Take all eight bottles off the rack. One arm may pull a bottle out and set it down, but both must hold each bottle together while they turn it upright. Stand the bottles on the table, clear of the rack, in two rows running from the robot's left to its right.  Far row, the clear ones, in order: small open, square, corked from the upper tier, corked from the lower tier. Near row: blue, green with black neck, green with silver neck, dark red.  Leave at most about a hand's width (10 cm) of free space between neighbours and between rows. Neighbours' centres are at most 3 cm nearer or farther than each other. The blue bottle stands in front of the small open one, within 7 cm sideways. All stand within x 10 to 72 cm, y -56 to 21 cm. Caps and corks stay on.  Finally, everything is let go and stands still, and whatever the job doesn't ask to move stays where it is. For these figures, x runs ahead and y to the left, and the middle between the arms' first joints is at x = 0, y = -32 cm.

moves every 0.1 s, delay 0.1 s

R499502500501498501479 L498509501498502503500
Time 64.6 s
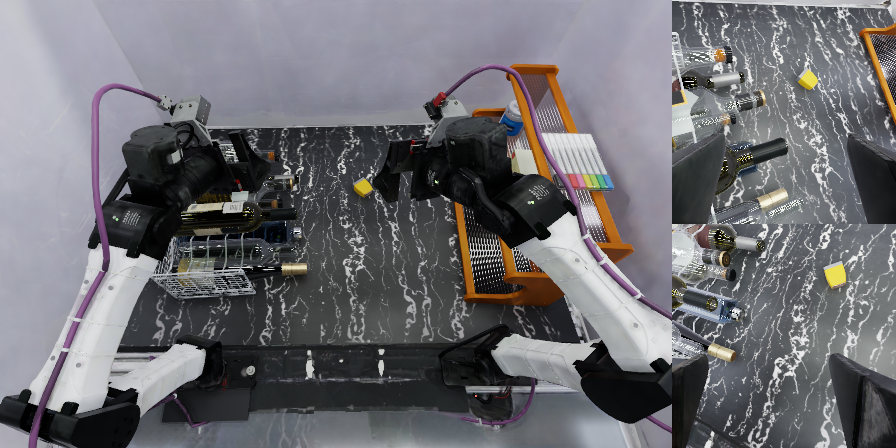C560 R531632354454546576589527538091 L462629361538534586590466474091

R498504501503496501479 L497517502496505505500
R491512506505491502485 L494523503495509510500
R485512511509486504500 L492526504495514514500
R480513518511482506500 L493525504496518517500
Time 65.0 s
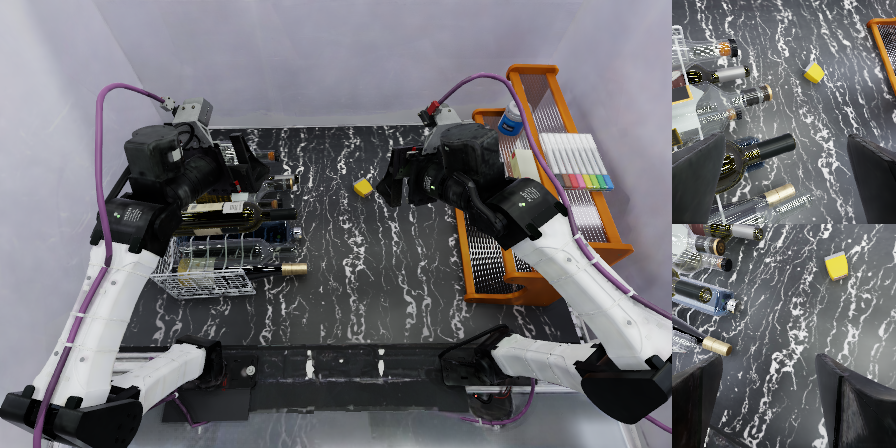C560 R531639354451549572587527541070 L460634362538541583591470473091

R475512522513480507500 L495522503497521518500
R472508523514478508500 L496517502499523518500
R469508523515477509500 L496512502500524518500
R469507521515476509500 L495509503500524518500
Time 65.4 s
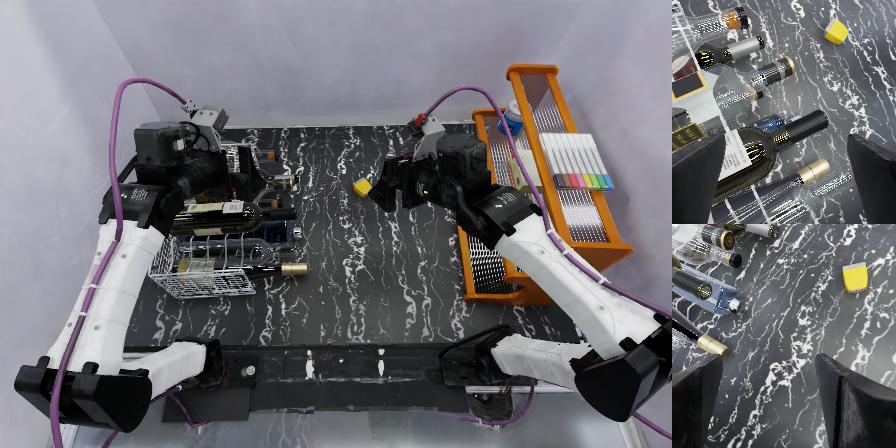C560 R526649360438544565578528555070 L457644364543553573590482460091

R470505519516476509500 L495509503500524518500
R471503519517476509500 L495510504499523518500
R472503518517476509500 L494512503499523518500
R473505518517476509500 L492511503498522518500
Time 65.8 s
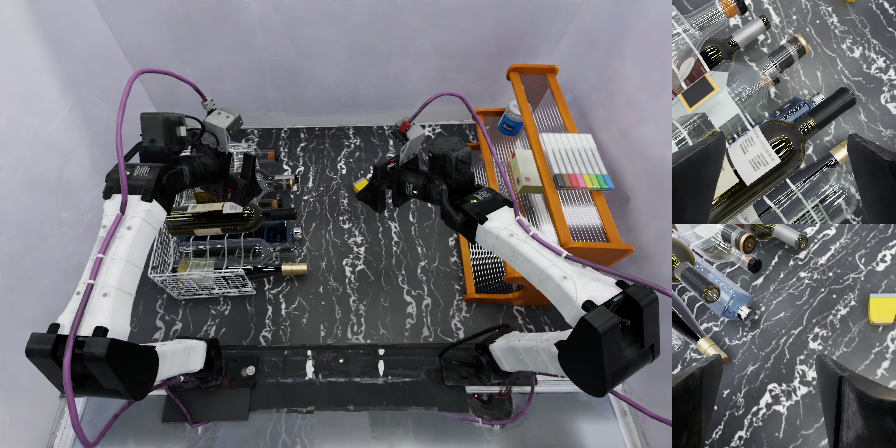C560 R519656366424535555565528571070 L455650367546564562583495444091

R473505517517476509500 L490511504498522518500
R472500517518476509500 L489510504498522518500
R472495518519476510500 L489510504497522519500
R473496517519476510500 L490510504497522519500
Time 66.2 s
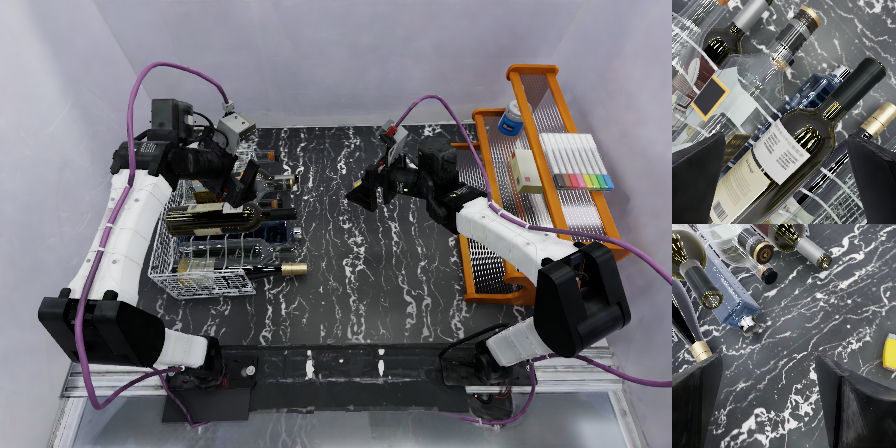C560 R512663371413526541548526584070 L452655369544574550570506429091

R474495518519477510500 L491509504497522519500
R473493518520477510500 L491509504496522520500
R473492518520477510500 L490509504496522520500
R472494516519477509500 L490508504495522520500
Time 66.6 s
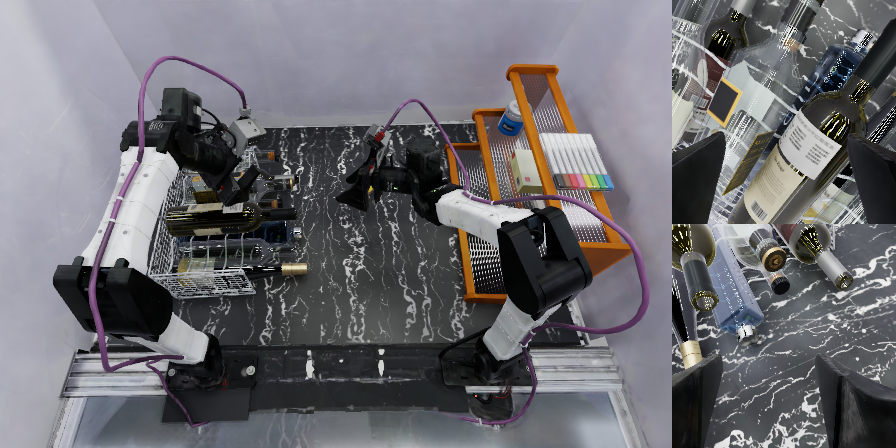C560 R504670377405517526529522593070 L449659373539583540555514418091

R472497514518477509500 L490508503495522520500
R470500511517477508500 L489506504495522520500
R468502509517477508500 L489505504494522519500
R467504508515478508500 L489504504494521519500
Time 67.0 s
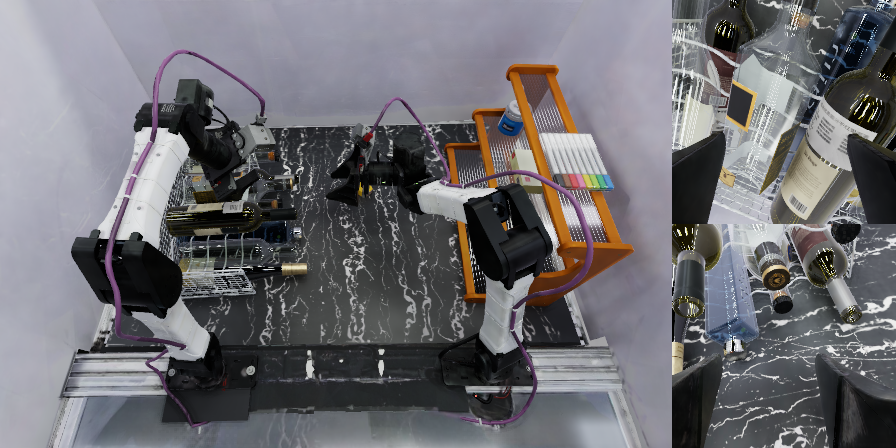C560 R497675383401509509510514599070 L446662376529591530536518408091

R468503506514480507500 L490504503494519517500
R472500501512483506500 L491503499494516515500
R475497499509488504500 L494502497495513511500
R478494499507492503500 L495500496496510508500
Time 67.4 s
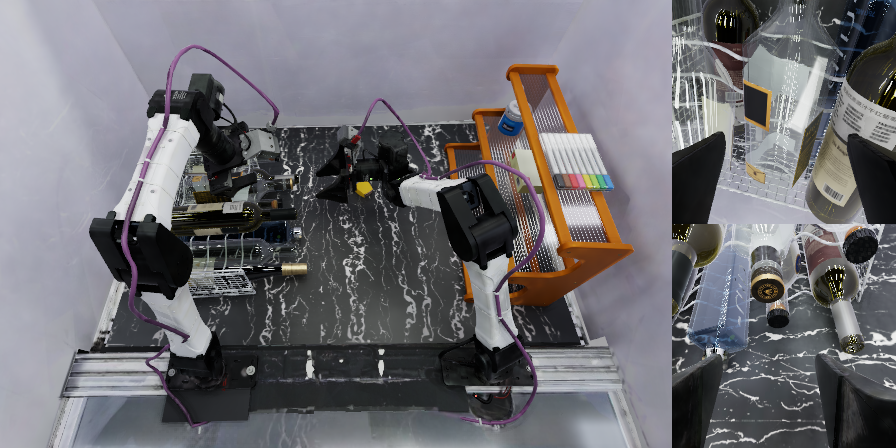C560 R489680385400505495496507600070 L443664379519596522520518404091

R480493500506495503500 L497500496497508506500
R482496501505496502500 L499499497497507505500
R484499501504497502500 L500499497498506504500
R485499502503497501500 L501499498498506503500
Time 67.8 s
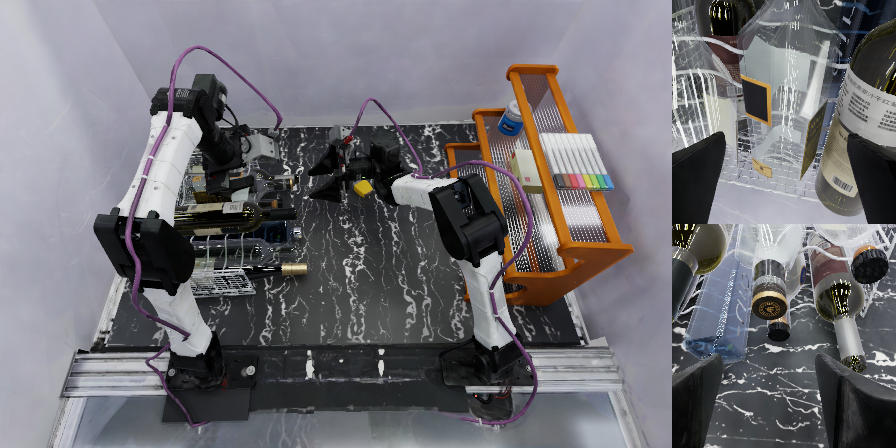C560 R485679386400504492493504600070 L442664379516597520514518403091

R486498502503498501500 L501499497498505503500
R490495501502498501500 L501498497498504501500
R495495500 L502497497499502500500
R497496500 L502497497
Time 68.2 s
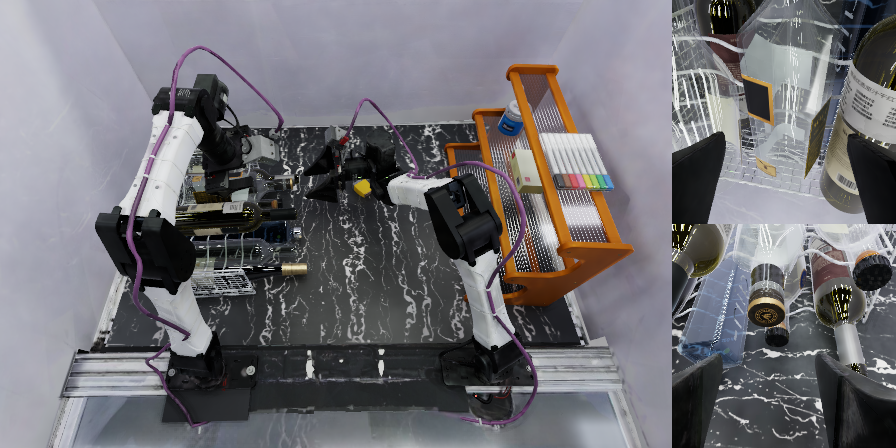C560 R483680386400503491491503600070 L441665379515597520512518402091

R497496500 L502497497
R497496500 L502496497
R497496500 L502497497
R497496500 L502496497
R497496500 L502496497
R497497500 L502496497
R498499499 L502497497
R498501498 L502497497
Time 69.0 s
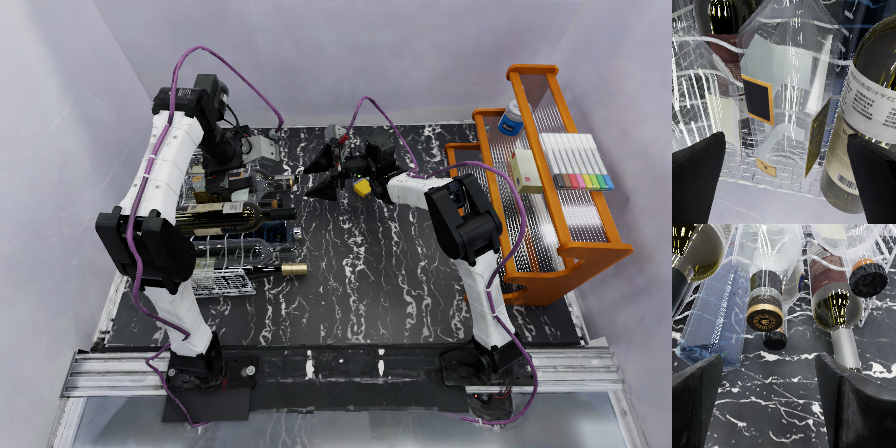C560 R483678386400503491491501600070 L441665379515597520512518402091

R499502498 L502496497
R499502498 L502497497
R499502498 L502497497
R499502498 L502497497
R499502498 L502497497
R499502499 L502497497
R499502499 L502497497
R499502499 L502498498
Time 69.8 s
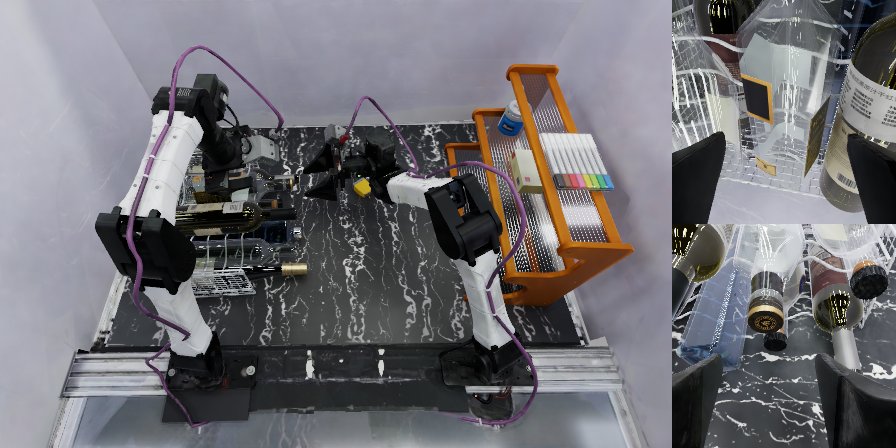C560 R483678386400503491491502600070 L441664379515597519512518402091

R499502499 L502499498
R499502500 L502500499
R499502500 L502500499
L503500500
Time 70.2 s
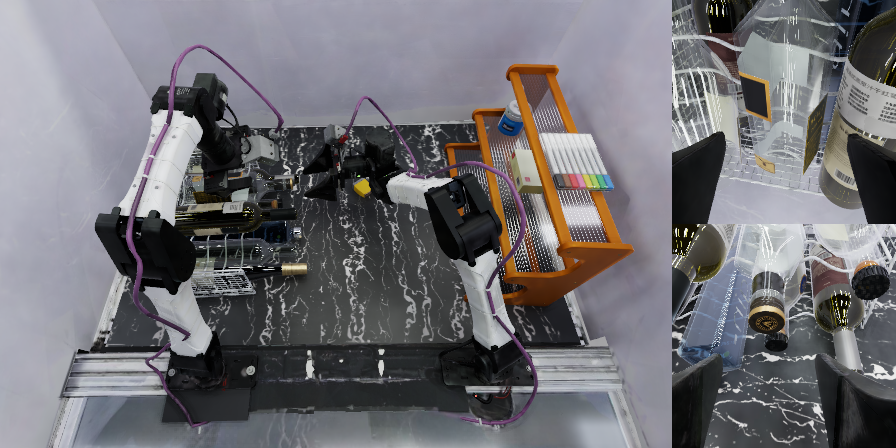C560 R483679386401503490490502600070 L441664378514597519511517402091

L503500500
L503500500
L503500500
L503500500
L502500500
L502500500
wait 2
R489502498 L502501500499501500500
R478505497 L502501500499502501500
R466505495500500499500 L502501500
R461505495 L502503500
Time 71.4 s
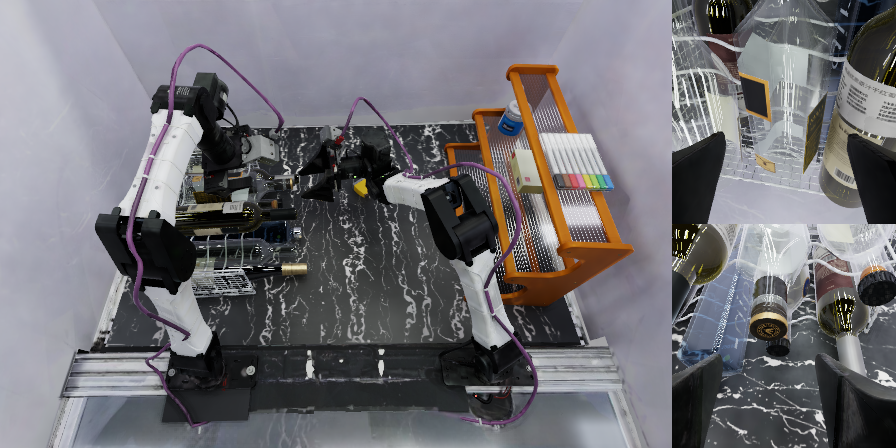C560 R478679384401503487487501599070 L442663378515597519510518402091

R461503498499503498500 L501504500
R464502502500504499500 L500503500
R473502505499505499500 L500503500
R480504506499505499500 L500503500
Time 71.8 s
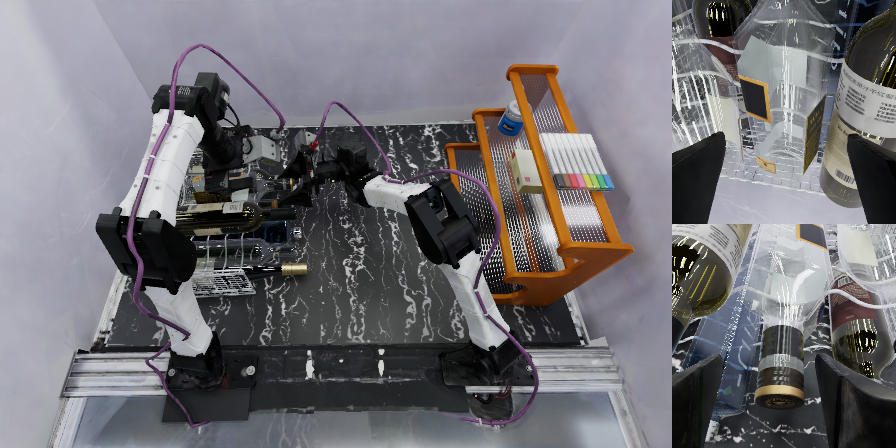C560 R465679381401503485485501599070 L442663378515597519509517402091

R490504507499505499460 L500503501
R496502508499505499460 L500503501
R500500508500505499460 L499503501
R501499507500504500468 L499502501
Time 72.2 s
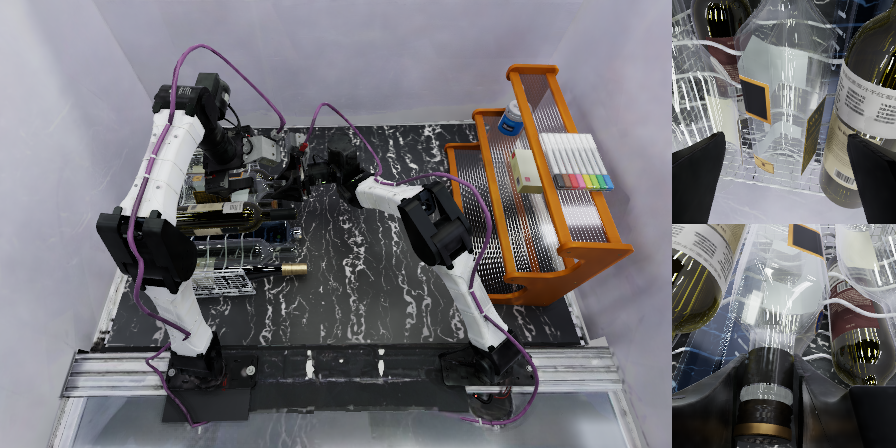C560 R462681382401504487488502599028 L442664378515597518509517402091

R501499505500503500472
R501499504500502500473
R501498504500502500474
R501499504500502500474
R508490506503502502490 L509502502499499500500
R515482508505502503490 L518502502499498500500
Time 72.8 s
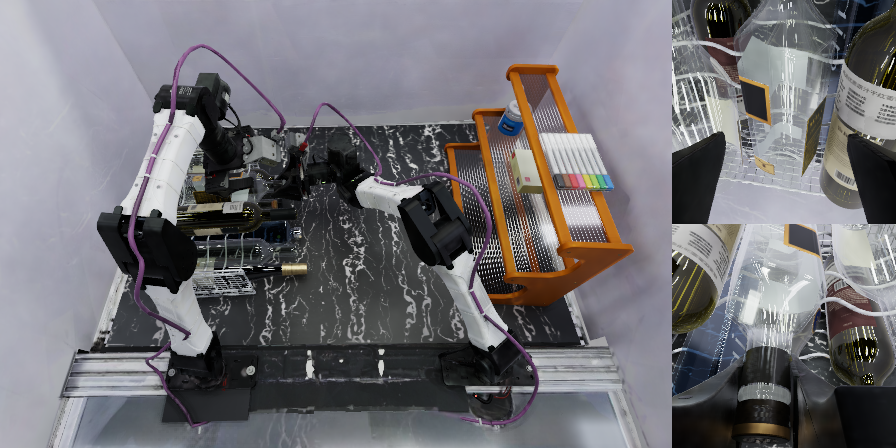C560 R462681382401504488488502599027 L442664378515597518509517402091

R524476508507502505490 L527503505500498500500
R532470506509501506490 L529504505501497500500
R543471507509501506490 L524505506502495500500
R548471507508500504490 L518506508502494500500
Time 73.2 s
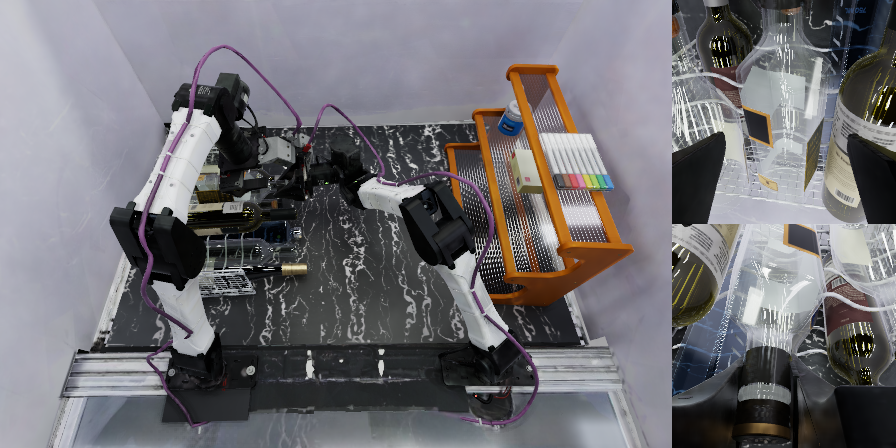C560 R466681383401503489489501599027 L452665379515598516506515401091

R553472507507500504490 L514511508502494500500
R555472507507500504490 L512517507500494500500
R542472505507500504490 L508514505500495500500
R543471505508500504490 L509522505499495501500
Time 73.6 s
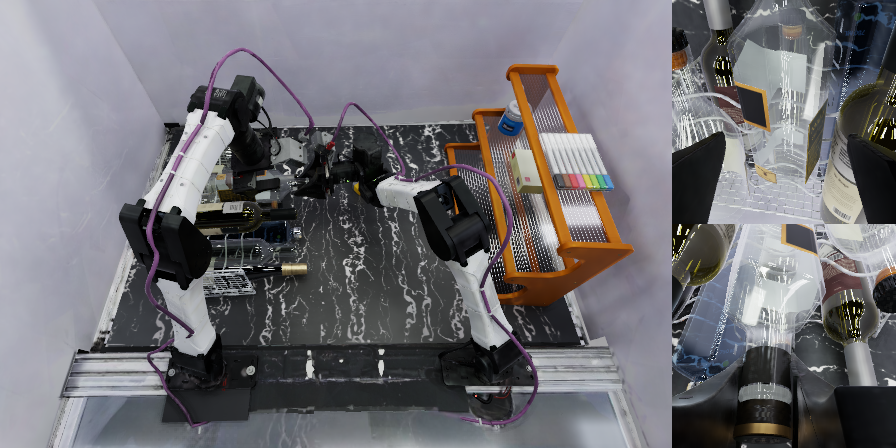C560 R480682385401504488488502599027 L457667380516597517507516402091

R543470505508500504490 L511529506500495501500
R537469502508501504490 L513540509500495501500
R529467503509501504490 L515546511501496501500
R518465501510500504490 L509534512502496500500
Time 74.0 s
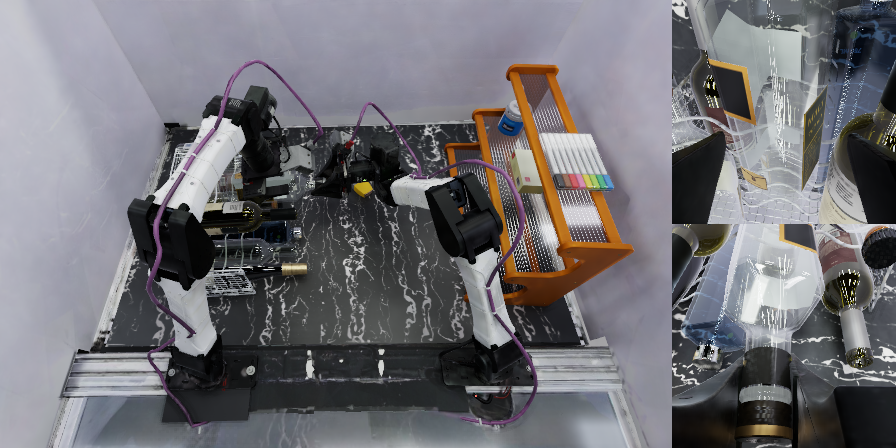C560 R489684386401504488488504599027 L461676380515598515507514401091

R511463500510500505490 L506531512502495500500
R511462500510501505490 L504530511502495500500
R512462500510501505490 L504529509502496500500
R513463500510500505490 L504527507501497500500
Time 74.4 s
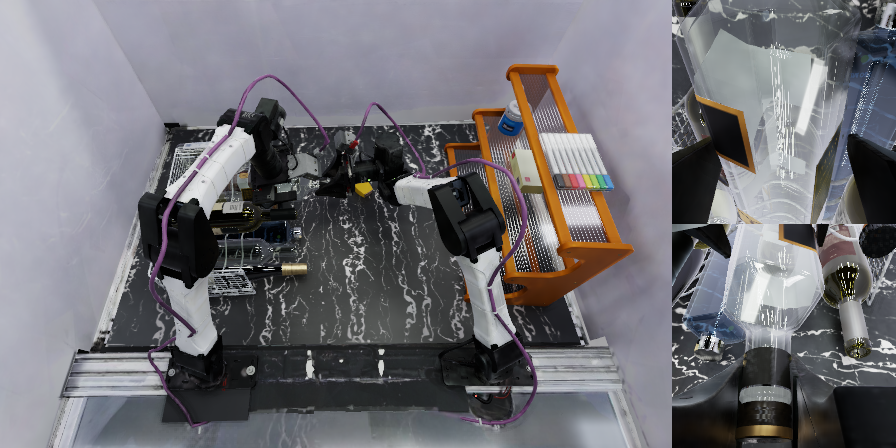C560 R490684386401504488488503599027 L463684383515597517509515402091

R514463500510500504490 L503518506501497500460
R515462500510500504490 L502510505501496500460
R516463500509500504490 L503504504502496500460
R516462500509501504490 L504502502501496500460
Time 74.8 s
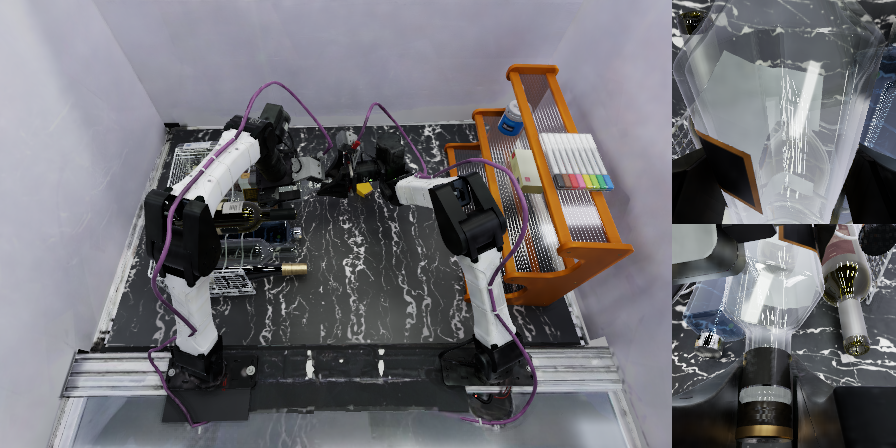C560 R491684386401504488488503599027 L464687385515597518508517402074

R516470500506501503538 L505497505503496500460
R517478499503501502538 L505492508505496499460
R524474500502501502535 L508487507505496499490
R529475500499501502500 L513479507505496498490
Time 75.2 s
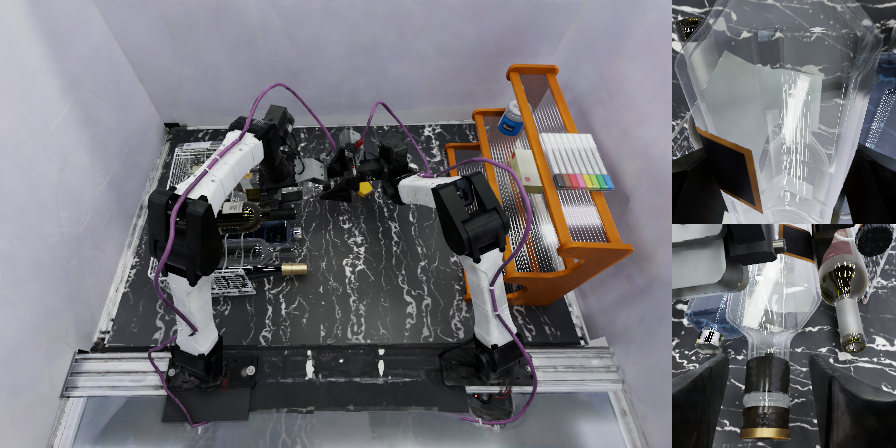C560 R493682387401504488488501599064 L465689385513598517507516402074

R539467500497502503500 L521468510507496497490
R547457501496503504500 L528459513510496496490
R545450500496504505500 L526454515512496496490
R539446498496505506500 L521453514512496496490
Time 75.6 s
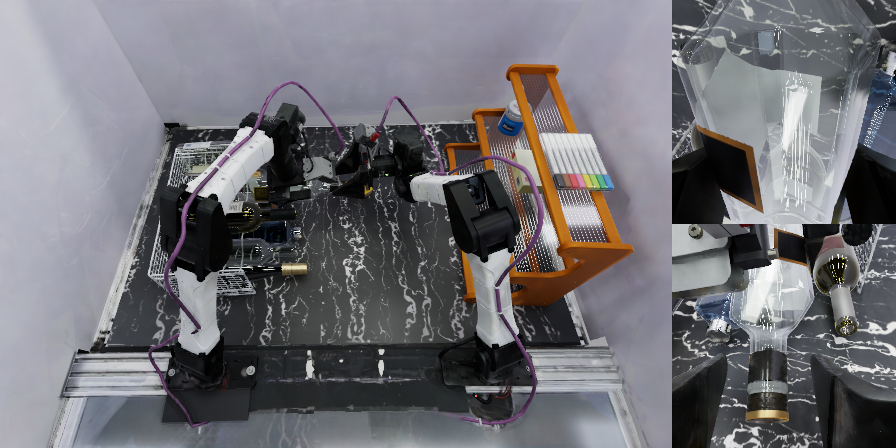C560 R504678389400501491491507599064 L473686386514598517507516401074

R530446497495506507500 L513458512510495497490
R525449496493507508500 L507463510508494497490
R524449496491508510500 L506465508508493497490
R525447497489509511500 L507464507508493497490
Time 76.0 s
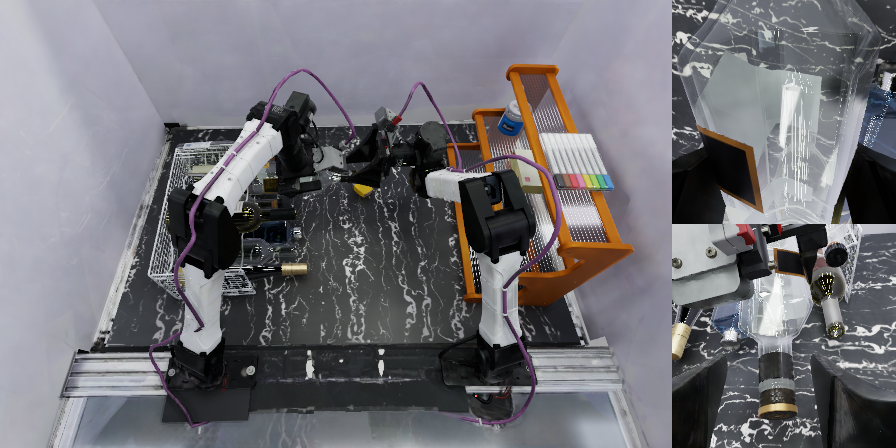C560 R510667389400496494494512599064 L477681387515597518509517402074

R526441497487512513500 L508460506509493497490
R526435497485514515500 L510457506510492496490
R524434494483516517500 L508457503510491496490
R523435494483517518500 L507459500510490496490
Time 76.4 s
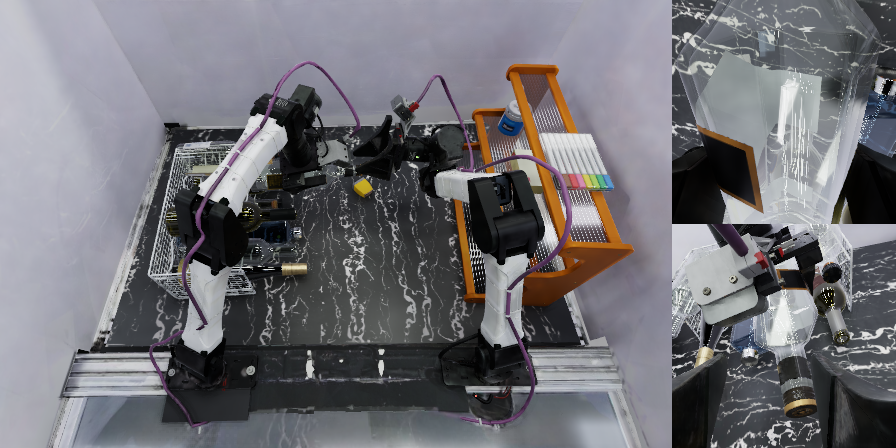C560 R516656388401487503500525597064 L480676387516597519512517402074

R520443493481517519500 L505457497510490496490
R519450495479517519500 L504455496511489495490
R515457493478517519500 L503454495512489495490
R512463491477517519500 L502455493512488494490
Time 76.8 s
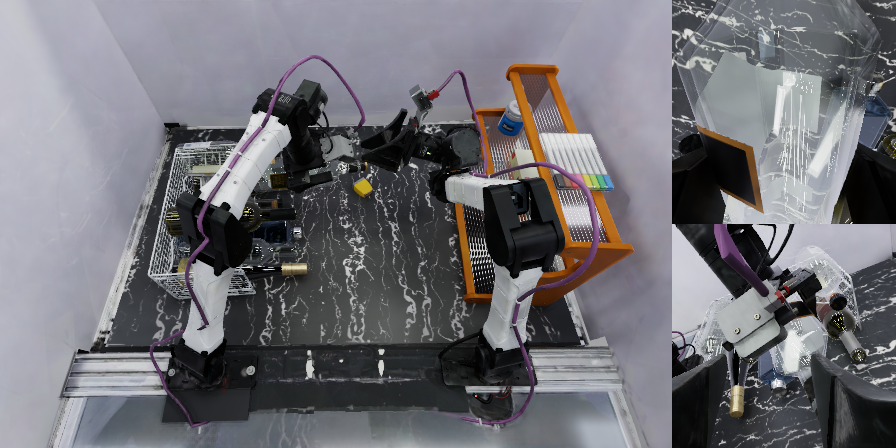C560 R519645384404477518507543590064 L483672384515597520518517403074

R512466489478518519500 L502456491512488494490
R513470489478518519500 L501455488512488494490
R511475487479518519500 L501451486514488494490
R511480486479518519500 L502448485515488493490
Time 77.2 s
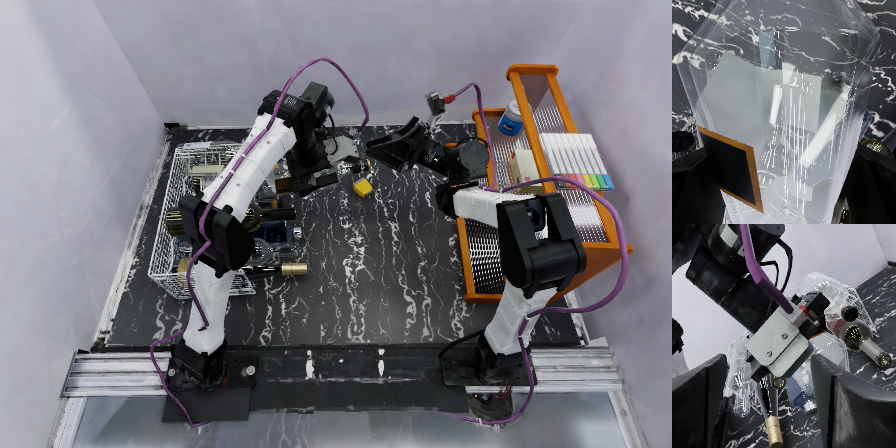C560 R521639380411470536511561579064 L485672380513597519525515404074

R511486485479518519500 L503446486516488492490
R512490484480518519500 L505446487517488490490
R513494482481518518500 L504449486517488491490
R513498481481518518500 L504452484516488491490
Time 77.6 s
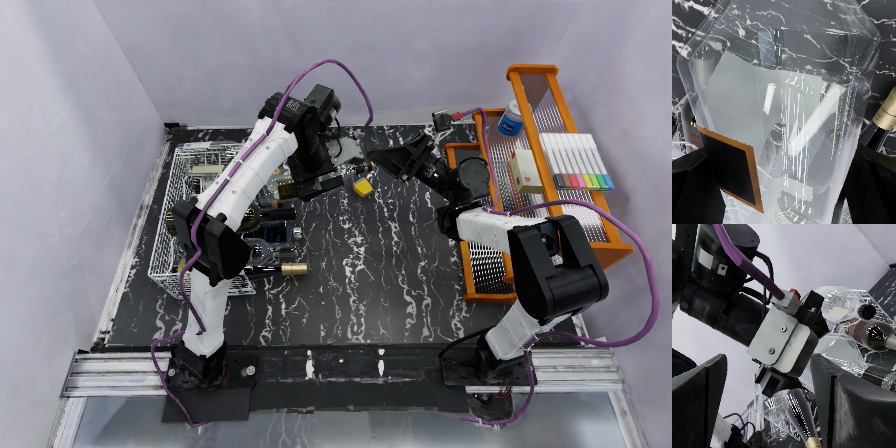C560 R521639373421468552511576564064 L487667374513597522531517406074

R514503479481519518500 L505454482516488491490
R514506478481519518500 L506455481516489491490
R515512477481519518500 L506456479516489491490
R515515478482519518500 L506457479515490491490
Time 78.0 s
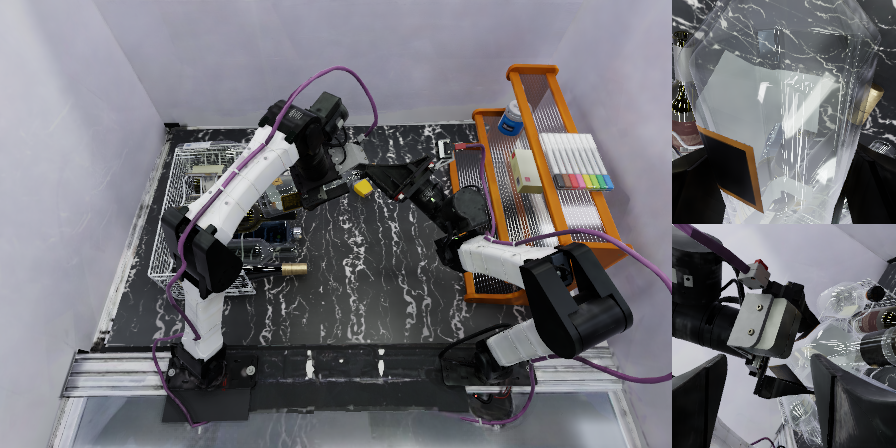C560 R520642364432470567508588547064 L489664365512596523536518408074

R516516479484519519500 L506459478515490491490
R516516480485519519500 L505462478514491491490
R518507488491516516500 L501465487514492492490
R515497501495515515500 L500467491513493492490
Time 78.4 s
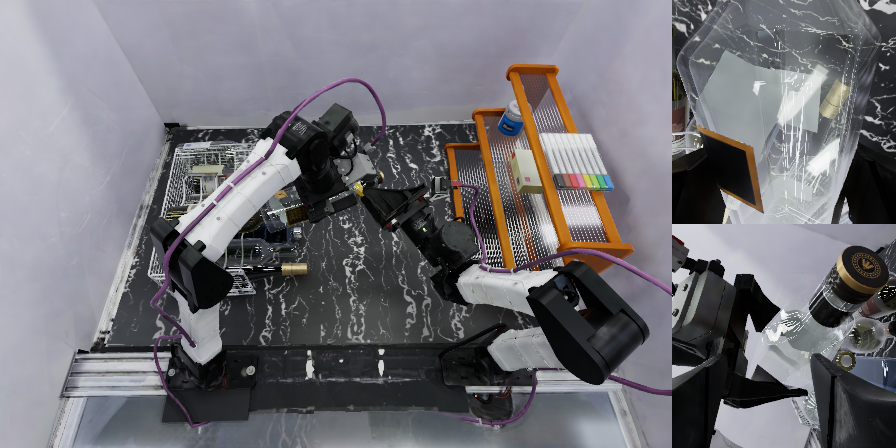C560 R518652356442478579504596529064 L492662356512596525539518410074

R512489511498514514500 L499468496513493492490
R506491513498511513500 L498470497513493493490
R504493509499508510500 L498474498511495494490
R507487506501506508500 L496477499509495494490
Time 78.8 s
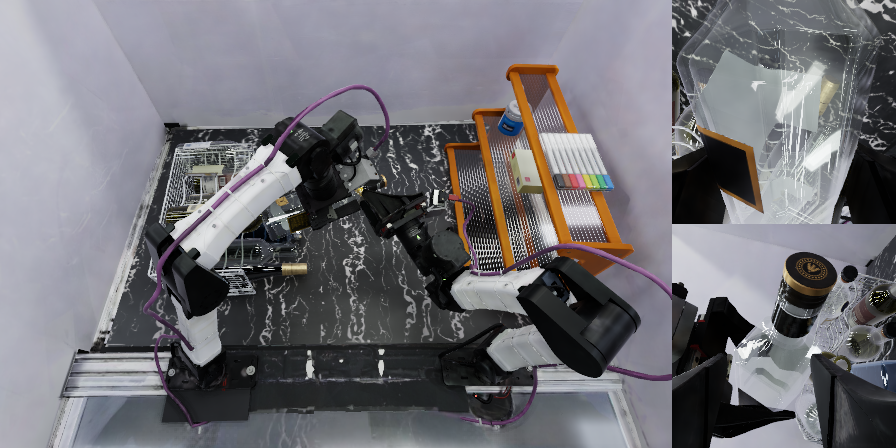C560 R518655359451480585501597524064 L493661353512596525540518410074

R511482502503505507500 L495480501508496495490
R510482500504504507500 L493482501507496496490
R509482499504503506500 L493484501506496496490
R509483499504503506500 L494486501505496497490
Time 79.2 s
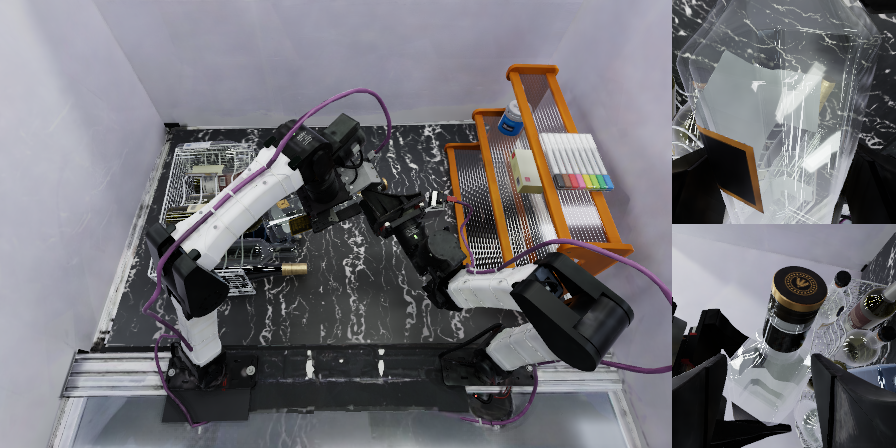C560 R519655359453480586501597523064 L493662352511596524540518410074

R509483498504502506500 L494487501505496497490
R509483498504502506500 L495486502505496496490
R509483498504502506500 L496486503506496496490
R509483499503503506500 L497485503506496495490
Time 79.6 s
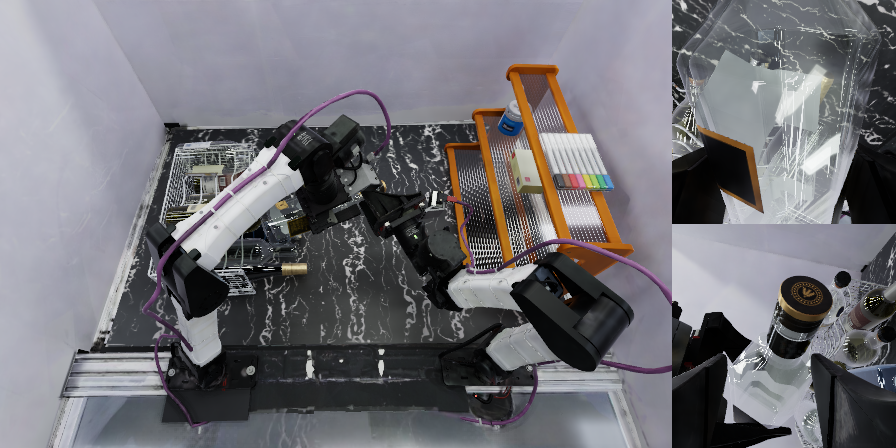C560 R519655359453480586501597523064 L493662351510597523540517410074

R509483499503503506500 L497485503506496496490
R509484498503502506500 L497485504506496496490
R508487499503502505500 L496485504506496496490
R507488499503502505500 L497485504506496495490
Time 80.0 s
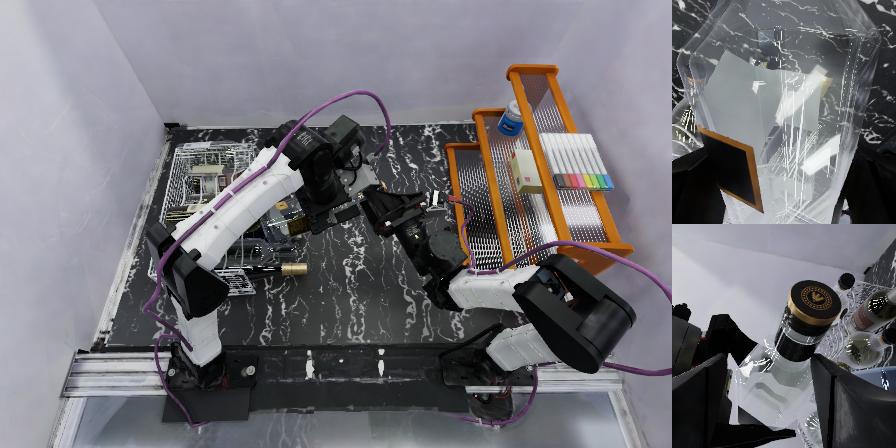C560 R519654359453479586500597524064 L492662351510597522540517410074

R507489499503502504500 L498485505507496495490
R507489499503502504500 L498485505507496495490
R507489499503502504500 L498485505507496495490
R507489499503502505500 L497485505507496495490
R507489499503502505500 L498485505507496495490
R507489499503502504500 L498485505507497495490
R507489499503501504500 L498485504507497496490
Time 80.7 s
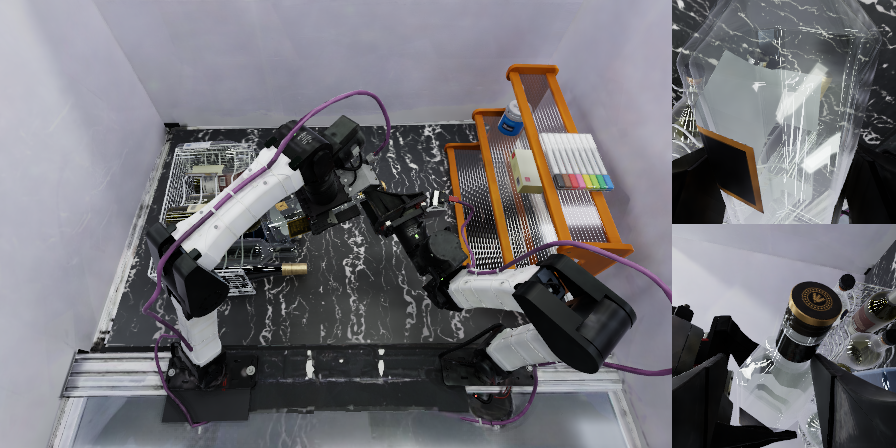C560 R519653359454479586500597524064 L492662351510597523541517410074

R506489498503501504500 L497485504506497496490
R506489498503501504500 L497484504506497496490
R505489497503501504500 L497484504507497496490
R506489498503501504500 L498484504507498496490
R506489498503501504500 L498484504507498496490
R506489498503501504500 L497484504507497496490
R505490498503501504500 L497484505507497496490
R505489498503501504500 L497485505507497496490
R504489500503501508500 L498475508511497493490
R503489502504501512500 L499465511516496491490
R500492510502501515500 L499466511516497491490
R496496516500500515500 L498467510515497492490
R494496521498500513500 L498471509514497493490
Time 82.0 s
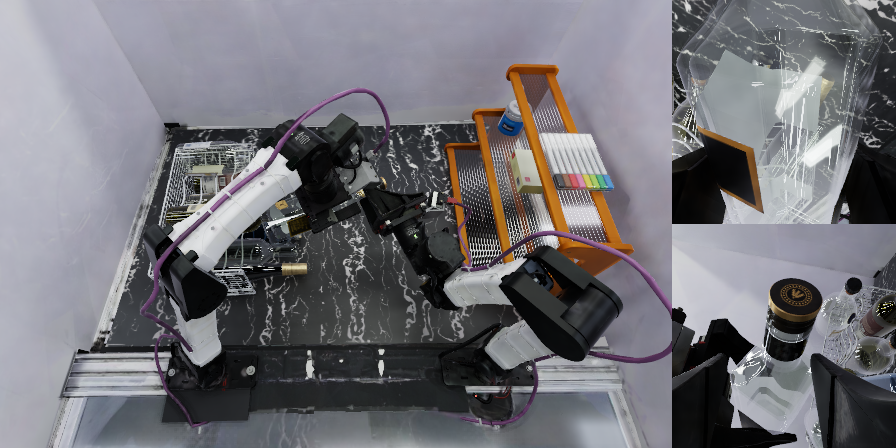C560 R518655362456476586493597523064 L493660352512596526542519411073

R495493522498500511500 L498475508512497494490
R498492515499500508460 L498477508511497494490
R502494510499501506460 L499477508511497494490
R504498506499501503460 L499477508511497494490
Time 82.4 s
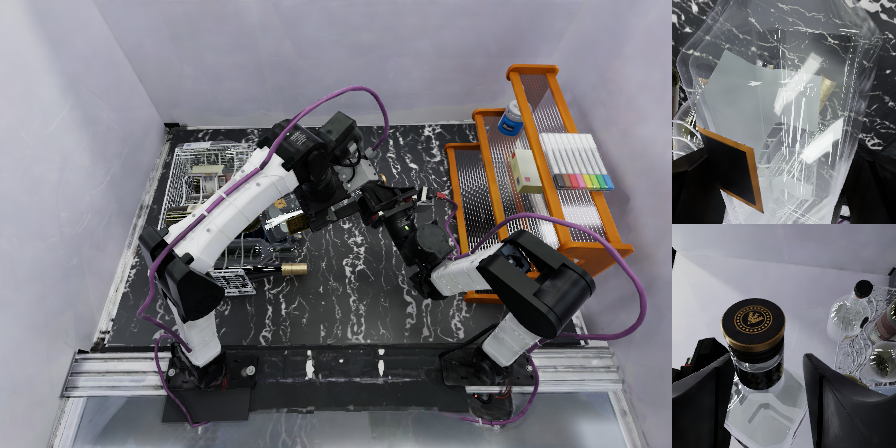C560 R516653366457473586484596522027 L492660352512595527542520411074

R504502505499501501473 L500477508511497493490
R504502505499501501474 L499476508511497493490
R504502505499501501474 L499477507511498493490
R504502504499501501474 L499477507511498494490
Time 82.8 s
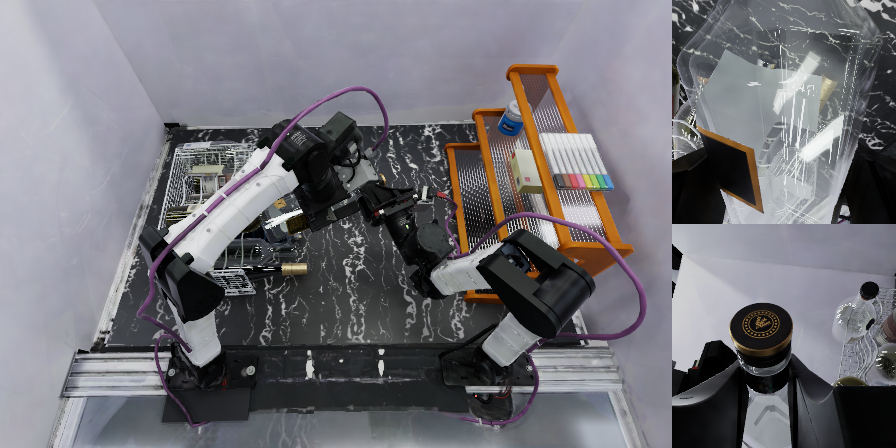C560 R516653366457473586484596522026 L492660352512595527542520411073

R503487506502500498490 L501474510513497490490
R502471507506500495490 L504472513515496487490
R502472506506500495490 L504472513515496487490
R504466507510499491490 L508468517519496482490
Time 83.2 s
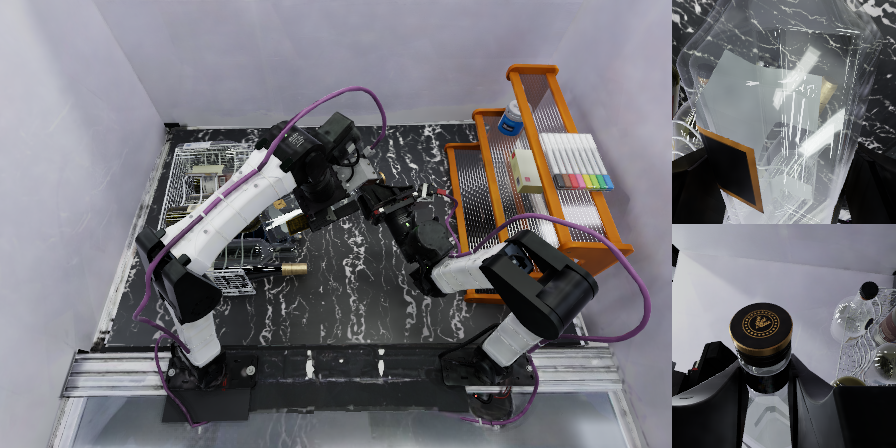C560 R515650367455473585488596524027 L492659353515594531545521413073

R505465508512498489490 L512468520521495478490
R506463511515497485490 L518466525524495474490
R507459512517497483490 L522460528526495471490
R509457512518497483490 L526455531527496469490
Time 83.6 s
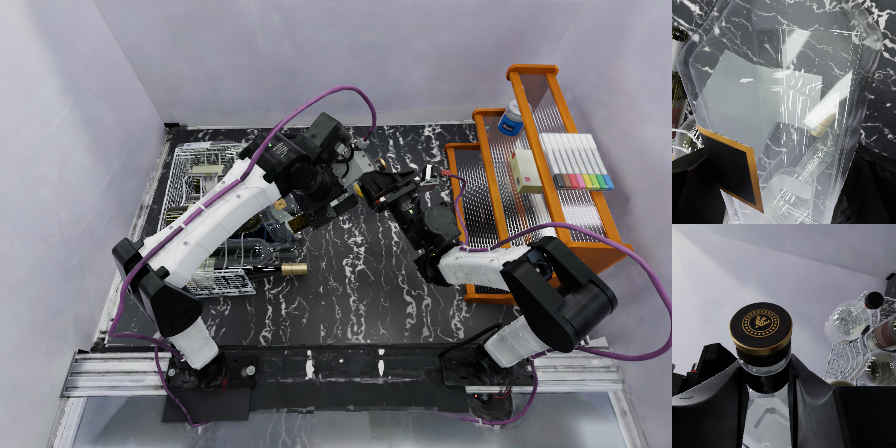C560 R515643370447471580501594534026 L495657356526586543552525418073

R510458512518497483490 L528451533528496468490
R510458512517497483490 L529446534529496468490
R510458512517496482490 L529441535530496467490
R510458512517497482490 L528436536531495466490
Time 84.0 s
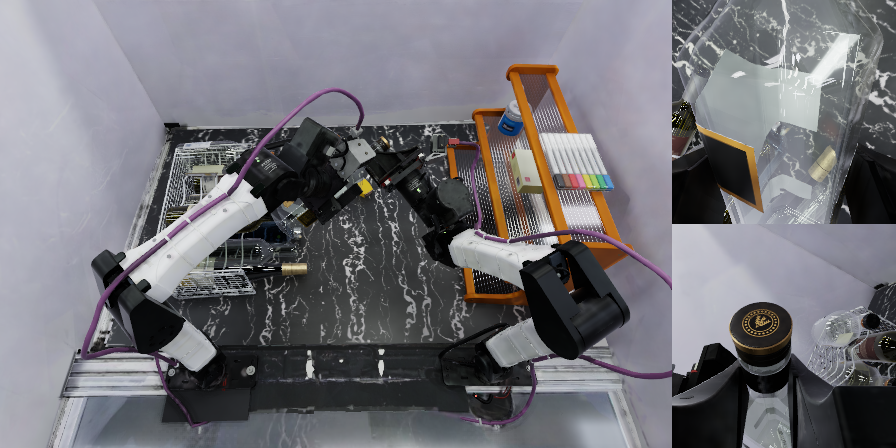C560 R517635374438471573516586548026 L500654362539572557561526425073

R510458512517497482490 L527431536533495466490
R509468508513498488490 L521435529528496472490
R507470509512498488490 L520429529529496471490
R507472512512497487490 L518424529530495470490
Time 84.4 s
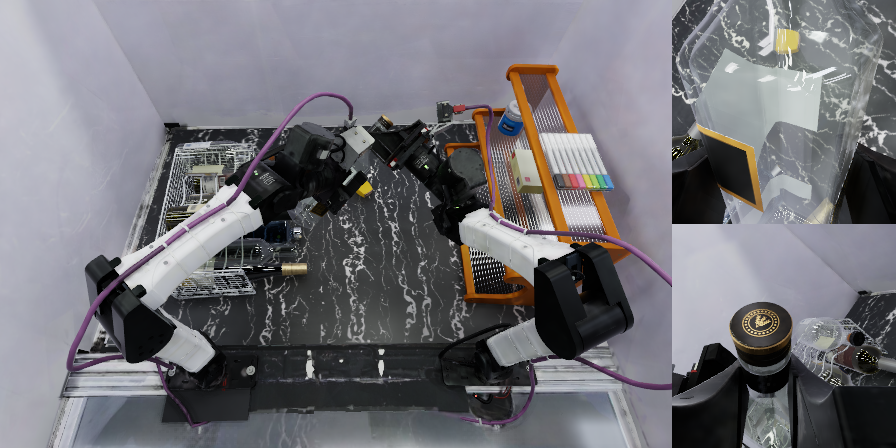C560 R518627378431473567527576560026 L505651368548557567568525431073

R505477510510498489490 L515427525528496472490
R504483507507499494490 L510430520525497476490
R504480507508499493490 L510432520525497476490
R504471510511498490490 L513430524527496472490
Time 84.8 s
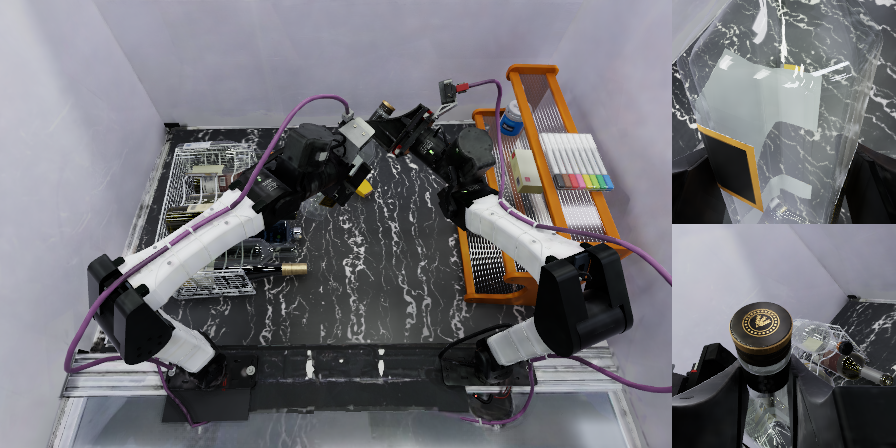C560 R519623380426475563533567566026 L508648371551547572572523434073

R504471509511498492490 L512429522526496474490
R503464509513498491490 L513431525527496473490
R504461509515499490490 L513437526526496473490
R503454511518498487490 L514439530527495471490
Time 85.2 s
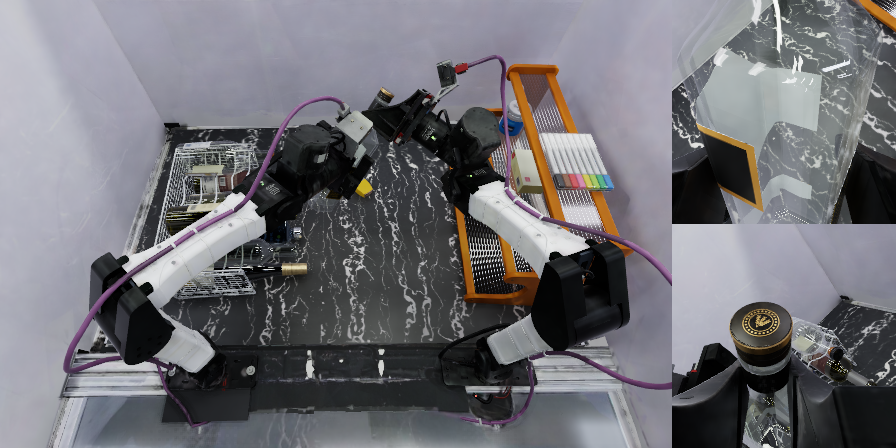C560 R518616383421478557537556574026 L511643376553532579577520440073

R503449512521499486490 L514441531527496470490
R501448510523499486490 L513448531525496471490
R499446508525499486490 L511456530523496472490
R495444505527499486490 L509464530521496474490
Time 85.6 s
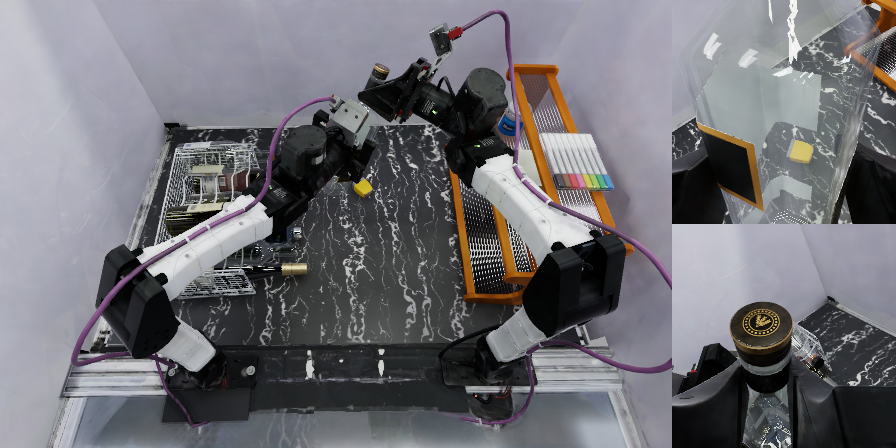C560 R516608387414484549541537583026 L514636385553509584583515446073

R491441502529498486490 L507470529520496475490
R490440500532499487490 L505478529519496476490
R490438499534499487490 L502486529517496477490
R490439500534499490490 L501490530515497480490
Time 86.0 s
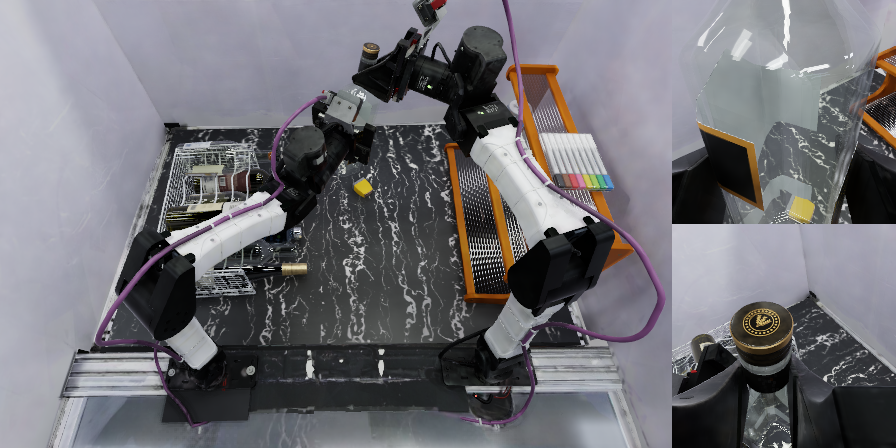C560 R513603392410493543542516589026 L516631394548486586588507452073

R491438500534499492490 L500493531513497482490
R498439506531501498490 L501502531508500488518
R506437510529502502490 L502509532504501494518
R506441513527501505490 L497522526501502498517
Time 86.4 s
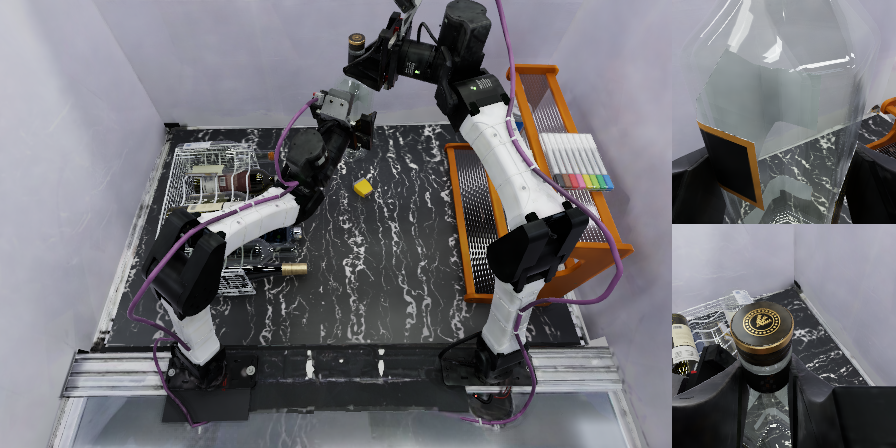C560 R509603399409500540540502591026 L516633403544474586589501455088

R505446515526501506490 L491529522500501499500
R506449506524500506490 L489518513501501497500
R505454508524500507490 L483519502503501496500
R505453509525499507490 L477524493503501496500
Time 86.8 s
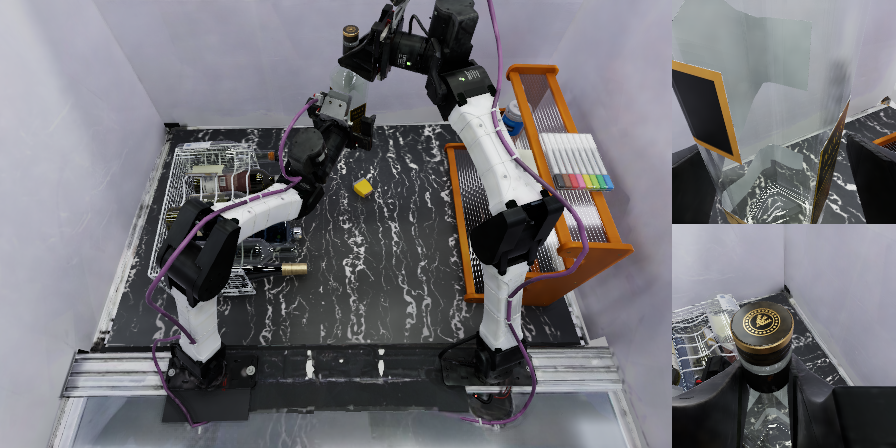C560 R507607407409500541541501591026 L514640409544476587589501455090

R503451510527499508490 L473535492503500497500
R503451510528499508490 L473534492503500496500
R504452508527500508490 L475525493505500495500
R502454507528499508490 L475514492503502501500
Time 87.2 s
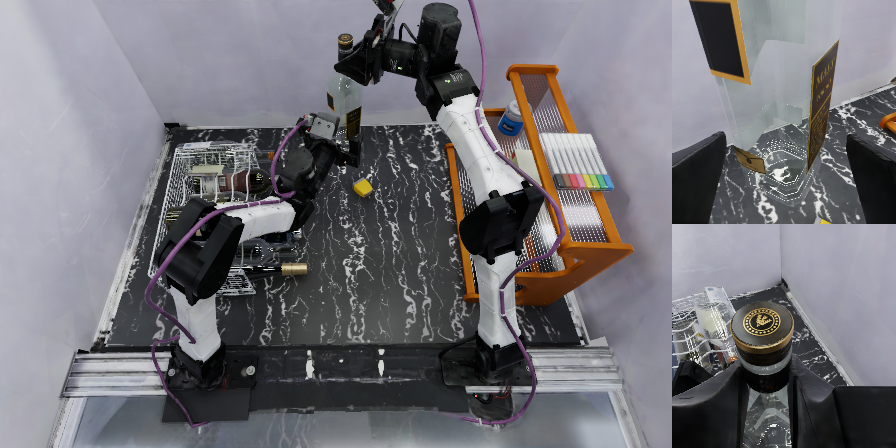C560 R504616415408501540540502592026 L507653406543479588590501456090

R501454509529499509490 L473507492501504507500
R502449505529498509490 L475500493500504509500
R501452505529498509490 L477486492500505511500
R500455504528498508490 L481479492501506512500
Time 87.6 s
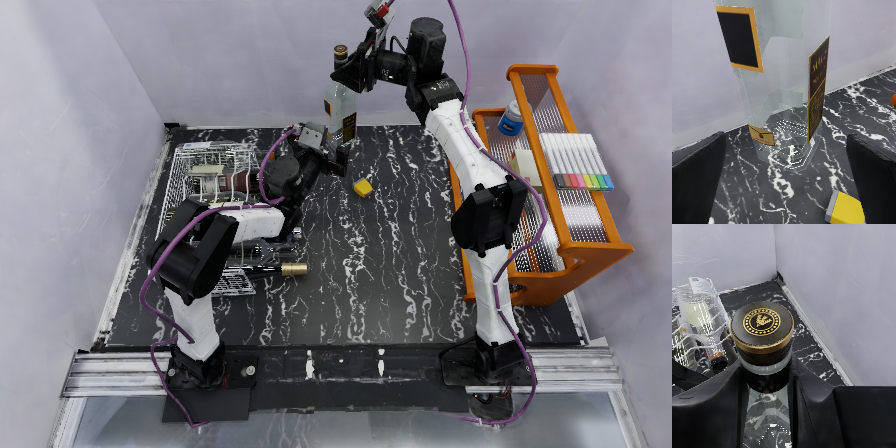C560 R502626422408501539539502592026 L500657406546484587589506454090

R500453503528498508490 L484484492499507513500
R499458504527498508490 L483490494498506514500
R497463505527498508490 L484494496497506515500
R497465505526498508490 L485492497497506515500
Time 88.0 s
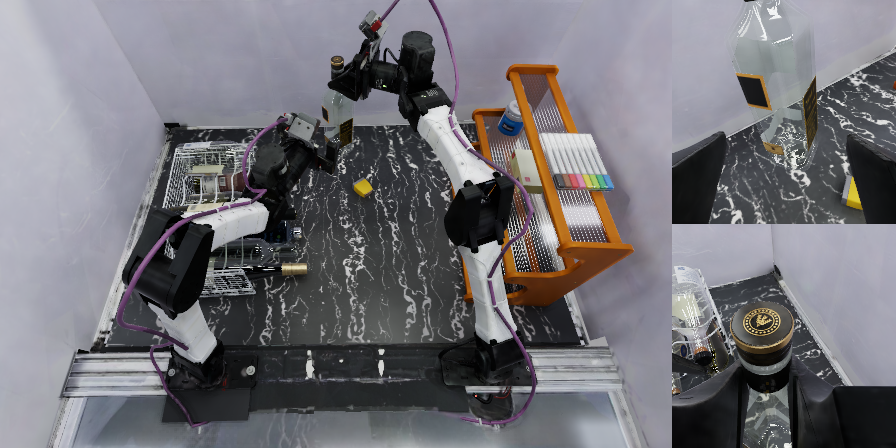C560 R501636427408501538538502592026 L495654404552493585585514449090

R497468505526498508490 L483487497498507516500
R497471505526498508490 L481484496498507517500
R498462500525498508490 L485486495499506513500
R500455495526498508490 L485488494498506514500
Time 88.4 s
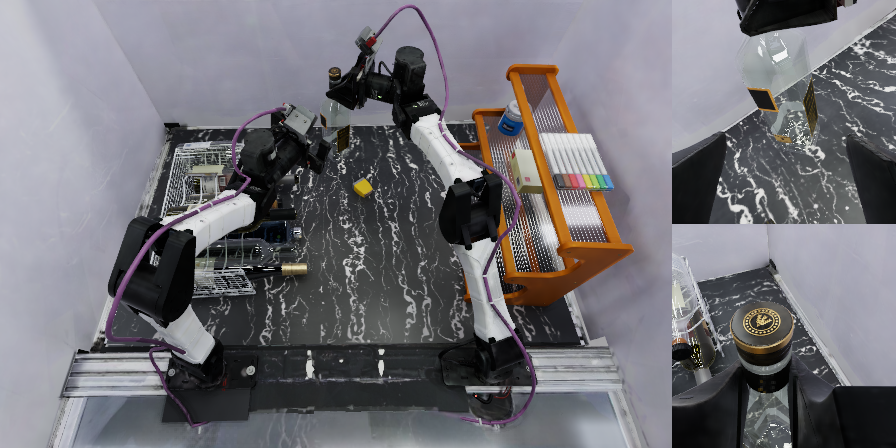C560 R499646431407500538538501593026 L490652404557505582579524444090

R502447490527498508490 L484492494497507515500
R502451490523499507490 L483492495496506515500
R502457491518499506490 L481490495498505514500
R501459493514499505490 L483489494498505513500
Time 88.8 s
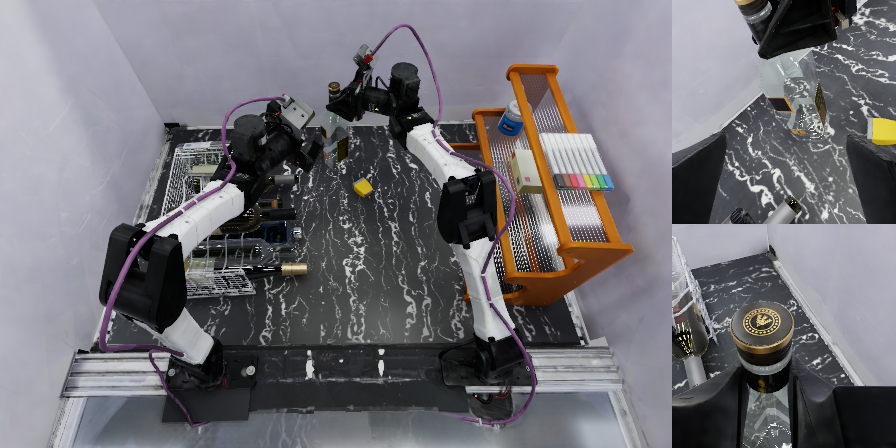C560 R499658432407503537537504593026 L486652403559517579573530439090

R502451494516499505490 L488491494499505510500
R502466496512499504490 L487491495499505510500
R502481497508499502490 L486491495499505511500
R501493498505499502490 L485490496499505512500
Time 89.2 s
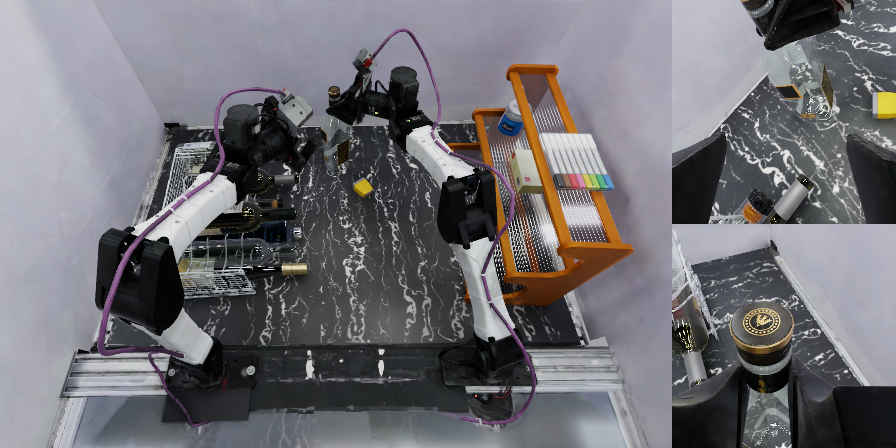C560 R499658432407502537537503593026 L484652402560528575567535434090

R501493498505500501540 L482492497497506514500
R502492498505500501540 L480498497495507516500
R502492499504500501540 L478501495494508518500
R502492498503500501510 L477507495492508519500
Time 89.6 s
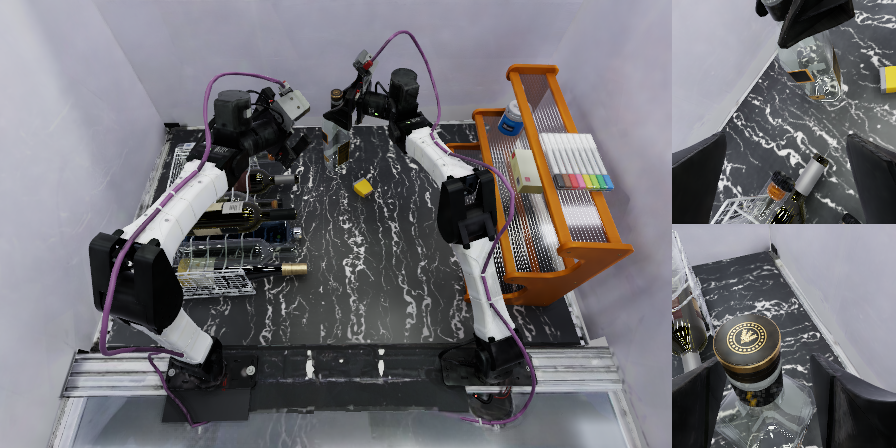C560 R499657432407500536536501593066 L478647401559537572559542431090

R514493496502501500506 L477513494490508520500
R525494495 L476515493489508521500
R537494488 L475516493490507520500
R547481484504501501500 L475515492490506519500
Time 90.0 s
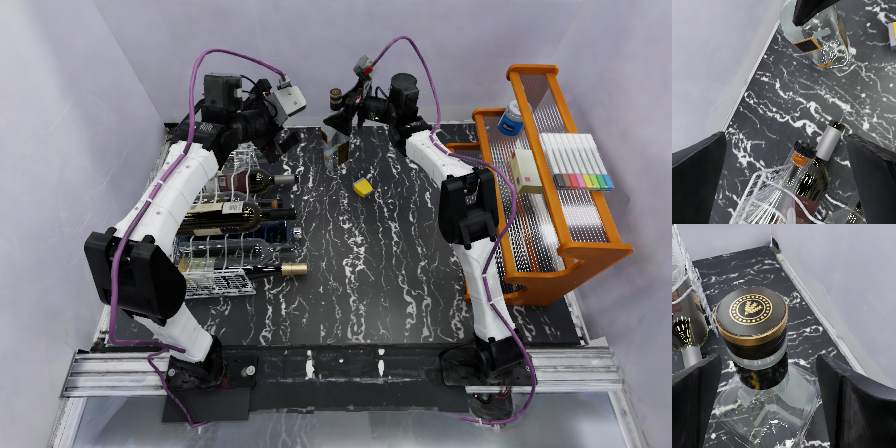C560 R501663430407503536536504593072 L473646401555552565546547424090

R549471482506501502500 L477514493491505517500
R542470475510499500500 L475513494491505518500
R532476467512496499500 L472512494491505520500
R508488459513492496500 L471512493491505520500
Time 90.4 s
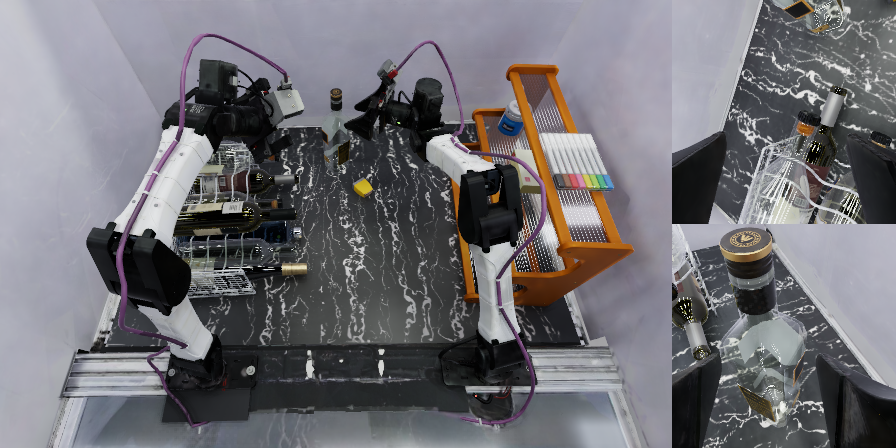C560 R515661425408502539539502592072 L467646399550564559534548419090

R490494457514490494500 L471513493491505519500
R477497458515489492500 L473514491491505518500
R477498464512491493500 L478514493492504514500
R470500466512491492500 L477513493492504515500
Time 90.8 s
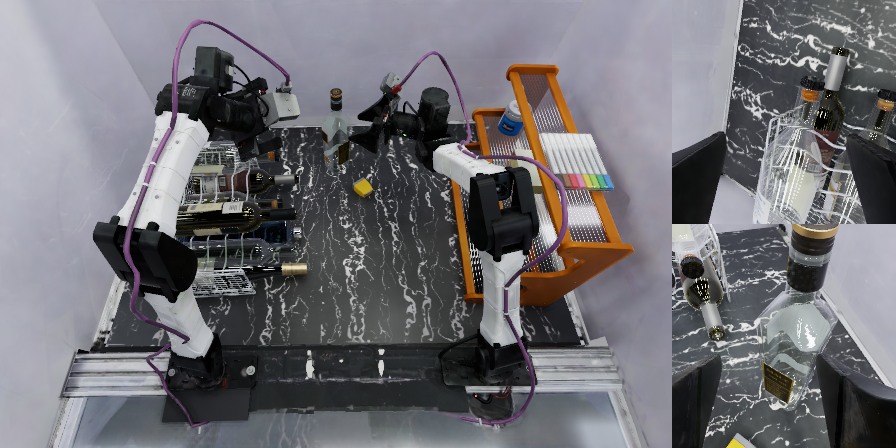C560 R512662415405504532531491595072 L462647397542574553522548415090

R469504470512492491500 L476512493492504516500
R470508473512494491500 L475511495492504516500
R465513477512494490500 L473512494492504516500
R463515481512494490500 L472514492491504517500
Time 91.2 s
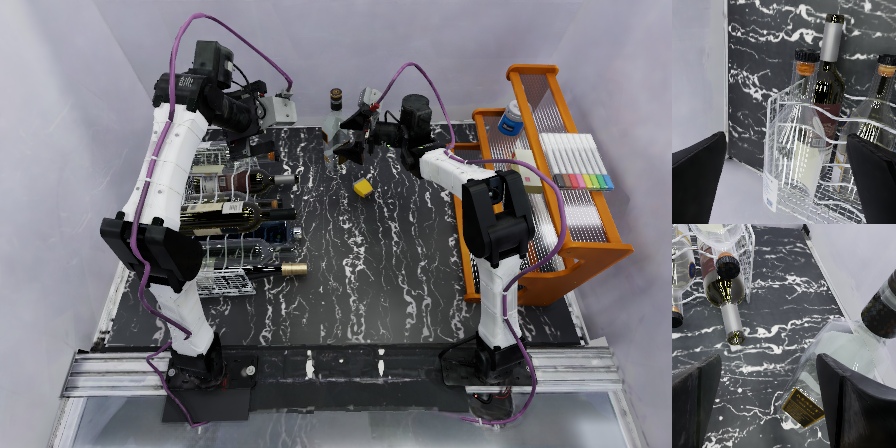C560 R501665407403508523521478595072 L457647396534581547512546412090

R462515487513494490500 L472515491491504517500
R473511493510496492500 L477513493492503514500
R471514499509497492500 L481516493492503511500
R470524501507498492500 L483518494493502509500
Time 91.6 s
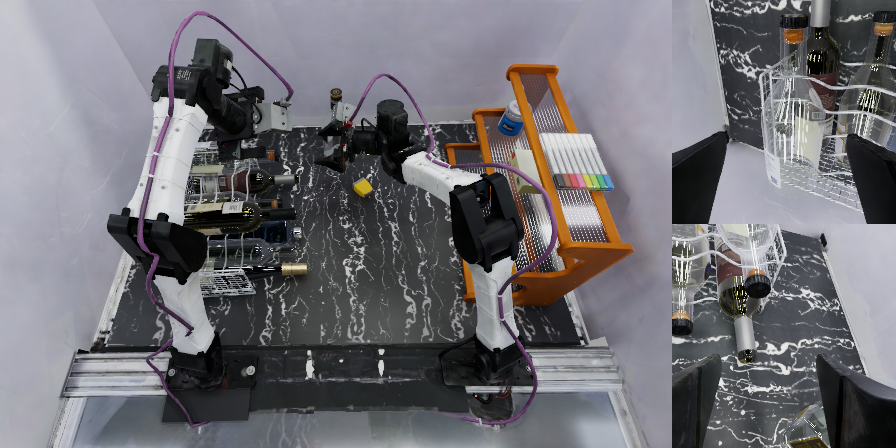C560 R490664403402511517512464593072 L452648394525587542503542409090

R466529502506498491500 L483520494493502508500
R469530499503497492500 L485519496494501507500
R474526500502498493500 L488516496494500505500
R480519503501500495500 L490511497496500504500
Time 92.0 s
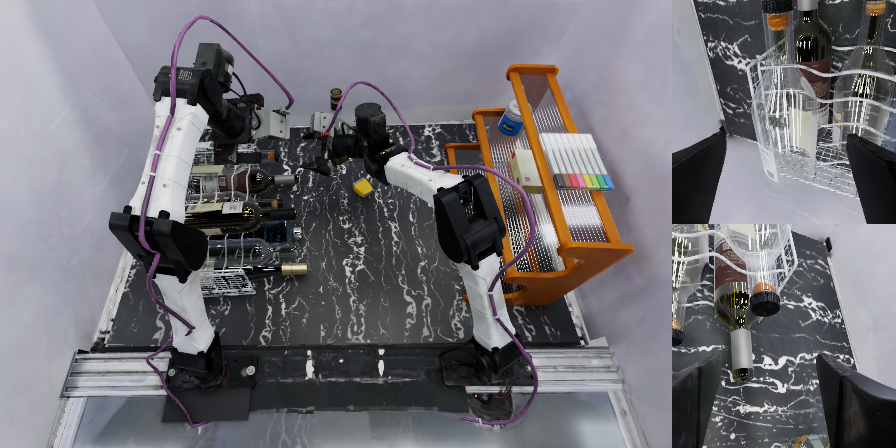C560 R479670402402516514506458590072 L450651392521590538498539408090

R484515505500501496500 L492510498496500503500
R485514504500501496500 L493509499497500502500
R486515502499500496500 L493509499497499502500
R489515501499500496500 L494509500497499502500
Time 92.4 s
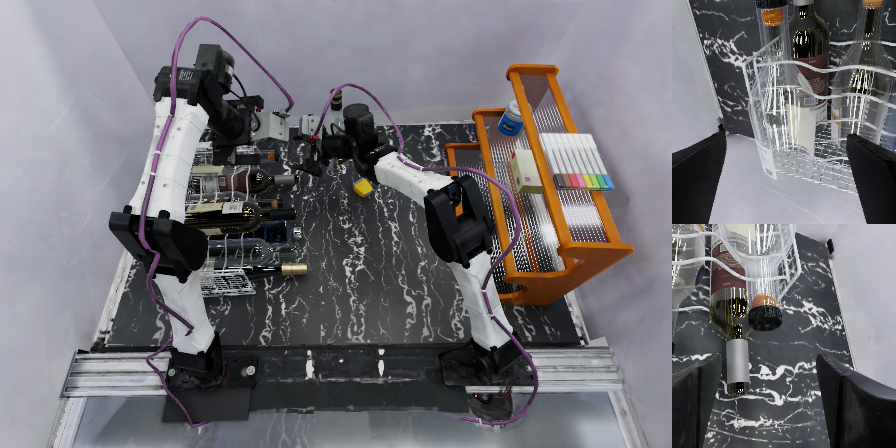C560 R474671404403517515506455589072 L449651392520591537498539408090

R494516500497500497500 L495506501498499501500
R498516499497500497500 L497504501499499500500
R500515499496500497500 L499501502500500499500
R501514498496499497500 L500500503
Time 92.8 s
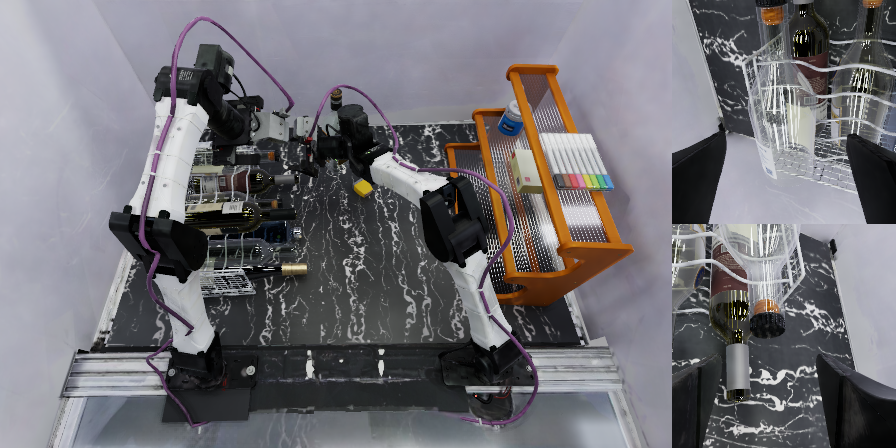C560 R473672404403518515505455589072 L449651392520591537498538408090

R501514498496499498500 L500500503
R500513499497499498500 L500500503
R500512499497499498500 L500505502
R500511499498499498500 L499507501
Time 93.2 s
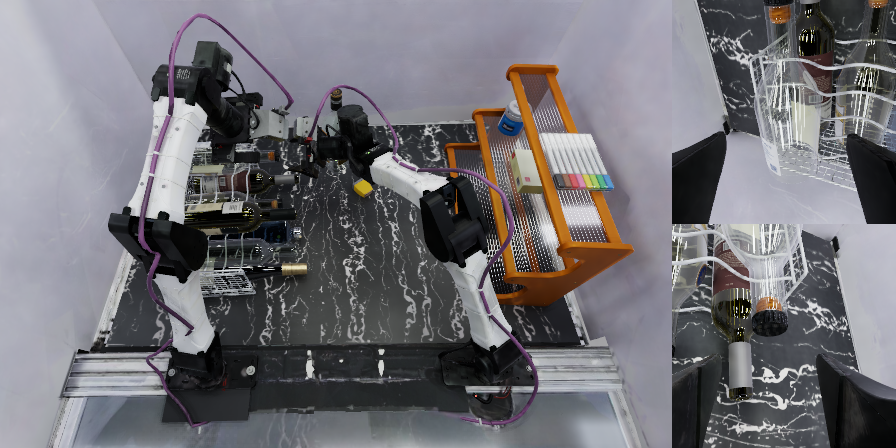C560 R473673404403519514505456590072 L449649392520590539498541409090

R500511499 L499508501
R500510499 L499508501
R500510499 L500508501
R500510499 L500508501
R500510499 L500508501
R500509499 L499508501
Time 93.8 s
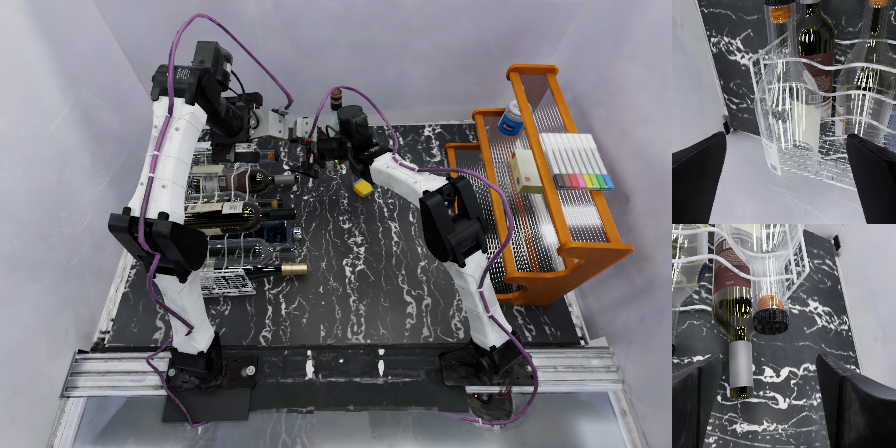C560 R473674404403519514504456590072 L449649392520590539498541409090

R500507499 L499508501
R500502499 L500508501
L500508501
R499497499 L499508501
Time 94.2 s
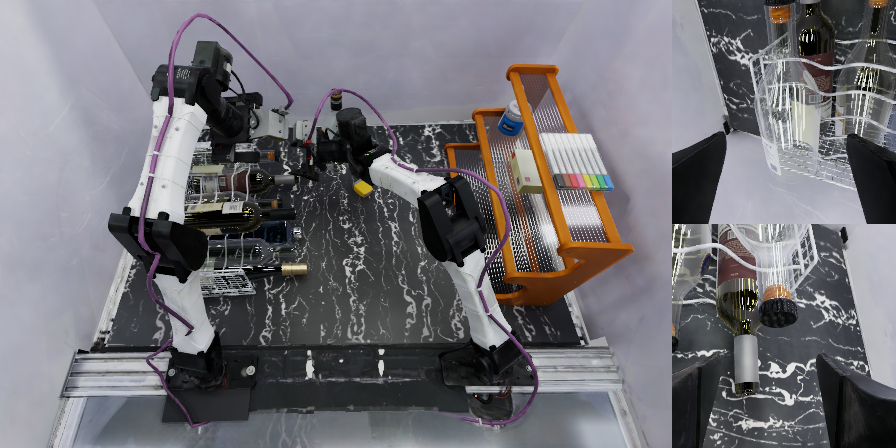C560 R473676404403521514504458591072 L449649392520590539498540409090

R499497499 L499507501
R500497499 L500505501
R500497499 L499503500
R500497499 L499502500
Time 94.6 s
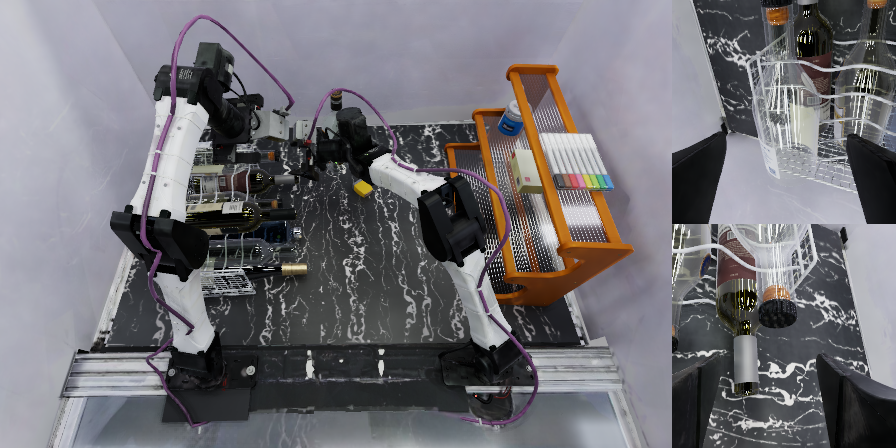C560 R473676404403521514504458591072 L449651393520591538498539408090

R499498499
R499497499
R500497499
R489499500501498504500 L497504498499499500500
R478501501501496507500 L494508497497499501500
R467502502502495509500 L494508497
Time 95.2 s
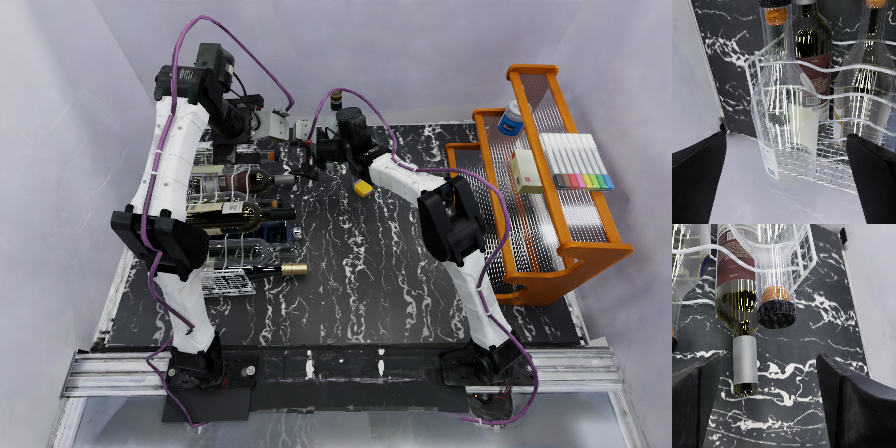C560 R472676405403519513504457590072 L449652392519591537498538407090

R460503499501494511500 L495505498
R459500497500494511500 L497504498
R460494498501495511500 L498504498
R469489500500497510500 L498503498
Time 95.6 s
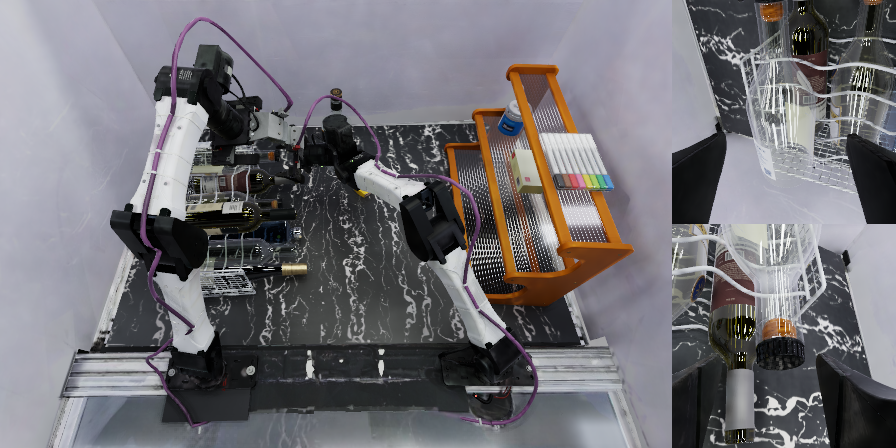C560 R460681406401512508502456590072 L448652392519591536498537407090

R478489501500499508500 L498503498
R488490500499500505460 L498503498
R494491500499500504460 L498503498
R497492500499501503460 L498503498
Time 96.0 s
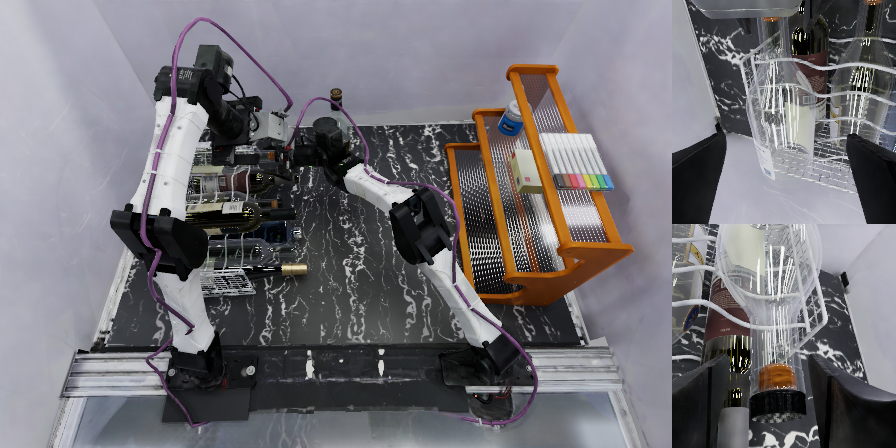C560 R455679406400507507503455589034 L448652392519591536498537407090

R498495499499500502466 L498503498
R498497499499501502471 L498503498
R498497499499501502472 L498503498
R498497499499501502472 L498503498
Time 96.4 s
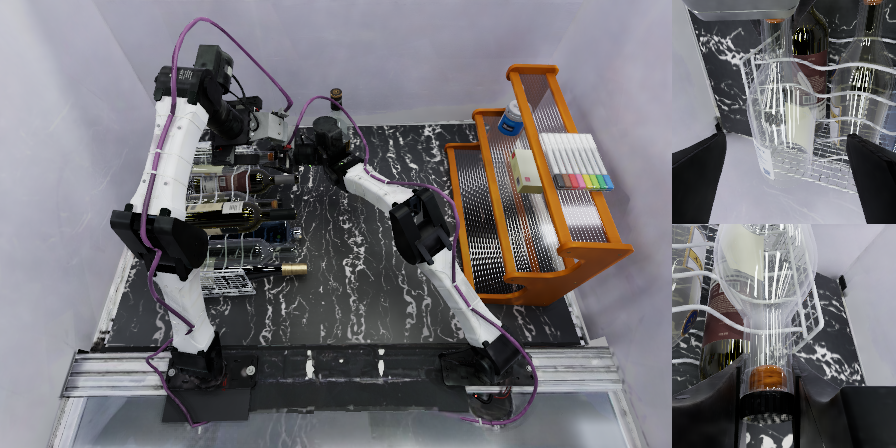C560 R455679406400506506503455589029 L448653392519591536498537407090

R498497499 L498503498
R506484501502501504490 L508502499
R513471502505501506490 L517500500501500500500
R514470502505501506490 L518499500
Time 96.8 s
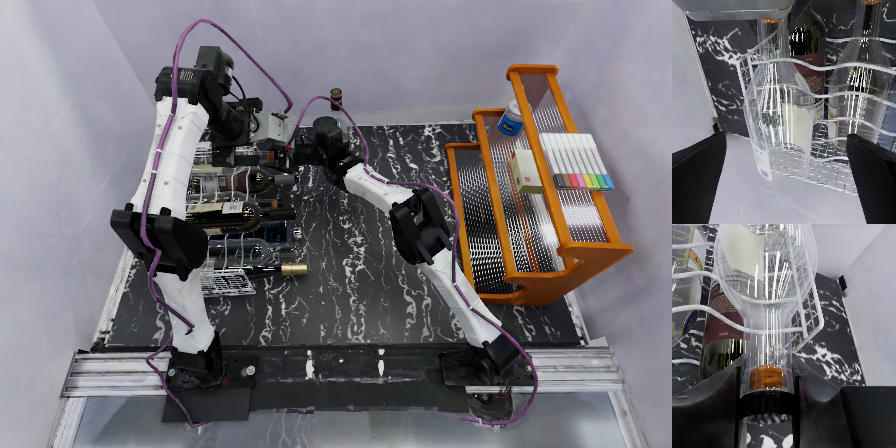C560 R455679406400505506503454589029 L448653392519592535498536407090

R522463499506500505490 L520501503
R532457499507500505490 L518502506503499500500
R543459499507500505490 L515503508503498500500
R549461499507499504490 L513504509504498500500
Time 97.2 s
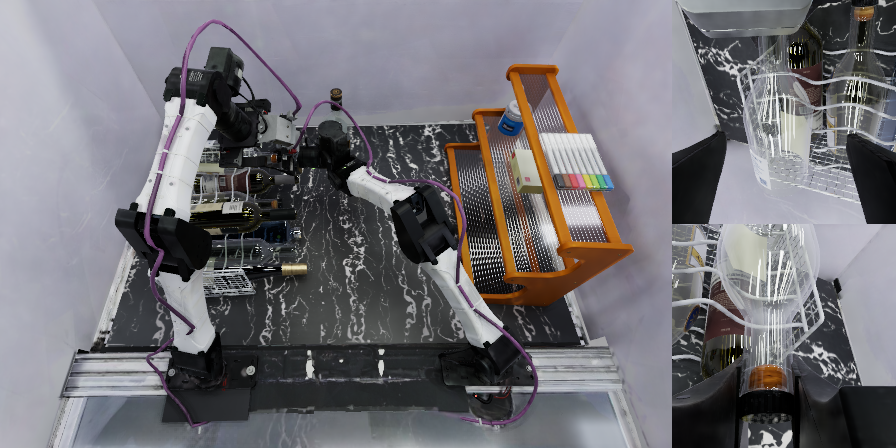C560 R459678405400504507505453588029 L453654392520592535496536407090

R553462499508499504490 L511504509504498500500
R553462497509499504490 L510505509504498500500
R542463496509499504490 L508500508504498500500
R544464496509498504490 L508501510505498500500
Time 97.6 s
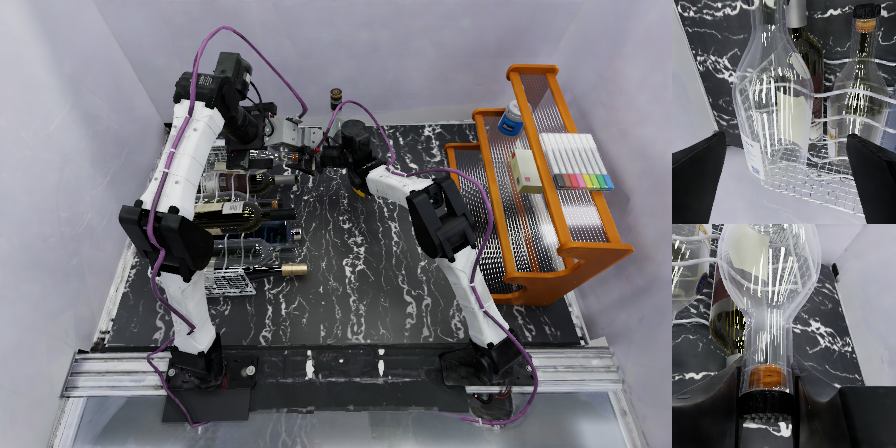C560 R474679405400505508505455589028 L455657393520592534496536407090

R543463495510498504490 L508503510505498500500
R537461494511498505490 L507504510505499500500
R532460494511498504490 L508514513504499500500
R525459494511498505490 L510521518505499500500
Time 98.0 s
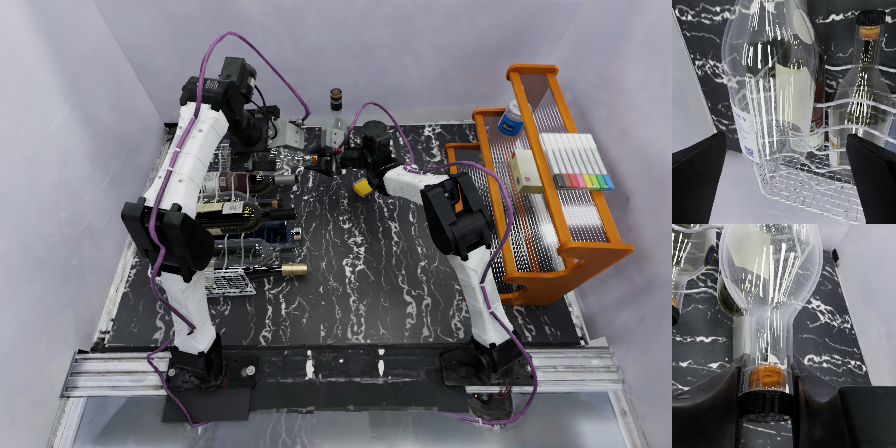C560 R485681405400505508505456590028 L456661395520592534496536407090

R519458494512498505490 L510524519504499500500
R513457494512498505490 L509524521505499500500
R509457495512498505490 L508524524506498500500
R507456495511498504490 L506529524505498500500
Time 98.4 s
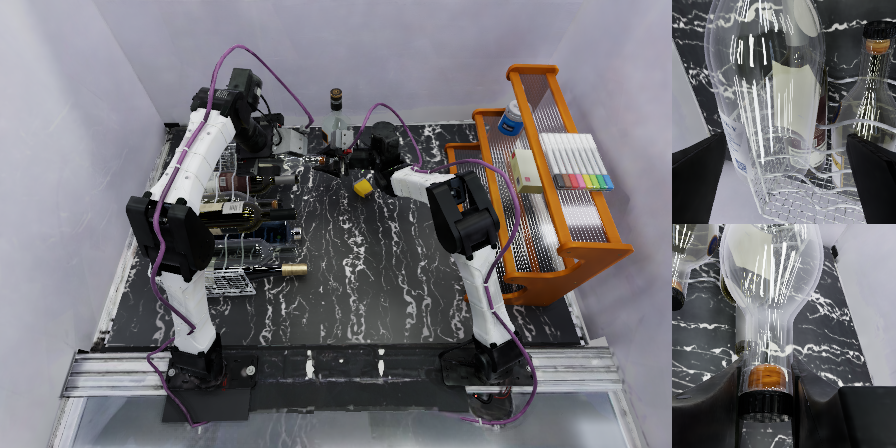C560 R488681405400505508505456590028 L457670398520592534496536407090

R506456495511498504490 L503530524504498500500
R506456495511498504490 L502530520503499500500
R506457495511498504490 L500530516
R506463495509498503490 L502520510
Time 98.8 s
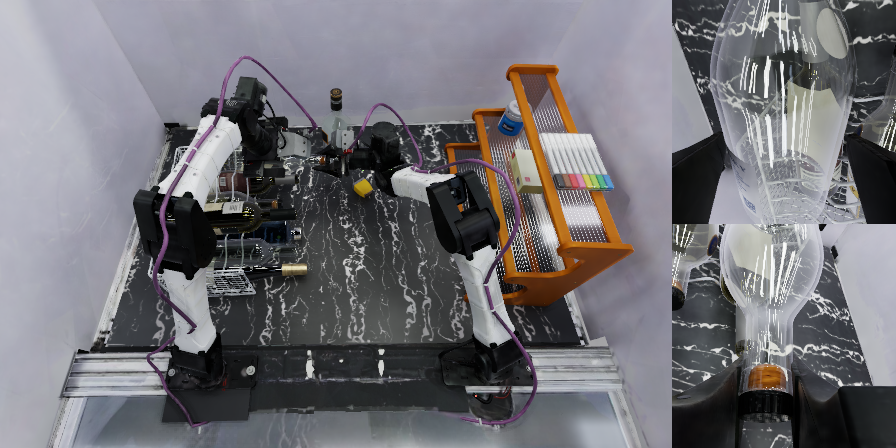C560 R488681405400505508505456590028 L458677404521590539496540409090

R505467495507498503490 L501511505
R505471495505498502490 L502505501
R505474495504499502490 L502501500
R505477495503499501490
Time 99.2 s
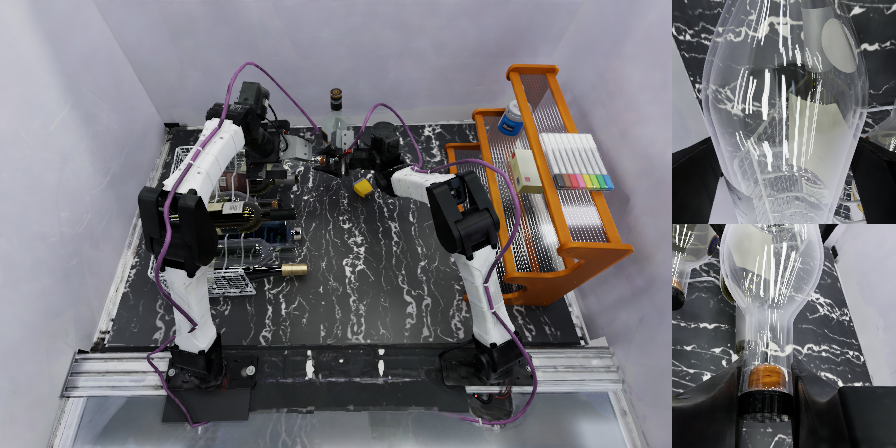C560 R488681405400505508505456590028 L458679405520590538496540408090

R504480495502499501490 L502500499
R504483495501499500490 L503499499
R504486495499499500490 L503498499
R504487495 L503498499
R504486495 L503498499
R504486495 L502498499
R504486495 L502498499
R504486495 L501498499
R504486495 L501498500
R504486495 L501498500
R504486495 L501498500
R503487495 L501498500
R502488496
R501489497
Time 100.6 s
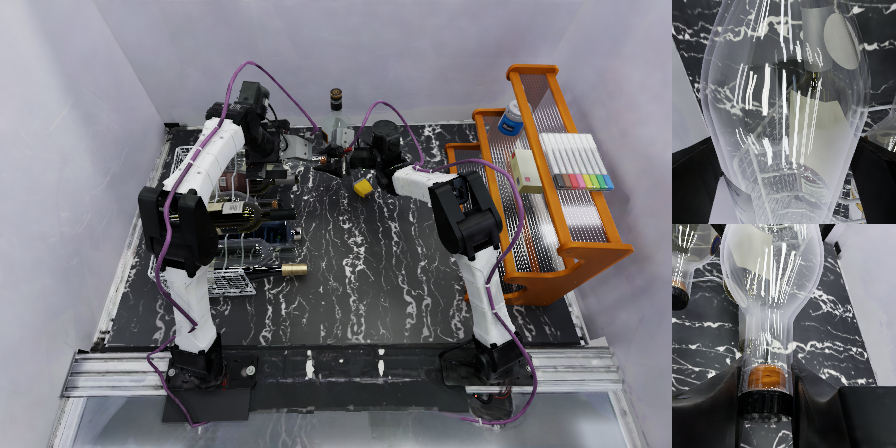C560 R489680404401507508505458591028 L458679405520590538497539408090

R501489497503498501490
R501489497503498501490
R500489497503498501490
R500490497503498502490
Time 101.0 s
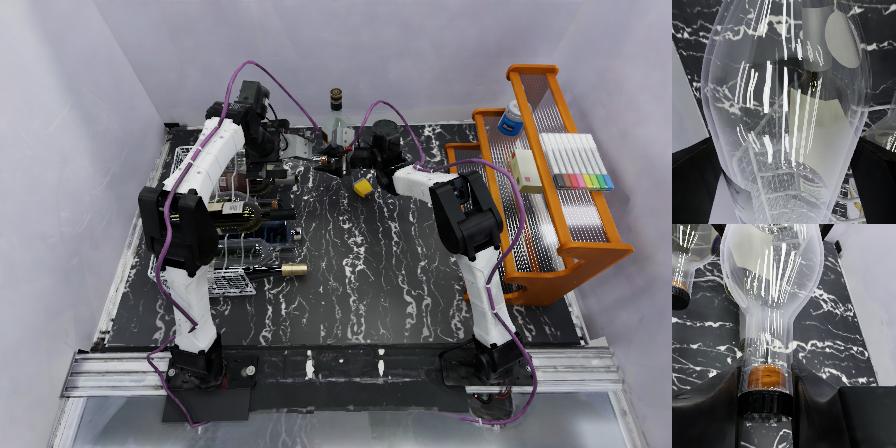C560 R489680404401507508505459591028 L458679405520590538497539408090

R500490497503498502490
R500490497503498502490
R500490497503498502490
R500490497503498502490
R500490497503498502490
R500490497503498502490
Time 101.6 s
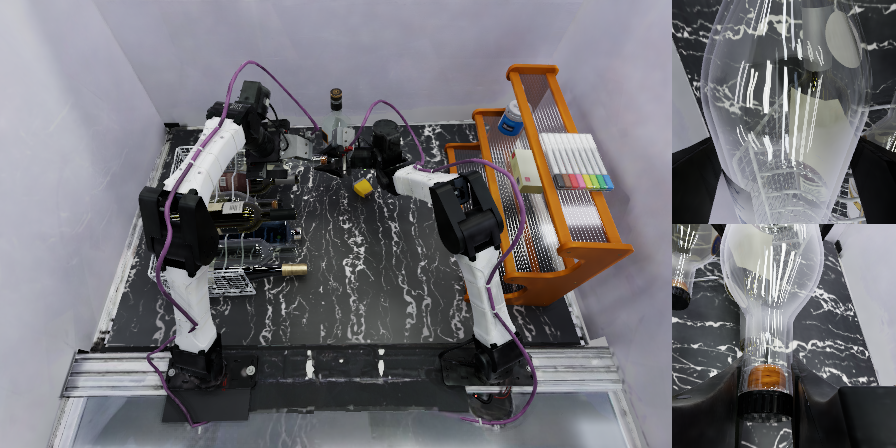C560 R489680404401507509505459591028 L459679405520590538497539408090

R499490498504498502490
R498490498504498501490
R498490498504498501490
R498490498504498501490
R500488498505498502490 L505504503501500501500
R502486497506498502490 L510509505501500502500
R502486498506498502490 L511515507501500503500
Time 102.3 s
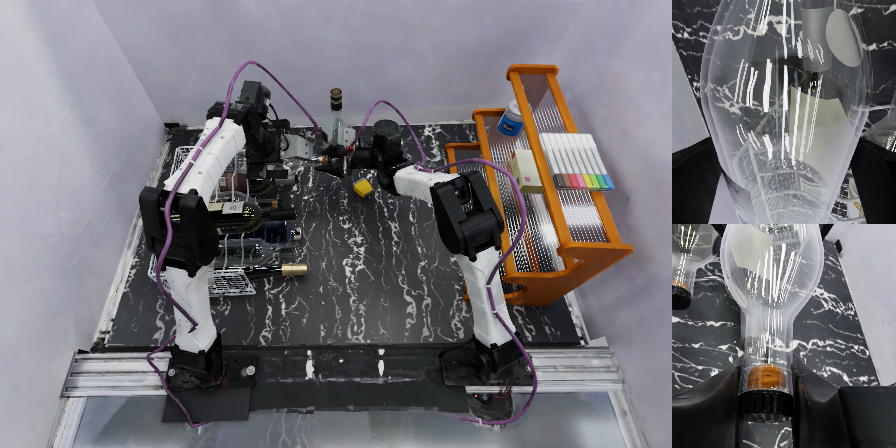C560 R490680404401507509505460591028 L459679405519591538497539408090

R501486498506498502490 L510519508501499504500
R499487499506498502490 L506520508500499504500
R498488499506498502490 L502520507500498503500
R498488499506498502490 L500515505
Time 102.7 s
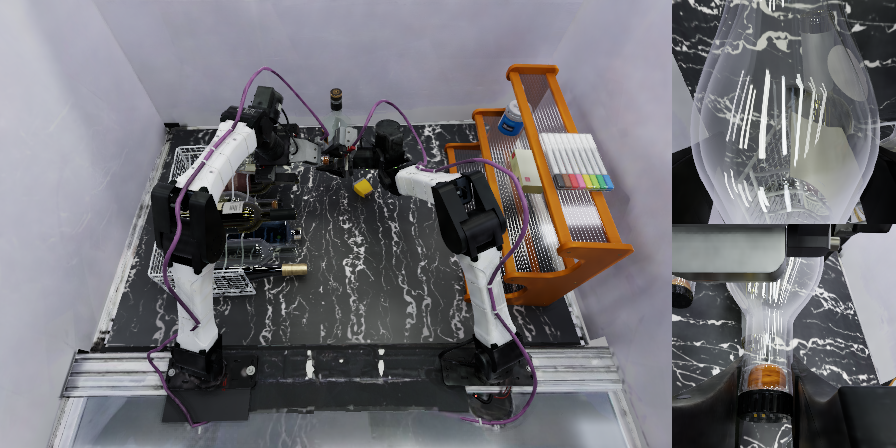C560 R490680403401507509505460591028 L463685407516591538495539408090

R498487499506498502490 L499509503
R498487499506498502490 L499506501500499501460
R498488499506498502490 L499506501500499501460
R498487499506498502490 L499507499500500500460
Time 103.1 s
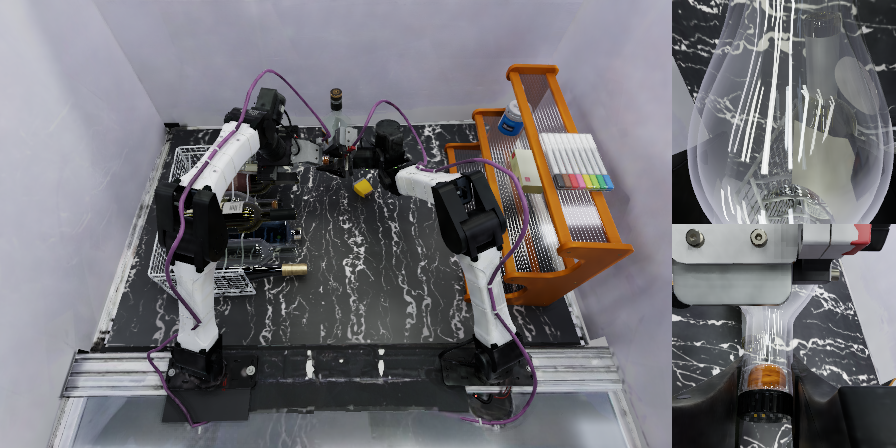C560 R490680403401507508505460591028 L463685408515591539495540408085

R498488499506498502490 L499507500500500500460
R497488499506498502490 L499507499499500500460
R498501498501498500537 L500497505504500500490
R499514496496499498537 L500488511508500499490
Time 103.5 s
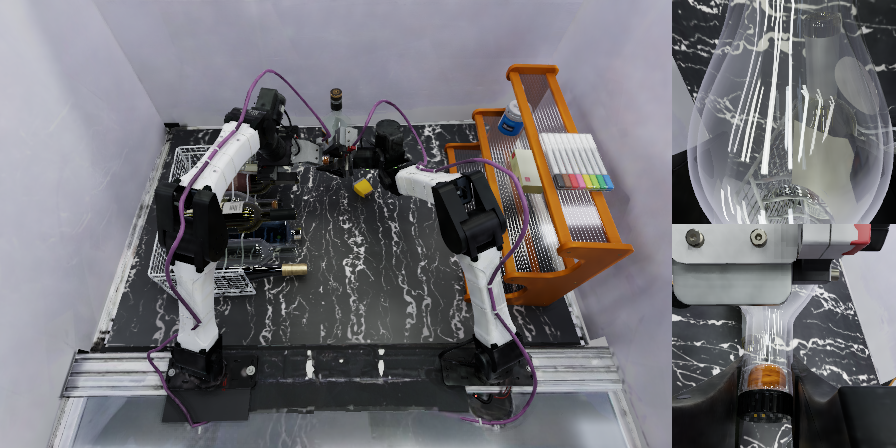C560 R490680403401507508505460591029 L463685408515591539495540408085

R508511496496499498534 L507478511509500499490
R517510499495501498500 L513469512510500499490
R530505499493503499500 L523460512512500498490
R541497501492505500500 L531451512514500497490
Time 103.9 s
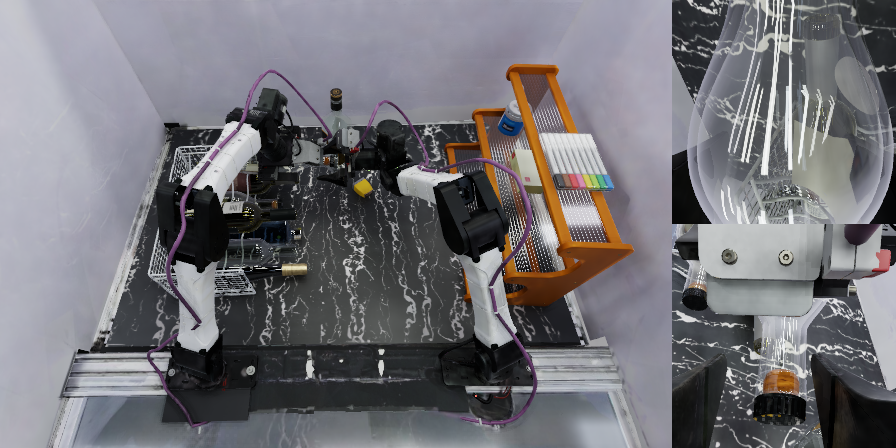C560 R493679400400507503500461592064 L465685408515591538495539408085

R544493501492505501500 L532445512515500496490
R544484496490505503500 L532440508515499496490
R544479490487505505500 L530439506515497496490
R538479485484506506500 L523446500513496498490
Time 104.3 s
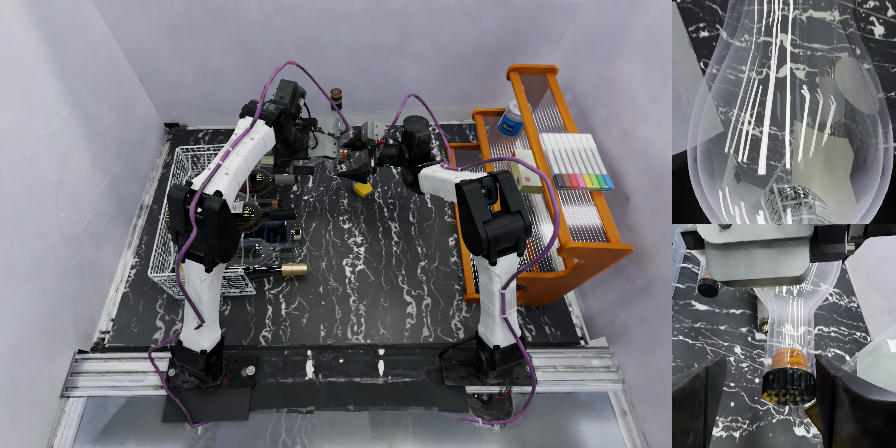C560 R507672398400504506504467594064 L477676408519588543493545411085

R532479483482506507500 L519452496511496498490
R524482484481506508500 L510452495511495498490
R519484486480507509500 L504449495512495497490
R517486487479508510500 L501449494512494497490
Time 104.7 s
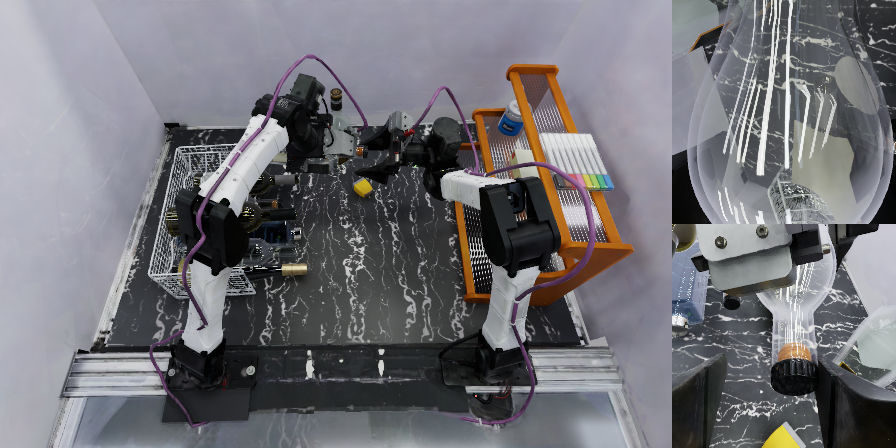C560 R517663391400498509510481598064 L485671403520589542492544411085

R516484486478509511500 L499447494513493496490
R514481485477509513500 L498443492513492495490
R513478485476509514500 L496439492514490494490
R511478486475509515500 L495436490514488493490
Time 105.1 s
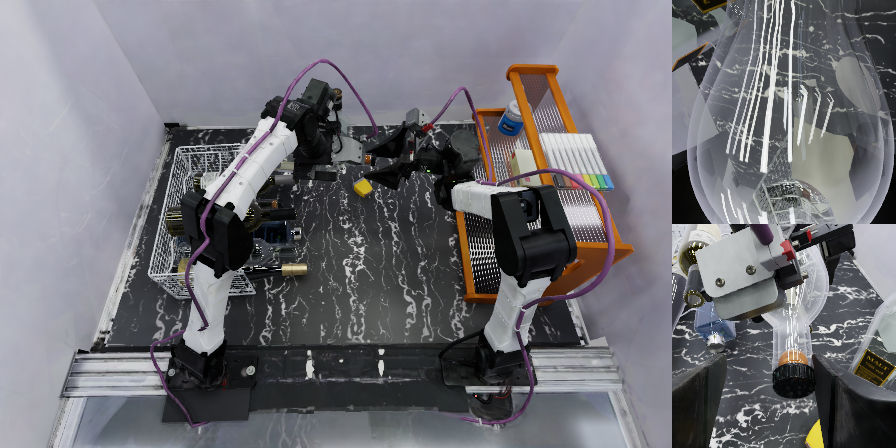C560 R522657383402491515515501599064 L490672396519591537491539408085

R510479486474510515500 L493436489514486492490
R509482487473509516500 L491438488513484492490
R509486488472509516500 L490441488513482491490
R508490489471509516500 L489446489512480491490
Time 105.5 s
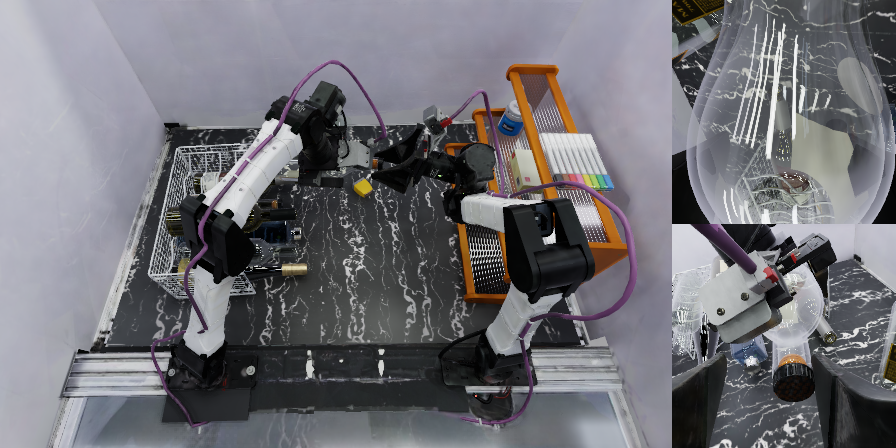C560 R525649376404483524520522595064 L492668387519593532494534406085

R507494489470508516500 L488450489511479491490
R505498489470507516500 L488454489510477490490
R504500490470507516500 L488458489509476490490
R502505490469506515500 L489461489508475489490
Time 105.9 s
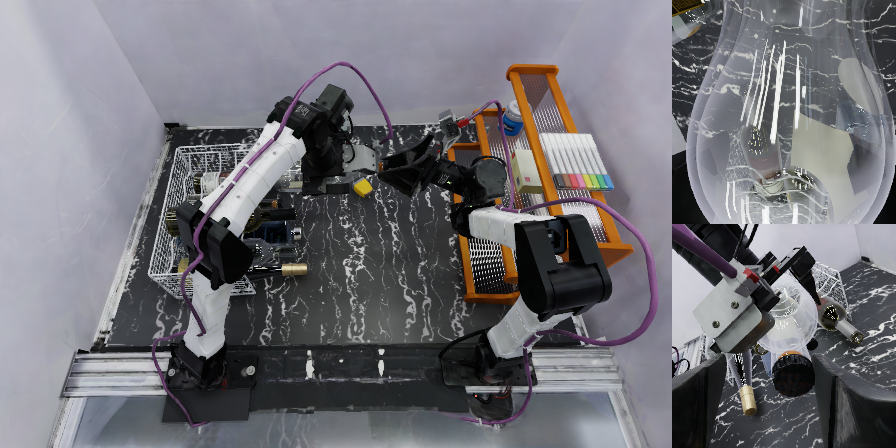C560 R528646371409477535522546586065 L494665378518594528502528404085

R500508490468506515500 L491463488507475489490
R499509491469506514500 L495467485506475489490
R499512492469507514500 L497470480504477489490
R503515501468511515500 L501472473502481489490
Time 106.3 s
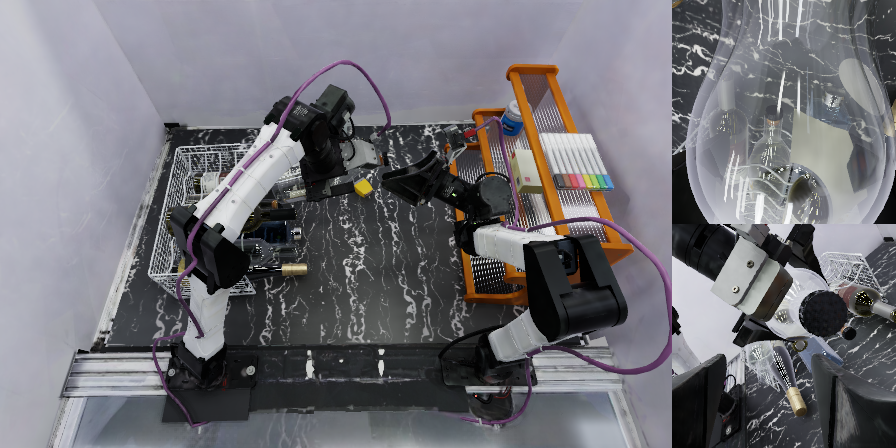C560 R528645361411476539515566573065 L493663373517594529524525406085

R506520507467513515500 L505471466501483488490
R506523510467514514500 L507470463500484488490
R507525510468514514500 L507472462499484488490
R507527510469515514500 L507474461497484488490
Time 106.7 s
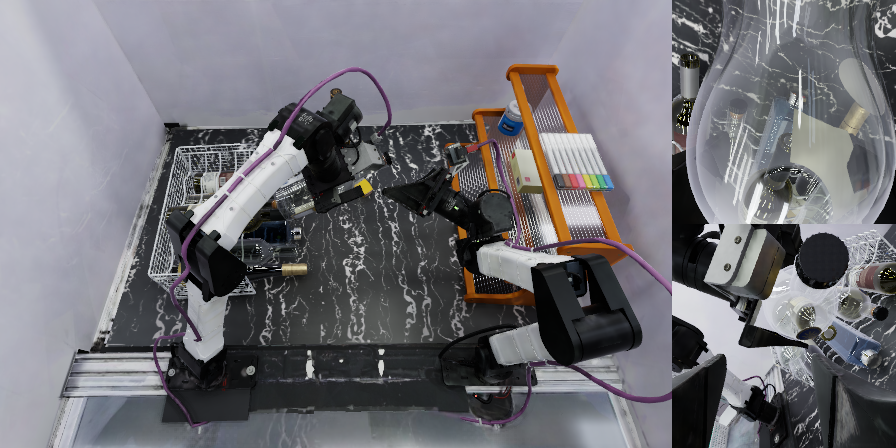C560 R529647356416477549509584554065 L497662364517595526538518409085

R507529509469515513500 L508478460496483488490
R506532511469515513500 L510479459496484488490
R505534512470515512500 L512480459496484487490
R505529516477514509500 L508478470498488489490
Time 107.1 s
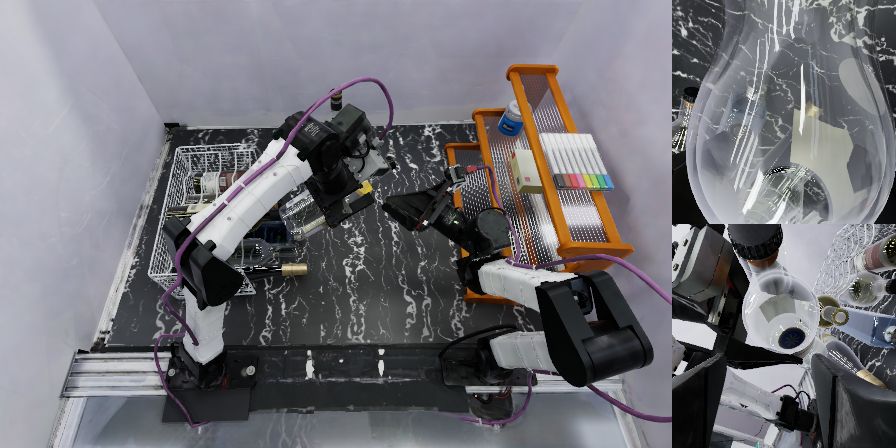C560 R529652352421480559501595532065 L501662353518596522551509415085

R501530522478514507500 L508478475500489489490
R497529527480513506500 L509478480502491489490
R497528526483512504500 L506479484503493490490
R500522524488511502500 L502482489503495492490
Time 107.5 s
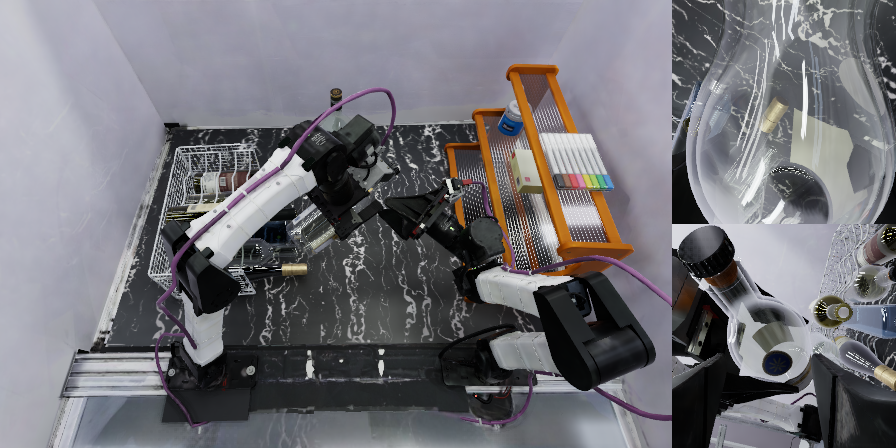C560 R527656353425484564495598518065 L504663346519596518558504419085

R504511521495510501500 L499485496503497494490
R504503518499509501500 L496487500503497496490
R503500516501508501500 L496489500503498497490
R504498515502508501500 L495491500502499498490
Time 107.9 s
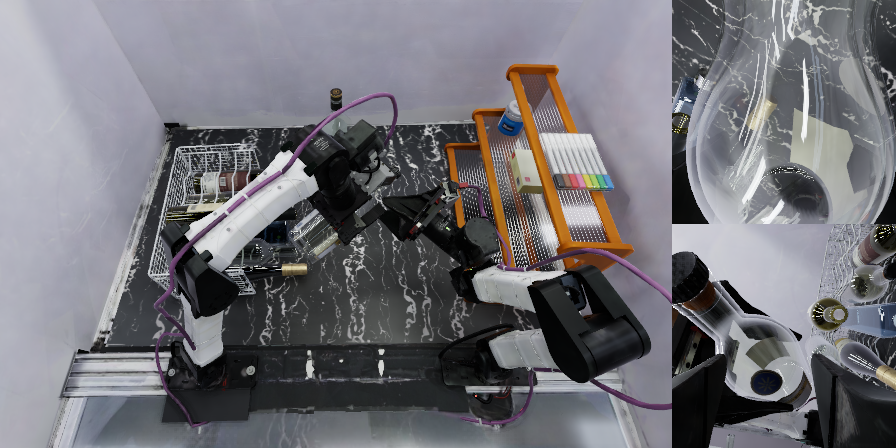C560 R528656354426485566494599516065 L504663345520596518560503420085

R504495515503508501500 L494493500
R504494515504508501500 L493495500501499499490
R504492515504507502500 L493497500501499500490
R503494515504507501500 L494496500
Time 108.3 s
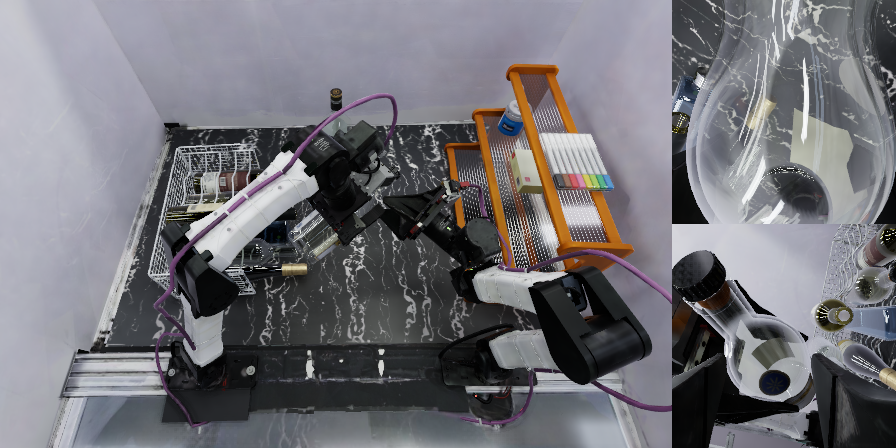C560 R528654354426482565493598519065 L504663345519597517560503420085

R503496516502508501500 L494496500
R503498516501507501500 L494496500
R503499516501508501500 L494495501
R503500517501508500500 L495494501
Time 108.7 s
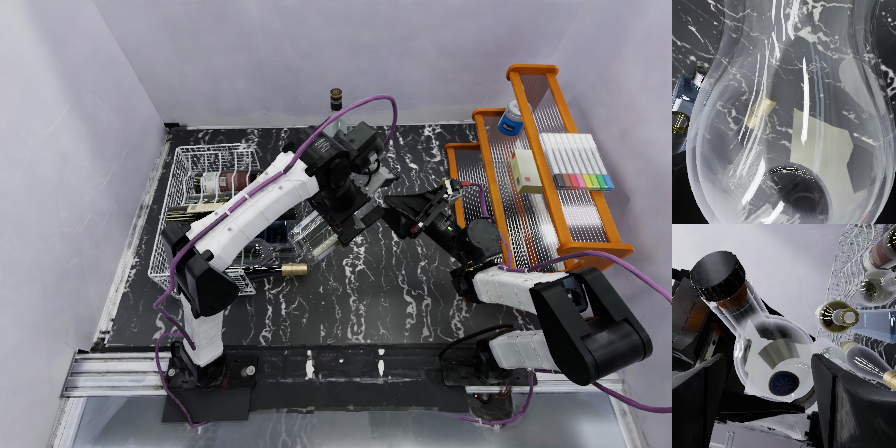C560 R528653353427480565492598521065 L504664345518597517560502420085

R503501517500508500500 L495493501
R503502517500508500500 L495493501
R503502517500508500500 L495493501
R503502518500508500500 L495493501
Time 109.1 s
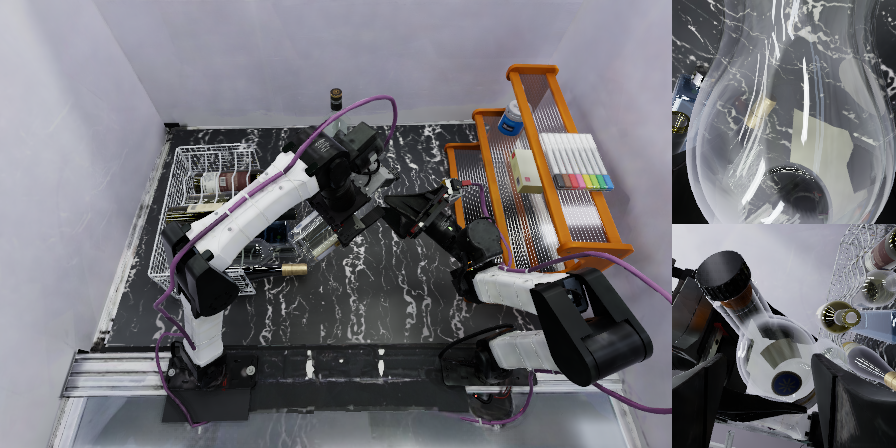C560 R528653353427480565492597521065 L504664345518597517560502420085

R503502518500508500500 L495493501
R503503518500508500500 L496494501
R503503518500508500500 L496493501
R503503518500508500500 L497492501
R503503518500508500500 L498491501502500498490
R503503518499508500500 L498491501502500498490
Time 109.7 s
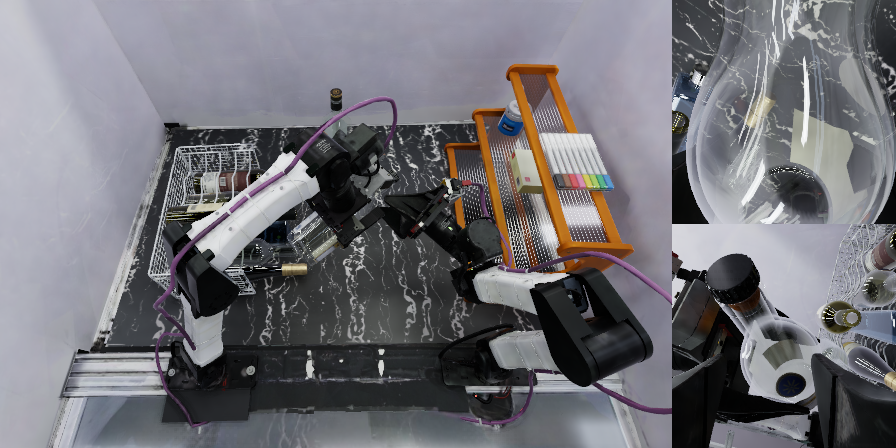C560 R528653353427479565492597522065 L504665344517597516560502420085

R502503517499507500500 L498491501502500498490
R502503516499506500500 L498491501502500498490
R501504515499506500500 L498491501502500498490
R502504515499506500500 L498491501502500498490
R501504515499506500500 L498491501502499498490
R509505520498508499500 L502486504501499495490
R516507524496510498500 L506482506499500492490
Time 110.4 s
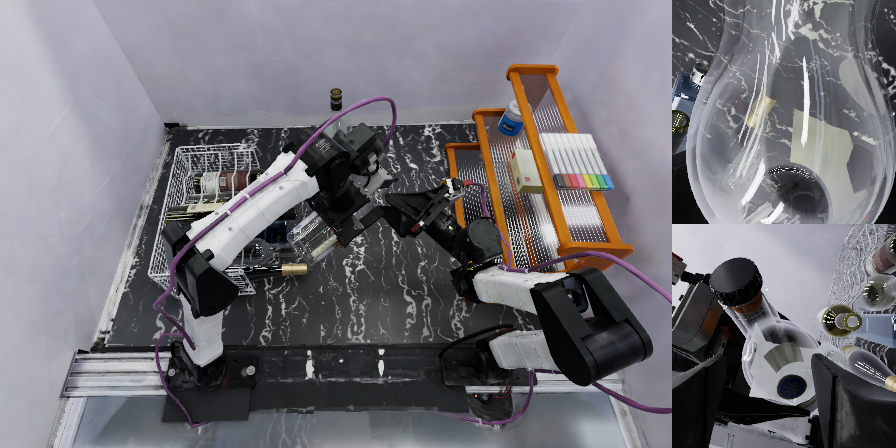C560 R528652354428479566492597522065 L503664345518597516560502420085

R521504531497509493500 L518487516497501487490
R524501535498508489500 L530498523494502483490
R518498531499505488500 L532512521493504486490
R511514528497503485500 L532533520489505487490
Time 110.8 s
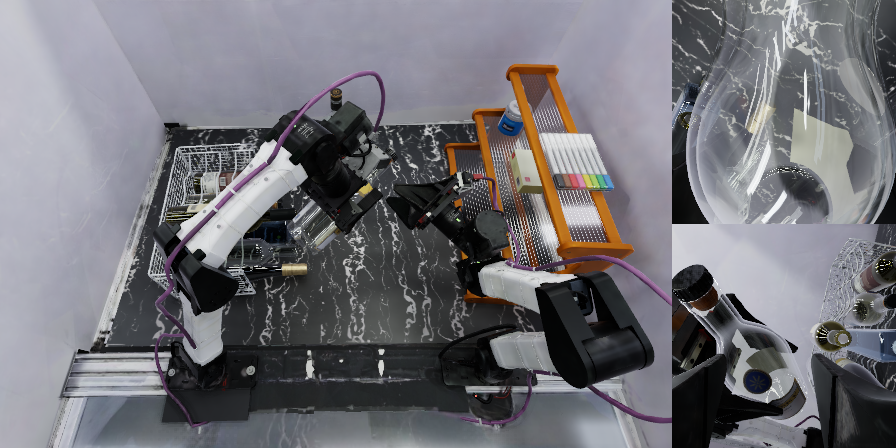C560 R535649361432481571497597523065 L506658350530594517563494422085

R506533527492501482500 L531544518488506486490
R506546530490501480500 L530547518487506484490
R505554532489502480500 L526552519488506484490
R503558530490502480500 L526554519489506484490
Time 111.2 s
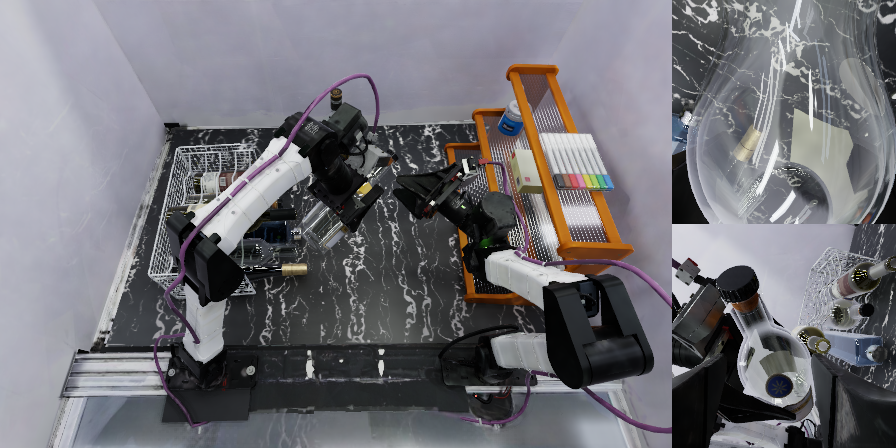C560 R536654366429493570511597521065 L509669354538592506561480423085

R502549523492502484500 L524542513492506486490
R500544520494502485500 L523538510494506487490
R499540519496503486500 L522536508495505487490
R498540519497503487500 L519537506495505487490
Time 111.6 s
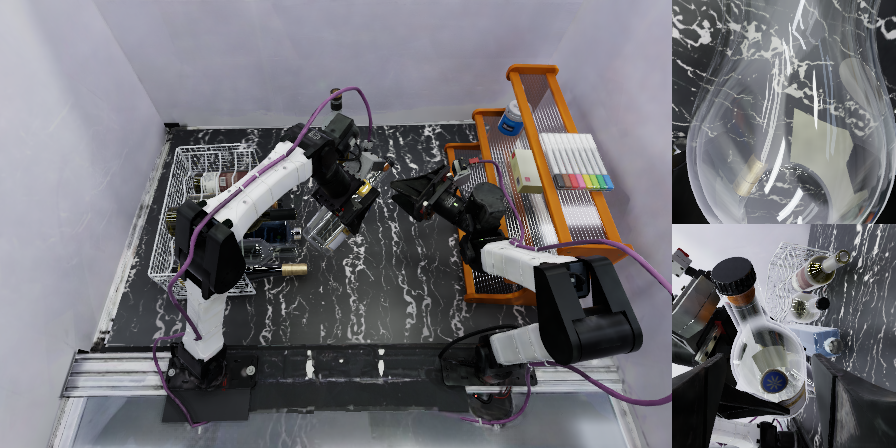C560 R536664370428506569522596515065 L511680358545589501558471424085

R499542519496504487500 L515537506494504489490
R499540517496504488500 L514533506495504490490
R498535517497504489500 L515531505496504490490
R498533517498504490500 L514532503496505491490
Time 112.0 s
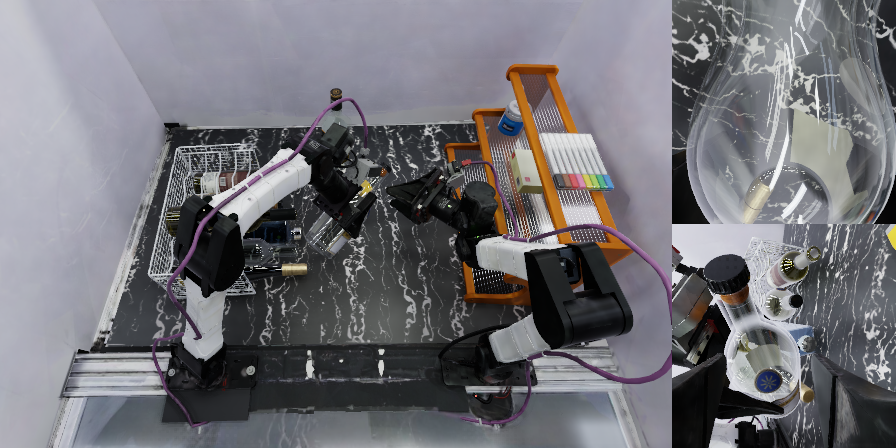C560 R535672372428513569530595513065 L511687360549587499557467425085

R499534517498504490500 L513534500495505492490
R499535516498504490500 L513530502498503490490
R499534516499504490500 L513527503501500487490
R498528517499504489500 L514522503504499484490
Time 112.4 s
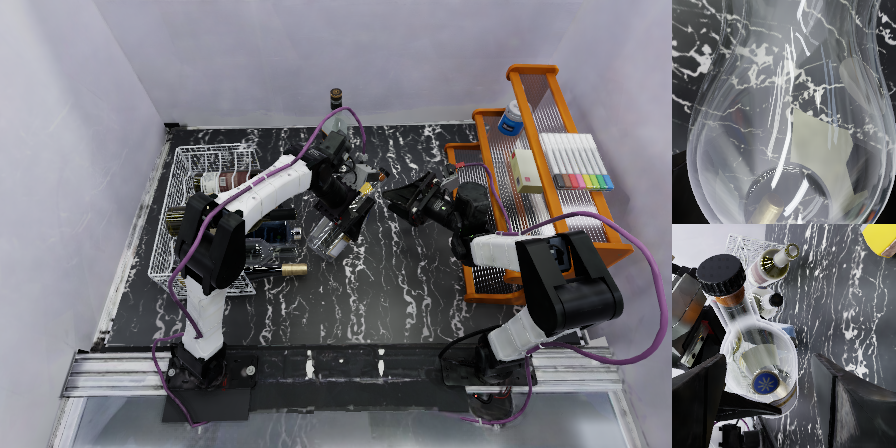C560 R534679373429519568535593511065 L510696360550586498556465425085

R498522518499503489500 L516510505508497480490
R497517519500503491500 L520491509512497477490
R497517518499504492500 L523479513514497476490
R498519512497503494500 L521485512511499482490
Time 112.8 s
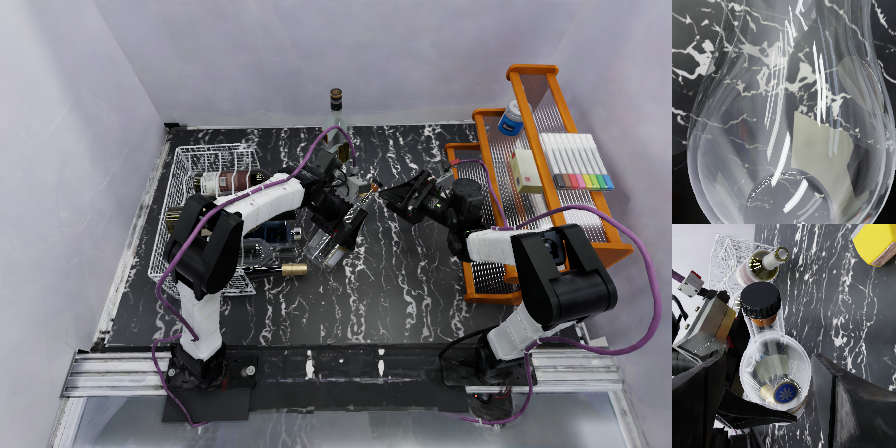C560 R533680376430520568539591514065 L509701360558582506557465426085

R499518507496503495500 L519492509506500487490
R501514505497502496500 L515497506503502491490
R501511504498502497500 L511501503502502494490
R501508502499501498500 L509504501501502496490
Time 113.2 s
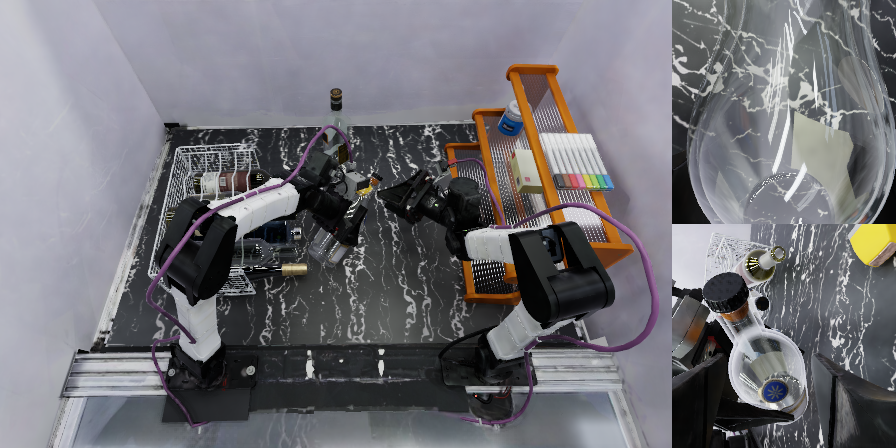C560 R532681376430522568540591512065 L511700362561579511557466425085

R501507501 L507507500500501498490
R501507501 L507507500
R501507501 L507507500500502497490
R501508501 L507507500500502497490
R501508501 L507507500500502497490
R501508501 L508507500500501497490
R501508501 L507507500500501497490
R501508501 L507507500500501497490
R501508501 L507507500500502497490
R501508501 L507507500500502497490
R501508501 L507507500500502497490
R501508501 L507507500500501497490
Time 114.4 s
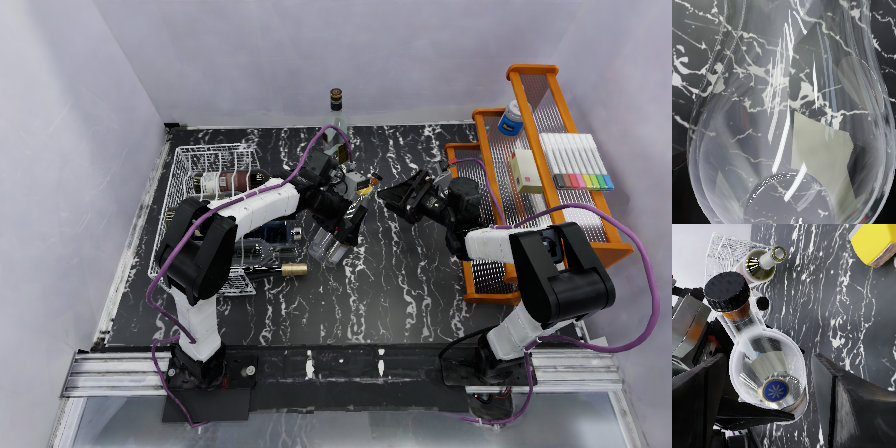C560 R532681376430522568540591513065 L511700362561579511557466425085

R501507500 L507507500500501497490
R501506501 L507506500500502497490
R501506500 L507506499
R501505500 L507506499
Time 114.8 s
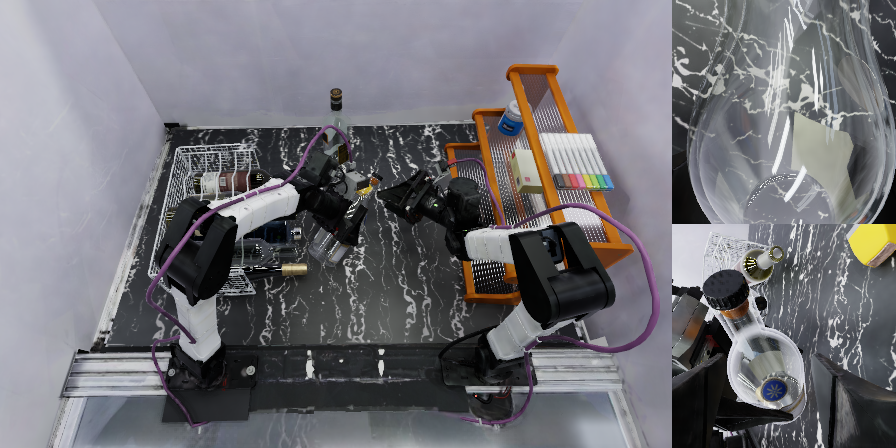C560 R532681376430522568541590512065 L511700362561578511557466425085

R501505500 L507506499
R501505500 L507506499
R501505500 L506506499
R501505500 L506506499
R501505500 L504506499
R501505500 L503506498
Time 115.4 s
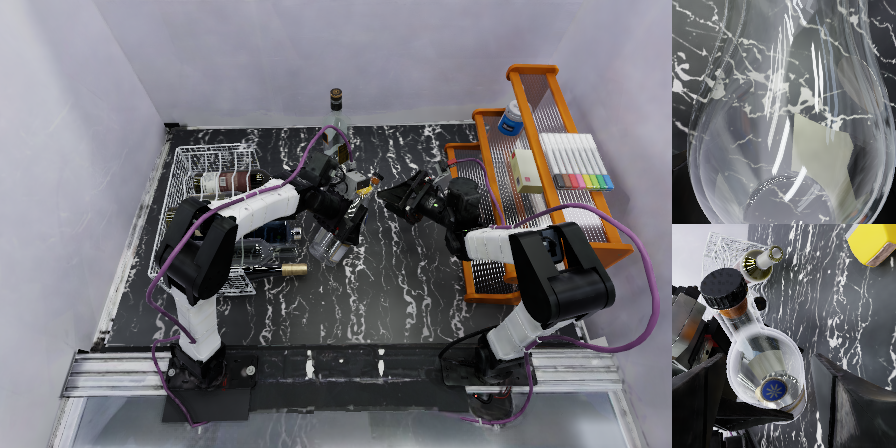C560 R533681376430522568541590512065 L512700363562577512556466424085

R500504500 L503506498
R500504500 L502506498
R500504500 L502507498
R500504500 L502506498
R500504500 L502507498
R500504500 L502507498
R500504500 L502507498
R500504500 L502506498
R500503500 L502506498
L502506498
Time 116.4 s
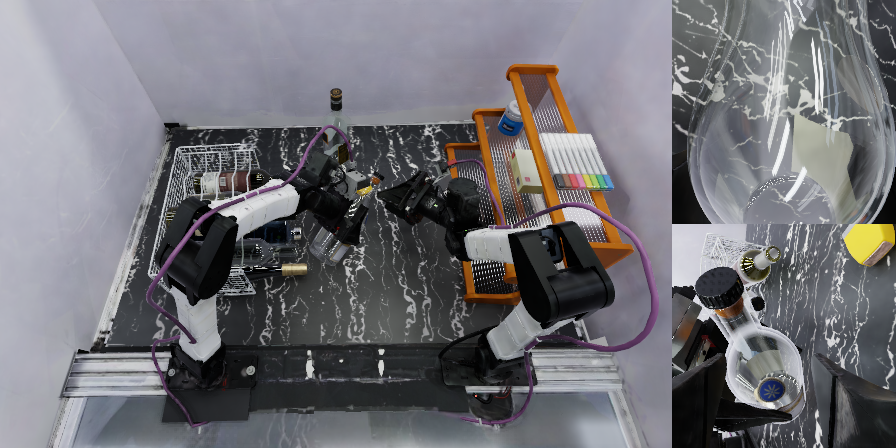C560 R533682376431523568541590511065 L512700363563577512556466424085

L502506498
L501506498
R500501502499499501500 L503510498
R500503504 L506514499497500500490
R500503506499498502500 L510514501498500500490
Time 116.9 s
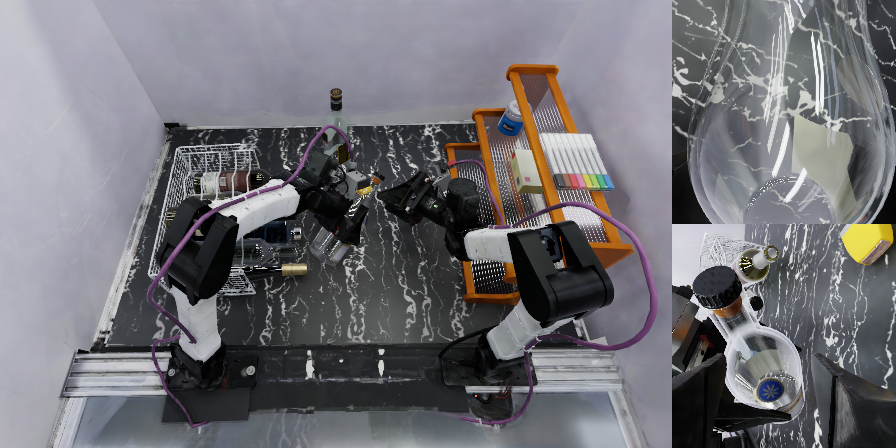C560 R533684376431524568542590510065 L513701363564576512555466424085

R502499508 L511514502
R502492509502498503500 L510512501499501501490
R500486509503498504500 L509511501
R500484510504498505500 L509512502
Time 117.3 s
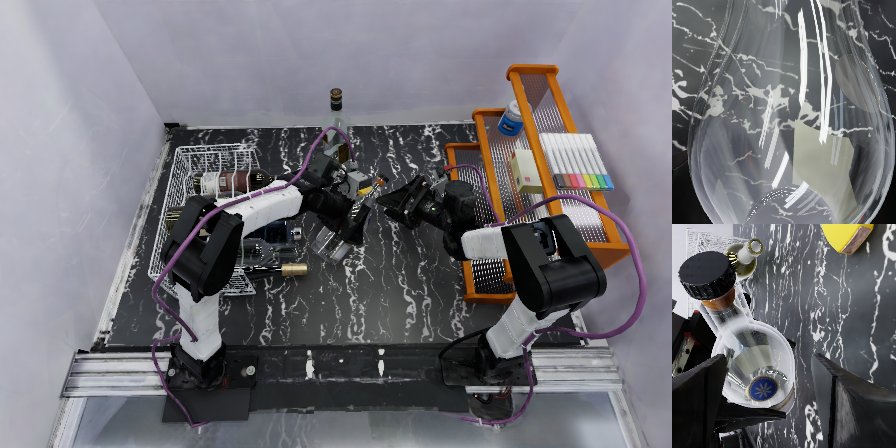C560 R533688376430528566542590506065 L514702364565575512555464425085

R500485509504498504500 L506512500
R500486506504499503500 L502512498499501503490
R500484506504499503500 L500512497499501504490
R500483506504499503500 L500512497499501503490
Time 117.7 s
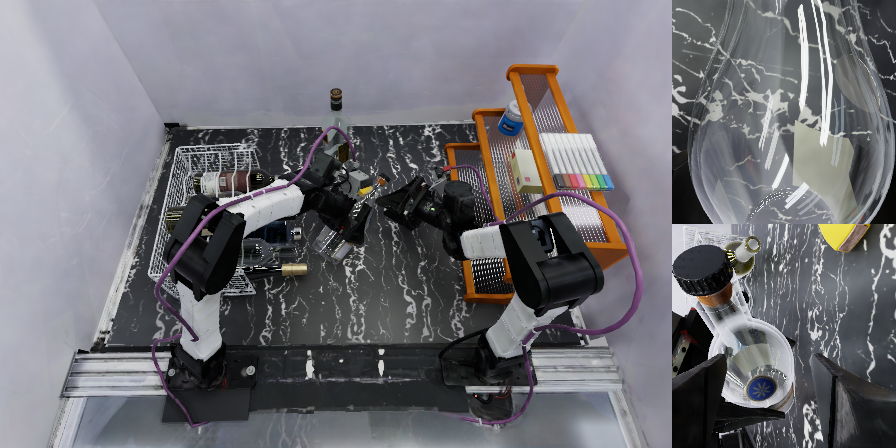C560 R532689376430528566542591506065 L515702364565575511555464425085

R500483506504499503500 L500512497499501503490
R500483506504499503500 L500512497499501503490
R500483506504499503500 L500512497499501503490
R500483506504499503500 L500512497499501503490
R500483506504499503500 L500512497499501503490
R500485506504499503500 L500512497499501503490
R500488504503500502500 L500512497499501503490
R500492501 L499511497499501503490
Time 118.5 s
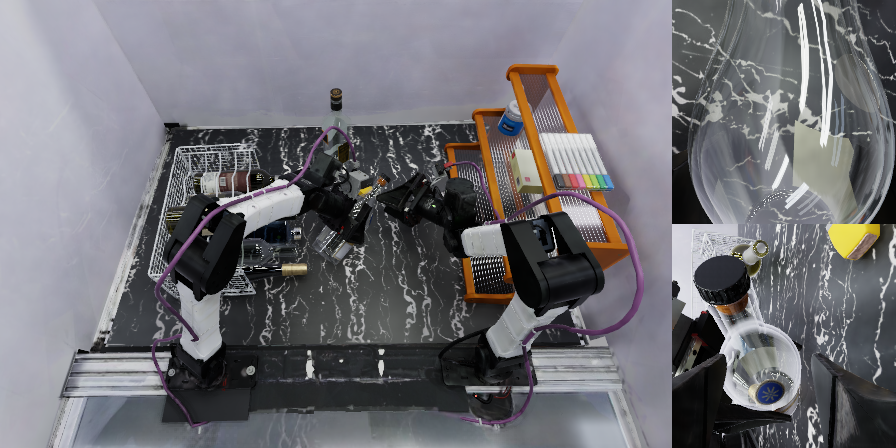C560 R533686377429525566540591509065 L515702364565575511555464425085

R500495500 L499511497499501503490
R500495500 L499511497499501503490
R500495500 L499511497499501503490
R500495500 L499511497499501503490
R500495500 L499511497499501503490
R500495500 L499511497499501503490
R500496500 L499511497499501503490
R500497500 L499511497499501503490
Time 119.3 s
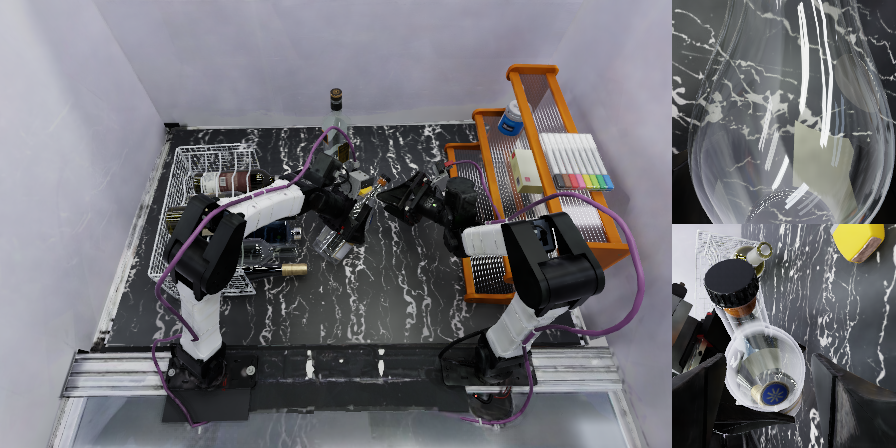C560 R533685377429524566540591509065 L515702364565575511555464425085

L499511497499501503490
L499511497499501503490
L499511497499501503490
R495500505500500498490 L505505501501501501490
R489500510500499497490 L510499504503501499490
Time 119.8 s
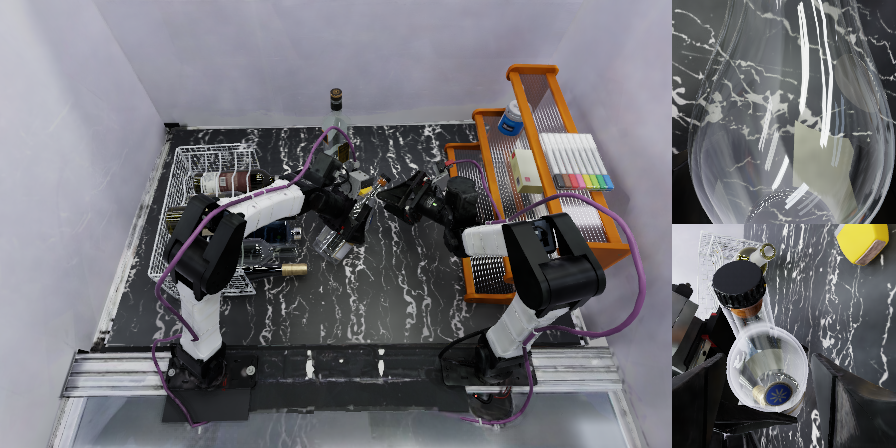C560 R532685377429524566540591510062 L515702364565575511555464425085

R483502516500499496492 L510499504
R479508519499500495500 L508500504
R478521516497500494500 L505500505
R480528514495500494500 L503501504
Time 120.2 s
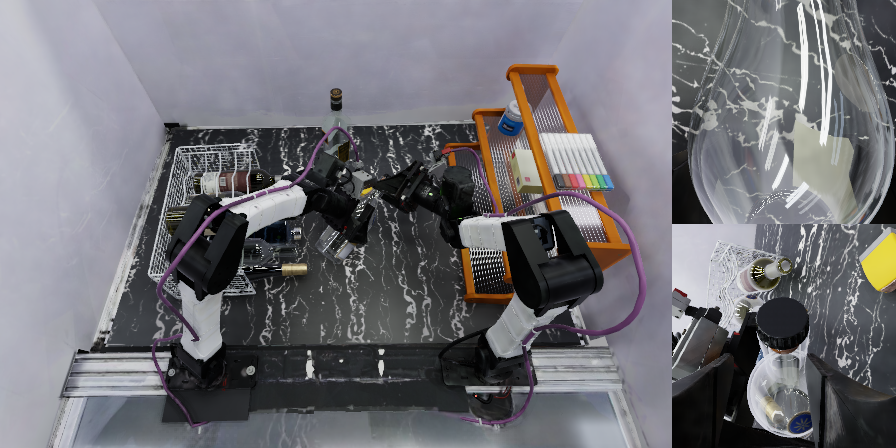C560 R528680383428521566540591515054 L517702364566574512554464424085

R487526510496501495460 L503501504
R494522506496502495460 L503501504
R497518503497501496460 L503501504
R494510501498500498472 L503501503
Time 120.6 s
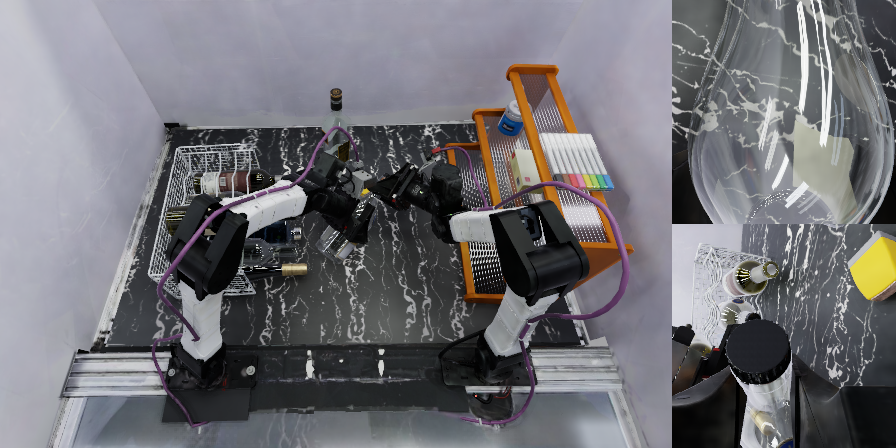C560 R526684385429524567543589513029 L517702365566574512555464424085

R494510500498500498472 L502500503
R494510500498500498472 L502500503
R494498500502497498490 L504487506506498498490
R494486499506495498490 L505473509511496495490
R494473501511491495490 L509462516518492492490
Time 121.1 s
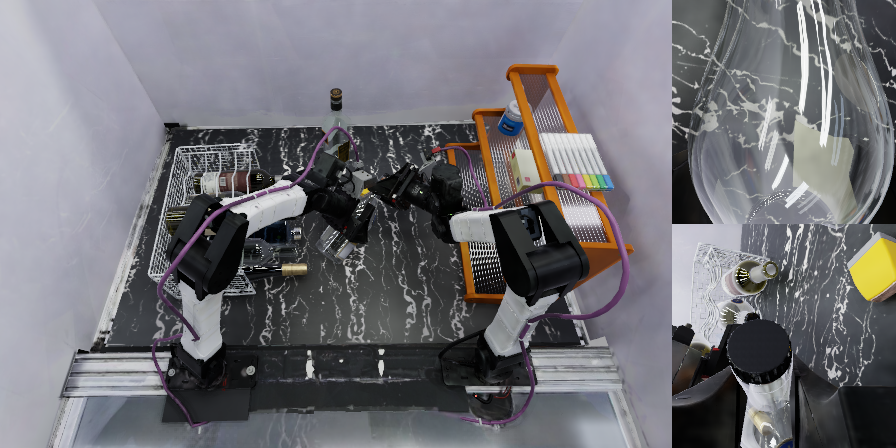C560 R526684385429524566544589514028 L517702365566574512555464425085

R494461502517488494490 L512451522524489489490
R494453503521486493490 L515441529529486487490
R493449502522484493490 L517433533531485486490
R494449501522483493490 L517427534532484485490
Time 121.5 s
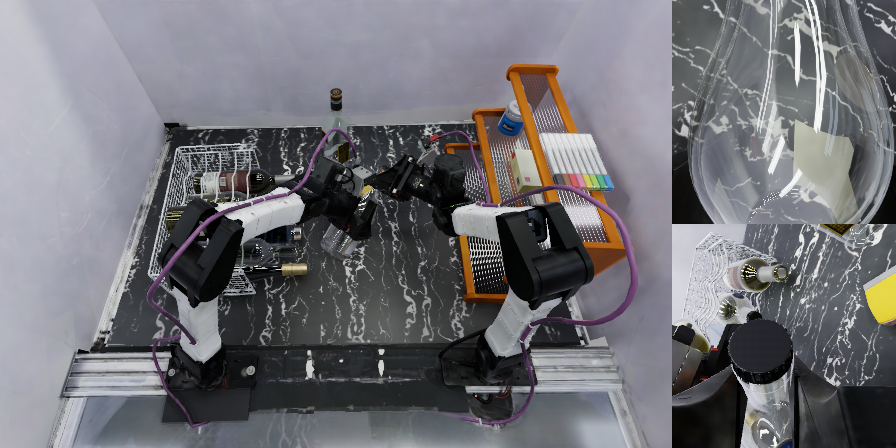C560 R525675387425519563549581534028 L520697369568567531561473425085

R494450500522483493490 L517423534532483484490
R494464496515487495490 L513432526525487486490
R495465495515486495490 L512438525525486486490
R497464496515486495490 L512442525526485485490
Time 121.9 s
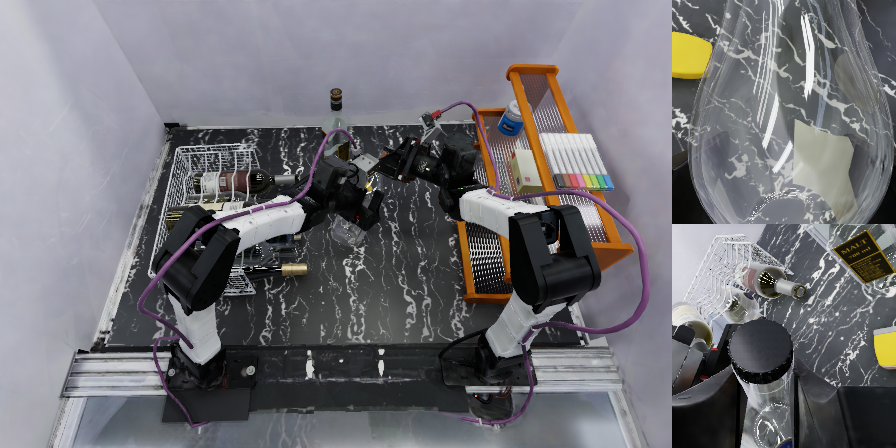C560 R526664390419513557549569554028 L524690376567554550567483428085

R497461499518484494490 L512442528529481484490
R498459500520483494490 L512442531530479484490
R500459501521483494490 L513442533530480486490
R503461502520484494490 L515445533529481486490
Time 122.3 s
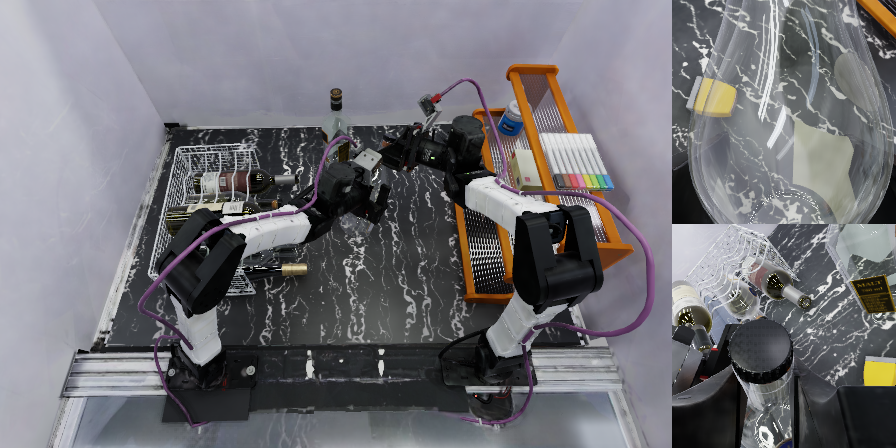C560 R526654390412508546544550574028 L528682383562535570577492436085

R504464504520485494490 L514456533527482488490
R504463505521485494490 L512464532524482490490
R504463505522485495490 L510473532522482492490
R504461504522486495490 L508482530520482494490
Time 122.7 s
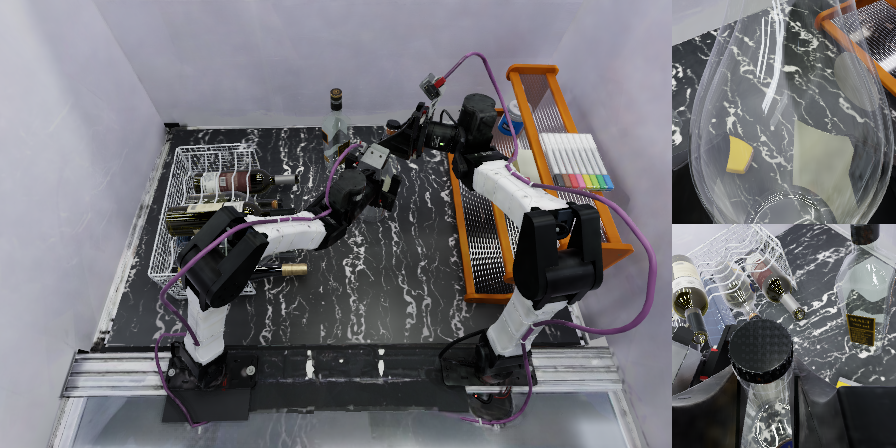C560 R529646392407507535536528589028 L534675392553511584585499447085

R504461503523486495490 L507491529518483496490
R503460503524486495490 L505500529516483498490
R504460505526486495490 L501509532512485500490
R504459507527486495490 L497518535508486503490
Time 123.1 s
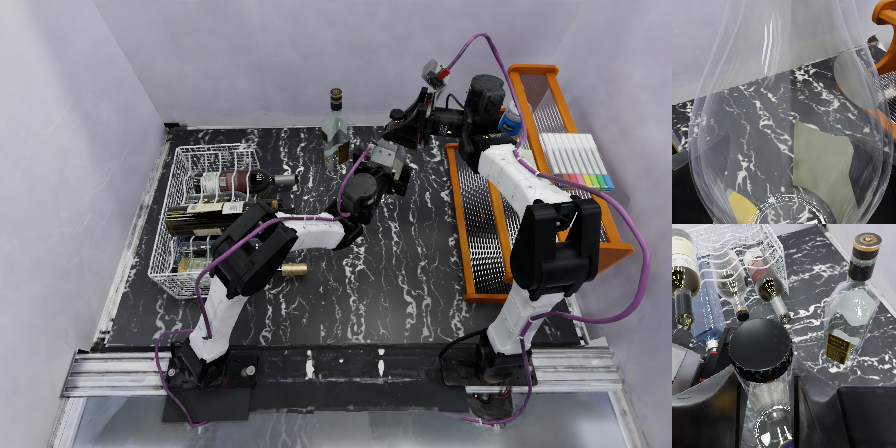C560 R531642395403507525525507597028 L538669401540487591592501460085

R506460515522491497490 L500531534499493507514
R507458522519497498490 L503542534492499510507
R508458527517502500490 L500547529488504511506
R506462529516504501490 L497542525488506510500
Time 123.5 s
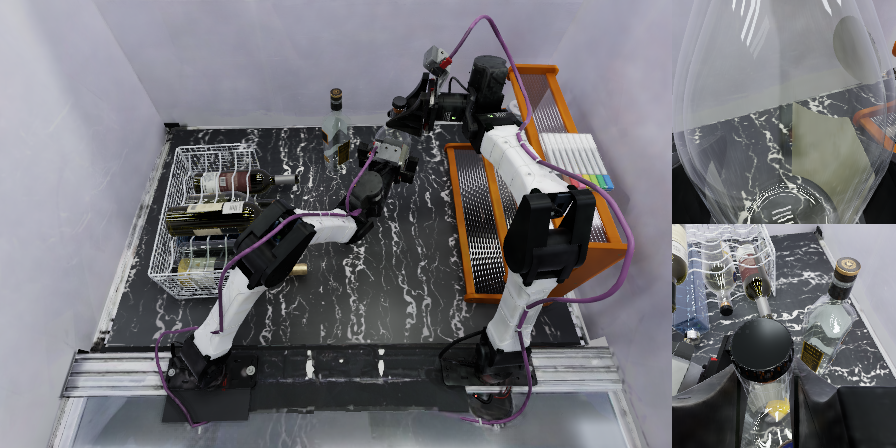C560 R533635402403508522522495597028 L541676409537485592593504463090

R499474532514505501490 L485516513493508504500
R495483537511507502490 L477493504498508498500
R491487539510509502490 L469490497499509495500
R488484538510511503490 L463488493499509494500
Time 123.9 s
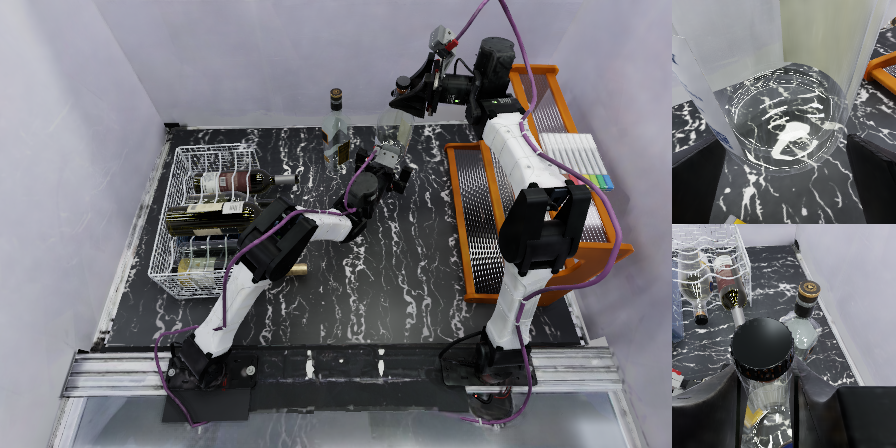C560 R534633411404506527527490596028 L537689410545496589589509455090

R486479536511511503490 L473473484498509499500
R483475534513511504490 L484462474497510504500
R481474532514511504490 L489454473495510509500
R482476532514511504490 L487456476492509513500
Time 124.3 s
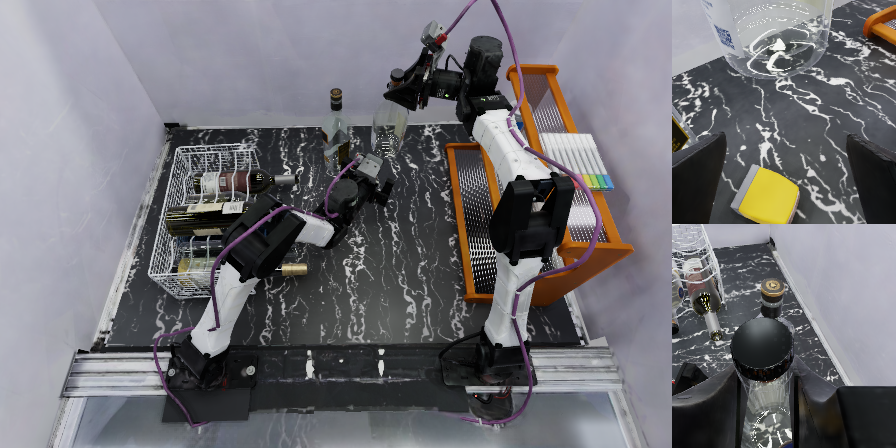C560 R531634420407505536535490593028 L530689404553502585584511447090

R483479530513511504490 L482468480490508517500
R484481528513510505490 L476483481487507521500
R486489524512510504490 L472491482486507522500
R487496520512508504490 L470490483486507522500
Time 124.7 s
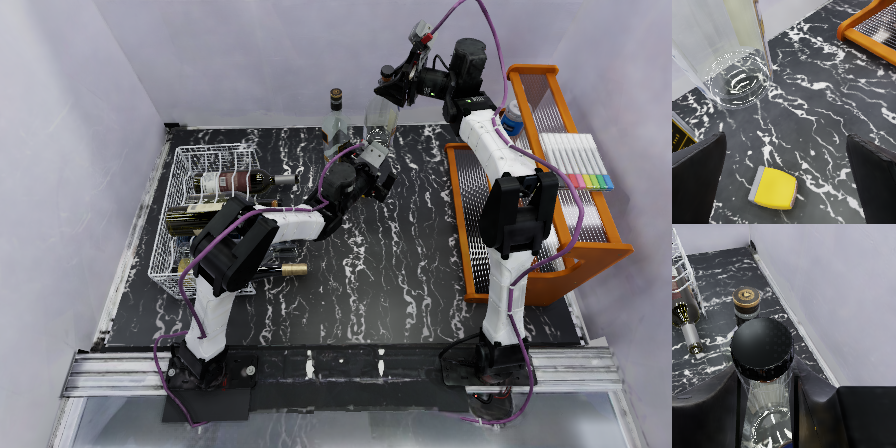C560 R527638427410504543542491590028 L530678398560514578576519438090

R490501516512506503490 L465489485486506522500
R492507512512504503490 L463484485487506521500
R495518510506504501490 L465480487489505518500
R496526509501504500490 L467480487490505515500
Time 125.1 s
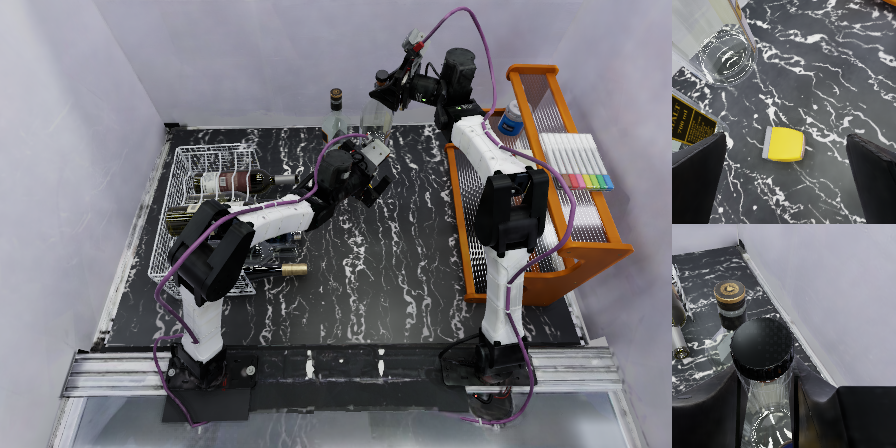C560 R526645429411503546545491589028 L524678394561535571566526430090

R496530509497504499490 L468481487491504513500
R495521507498503500490 L472483489493503510500
R495524506497503499490 L471481489493502510500
R495529504496502499490 L470478489494502510500
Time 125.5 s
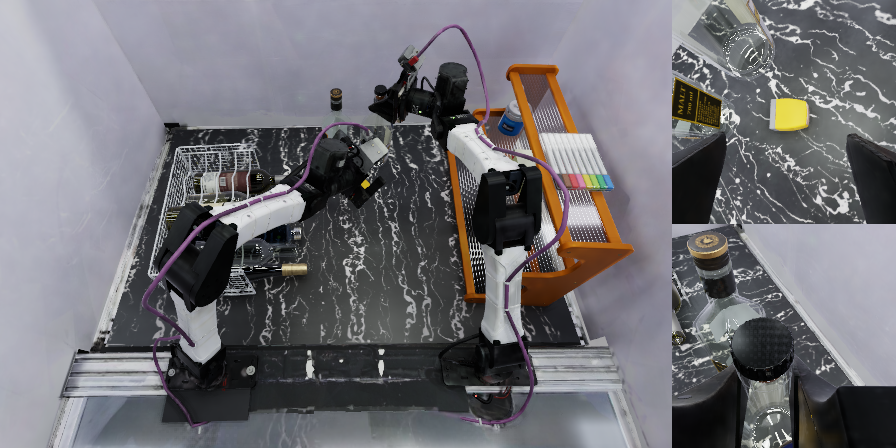C560 R527656431413509548548499588028 L519679391560547564559528424090

R495535503494502499490 L468474490494502510500
R494529503495501499490 L470472491496501508500
R494518502498501499540 L465472489494502510500
R494515502498501499540 L460473485493504512500
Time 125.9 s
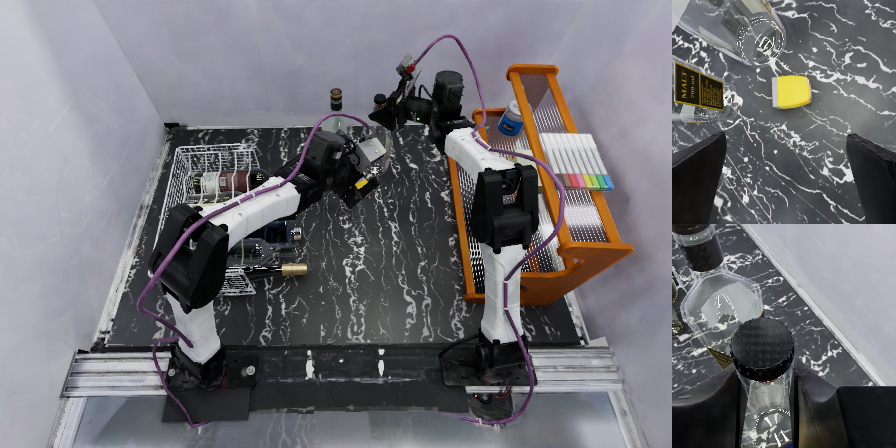C560 R527662431413511548549502587029 L515677390558555560553530421090

R494515502498501499540 L453473482491505515500
R494517502497501499508 L448472479490506517500
R505510496498501499505 L446475476488506518500
R516503490500500499500 L444481474487507519500
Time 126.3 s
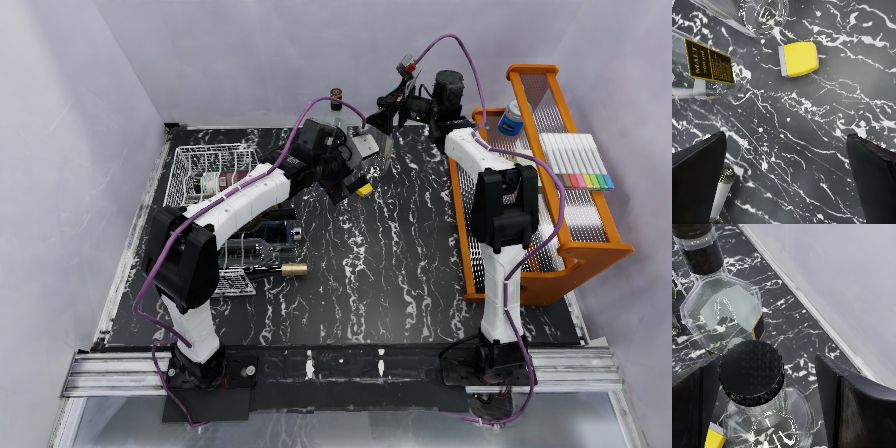C560 R527661431413510548549501587071 L506673389553567552543532416090

R529502483 L444487472486507519500
R537497476 L445491471485506519500
R540490477 L450492472486505517500
R527494469504496498500 L448492473486505517500
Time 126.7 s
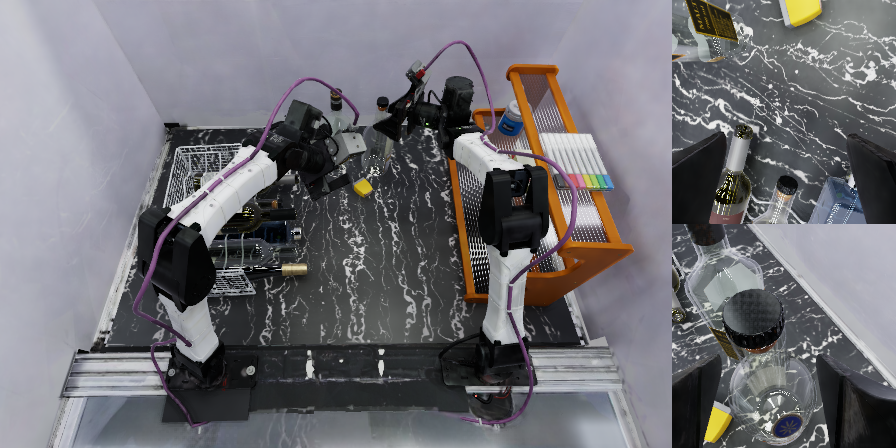C560 R536662426414511550550503586072 L495669386545578543532531411090

R512504460503493497500 L442495472485505519500
R500513461501491497500 L446498475485504517500
R486518463499489497500 L446498474486504517500
R475519467499488497500 L446497473486504517500
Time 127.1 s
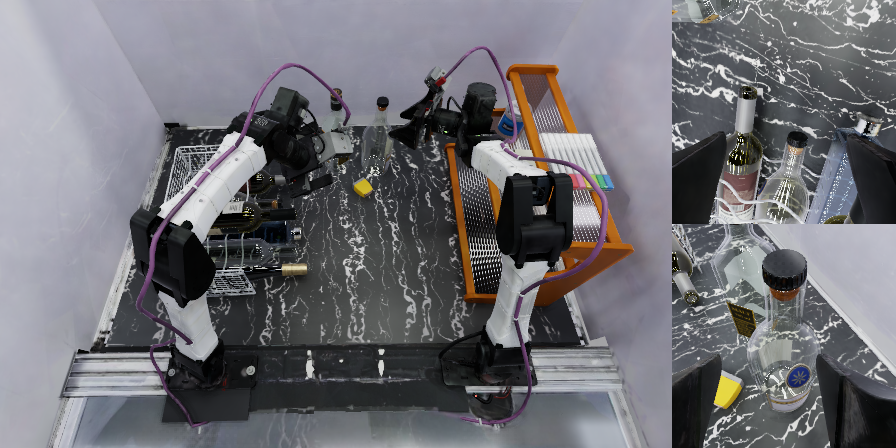C560 R541661417412511546546500589072 L484668383537586535523528407090

R466524464498487496500 L444496472486504518500
R467522468498489496500 L449494475488502515500
R465522467497488496500 L446495474488502516500
R466524467496489496500 L443495472487503516500
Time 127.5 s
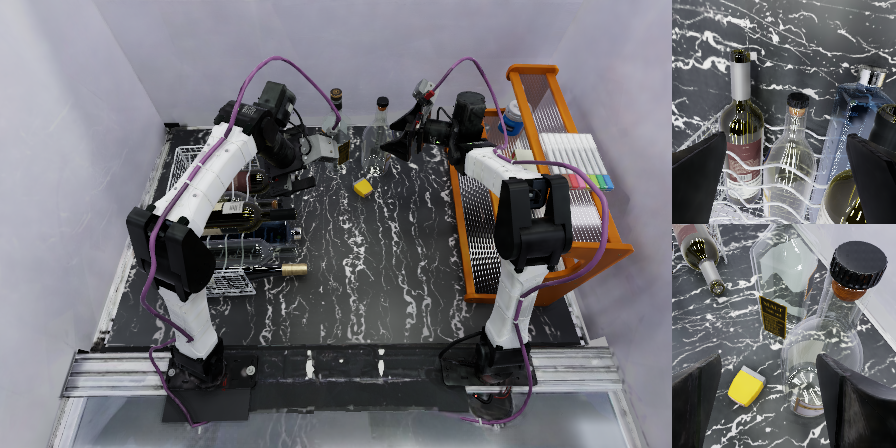C560 R532665410408513537537498593072 L474667381528592527514524404090

R465529465495489496500 L438494472486504518500
R473527471494491496500 L448494475488502514500
R472530473493491496500 L455497473488501513500
R472532475493491496500 L462501471488501511500
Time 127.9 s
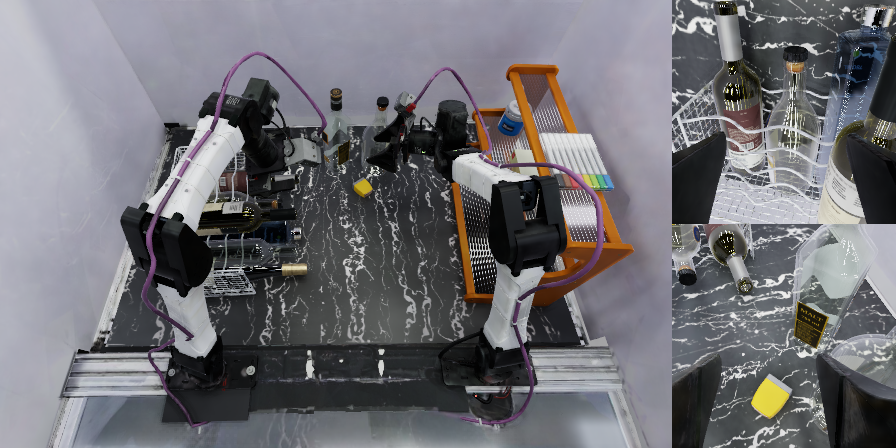C560 R524669404406515529529498596072 L463667379520596521508520402090

R467539473492491495500 L462503470488501511500
R470539475492492495500 L465502473489500509500
R466542476492491494500 L470501474489498508500
R465543480493492494500 L476499475490498506500
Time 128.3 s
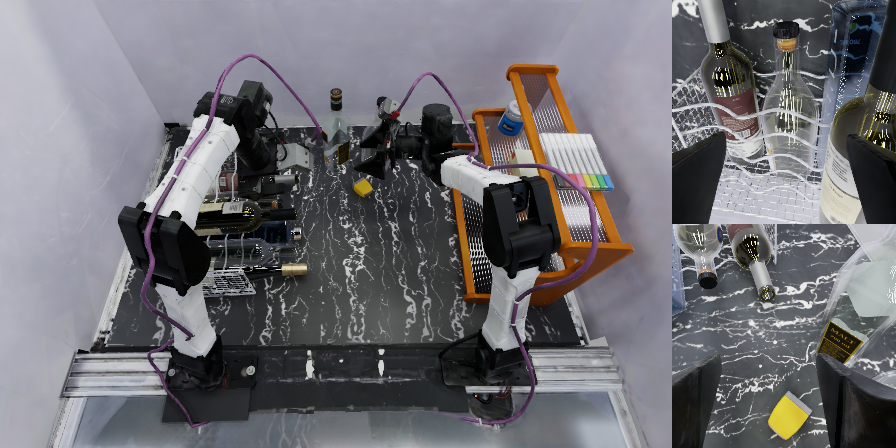C560 R515670399404516522521496598072 L458668378515597518503517402090

R465543483493493494500 L480498475491497505500
R460545482493492493500 L481498477492497505500
R459543484494492493500 L481498477492496504500
R460540485495493493500 L482498477492496504500
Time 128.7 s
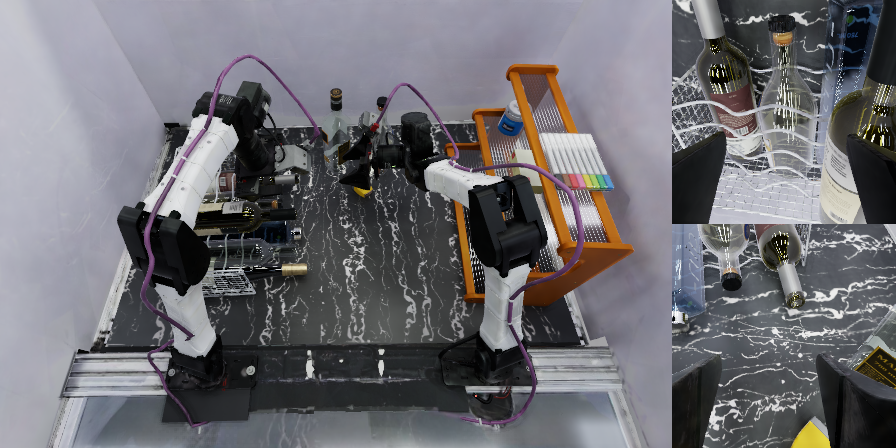C560 R503676394403519512512497599072 L458668377515597517502517401090

R460542485495493493500 L482498477492496504500
R459545484494493493500 L482498477492496504500
R460545485494493493500 L482498477492496504500
R459545486494494493500 L482498477492496504500
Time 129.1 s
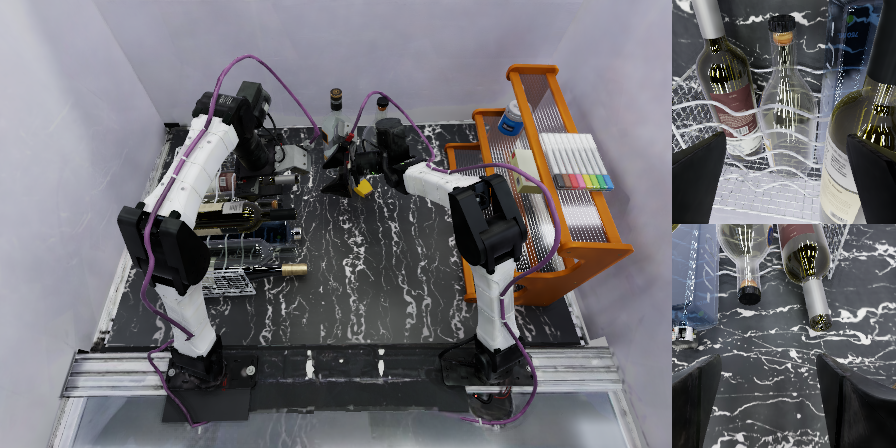C560 R491681390402521504503496600072 L458668377514598516502516401090

R459545486494494492500 L483497478492497504500
R460543486494495492500 L486497480494497503500
R462542488495497493500 L488497482494498503500
R467540490495499494500 L490497482494498503500
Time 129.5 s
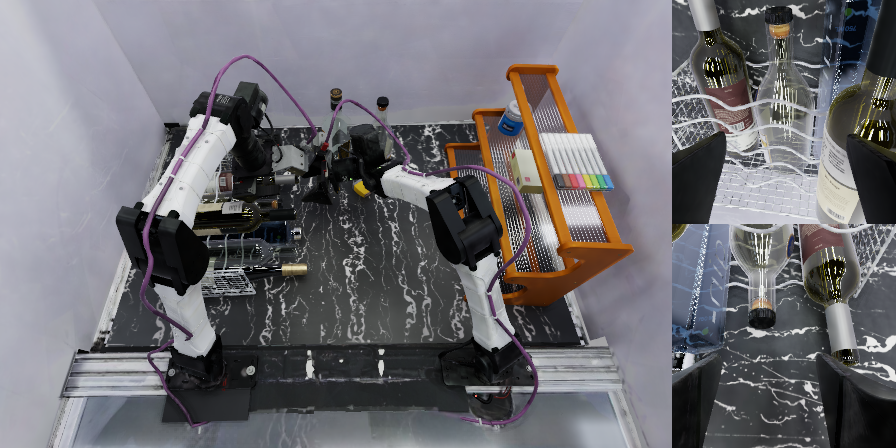C560 R478686387403523497496497600072 L456668377514598516504516401090

R473538493495500495500 L490498482494498503500
R480533496495501495500 L491498482494498503500
R489527497495501496500 L494494485496498501500
R495523498495501496500 L496491487498499500500
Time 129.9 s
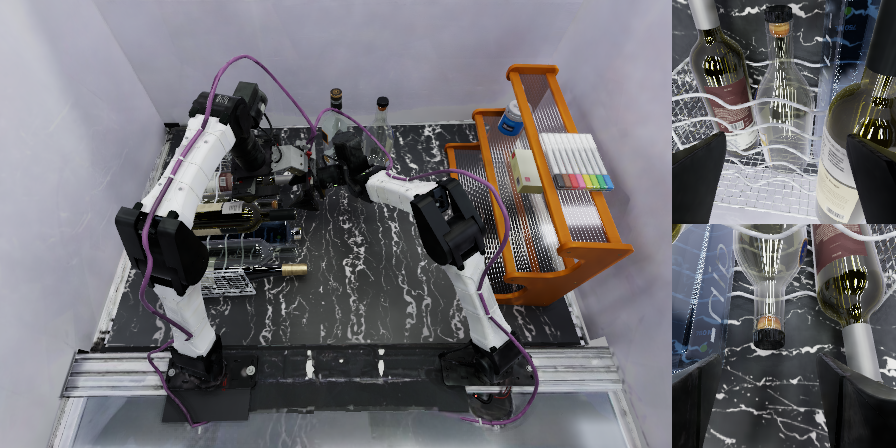C560 R471690385403524495494497600072 L456668377514598516504516401090

R498521497495501496500 L497489489499499499500
R498521497495501496500 L499487490500499498500
R499522497495501496500 L501485492502499497500
R500522496495501496500 L503483493503499496500
R500522496495501496500 L504482494504499496500
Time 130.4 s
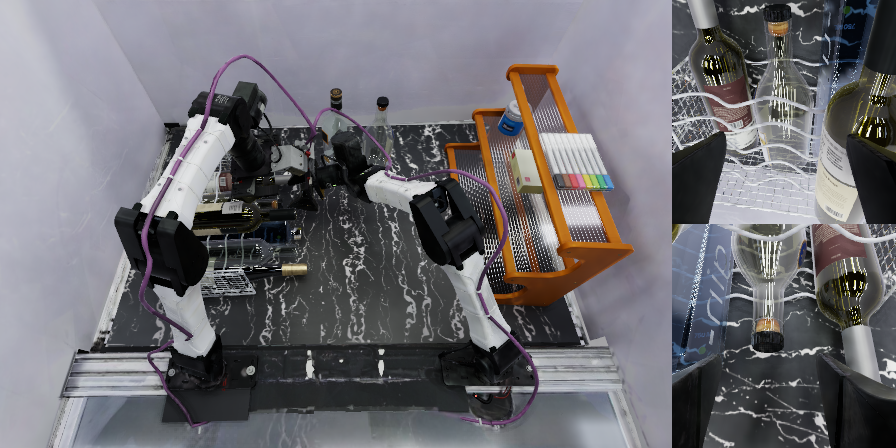C560 R471690385403524495494497600072 L456667376514598516504516401090

R500522496495501496500 L505484495503499495500
R500522496495501496500 L505486495502499496500
R500522496495501496500 L505488496502499496500
R500522496495501496500 L505489496502499496500
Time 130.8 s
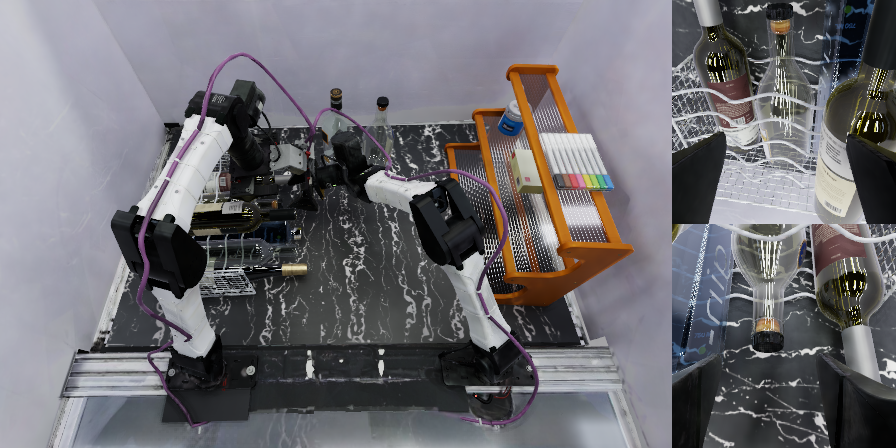C560 R471690385403524496495497600072 L456666376514597518504517402090

R500520496495501496500 L504489496502499496500
R500517496496500497500 L505489496502499496500
R500510495497500498500 L504489496502499496500
R500505496 L504489496502499496500
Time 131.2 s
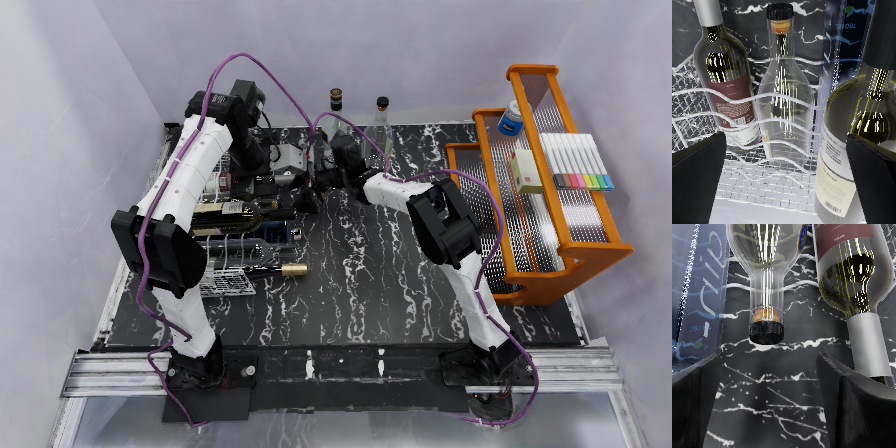C560 R471695386404526496496500600072 L456666376514597518504517402090

R500503496 L505489495502499496500
R500503496 L505489495502499496500
R500503496 L504489495501499496500
R500503496 L504489495501499496500
R500503496 L504490495501499496500
R500503496 L504490495501499496500
R500502497 L504490495501499496500
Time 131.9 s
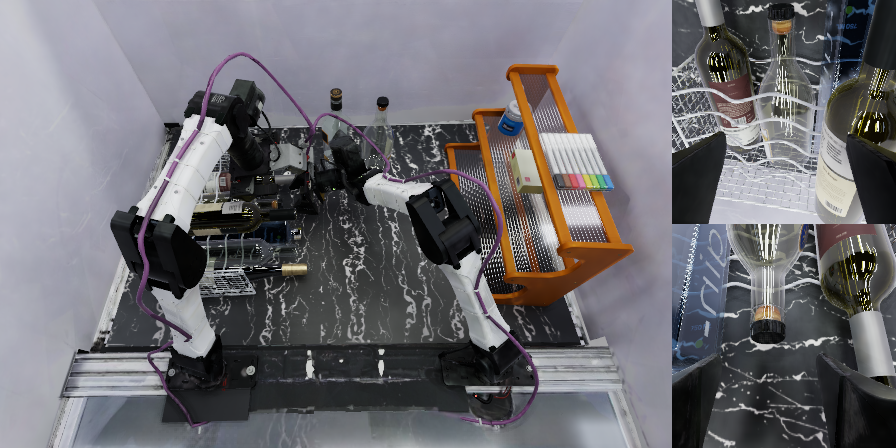C560 R471695385404527496496501600072 L456666376514597518504518402090

L504490495501499496500
L504490495501499496500
L504490495501499497500
L503491496
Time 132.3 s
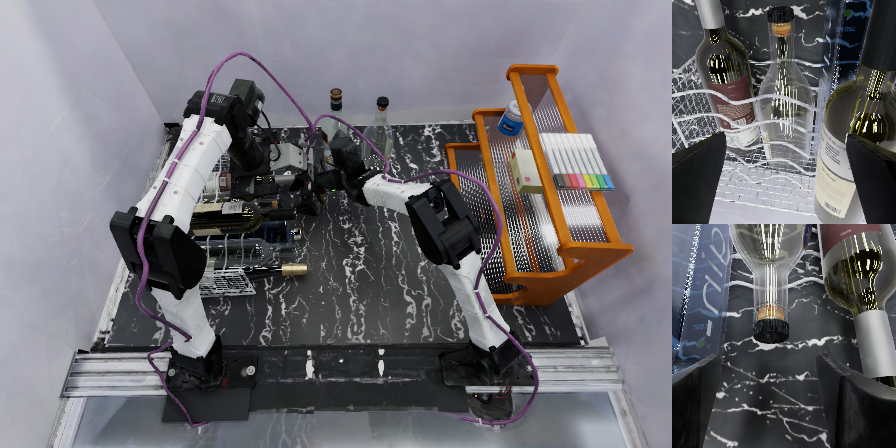C560 R471695385404527495495501600072 L456665376516597519504518402090

L501494497
L501496498
L501497498
L501497498
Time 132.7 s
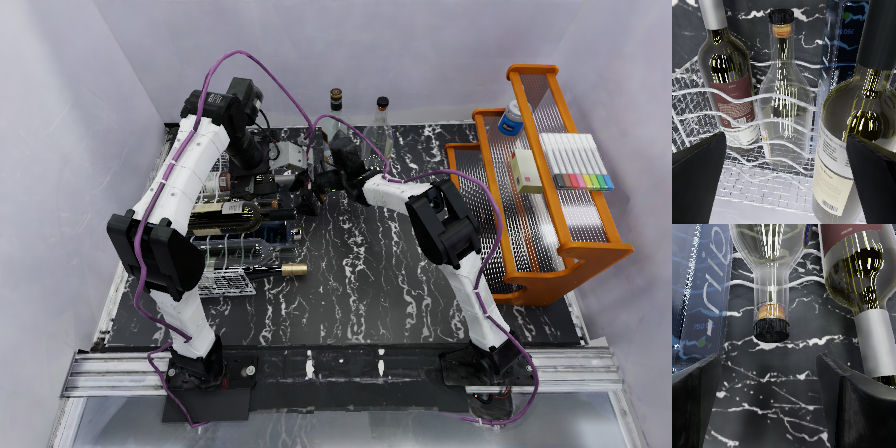C560 R471696384404527495495501600072 L457664375517597519505519402090

L501497499
L501497499
L501497499
L501497499
L501497498
L501498499
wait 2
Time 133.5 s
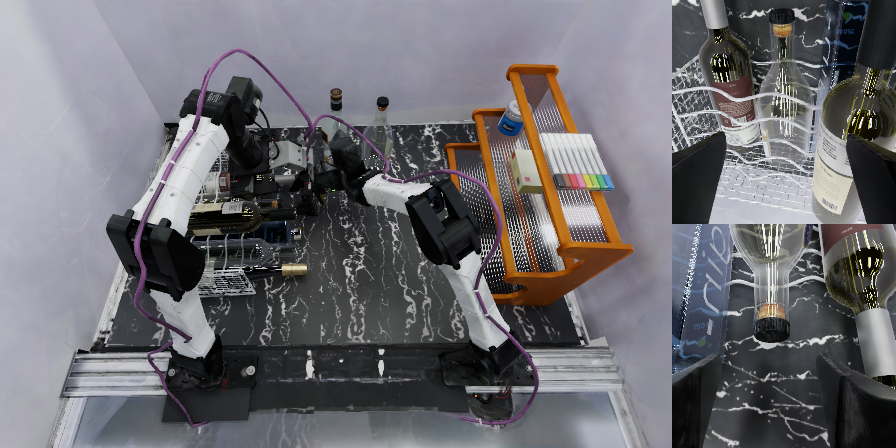C560 R471696384404527495495501600072 L457663375517597519505519402090

hold
hold
hold
hold
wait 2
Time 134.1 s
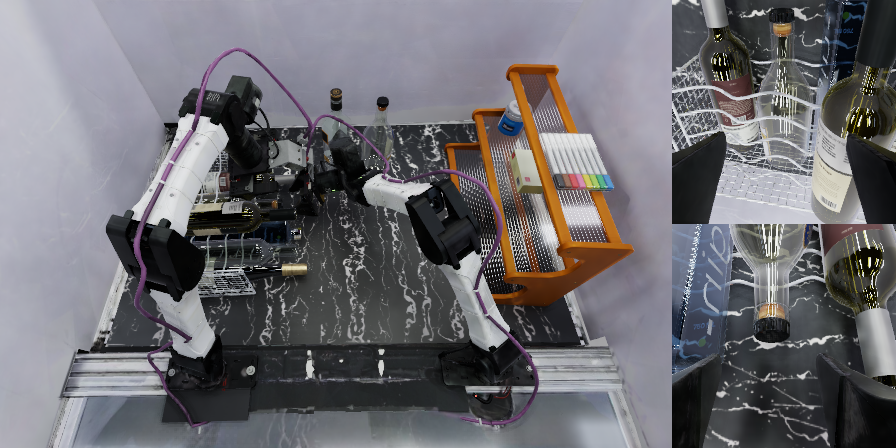C560 R471696384404527495495501600072 L457663375517597520506519402090

hold
hold
R492504499500500498486 L497504499498500501500
R484510499499500496486 L494507497497500502500
R474514499500500495490 L495507497497500502500
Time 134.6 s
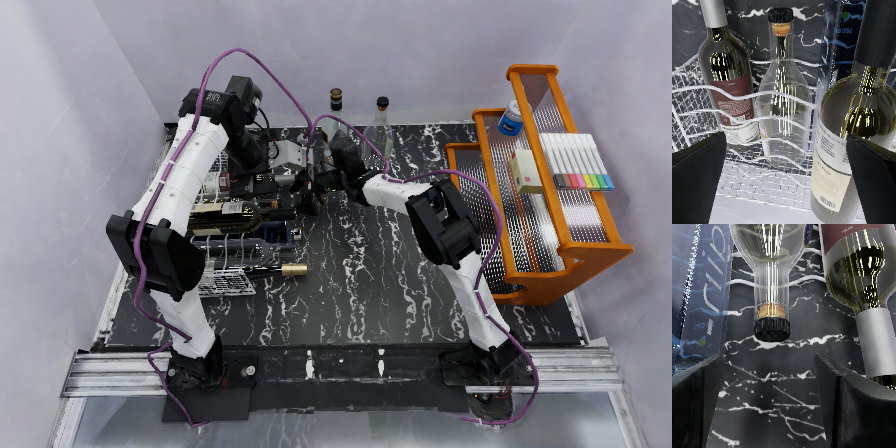C560 R471696384404528495496503600059 L456663375517597519506518402090

R466516500501500495500 L496507498498501502500
R466522500501500495500 L496507499
R469525500500501494500 L496507499
R476522503500502495500 L496507499
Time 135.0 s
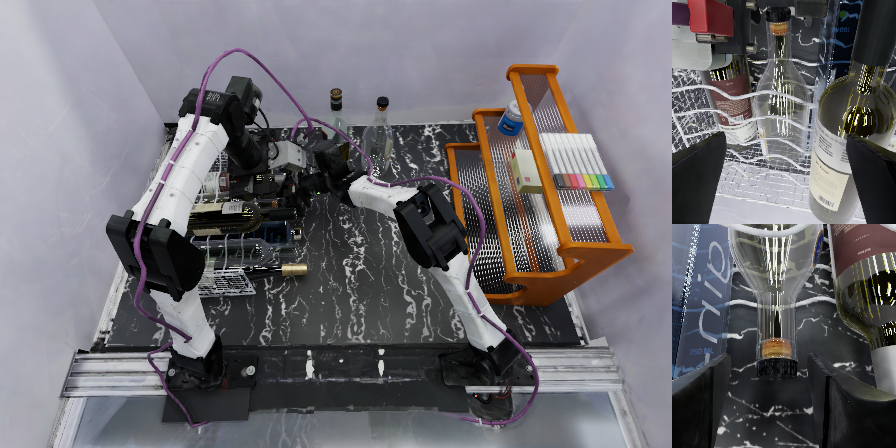C560 R460700382405532494494502600058 L456663375517597519506518402090

R482517504500502496500 L496507499
R490510505501502498460 L496507499
R494505505501501499460 L496507499
R496503505501501499460 L496505500
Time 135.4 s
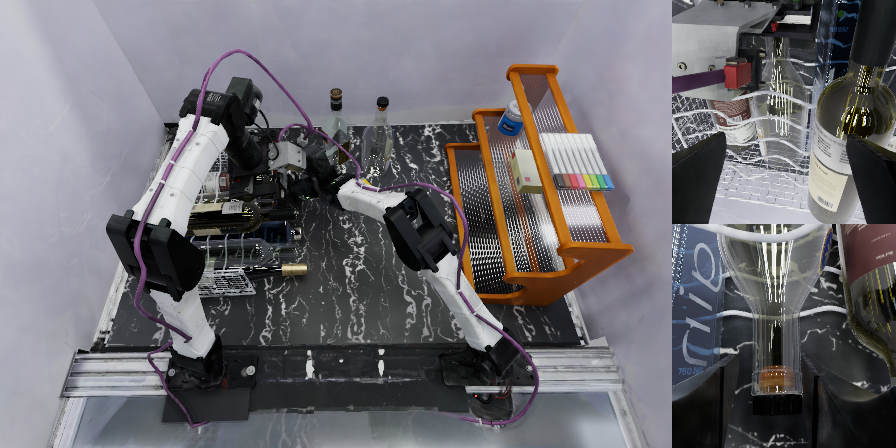C560 R457703382406535495496503600028 L456664374516597517505516402090

R496503504501500500472 L497502501
R496503504501500500472 L498501502
R497503505502500500472 L498501501
R502494507504500503490 L511499503
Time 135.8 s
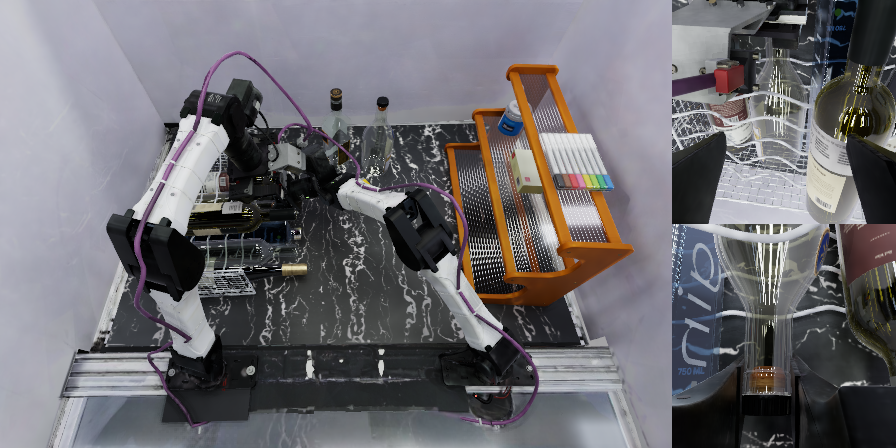C560 R457703382407535495496504600028 L456664374516597517506516401090

R508485511506499505490 L525497505502500500500
R519481511508499506490 L535499507
R529477509508497507490 L541502508
R542476508507497506490 L536506508500498501500
R549477509506497505490 L529507509499497501500
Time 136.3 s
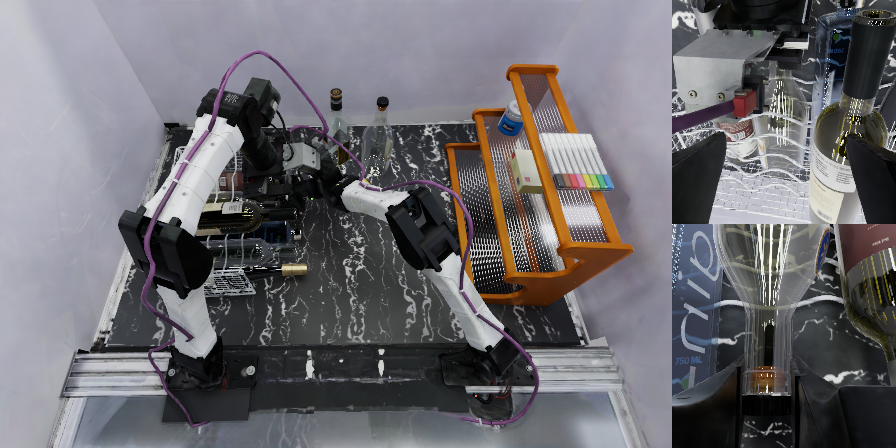C560 R462703383406534496496502600028 L467664375518597517503517401090

R535477508506497505490 L517504508500497501500
R534476508507497505490 L514504506500497502500
R537478508507497505490 L514505505500497502500
R540479508506497504490 L516505505
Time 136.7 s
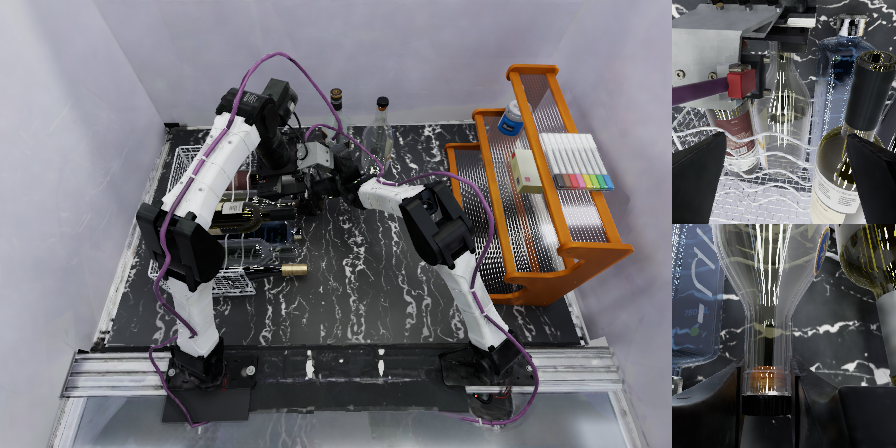C560 R473703383406534495496502600028 L471666377517597517505516401090

R545480507505497504490 L518508506
R545480506505497504490 L517509507
R542480505505497503490 L516507510
R544479505505497504490 L517508512502499500500
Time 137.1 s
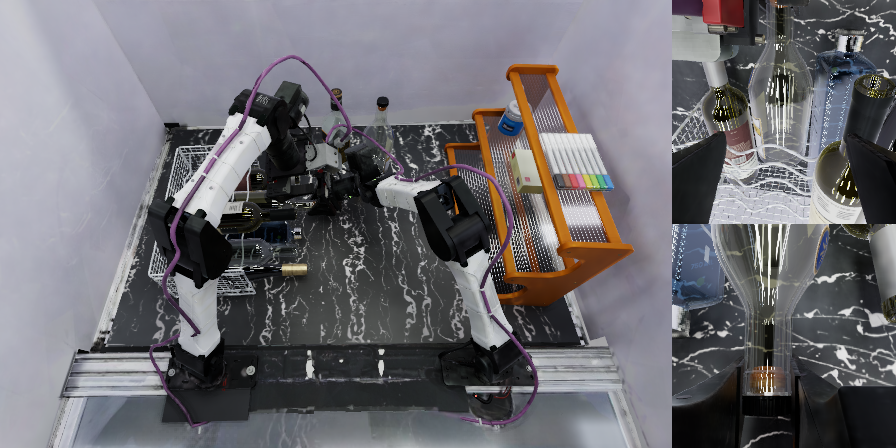C560 R487705384406534495496505600028 L475669377516598515505514401090

R545477505506497504490 L518509513
R541476504507497505490 L517508513503499499500
R543474505507496505490 L518510513503499499500
R543472506507496506490 L518511512503499499500
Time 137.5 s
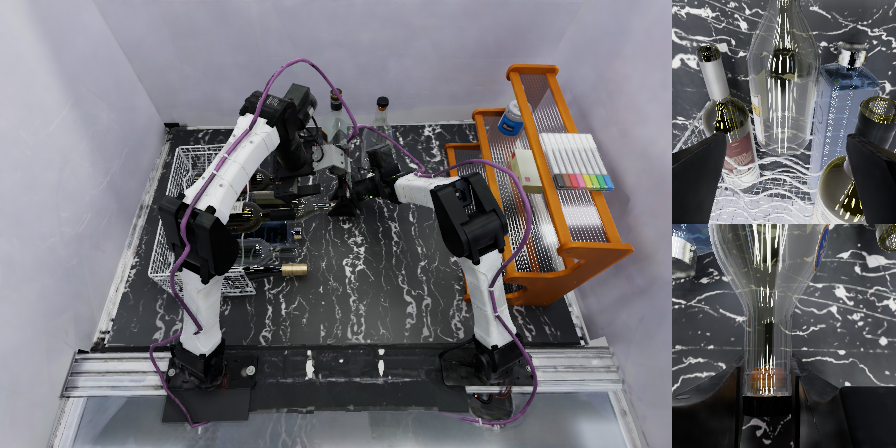C560 R500706384407536495497507600029 L478672379516598514505513401090

R538471505508496507490 L517511511
R540470504508495507490 L518519510501499500500
R540469504508494508490 L518526509499499501500
R533468502508493508490 L516528507
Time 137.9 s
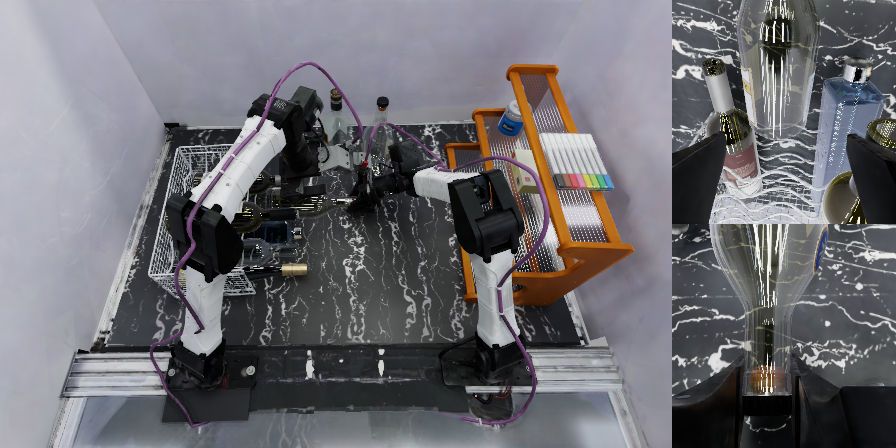C560 R513705387407537498499504600029 L481675381517597515505514401090

R525469501507493509490 L516537507
R517470502507494508490 L517543508
R509470501507494508490 L517539509
R503470501506494509490 L517541512
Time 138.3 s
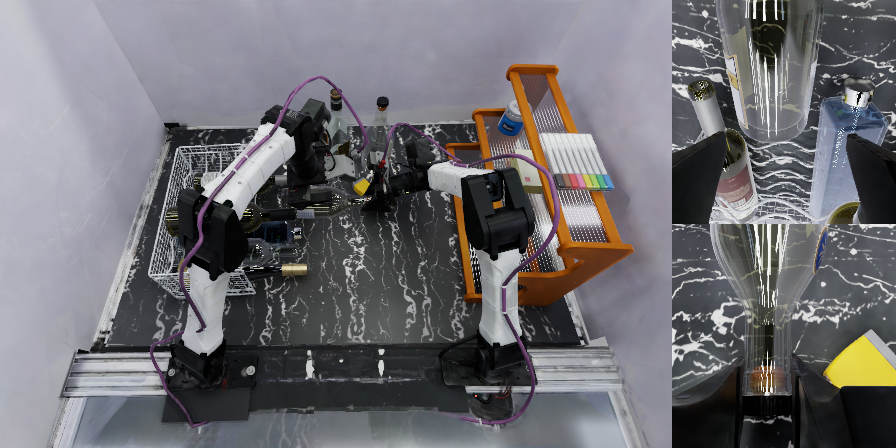C560 R521705387407537497498504600029 L484685381516598512505511401090

R500470501506495509490 L515543512
R499470502505495509490 L511547510
R498470502505496509490 L508546508
R498470502505496509490 L507536506
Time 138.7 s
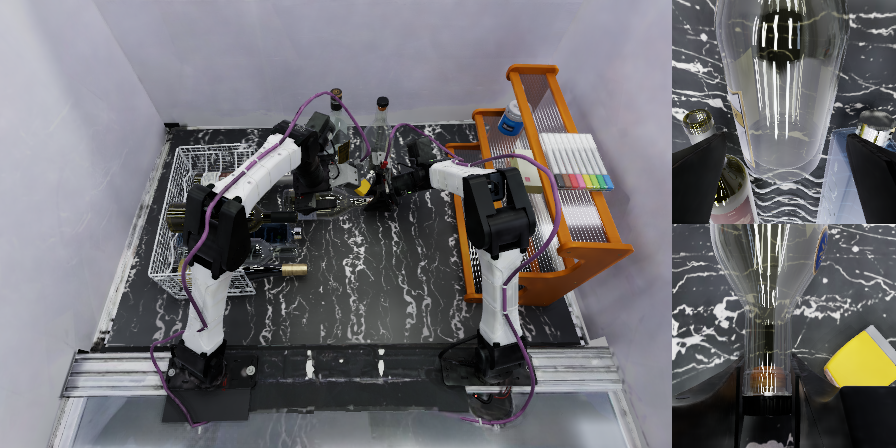C560 R521705387407537496497503600029 L486696384516598513505512401090

R498471503505496509490 L505528506
R498471503505496509490 L504523506
R498471503505496509490 L503522505
R498475502504497508490 L503517504
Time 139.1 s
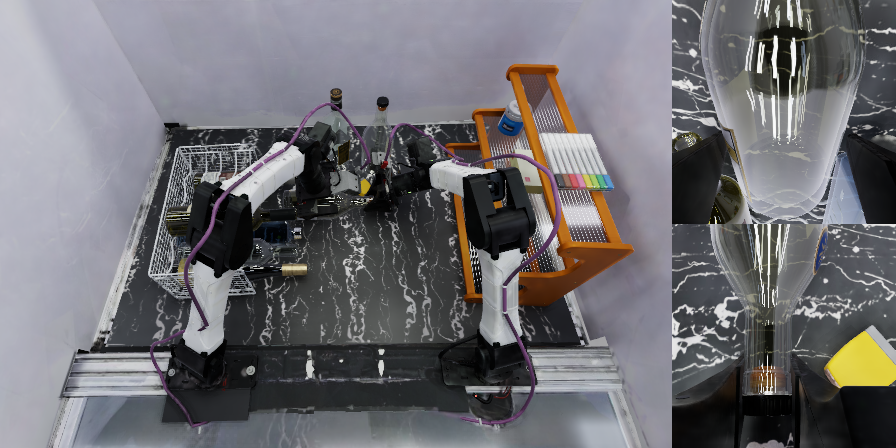C560 R521705387407537496497503600029 L486702385516598514505513401090

R498478502503497507490 L504512502
R499481501503497507490 L504508501
R499483501502497506490 L504505501500501500500
R499486500501498505490 L504504501
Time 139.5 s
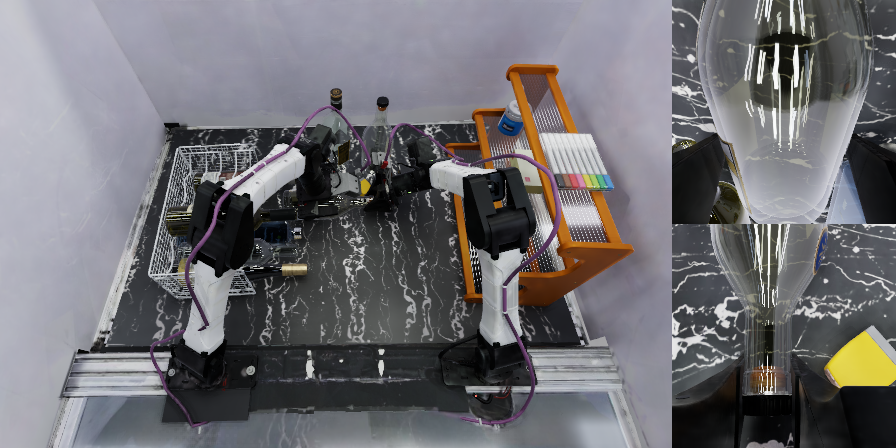C560 R521705387407537496497503600029 L486703385516598514505513401090

R499489500501498504490 L505503501
R499489500501498504490 L505503501
R499488500501498504490 L504503501
R499489500501498504490 L504503501
R499488500501498504490 L504503501
R499488500501498504490 L504503501
R499489500501498504490 L504503501
R499488500501498504490 L504503501
R499489500501498504490 L504503501
R499489500501498504490 L504502501
R499488500501498504490 L504500501
R499489500501498504490 L503498501
R499489500501498504490 L503497501
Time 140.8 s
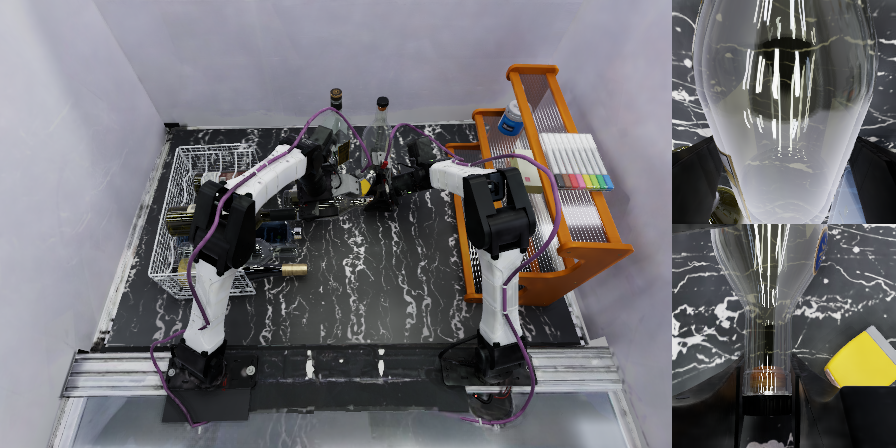C560 R521705387407537496497503600029 L487704385516598513505513401090

R499488500501498504490 L502497501
R499489500501498504490 L502497500
R499489500501498504490 L502497501
R499488500501498504490 L502497500
R499489500501498504490 L502497500
R499489500501498504490 L502497501
R500485501502498505490 L505505500
R501481502502498506490 L507514499500500501500
R501481502502498506490 L509520500
R501481502502498506490 L508525500500500502500
R501482502502498506490 L505524500
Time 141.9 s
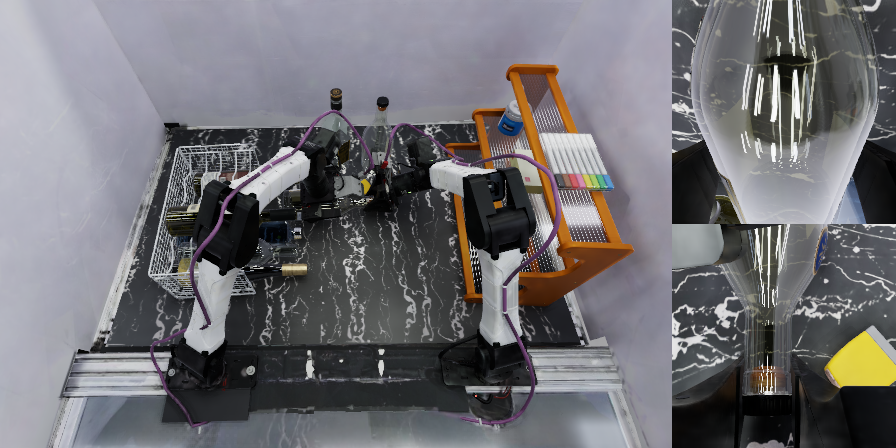C560 R521705387407537496497503600029 L489708386516598513504513401090

R501482503502498506490 L502522500500499503500
R500482503503498505490 L499515499
R499482503503498505490 L498510498
R499482503503498505490 L497509498500498502460
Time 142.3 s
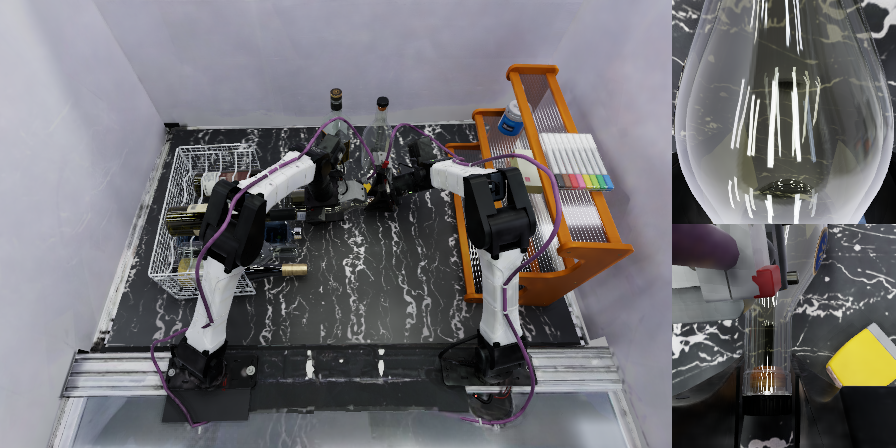C560 R522705386407537496497504600029 L490711386515598513503513401090

R499482503503498505490 L497509498500498502460
R499482504504498505490 L497509496499499502460
R499482504504498505490 L497509496499499502460
R499482504504498505490 L497509496499499502460
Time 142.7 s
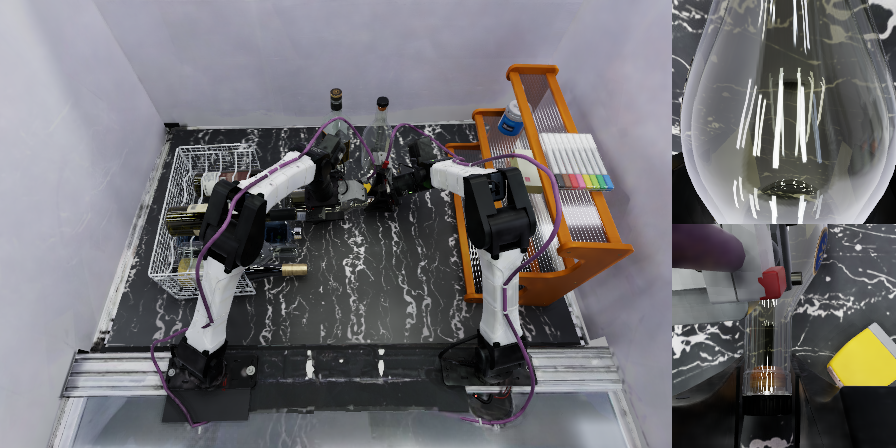C560 R522705386407537496497504600029 L490711387515598514503514401084

R500487503503499504536 L499503500501499501490
R502493503501499502536 L500496504504499500490
R508489503501499502534 L503488507505499499490
R513486503 L506480509506499499490
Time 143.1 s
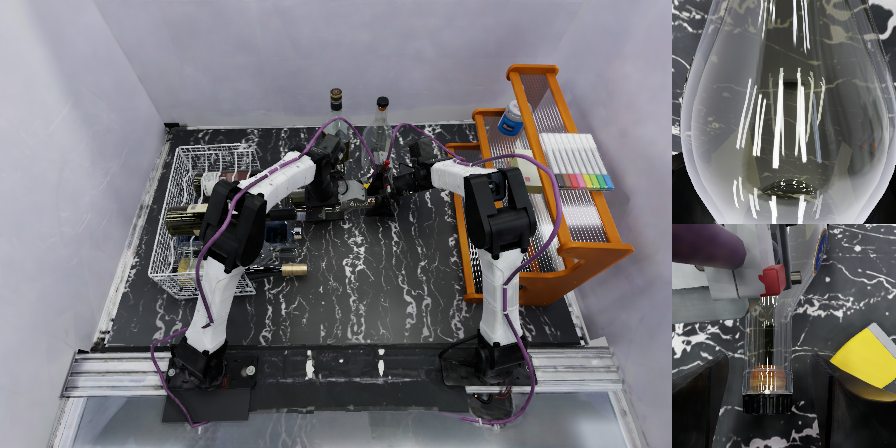C560 R523704387407536496497504600064 L490711387515598514503514401084

R518473496496503505500 L508464512508499498490
R522462489490506508500 L510448516509499497490
R516452488490507511500 L506440517510498497490
R508448489491507512500 L501436518510498497490
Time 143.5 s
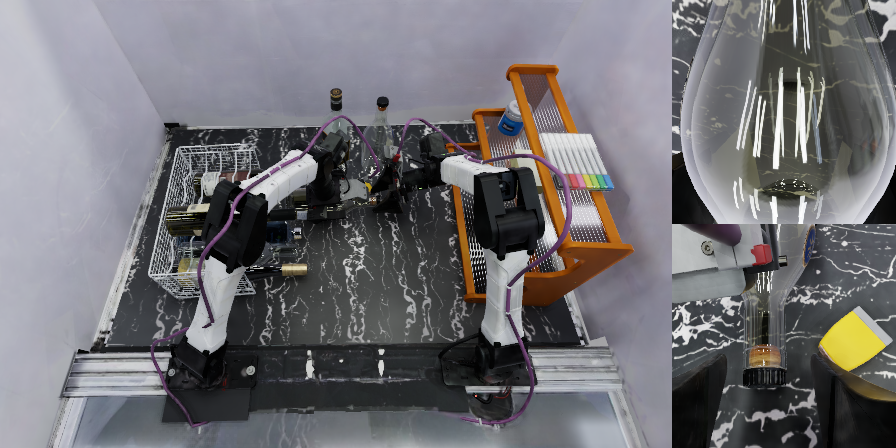C560 R529696387406533500502508600064 L492707388515598515503515401084

R499456491492506512500 L494441513509497497490
R495466492491505511500 L489446509507497498490
R496473494491505510500 L489448508508497498490
R496475495491505510500 L490445509509497497490
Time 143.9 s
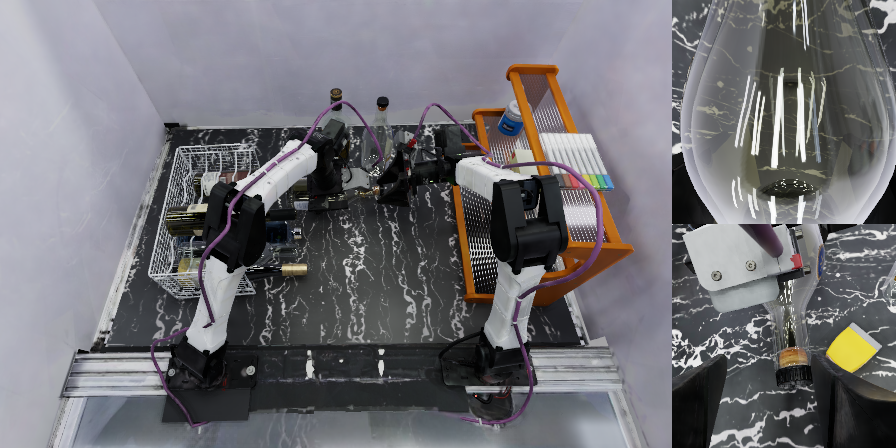C560 R529685384403524504508514599064 L493700388515598515503515401084

R497475496492505509500 L491443511510496496490
R497473498494505509500 L490440511511496495490
R497473499494505509500 L490440511512496495490
R497475499495506508500 L490441511512496495490
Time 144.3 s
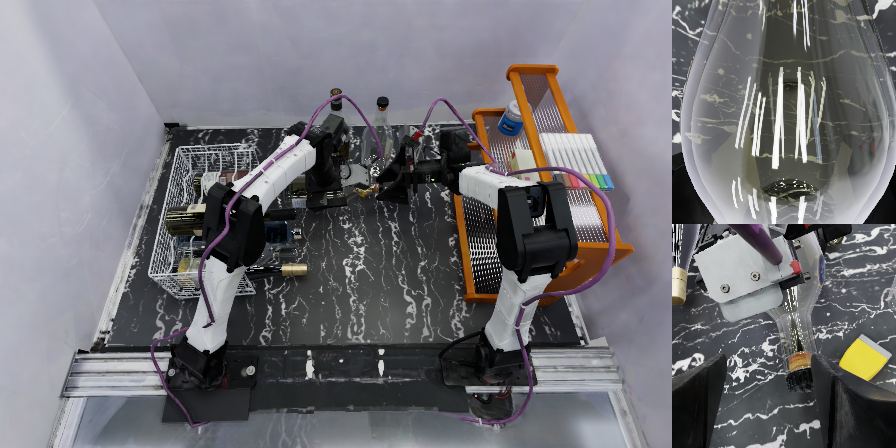C560 R528678383402516508511522597064 L492697388515598515504515401084

R497476499495506508500 L491438509512496495490
R497475500495507508500 L492434509513496494490
R495473499495507509500 L492433509513495494490
R494472498494508509500 L490433507513495494490
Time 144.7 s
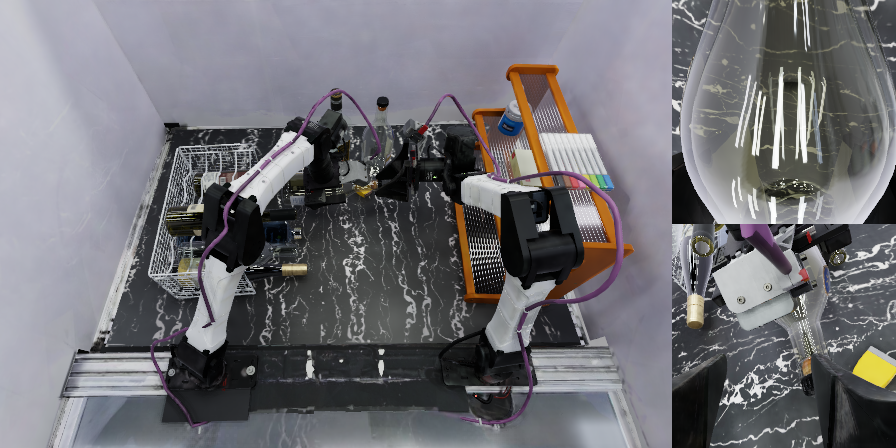C560 R527672381401510511513529595064 L491694388515598515504514401084

R493471497494509510500 L488430505513495494490
R493469497493510511500 L488429505513495494490
R493467496492512512500 L487426503514494493490
R493474499494510510500 L489430504514495493490
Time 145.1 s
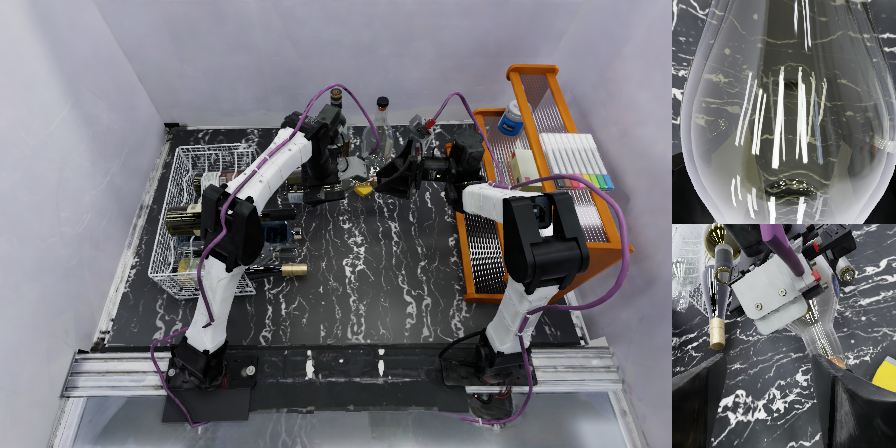C560 R527666379401502515515538591064 L490689388515598515506515401084

R493472498493511511500 L488429502514495493490
R493470496491513514500 L489427499514495494490
R493468493488516517500 L489424496514494493490
R494472496491513514500 L490428498515495493490
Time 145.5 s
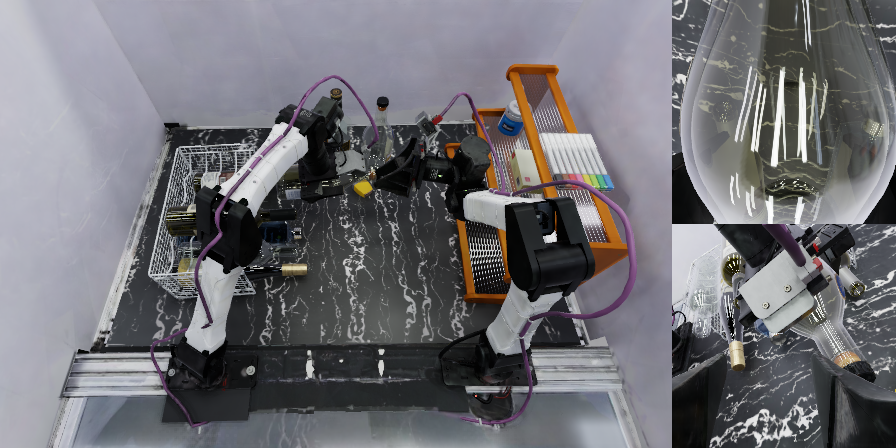C560 R526660375403496522517548586064 L489683387516597517509516402084

R495470497491514515500 L492427493515495493490
R497470497490516517500 L494426491515495493490
R498475493486518519500 L494429487514494493490
R498474491485519520500 L494430485514494493490
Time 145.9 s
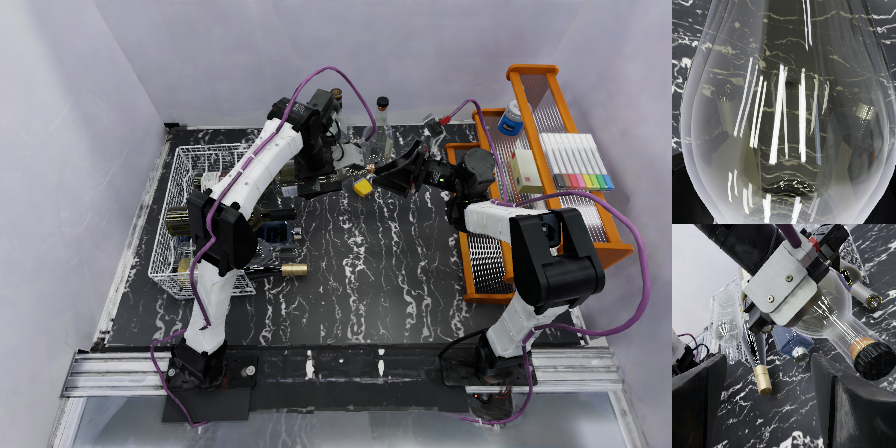C560 R524653371406488532519559579064 L488676384516597519512517402084

R500474492486519521500 L495433481514494493490
R503477493485520522500 L496437479513494493490
R505482494485520522500 L497441478512494493490
R506486495484521522500 L497446478512494493490
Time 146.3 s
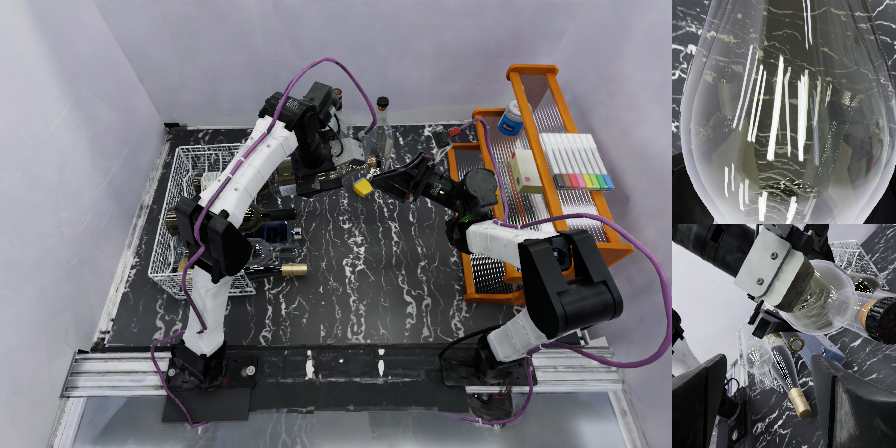C560 R523648365413480546518573566064 L488667379519595523516520403084

R508490495485521522500 L499450479513494493490
R511492494485521522500 L501451479514493492490
R513496494485521522500 L504450480515493491490
R515499495486521522500 L507450482516493490490
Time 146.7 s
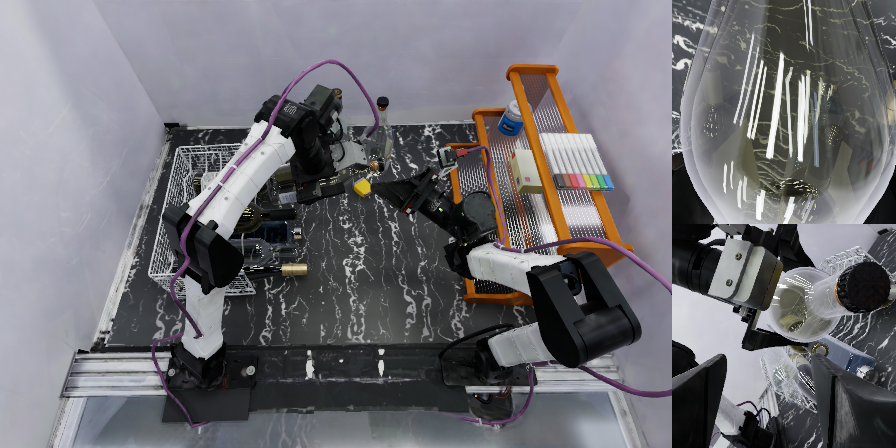C560 R523648359424476560514585551064 L489664371518595524519520404084

R516503496486522522500 L508453480516493490490
R517507498486522521500 L508457478515493490490
R511505509488520520500 L508462479514494490490
R506500520491519518500 L507464483513494490490
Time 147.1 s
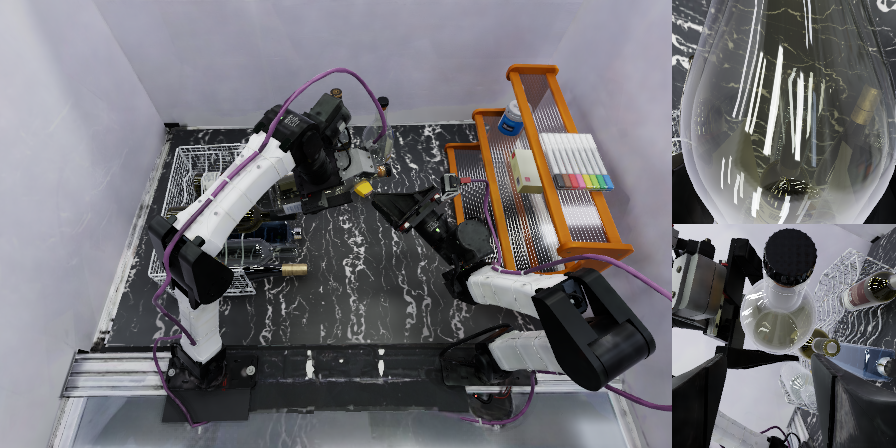C560 R524652355436477573507593535064 L493661362519594526522522405084

R505495522495516514500 L504465493513495491490
R506495517498512510500 L500471500511495493490
R507486511502508508500 L497477503509496495490
R506483506504505507500 L495481503507496496490
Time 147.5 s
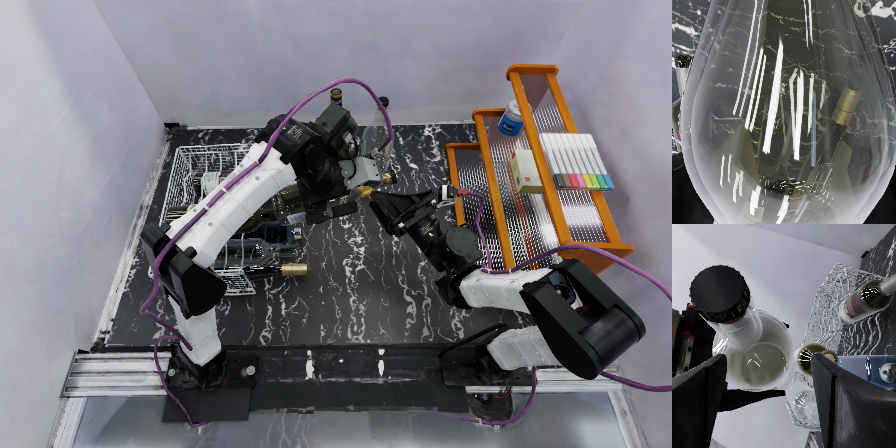C560 R524654359444478580504596529064 L494660358520594527524522405084

R504485504504504506500 L495483502506497497490
R504485504504504505500 L495484502505498497490
R504485503505503505500 L494487501504498498490
R504484503505503505500 L494489500503498498490
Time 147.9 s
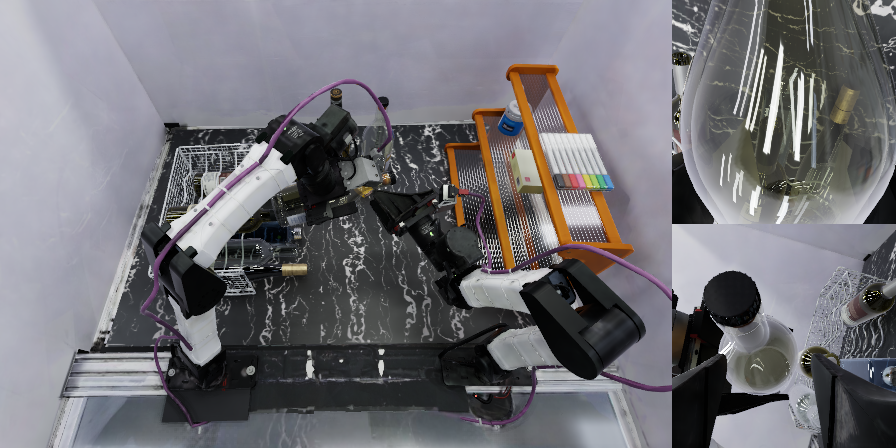C560 R524654359444478580503596529064 L494661357519595526524521405084

R503484502505503505500 L494492500502498499490
R503485502505503505500 L495491501503498499490
R503485502505503505500 L496489502503498498490
R504485503504503505500 L496488503504498498490
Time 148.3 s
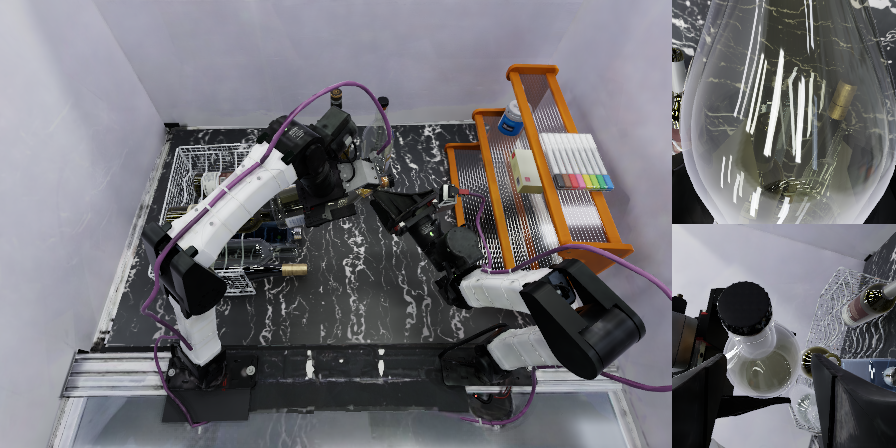C560 R524654358444477580503596529064 L493662357517596524524519405084

R504486503504503505500 L496487504505498497490
R504486503504503504500 L497486504505498497490
R503486503504503504500 L497486504505498497490
R503486503504503504500 L498486504505498497490
R503487503504503504500 L498486504505498497490
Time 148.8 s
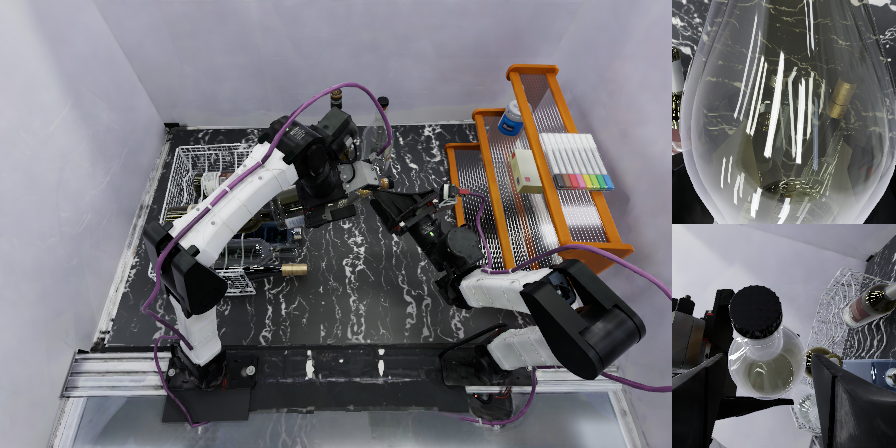C560 R524653358445477580503595530064 L493662356517596523524519405084

R503487503504503504500 L497486504505498497490
R503487503504503504500 L497485504505498497490
R503487503504503504500 L497485504505498497490
R503487503504503504500 L497485504505498497490
R503487503504503504500 L498485505506498496490
R503488503503503504500 L498485505506498496490
R503490503503503503500 L498485505506498496490
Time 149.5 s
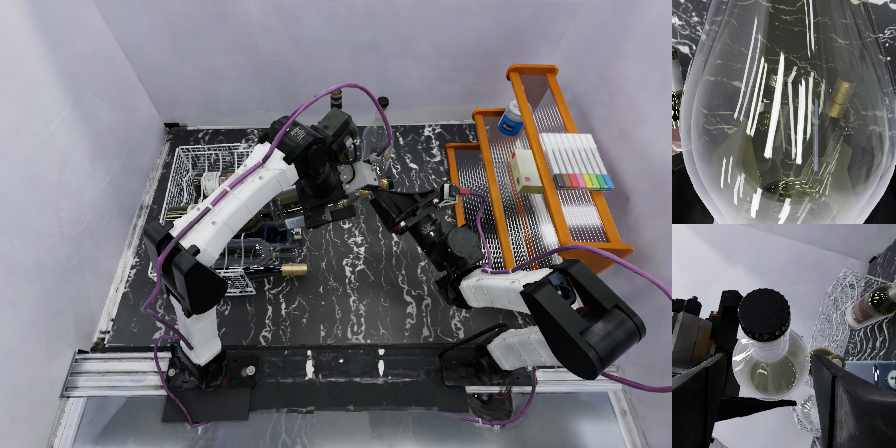C560 R524652358445474580502595532064 L493662356516596523524519405084

R502495503501502502500 L499485504506499496490
R502498502 L499485504506499496490
R501499502 L499485504506499496490
R501499502 L499485504506499496490
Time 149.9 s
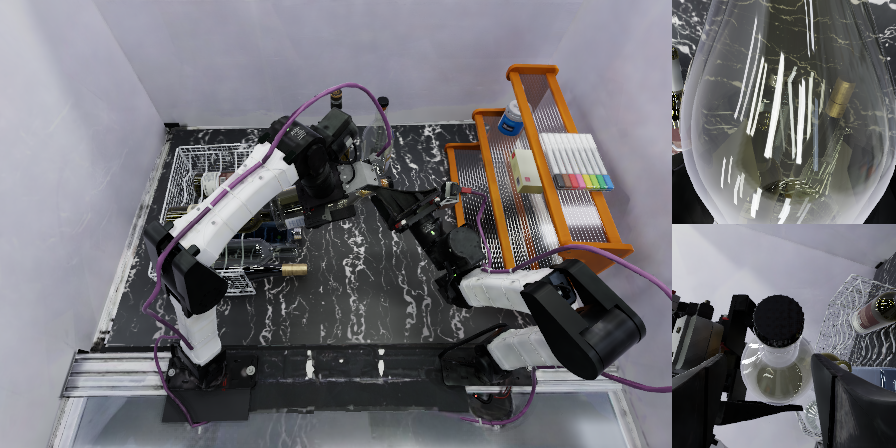C560 R525651359446473580501594533064 L493662356517596523524519405084

R501499502 L499485504506499496490
R501499502 L499485504506499496490
R501499502 L499486503505499496490
R501499502 L499487502504499497490
L499491501503499498490
L499496502
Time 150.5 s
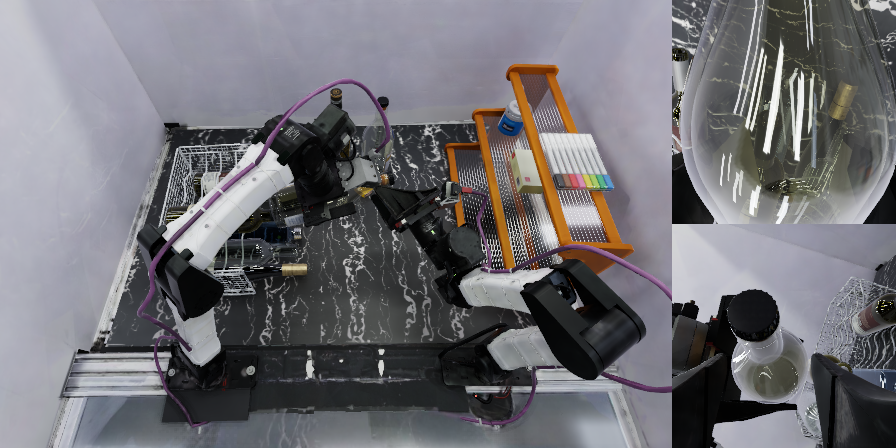C560 R525650359447473580501594533064 L493659356520594526525521405084

L499498502
L499498502
L499498502
L499498502
L499498502
L499498502
L499498502
L499498502
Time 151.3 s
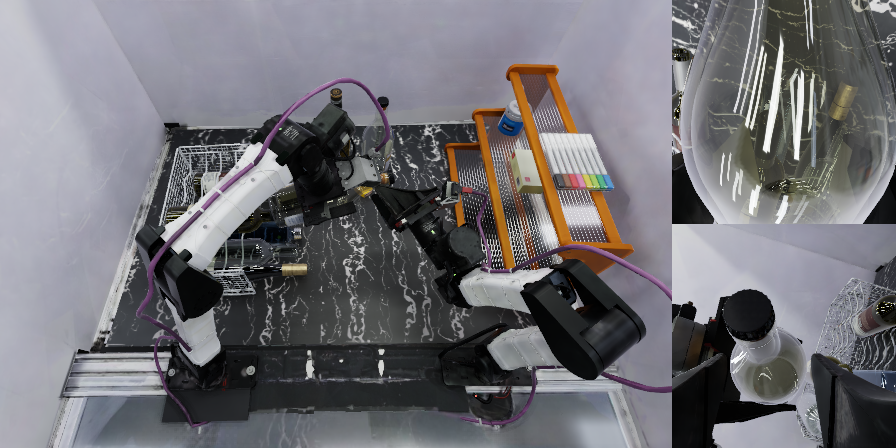C560 R525650359447472580501594533064 L493659357520594527525522406084

L499499502
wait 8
R495494501501501500494 L502493503503500499490
R490486502502502499494 L503486505506500497490
R485488509501502497495 L503486505506500497490
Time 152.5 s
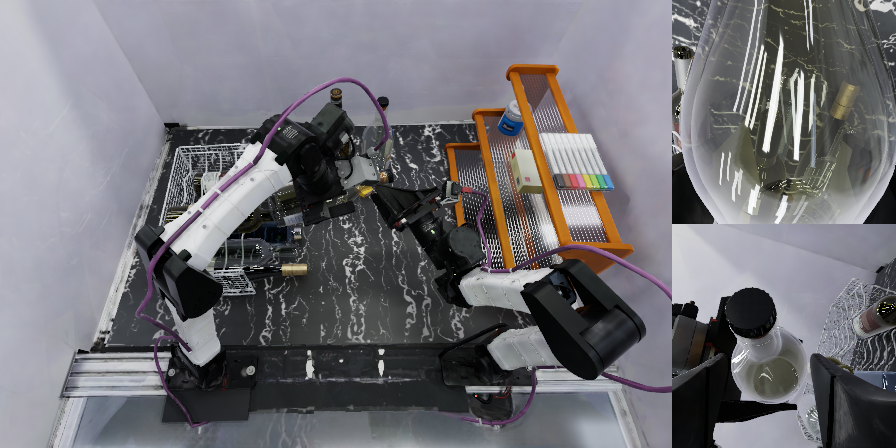C560 R524648359448471580499594534059 L493659357519594528526523406084

R483496516499503495500 L504487504506500497490
R487503520498504493500 L504488503505500497490
R487509522497503493500 L503490502504500497490
R491514515497502493460 L504492501503501498490
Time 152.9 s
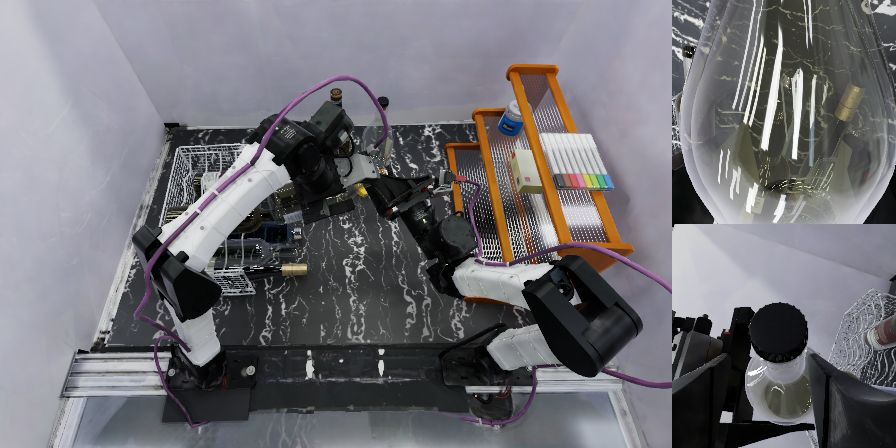C560 R519643364449469580500593536058 L493657358520593531527525407084

R494513509497502494460 L504492501503501498490
R498513504498501495460 L504493501502501498490
R498509502498501496471 L504493501502501498490
R498510502498501496472 L504493500502501498490
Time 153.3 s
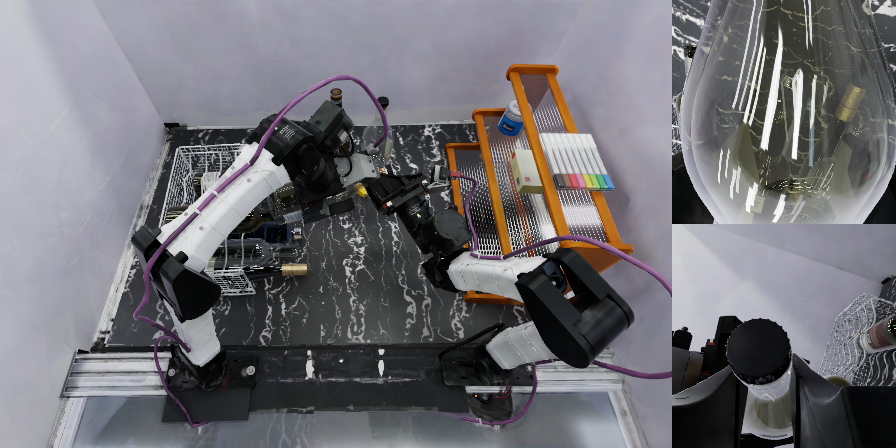C560 R518644366449471581502594535029 L493657358520593531527525407084

R498510502498501496472 L504493501502501498490
R501501502501499493490 L507492501503501494490
R504492502503498491490 L511490502504500490490
R506485504506497485490 L518487507508499483490
R507481504509495480490 L524485511511497477490
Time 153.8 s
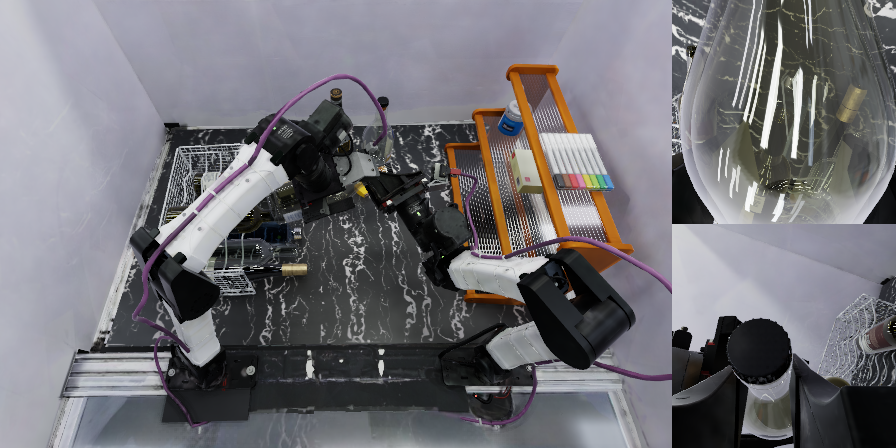C560 R518641366447471580505593538029 L493656359523591534529527408084

R509481506509494477490 L532484514513497473490
R510483507509493476490 L538483516514498471490
R512486507509493475490 L543482518515498470490
R514488507509494475490 L547480519515499469490
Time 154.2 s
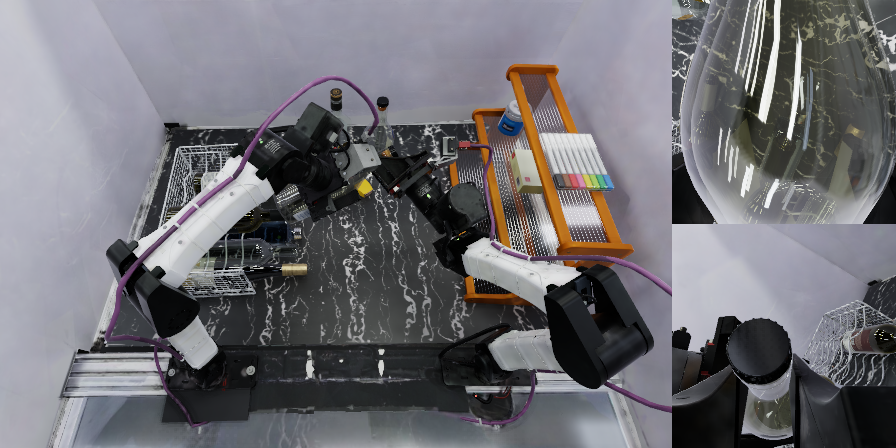C560 R521633369437474573521585549029 L499653362540580546540530413084

R516490507509494475490 L549477520516498469490
R518491507509494475490 L550472522517498468490
R518496509508493475490 L551469524519496468490
R518501512507493475490 L551466525519496467490
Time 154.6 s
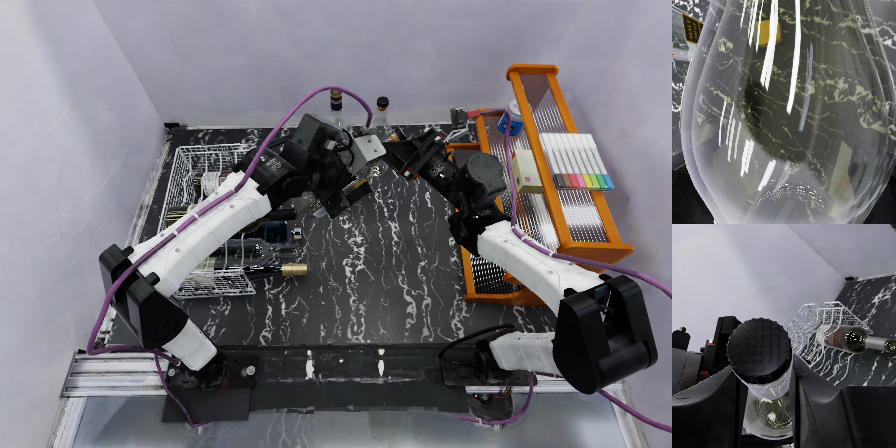C560 R525628372428482567535574558029 L509653367553564555551528419084

R519500512508493476490 L552471525518496468490
R519498512509493476490 L553476526517496468490
R519498512510493476490 L553480525516496469490
R521497512511494476490 L554484526515496469490
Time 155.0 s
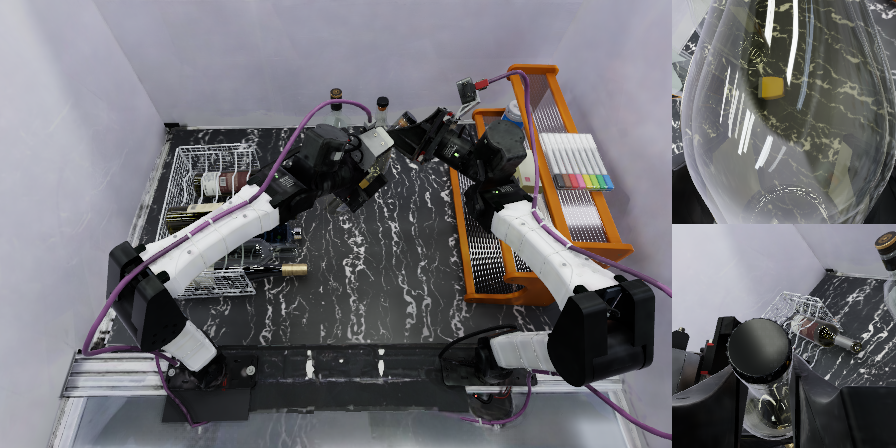C560 R529623376421490560544558568029 L519651372561545566562525425084

R521498513513494476490 L554492527513496471490
R521498513514494476490 L553499525512496472490
R519496513516494476490 L551505525511497473490
R517492512518493476490 L549510524510496474490
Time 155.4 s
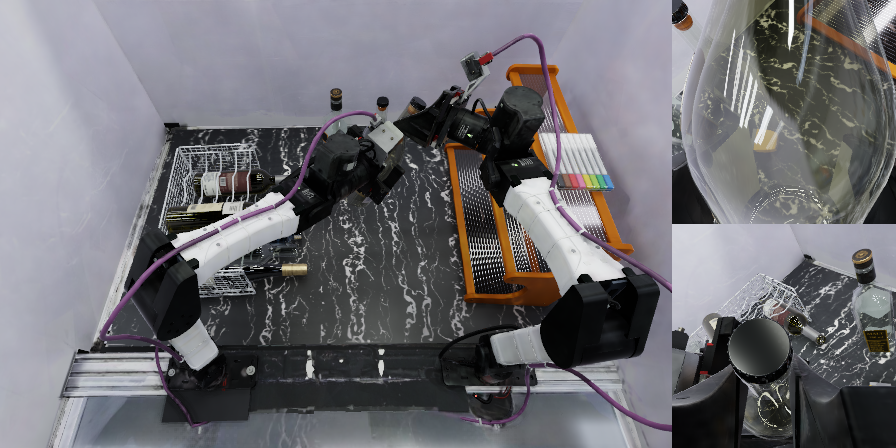C560 R535621381417501555551540576029 L531651380565524572570518431084

R515490512520492477490 L548513525509497475490
R514488512522492477490 L546516525508496476490
R512486512524492478490 L544524524507497479490
R511481512526492478490 L543529524506497481490
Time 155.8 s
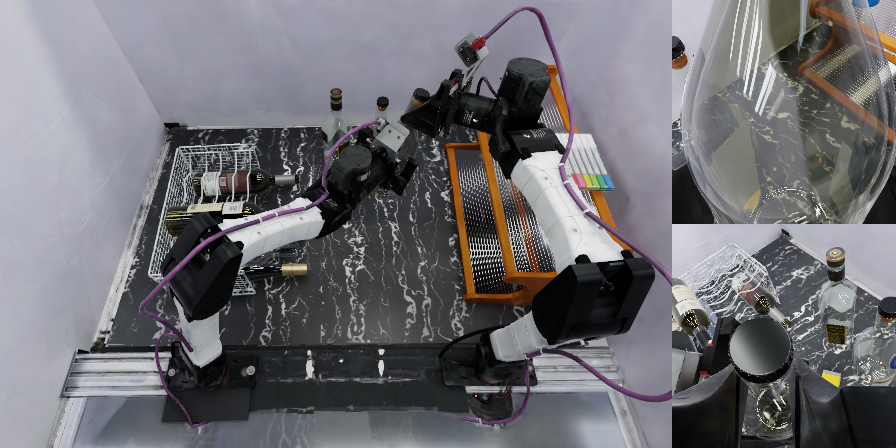C560 R539623387416514552554521582029 L541653389563503577577509437084

R508477506524492484490 L534528516504498486490
R508475508524493486490 L529535517501498491490
R510474510524493488490 L528544519498499494490
R509472510523494491490 L525545518497500497490
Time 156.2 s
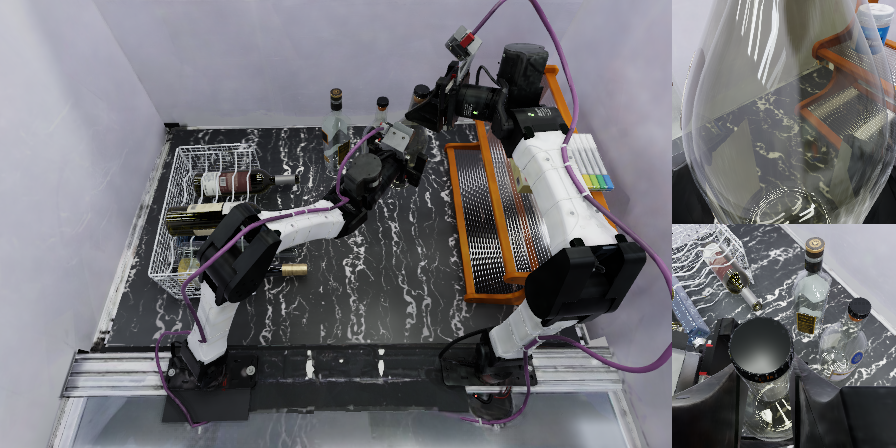C560 R541625391417522551553505585029 L548654396559487580580501440084

R512472514522495494490 L525556520494503502514
R514471517521495497490 L525567521491505508507
R513465517522495499490 L525568519490506510507
R516466523521498500490 L521570519490508510500
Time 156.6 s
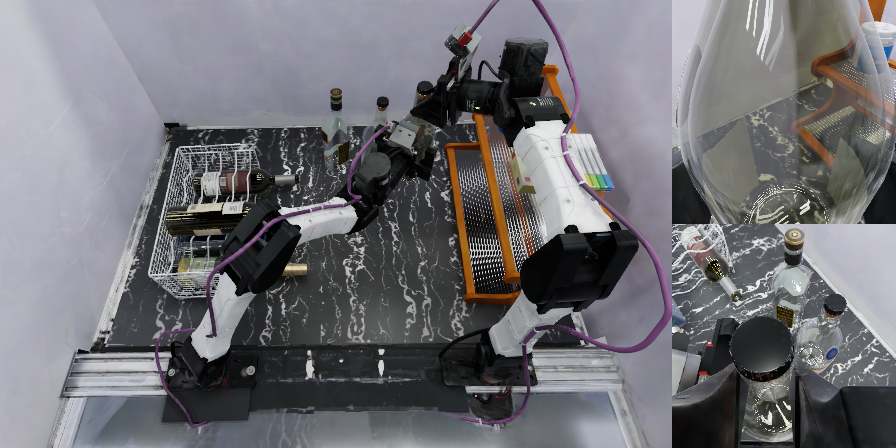C560 R546627398418525552553497585029 L554657403558483580581498441090

R517469526520499500490 L517572516490509510500
R516471531518501501490 L508571509492511508500
R517471537518503501490 L500572502493512507500
R515471538518504501490 L491571497493513506500
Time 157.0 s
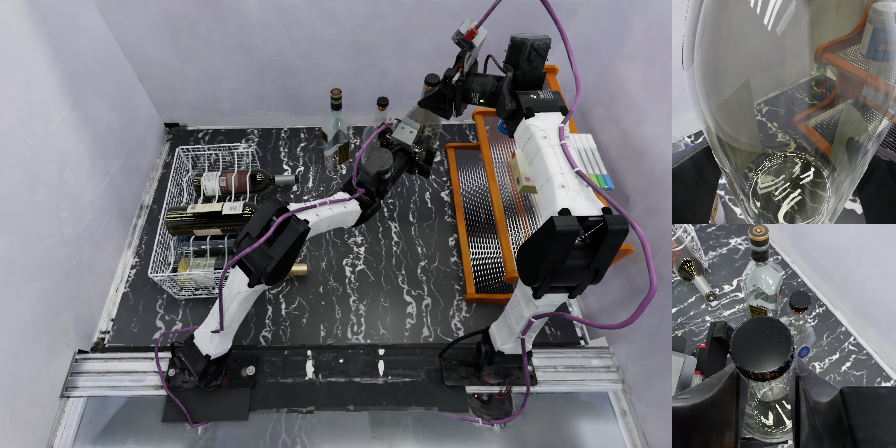C560 R551630407421524556557496582029 L555664408562487577578498437090

R514470538518506501490 L486570494494513505500
R510468535519506502490 L478564488493513511500
R507466532519506502490 L471554481492512515500
R504462524519504502490 L475542477493511516500
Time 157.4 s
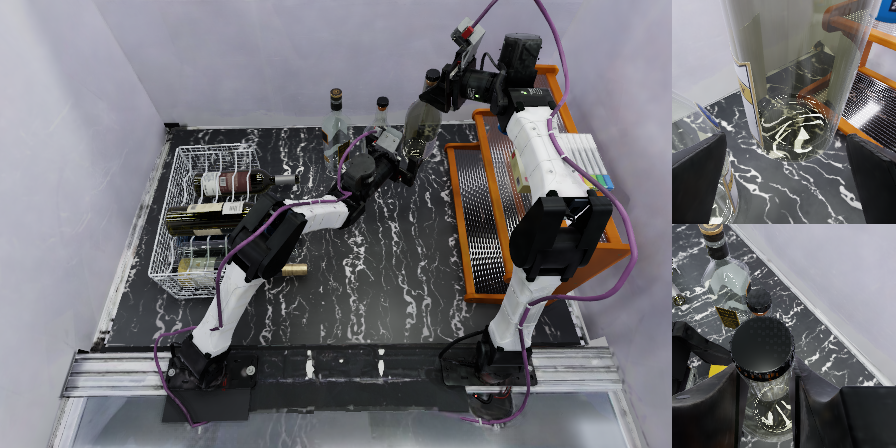C560 R553636418425524562562495578029 L546679408568495573573498432090

R500461524519504502490 L473519474495511517500
R497461525520503502490 L472507474496513519500
R496457520520502502490 L477515476495511518500
R495464521519502502490 L472525477492511522500
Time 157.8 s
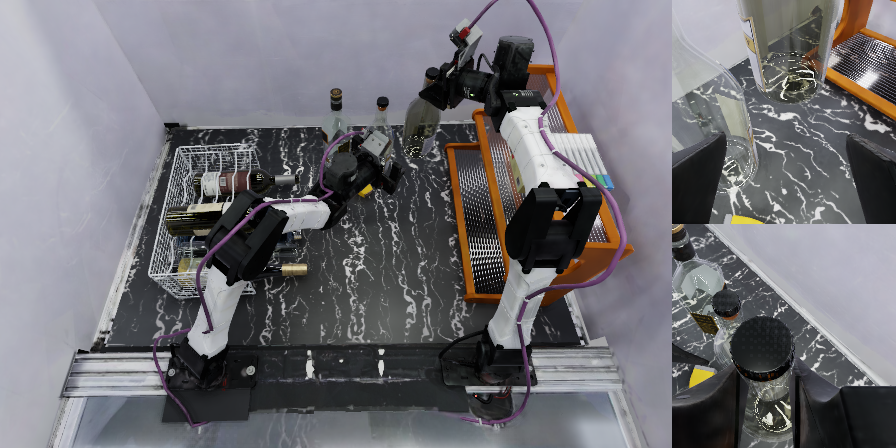C560 R555639425429523566567495574029 L537673404572502569569505428090

R493470520518503502490 L469537476489512525500
R490474518518502502490 L465545474486513529500
R489479517518502502490 L462539475486513529500
R491486511517501502490 L464532477488513528500
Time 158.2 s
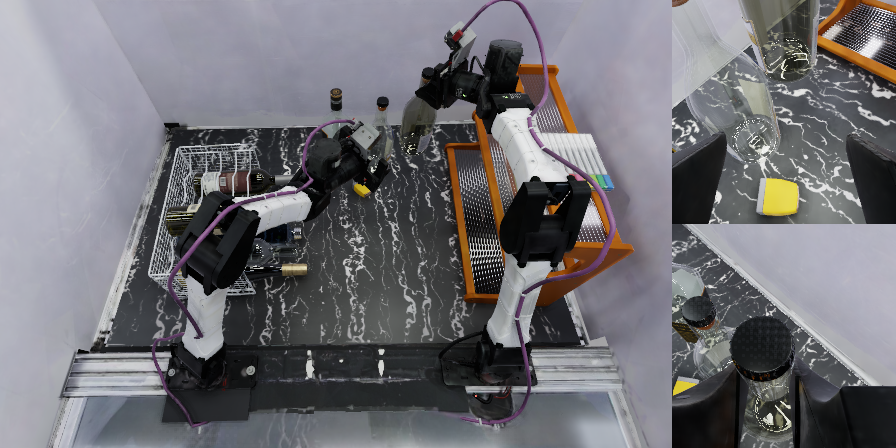C560 R554643430431521570570494571029 L526671402574517565564513424090

R495493508516500502490 L467530477488514527500
R498502505510500501490 L473531478488513524500
R500505504505500500490 L478530480489512521500
R500506503502500500490 L480529480489512519500
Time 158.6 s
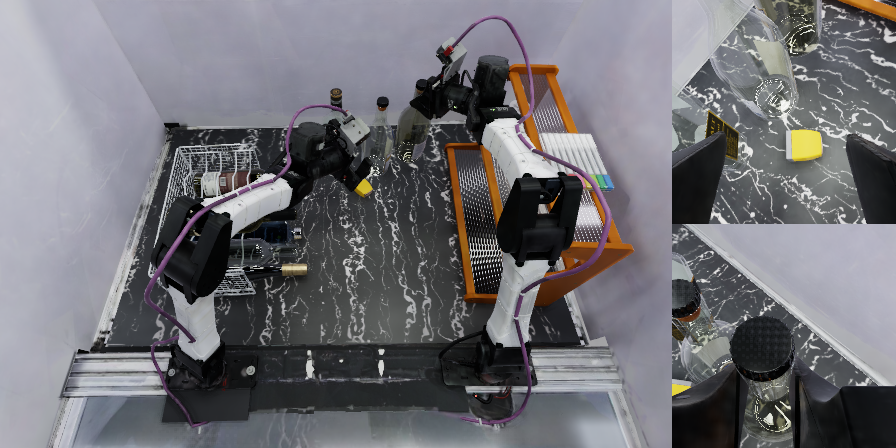C560 R553655431433524570572497570029 L516671400572534560557520420090

R499499502503500500490 L486528481490511515500
R500505499501500500490 L486524482491510514500
R500513498499500500490 L484522483491510514500
R500521497497500500490 L482519483491510514500
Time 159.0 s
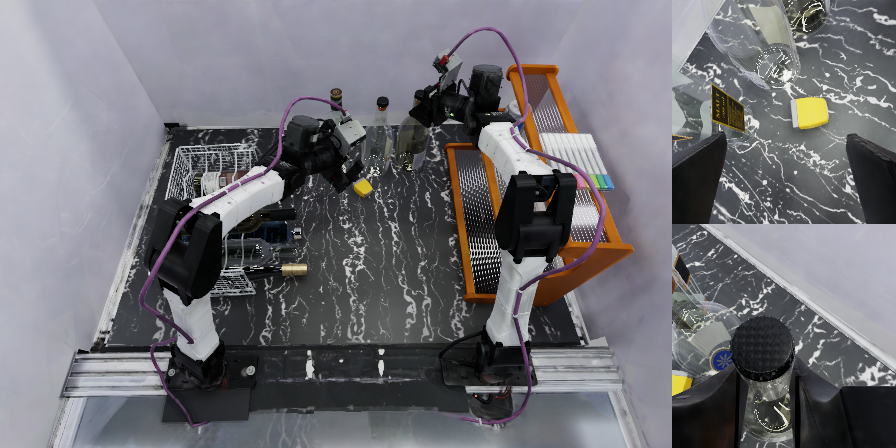C560 R554663431435530570573501568029 L511673398570545555550523417090

R499515498498499500490 L486517485492509511500
R499514497498499500540 L480518484491510513500
R499514497498499500540 L476520482489511516500
R499514497498499500540 L470524483487512520500
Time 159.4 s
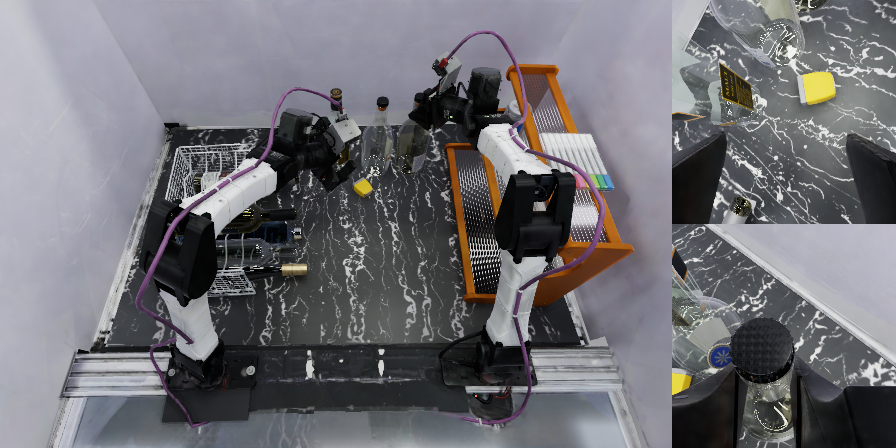C560 R554662432435529570573500568065 L504671397567554552545526415090

R499515496497499500507 L465529484486512522500
R508507488498498500500 L462534482484512524500
R516499481500498500500 L459541481482512525500
R525496469499498500500 L461545481481512525500
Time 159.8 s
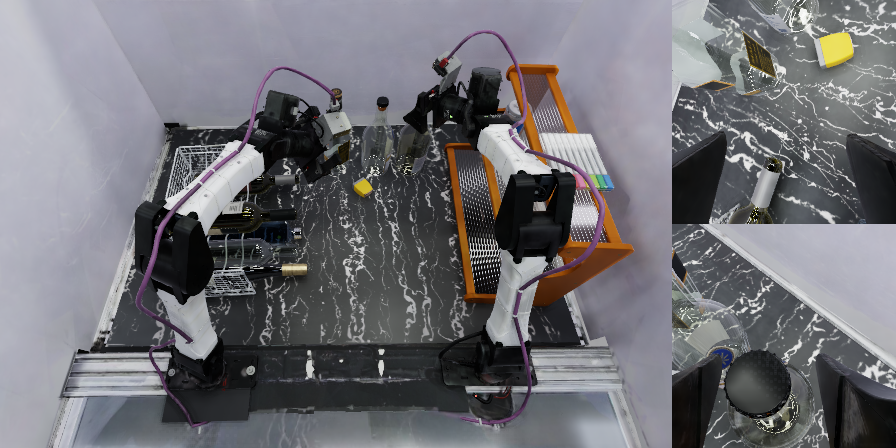C560 R554664431435529570573501568071 L494665398560564548536532412090

R531485460499497500500 L462548481480511524500
R532474459502497500500 L467547480481511522500
R513475455505493499500 L466544481481511522500
R493488450506489498500 L463541483481511523500
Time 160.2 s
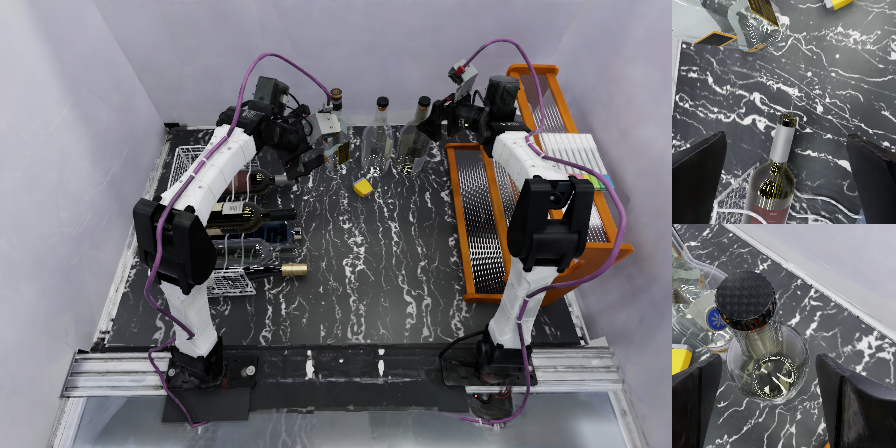C560 R565660423437529572575501566071 L483667397550577541526532409090

R482500455504488498500 L468539484482510520500
R472507462506486497500 L467540484481510519500
R464509468508485495500 L468541482480510519500
R458513467509483494500 L467539484481510519500
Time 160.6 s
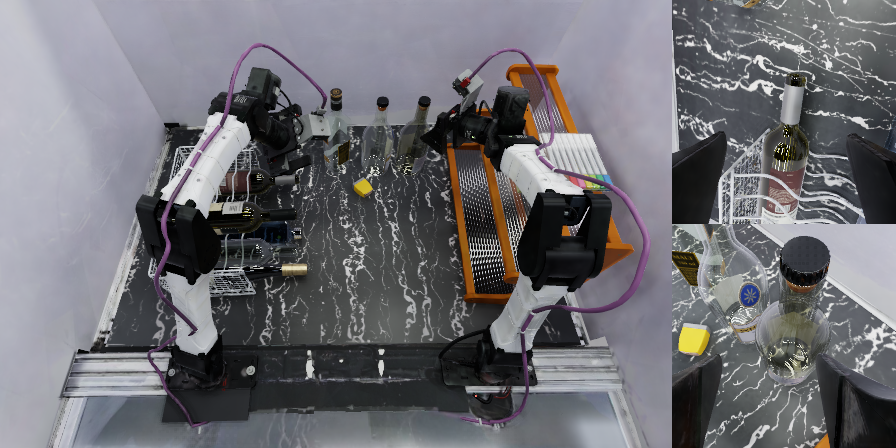C560 R560663413432529567570497572071 L474667398539585536516532407090

R466507472508486495500 L474539484482508515500
R467506475509486495500 L473540483481508515500
R467507477510486495500 L471539485481509516500
R461512475511484494500 L468538488481509517500
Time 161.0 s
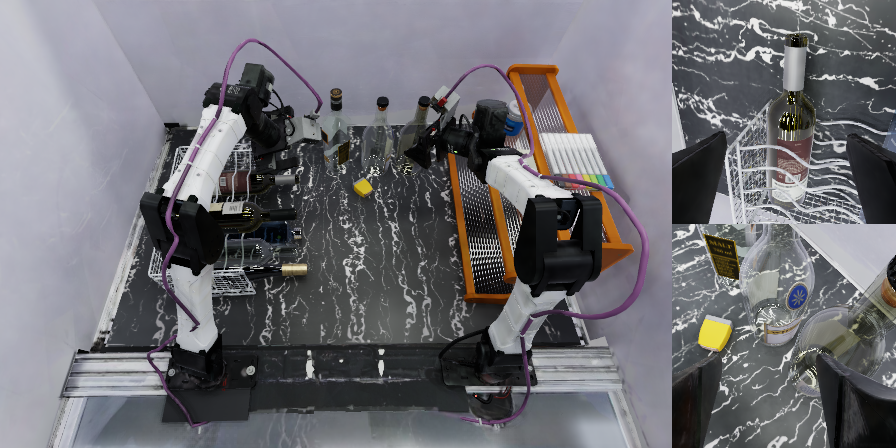C560 R550667408427530561561490578071 L466668399529590531509530405090

R467510478508486496500 L474538486482508514500
R468512481508486495500 L478540484482507512500
R470516484508487495500 L484539483482507510500
R465525482507486494500 L486539486483507509500
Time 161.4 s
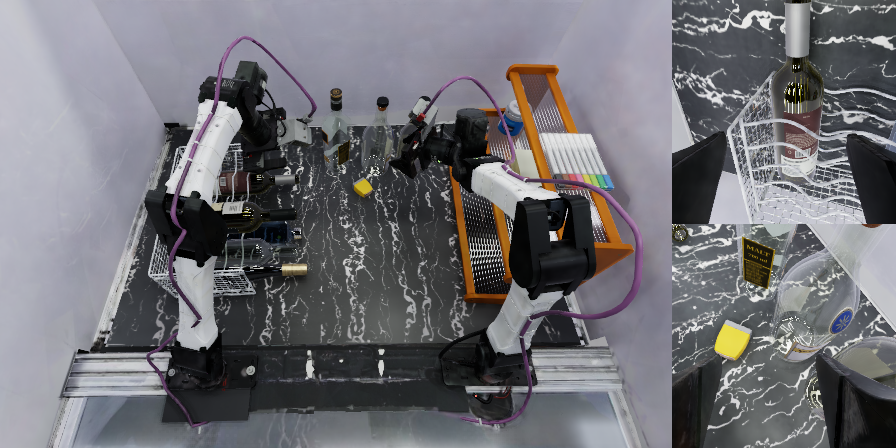C560 R540670404422529555551480583071 L458669399520594527503527404090

R468528482504487494500 L488539488484506508500
R466530486504487494500 L492538486484505506500
R465529490506487493500 L496535485485504504500
R461528492508487492500 L499534485485504503500
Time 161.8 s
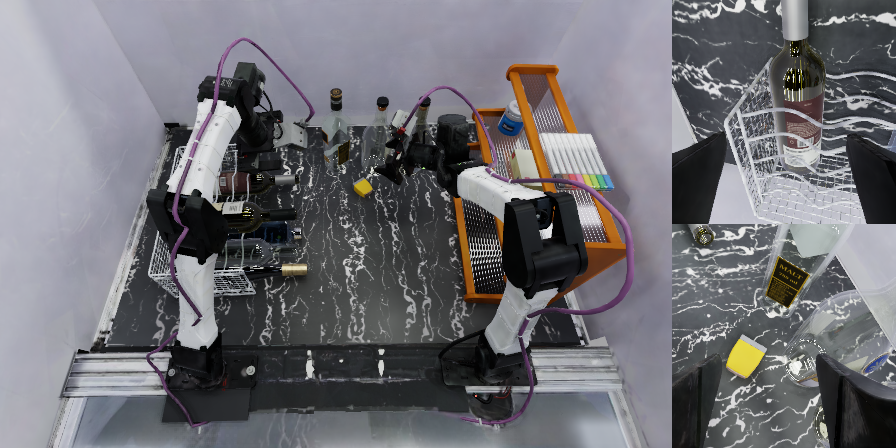C560 R529674401417529547540472587071 L455671400516595526500526404090

R456528492508486492500 L500534485485504502500
R457525494509486492500 L501534485485504502500
R459522497509487493500 L501534485485504502500
R471517498507490494500 L501534485485503502500
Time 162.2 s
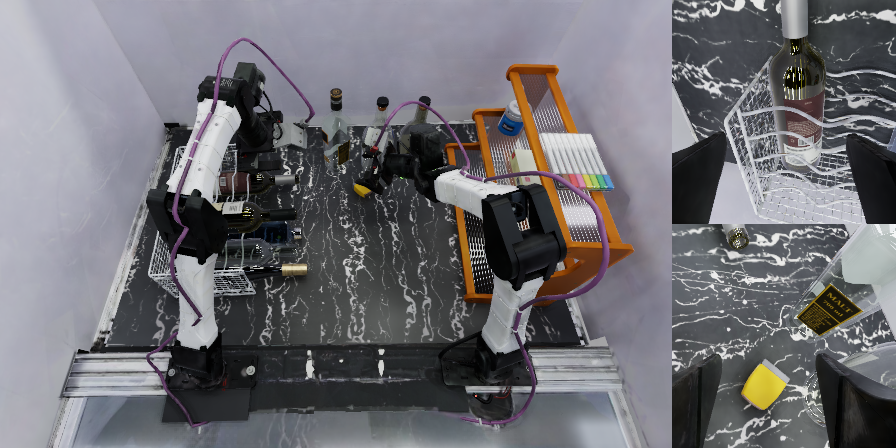C560 R515682399413532537525464590071 L455671400516595526500526404090

R471520498506491494500 L501534485485503502500
R472521498505491494500 L501534485485503502500
R471523498504491494500 L501534485485503502500
R473526495502491494500 L501534485485503502500
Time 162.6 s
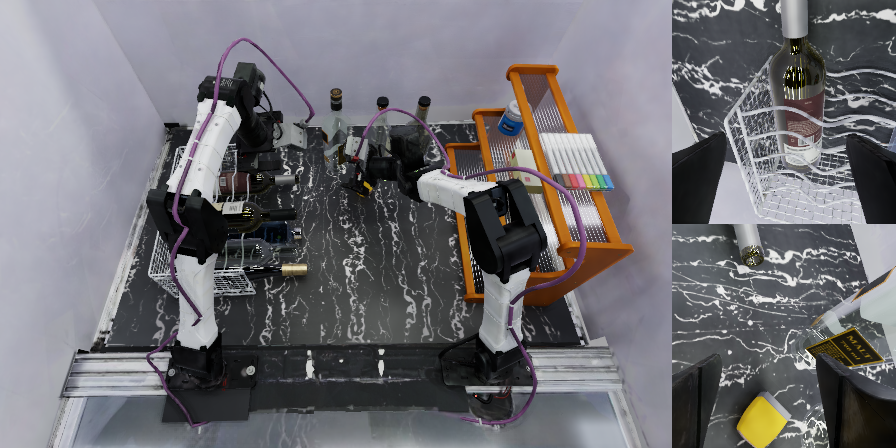C560 R505685399411533532516457589071 L455671400515596525499526403090

R482523494500494494500 L501531486486503501500
R486519496499495495500 L503520491491503500500
R489516498499497496500 L504506495497502499500
R488514498499497497500 L505496498
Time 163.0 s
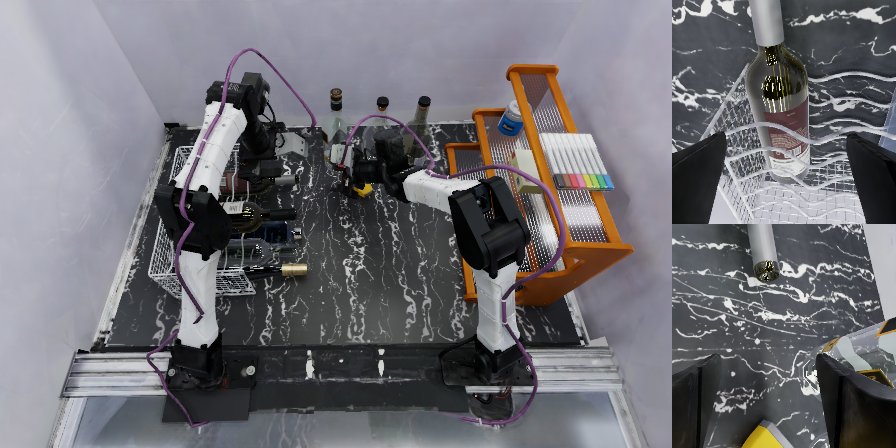C560 R499688400411535529510454588071 L455678398513598516497516401090

R490517496498497497500 L506494499502501497500
R491517496497497498500 L506492500503501497500
R491515497498498498500 L507490501504501497500
R492514497498498498500 L507488502505501497500
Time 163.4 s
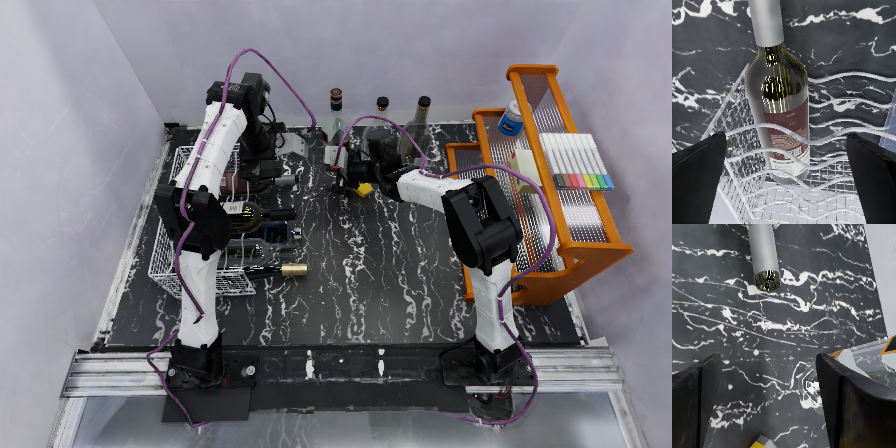C560 R496690400411535528509454588071 L455678398513598516497517401090

R491512497498498498500 L507486502505501497500
R493510497498498498500 L506486501505501497500
R496510497498498498500 L506486500504501497500
R499511496498498498500 L506487500504501497500
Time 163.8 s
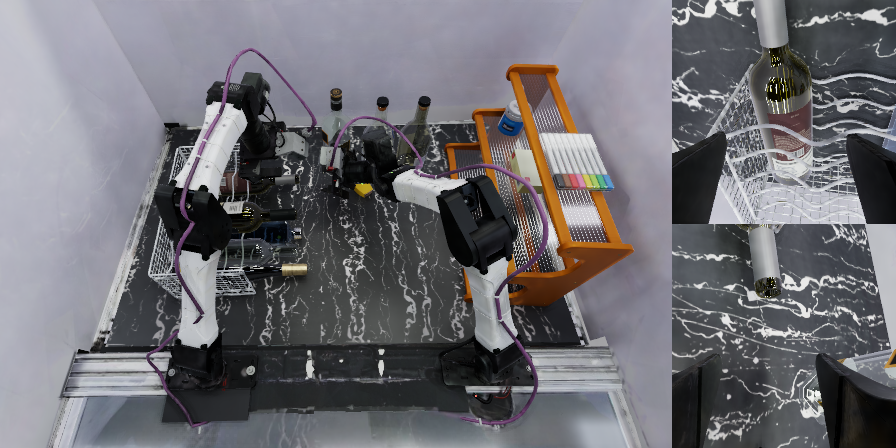C560 R493690401410535527508453588071 L455678399514598517497518402090

R500512495497498498500 L506487499504501497500
R500512495497498498500 L506487499504501497500
R500512495497498498500 L505487499504501497500
R500511495497498498500 L505486498504501497500
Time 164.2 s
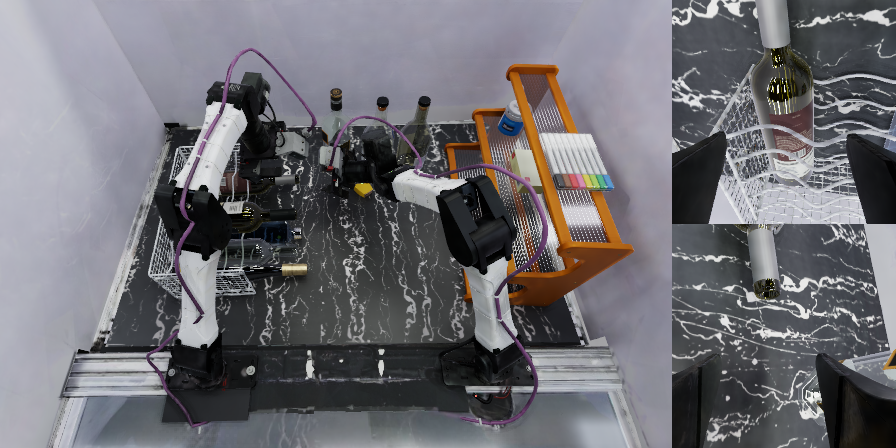C560 R493690401410535527508453588071 L455678399514597518497518402090

R500511495497498498500 L505486498503501497500
R500511495497498498500 L506486498504501497500
R500512494497498498500 L506485498504501497500
R501512494497498498500 L506485498504501497500
R500511494497498498500 L505485498504501497500
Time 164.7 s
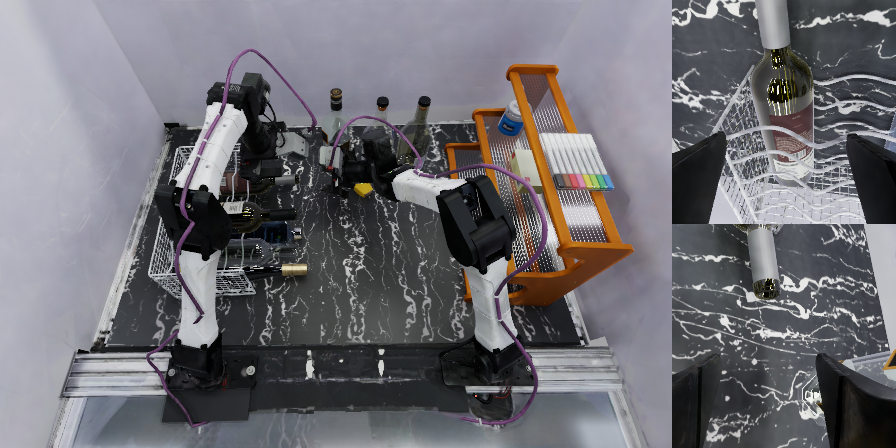C560 R493691401411535527508453588071 L455679399514597518497518402090

R500510495497498498500 L505485498504501497500
R500509495498499499500 L505485498504501497500
R500509495498499499500 L506485498503501497500
R500508495 L506485498503501497500
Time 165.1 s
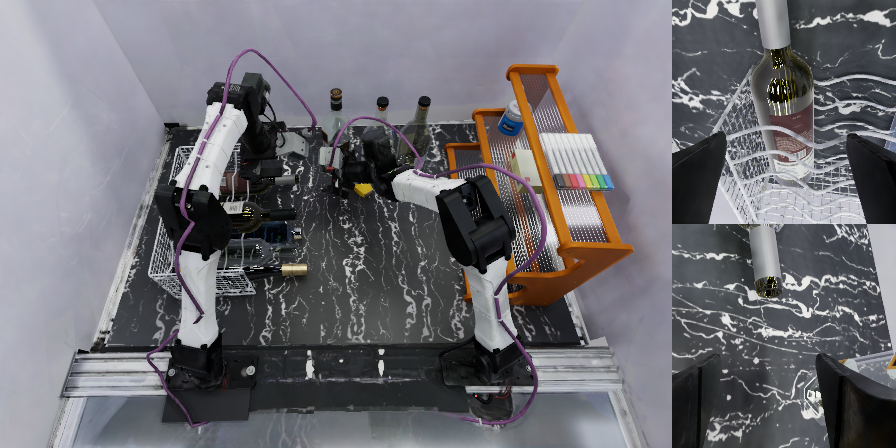C560 R493691401411536527508453588071 L455678399514597518497518402090

R500508495 L505486498503501497500
R500508495 L505487498503501497500
R500508495 L505487498503501497500
R500508495 L505487498503501497500
R500508495 L504488498503501497500
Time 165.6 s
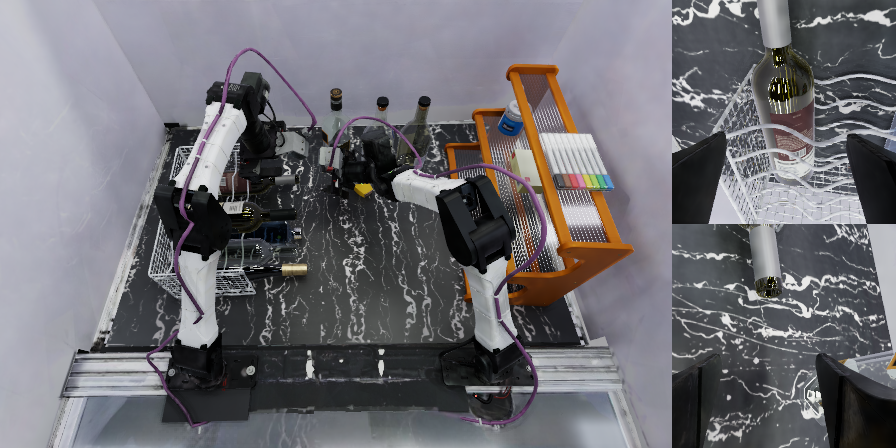C560 R493691401411536527508453588071 L455678399514597519497519402090

R500508495 L505489498503501497500
R501508496 L504491499502500498500
R501508496 L504494500
R502506497 L503496500
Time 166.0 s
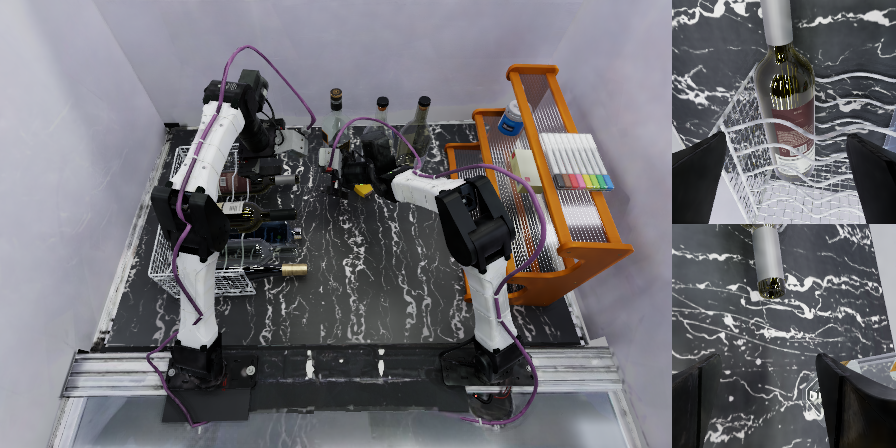C560 R493692400411536527508454588071 L455676399515597520497521402090

R501504497 L503496500
R501503498 L503496500
R501503498 L503497500
R501503498 L504497500
R501503498 L503497500
R501503498 L503497500
R501502498 L503497500
R501502498 L503497500
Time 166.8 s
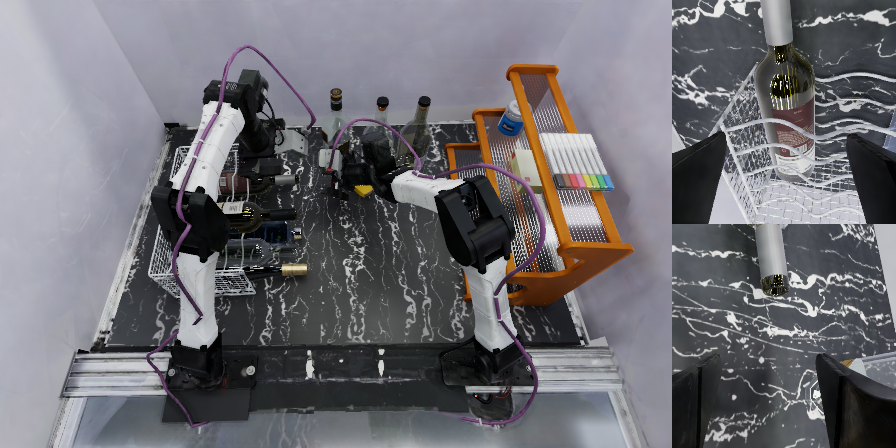C560 R493693400411537526507454589071 L455676399515597520497521402090

L503497500
L503497500
L503497500
L502497501
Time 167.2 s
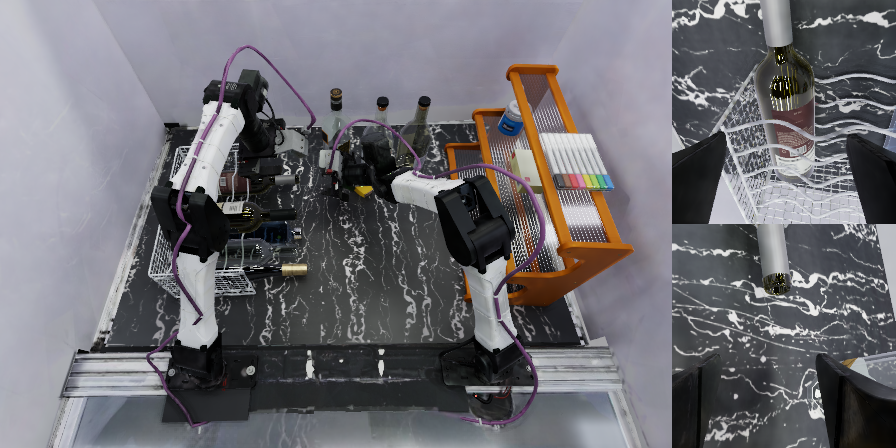C560 R494693400411537526507454589071 L455676399516597520497520402090

L502497500
L502497500
hold
hold
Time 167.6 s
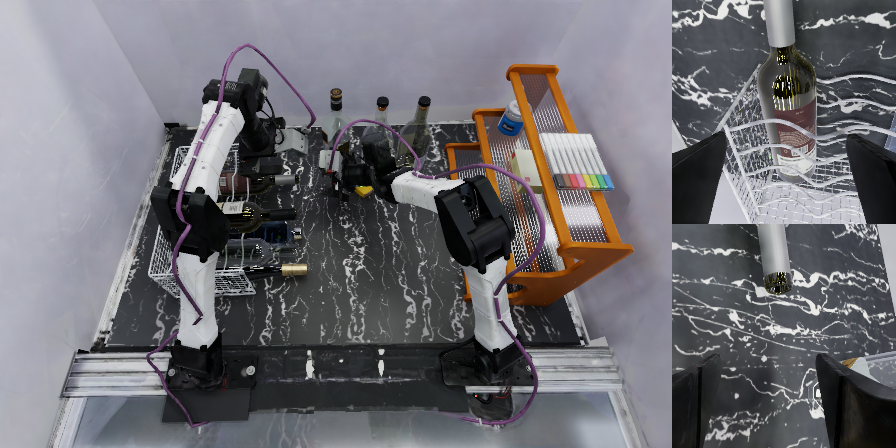C560 R494694399411537526507455589071 L455675399516597521497521402090

R487506503499500499500 L499500499
R475513507498500499500 L496501500499500501500
R463518512 L496501500
R457517516 L496501499
R468509515499503499500 L496504499
R472503517499505500500 L496506498
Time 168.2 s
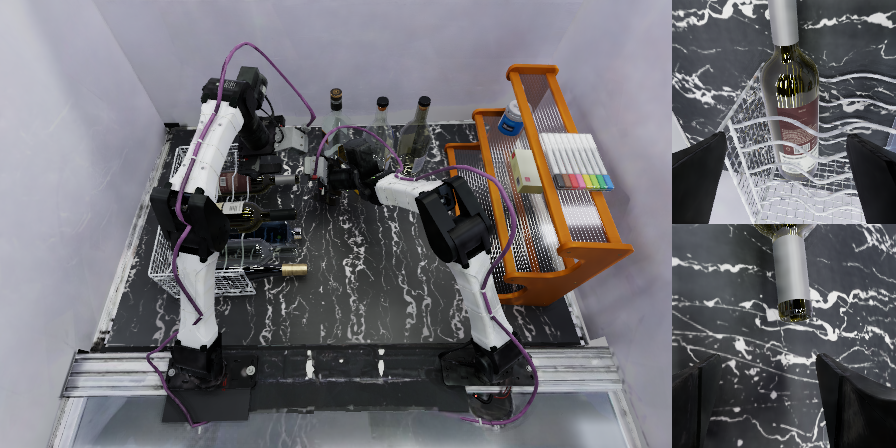C560 R481702401410539521502456590071 L456674399516596522498522403090

R473501519499505500500 L496506498
R469503521500505500500 L496506498
R466508518499505500500 L496506498
R473511512498505499500 L496506498
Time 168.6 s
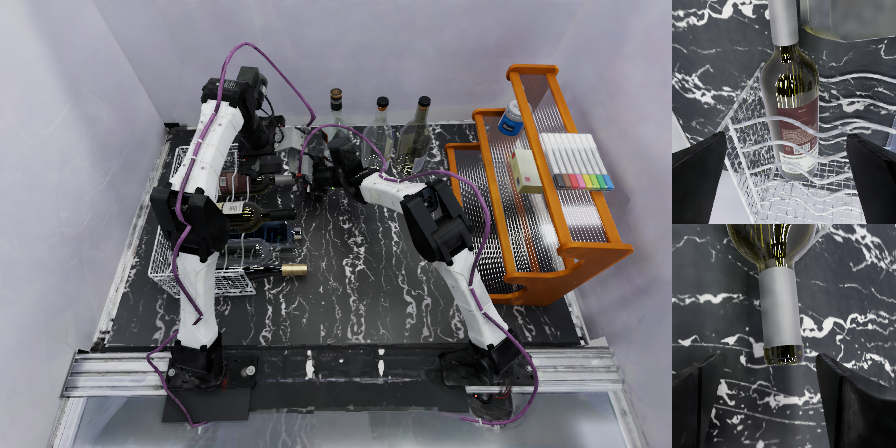C560 R472704405410538523503454589071 L456674399516596522498522403090

R480508510497505499500 L496506498
R490500510498505499460 L496506498
R497501509497505499460 L496506498
R501500507497505499460 L497506498
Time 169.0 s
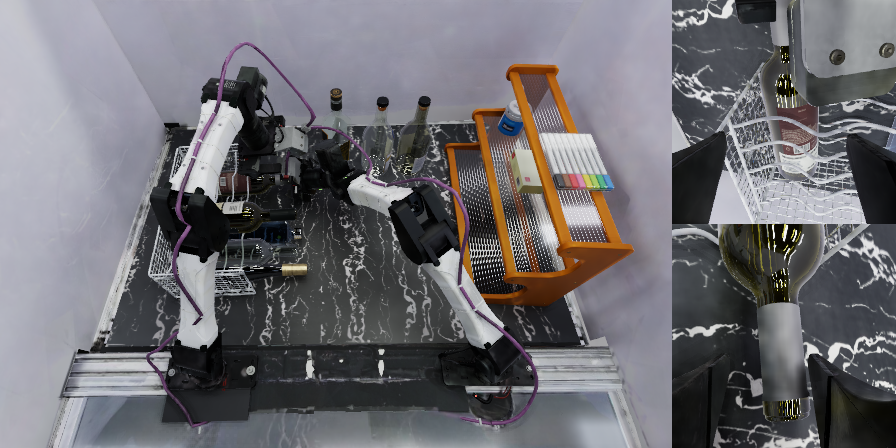C560 R467707407410538523503454589033 L456674399516596522498522403090

R501499505498504499467 L498506498
R501500504497504499471 L498506499
R501500503497503499475 L498506499
R501500503497503499476 L498506499
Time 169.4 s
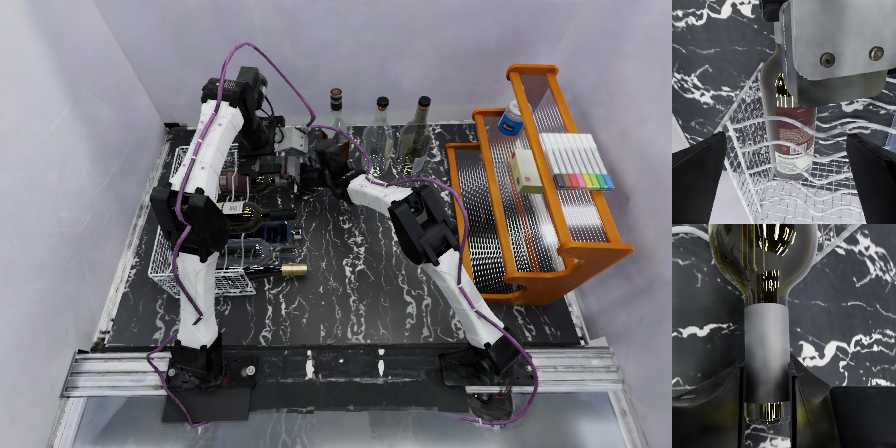C560 R467706407411538524504453588025 L456674399516596521498522402090

R501500503497503499476 L498506499
R508488506500503502490 L506507499
R514476509504502504490 L514508500
R527476507504501504490 L515513501
R537476502504501503490 L514518502
R547476501503500503490 L509521505500499501500
R550475500503499503490 L502523507
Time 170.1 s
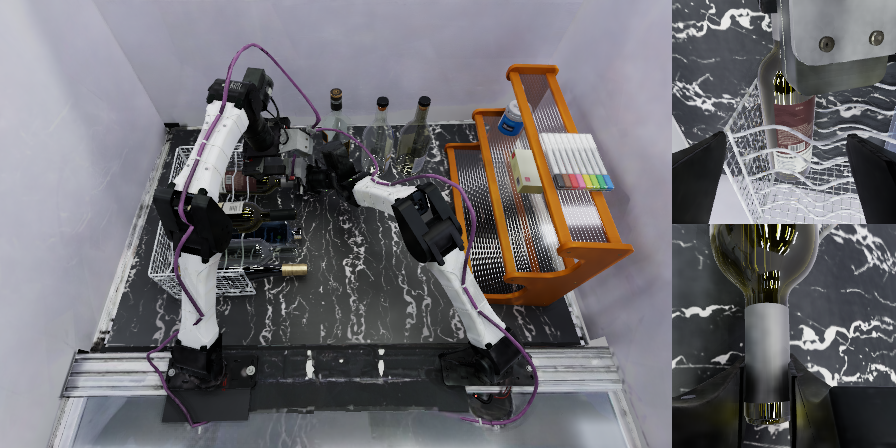C560 R474707406411537525506454588025 L459676398516597519495520402090

R549474500504499503490 L498522511502498501500
R548472499506498503490 L496517515505498500500
R540470500507498503490 L496526516505498500500
R531468501508497504490 L497533516504498501500
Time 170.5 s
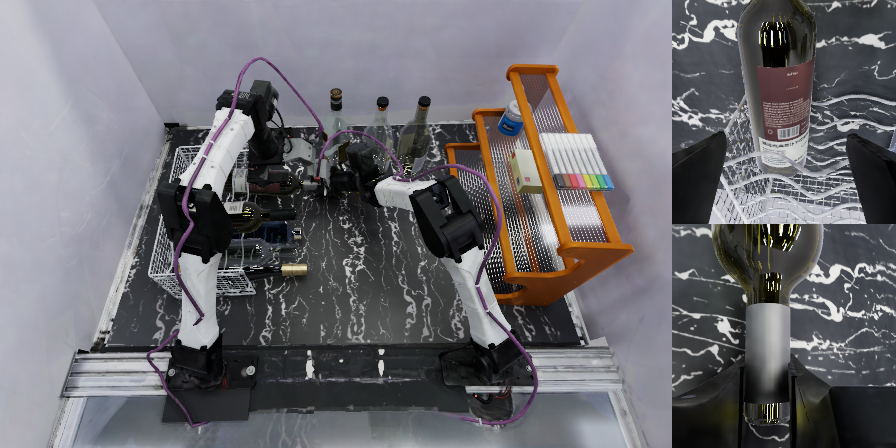C560 R490709405412539526507456590025 L459686399516597516495517402090

R523467501508497504490 L497535518504498501500
R515467501508497504490 L502534520505498500500
R510467502507497504490 L506540520505498500500
R505467502507497505490 L506537516503498501500
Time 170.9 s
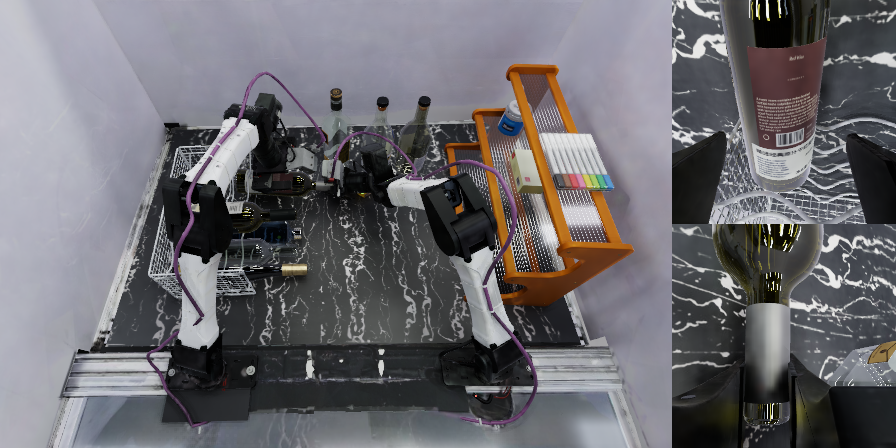C560 R496709405412539526506456589025 L460694401516597518495519402090

R504467502507497505490 L506541515
R505467502507497505490 L505542514
R506467502507497504490 L506544512
R507467502507497504490 L506546511
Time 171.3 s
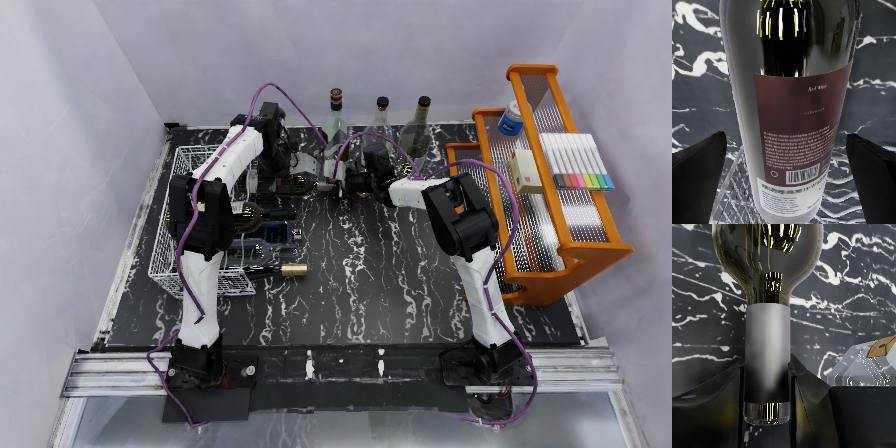C560 R497709405412539526506455589025 L461703404516597520496520402090

R507468502507497504490 L507540510
R506467502507497504490 L507533508
R506467502506497504490 L507523506501498501460
R507467502506498504490 L507515505501498501460
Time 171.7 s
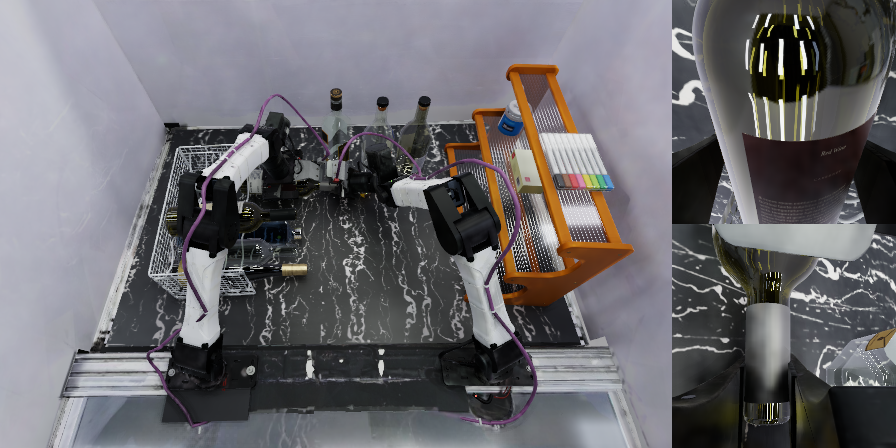C560 R498709405411539526506455589025 L462710406516597520496521402079

R507468502506498504490 L507512504501498501460
R507468502506498504490 L507509507502498501460
R509473499503498503540 L509497508503499499460
R511478496500499501540 L512484510504499496460
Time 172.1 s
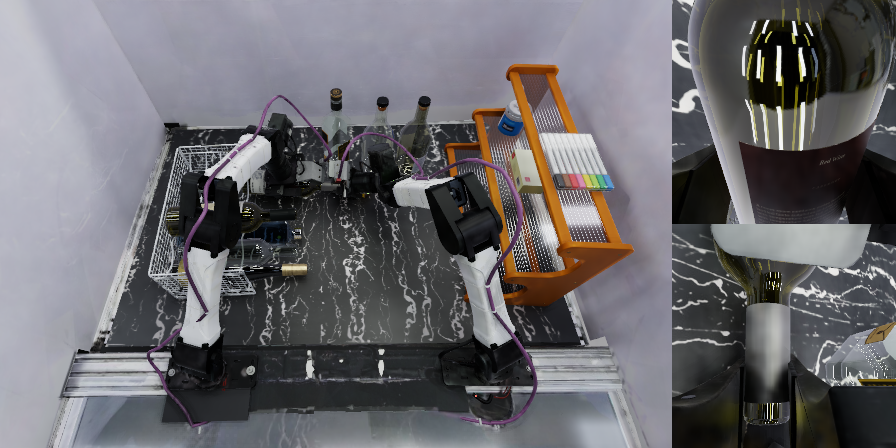C560 R499709404411539526506455589027 L464711406516597519496520402070

R519473495500499501537 L519480511505499494490
R526476492 L526476511506499491490
R535469490499499501500 L535472510507499491490
R541462489500500502500 L542470508507500492490
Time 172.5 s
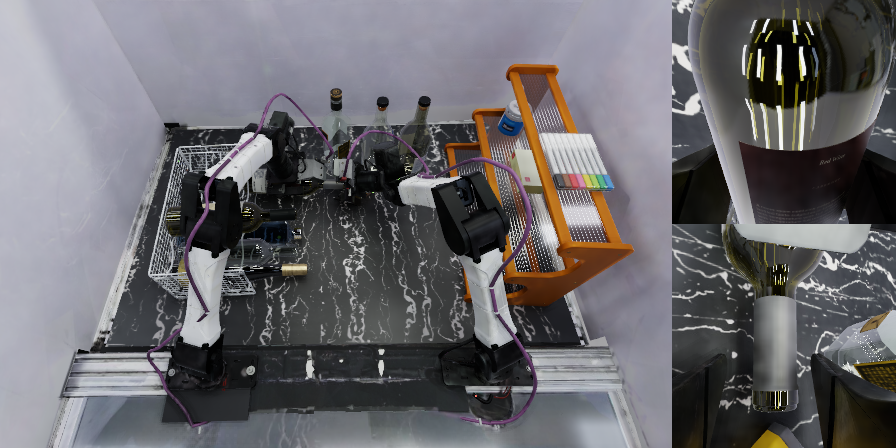C560 R505706402412540524506458590064 L467709406519596519497520402070

R541457489501499504500 L544466508508499492490
R540448481500500506500 L544455506511499494490
R539444473498500508500 L541448501512497495490
R533444467497500510500 L533445497511496497490
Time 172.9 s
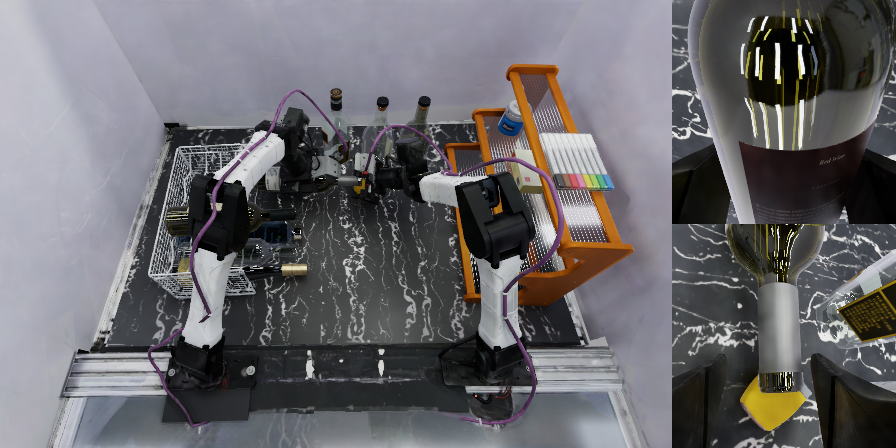C560 R518698398412539526509461592064 L478705404523595520496521402070

R526443467497500511500 L527439496512495497490
R518450471497499510500 L520435499513495497490
R514452471496500511500 L514433497513495497490
R512453470496500511500 L510435495513495498490
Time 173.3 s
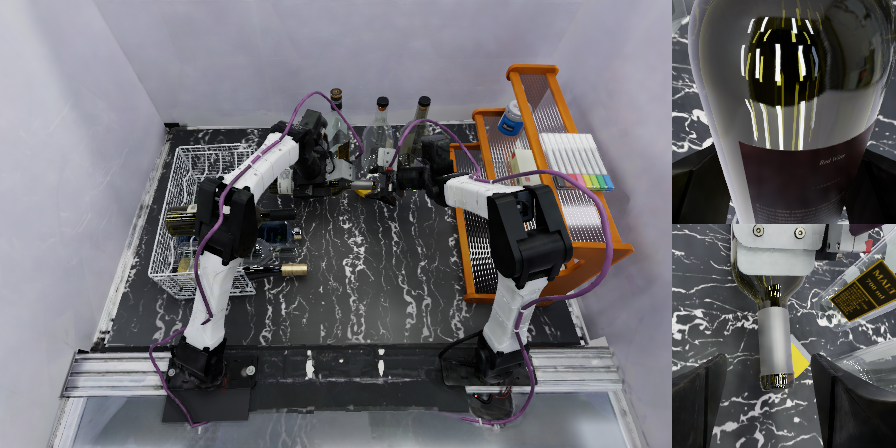C560 R524685390409532526513464592064 L485700399522596520496521402070

R512455470496501511500 L509441493512495499490
R509451470496501512500 L509443490511495499490
R508449469496502513500 L508446486510496499490
R507453470495502512500 L505450486509496499490
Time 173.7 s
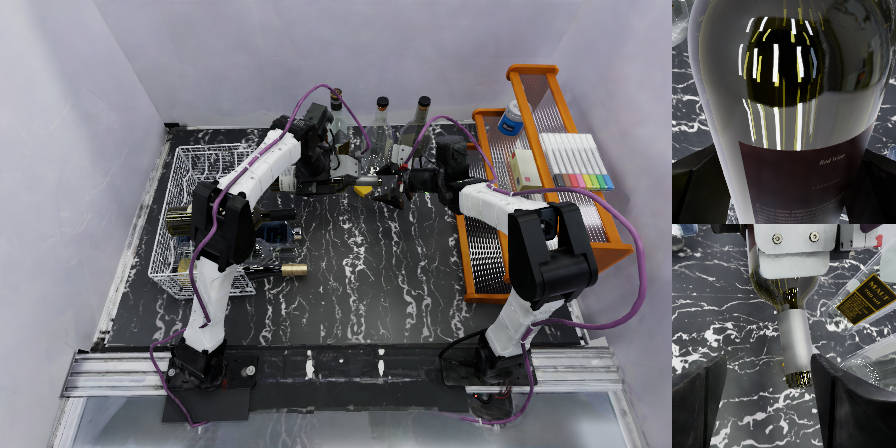C560 R527676381407526526518471594064 L488691394520595523498524403070

R506452467493502513500 L503448484510496499490
R505449465492503515500 L501446481510495500490
R503451462490504516500 L500445479510495500490
R501451461490504516500 L500445478510495500490
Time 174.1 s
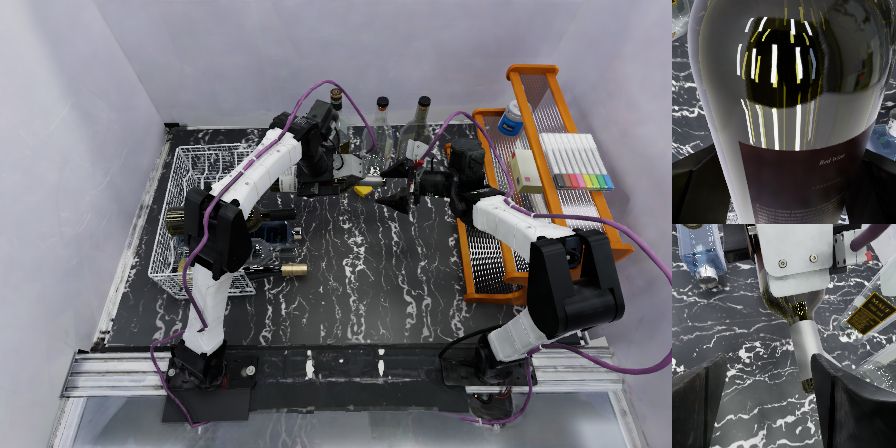C560 R528665370405517527523481595064 L489682387518595525498525403070

R499450464490505517500 L498446478509495499490
R497452465489505517500 L496449478509495499490
R497454466488506518500 L495450478509494498490
R496455467487506518500 L494450478509494498490
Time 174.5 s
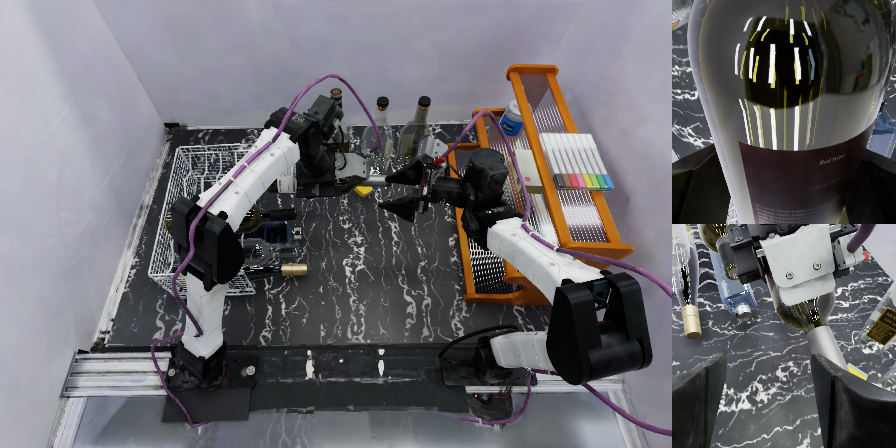C560 R528652359404506528528495596064 L490672380518595526499527404070

R496456468486507520500 L495449477510495497490
R497456469485508521500 L494449477510495497490
R498460471484509522500 L494449477511495496490
R498461474483509523500 L493450478511494496490
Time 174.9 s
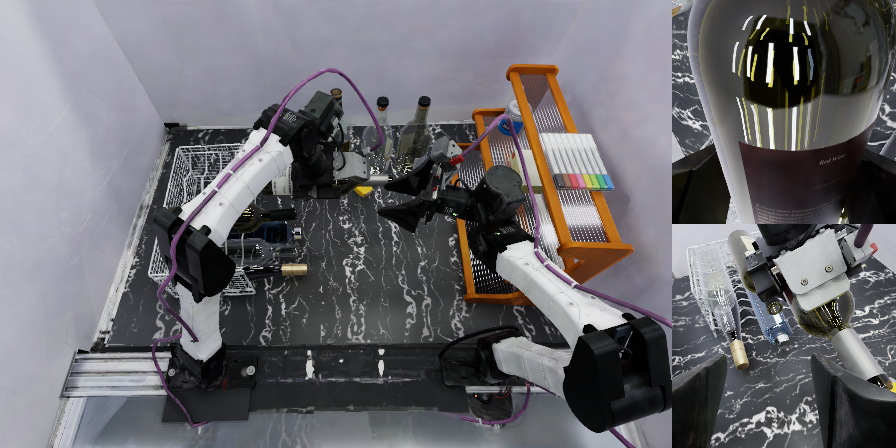C560 R526642348405495531530512595064 L489662372518594529501529404070

R499465478483510523500 L494453479511494496490
R500469481483511523500 L494455480511494496490
R502474485482511524500 L494459482510494496490
R503477488482511524500 L494461484511494496490
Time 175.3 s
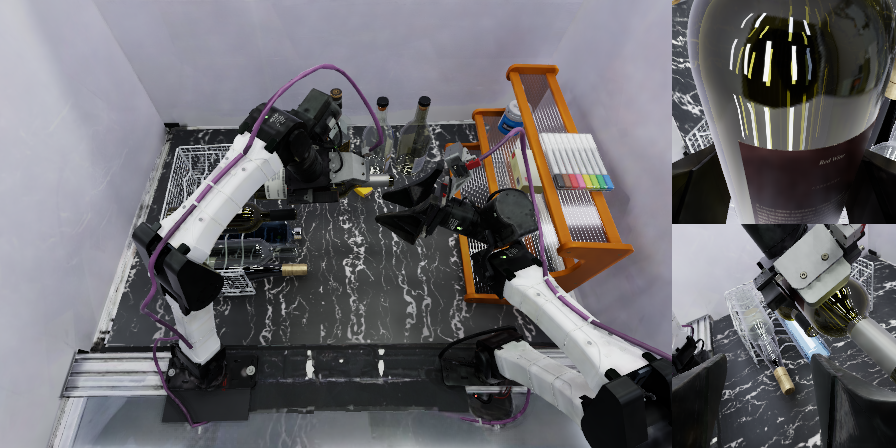C560 R524634338409483537530533590064 L488654364519593532503531405070

R505481492483512524500 L494464486511494496490
R505483495483512524500 L494466487511494496490
R507487498483512525500 L495470487510494496490
R509488501484512525500 L495474488510494496490
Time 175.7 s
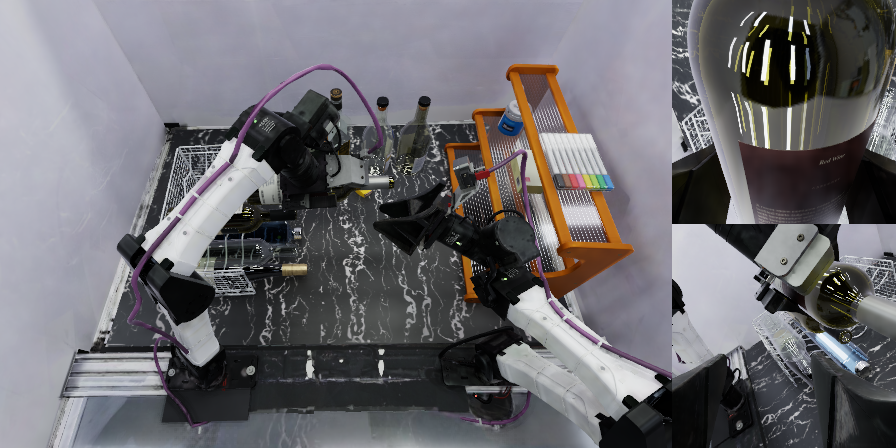C560 R522633333415475546527553580064 L486649358519592534506534406070

R511493505484513526500 L497477491510494496490
R513494507485513526500 L499479493511494496490
R513500511485513526500 L502480497512494495490
R513505516484513525500 L504481500513493494490
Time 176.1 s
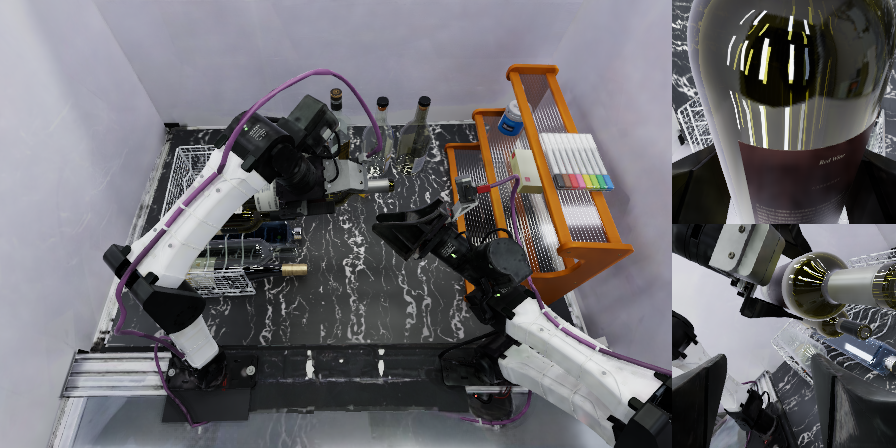C560 R522637333423470557522571567064 L486646352519591536507535407070

R514507520485512525500 L506483503513493493490
R515509522486512525500 L508484507514493492490
R517504526490512525500 L509487509514494492490
R518499527493511524500 L509488511513494492490
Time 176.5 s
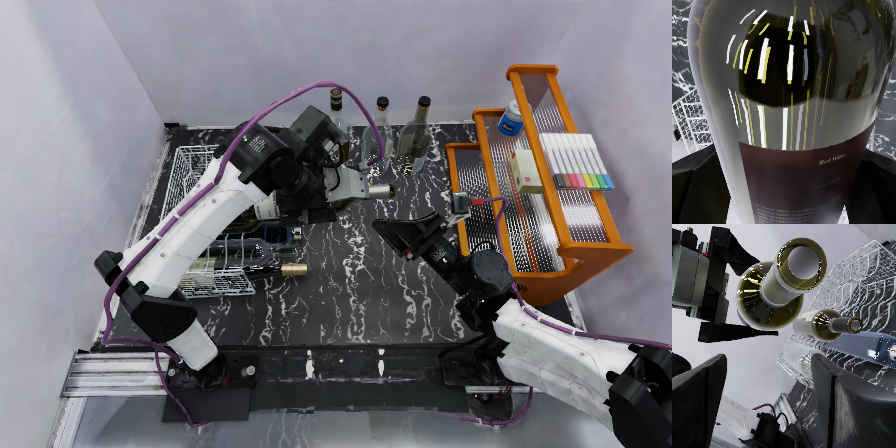C560 R523647339434473570516585549064 L486648349518591538510536407070

R517487519499509521500 L509486512513495493490
R514475517503507519500 L509483514513495493490
R511466516506506517500 L508483514513495493490
R508466518506506515500 L507483513512495493490
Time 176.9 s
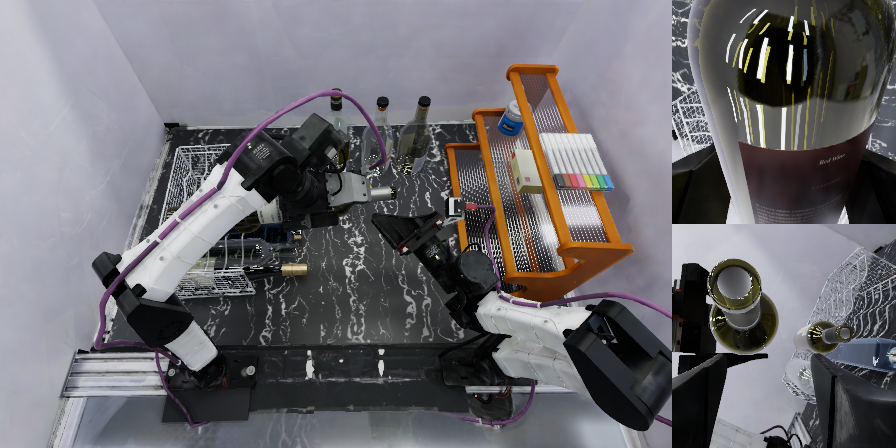C560 R524650344440470574509590543064 L487649349518590539511538408070

R506468516506505512500 L506483513512496493490
R507469509507504510500 L505486511510496495490
R509472504507504508500 L504488509508497496490
R508477502506504507500 L504490508507497497490
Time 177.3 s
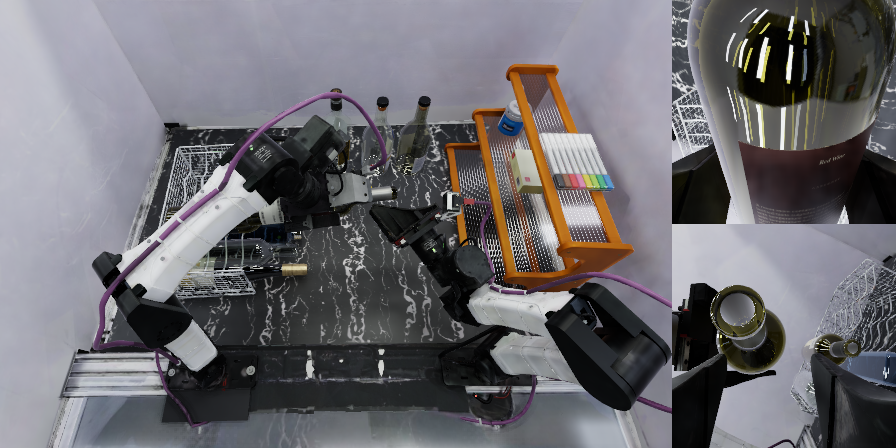C560 R523648347442468575505590543064 L487650349518590539512538408070

R508479502505503506500 L503493507505497497490
R507480502505503506500 L503496506504498498490
R507482501504503505500 L502498504502498499490
R506482501504503505500 L502500504
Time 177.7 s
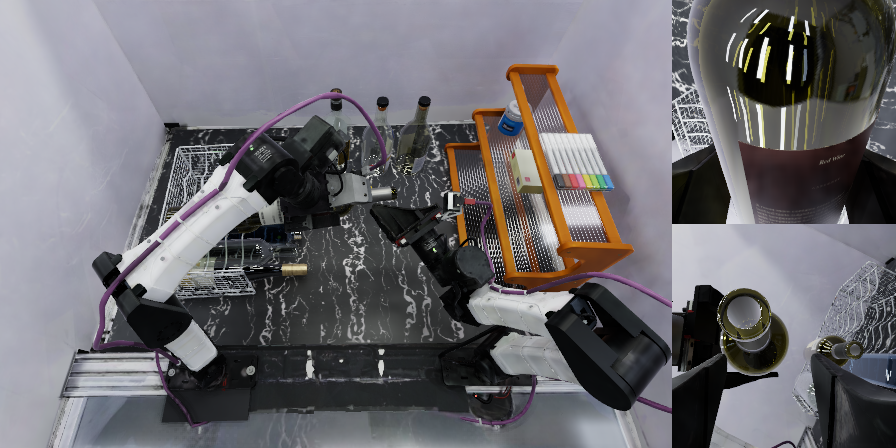C560 R523647347442467575505590543064 L487650349518591538512537408070

R507482501504503505500 L503499505502498499490
R507482501504503505500 L504498507503498498490
R508482502504503505500 L505495508504498498490
R507482501504503505500 L505495509505498498490
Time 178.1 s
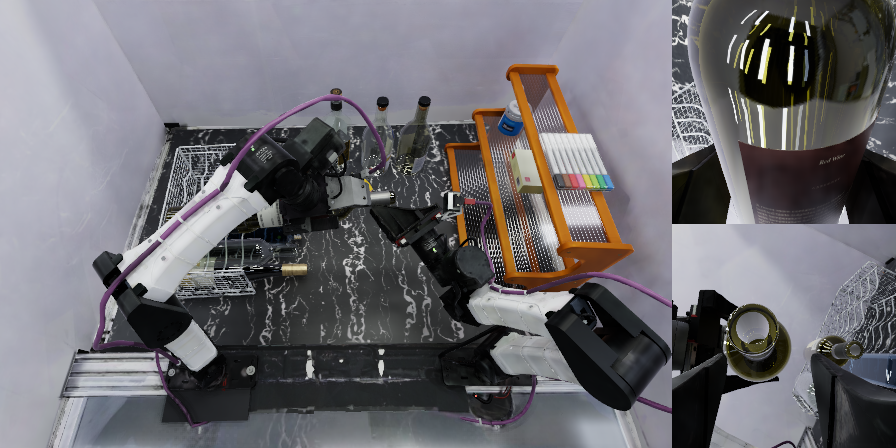C560 R523647347442467575505590543064 L487651348517592536511535407070

R507482501504503505500 L505495510505497498490
R507482501504503505500 L505495510505497498490
R507482502504503505500 L505495510505497498490
R508482502504503505500 L505494510505497497490
R507482501504503505500 L506494510506497497490
R507482501504503505500 L506494510505497497490
R507482501504503505500 L506494510506498497490
R507482502504503505500 L506494511506498497490
R507482502504503505500 L506494511506498497490
R500475504506501509500 L508486516510497495490
R494467507508499512500 L511478521515496493490
R492464515508499513500 L511478521515496493490
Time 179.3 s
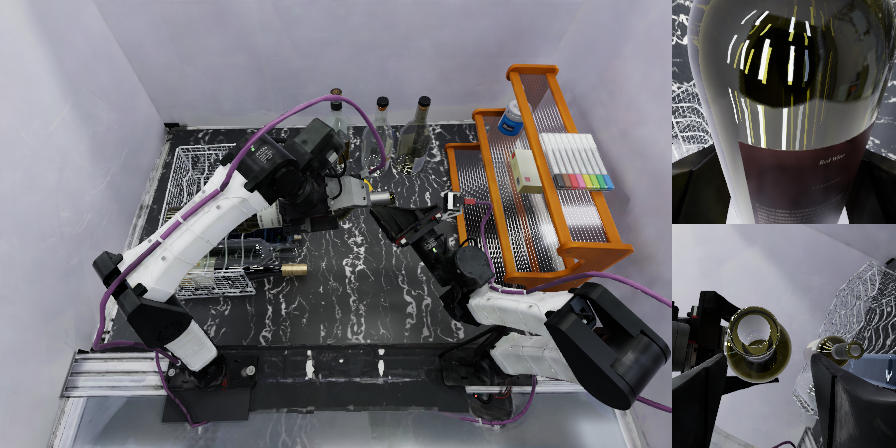C560 R522647348442466574504590544064 L486651348517592536511535407070

R492463519508499512500 L510479520515496493490
R498465512507500510460 L509480518513497493490
R503470506507500509460 L508481516512497494490
R506476500506500507460 L507482515512497494490
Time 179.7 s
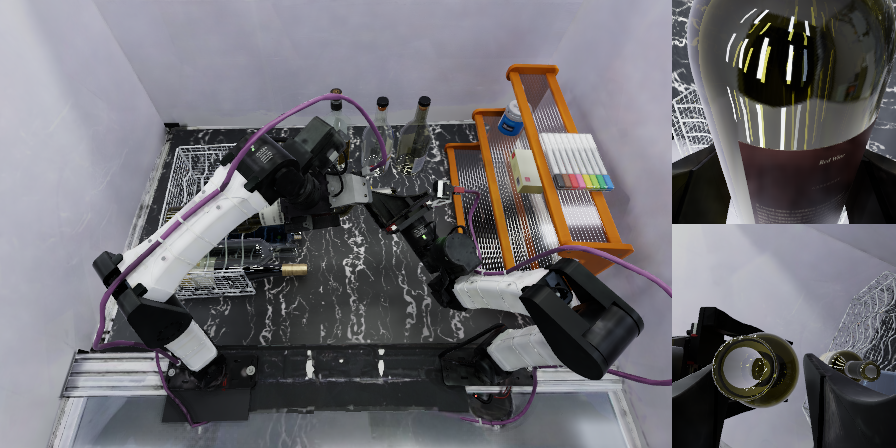C560 R518642353443461572497589546026 L487650349517590539512538408070

R507483502504501505474 L507482514511497494490
R506483502504501505475 L507482514511497494490
R506483501504501505475 L507482514511497494490
R506483501504501505490 L507482514511497494490
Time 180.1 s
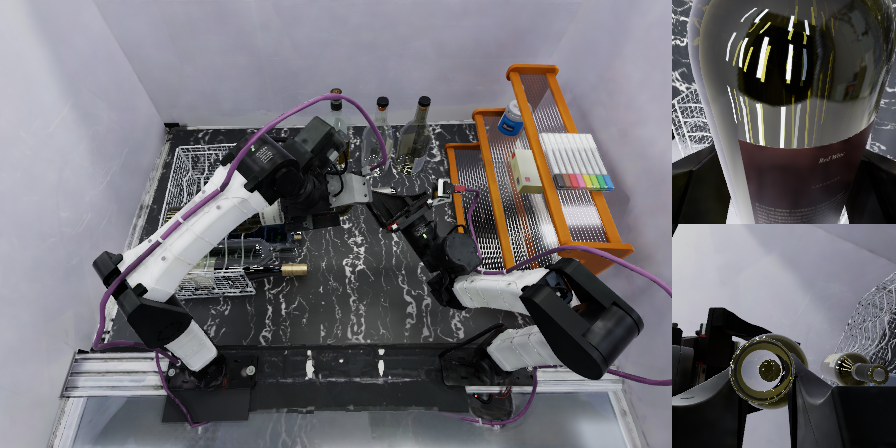C560 R518642353443460572497589546026 L487650349518590539512538408070

R510476505506501500490 L511482514511497490490
R513469508507501496490 L516482514511497485490
R515464509509500489490 L522483517513496478490
R515463507509499484490 L525484517514495472490
R516466507509499480490 L530486517514495469490
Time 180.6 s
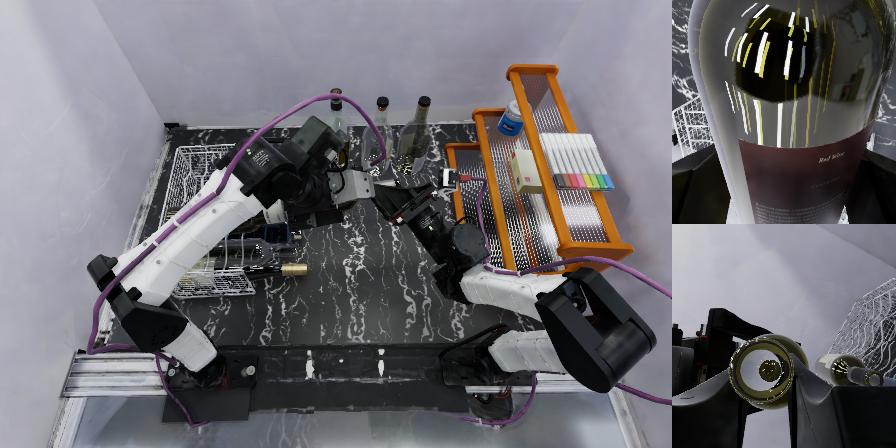C560 R521637354437463568505586551026 L491649351527585546519542411070

R517469508509499479490 L535487518513496467490
R519471510508499478490 L540486520513497467490
R519473511508500478490 L543485521513497466490
R518476513508500477490 L544482523513498465490
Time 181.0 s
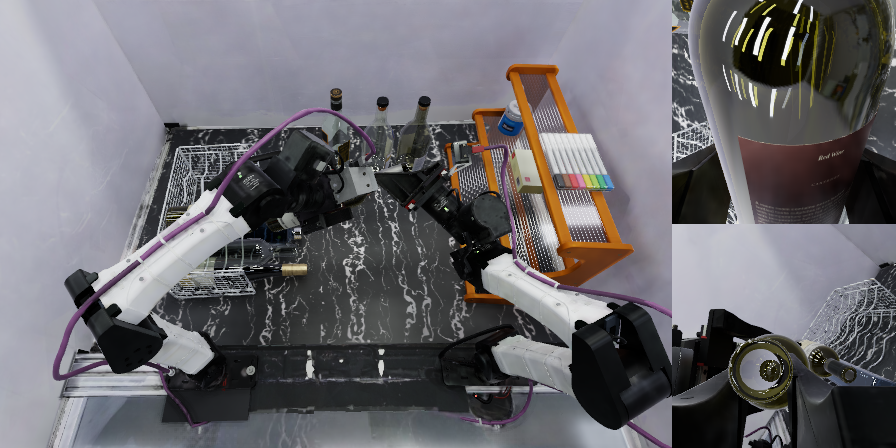C560 R524631357427475563523578558026 L499651353545572553533542415070

R518478515508500477490 L545478524514498464490
R517479518507500477490 L545475527514498464490
R516481521507500476490 L545472529515498464490
R514479522508500477490 L543475531514498465490
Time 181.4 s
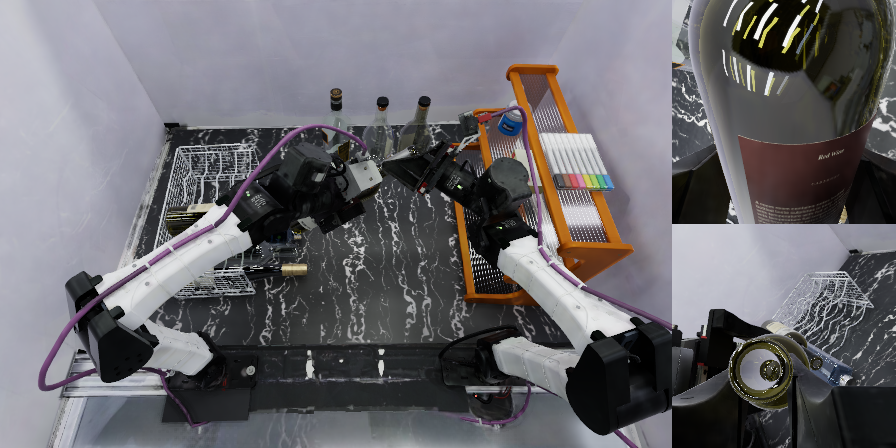C560 R528627361420490559538567564026 L508652358558555560546538420070

R513478522509500477490 L542477533513498465490
R512477523510501477490 L541478533513499466490
R512475524511501477490 L541480533512500466490
R508473524512502477490 L539482533512500467490
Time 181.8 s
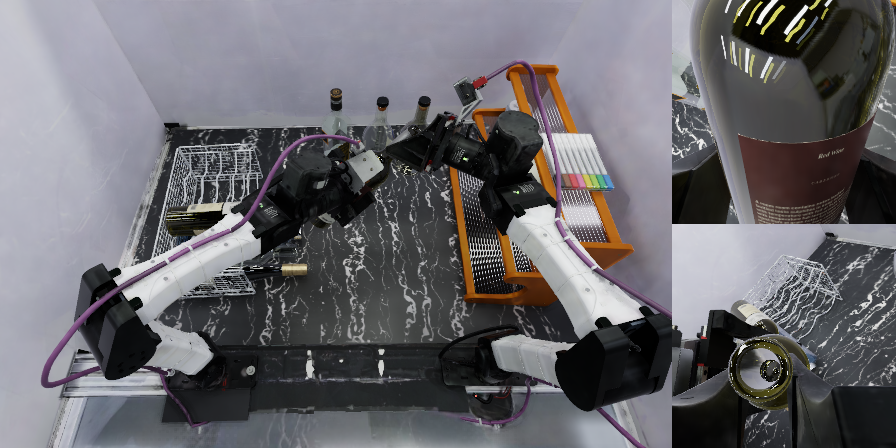C560 R529623367416505555549552570026 L516652365566535566559530425070

R505472523513501477490 L537485532511500468490
R503471522515501477490 L534489531510500470490
R502470522517501477490 L531494530509500471490
R500470522518501477490 L528498530509500472490
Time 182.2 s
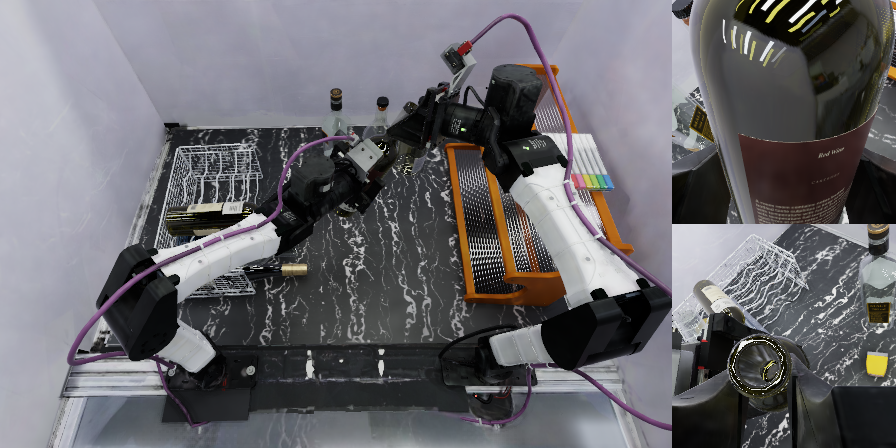C560 R530620375418521553557535574026 L524652375569514571569518430070

R498468521520500477490 L525502530508499473490
R497469522521500478490 L523504530508499473490
R495469521522500478490 L522506529507498474490
R498470520523498481490 L522512527506497478490
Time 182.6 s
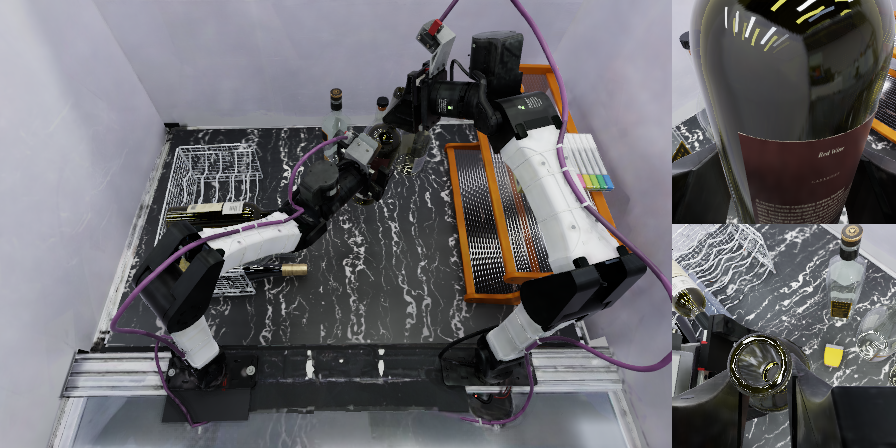C560 R528620383424538553561515577026 L530653384567492574574504433070

R500467519524497484490 L523516525505497482490
R507468518523494491490 L522522522503495490522
R512469518521490497490 L521529519501493497522
R514474516519487500490 L514540510499491502521
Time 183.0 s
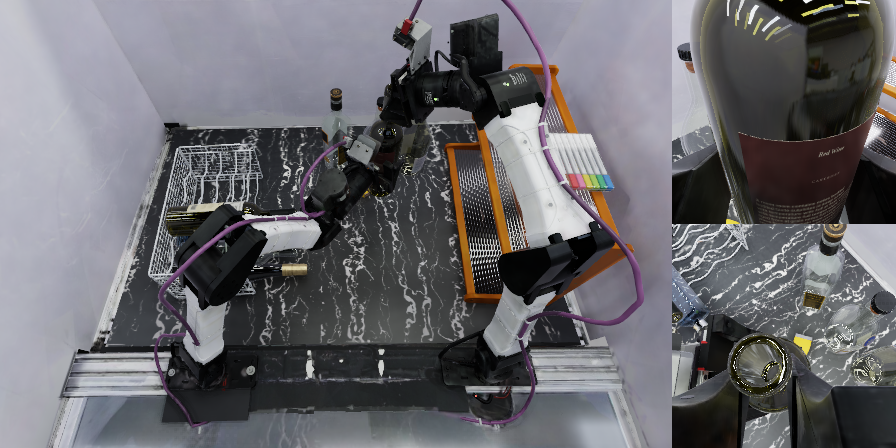C560 R528624388428547551558501581026 L536657391561480577578496437088

R513479514518484502490 L506544504499488503500
R509487510516483503490 L495543493500486503500
R503493505514481503490 L487544484501485503500
R498491500512482504490 L484542481500488503500
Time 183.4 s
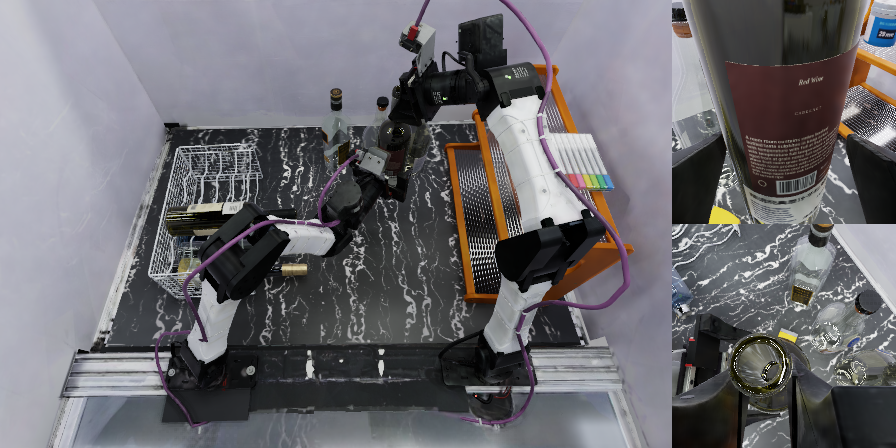C560 R533629393424547545550499587026 L537666390553482583584496446090

R496493500512483504490 L483543478501489503500
R496494500513484505490 L482542476501489503500
R496492500514485505490 L483541475501489502500
R492491495516485506490 L481533469498496509500
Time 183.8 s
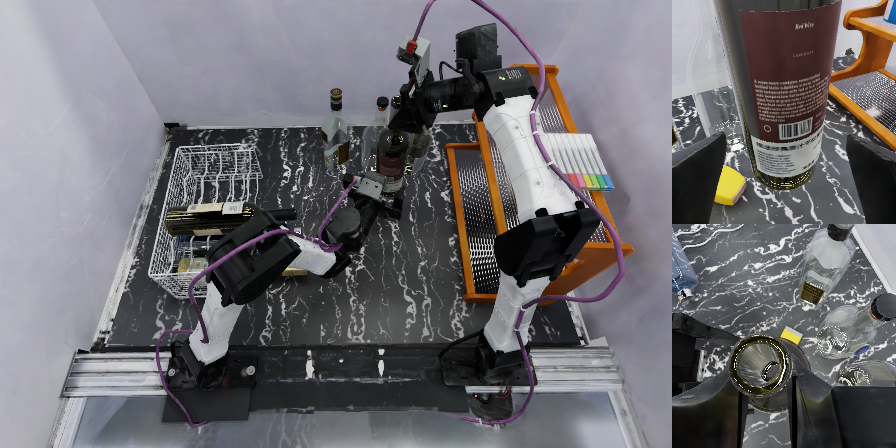C560 R533637392420548535540501592026 L533675382544482588589497455090

R487486491518485506490 L478522466496503514500
R488488493518487507490 L469511470493506518500
R490483493519490507490 L468494477493508518500
R493480495518493507490 L475490481493509518500
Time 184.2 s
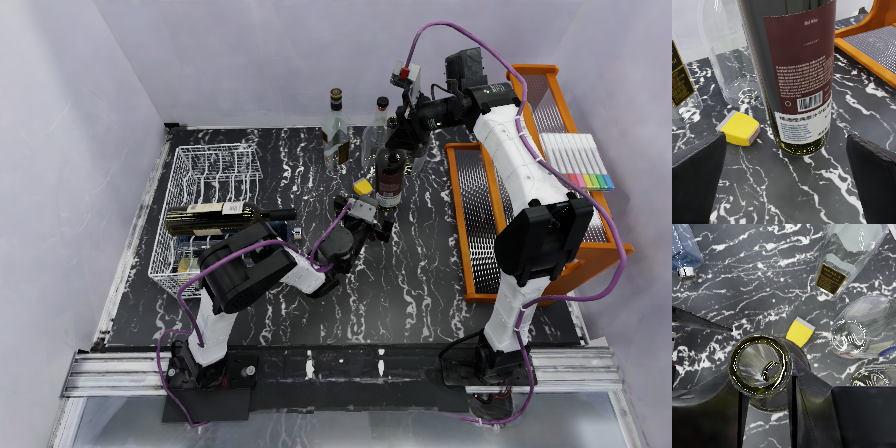C560 R532652392418551527534504594026 L525678372547492588588505453090

R495480496515496505490 L479505483491510520500
R496474497514497505490 L484523486490509521500
R497479498511498503490 L484533485488509523500
R498484499508498502490 L482532483487510524500
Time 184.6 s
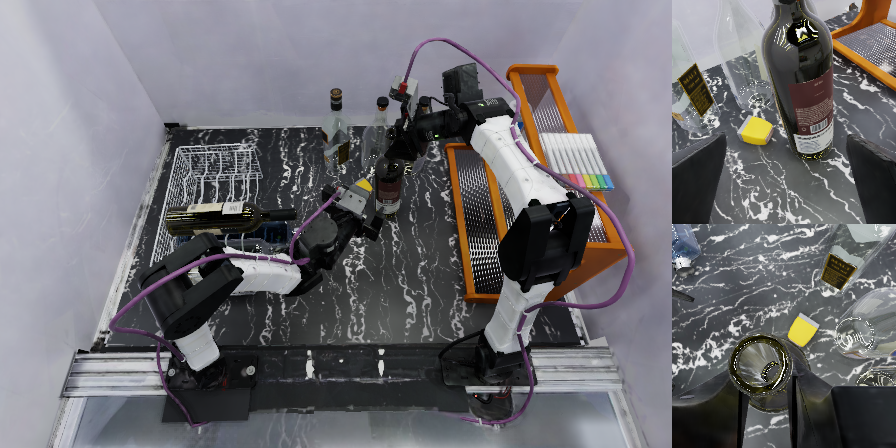C560 R532655391418550528533502594026 L520671368553501585584511448090

R498484499508498502540 L479522483487510524500
R498484499507498502540 L478512483489510522500
R498484499507498502540 L479510484489511521500
R499484498506499502510 L480513484488511522500
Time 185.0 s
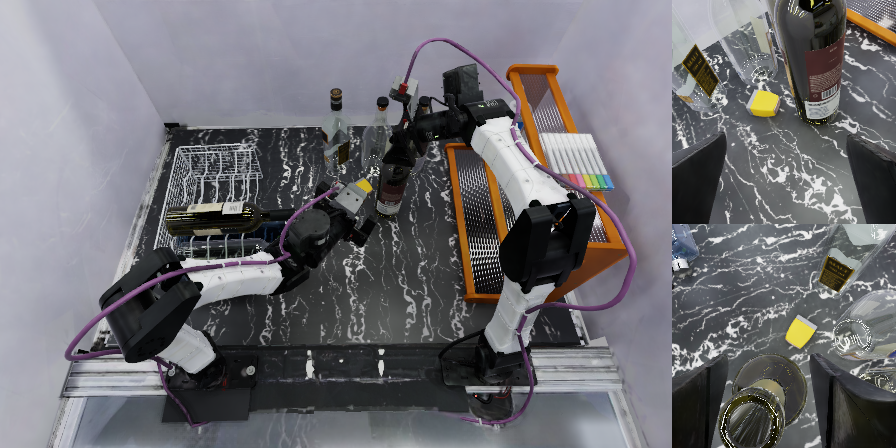C560 R532655391418549528533501594065 L514669364557515581578520441090

R509478495506499501506 L480515484488511522500
R520471493506500501500 L479512484488511522500
R532465487505500501500 L480511484488511520500
R540457483506499502500 L480511485489511519500
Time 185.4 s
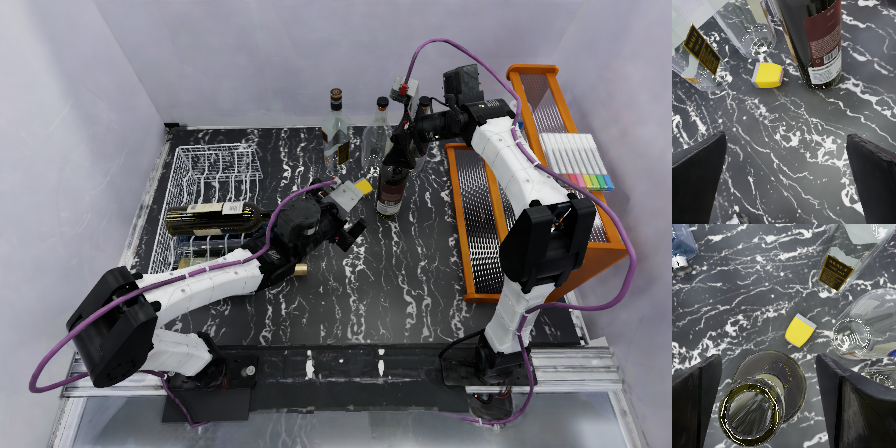C560 R535655391418550528533502594071 L507668360559532575570526434090

R539453481507499502500 L483512486490510517500
R529461467506497503500 L481512484489510518500
R519474454503495503500 L479509484489510518500
R510482457502495503500 L483507487491509515500
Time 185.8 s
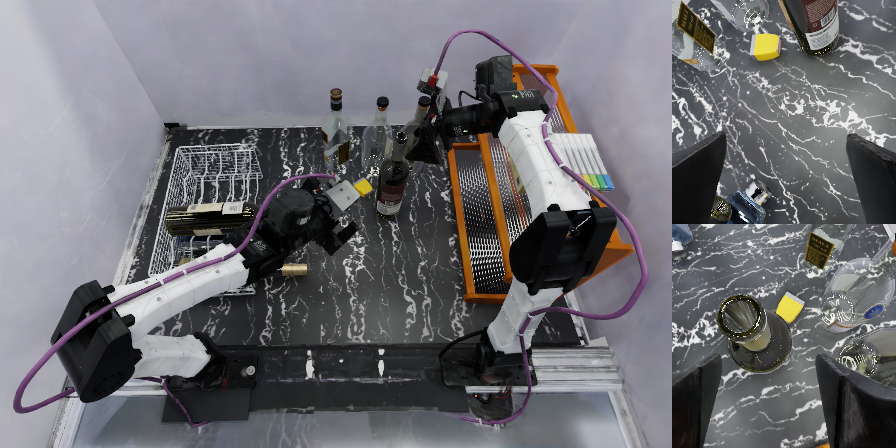C560 R546648387419549531535499594071 L502668357558546568562530427090

R496491457502493504500 L480505486490509515500
R484496461504492506500 L478507484489510517500
R484499469503493506500 L482507487490509514500
R478497471505493507500 L479506485490509515500
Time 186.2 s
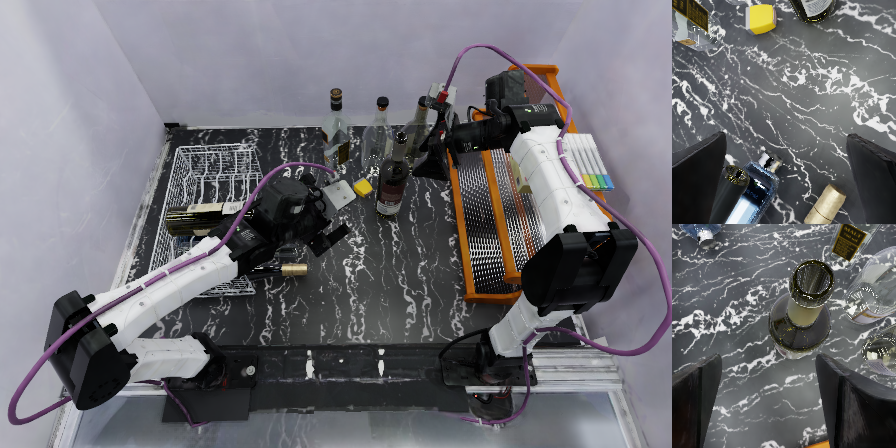C560 R545651375417549526531503595071 L496666354555556562554532422090

R474495472507493508500 L477506483489510516500
R476496474506494507500 L480506485490509514500
R473497473506493508500 L477505485490510515500
R471496475507493509500 L475509483488510516500
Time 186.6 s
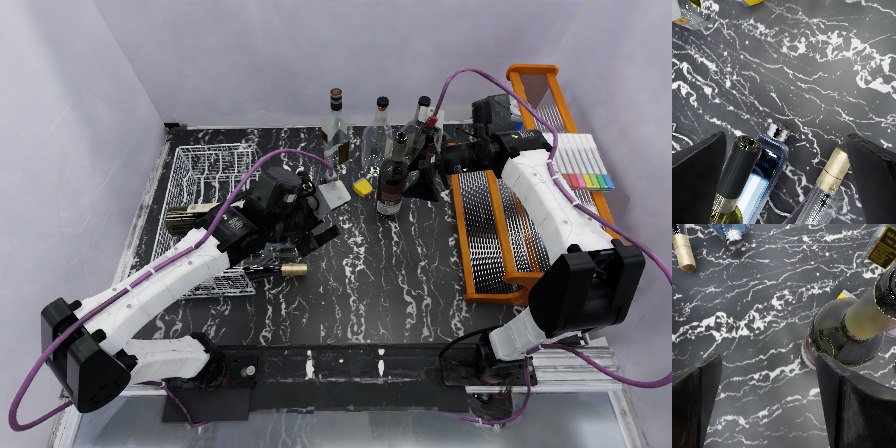C560 R539654367414546522526501597071 L490665351551566555546533418090

R474499476505494509500 L477509484488510515500
R471501476504494509500 L474508483487510517500
R469499479506494509500 L471510481485512519500
R474498483505495508500 L475512483485510516500
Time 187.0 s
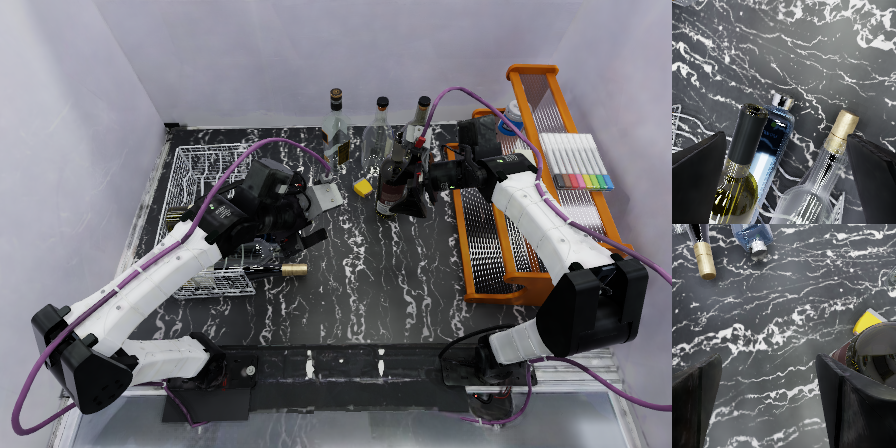C560 R531659360411541517520502598071 L483663348545576548536533413090

R471499483505495508500 L469512481484511518500
R470500485506496509500 L464511477483512520500
R477498488505497507500 L471510480485511516500
R476499489505497507500 L467508480485510517500
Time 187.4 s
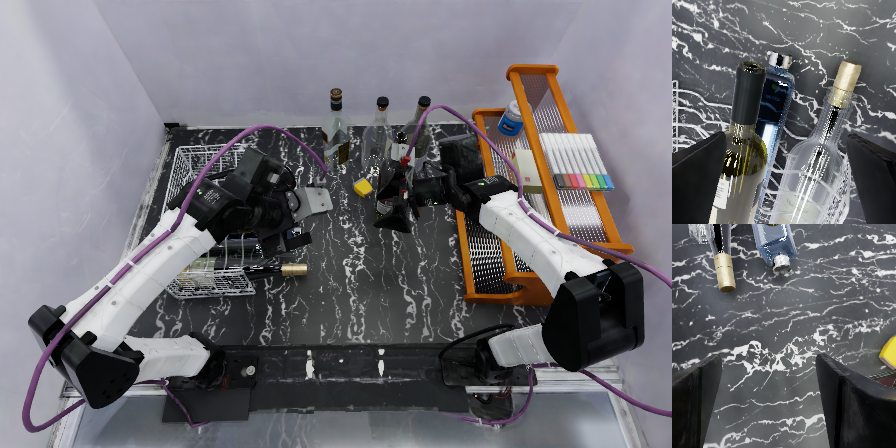C560 R522665353408537511513503599071 L474661345535585539526531409090

R476498493506498507500 L463509479484510518500
R477501492505498507500 L464508481485509517500
R476505491504498506500 L460505481486509516500
R477503495504499506500 L457504478487509516500
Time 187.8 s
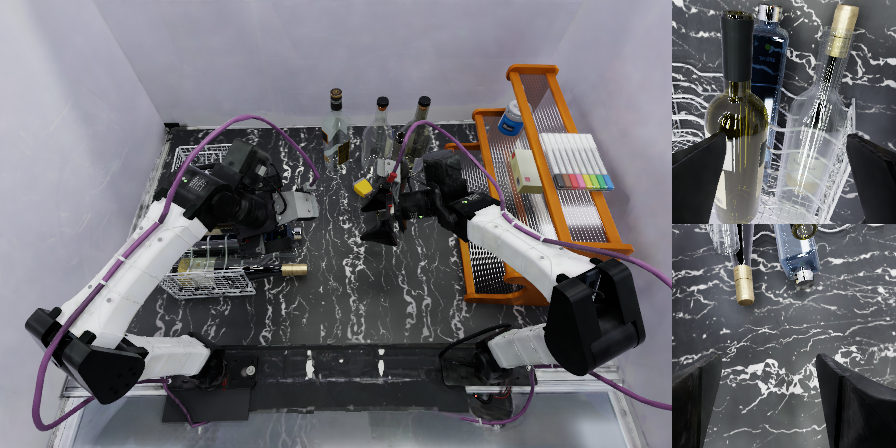C560 R515668349406533507508503600071 L464660342526592530517527405090

R475506496503499506500 L453502477488509516500
R481506499502500504500 L464502481490508512500
R476510498502500504500 L470508479490507507500
R471511496503499505500 L474514479489506503500
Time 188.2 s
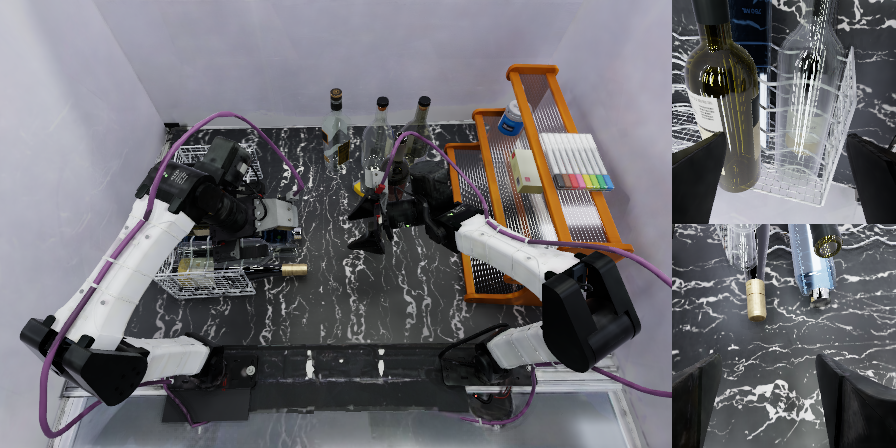C560 R508671346404529503504502600071 L453660338517596524509523403090

R475508496503499505500 L480516481490505502500
R471510496502499506500 L489517483489505501500
R470507499503500507500 L500515486489505500500
R470505499503500507500 L503514489490504499500
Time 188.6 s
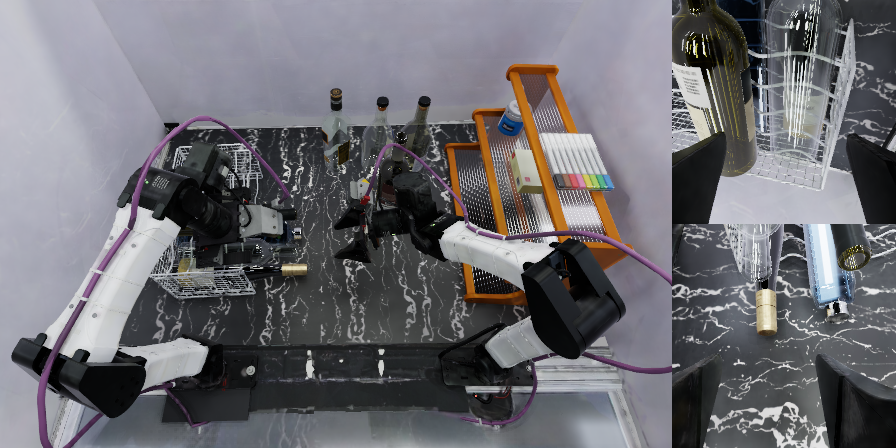C560 R500676343403526499499502600071 L447660336515596524508523403090

R469502499504500506500 L503514489490503499500
R473495504504501506500 L502514489490503499500
R475490507505502507500 L502514489490503500500
R476488508505502506500 L502514489490502500500
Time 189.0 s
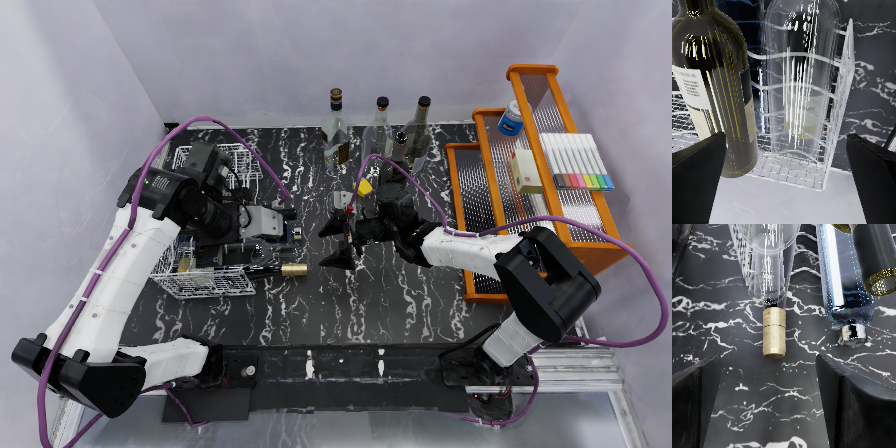C560 R492681340403524495495503600071 L447660336515596524507523403090

R478484510505502507500 L502514489490502500500
R485483509505502506500 L502513490490502499500
R491486508504502504500 L502512491491502499500
R496490505502502503500 L503512492492502499500
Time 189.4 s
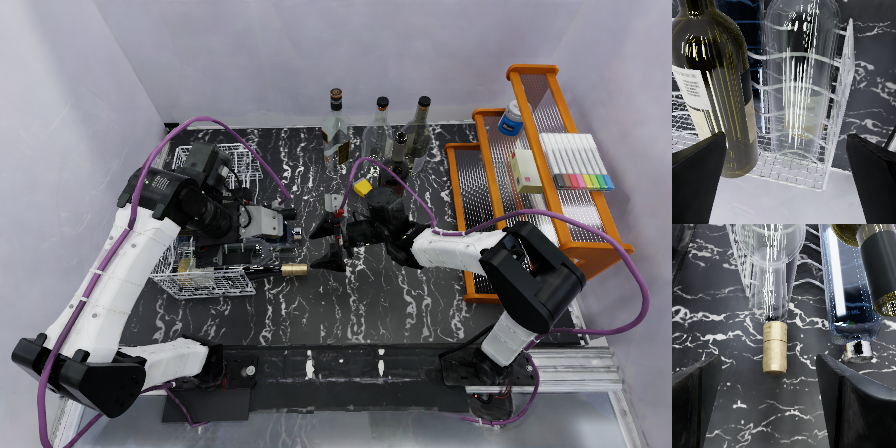C560 R488681340403522494495502600071 L447660336515596524507523403090

R498494503501501502500 L503511493492502499500
R498496502501501501500 L503510494493502499500
R499497501 L503510494493502499500
R499497502 L503510494493502499500
R499496502 L503510494493502499500
R499496502 L503510494493502499500
R499496502 L503510494493501500500
R499496502 L502509495493501500500
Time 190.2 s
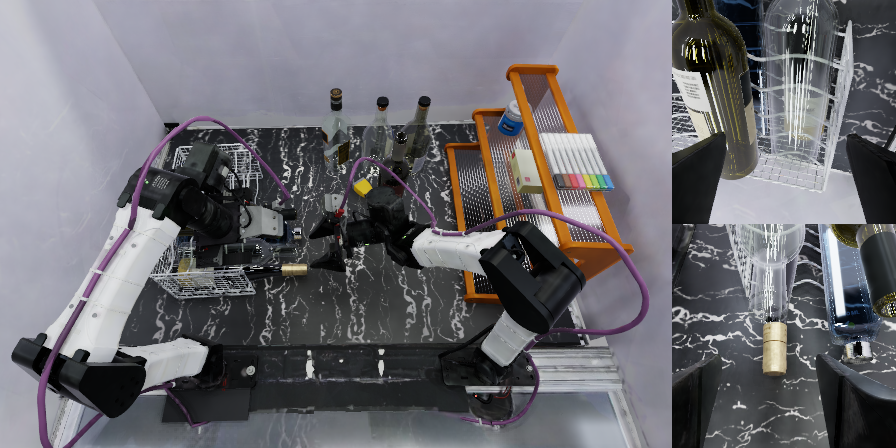C560 R488681340403522494495502600071 L448660336516596523506522403090

R499497501 L501508495494501501500
R499497502 L500506496496500500500
R499497502 L500504496497500500500
R499497501 L500504496497500500500
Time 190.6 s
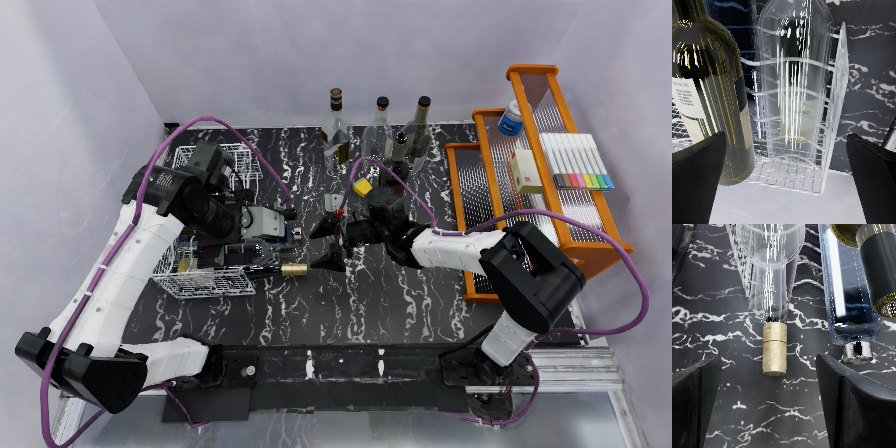C560 R488681340403522494495502600071 L448661335516597520506519402090

R499497501 L500504496497500500500
R499497502 L500504496497500500500
R499497502 L500504496497500500500
R499497502 L500504497
R499497502 L500503498
R499496501 L500502499
R499497502
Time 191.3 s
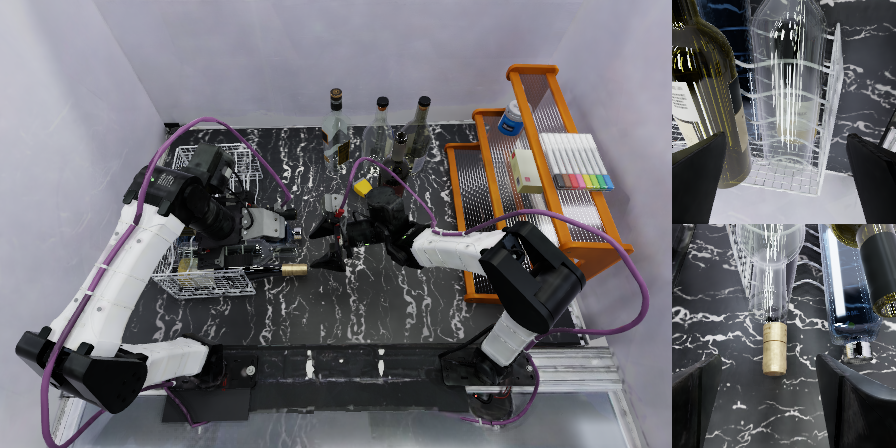C560 R488681340402521494495501600071 L448662335516597518506518402090

R499497501
R490496501 L498502497498500501500
R482495501501501502500 L498502494498501500500
R473495500 L498502494
R467494502501501504500 L498501496
R465492505501502504500 L498499498
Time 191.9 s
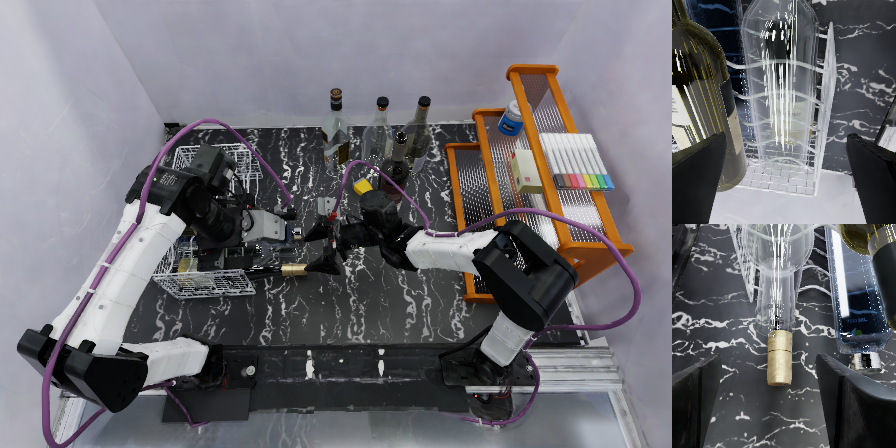C560 R482682338403522493493502600071 L448663333516597515505515401090

R465490506501503505500 L499498499
R471489507501503504500 L499498499
R477488507502503504500 L499498499
R486489507502503503460 L499498499
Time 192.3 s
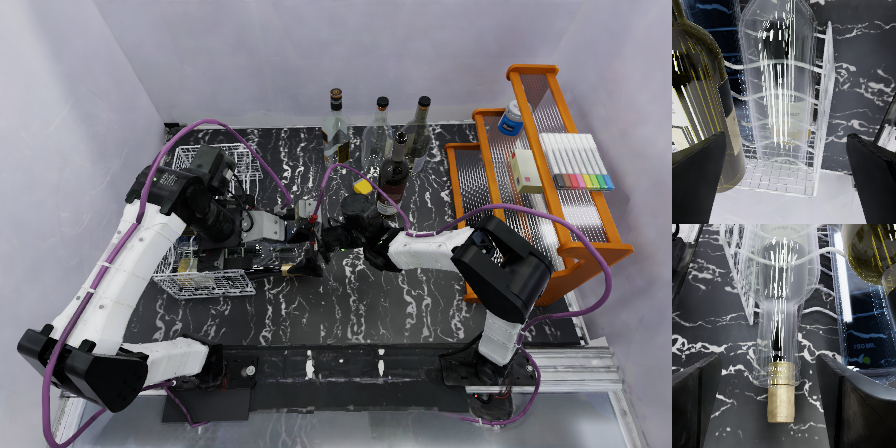C560 R474682337402520493493503600071 L448663333516597515505515401090

R491490507502503503460 L499498499
R494491507501502503460 L499498499
R495491506501502502467 L499498499
R495492505501501502472 L499498499
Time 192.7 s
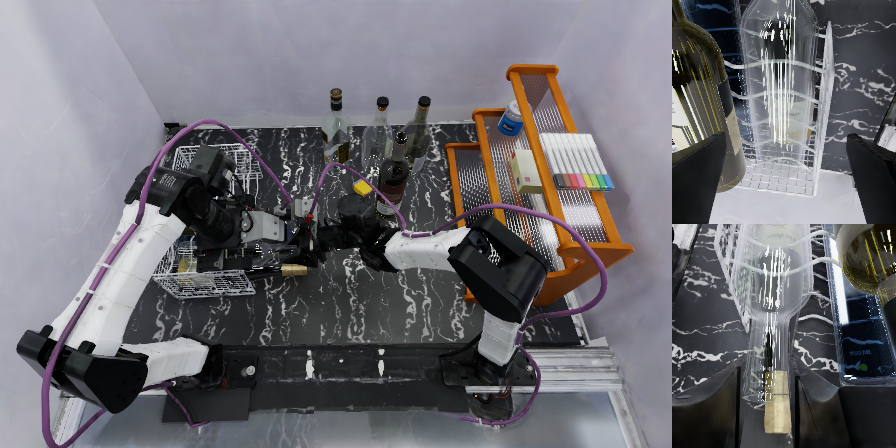C560 R473682338402519494495502600027 L448663333516597516505515401090

R495492505501501502473
R495492505501501502474
R495492505501501502474
R502486505503500504490 L509501506501499501500
R509481505504500505490 L519501511502498502500
R521481506505499506490 L524504510503498502500
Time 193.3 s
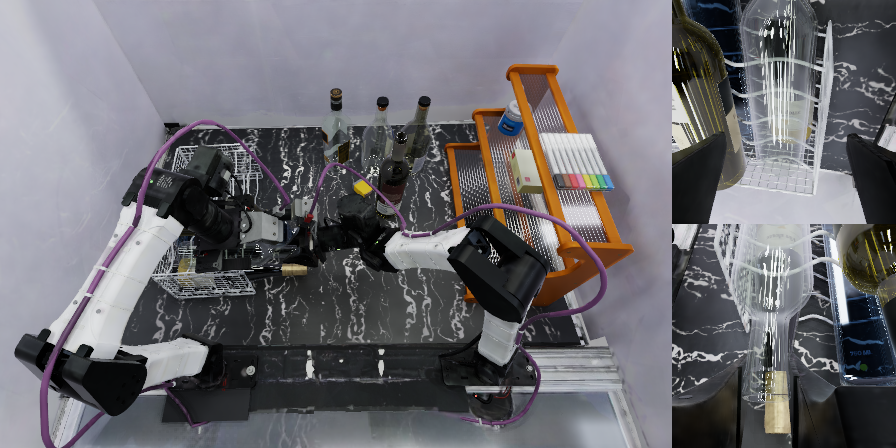C560 R473682338402519494495502600027 L449663333517597516504515401090

R532480504506499506490 L525506510504497502500
R544481504506499505490 L518505510507496501500
R547482503506498504490 L513507508508495500500
R541483502506498504490 L511519511508495500500
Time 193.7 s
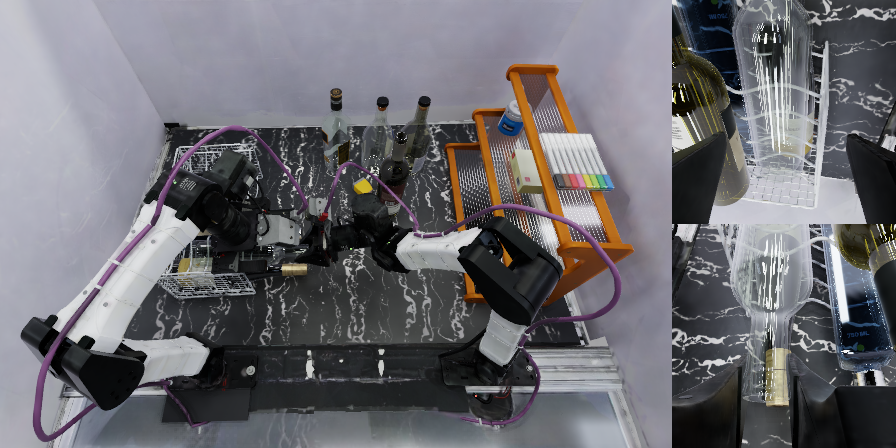C560 R483682339402519495495503600027 L456666333516597516502516401090

R534484501505498503490 L511528515508495500500
R523485500505498503490 L510524516508496500500
R516485500505498503490 L511527521507497500500
R511486499506498503490 L513529523506497500500
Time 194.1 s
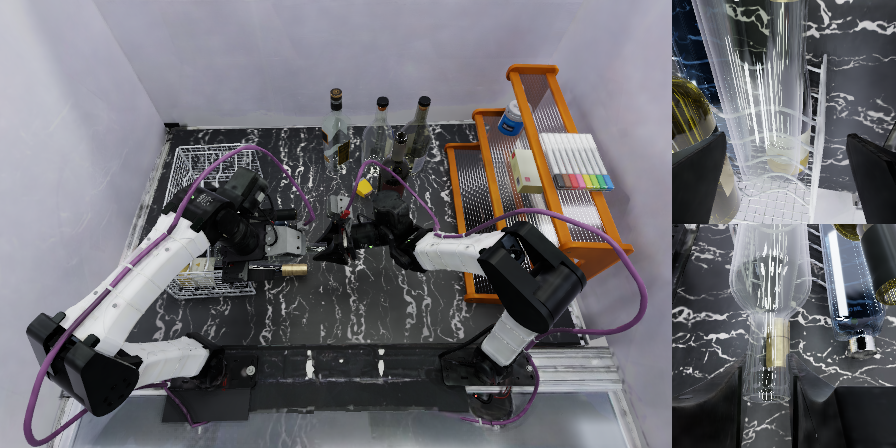C560 R490682339402519495495504600027 L457675333515597518503517402090

R509486499505498503490 L511525521505497500500
R510487499505498503490 L511526519504497500500
R511487499505498503490 L510524518505498500500
R511487499505498503490 L510522517505498500500
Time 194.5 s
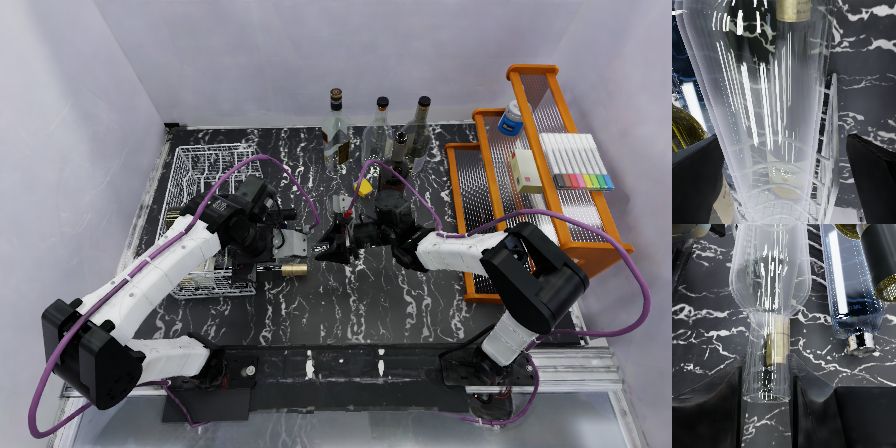C560 R491682339402519494495503600027 L458684336514597518504517402090

R511487499505498503490 L510519516505498500500
R511487499505498503490 L512509516505498500460
R512488499505498503490 L512502514506498499460
R512487499504499503490 L512497513506498499460
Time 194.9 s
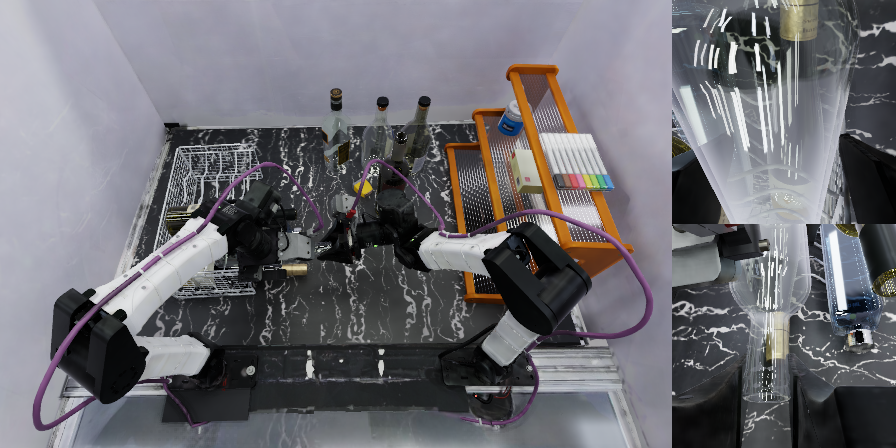C560 R493681339402519493494503600027 L460688339515597521504521402060

R511487500505499503490 L511497505502498500460
R511488500505499503490 L511496506502498500460
R511488501504499503490 L512495507502498499460
R512492500503500501538 L513493508503498499490
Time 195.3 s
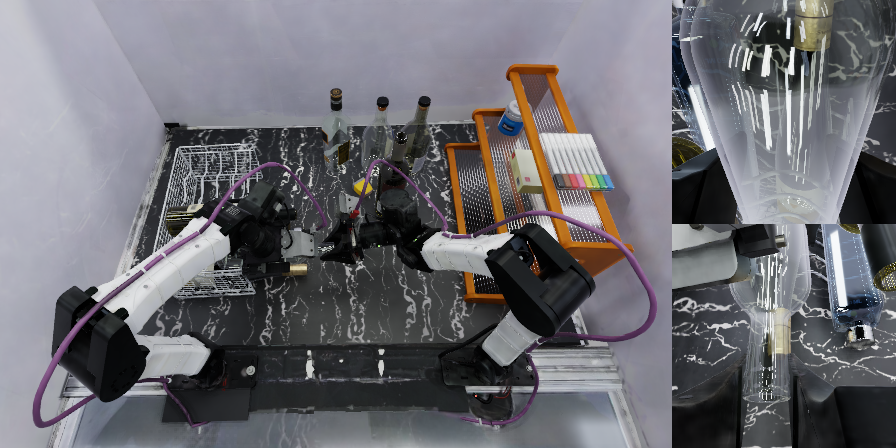C560 R494681339402519494494503600027 L462688340515596522504521402060

R513496499501500500538 L514491510505498499490
R520493499501500500535 L517488509505498499490
R528494498 L520486509504498498490
R538489497496501501500 L525480509504497497490
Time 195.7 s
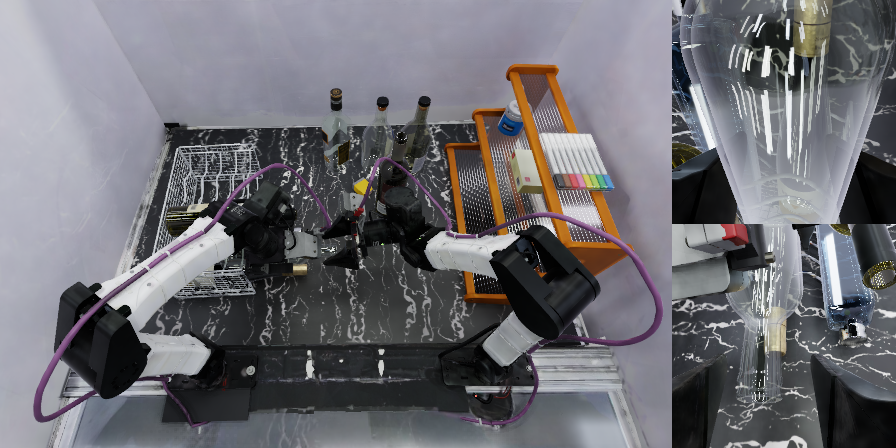C560 R497680341402518496496502600064 L464688339514597521503521402060

R544482496494501503500 L528474510505497497490
R543480494492501504500 L529471511506497497490
R541475493489502506500 L528469511507497498490
R538473492486503508500 L524470511506496498490
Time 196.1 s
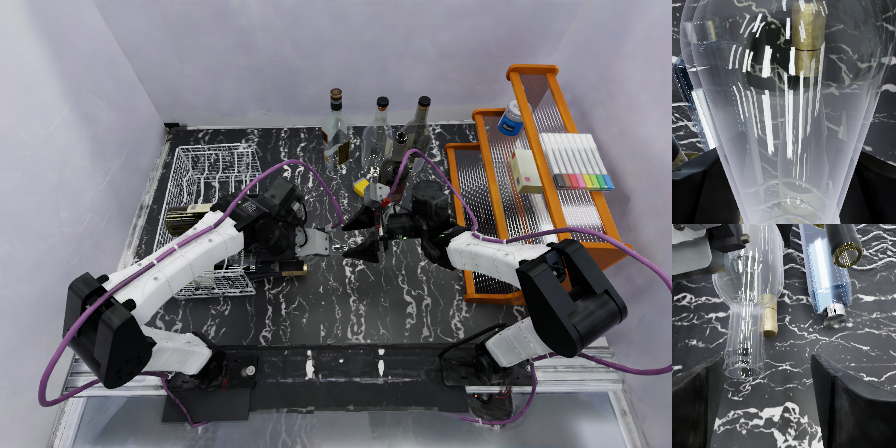C560 R509673343401514500501504600064 L471684339516596521502521402060

R529480492487502507500 L517475509505496499490
R524479493487503508500 L515476509505495499490
R521480493486503508500 L514477508505495499490
R523480495484506509500 L516476509505495499490
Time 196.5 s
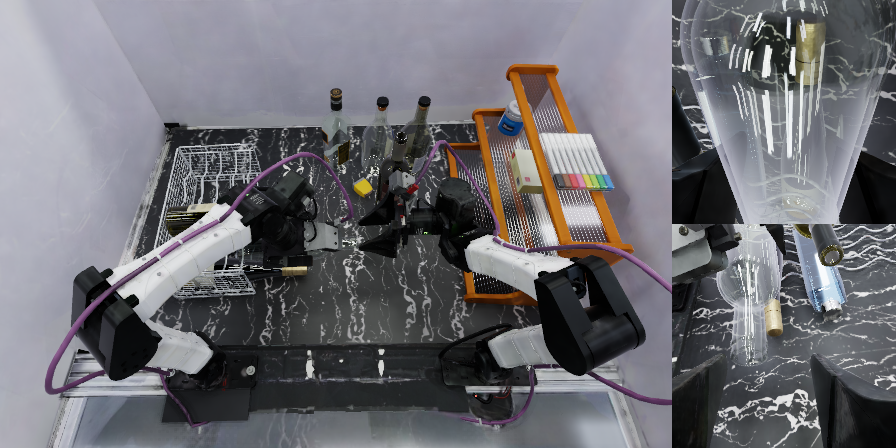C560 R517668343400507505506517598064 L474680339515597520503520402060

R523477499484508510500 L517475509505494498490
R520476501484509511500 L516476509504493497490
R518477503483510512500 L516477508503492496490
R518478505481511512500 L516478507502491495490
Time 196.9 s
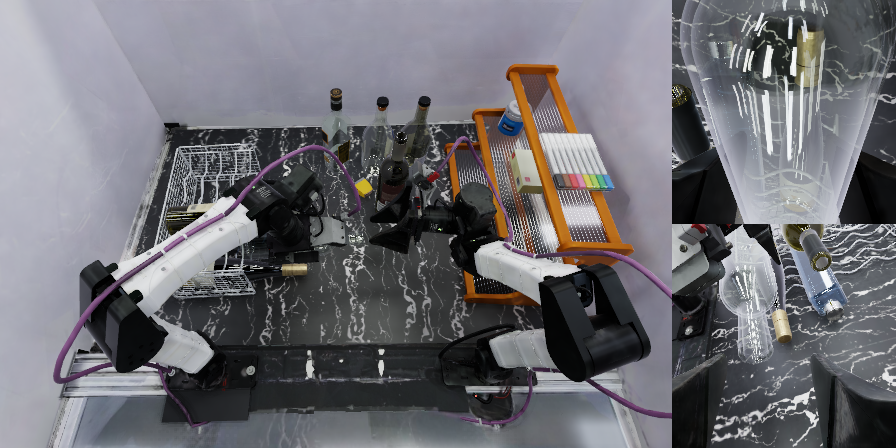C560 R522662344401499513512533594064 L477676340515597520507519402060

R518478506480512513500 L518479506501490494490
R517479508480513514500 L518480505500489494490
R515481509480514514500 L519481505500488493490
R514484510480515514500 L519482505499487493490
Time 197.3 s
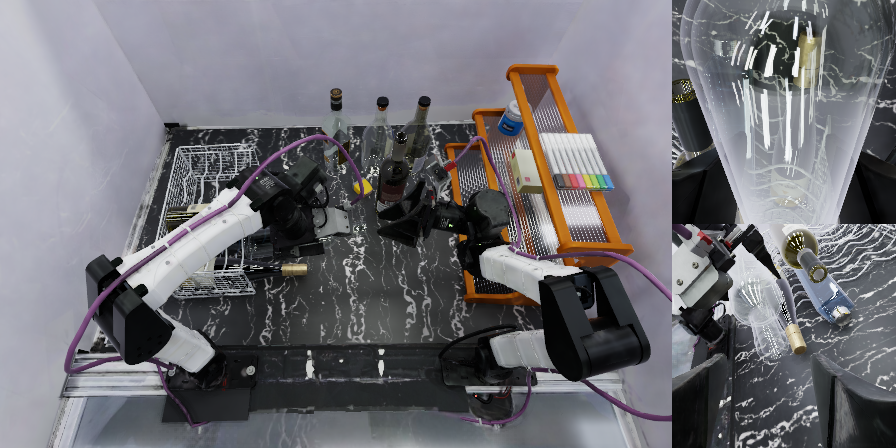C560 R526657346403492523515551584064 L480673340515597518516516402060

R513485512479515514500 L518483505499486493490
R512487512479516514500 L518484506498486493490
R511489513479516514500 L518485507498485493490
R509495512478516514500 L518486508498485492490
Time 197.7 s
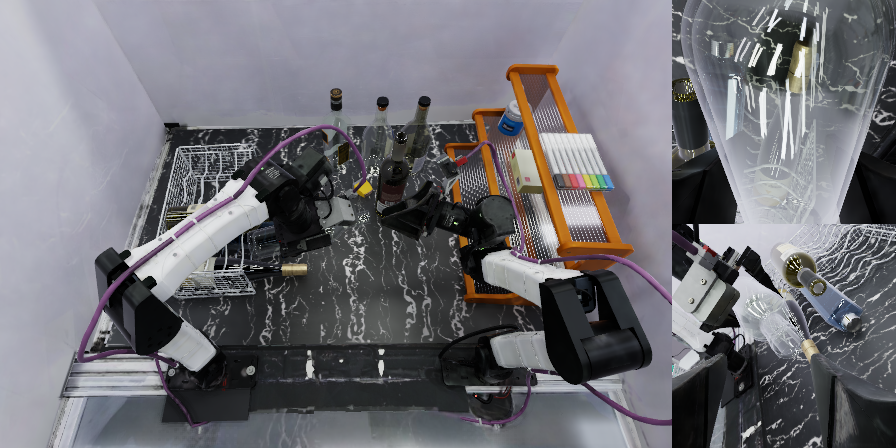C560 R528654348407487535517569570064 L482671340516597515527510404060

R508499512477516514500 L518487508498484492490
R507503513477516514500 L518488508498484492490
R506505512477516513500 L518489509498483492490
R505507512477516513500 L519490510498483492490
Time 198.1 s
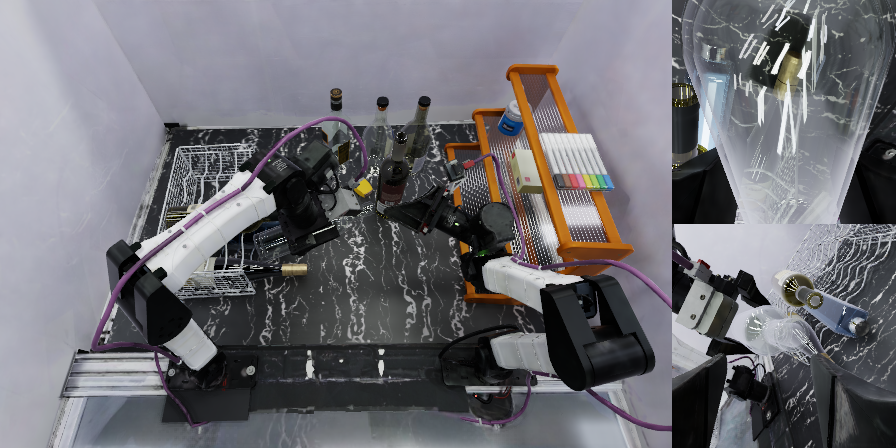C560 R529655351414486550516584552064 L486671341518598512538504408060

R505509512478516513500 L519491510498483492490
R503515513477517512500 L521491511498483491490
R502522514475517512500 L523492512498483490490
R500524515477517512500 L526493515499483490490
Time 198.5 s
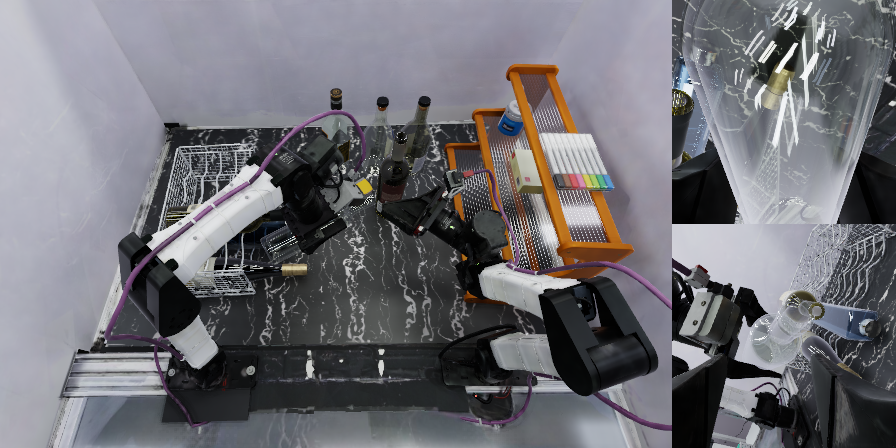C560 R528657353422488562511594532064 L489671342520598509550498414060

R500524517478518513500 L530494518500483489490
R497518521484515510500 L529493517502487490490
R496508522490513508500 L526492516504490491490
R497498522497510507500 L523490514505493492490
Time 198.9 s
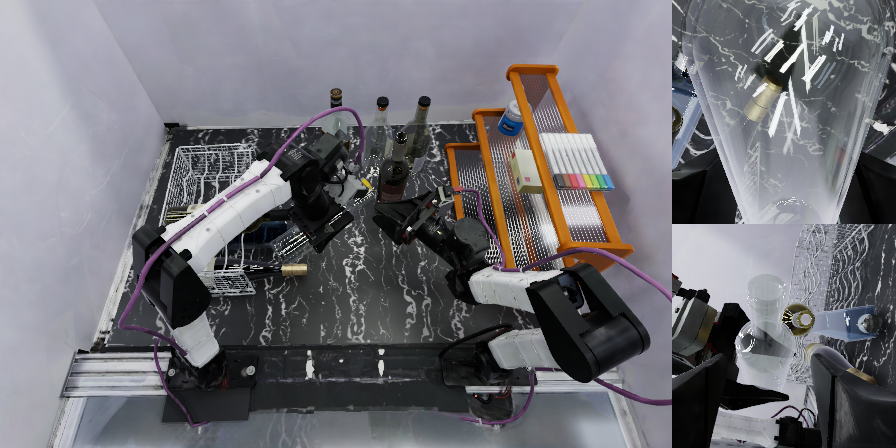C560 R525666357431497572506599510064 L493674343522597507560492420060

R496489520501508506500 L521489513505495492490
R497484517503506506500 L520488513506496493490
R499484510504505504500 L516491511505497494490
R502487506504503503500 L513492510505498496490
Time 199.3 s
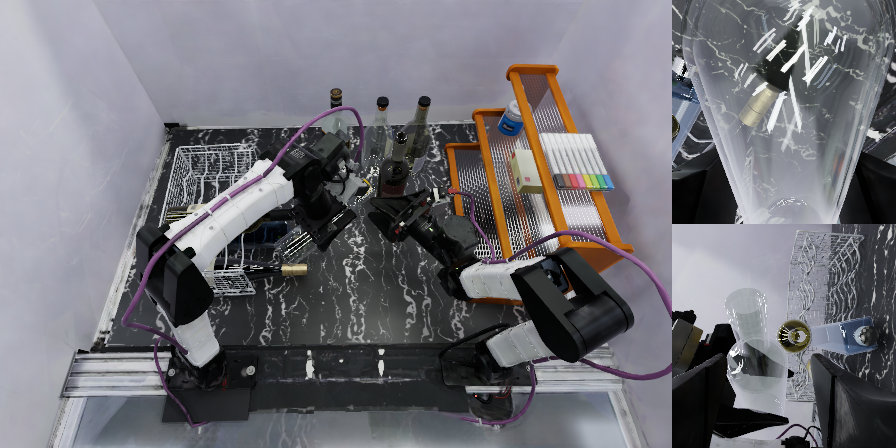C560 R523666361434496575503600507064 L494674344522597507562492422060

R503491504503503501500 L511494509504498497490
R503492503503502501500 L509496507504499498490
R503493502503502501500 L507497507503499499490
R503493502503502501500 L507496506503499499490
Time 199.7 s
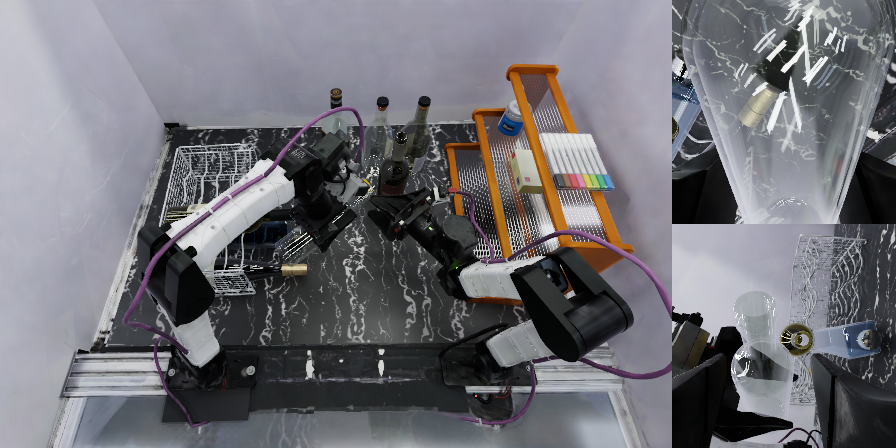C560 R523666361435496576503600507064 L494674344522597507562491422060

R503493502503502501500 L507496507503499499490
R503493502503502501500 L507495506504499499490
R503493502503502501500 L507494507504499498490
R503493502503502501500 L507493507504499498490
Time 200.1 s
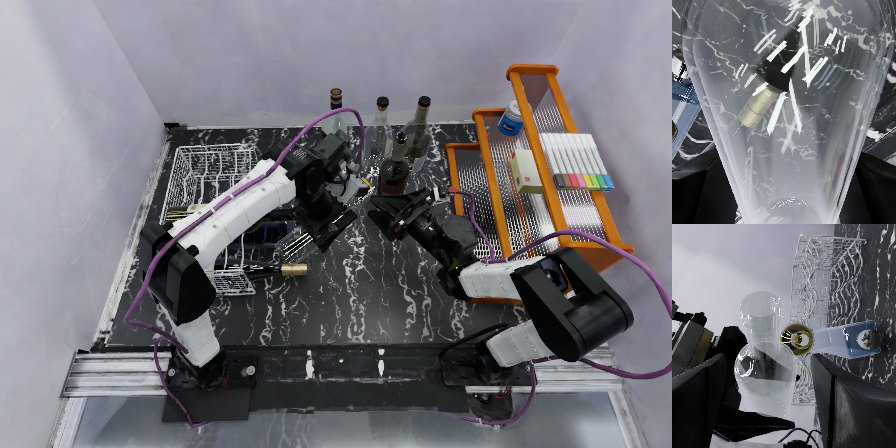C560 R524666361435496576503600508064 L494675344521597506562491422060

R503493502502502501500 L507493507504499498490
R503495502 L508493506504499498490
R502496501 L508493506504499498490
R502496501 L507493506504499498490
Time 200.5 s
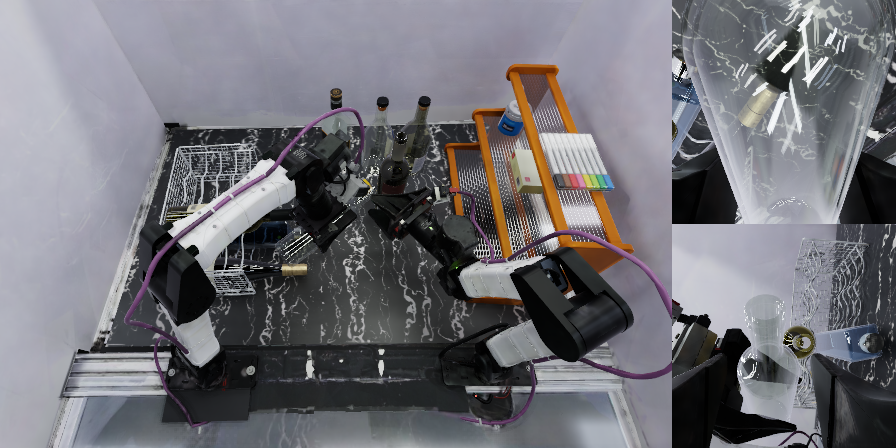C560 R524665361436495577502600508064 L494675344521597506562491422059

R502496500 L507493507504498498490
R501496500 L507493507504499498490
R501496500 L507493506504499498490
R501496500 L507493506504499498490
R501496500 L507493506504499498490
R501496500 L507494506504499498490
R501496500 L507493506504499498490
R501496500 L507494507504499498490
R501496500 L507493507504499498490
R501498500 L507493507504499498490
L507494507504499498490
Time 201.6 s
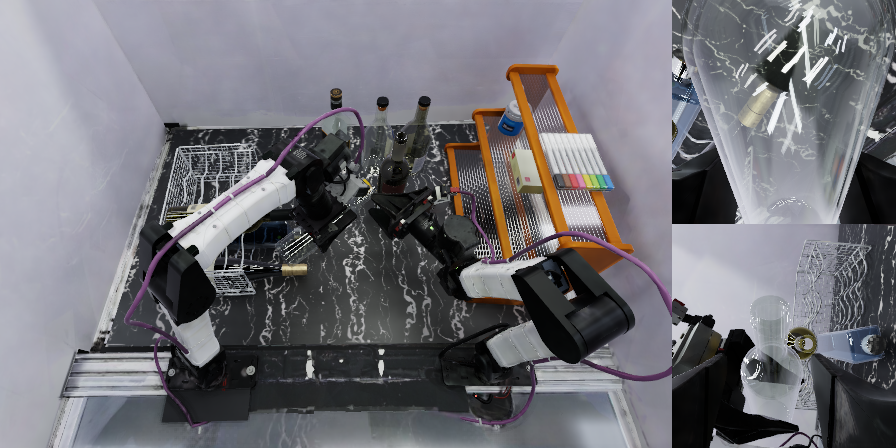C560 R524664361436494577502600509064 L494675344521597506562491422059

L507494507504499498490
L507494507504499498490
R493501503 L512490510505498495490
R486500507499499499500 L517486513507498493490
R481500513500499498500 L517487512507498493490
R477503518499499497500 L515489511506498494490
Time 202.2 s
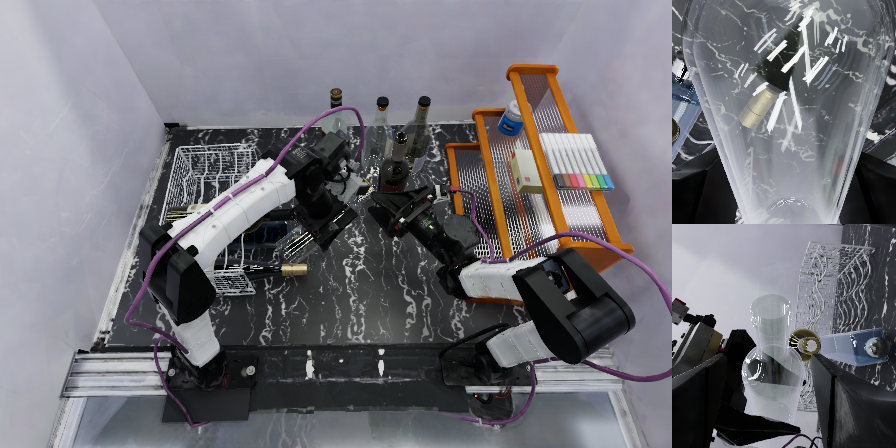C560 R522661363436491576501599512064 L495673345523597508563492423059

R480511519497500496500 L512492508504499495490
R483515518497500495500 L511492507504499496490
R488514513497500495460 L511492506504499496490
R492513508497500495460 L511493506504499496490
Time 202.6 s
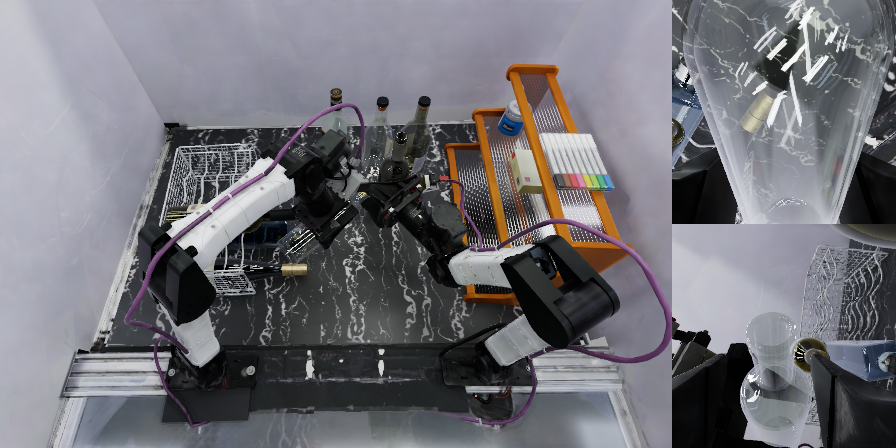C560 R517661368436492576501599512052 L495673345524597509563492423059

R494513504497500496460 L510493506504499496490
R495511502498500496473 L510493506504500496490
R495511502498500496473 L510493506504500496490
R495511502498500496473 L510493506504500496490
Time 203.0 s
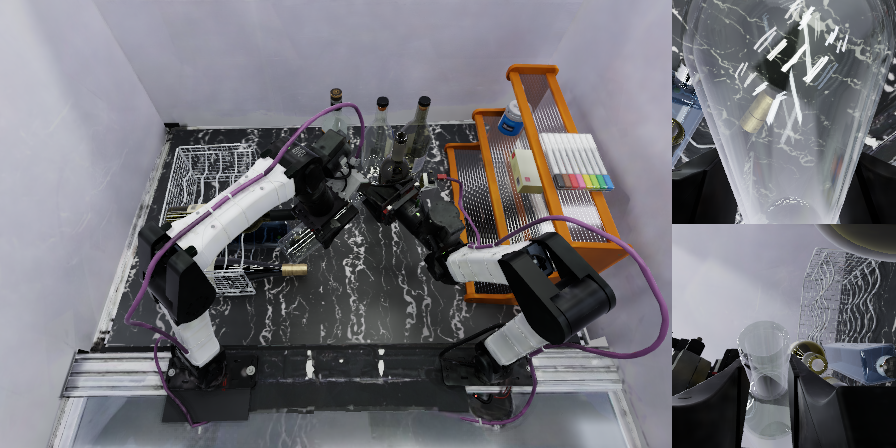C560 R517661368436492576501599511027 L496673345524597509563492423059

R498500503502499494490 L511492506506499494490
R501487505505498493490 L511491505509499491490
R502480505511497487490 L516490510515498485490
R502474504516496483490 L520489512520499480490
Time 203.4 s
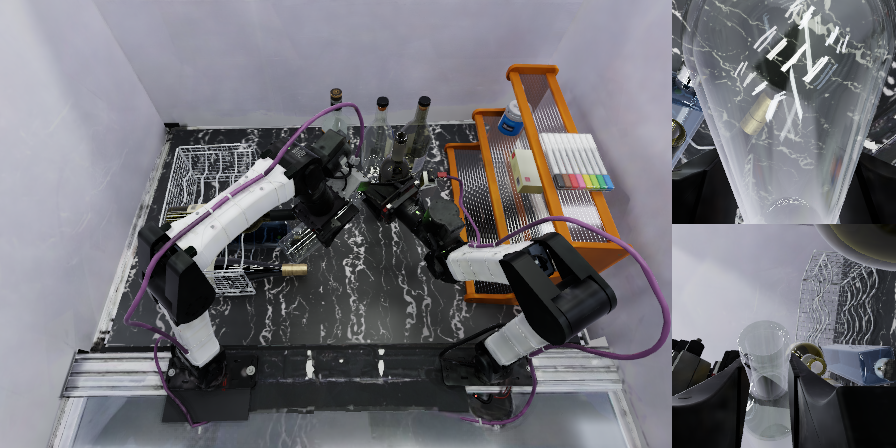C560 R517660369436493576506599513028 L496673346527595513565492424059

R501470503519495482490 L523486516524499478490
R502470503519496481490 L526485520525499477490
R503471504520496481490 L527482524526498477490
R503472504520496481490 L528479526527498477490
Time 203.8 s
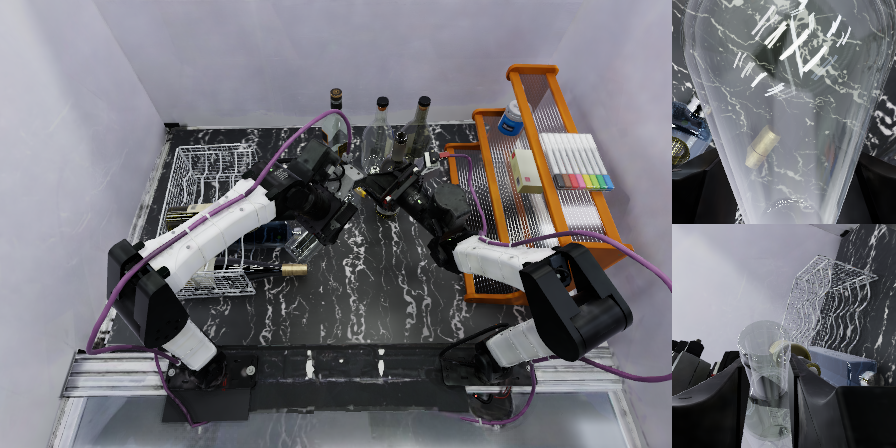C560 R517652370431492572522592532027 L500673350543585531566494425059

R502471504520496481490 L527475528528498477490
R501470504520496481490 L526471530529498476490
R497466502520496481490 L522466531529497476490
R494464500520496481490 L519463533529496476490
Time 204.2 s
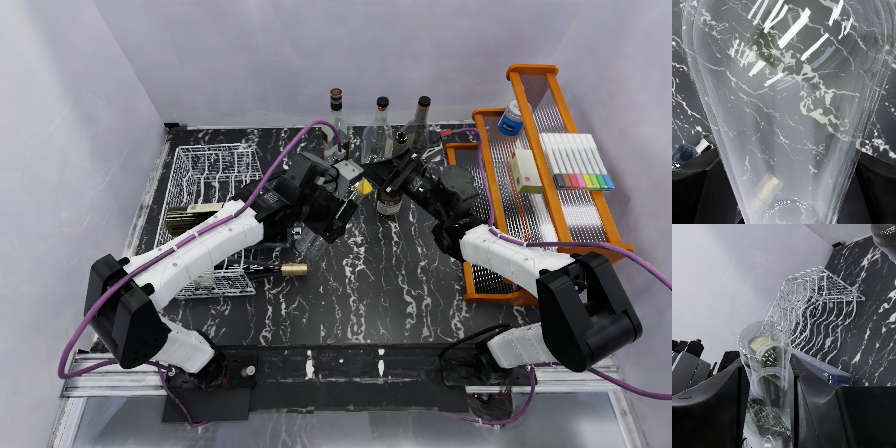C560 R516644372427491568536579550027 L505671355555568548568497427059

R491461499521496482490 L516460533529497476490
R488459498521496482490 L514459532529497476490
R486461501521496483490 L511459529528498477490
R482462502521496483490 L509458526527499477490
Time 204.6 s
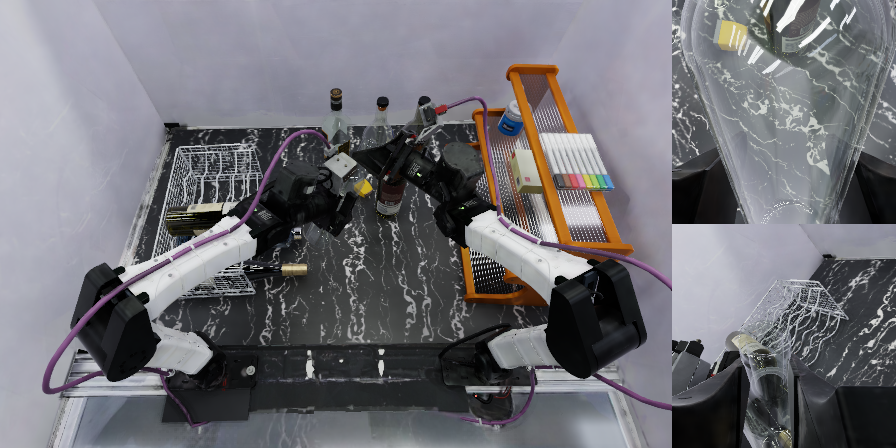C560 R514634373423492563547560565027 L508666362564546562570498429059

R480459503522497484490 L506463527526499479490
R479457505522498484490 L503469527524499480490
R476455505523499485490 L500472527522499481490
R476453505524500486490 L499476526521499482490
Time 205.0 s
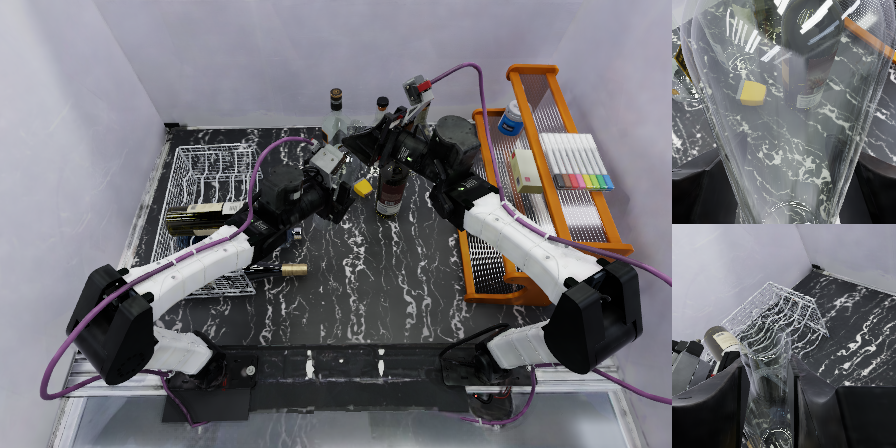C560 R507624374420494559554536576027 L508658370568521571572499431059

R475453505526500487490 L496480526520499483490
R472452504527500487490 L494485525519499483490
R472451507526500490490 L491483527518500485490
R473449509525501492490 L490481528516500487490
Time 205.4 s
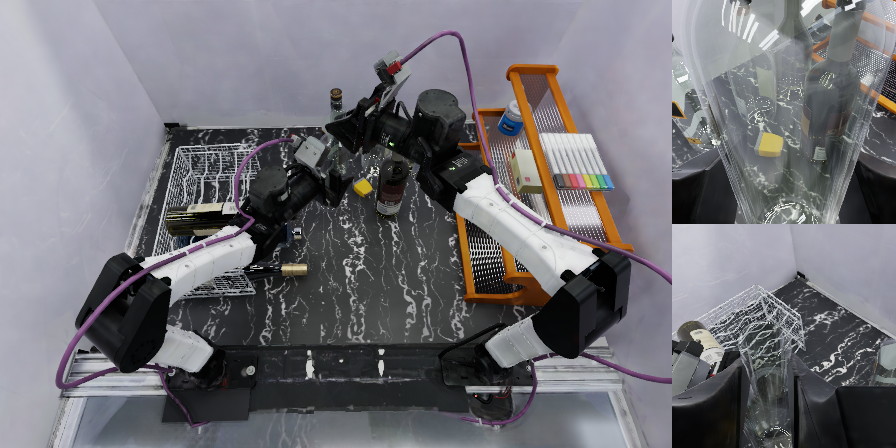C560 R499617377418498557556511582027 L506650379567495574574499432059

R478449515520503498490 L489491528509503493532
R483449519516505502490 L489500528502505498532
R486451524513507506490 L485503525500508500530
R488457527511509506490 L479498520501509499500
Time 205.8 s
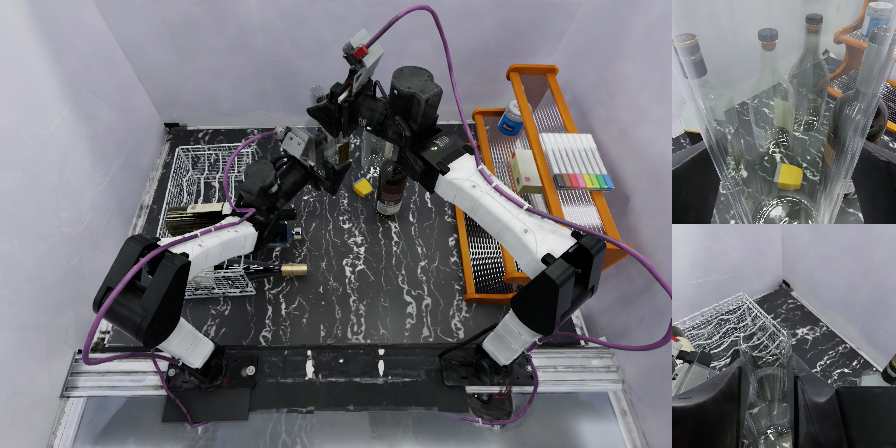C560 R492609383419497558558499581027 L501649388568487572572499431090

R488469529508510506490 L470501510501511499500
R488478528506510505490 L466507502500512498500
R490481522505509505490 L470509497500511498500
R491480521506509506490 L469515495500512498500
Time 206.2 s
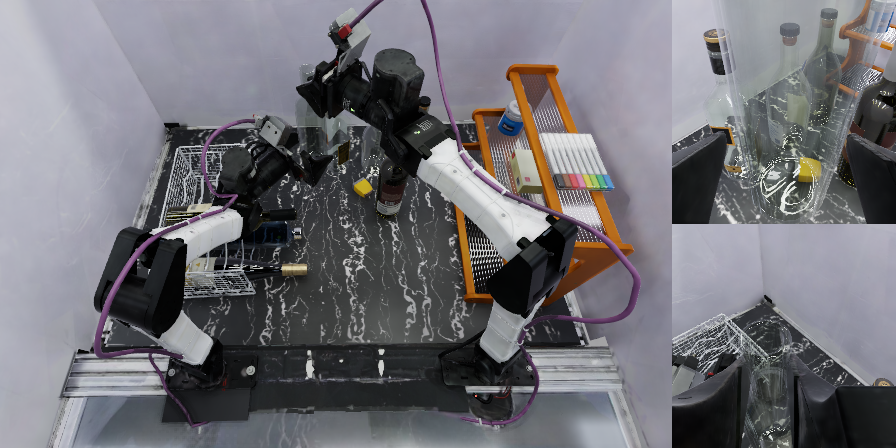C560 R488609392424496565565499576027 L490648392573486567568499426090

R492476521507510506490 L468522495499513499500
R492472519508509507490 L469523497499512499500
R491475523508510508490 L466523492498510503500
R491480525508511508490 L467521484498508507500
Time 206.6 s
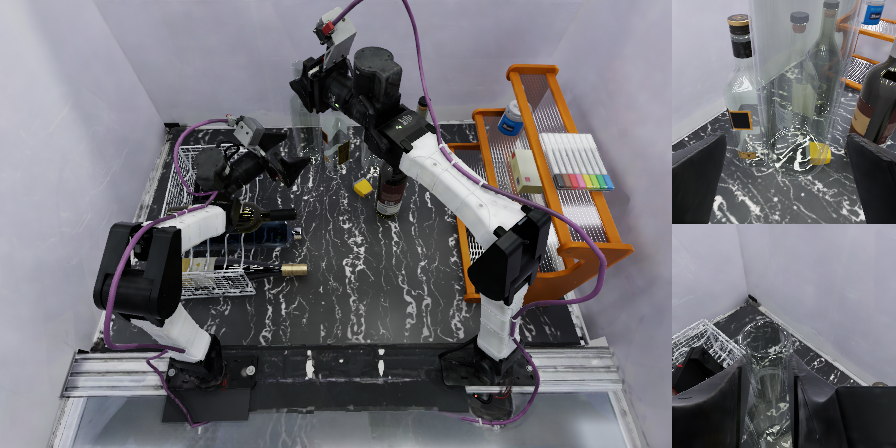C560 R484611399430497571572500570027 L479653393578487561561498421090

R493480521508510507490 L475516482499506508500
R493484524508511508490 L480512483499505510500
R492483526509512509490 L486507484500505512500
R491483529510514510490 L489508485500504514500
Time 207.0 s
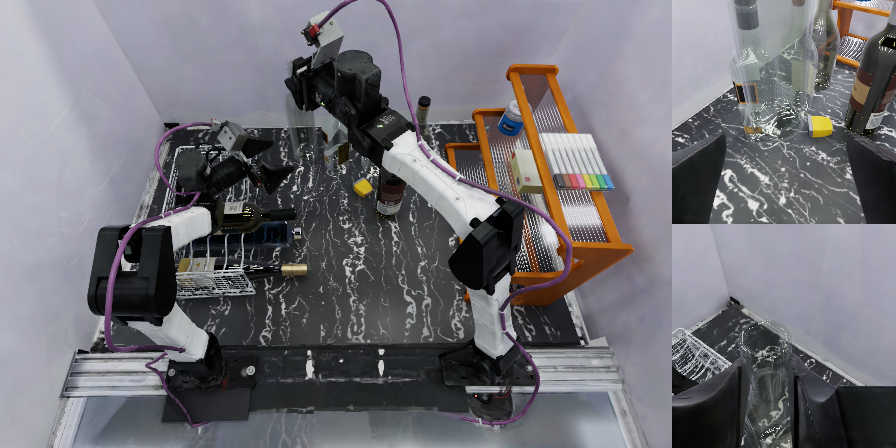C560 R481617407438498578578500562027 L472656389582493556556501417090

R491485532511515511490 L487508488499503515500
R493491531510514511490 L489508489499503514500
R495492530510514511490 L489508490498502514500
R499481520511510510490 L492508492498501511500
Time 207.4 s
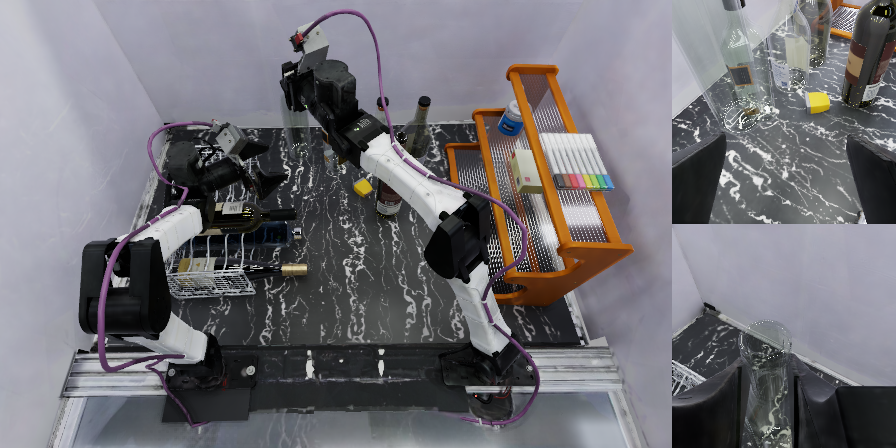C560 R477628417449499586586500551027 L469657386584504553553507416090

R500479519511510511490 L492509492498501511500
R500479518512509511490 L492508492498502511500
R500469513513507512490 L493506493499502509500
R501478515512507511490 L491504492499501510500
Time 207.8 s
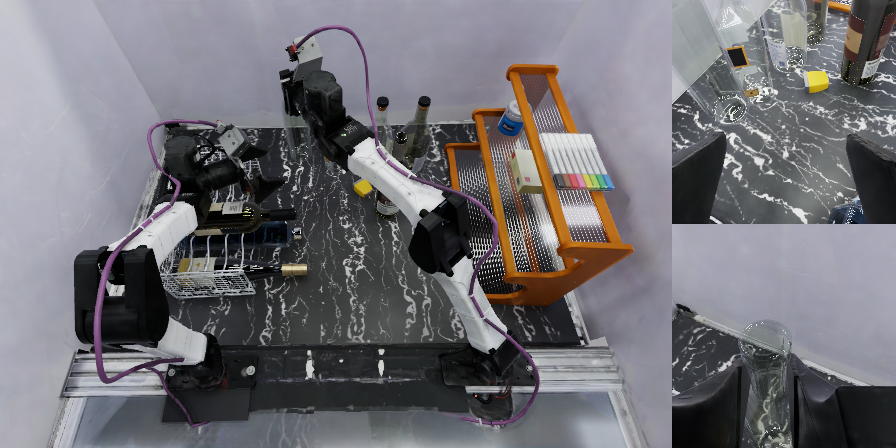C560 R477635424457498590590501543027 L468659385584514552551510415090

R503485517511507510490 L491505491499500511500
R507488520511507510490 L490504490498500513500
R510491522511507510490 L488504490498500515500
R511490515510505509490 L489506489498501516500
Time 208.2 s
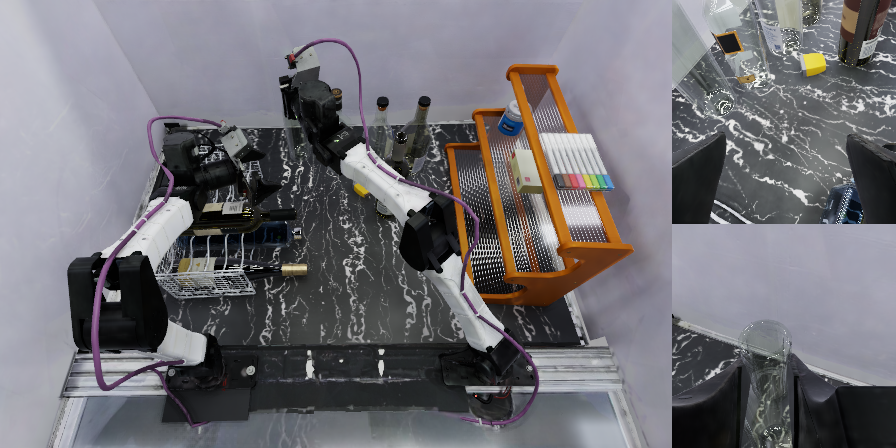C560 R476644429462498593593501538027 L467660382584523550548514413090

R510485508511504510490 L490509487497501517500
R509491505509503507490 L491511486496502516500
R509498504505502504490 L492510486496502515500
R508497504503501503490 L493508486496502514500
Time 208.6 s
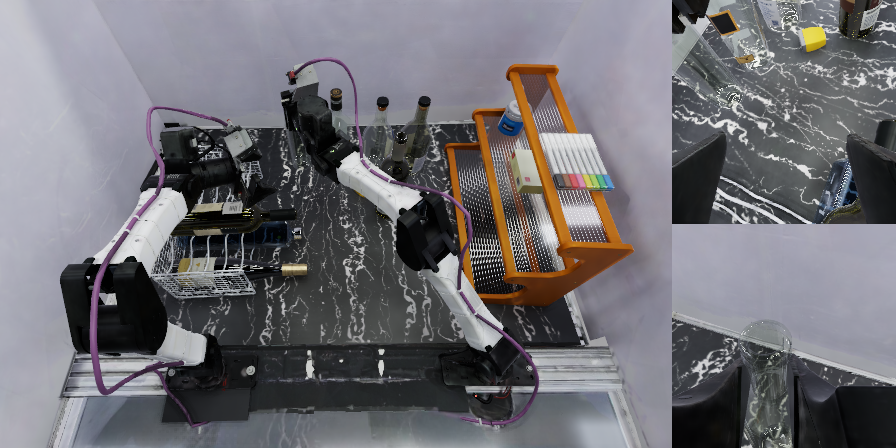C560 R476657431465503593593499536027 L464661380581535548544518412090

R507484504505501504490 L495507488497502511500
R506493504504501503490 L494508486496502514500
R506505504501501501490 L493509485495503517500
R506505504501501501540 L491509482494504521500
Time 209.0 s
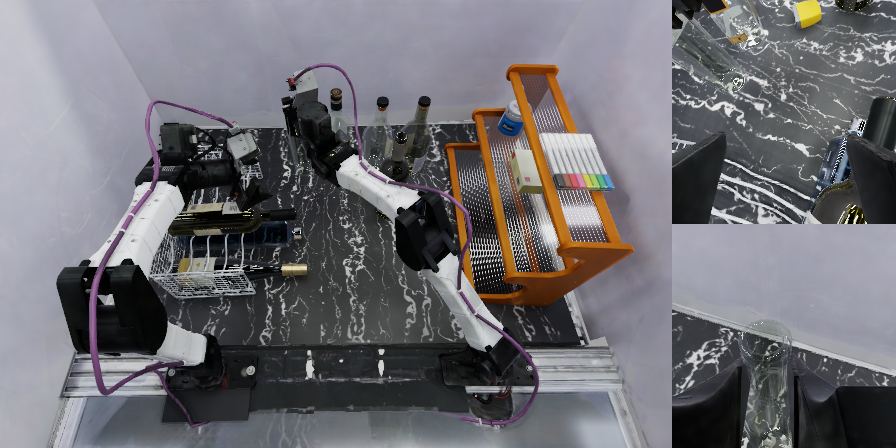C560 R476658431465502594594499535027 L463662377577545545541520411090

R507504504501501500540 L489511480493505524500
R507504504500501500540 L486514477491506526500
R507503503500501500509 L484516475489506528500
R506502499500500500505 L482515474489506528500
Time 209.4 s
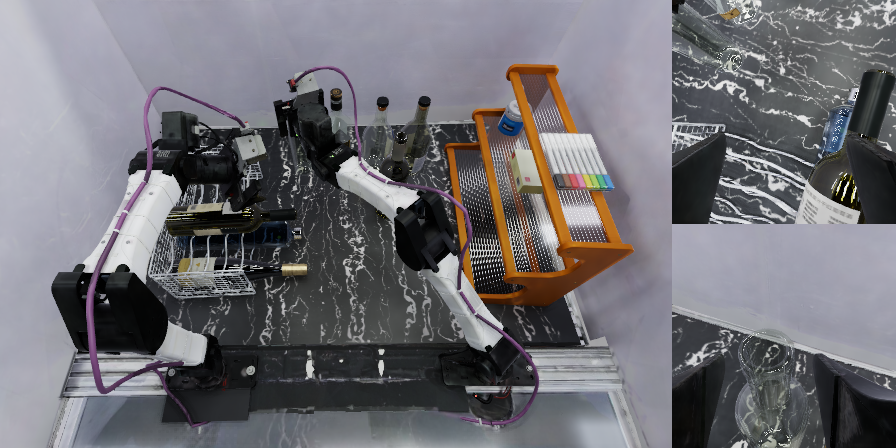C560 R476658431465501594594499535070 L460660373568561541532526409090

R506502495 L481514472489505529500
R506501486 L479511471489505529500
R507488478 L478509472489505529500
R510471472504499504500 L476506473489505529500
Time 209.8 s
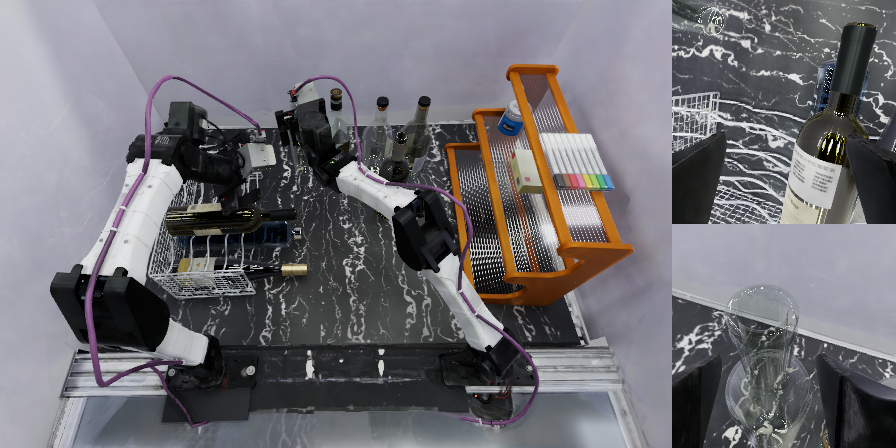C560 R478669429465509593594497535072 L457659367552578534521527406090

R511459469507499506500 L474506473489505529500
R511454466507499506500 L476506475489505526500
R510457467507500506500 L479506479490504522500
R509465471505500505500 L482506483492503518500
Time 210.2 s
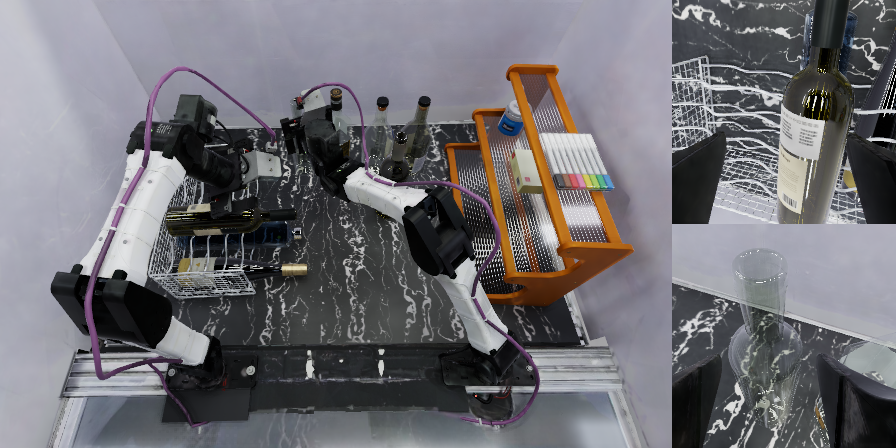C560 R482662420465506593593498535072 L452658362535590528511525404090

R508471476504500503500 L487507487493502512500
R507477481 L491507491494502508500
R507480484501500501500 L494506494496502505500
R507482485 L496505496497502504500
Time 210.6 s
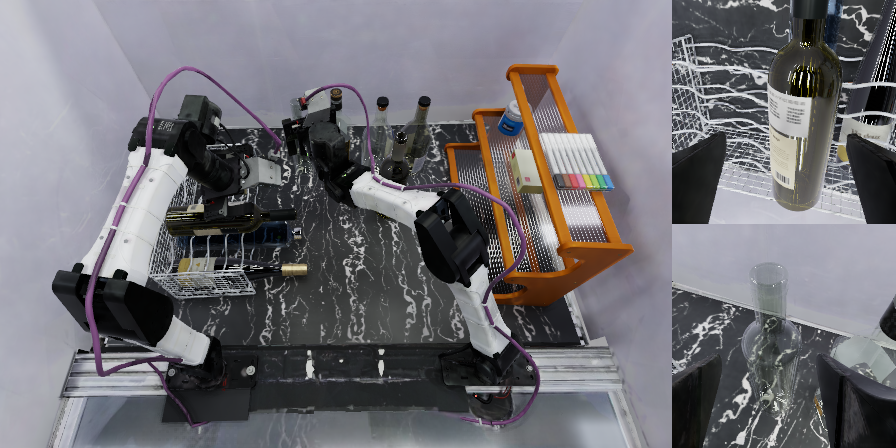C560 R483657415465503594594498535072 L449658360528593524508523403090

R506484486 L497505497497501504500
R506486486500500499500 L497505497497501503500
R504489487 L498505497497501503500
R503491491500500500500 L498504496497501502500
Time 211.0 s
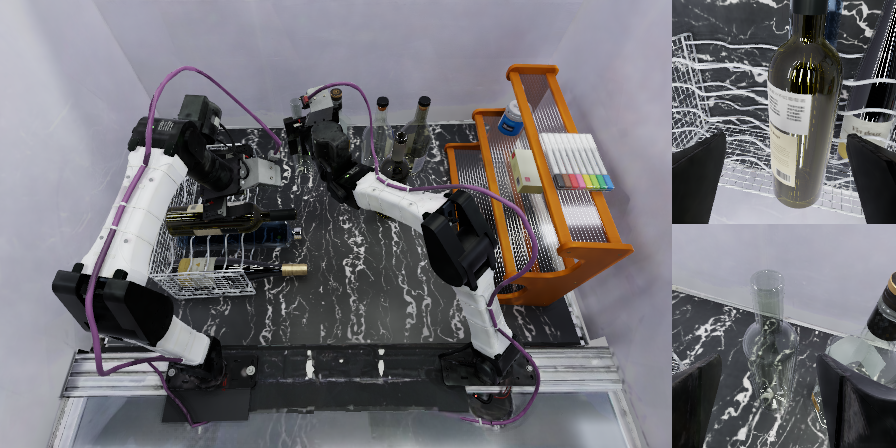C560 R485654413465502594594499535072 L449658360527593525508523403090

R502493495500499501500 L498503496498500501500
R503495497 L498503496
R503496497 L498503496
R503496497 L498503496
R503496497 L498503496
R503496497 L498503496
R503495497 L498503496
R502496496 L499502497
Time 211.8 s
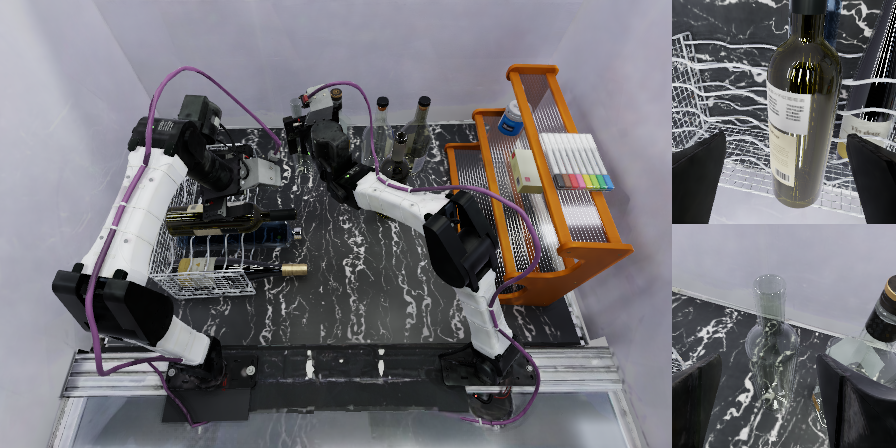C560 R484653412465502594594499535072 L449658360527593524508523403090

R502495497 L499502497
R502496497 L499502498
R502497498 L499502499
R501497497 L499502499
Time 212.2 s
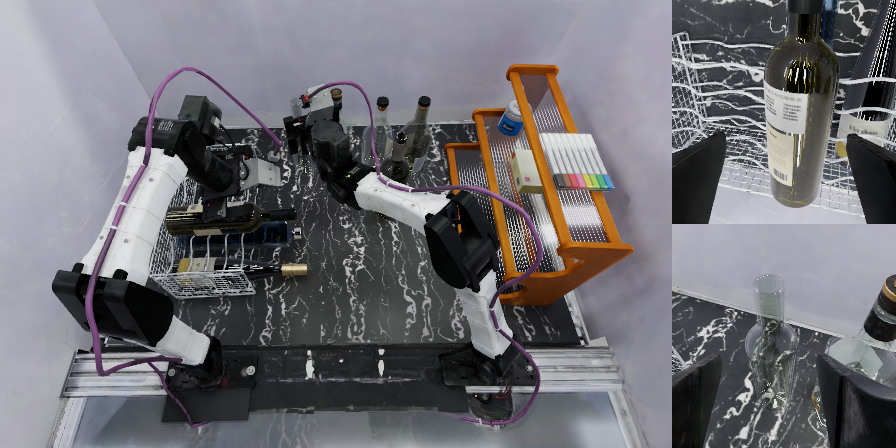C560 R485653412465502594594499535072 L449658359527593524508522403090

R501496498 L499502499
R502496498 L499502499
R502496498 L499502499
R502496498 L499502499
R501496498 L499502499
R502496498 L499502499
R501496498 L499502499
R501498498
R500499498
hold
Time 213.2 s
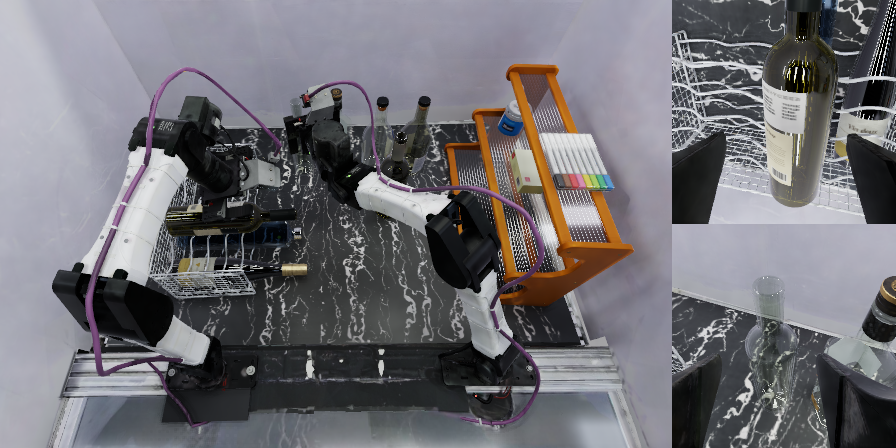C560 R485652412465502594594499535072 L448659359526594523508522403090

R500499498
R501499499
R501499499
hold
R500499498
hold
R500498499
R499498499
hold
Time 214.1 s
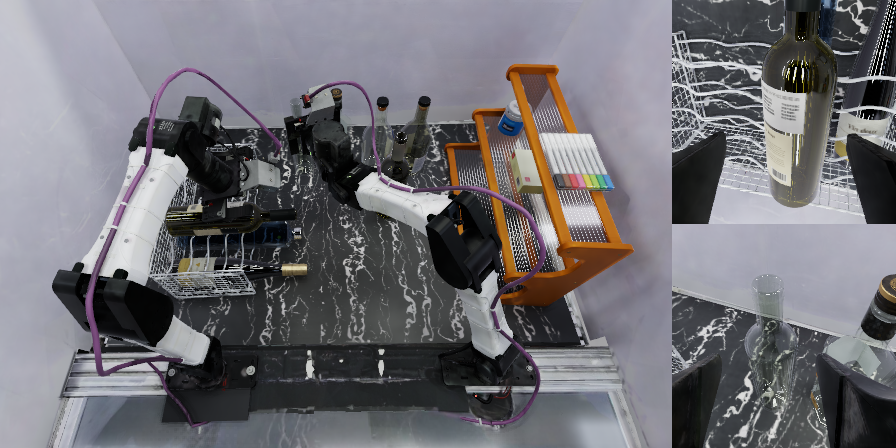C560 R485652411465502594594499535072 L448659359526594523507522403090

hold
R499497494500498500500 L502506499500500503500
R498496488501496499500 L504512498500500505500
R504501480502490497500 L499502495499502509500
R508504475504485496500 L494486494500503511500
R507507470505480494500 L492482497502502509500
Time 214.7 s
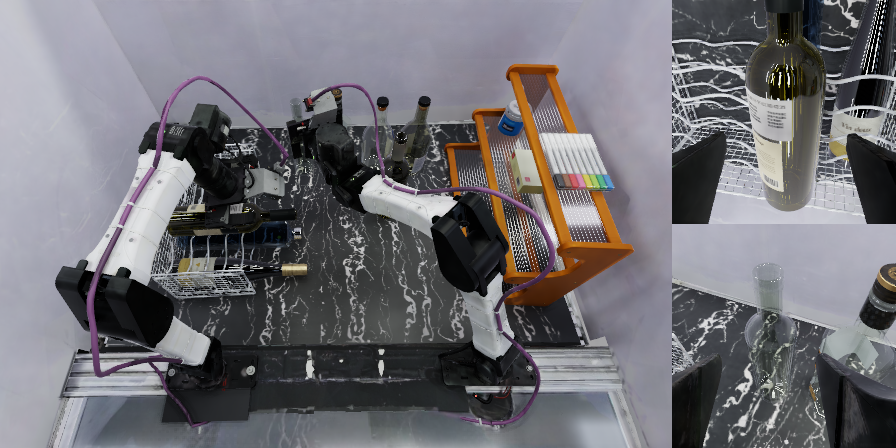C560 R487655406460505591591497540072 L448661356520596519504519402090

R502505470507477494500 L493488498501501506500
R501504472508475494500 L496498499500501504500
R500505471509474494500
R499507470508473493500
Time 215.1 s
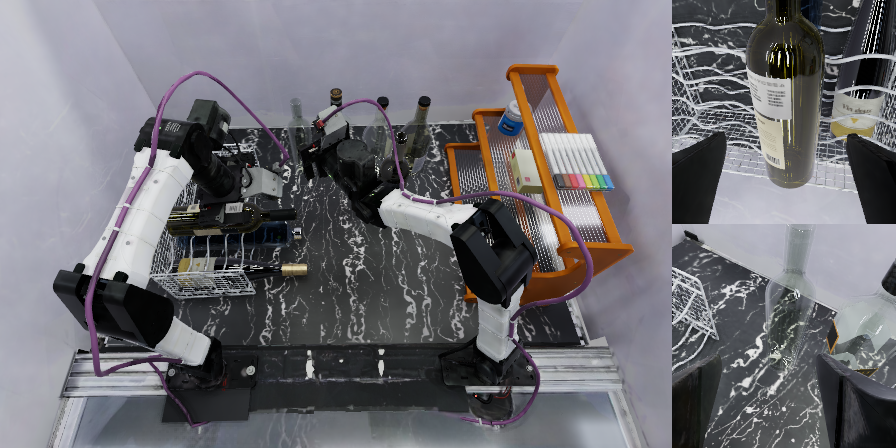C560 R490659396442507581581491558072 L446659356516597520502520402090

R498507469509473493500
R497507469509473493500
R498508468509473493500
R498511467507473492500 L502499500
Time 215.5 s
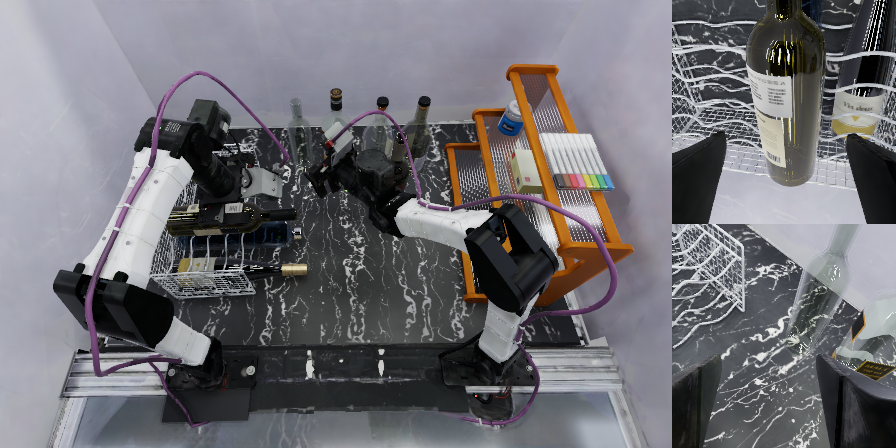C560 R491664387425509566564483575072 L446659356515597520502520402090

R499514466507472492500
R499516465506472491500
R500521464505472491500
R500522463504472490500
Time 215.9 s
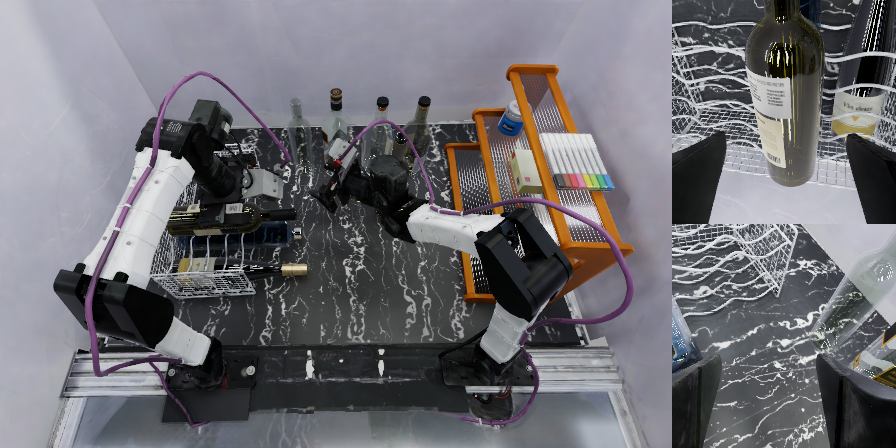C560 R492667377412512546543476587072 L446659356515597520501520402090

R499524462503472490500
R496524462503473490500
R494523464503474491500
R494522469502479492500
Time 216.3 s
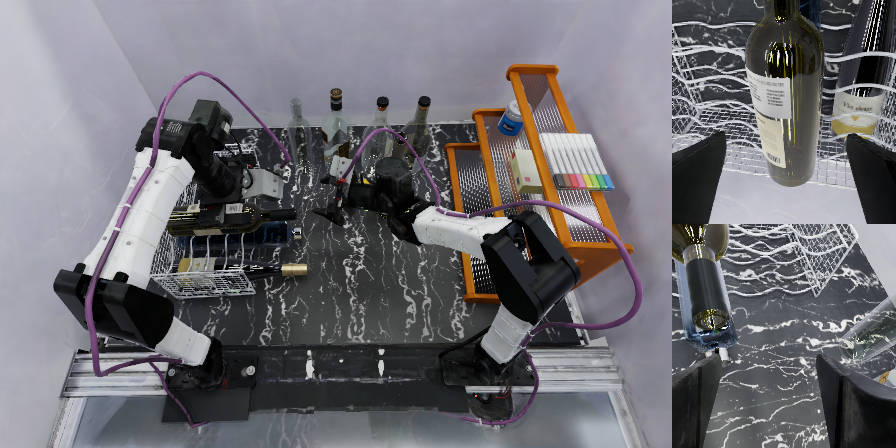C560 R491670368405518525519470593072 L446659356515597520501520402090

R490521476501483494500
R488518482500487495500
R486517487500489496500
R484517489499490496500
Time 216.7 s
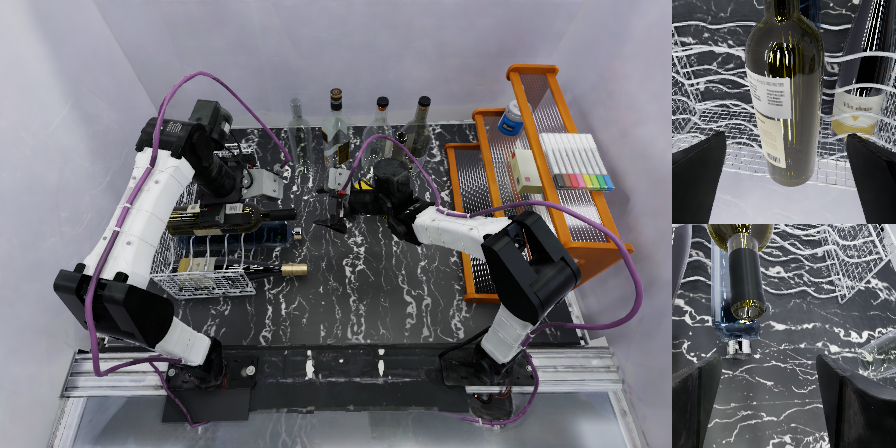C560 R490673363403521515507467594072 L446659356515597520501520402090

R484516492499491496500
R484517495499493497500
R486518496498494497500
R490517499498496497500 L500499501500499499500
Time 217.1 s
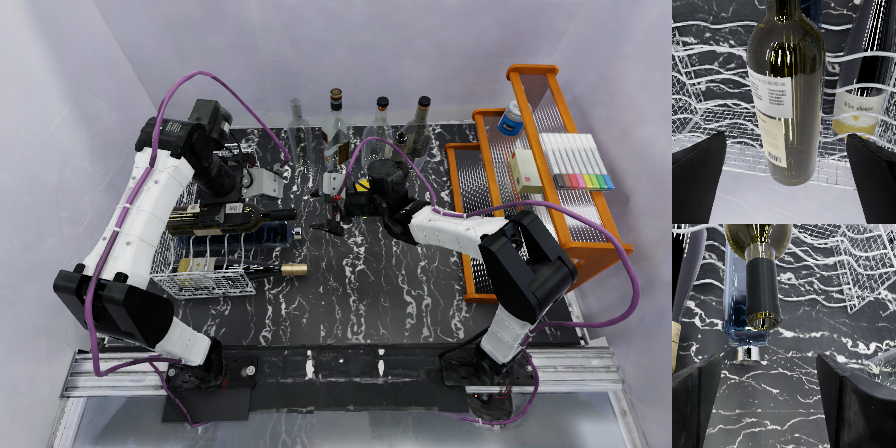C560 R488673361403522511503466594072 L446658356515597520501520402090

R494513502498498498500 L501497501501498498500
R495511503499498498500 L501498501
R495511502499498498500
R495511503
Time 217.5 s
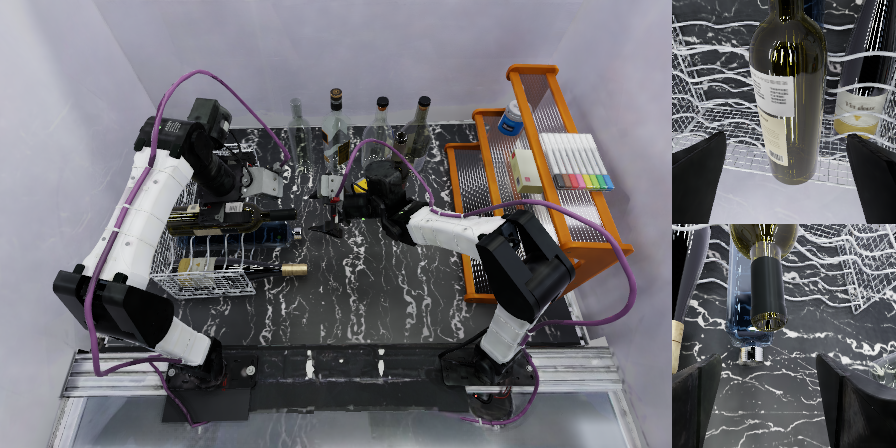C560 R487674361403522510502466594072 L447658356515597521501521402090

R495511502498498498500
R495511503498498498500
R495511502498498498500
R495511502498498498500
R495511503498498498500
R495511502498498498500
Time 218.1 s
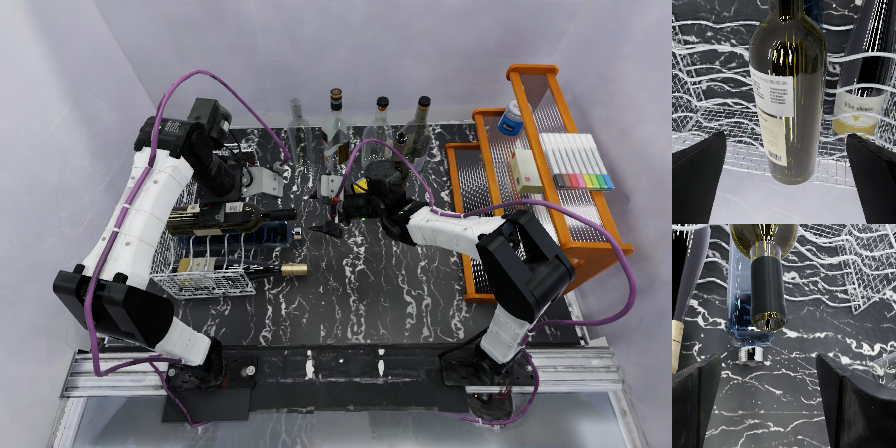C560 R487674361403522510502466594072 L447658356515597521502521402090

R495511502
R495511503
R495510503
R495510503
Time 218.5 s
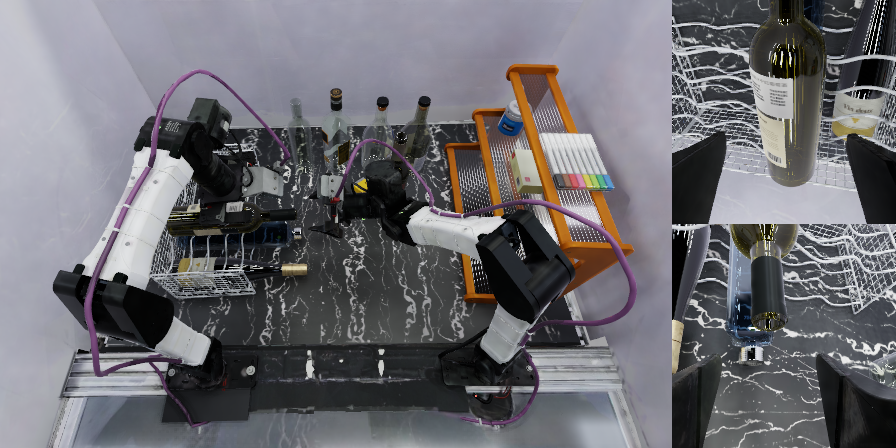C560 R487674361403522510502466594072 L447658356516596521503521402090

R495510503
R495510503
R495510503
R496510502
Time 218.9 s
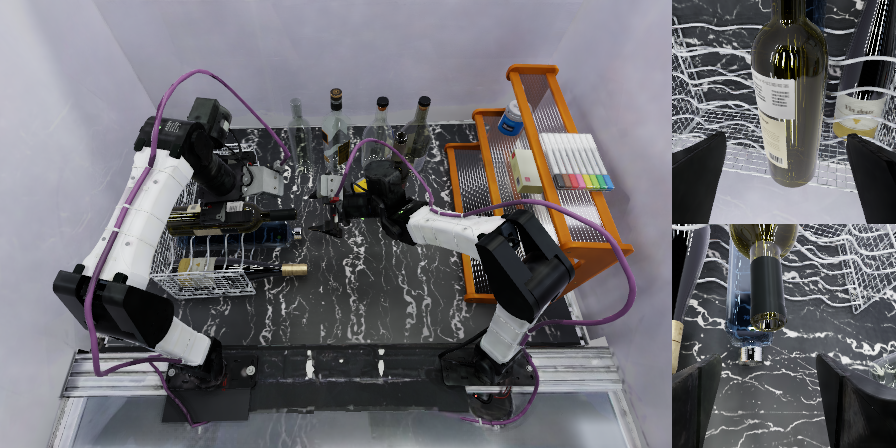C560 R487674361403522510502466594072 L447658356517596521503521402090

R497511500
R499507498
R499502499
R499501499
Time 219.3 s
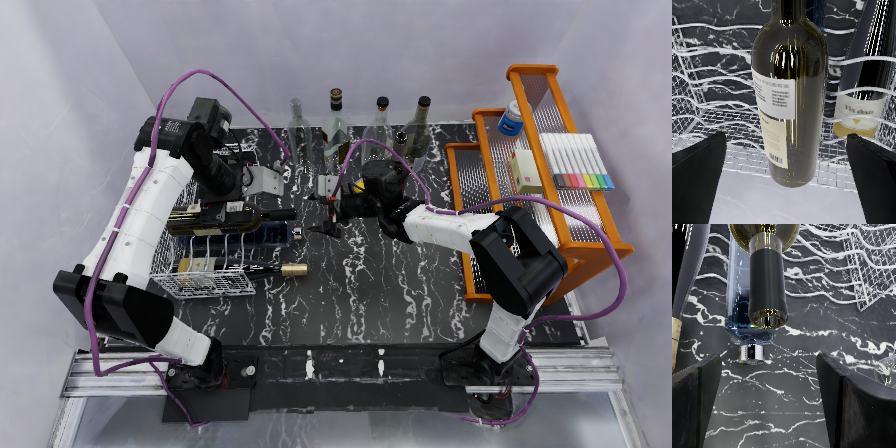C560 R486677362403524509501467595072 L447658356517596521503521402090

R499501499
R490502499 L499501499499501501500
R481503500500500501500 L499503498498502502500
R472504500 L499503499498502502500
R466505501500501501500 L498503499
R466503504 L498503499
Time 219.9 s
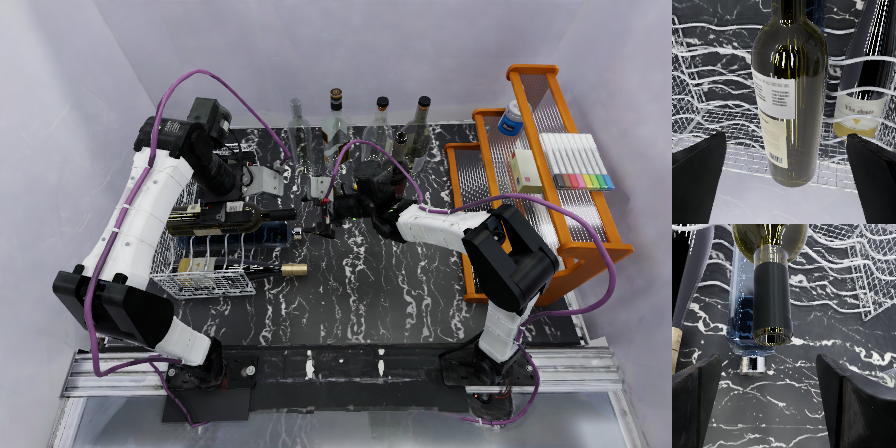C560 R480678360403524506497467594072 L447658356517596522503521402090

R466500507501503502500 L498503499
R473499507501504502500 L498503499
R479500507500504502500 L498503499
R488500505500504502460 L498503499
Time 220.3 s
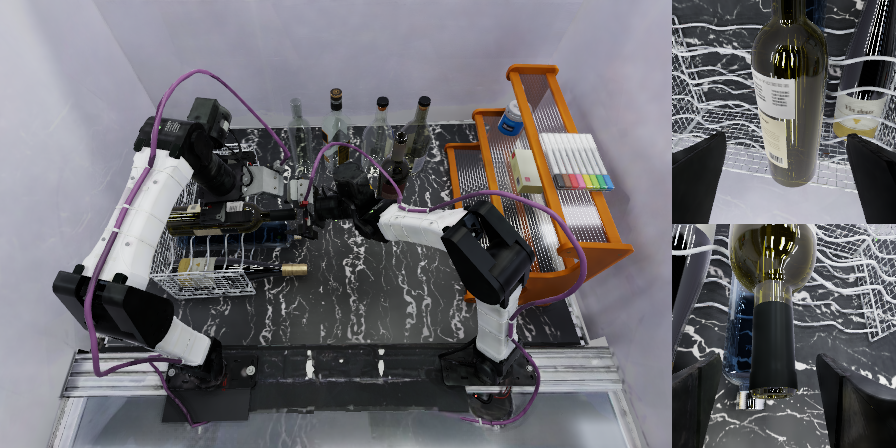C560 R471679361403524505497467594072 L447658356517596522503521402090

R493498506500504502460 L498503499
R496497505500504502460 L498503499
R496496504500503502466 L498503499
R496497503500502502471 L498503499
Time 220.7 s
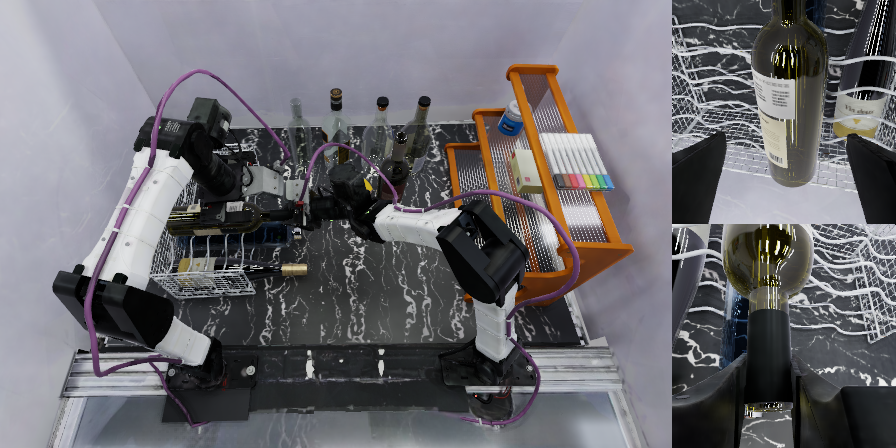C560 R470679362403524507498466594028 L447658356517596522503521402090

R496498502499502502473 L498503499
R496498502499502502473 L498503499
R496498502499502502473 L498503498
R503489502502501504490 L507504501499500501500
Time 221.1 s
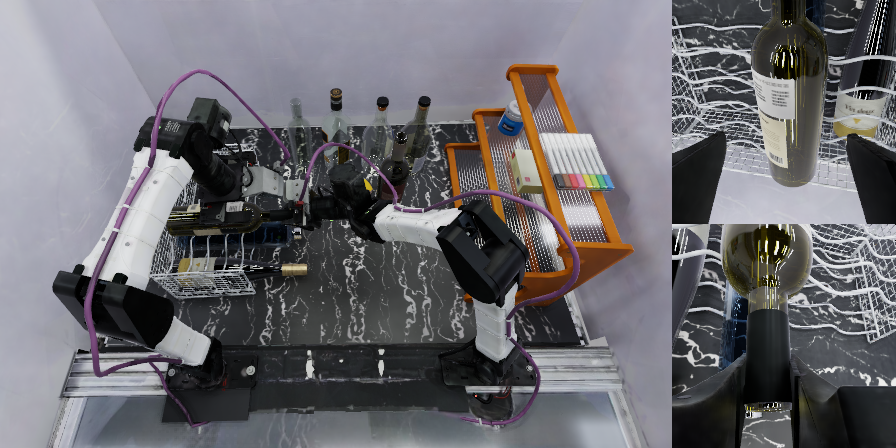C560 R470679362403524507498466594028 L447658356516596521502521402090

R510480502504500506490 L516504504500498500500
R522479502506500506490 L521509504
R532477500507499507490 L522512505499497501500
R544478499506499506490 L517515506500496501500
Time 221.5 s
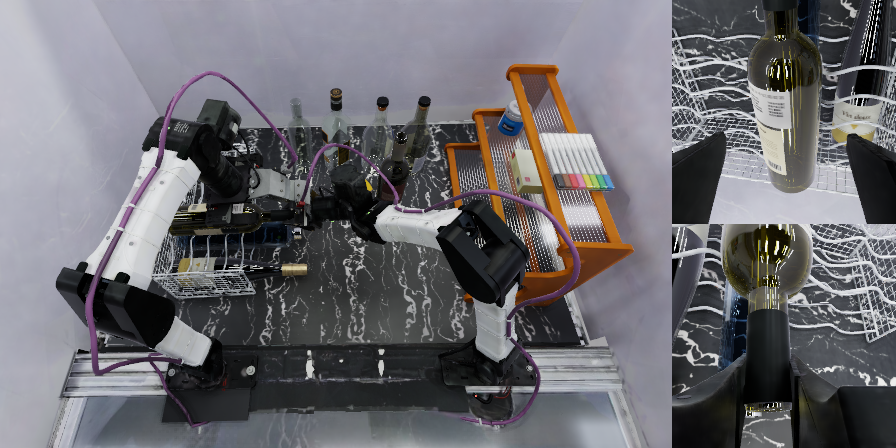C560 R473680362403523508499466594028 L452659355517597520499520402090

R548478499506499505490 L513516508501496501500
R548480498506498504490 L510521509501496500500
R548481497506498504490 L509523510502496500500
R537482497506498503490 L510531513503496500500
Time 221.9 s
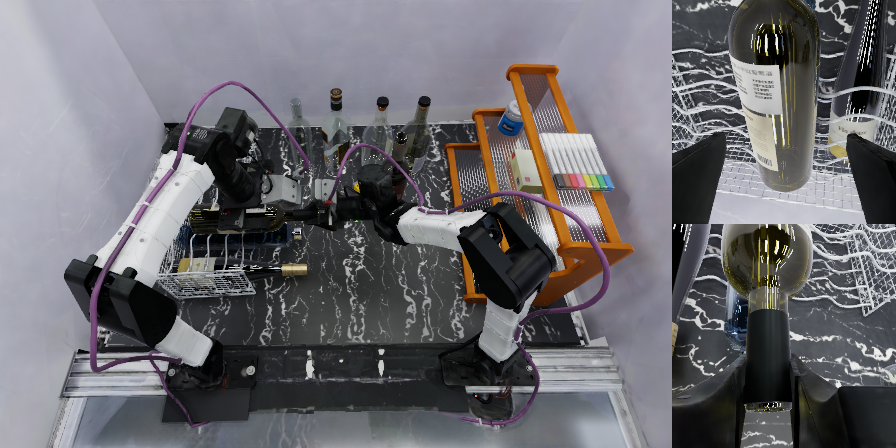C560 R487680362403523508500467594028 L455665355516597517500518402090

R527482496506498503490 L511537516503497500500
R515482496506498503490 L510532516504497500500
R511483496506498503490 L510529518505497499500
R511483495505498503490 L511529518505497499500
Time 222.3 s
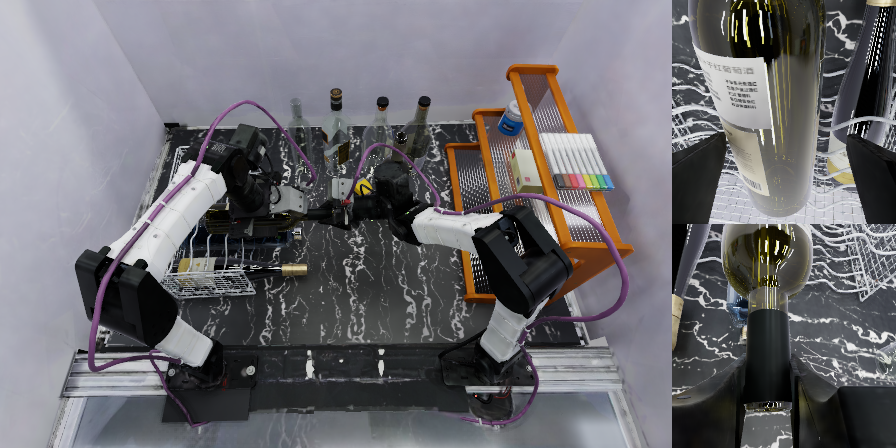C560 R492679362403523508500467594028 L457675357515597517500518402090

R512484495505498503490 L510532516503497499500
R512485495505498503490 L510533515502497499500
R512485495505498503490 L509527513502497499500
R512486495504498503490 L509520512503498499500
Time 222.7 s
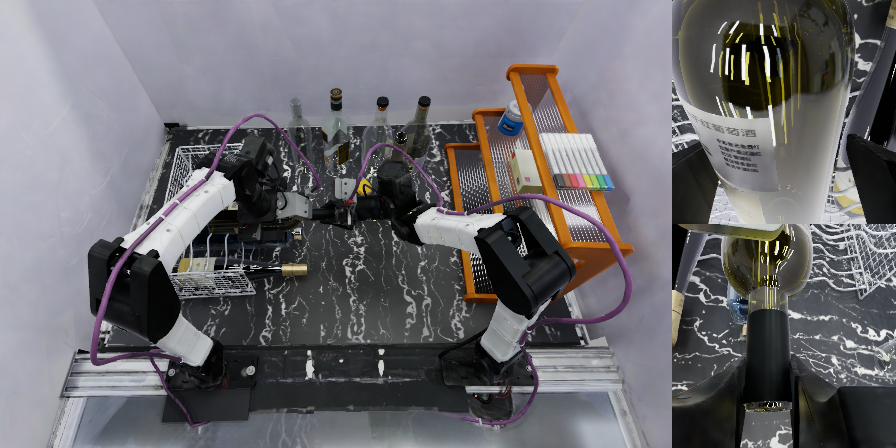C560 R494679362403523508500467594028 L458685360515597517501518402090

R512486495504498503490 L510510510504498499460
R512486495504498503490 L510503510504498499460
R511486495505498502490 L510501507502498499460
R511486495504499502490 L510500502501498499460
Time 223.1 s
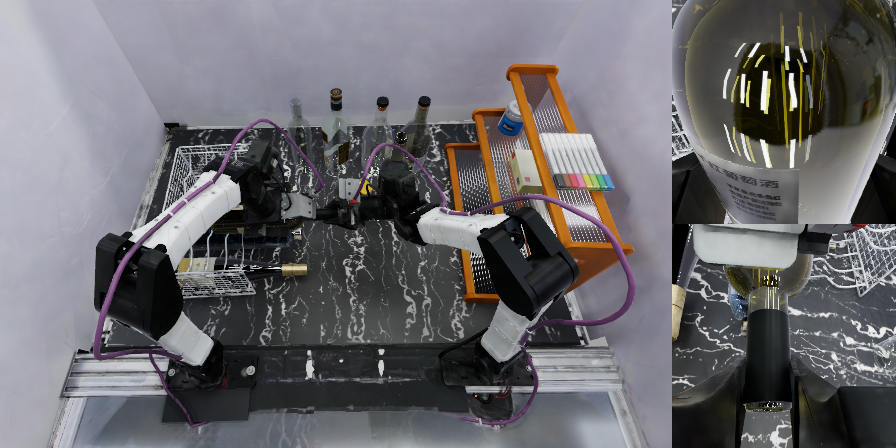C560 R496679362403523507499467594028 L460687362515596521501521402072

R513493494501499501537 L511496505502498499460
R515501493498500499537 L512491509504498498460
R521498493498500499534 L516488508504499498490
R528497492 L520483507504498497490
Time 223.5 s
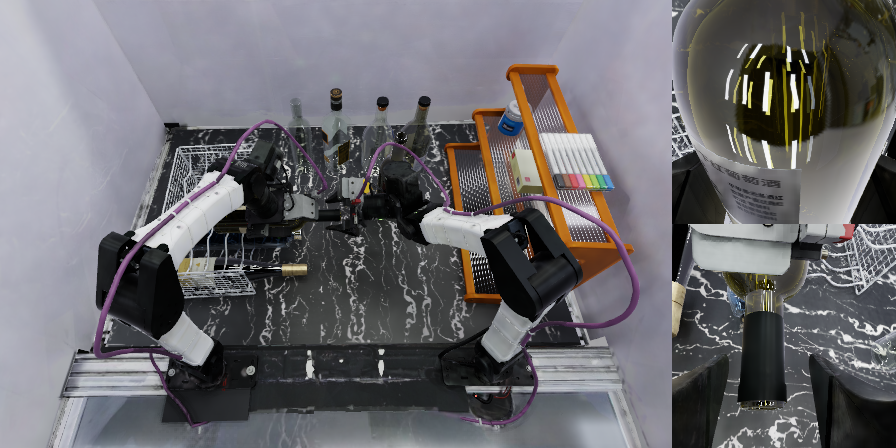C560 R498679362403523508500467594064 L461687362514597522501522402072

R537489491495500501500 L528477508505498497490
R543480490492501503500 L533470510506497496490
R543477488490501503500 L533466514508497496490
R541475485486501505500 L531463516509496496490
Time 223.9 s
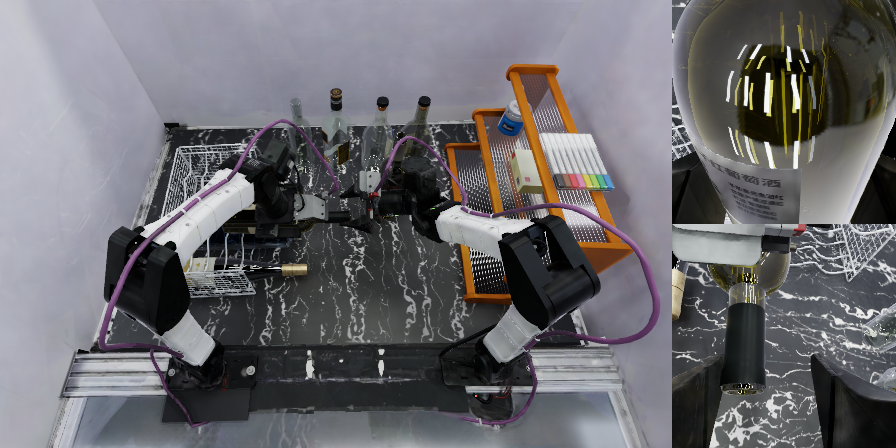C560 R509673364403521511504469595064 L469685362515597520499520402072

R538474483482502507500 L527464515508496497490
R532480482480501506500 L522468513507496497490
R528480482478502508500 L520469512506496498490
R525477483478502509500 L519469510507495498490
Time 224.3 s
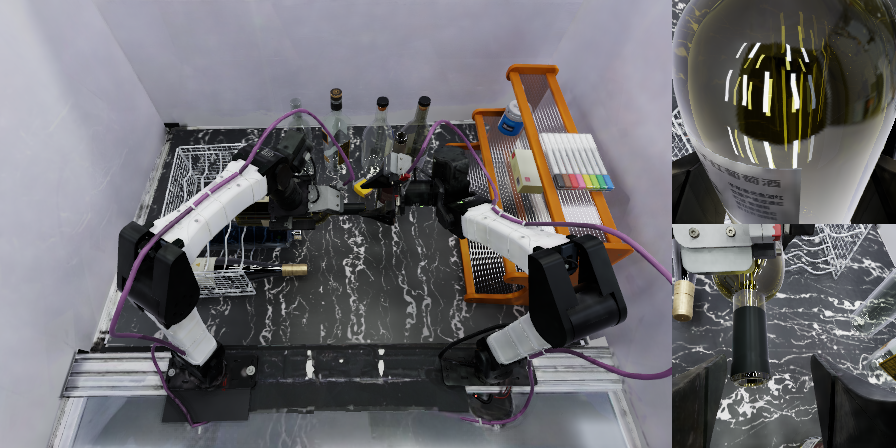C560 R518664363402515513510480597064 L476680363517596520499521402072

R523477484476504510500 L518469510506495497490
R522476485477504511500 L518469509506495496490
R518478485477505511500 L515471508506494496490
R517480486476505511500 L514472507505494496490
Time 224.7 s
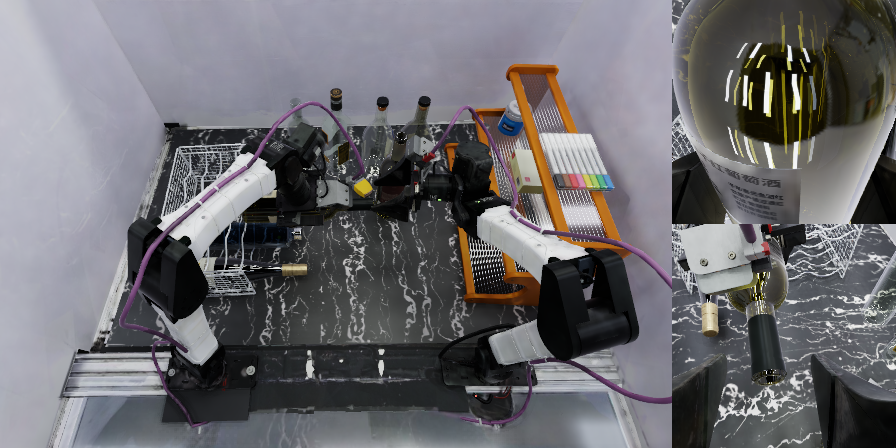C560 R525656361402508516516500599064 L480676363516597520501520402072

R515482489476506511500 L515473505504493495490
R515482491476507511500 L516473504504493495490
R515484492476508512500 L516474503503493494490
R515485493475509512500 L516475501502493494490
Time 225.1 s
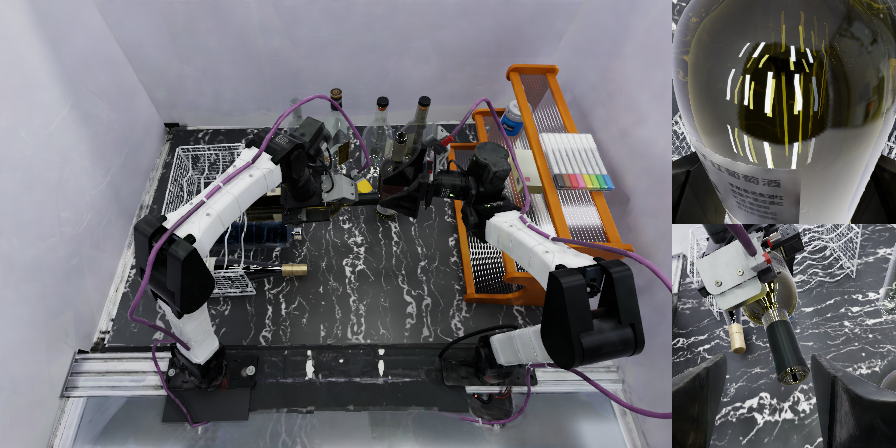C560 R528651360402502521521522595064 L483674363516597519505518402072

R514487493475510513500 L515476500502493493490
R513487494475510513500 L515476499501492493490
R513489495475511514500 L515477497501492492490
R513490497475511514500 L515477496501492492490
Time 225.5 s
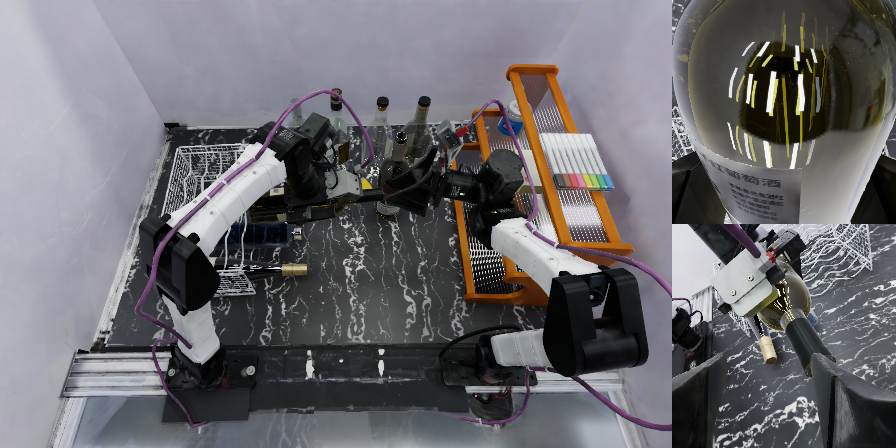C560 R531647358404497526522545586064 L485671361517597516511514402072

R512493497475512514500 L515478495501491492490
R512495497475512514500 L515478494500491492490
R511497497475513514500 L516479494500491492490
R511499498475513514500 L516480494500491492490
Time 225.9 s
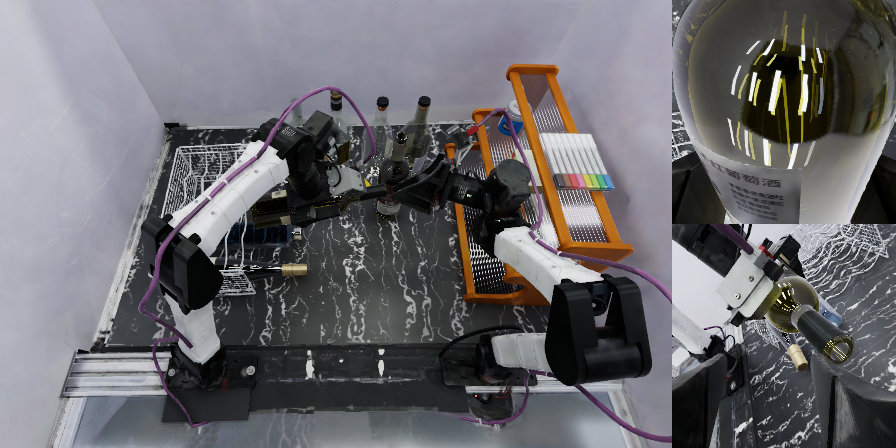C560 R533646356406494534522567571064 L487670359518597513517510402072

R510502499475513513500 L516481492499491492490
R510504499475513513500 L515480491499490492490
R508508499475513513500 L515480489499490491490
R506512497474512513500 L514480488499490491490
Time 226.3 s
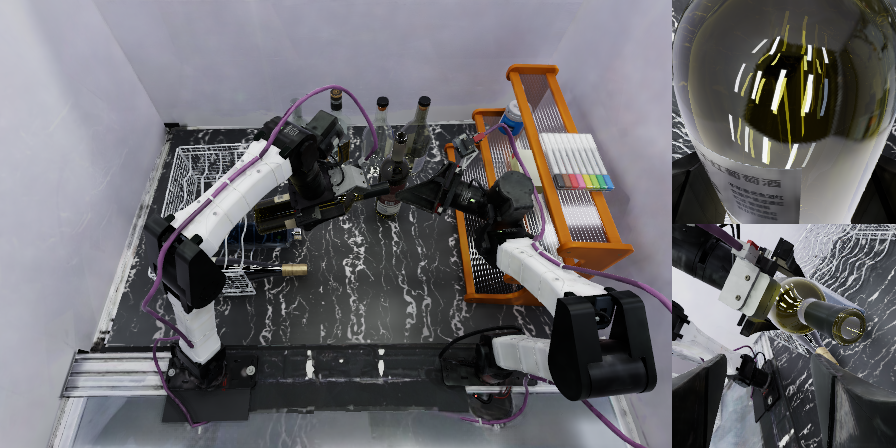C560 R534646354410493543519583553064 L489669355519598510525505403072

R504516498474512514500 L514481485499490491490
R504519499474512514500 L513482482499490491490
R499525501474512513500 L514482481499490490490
R496528502474512513500 L514482480499490490490
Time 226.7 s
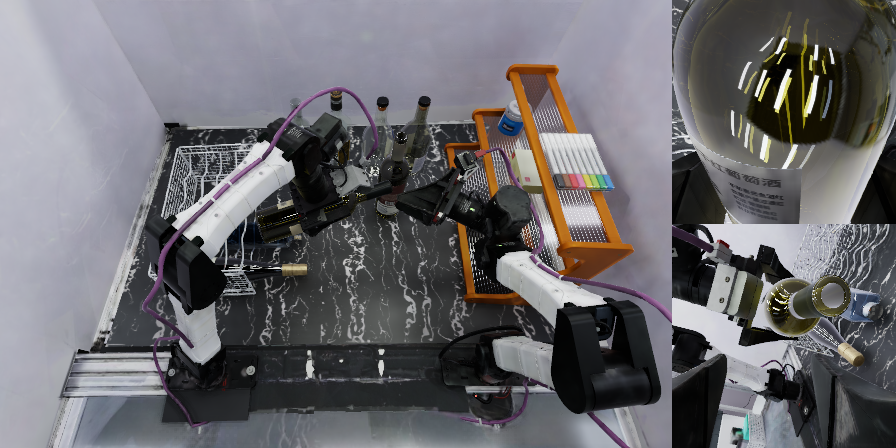C560 R535652353415495552512595529064 L491670351520598506532500405072

R498520503482511509500 L512480485501492490490
R494513509488509507500 L512477490504494490490
R492507514494508505500 L512477493505495490490
R488507515495507504500 L512478495506496490490
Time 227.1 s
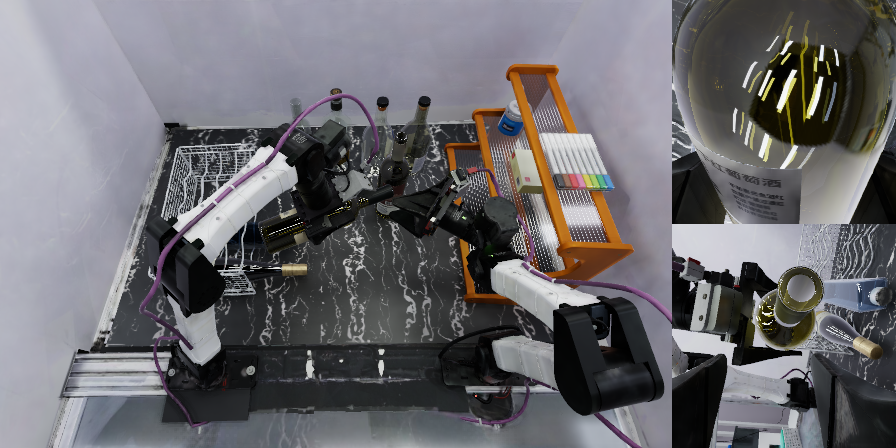C560 R532656353418498557507599513064 L493670348521598504537496407072

R489504515497506504500 L512478496506496490490
R494497513500506504500 L511478498506497490490
R499493510503506503500 L508481499505497492490
R501491507504505502500 L506483500505498493490
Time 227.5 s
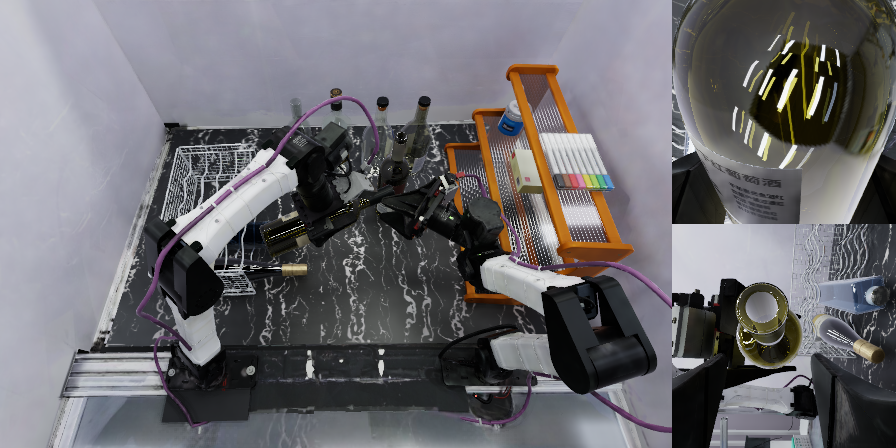C560 R529660356419501559505600506064 L494670347522598504538495408072

R502492504504504501500 L504486500504498495490
R502494502503503501500 L503488500503498496490
R502495501503502501500 L502490501503498497490
R502495501503502500500 L502490501503498497490
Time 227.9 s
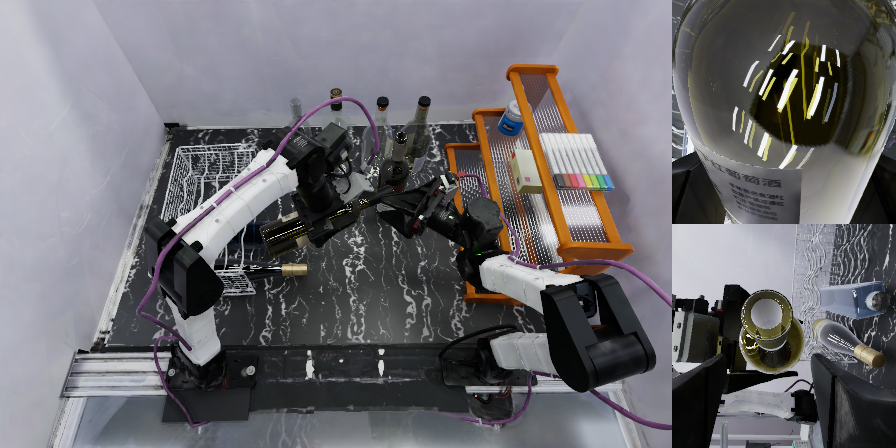C560 R529660356420500560505600507064 L493671346521598504539495408072

R502495501503502500500 L502490501503498497490
R502495501503502501500 L502490501503498497490
R502495501503502501500 L502490501503498497490
R502495501503502500500 L502490501503498497490
R502495501503502500500 L502490501503498497490
R502495501503502500500 L502490501503499497490
R502495501503502500500 L502490501503500497490
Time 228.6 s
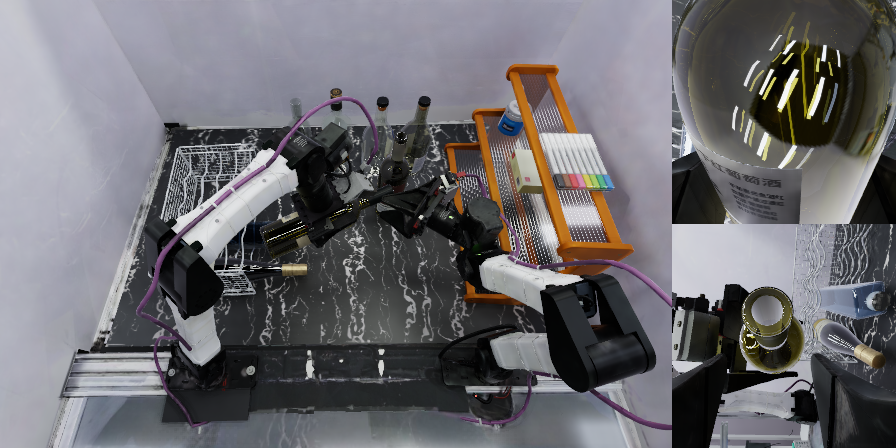C560 R529660356420500560505600507064 L493671346521598504540495409072

R502495501503502500500 L502491501503500497490
R502495501503502500500 L502491501503500498490
R502495501503502500500 L502491501503500497490
R502496501502502500500 L502491501503500498490
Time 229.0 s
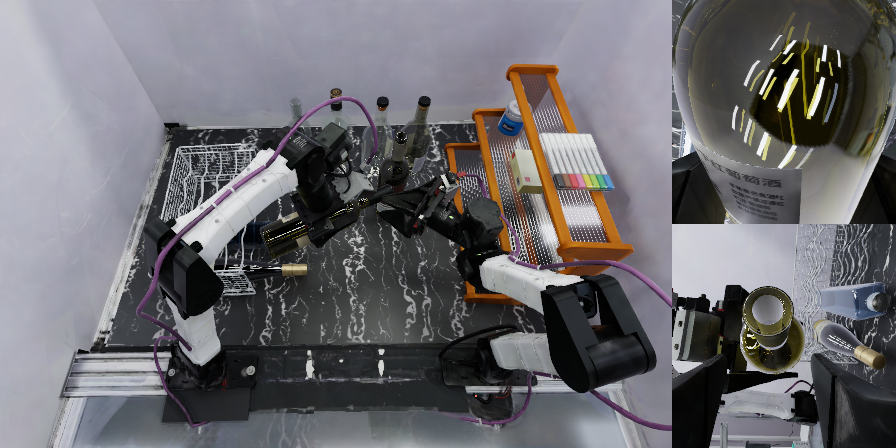C560 R529659356420500560505600507064 L493671346521598504540495409072

R501498500 L502491501503500498490
L502491501503500497490
L502491501503500498490
R500503500 L502491501503500498490
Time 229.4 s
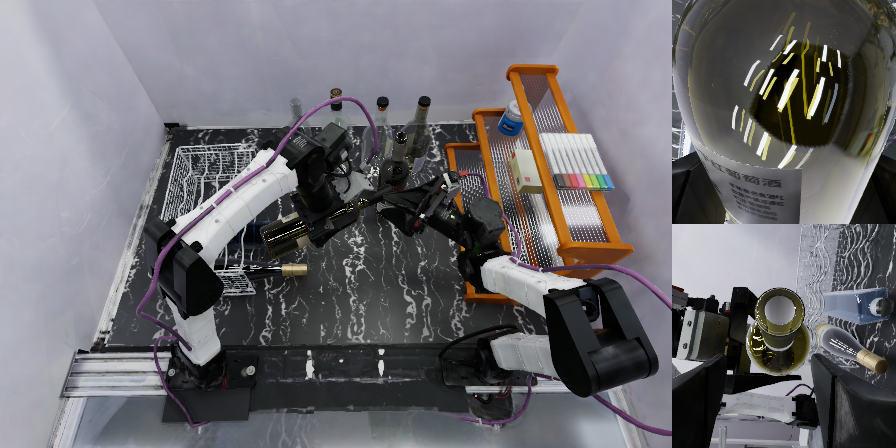C560 R529658357421498562505599509064 L493671346521598504541495409072

R500503499 L502491501503501498490
R500503499 L502491501503501498490
R500503499 L502491502503501498490
R500503499 L502491501503501498490
R500503499 L502491501503501498490
R500503499 L502491502503501498490
R494503505500499499500 L505484501505501494490
R488503510500499498500 L509477501507501491490
R481503515500498497500 L509477501507501491490
R477502519499498497500 L509480501507501492490
R479503519 L509486501505501493490
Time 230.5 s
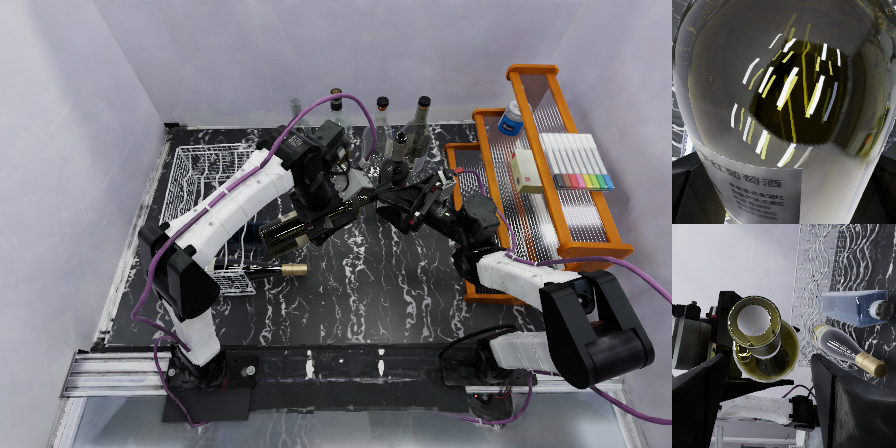C560 R525657359420499560506599511064 L493667346524597507541496409072

R482505517 L509490502503501495490
R488507512498500498460 L509492502503501495490
R493507509498500499460 L508493502503501495490
R497506506498501499460 L509492502503501495490
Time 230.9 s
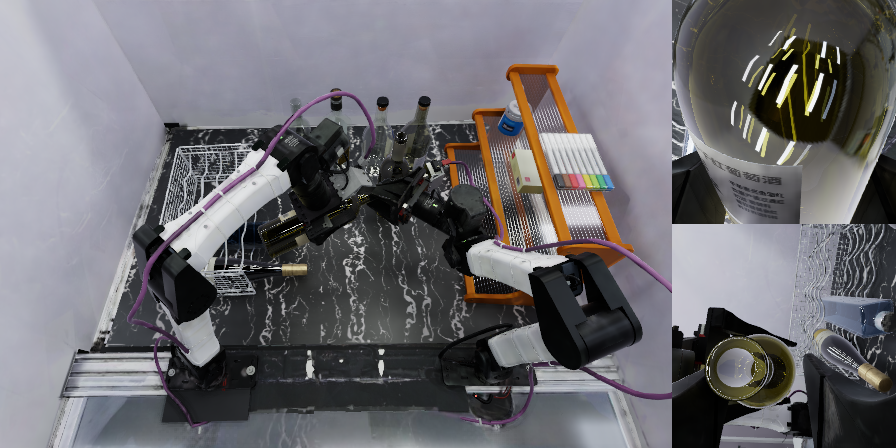C560 R521655362419496559506599514029 L493667346524597508542497409072

R499517505494501497472 L510492503503502495490
R499518505494501497473 L509492502503503495490
R499517505494501497473 L509492502503503495490
R499518505494501497490 L509492502503503495490
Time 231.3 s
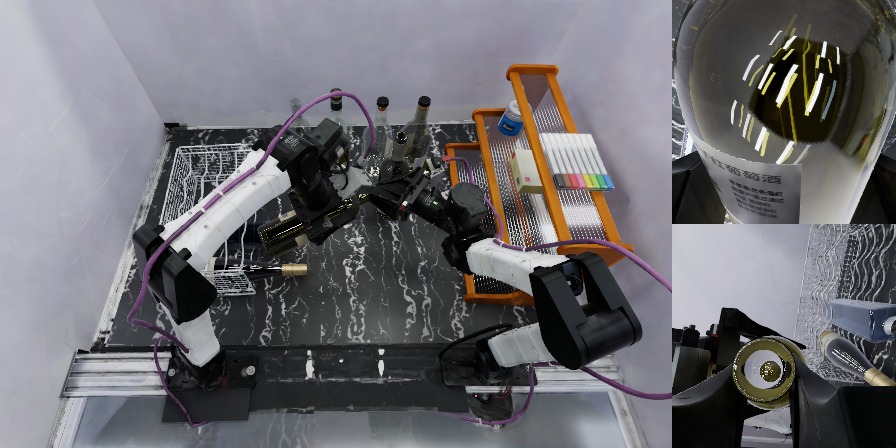C560 R521654362419496559505599514028 L493667346525597508542497409072

R501506504498500494490 L511492505505502492490
R503494503501499492490 L512491508508501488490
R503488505505497486490 L516491513512499482490
R501484505508496481490 L521489518517497476490
R501484507510495479490 L525489522519497473490
R502488507511496478490 L530490525520498472490
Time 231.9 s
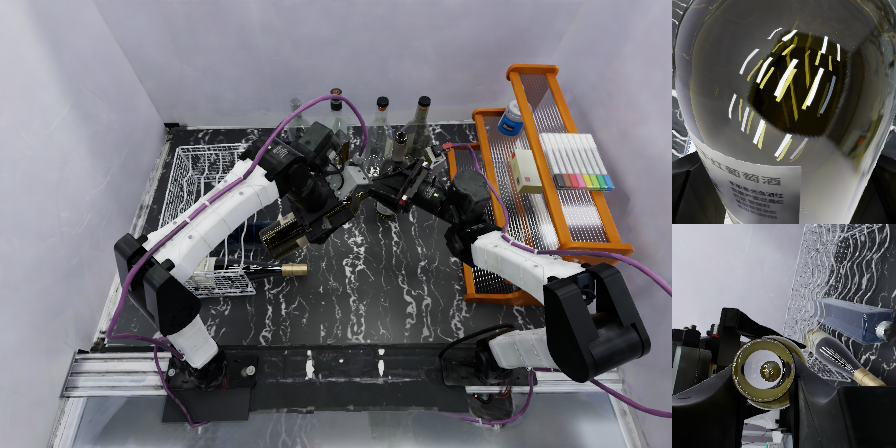C560 R519648363417502555518595525028 L495666347537591520545501411072

R504491509511496477490 L533488528521498472490
R505493509511496477490 L536486530522499471490
R503495510511496476490 L537480532523498470490
R501498510510496476490 L537475533524498470490
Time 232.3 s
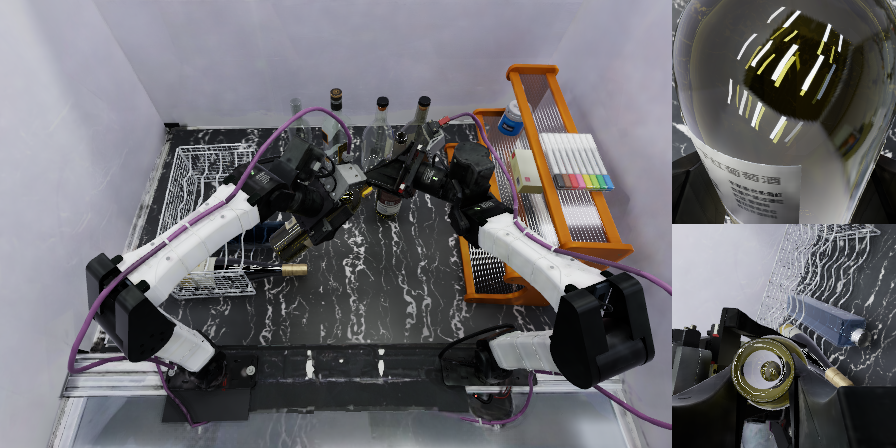C560 R519643365415511552535585539028 L500668351553577534550504413072

R500495511511496476490 L536470534525498469490
R499493513511497476490 L535467534526497469490
R498489513512497477490 L532464533526496468490
R498484512513498478490 L530461533527496469490
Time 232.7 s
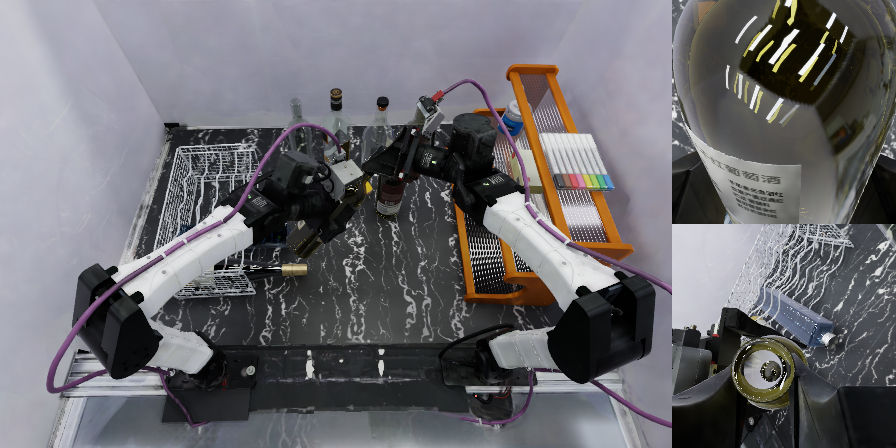C560 R519637367416522550549569553028 L506667357566558548556505417072

R497478512515498479490 L529463534526495470490
R496473512517498480490 L527465534525495472490
R494468513519498481490 L525465533523494473490
R493464513520498482490 L523467532522494474490
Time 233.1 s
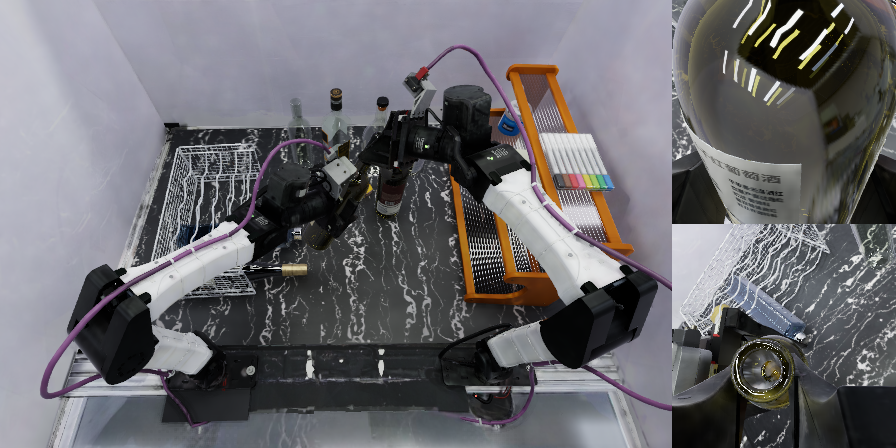C560 R517630369419531550559548565028 L511664363573535559561506421072

R491461514521498482490 L521470531521494475490
R489458514523498482490 L517474530519494475490
R486456513524498483490 L513478529518493476490
R484454513526498484490 L509482529517493477490
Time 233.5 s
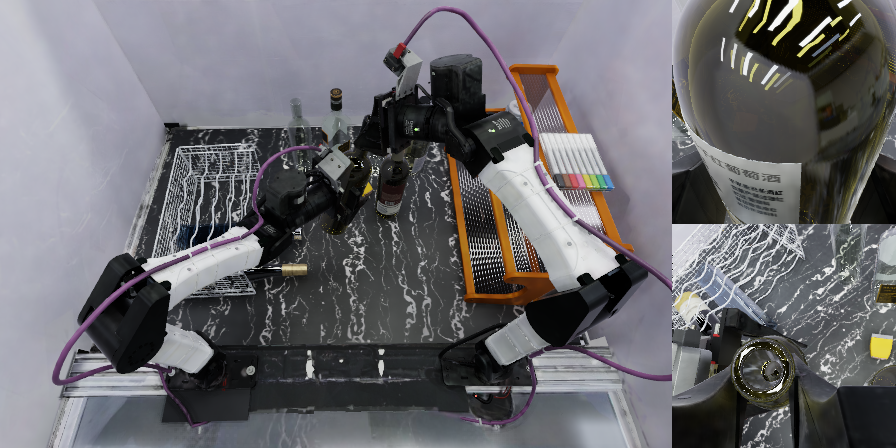C560 R514623371424540551563524574028 L516657370575509566566504425072

R484454516525499487490 L507482529515493480490
R485453518525500491490 L505482530513494483490
R492455524521501497490 L504493527506497490519
R499454529518503503490 L505503526501500497519
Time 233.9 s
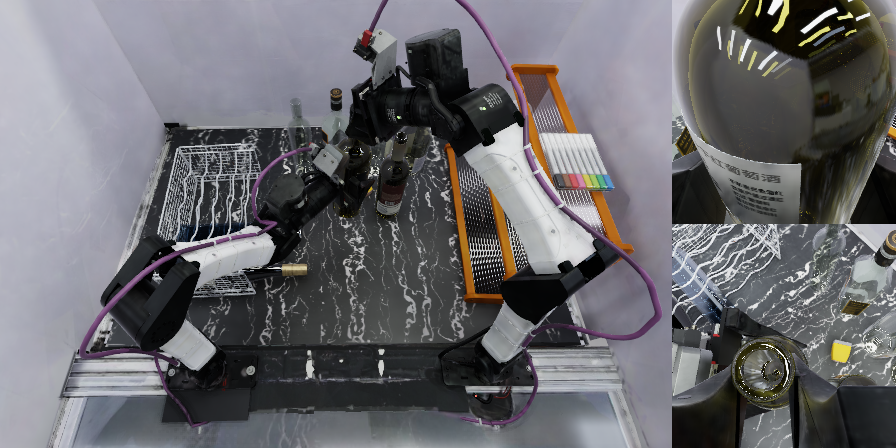C560 R510618373430546554562503578028 L518651377572488569569502428072

R500456532516504506490 L498508520499502500519
R499459530514504507490 L490513516499502500500
R497464530512505509490 L476518506499503500500
R495468530512505509490 L467519497500504499500
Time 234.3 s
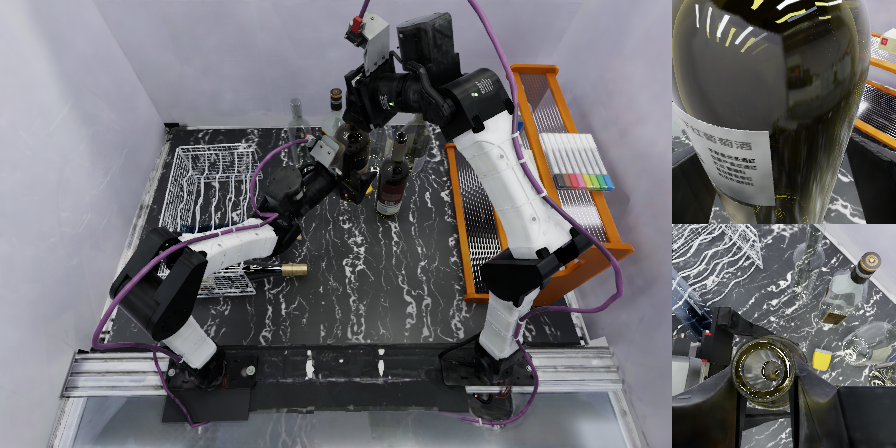C560 R509615380433545559565498576028 L516649381573486567568502427090

R490475528511505510490 L460526491500504500500
R486479526511504510490 L458523488501504499500
R485475523512503511490 L469514491503504498500
R482475523513503512490 L473517489501505504500
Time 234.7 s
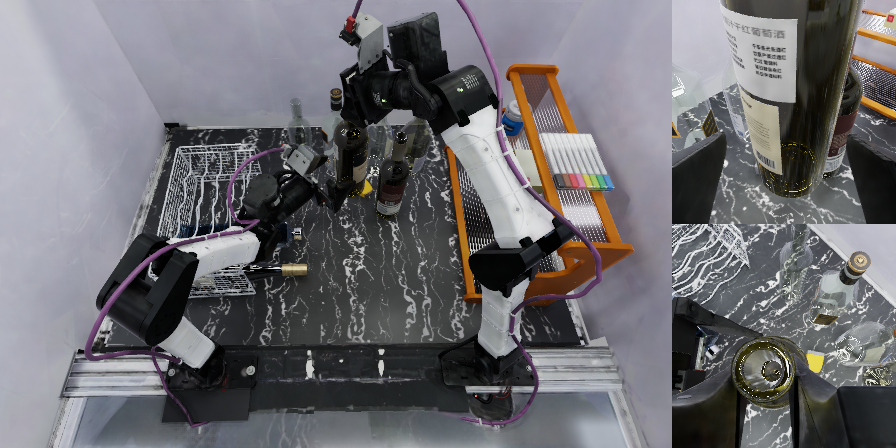C560 R509620386436547561568497573028 L503657379574488566566501425090

R480478524513503513490 L474521488498505511500
R477482524513503513490 L475515489498505515500
R476483522514503514490 L478511492498505517500
R476482521514503515490 L483517494496505519500
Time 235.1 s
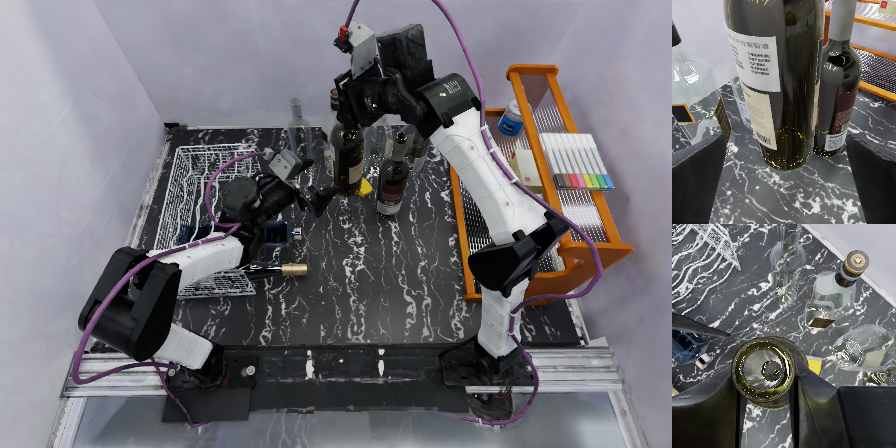C560 R506629390439549562570497571028 L496655375578492562562507422090

R477481522516503516490 L486524496493505520500
R480475520517503516490 L486524497492504520500
R482470519518503517490 L485523497493504520500
R485465515519502517490 L485522497493503520500
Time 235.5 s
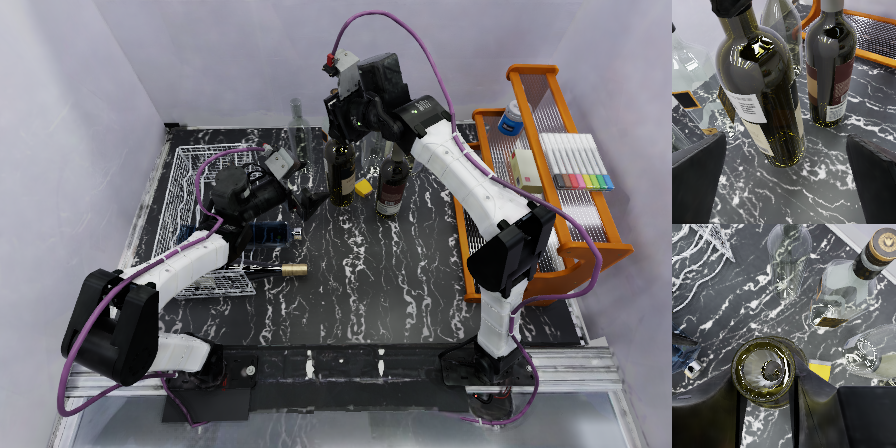C560 R502644395441551562572498569028 L492656372581507558557513419090

R487462512519501517490 L485522497493503520500
R490466506515501514490 L486522497493503518500
R493467502511501512490 L487521497494503517500
R495477498506501508490 L487520498494503515500
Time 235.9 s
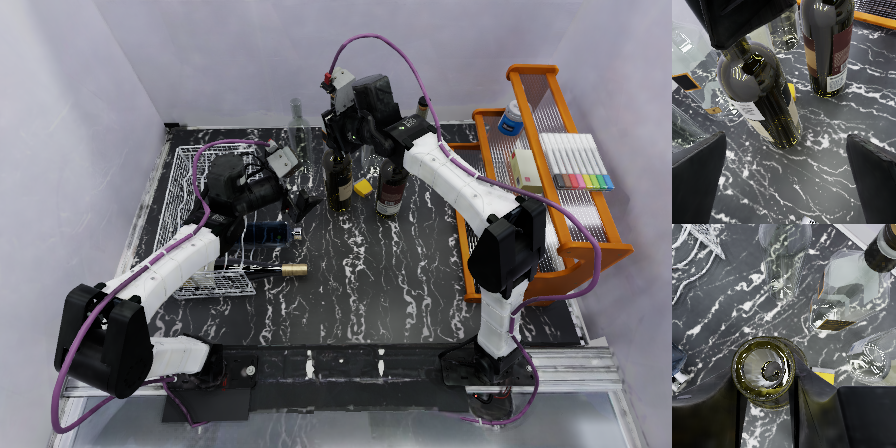C560 R501652397441549564573498568028 L489658371581521555552518416090

R496480498504500507490 L490517499495502512500
R497492497501501505490 L487516500495502514500
R499504495499501503490 L485516499495502516500
R499503495499501503540 L482518500494503520500
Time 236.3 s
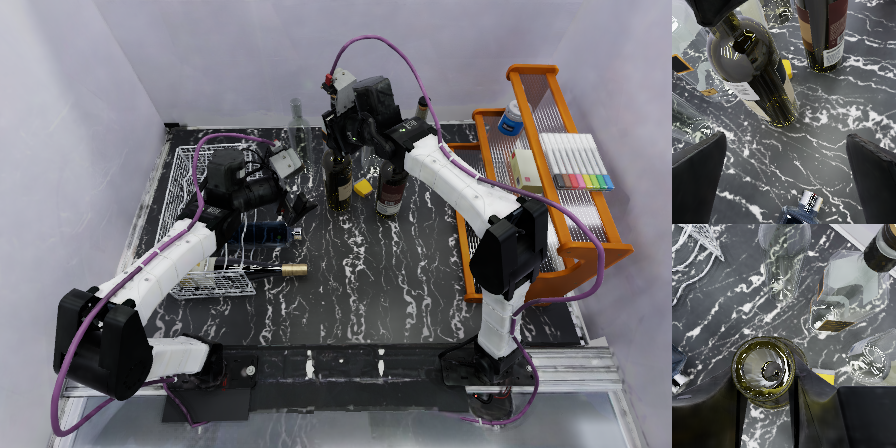C560 R501652397441549565573498568028 L487660369579532552548520414090

R498503495499501503540 L480523500492503522500
R498503496498500503540 L479526498491503524500
R497500496498500503508 L479531497489503525500
R505496491498500503500 L478532494488504527500
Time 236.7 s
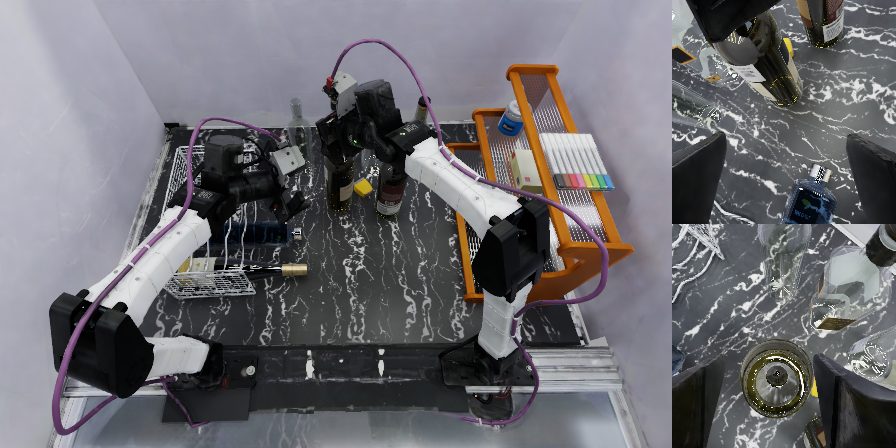C560 R501653396441549565573498568070 L484658368575546547540525412090

R513493485497501502500 L479531491488505528500
R522487476497500502500 L479528491489506527500
R528477469 L479528490489506526500
R529474467498499502500 L481528491490506524500
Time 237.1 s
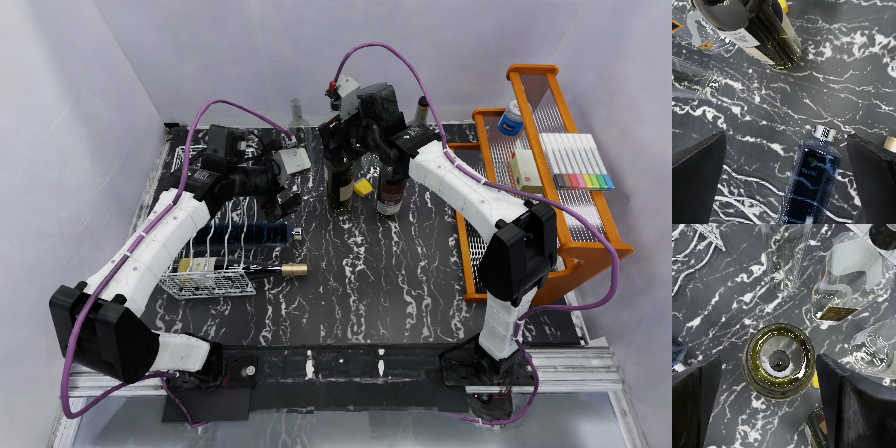C560 R505652392442550564573498568071 L479660366565563542531528409090

R519480461501494503520 L480527490490506525500
R506491456503490504520 L478525490489506527500
R499504464501490503514 L482522493491505522500
R489511468503487504500 L480521492490505523500
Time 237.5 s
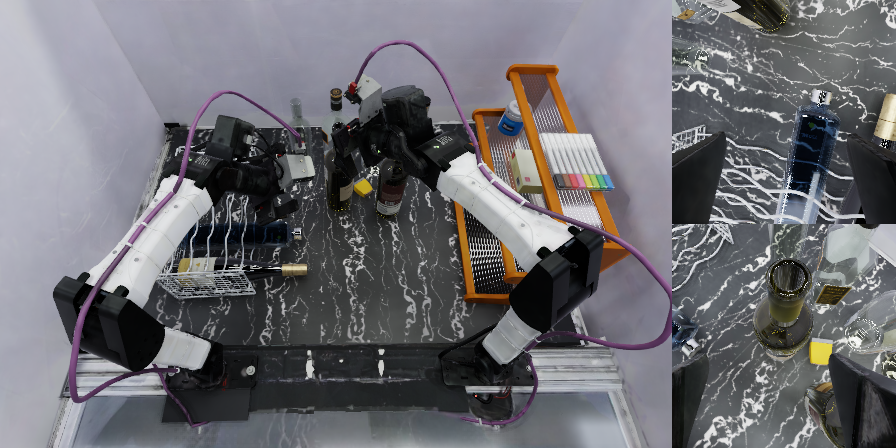C560 R512647380439547564571497570091 L475661364554576535521528407090

R479513469506483506500 L478522490490506524500
R481514473505485505500 L482520493491505521500
R478515472507482507500 L480519492491506522500
R476510475510481509500 L477519490490506523500
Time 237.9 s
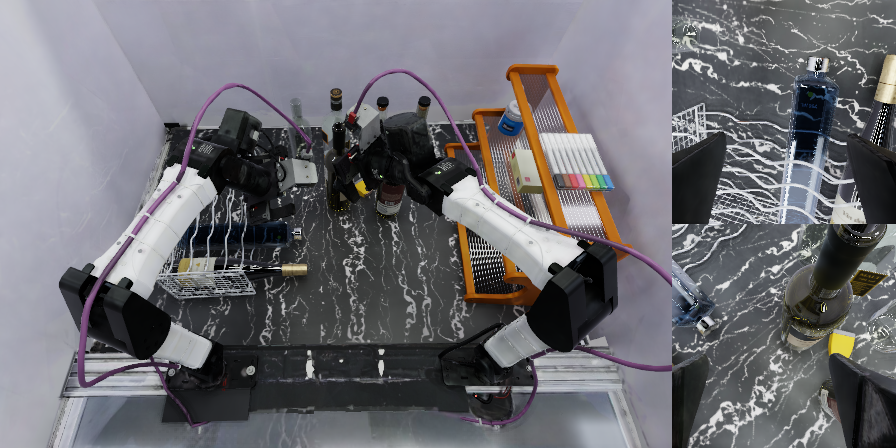C560 R509653373432545558563496578091 L471662361543585530514527405090

R479509478509483508500 L480518493491505520500
R477514478509481508500 L476518491490505522500
R474516481510480508500 L471518489490506523500
R478517482508482507500 L473517490490505521500
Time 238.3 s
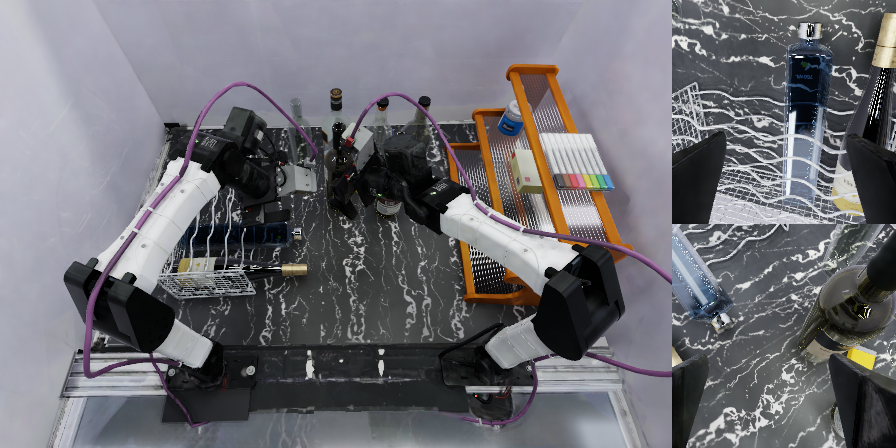C560 R505661368422538550552493585091 L465663359530592525506525403090

R477522481508481507500 L471519491493504516500
R475525482509479507500 L470521491495502510500
R478525485506482506500 L475521494496502507500
R478534485506481505500 L480518495496501506500
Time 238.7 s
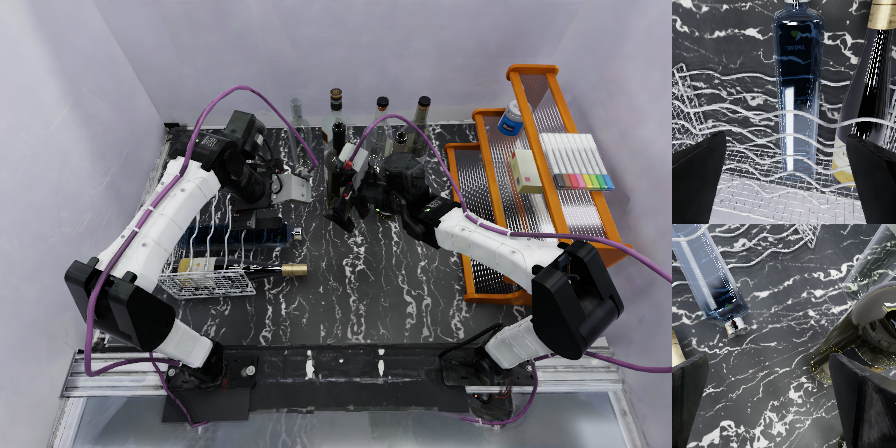C560 R500667364414531541539488591091 L459665355522595522502522402090

R478535485507479506500 L489512501498501504500
R478541487509477507500 L494513502497502504500
R478546489509476507500 L494514502496501504500
R484532491507481506500 L494514501496501504500
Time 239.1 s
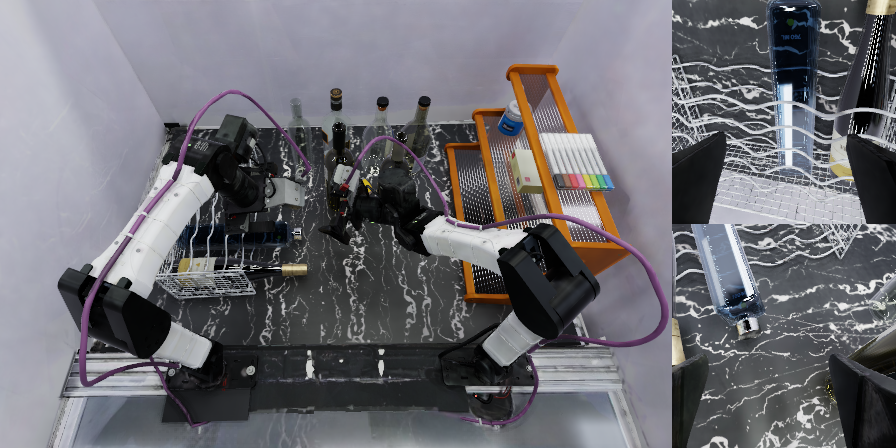C560 R495679362408525528524483595091 L458665355522595523501523403090

R484524495509482507500 L494514501496501504500
R484515497510483508500 L493514501496501504500
R483517501510483508500 L494514501496501504500
R488516501506486506500 L494514501496500504500
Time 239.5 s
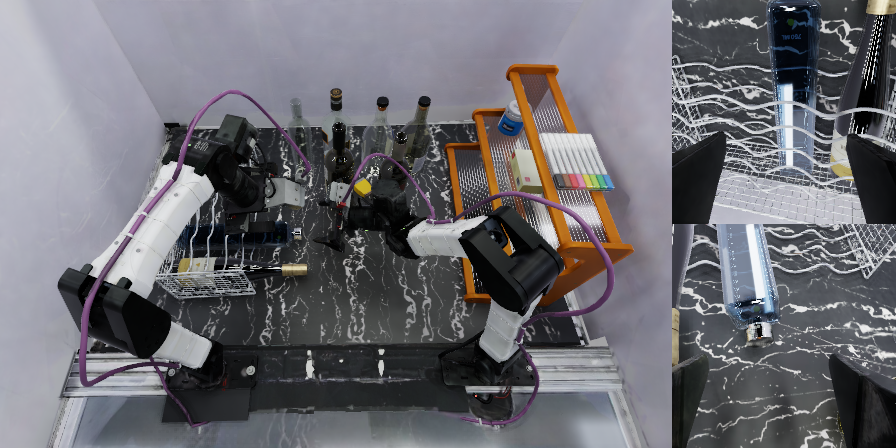C560 R490688361403519516512477597091 L458665355522595523501523403090

R489509502505489505500 L494514501496500504500
R490502501504492505500 L494514501495500504500
R490503500503493504500 L495514500495500504500
R492509499501494502500 L495514500495500504500
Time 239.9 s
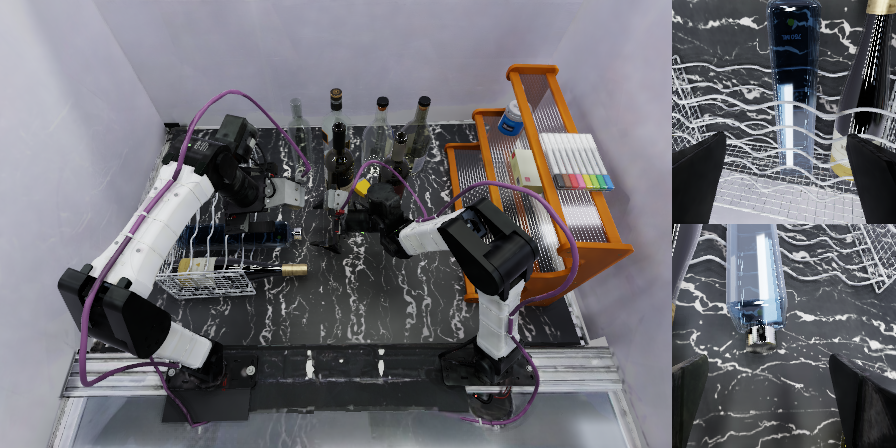C560 R487690363402515511507472596091 L458665355522595523501523403090

R492512497499494501500 L495514500495500504500
R493512497499494501500 L495514500495500504500
R492511497499494501500 L495514500494500504500
R492511496499494500500 L496514499494500504500
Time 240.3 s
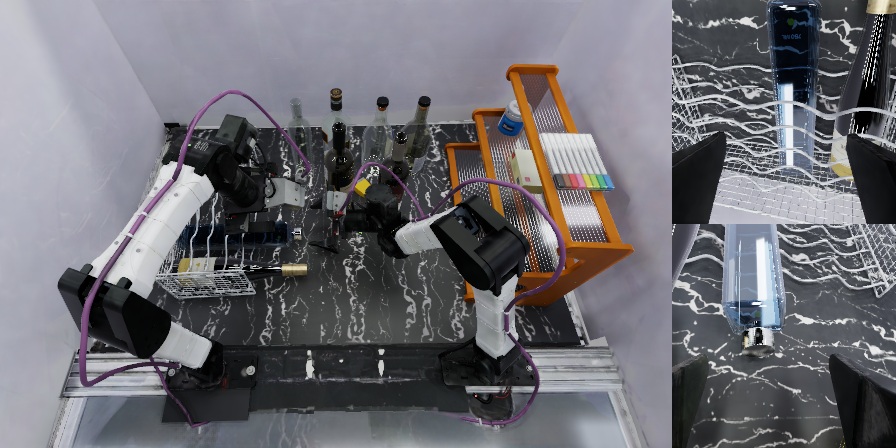C560 R486693363402514510505471596091 L458665356521595523501523403090

R494510496498495500500 L496513499495500504500
R495507495498495500500 L496510498496500503500
R496507494498495500500 L496509498496500503500
R496507494498495500500 L497509498496501502500
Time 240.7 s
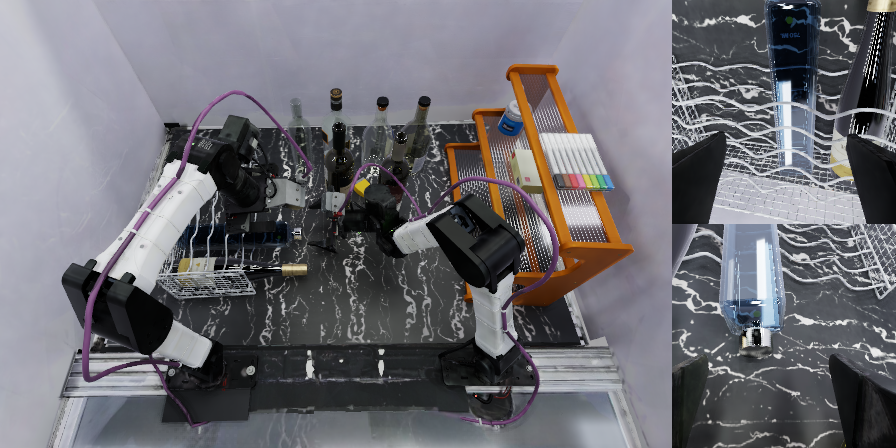C560 R485693364401514509504470595091 L458666356520596521501522402090

R496507494498495500500 L497509498496501502500
R496507494497496500500 L497509498496501502500
R496507495497496500500 L497509498496500502500
R496507495497496500500 L497509498496500502500
R496507495497496500500 L497508497496500502500
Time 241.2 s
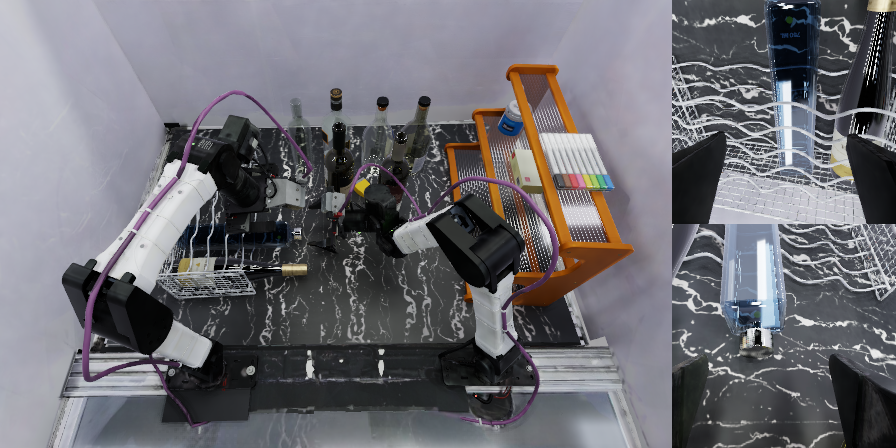C560 R485693364401514509504470595091 L458666356520596521501521402090

R496507494497496500500 L497508497496500502500
R496507494497496500500 L497507497497500502500
R496507494497496500500 L497507497497500502500
R496507494497496500500 L497507498497500502500
R496508494497496500500 L497507498497500502500
R497507495497496500500 L497507498497500502500
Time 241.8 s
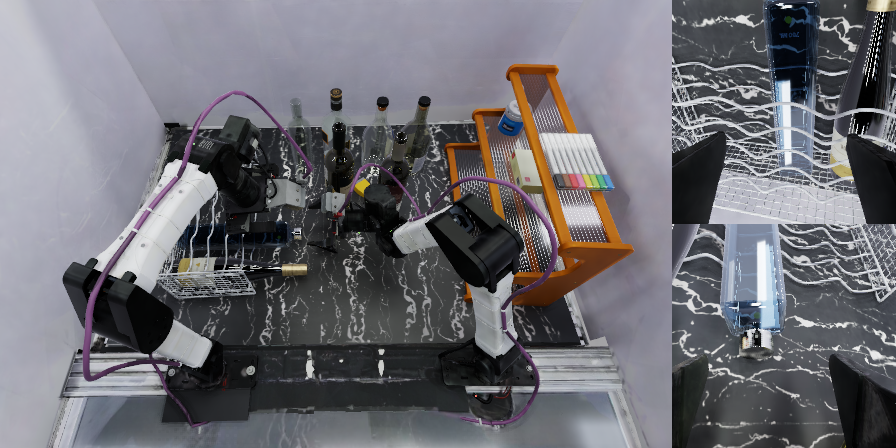C560 R485694363401514508503470595091 L458667356520596521501521402090

R498504496497497500500 L497507498497500502500
R498500497 L497507498497500502500
R499500498 L497507498497500502500
R499500498 L498505498497500502500
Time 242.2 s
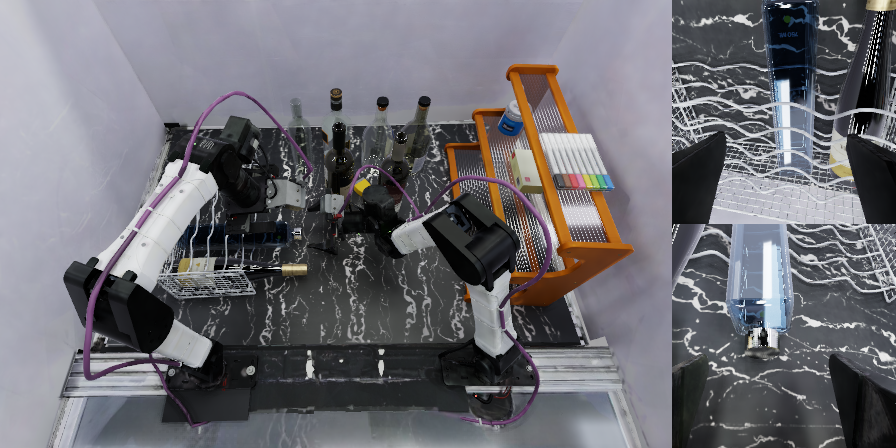C560 R484695363401514506502471596091 L457668356519596520500520402090

R499501498 L498502498
R499500498
R499501498
R499501498
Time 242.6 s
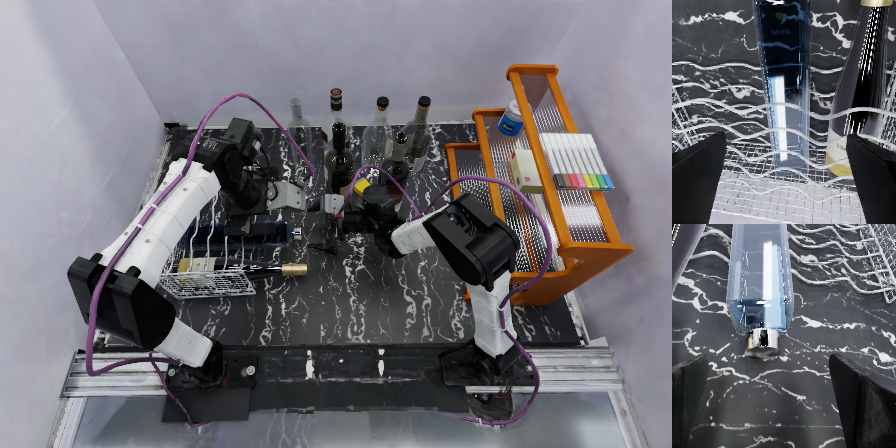C560 R484695363401514506501471596091 L457669355518597517500518402090

R499501498 L500498501
R499501498 L500498501
R499501498 L500498501
R499501498 L500498501
L500498501
L500498501
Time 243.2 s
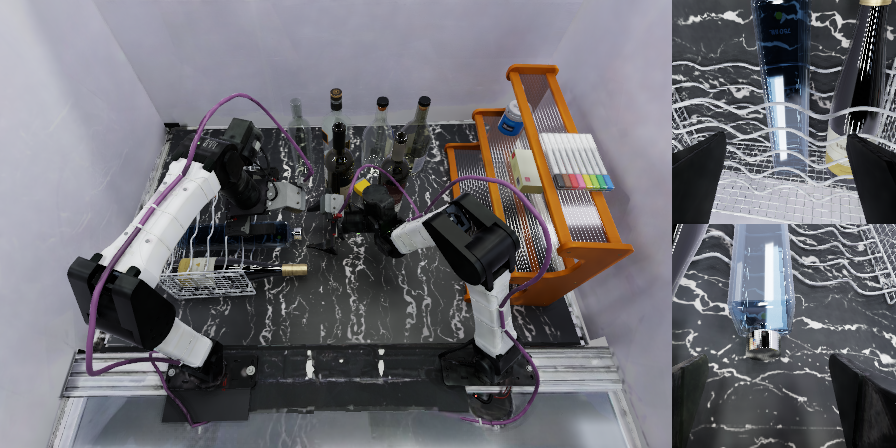C560 R484695363401514505501472596091 L457669355517597517500517402090

L500498501
L500498501
L501498501
L501498501
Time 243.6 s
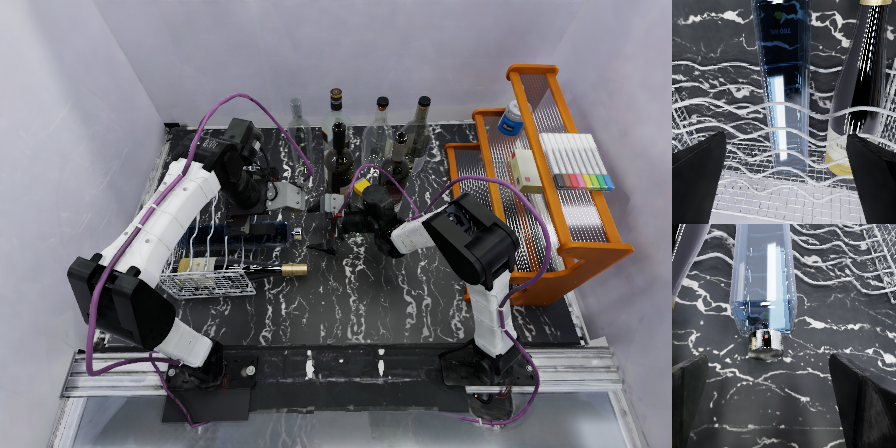C560 R484695362401514505501473596091 L457669355517597517500517402090

R489508501501501496500 L500498502502500499500
R479516503502502493500 L499497502503500499500
R468523503503502490500 L499498502
R466530504503504488500 L499498502
R469532506502506487500 L500498502
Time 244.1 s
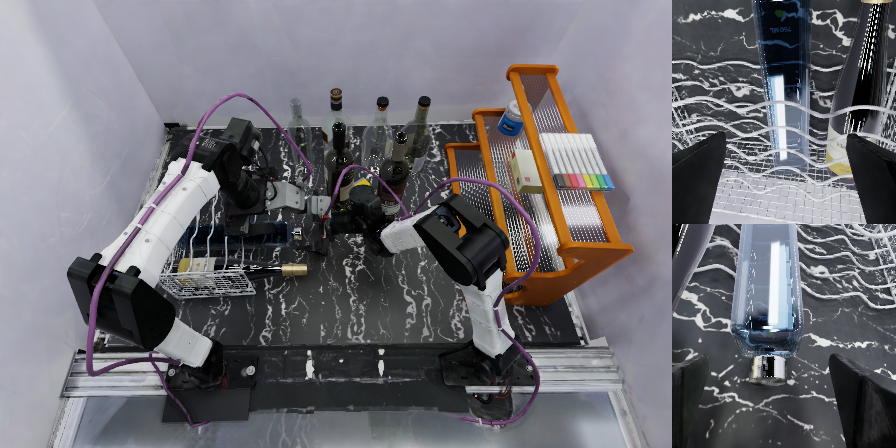C560 R474697361402517502497471596091 L456669355517597517500517402090

R471531508502507487500 L501497502503501499500
R479526509503507489500 L501497502503501499500
R485521509503506491500 L501497502503500499500
R496516508502505493460 L501497502503500499500
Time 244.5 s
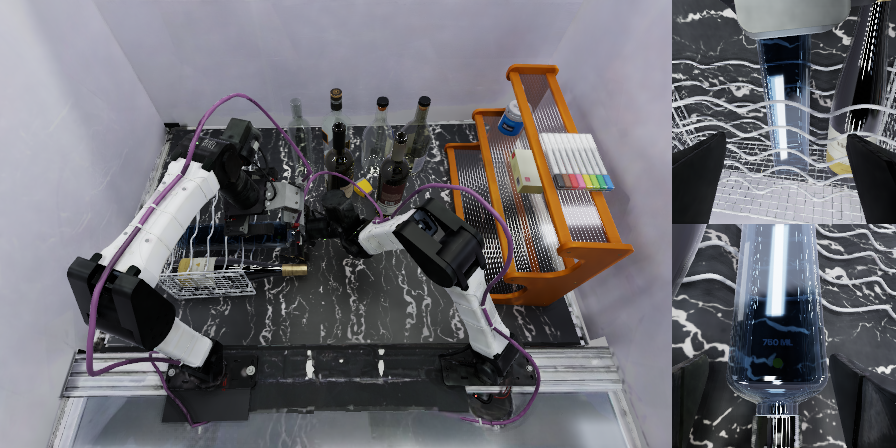C560 R464704361403525504496470595091 L456669355517597517500517402090

R501511509502505495460 L501497502503500499500
R504507508502504496460 L501497502503500499500
R505509503500502496460 L501497502503500499500
R505509503500502496460 L501497502503500499500
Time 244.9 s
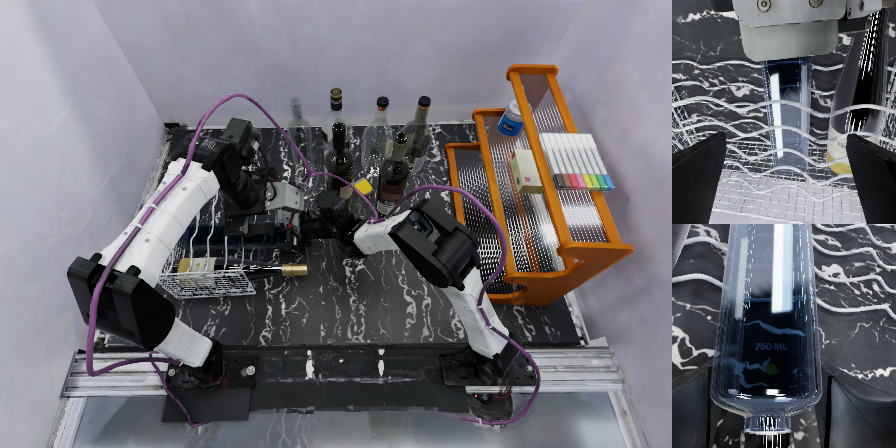C560 R463704362404526506498469595060 L456669355517597517500517402090

R505509503500502496460 L501497502503500499500
R511500504502502498490 L510499503
R516491506504502501490 L519502504501499500500
R525489506505501502490 L522508503499499500500
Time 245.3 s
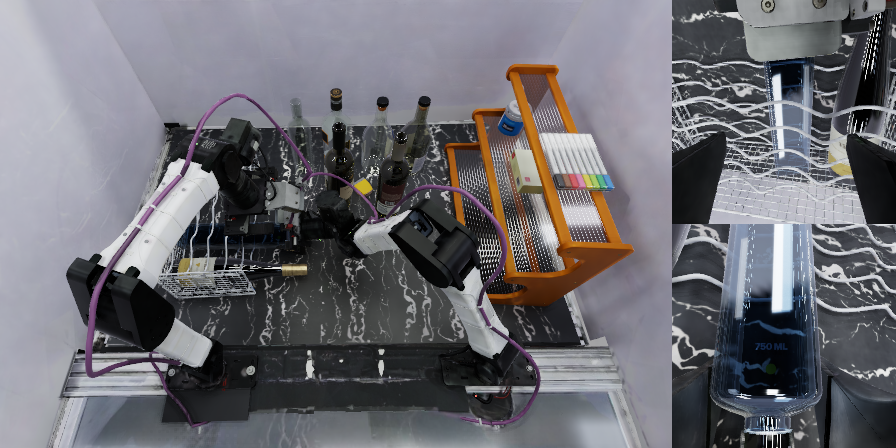C560 R463704362404526506498469595060 L457669356517597519499519402090

R533486504506500502490 L522514502497498500500
R541487504505500502490 L517518504497497500500
R544488504504500501490 L513520505497497500500
R548488503505500501490 L512524505497497499500
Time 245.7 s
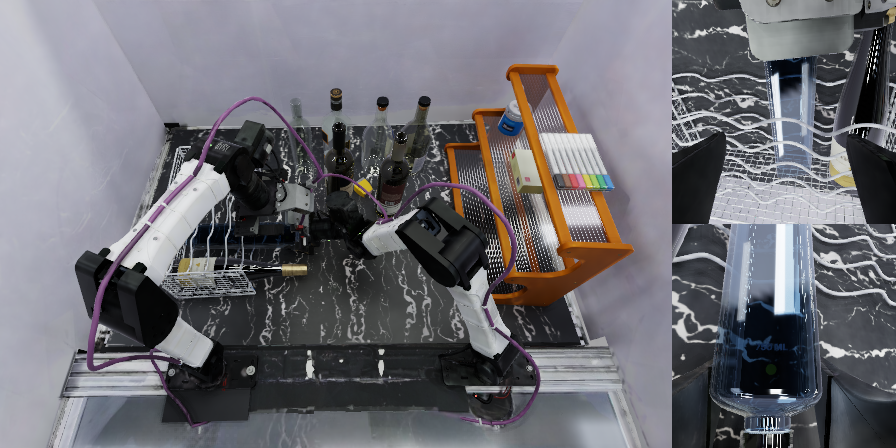C560 R472704362404526507498468595060 L461672356517597518499518402090

R551488503505500501490 L512527506496498498500
R554489503505500501490 L511533507496498498500
R555489503505500502490 L511537508496497497500
R545489501505499502490 L511544509497497497500
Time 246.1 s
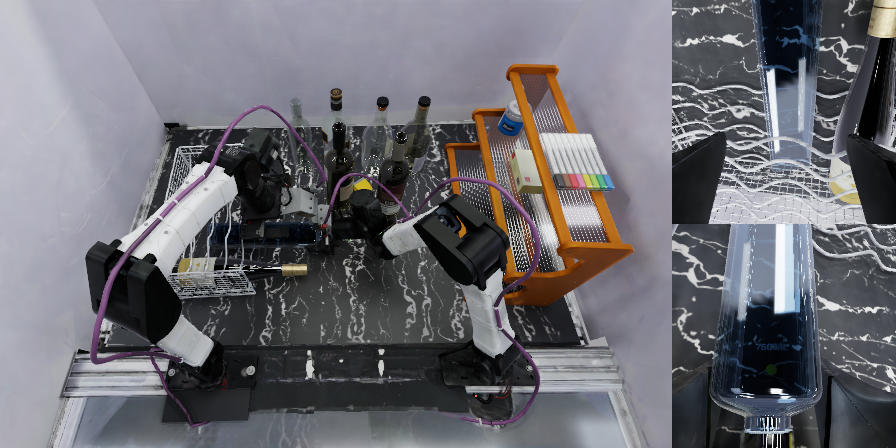C560 R486704363404526507498468595060 L462680358516597516500516401090

R537489501505499501490 L512548510497498496500
R527489501505499501490 L513543510498498496500
R520489500505499501490 L516543510499499496500
R516490499505499501490 L518543511500499496500
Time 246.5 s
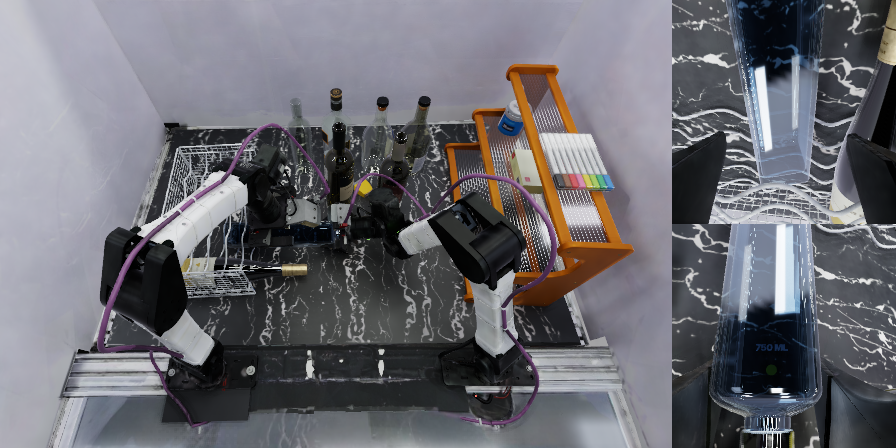C560 R493704363404526507498468595060 L463693359516598513500514401090

R513489499505499501490 L517534508500499496500
R512490499504500501490 L515533508500499496500
R513490499504500501490 L516531507500499496500
R514490499504500501490 L516535506500499497500
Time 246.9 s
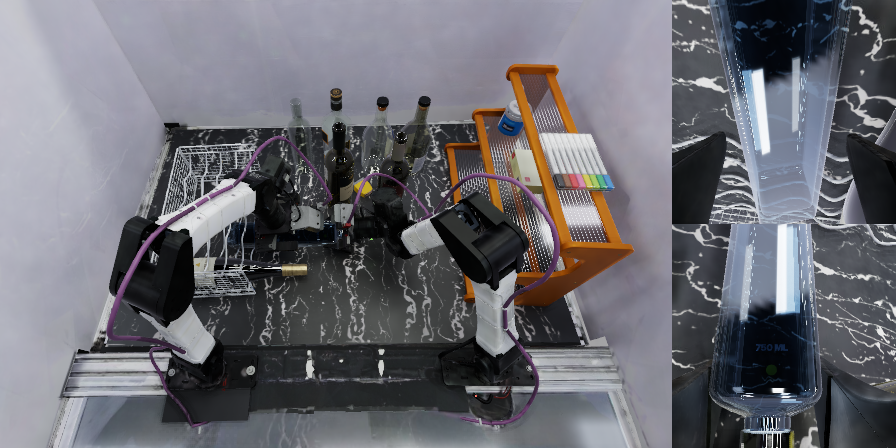C560 R494704363404526507498468595060 L464702362517597515501515401090

R515490499504499501490 L515538505499500497500
R515491499504499501490 L515533504498500497500
R515491498504499501490 L514525504
R514491498503500500490 L515514504500499497460
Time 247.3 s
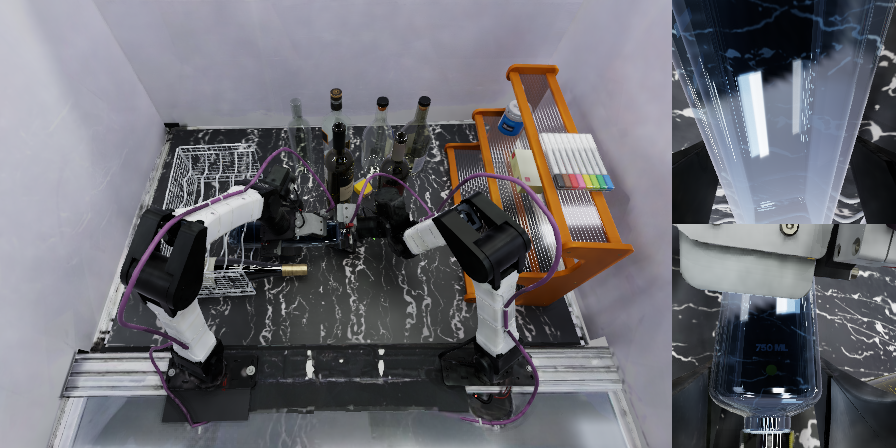C560 R496704363404526507498468595060 L465711363516598514501514401090

R514492498503500500490 L516508503500499497460
R514492498503500500490 L517506503500499497460
R515492498503500500490 L516505501499499498460
R515492497503499500490 L517504502499499498460
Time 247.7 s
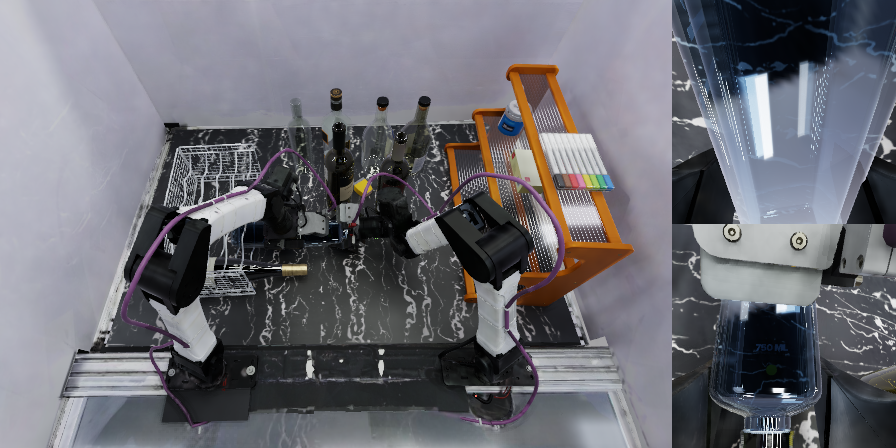C560 R498704363404526507498468595060 L467711364517597517501517401062

R515493497 L517503503499499498460
R516498496501500499527 L515494503500499498490
R517503494499500497527 L515487504
R524502493499500498525 L521486505501499498490
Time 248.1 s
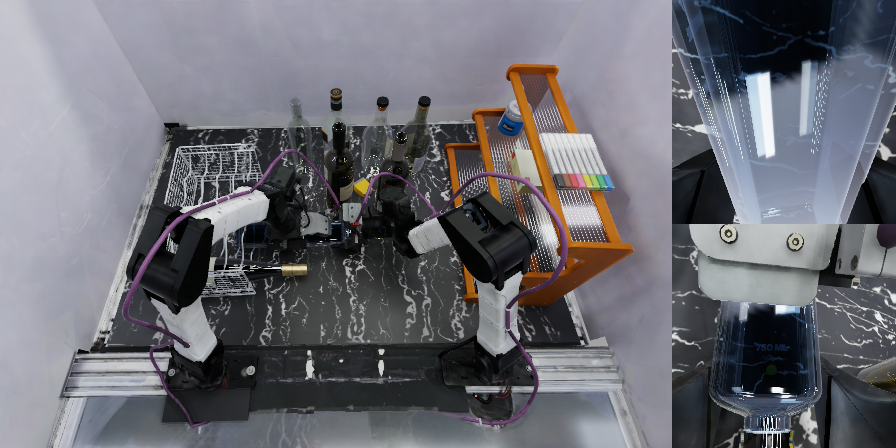C560 R500705363404527507498469595084 L468711364517597516501516401061

R529498494 L528486507502499498490
R539489491 L539482509504499497490
R545482489 L547478510505499496490
R544479486 L547476511506498495490
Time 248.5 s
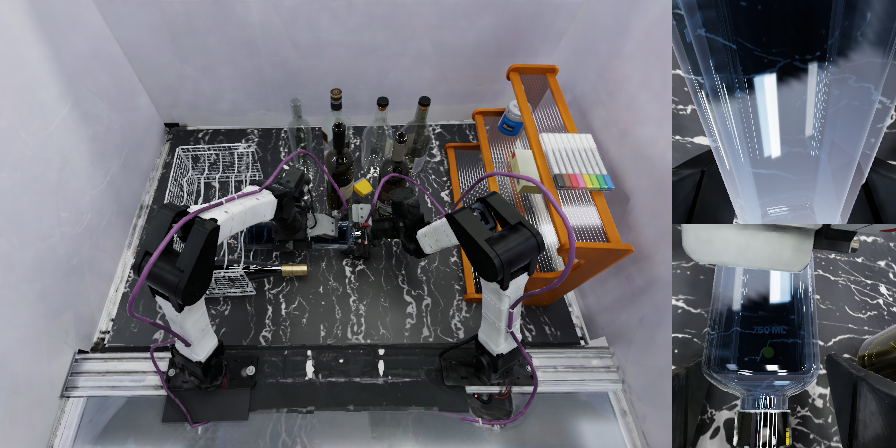C560 R509706363405529509500471596086 L474711362516598514499514401061

R541474482500498502500 L547470510507497494490
R539474476498498502500 L546467509507496494490
R538476471495498502500 L544465508507496494490
R535474468493499503500 L543464505506496494490
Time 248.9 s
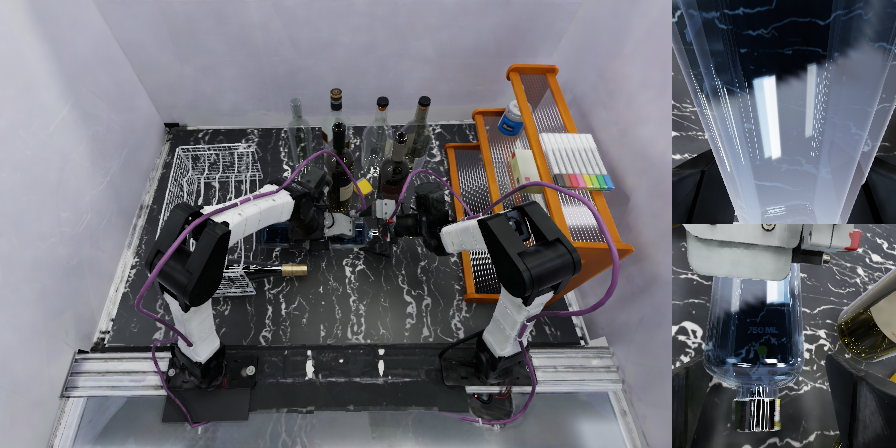C560 R520697361404527511502470595086 L485707362517597516499517401061

R532473466490500503500 L541465501505497495490
R529475463488500503500 L537465499505497495490
R527474461486501504500 L535464497505497495490
R526474459484502505500 L533462496505496495490
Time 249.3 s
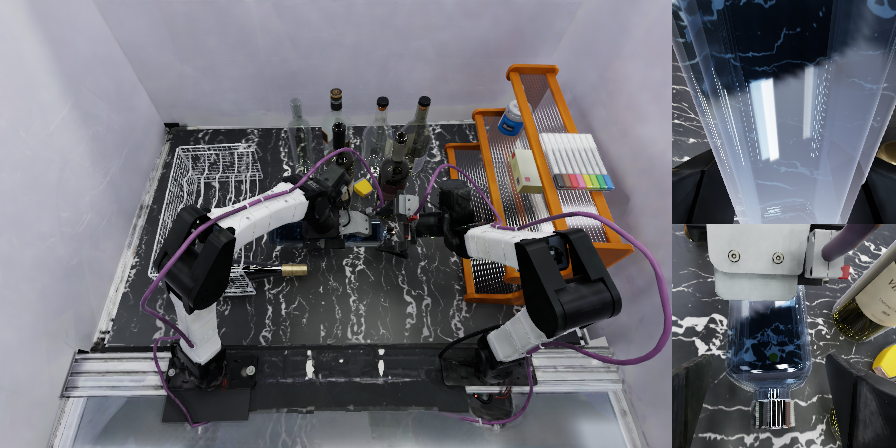C560 R529686355404525512506473596086 L493701359517597517499518402061

R524476458482502505500 L531460496505496494490
R522470454478503507500 L531453493505496493490
R522466449474505508500 L532447490506496492490
R519464451473505509500 L529446488505496492490
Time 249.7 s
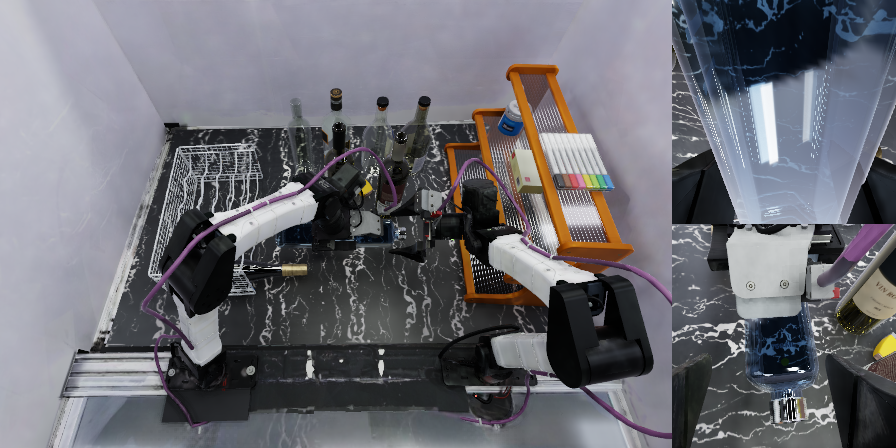C560 R535674347403521515512483598086 L499695355517597517500517401061

R516466454472505510500 L526446487505496492490
R511476462473504509500 L521450490505495491490
R509477468472505509500 L517451490504494491490
R508473470473506509500 L517449488503493489490
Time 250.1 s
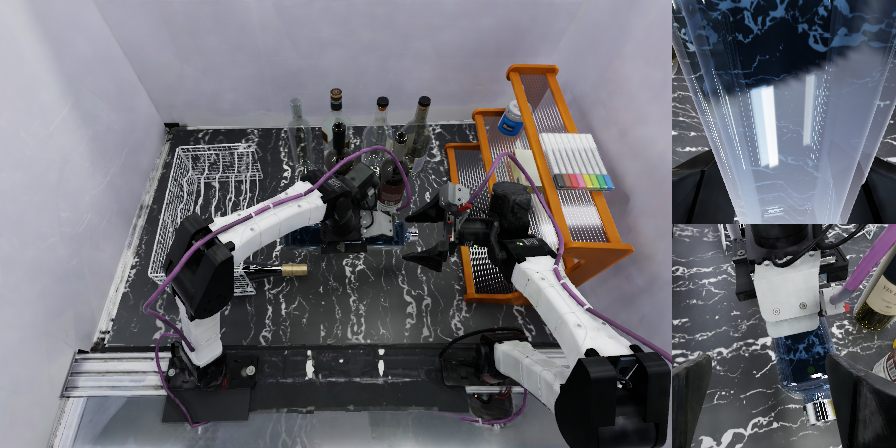C560 R539663337403516518518501598086 L503690350516598515501515401061

R507469473474507510500 L518446487502493488490
R506467475476507510500 L519445485502493486490
R505469481477507510500 L518446485501493486490
R505473486477508510500 L516447484501493486490
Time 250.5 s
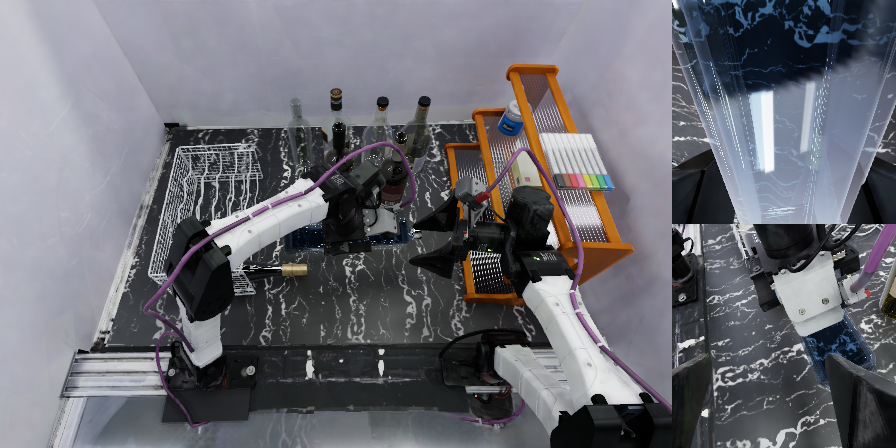C560 R541654331403512523525521594086 L504684346516598513507512401061

R504475489477509510500 L514448484500492486490
R504476491477510510500 L513449484500492485490
R502477493477510510500 L512450484499491484490
R502479497477512510500 L511450484499490484490
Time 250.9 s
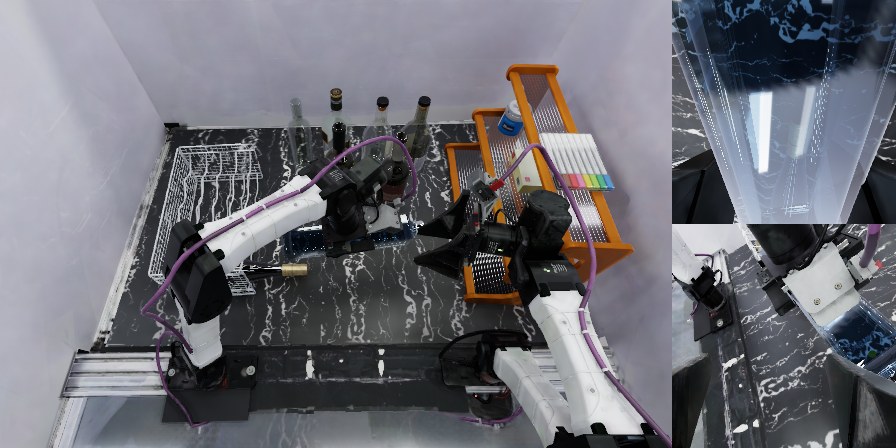C560 R541647326404508527528543586086 L504679343518598510514508401061

R500483500476512510500 L509451487499489484490
R499486502475512510500 L508452489499488484490
R498492505475512510500 L507454490498488483490
R497498508474513510500 L507456489498488483490
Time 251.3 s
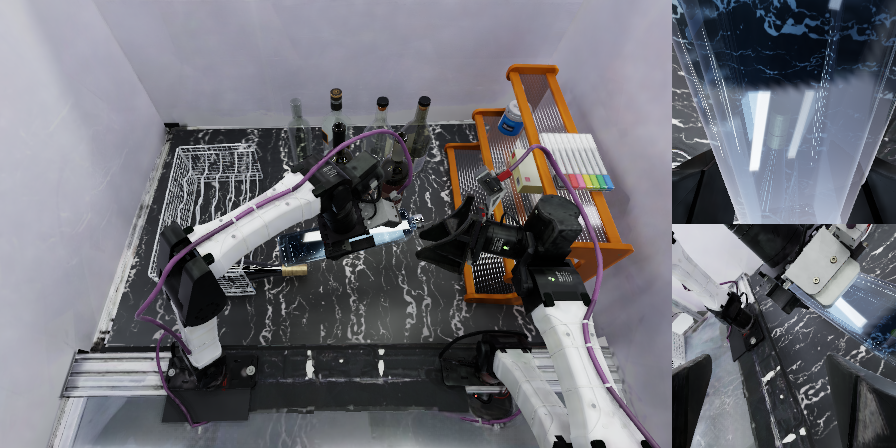C560 R541643325406507533530564571086 L504675339521598507523502403061

R496502511474513510500 L505459490497488483490
R496506514474514510500 L504461490496488484490
R496513519473515510500 L503465490495488484490
R495518523473515510500 L503469490495488485490
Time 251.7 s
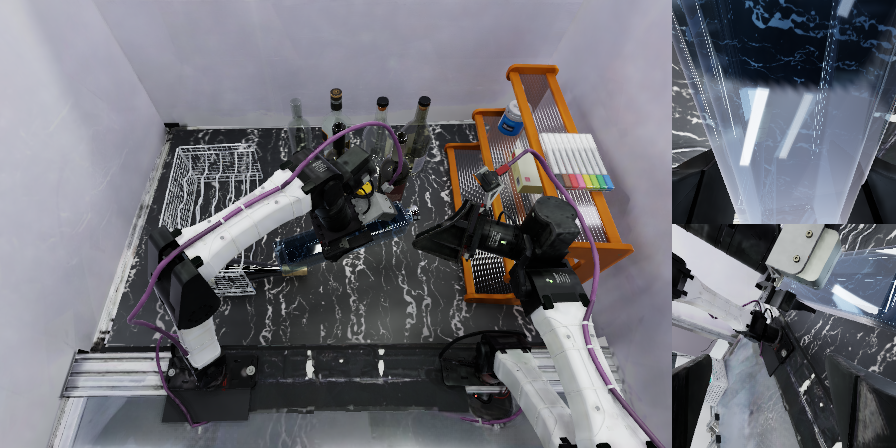C560 R539642327408507539528581551086 L502672337524597504534495406061

R494521526473515510500 L504471492495488484490
R494522527475515510500 L504472493496488484490
R493526530476516510500 L505475495496488483490
R492528531477516510500 L507476498496488482490
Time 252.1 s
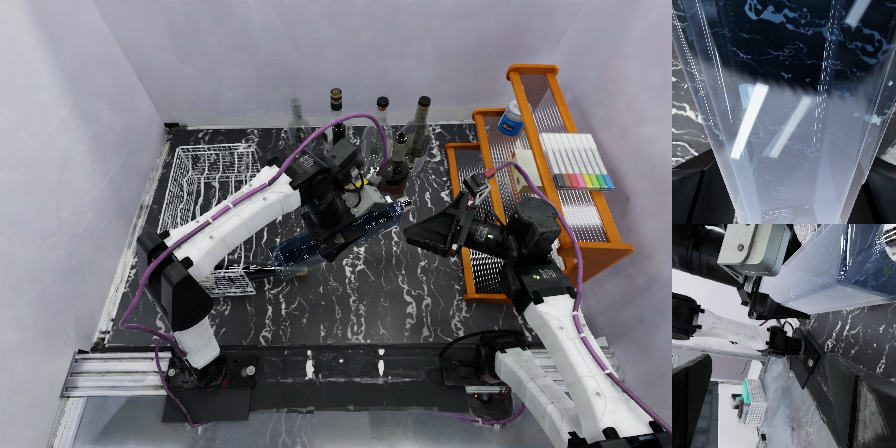C560 R536648333412512546525594523086 L499670336528596501544488411061

R490529533480516509500 L508478500497489482490
R490528534483515509500 L510479502498490482490
R493523530487513507500 L512479502499492483490
R493518527492511506500 L514478501500495484490
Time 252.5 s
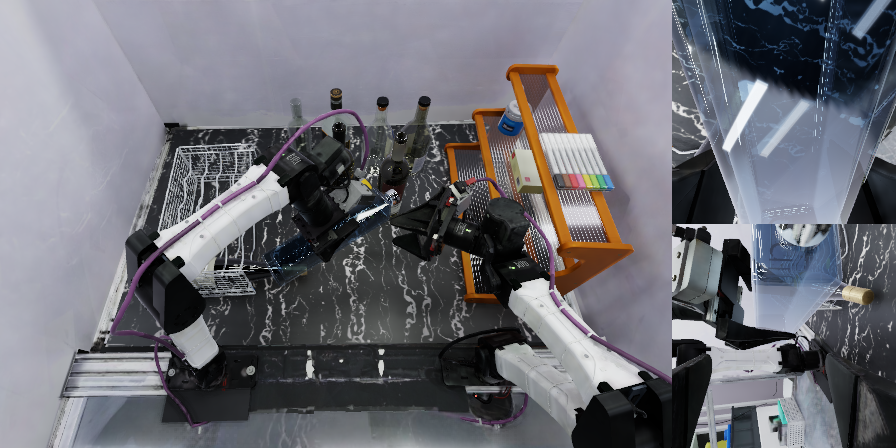C560 R531658341416518551520598498086 L496671336532595499553481417061

R493511523496510505500 L515477501502497485490
R492509519499508504500 L515477501503498486490
R494509515499507503500 L514477501503498486490
R499504511501506502500 L512479500502499488490
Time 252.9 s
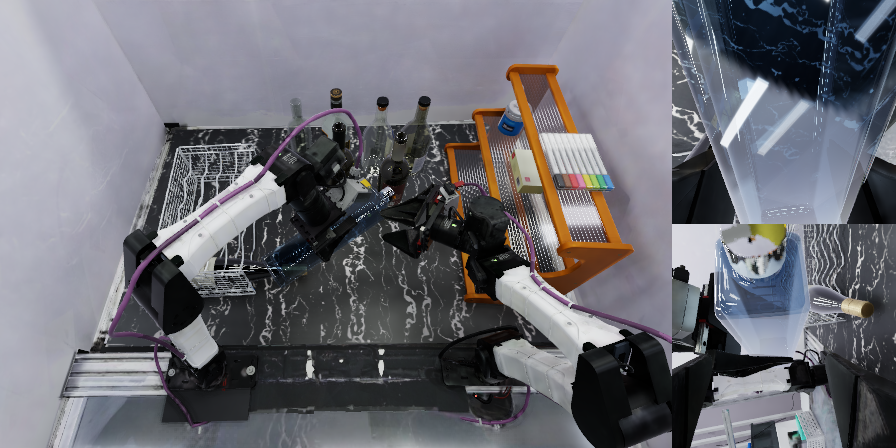C560 R528662346418519554516598490086 L496672337534594498554479419061

R503501507503505502500 L511482500502499490490
R504498504504504501500 L510484500502499492490
R504498502504503501500 L509486499501500493490
R504499502503503500500 L508489499501500495490
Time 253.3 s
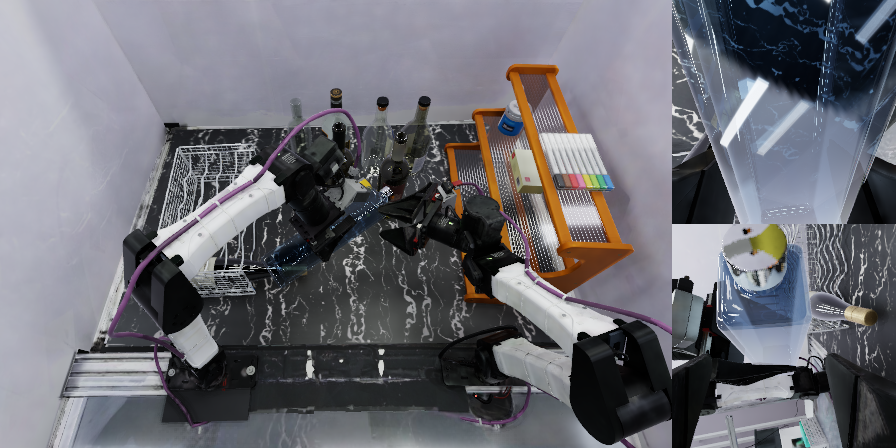C560 R527661348418518555515598491086 L496672337534594498555479419061

R504499501503503500500 L507491498500500496490
R505499501503503500500 L507491499500500496490
R504499501503503500500 L507491499501500496490
R504499501503503500500 L508491500501500495490
R504499502503503500500 L509491500501500495490
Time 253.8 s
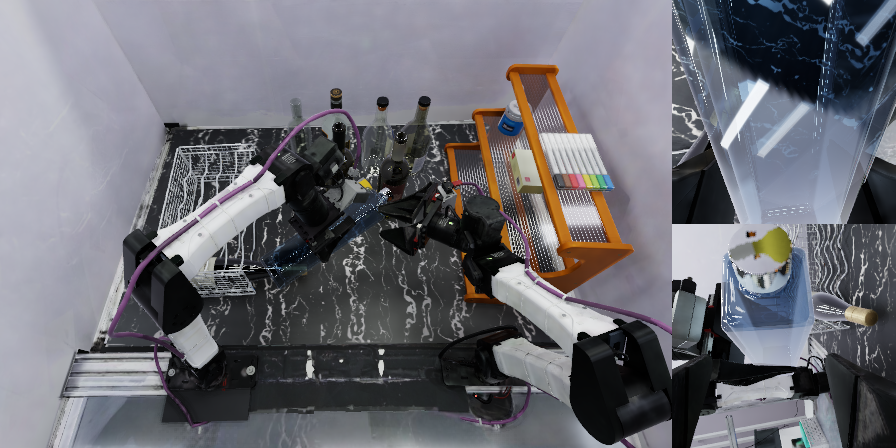C560 R527661348418517555515598491086 L495672336533594497555479419061

R505499502503503500500 L509491500501500495490
R504499501503503500500 L509490500501500495490
R504499501503503500500 L509490501501500495490
R505499502503503500500 L509490501501500495490
R505499502503503500500 L509490501501500495490
R504499501503503500500 L509490501501500495490
R504499502503503500500 L509490501501500495490
R504499501503503500500 L509490501501500495490
R504499501503503500500 L509490501502500495490
R499497508505502499500 L513483502503500490490
R494494515506502498500 L517476503504499486490
R488495520507502498500 L516477504504499487490
R483493522508502497500 L515478503504499488490
R482493521510502498500 L511479503505499490490
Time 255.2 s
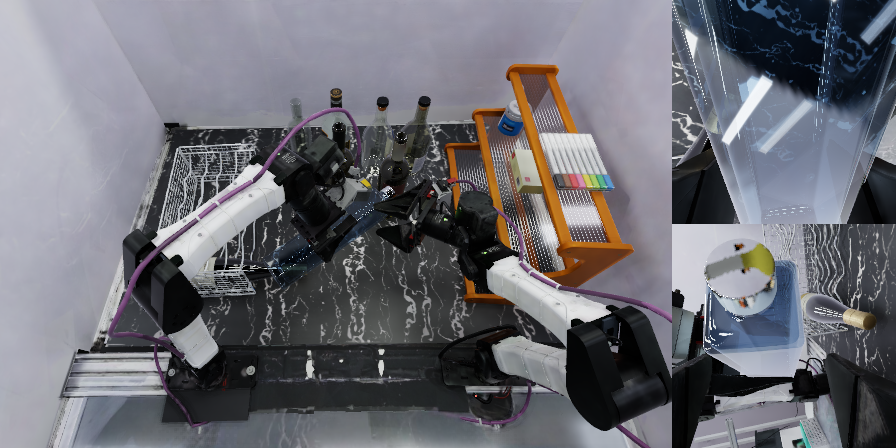C560 R524663351418520554517598489086 L498671336537593497555476420061

R482493521510502498500 L509481503505500491490
R483493521510502498500 L508482503505500492490
R485493520510503499500 L508482502505500492490
R491490515510503499460 L508482502505500492490
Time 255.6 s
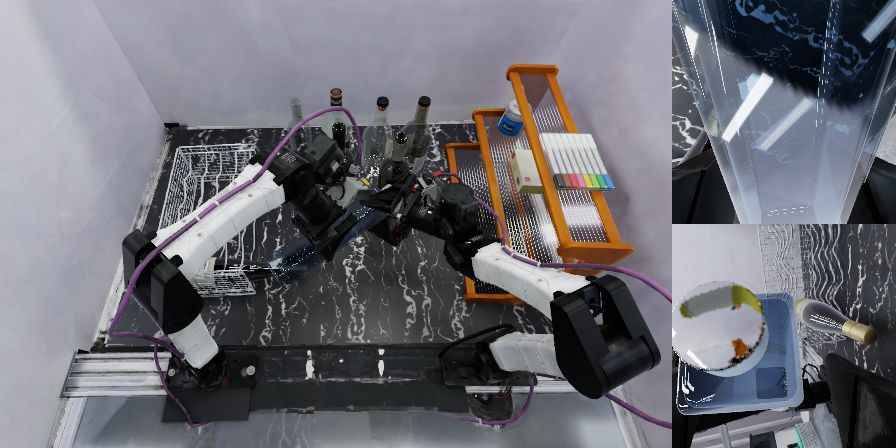C560 R517664355418521553519598490086 L498671336537593497555475420061

R497490511509503500460 L508482502505500492490
R501491508507503499460 L508482503505500492490
R502497506506503499460 L508482503505501492490
R502497506506503499460 L508482503505501492490
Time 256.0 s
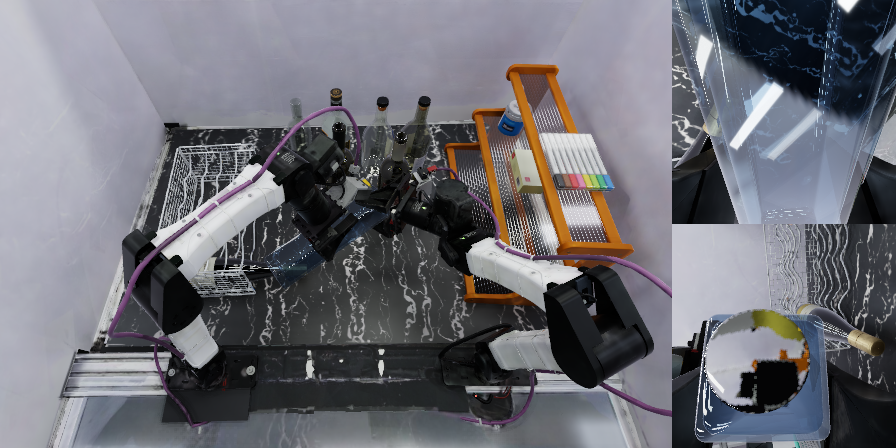C560 R516662357417519553518598494061 L498671336537593497555475421060

R502497506505503499460 L508482503505501492490
R506487505508502496490 L509481506508500489490
R509477505510501494490 L511479509512499486490
R506471505515499489490 L514477514518498482490
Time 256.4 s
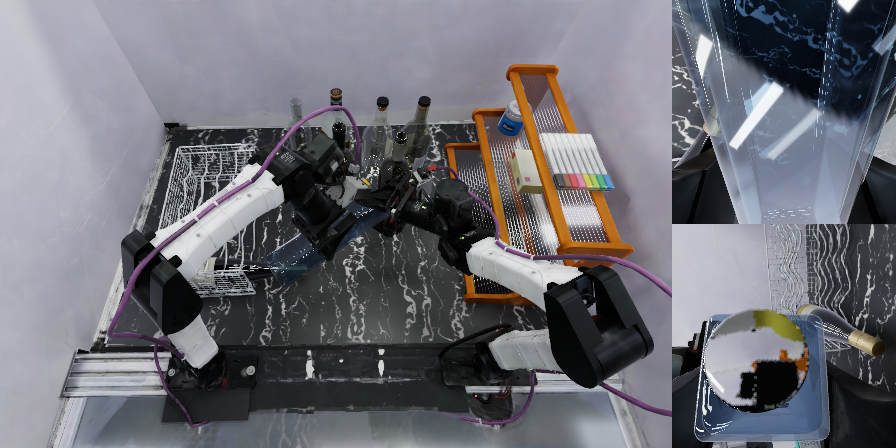C560 R516660357417518553519598495060 L498669337539592500556476421060

R503470503519497485490 L517479517522497479490
R501473504522497482490 L518482521524496477490
R501476505523497480490 L519483524525496477490
R500480507524497478490 L520481526525496477490
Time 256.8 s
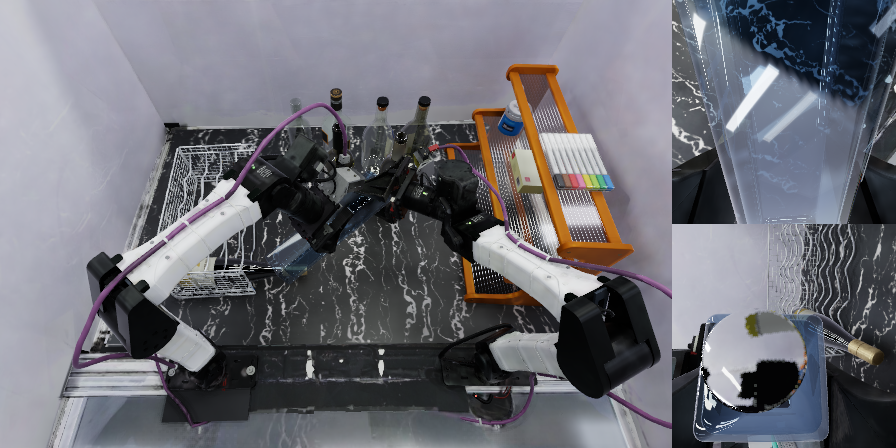C560 R515652359418521553530595510060 L500666340553583518556482419060

R499481507524496478490 L521476529527496476490
R498481508524496477490 L521471531528496475490
R496483508524495477490 L520467532529495474490
R494480508524496478490 L519464531529494474490
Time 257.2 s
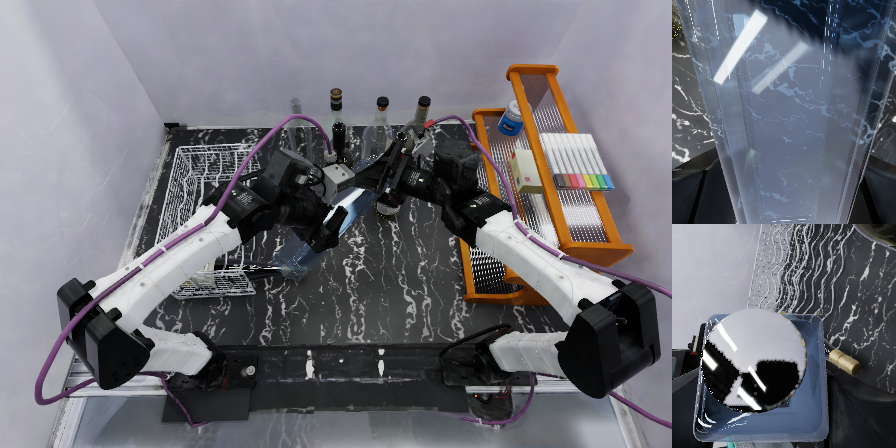C560 R513643360419525553545585528060 L501663344565568535558487419060

R493477507525495478490 L517461531530494473490
R491472505527495479490 L514459531531493473490
R490467505528495480490 L512457530532493472490
R488462504529496482490 L510457529531493474490
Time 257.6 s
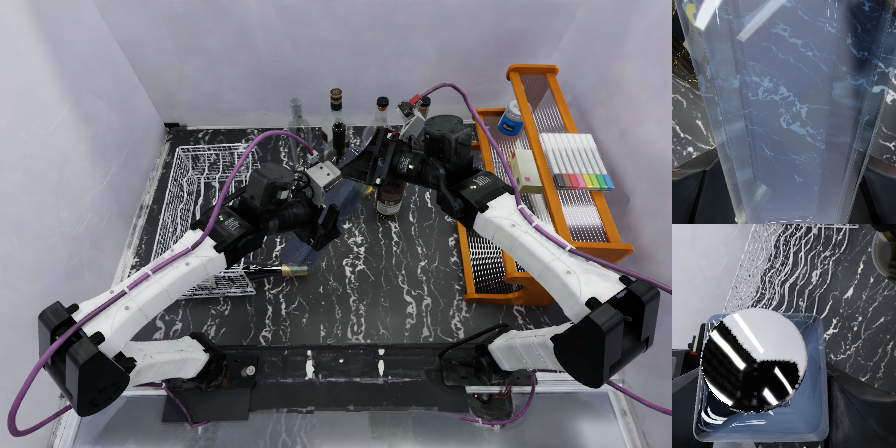C560 R508635361420529553556569546060 L502659348572548551561492421060

R486457504529496483490 L507457528529493475490
R491464504524497488490 L507461524524494480490
R489459503525497490490 L504463522522494481490
R487456502526497491490 L501468520521494481490
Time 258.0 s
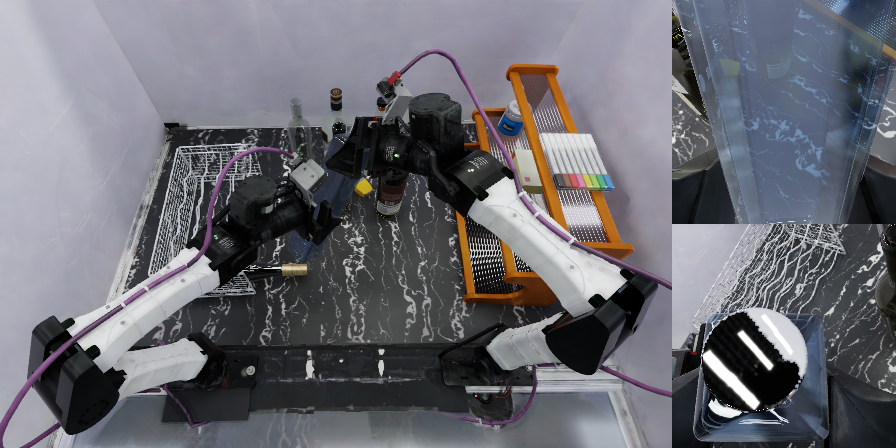C560 R504627361422531555562551560060 L502654352575527560563497423060

R487459502524497492490 L500472518518494483490
R483452502526497493490 L498474518518494483490
R482445502529496493490 L497477519517493483490
R485450502526497495490 L497482517515494485490
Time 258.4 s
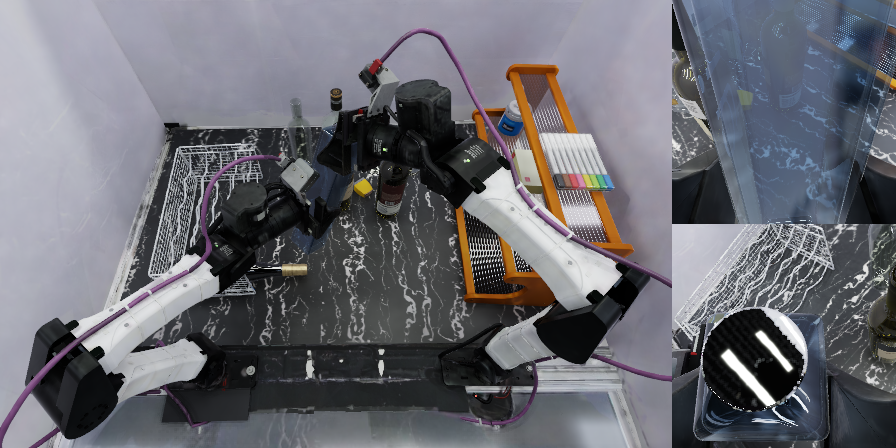C560 R500621361424533556565534568060 L501649356575510566566499425060

R481445502529497496490 L495488518514494486490
R480440501531497496490 L495496520512494486490
R477435505532498496490 L494499523511496486490
R476432509532499498490 L494503523509498487490
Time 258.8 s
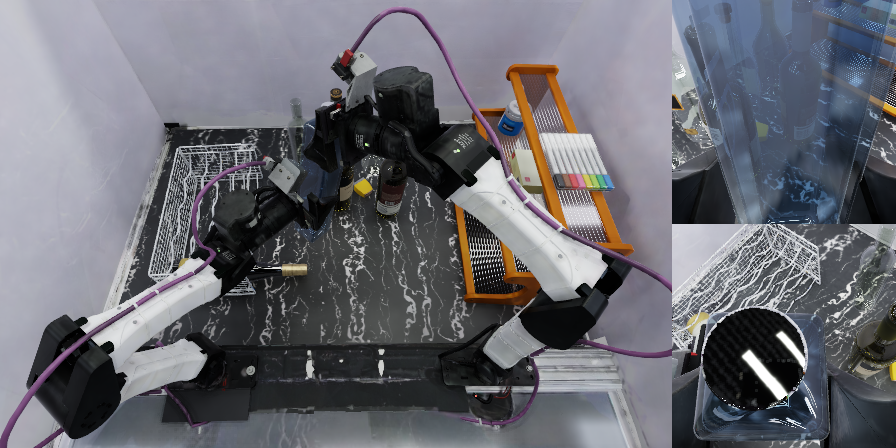C560 R494616361426534559566515574060 L499643361572492569569502428060

R480433513526501504490 L492505523505502491532
R483433515521504510490 L492505522501505495532
R486437519518506513490 L487514518498508498530
R490437523516509515490 L479523519495508500500
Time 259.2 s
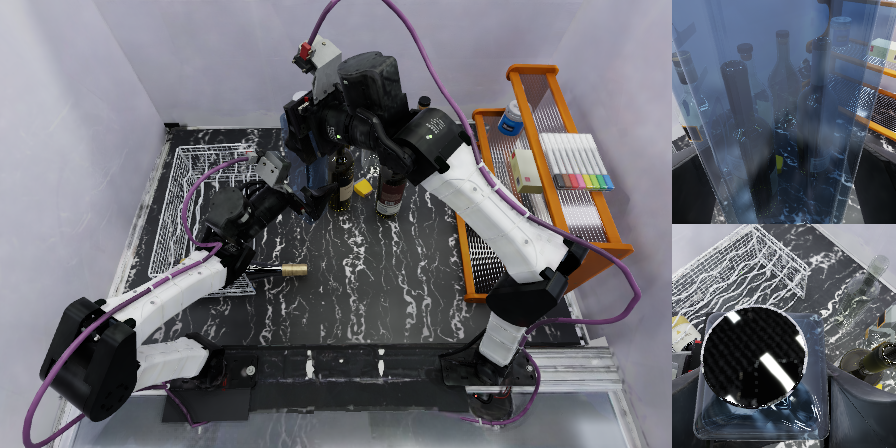C560 R485614365428535560565503576060 L495638366573479565567503426090

R495437526516511517490 L471538514492508501500
R498436526517513518490 L467548509490508502500
R500436522517512518490 L469553503489508502500
R499434523517513520490 L468559501488508502500
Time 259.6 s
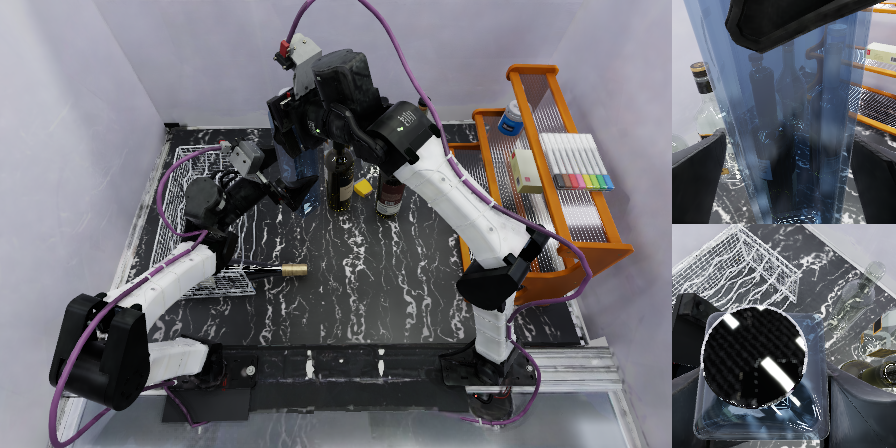C560 R481618372434538565570501571060 L484639369578477559562506421090

R500429516517510521490 L480554502487506501500
R503427510517508521490 L489547503487504500500
R506424505517506521490 L498538502488501499500
R506420502518504521490 L499536503488499499500
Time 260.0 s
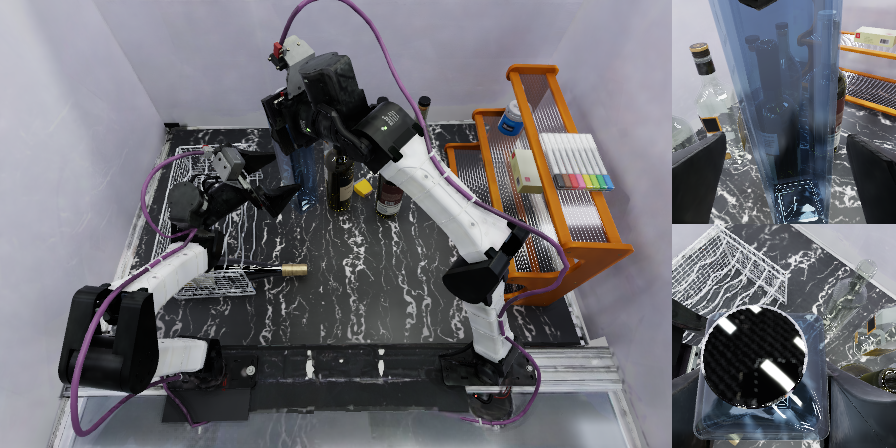C560 R480621376438538568574501567060 L479643368583479552554507416090

R506420502518504521490 L498538506487497499500
R506420502518504521490 L497539508486496499500
R506420502518504521490 L497540509486495499500
R506420502518504521490 L496540510486495499500
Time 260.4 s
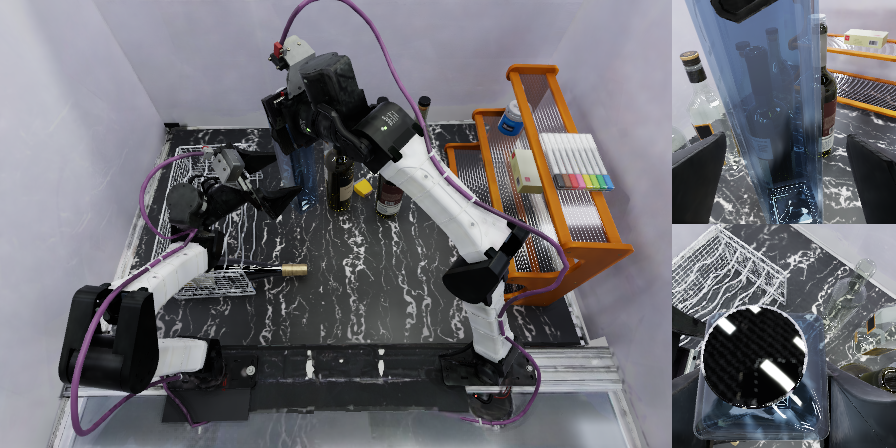C560 R480621376438538568574501567060 L480642367584478550553508415090

R506420502518504521490 L496541510486495499500
R506420502518504521490 L495541510485494499500
R505422501518503520490 L496542510485495499500
R500431508517505520490 L483549511485497499500
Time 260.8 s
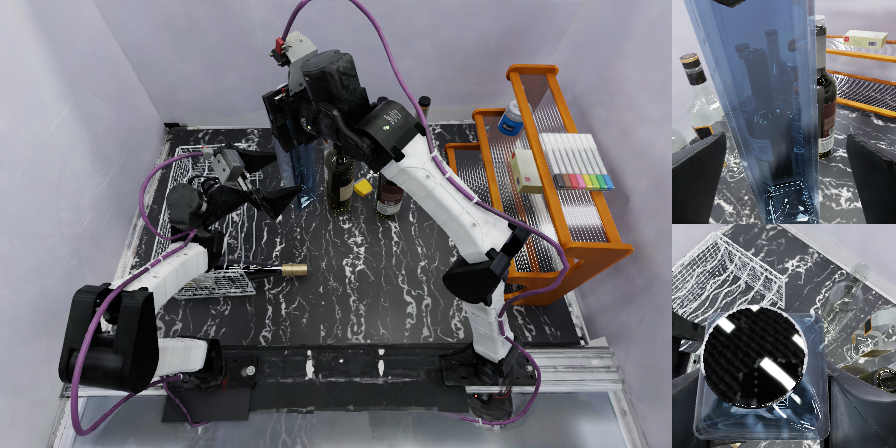C560 R480617377438534571575501566060 L480642367584477550553508415090

R495442514516506519490 L472555512485499500500
R491461521513508517490 L466557510484499503500
R486479528511509514490 L469552504484499505500
R482493530509508512490 L478543497487499506500
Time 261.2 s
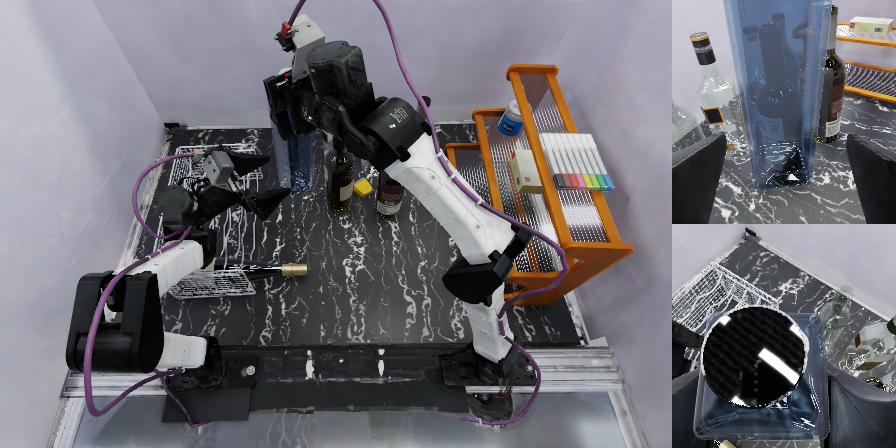C560 R481610379441526576579503561060 L471648369585482550552508415090

R479509536507509510490 L484537497487499507500
R478520539506509509490 L487534500487498508500
R480518535505508508490 L489534503487497506500
R484520536506508509490 L490534506486496506500
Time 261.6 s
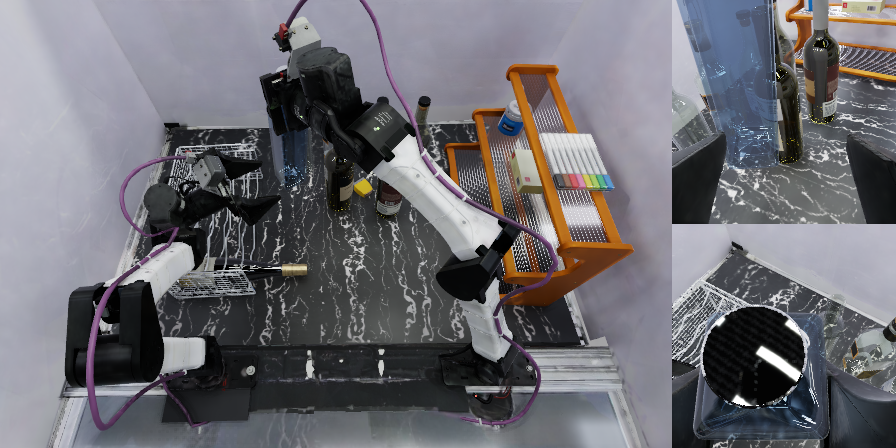C560 R478618386446525581584503555060 L468648366588488546548513413090

R487519537507509509490 L489536507486496506500
R490509533508508511490 L490536508486495505500
R493505530509507511490 L489535507486495506500
R495505530510507512490 L489535506486495507500
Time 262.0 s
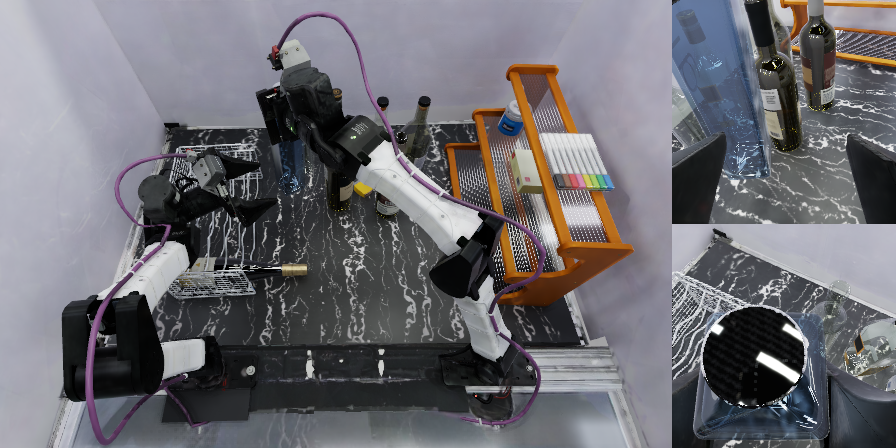C560 R475629391451528583587503550060 L467649365589494546546514412090

R497505525510506512490 L489535505485495508500
R500501519510505512490 L489536503485495508500
R503502515507503509490 L490538502485495507500
R504500511505502506490 L490540502484495507500
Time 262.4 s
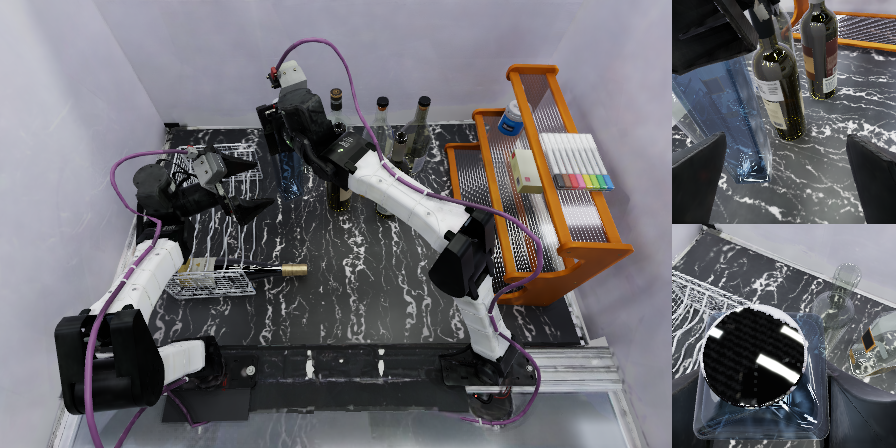C560 R473643394454531583588502548060 L466649364589501546545517412090

R505500509503502504490 L490540503484495506500
R504493510504502504490 L491537503485495505500
R505506508502501502490 L491537503486495506500
R506521507499501499490 L491537502486495506500
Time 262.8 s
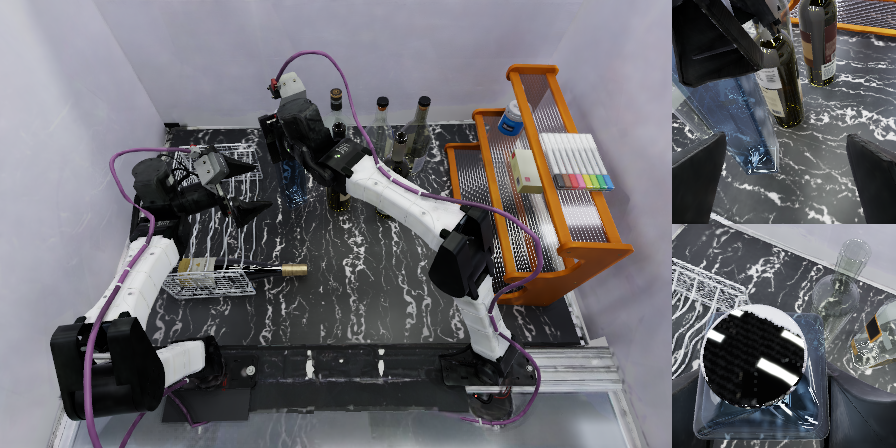C560 R474646394455533583588501548060 L465651364589507545544517412090

R506533506498501497490 L490535503487494507500
R506523507499501499527 L488537502486494509500
R504510508501501502527 L487539501485493511500
R502498510503501504525 L487541500484494513500
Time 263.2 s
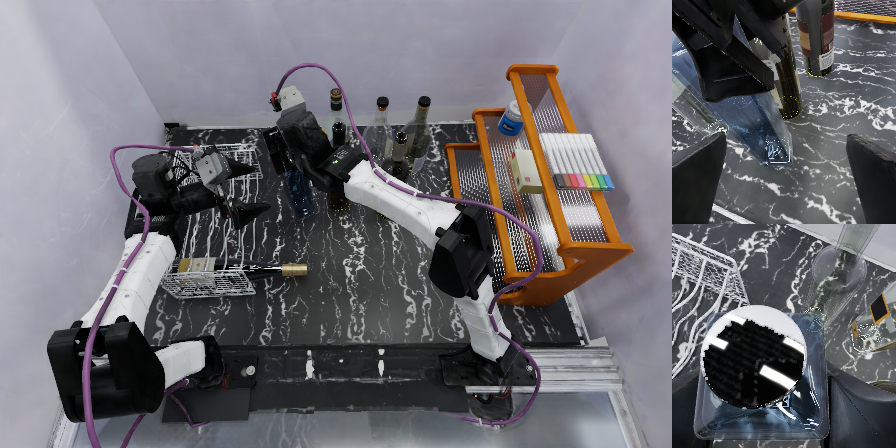C560 R474653394456536582588500547084 L464651363588513545542519411090

R505506507 L487546498482495514500
R509514495498500497500 L489549495481496516500
R512517484496500495500 L490551493480498517500
R519514472495500494500 L490553491479498518500
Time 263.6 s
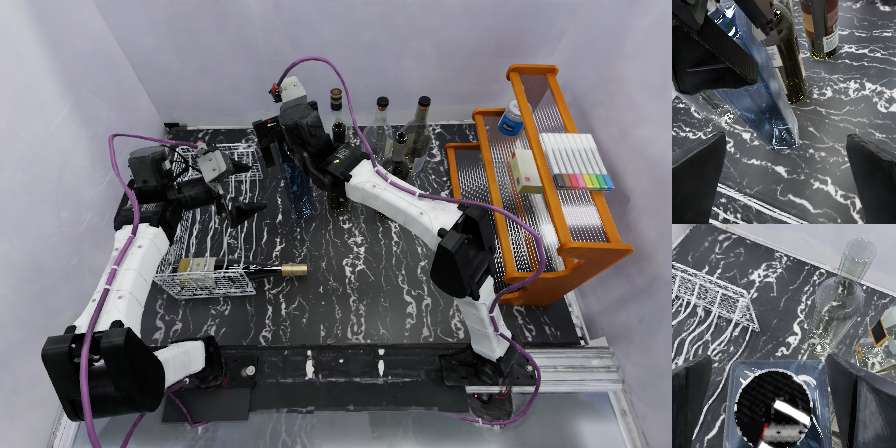C560 R474647394454529584588503547086 L462651363586523546541522412090

R526514464495500494500 L489552488480499519500
R524517463494500493500 L491550487480499517500
R523520462493500492500 L491548486481499517500
R523523465492500490500 L491547486481499516500
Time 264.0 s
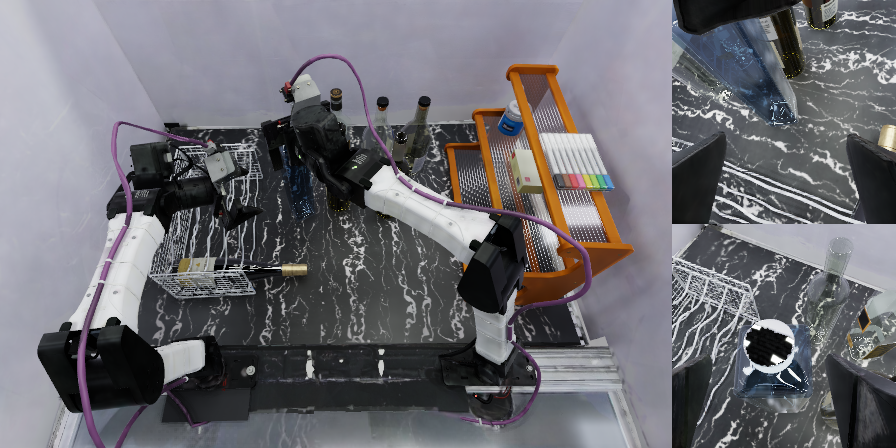C560 R480636384453525585588505548086 L461653361582536544538523410090

R523533468490500487500 L491545487482499515500
R520534474490500486500 L492543490483499512500
R516535480490501487500 L493541492484499509500
R513537485490501487500 L494540494484499507500
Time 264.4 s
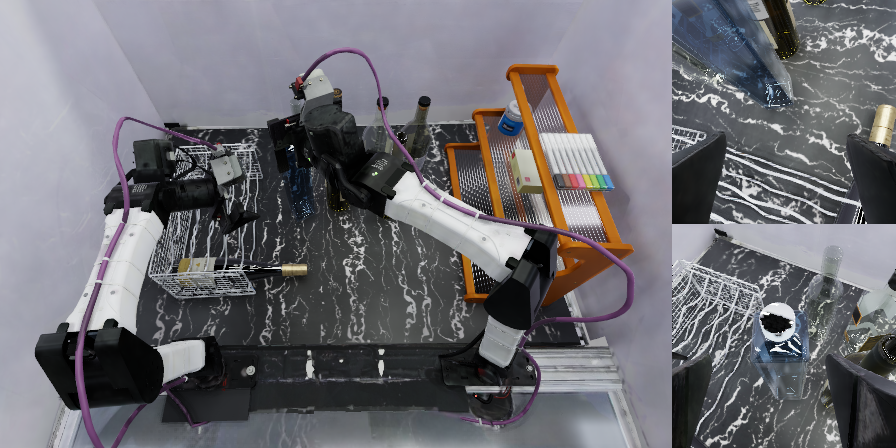C560 R484628376452523585588506548086 L460655359579544543536524410090

R511539488490501487500 L495538494485499505500
R509537490490500487500 L496536495486499505500
R508533492491500488500 L496535495486498504500
R507529492492500489500 L496534495486498504500
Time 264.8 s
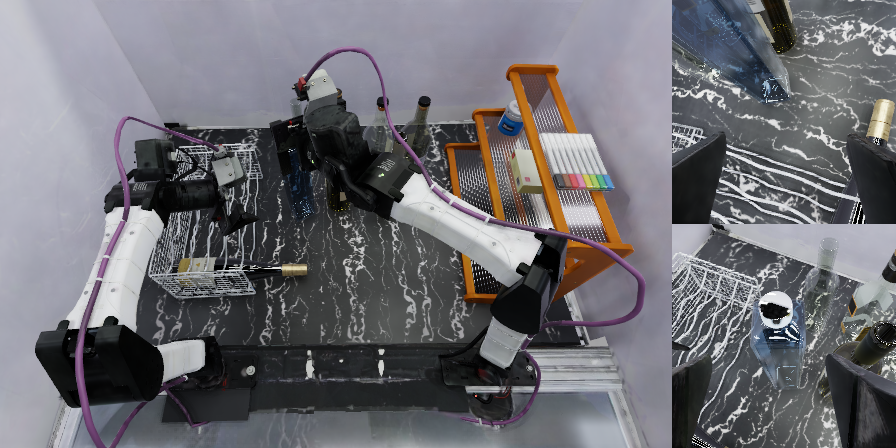C560 R486628374453526585588505547086 L459656359579546542535523409090

R506530493493500490500 L496534495486498504500
R505536495493499489500 L496533495487498504500
R504542498492499489500 L496532495487498503500
R503546500492499488500 L496531494488498503500
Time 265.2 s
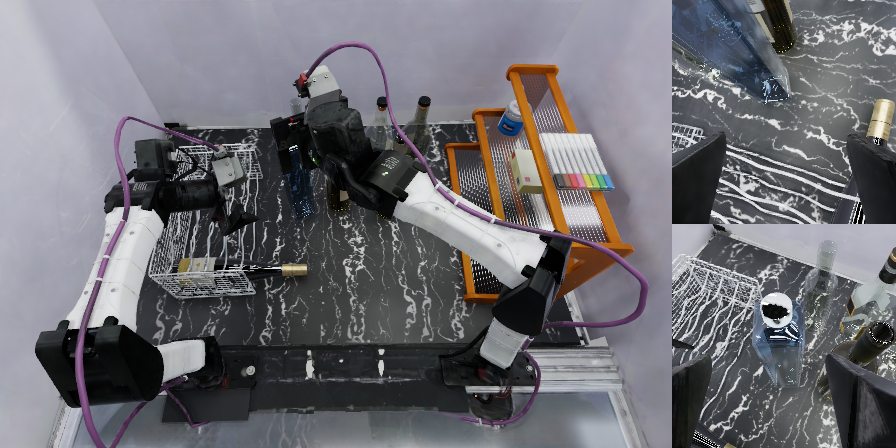C560 R486626373453525585588505547086 L459656359578546542535523409090

R503547500492499488500 L496531494488498503500
R503547500492499488500 L496531494488498503500
R503547500492499488500 L496531494488498503500
R503547500492499488500 L496531494488498503500
R503547500492499488500 L496531494488498503500
R503545500492499488500 L497528495489498502500
R502539500493499490500 L498520496492499502500
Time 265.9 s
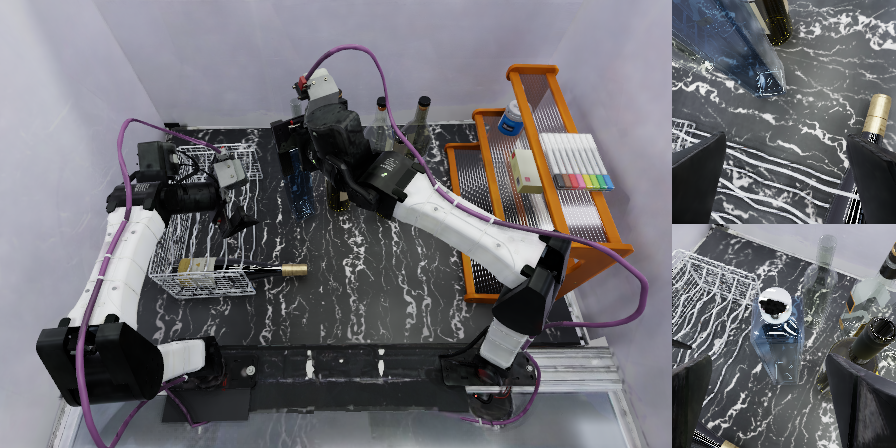C560 R487630372454530584588503547086 L459661358577549540536518409090

R500527500495499493500 L499512498495500501500
R498520501497498495500 L499509498496500501500
R497519501497498495500 L500509498497500500500
R497519501497498495500 L500508499
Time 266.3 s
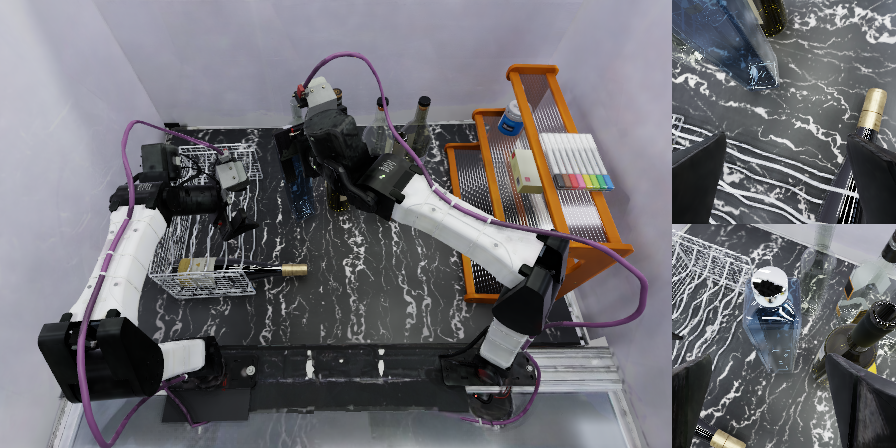C560 R488632372455532583588502547086 L458662358577550540536517408090

R497519501497499496500 L500508499
R497518501497499496500 L500507499
R497518501497499496500 L500507499
R497518502497498496500 L500507499
R497518502497498496500 L500507499
R496518502498498496500 L500507499
R497518502498499496500 L500506500
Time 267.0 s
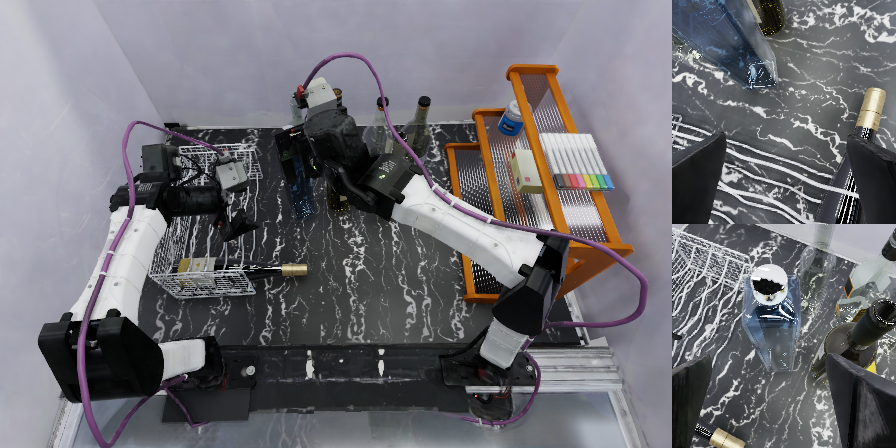C560 R488633372455533583588502547086 L458662357577551539536516408090

R497517502498499496500 L500504500
R497516502498499496500 L500503501
R496516502498499496500 L499503501
R496516502498498496500 L499502501
R496516502498498496500 L500502501
R497516502498499496500 L500502501
R496516502498498496500 L500502501
R496516502498498496500 L499502501
R497516502498499496500 L499502501
R496516502498499496500 L500502501
R496516502498498496500
R497516502498499496500
R497516502498499496500
R496517495498495497484 L499500499499501502500
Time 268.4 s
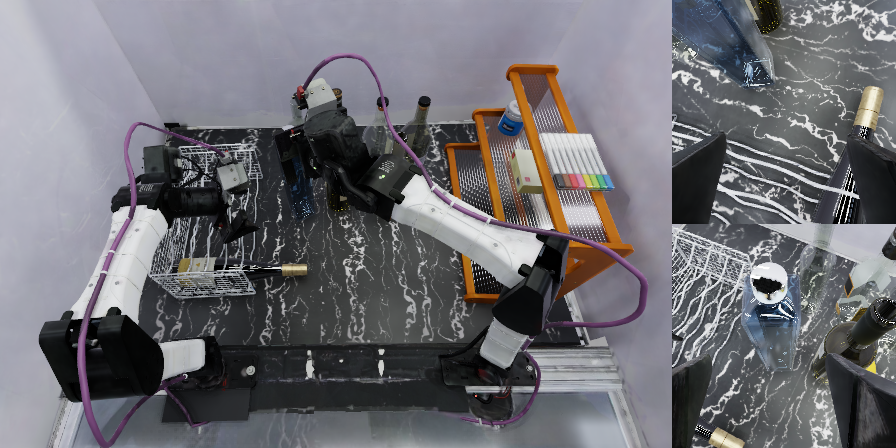C560 R488633372455533583588502547086 L458663357577551539536515408090

R497518489499492497484 L498499497499501504500
R500528485499486497489 L495499491498502509500
R504526484501481498500 L492496485498503513500
R503522482503476501500 L489493481499504517500
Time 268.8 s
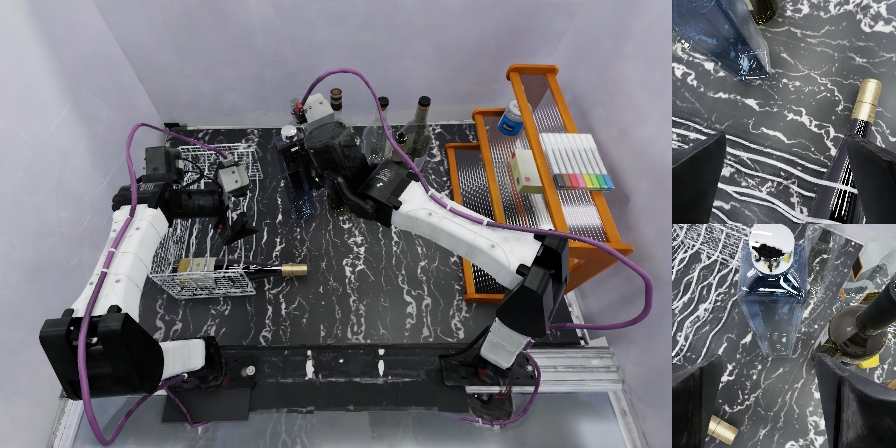C560 R489645368451540577584499554070 L457665356574557536535514407090

R500519483504474504500 L487493477498504519500
R497522482504472504500 L485496474497504520500
R493526480504471504500 L483497472497504520500
R492529478504470504500 L481497472497504521500
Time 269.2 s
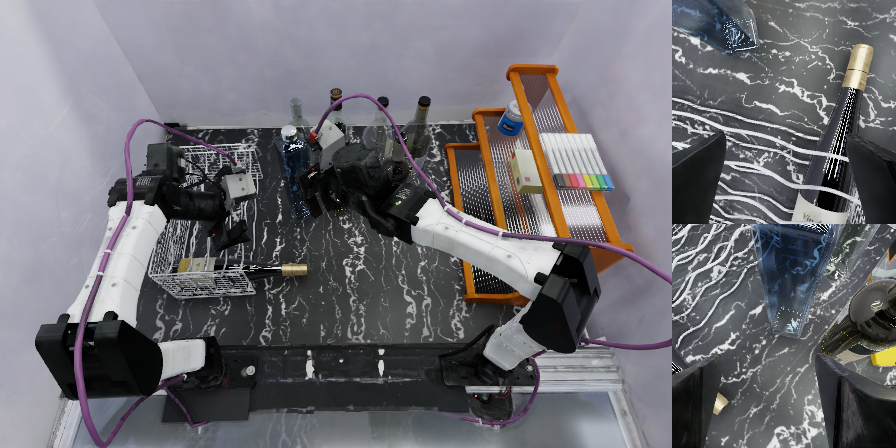C560 R492655362436541565571500571070 L454666350565570531529516405090

R492529477504469504500 L480497472497504521500
R493529478504470504500 L480496473497505521500
R494527479504471504500 L480496473497504521500
R494518483504476504500 L483494478498504517500
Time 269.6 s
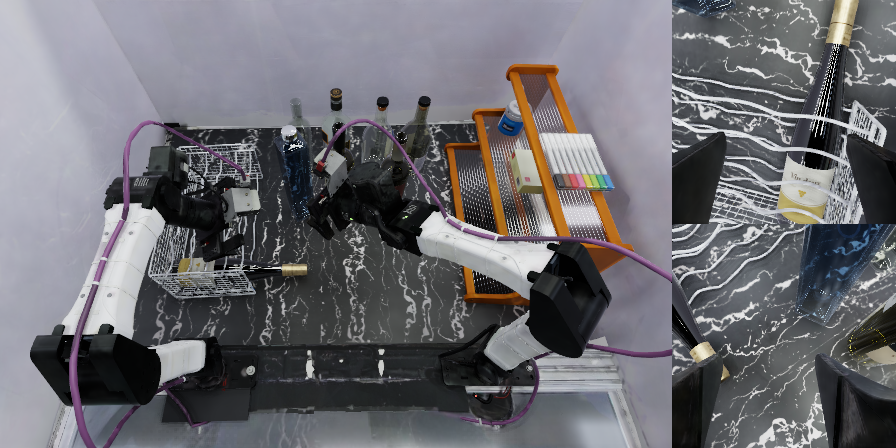C560 R493669356422543546552501586070 L449668343551582525522516404090

R494521482504476504500 L483494479498503516500
R495526482503476503500 L482494480498503516500
R497530483502478502500 L484494482499503514500
R498538481501477501500 L482496478498503516500
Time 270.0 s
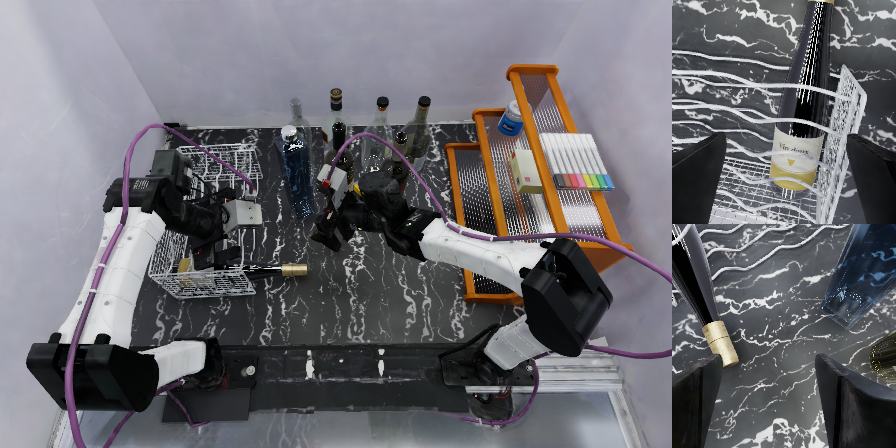C560 R493675352414540531535501594070 L445669338540590520516514402090

R498543479501476501500 L480498475497503517500
R499537481501479501500 L483499477496503515500
R498538479500479501500 L481501476495503515500
R497534480501479502500 L481504476494503514500
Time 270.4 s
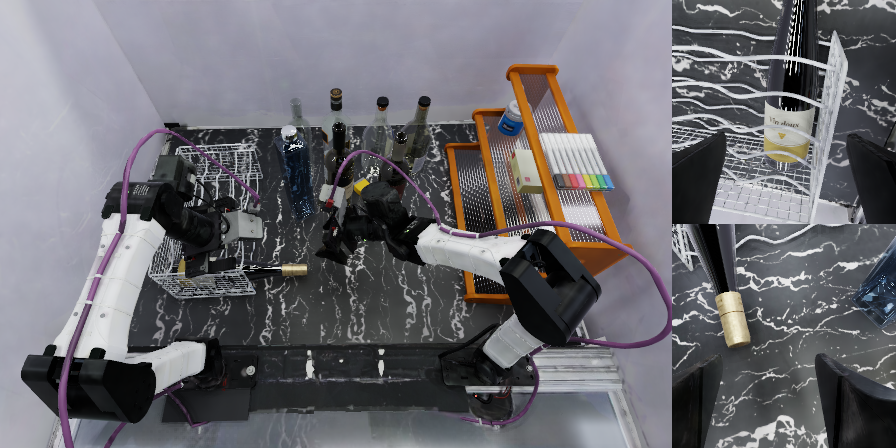C560 R493685347410541516519502598070 L441669333528594517512515402090

R497534480501480502500 L481505476494503514500
R499530484500484501500 L485503479496503511500
R495524486500486502500 L488502483497502509500
R491517488501488502500 L490502486497502507500
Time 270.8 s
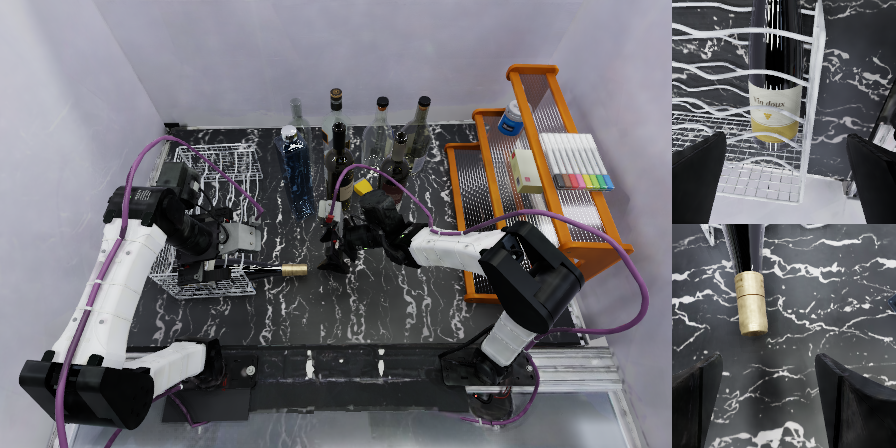C560 R492693343409541504505502600070 L437670329519597514509512401090

R489516489501489502500 L492503488497502506500
R489516488500490502500 L493503488497502506500
R489513489500491502500 L494502489498502505500
R488510489501491502500 L494501490498501504500
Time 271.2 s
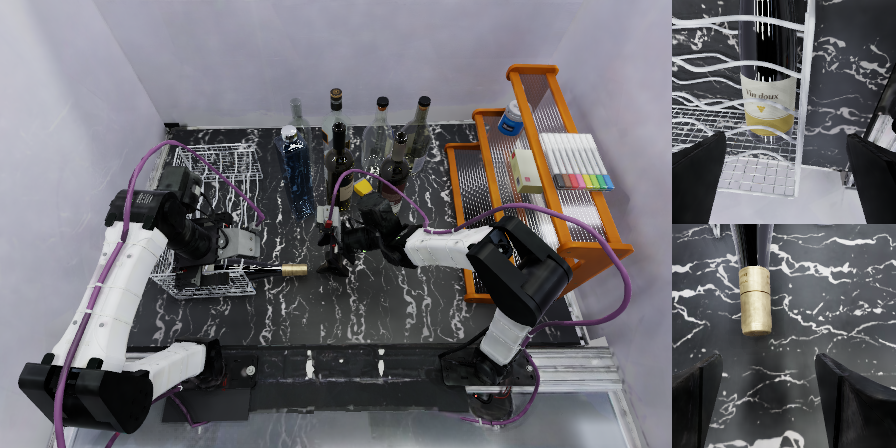C560 R491696342408540500501501600070 L436672327515598512507511401090

R488509489501492502500 L494500490498501504500
R492507492500494502500 L496499494499500502500
R496505495499496501500 L498498497500499501500
R498504496499496501500 L499497498
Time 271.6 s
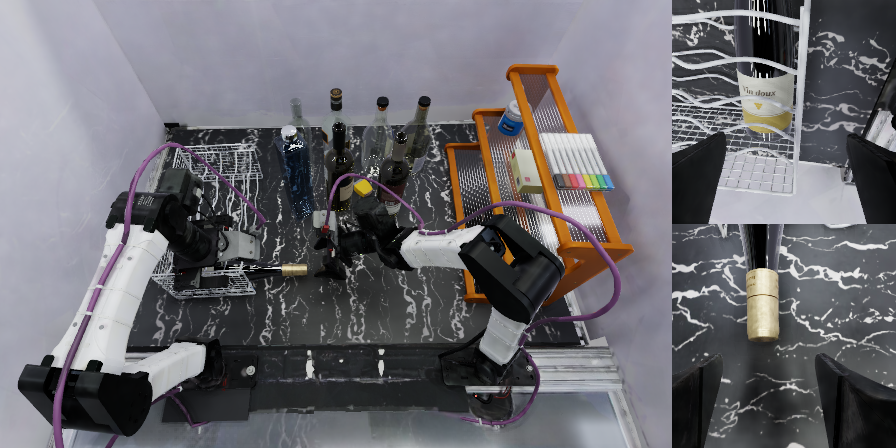C560 R489697341408540499498500600070 L435672327513598512507511401090

R498504496498496500500 L498497498
R498504496498496500500 L498497498
R498504496498496500500 L499497498
R498504496498496500500 L499497498
R498504496498496500500 L498497498
R498505496499497500500 L498497498
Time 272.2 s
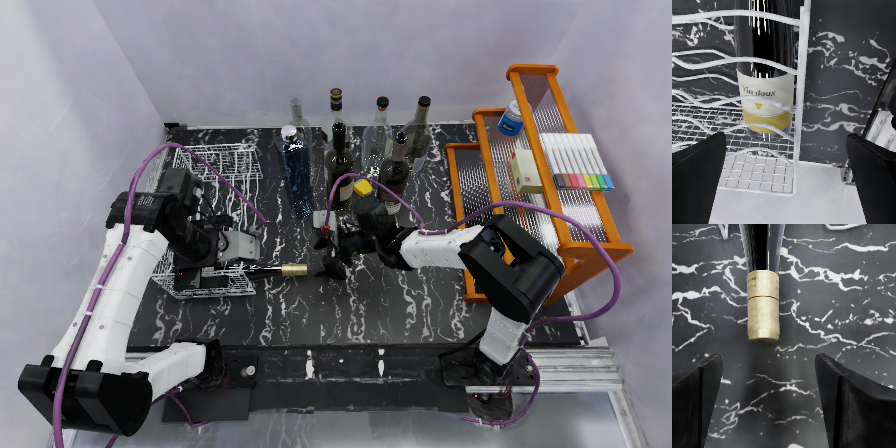C560 R489697341408539497497500600070 L435672327513598512507511401090

R499505497 L498497498
R500503498 L499497498
R500501498 L499497498
R500502498 L499497498
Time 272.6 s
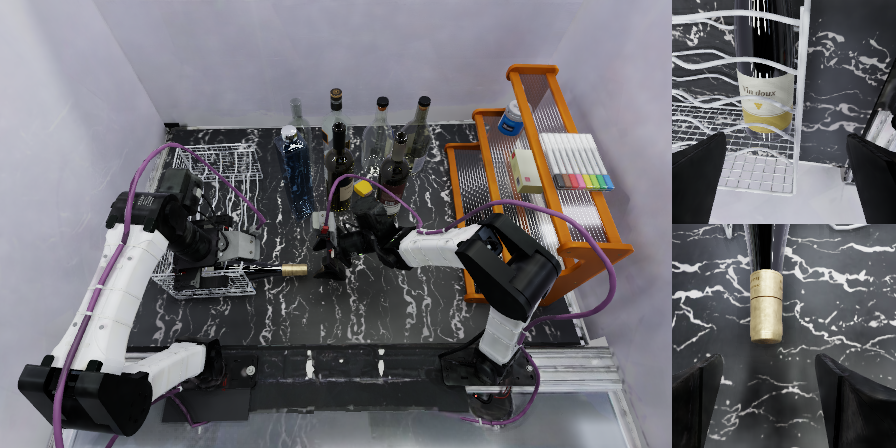C560 R489698340408539496496501600070 L435672327513598512507511401090

R500502499 L498497498
R500502498 L499497498
R500501499 L499497498
R500501499 L499497498
R500501499 L498497498
R500502499 L499497498
R500502499 L499497498
L499498498
R490505499 L499505497501500501460
R481509499500500501500 L498512497502501502460
R469513498 L499521496501501502466
R462514498 L500525498501501502493
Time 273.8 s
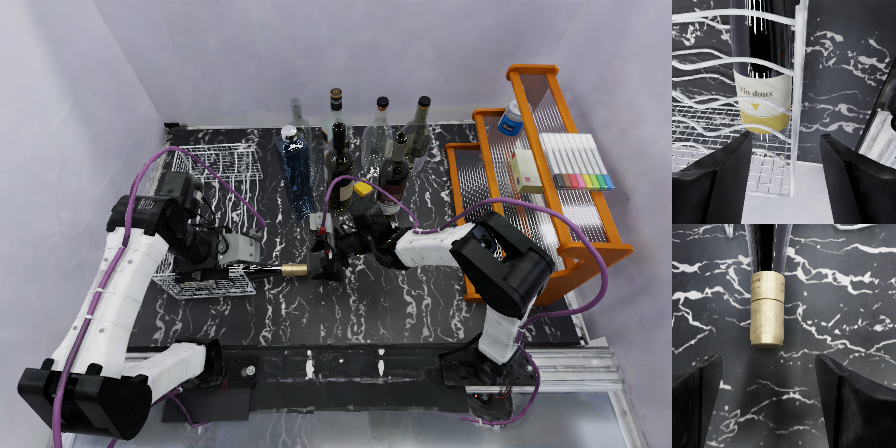C560 R485701339409540493493502600070 L435675325512599512507511401049

R465509501501503502500 L500523502
R472504505502505503500 L500520504
R483498508502506503500 L500512505503500500460
R490495509502506502500 L500506505503500500460
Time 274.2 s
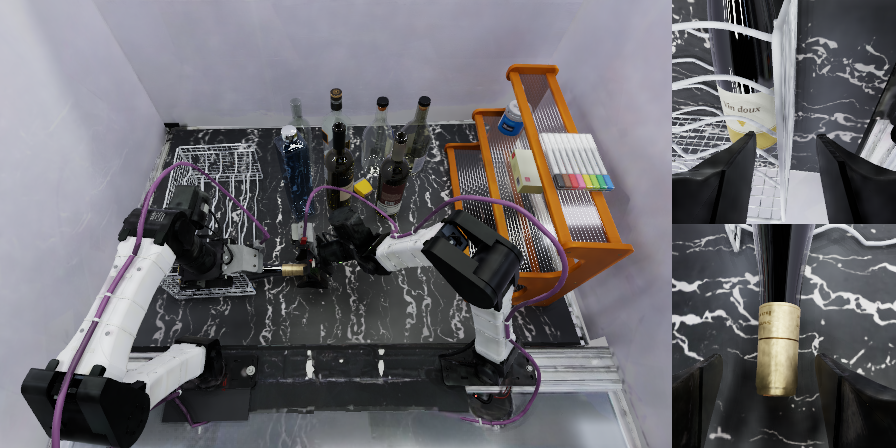C560 R477706337409540491492502600070 L435681324512599511506510401033

R493494508502505502500 L500502505503500500472
R494495507501504502500 L500502502
R495496505501504502500 L500502501
R495496505501504501500 L500502501
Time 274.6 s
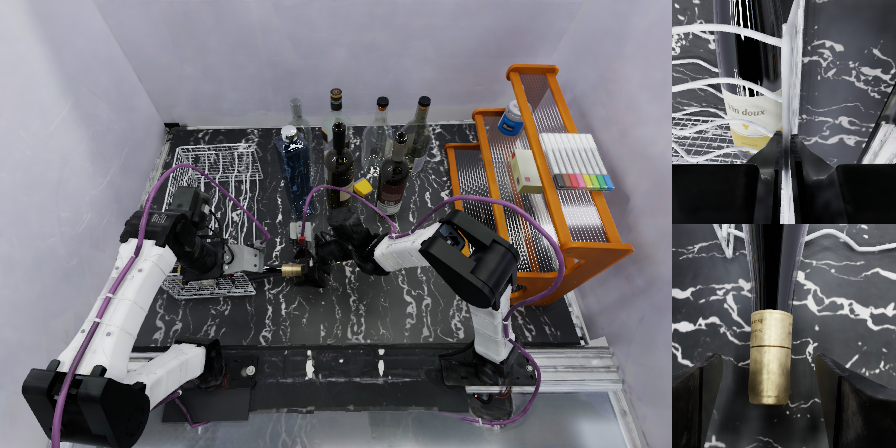C560 R476705338408539493493501600070 L435681325512599512506512401006

R496497505501504501460
R496497504501504501460 L500502501
R496497504501504501460
R496497504501504501468 L500502501
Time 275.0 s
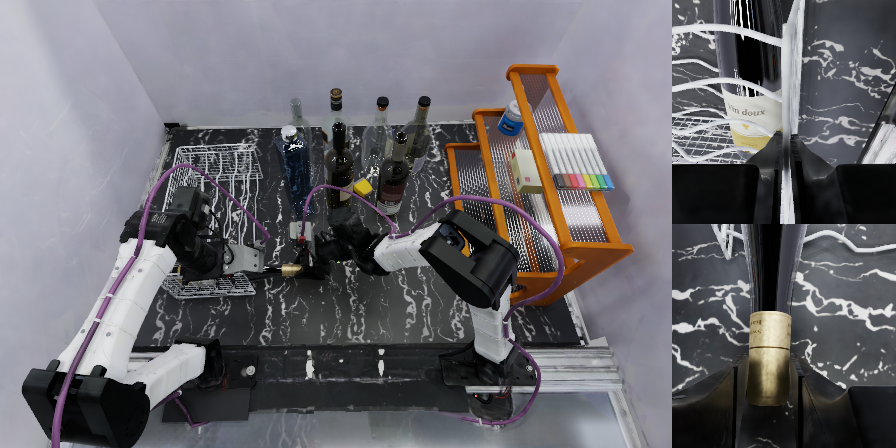C560 R476705338408539493493501600027 L435681325512599513506512401006

R496497504501503501473
R496497504501503501474
R496497504501503501474
R496497504501503501490 L497506501
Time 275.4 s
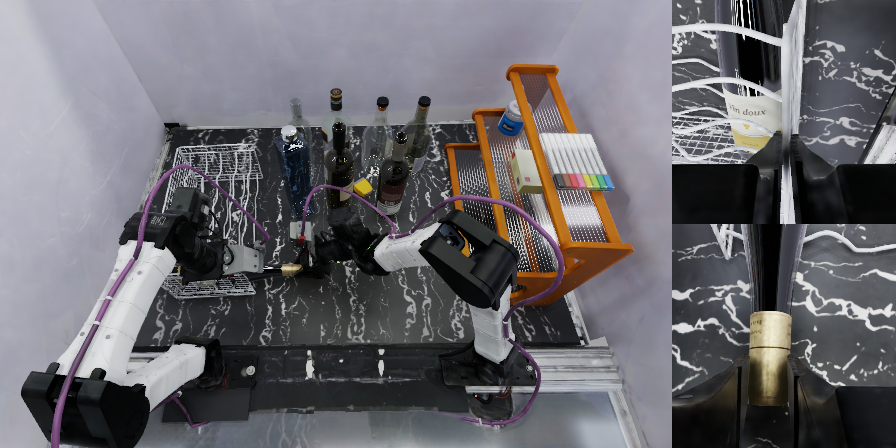C560 R476705338408539493493501600027 L435681325512598514506513401007

R496497504501503501490 L495510500500499500500
R507496504501503501490 L495510500
R517494503502502502490 L496510500
R531495503 L496508500
R543495501 L496508500497500500500
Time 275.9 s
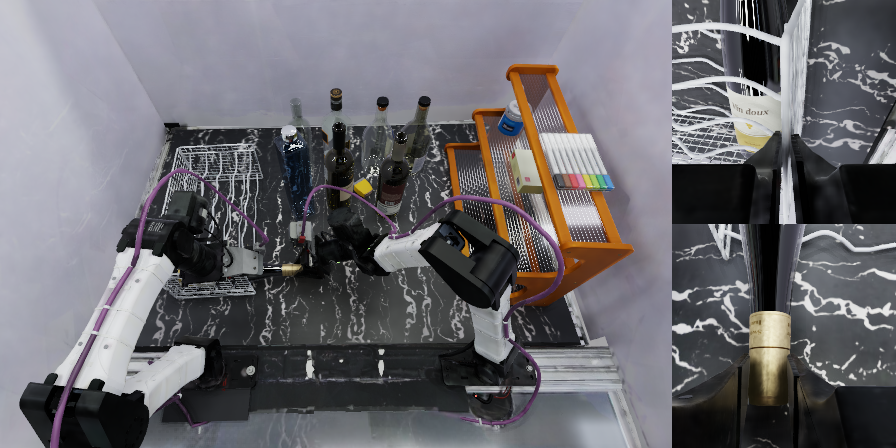C560 R477705338408538495494500600027 L435682325512598517506517402008

R554496501499500499490 L496508500497500500500
R557498499 L496508500497500500500
R548501498498499498490 L496508500497500501500
R548501498 L496508500497500501500
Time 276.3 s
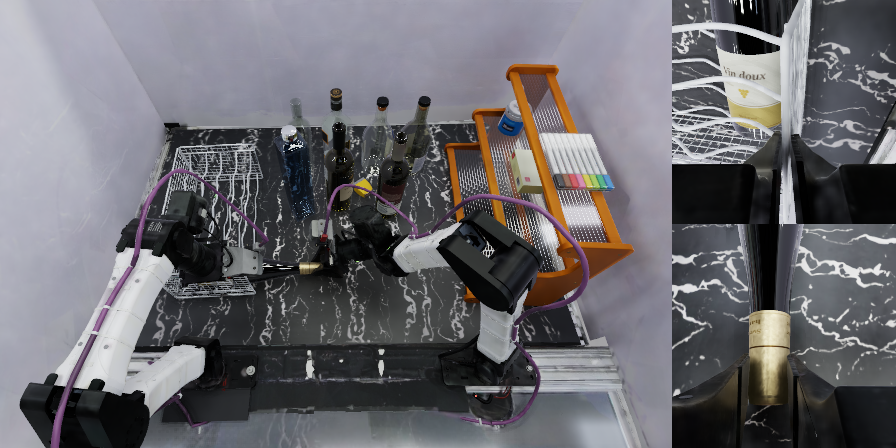C560 R490704339408538495495501600027 L435682325513598517506517402008

R550501498 L496508500497500501500
R546501497 L496508500496500501500
R550500497 L496508500496500501500
R549499497 L496508500497500501500
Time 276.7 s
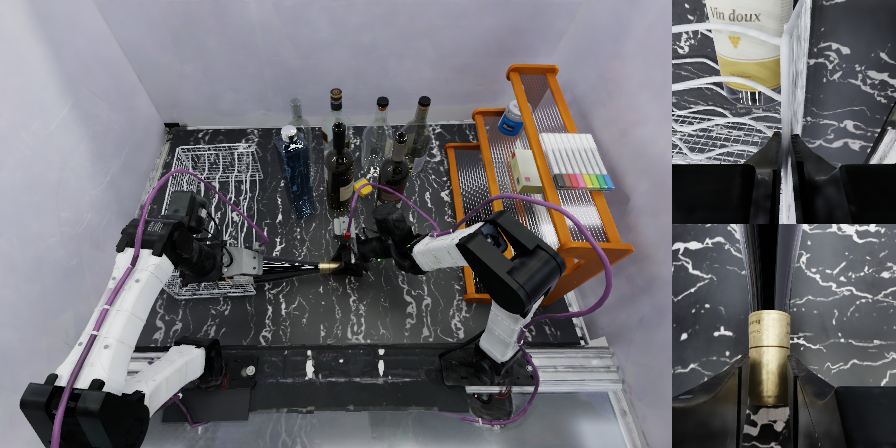C560 R502705340408539495495503600027 L435682325513598517506517402008

R543497497 L496508500497500501500
R546496497 L496508500497500501500
R546494497 L496508500496500501500
R540493497 L496508500497500501500
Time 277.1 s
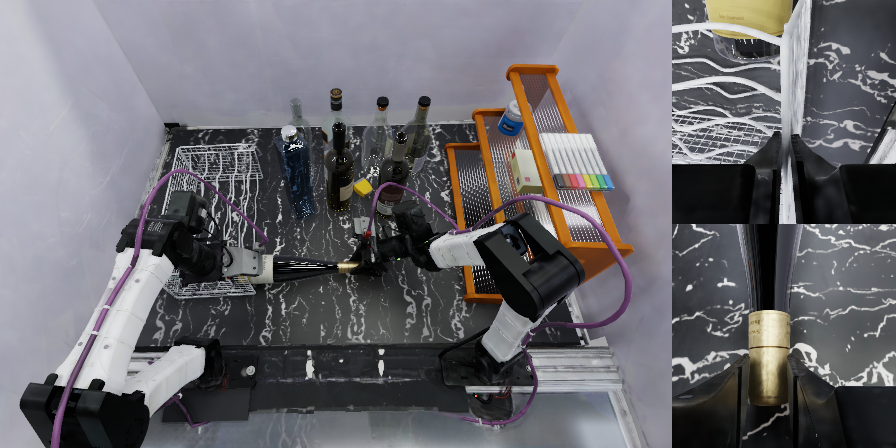C560 R514706341409540494496504600027 L435682325513598517506517402008

R540490499503499503490 L496508500497500501500
R538487502504498504490 L496508500497500501500
R533485503505498504490 L496508500497500501500
R525483501505497505490 L496508500496500501500
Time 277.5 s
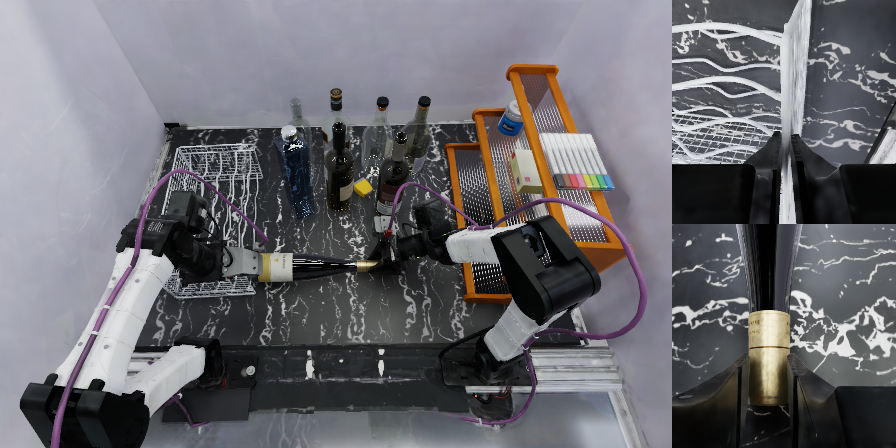C560 R526707343409541497498504600027 L435682325513598517506517402008

R512484497504496505490 L496508500497500501500
R505485494503495505490 L496508500496500501500
R502486493501496505490 L499501498496500501538
R502486492500497506490 L501495497495499501538
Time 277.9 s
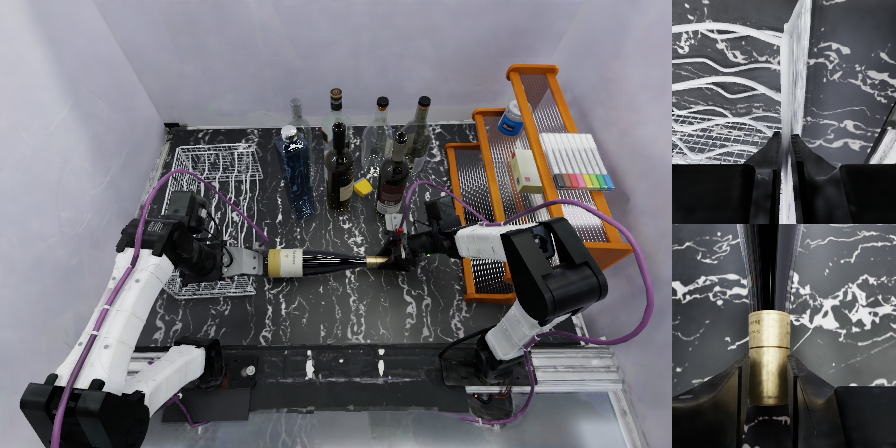C560 R529706344409542498497499600027 L435682325513598517506516402015

R501486492499497506490 L501491498495499501530
R501486492499497506490 L501486498497499501500
R501486492499497506490 L501473498498499500515
R501486492499497506490 L500463497498498500515
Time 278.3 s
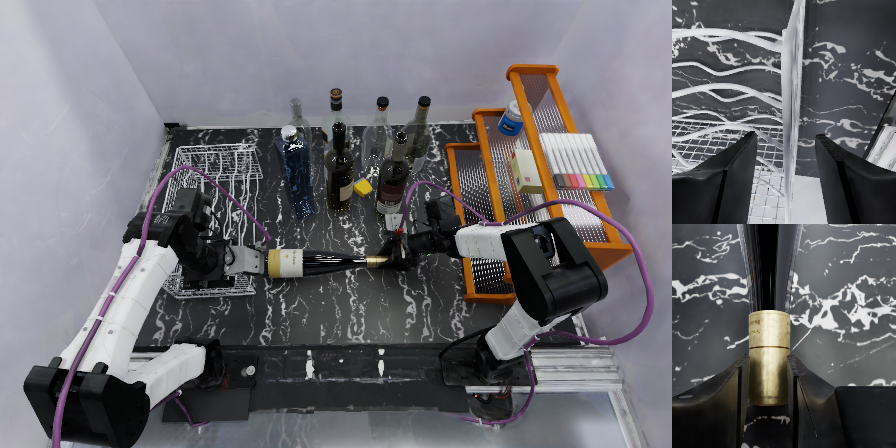C560 R529706344409542498497499600027 L435682326511599513505512401049

R501486492499497506490 L514463499497498500540
R501486492499497506490 L527469499497498500532
R500487492499497506490 L526481496496498500523
R498488493499497506490 L527489500496495499500
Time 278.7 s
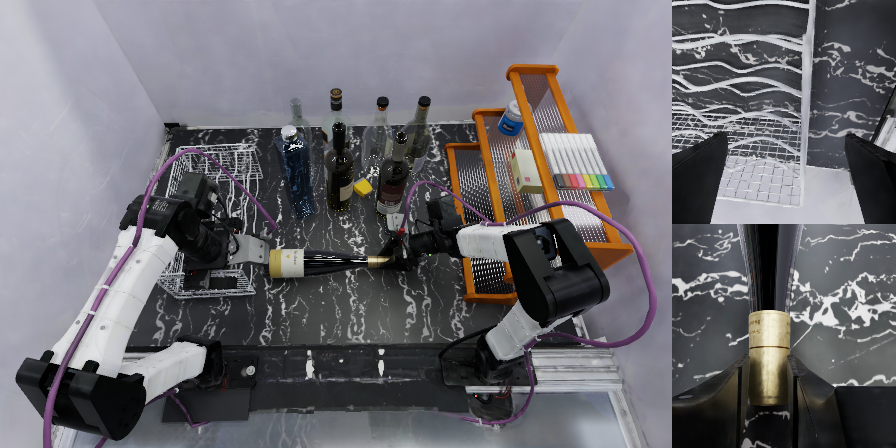C560 R530705344409542498498500600027 L442674328512598512500512401090

R497490493499497505490 L528493506498493499500
R496492494499497505490 L536493512499494498500
R496492494499497505490 L530493512501495498500
R496493494499497505490 L530496514501494497500
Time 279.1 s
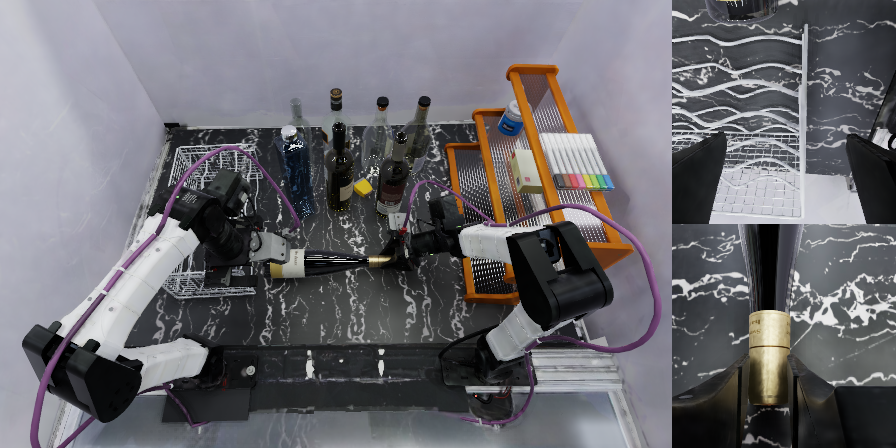C560 R530704343409542498498499600027 L451675329511599508501508400090

R496493494499497505490 L532499515501494497500
R496493494499497505490 L539502516500495497500
R496493494499497505490 L543507517500496496500
R496493494499497505490 L542510518500495496500
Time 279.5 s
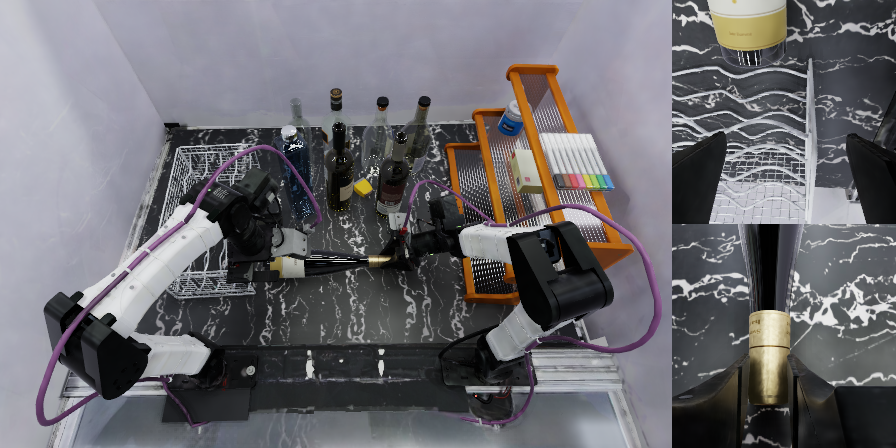C560 R530704343409541498497499600027 L461679332511599506502506400090

R496494494499497504490 L542511517500495495500
R496495494499497504490 L541515516500496495500
R496495495499497504490 L541518514499496494500
R496495495499497504490 L539519512499496494500
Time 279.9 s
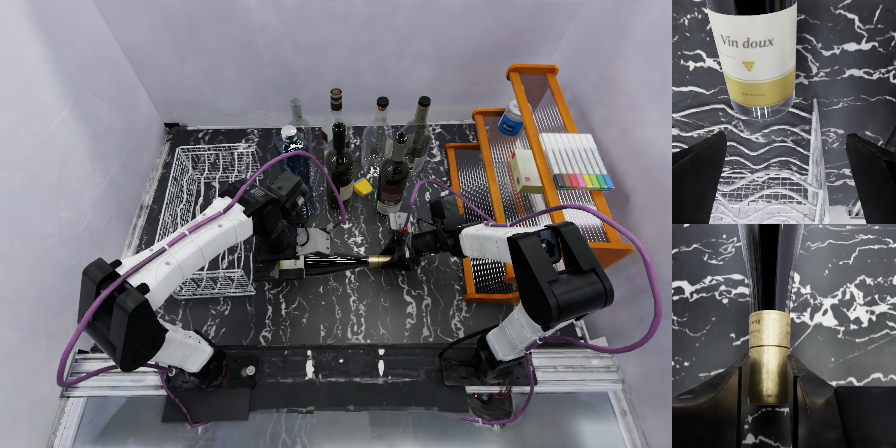C560 R530704343409541498497500600027 L471686335511599504502504400090

R496495495499497504490 L537524510498496495500
R496495495500497504490 L534528507497497495500
R496495495500497504490 L528525505497497496500
R496496495500497503490 L522524503498497496500
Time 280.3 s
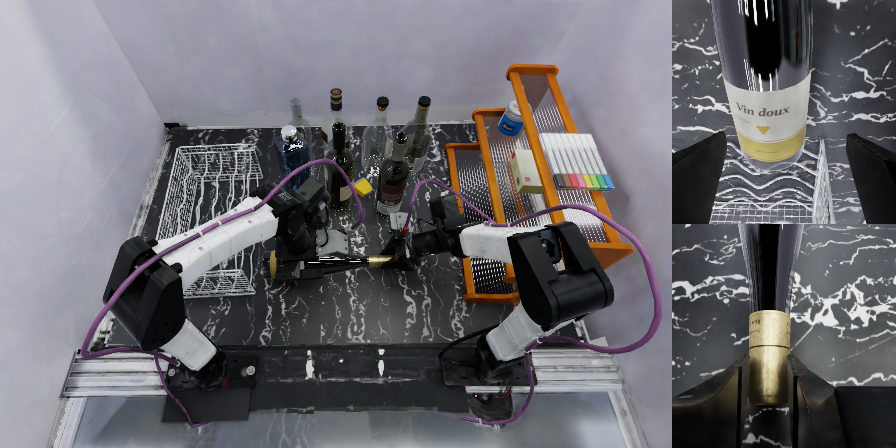C560 R530704343409541498497500600027 L480695338513599503503503400090

R496496495500497503490 L519521503498497497500
R496496495500497503490 L517519502499498497500
R496496495499498503490 L514514501498498497500
R496496495499498503490 L511512500498498497500
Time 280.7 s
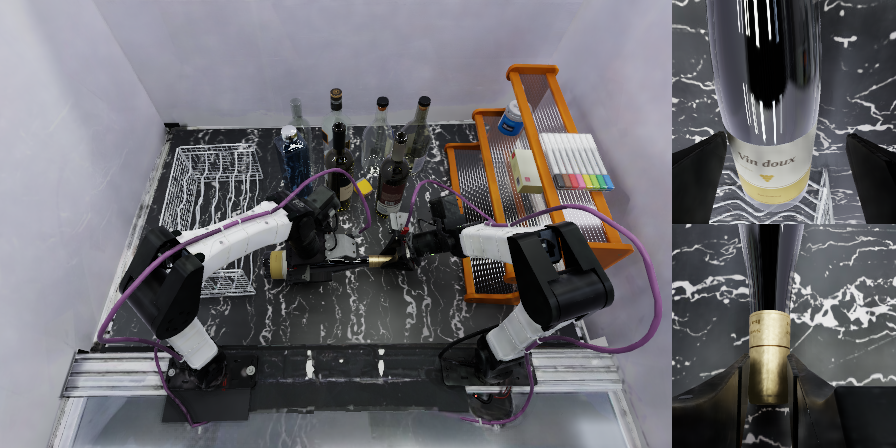C560 R530704343409540497497500600027 L483702339513599503504503400090

R496496496499498503490 L509510499498498498500
R496496496499498503490 L508510498498498498500
R496496496499498503490 L508510498497499498500
R496496496499498503490 L506508498497499498500
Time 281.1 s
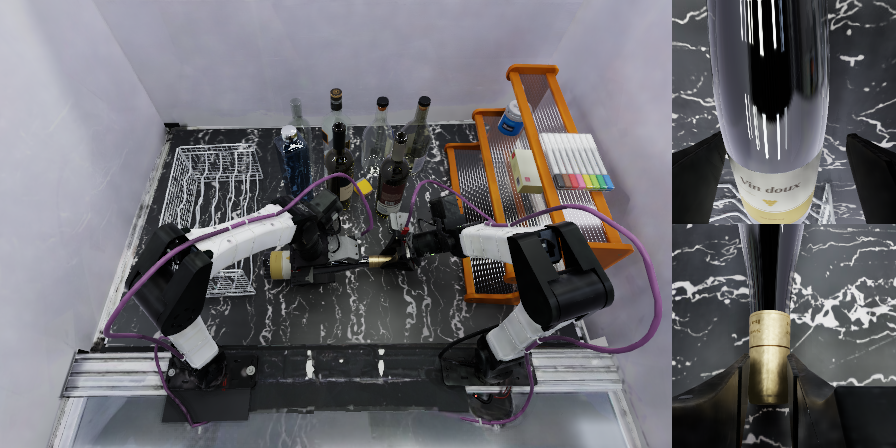C560 R530704343408540497497500600027 L485705339514599504504504400090

R496499495499498502490 L505502499498499499500
R496502494498498502490 L503497500
R497503494 L503494501
R498504495 L503494501
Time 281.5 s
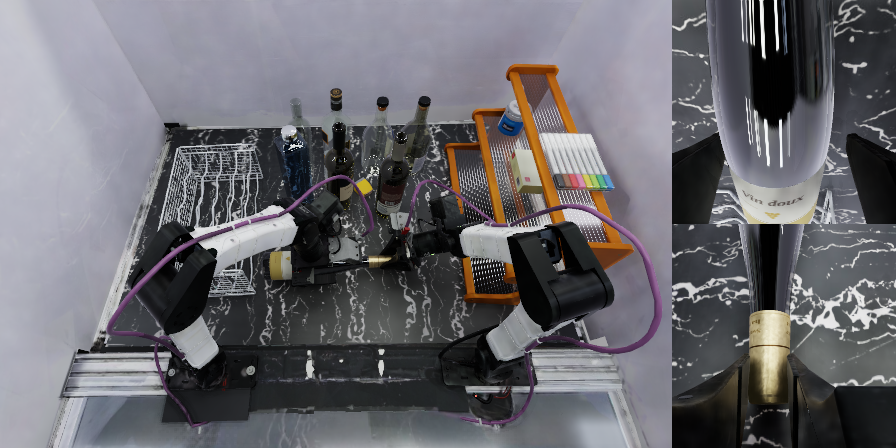C560 R530703343408539497496500600027 L485706340514599504504503400090

R498504495 L503494500
R498504495 L503494501
R498504495 L503494500
R498504495 L503494501
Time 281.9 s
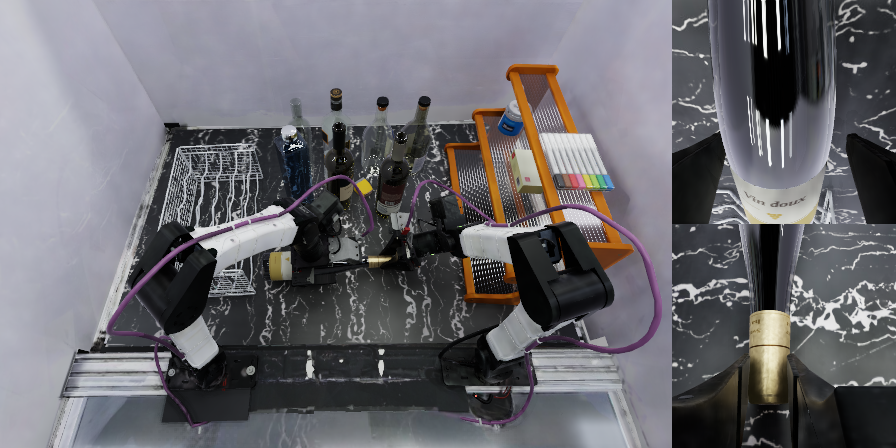C560 R530703343408539497496499600027 L485706340514599504504503400090

R498504495 L503494501
R498504495 L503494501
R498504495 L503494500
R499504496 L503494500
R499504496 L503495501
R499503497 L503495501
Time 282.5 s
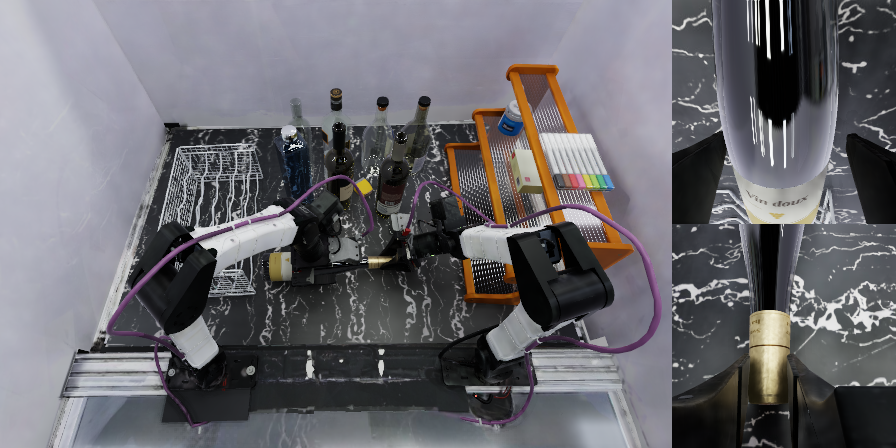C560 R530703342408538497496499600027 L485706339514599504504503400090

R499503497 L503494501
R499503497 L503495501
R499503497 L503494501
R499503497 L503495501
R499503497 L503495501
R499503497 L503495501
R499503498 L503495501
R499503498 L503495501
R499503498 L503495500
R499503498 L502497499
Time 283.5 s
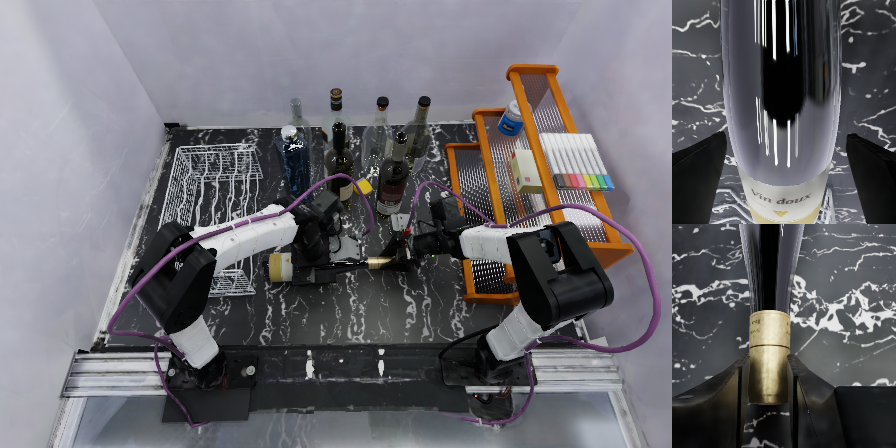C560 R530703342408538496496500600027 L486705340515599504504503400090

R499503499 L501499498
R499503499
R500503499
R500503499
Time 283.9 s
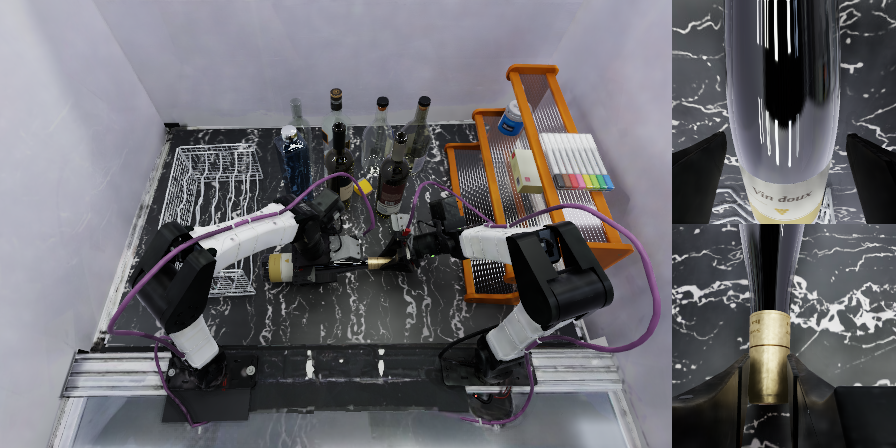C560 R529703342407538496496500600027 L486705340515599503504502400090

R500503499
R500503499
R500503499
R500503499
R500500501 L501508499
R500496503501500500490 L503516498499499499500
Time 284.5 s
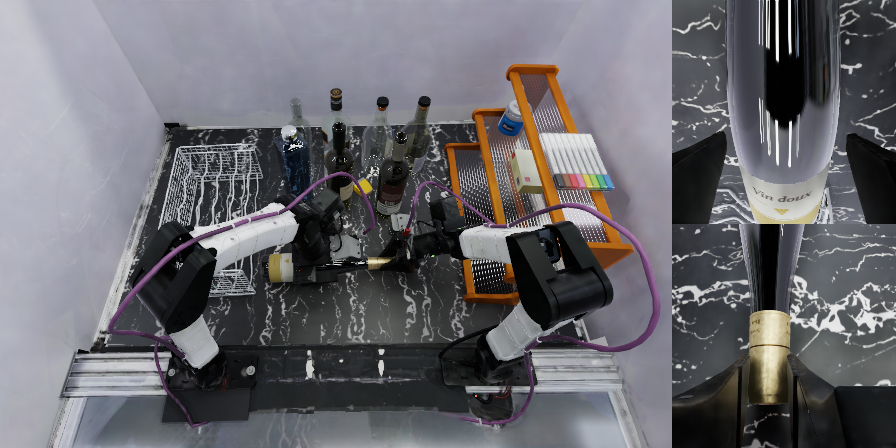C560 R529704342407538496495501600027 L486705339515599502505502400090

R500496503 L504522499
R500496503 L504526499
R500496503 L503526498
R500496503 L503524498
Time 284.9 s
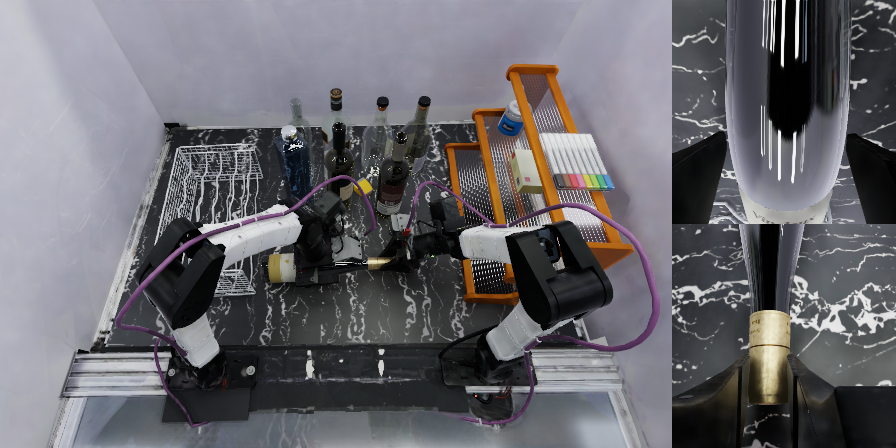C560 R529704342407537496495501600027 L487710340515599501507500400090

R500496503 L503517498
R500496503 L502512498
R500496503 L501508497501501498460
R500496503 L500507496500501499460
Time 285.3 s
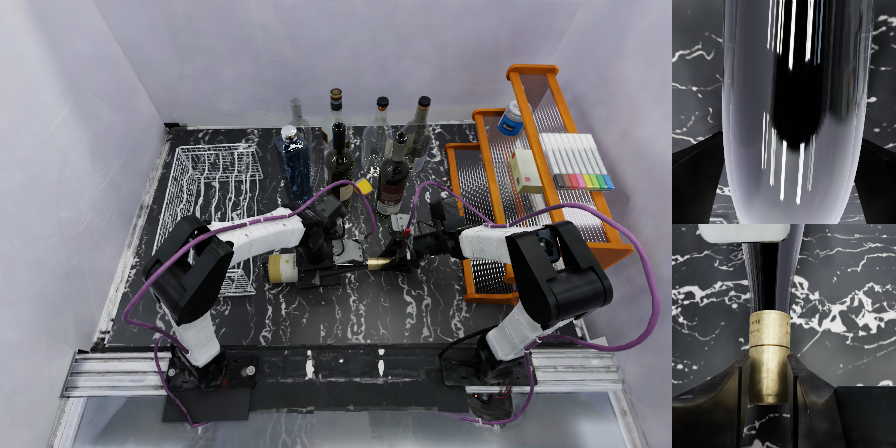C560 R529704342407537495495501600027 L488713340516599502507501400079

R500496503 L499507495500501499460
R500497503 L499506497501502500460
R500497503 L499506497501502500460
R500497503 L499506497501502500460
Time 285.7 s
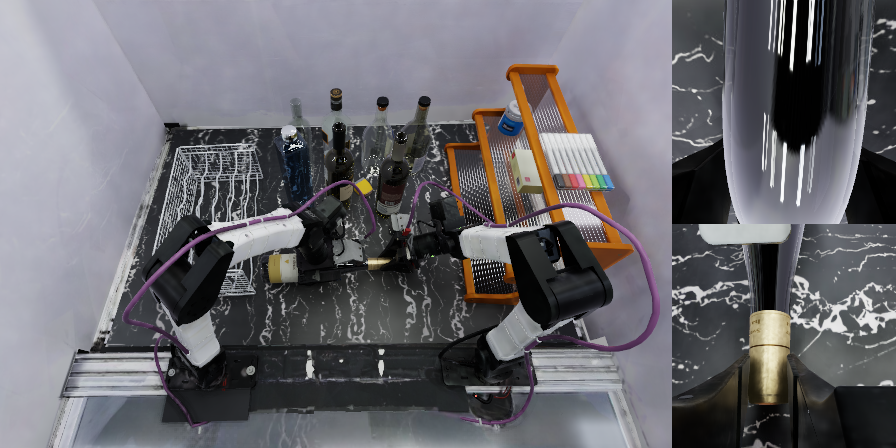C560 R529703342407537495495501600027 L488713340516599502507500400068

R500497503502500500538 L502494500502502498490
R500497503502500500538 L504482503504502497490
R504495504501501500535 L506481504505501497490
R511501506501503496500 L508480505505501496490
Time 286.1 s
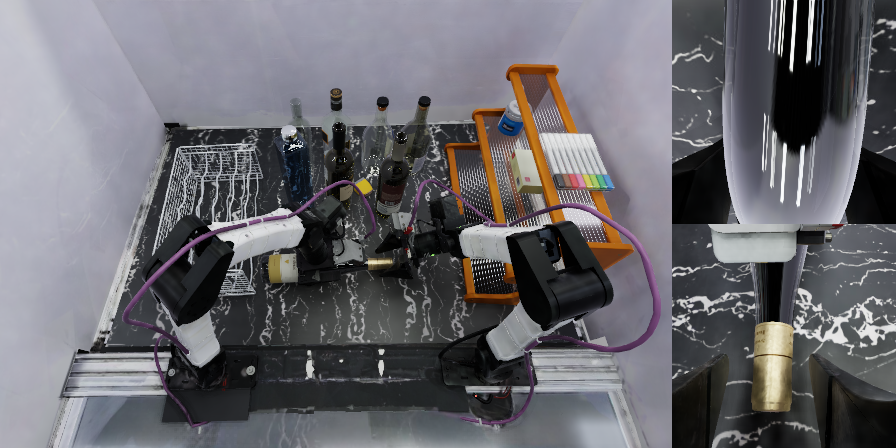C560 R528700341406532492491501600064 L488713340516599502507500400068

R520496506498506494500 L512471507506501495490
R526489505496508494500 L516462509508501494490
R529475504489512495500 L516451508508500494490
R528466500483514497500 L517442508509500492490
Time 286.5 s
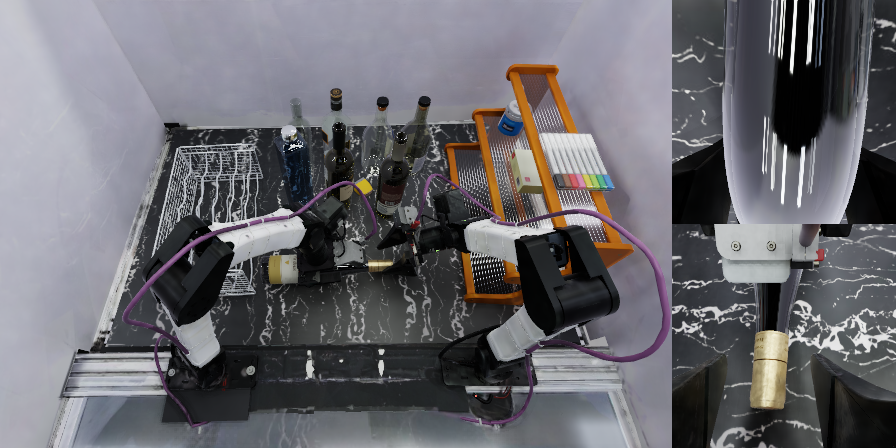C560 R531692341404528493493503600064 L488711339515599500506499400068

R523464497478515498500 L514438507508498492490
R520465496474516498500 L509436505507497492490
R516471498472516498500 L506438502506495492490
R514475502472516499500 L505441501505495492490
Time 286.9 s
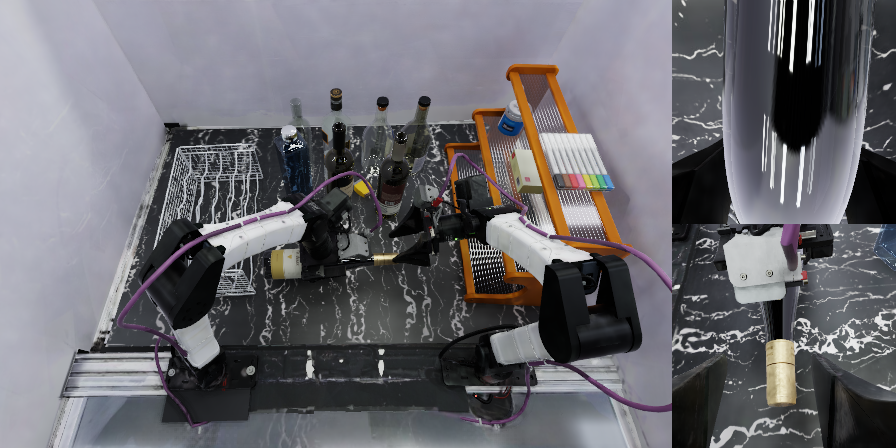C560 R534675340402521497501516599064 L491702339517598502508500400068

R513480506474516499500 L503445500505494492490
R513483509475516498500 L503447501504494492490
R512487511478516498500 L502449503505493492490
R511489513479516498500 L502450504505493491490
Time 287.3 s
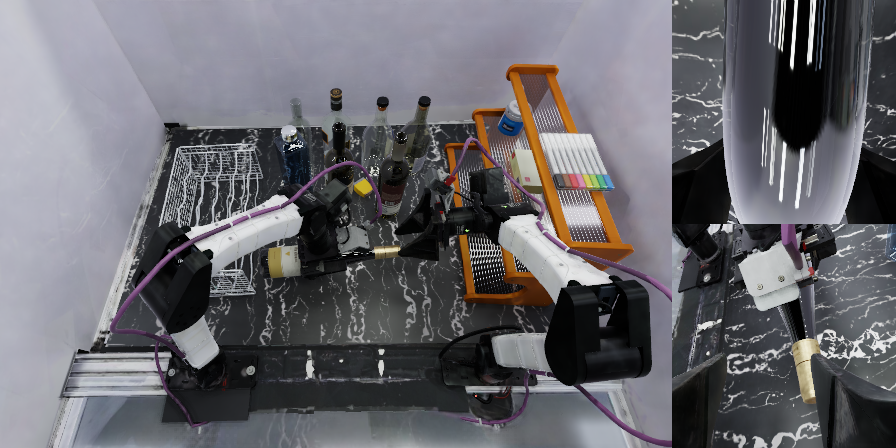C560 R536665338401515500506538592064 L491696338518598500513497401068

R511494513479516498500 L503451503505494491490
R510499512479516498500 L503451503505494491490
R510502514479517498500 L503451504505493491490
R510504515479518497500 L502452504505493490490
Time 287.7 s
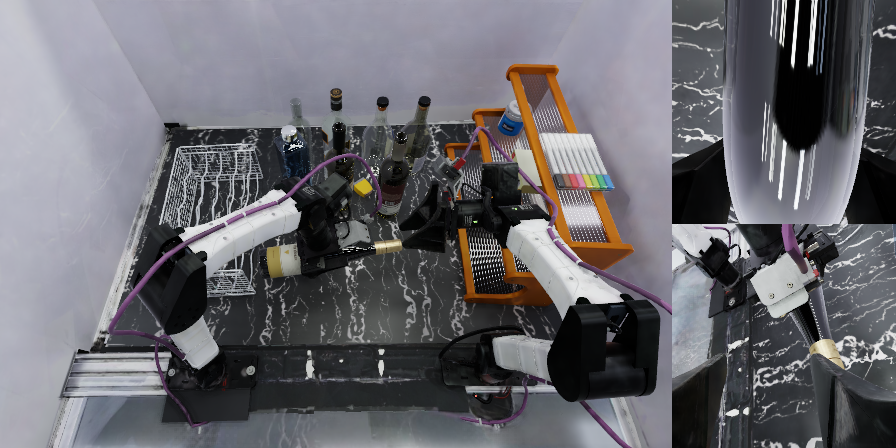C560 R537658338401511503509552585064 L491691337518598499517495402068

R510504519479519497500 L502452503505493490490
R510504522480521498500 L501453503505493490490
R511506523479522498500 L502452502505493490490
R511507525479523499500 L503453502505492490490
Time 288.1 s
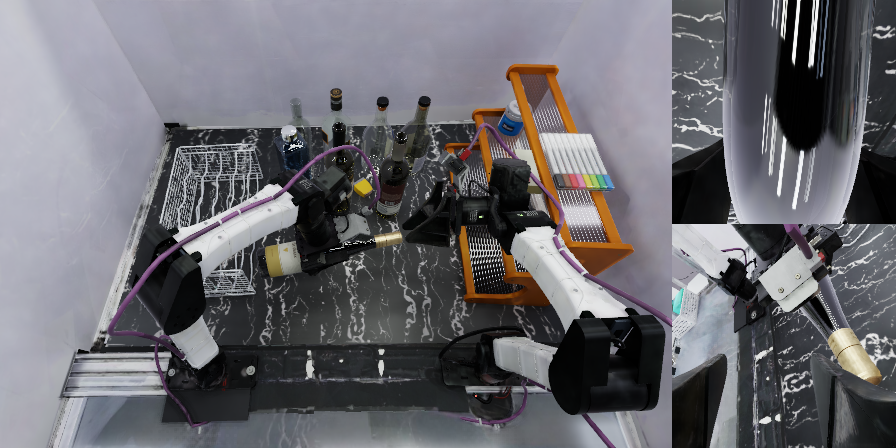C560 R538654337401509507511566575064 L491687337520598498523493403068

R510505528479524499500 L503453502504492490490
R510506529478525500500 L504454502504492490490
R510507531476527501500 L504455501503491490490
R511508533476528502500 L504457501502491490490
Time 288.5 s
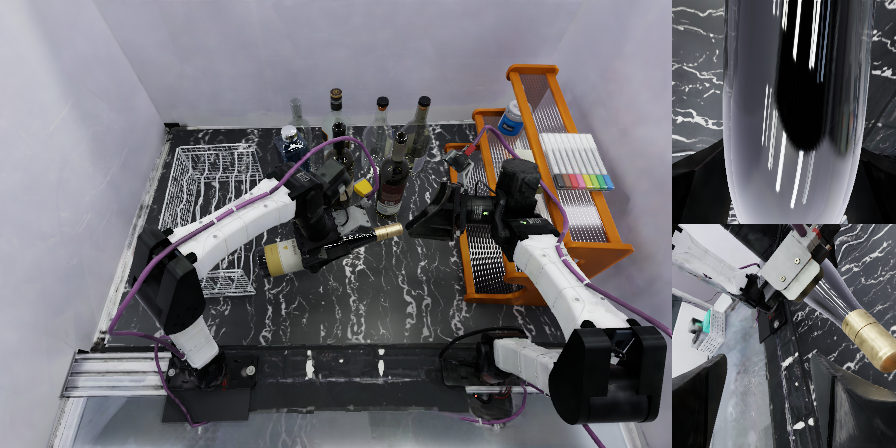C560 R538650337401508512513578561064 L492682337522598497528491405068

R511509535475530502500 L504459500501490490490
R511510536475530503500 L505461501500490491490
R510513537475531503500 L506463501500490491490
R510516537475531504500 L507464501500490491490
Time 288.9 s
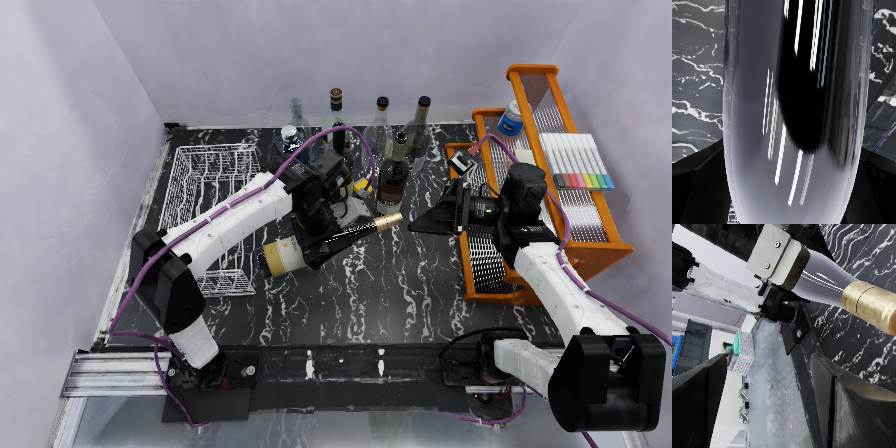C560 R539649338402507520515590541064 L492677337525597497536488407068

R508521539474531504500 L508468501500490491490
R506525540474530504500 L508470501499490491490
R501531544474531504500 L509472502499491491490
R498537547474531504500 L511473503499491490490
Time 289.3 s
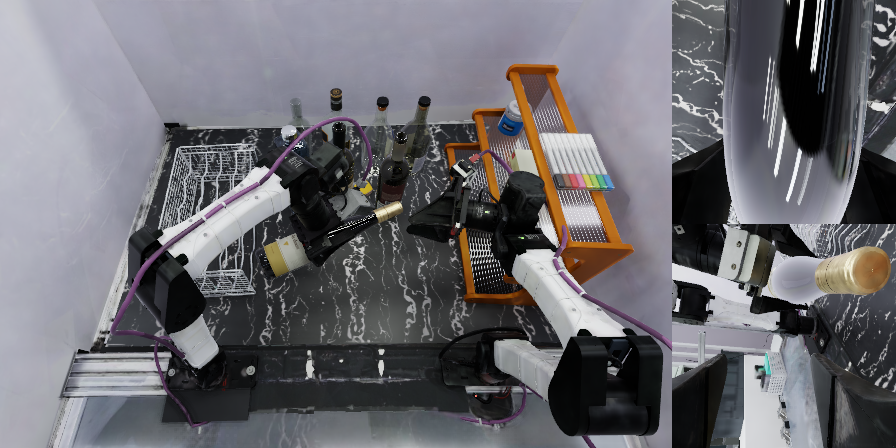C560 R539651341405509529514597517064 L494674336527596496543484411068

R492536549479528503500 L510475503500493491490
R491531549485527502500 L509476502501495491490
R492523548492525500500 L508477502502496492490
R495518544496524499500 L507477502503497492490
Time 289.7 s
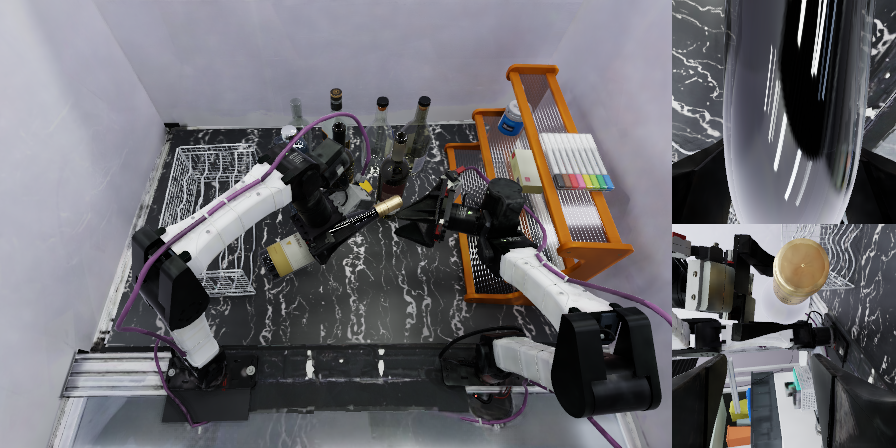C560 R533658345407512534512599497064 L495674336528596495547482414068

R502515539498522499500 L507477503503498492490
R507513535499521498500 L505480503503499494490
R510511532500520498500 L504483503503499495490
R510511530500519498500 L502486503503500496490
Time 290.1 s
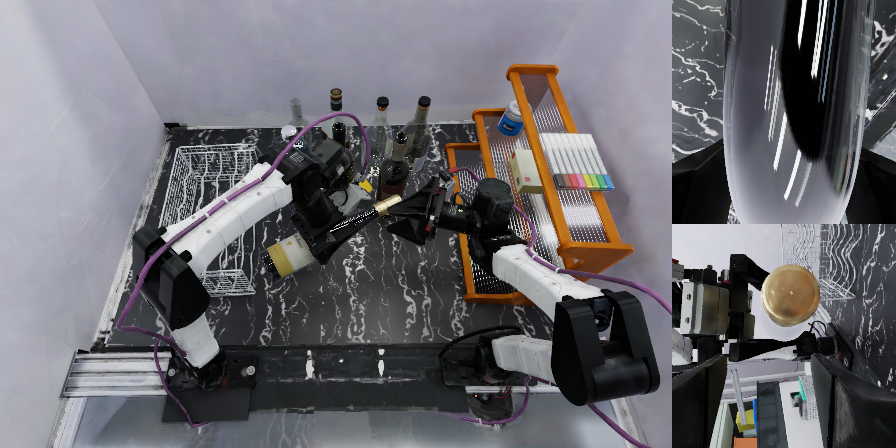C560 R531659348408512536511599495064 L495674337528596495548481414068

R510510529501518498500 L501487503503500497490
R510510528501518498500 L500489503503500498490
R511510528501518498500 L499491503503500499490
R511510528501518497500 L499490503504500498490
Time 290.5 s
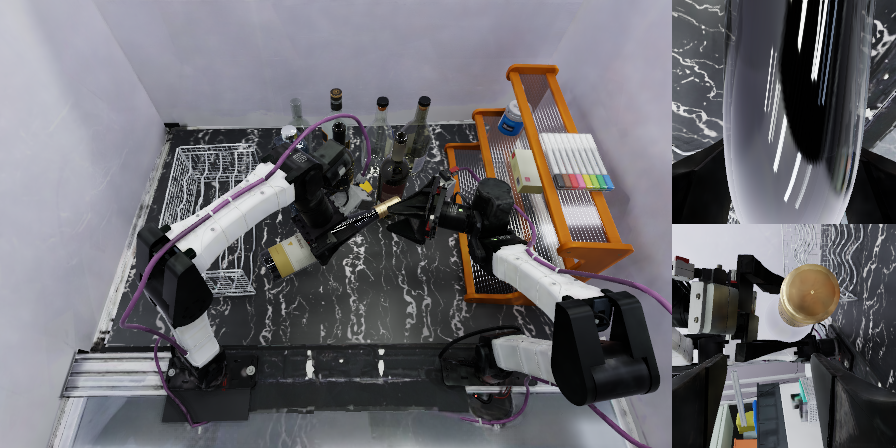C560 R531659348408512537511599495064 L495675337527596494548481414068

R511511528500518497500 L498488502504500498490
R511511528500518497500 L498486502504500497490
R511511528500518498500 L499486502504500497490
R511511528500518498500 L499486502504500497490
R511511528500518498500 L499486502504500497490
R511511528500518497500 L499486502504500497490
R511511528500518497500 L499486502504500497490
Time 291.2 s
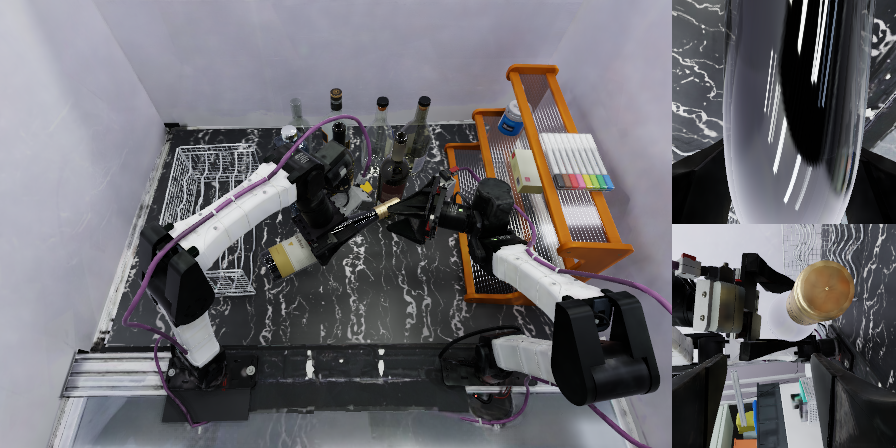C560 R531658348408512537511599496064 L495676337526596493548481415068

R510511526500517497500 L499486502504500497490
R510511525500516498500 L499486502504500497490
R509511525500516498500 L499486501504500497490
R509511525500516498500 L499487501504500497490
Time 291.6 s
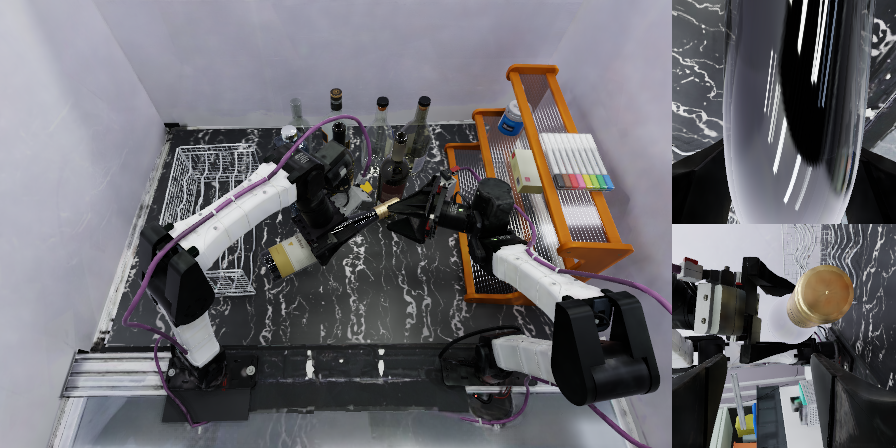C560 R531658349408512538511599496064 L495676337526596494548481414068

R509512524499516498500 L499487501504500497490
R510512524499516497500 L500490502503500498490
R510513524499516497500 L500492502
R510513524499516497500 L501493502
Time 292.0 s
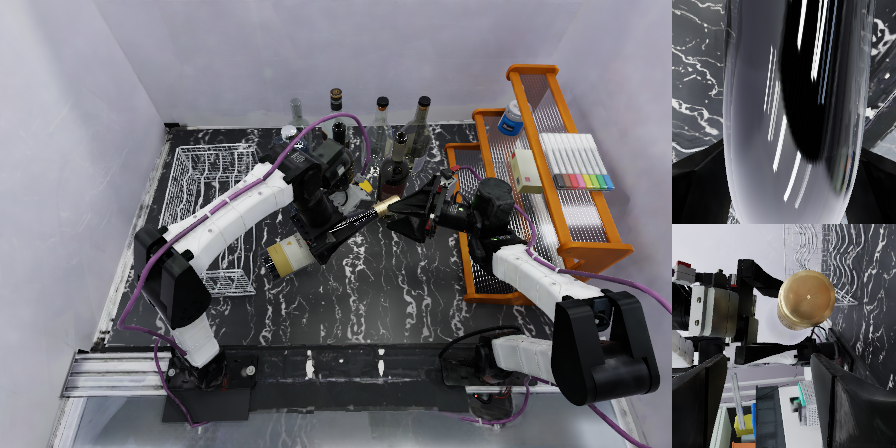C560 R531658349408511538511599497064 L495674337527596495548482414068

R509513524499516497500 L501494502
R510513524499516497500 L501494502
R510513524499516497500 L501494502
R510513524499516498500 L501494502
R509513524499516498500 L501494502
R509513524499515498500 L501494502
R510513524498516497500 L501495502
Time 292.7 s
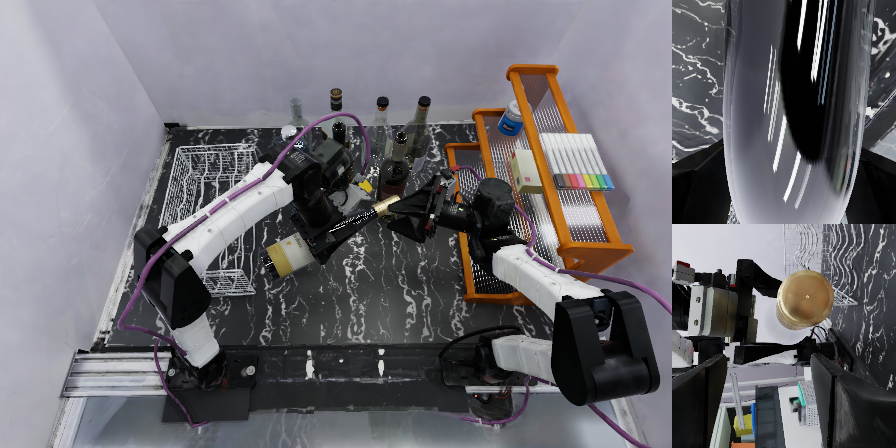C560 R531658349408511538511599497064 L495674337527596495548482414068

R510513524498516497500 L501495502
R510513524498516497500 L501496502
R509513524498516497500 L501497502
R510513524498516497500
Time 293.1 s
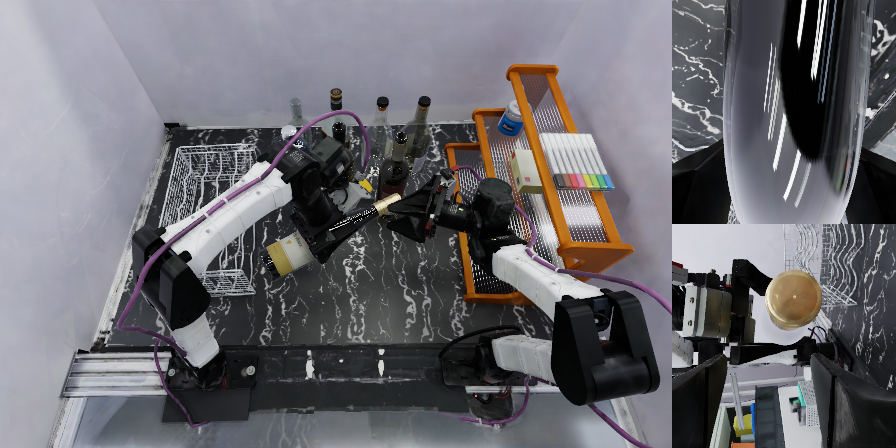C560 R531658349408511538511599497064 L495673337528596496548483414068

R509513524498516497500
R500500500500500500500 L500500500
hold
R501501503
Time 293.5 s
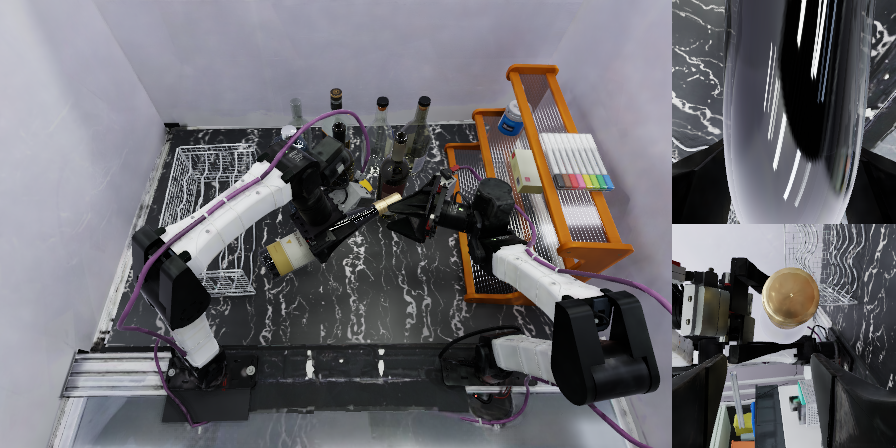C560 R530658347406510534510599497064 L495672337528596496548483414068

R503502510500506499500
R503502515500509499500
R503503517500511498500
R504503519501512498500
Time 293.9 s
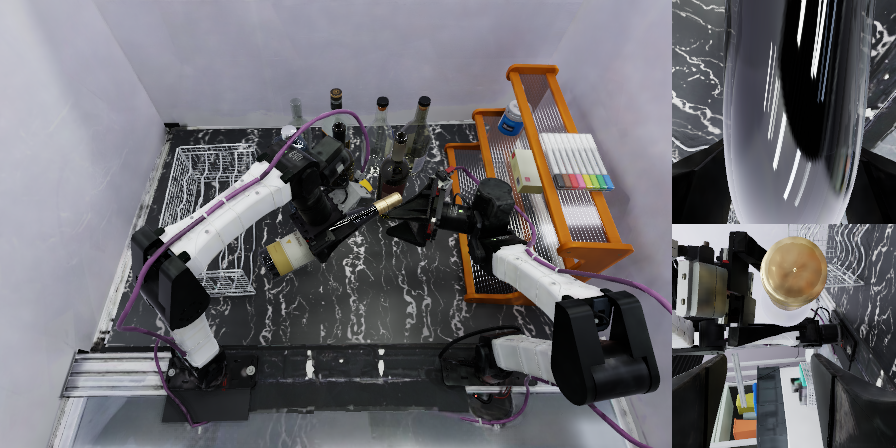C560 R530657344405510529509600498064 L495672337528596497548483414068

R504503519501512498500
R504503519501512498500 L500502500
R504503519501512498500 L500502500
R508504523500516498500 L500502500
R516508530500524496500 L500502500
R520510533499528496500 L500502500
R519511532499527496500 L500502500
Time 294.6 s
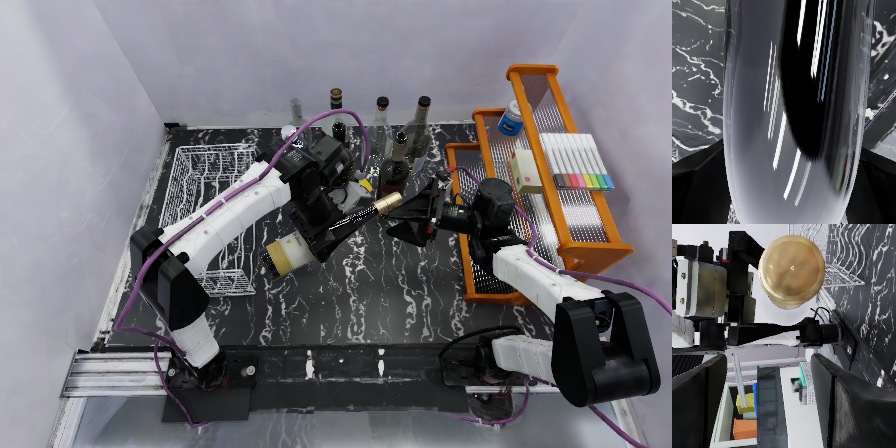C560 R531656345406510532510600499064 L495672337528596497548483414068

R517514530498524496500 L500502500
R514516527496520496500 L500502500
R513515525496519497500 L500502500
R512514524497518497500 L500502500
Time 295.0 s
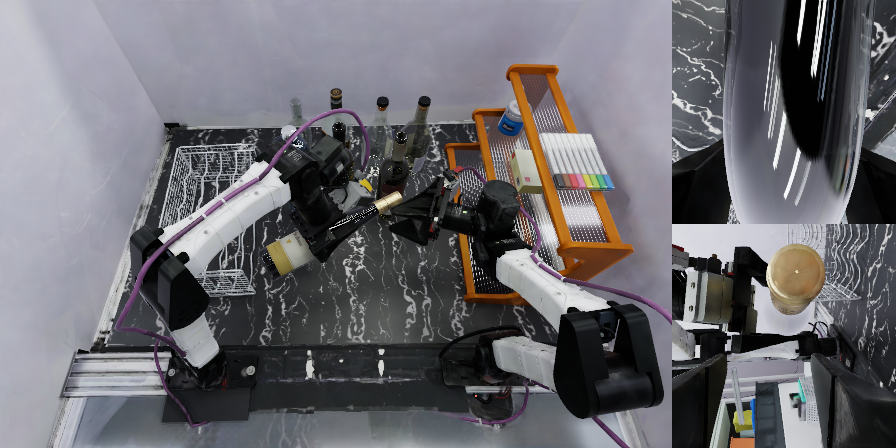C560 R532657346408511537510599497064 L495672337529596497548483414068

R512513524498517497500 L499502499
R512513523498517497500 L499502499
R512513523498517497500 L499502499
R512512523498517497500
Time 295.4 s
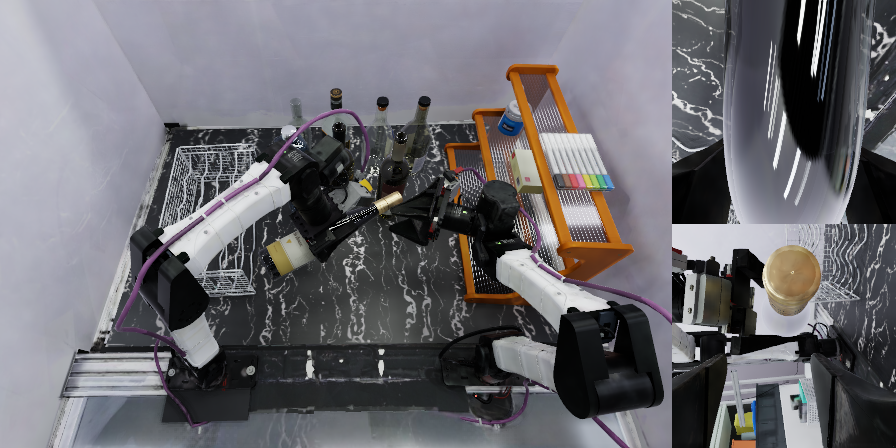C560 R532657346408511538511599497064 L495672337528596497548483414068

R512512523498517497500
R512512523498516497500
R512512523499516497500
R512512523499516497500
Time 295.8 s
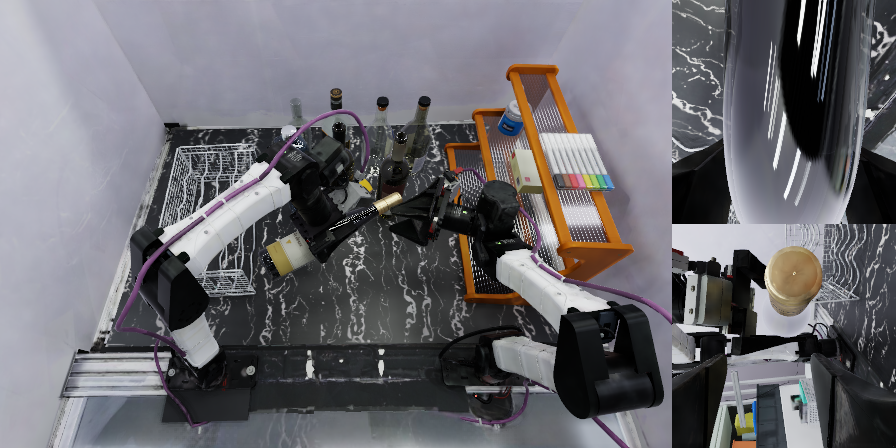C560 R532657346408511538511599497064 L495672337528596497548483414068

R511512523499517497500
R511512524499517497500
R500500500500500500500
hold
R501501502
R503502511500507499500
R504502516500510498500
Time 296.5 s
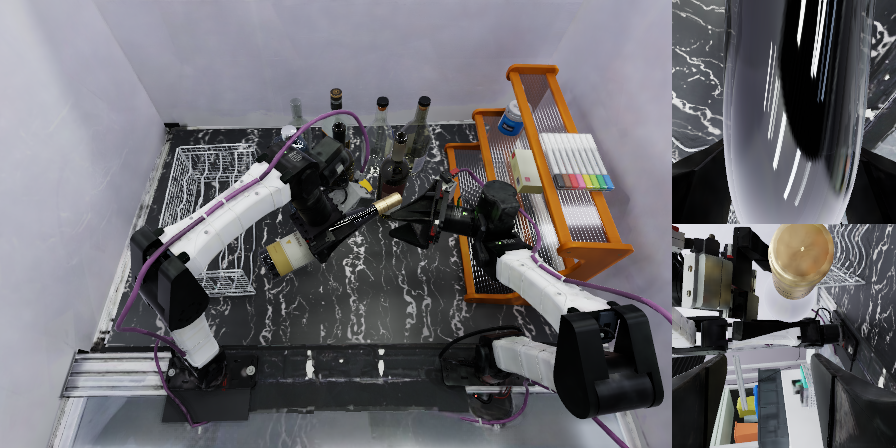C560 R531656342405510530509600497064 L495672337528596497548483414068

R504503518501511498500
R504503519501512498500
R504502519501512498500
R505502519501512498500
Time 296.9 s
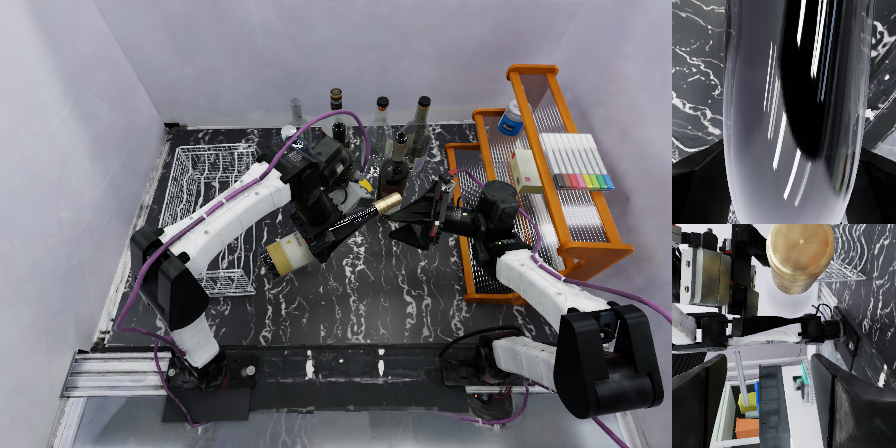C560 R531656342405510529509600497064 L495672337528596497548483414068

R505502519501512498500
R504502519501512498500
R504503520501512498500
R504503520501512498500
R504503520501512498500
R505502520501512498500
R505503520501512498500
R504503520501512498500
R504503520501512498500
R504503520501512498500
R504503520501512498500
R504503520501512498500
R504502519501511498500
R504502517501510498500
R504502514501509499500
R503501513501507499500
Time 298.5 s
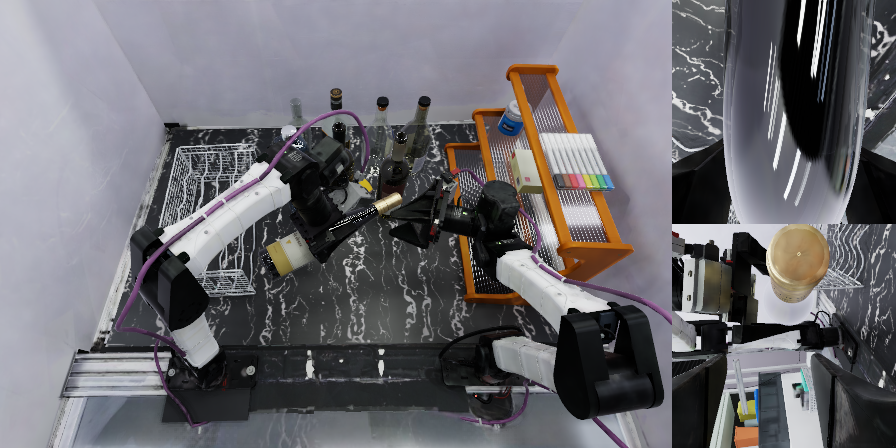C560 R532657344406511533510599496064 L495672337528596497548483414068

R503501511501507499500
R503501511501506499500
R503501511501506499500
R503501511501506499500
R502501510501506499500
R502501510501506499500
R502501509501505499500
R502501508501505499500
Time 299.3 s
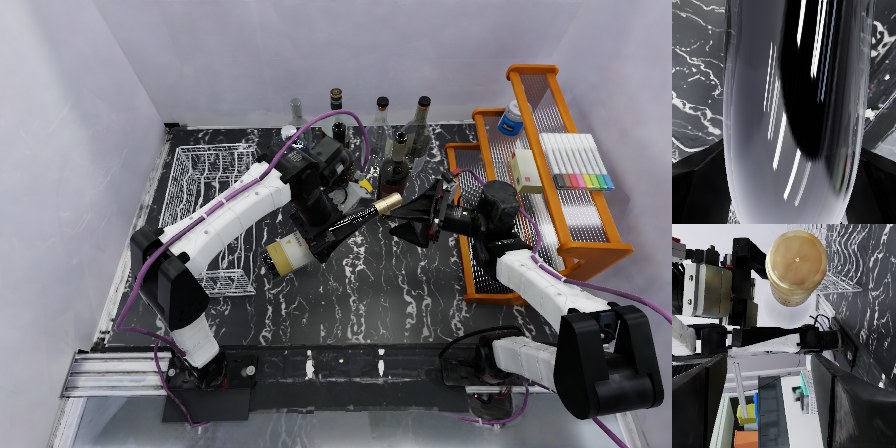C560 R532657345407511535510599496064 L495672337528596497548483414068

R502501507501504499500
R502501507501504499500
R502501507501504499500
R501501507501504499500
R501501507501504499500
R501501507501504499500
R502501507501504499500
R502501507501504500500
R502500506501503500500
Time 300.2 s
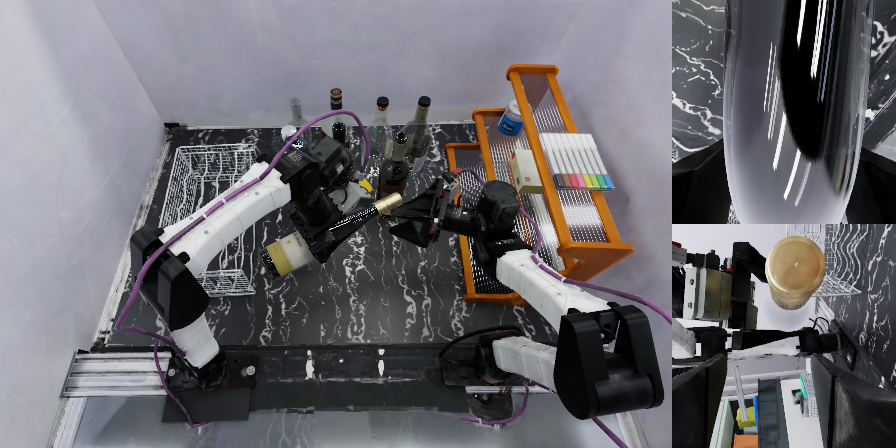C560 R532657345407511536510599496064 L495672337528596497548483414068

R501500505
R501501504
R501501504
R501501504
R501501504
R501501504
R501501504
R501501504
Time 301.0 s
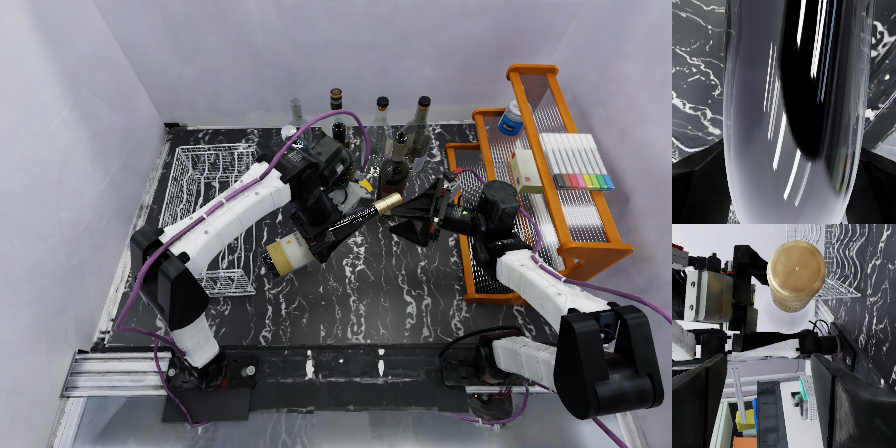C560 R532657346408511537510599497064 L495672337528596497548483414068

R501501503
R501501503
R501501503
R501501503
R501501503
R501501503
R500501502
R500502502
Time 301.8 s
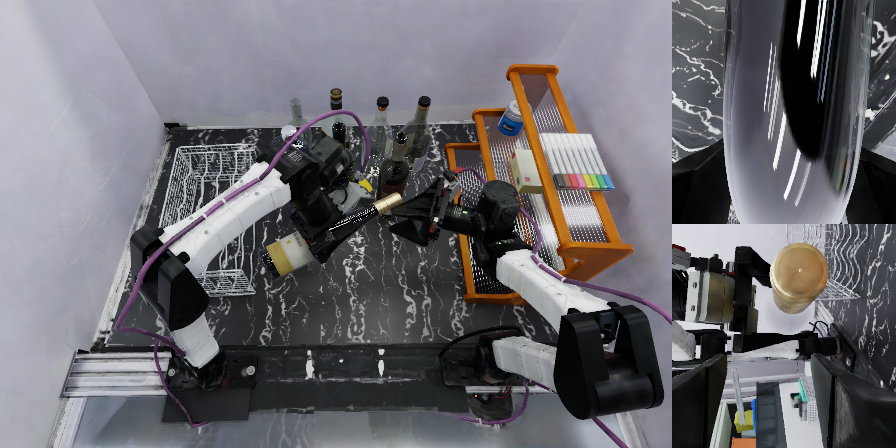C560 R532657346408511537510599498064 L495672337528596497548483414068

R500502501
R500502501
hold
hold
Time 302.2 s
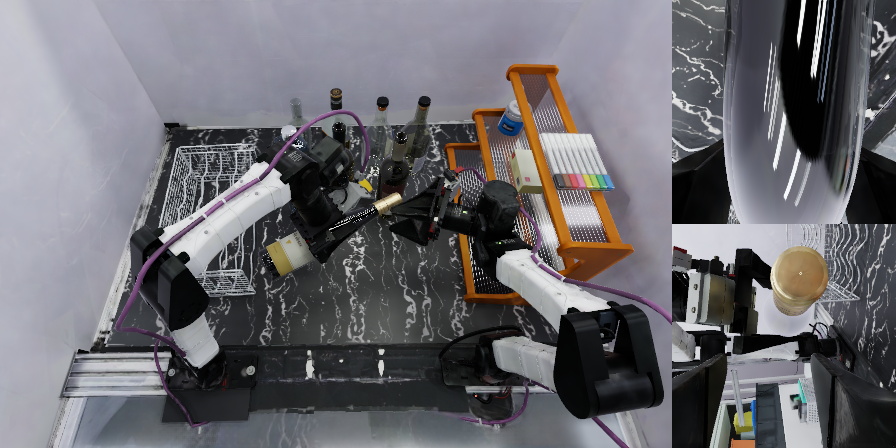C560 R532657346408510538510599498064 L495672337528596497548483414068

R503505506498505499500
R508510517498513498500
R511513522498516497500
R510513518498513498500
R508512511497509498500
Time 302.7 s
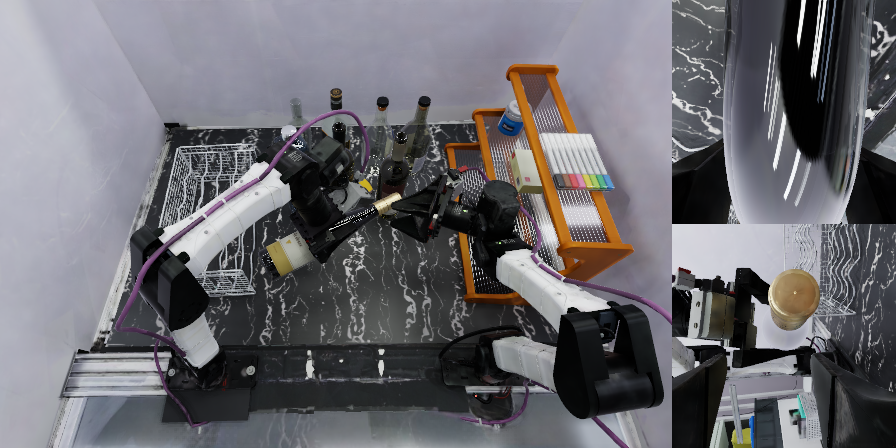C560 R533657351413512547512599497064 L495672337528596497548483414068

R505511504497505499500
R503510501497503499500
R503509499497502499500
R502509498497501500500
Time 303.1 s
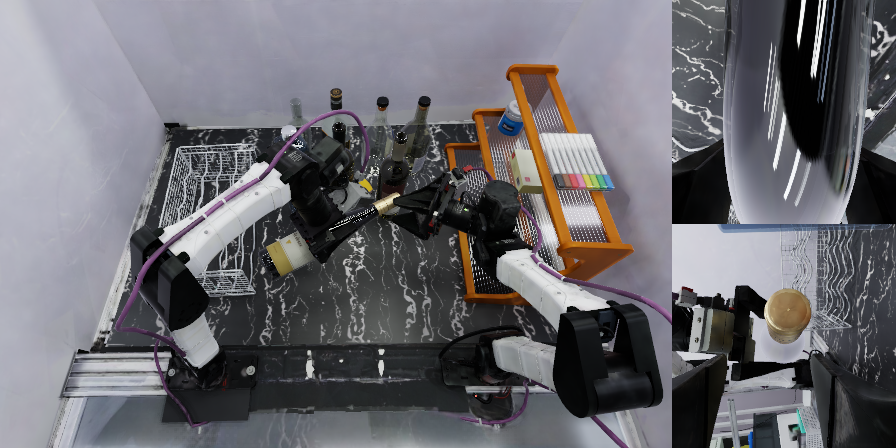C560 R534658353414512550512599497064 L495672337528596497548483414068

R502509498
R502509497
R502509497
R502509497
R502508498
R502508498
R502508498
R502508498
R502508498
R502508498
R502507498
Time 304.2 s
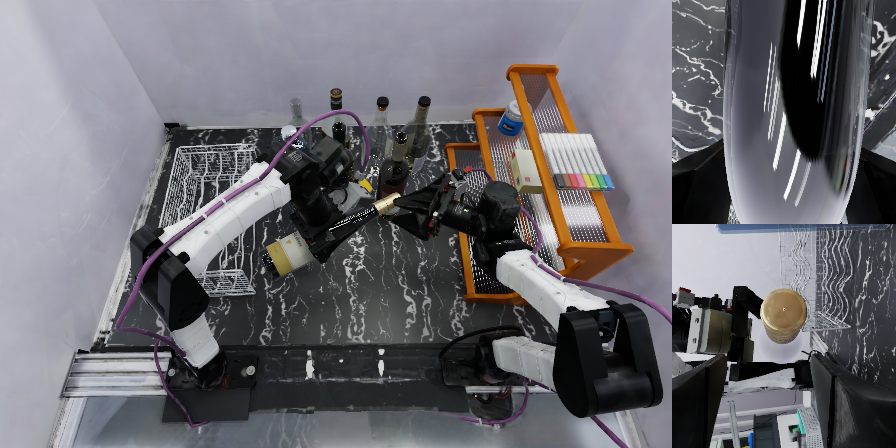C560 R534659352415513550512599495064 L495672337528596497548483414068

R501504499
hold
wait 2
R494501506 L504495501500499498490
R489501512501501500500 L507491502500498496490
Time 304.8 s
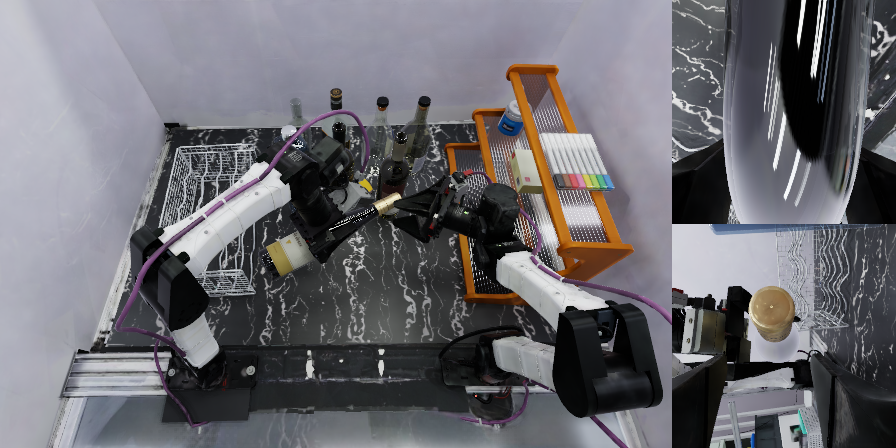C560 R535660352415514551512599494064 L495672337528596497548483414068

R482502516 L506491502500498496490
R476498517 L506491502500499496490
R475490516504500502500 L507491502500499496490
R476485517506500502500 L507491502500499496490
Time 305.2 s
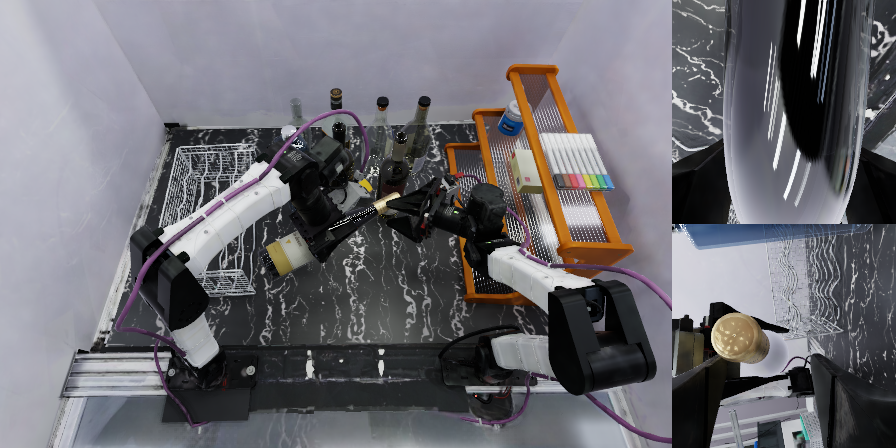C560 R530666356415517550513598489064 L495672337528596497548483414068

R484483513506500502460 L507491501500499496490
R489483509506500502460 L507491501500499496490
R494484506506500501460 L507491502500499496490
R495487504505500501472 L508491502500499496490
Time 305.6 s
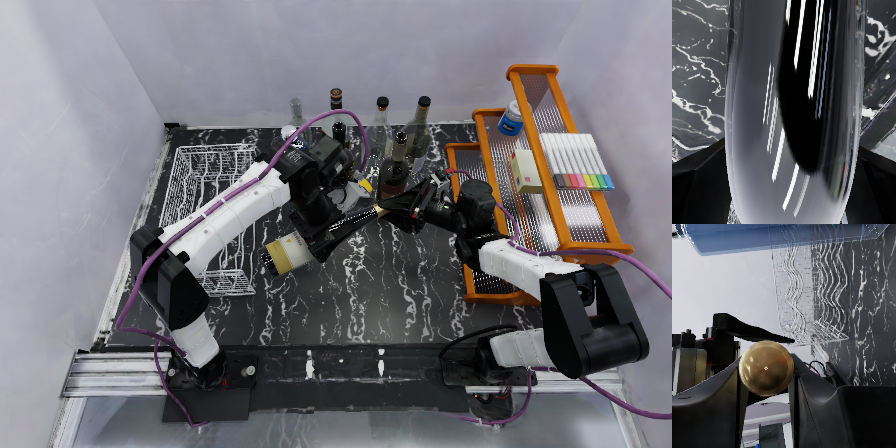C560 R527664358415515551511599489028 L494672337528596497549483414068

R495488504505500500473 L508491502500499496490
R494488503506499500473 L508491502500499496490
R497484504509497497490 L512490504505499493490
R499478504511496494490 L516488507509498489490
R501469507517493489490 L524486514515495484490
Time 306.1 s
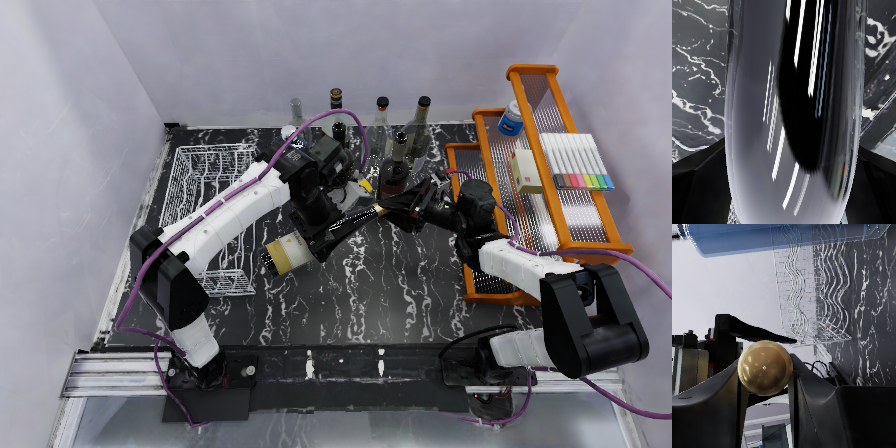C560 R527663359415515551512599491027 L495672338529596499549484414068

R501463508521491485490 L532485519520494480490
R505465509522490483490 L540483524522493477490
R508470509522489482490 L546482527524493476490
R510475507521489481490 L552479529524493475490
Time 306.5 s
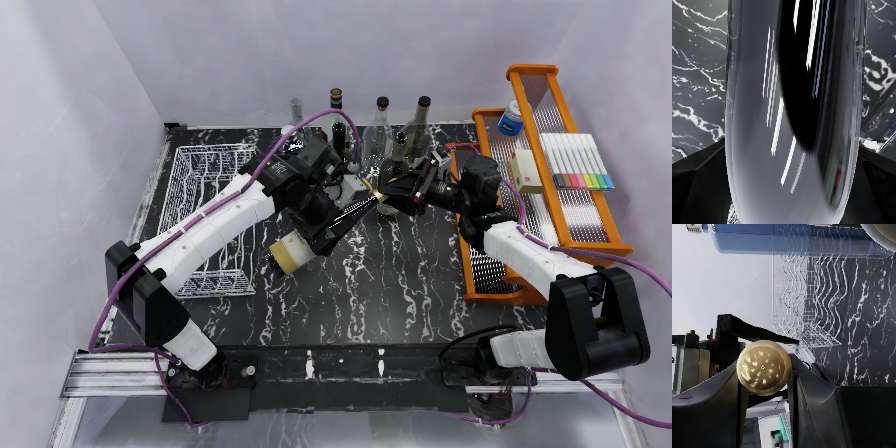C560 R527653363414517547523597508027 L498670342541589517554491416068

R512478507521489480490 L556476531525493474490
R512478506521488480490 L559470533525492473490
R513479505522488479490 L561465535527492471490
R513479503522487479490 L563461535528491470490
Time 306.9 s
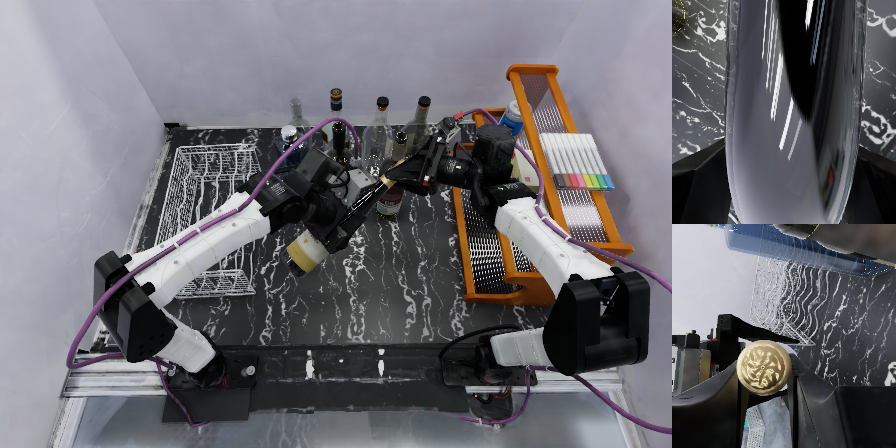C560 R531645367413523544537589527027 L507669347551579534559496420068

R510487500517490484490 L554461530524494474490
R510487499517490484490 L555455530525493472490
R511484497518489485490 L556455530527492470490
R508487497516490487490 L550455528525493472490
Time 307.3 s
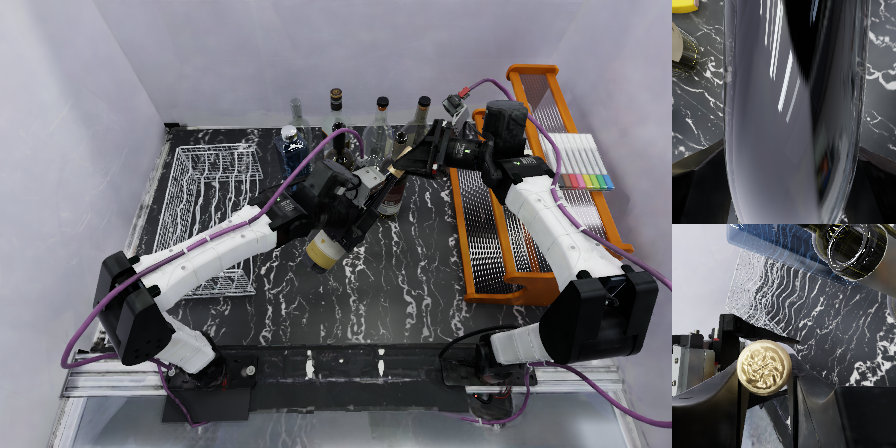C560 R535639368413529541546579541027 L515670350557568547564499423068

R510482496518489487490 L552453530527492470490
R511477493519489487490 L553452528528491469490
R509480494516490489490 L548452526526492471490
R511476493518489488490 L550451526527490470490
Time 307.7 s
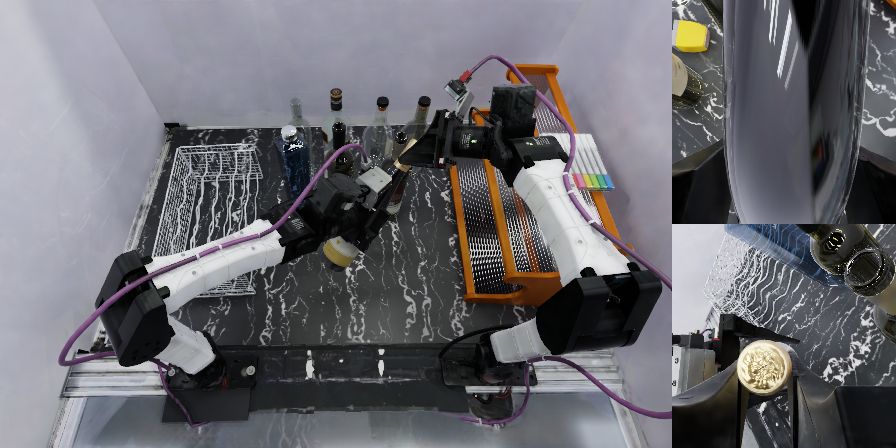C560 R537634368414533539551567554027 L523669353561553559569501428068

R512474493520489487490 L551456526527490470490
R514470493523488485490 L554459526529488468490
R514467490526487485490 L554460526529488469490
R513465487527487485490 L552462523528489471490
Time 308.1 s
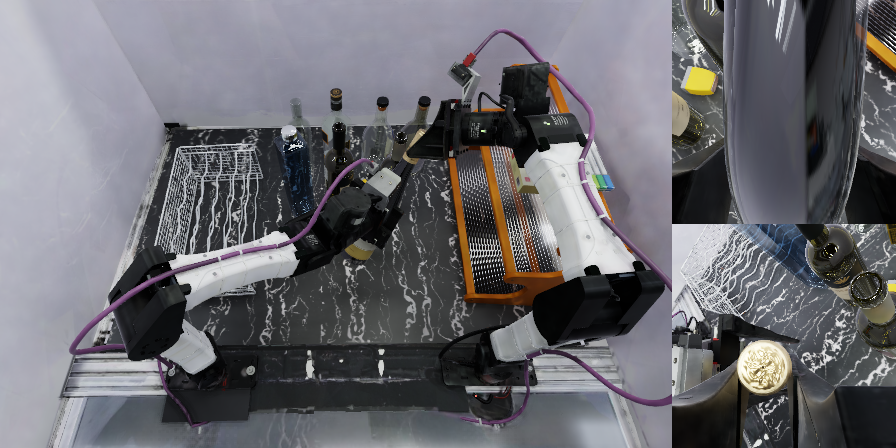C560 R541629368416539538553550568027 L532667358561533572575503434068

R511462486528487486490 L550465521527489473490
R508459486530487487490 L547469519526489475490
R505458486531486488490 L543476518524489478490
R502456486532486488490 L541483517523489480490
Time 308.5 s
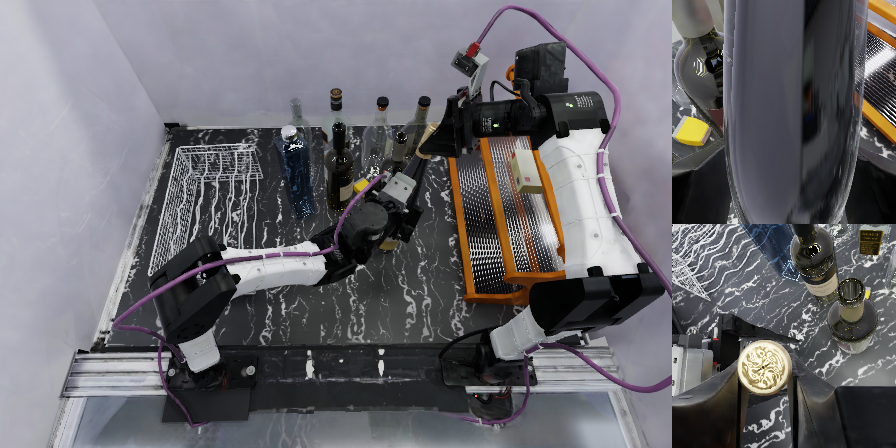C560 R545624366420545539554527580027 L544664363558509581581501441068

R503456490534486489490 L538490517520491484490
R506456494535487489490 L535497516518492487490
R508457500530488495490 L532508518511495494523
R509455505526489500490 L529518520506498500523
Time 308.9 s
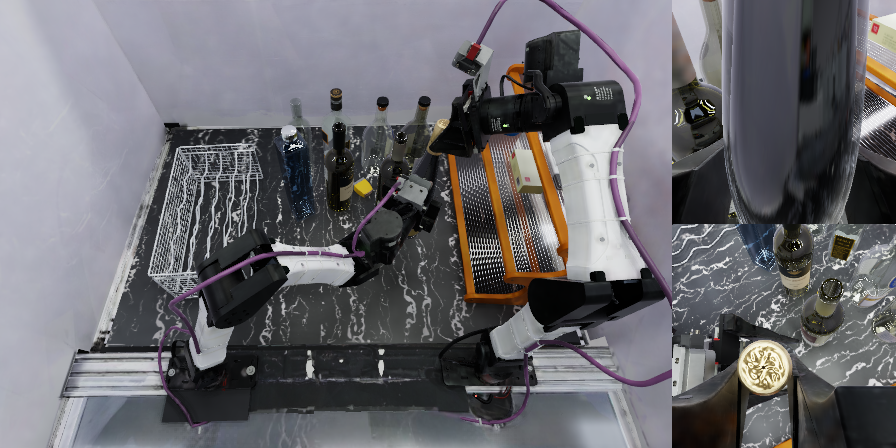C560 R549621366423550541550506586027 L554661370552489585585499448068

R509458511522491503490 L524523515502500503522
R508459512520491505490 L518530512499502503500
R502458511520491506490 L507538500499503504500
R497456509520491507490 L497542493498503503500
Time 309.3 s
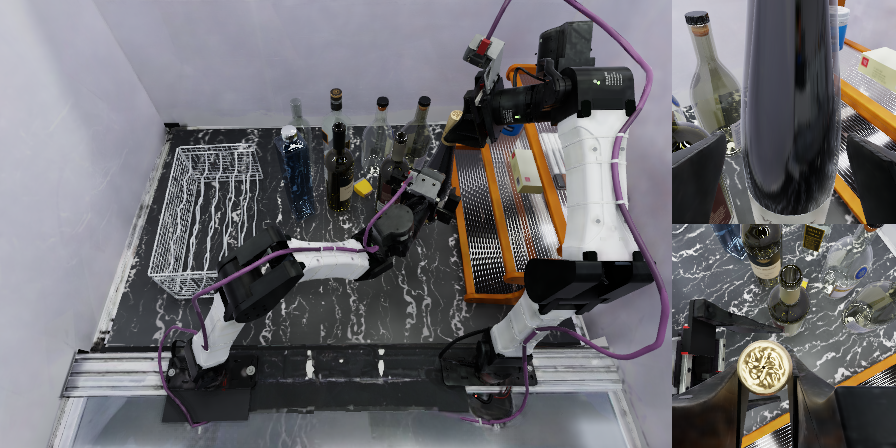C560 R558623374427553544552501585027 L559657372553484583584499446090

R493455511520492508490 L489548490498503503500
R491454515521493508490 L483550489498503503500
R488457517521493508490 L473534489498502502500
R487460519521494507490 L463518489497500500500
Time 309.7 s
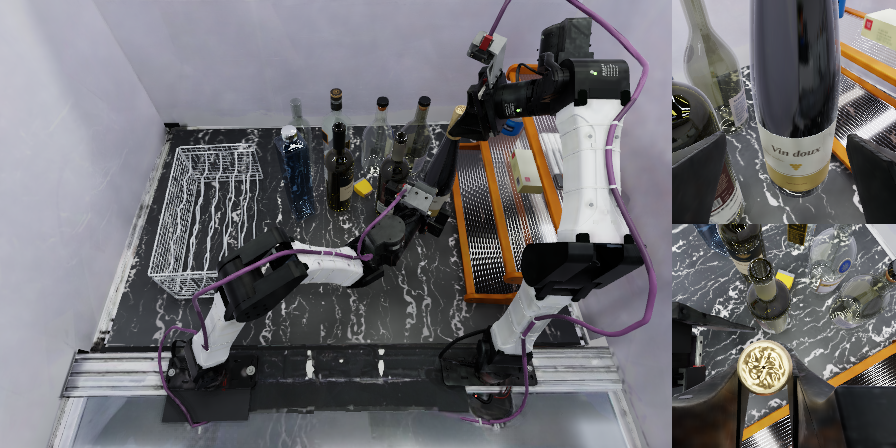C560 R560626381428553545554502584027 L554670369556490582582503444090

R486460516520494507490 L461506490497499499500
R484461515520494507490 L460498493496498498500
R482464515519494507490 L460501494494498500500
R481467515518494506490 L458511495491498503500
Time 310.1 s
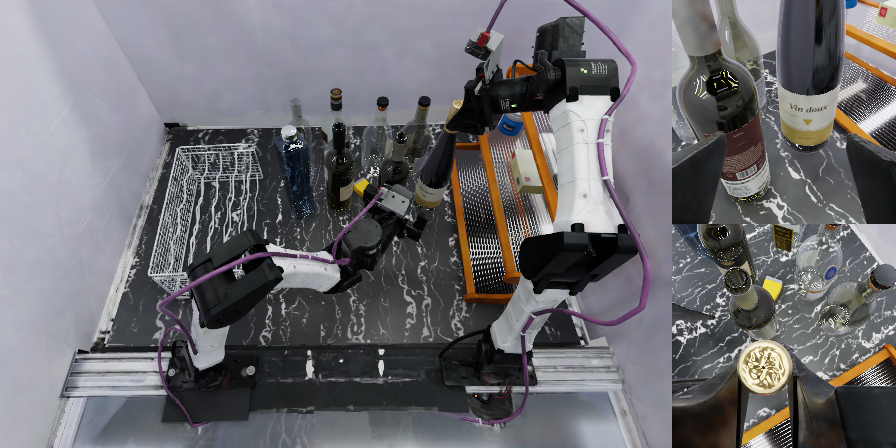C560 R561628386428551547555500583027 L541664366555490583583501445090

R481468516519494506490 L457517496489498506500
R480468516519494505490 L458519496488498507500
R479467515520494506490 L459522496488498508500
R479462511521494506490 L460524495487498509500
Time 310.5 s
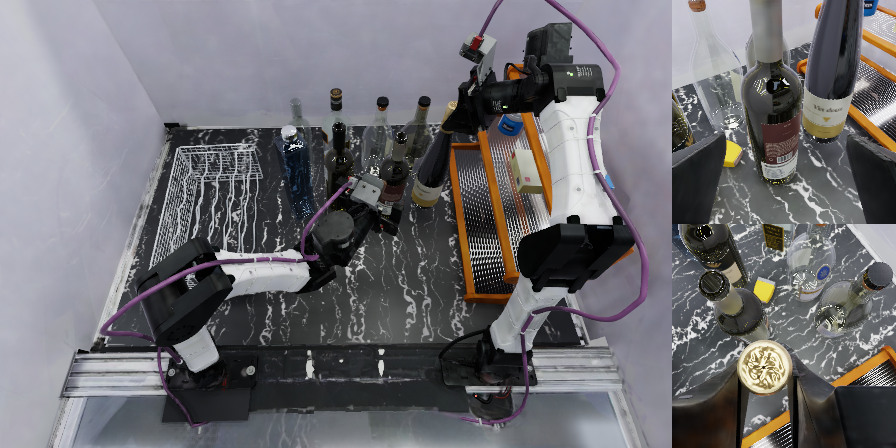C560 R560634391429552548557501582027 L526657366553495585585499447090

R479459508523494506490 L460525494486498510500
R479453504524493505490 L464527495486499510500
R480453501525493505490 L463528494486499510500
R481451498526493506490 L463530494485499510500
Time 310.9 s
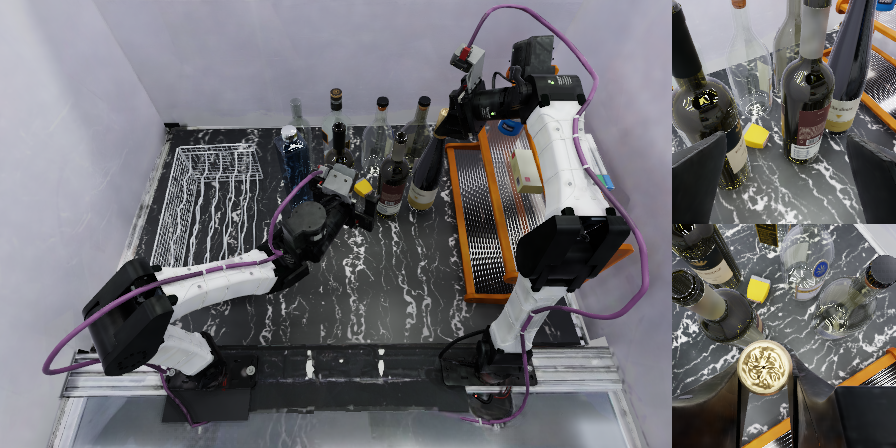C560 R559642395430553548558503582027 L513651364551500586586498449090

R482449496526492506490 L469534495485499510500
R485459493520494504490 L473530496486499509500
R488474494513495502490 L476528496486499509500
R490488495508497501490 L476526497486499509500
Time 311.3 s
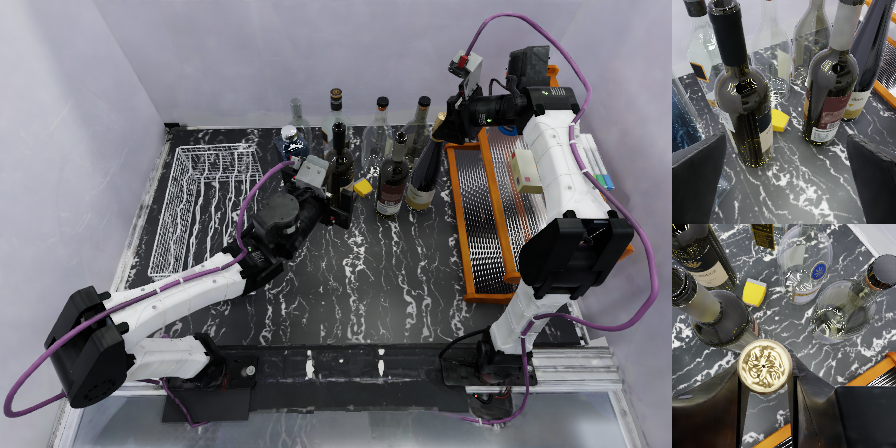C560 R559643395430550550558500581027 L502649362549508587587498451090

R491492495506497501490 L482524499488499507500
R492498495502498500490 L479517498489499506500
R494506495499498499490 L475512498489499506500
R494509494497498499490 L475509499489498505500
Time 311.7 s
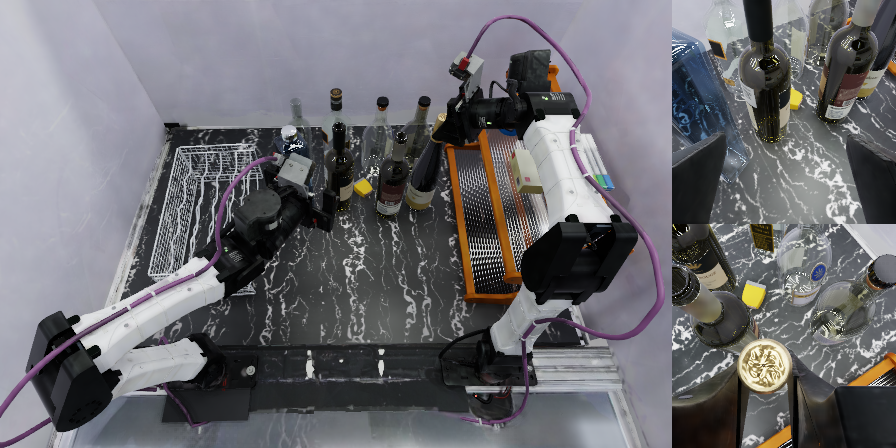C560 R559643394430549551559500581027 L492649360547516587588499452090

R495509494497498499540 L471504498490498506500
R494508494498498499540 L471507497489499507500
R494508494498498499540 L473513497488499508500
R494503495499498499509 L471514496487499508500
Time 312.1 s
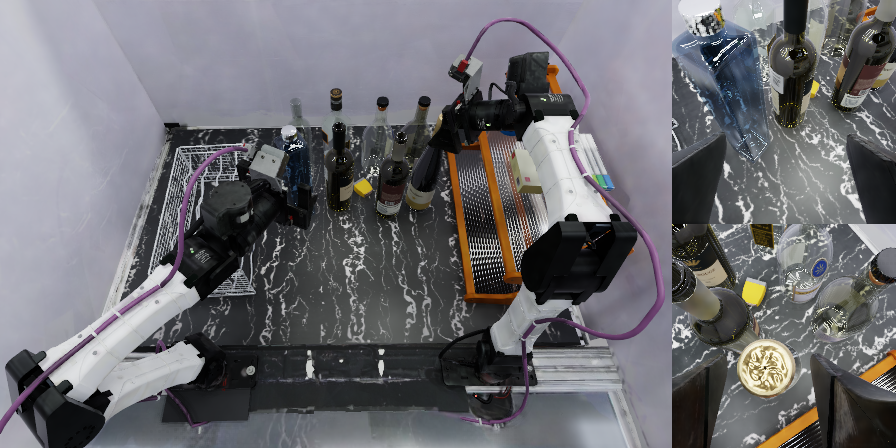C560 R559646394430551551559501580067 L480643358544520588590498456090

R493499495500497499505 L470513495487500509500
R493498495 L471514496487500509500
R498492491501496500500 L469512495487500508500
R503486487501496500500 L469513494486501508500
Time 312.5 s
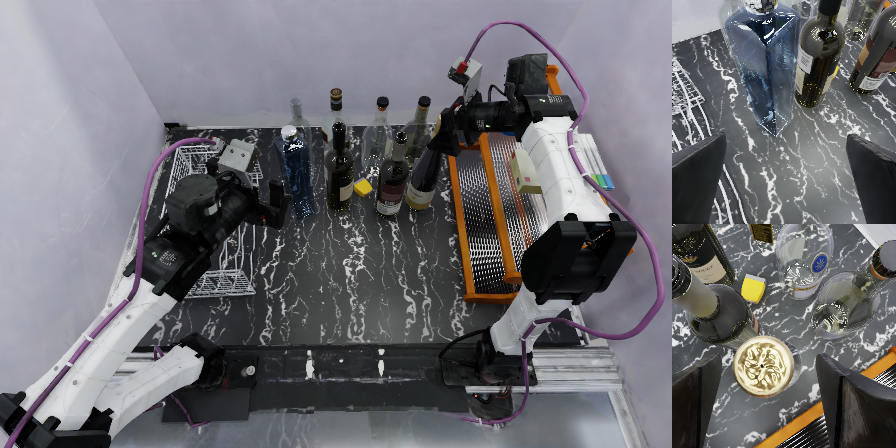C560 R559646394431551551560501580071 L468640355540527587591499459090

R507482484501496501500 L469513494486501508500
R513474478501496501500 L467513493486502508500
R518466474502495502500 L468514491486503507500
R515465472502494502500 L474516493486503506500
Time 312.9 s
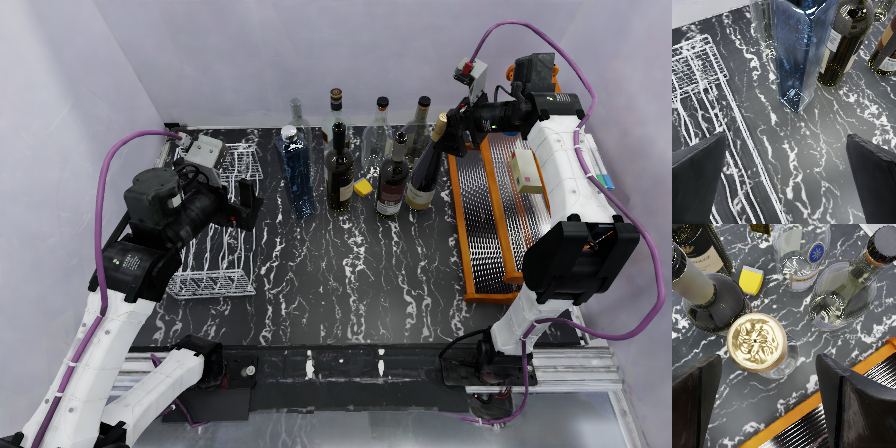C560 R565644392433553552561500579071 L454637351535535587593500462090

R512465472501494503500 L480519495487504505500
R509470473498493504500 L487522497488505504500
R503476476498493504500 L492521502490505503500
R501479479497493504500 L498518506492504502500
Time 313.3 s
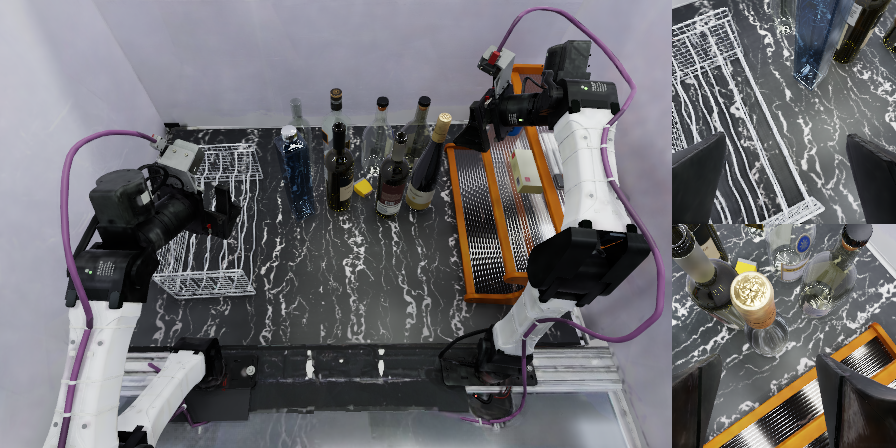C560 R572635388433552553561497579071 L447639346533541585593501463090

R497486480496494504500 L503513509494504502500
R496484481496494505500 L504512512494503501500
R496484482497495505500 L502510513495502501500
R495483483498495505500 L502510514495502501500
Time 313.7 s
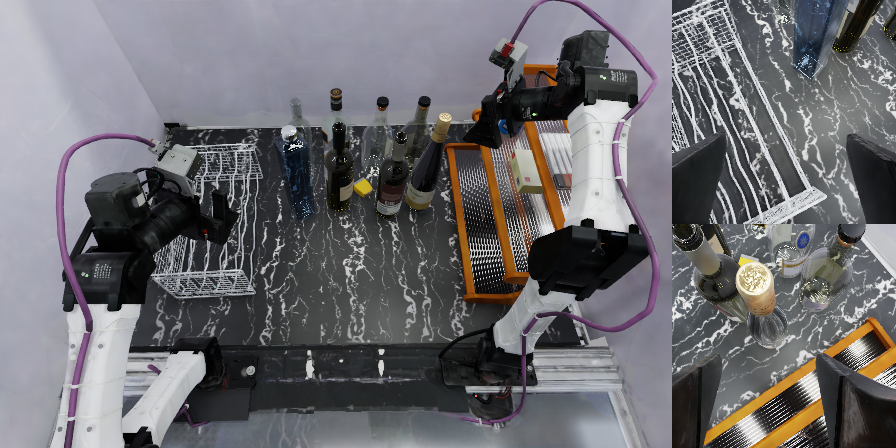C560 R574632386433553552560499580071 L447639345535542584592501461090

R494485485498495505500 L502510514495502501500
R493486485499494505500 L502510514495502501500
R493486486499495505500 L502511515495501501500
R493488486499495504500 L501511515495501501500
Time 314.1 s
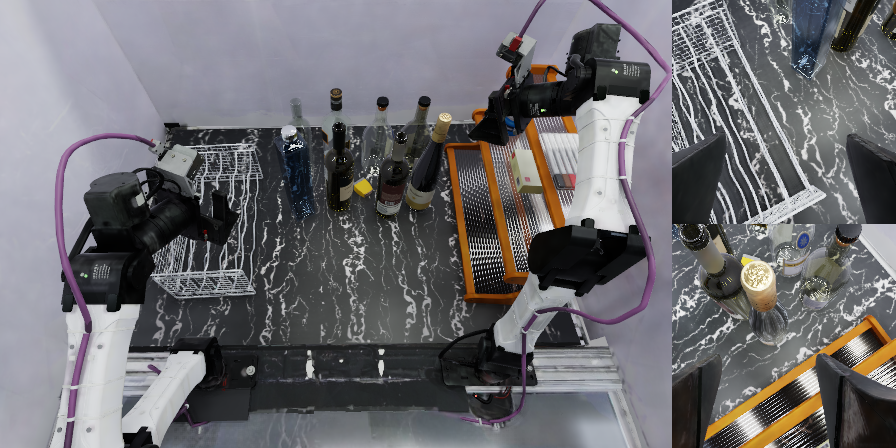C560 R575629385432553551560499580071 L447639345536542583592501460090

R490489488499495504500 L503510515496501500500
R489491489499495504500 L504509514497502500500
R489493489499495504500 L504509514497502500500
R489494490499495504500 L503509514497501500500
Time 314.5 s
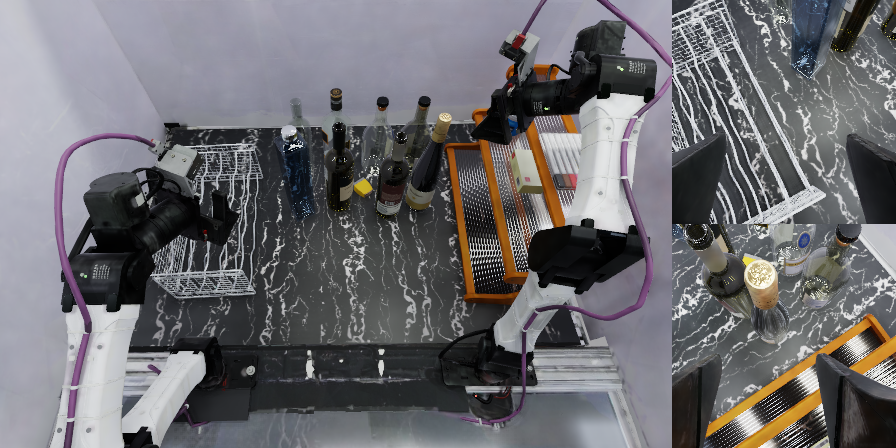C560 R576628384433553551560499580071 L447639344536542583592501460090

R489493490500495504500 L503510515497501500500
R490493490500496504500 L502511516496501500500
R489493491500495504500 L502512516496501500500
R490493491500495504500 L503512517496501500500
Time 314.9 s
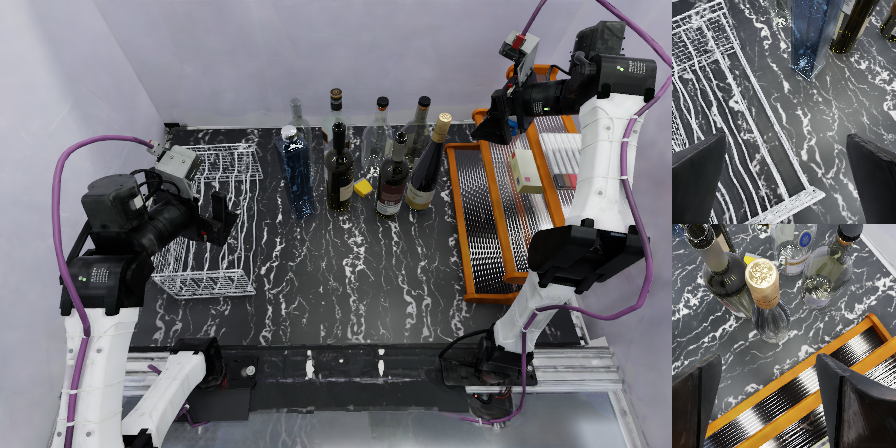C560 R576628384432553551560499580071 L447638344536541584592501460090

R490493491500496504500 L503512517496501500500
R489493491500495504500 L503512517496501500500
R489493491500496504500 L502512517496501500500
R490493491500496504500 L502512517496501500500
R490493491500496504500 L502512517496501500500
R489493491500495504500 L503512517496501500500
R489493491500496504500 L503512517496501500500
R489493491500496504500 L502511516496501500500
R490493491500496504500 L502511514496501500500
R490493491500495504500 L502510514497501500500
R490493491500495504500 L502510514497501500500
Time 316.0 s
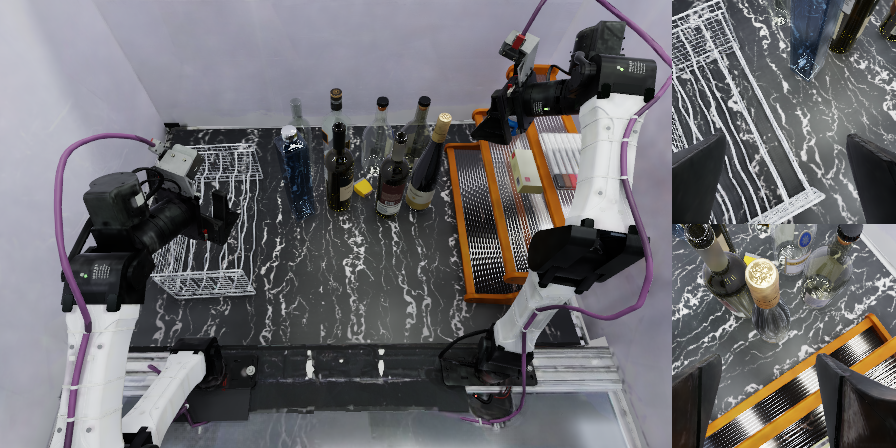C560 R576628384432553551560499580071 L448639345536542583592501460090

R489493491500496504500 L501510514497500500500
R489493491500496504500 L501510514496500500500
R490493490500496504500 L501510513496500500500
R490493491500495504500 L501510513496500500500
R490493491500495504500 L501510513496500500500
R489493490500496504500 L501510513496500500500
R489493490500496504500 L501510513496500500500
R489493490500496504500 L501509512497500500500
R490493491500496504500 L501505508
R490492491500496504500 L501501504
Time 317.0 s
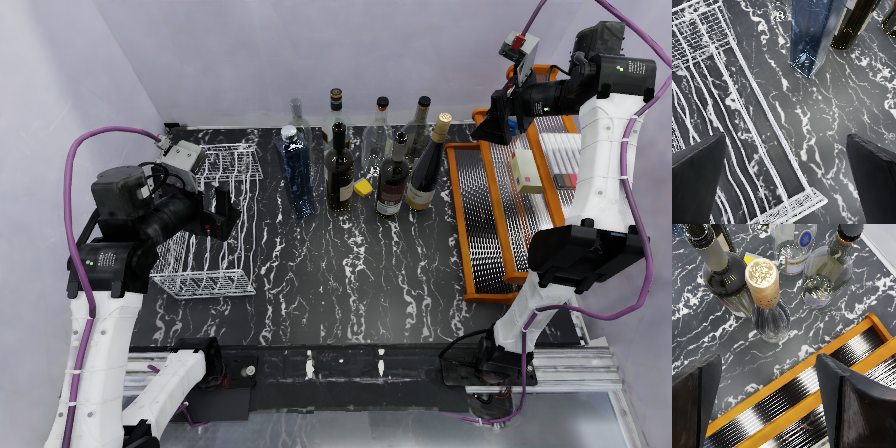C560 R576628384432553551560499580071 L448642348536545581591499460090

R490493491500496504500
R490493491500496503500
R491493491500496503500
R491493491500496503500
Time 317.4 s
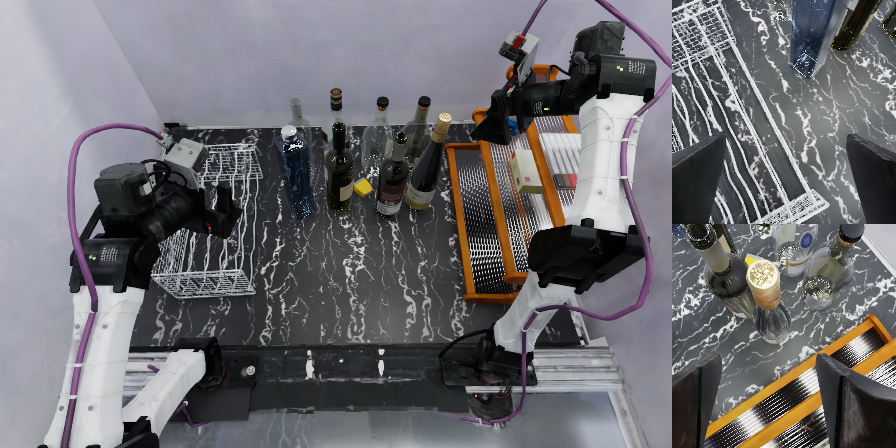C560 R575628384432553551559500580071 L448641349537545581591499459090

R492493491500496503500
R491493491500496503500 L500502500
R491493492500496503500 L499503499
R491492492500496503500 L499502499
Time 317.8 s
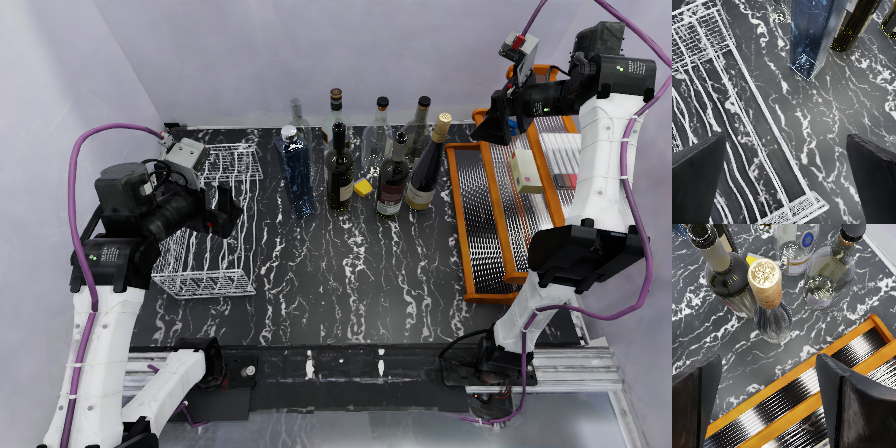C560 R575629384432553550559500580071 L448641349537545581591499459090

R492492492500496503500 L498502499
R492492492501496503500 L498501499
R492494493500496503500 L498501499
R492496494500496503500 L498501499
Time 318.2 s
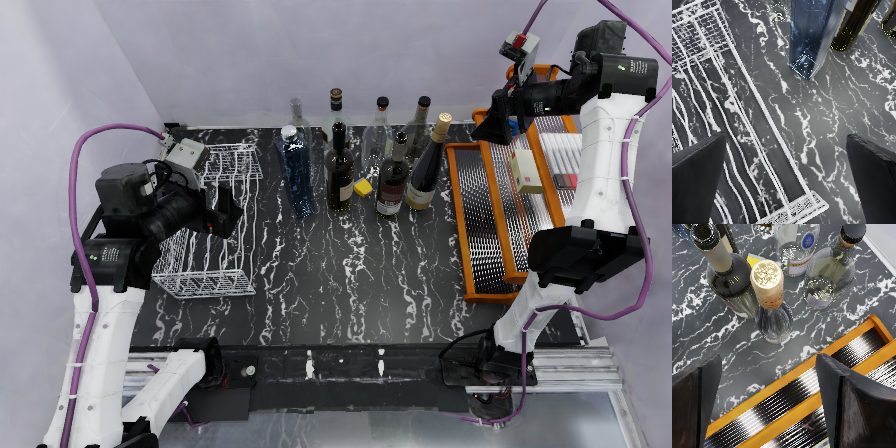C560 R575628384432553550559500581071 L448642349537545581591499459090

R491495494500496503500 L498501499
R483490490500496504500 L498501499
R475485486500496504500 L499501499
R463484487500499504500 L499502500
R450484488500501504500 L499502500
R459484489501503502500 L499502500
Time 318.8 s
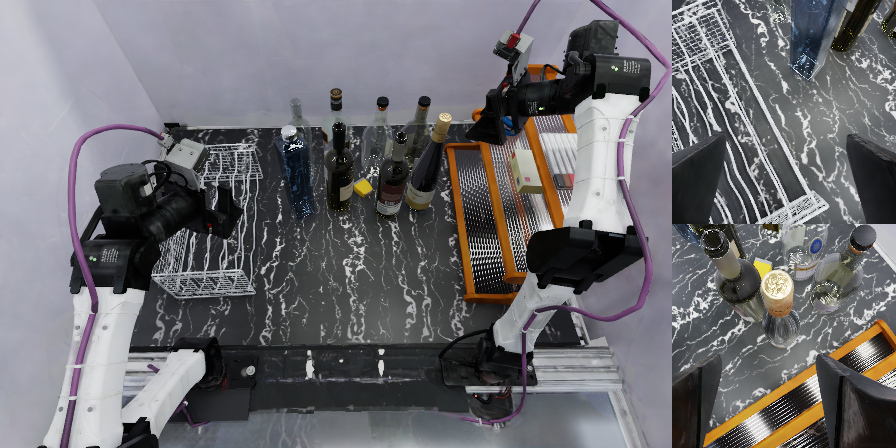C560 R568628382429553547558504582071 L448642349537545582591499459090

R462482494503507501500
R465485500503510500500
R466491501501511500500
R459492502501511500500
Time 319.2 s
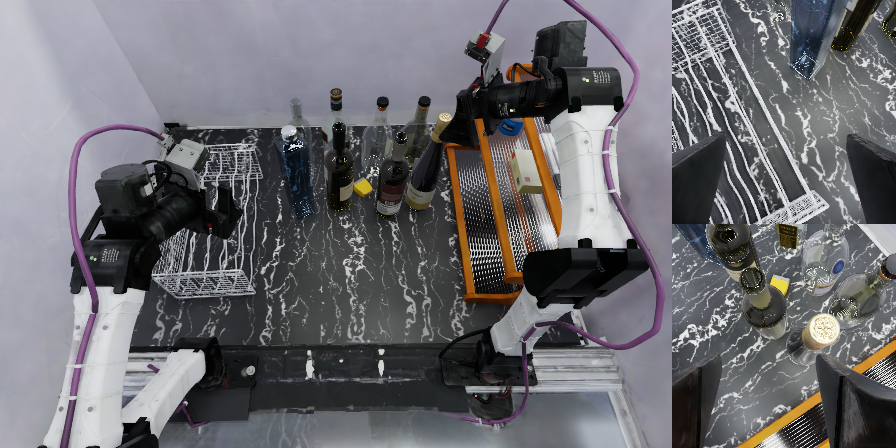C560 R555627381431553550560504580071 L448642349537545582591499459090

R460491503502512500500
R463491503503513500500
R462493503503514500500
R462495504502515499500
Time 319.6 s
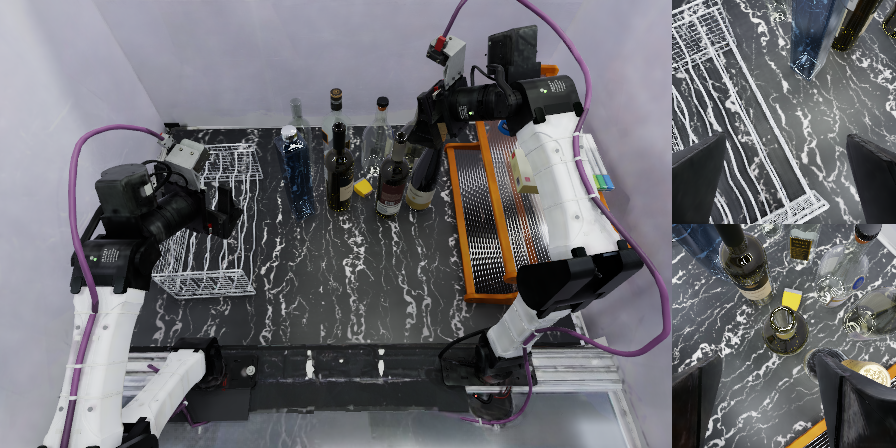C560 R541629381436555553566504575071 L448642349537545582591500459090

R463497505502515499500
R462499506502515500500
R463505509502516500500
R463511511501516499500
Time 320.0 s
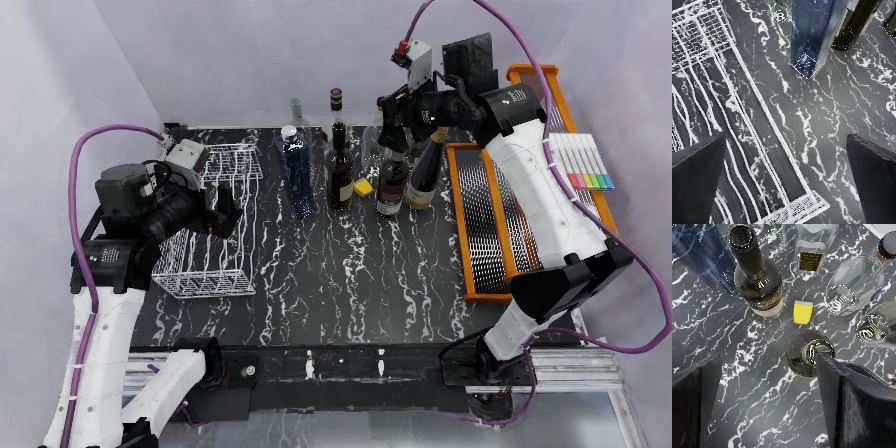C560 R528629380441555559572502569071 L448642349537545582591500459090

R463517513500515499500
R466518514500514499500
R471515513501513500500
R477510511502512500500
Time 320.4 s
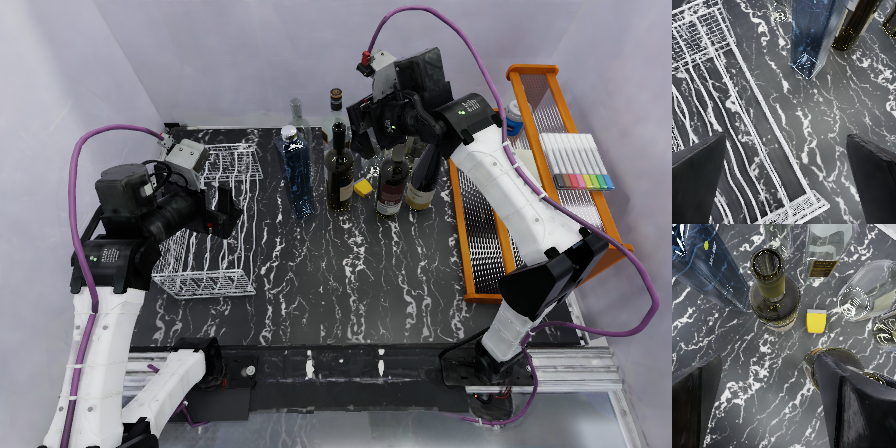C560 R516636381448558563578502563071 L448642349537545582591500459090

R486503509503510501500
R490504509503508501500
R492505510503506501500
R491507509502505500500
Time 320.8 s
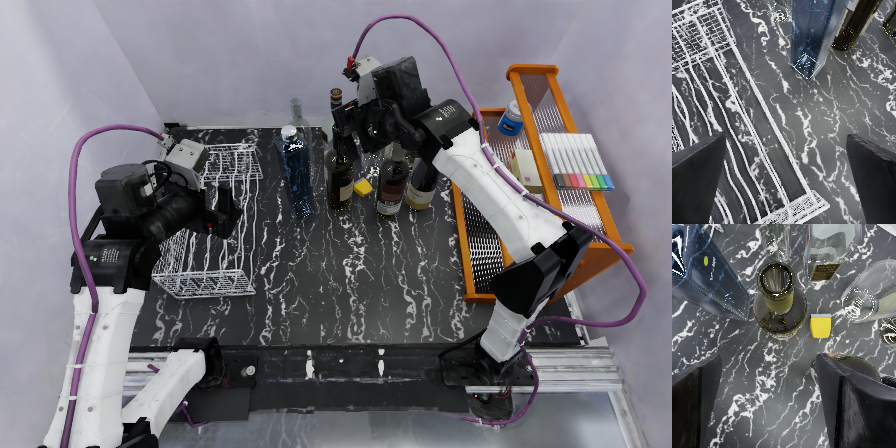C560 R513638383452558566582502557071 L448642349537545582591500459090

R489507508502504500500
R490505506502503500500
R496498507503504501500
R502491507504505501500
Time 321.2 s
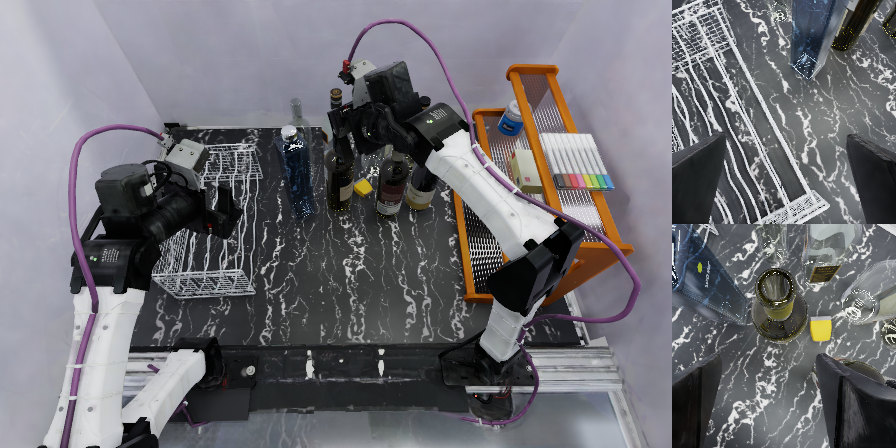C560 R511640384454558567583501556071 L448642349537545582591500459090

R503491507504504501500
R502492506504504501500
R501492505504503501500
R500492504503502501500
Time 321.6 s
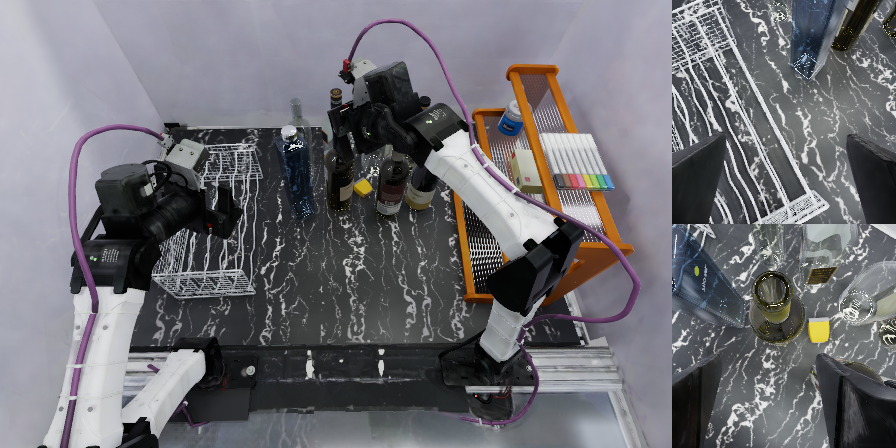C560 R511640385454557568583501555071 L448642349537545582591499459090

R501493503503502501500
R500494503503502501500
R500493502503502501500
R500493502503502501500
R500493502503502501500
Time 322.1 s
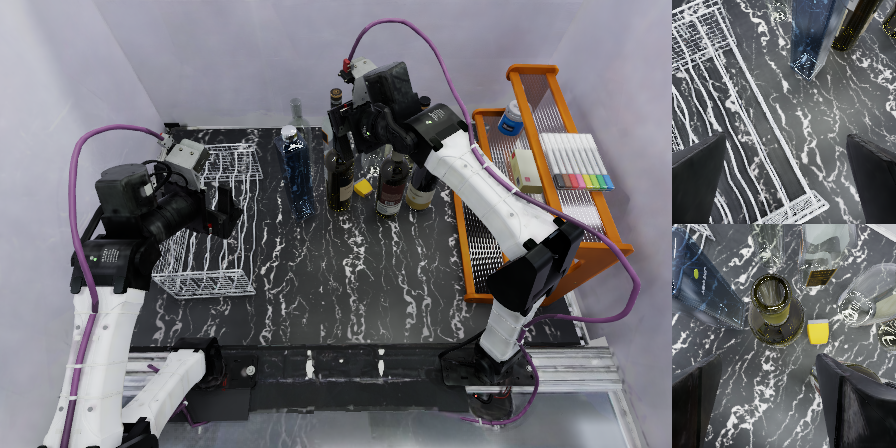C560 R511640385454557569584501555071 L448642349537545582591499459090

R500493502503502501500
R500493502502502501500
R501493502502502501500
R501493502502502501500
R499495503504503501500
R497498504504504502500
R495510509504504501500
R493518514503504501500
R489516519504503502500
R485513525505503503500
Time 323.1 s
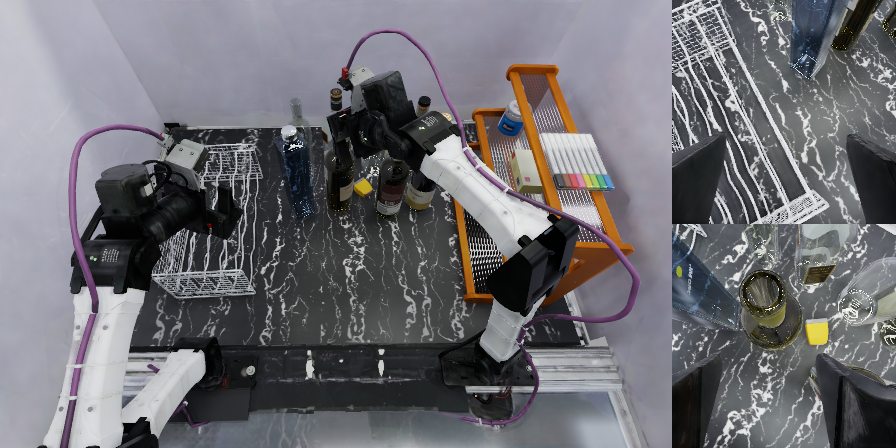C560 R511646387456557569585500553071 L448642349537545582591499459090

R482510530505503503500
R482509532505503503500
R485504528505502503500
R487493524506502504500
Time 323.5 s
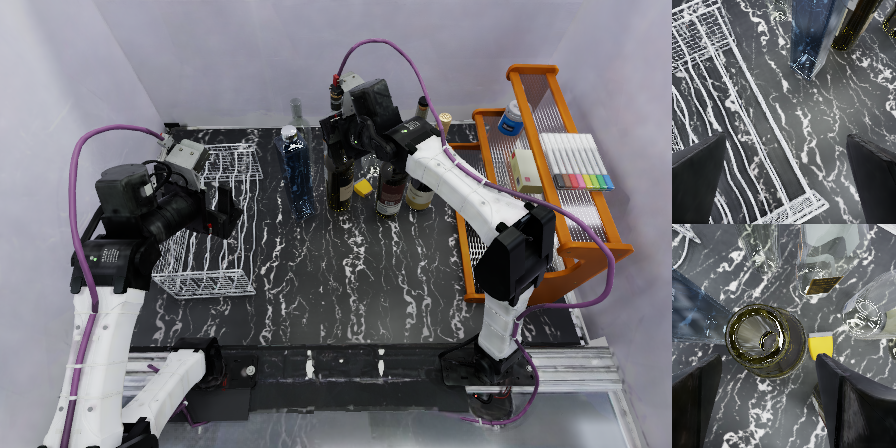C560 R506656394457558569585500553071 L448642349537545582591499459090

R491483516507502504460
R493477511507502504460
R495479508506502504460
R496482507505502503467
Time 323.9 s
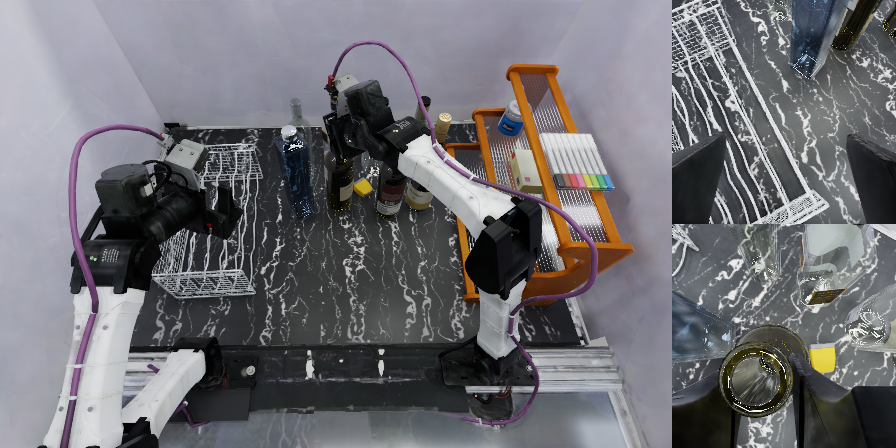C560 R504655396456556570585500553029 L448642349537545582591499459090

R496483507505502503471
R496483507505502503473
R496483507505502503473
R496483507505502503473
R495476508507502504490
R494469510509502506490
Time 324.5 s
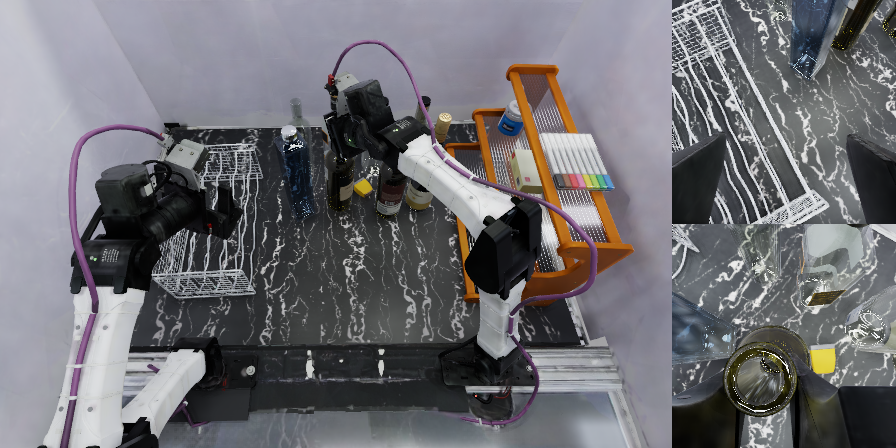C560 R504655397456556570585500553028 L448642349537545582591499459090

R494462510511502507490
R494454511513501509490
R493448511515501510490
R493441512517501511490
R491437512518501512490
R491432513520501513490
R493430512519501513490
R494429511518501512490
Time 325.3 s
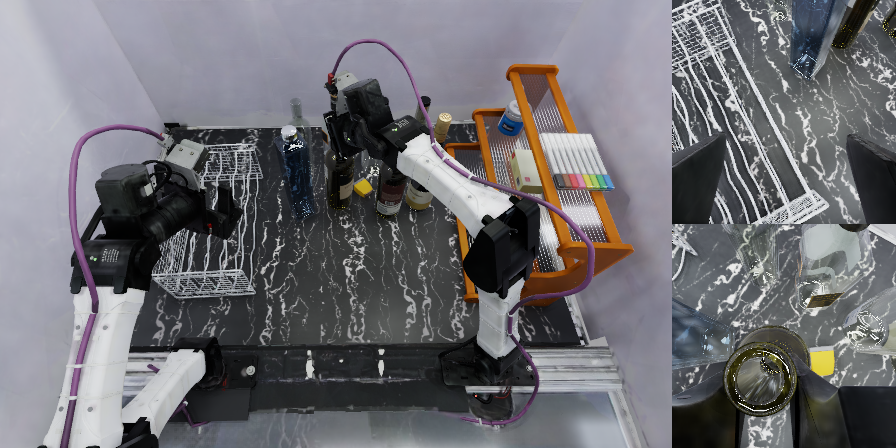C560 R504655398456555571585500552028 L448642349537545582591499459090

R494426509518501512490
R494425508518501512490
R496429507516501511490
R498432506514501510490
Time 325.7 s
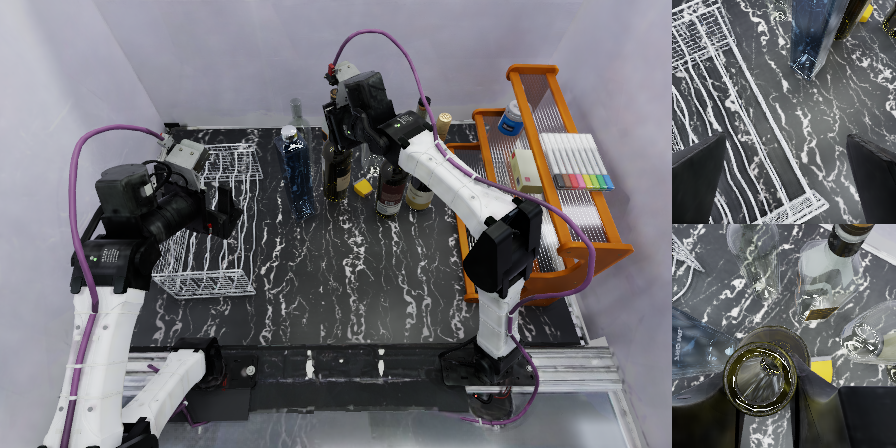C560 R503648399455551573585500552028 L448642349537545582591499459090

R498433505513501509490
R497436504513501509490
R501440496512498507490
R504443489512495506490
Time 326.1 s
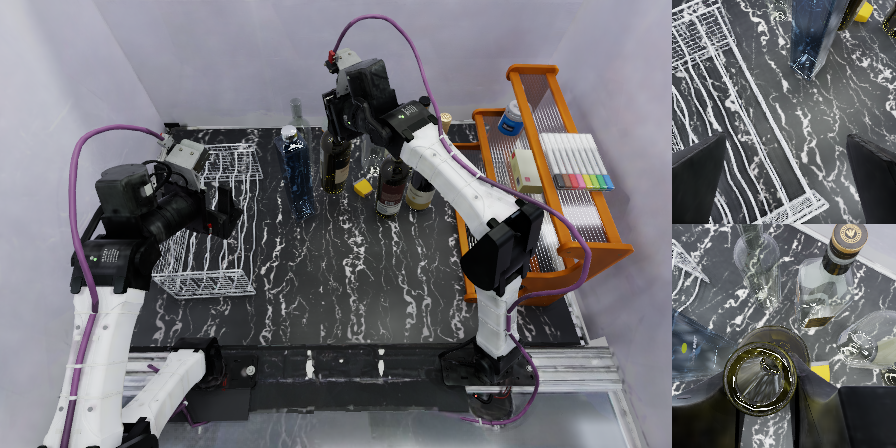C560 R503642399454549574585501552028 L448642349537545582591499459090

R498449487513493507490
R491449486515492509490
R490455489517493510490
R490459492518494511490
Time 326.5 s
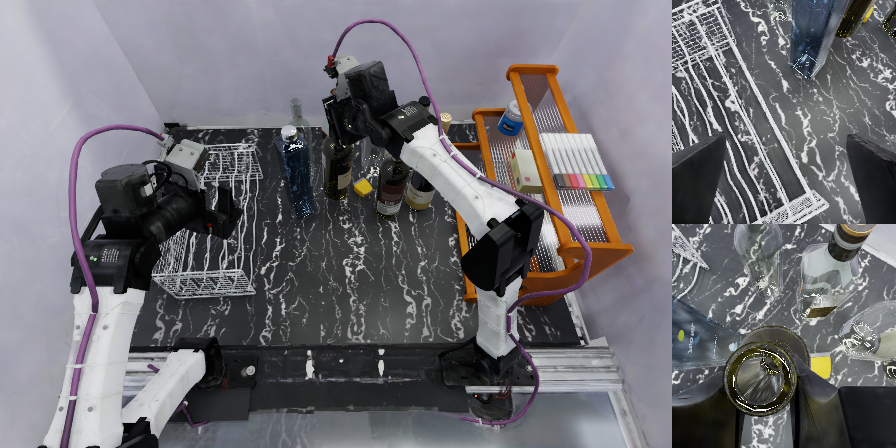C560 R504648397454554570584500554028 L448642349537545582591499459090

R493463494516495509490
R493465494513495508490
R493467494511495506490
R494467494510495506490
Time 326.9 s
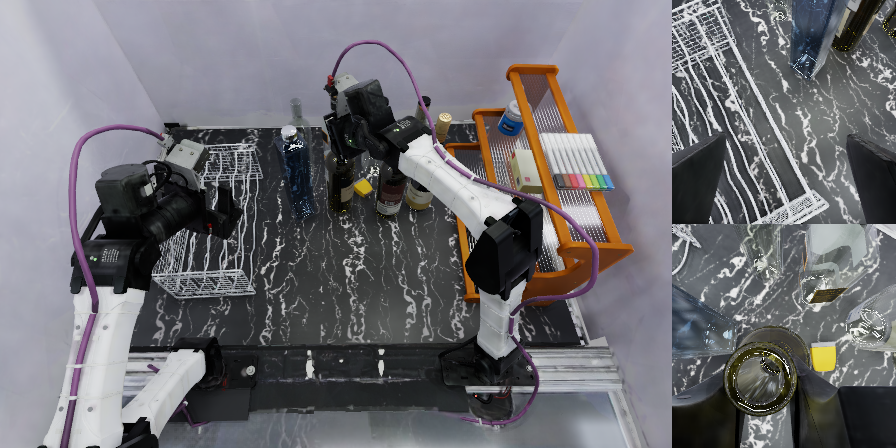C560 R504655396455557569584500555028 L448642349537545582591499459090

R496477492507496504490
R497487490504496502490
R497486490504496502540
R497486490504496502540
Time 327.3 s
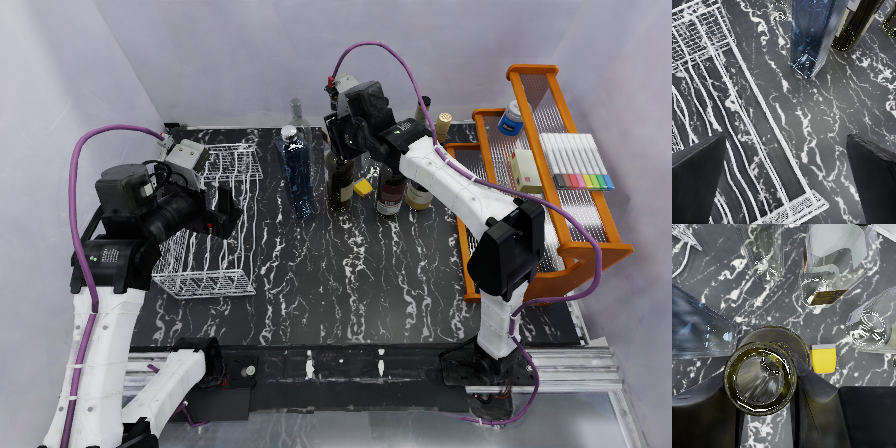C560 R504655396454556570584500555030 L448642349537545582591499459090

R497486490504496502540
R497487489503496501508
R498487489503496501500
R498487489502496501500
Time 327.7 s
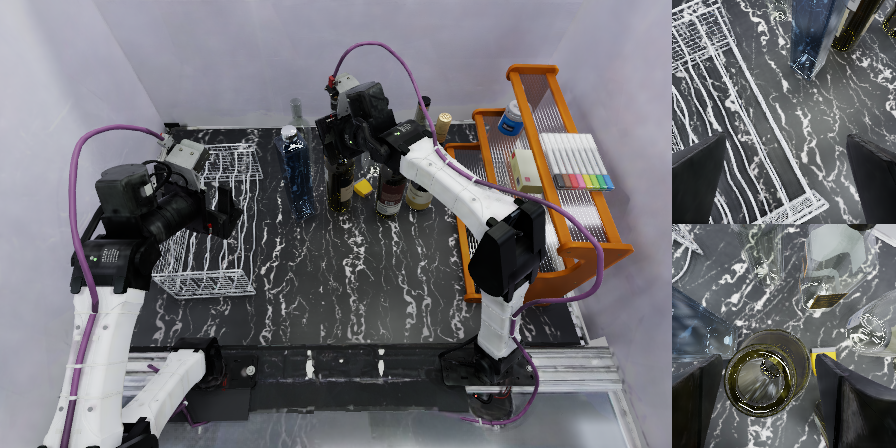C560 R504655396454554570584500555071 L448642349537545582591499459090

R498488489502496501500
R498488489502496500500
R498488489502496500500
R498488489502496500500
R498488489502496500500
R504486481501496500500
R510485474499496499500
R518479467499497499500
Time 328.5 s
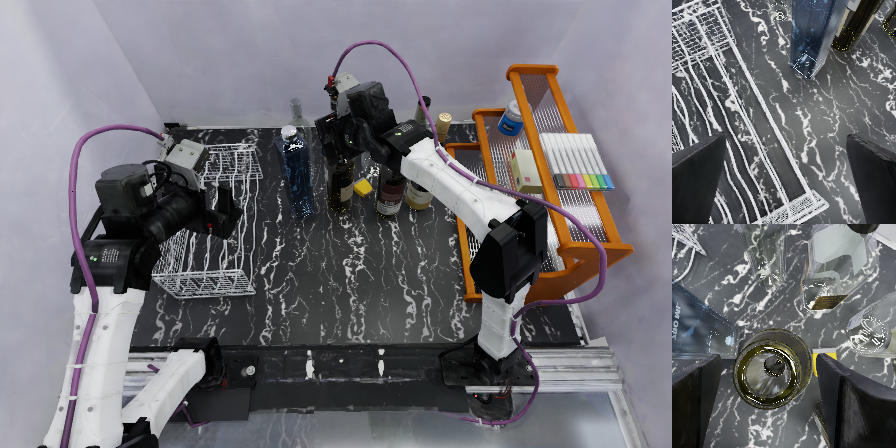C560 R504652393452553570583500556072 L448642349537545582591499459090

R524475463498498498500
R525468463499499498500
R525461465499499499500
R522464471
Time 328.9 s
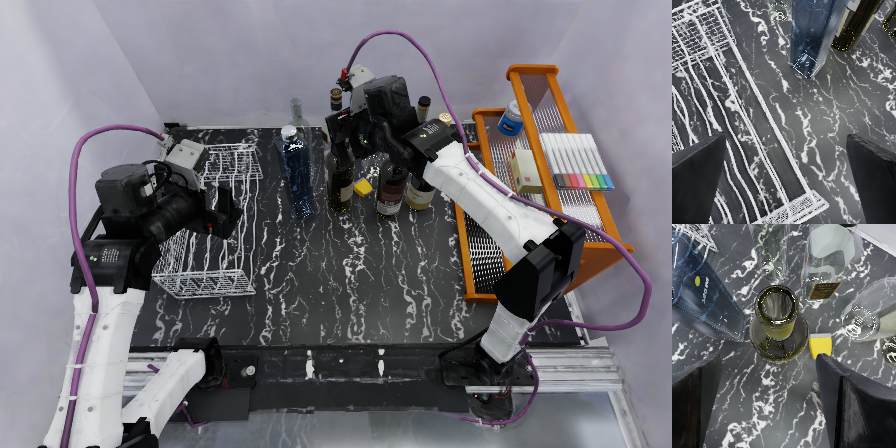C560 R511640384451550571582500557072 L448642349537545582591499459090

R519466475497499498500
R513482485496499497500
R510499491495500496500
R507513495494500496500
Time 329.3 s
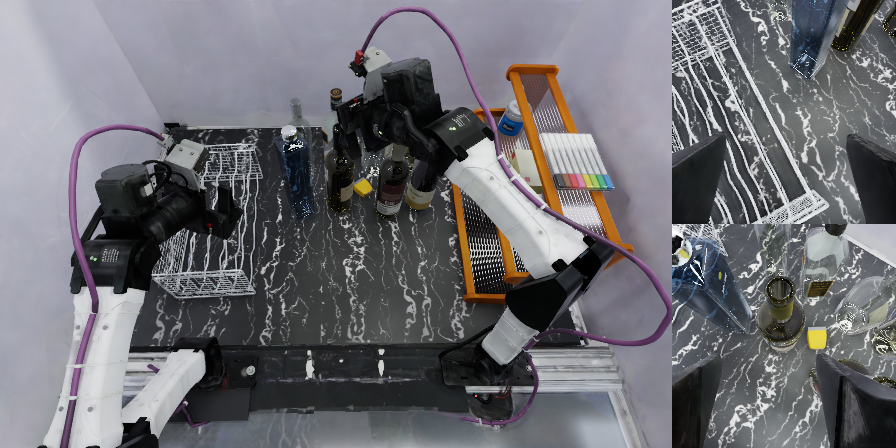C560 R514629379450549571582500557072 L448642349537545582591499459090

R505518498494500496500
R504515500495500497500
R503514500496500497500
R502514500496500497500
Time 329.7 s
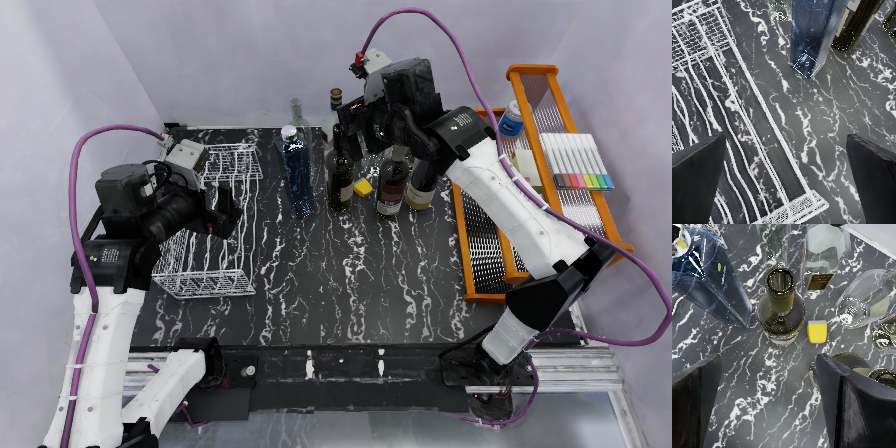C560 R514631378451551570582500558072 L448642349537545582591499459090

R502514500496500497500
R503514501496500497500
R503514501496500497500
R503514501496500497500
R502514500496500497500
R502514500496500497500
R502513500496500497500
R502513501496500498500
R501512501497500498500
R501512502497500498500
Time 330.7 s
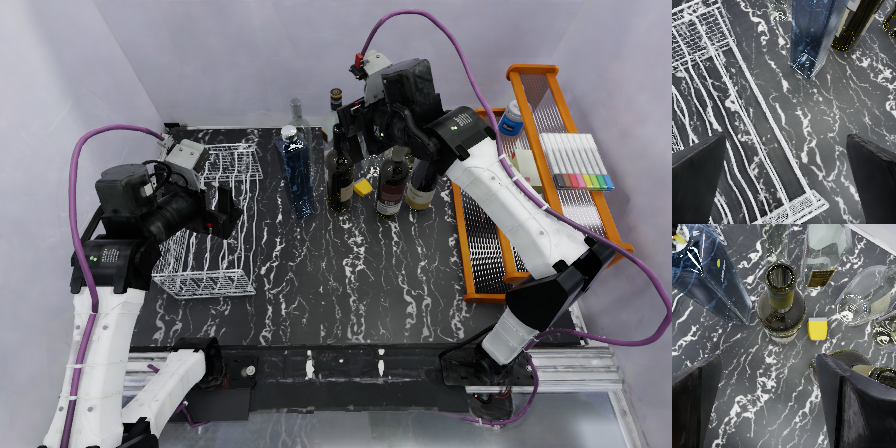C560 R514631378451552570582500558072 L448642349537545582591499459090

R501512502497500498500
R501512502497500498500
R501511502497500498500
R501512502497500498500
R501512502497500498500
R501511502497500498500
R501511502497500498500
R501512502497500498500
R499522506496500497500
R497532510495499496500
R495542517495500496500
R492548526495502496500
R490548532497504497500
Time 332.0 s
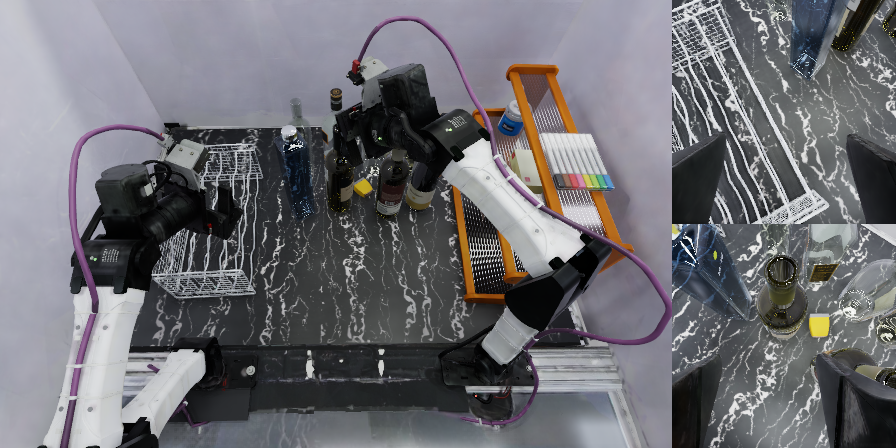C560 R513638379452555568581500558072 L448642349537545582591499459090

R489544534498505499500
R488534535500505500500
R486523537502505502500
R485521538503506502500
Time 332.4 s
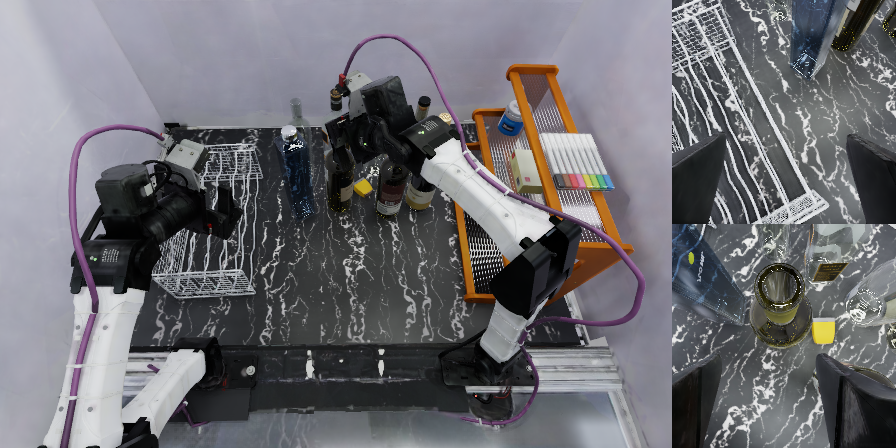C560 R509649386453558566581500558072 L448642349537545582591499459090

R484518539503507502500
R487512534503507503500
R489507529503506503500
R494503520503505502460
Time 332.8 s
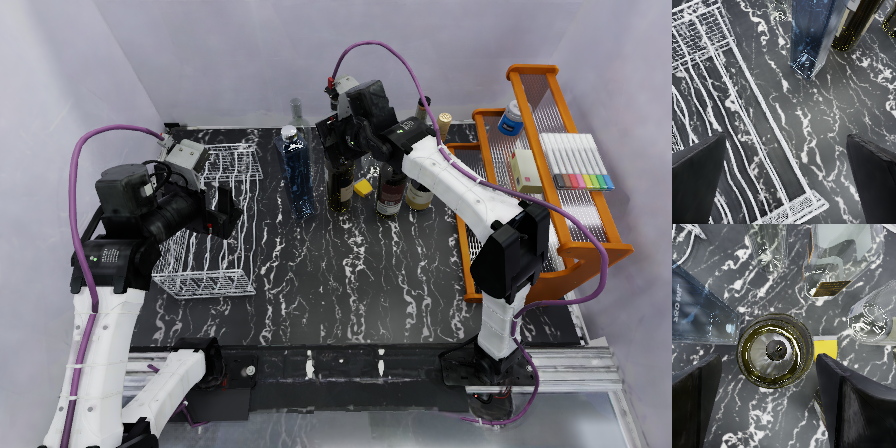C560 R504655394454558568583500556072 L448642349537545582591499459090

R497499515503505502460
R499498512502504502460
R500499511502504502467
R499499510501503502471
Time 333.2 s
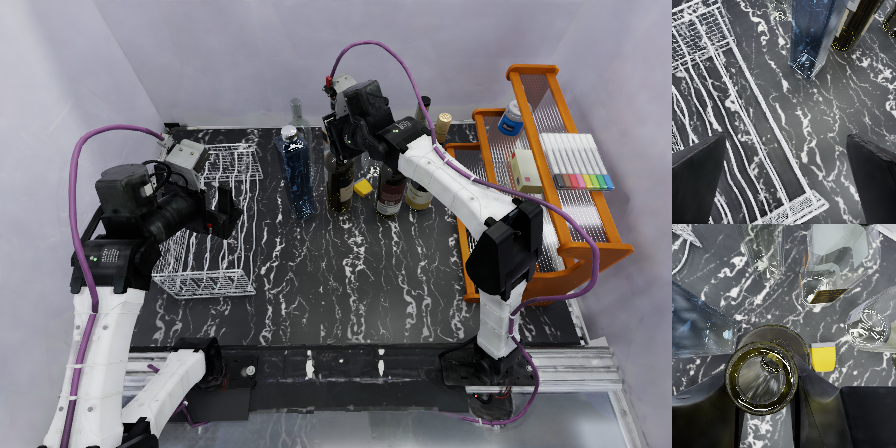C560 R504655395455557569583499555028 L448642349537545582591499459090

R498500509501503502473
R498499509501503502473
R498499509501503502473
R497492511503503504490
R495485513506503505490
R494478514508503507490
R493470516510503508490
R493464518512503510490
R492458519514503511490
R491453519515503512490
R490448520516503513490
R491447519516503513490
R492445517515503512490
R492440517515503512490
R492436517516503512490
R493434517515503512490
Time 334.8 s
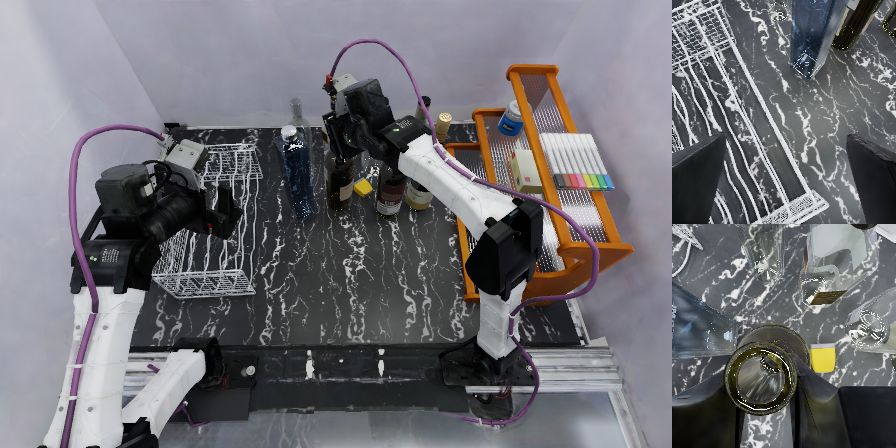C560 R504652396455555570583499555028 L448642349537545582591499459090

R494437516514503511490
R496439514513503510490
R497441513512503510490
R501446507511501509490
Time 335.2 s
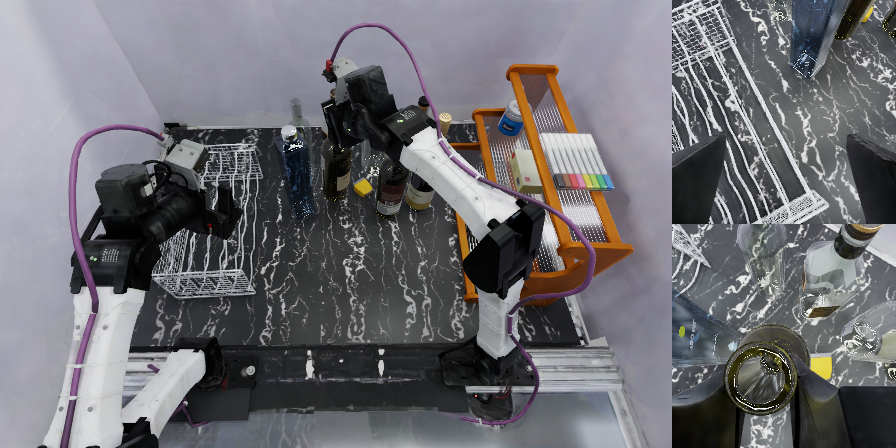C560 R503645396453553571583499555028 L448642349537545582591499459090

R506450502510499508490
R504452493511495508490
R502448484512490508490
R496448487515489509490
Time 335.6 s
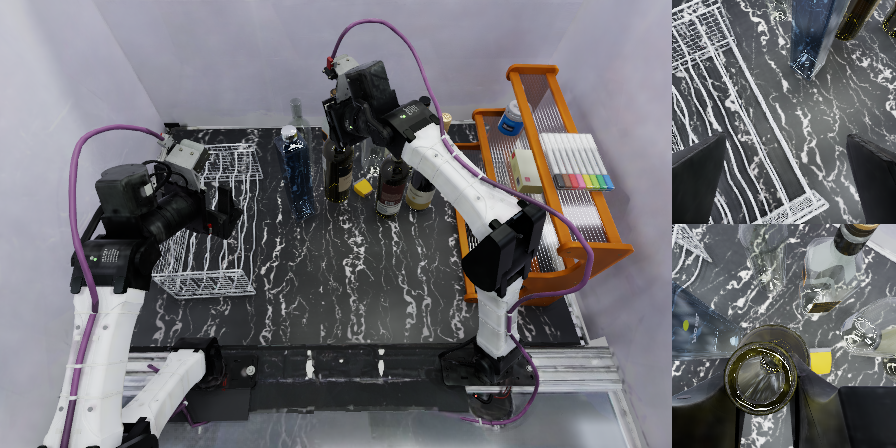C560 R504646394453556568582500557028 L448642349537545582591499459090

R491445492518489511490
R490453500519492513490
R490464505519495513490
R492475506515497510490
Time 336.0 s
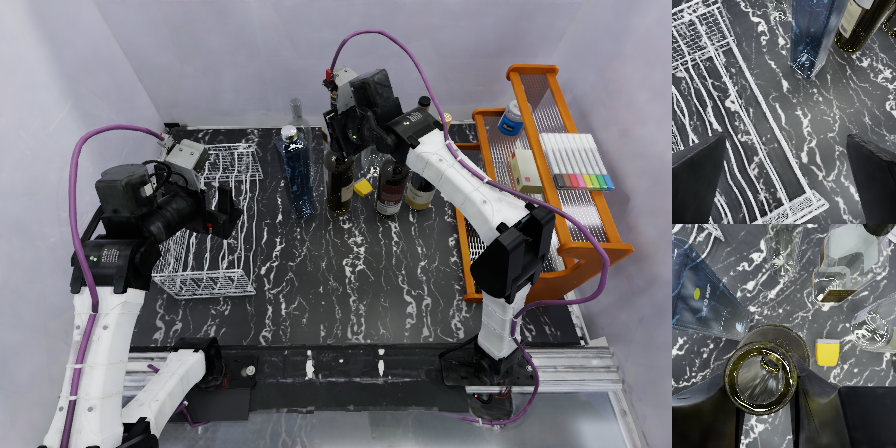C560 R504651390448557563577500564028 L448642349537545582591499459090

R495481505511499508490
R496481505509499506490
R497482505508499505490
R500491502504500503490
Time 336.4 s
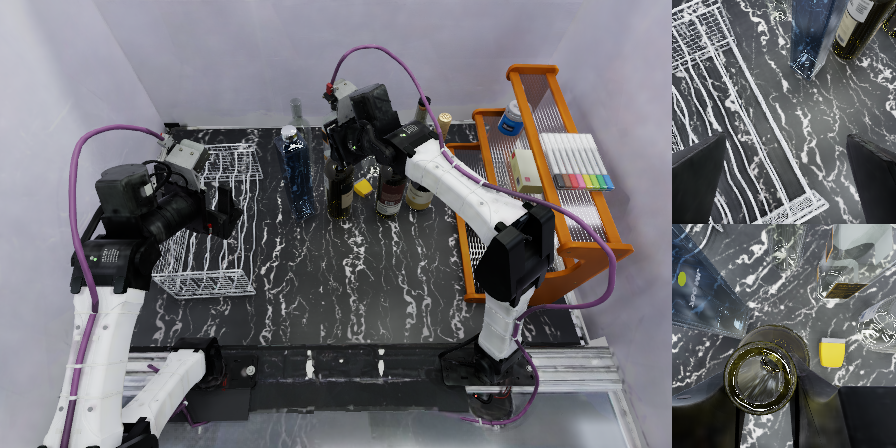C560 R504655390447557563577500564028 L448642349537545582591499459090

R502500500502500501490
R502500500501500501540
R502500500501500501540
R501500500501500501540
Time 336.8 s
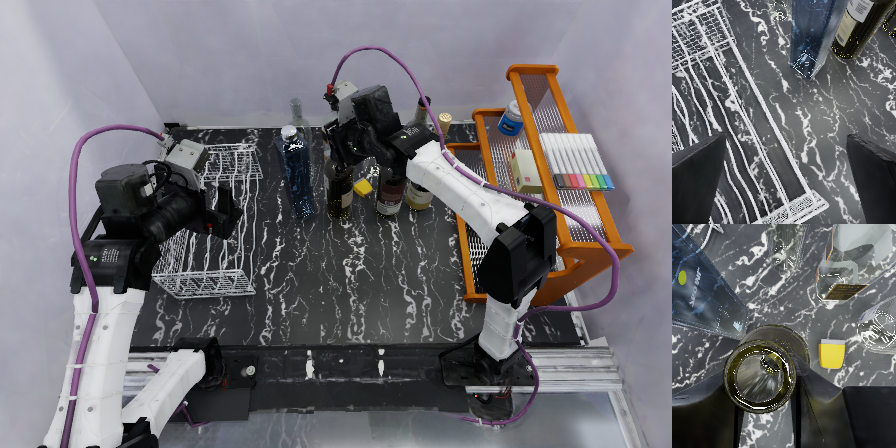C560 R504655390447556563577500564065 L448642349537545582591499459090

R501500500501500501508
hold
R501497500
R501496501
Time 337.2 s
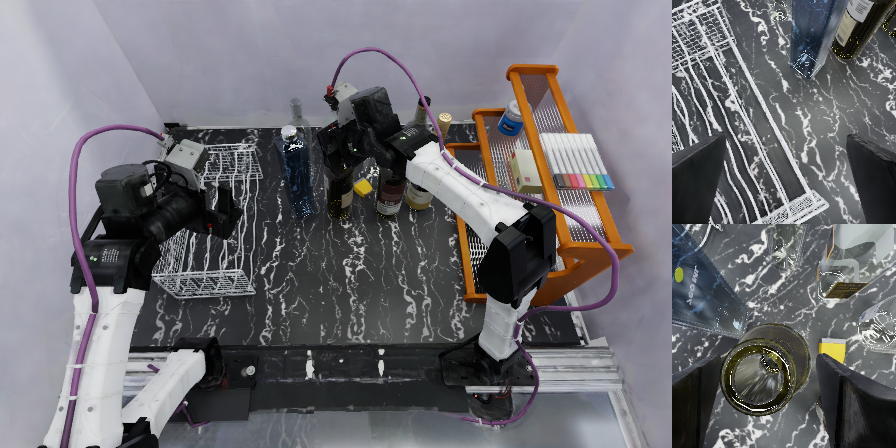C560 R504656390447557563577500564072 L448642349537545581591499459090

R501496500
R501495500
R501495499
R501495499
R508494493500500500500
R514492486498500499500
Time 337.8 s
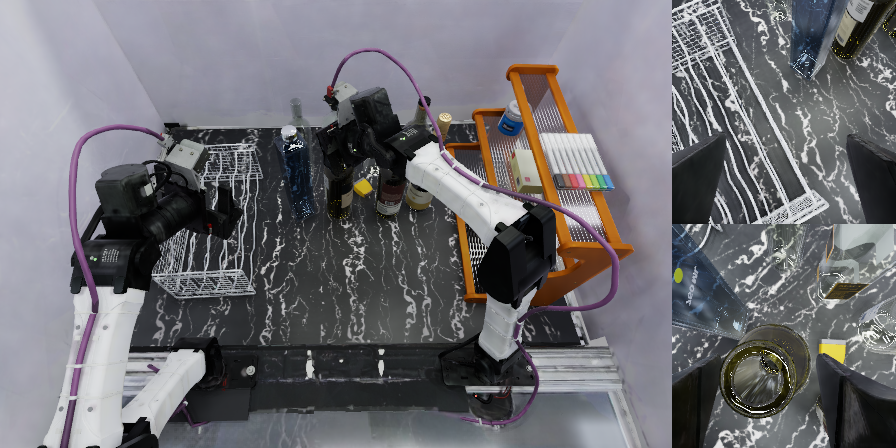C560 R504657390447557563577500564072 L448642349537545581591499459090

R523482477
R529472470
R531460469500500500500
R530451470501501500500
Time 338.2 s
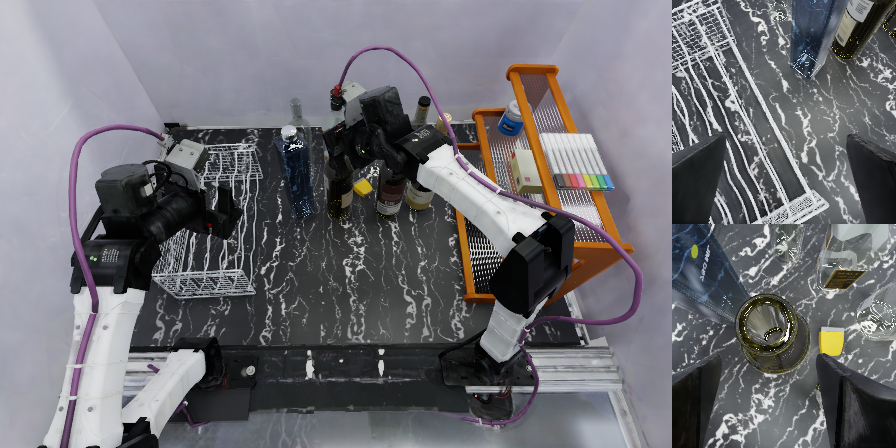C560 R509648383446555564577500564072 L448642349537545581591499459090

R525456475
R520460479
R513475487
R508490493498501499500
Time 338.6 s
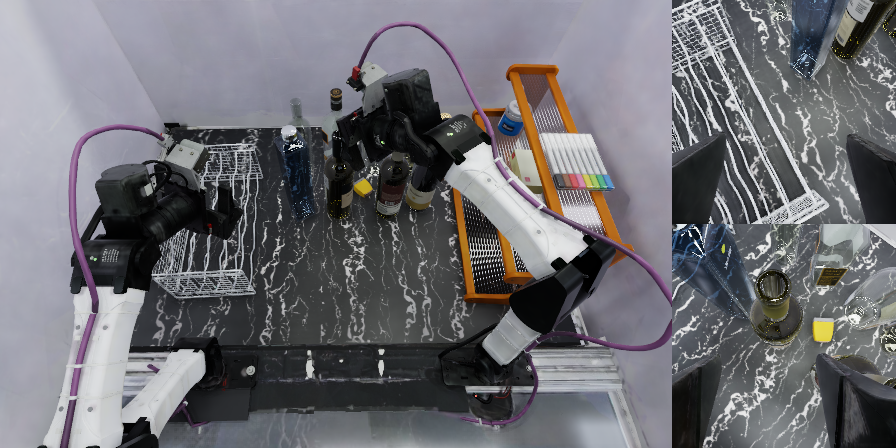C560 R514634377446553565577500564072 L448642349537545581591499459090

R506501496497501498500
R505503498
R504503498
R504502499
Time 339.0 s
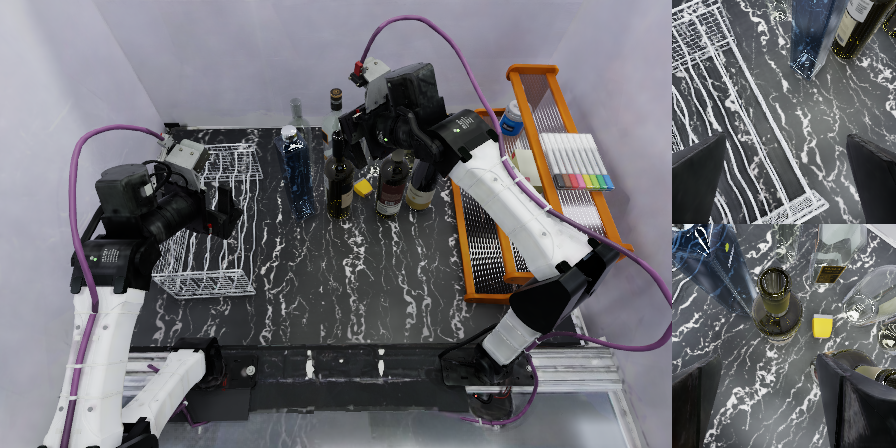C560 R515634376446554565577500564072 L448642349537545581591499459090

R503501500
R503501500
R503500500
R503501500
R503500500
R503500500
R503500500
R503500500
R503500500
R503500500
R502499501
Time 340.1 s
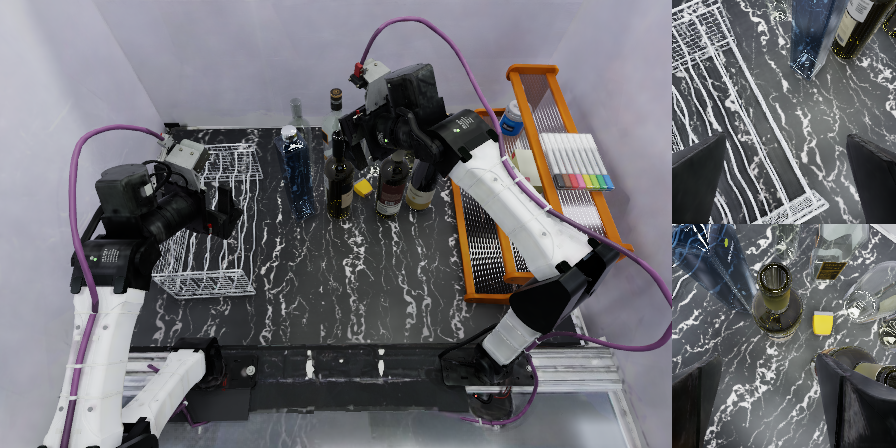C560 R515634376446555564577500564072 L448642349537545581591499459090

R502499501
R502499501
R502499501
R502499501
R502499501
R502499501
R502499501
R502499501
R502498501
R502499502
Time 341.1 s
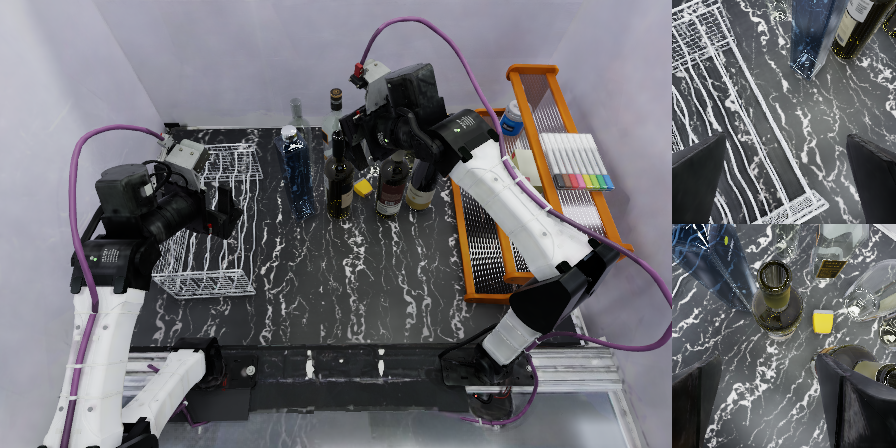C560 R515634375447555564577500564072 L448642349537545581591499459090

R502499502
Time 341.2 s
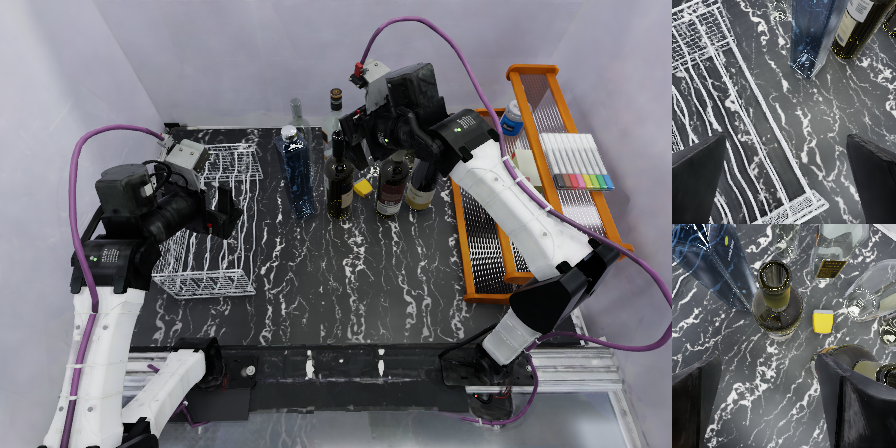C560 R515634375447555564577500564072 L448642349537545581591499459090

done
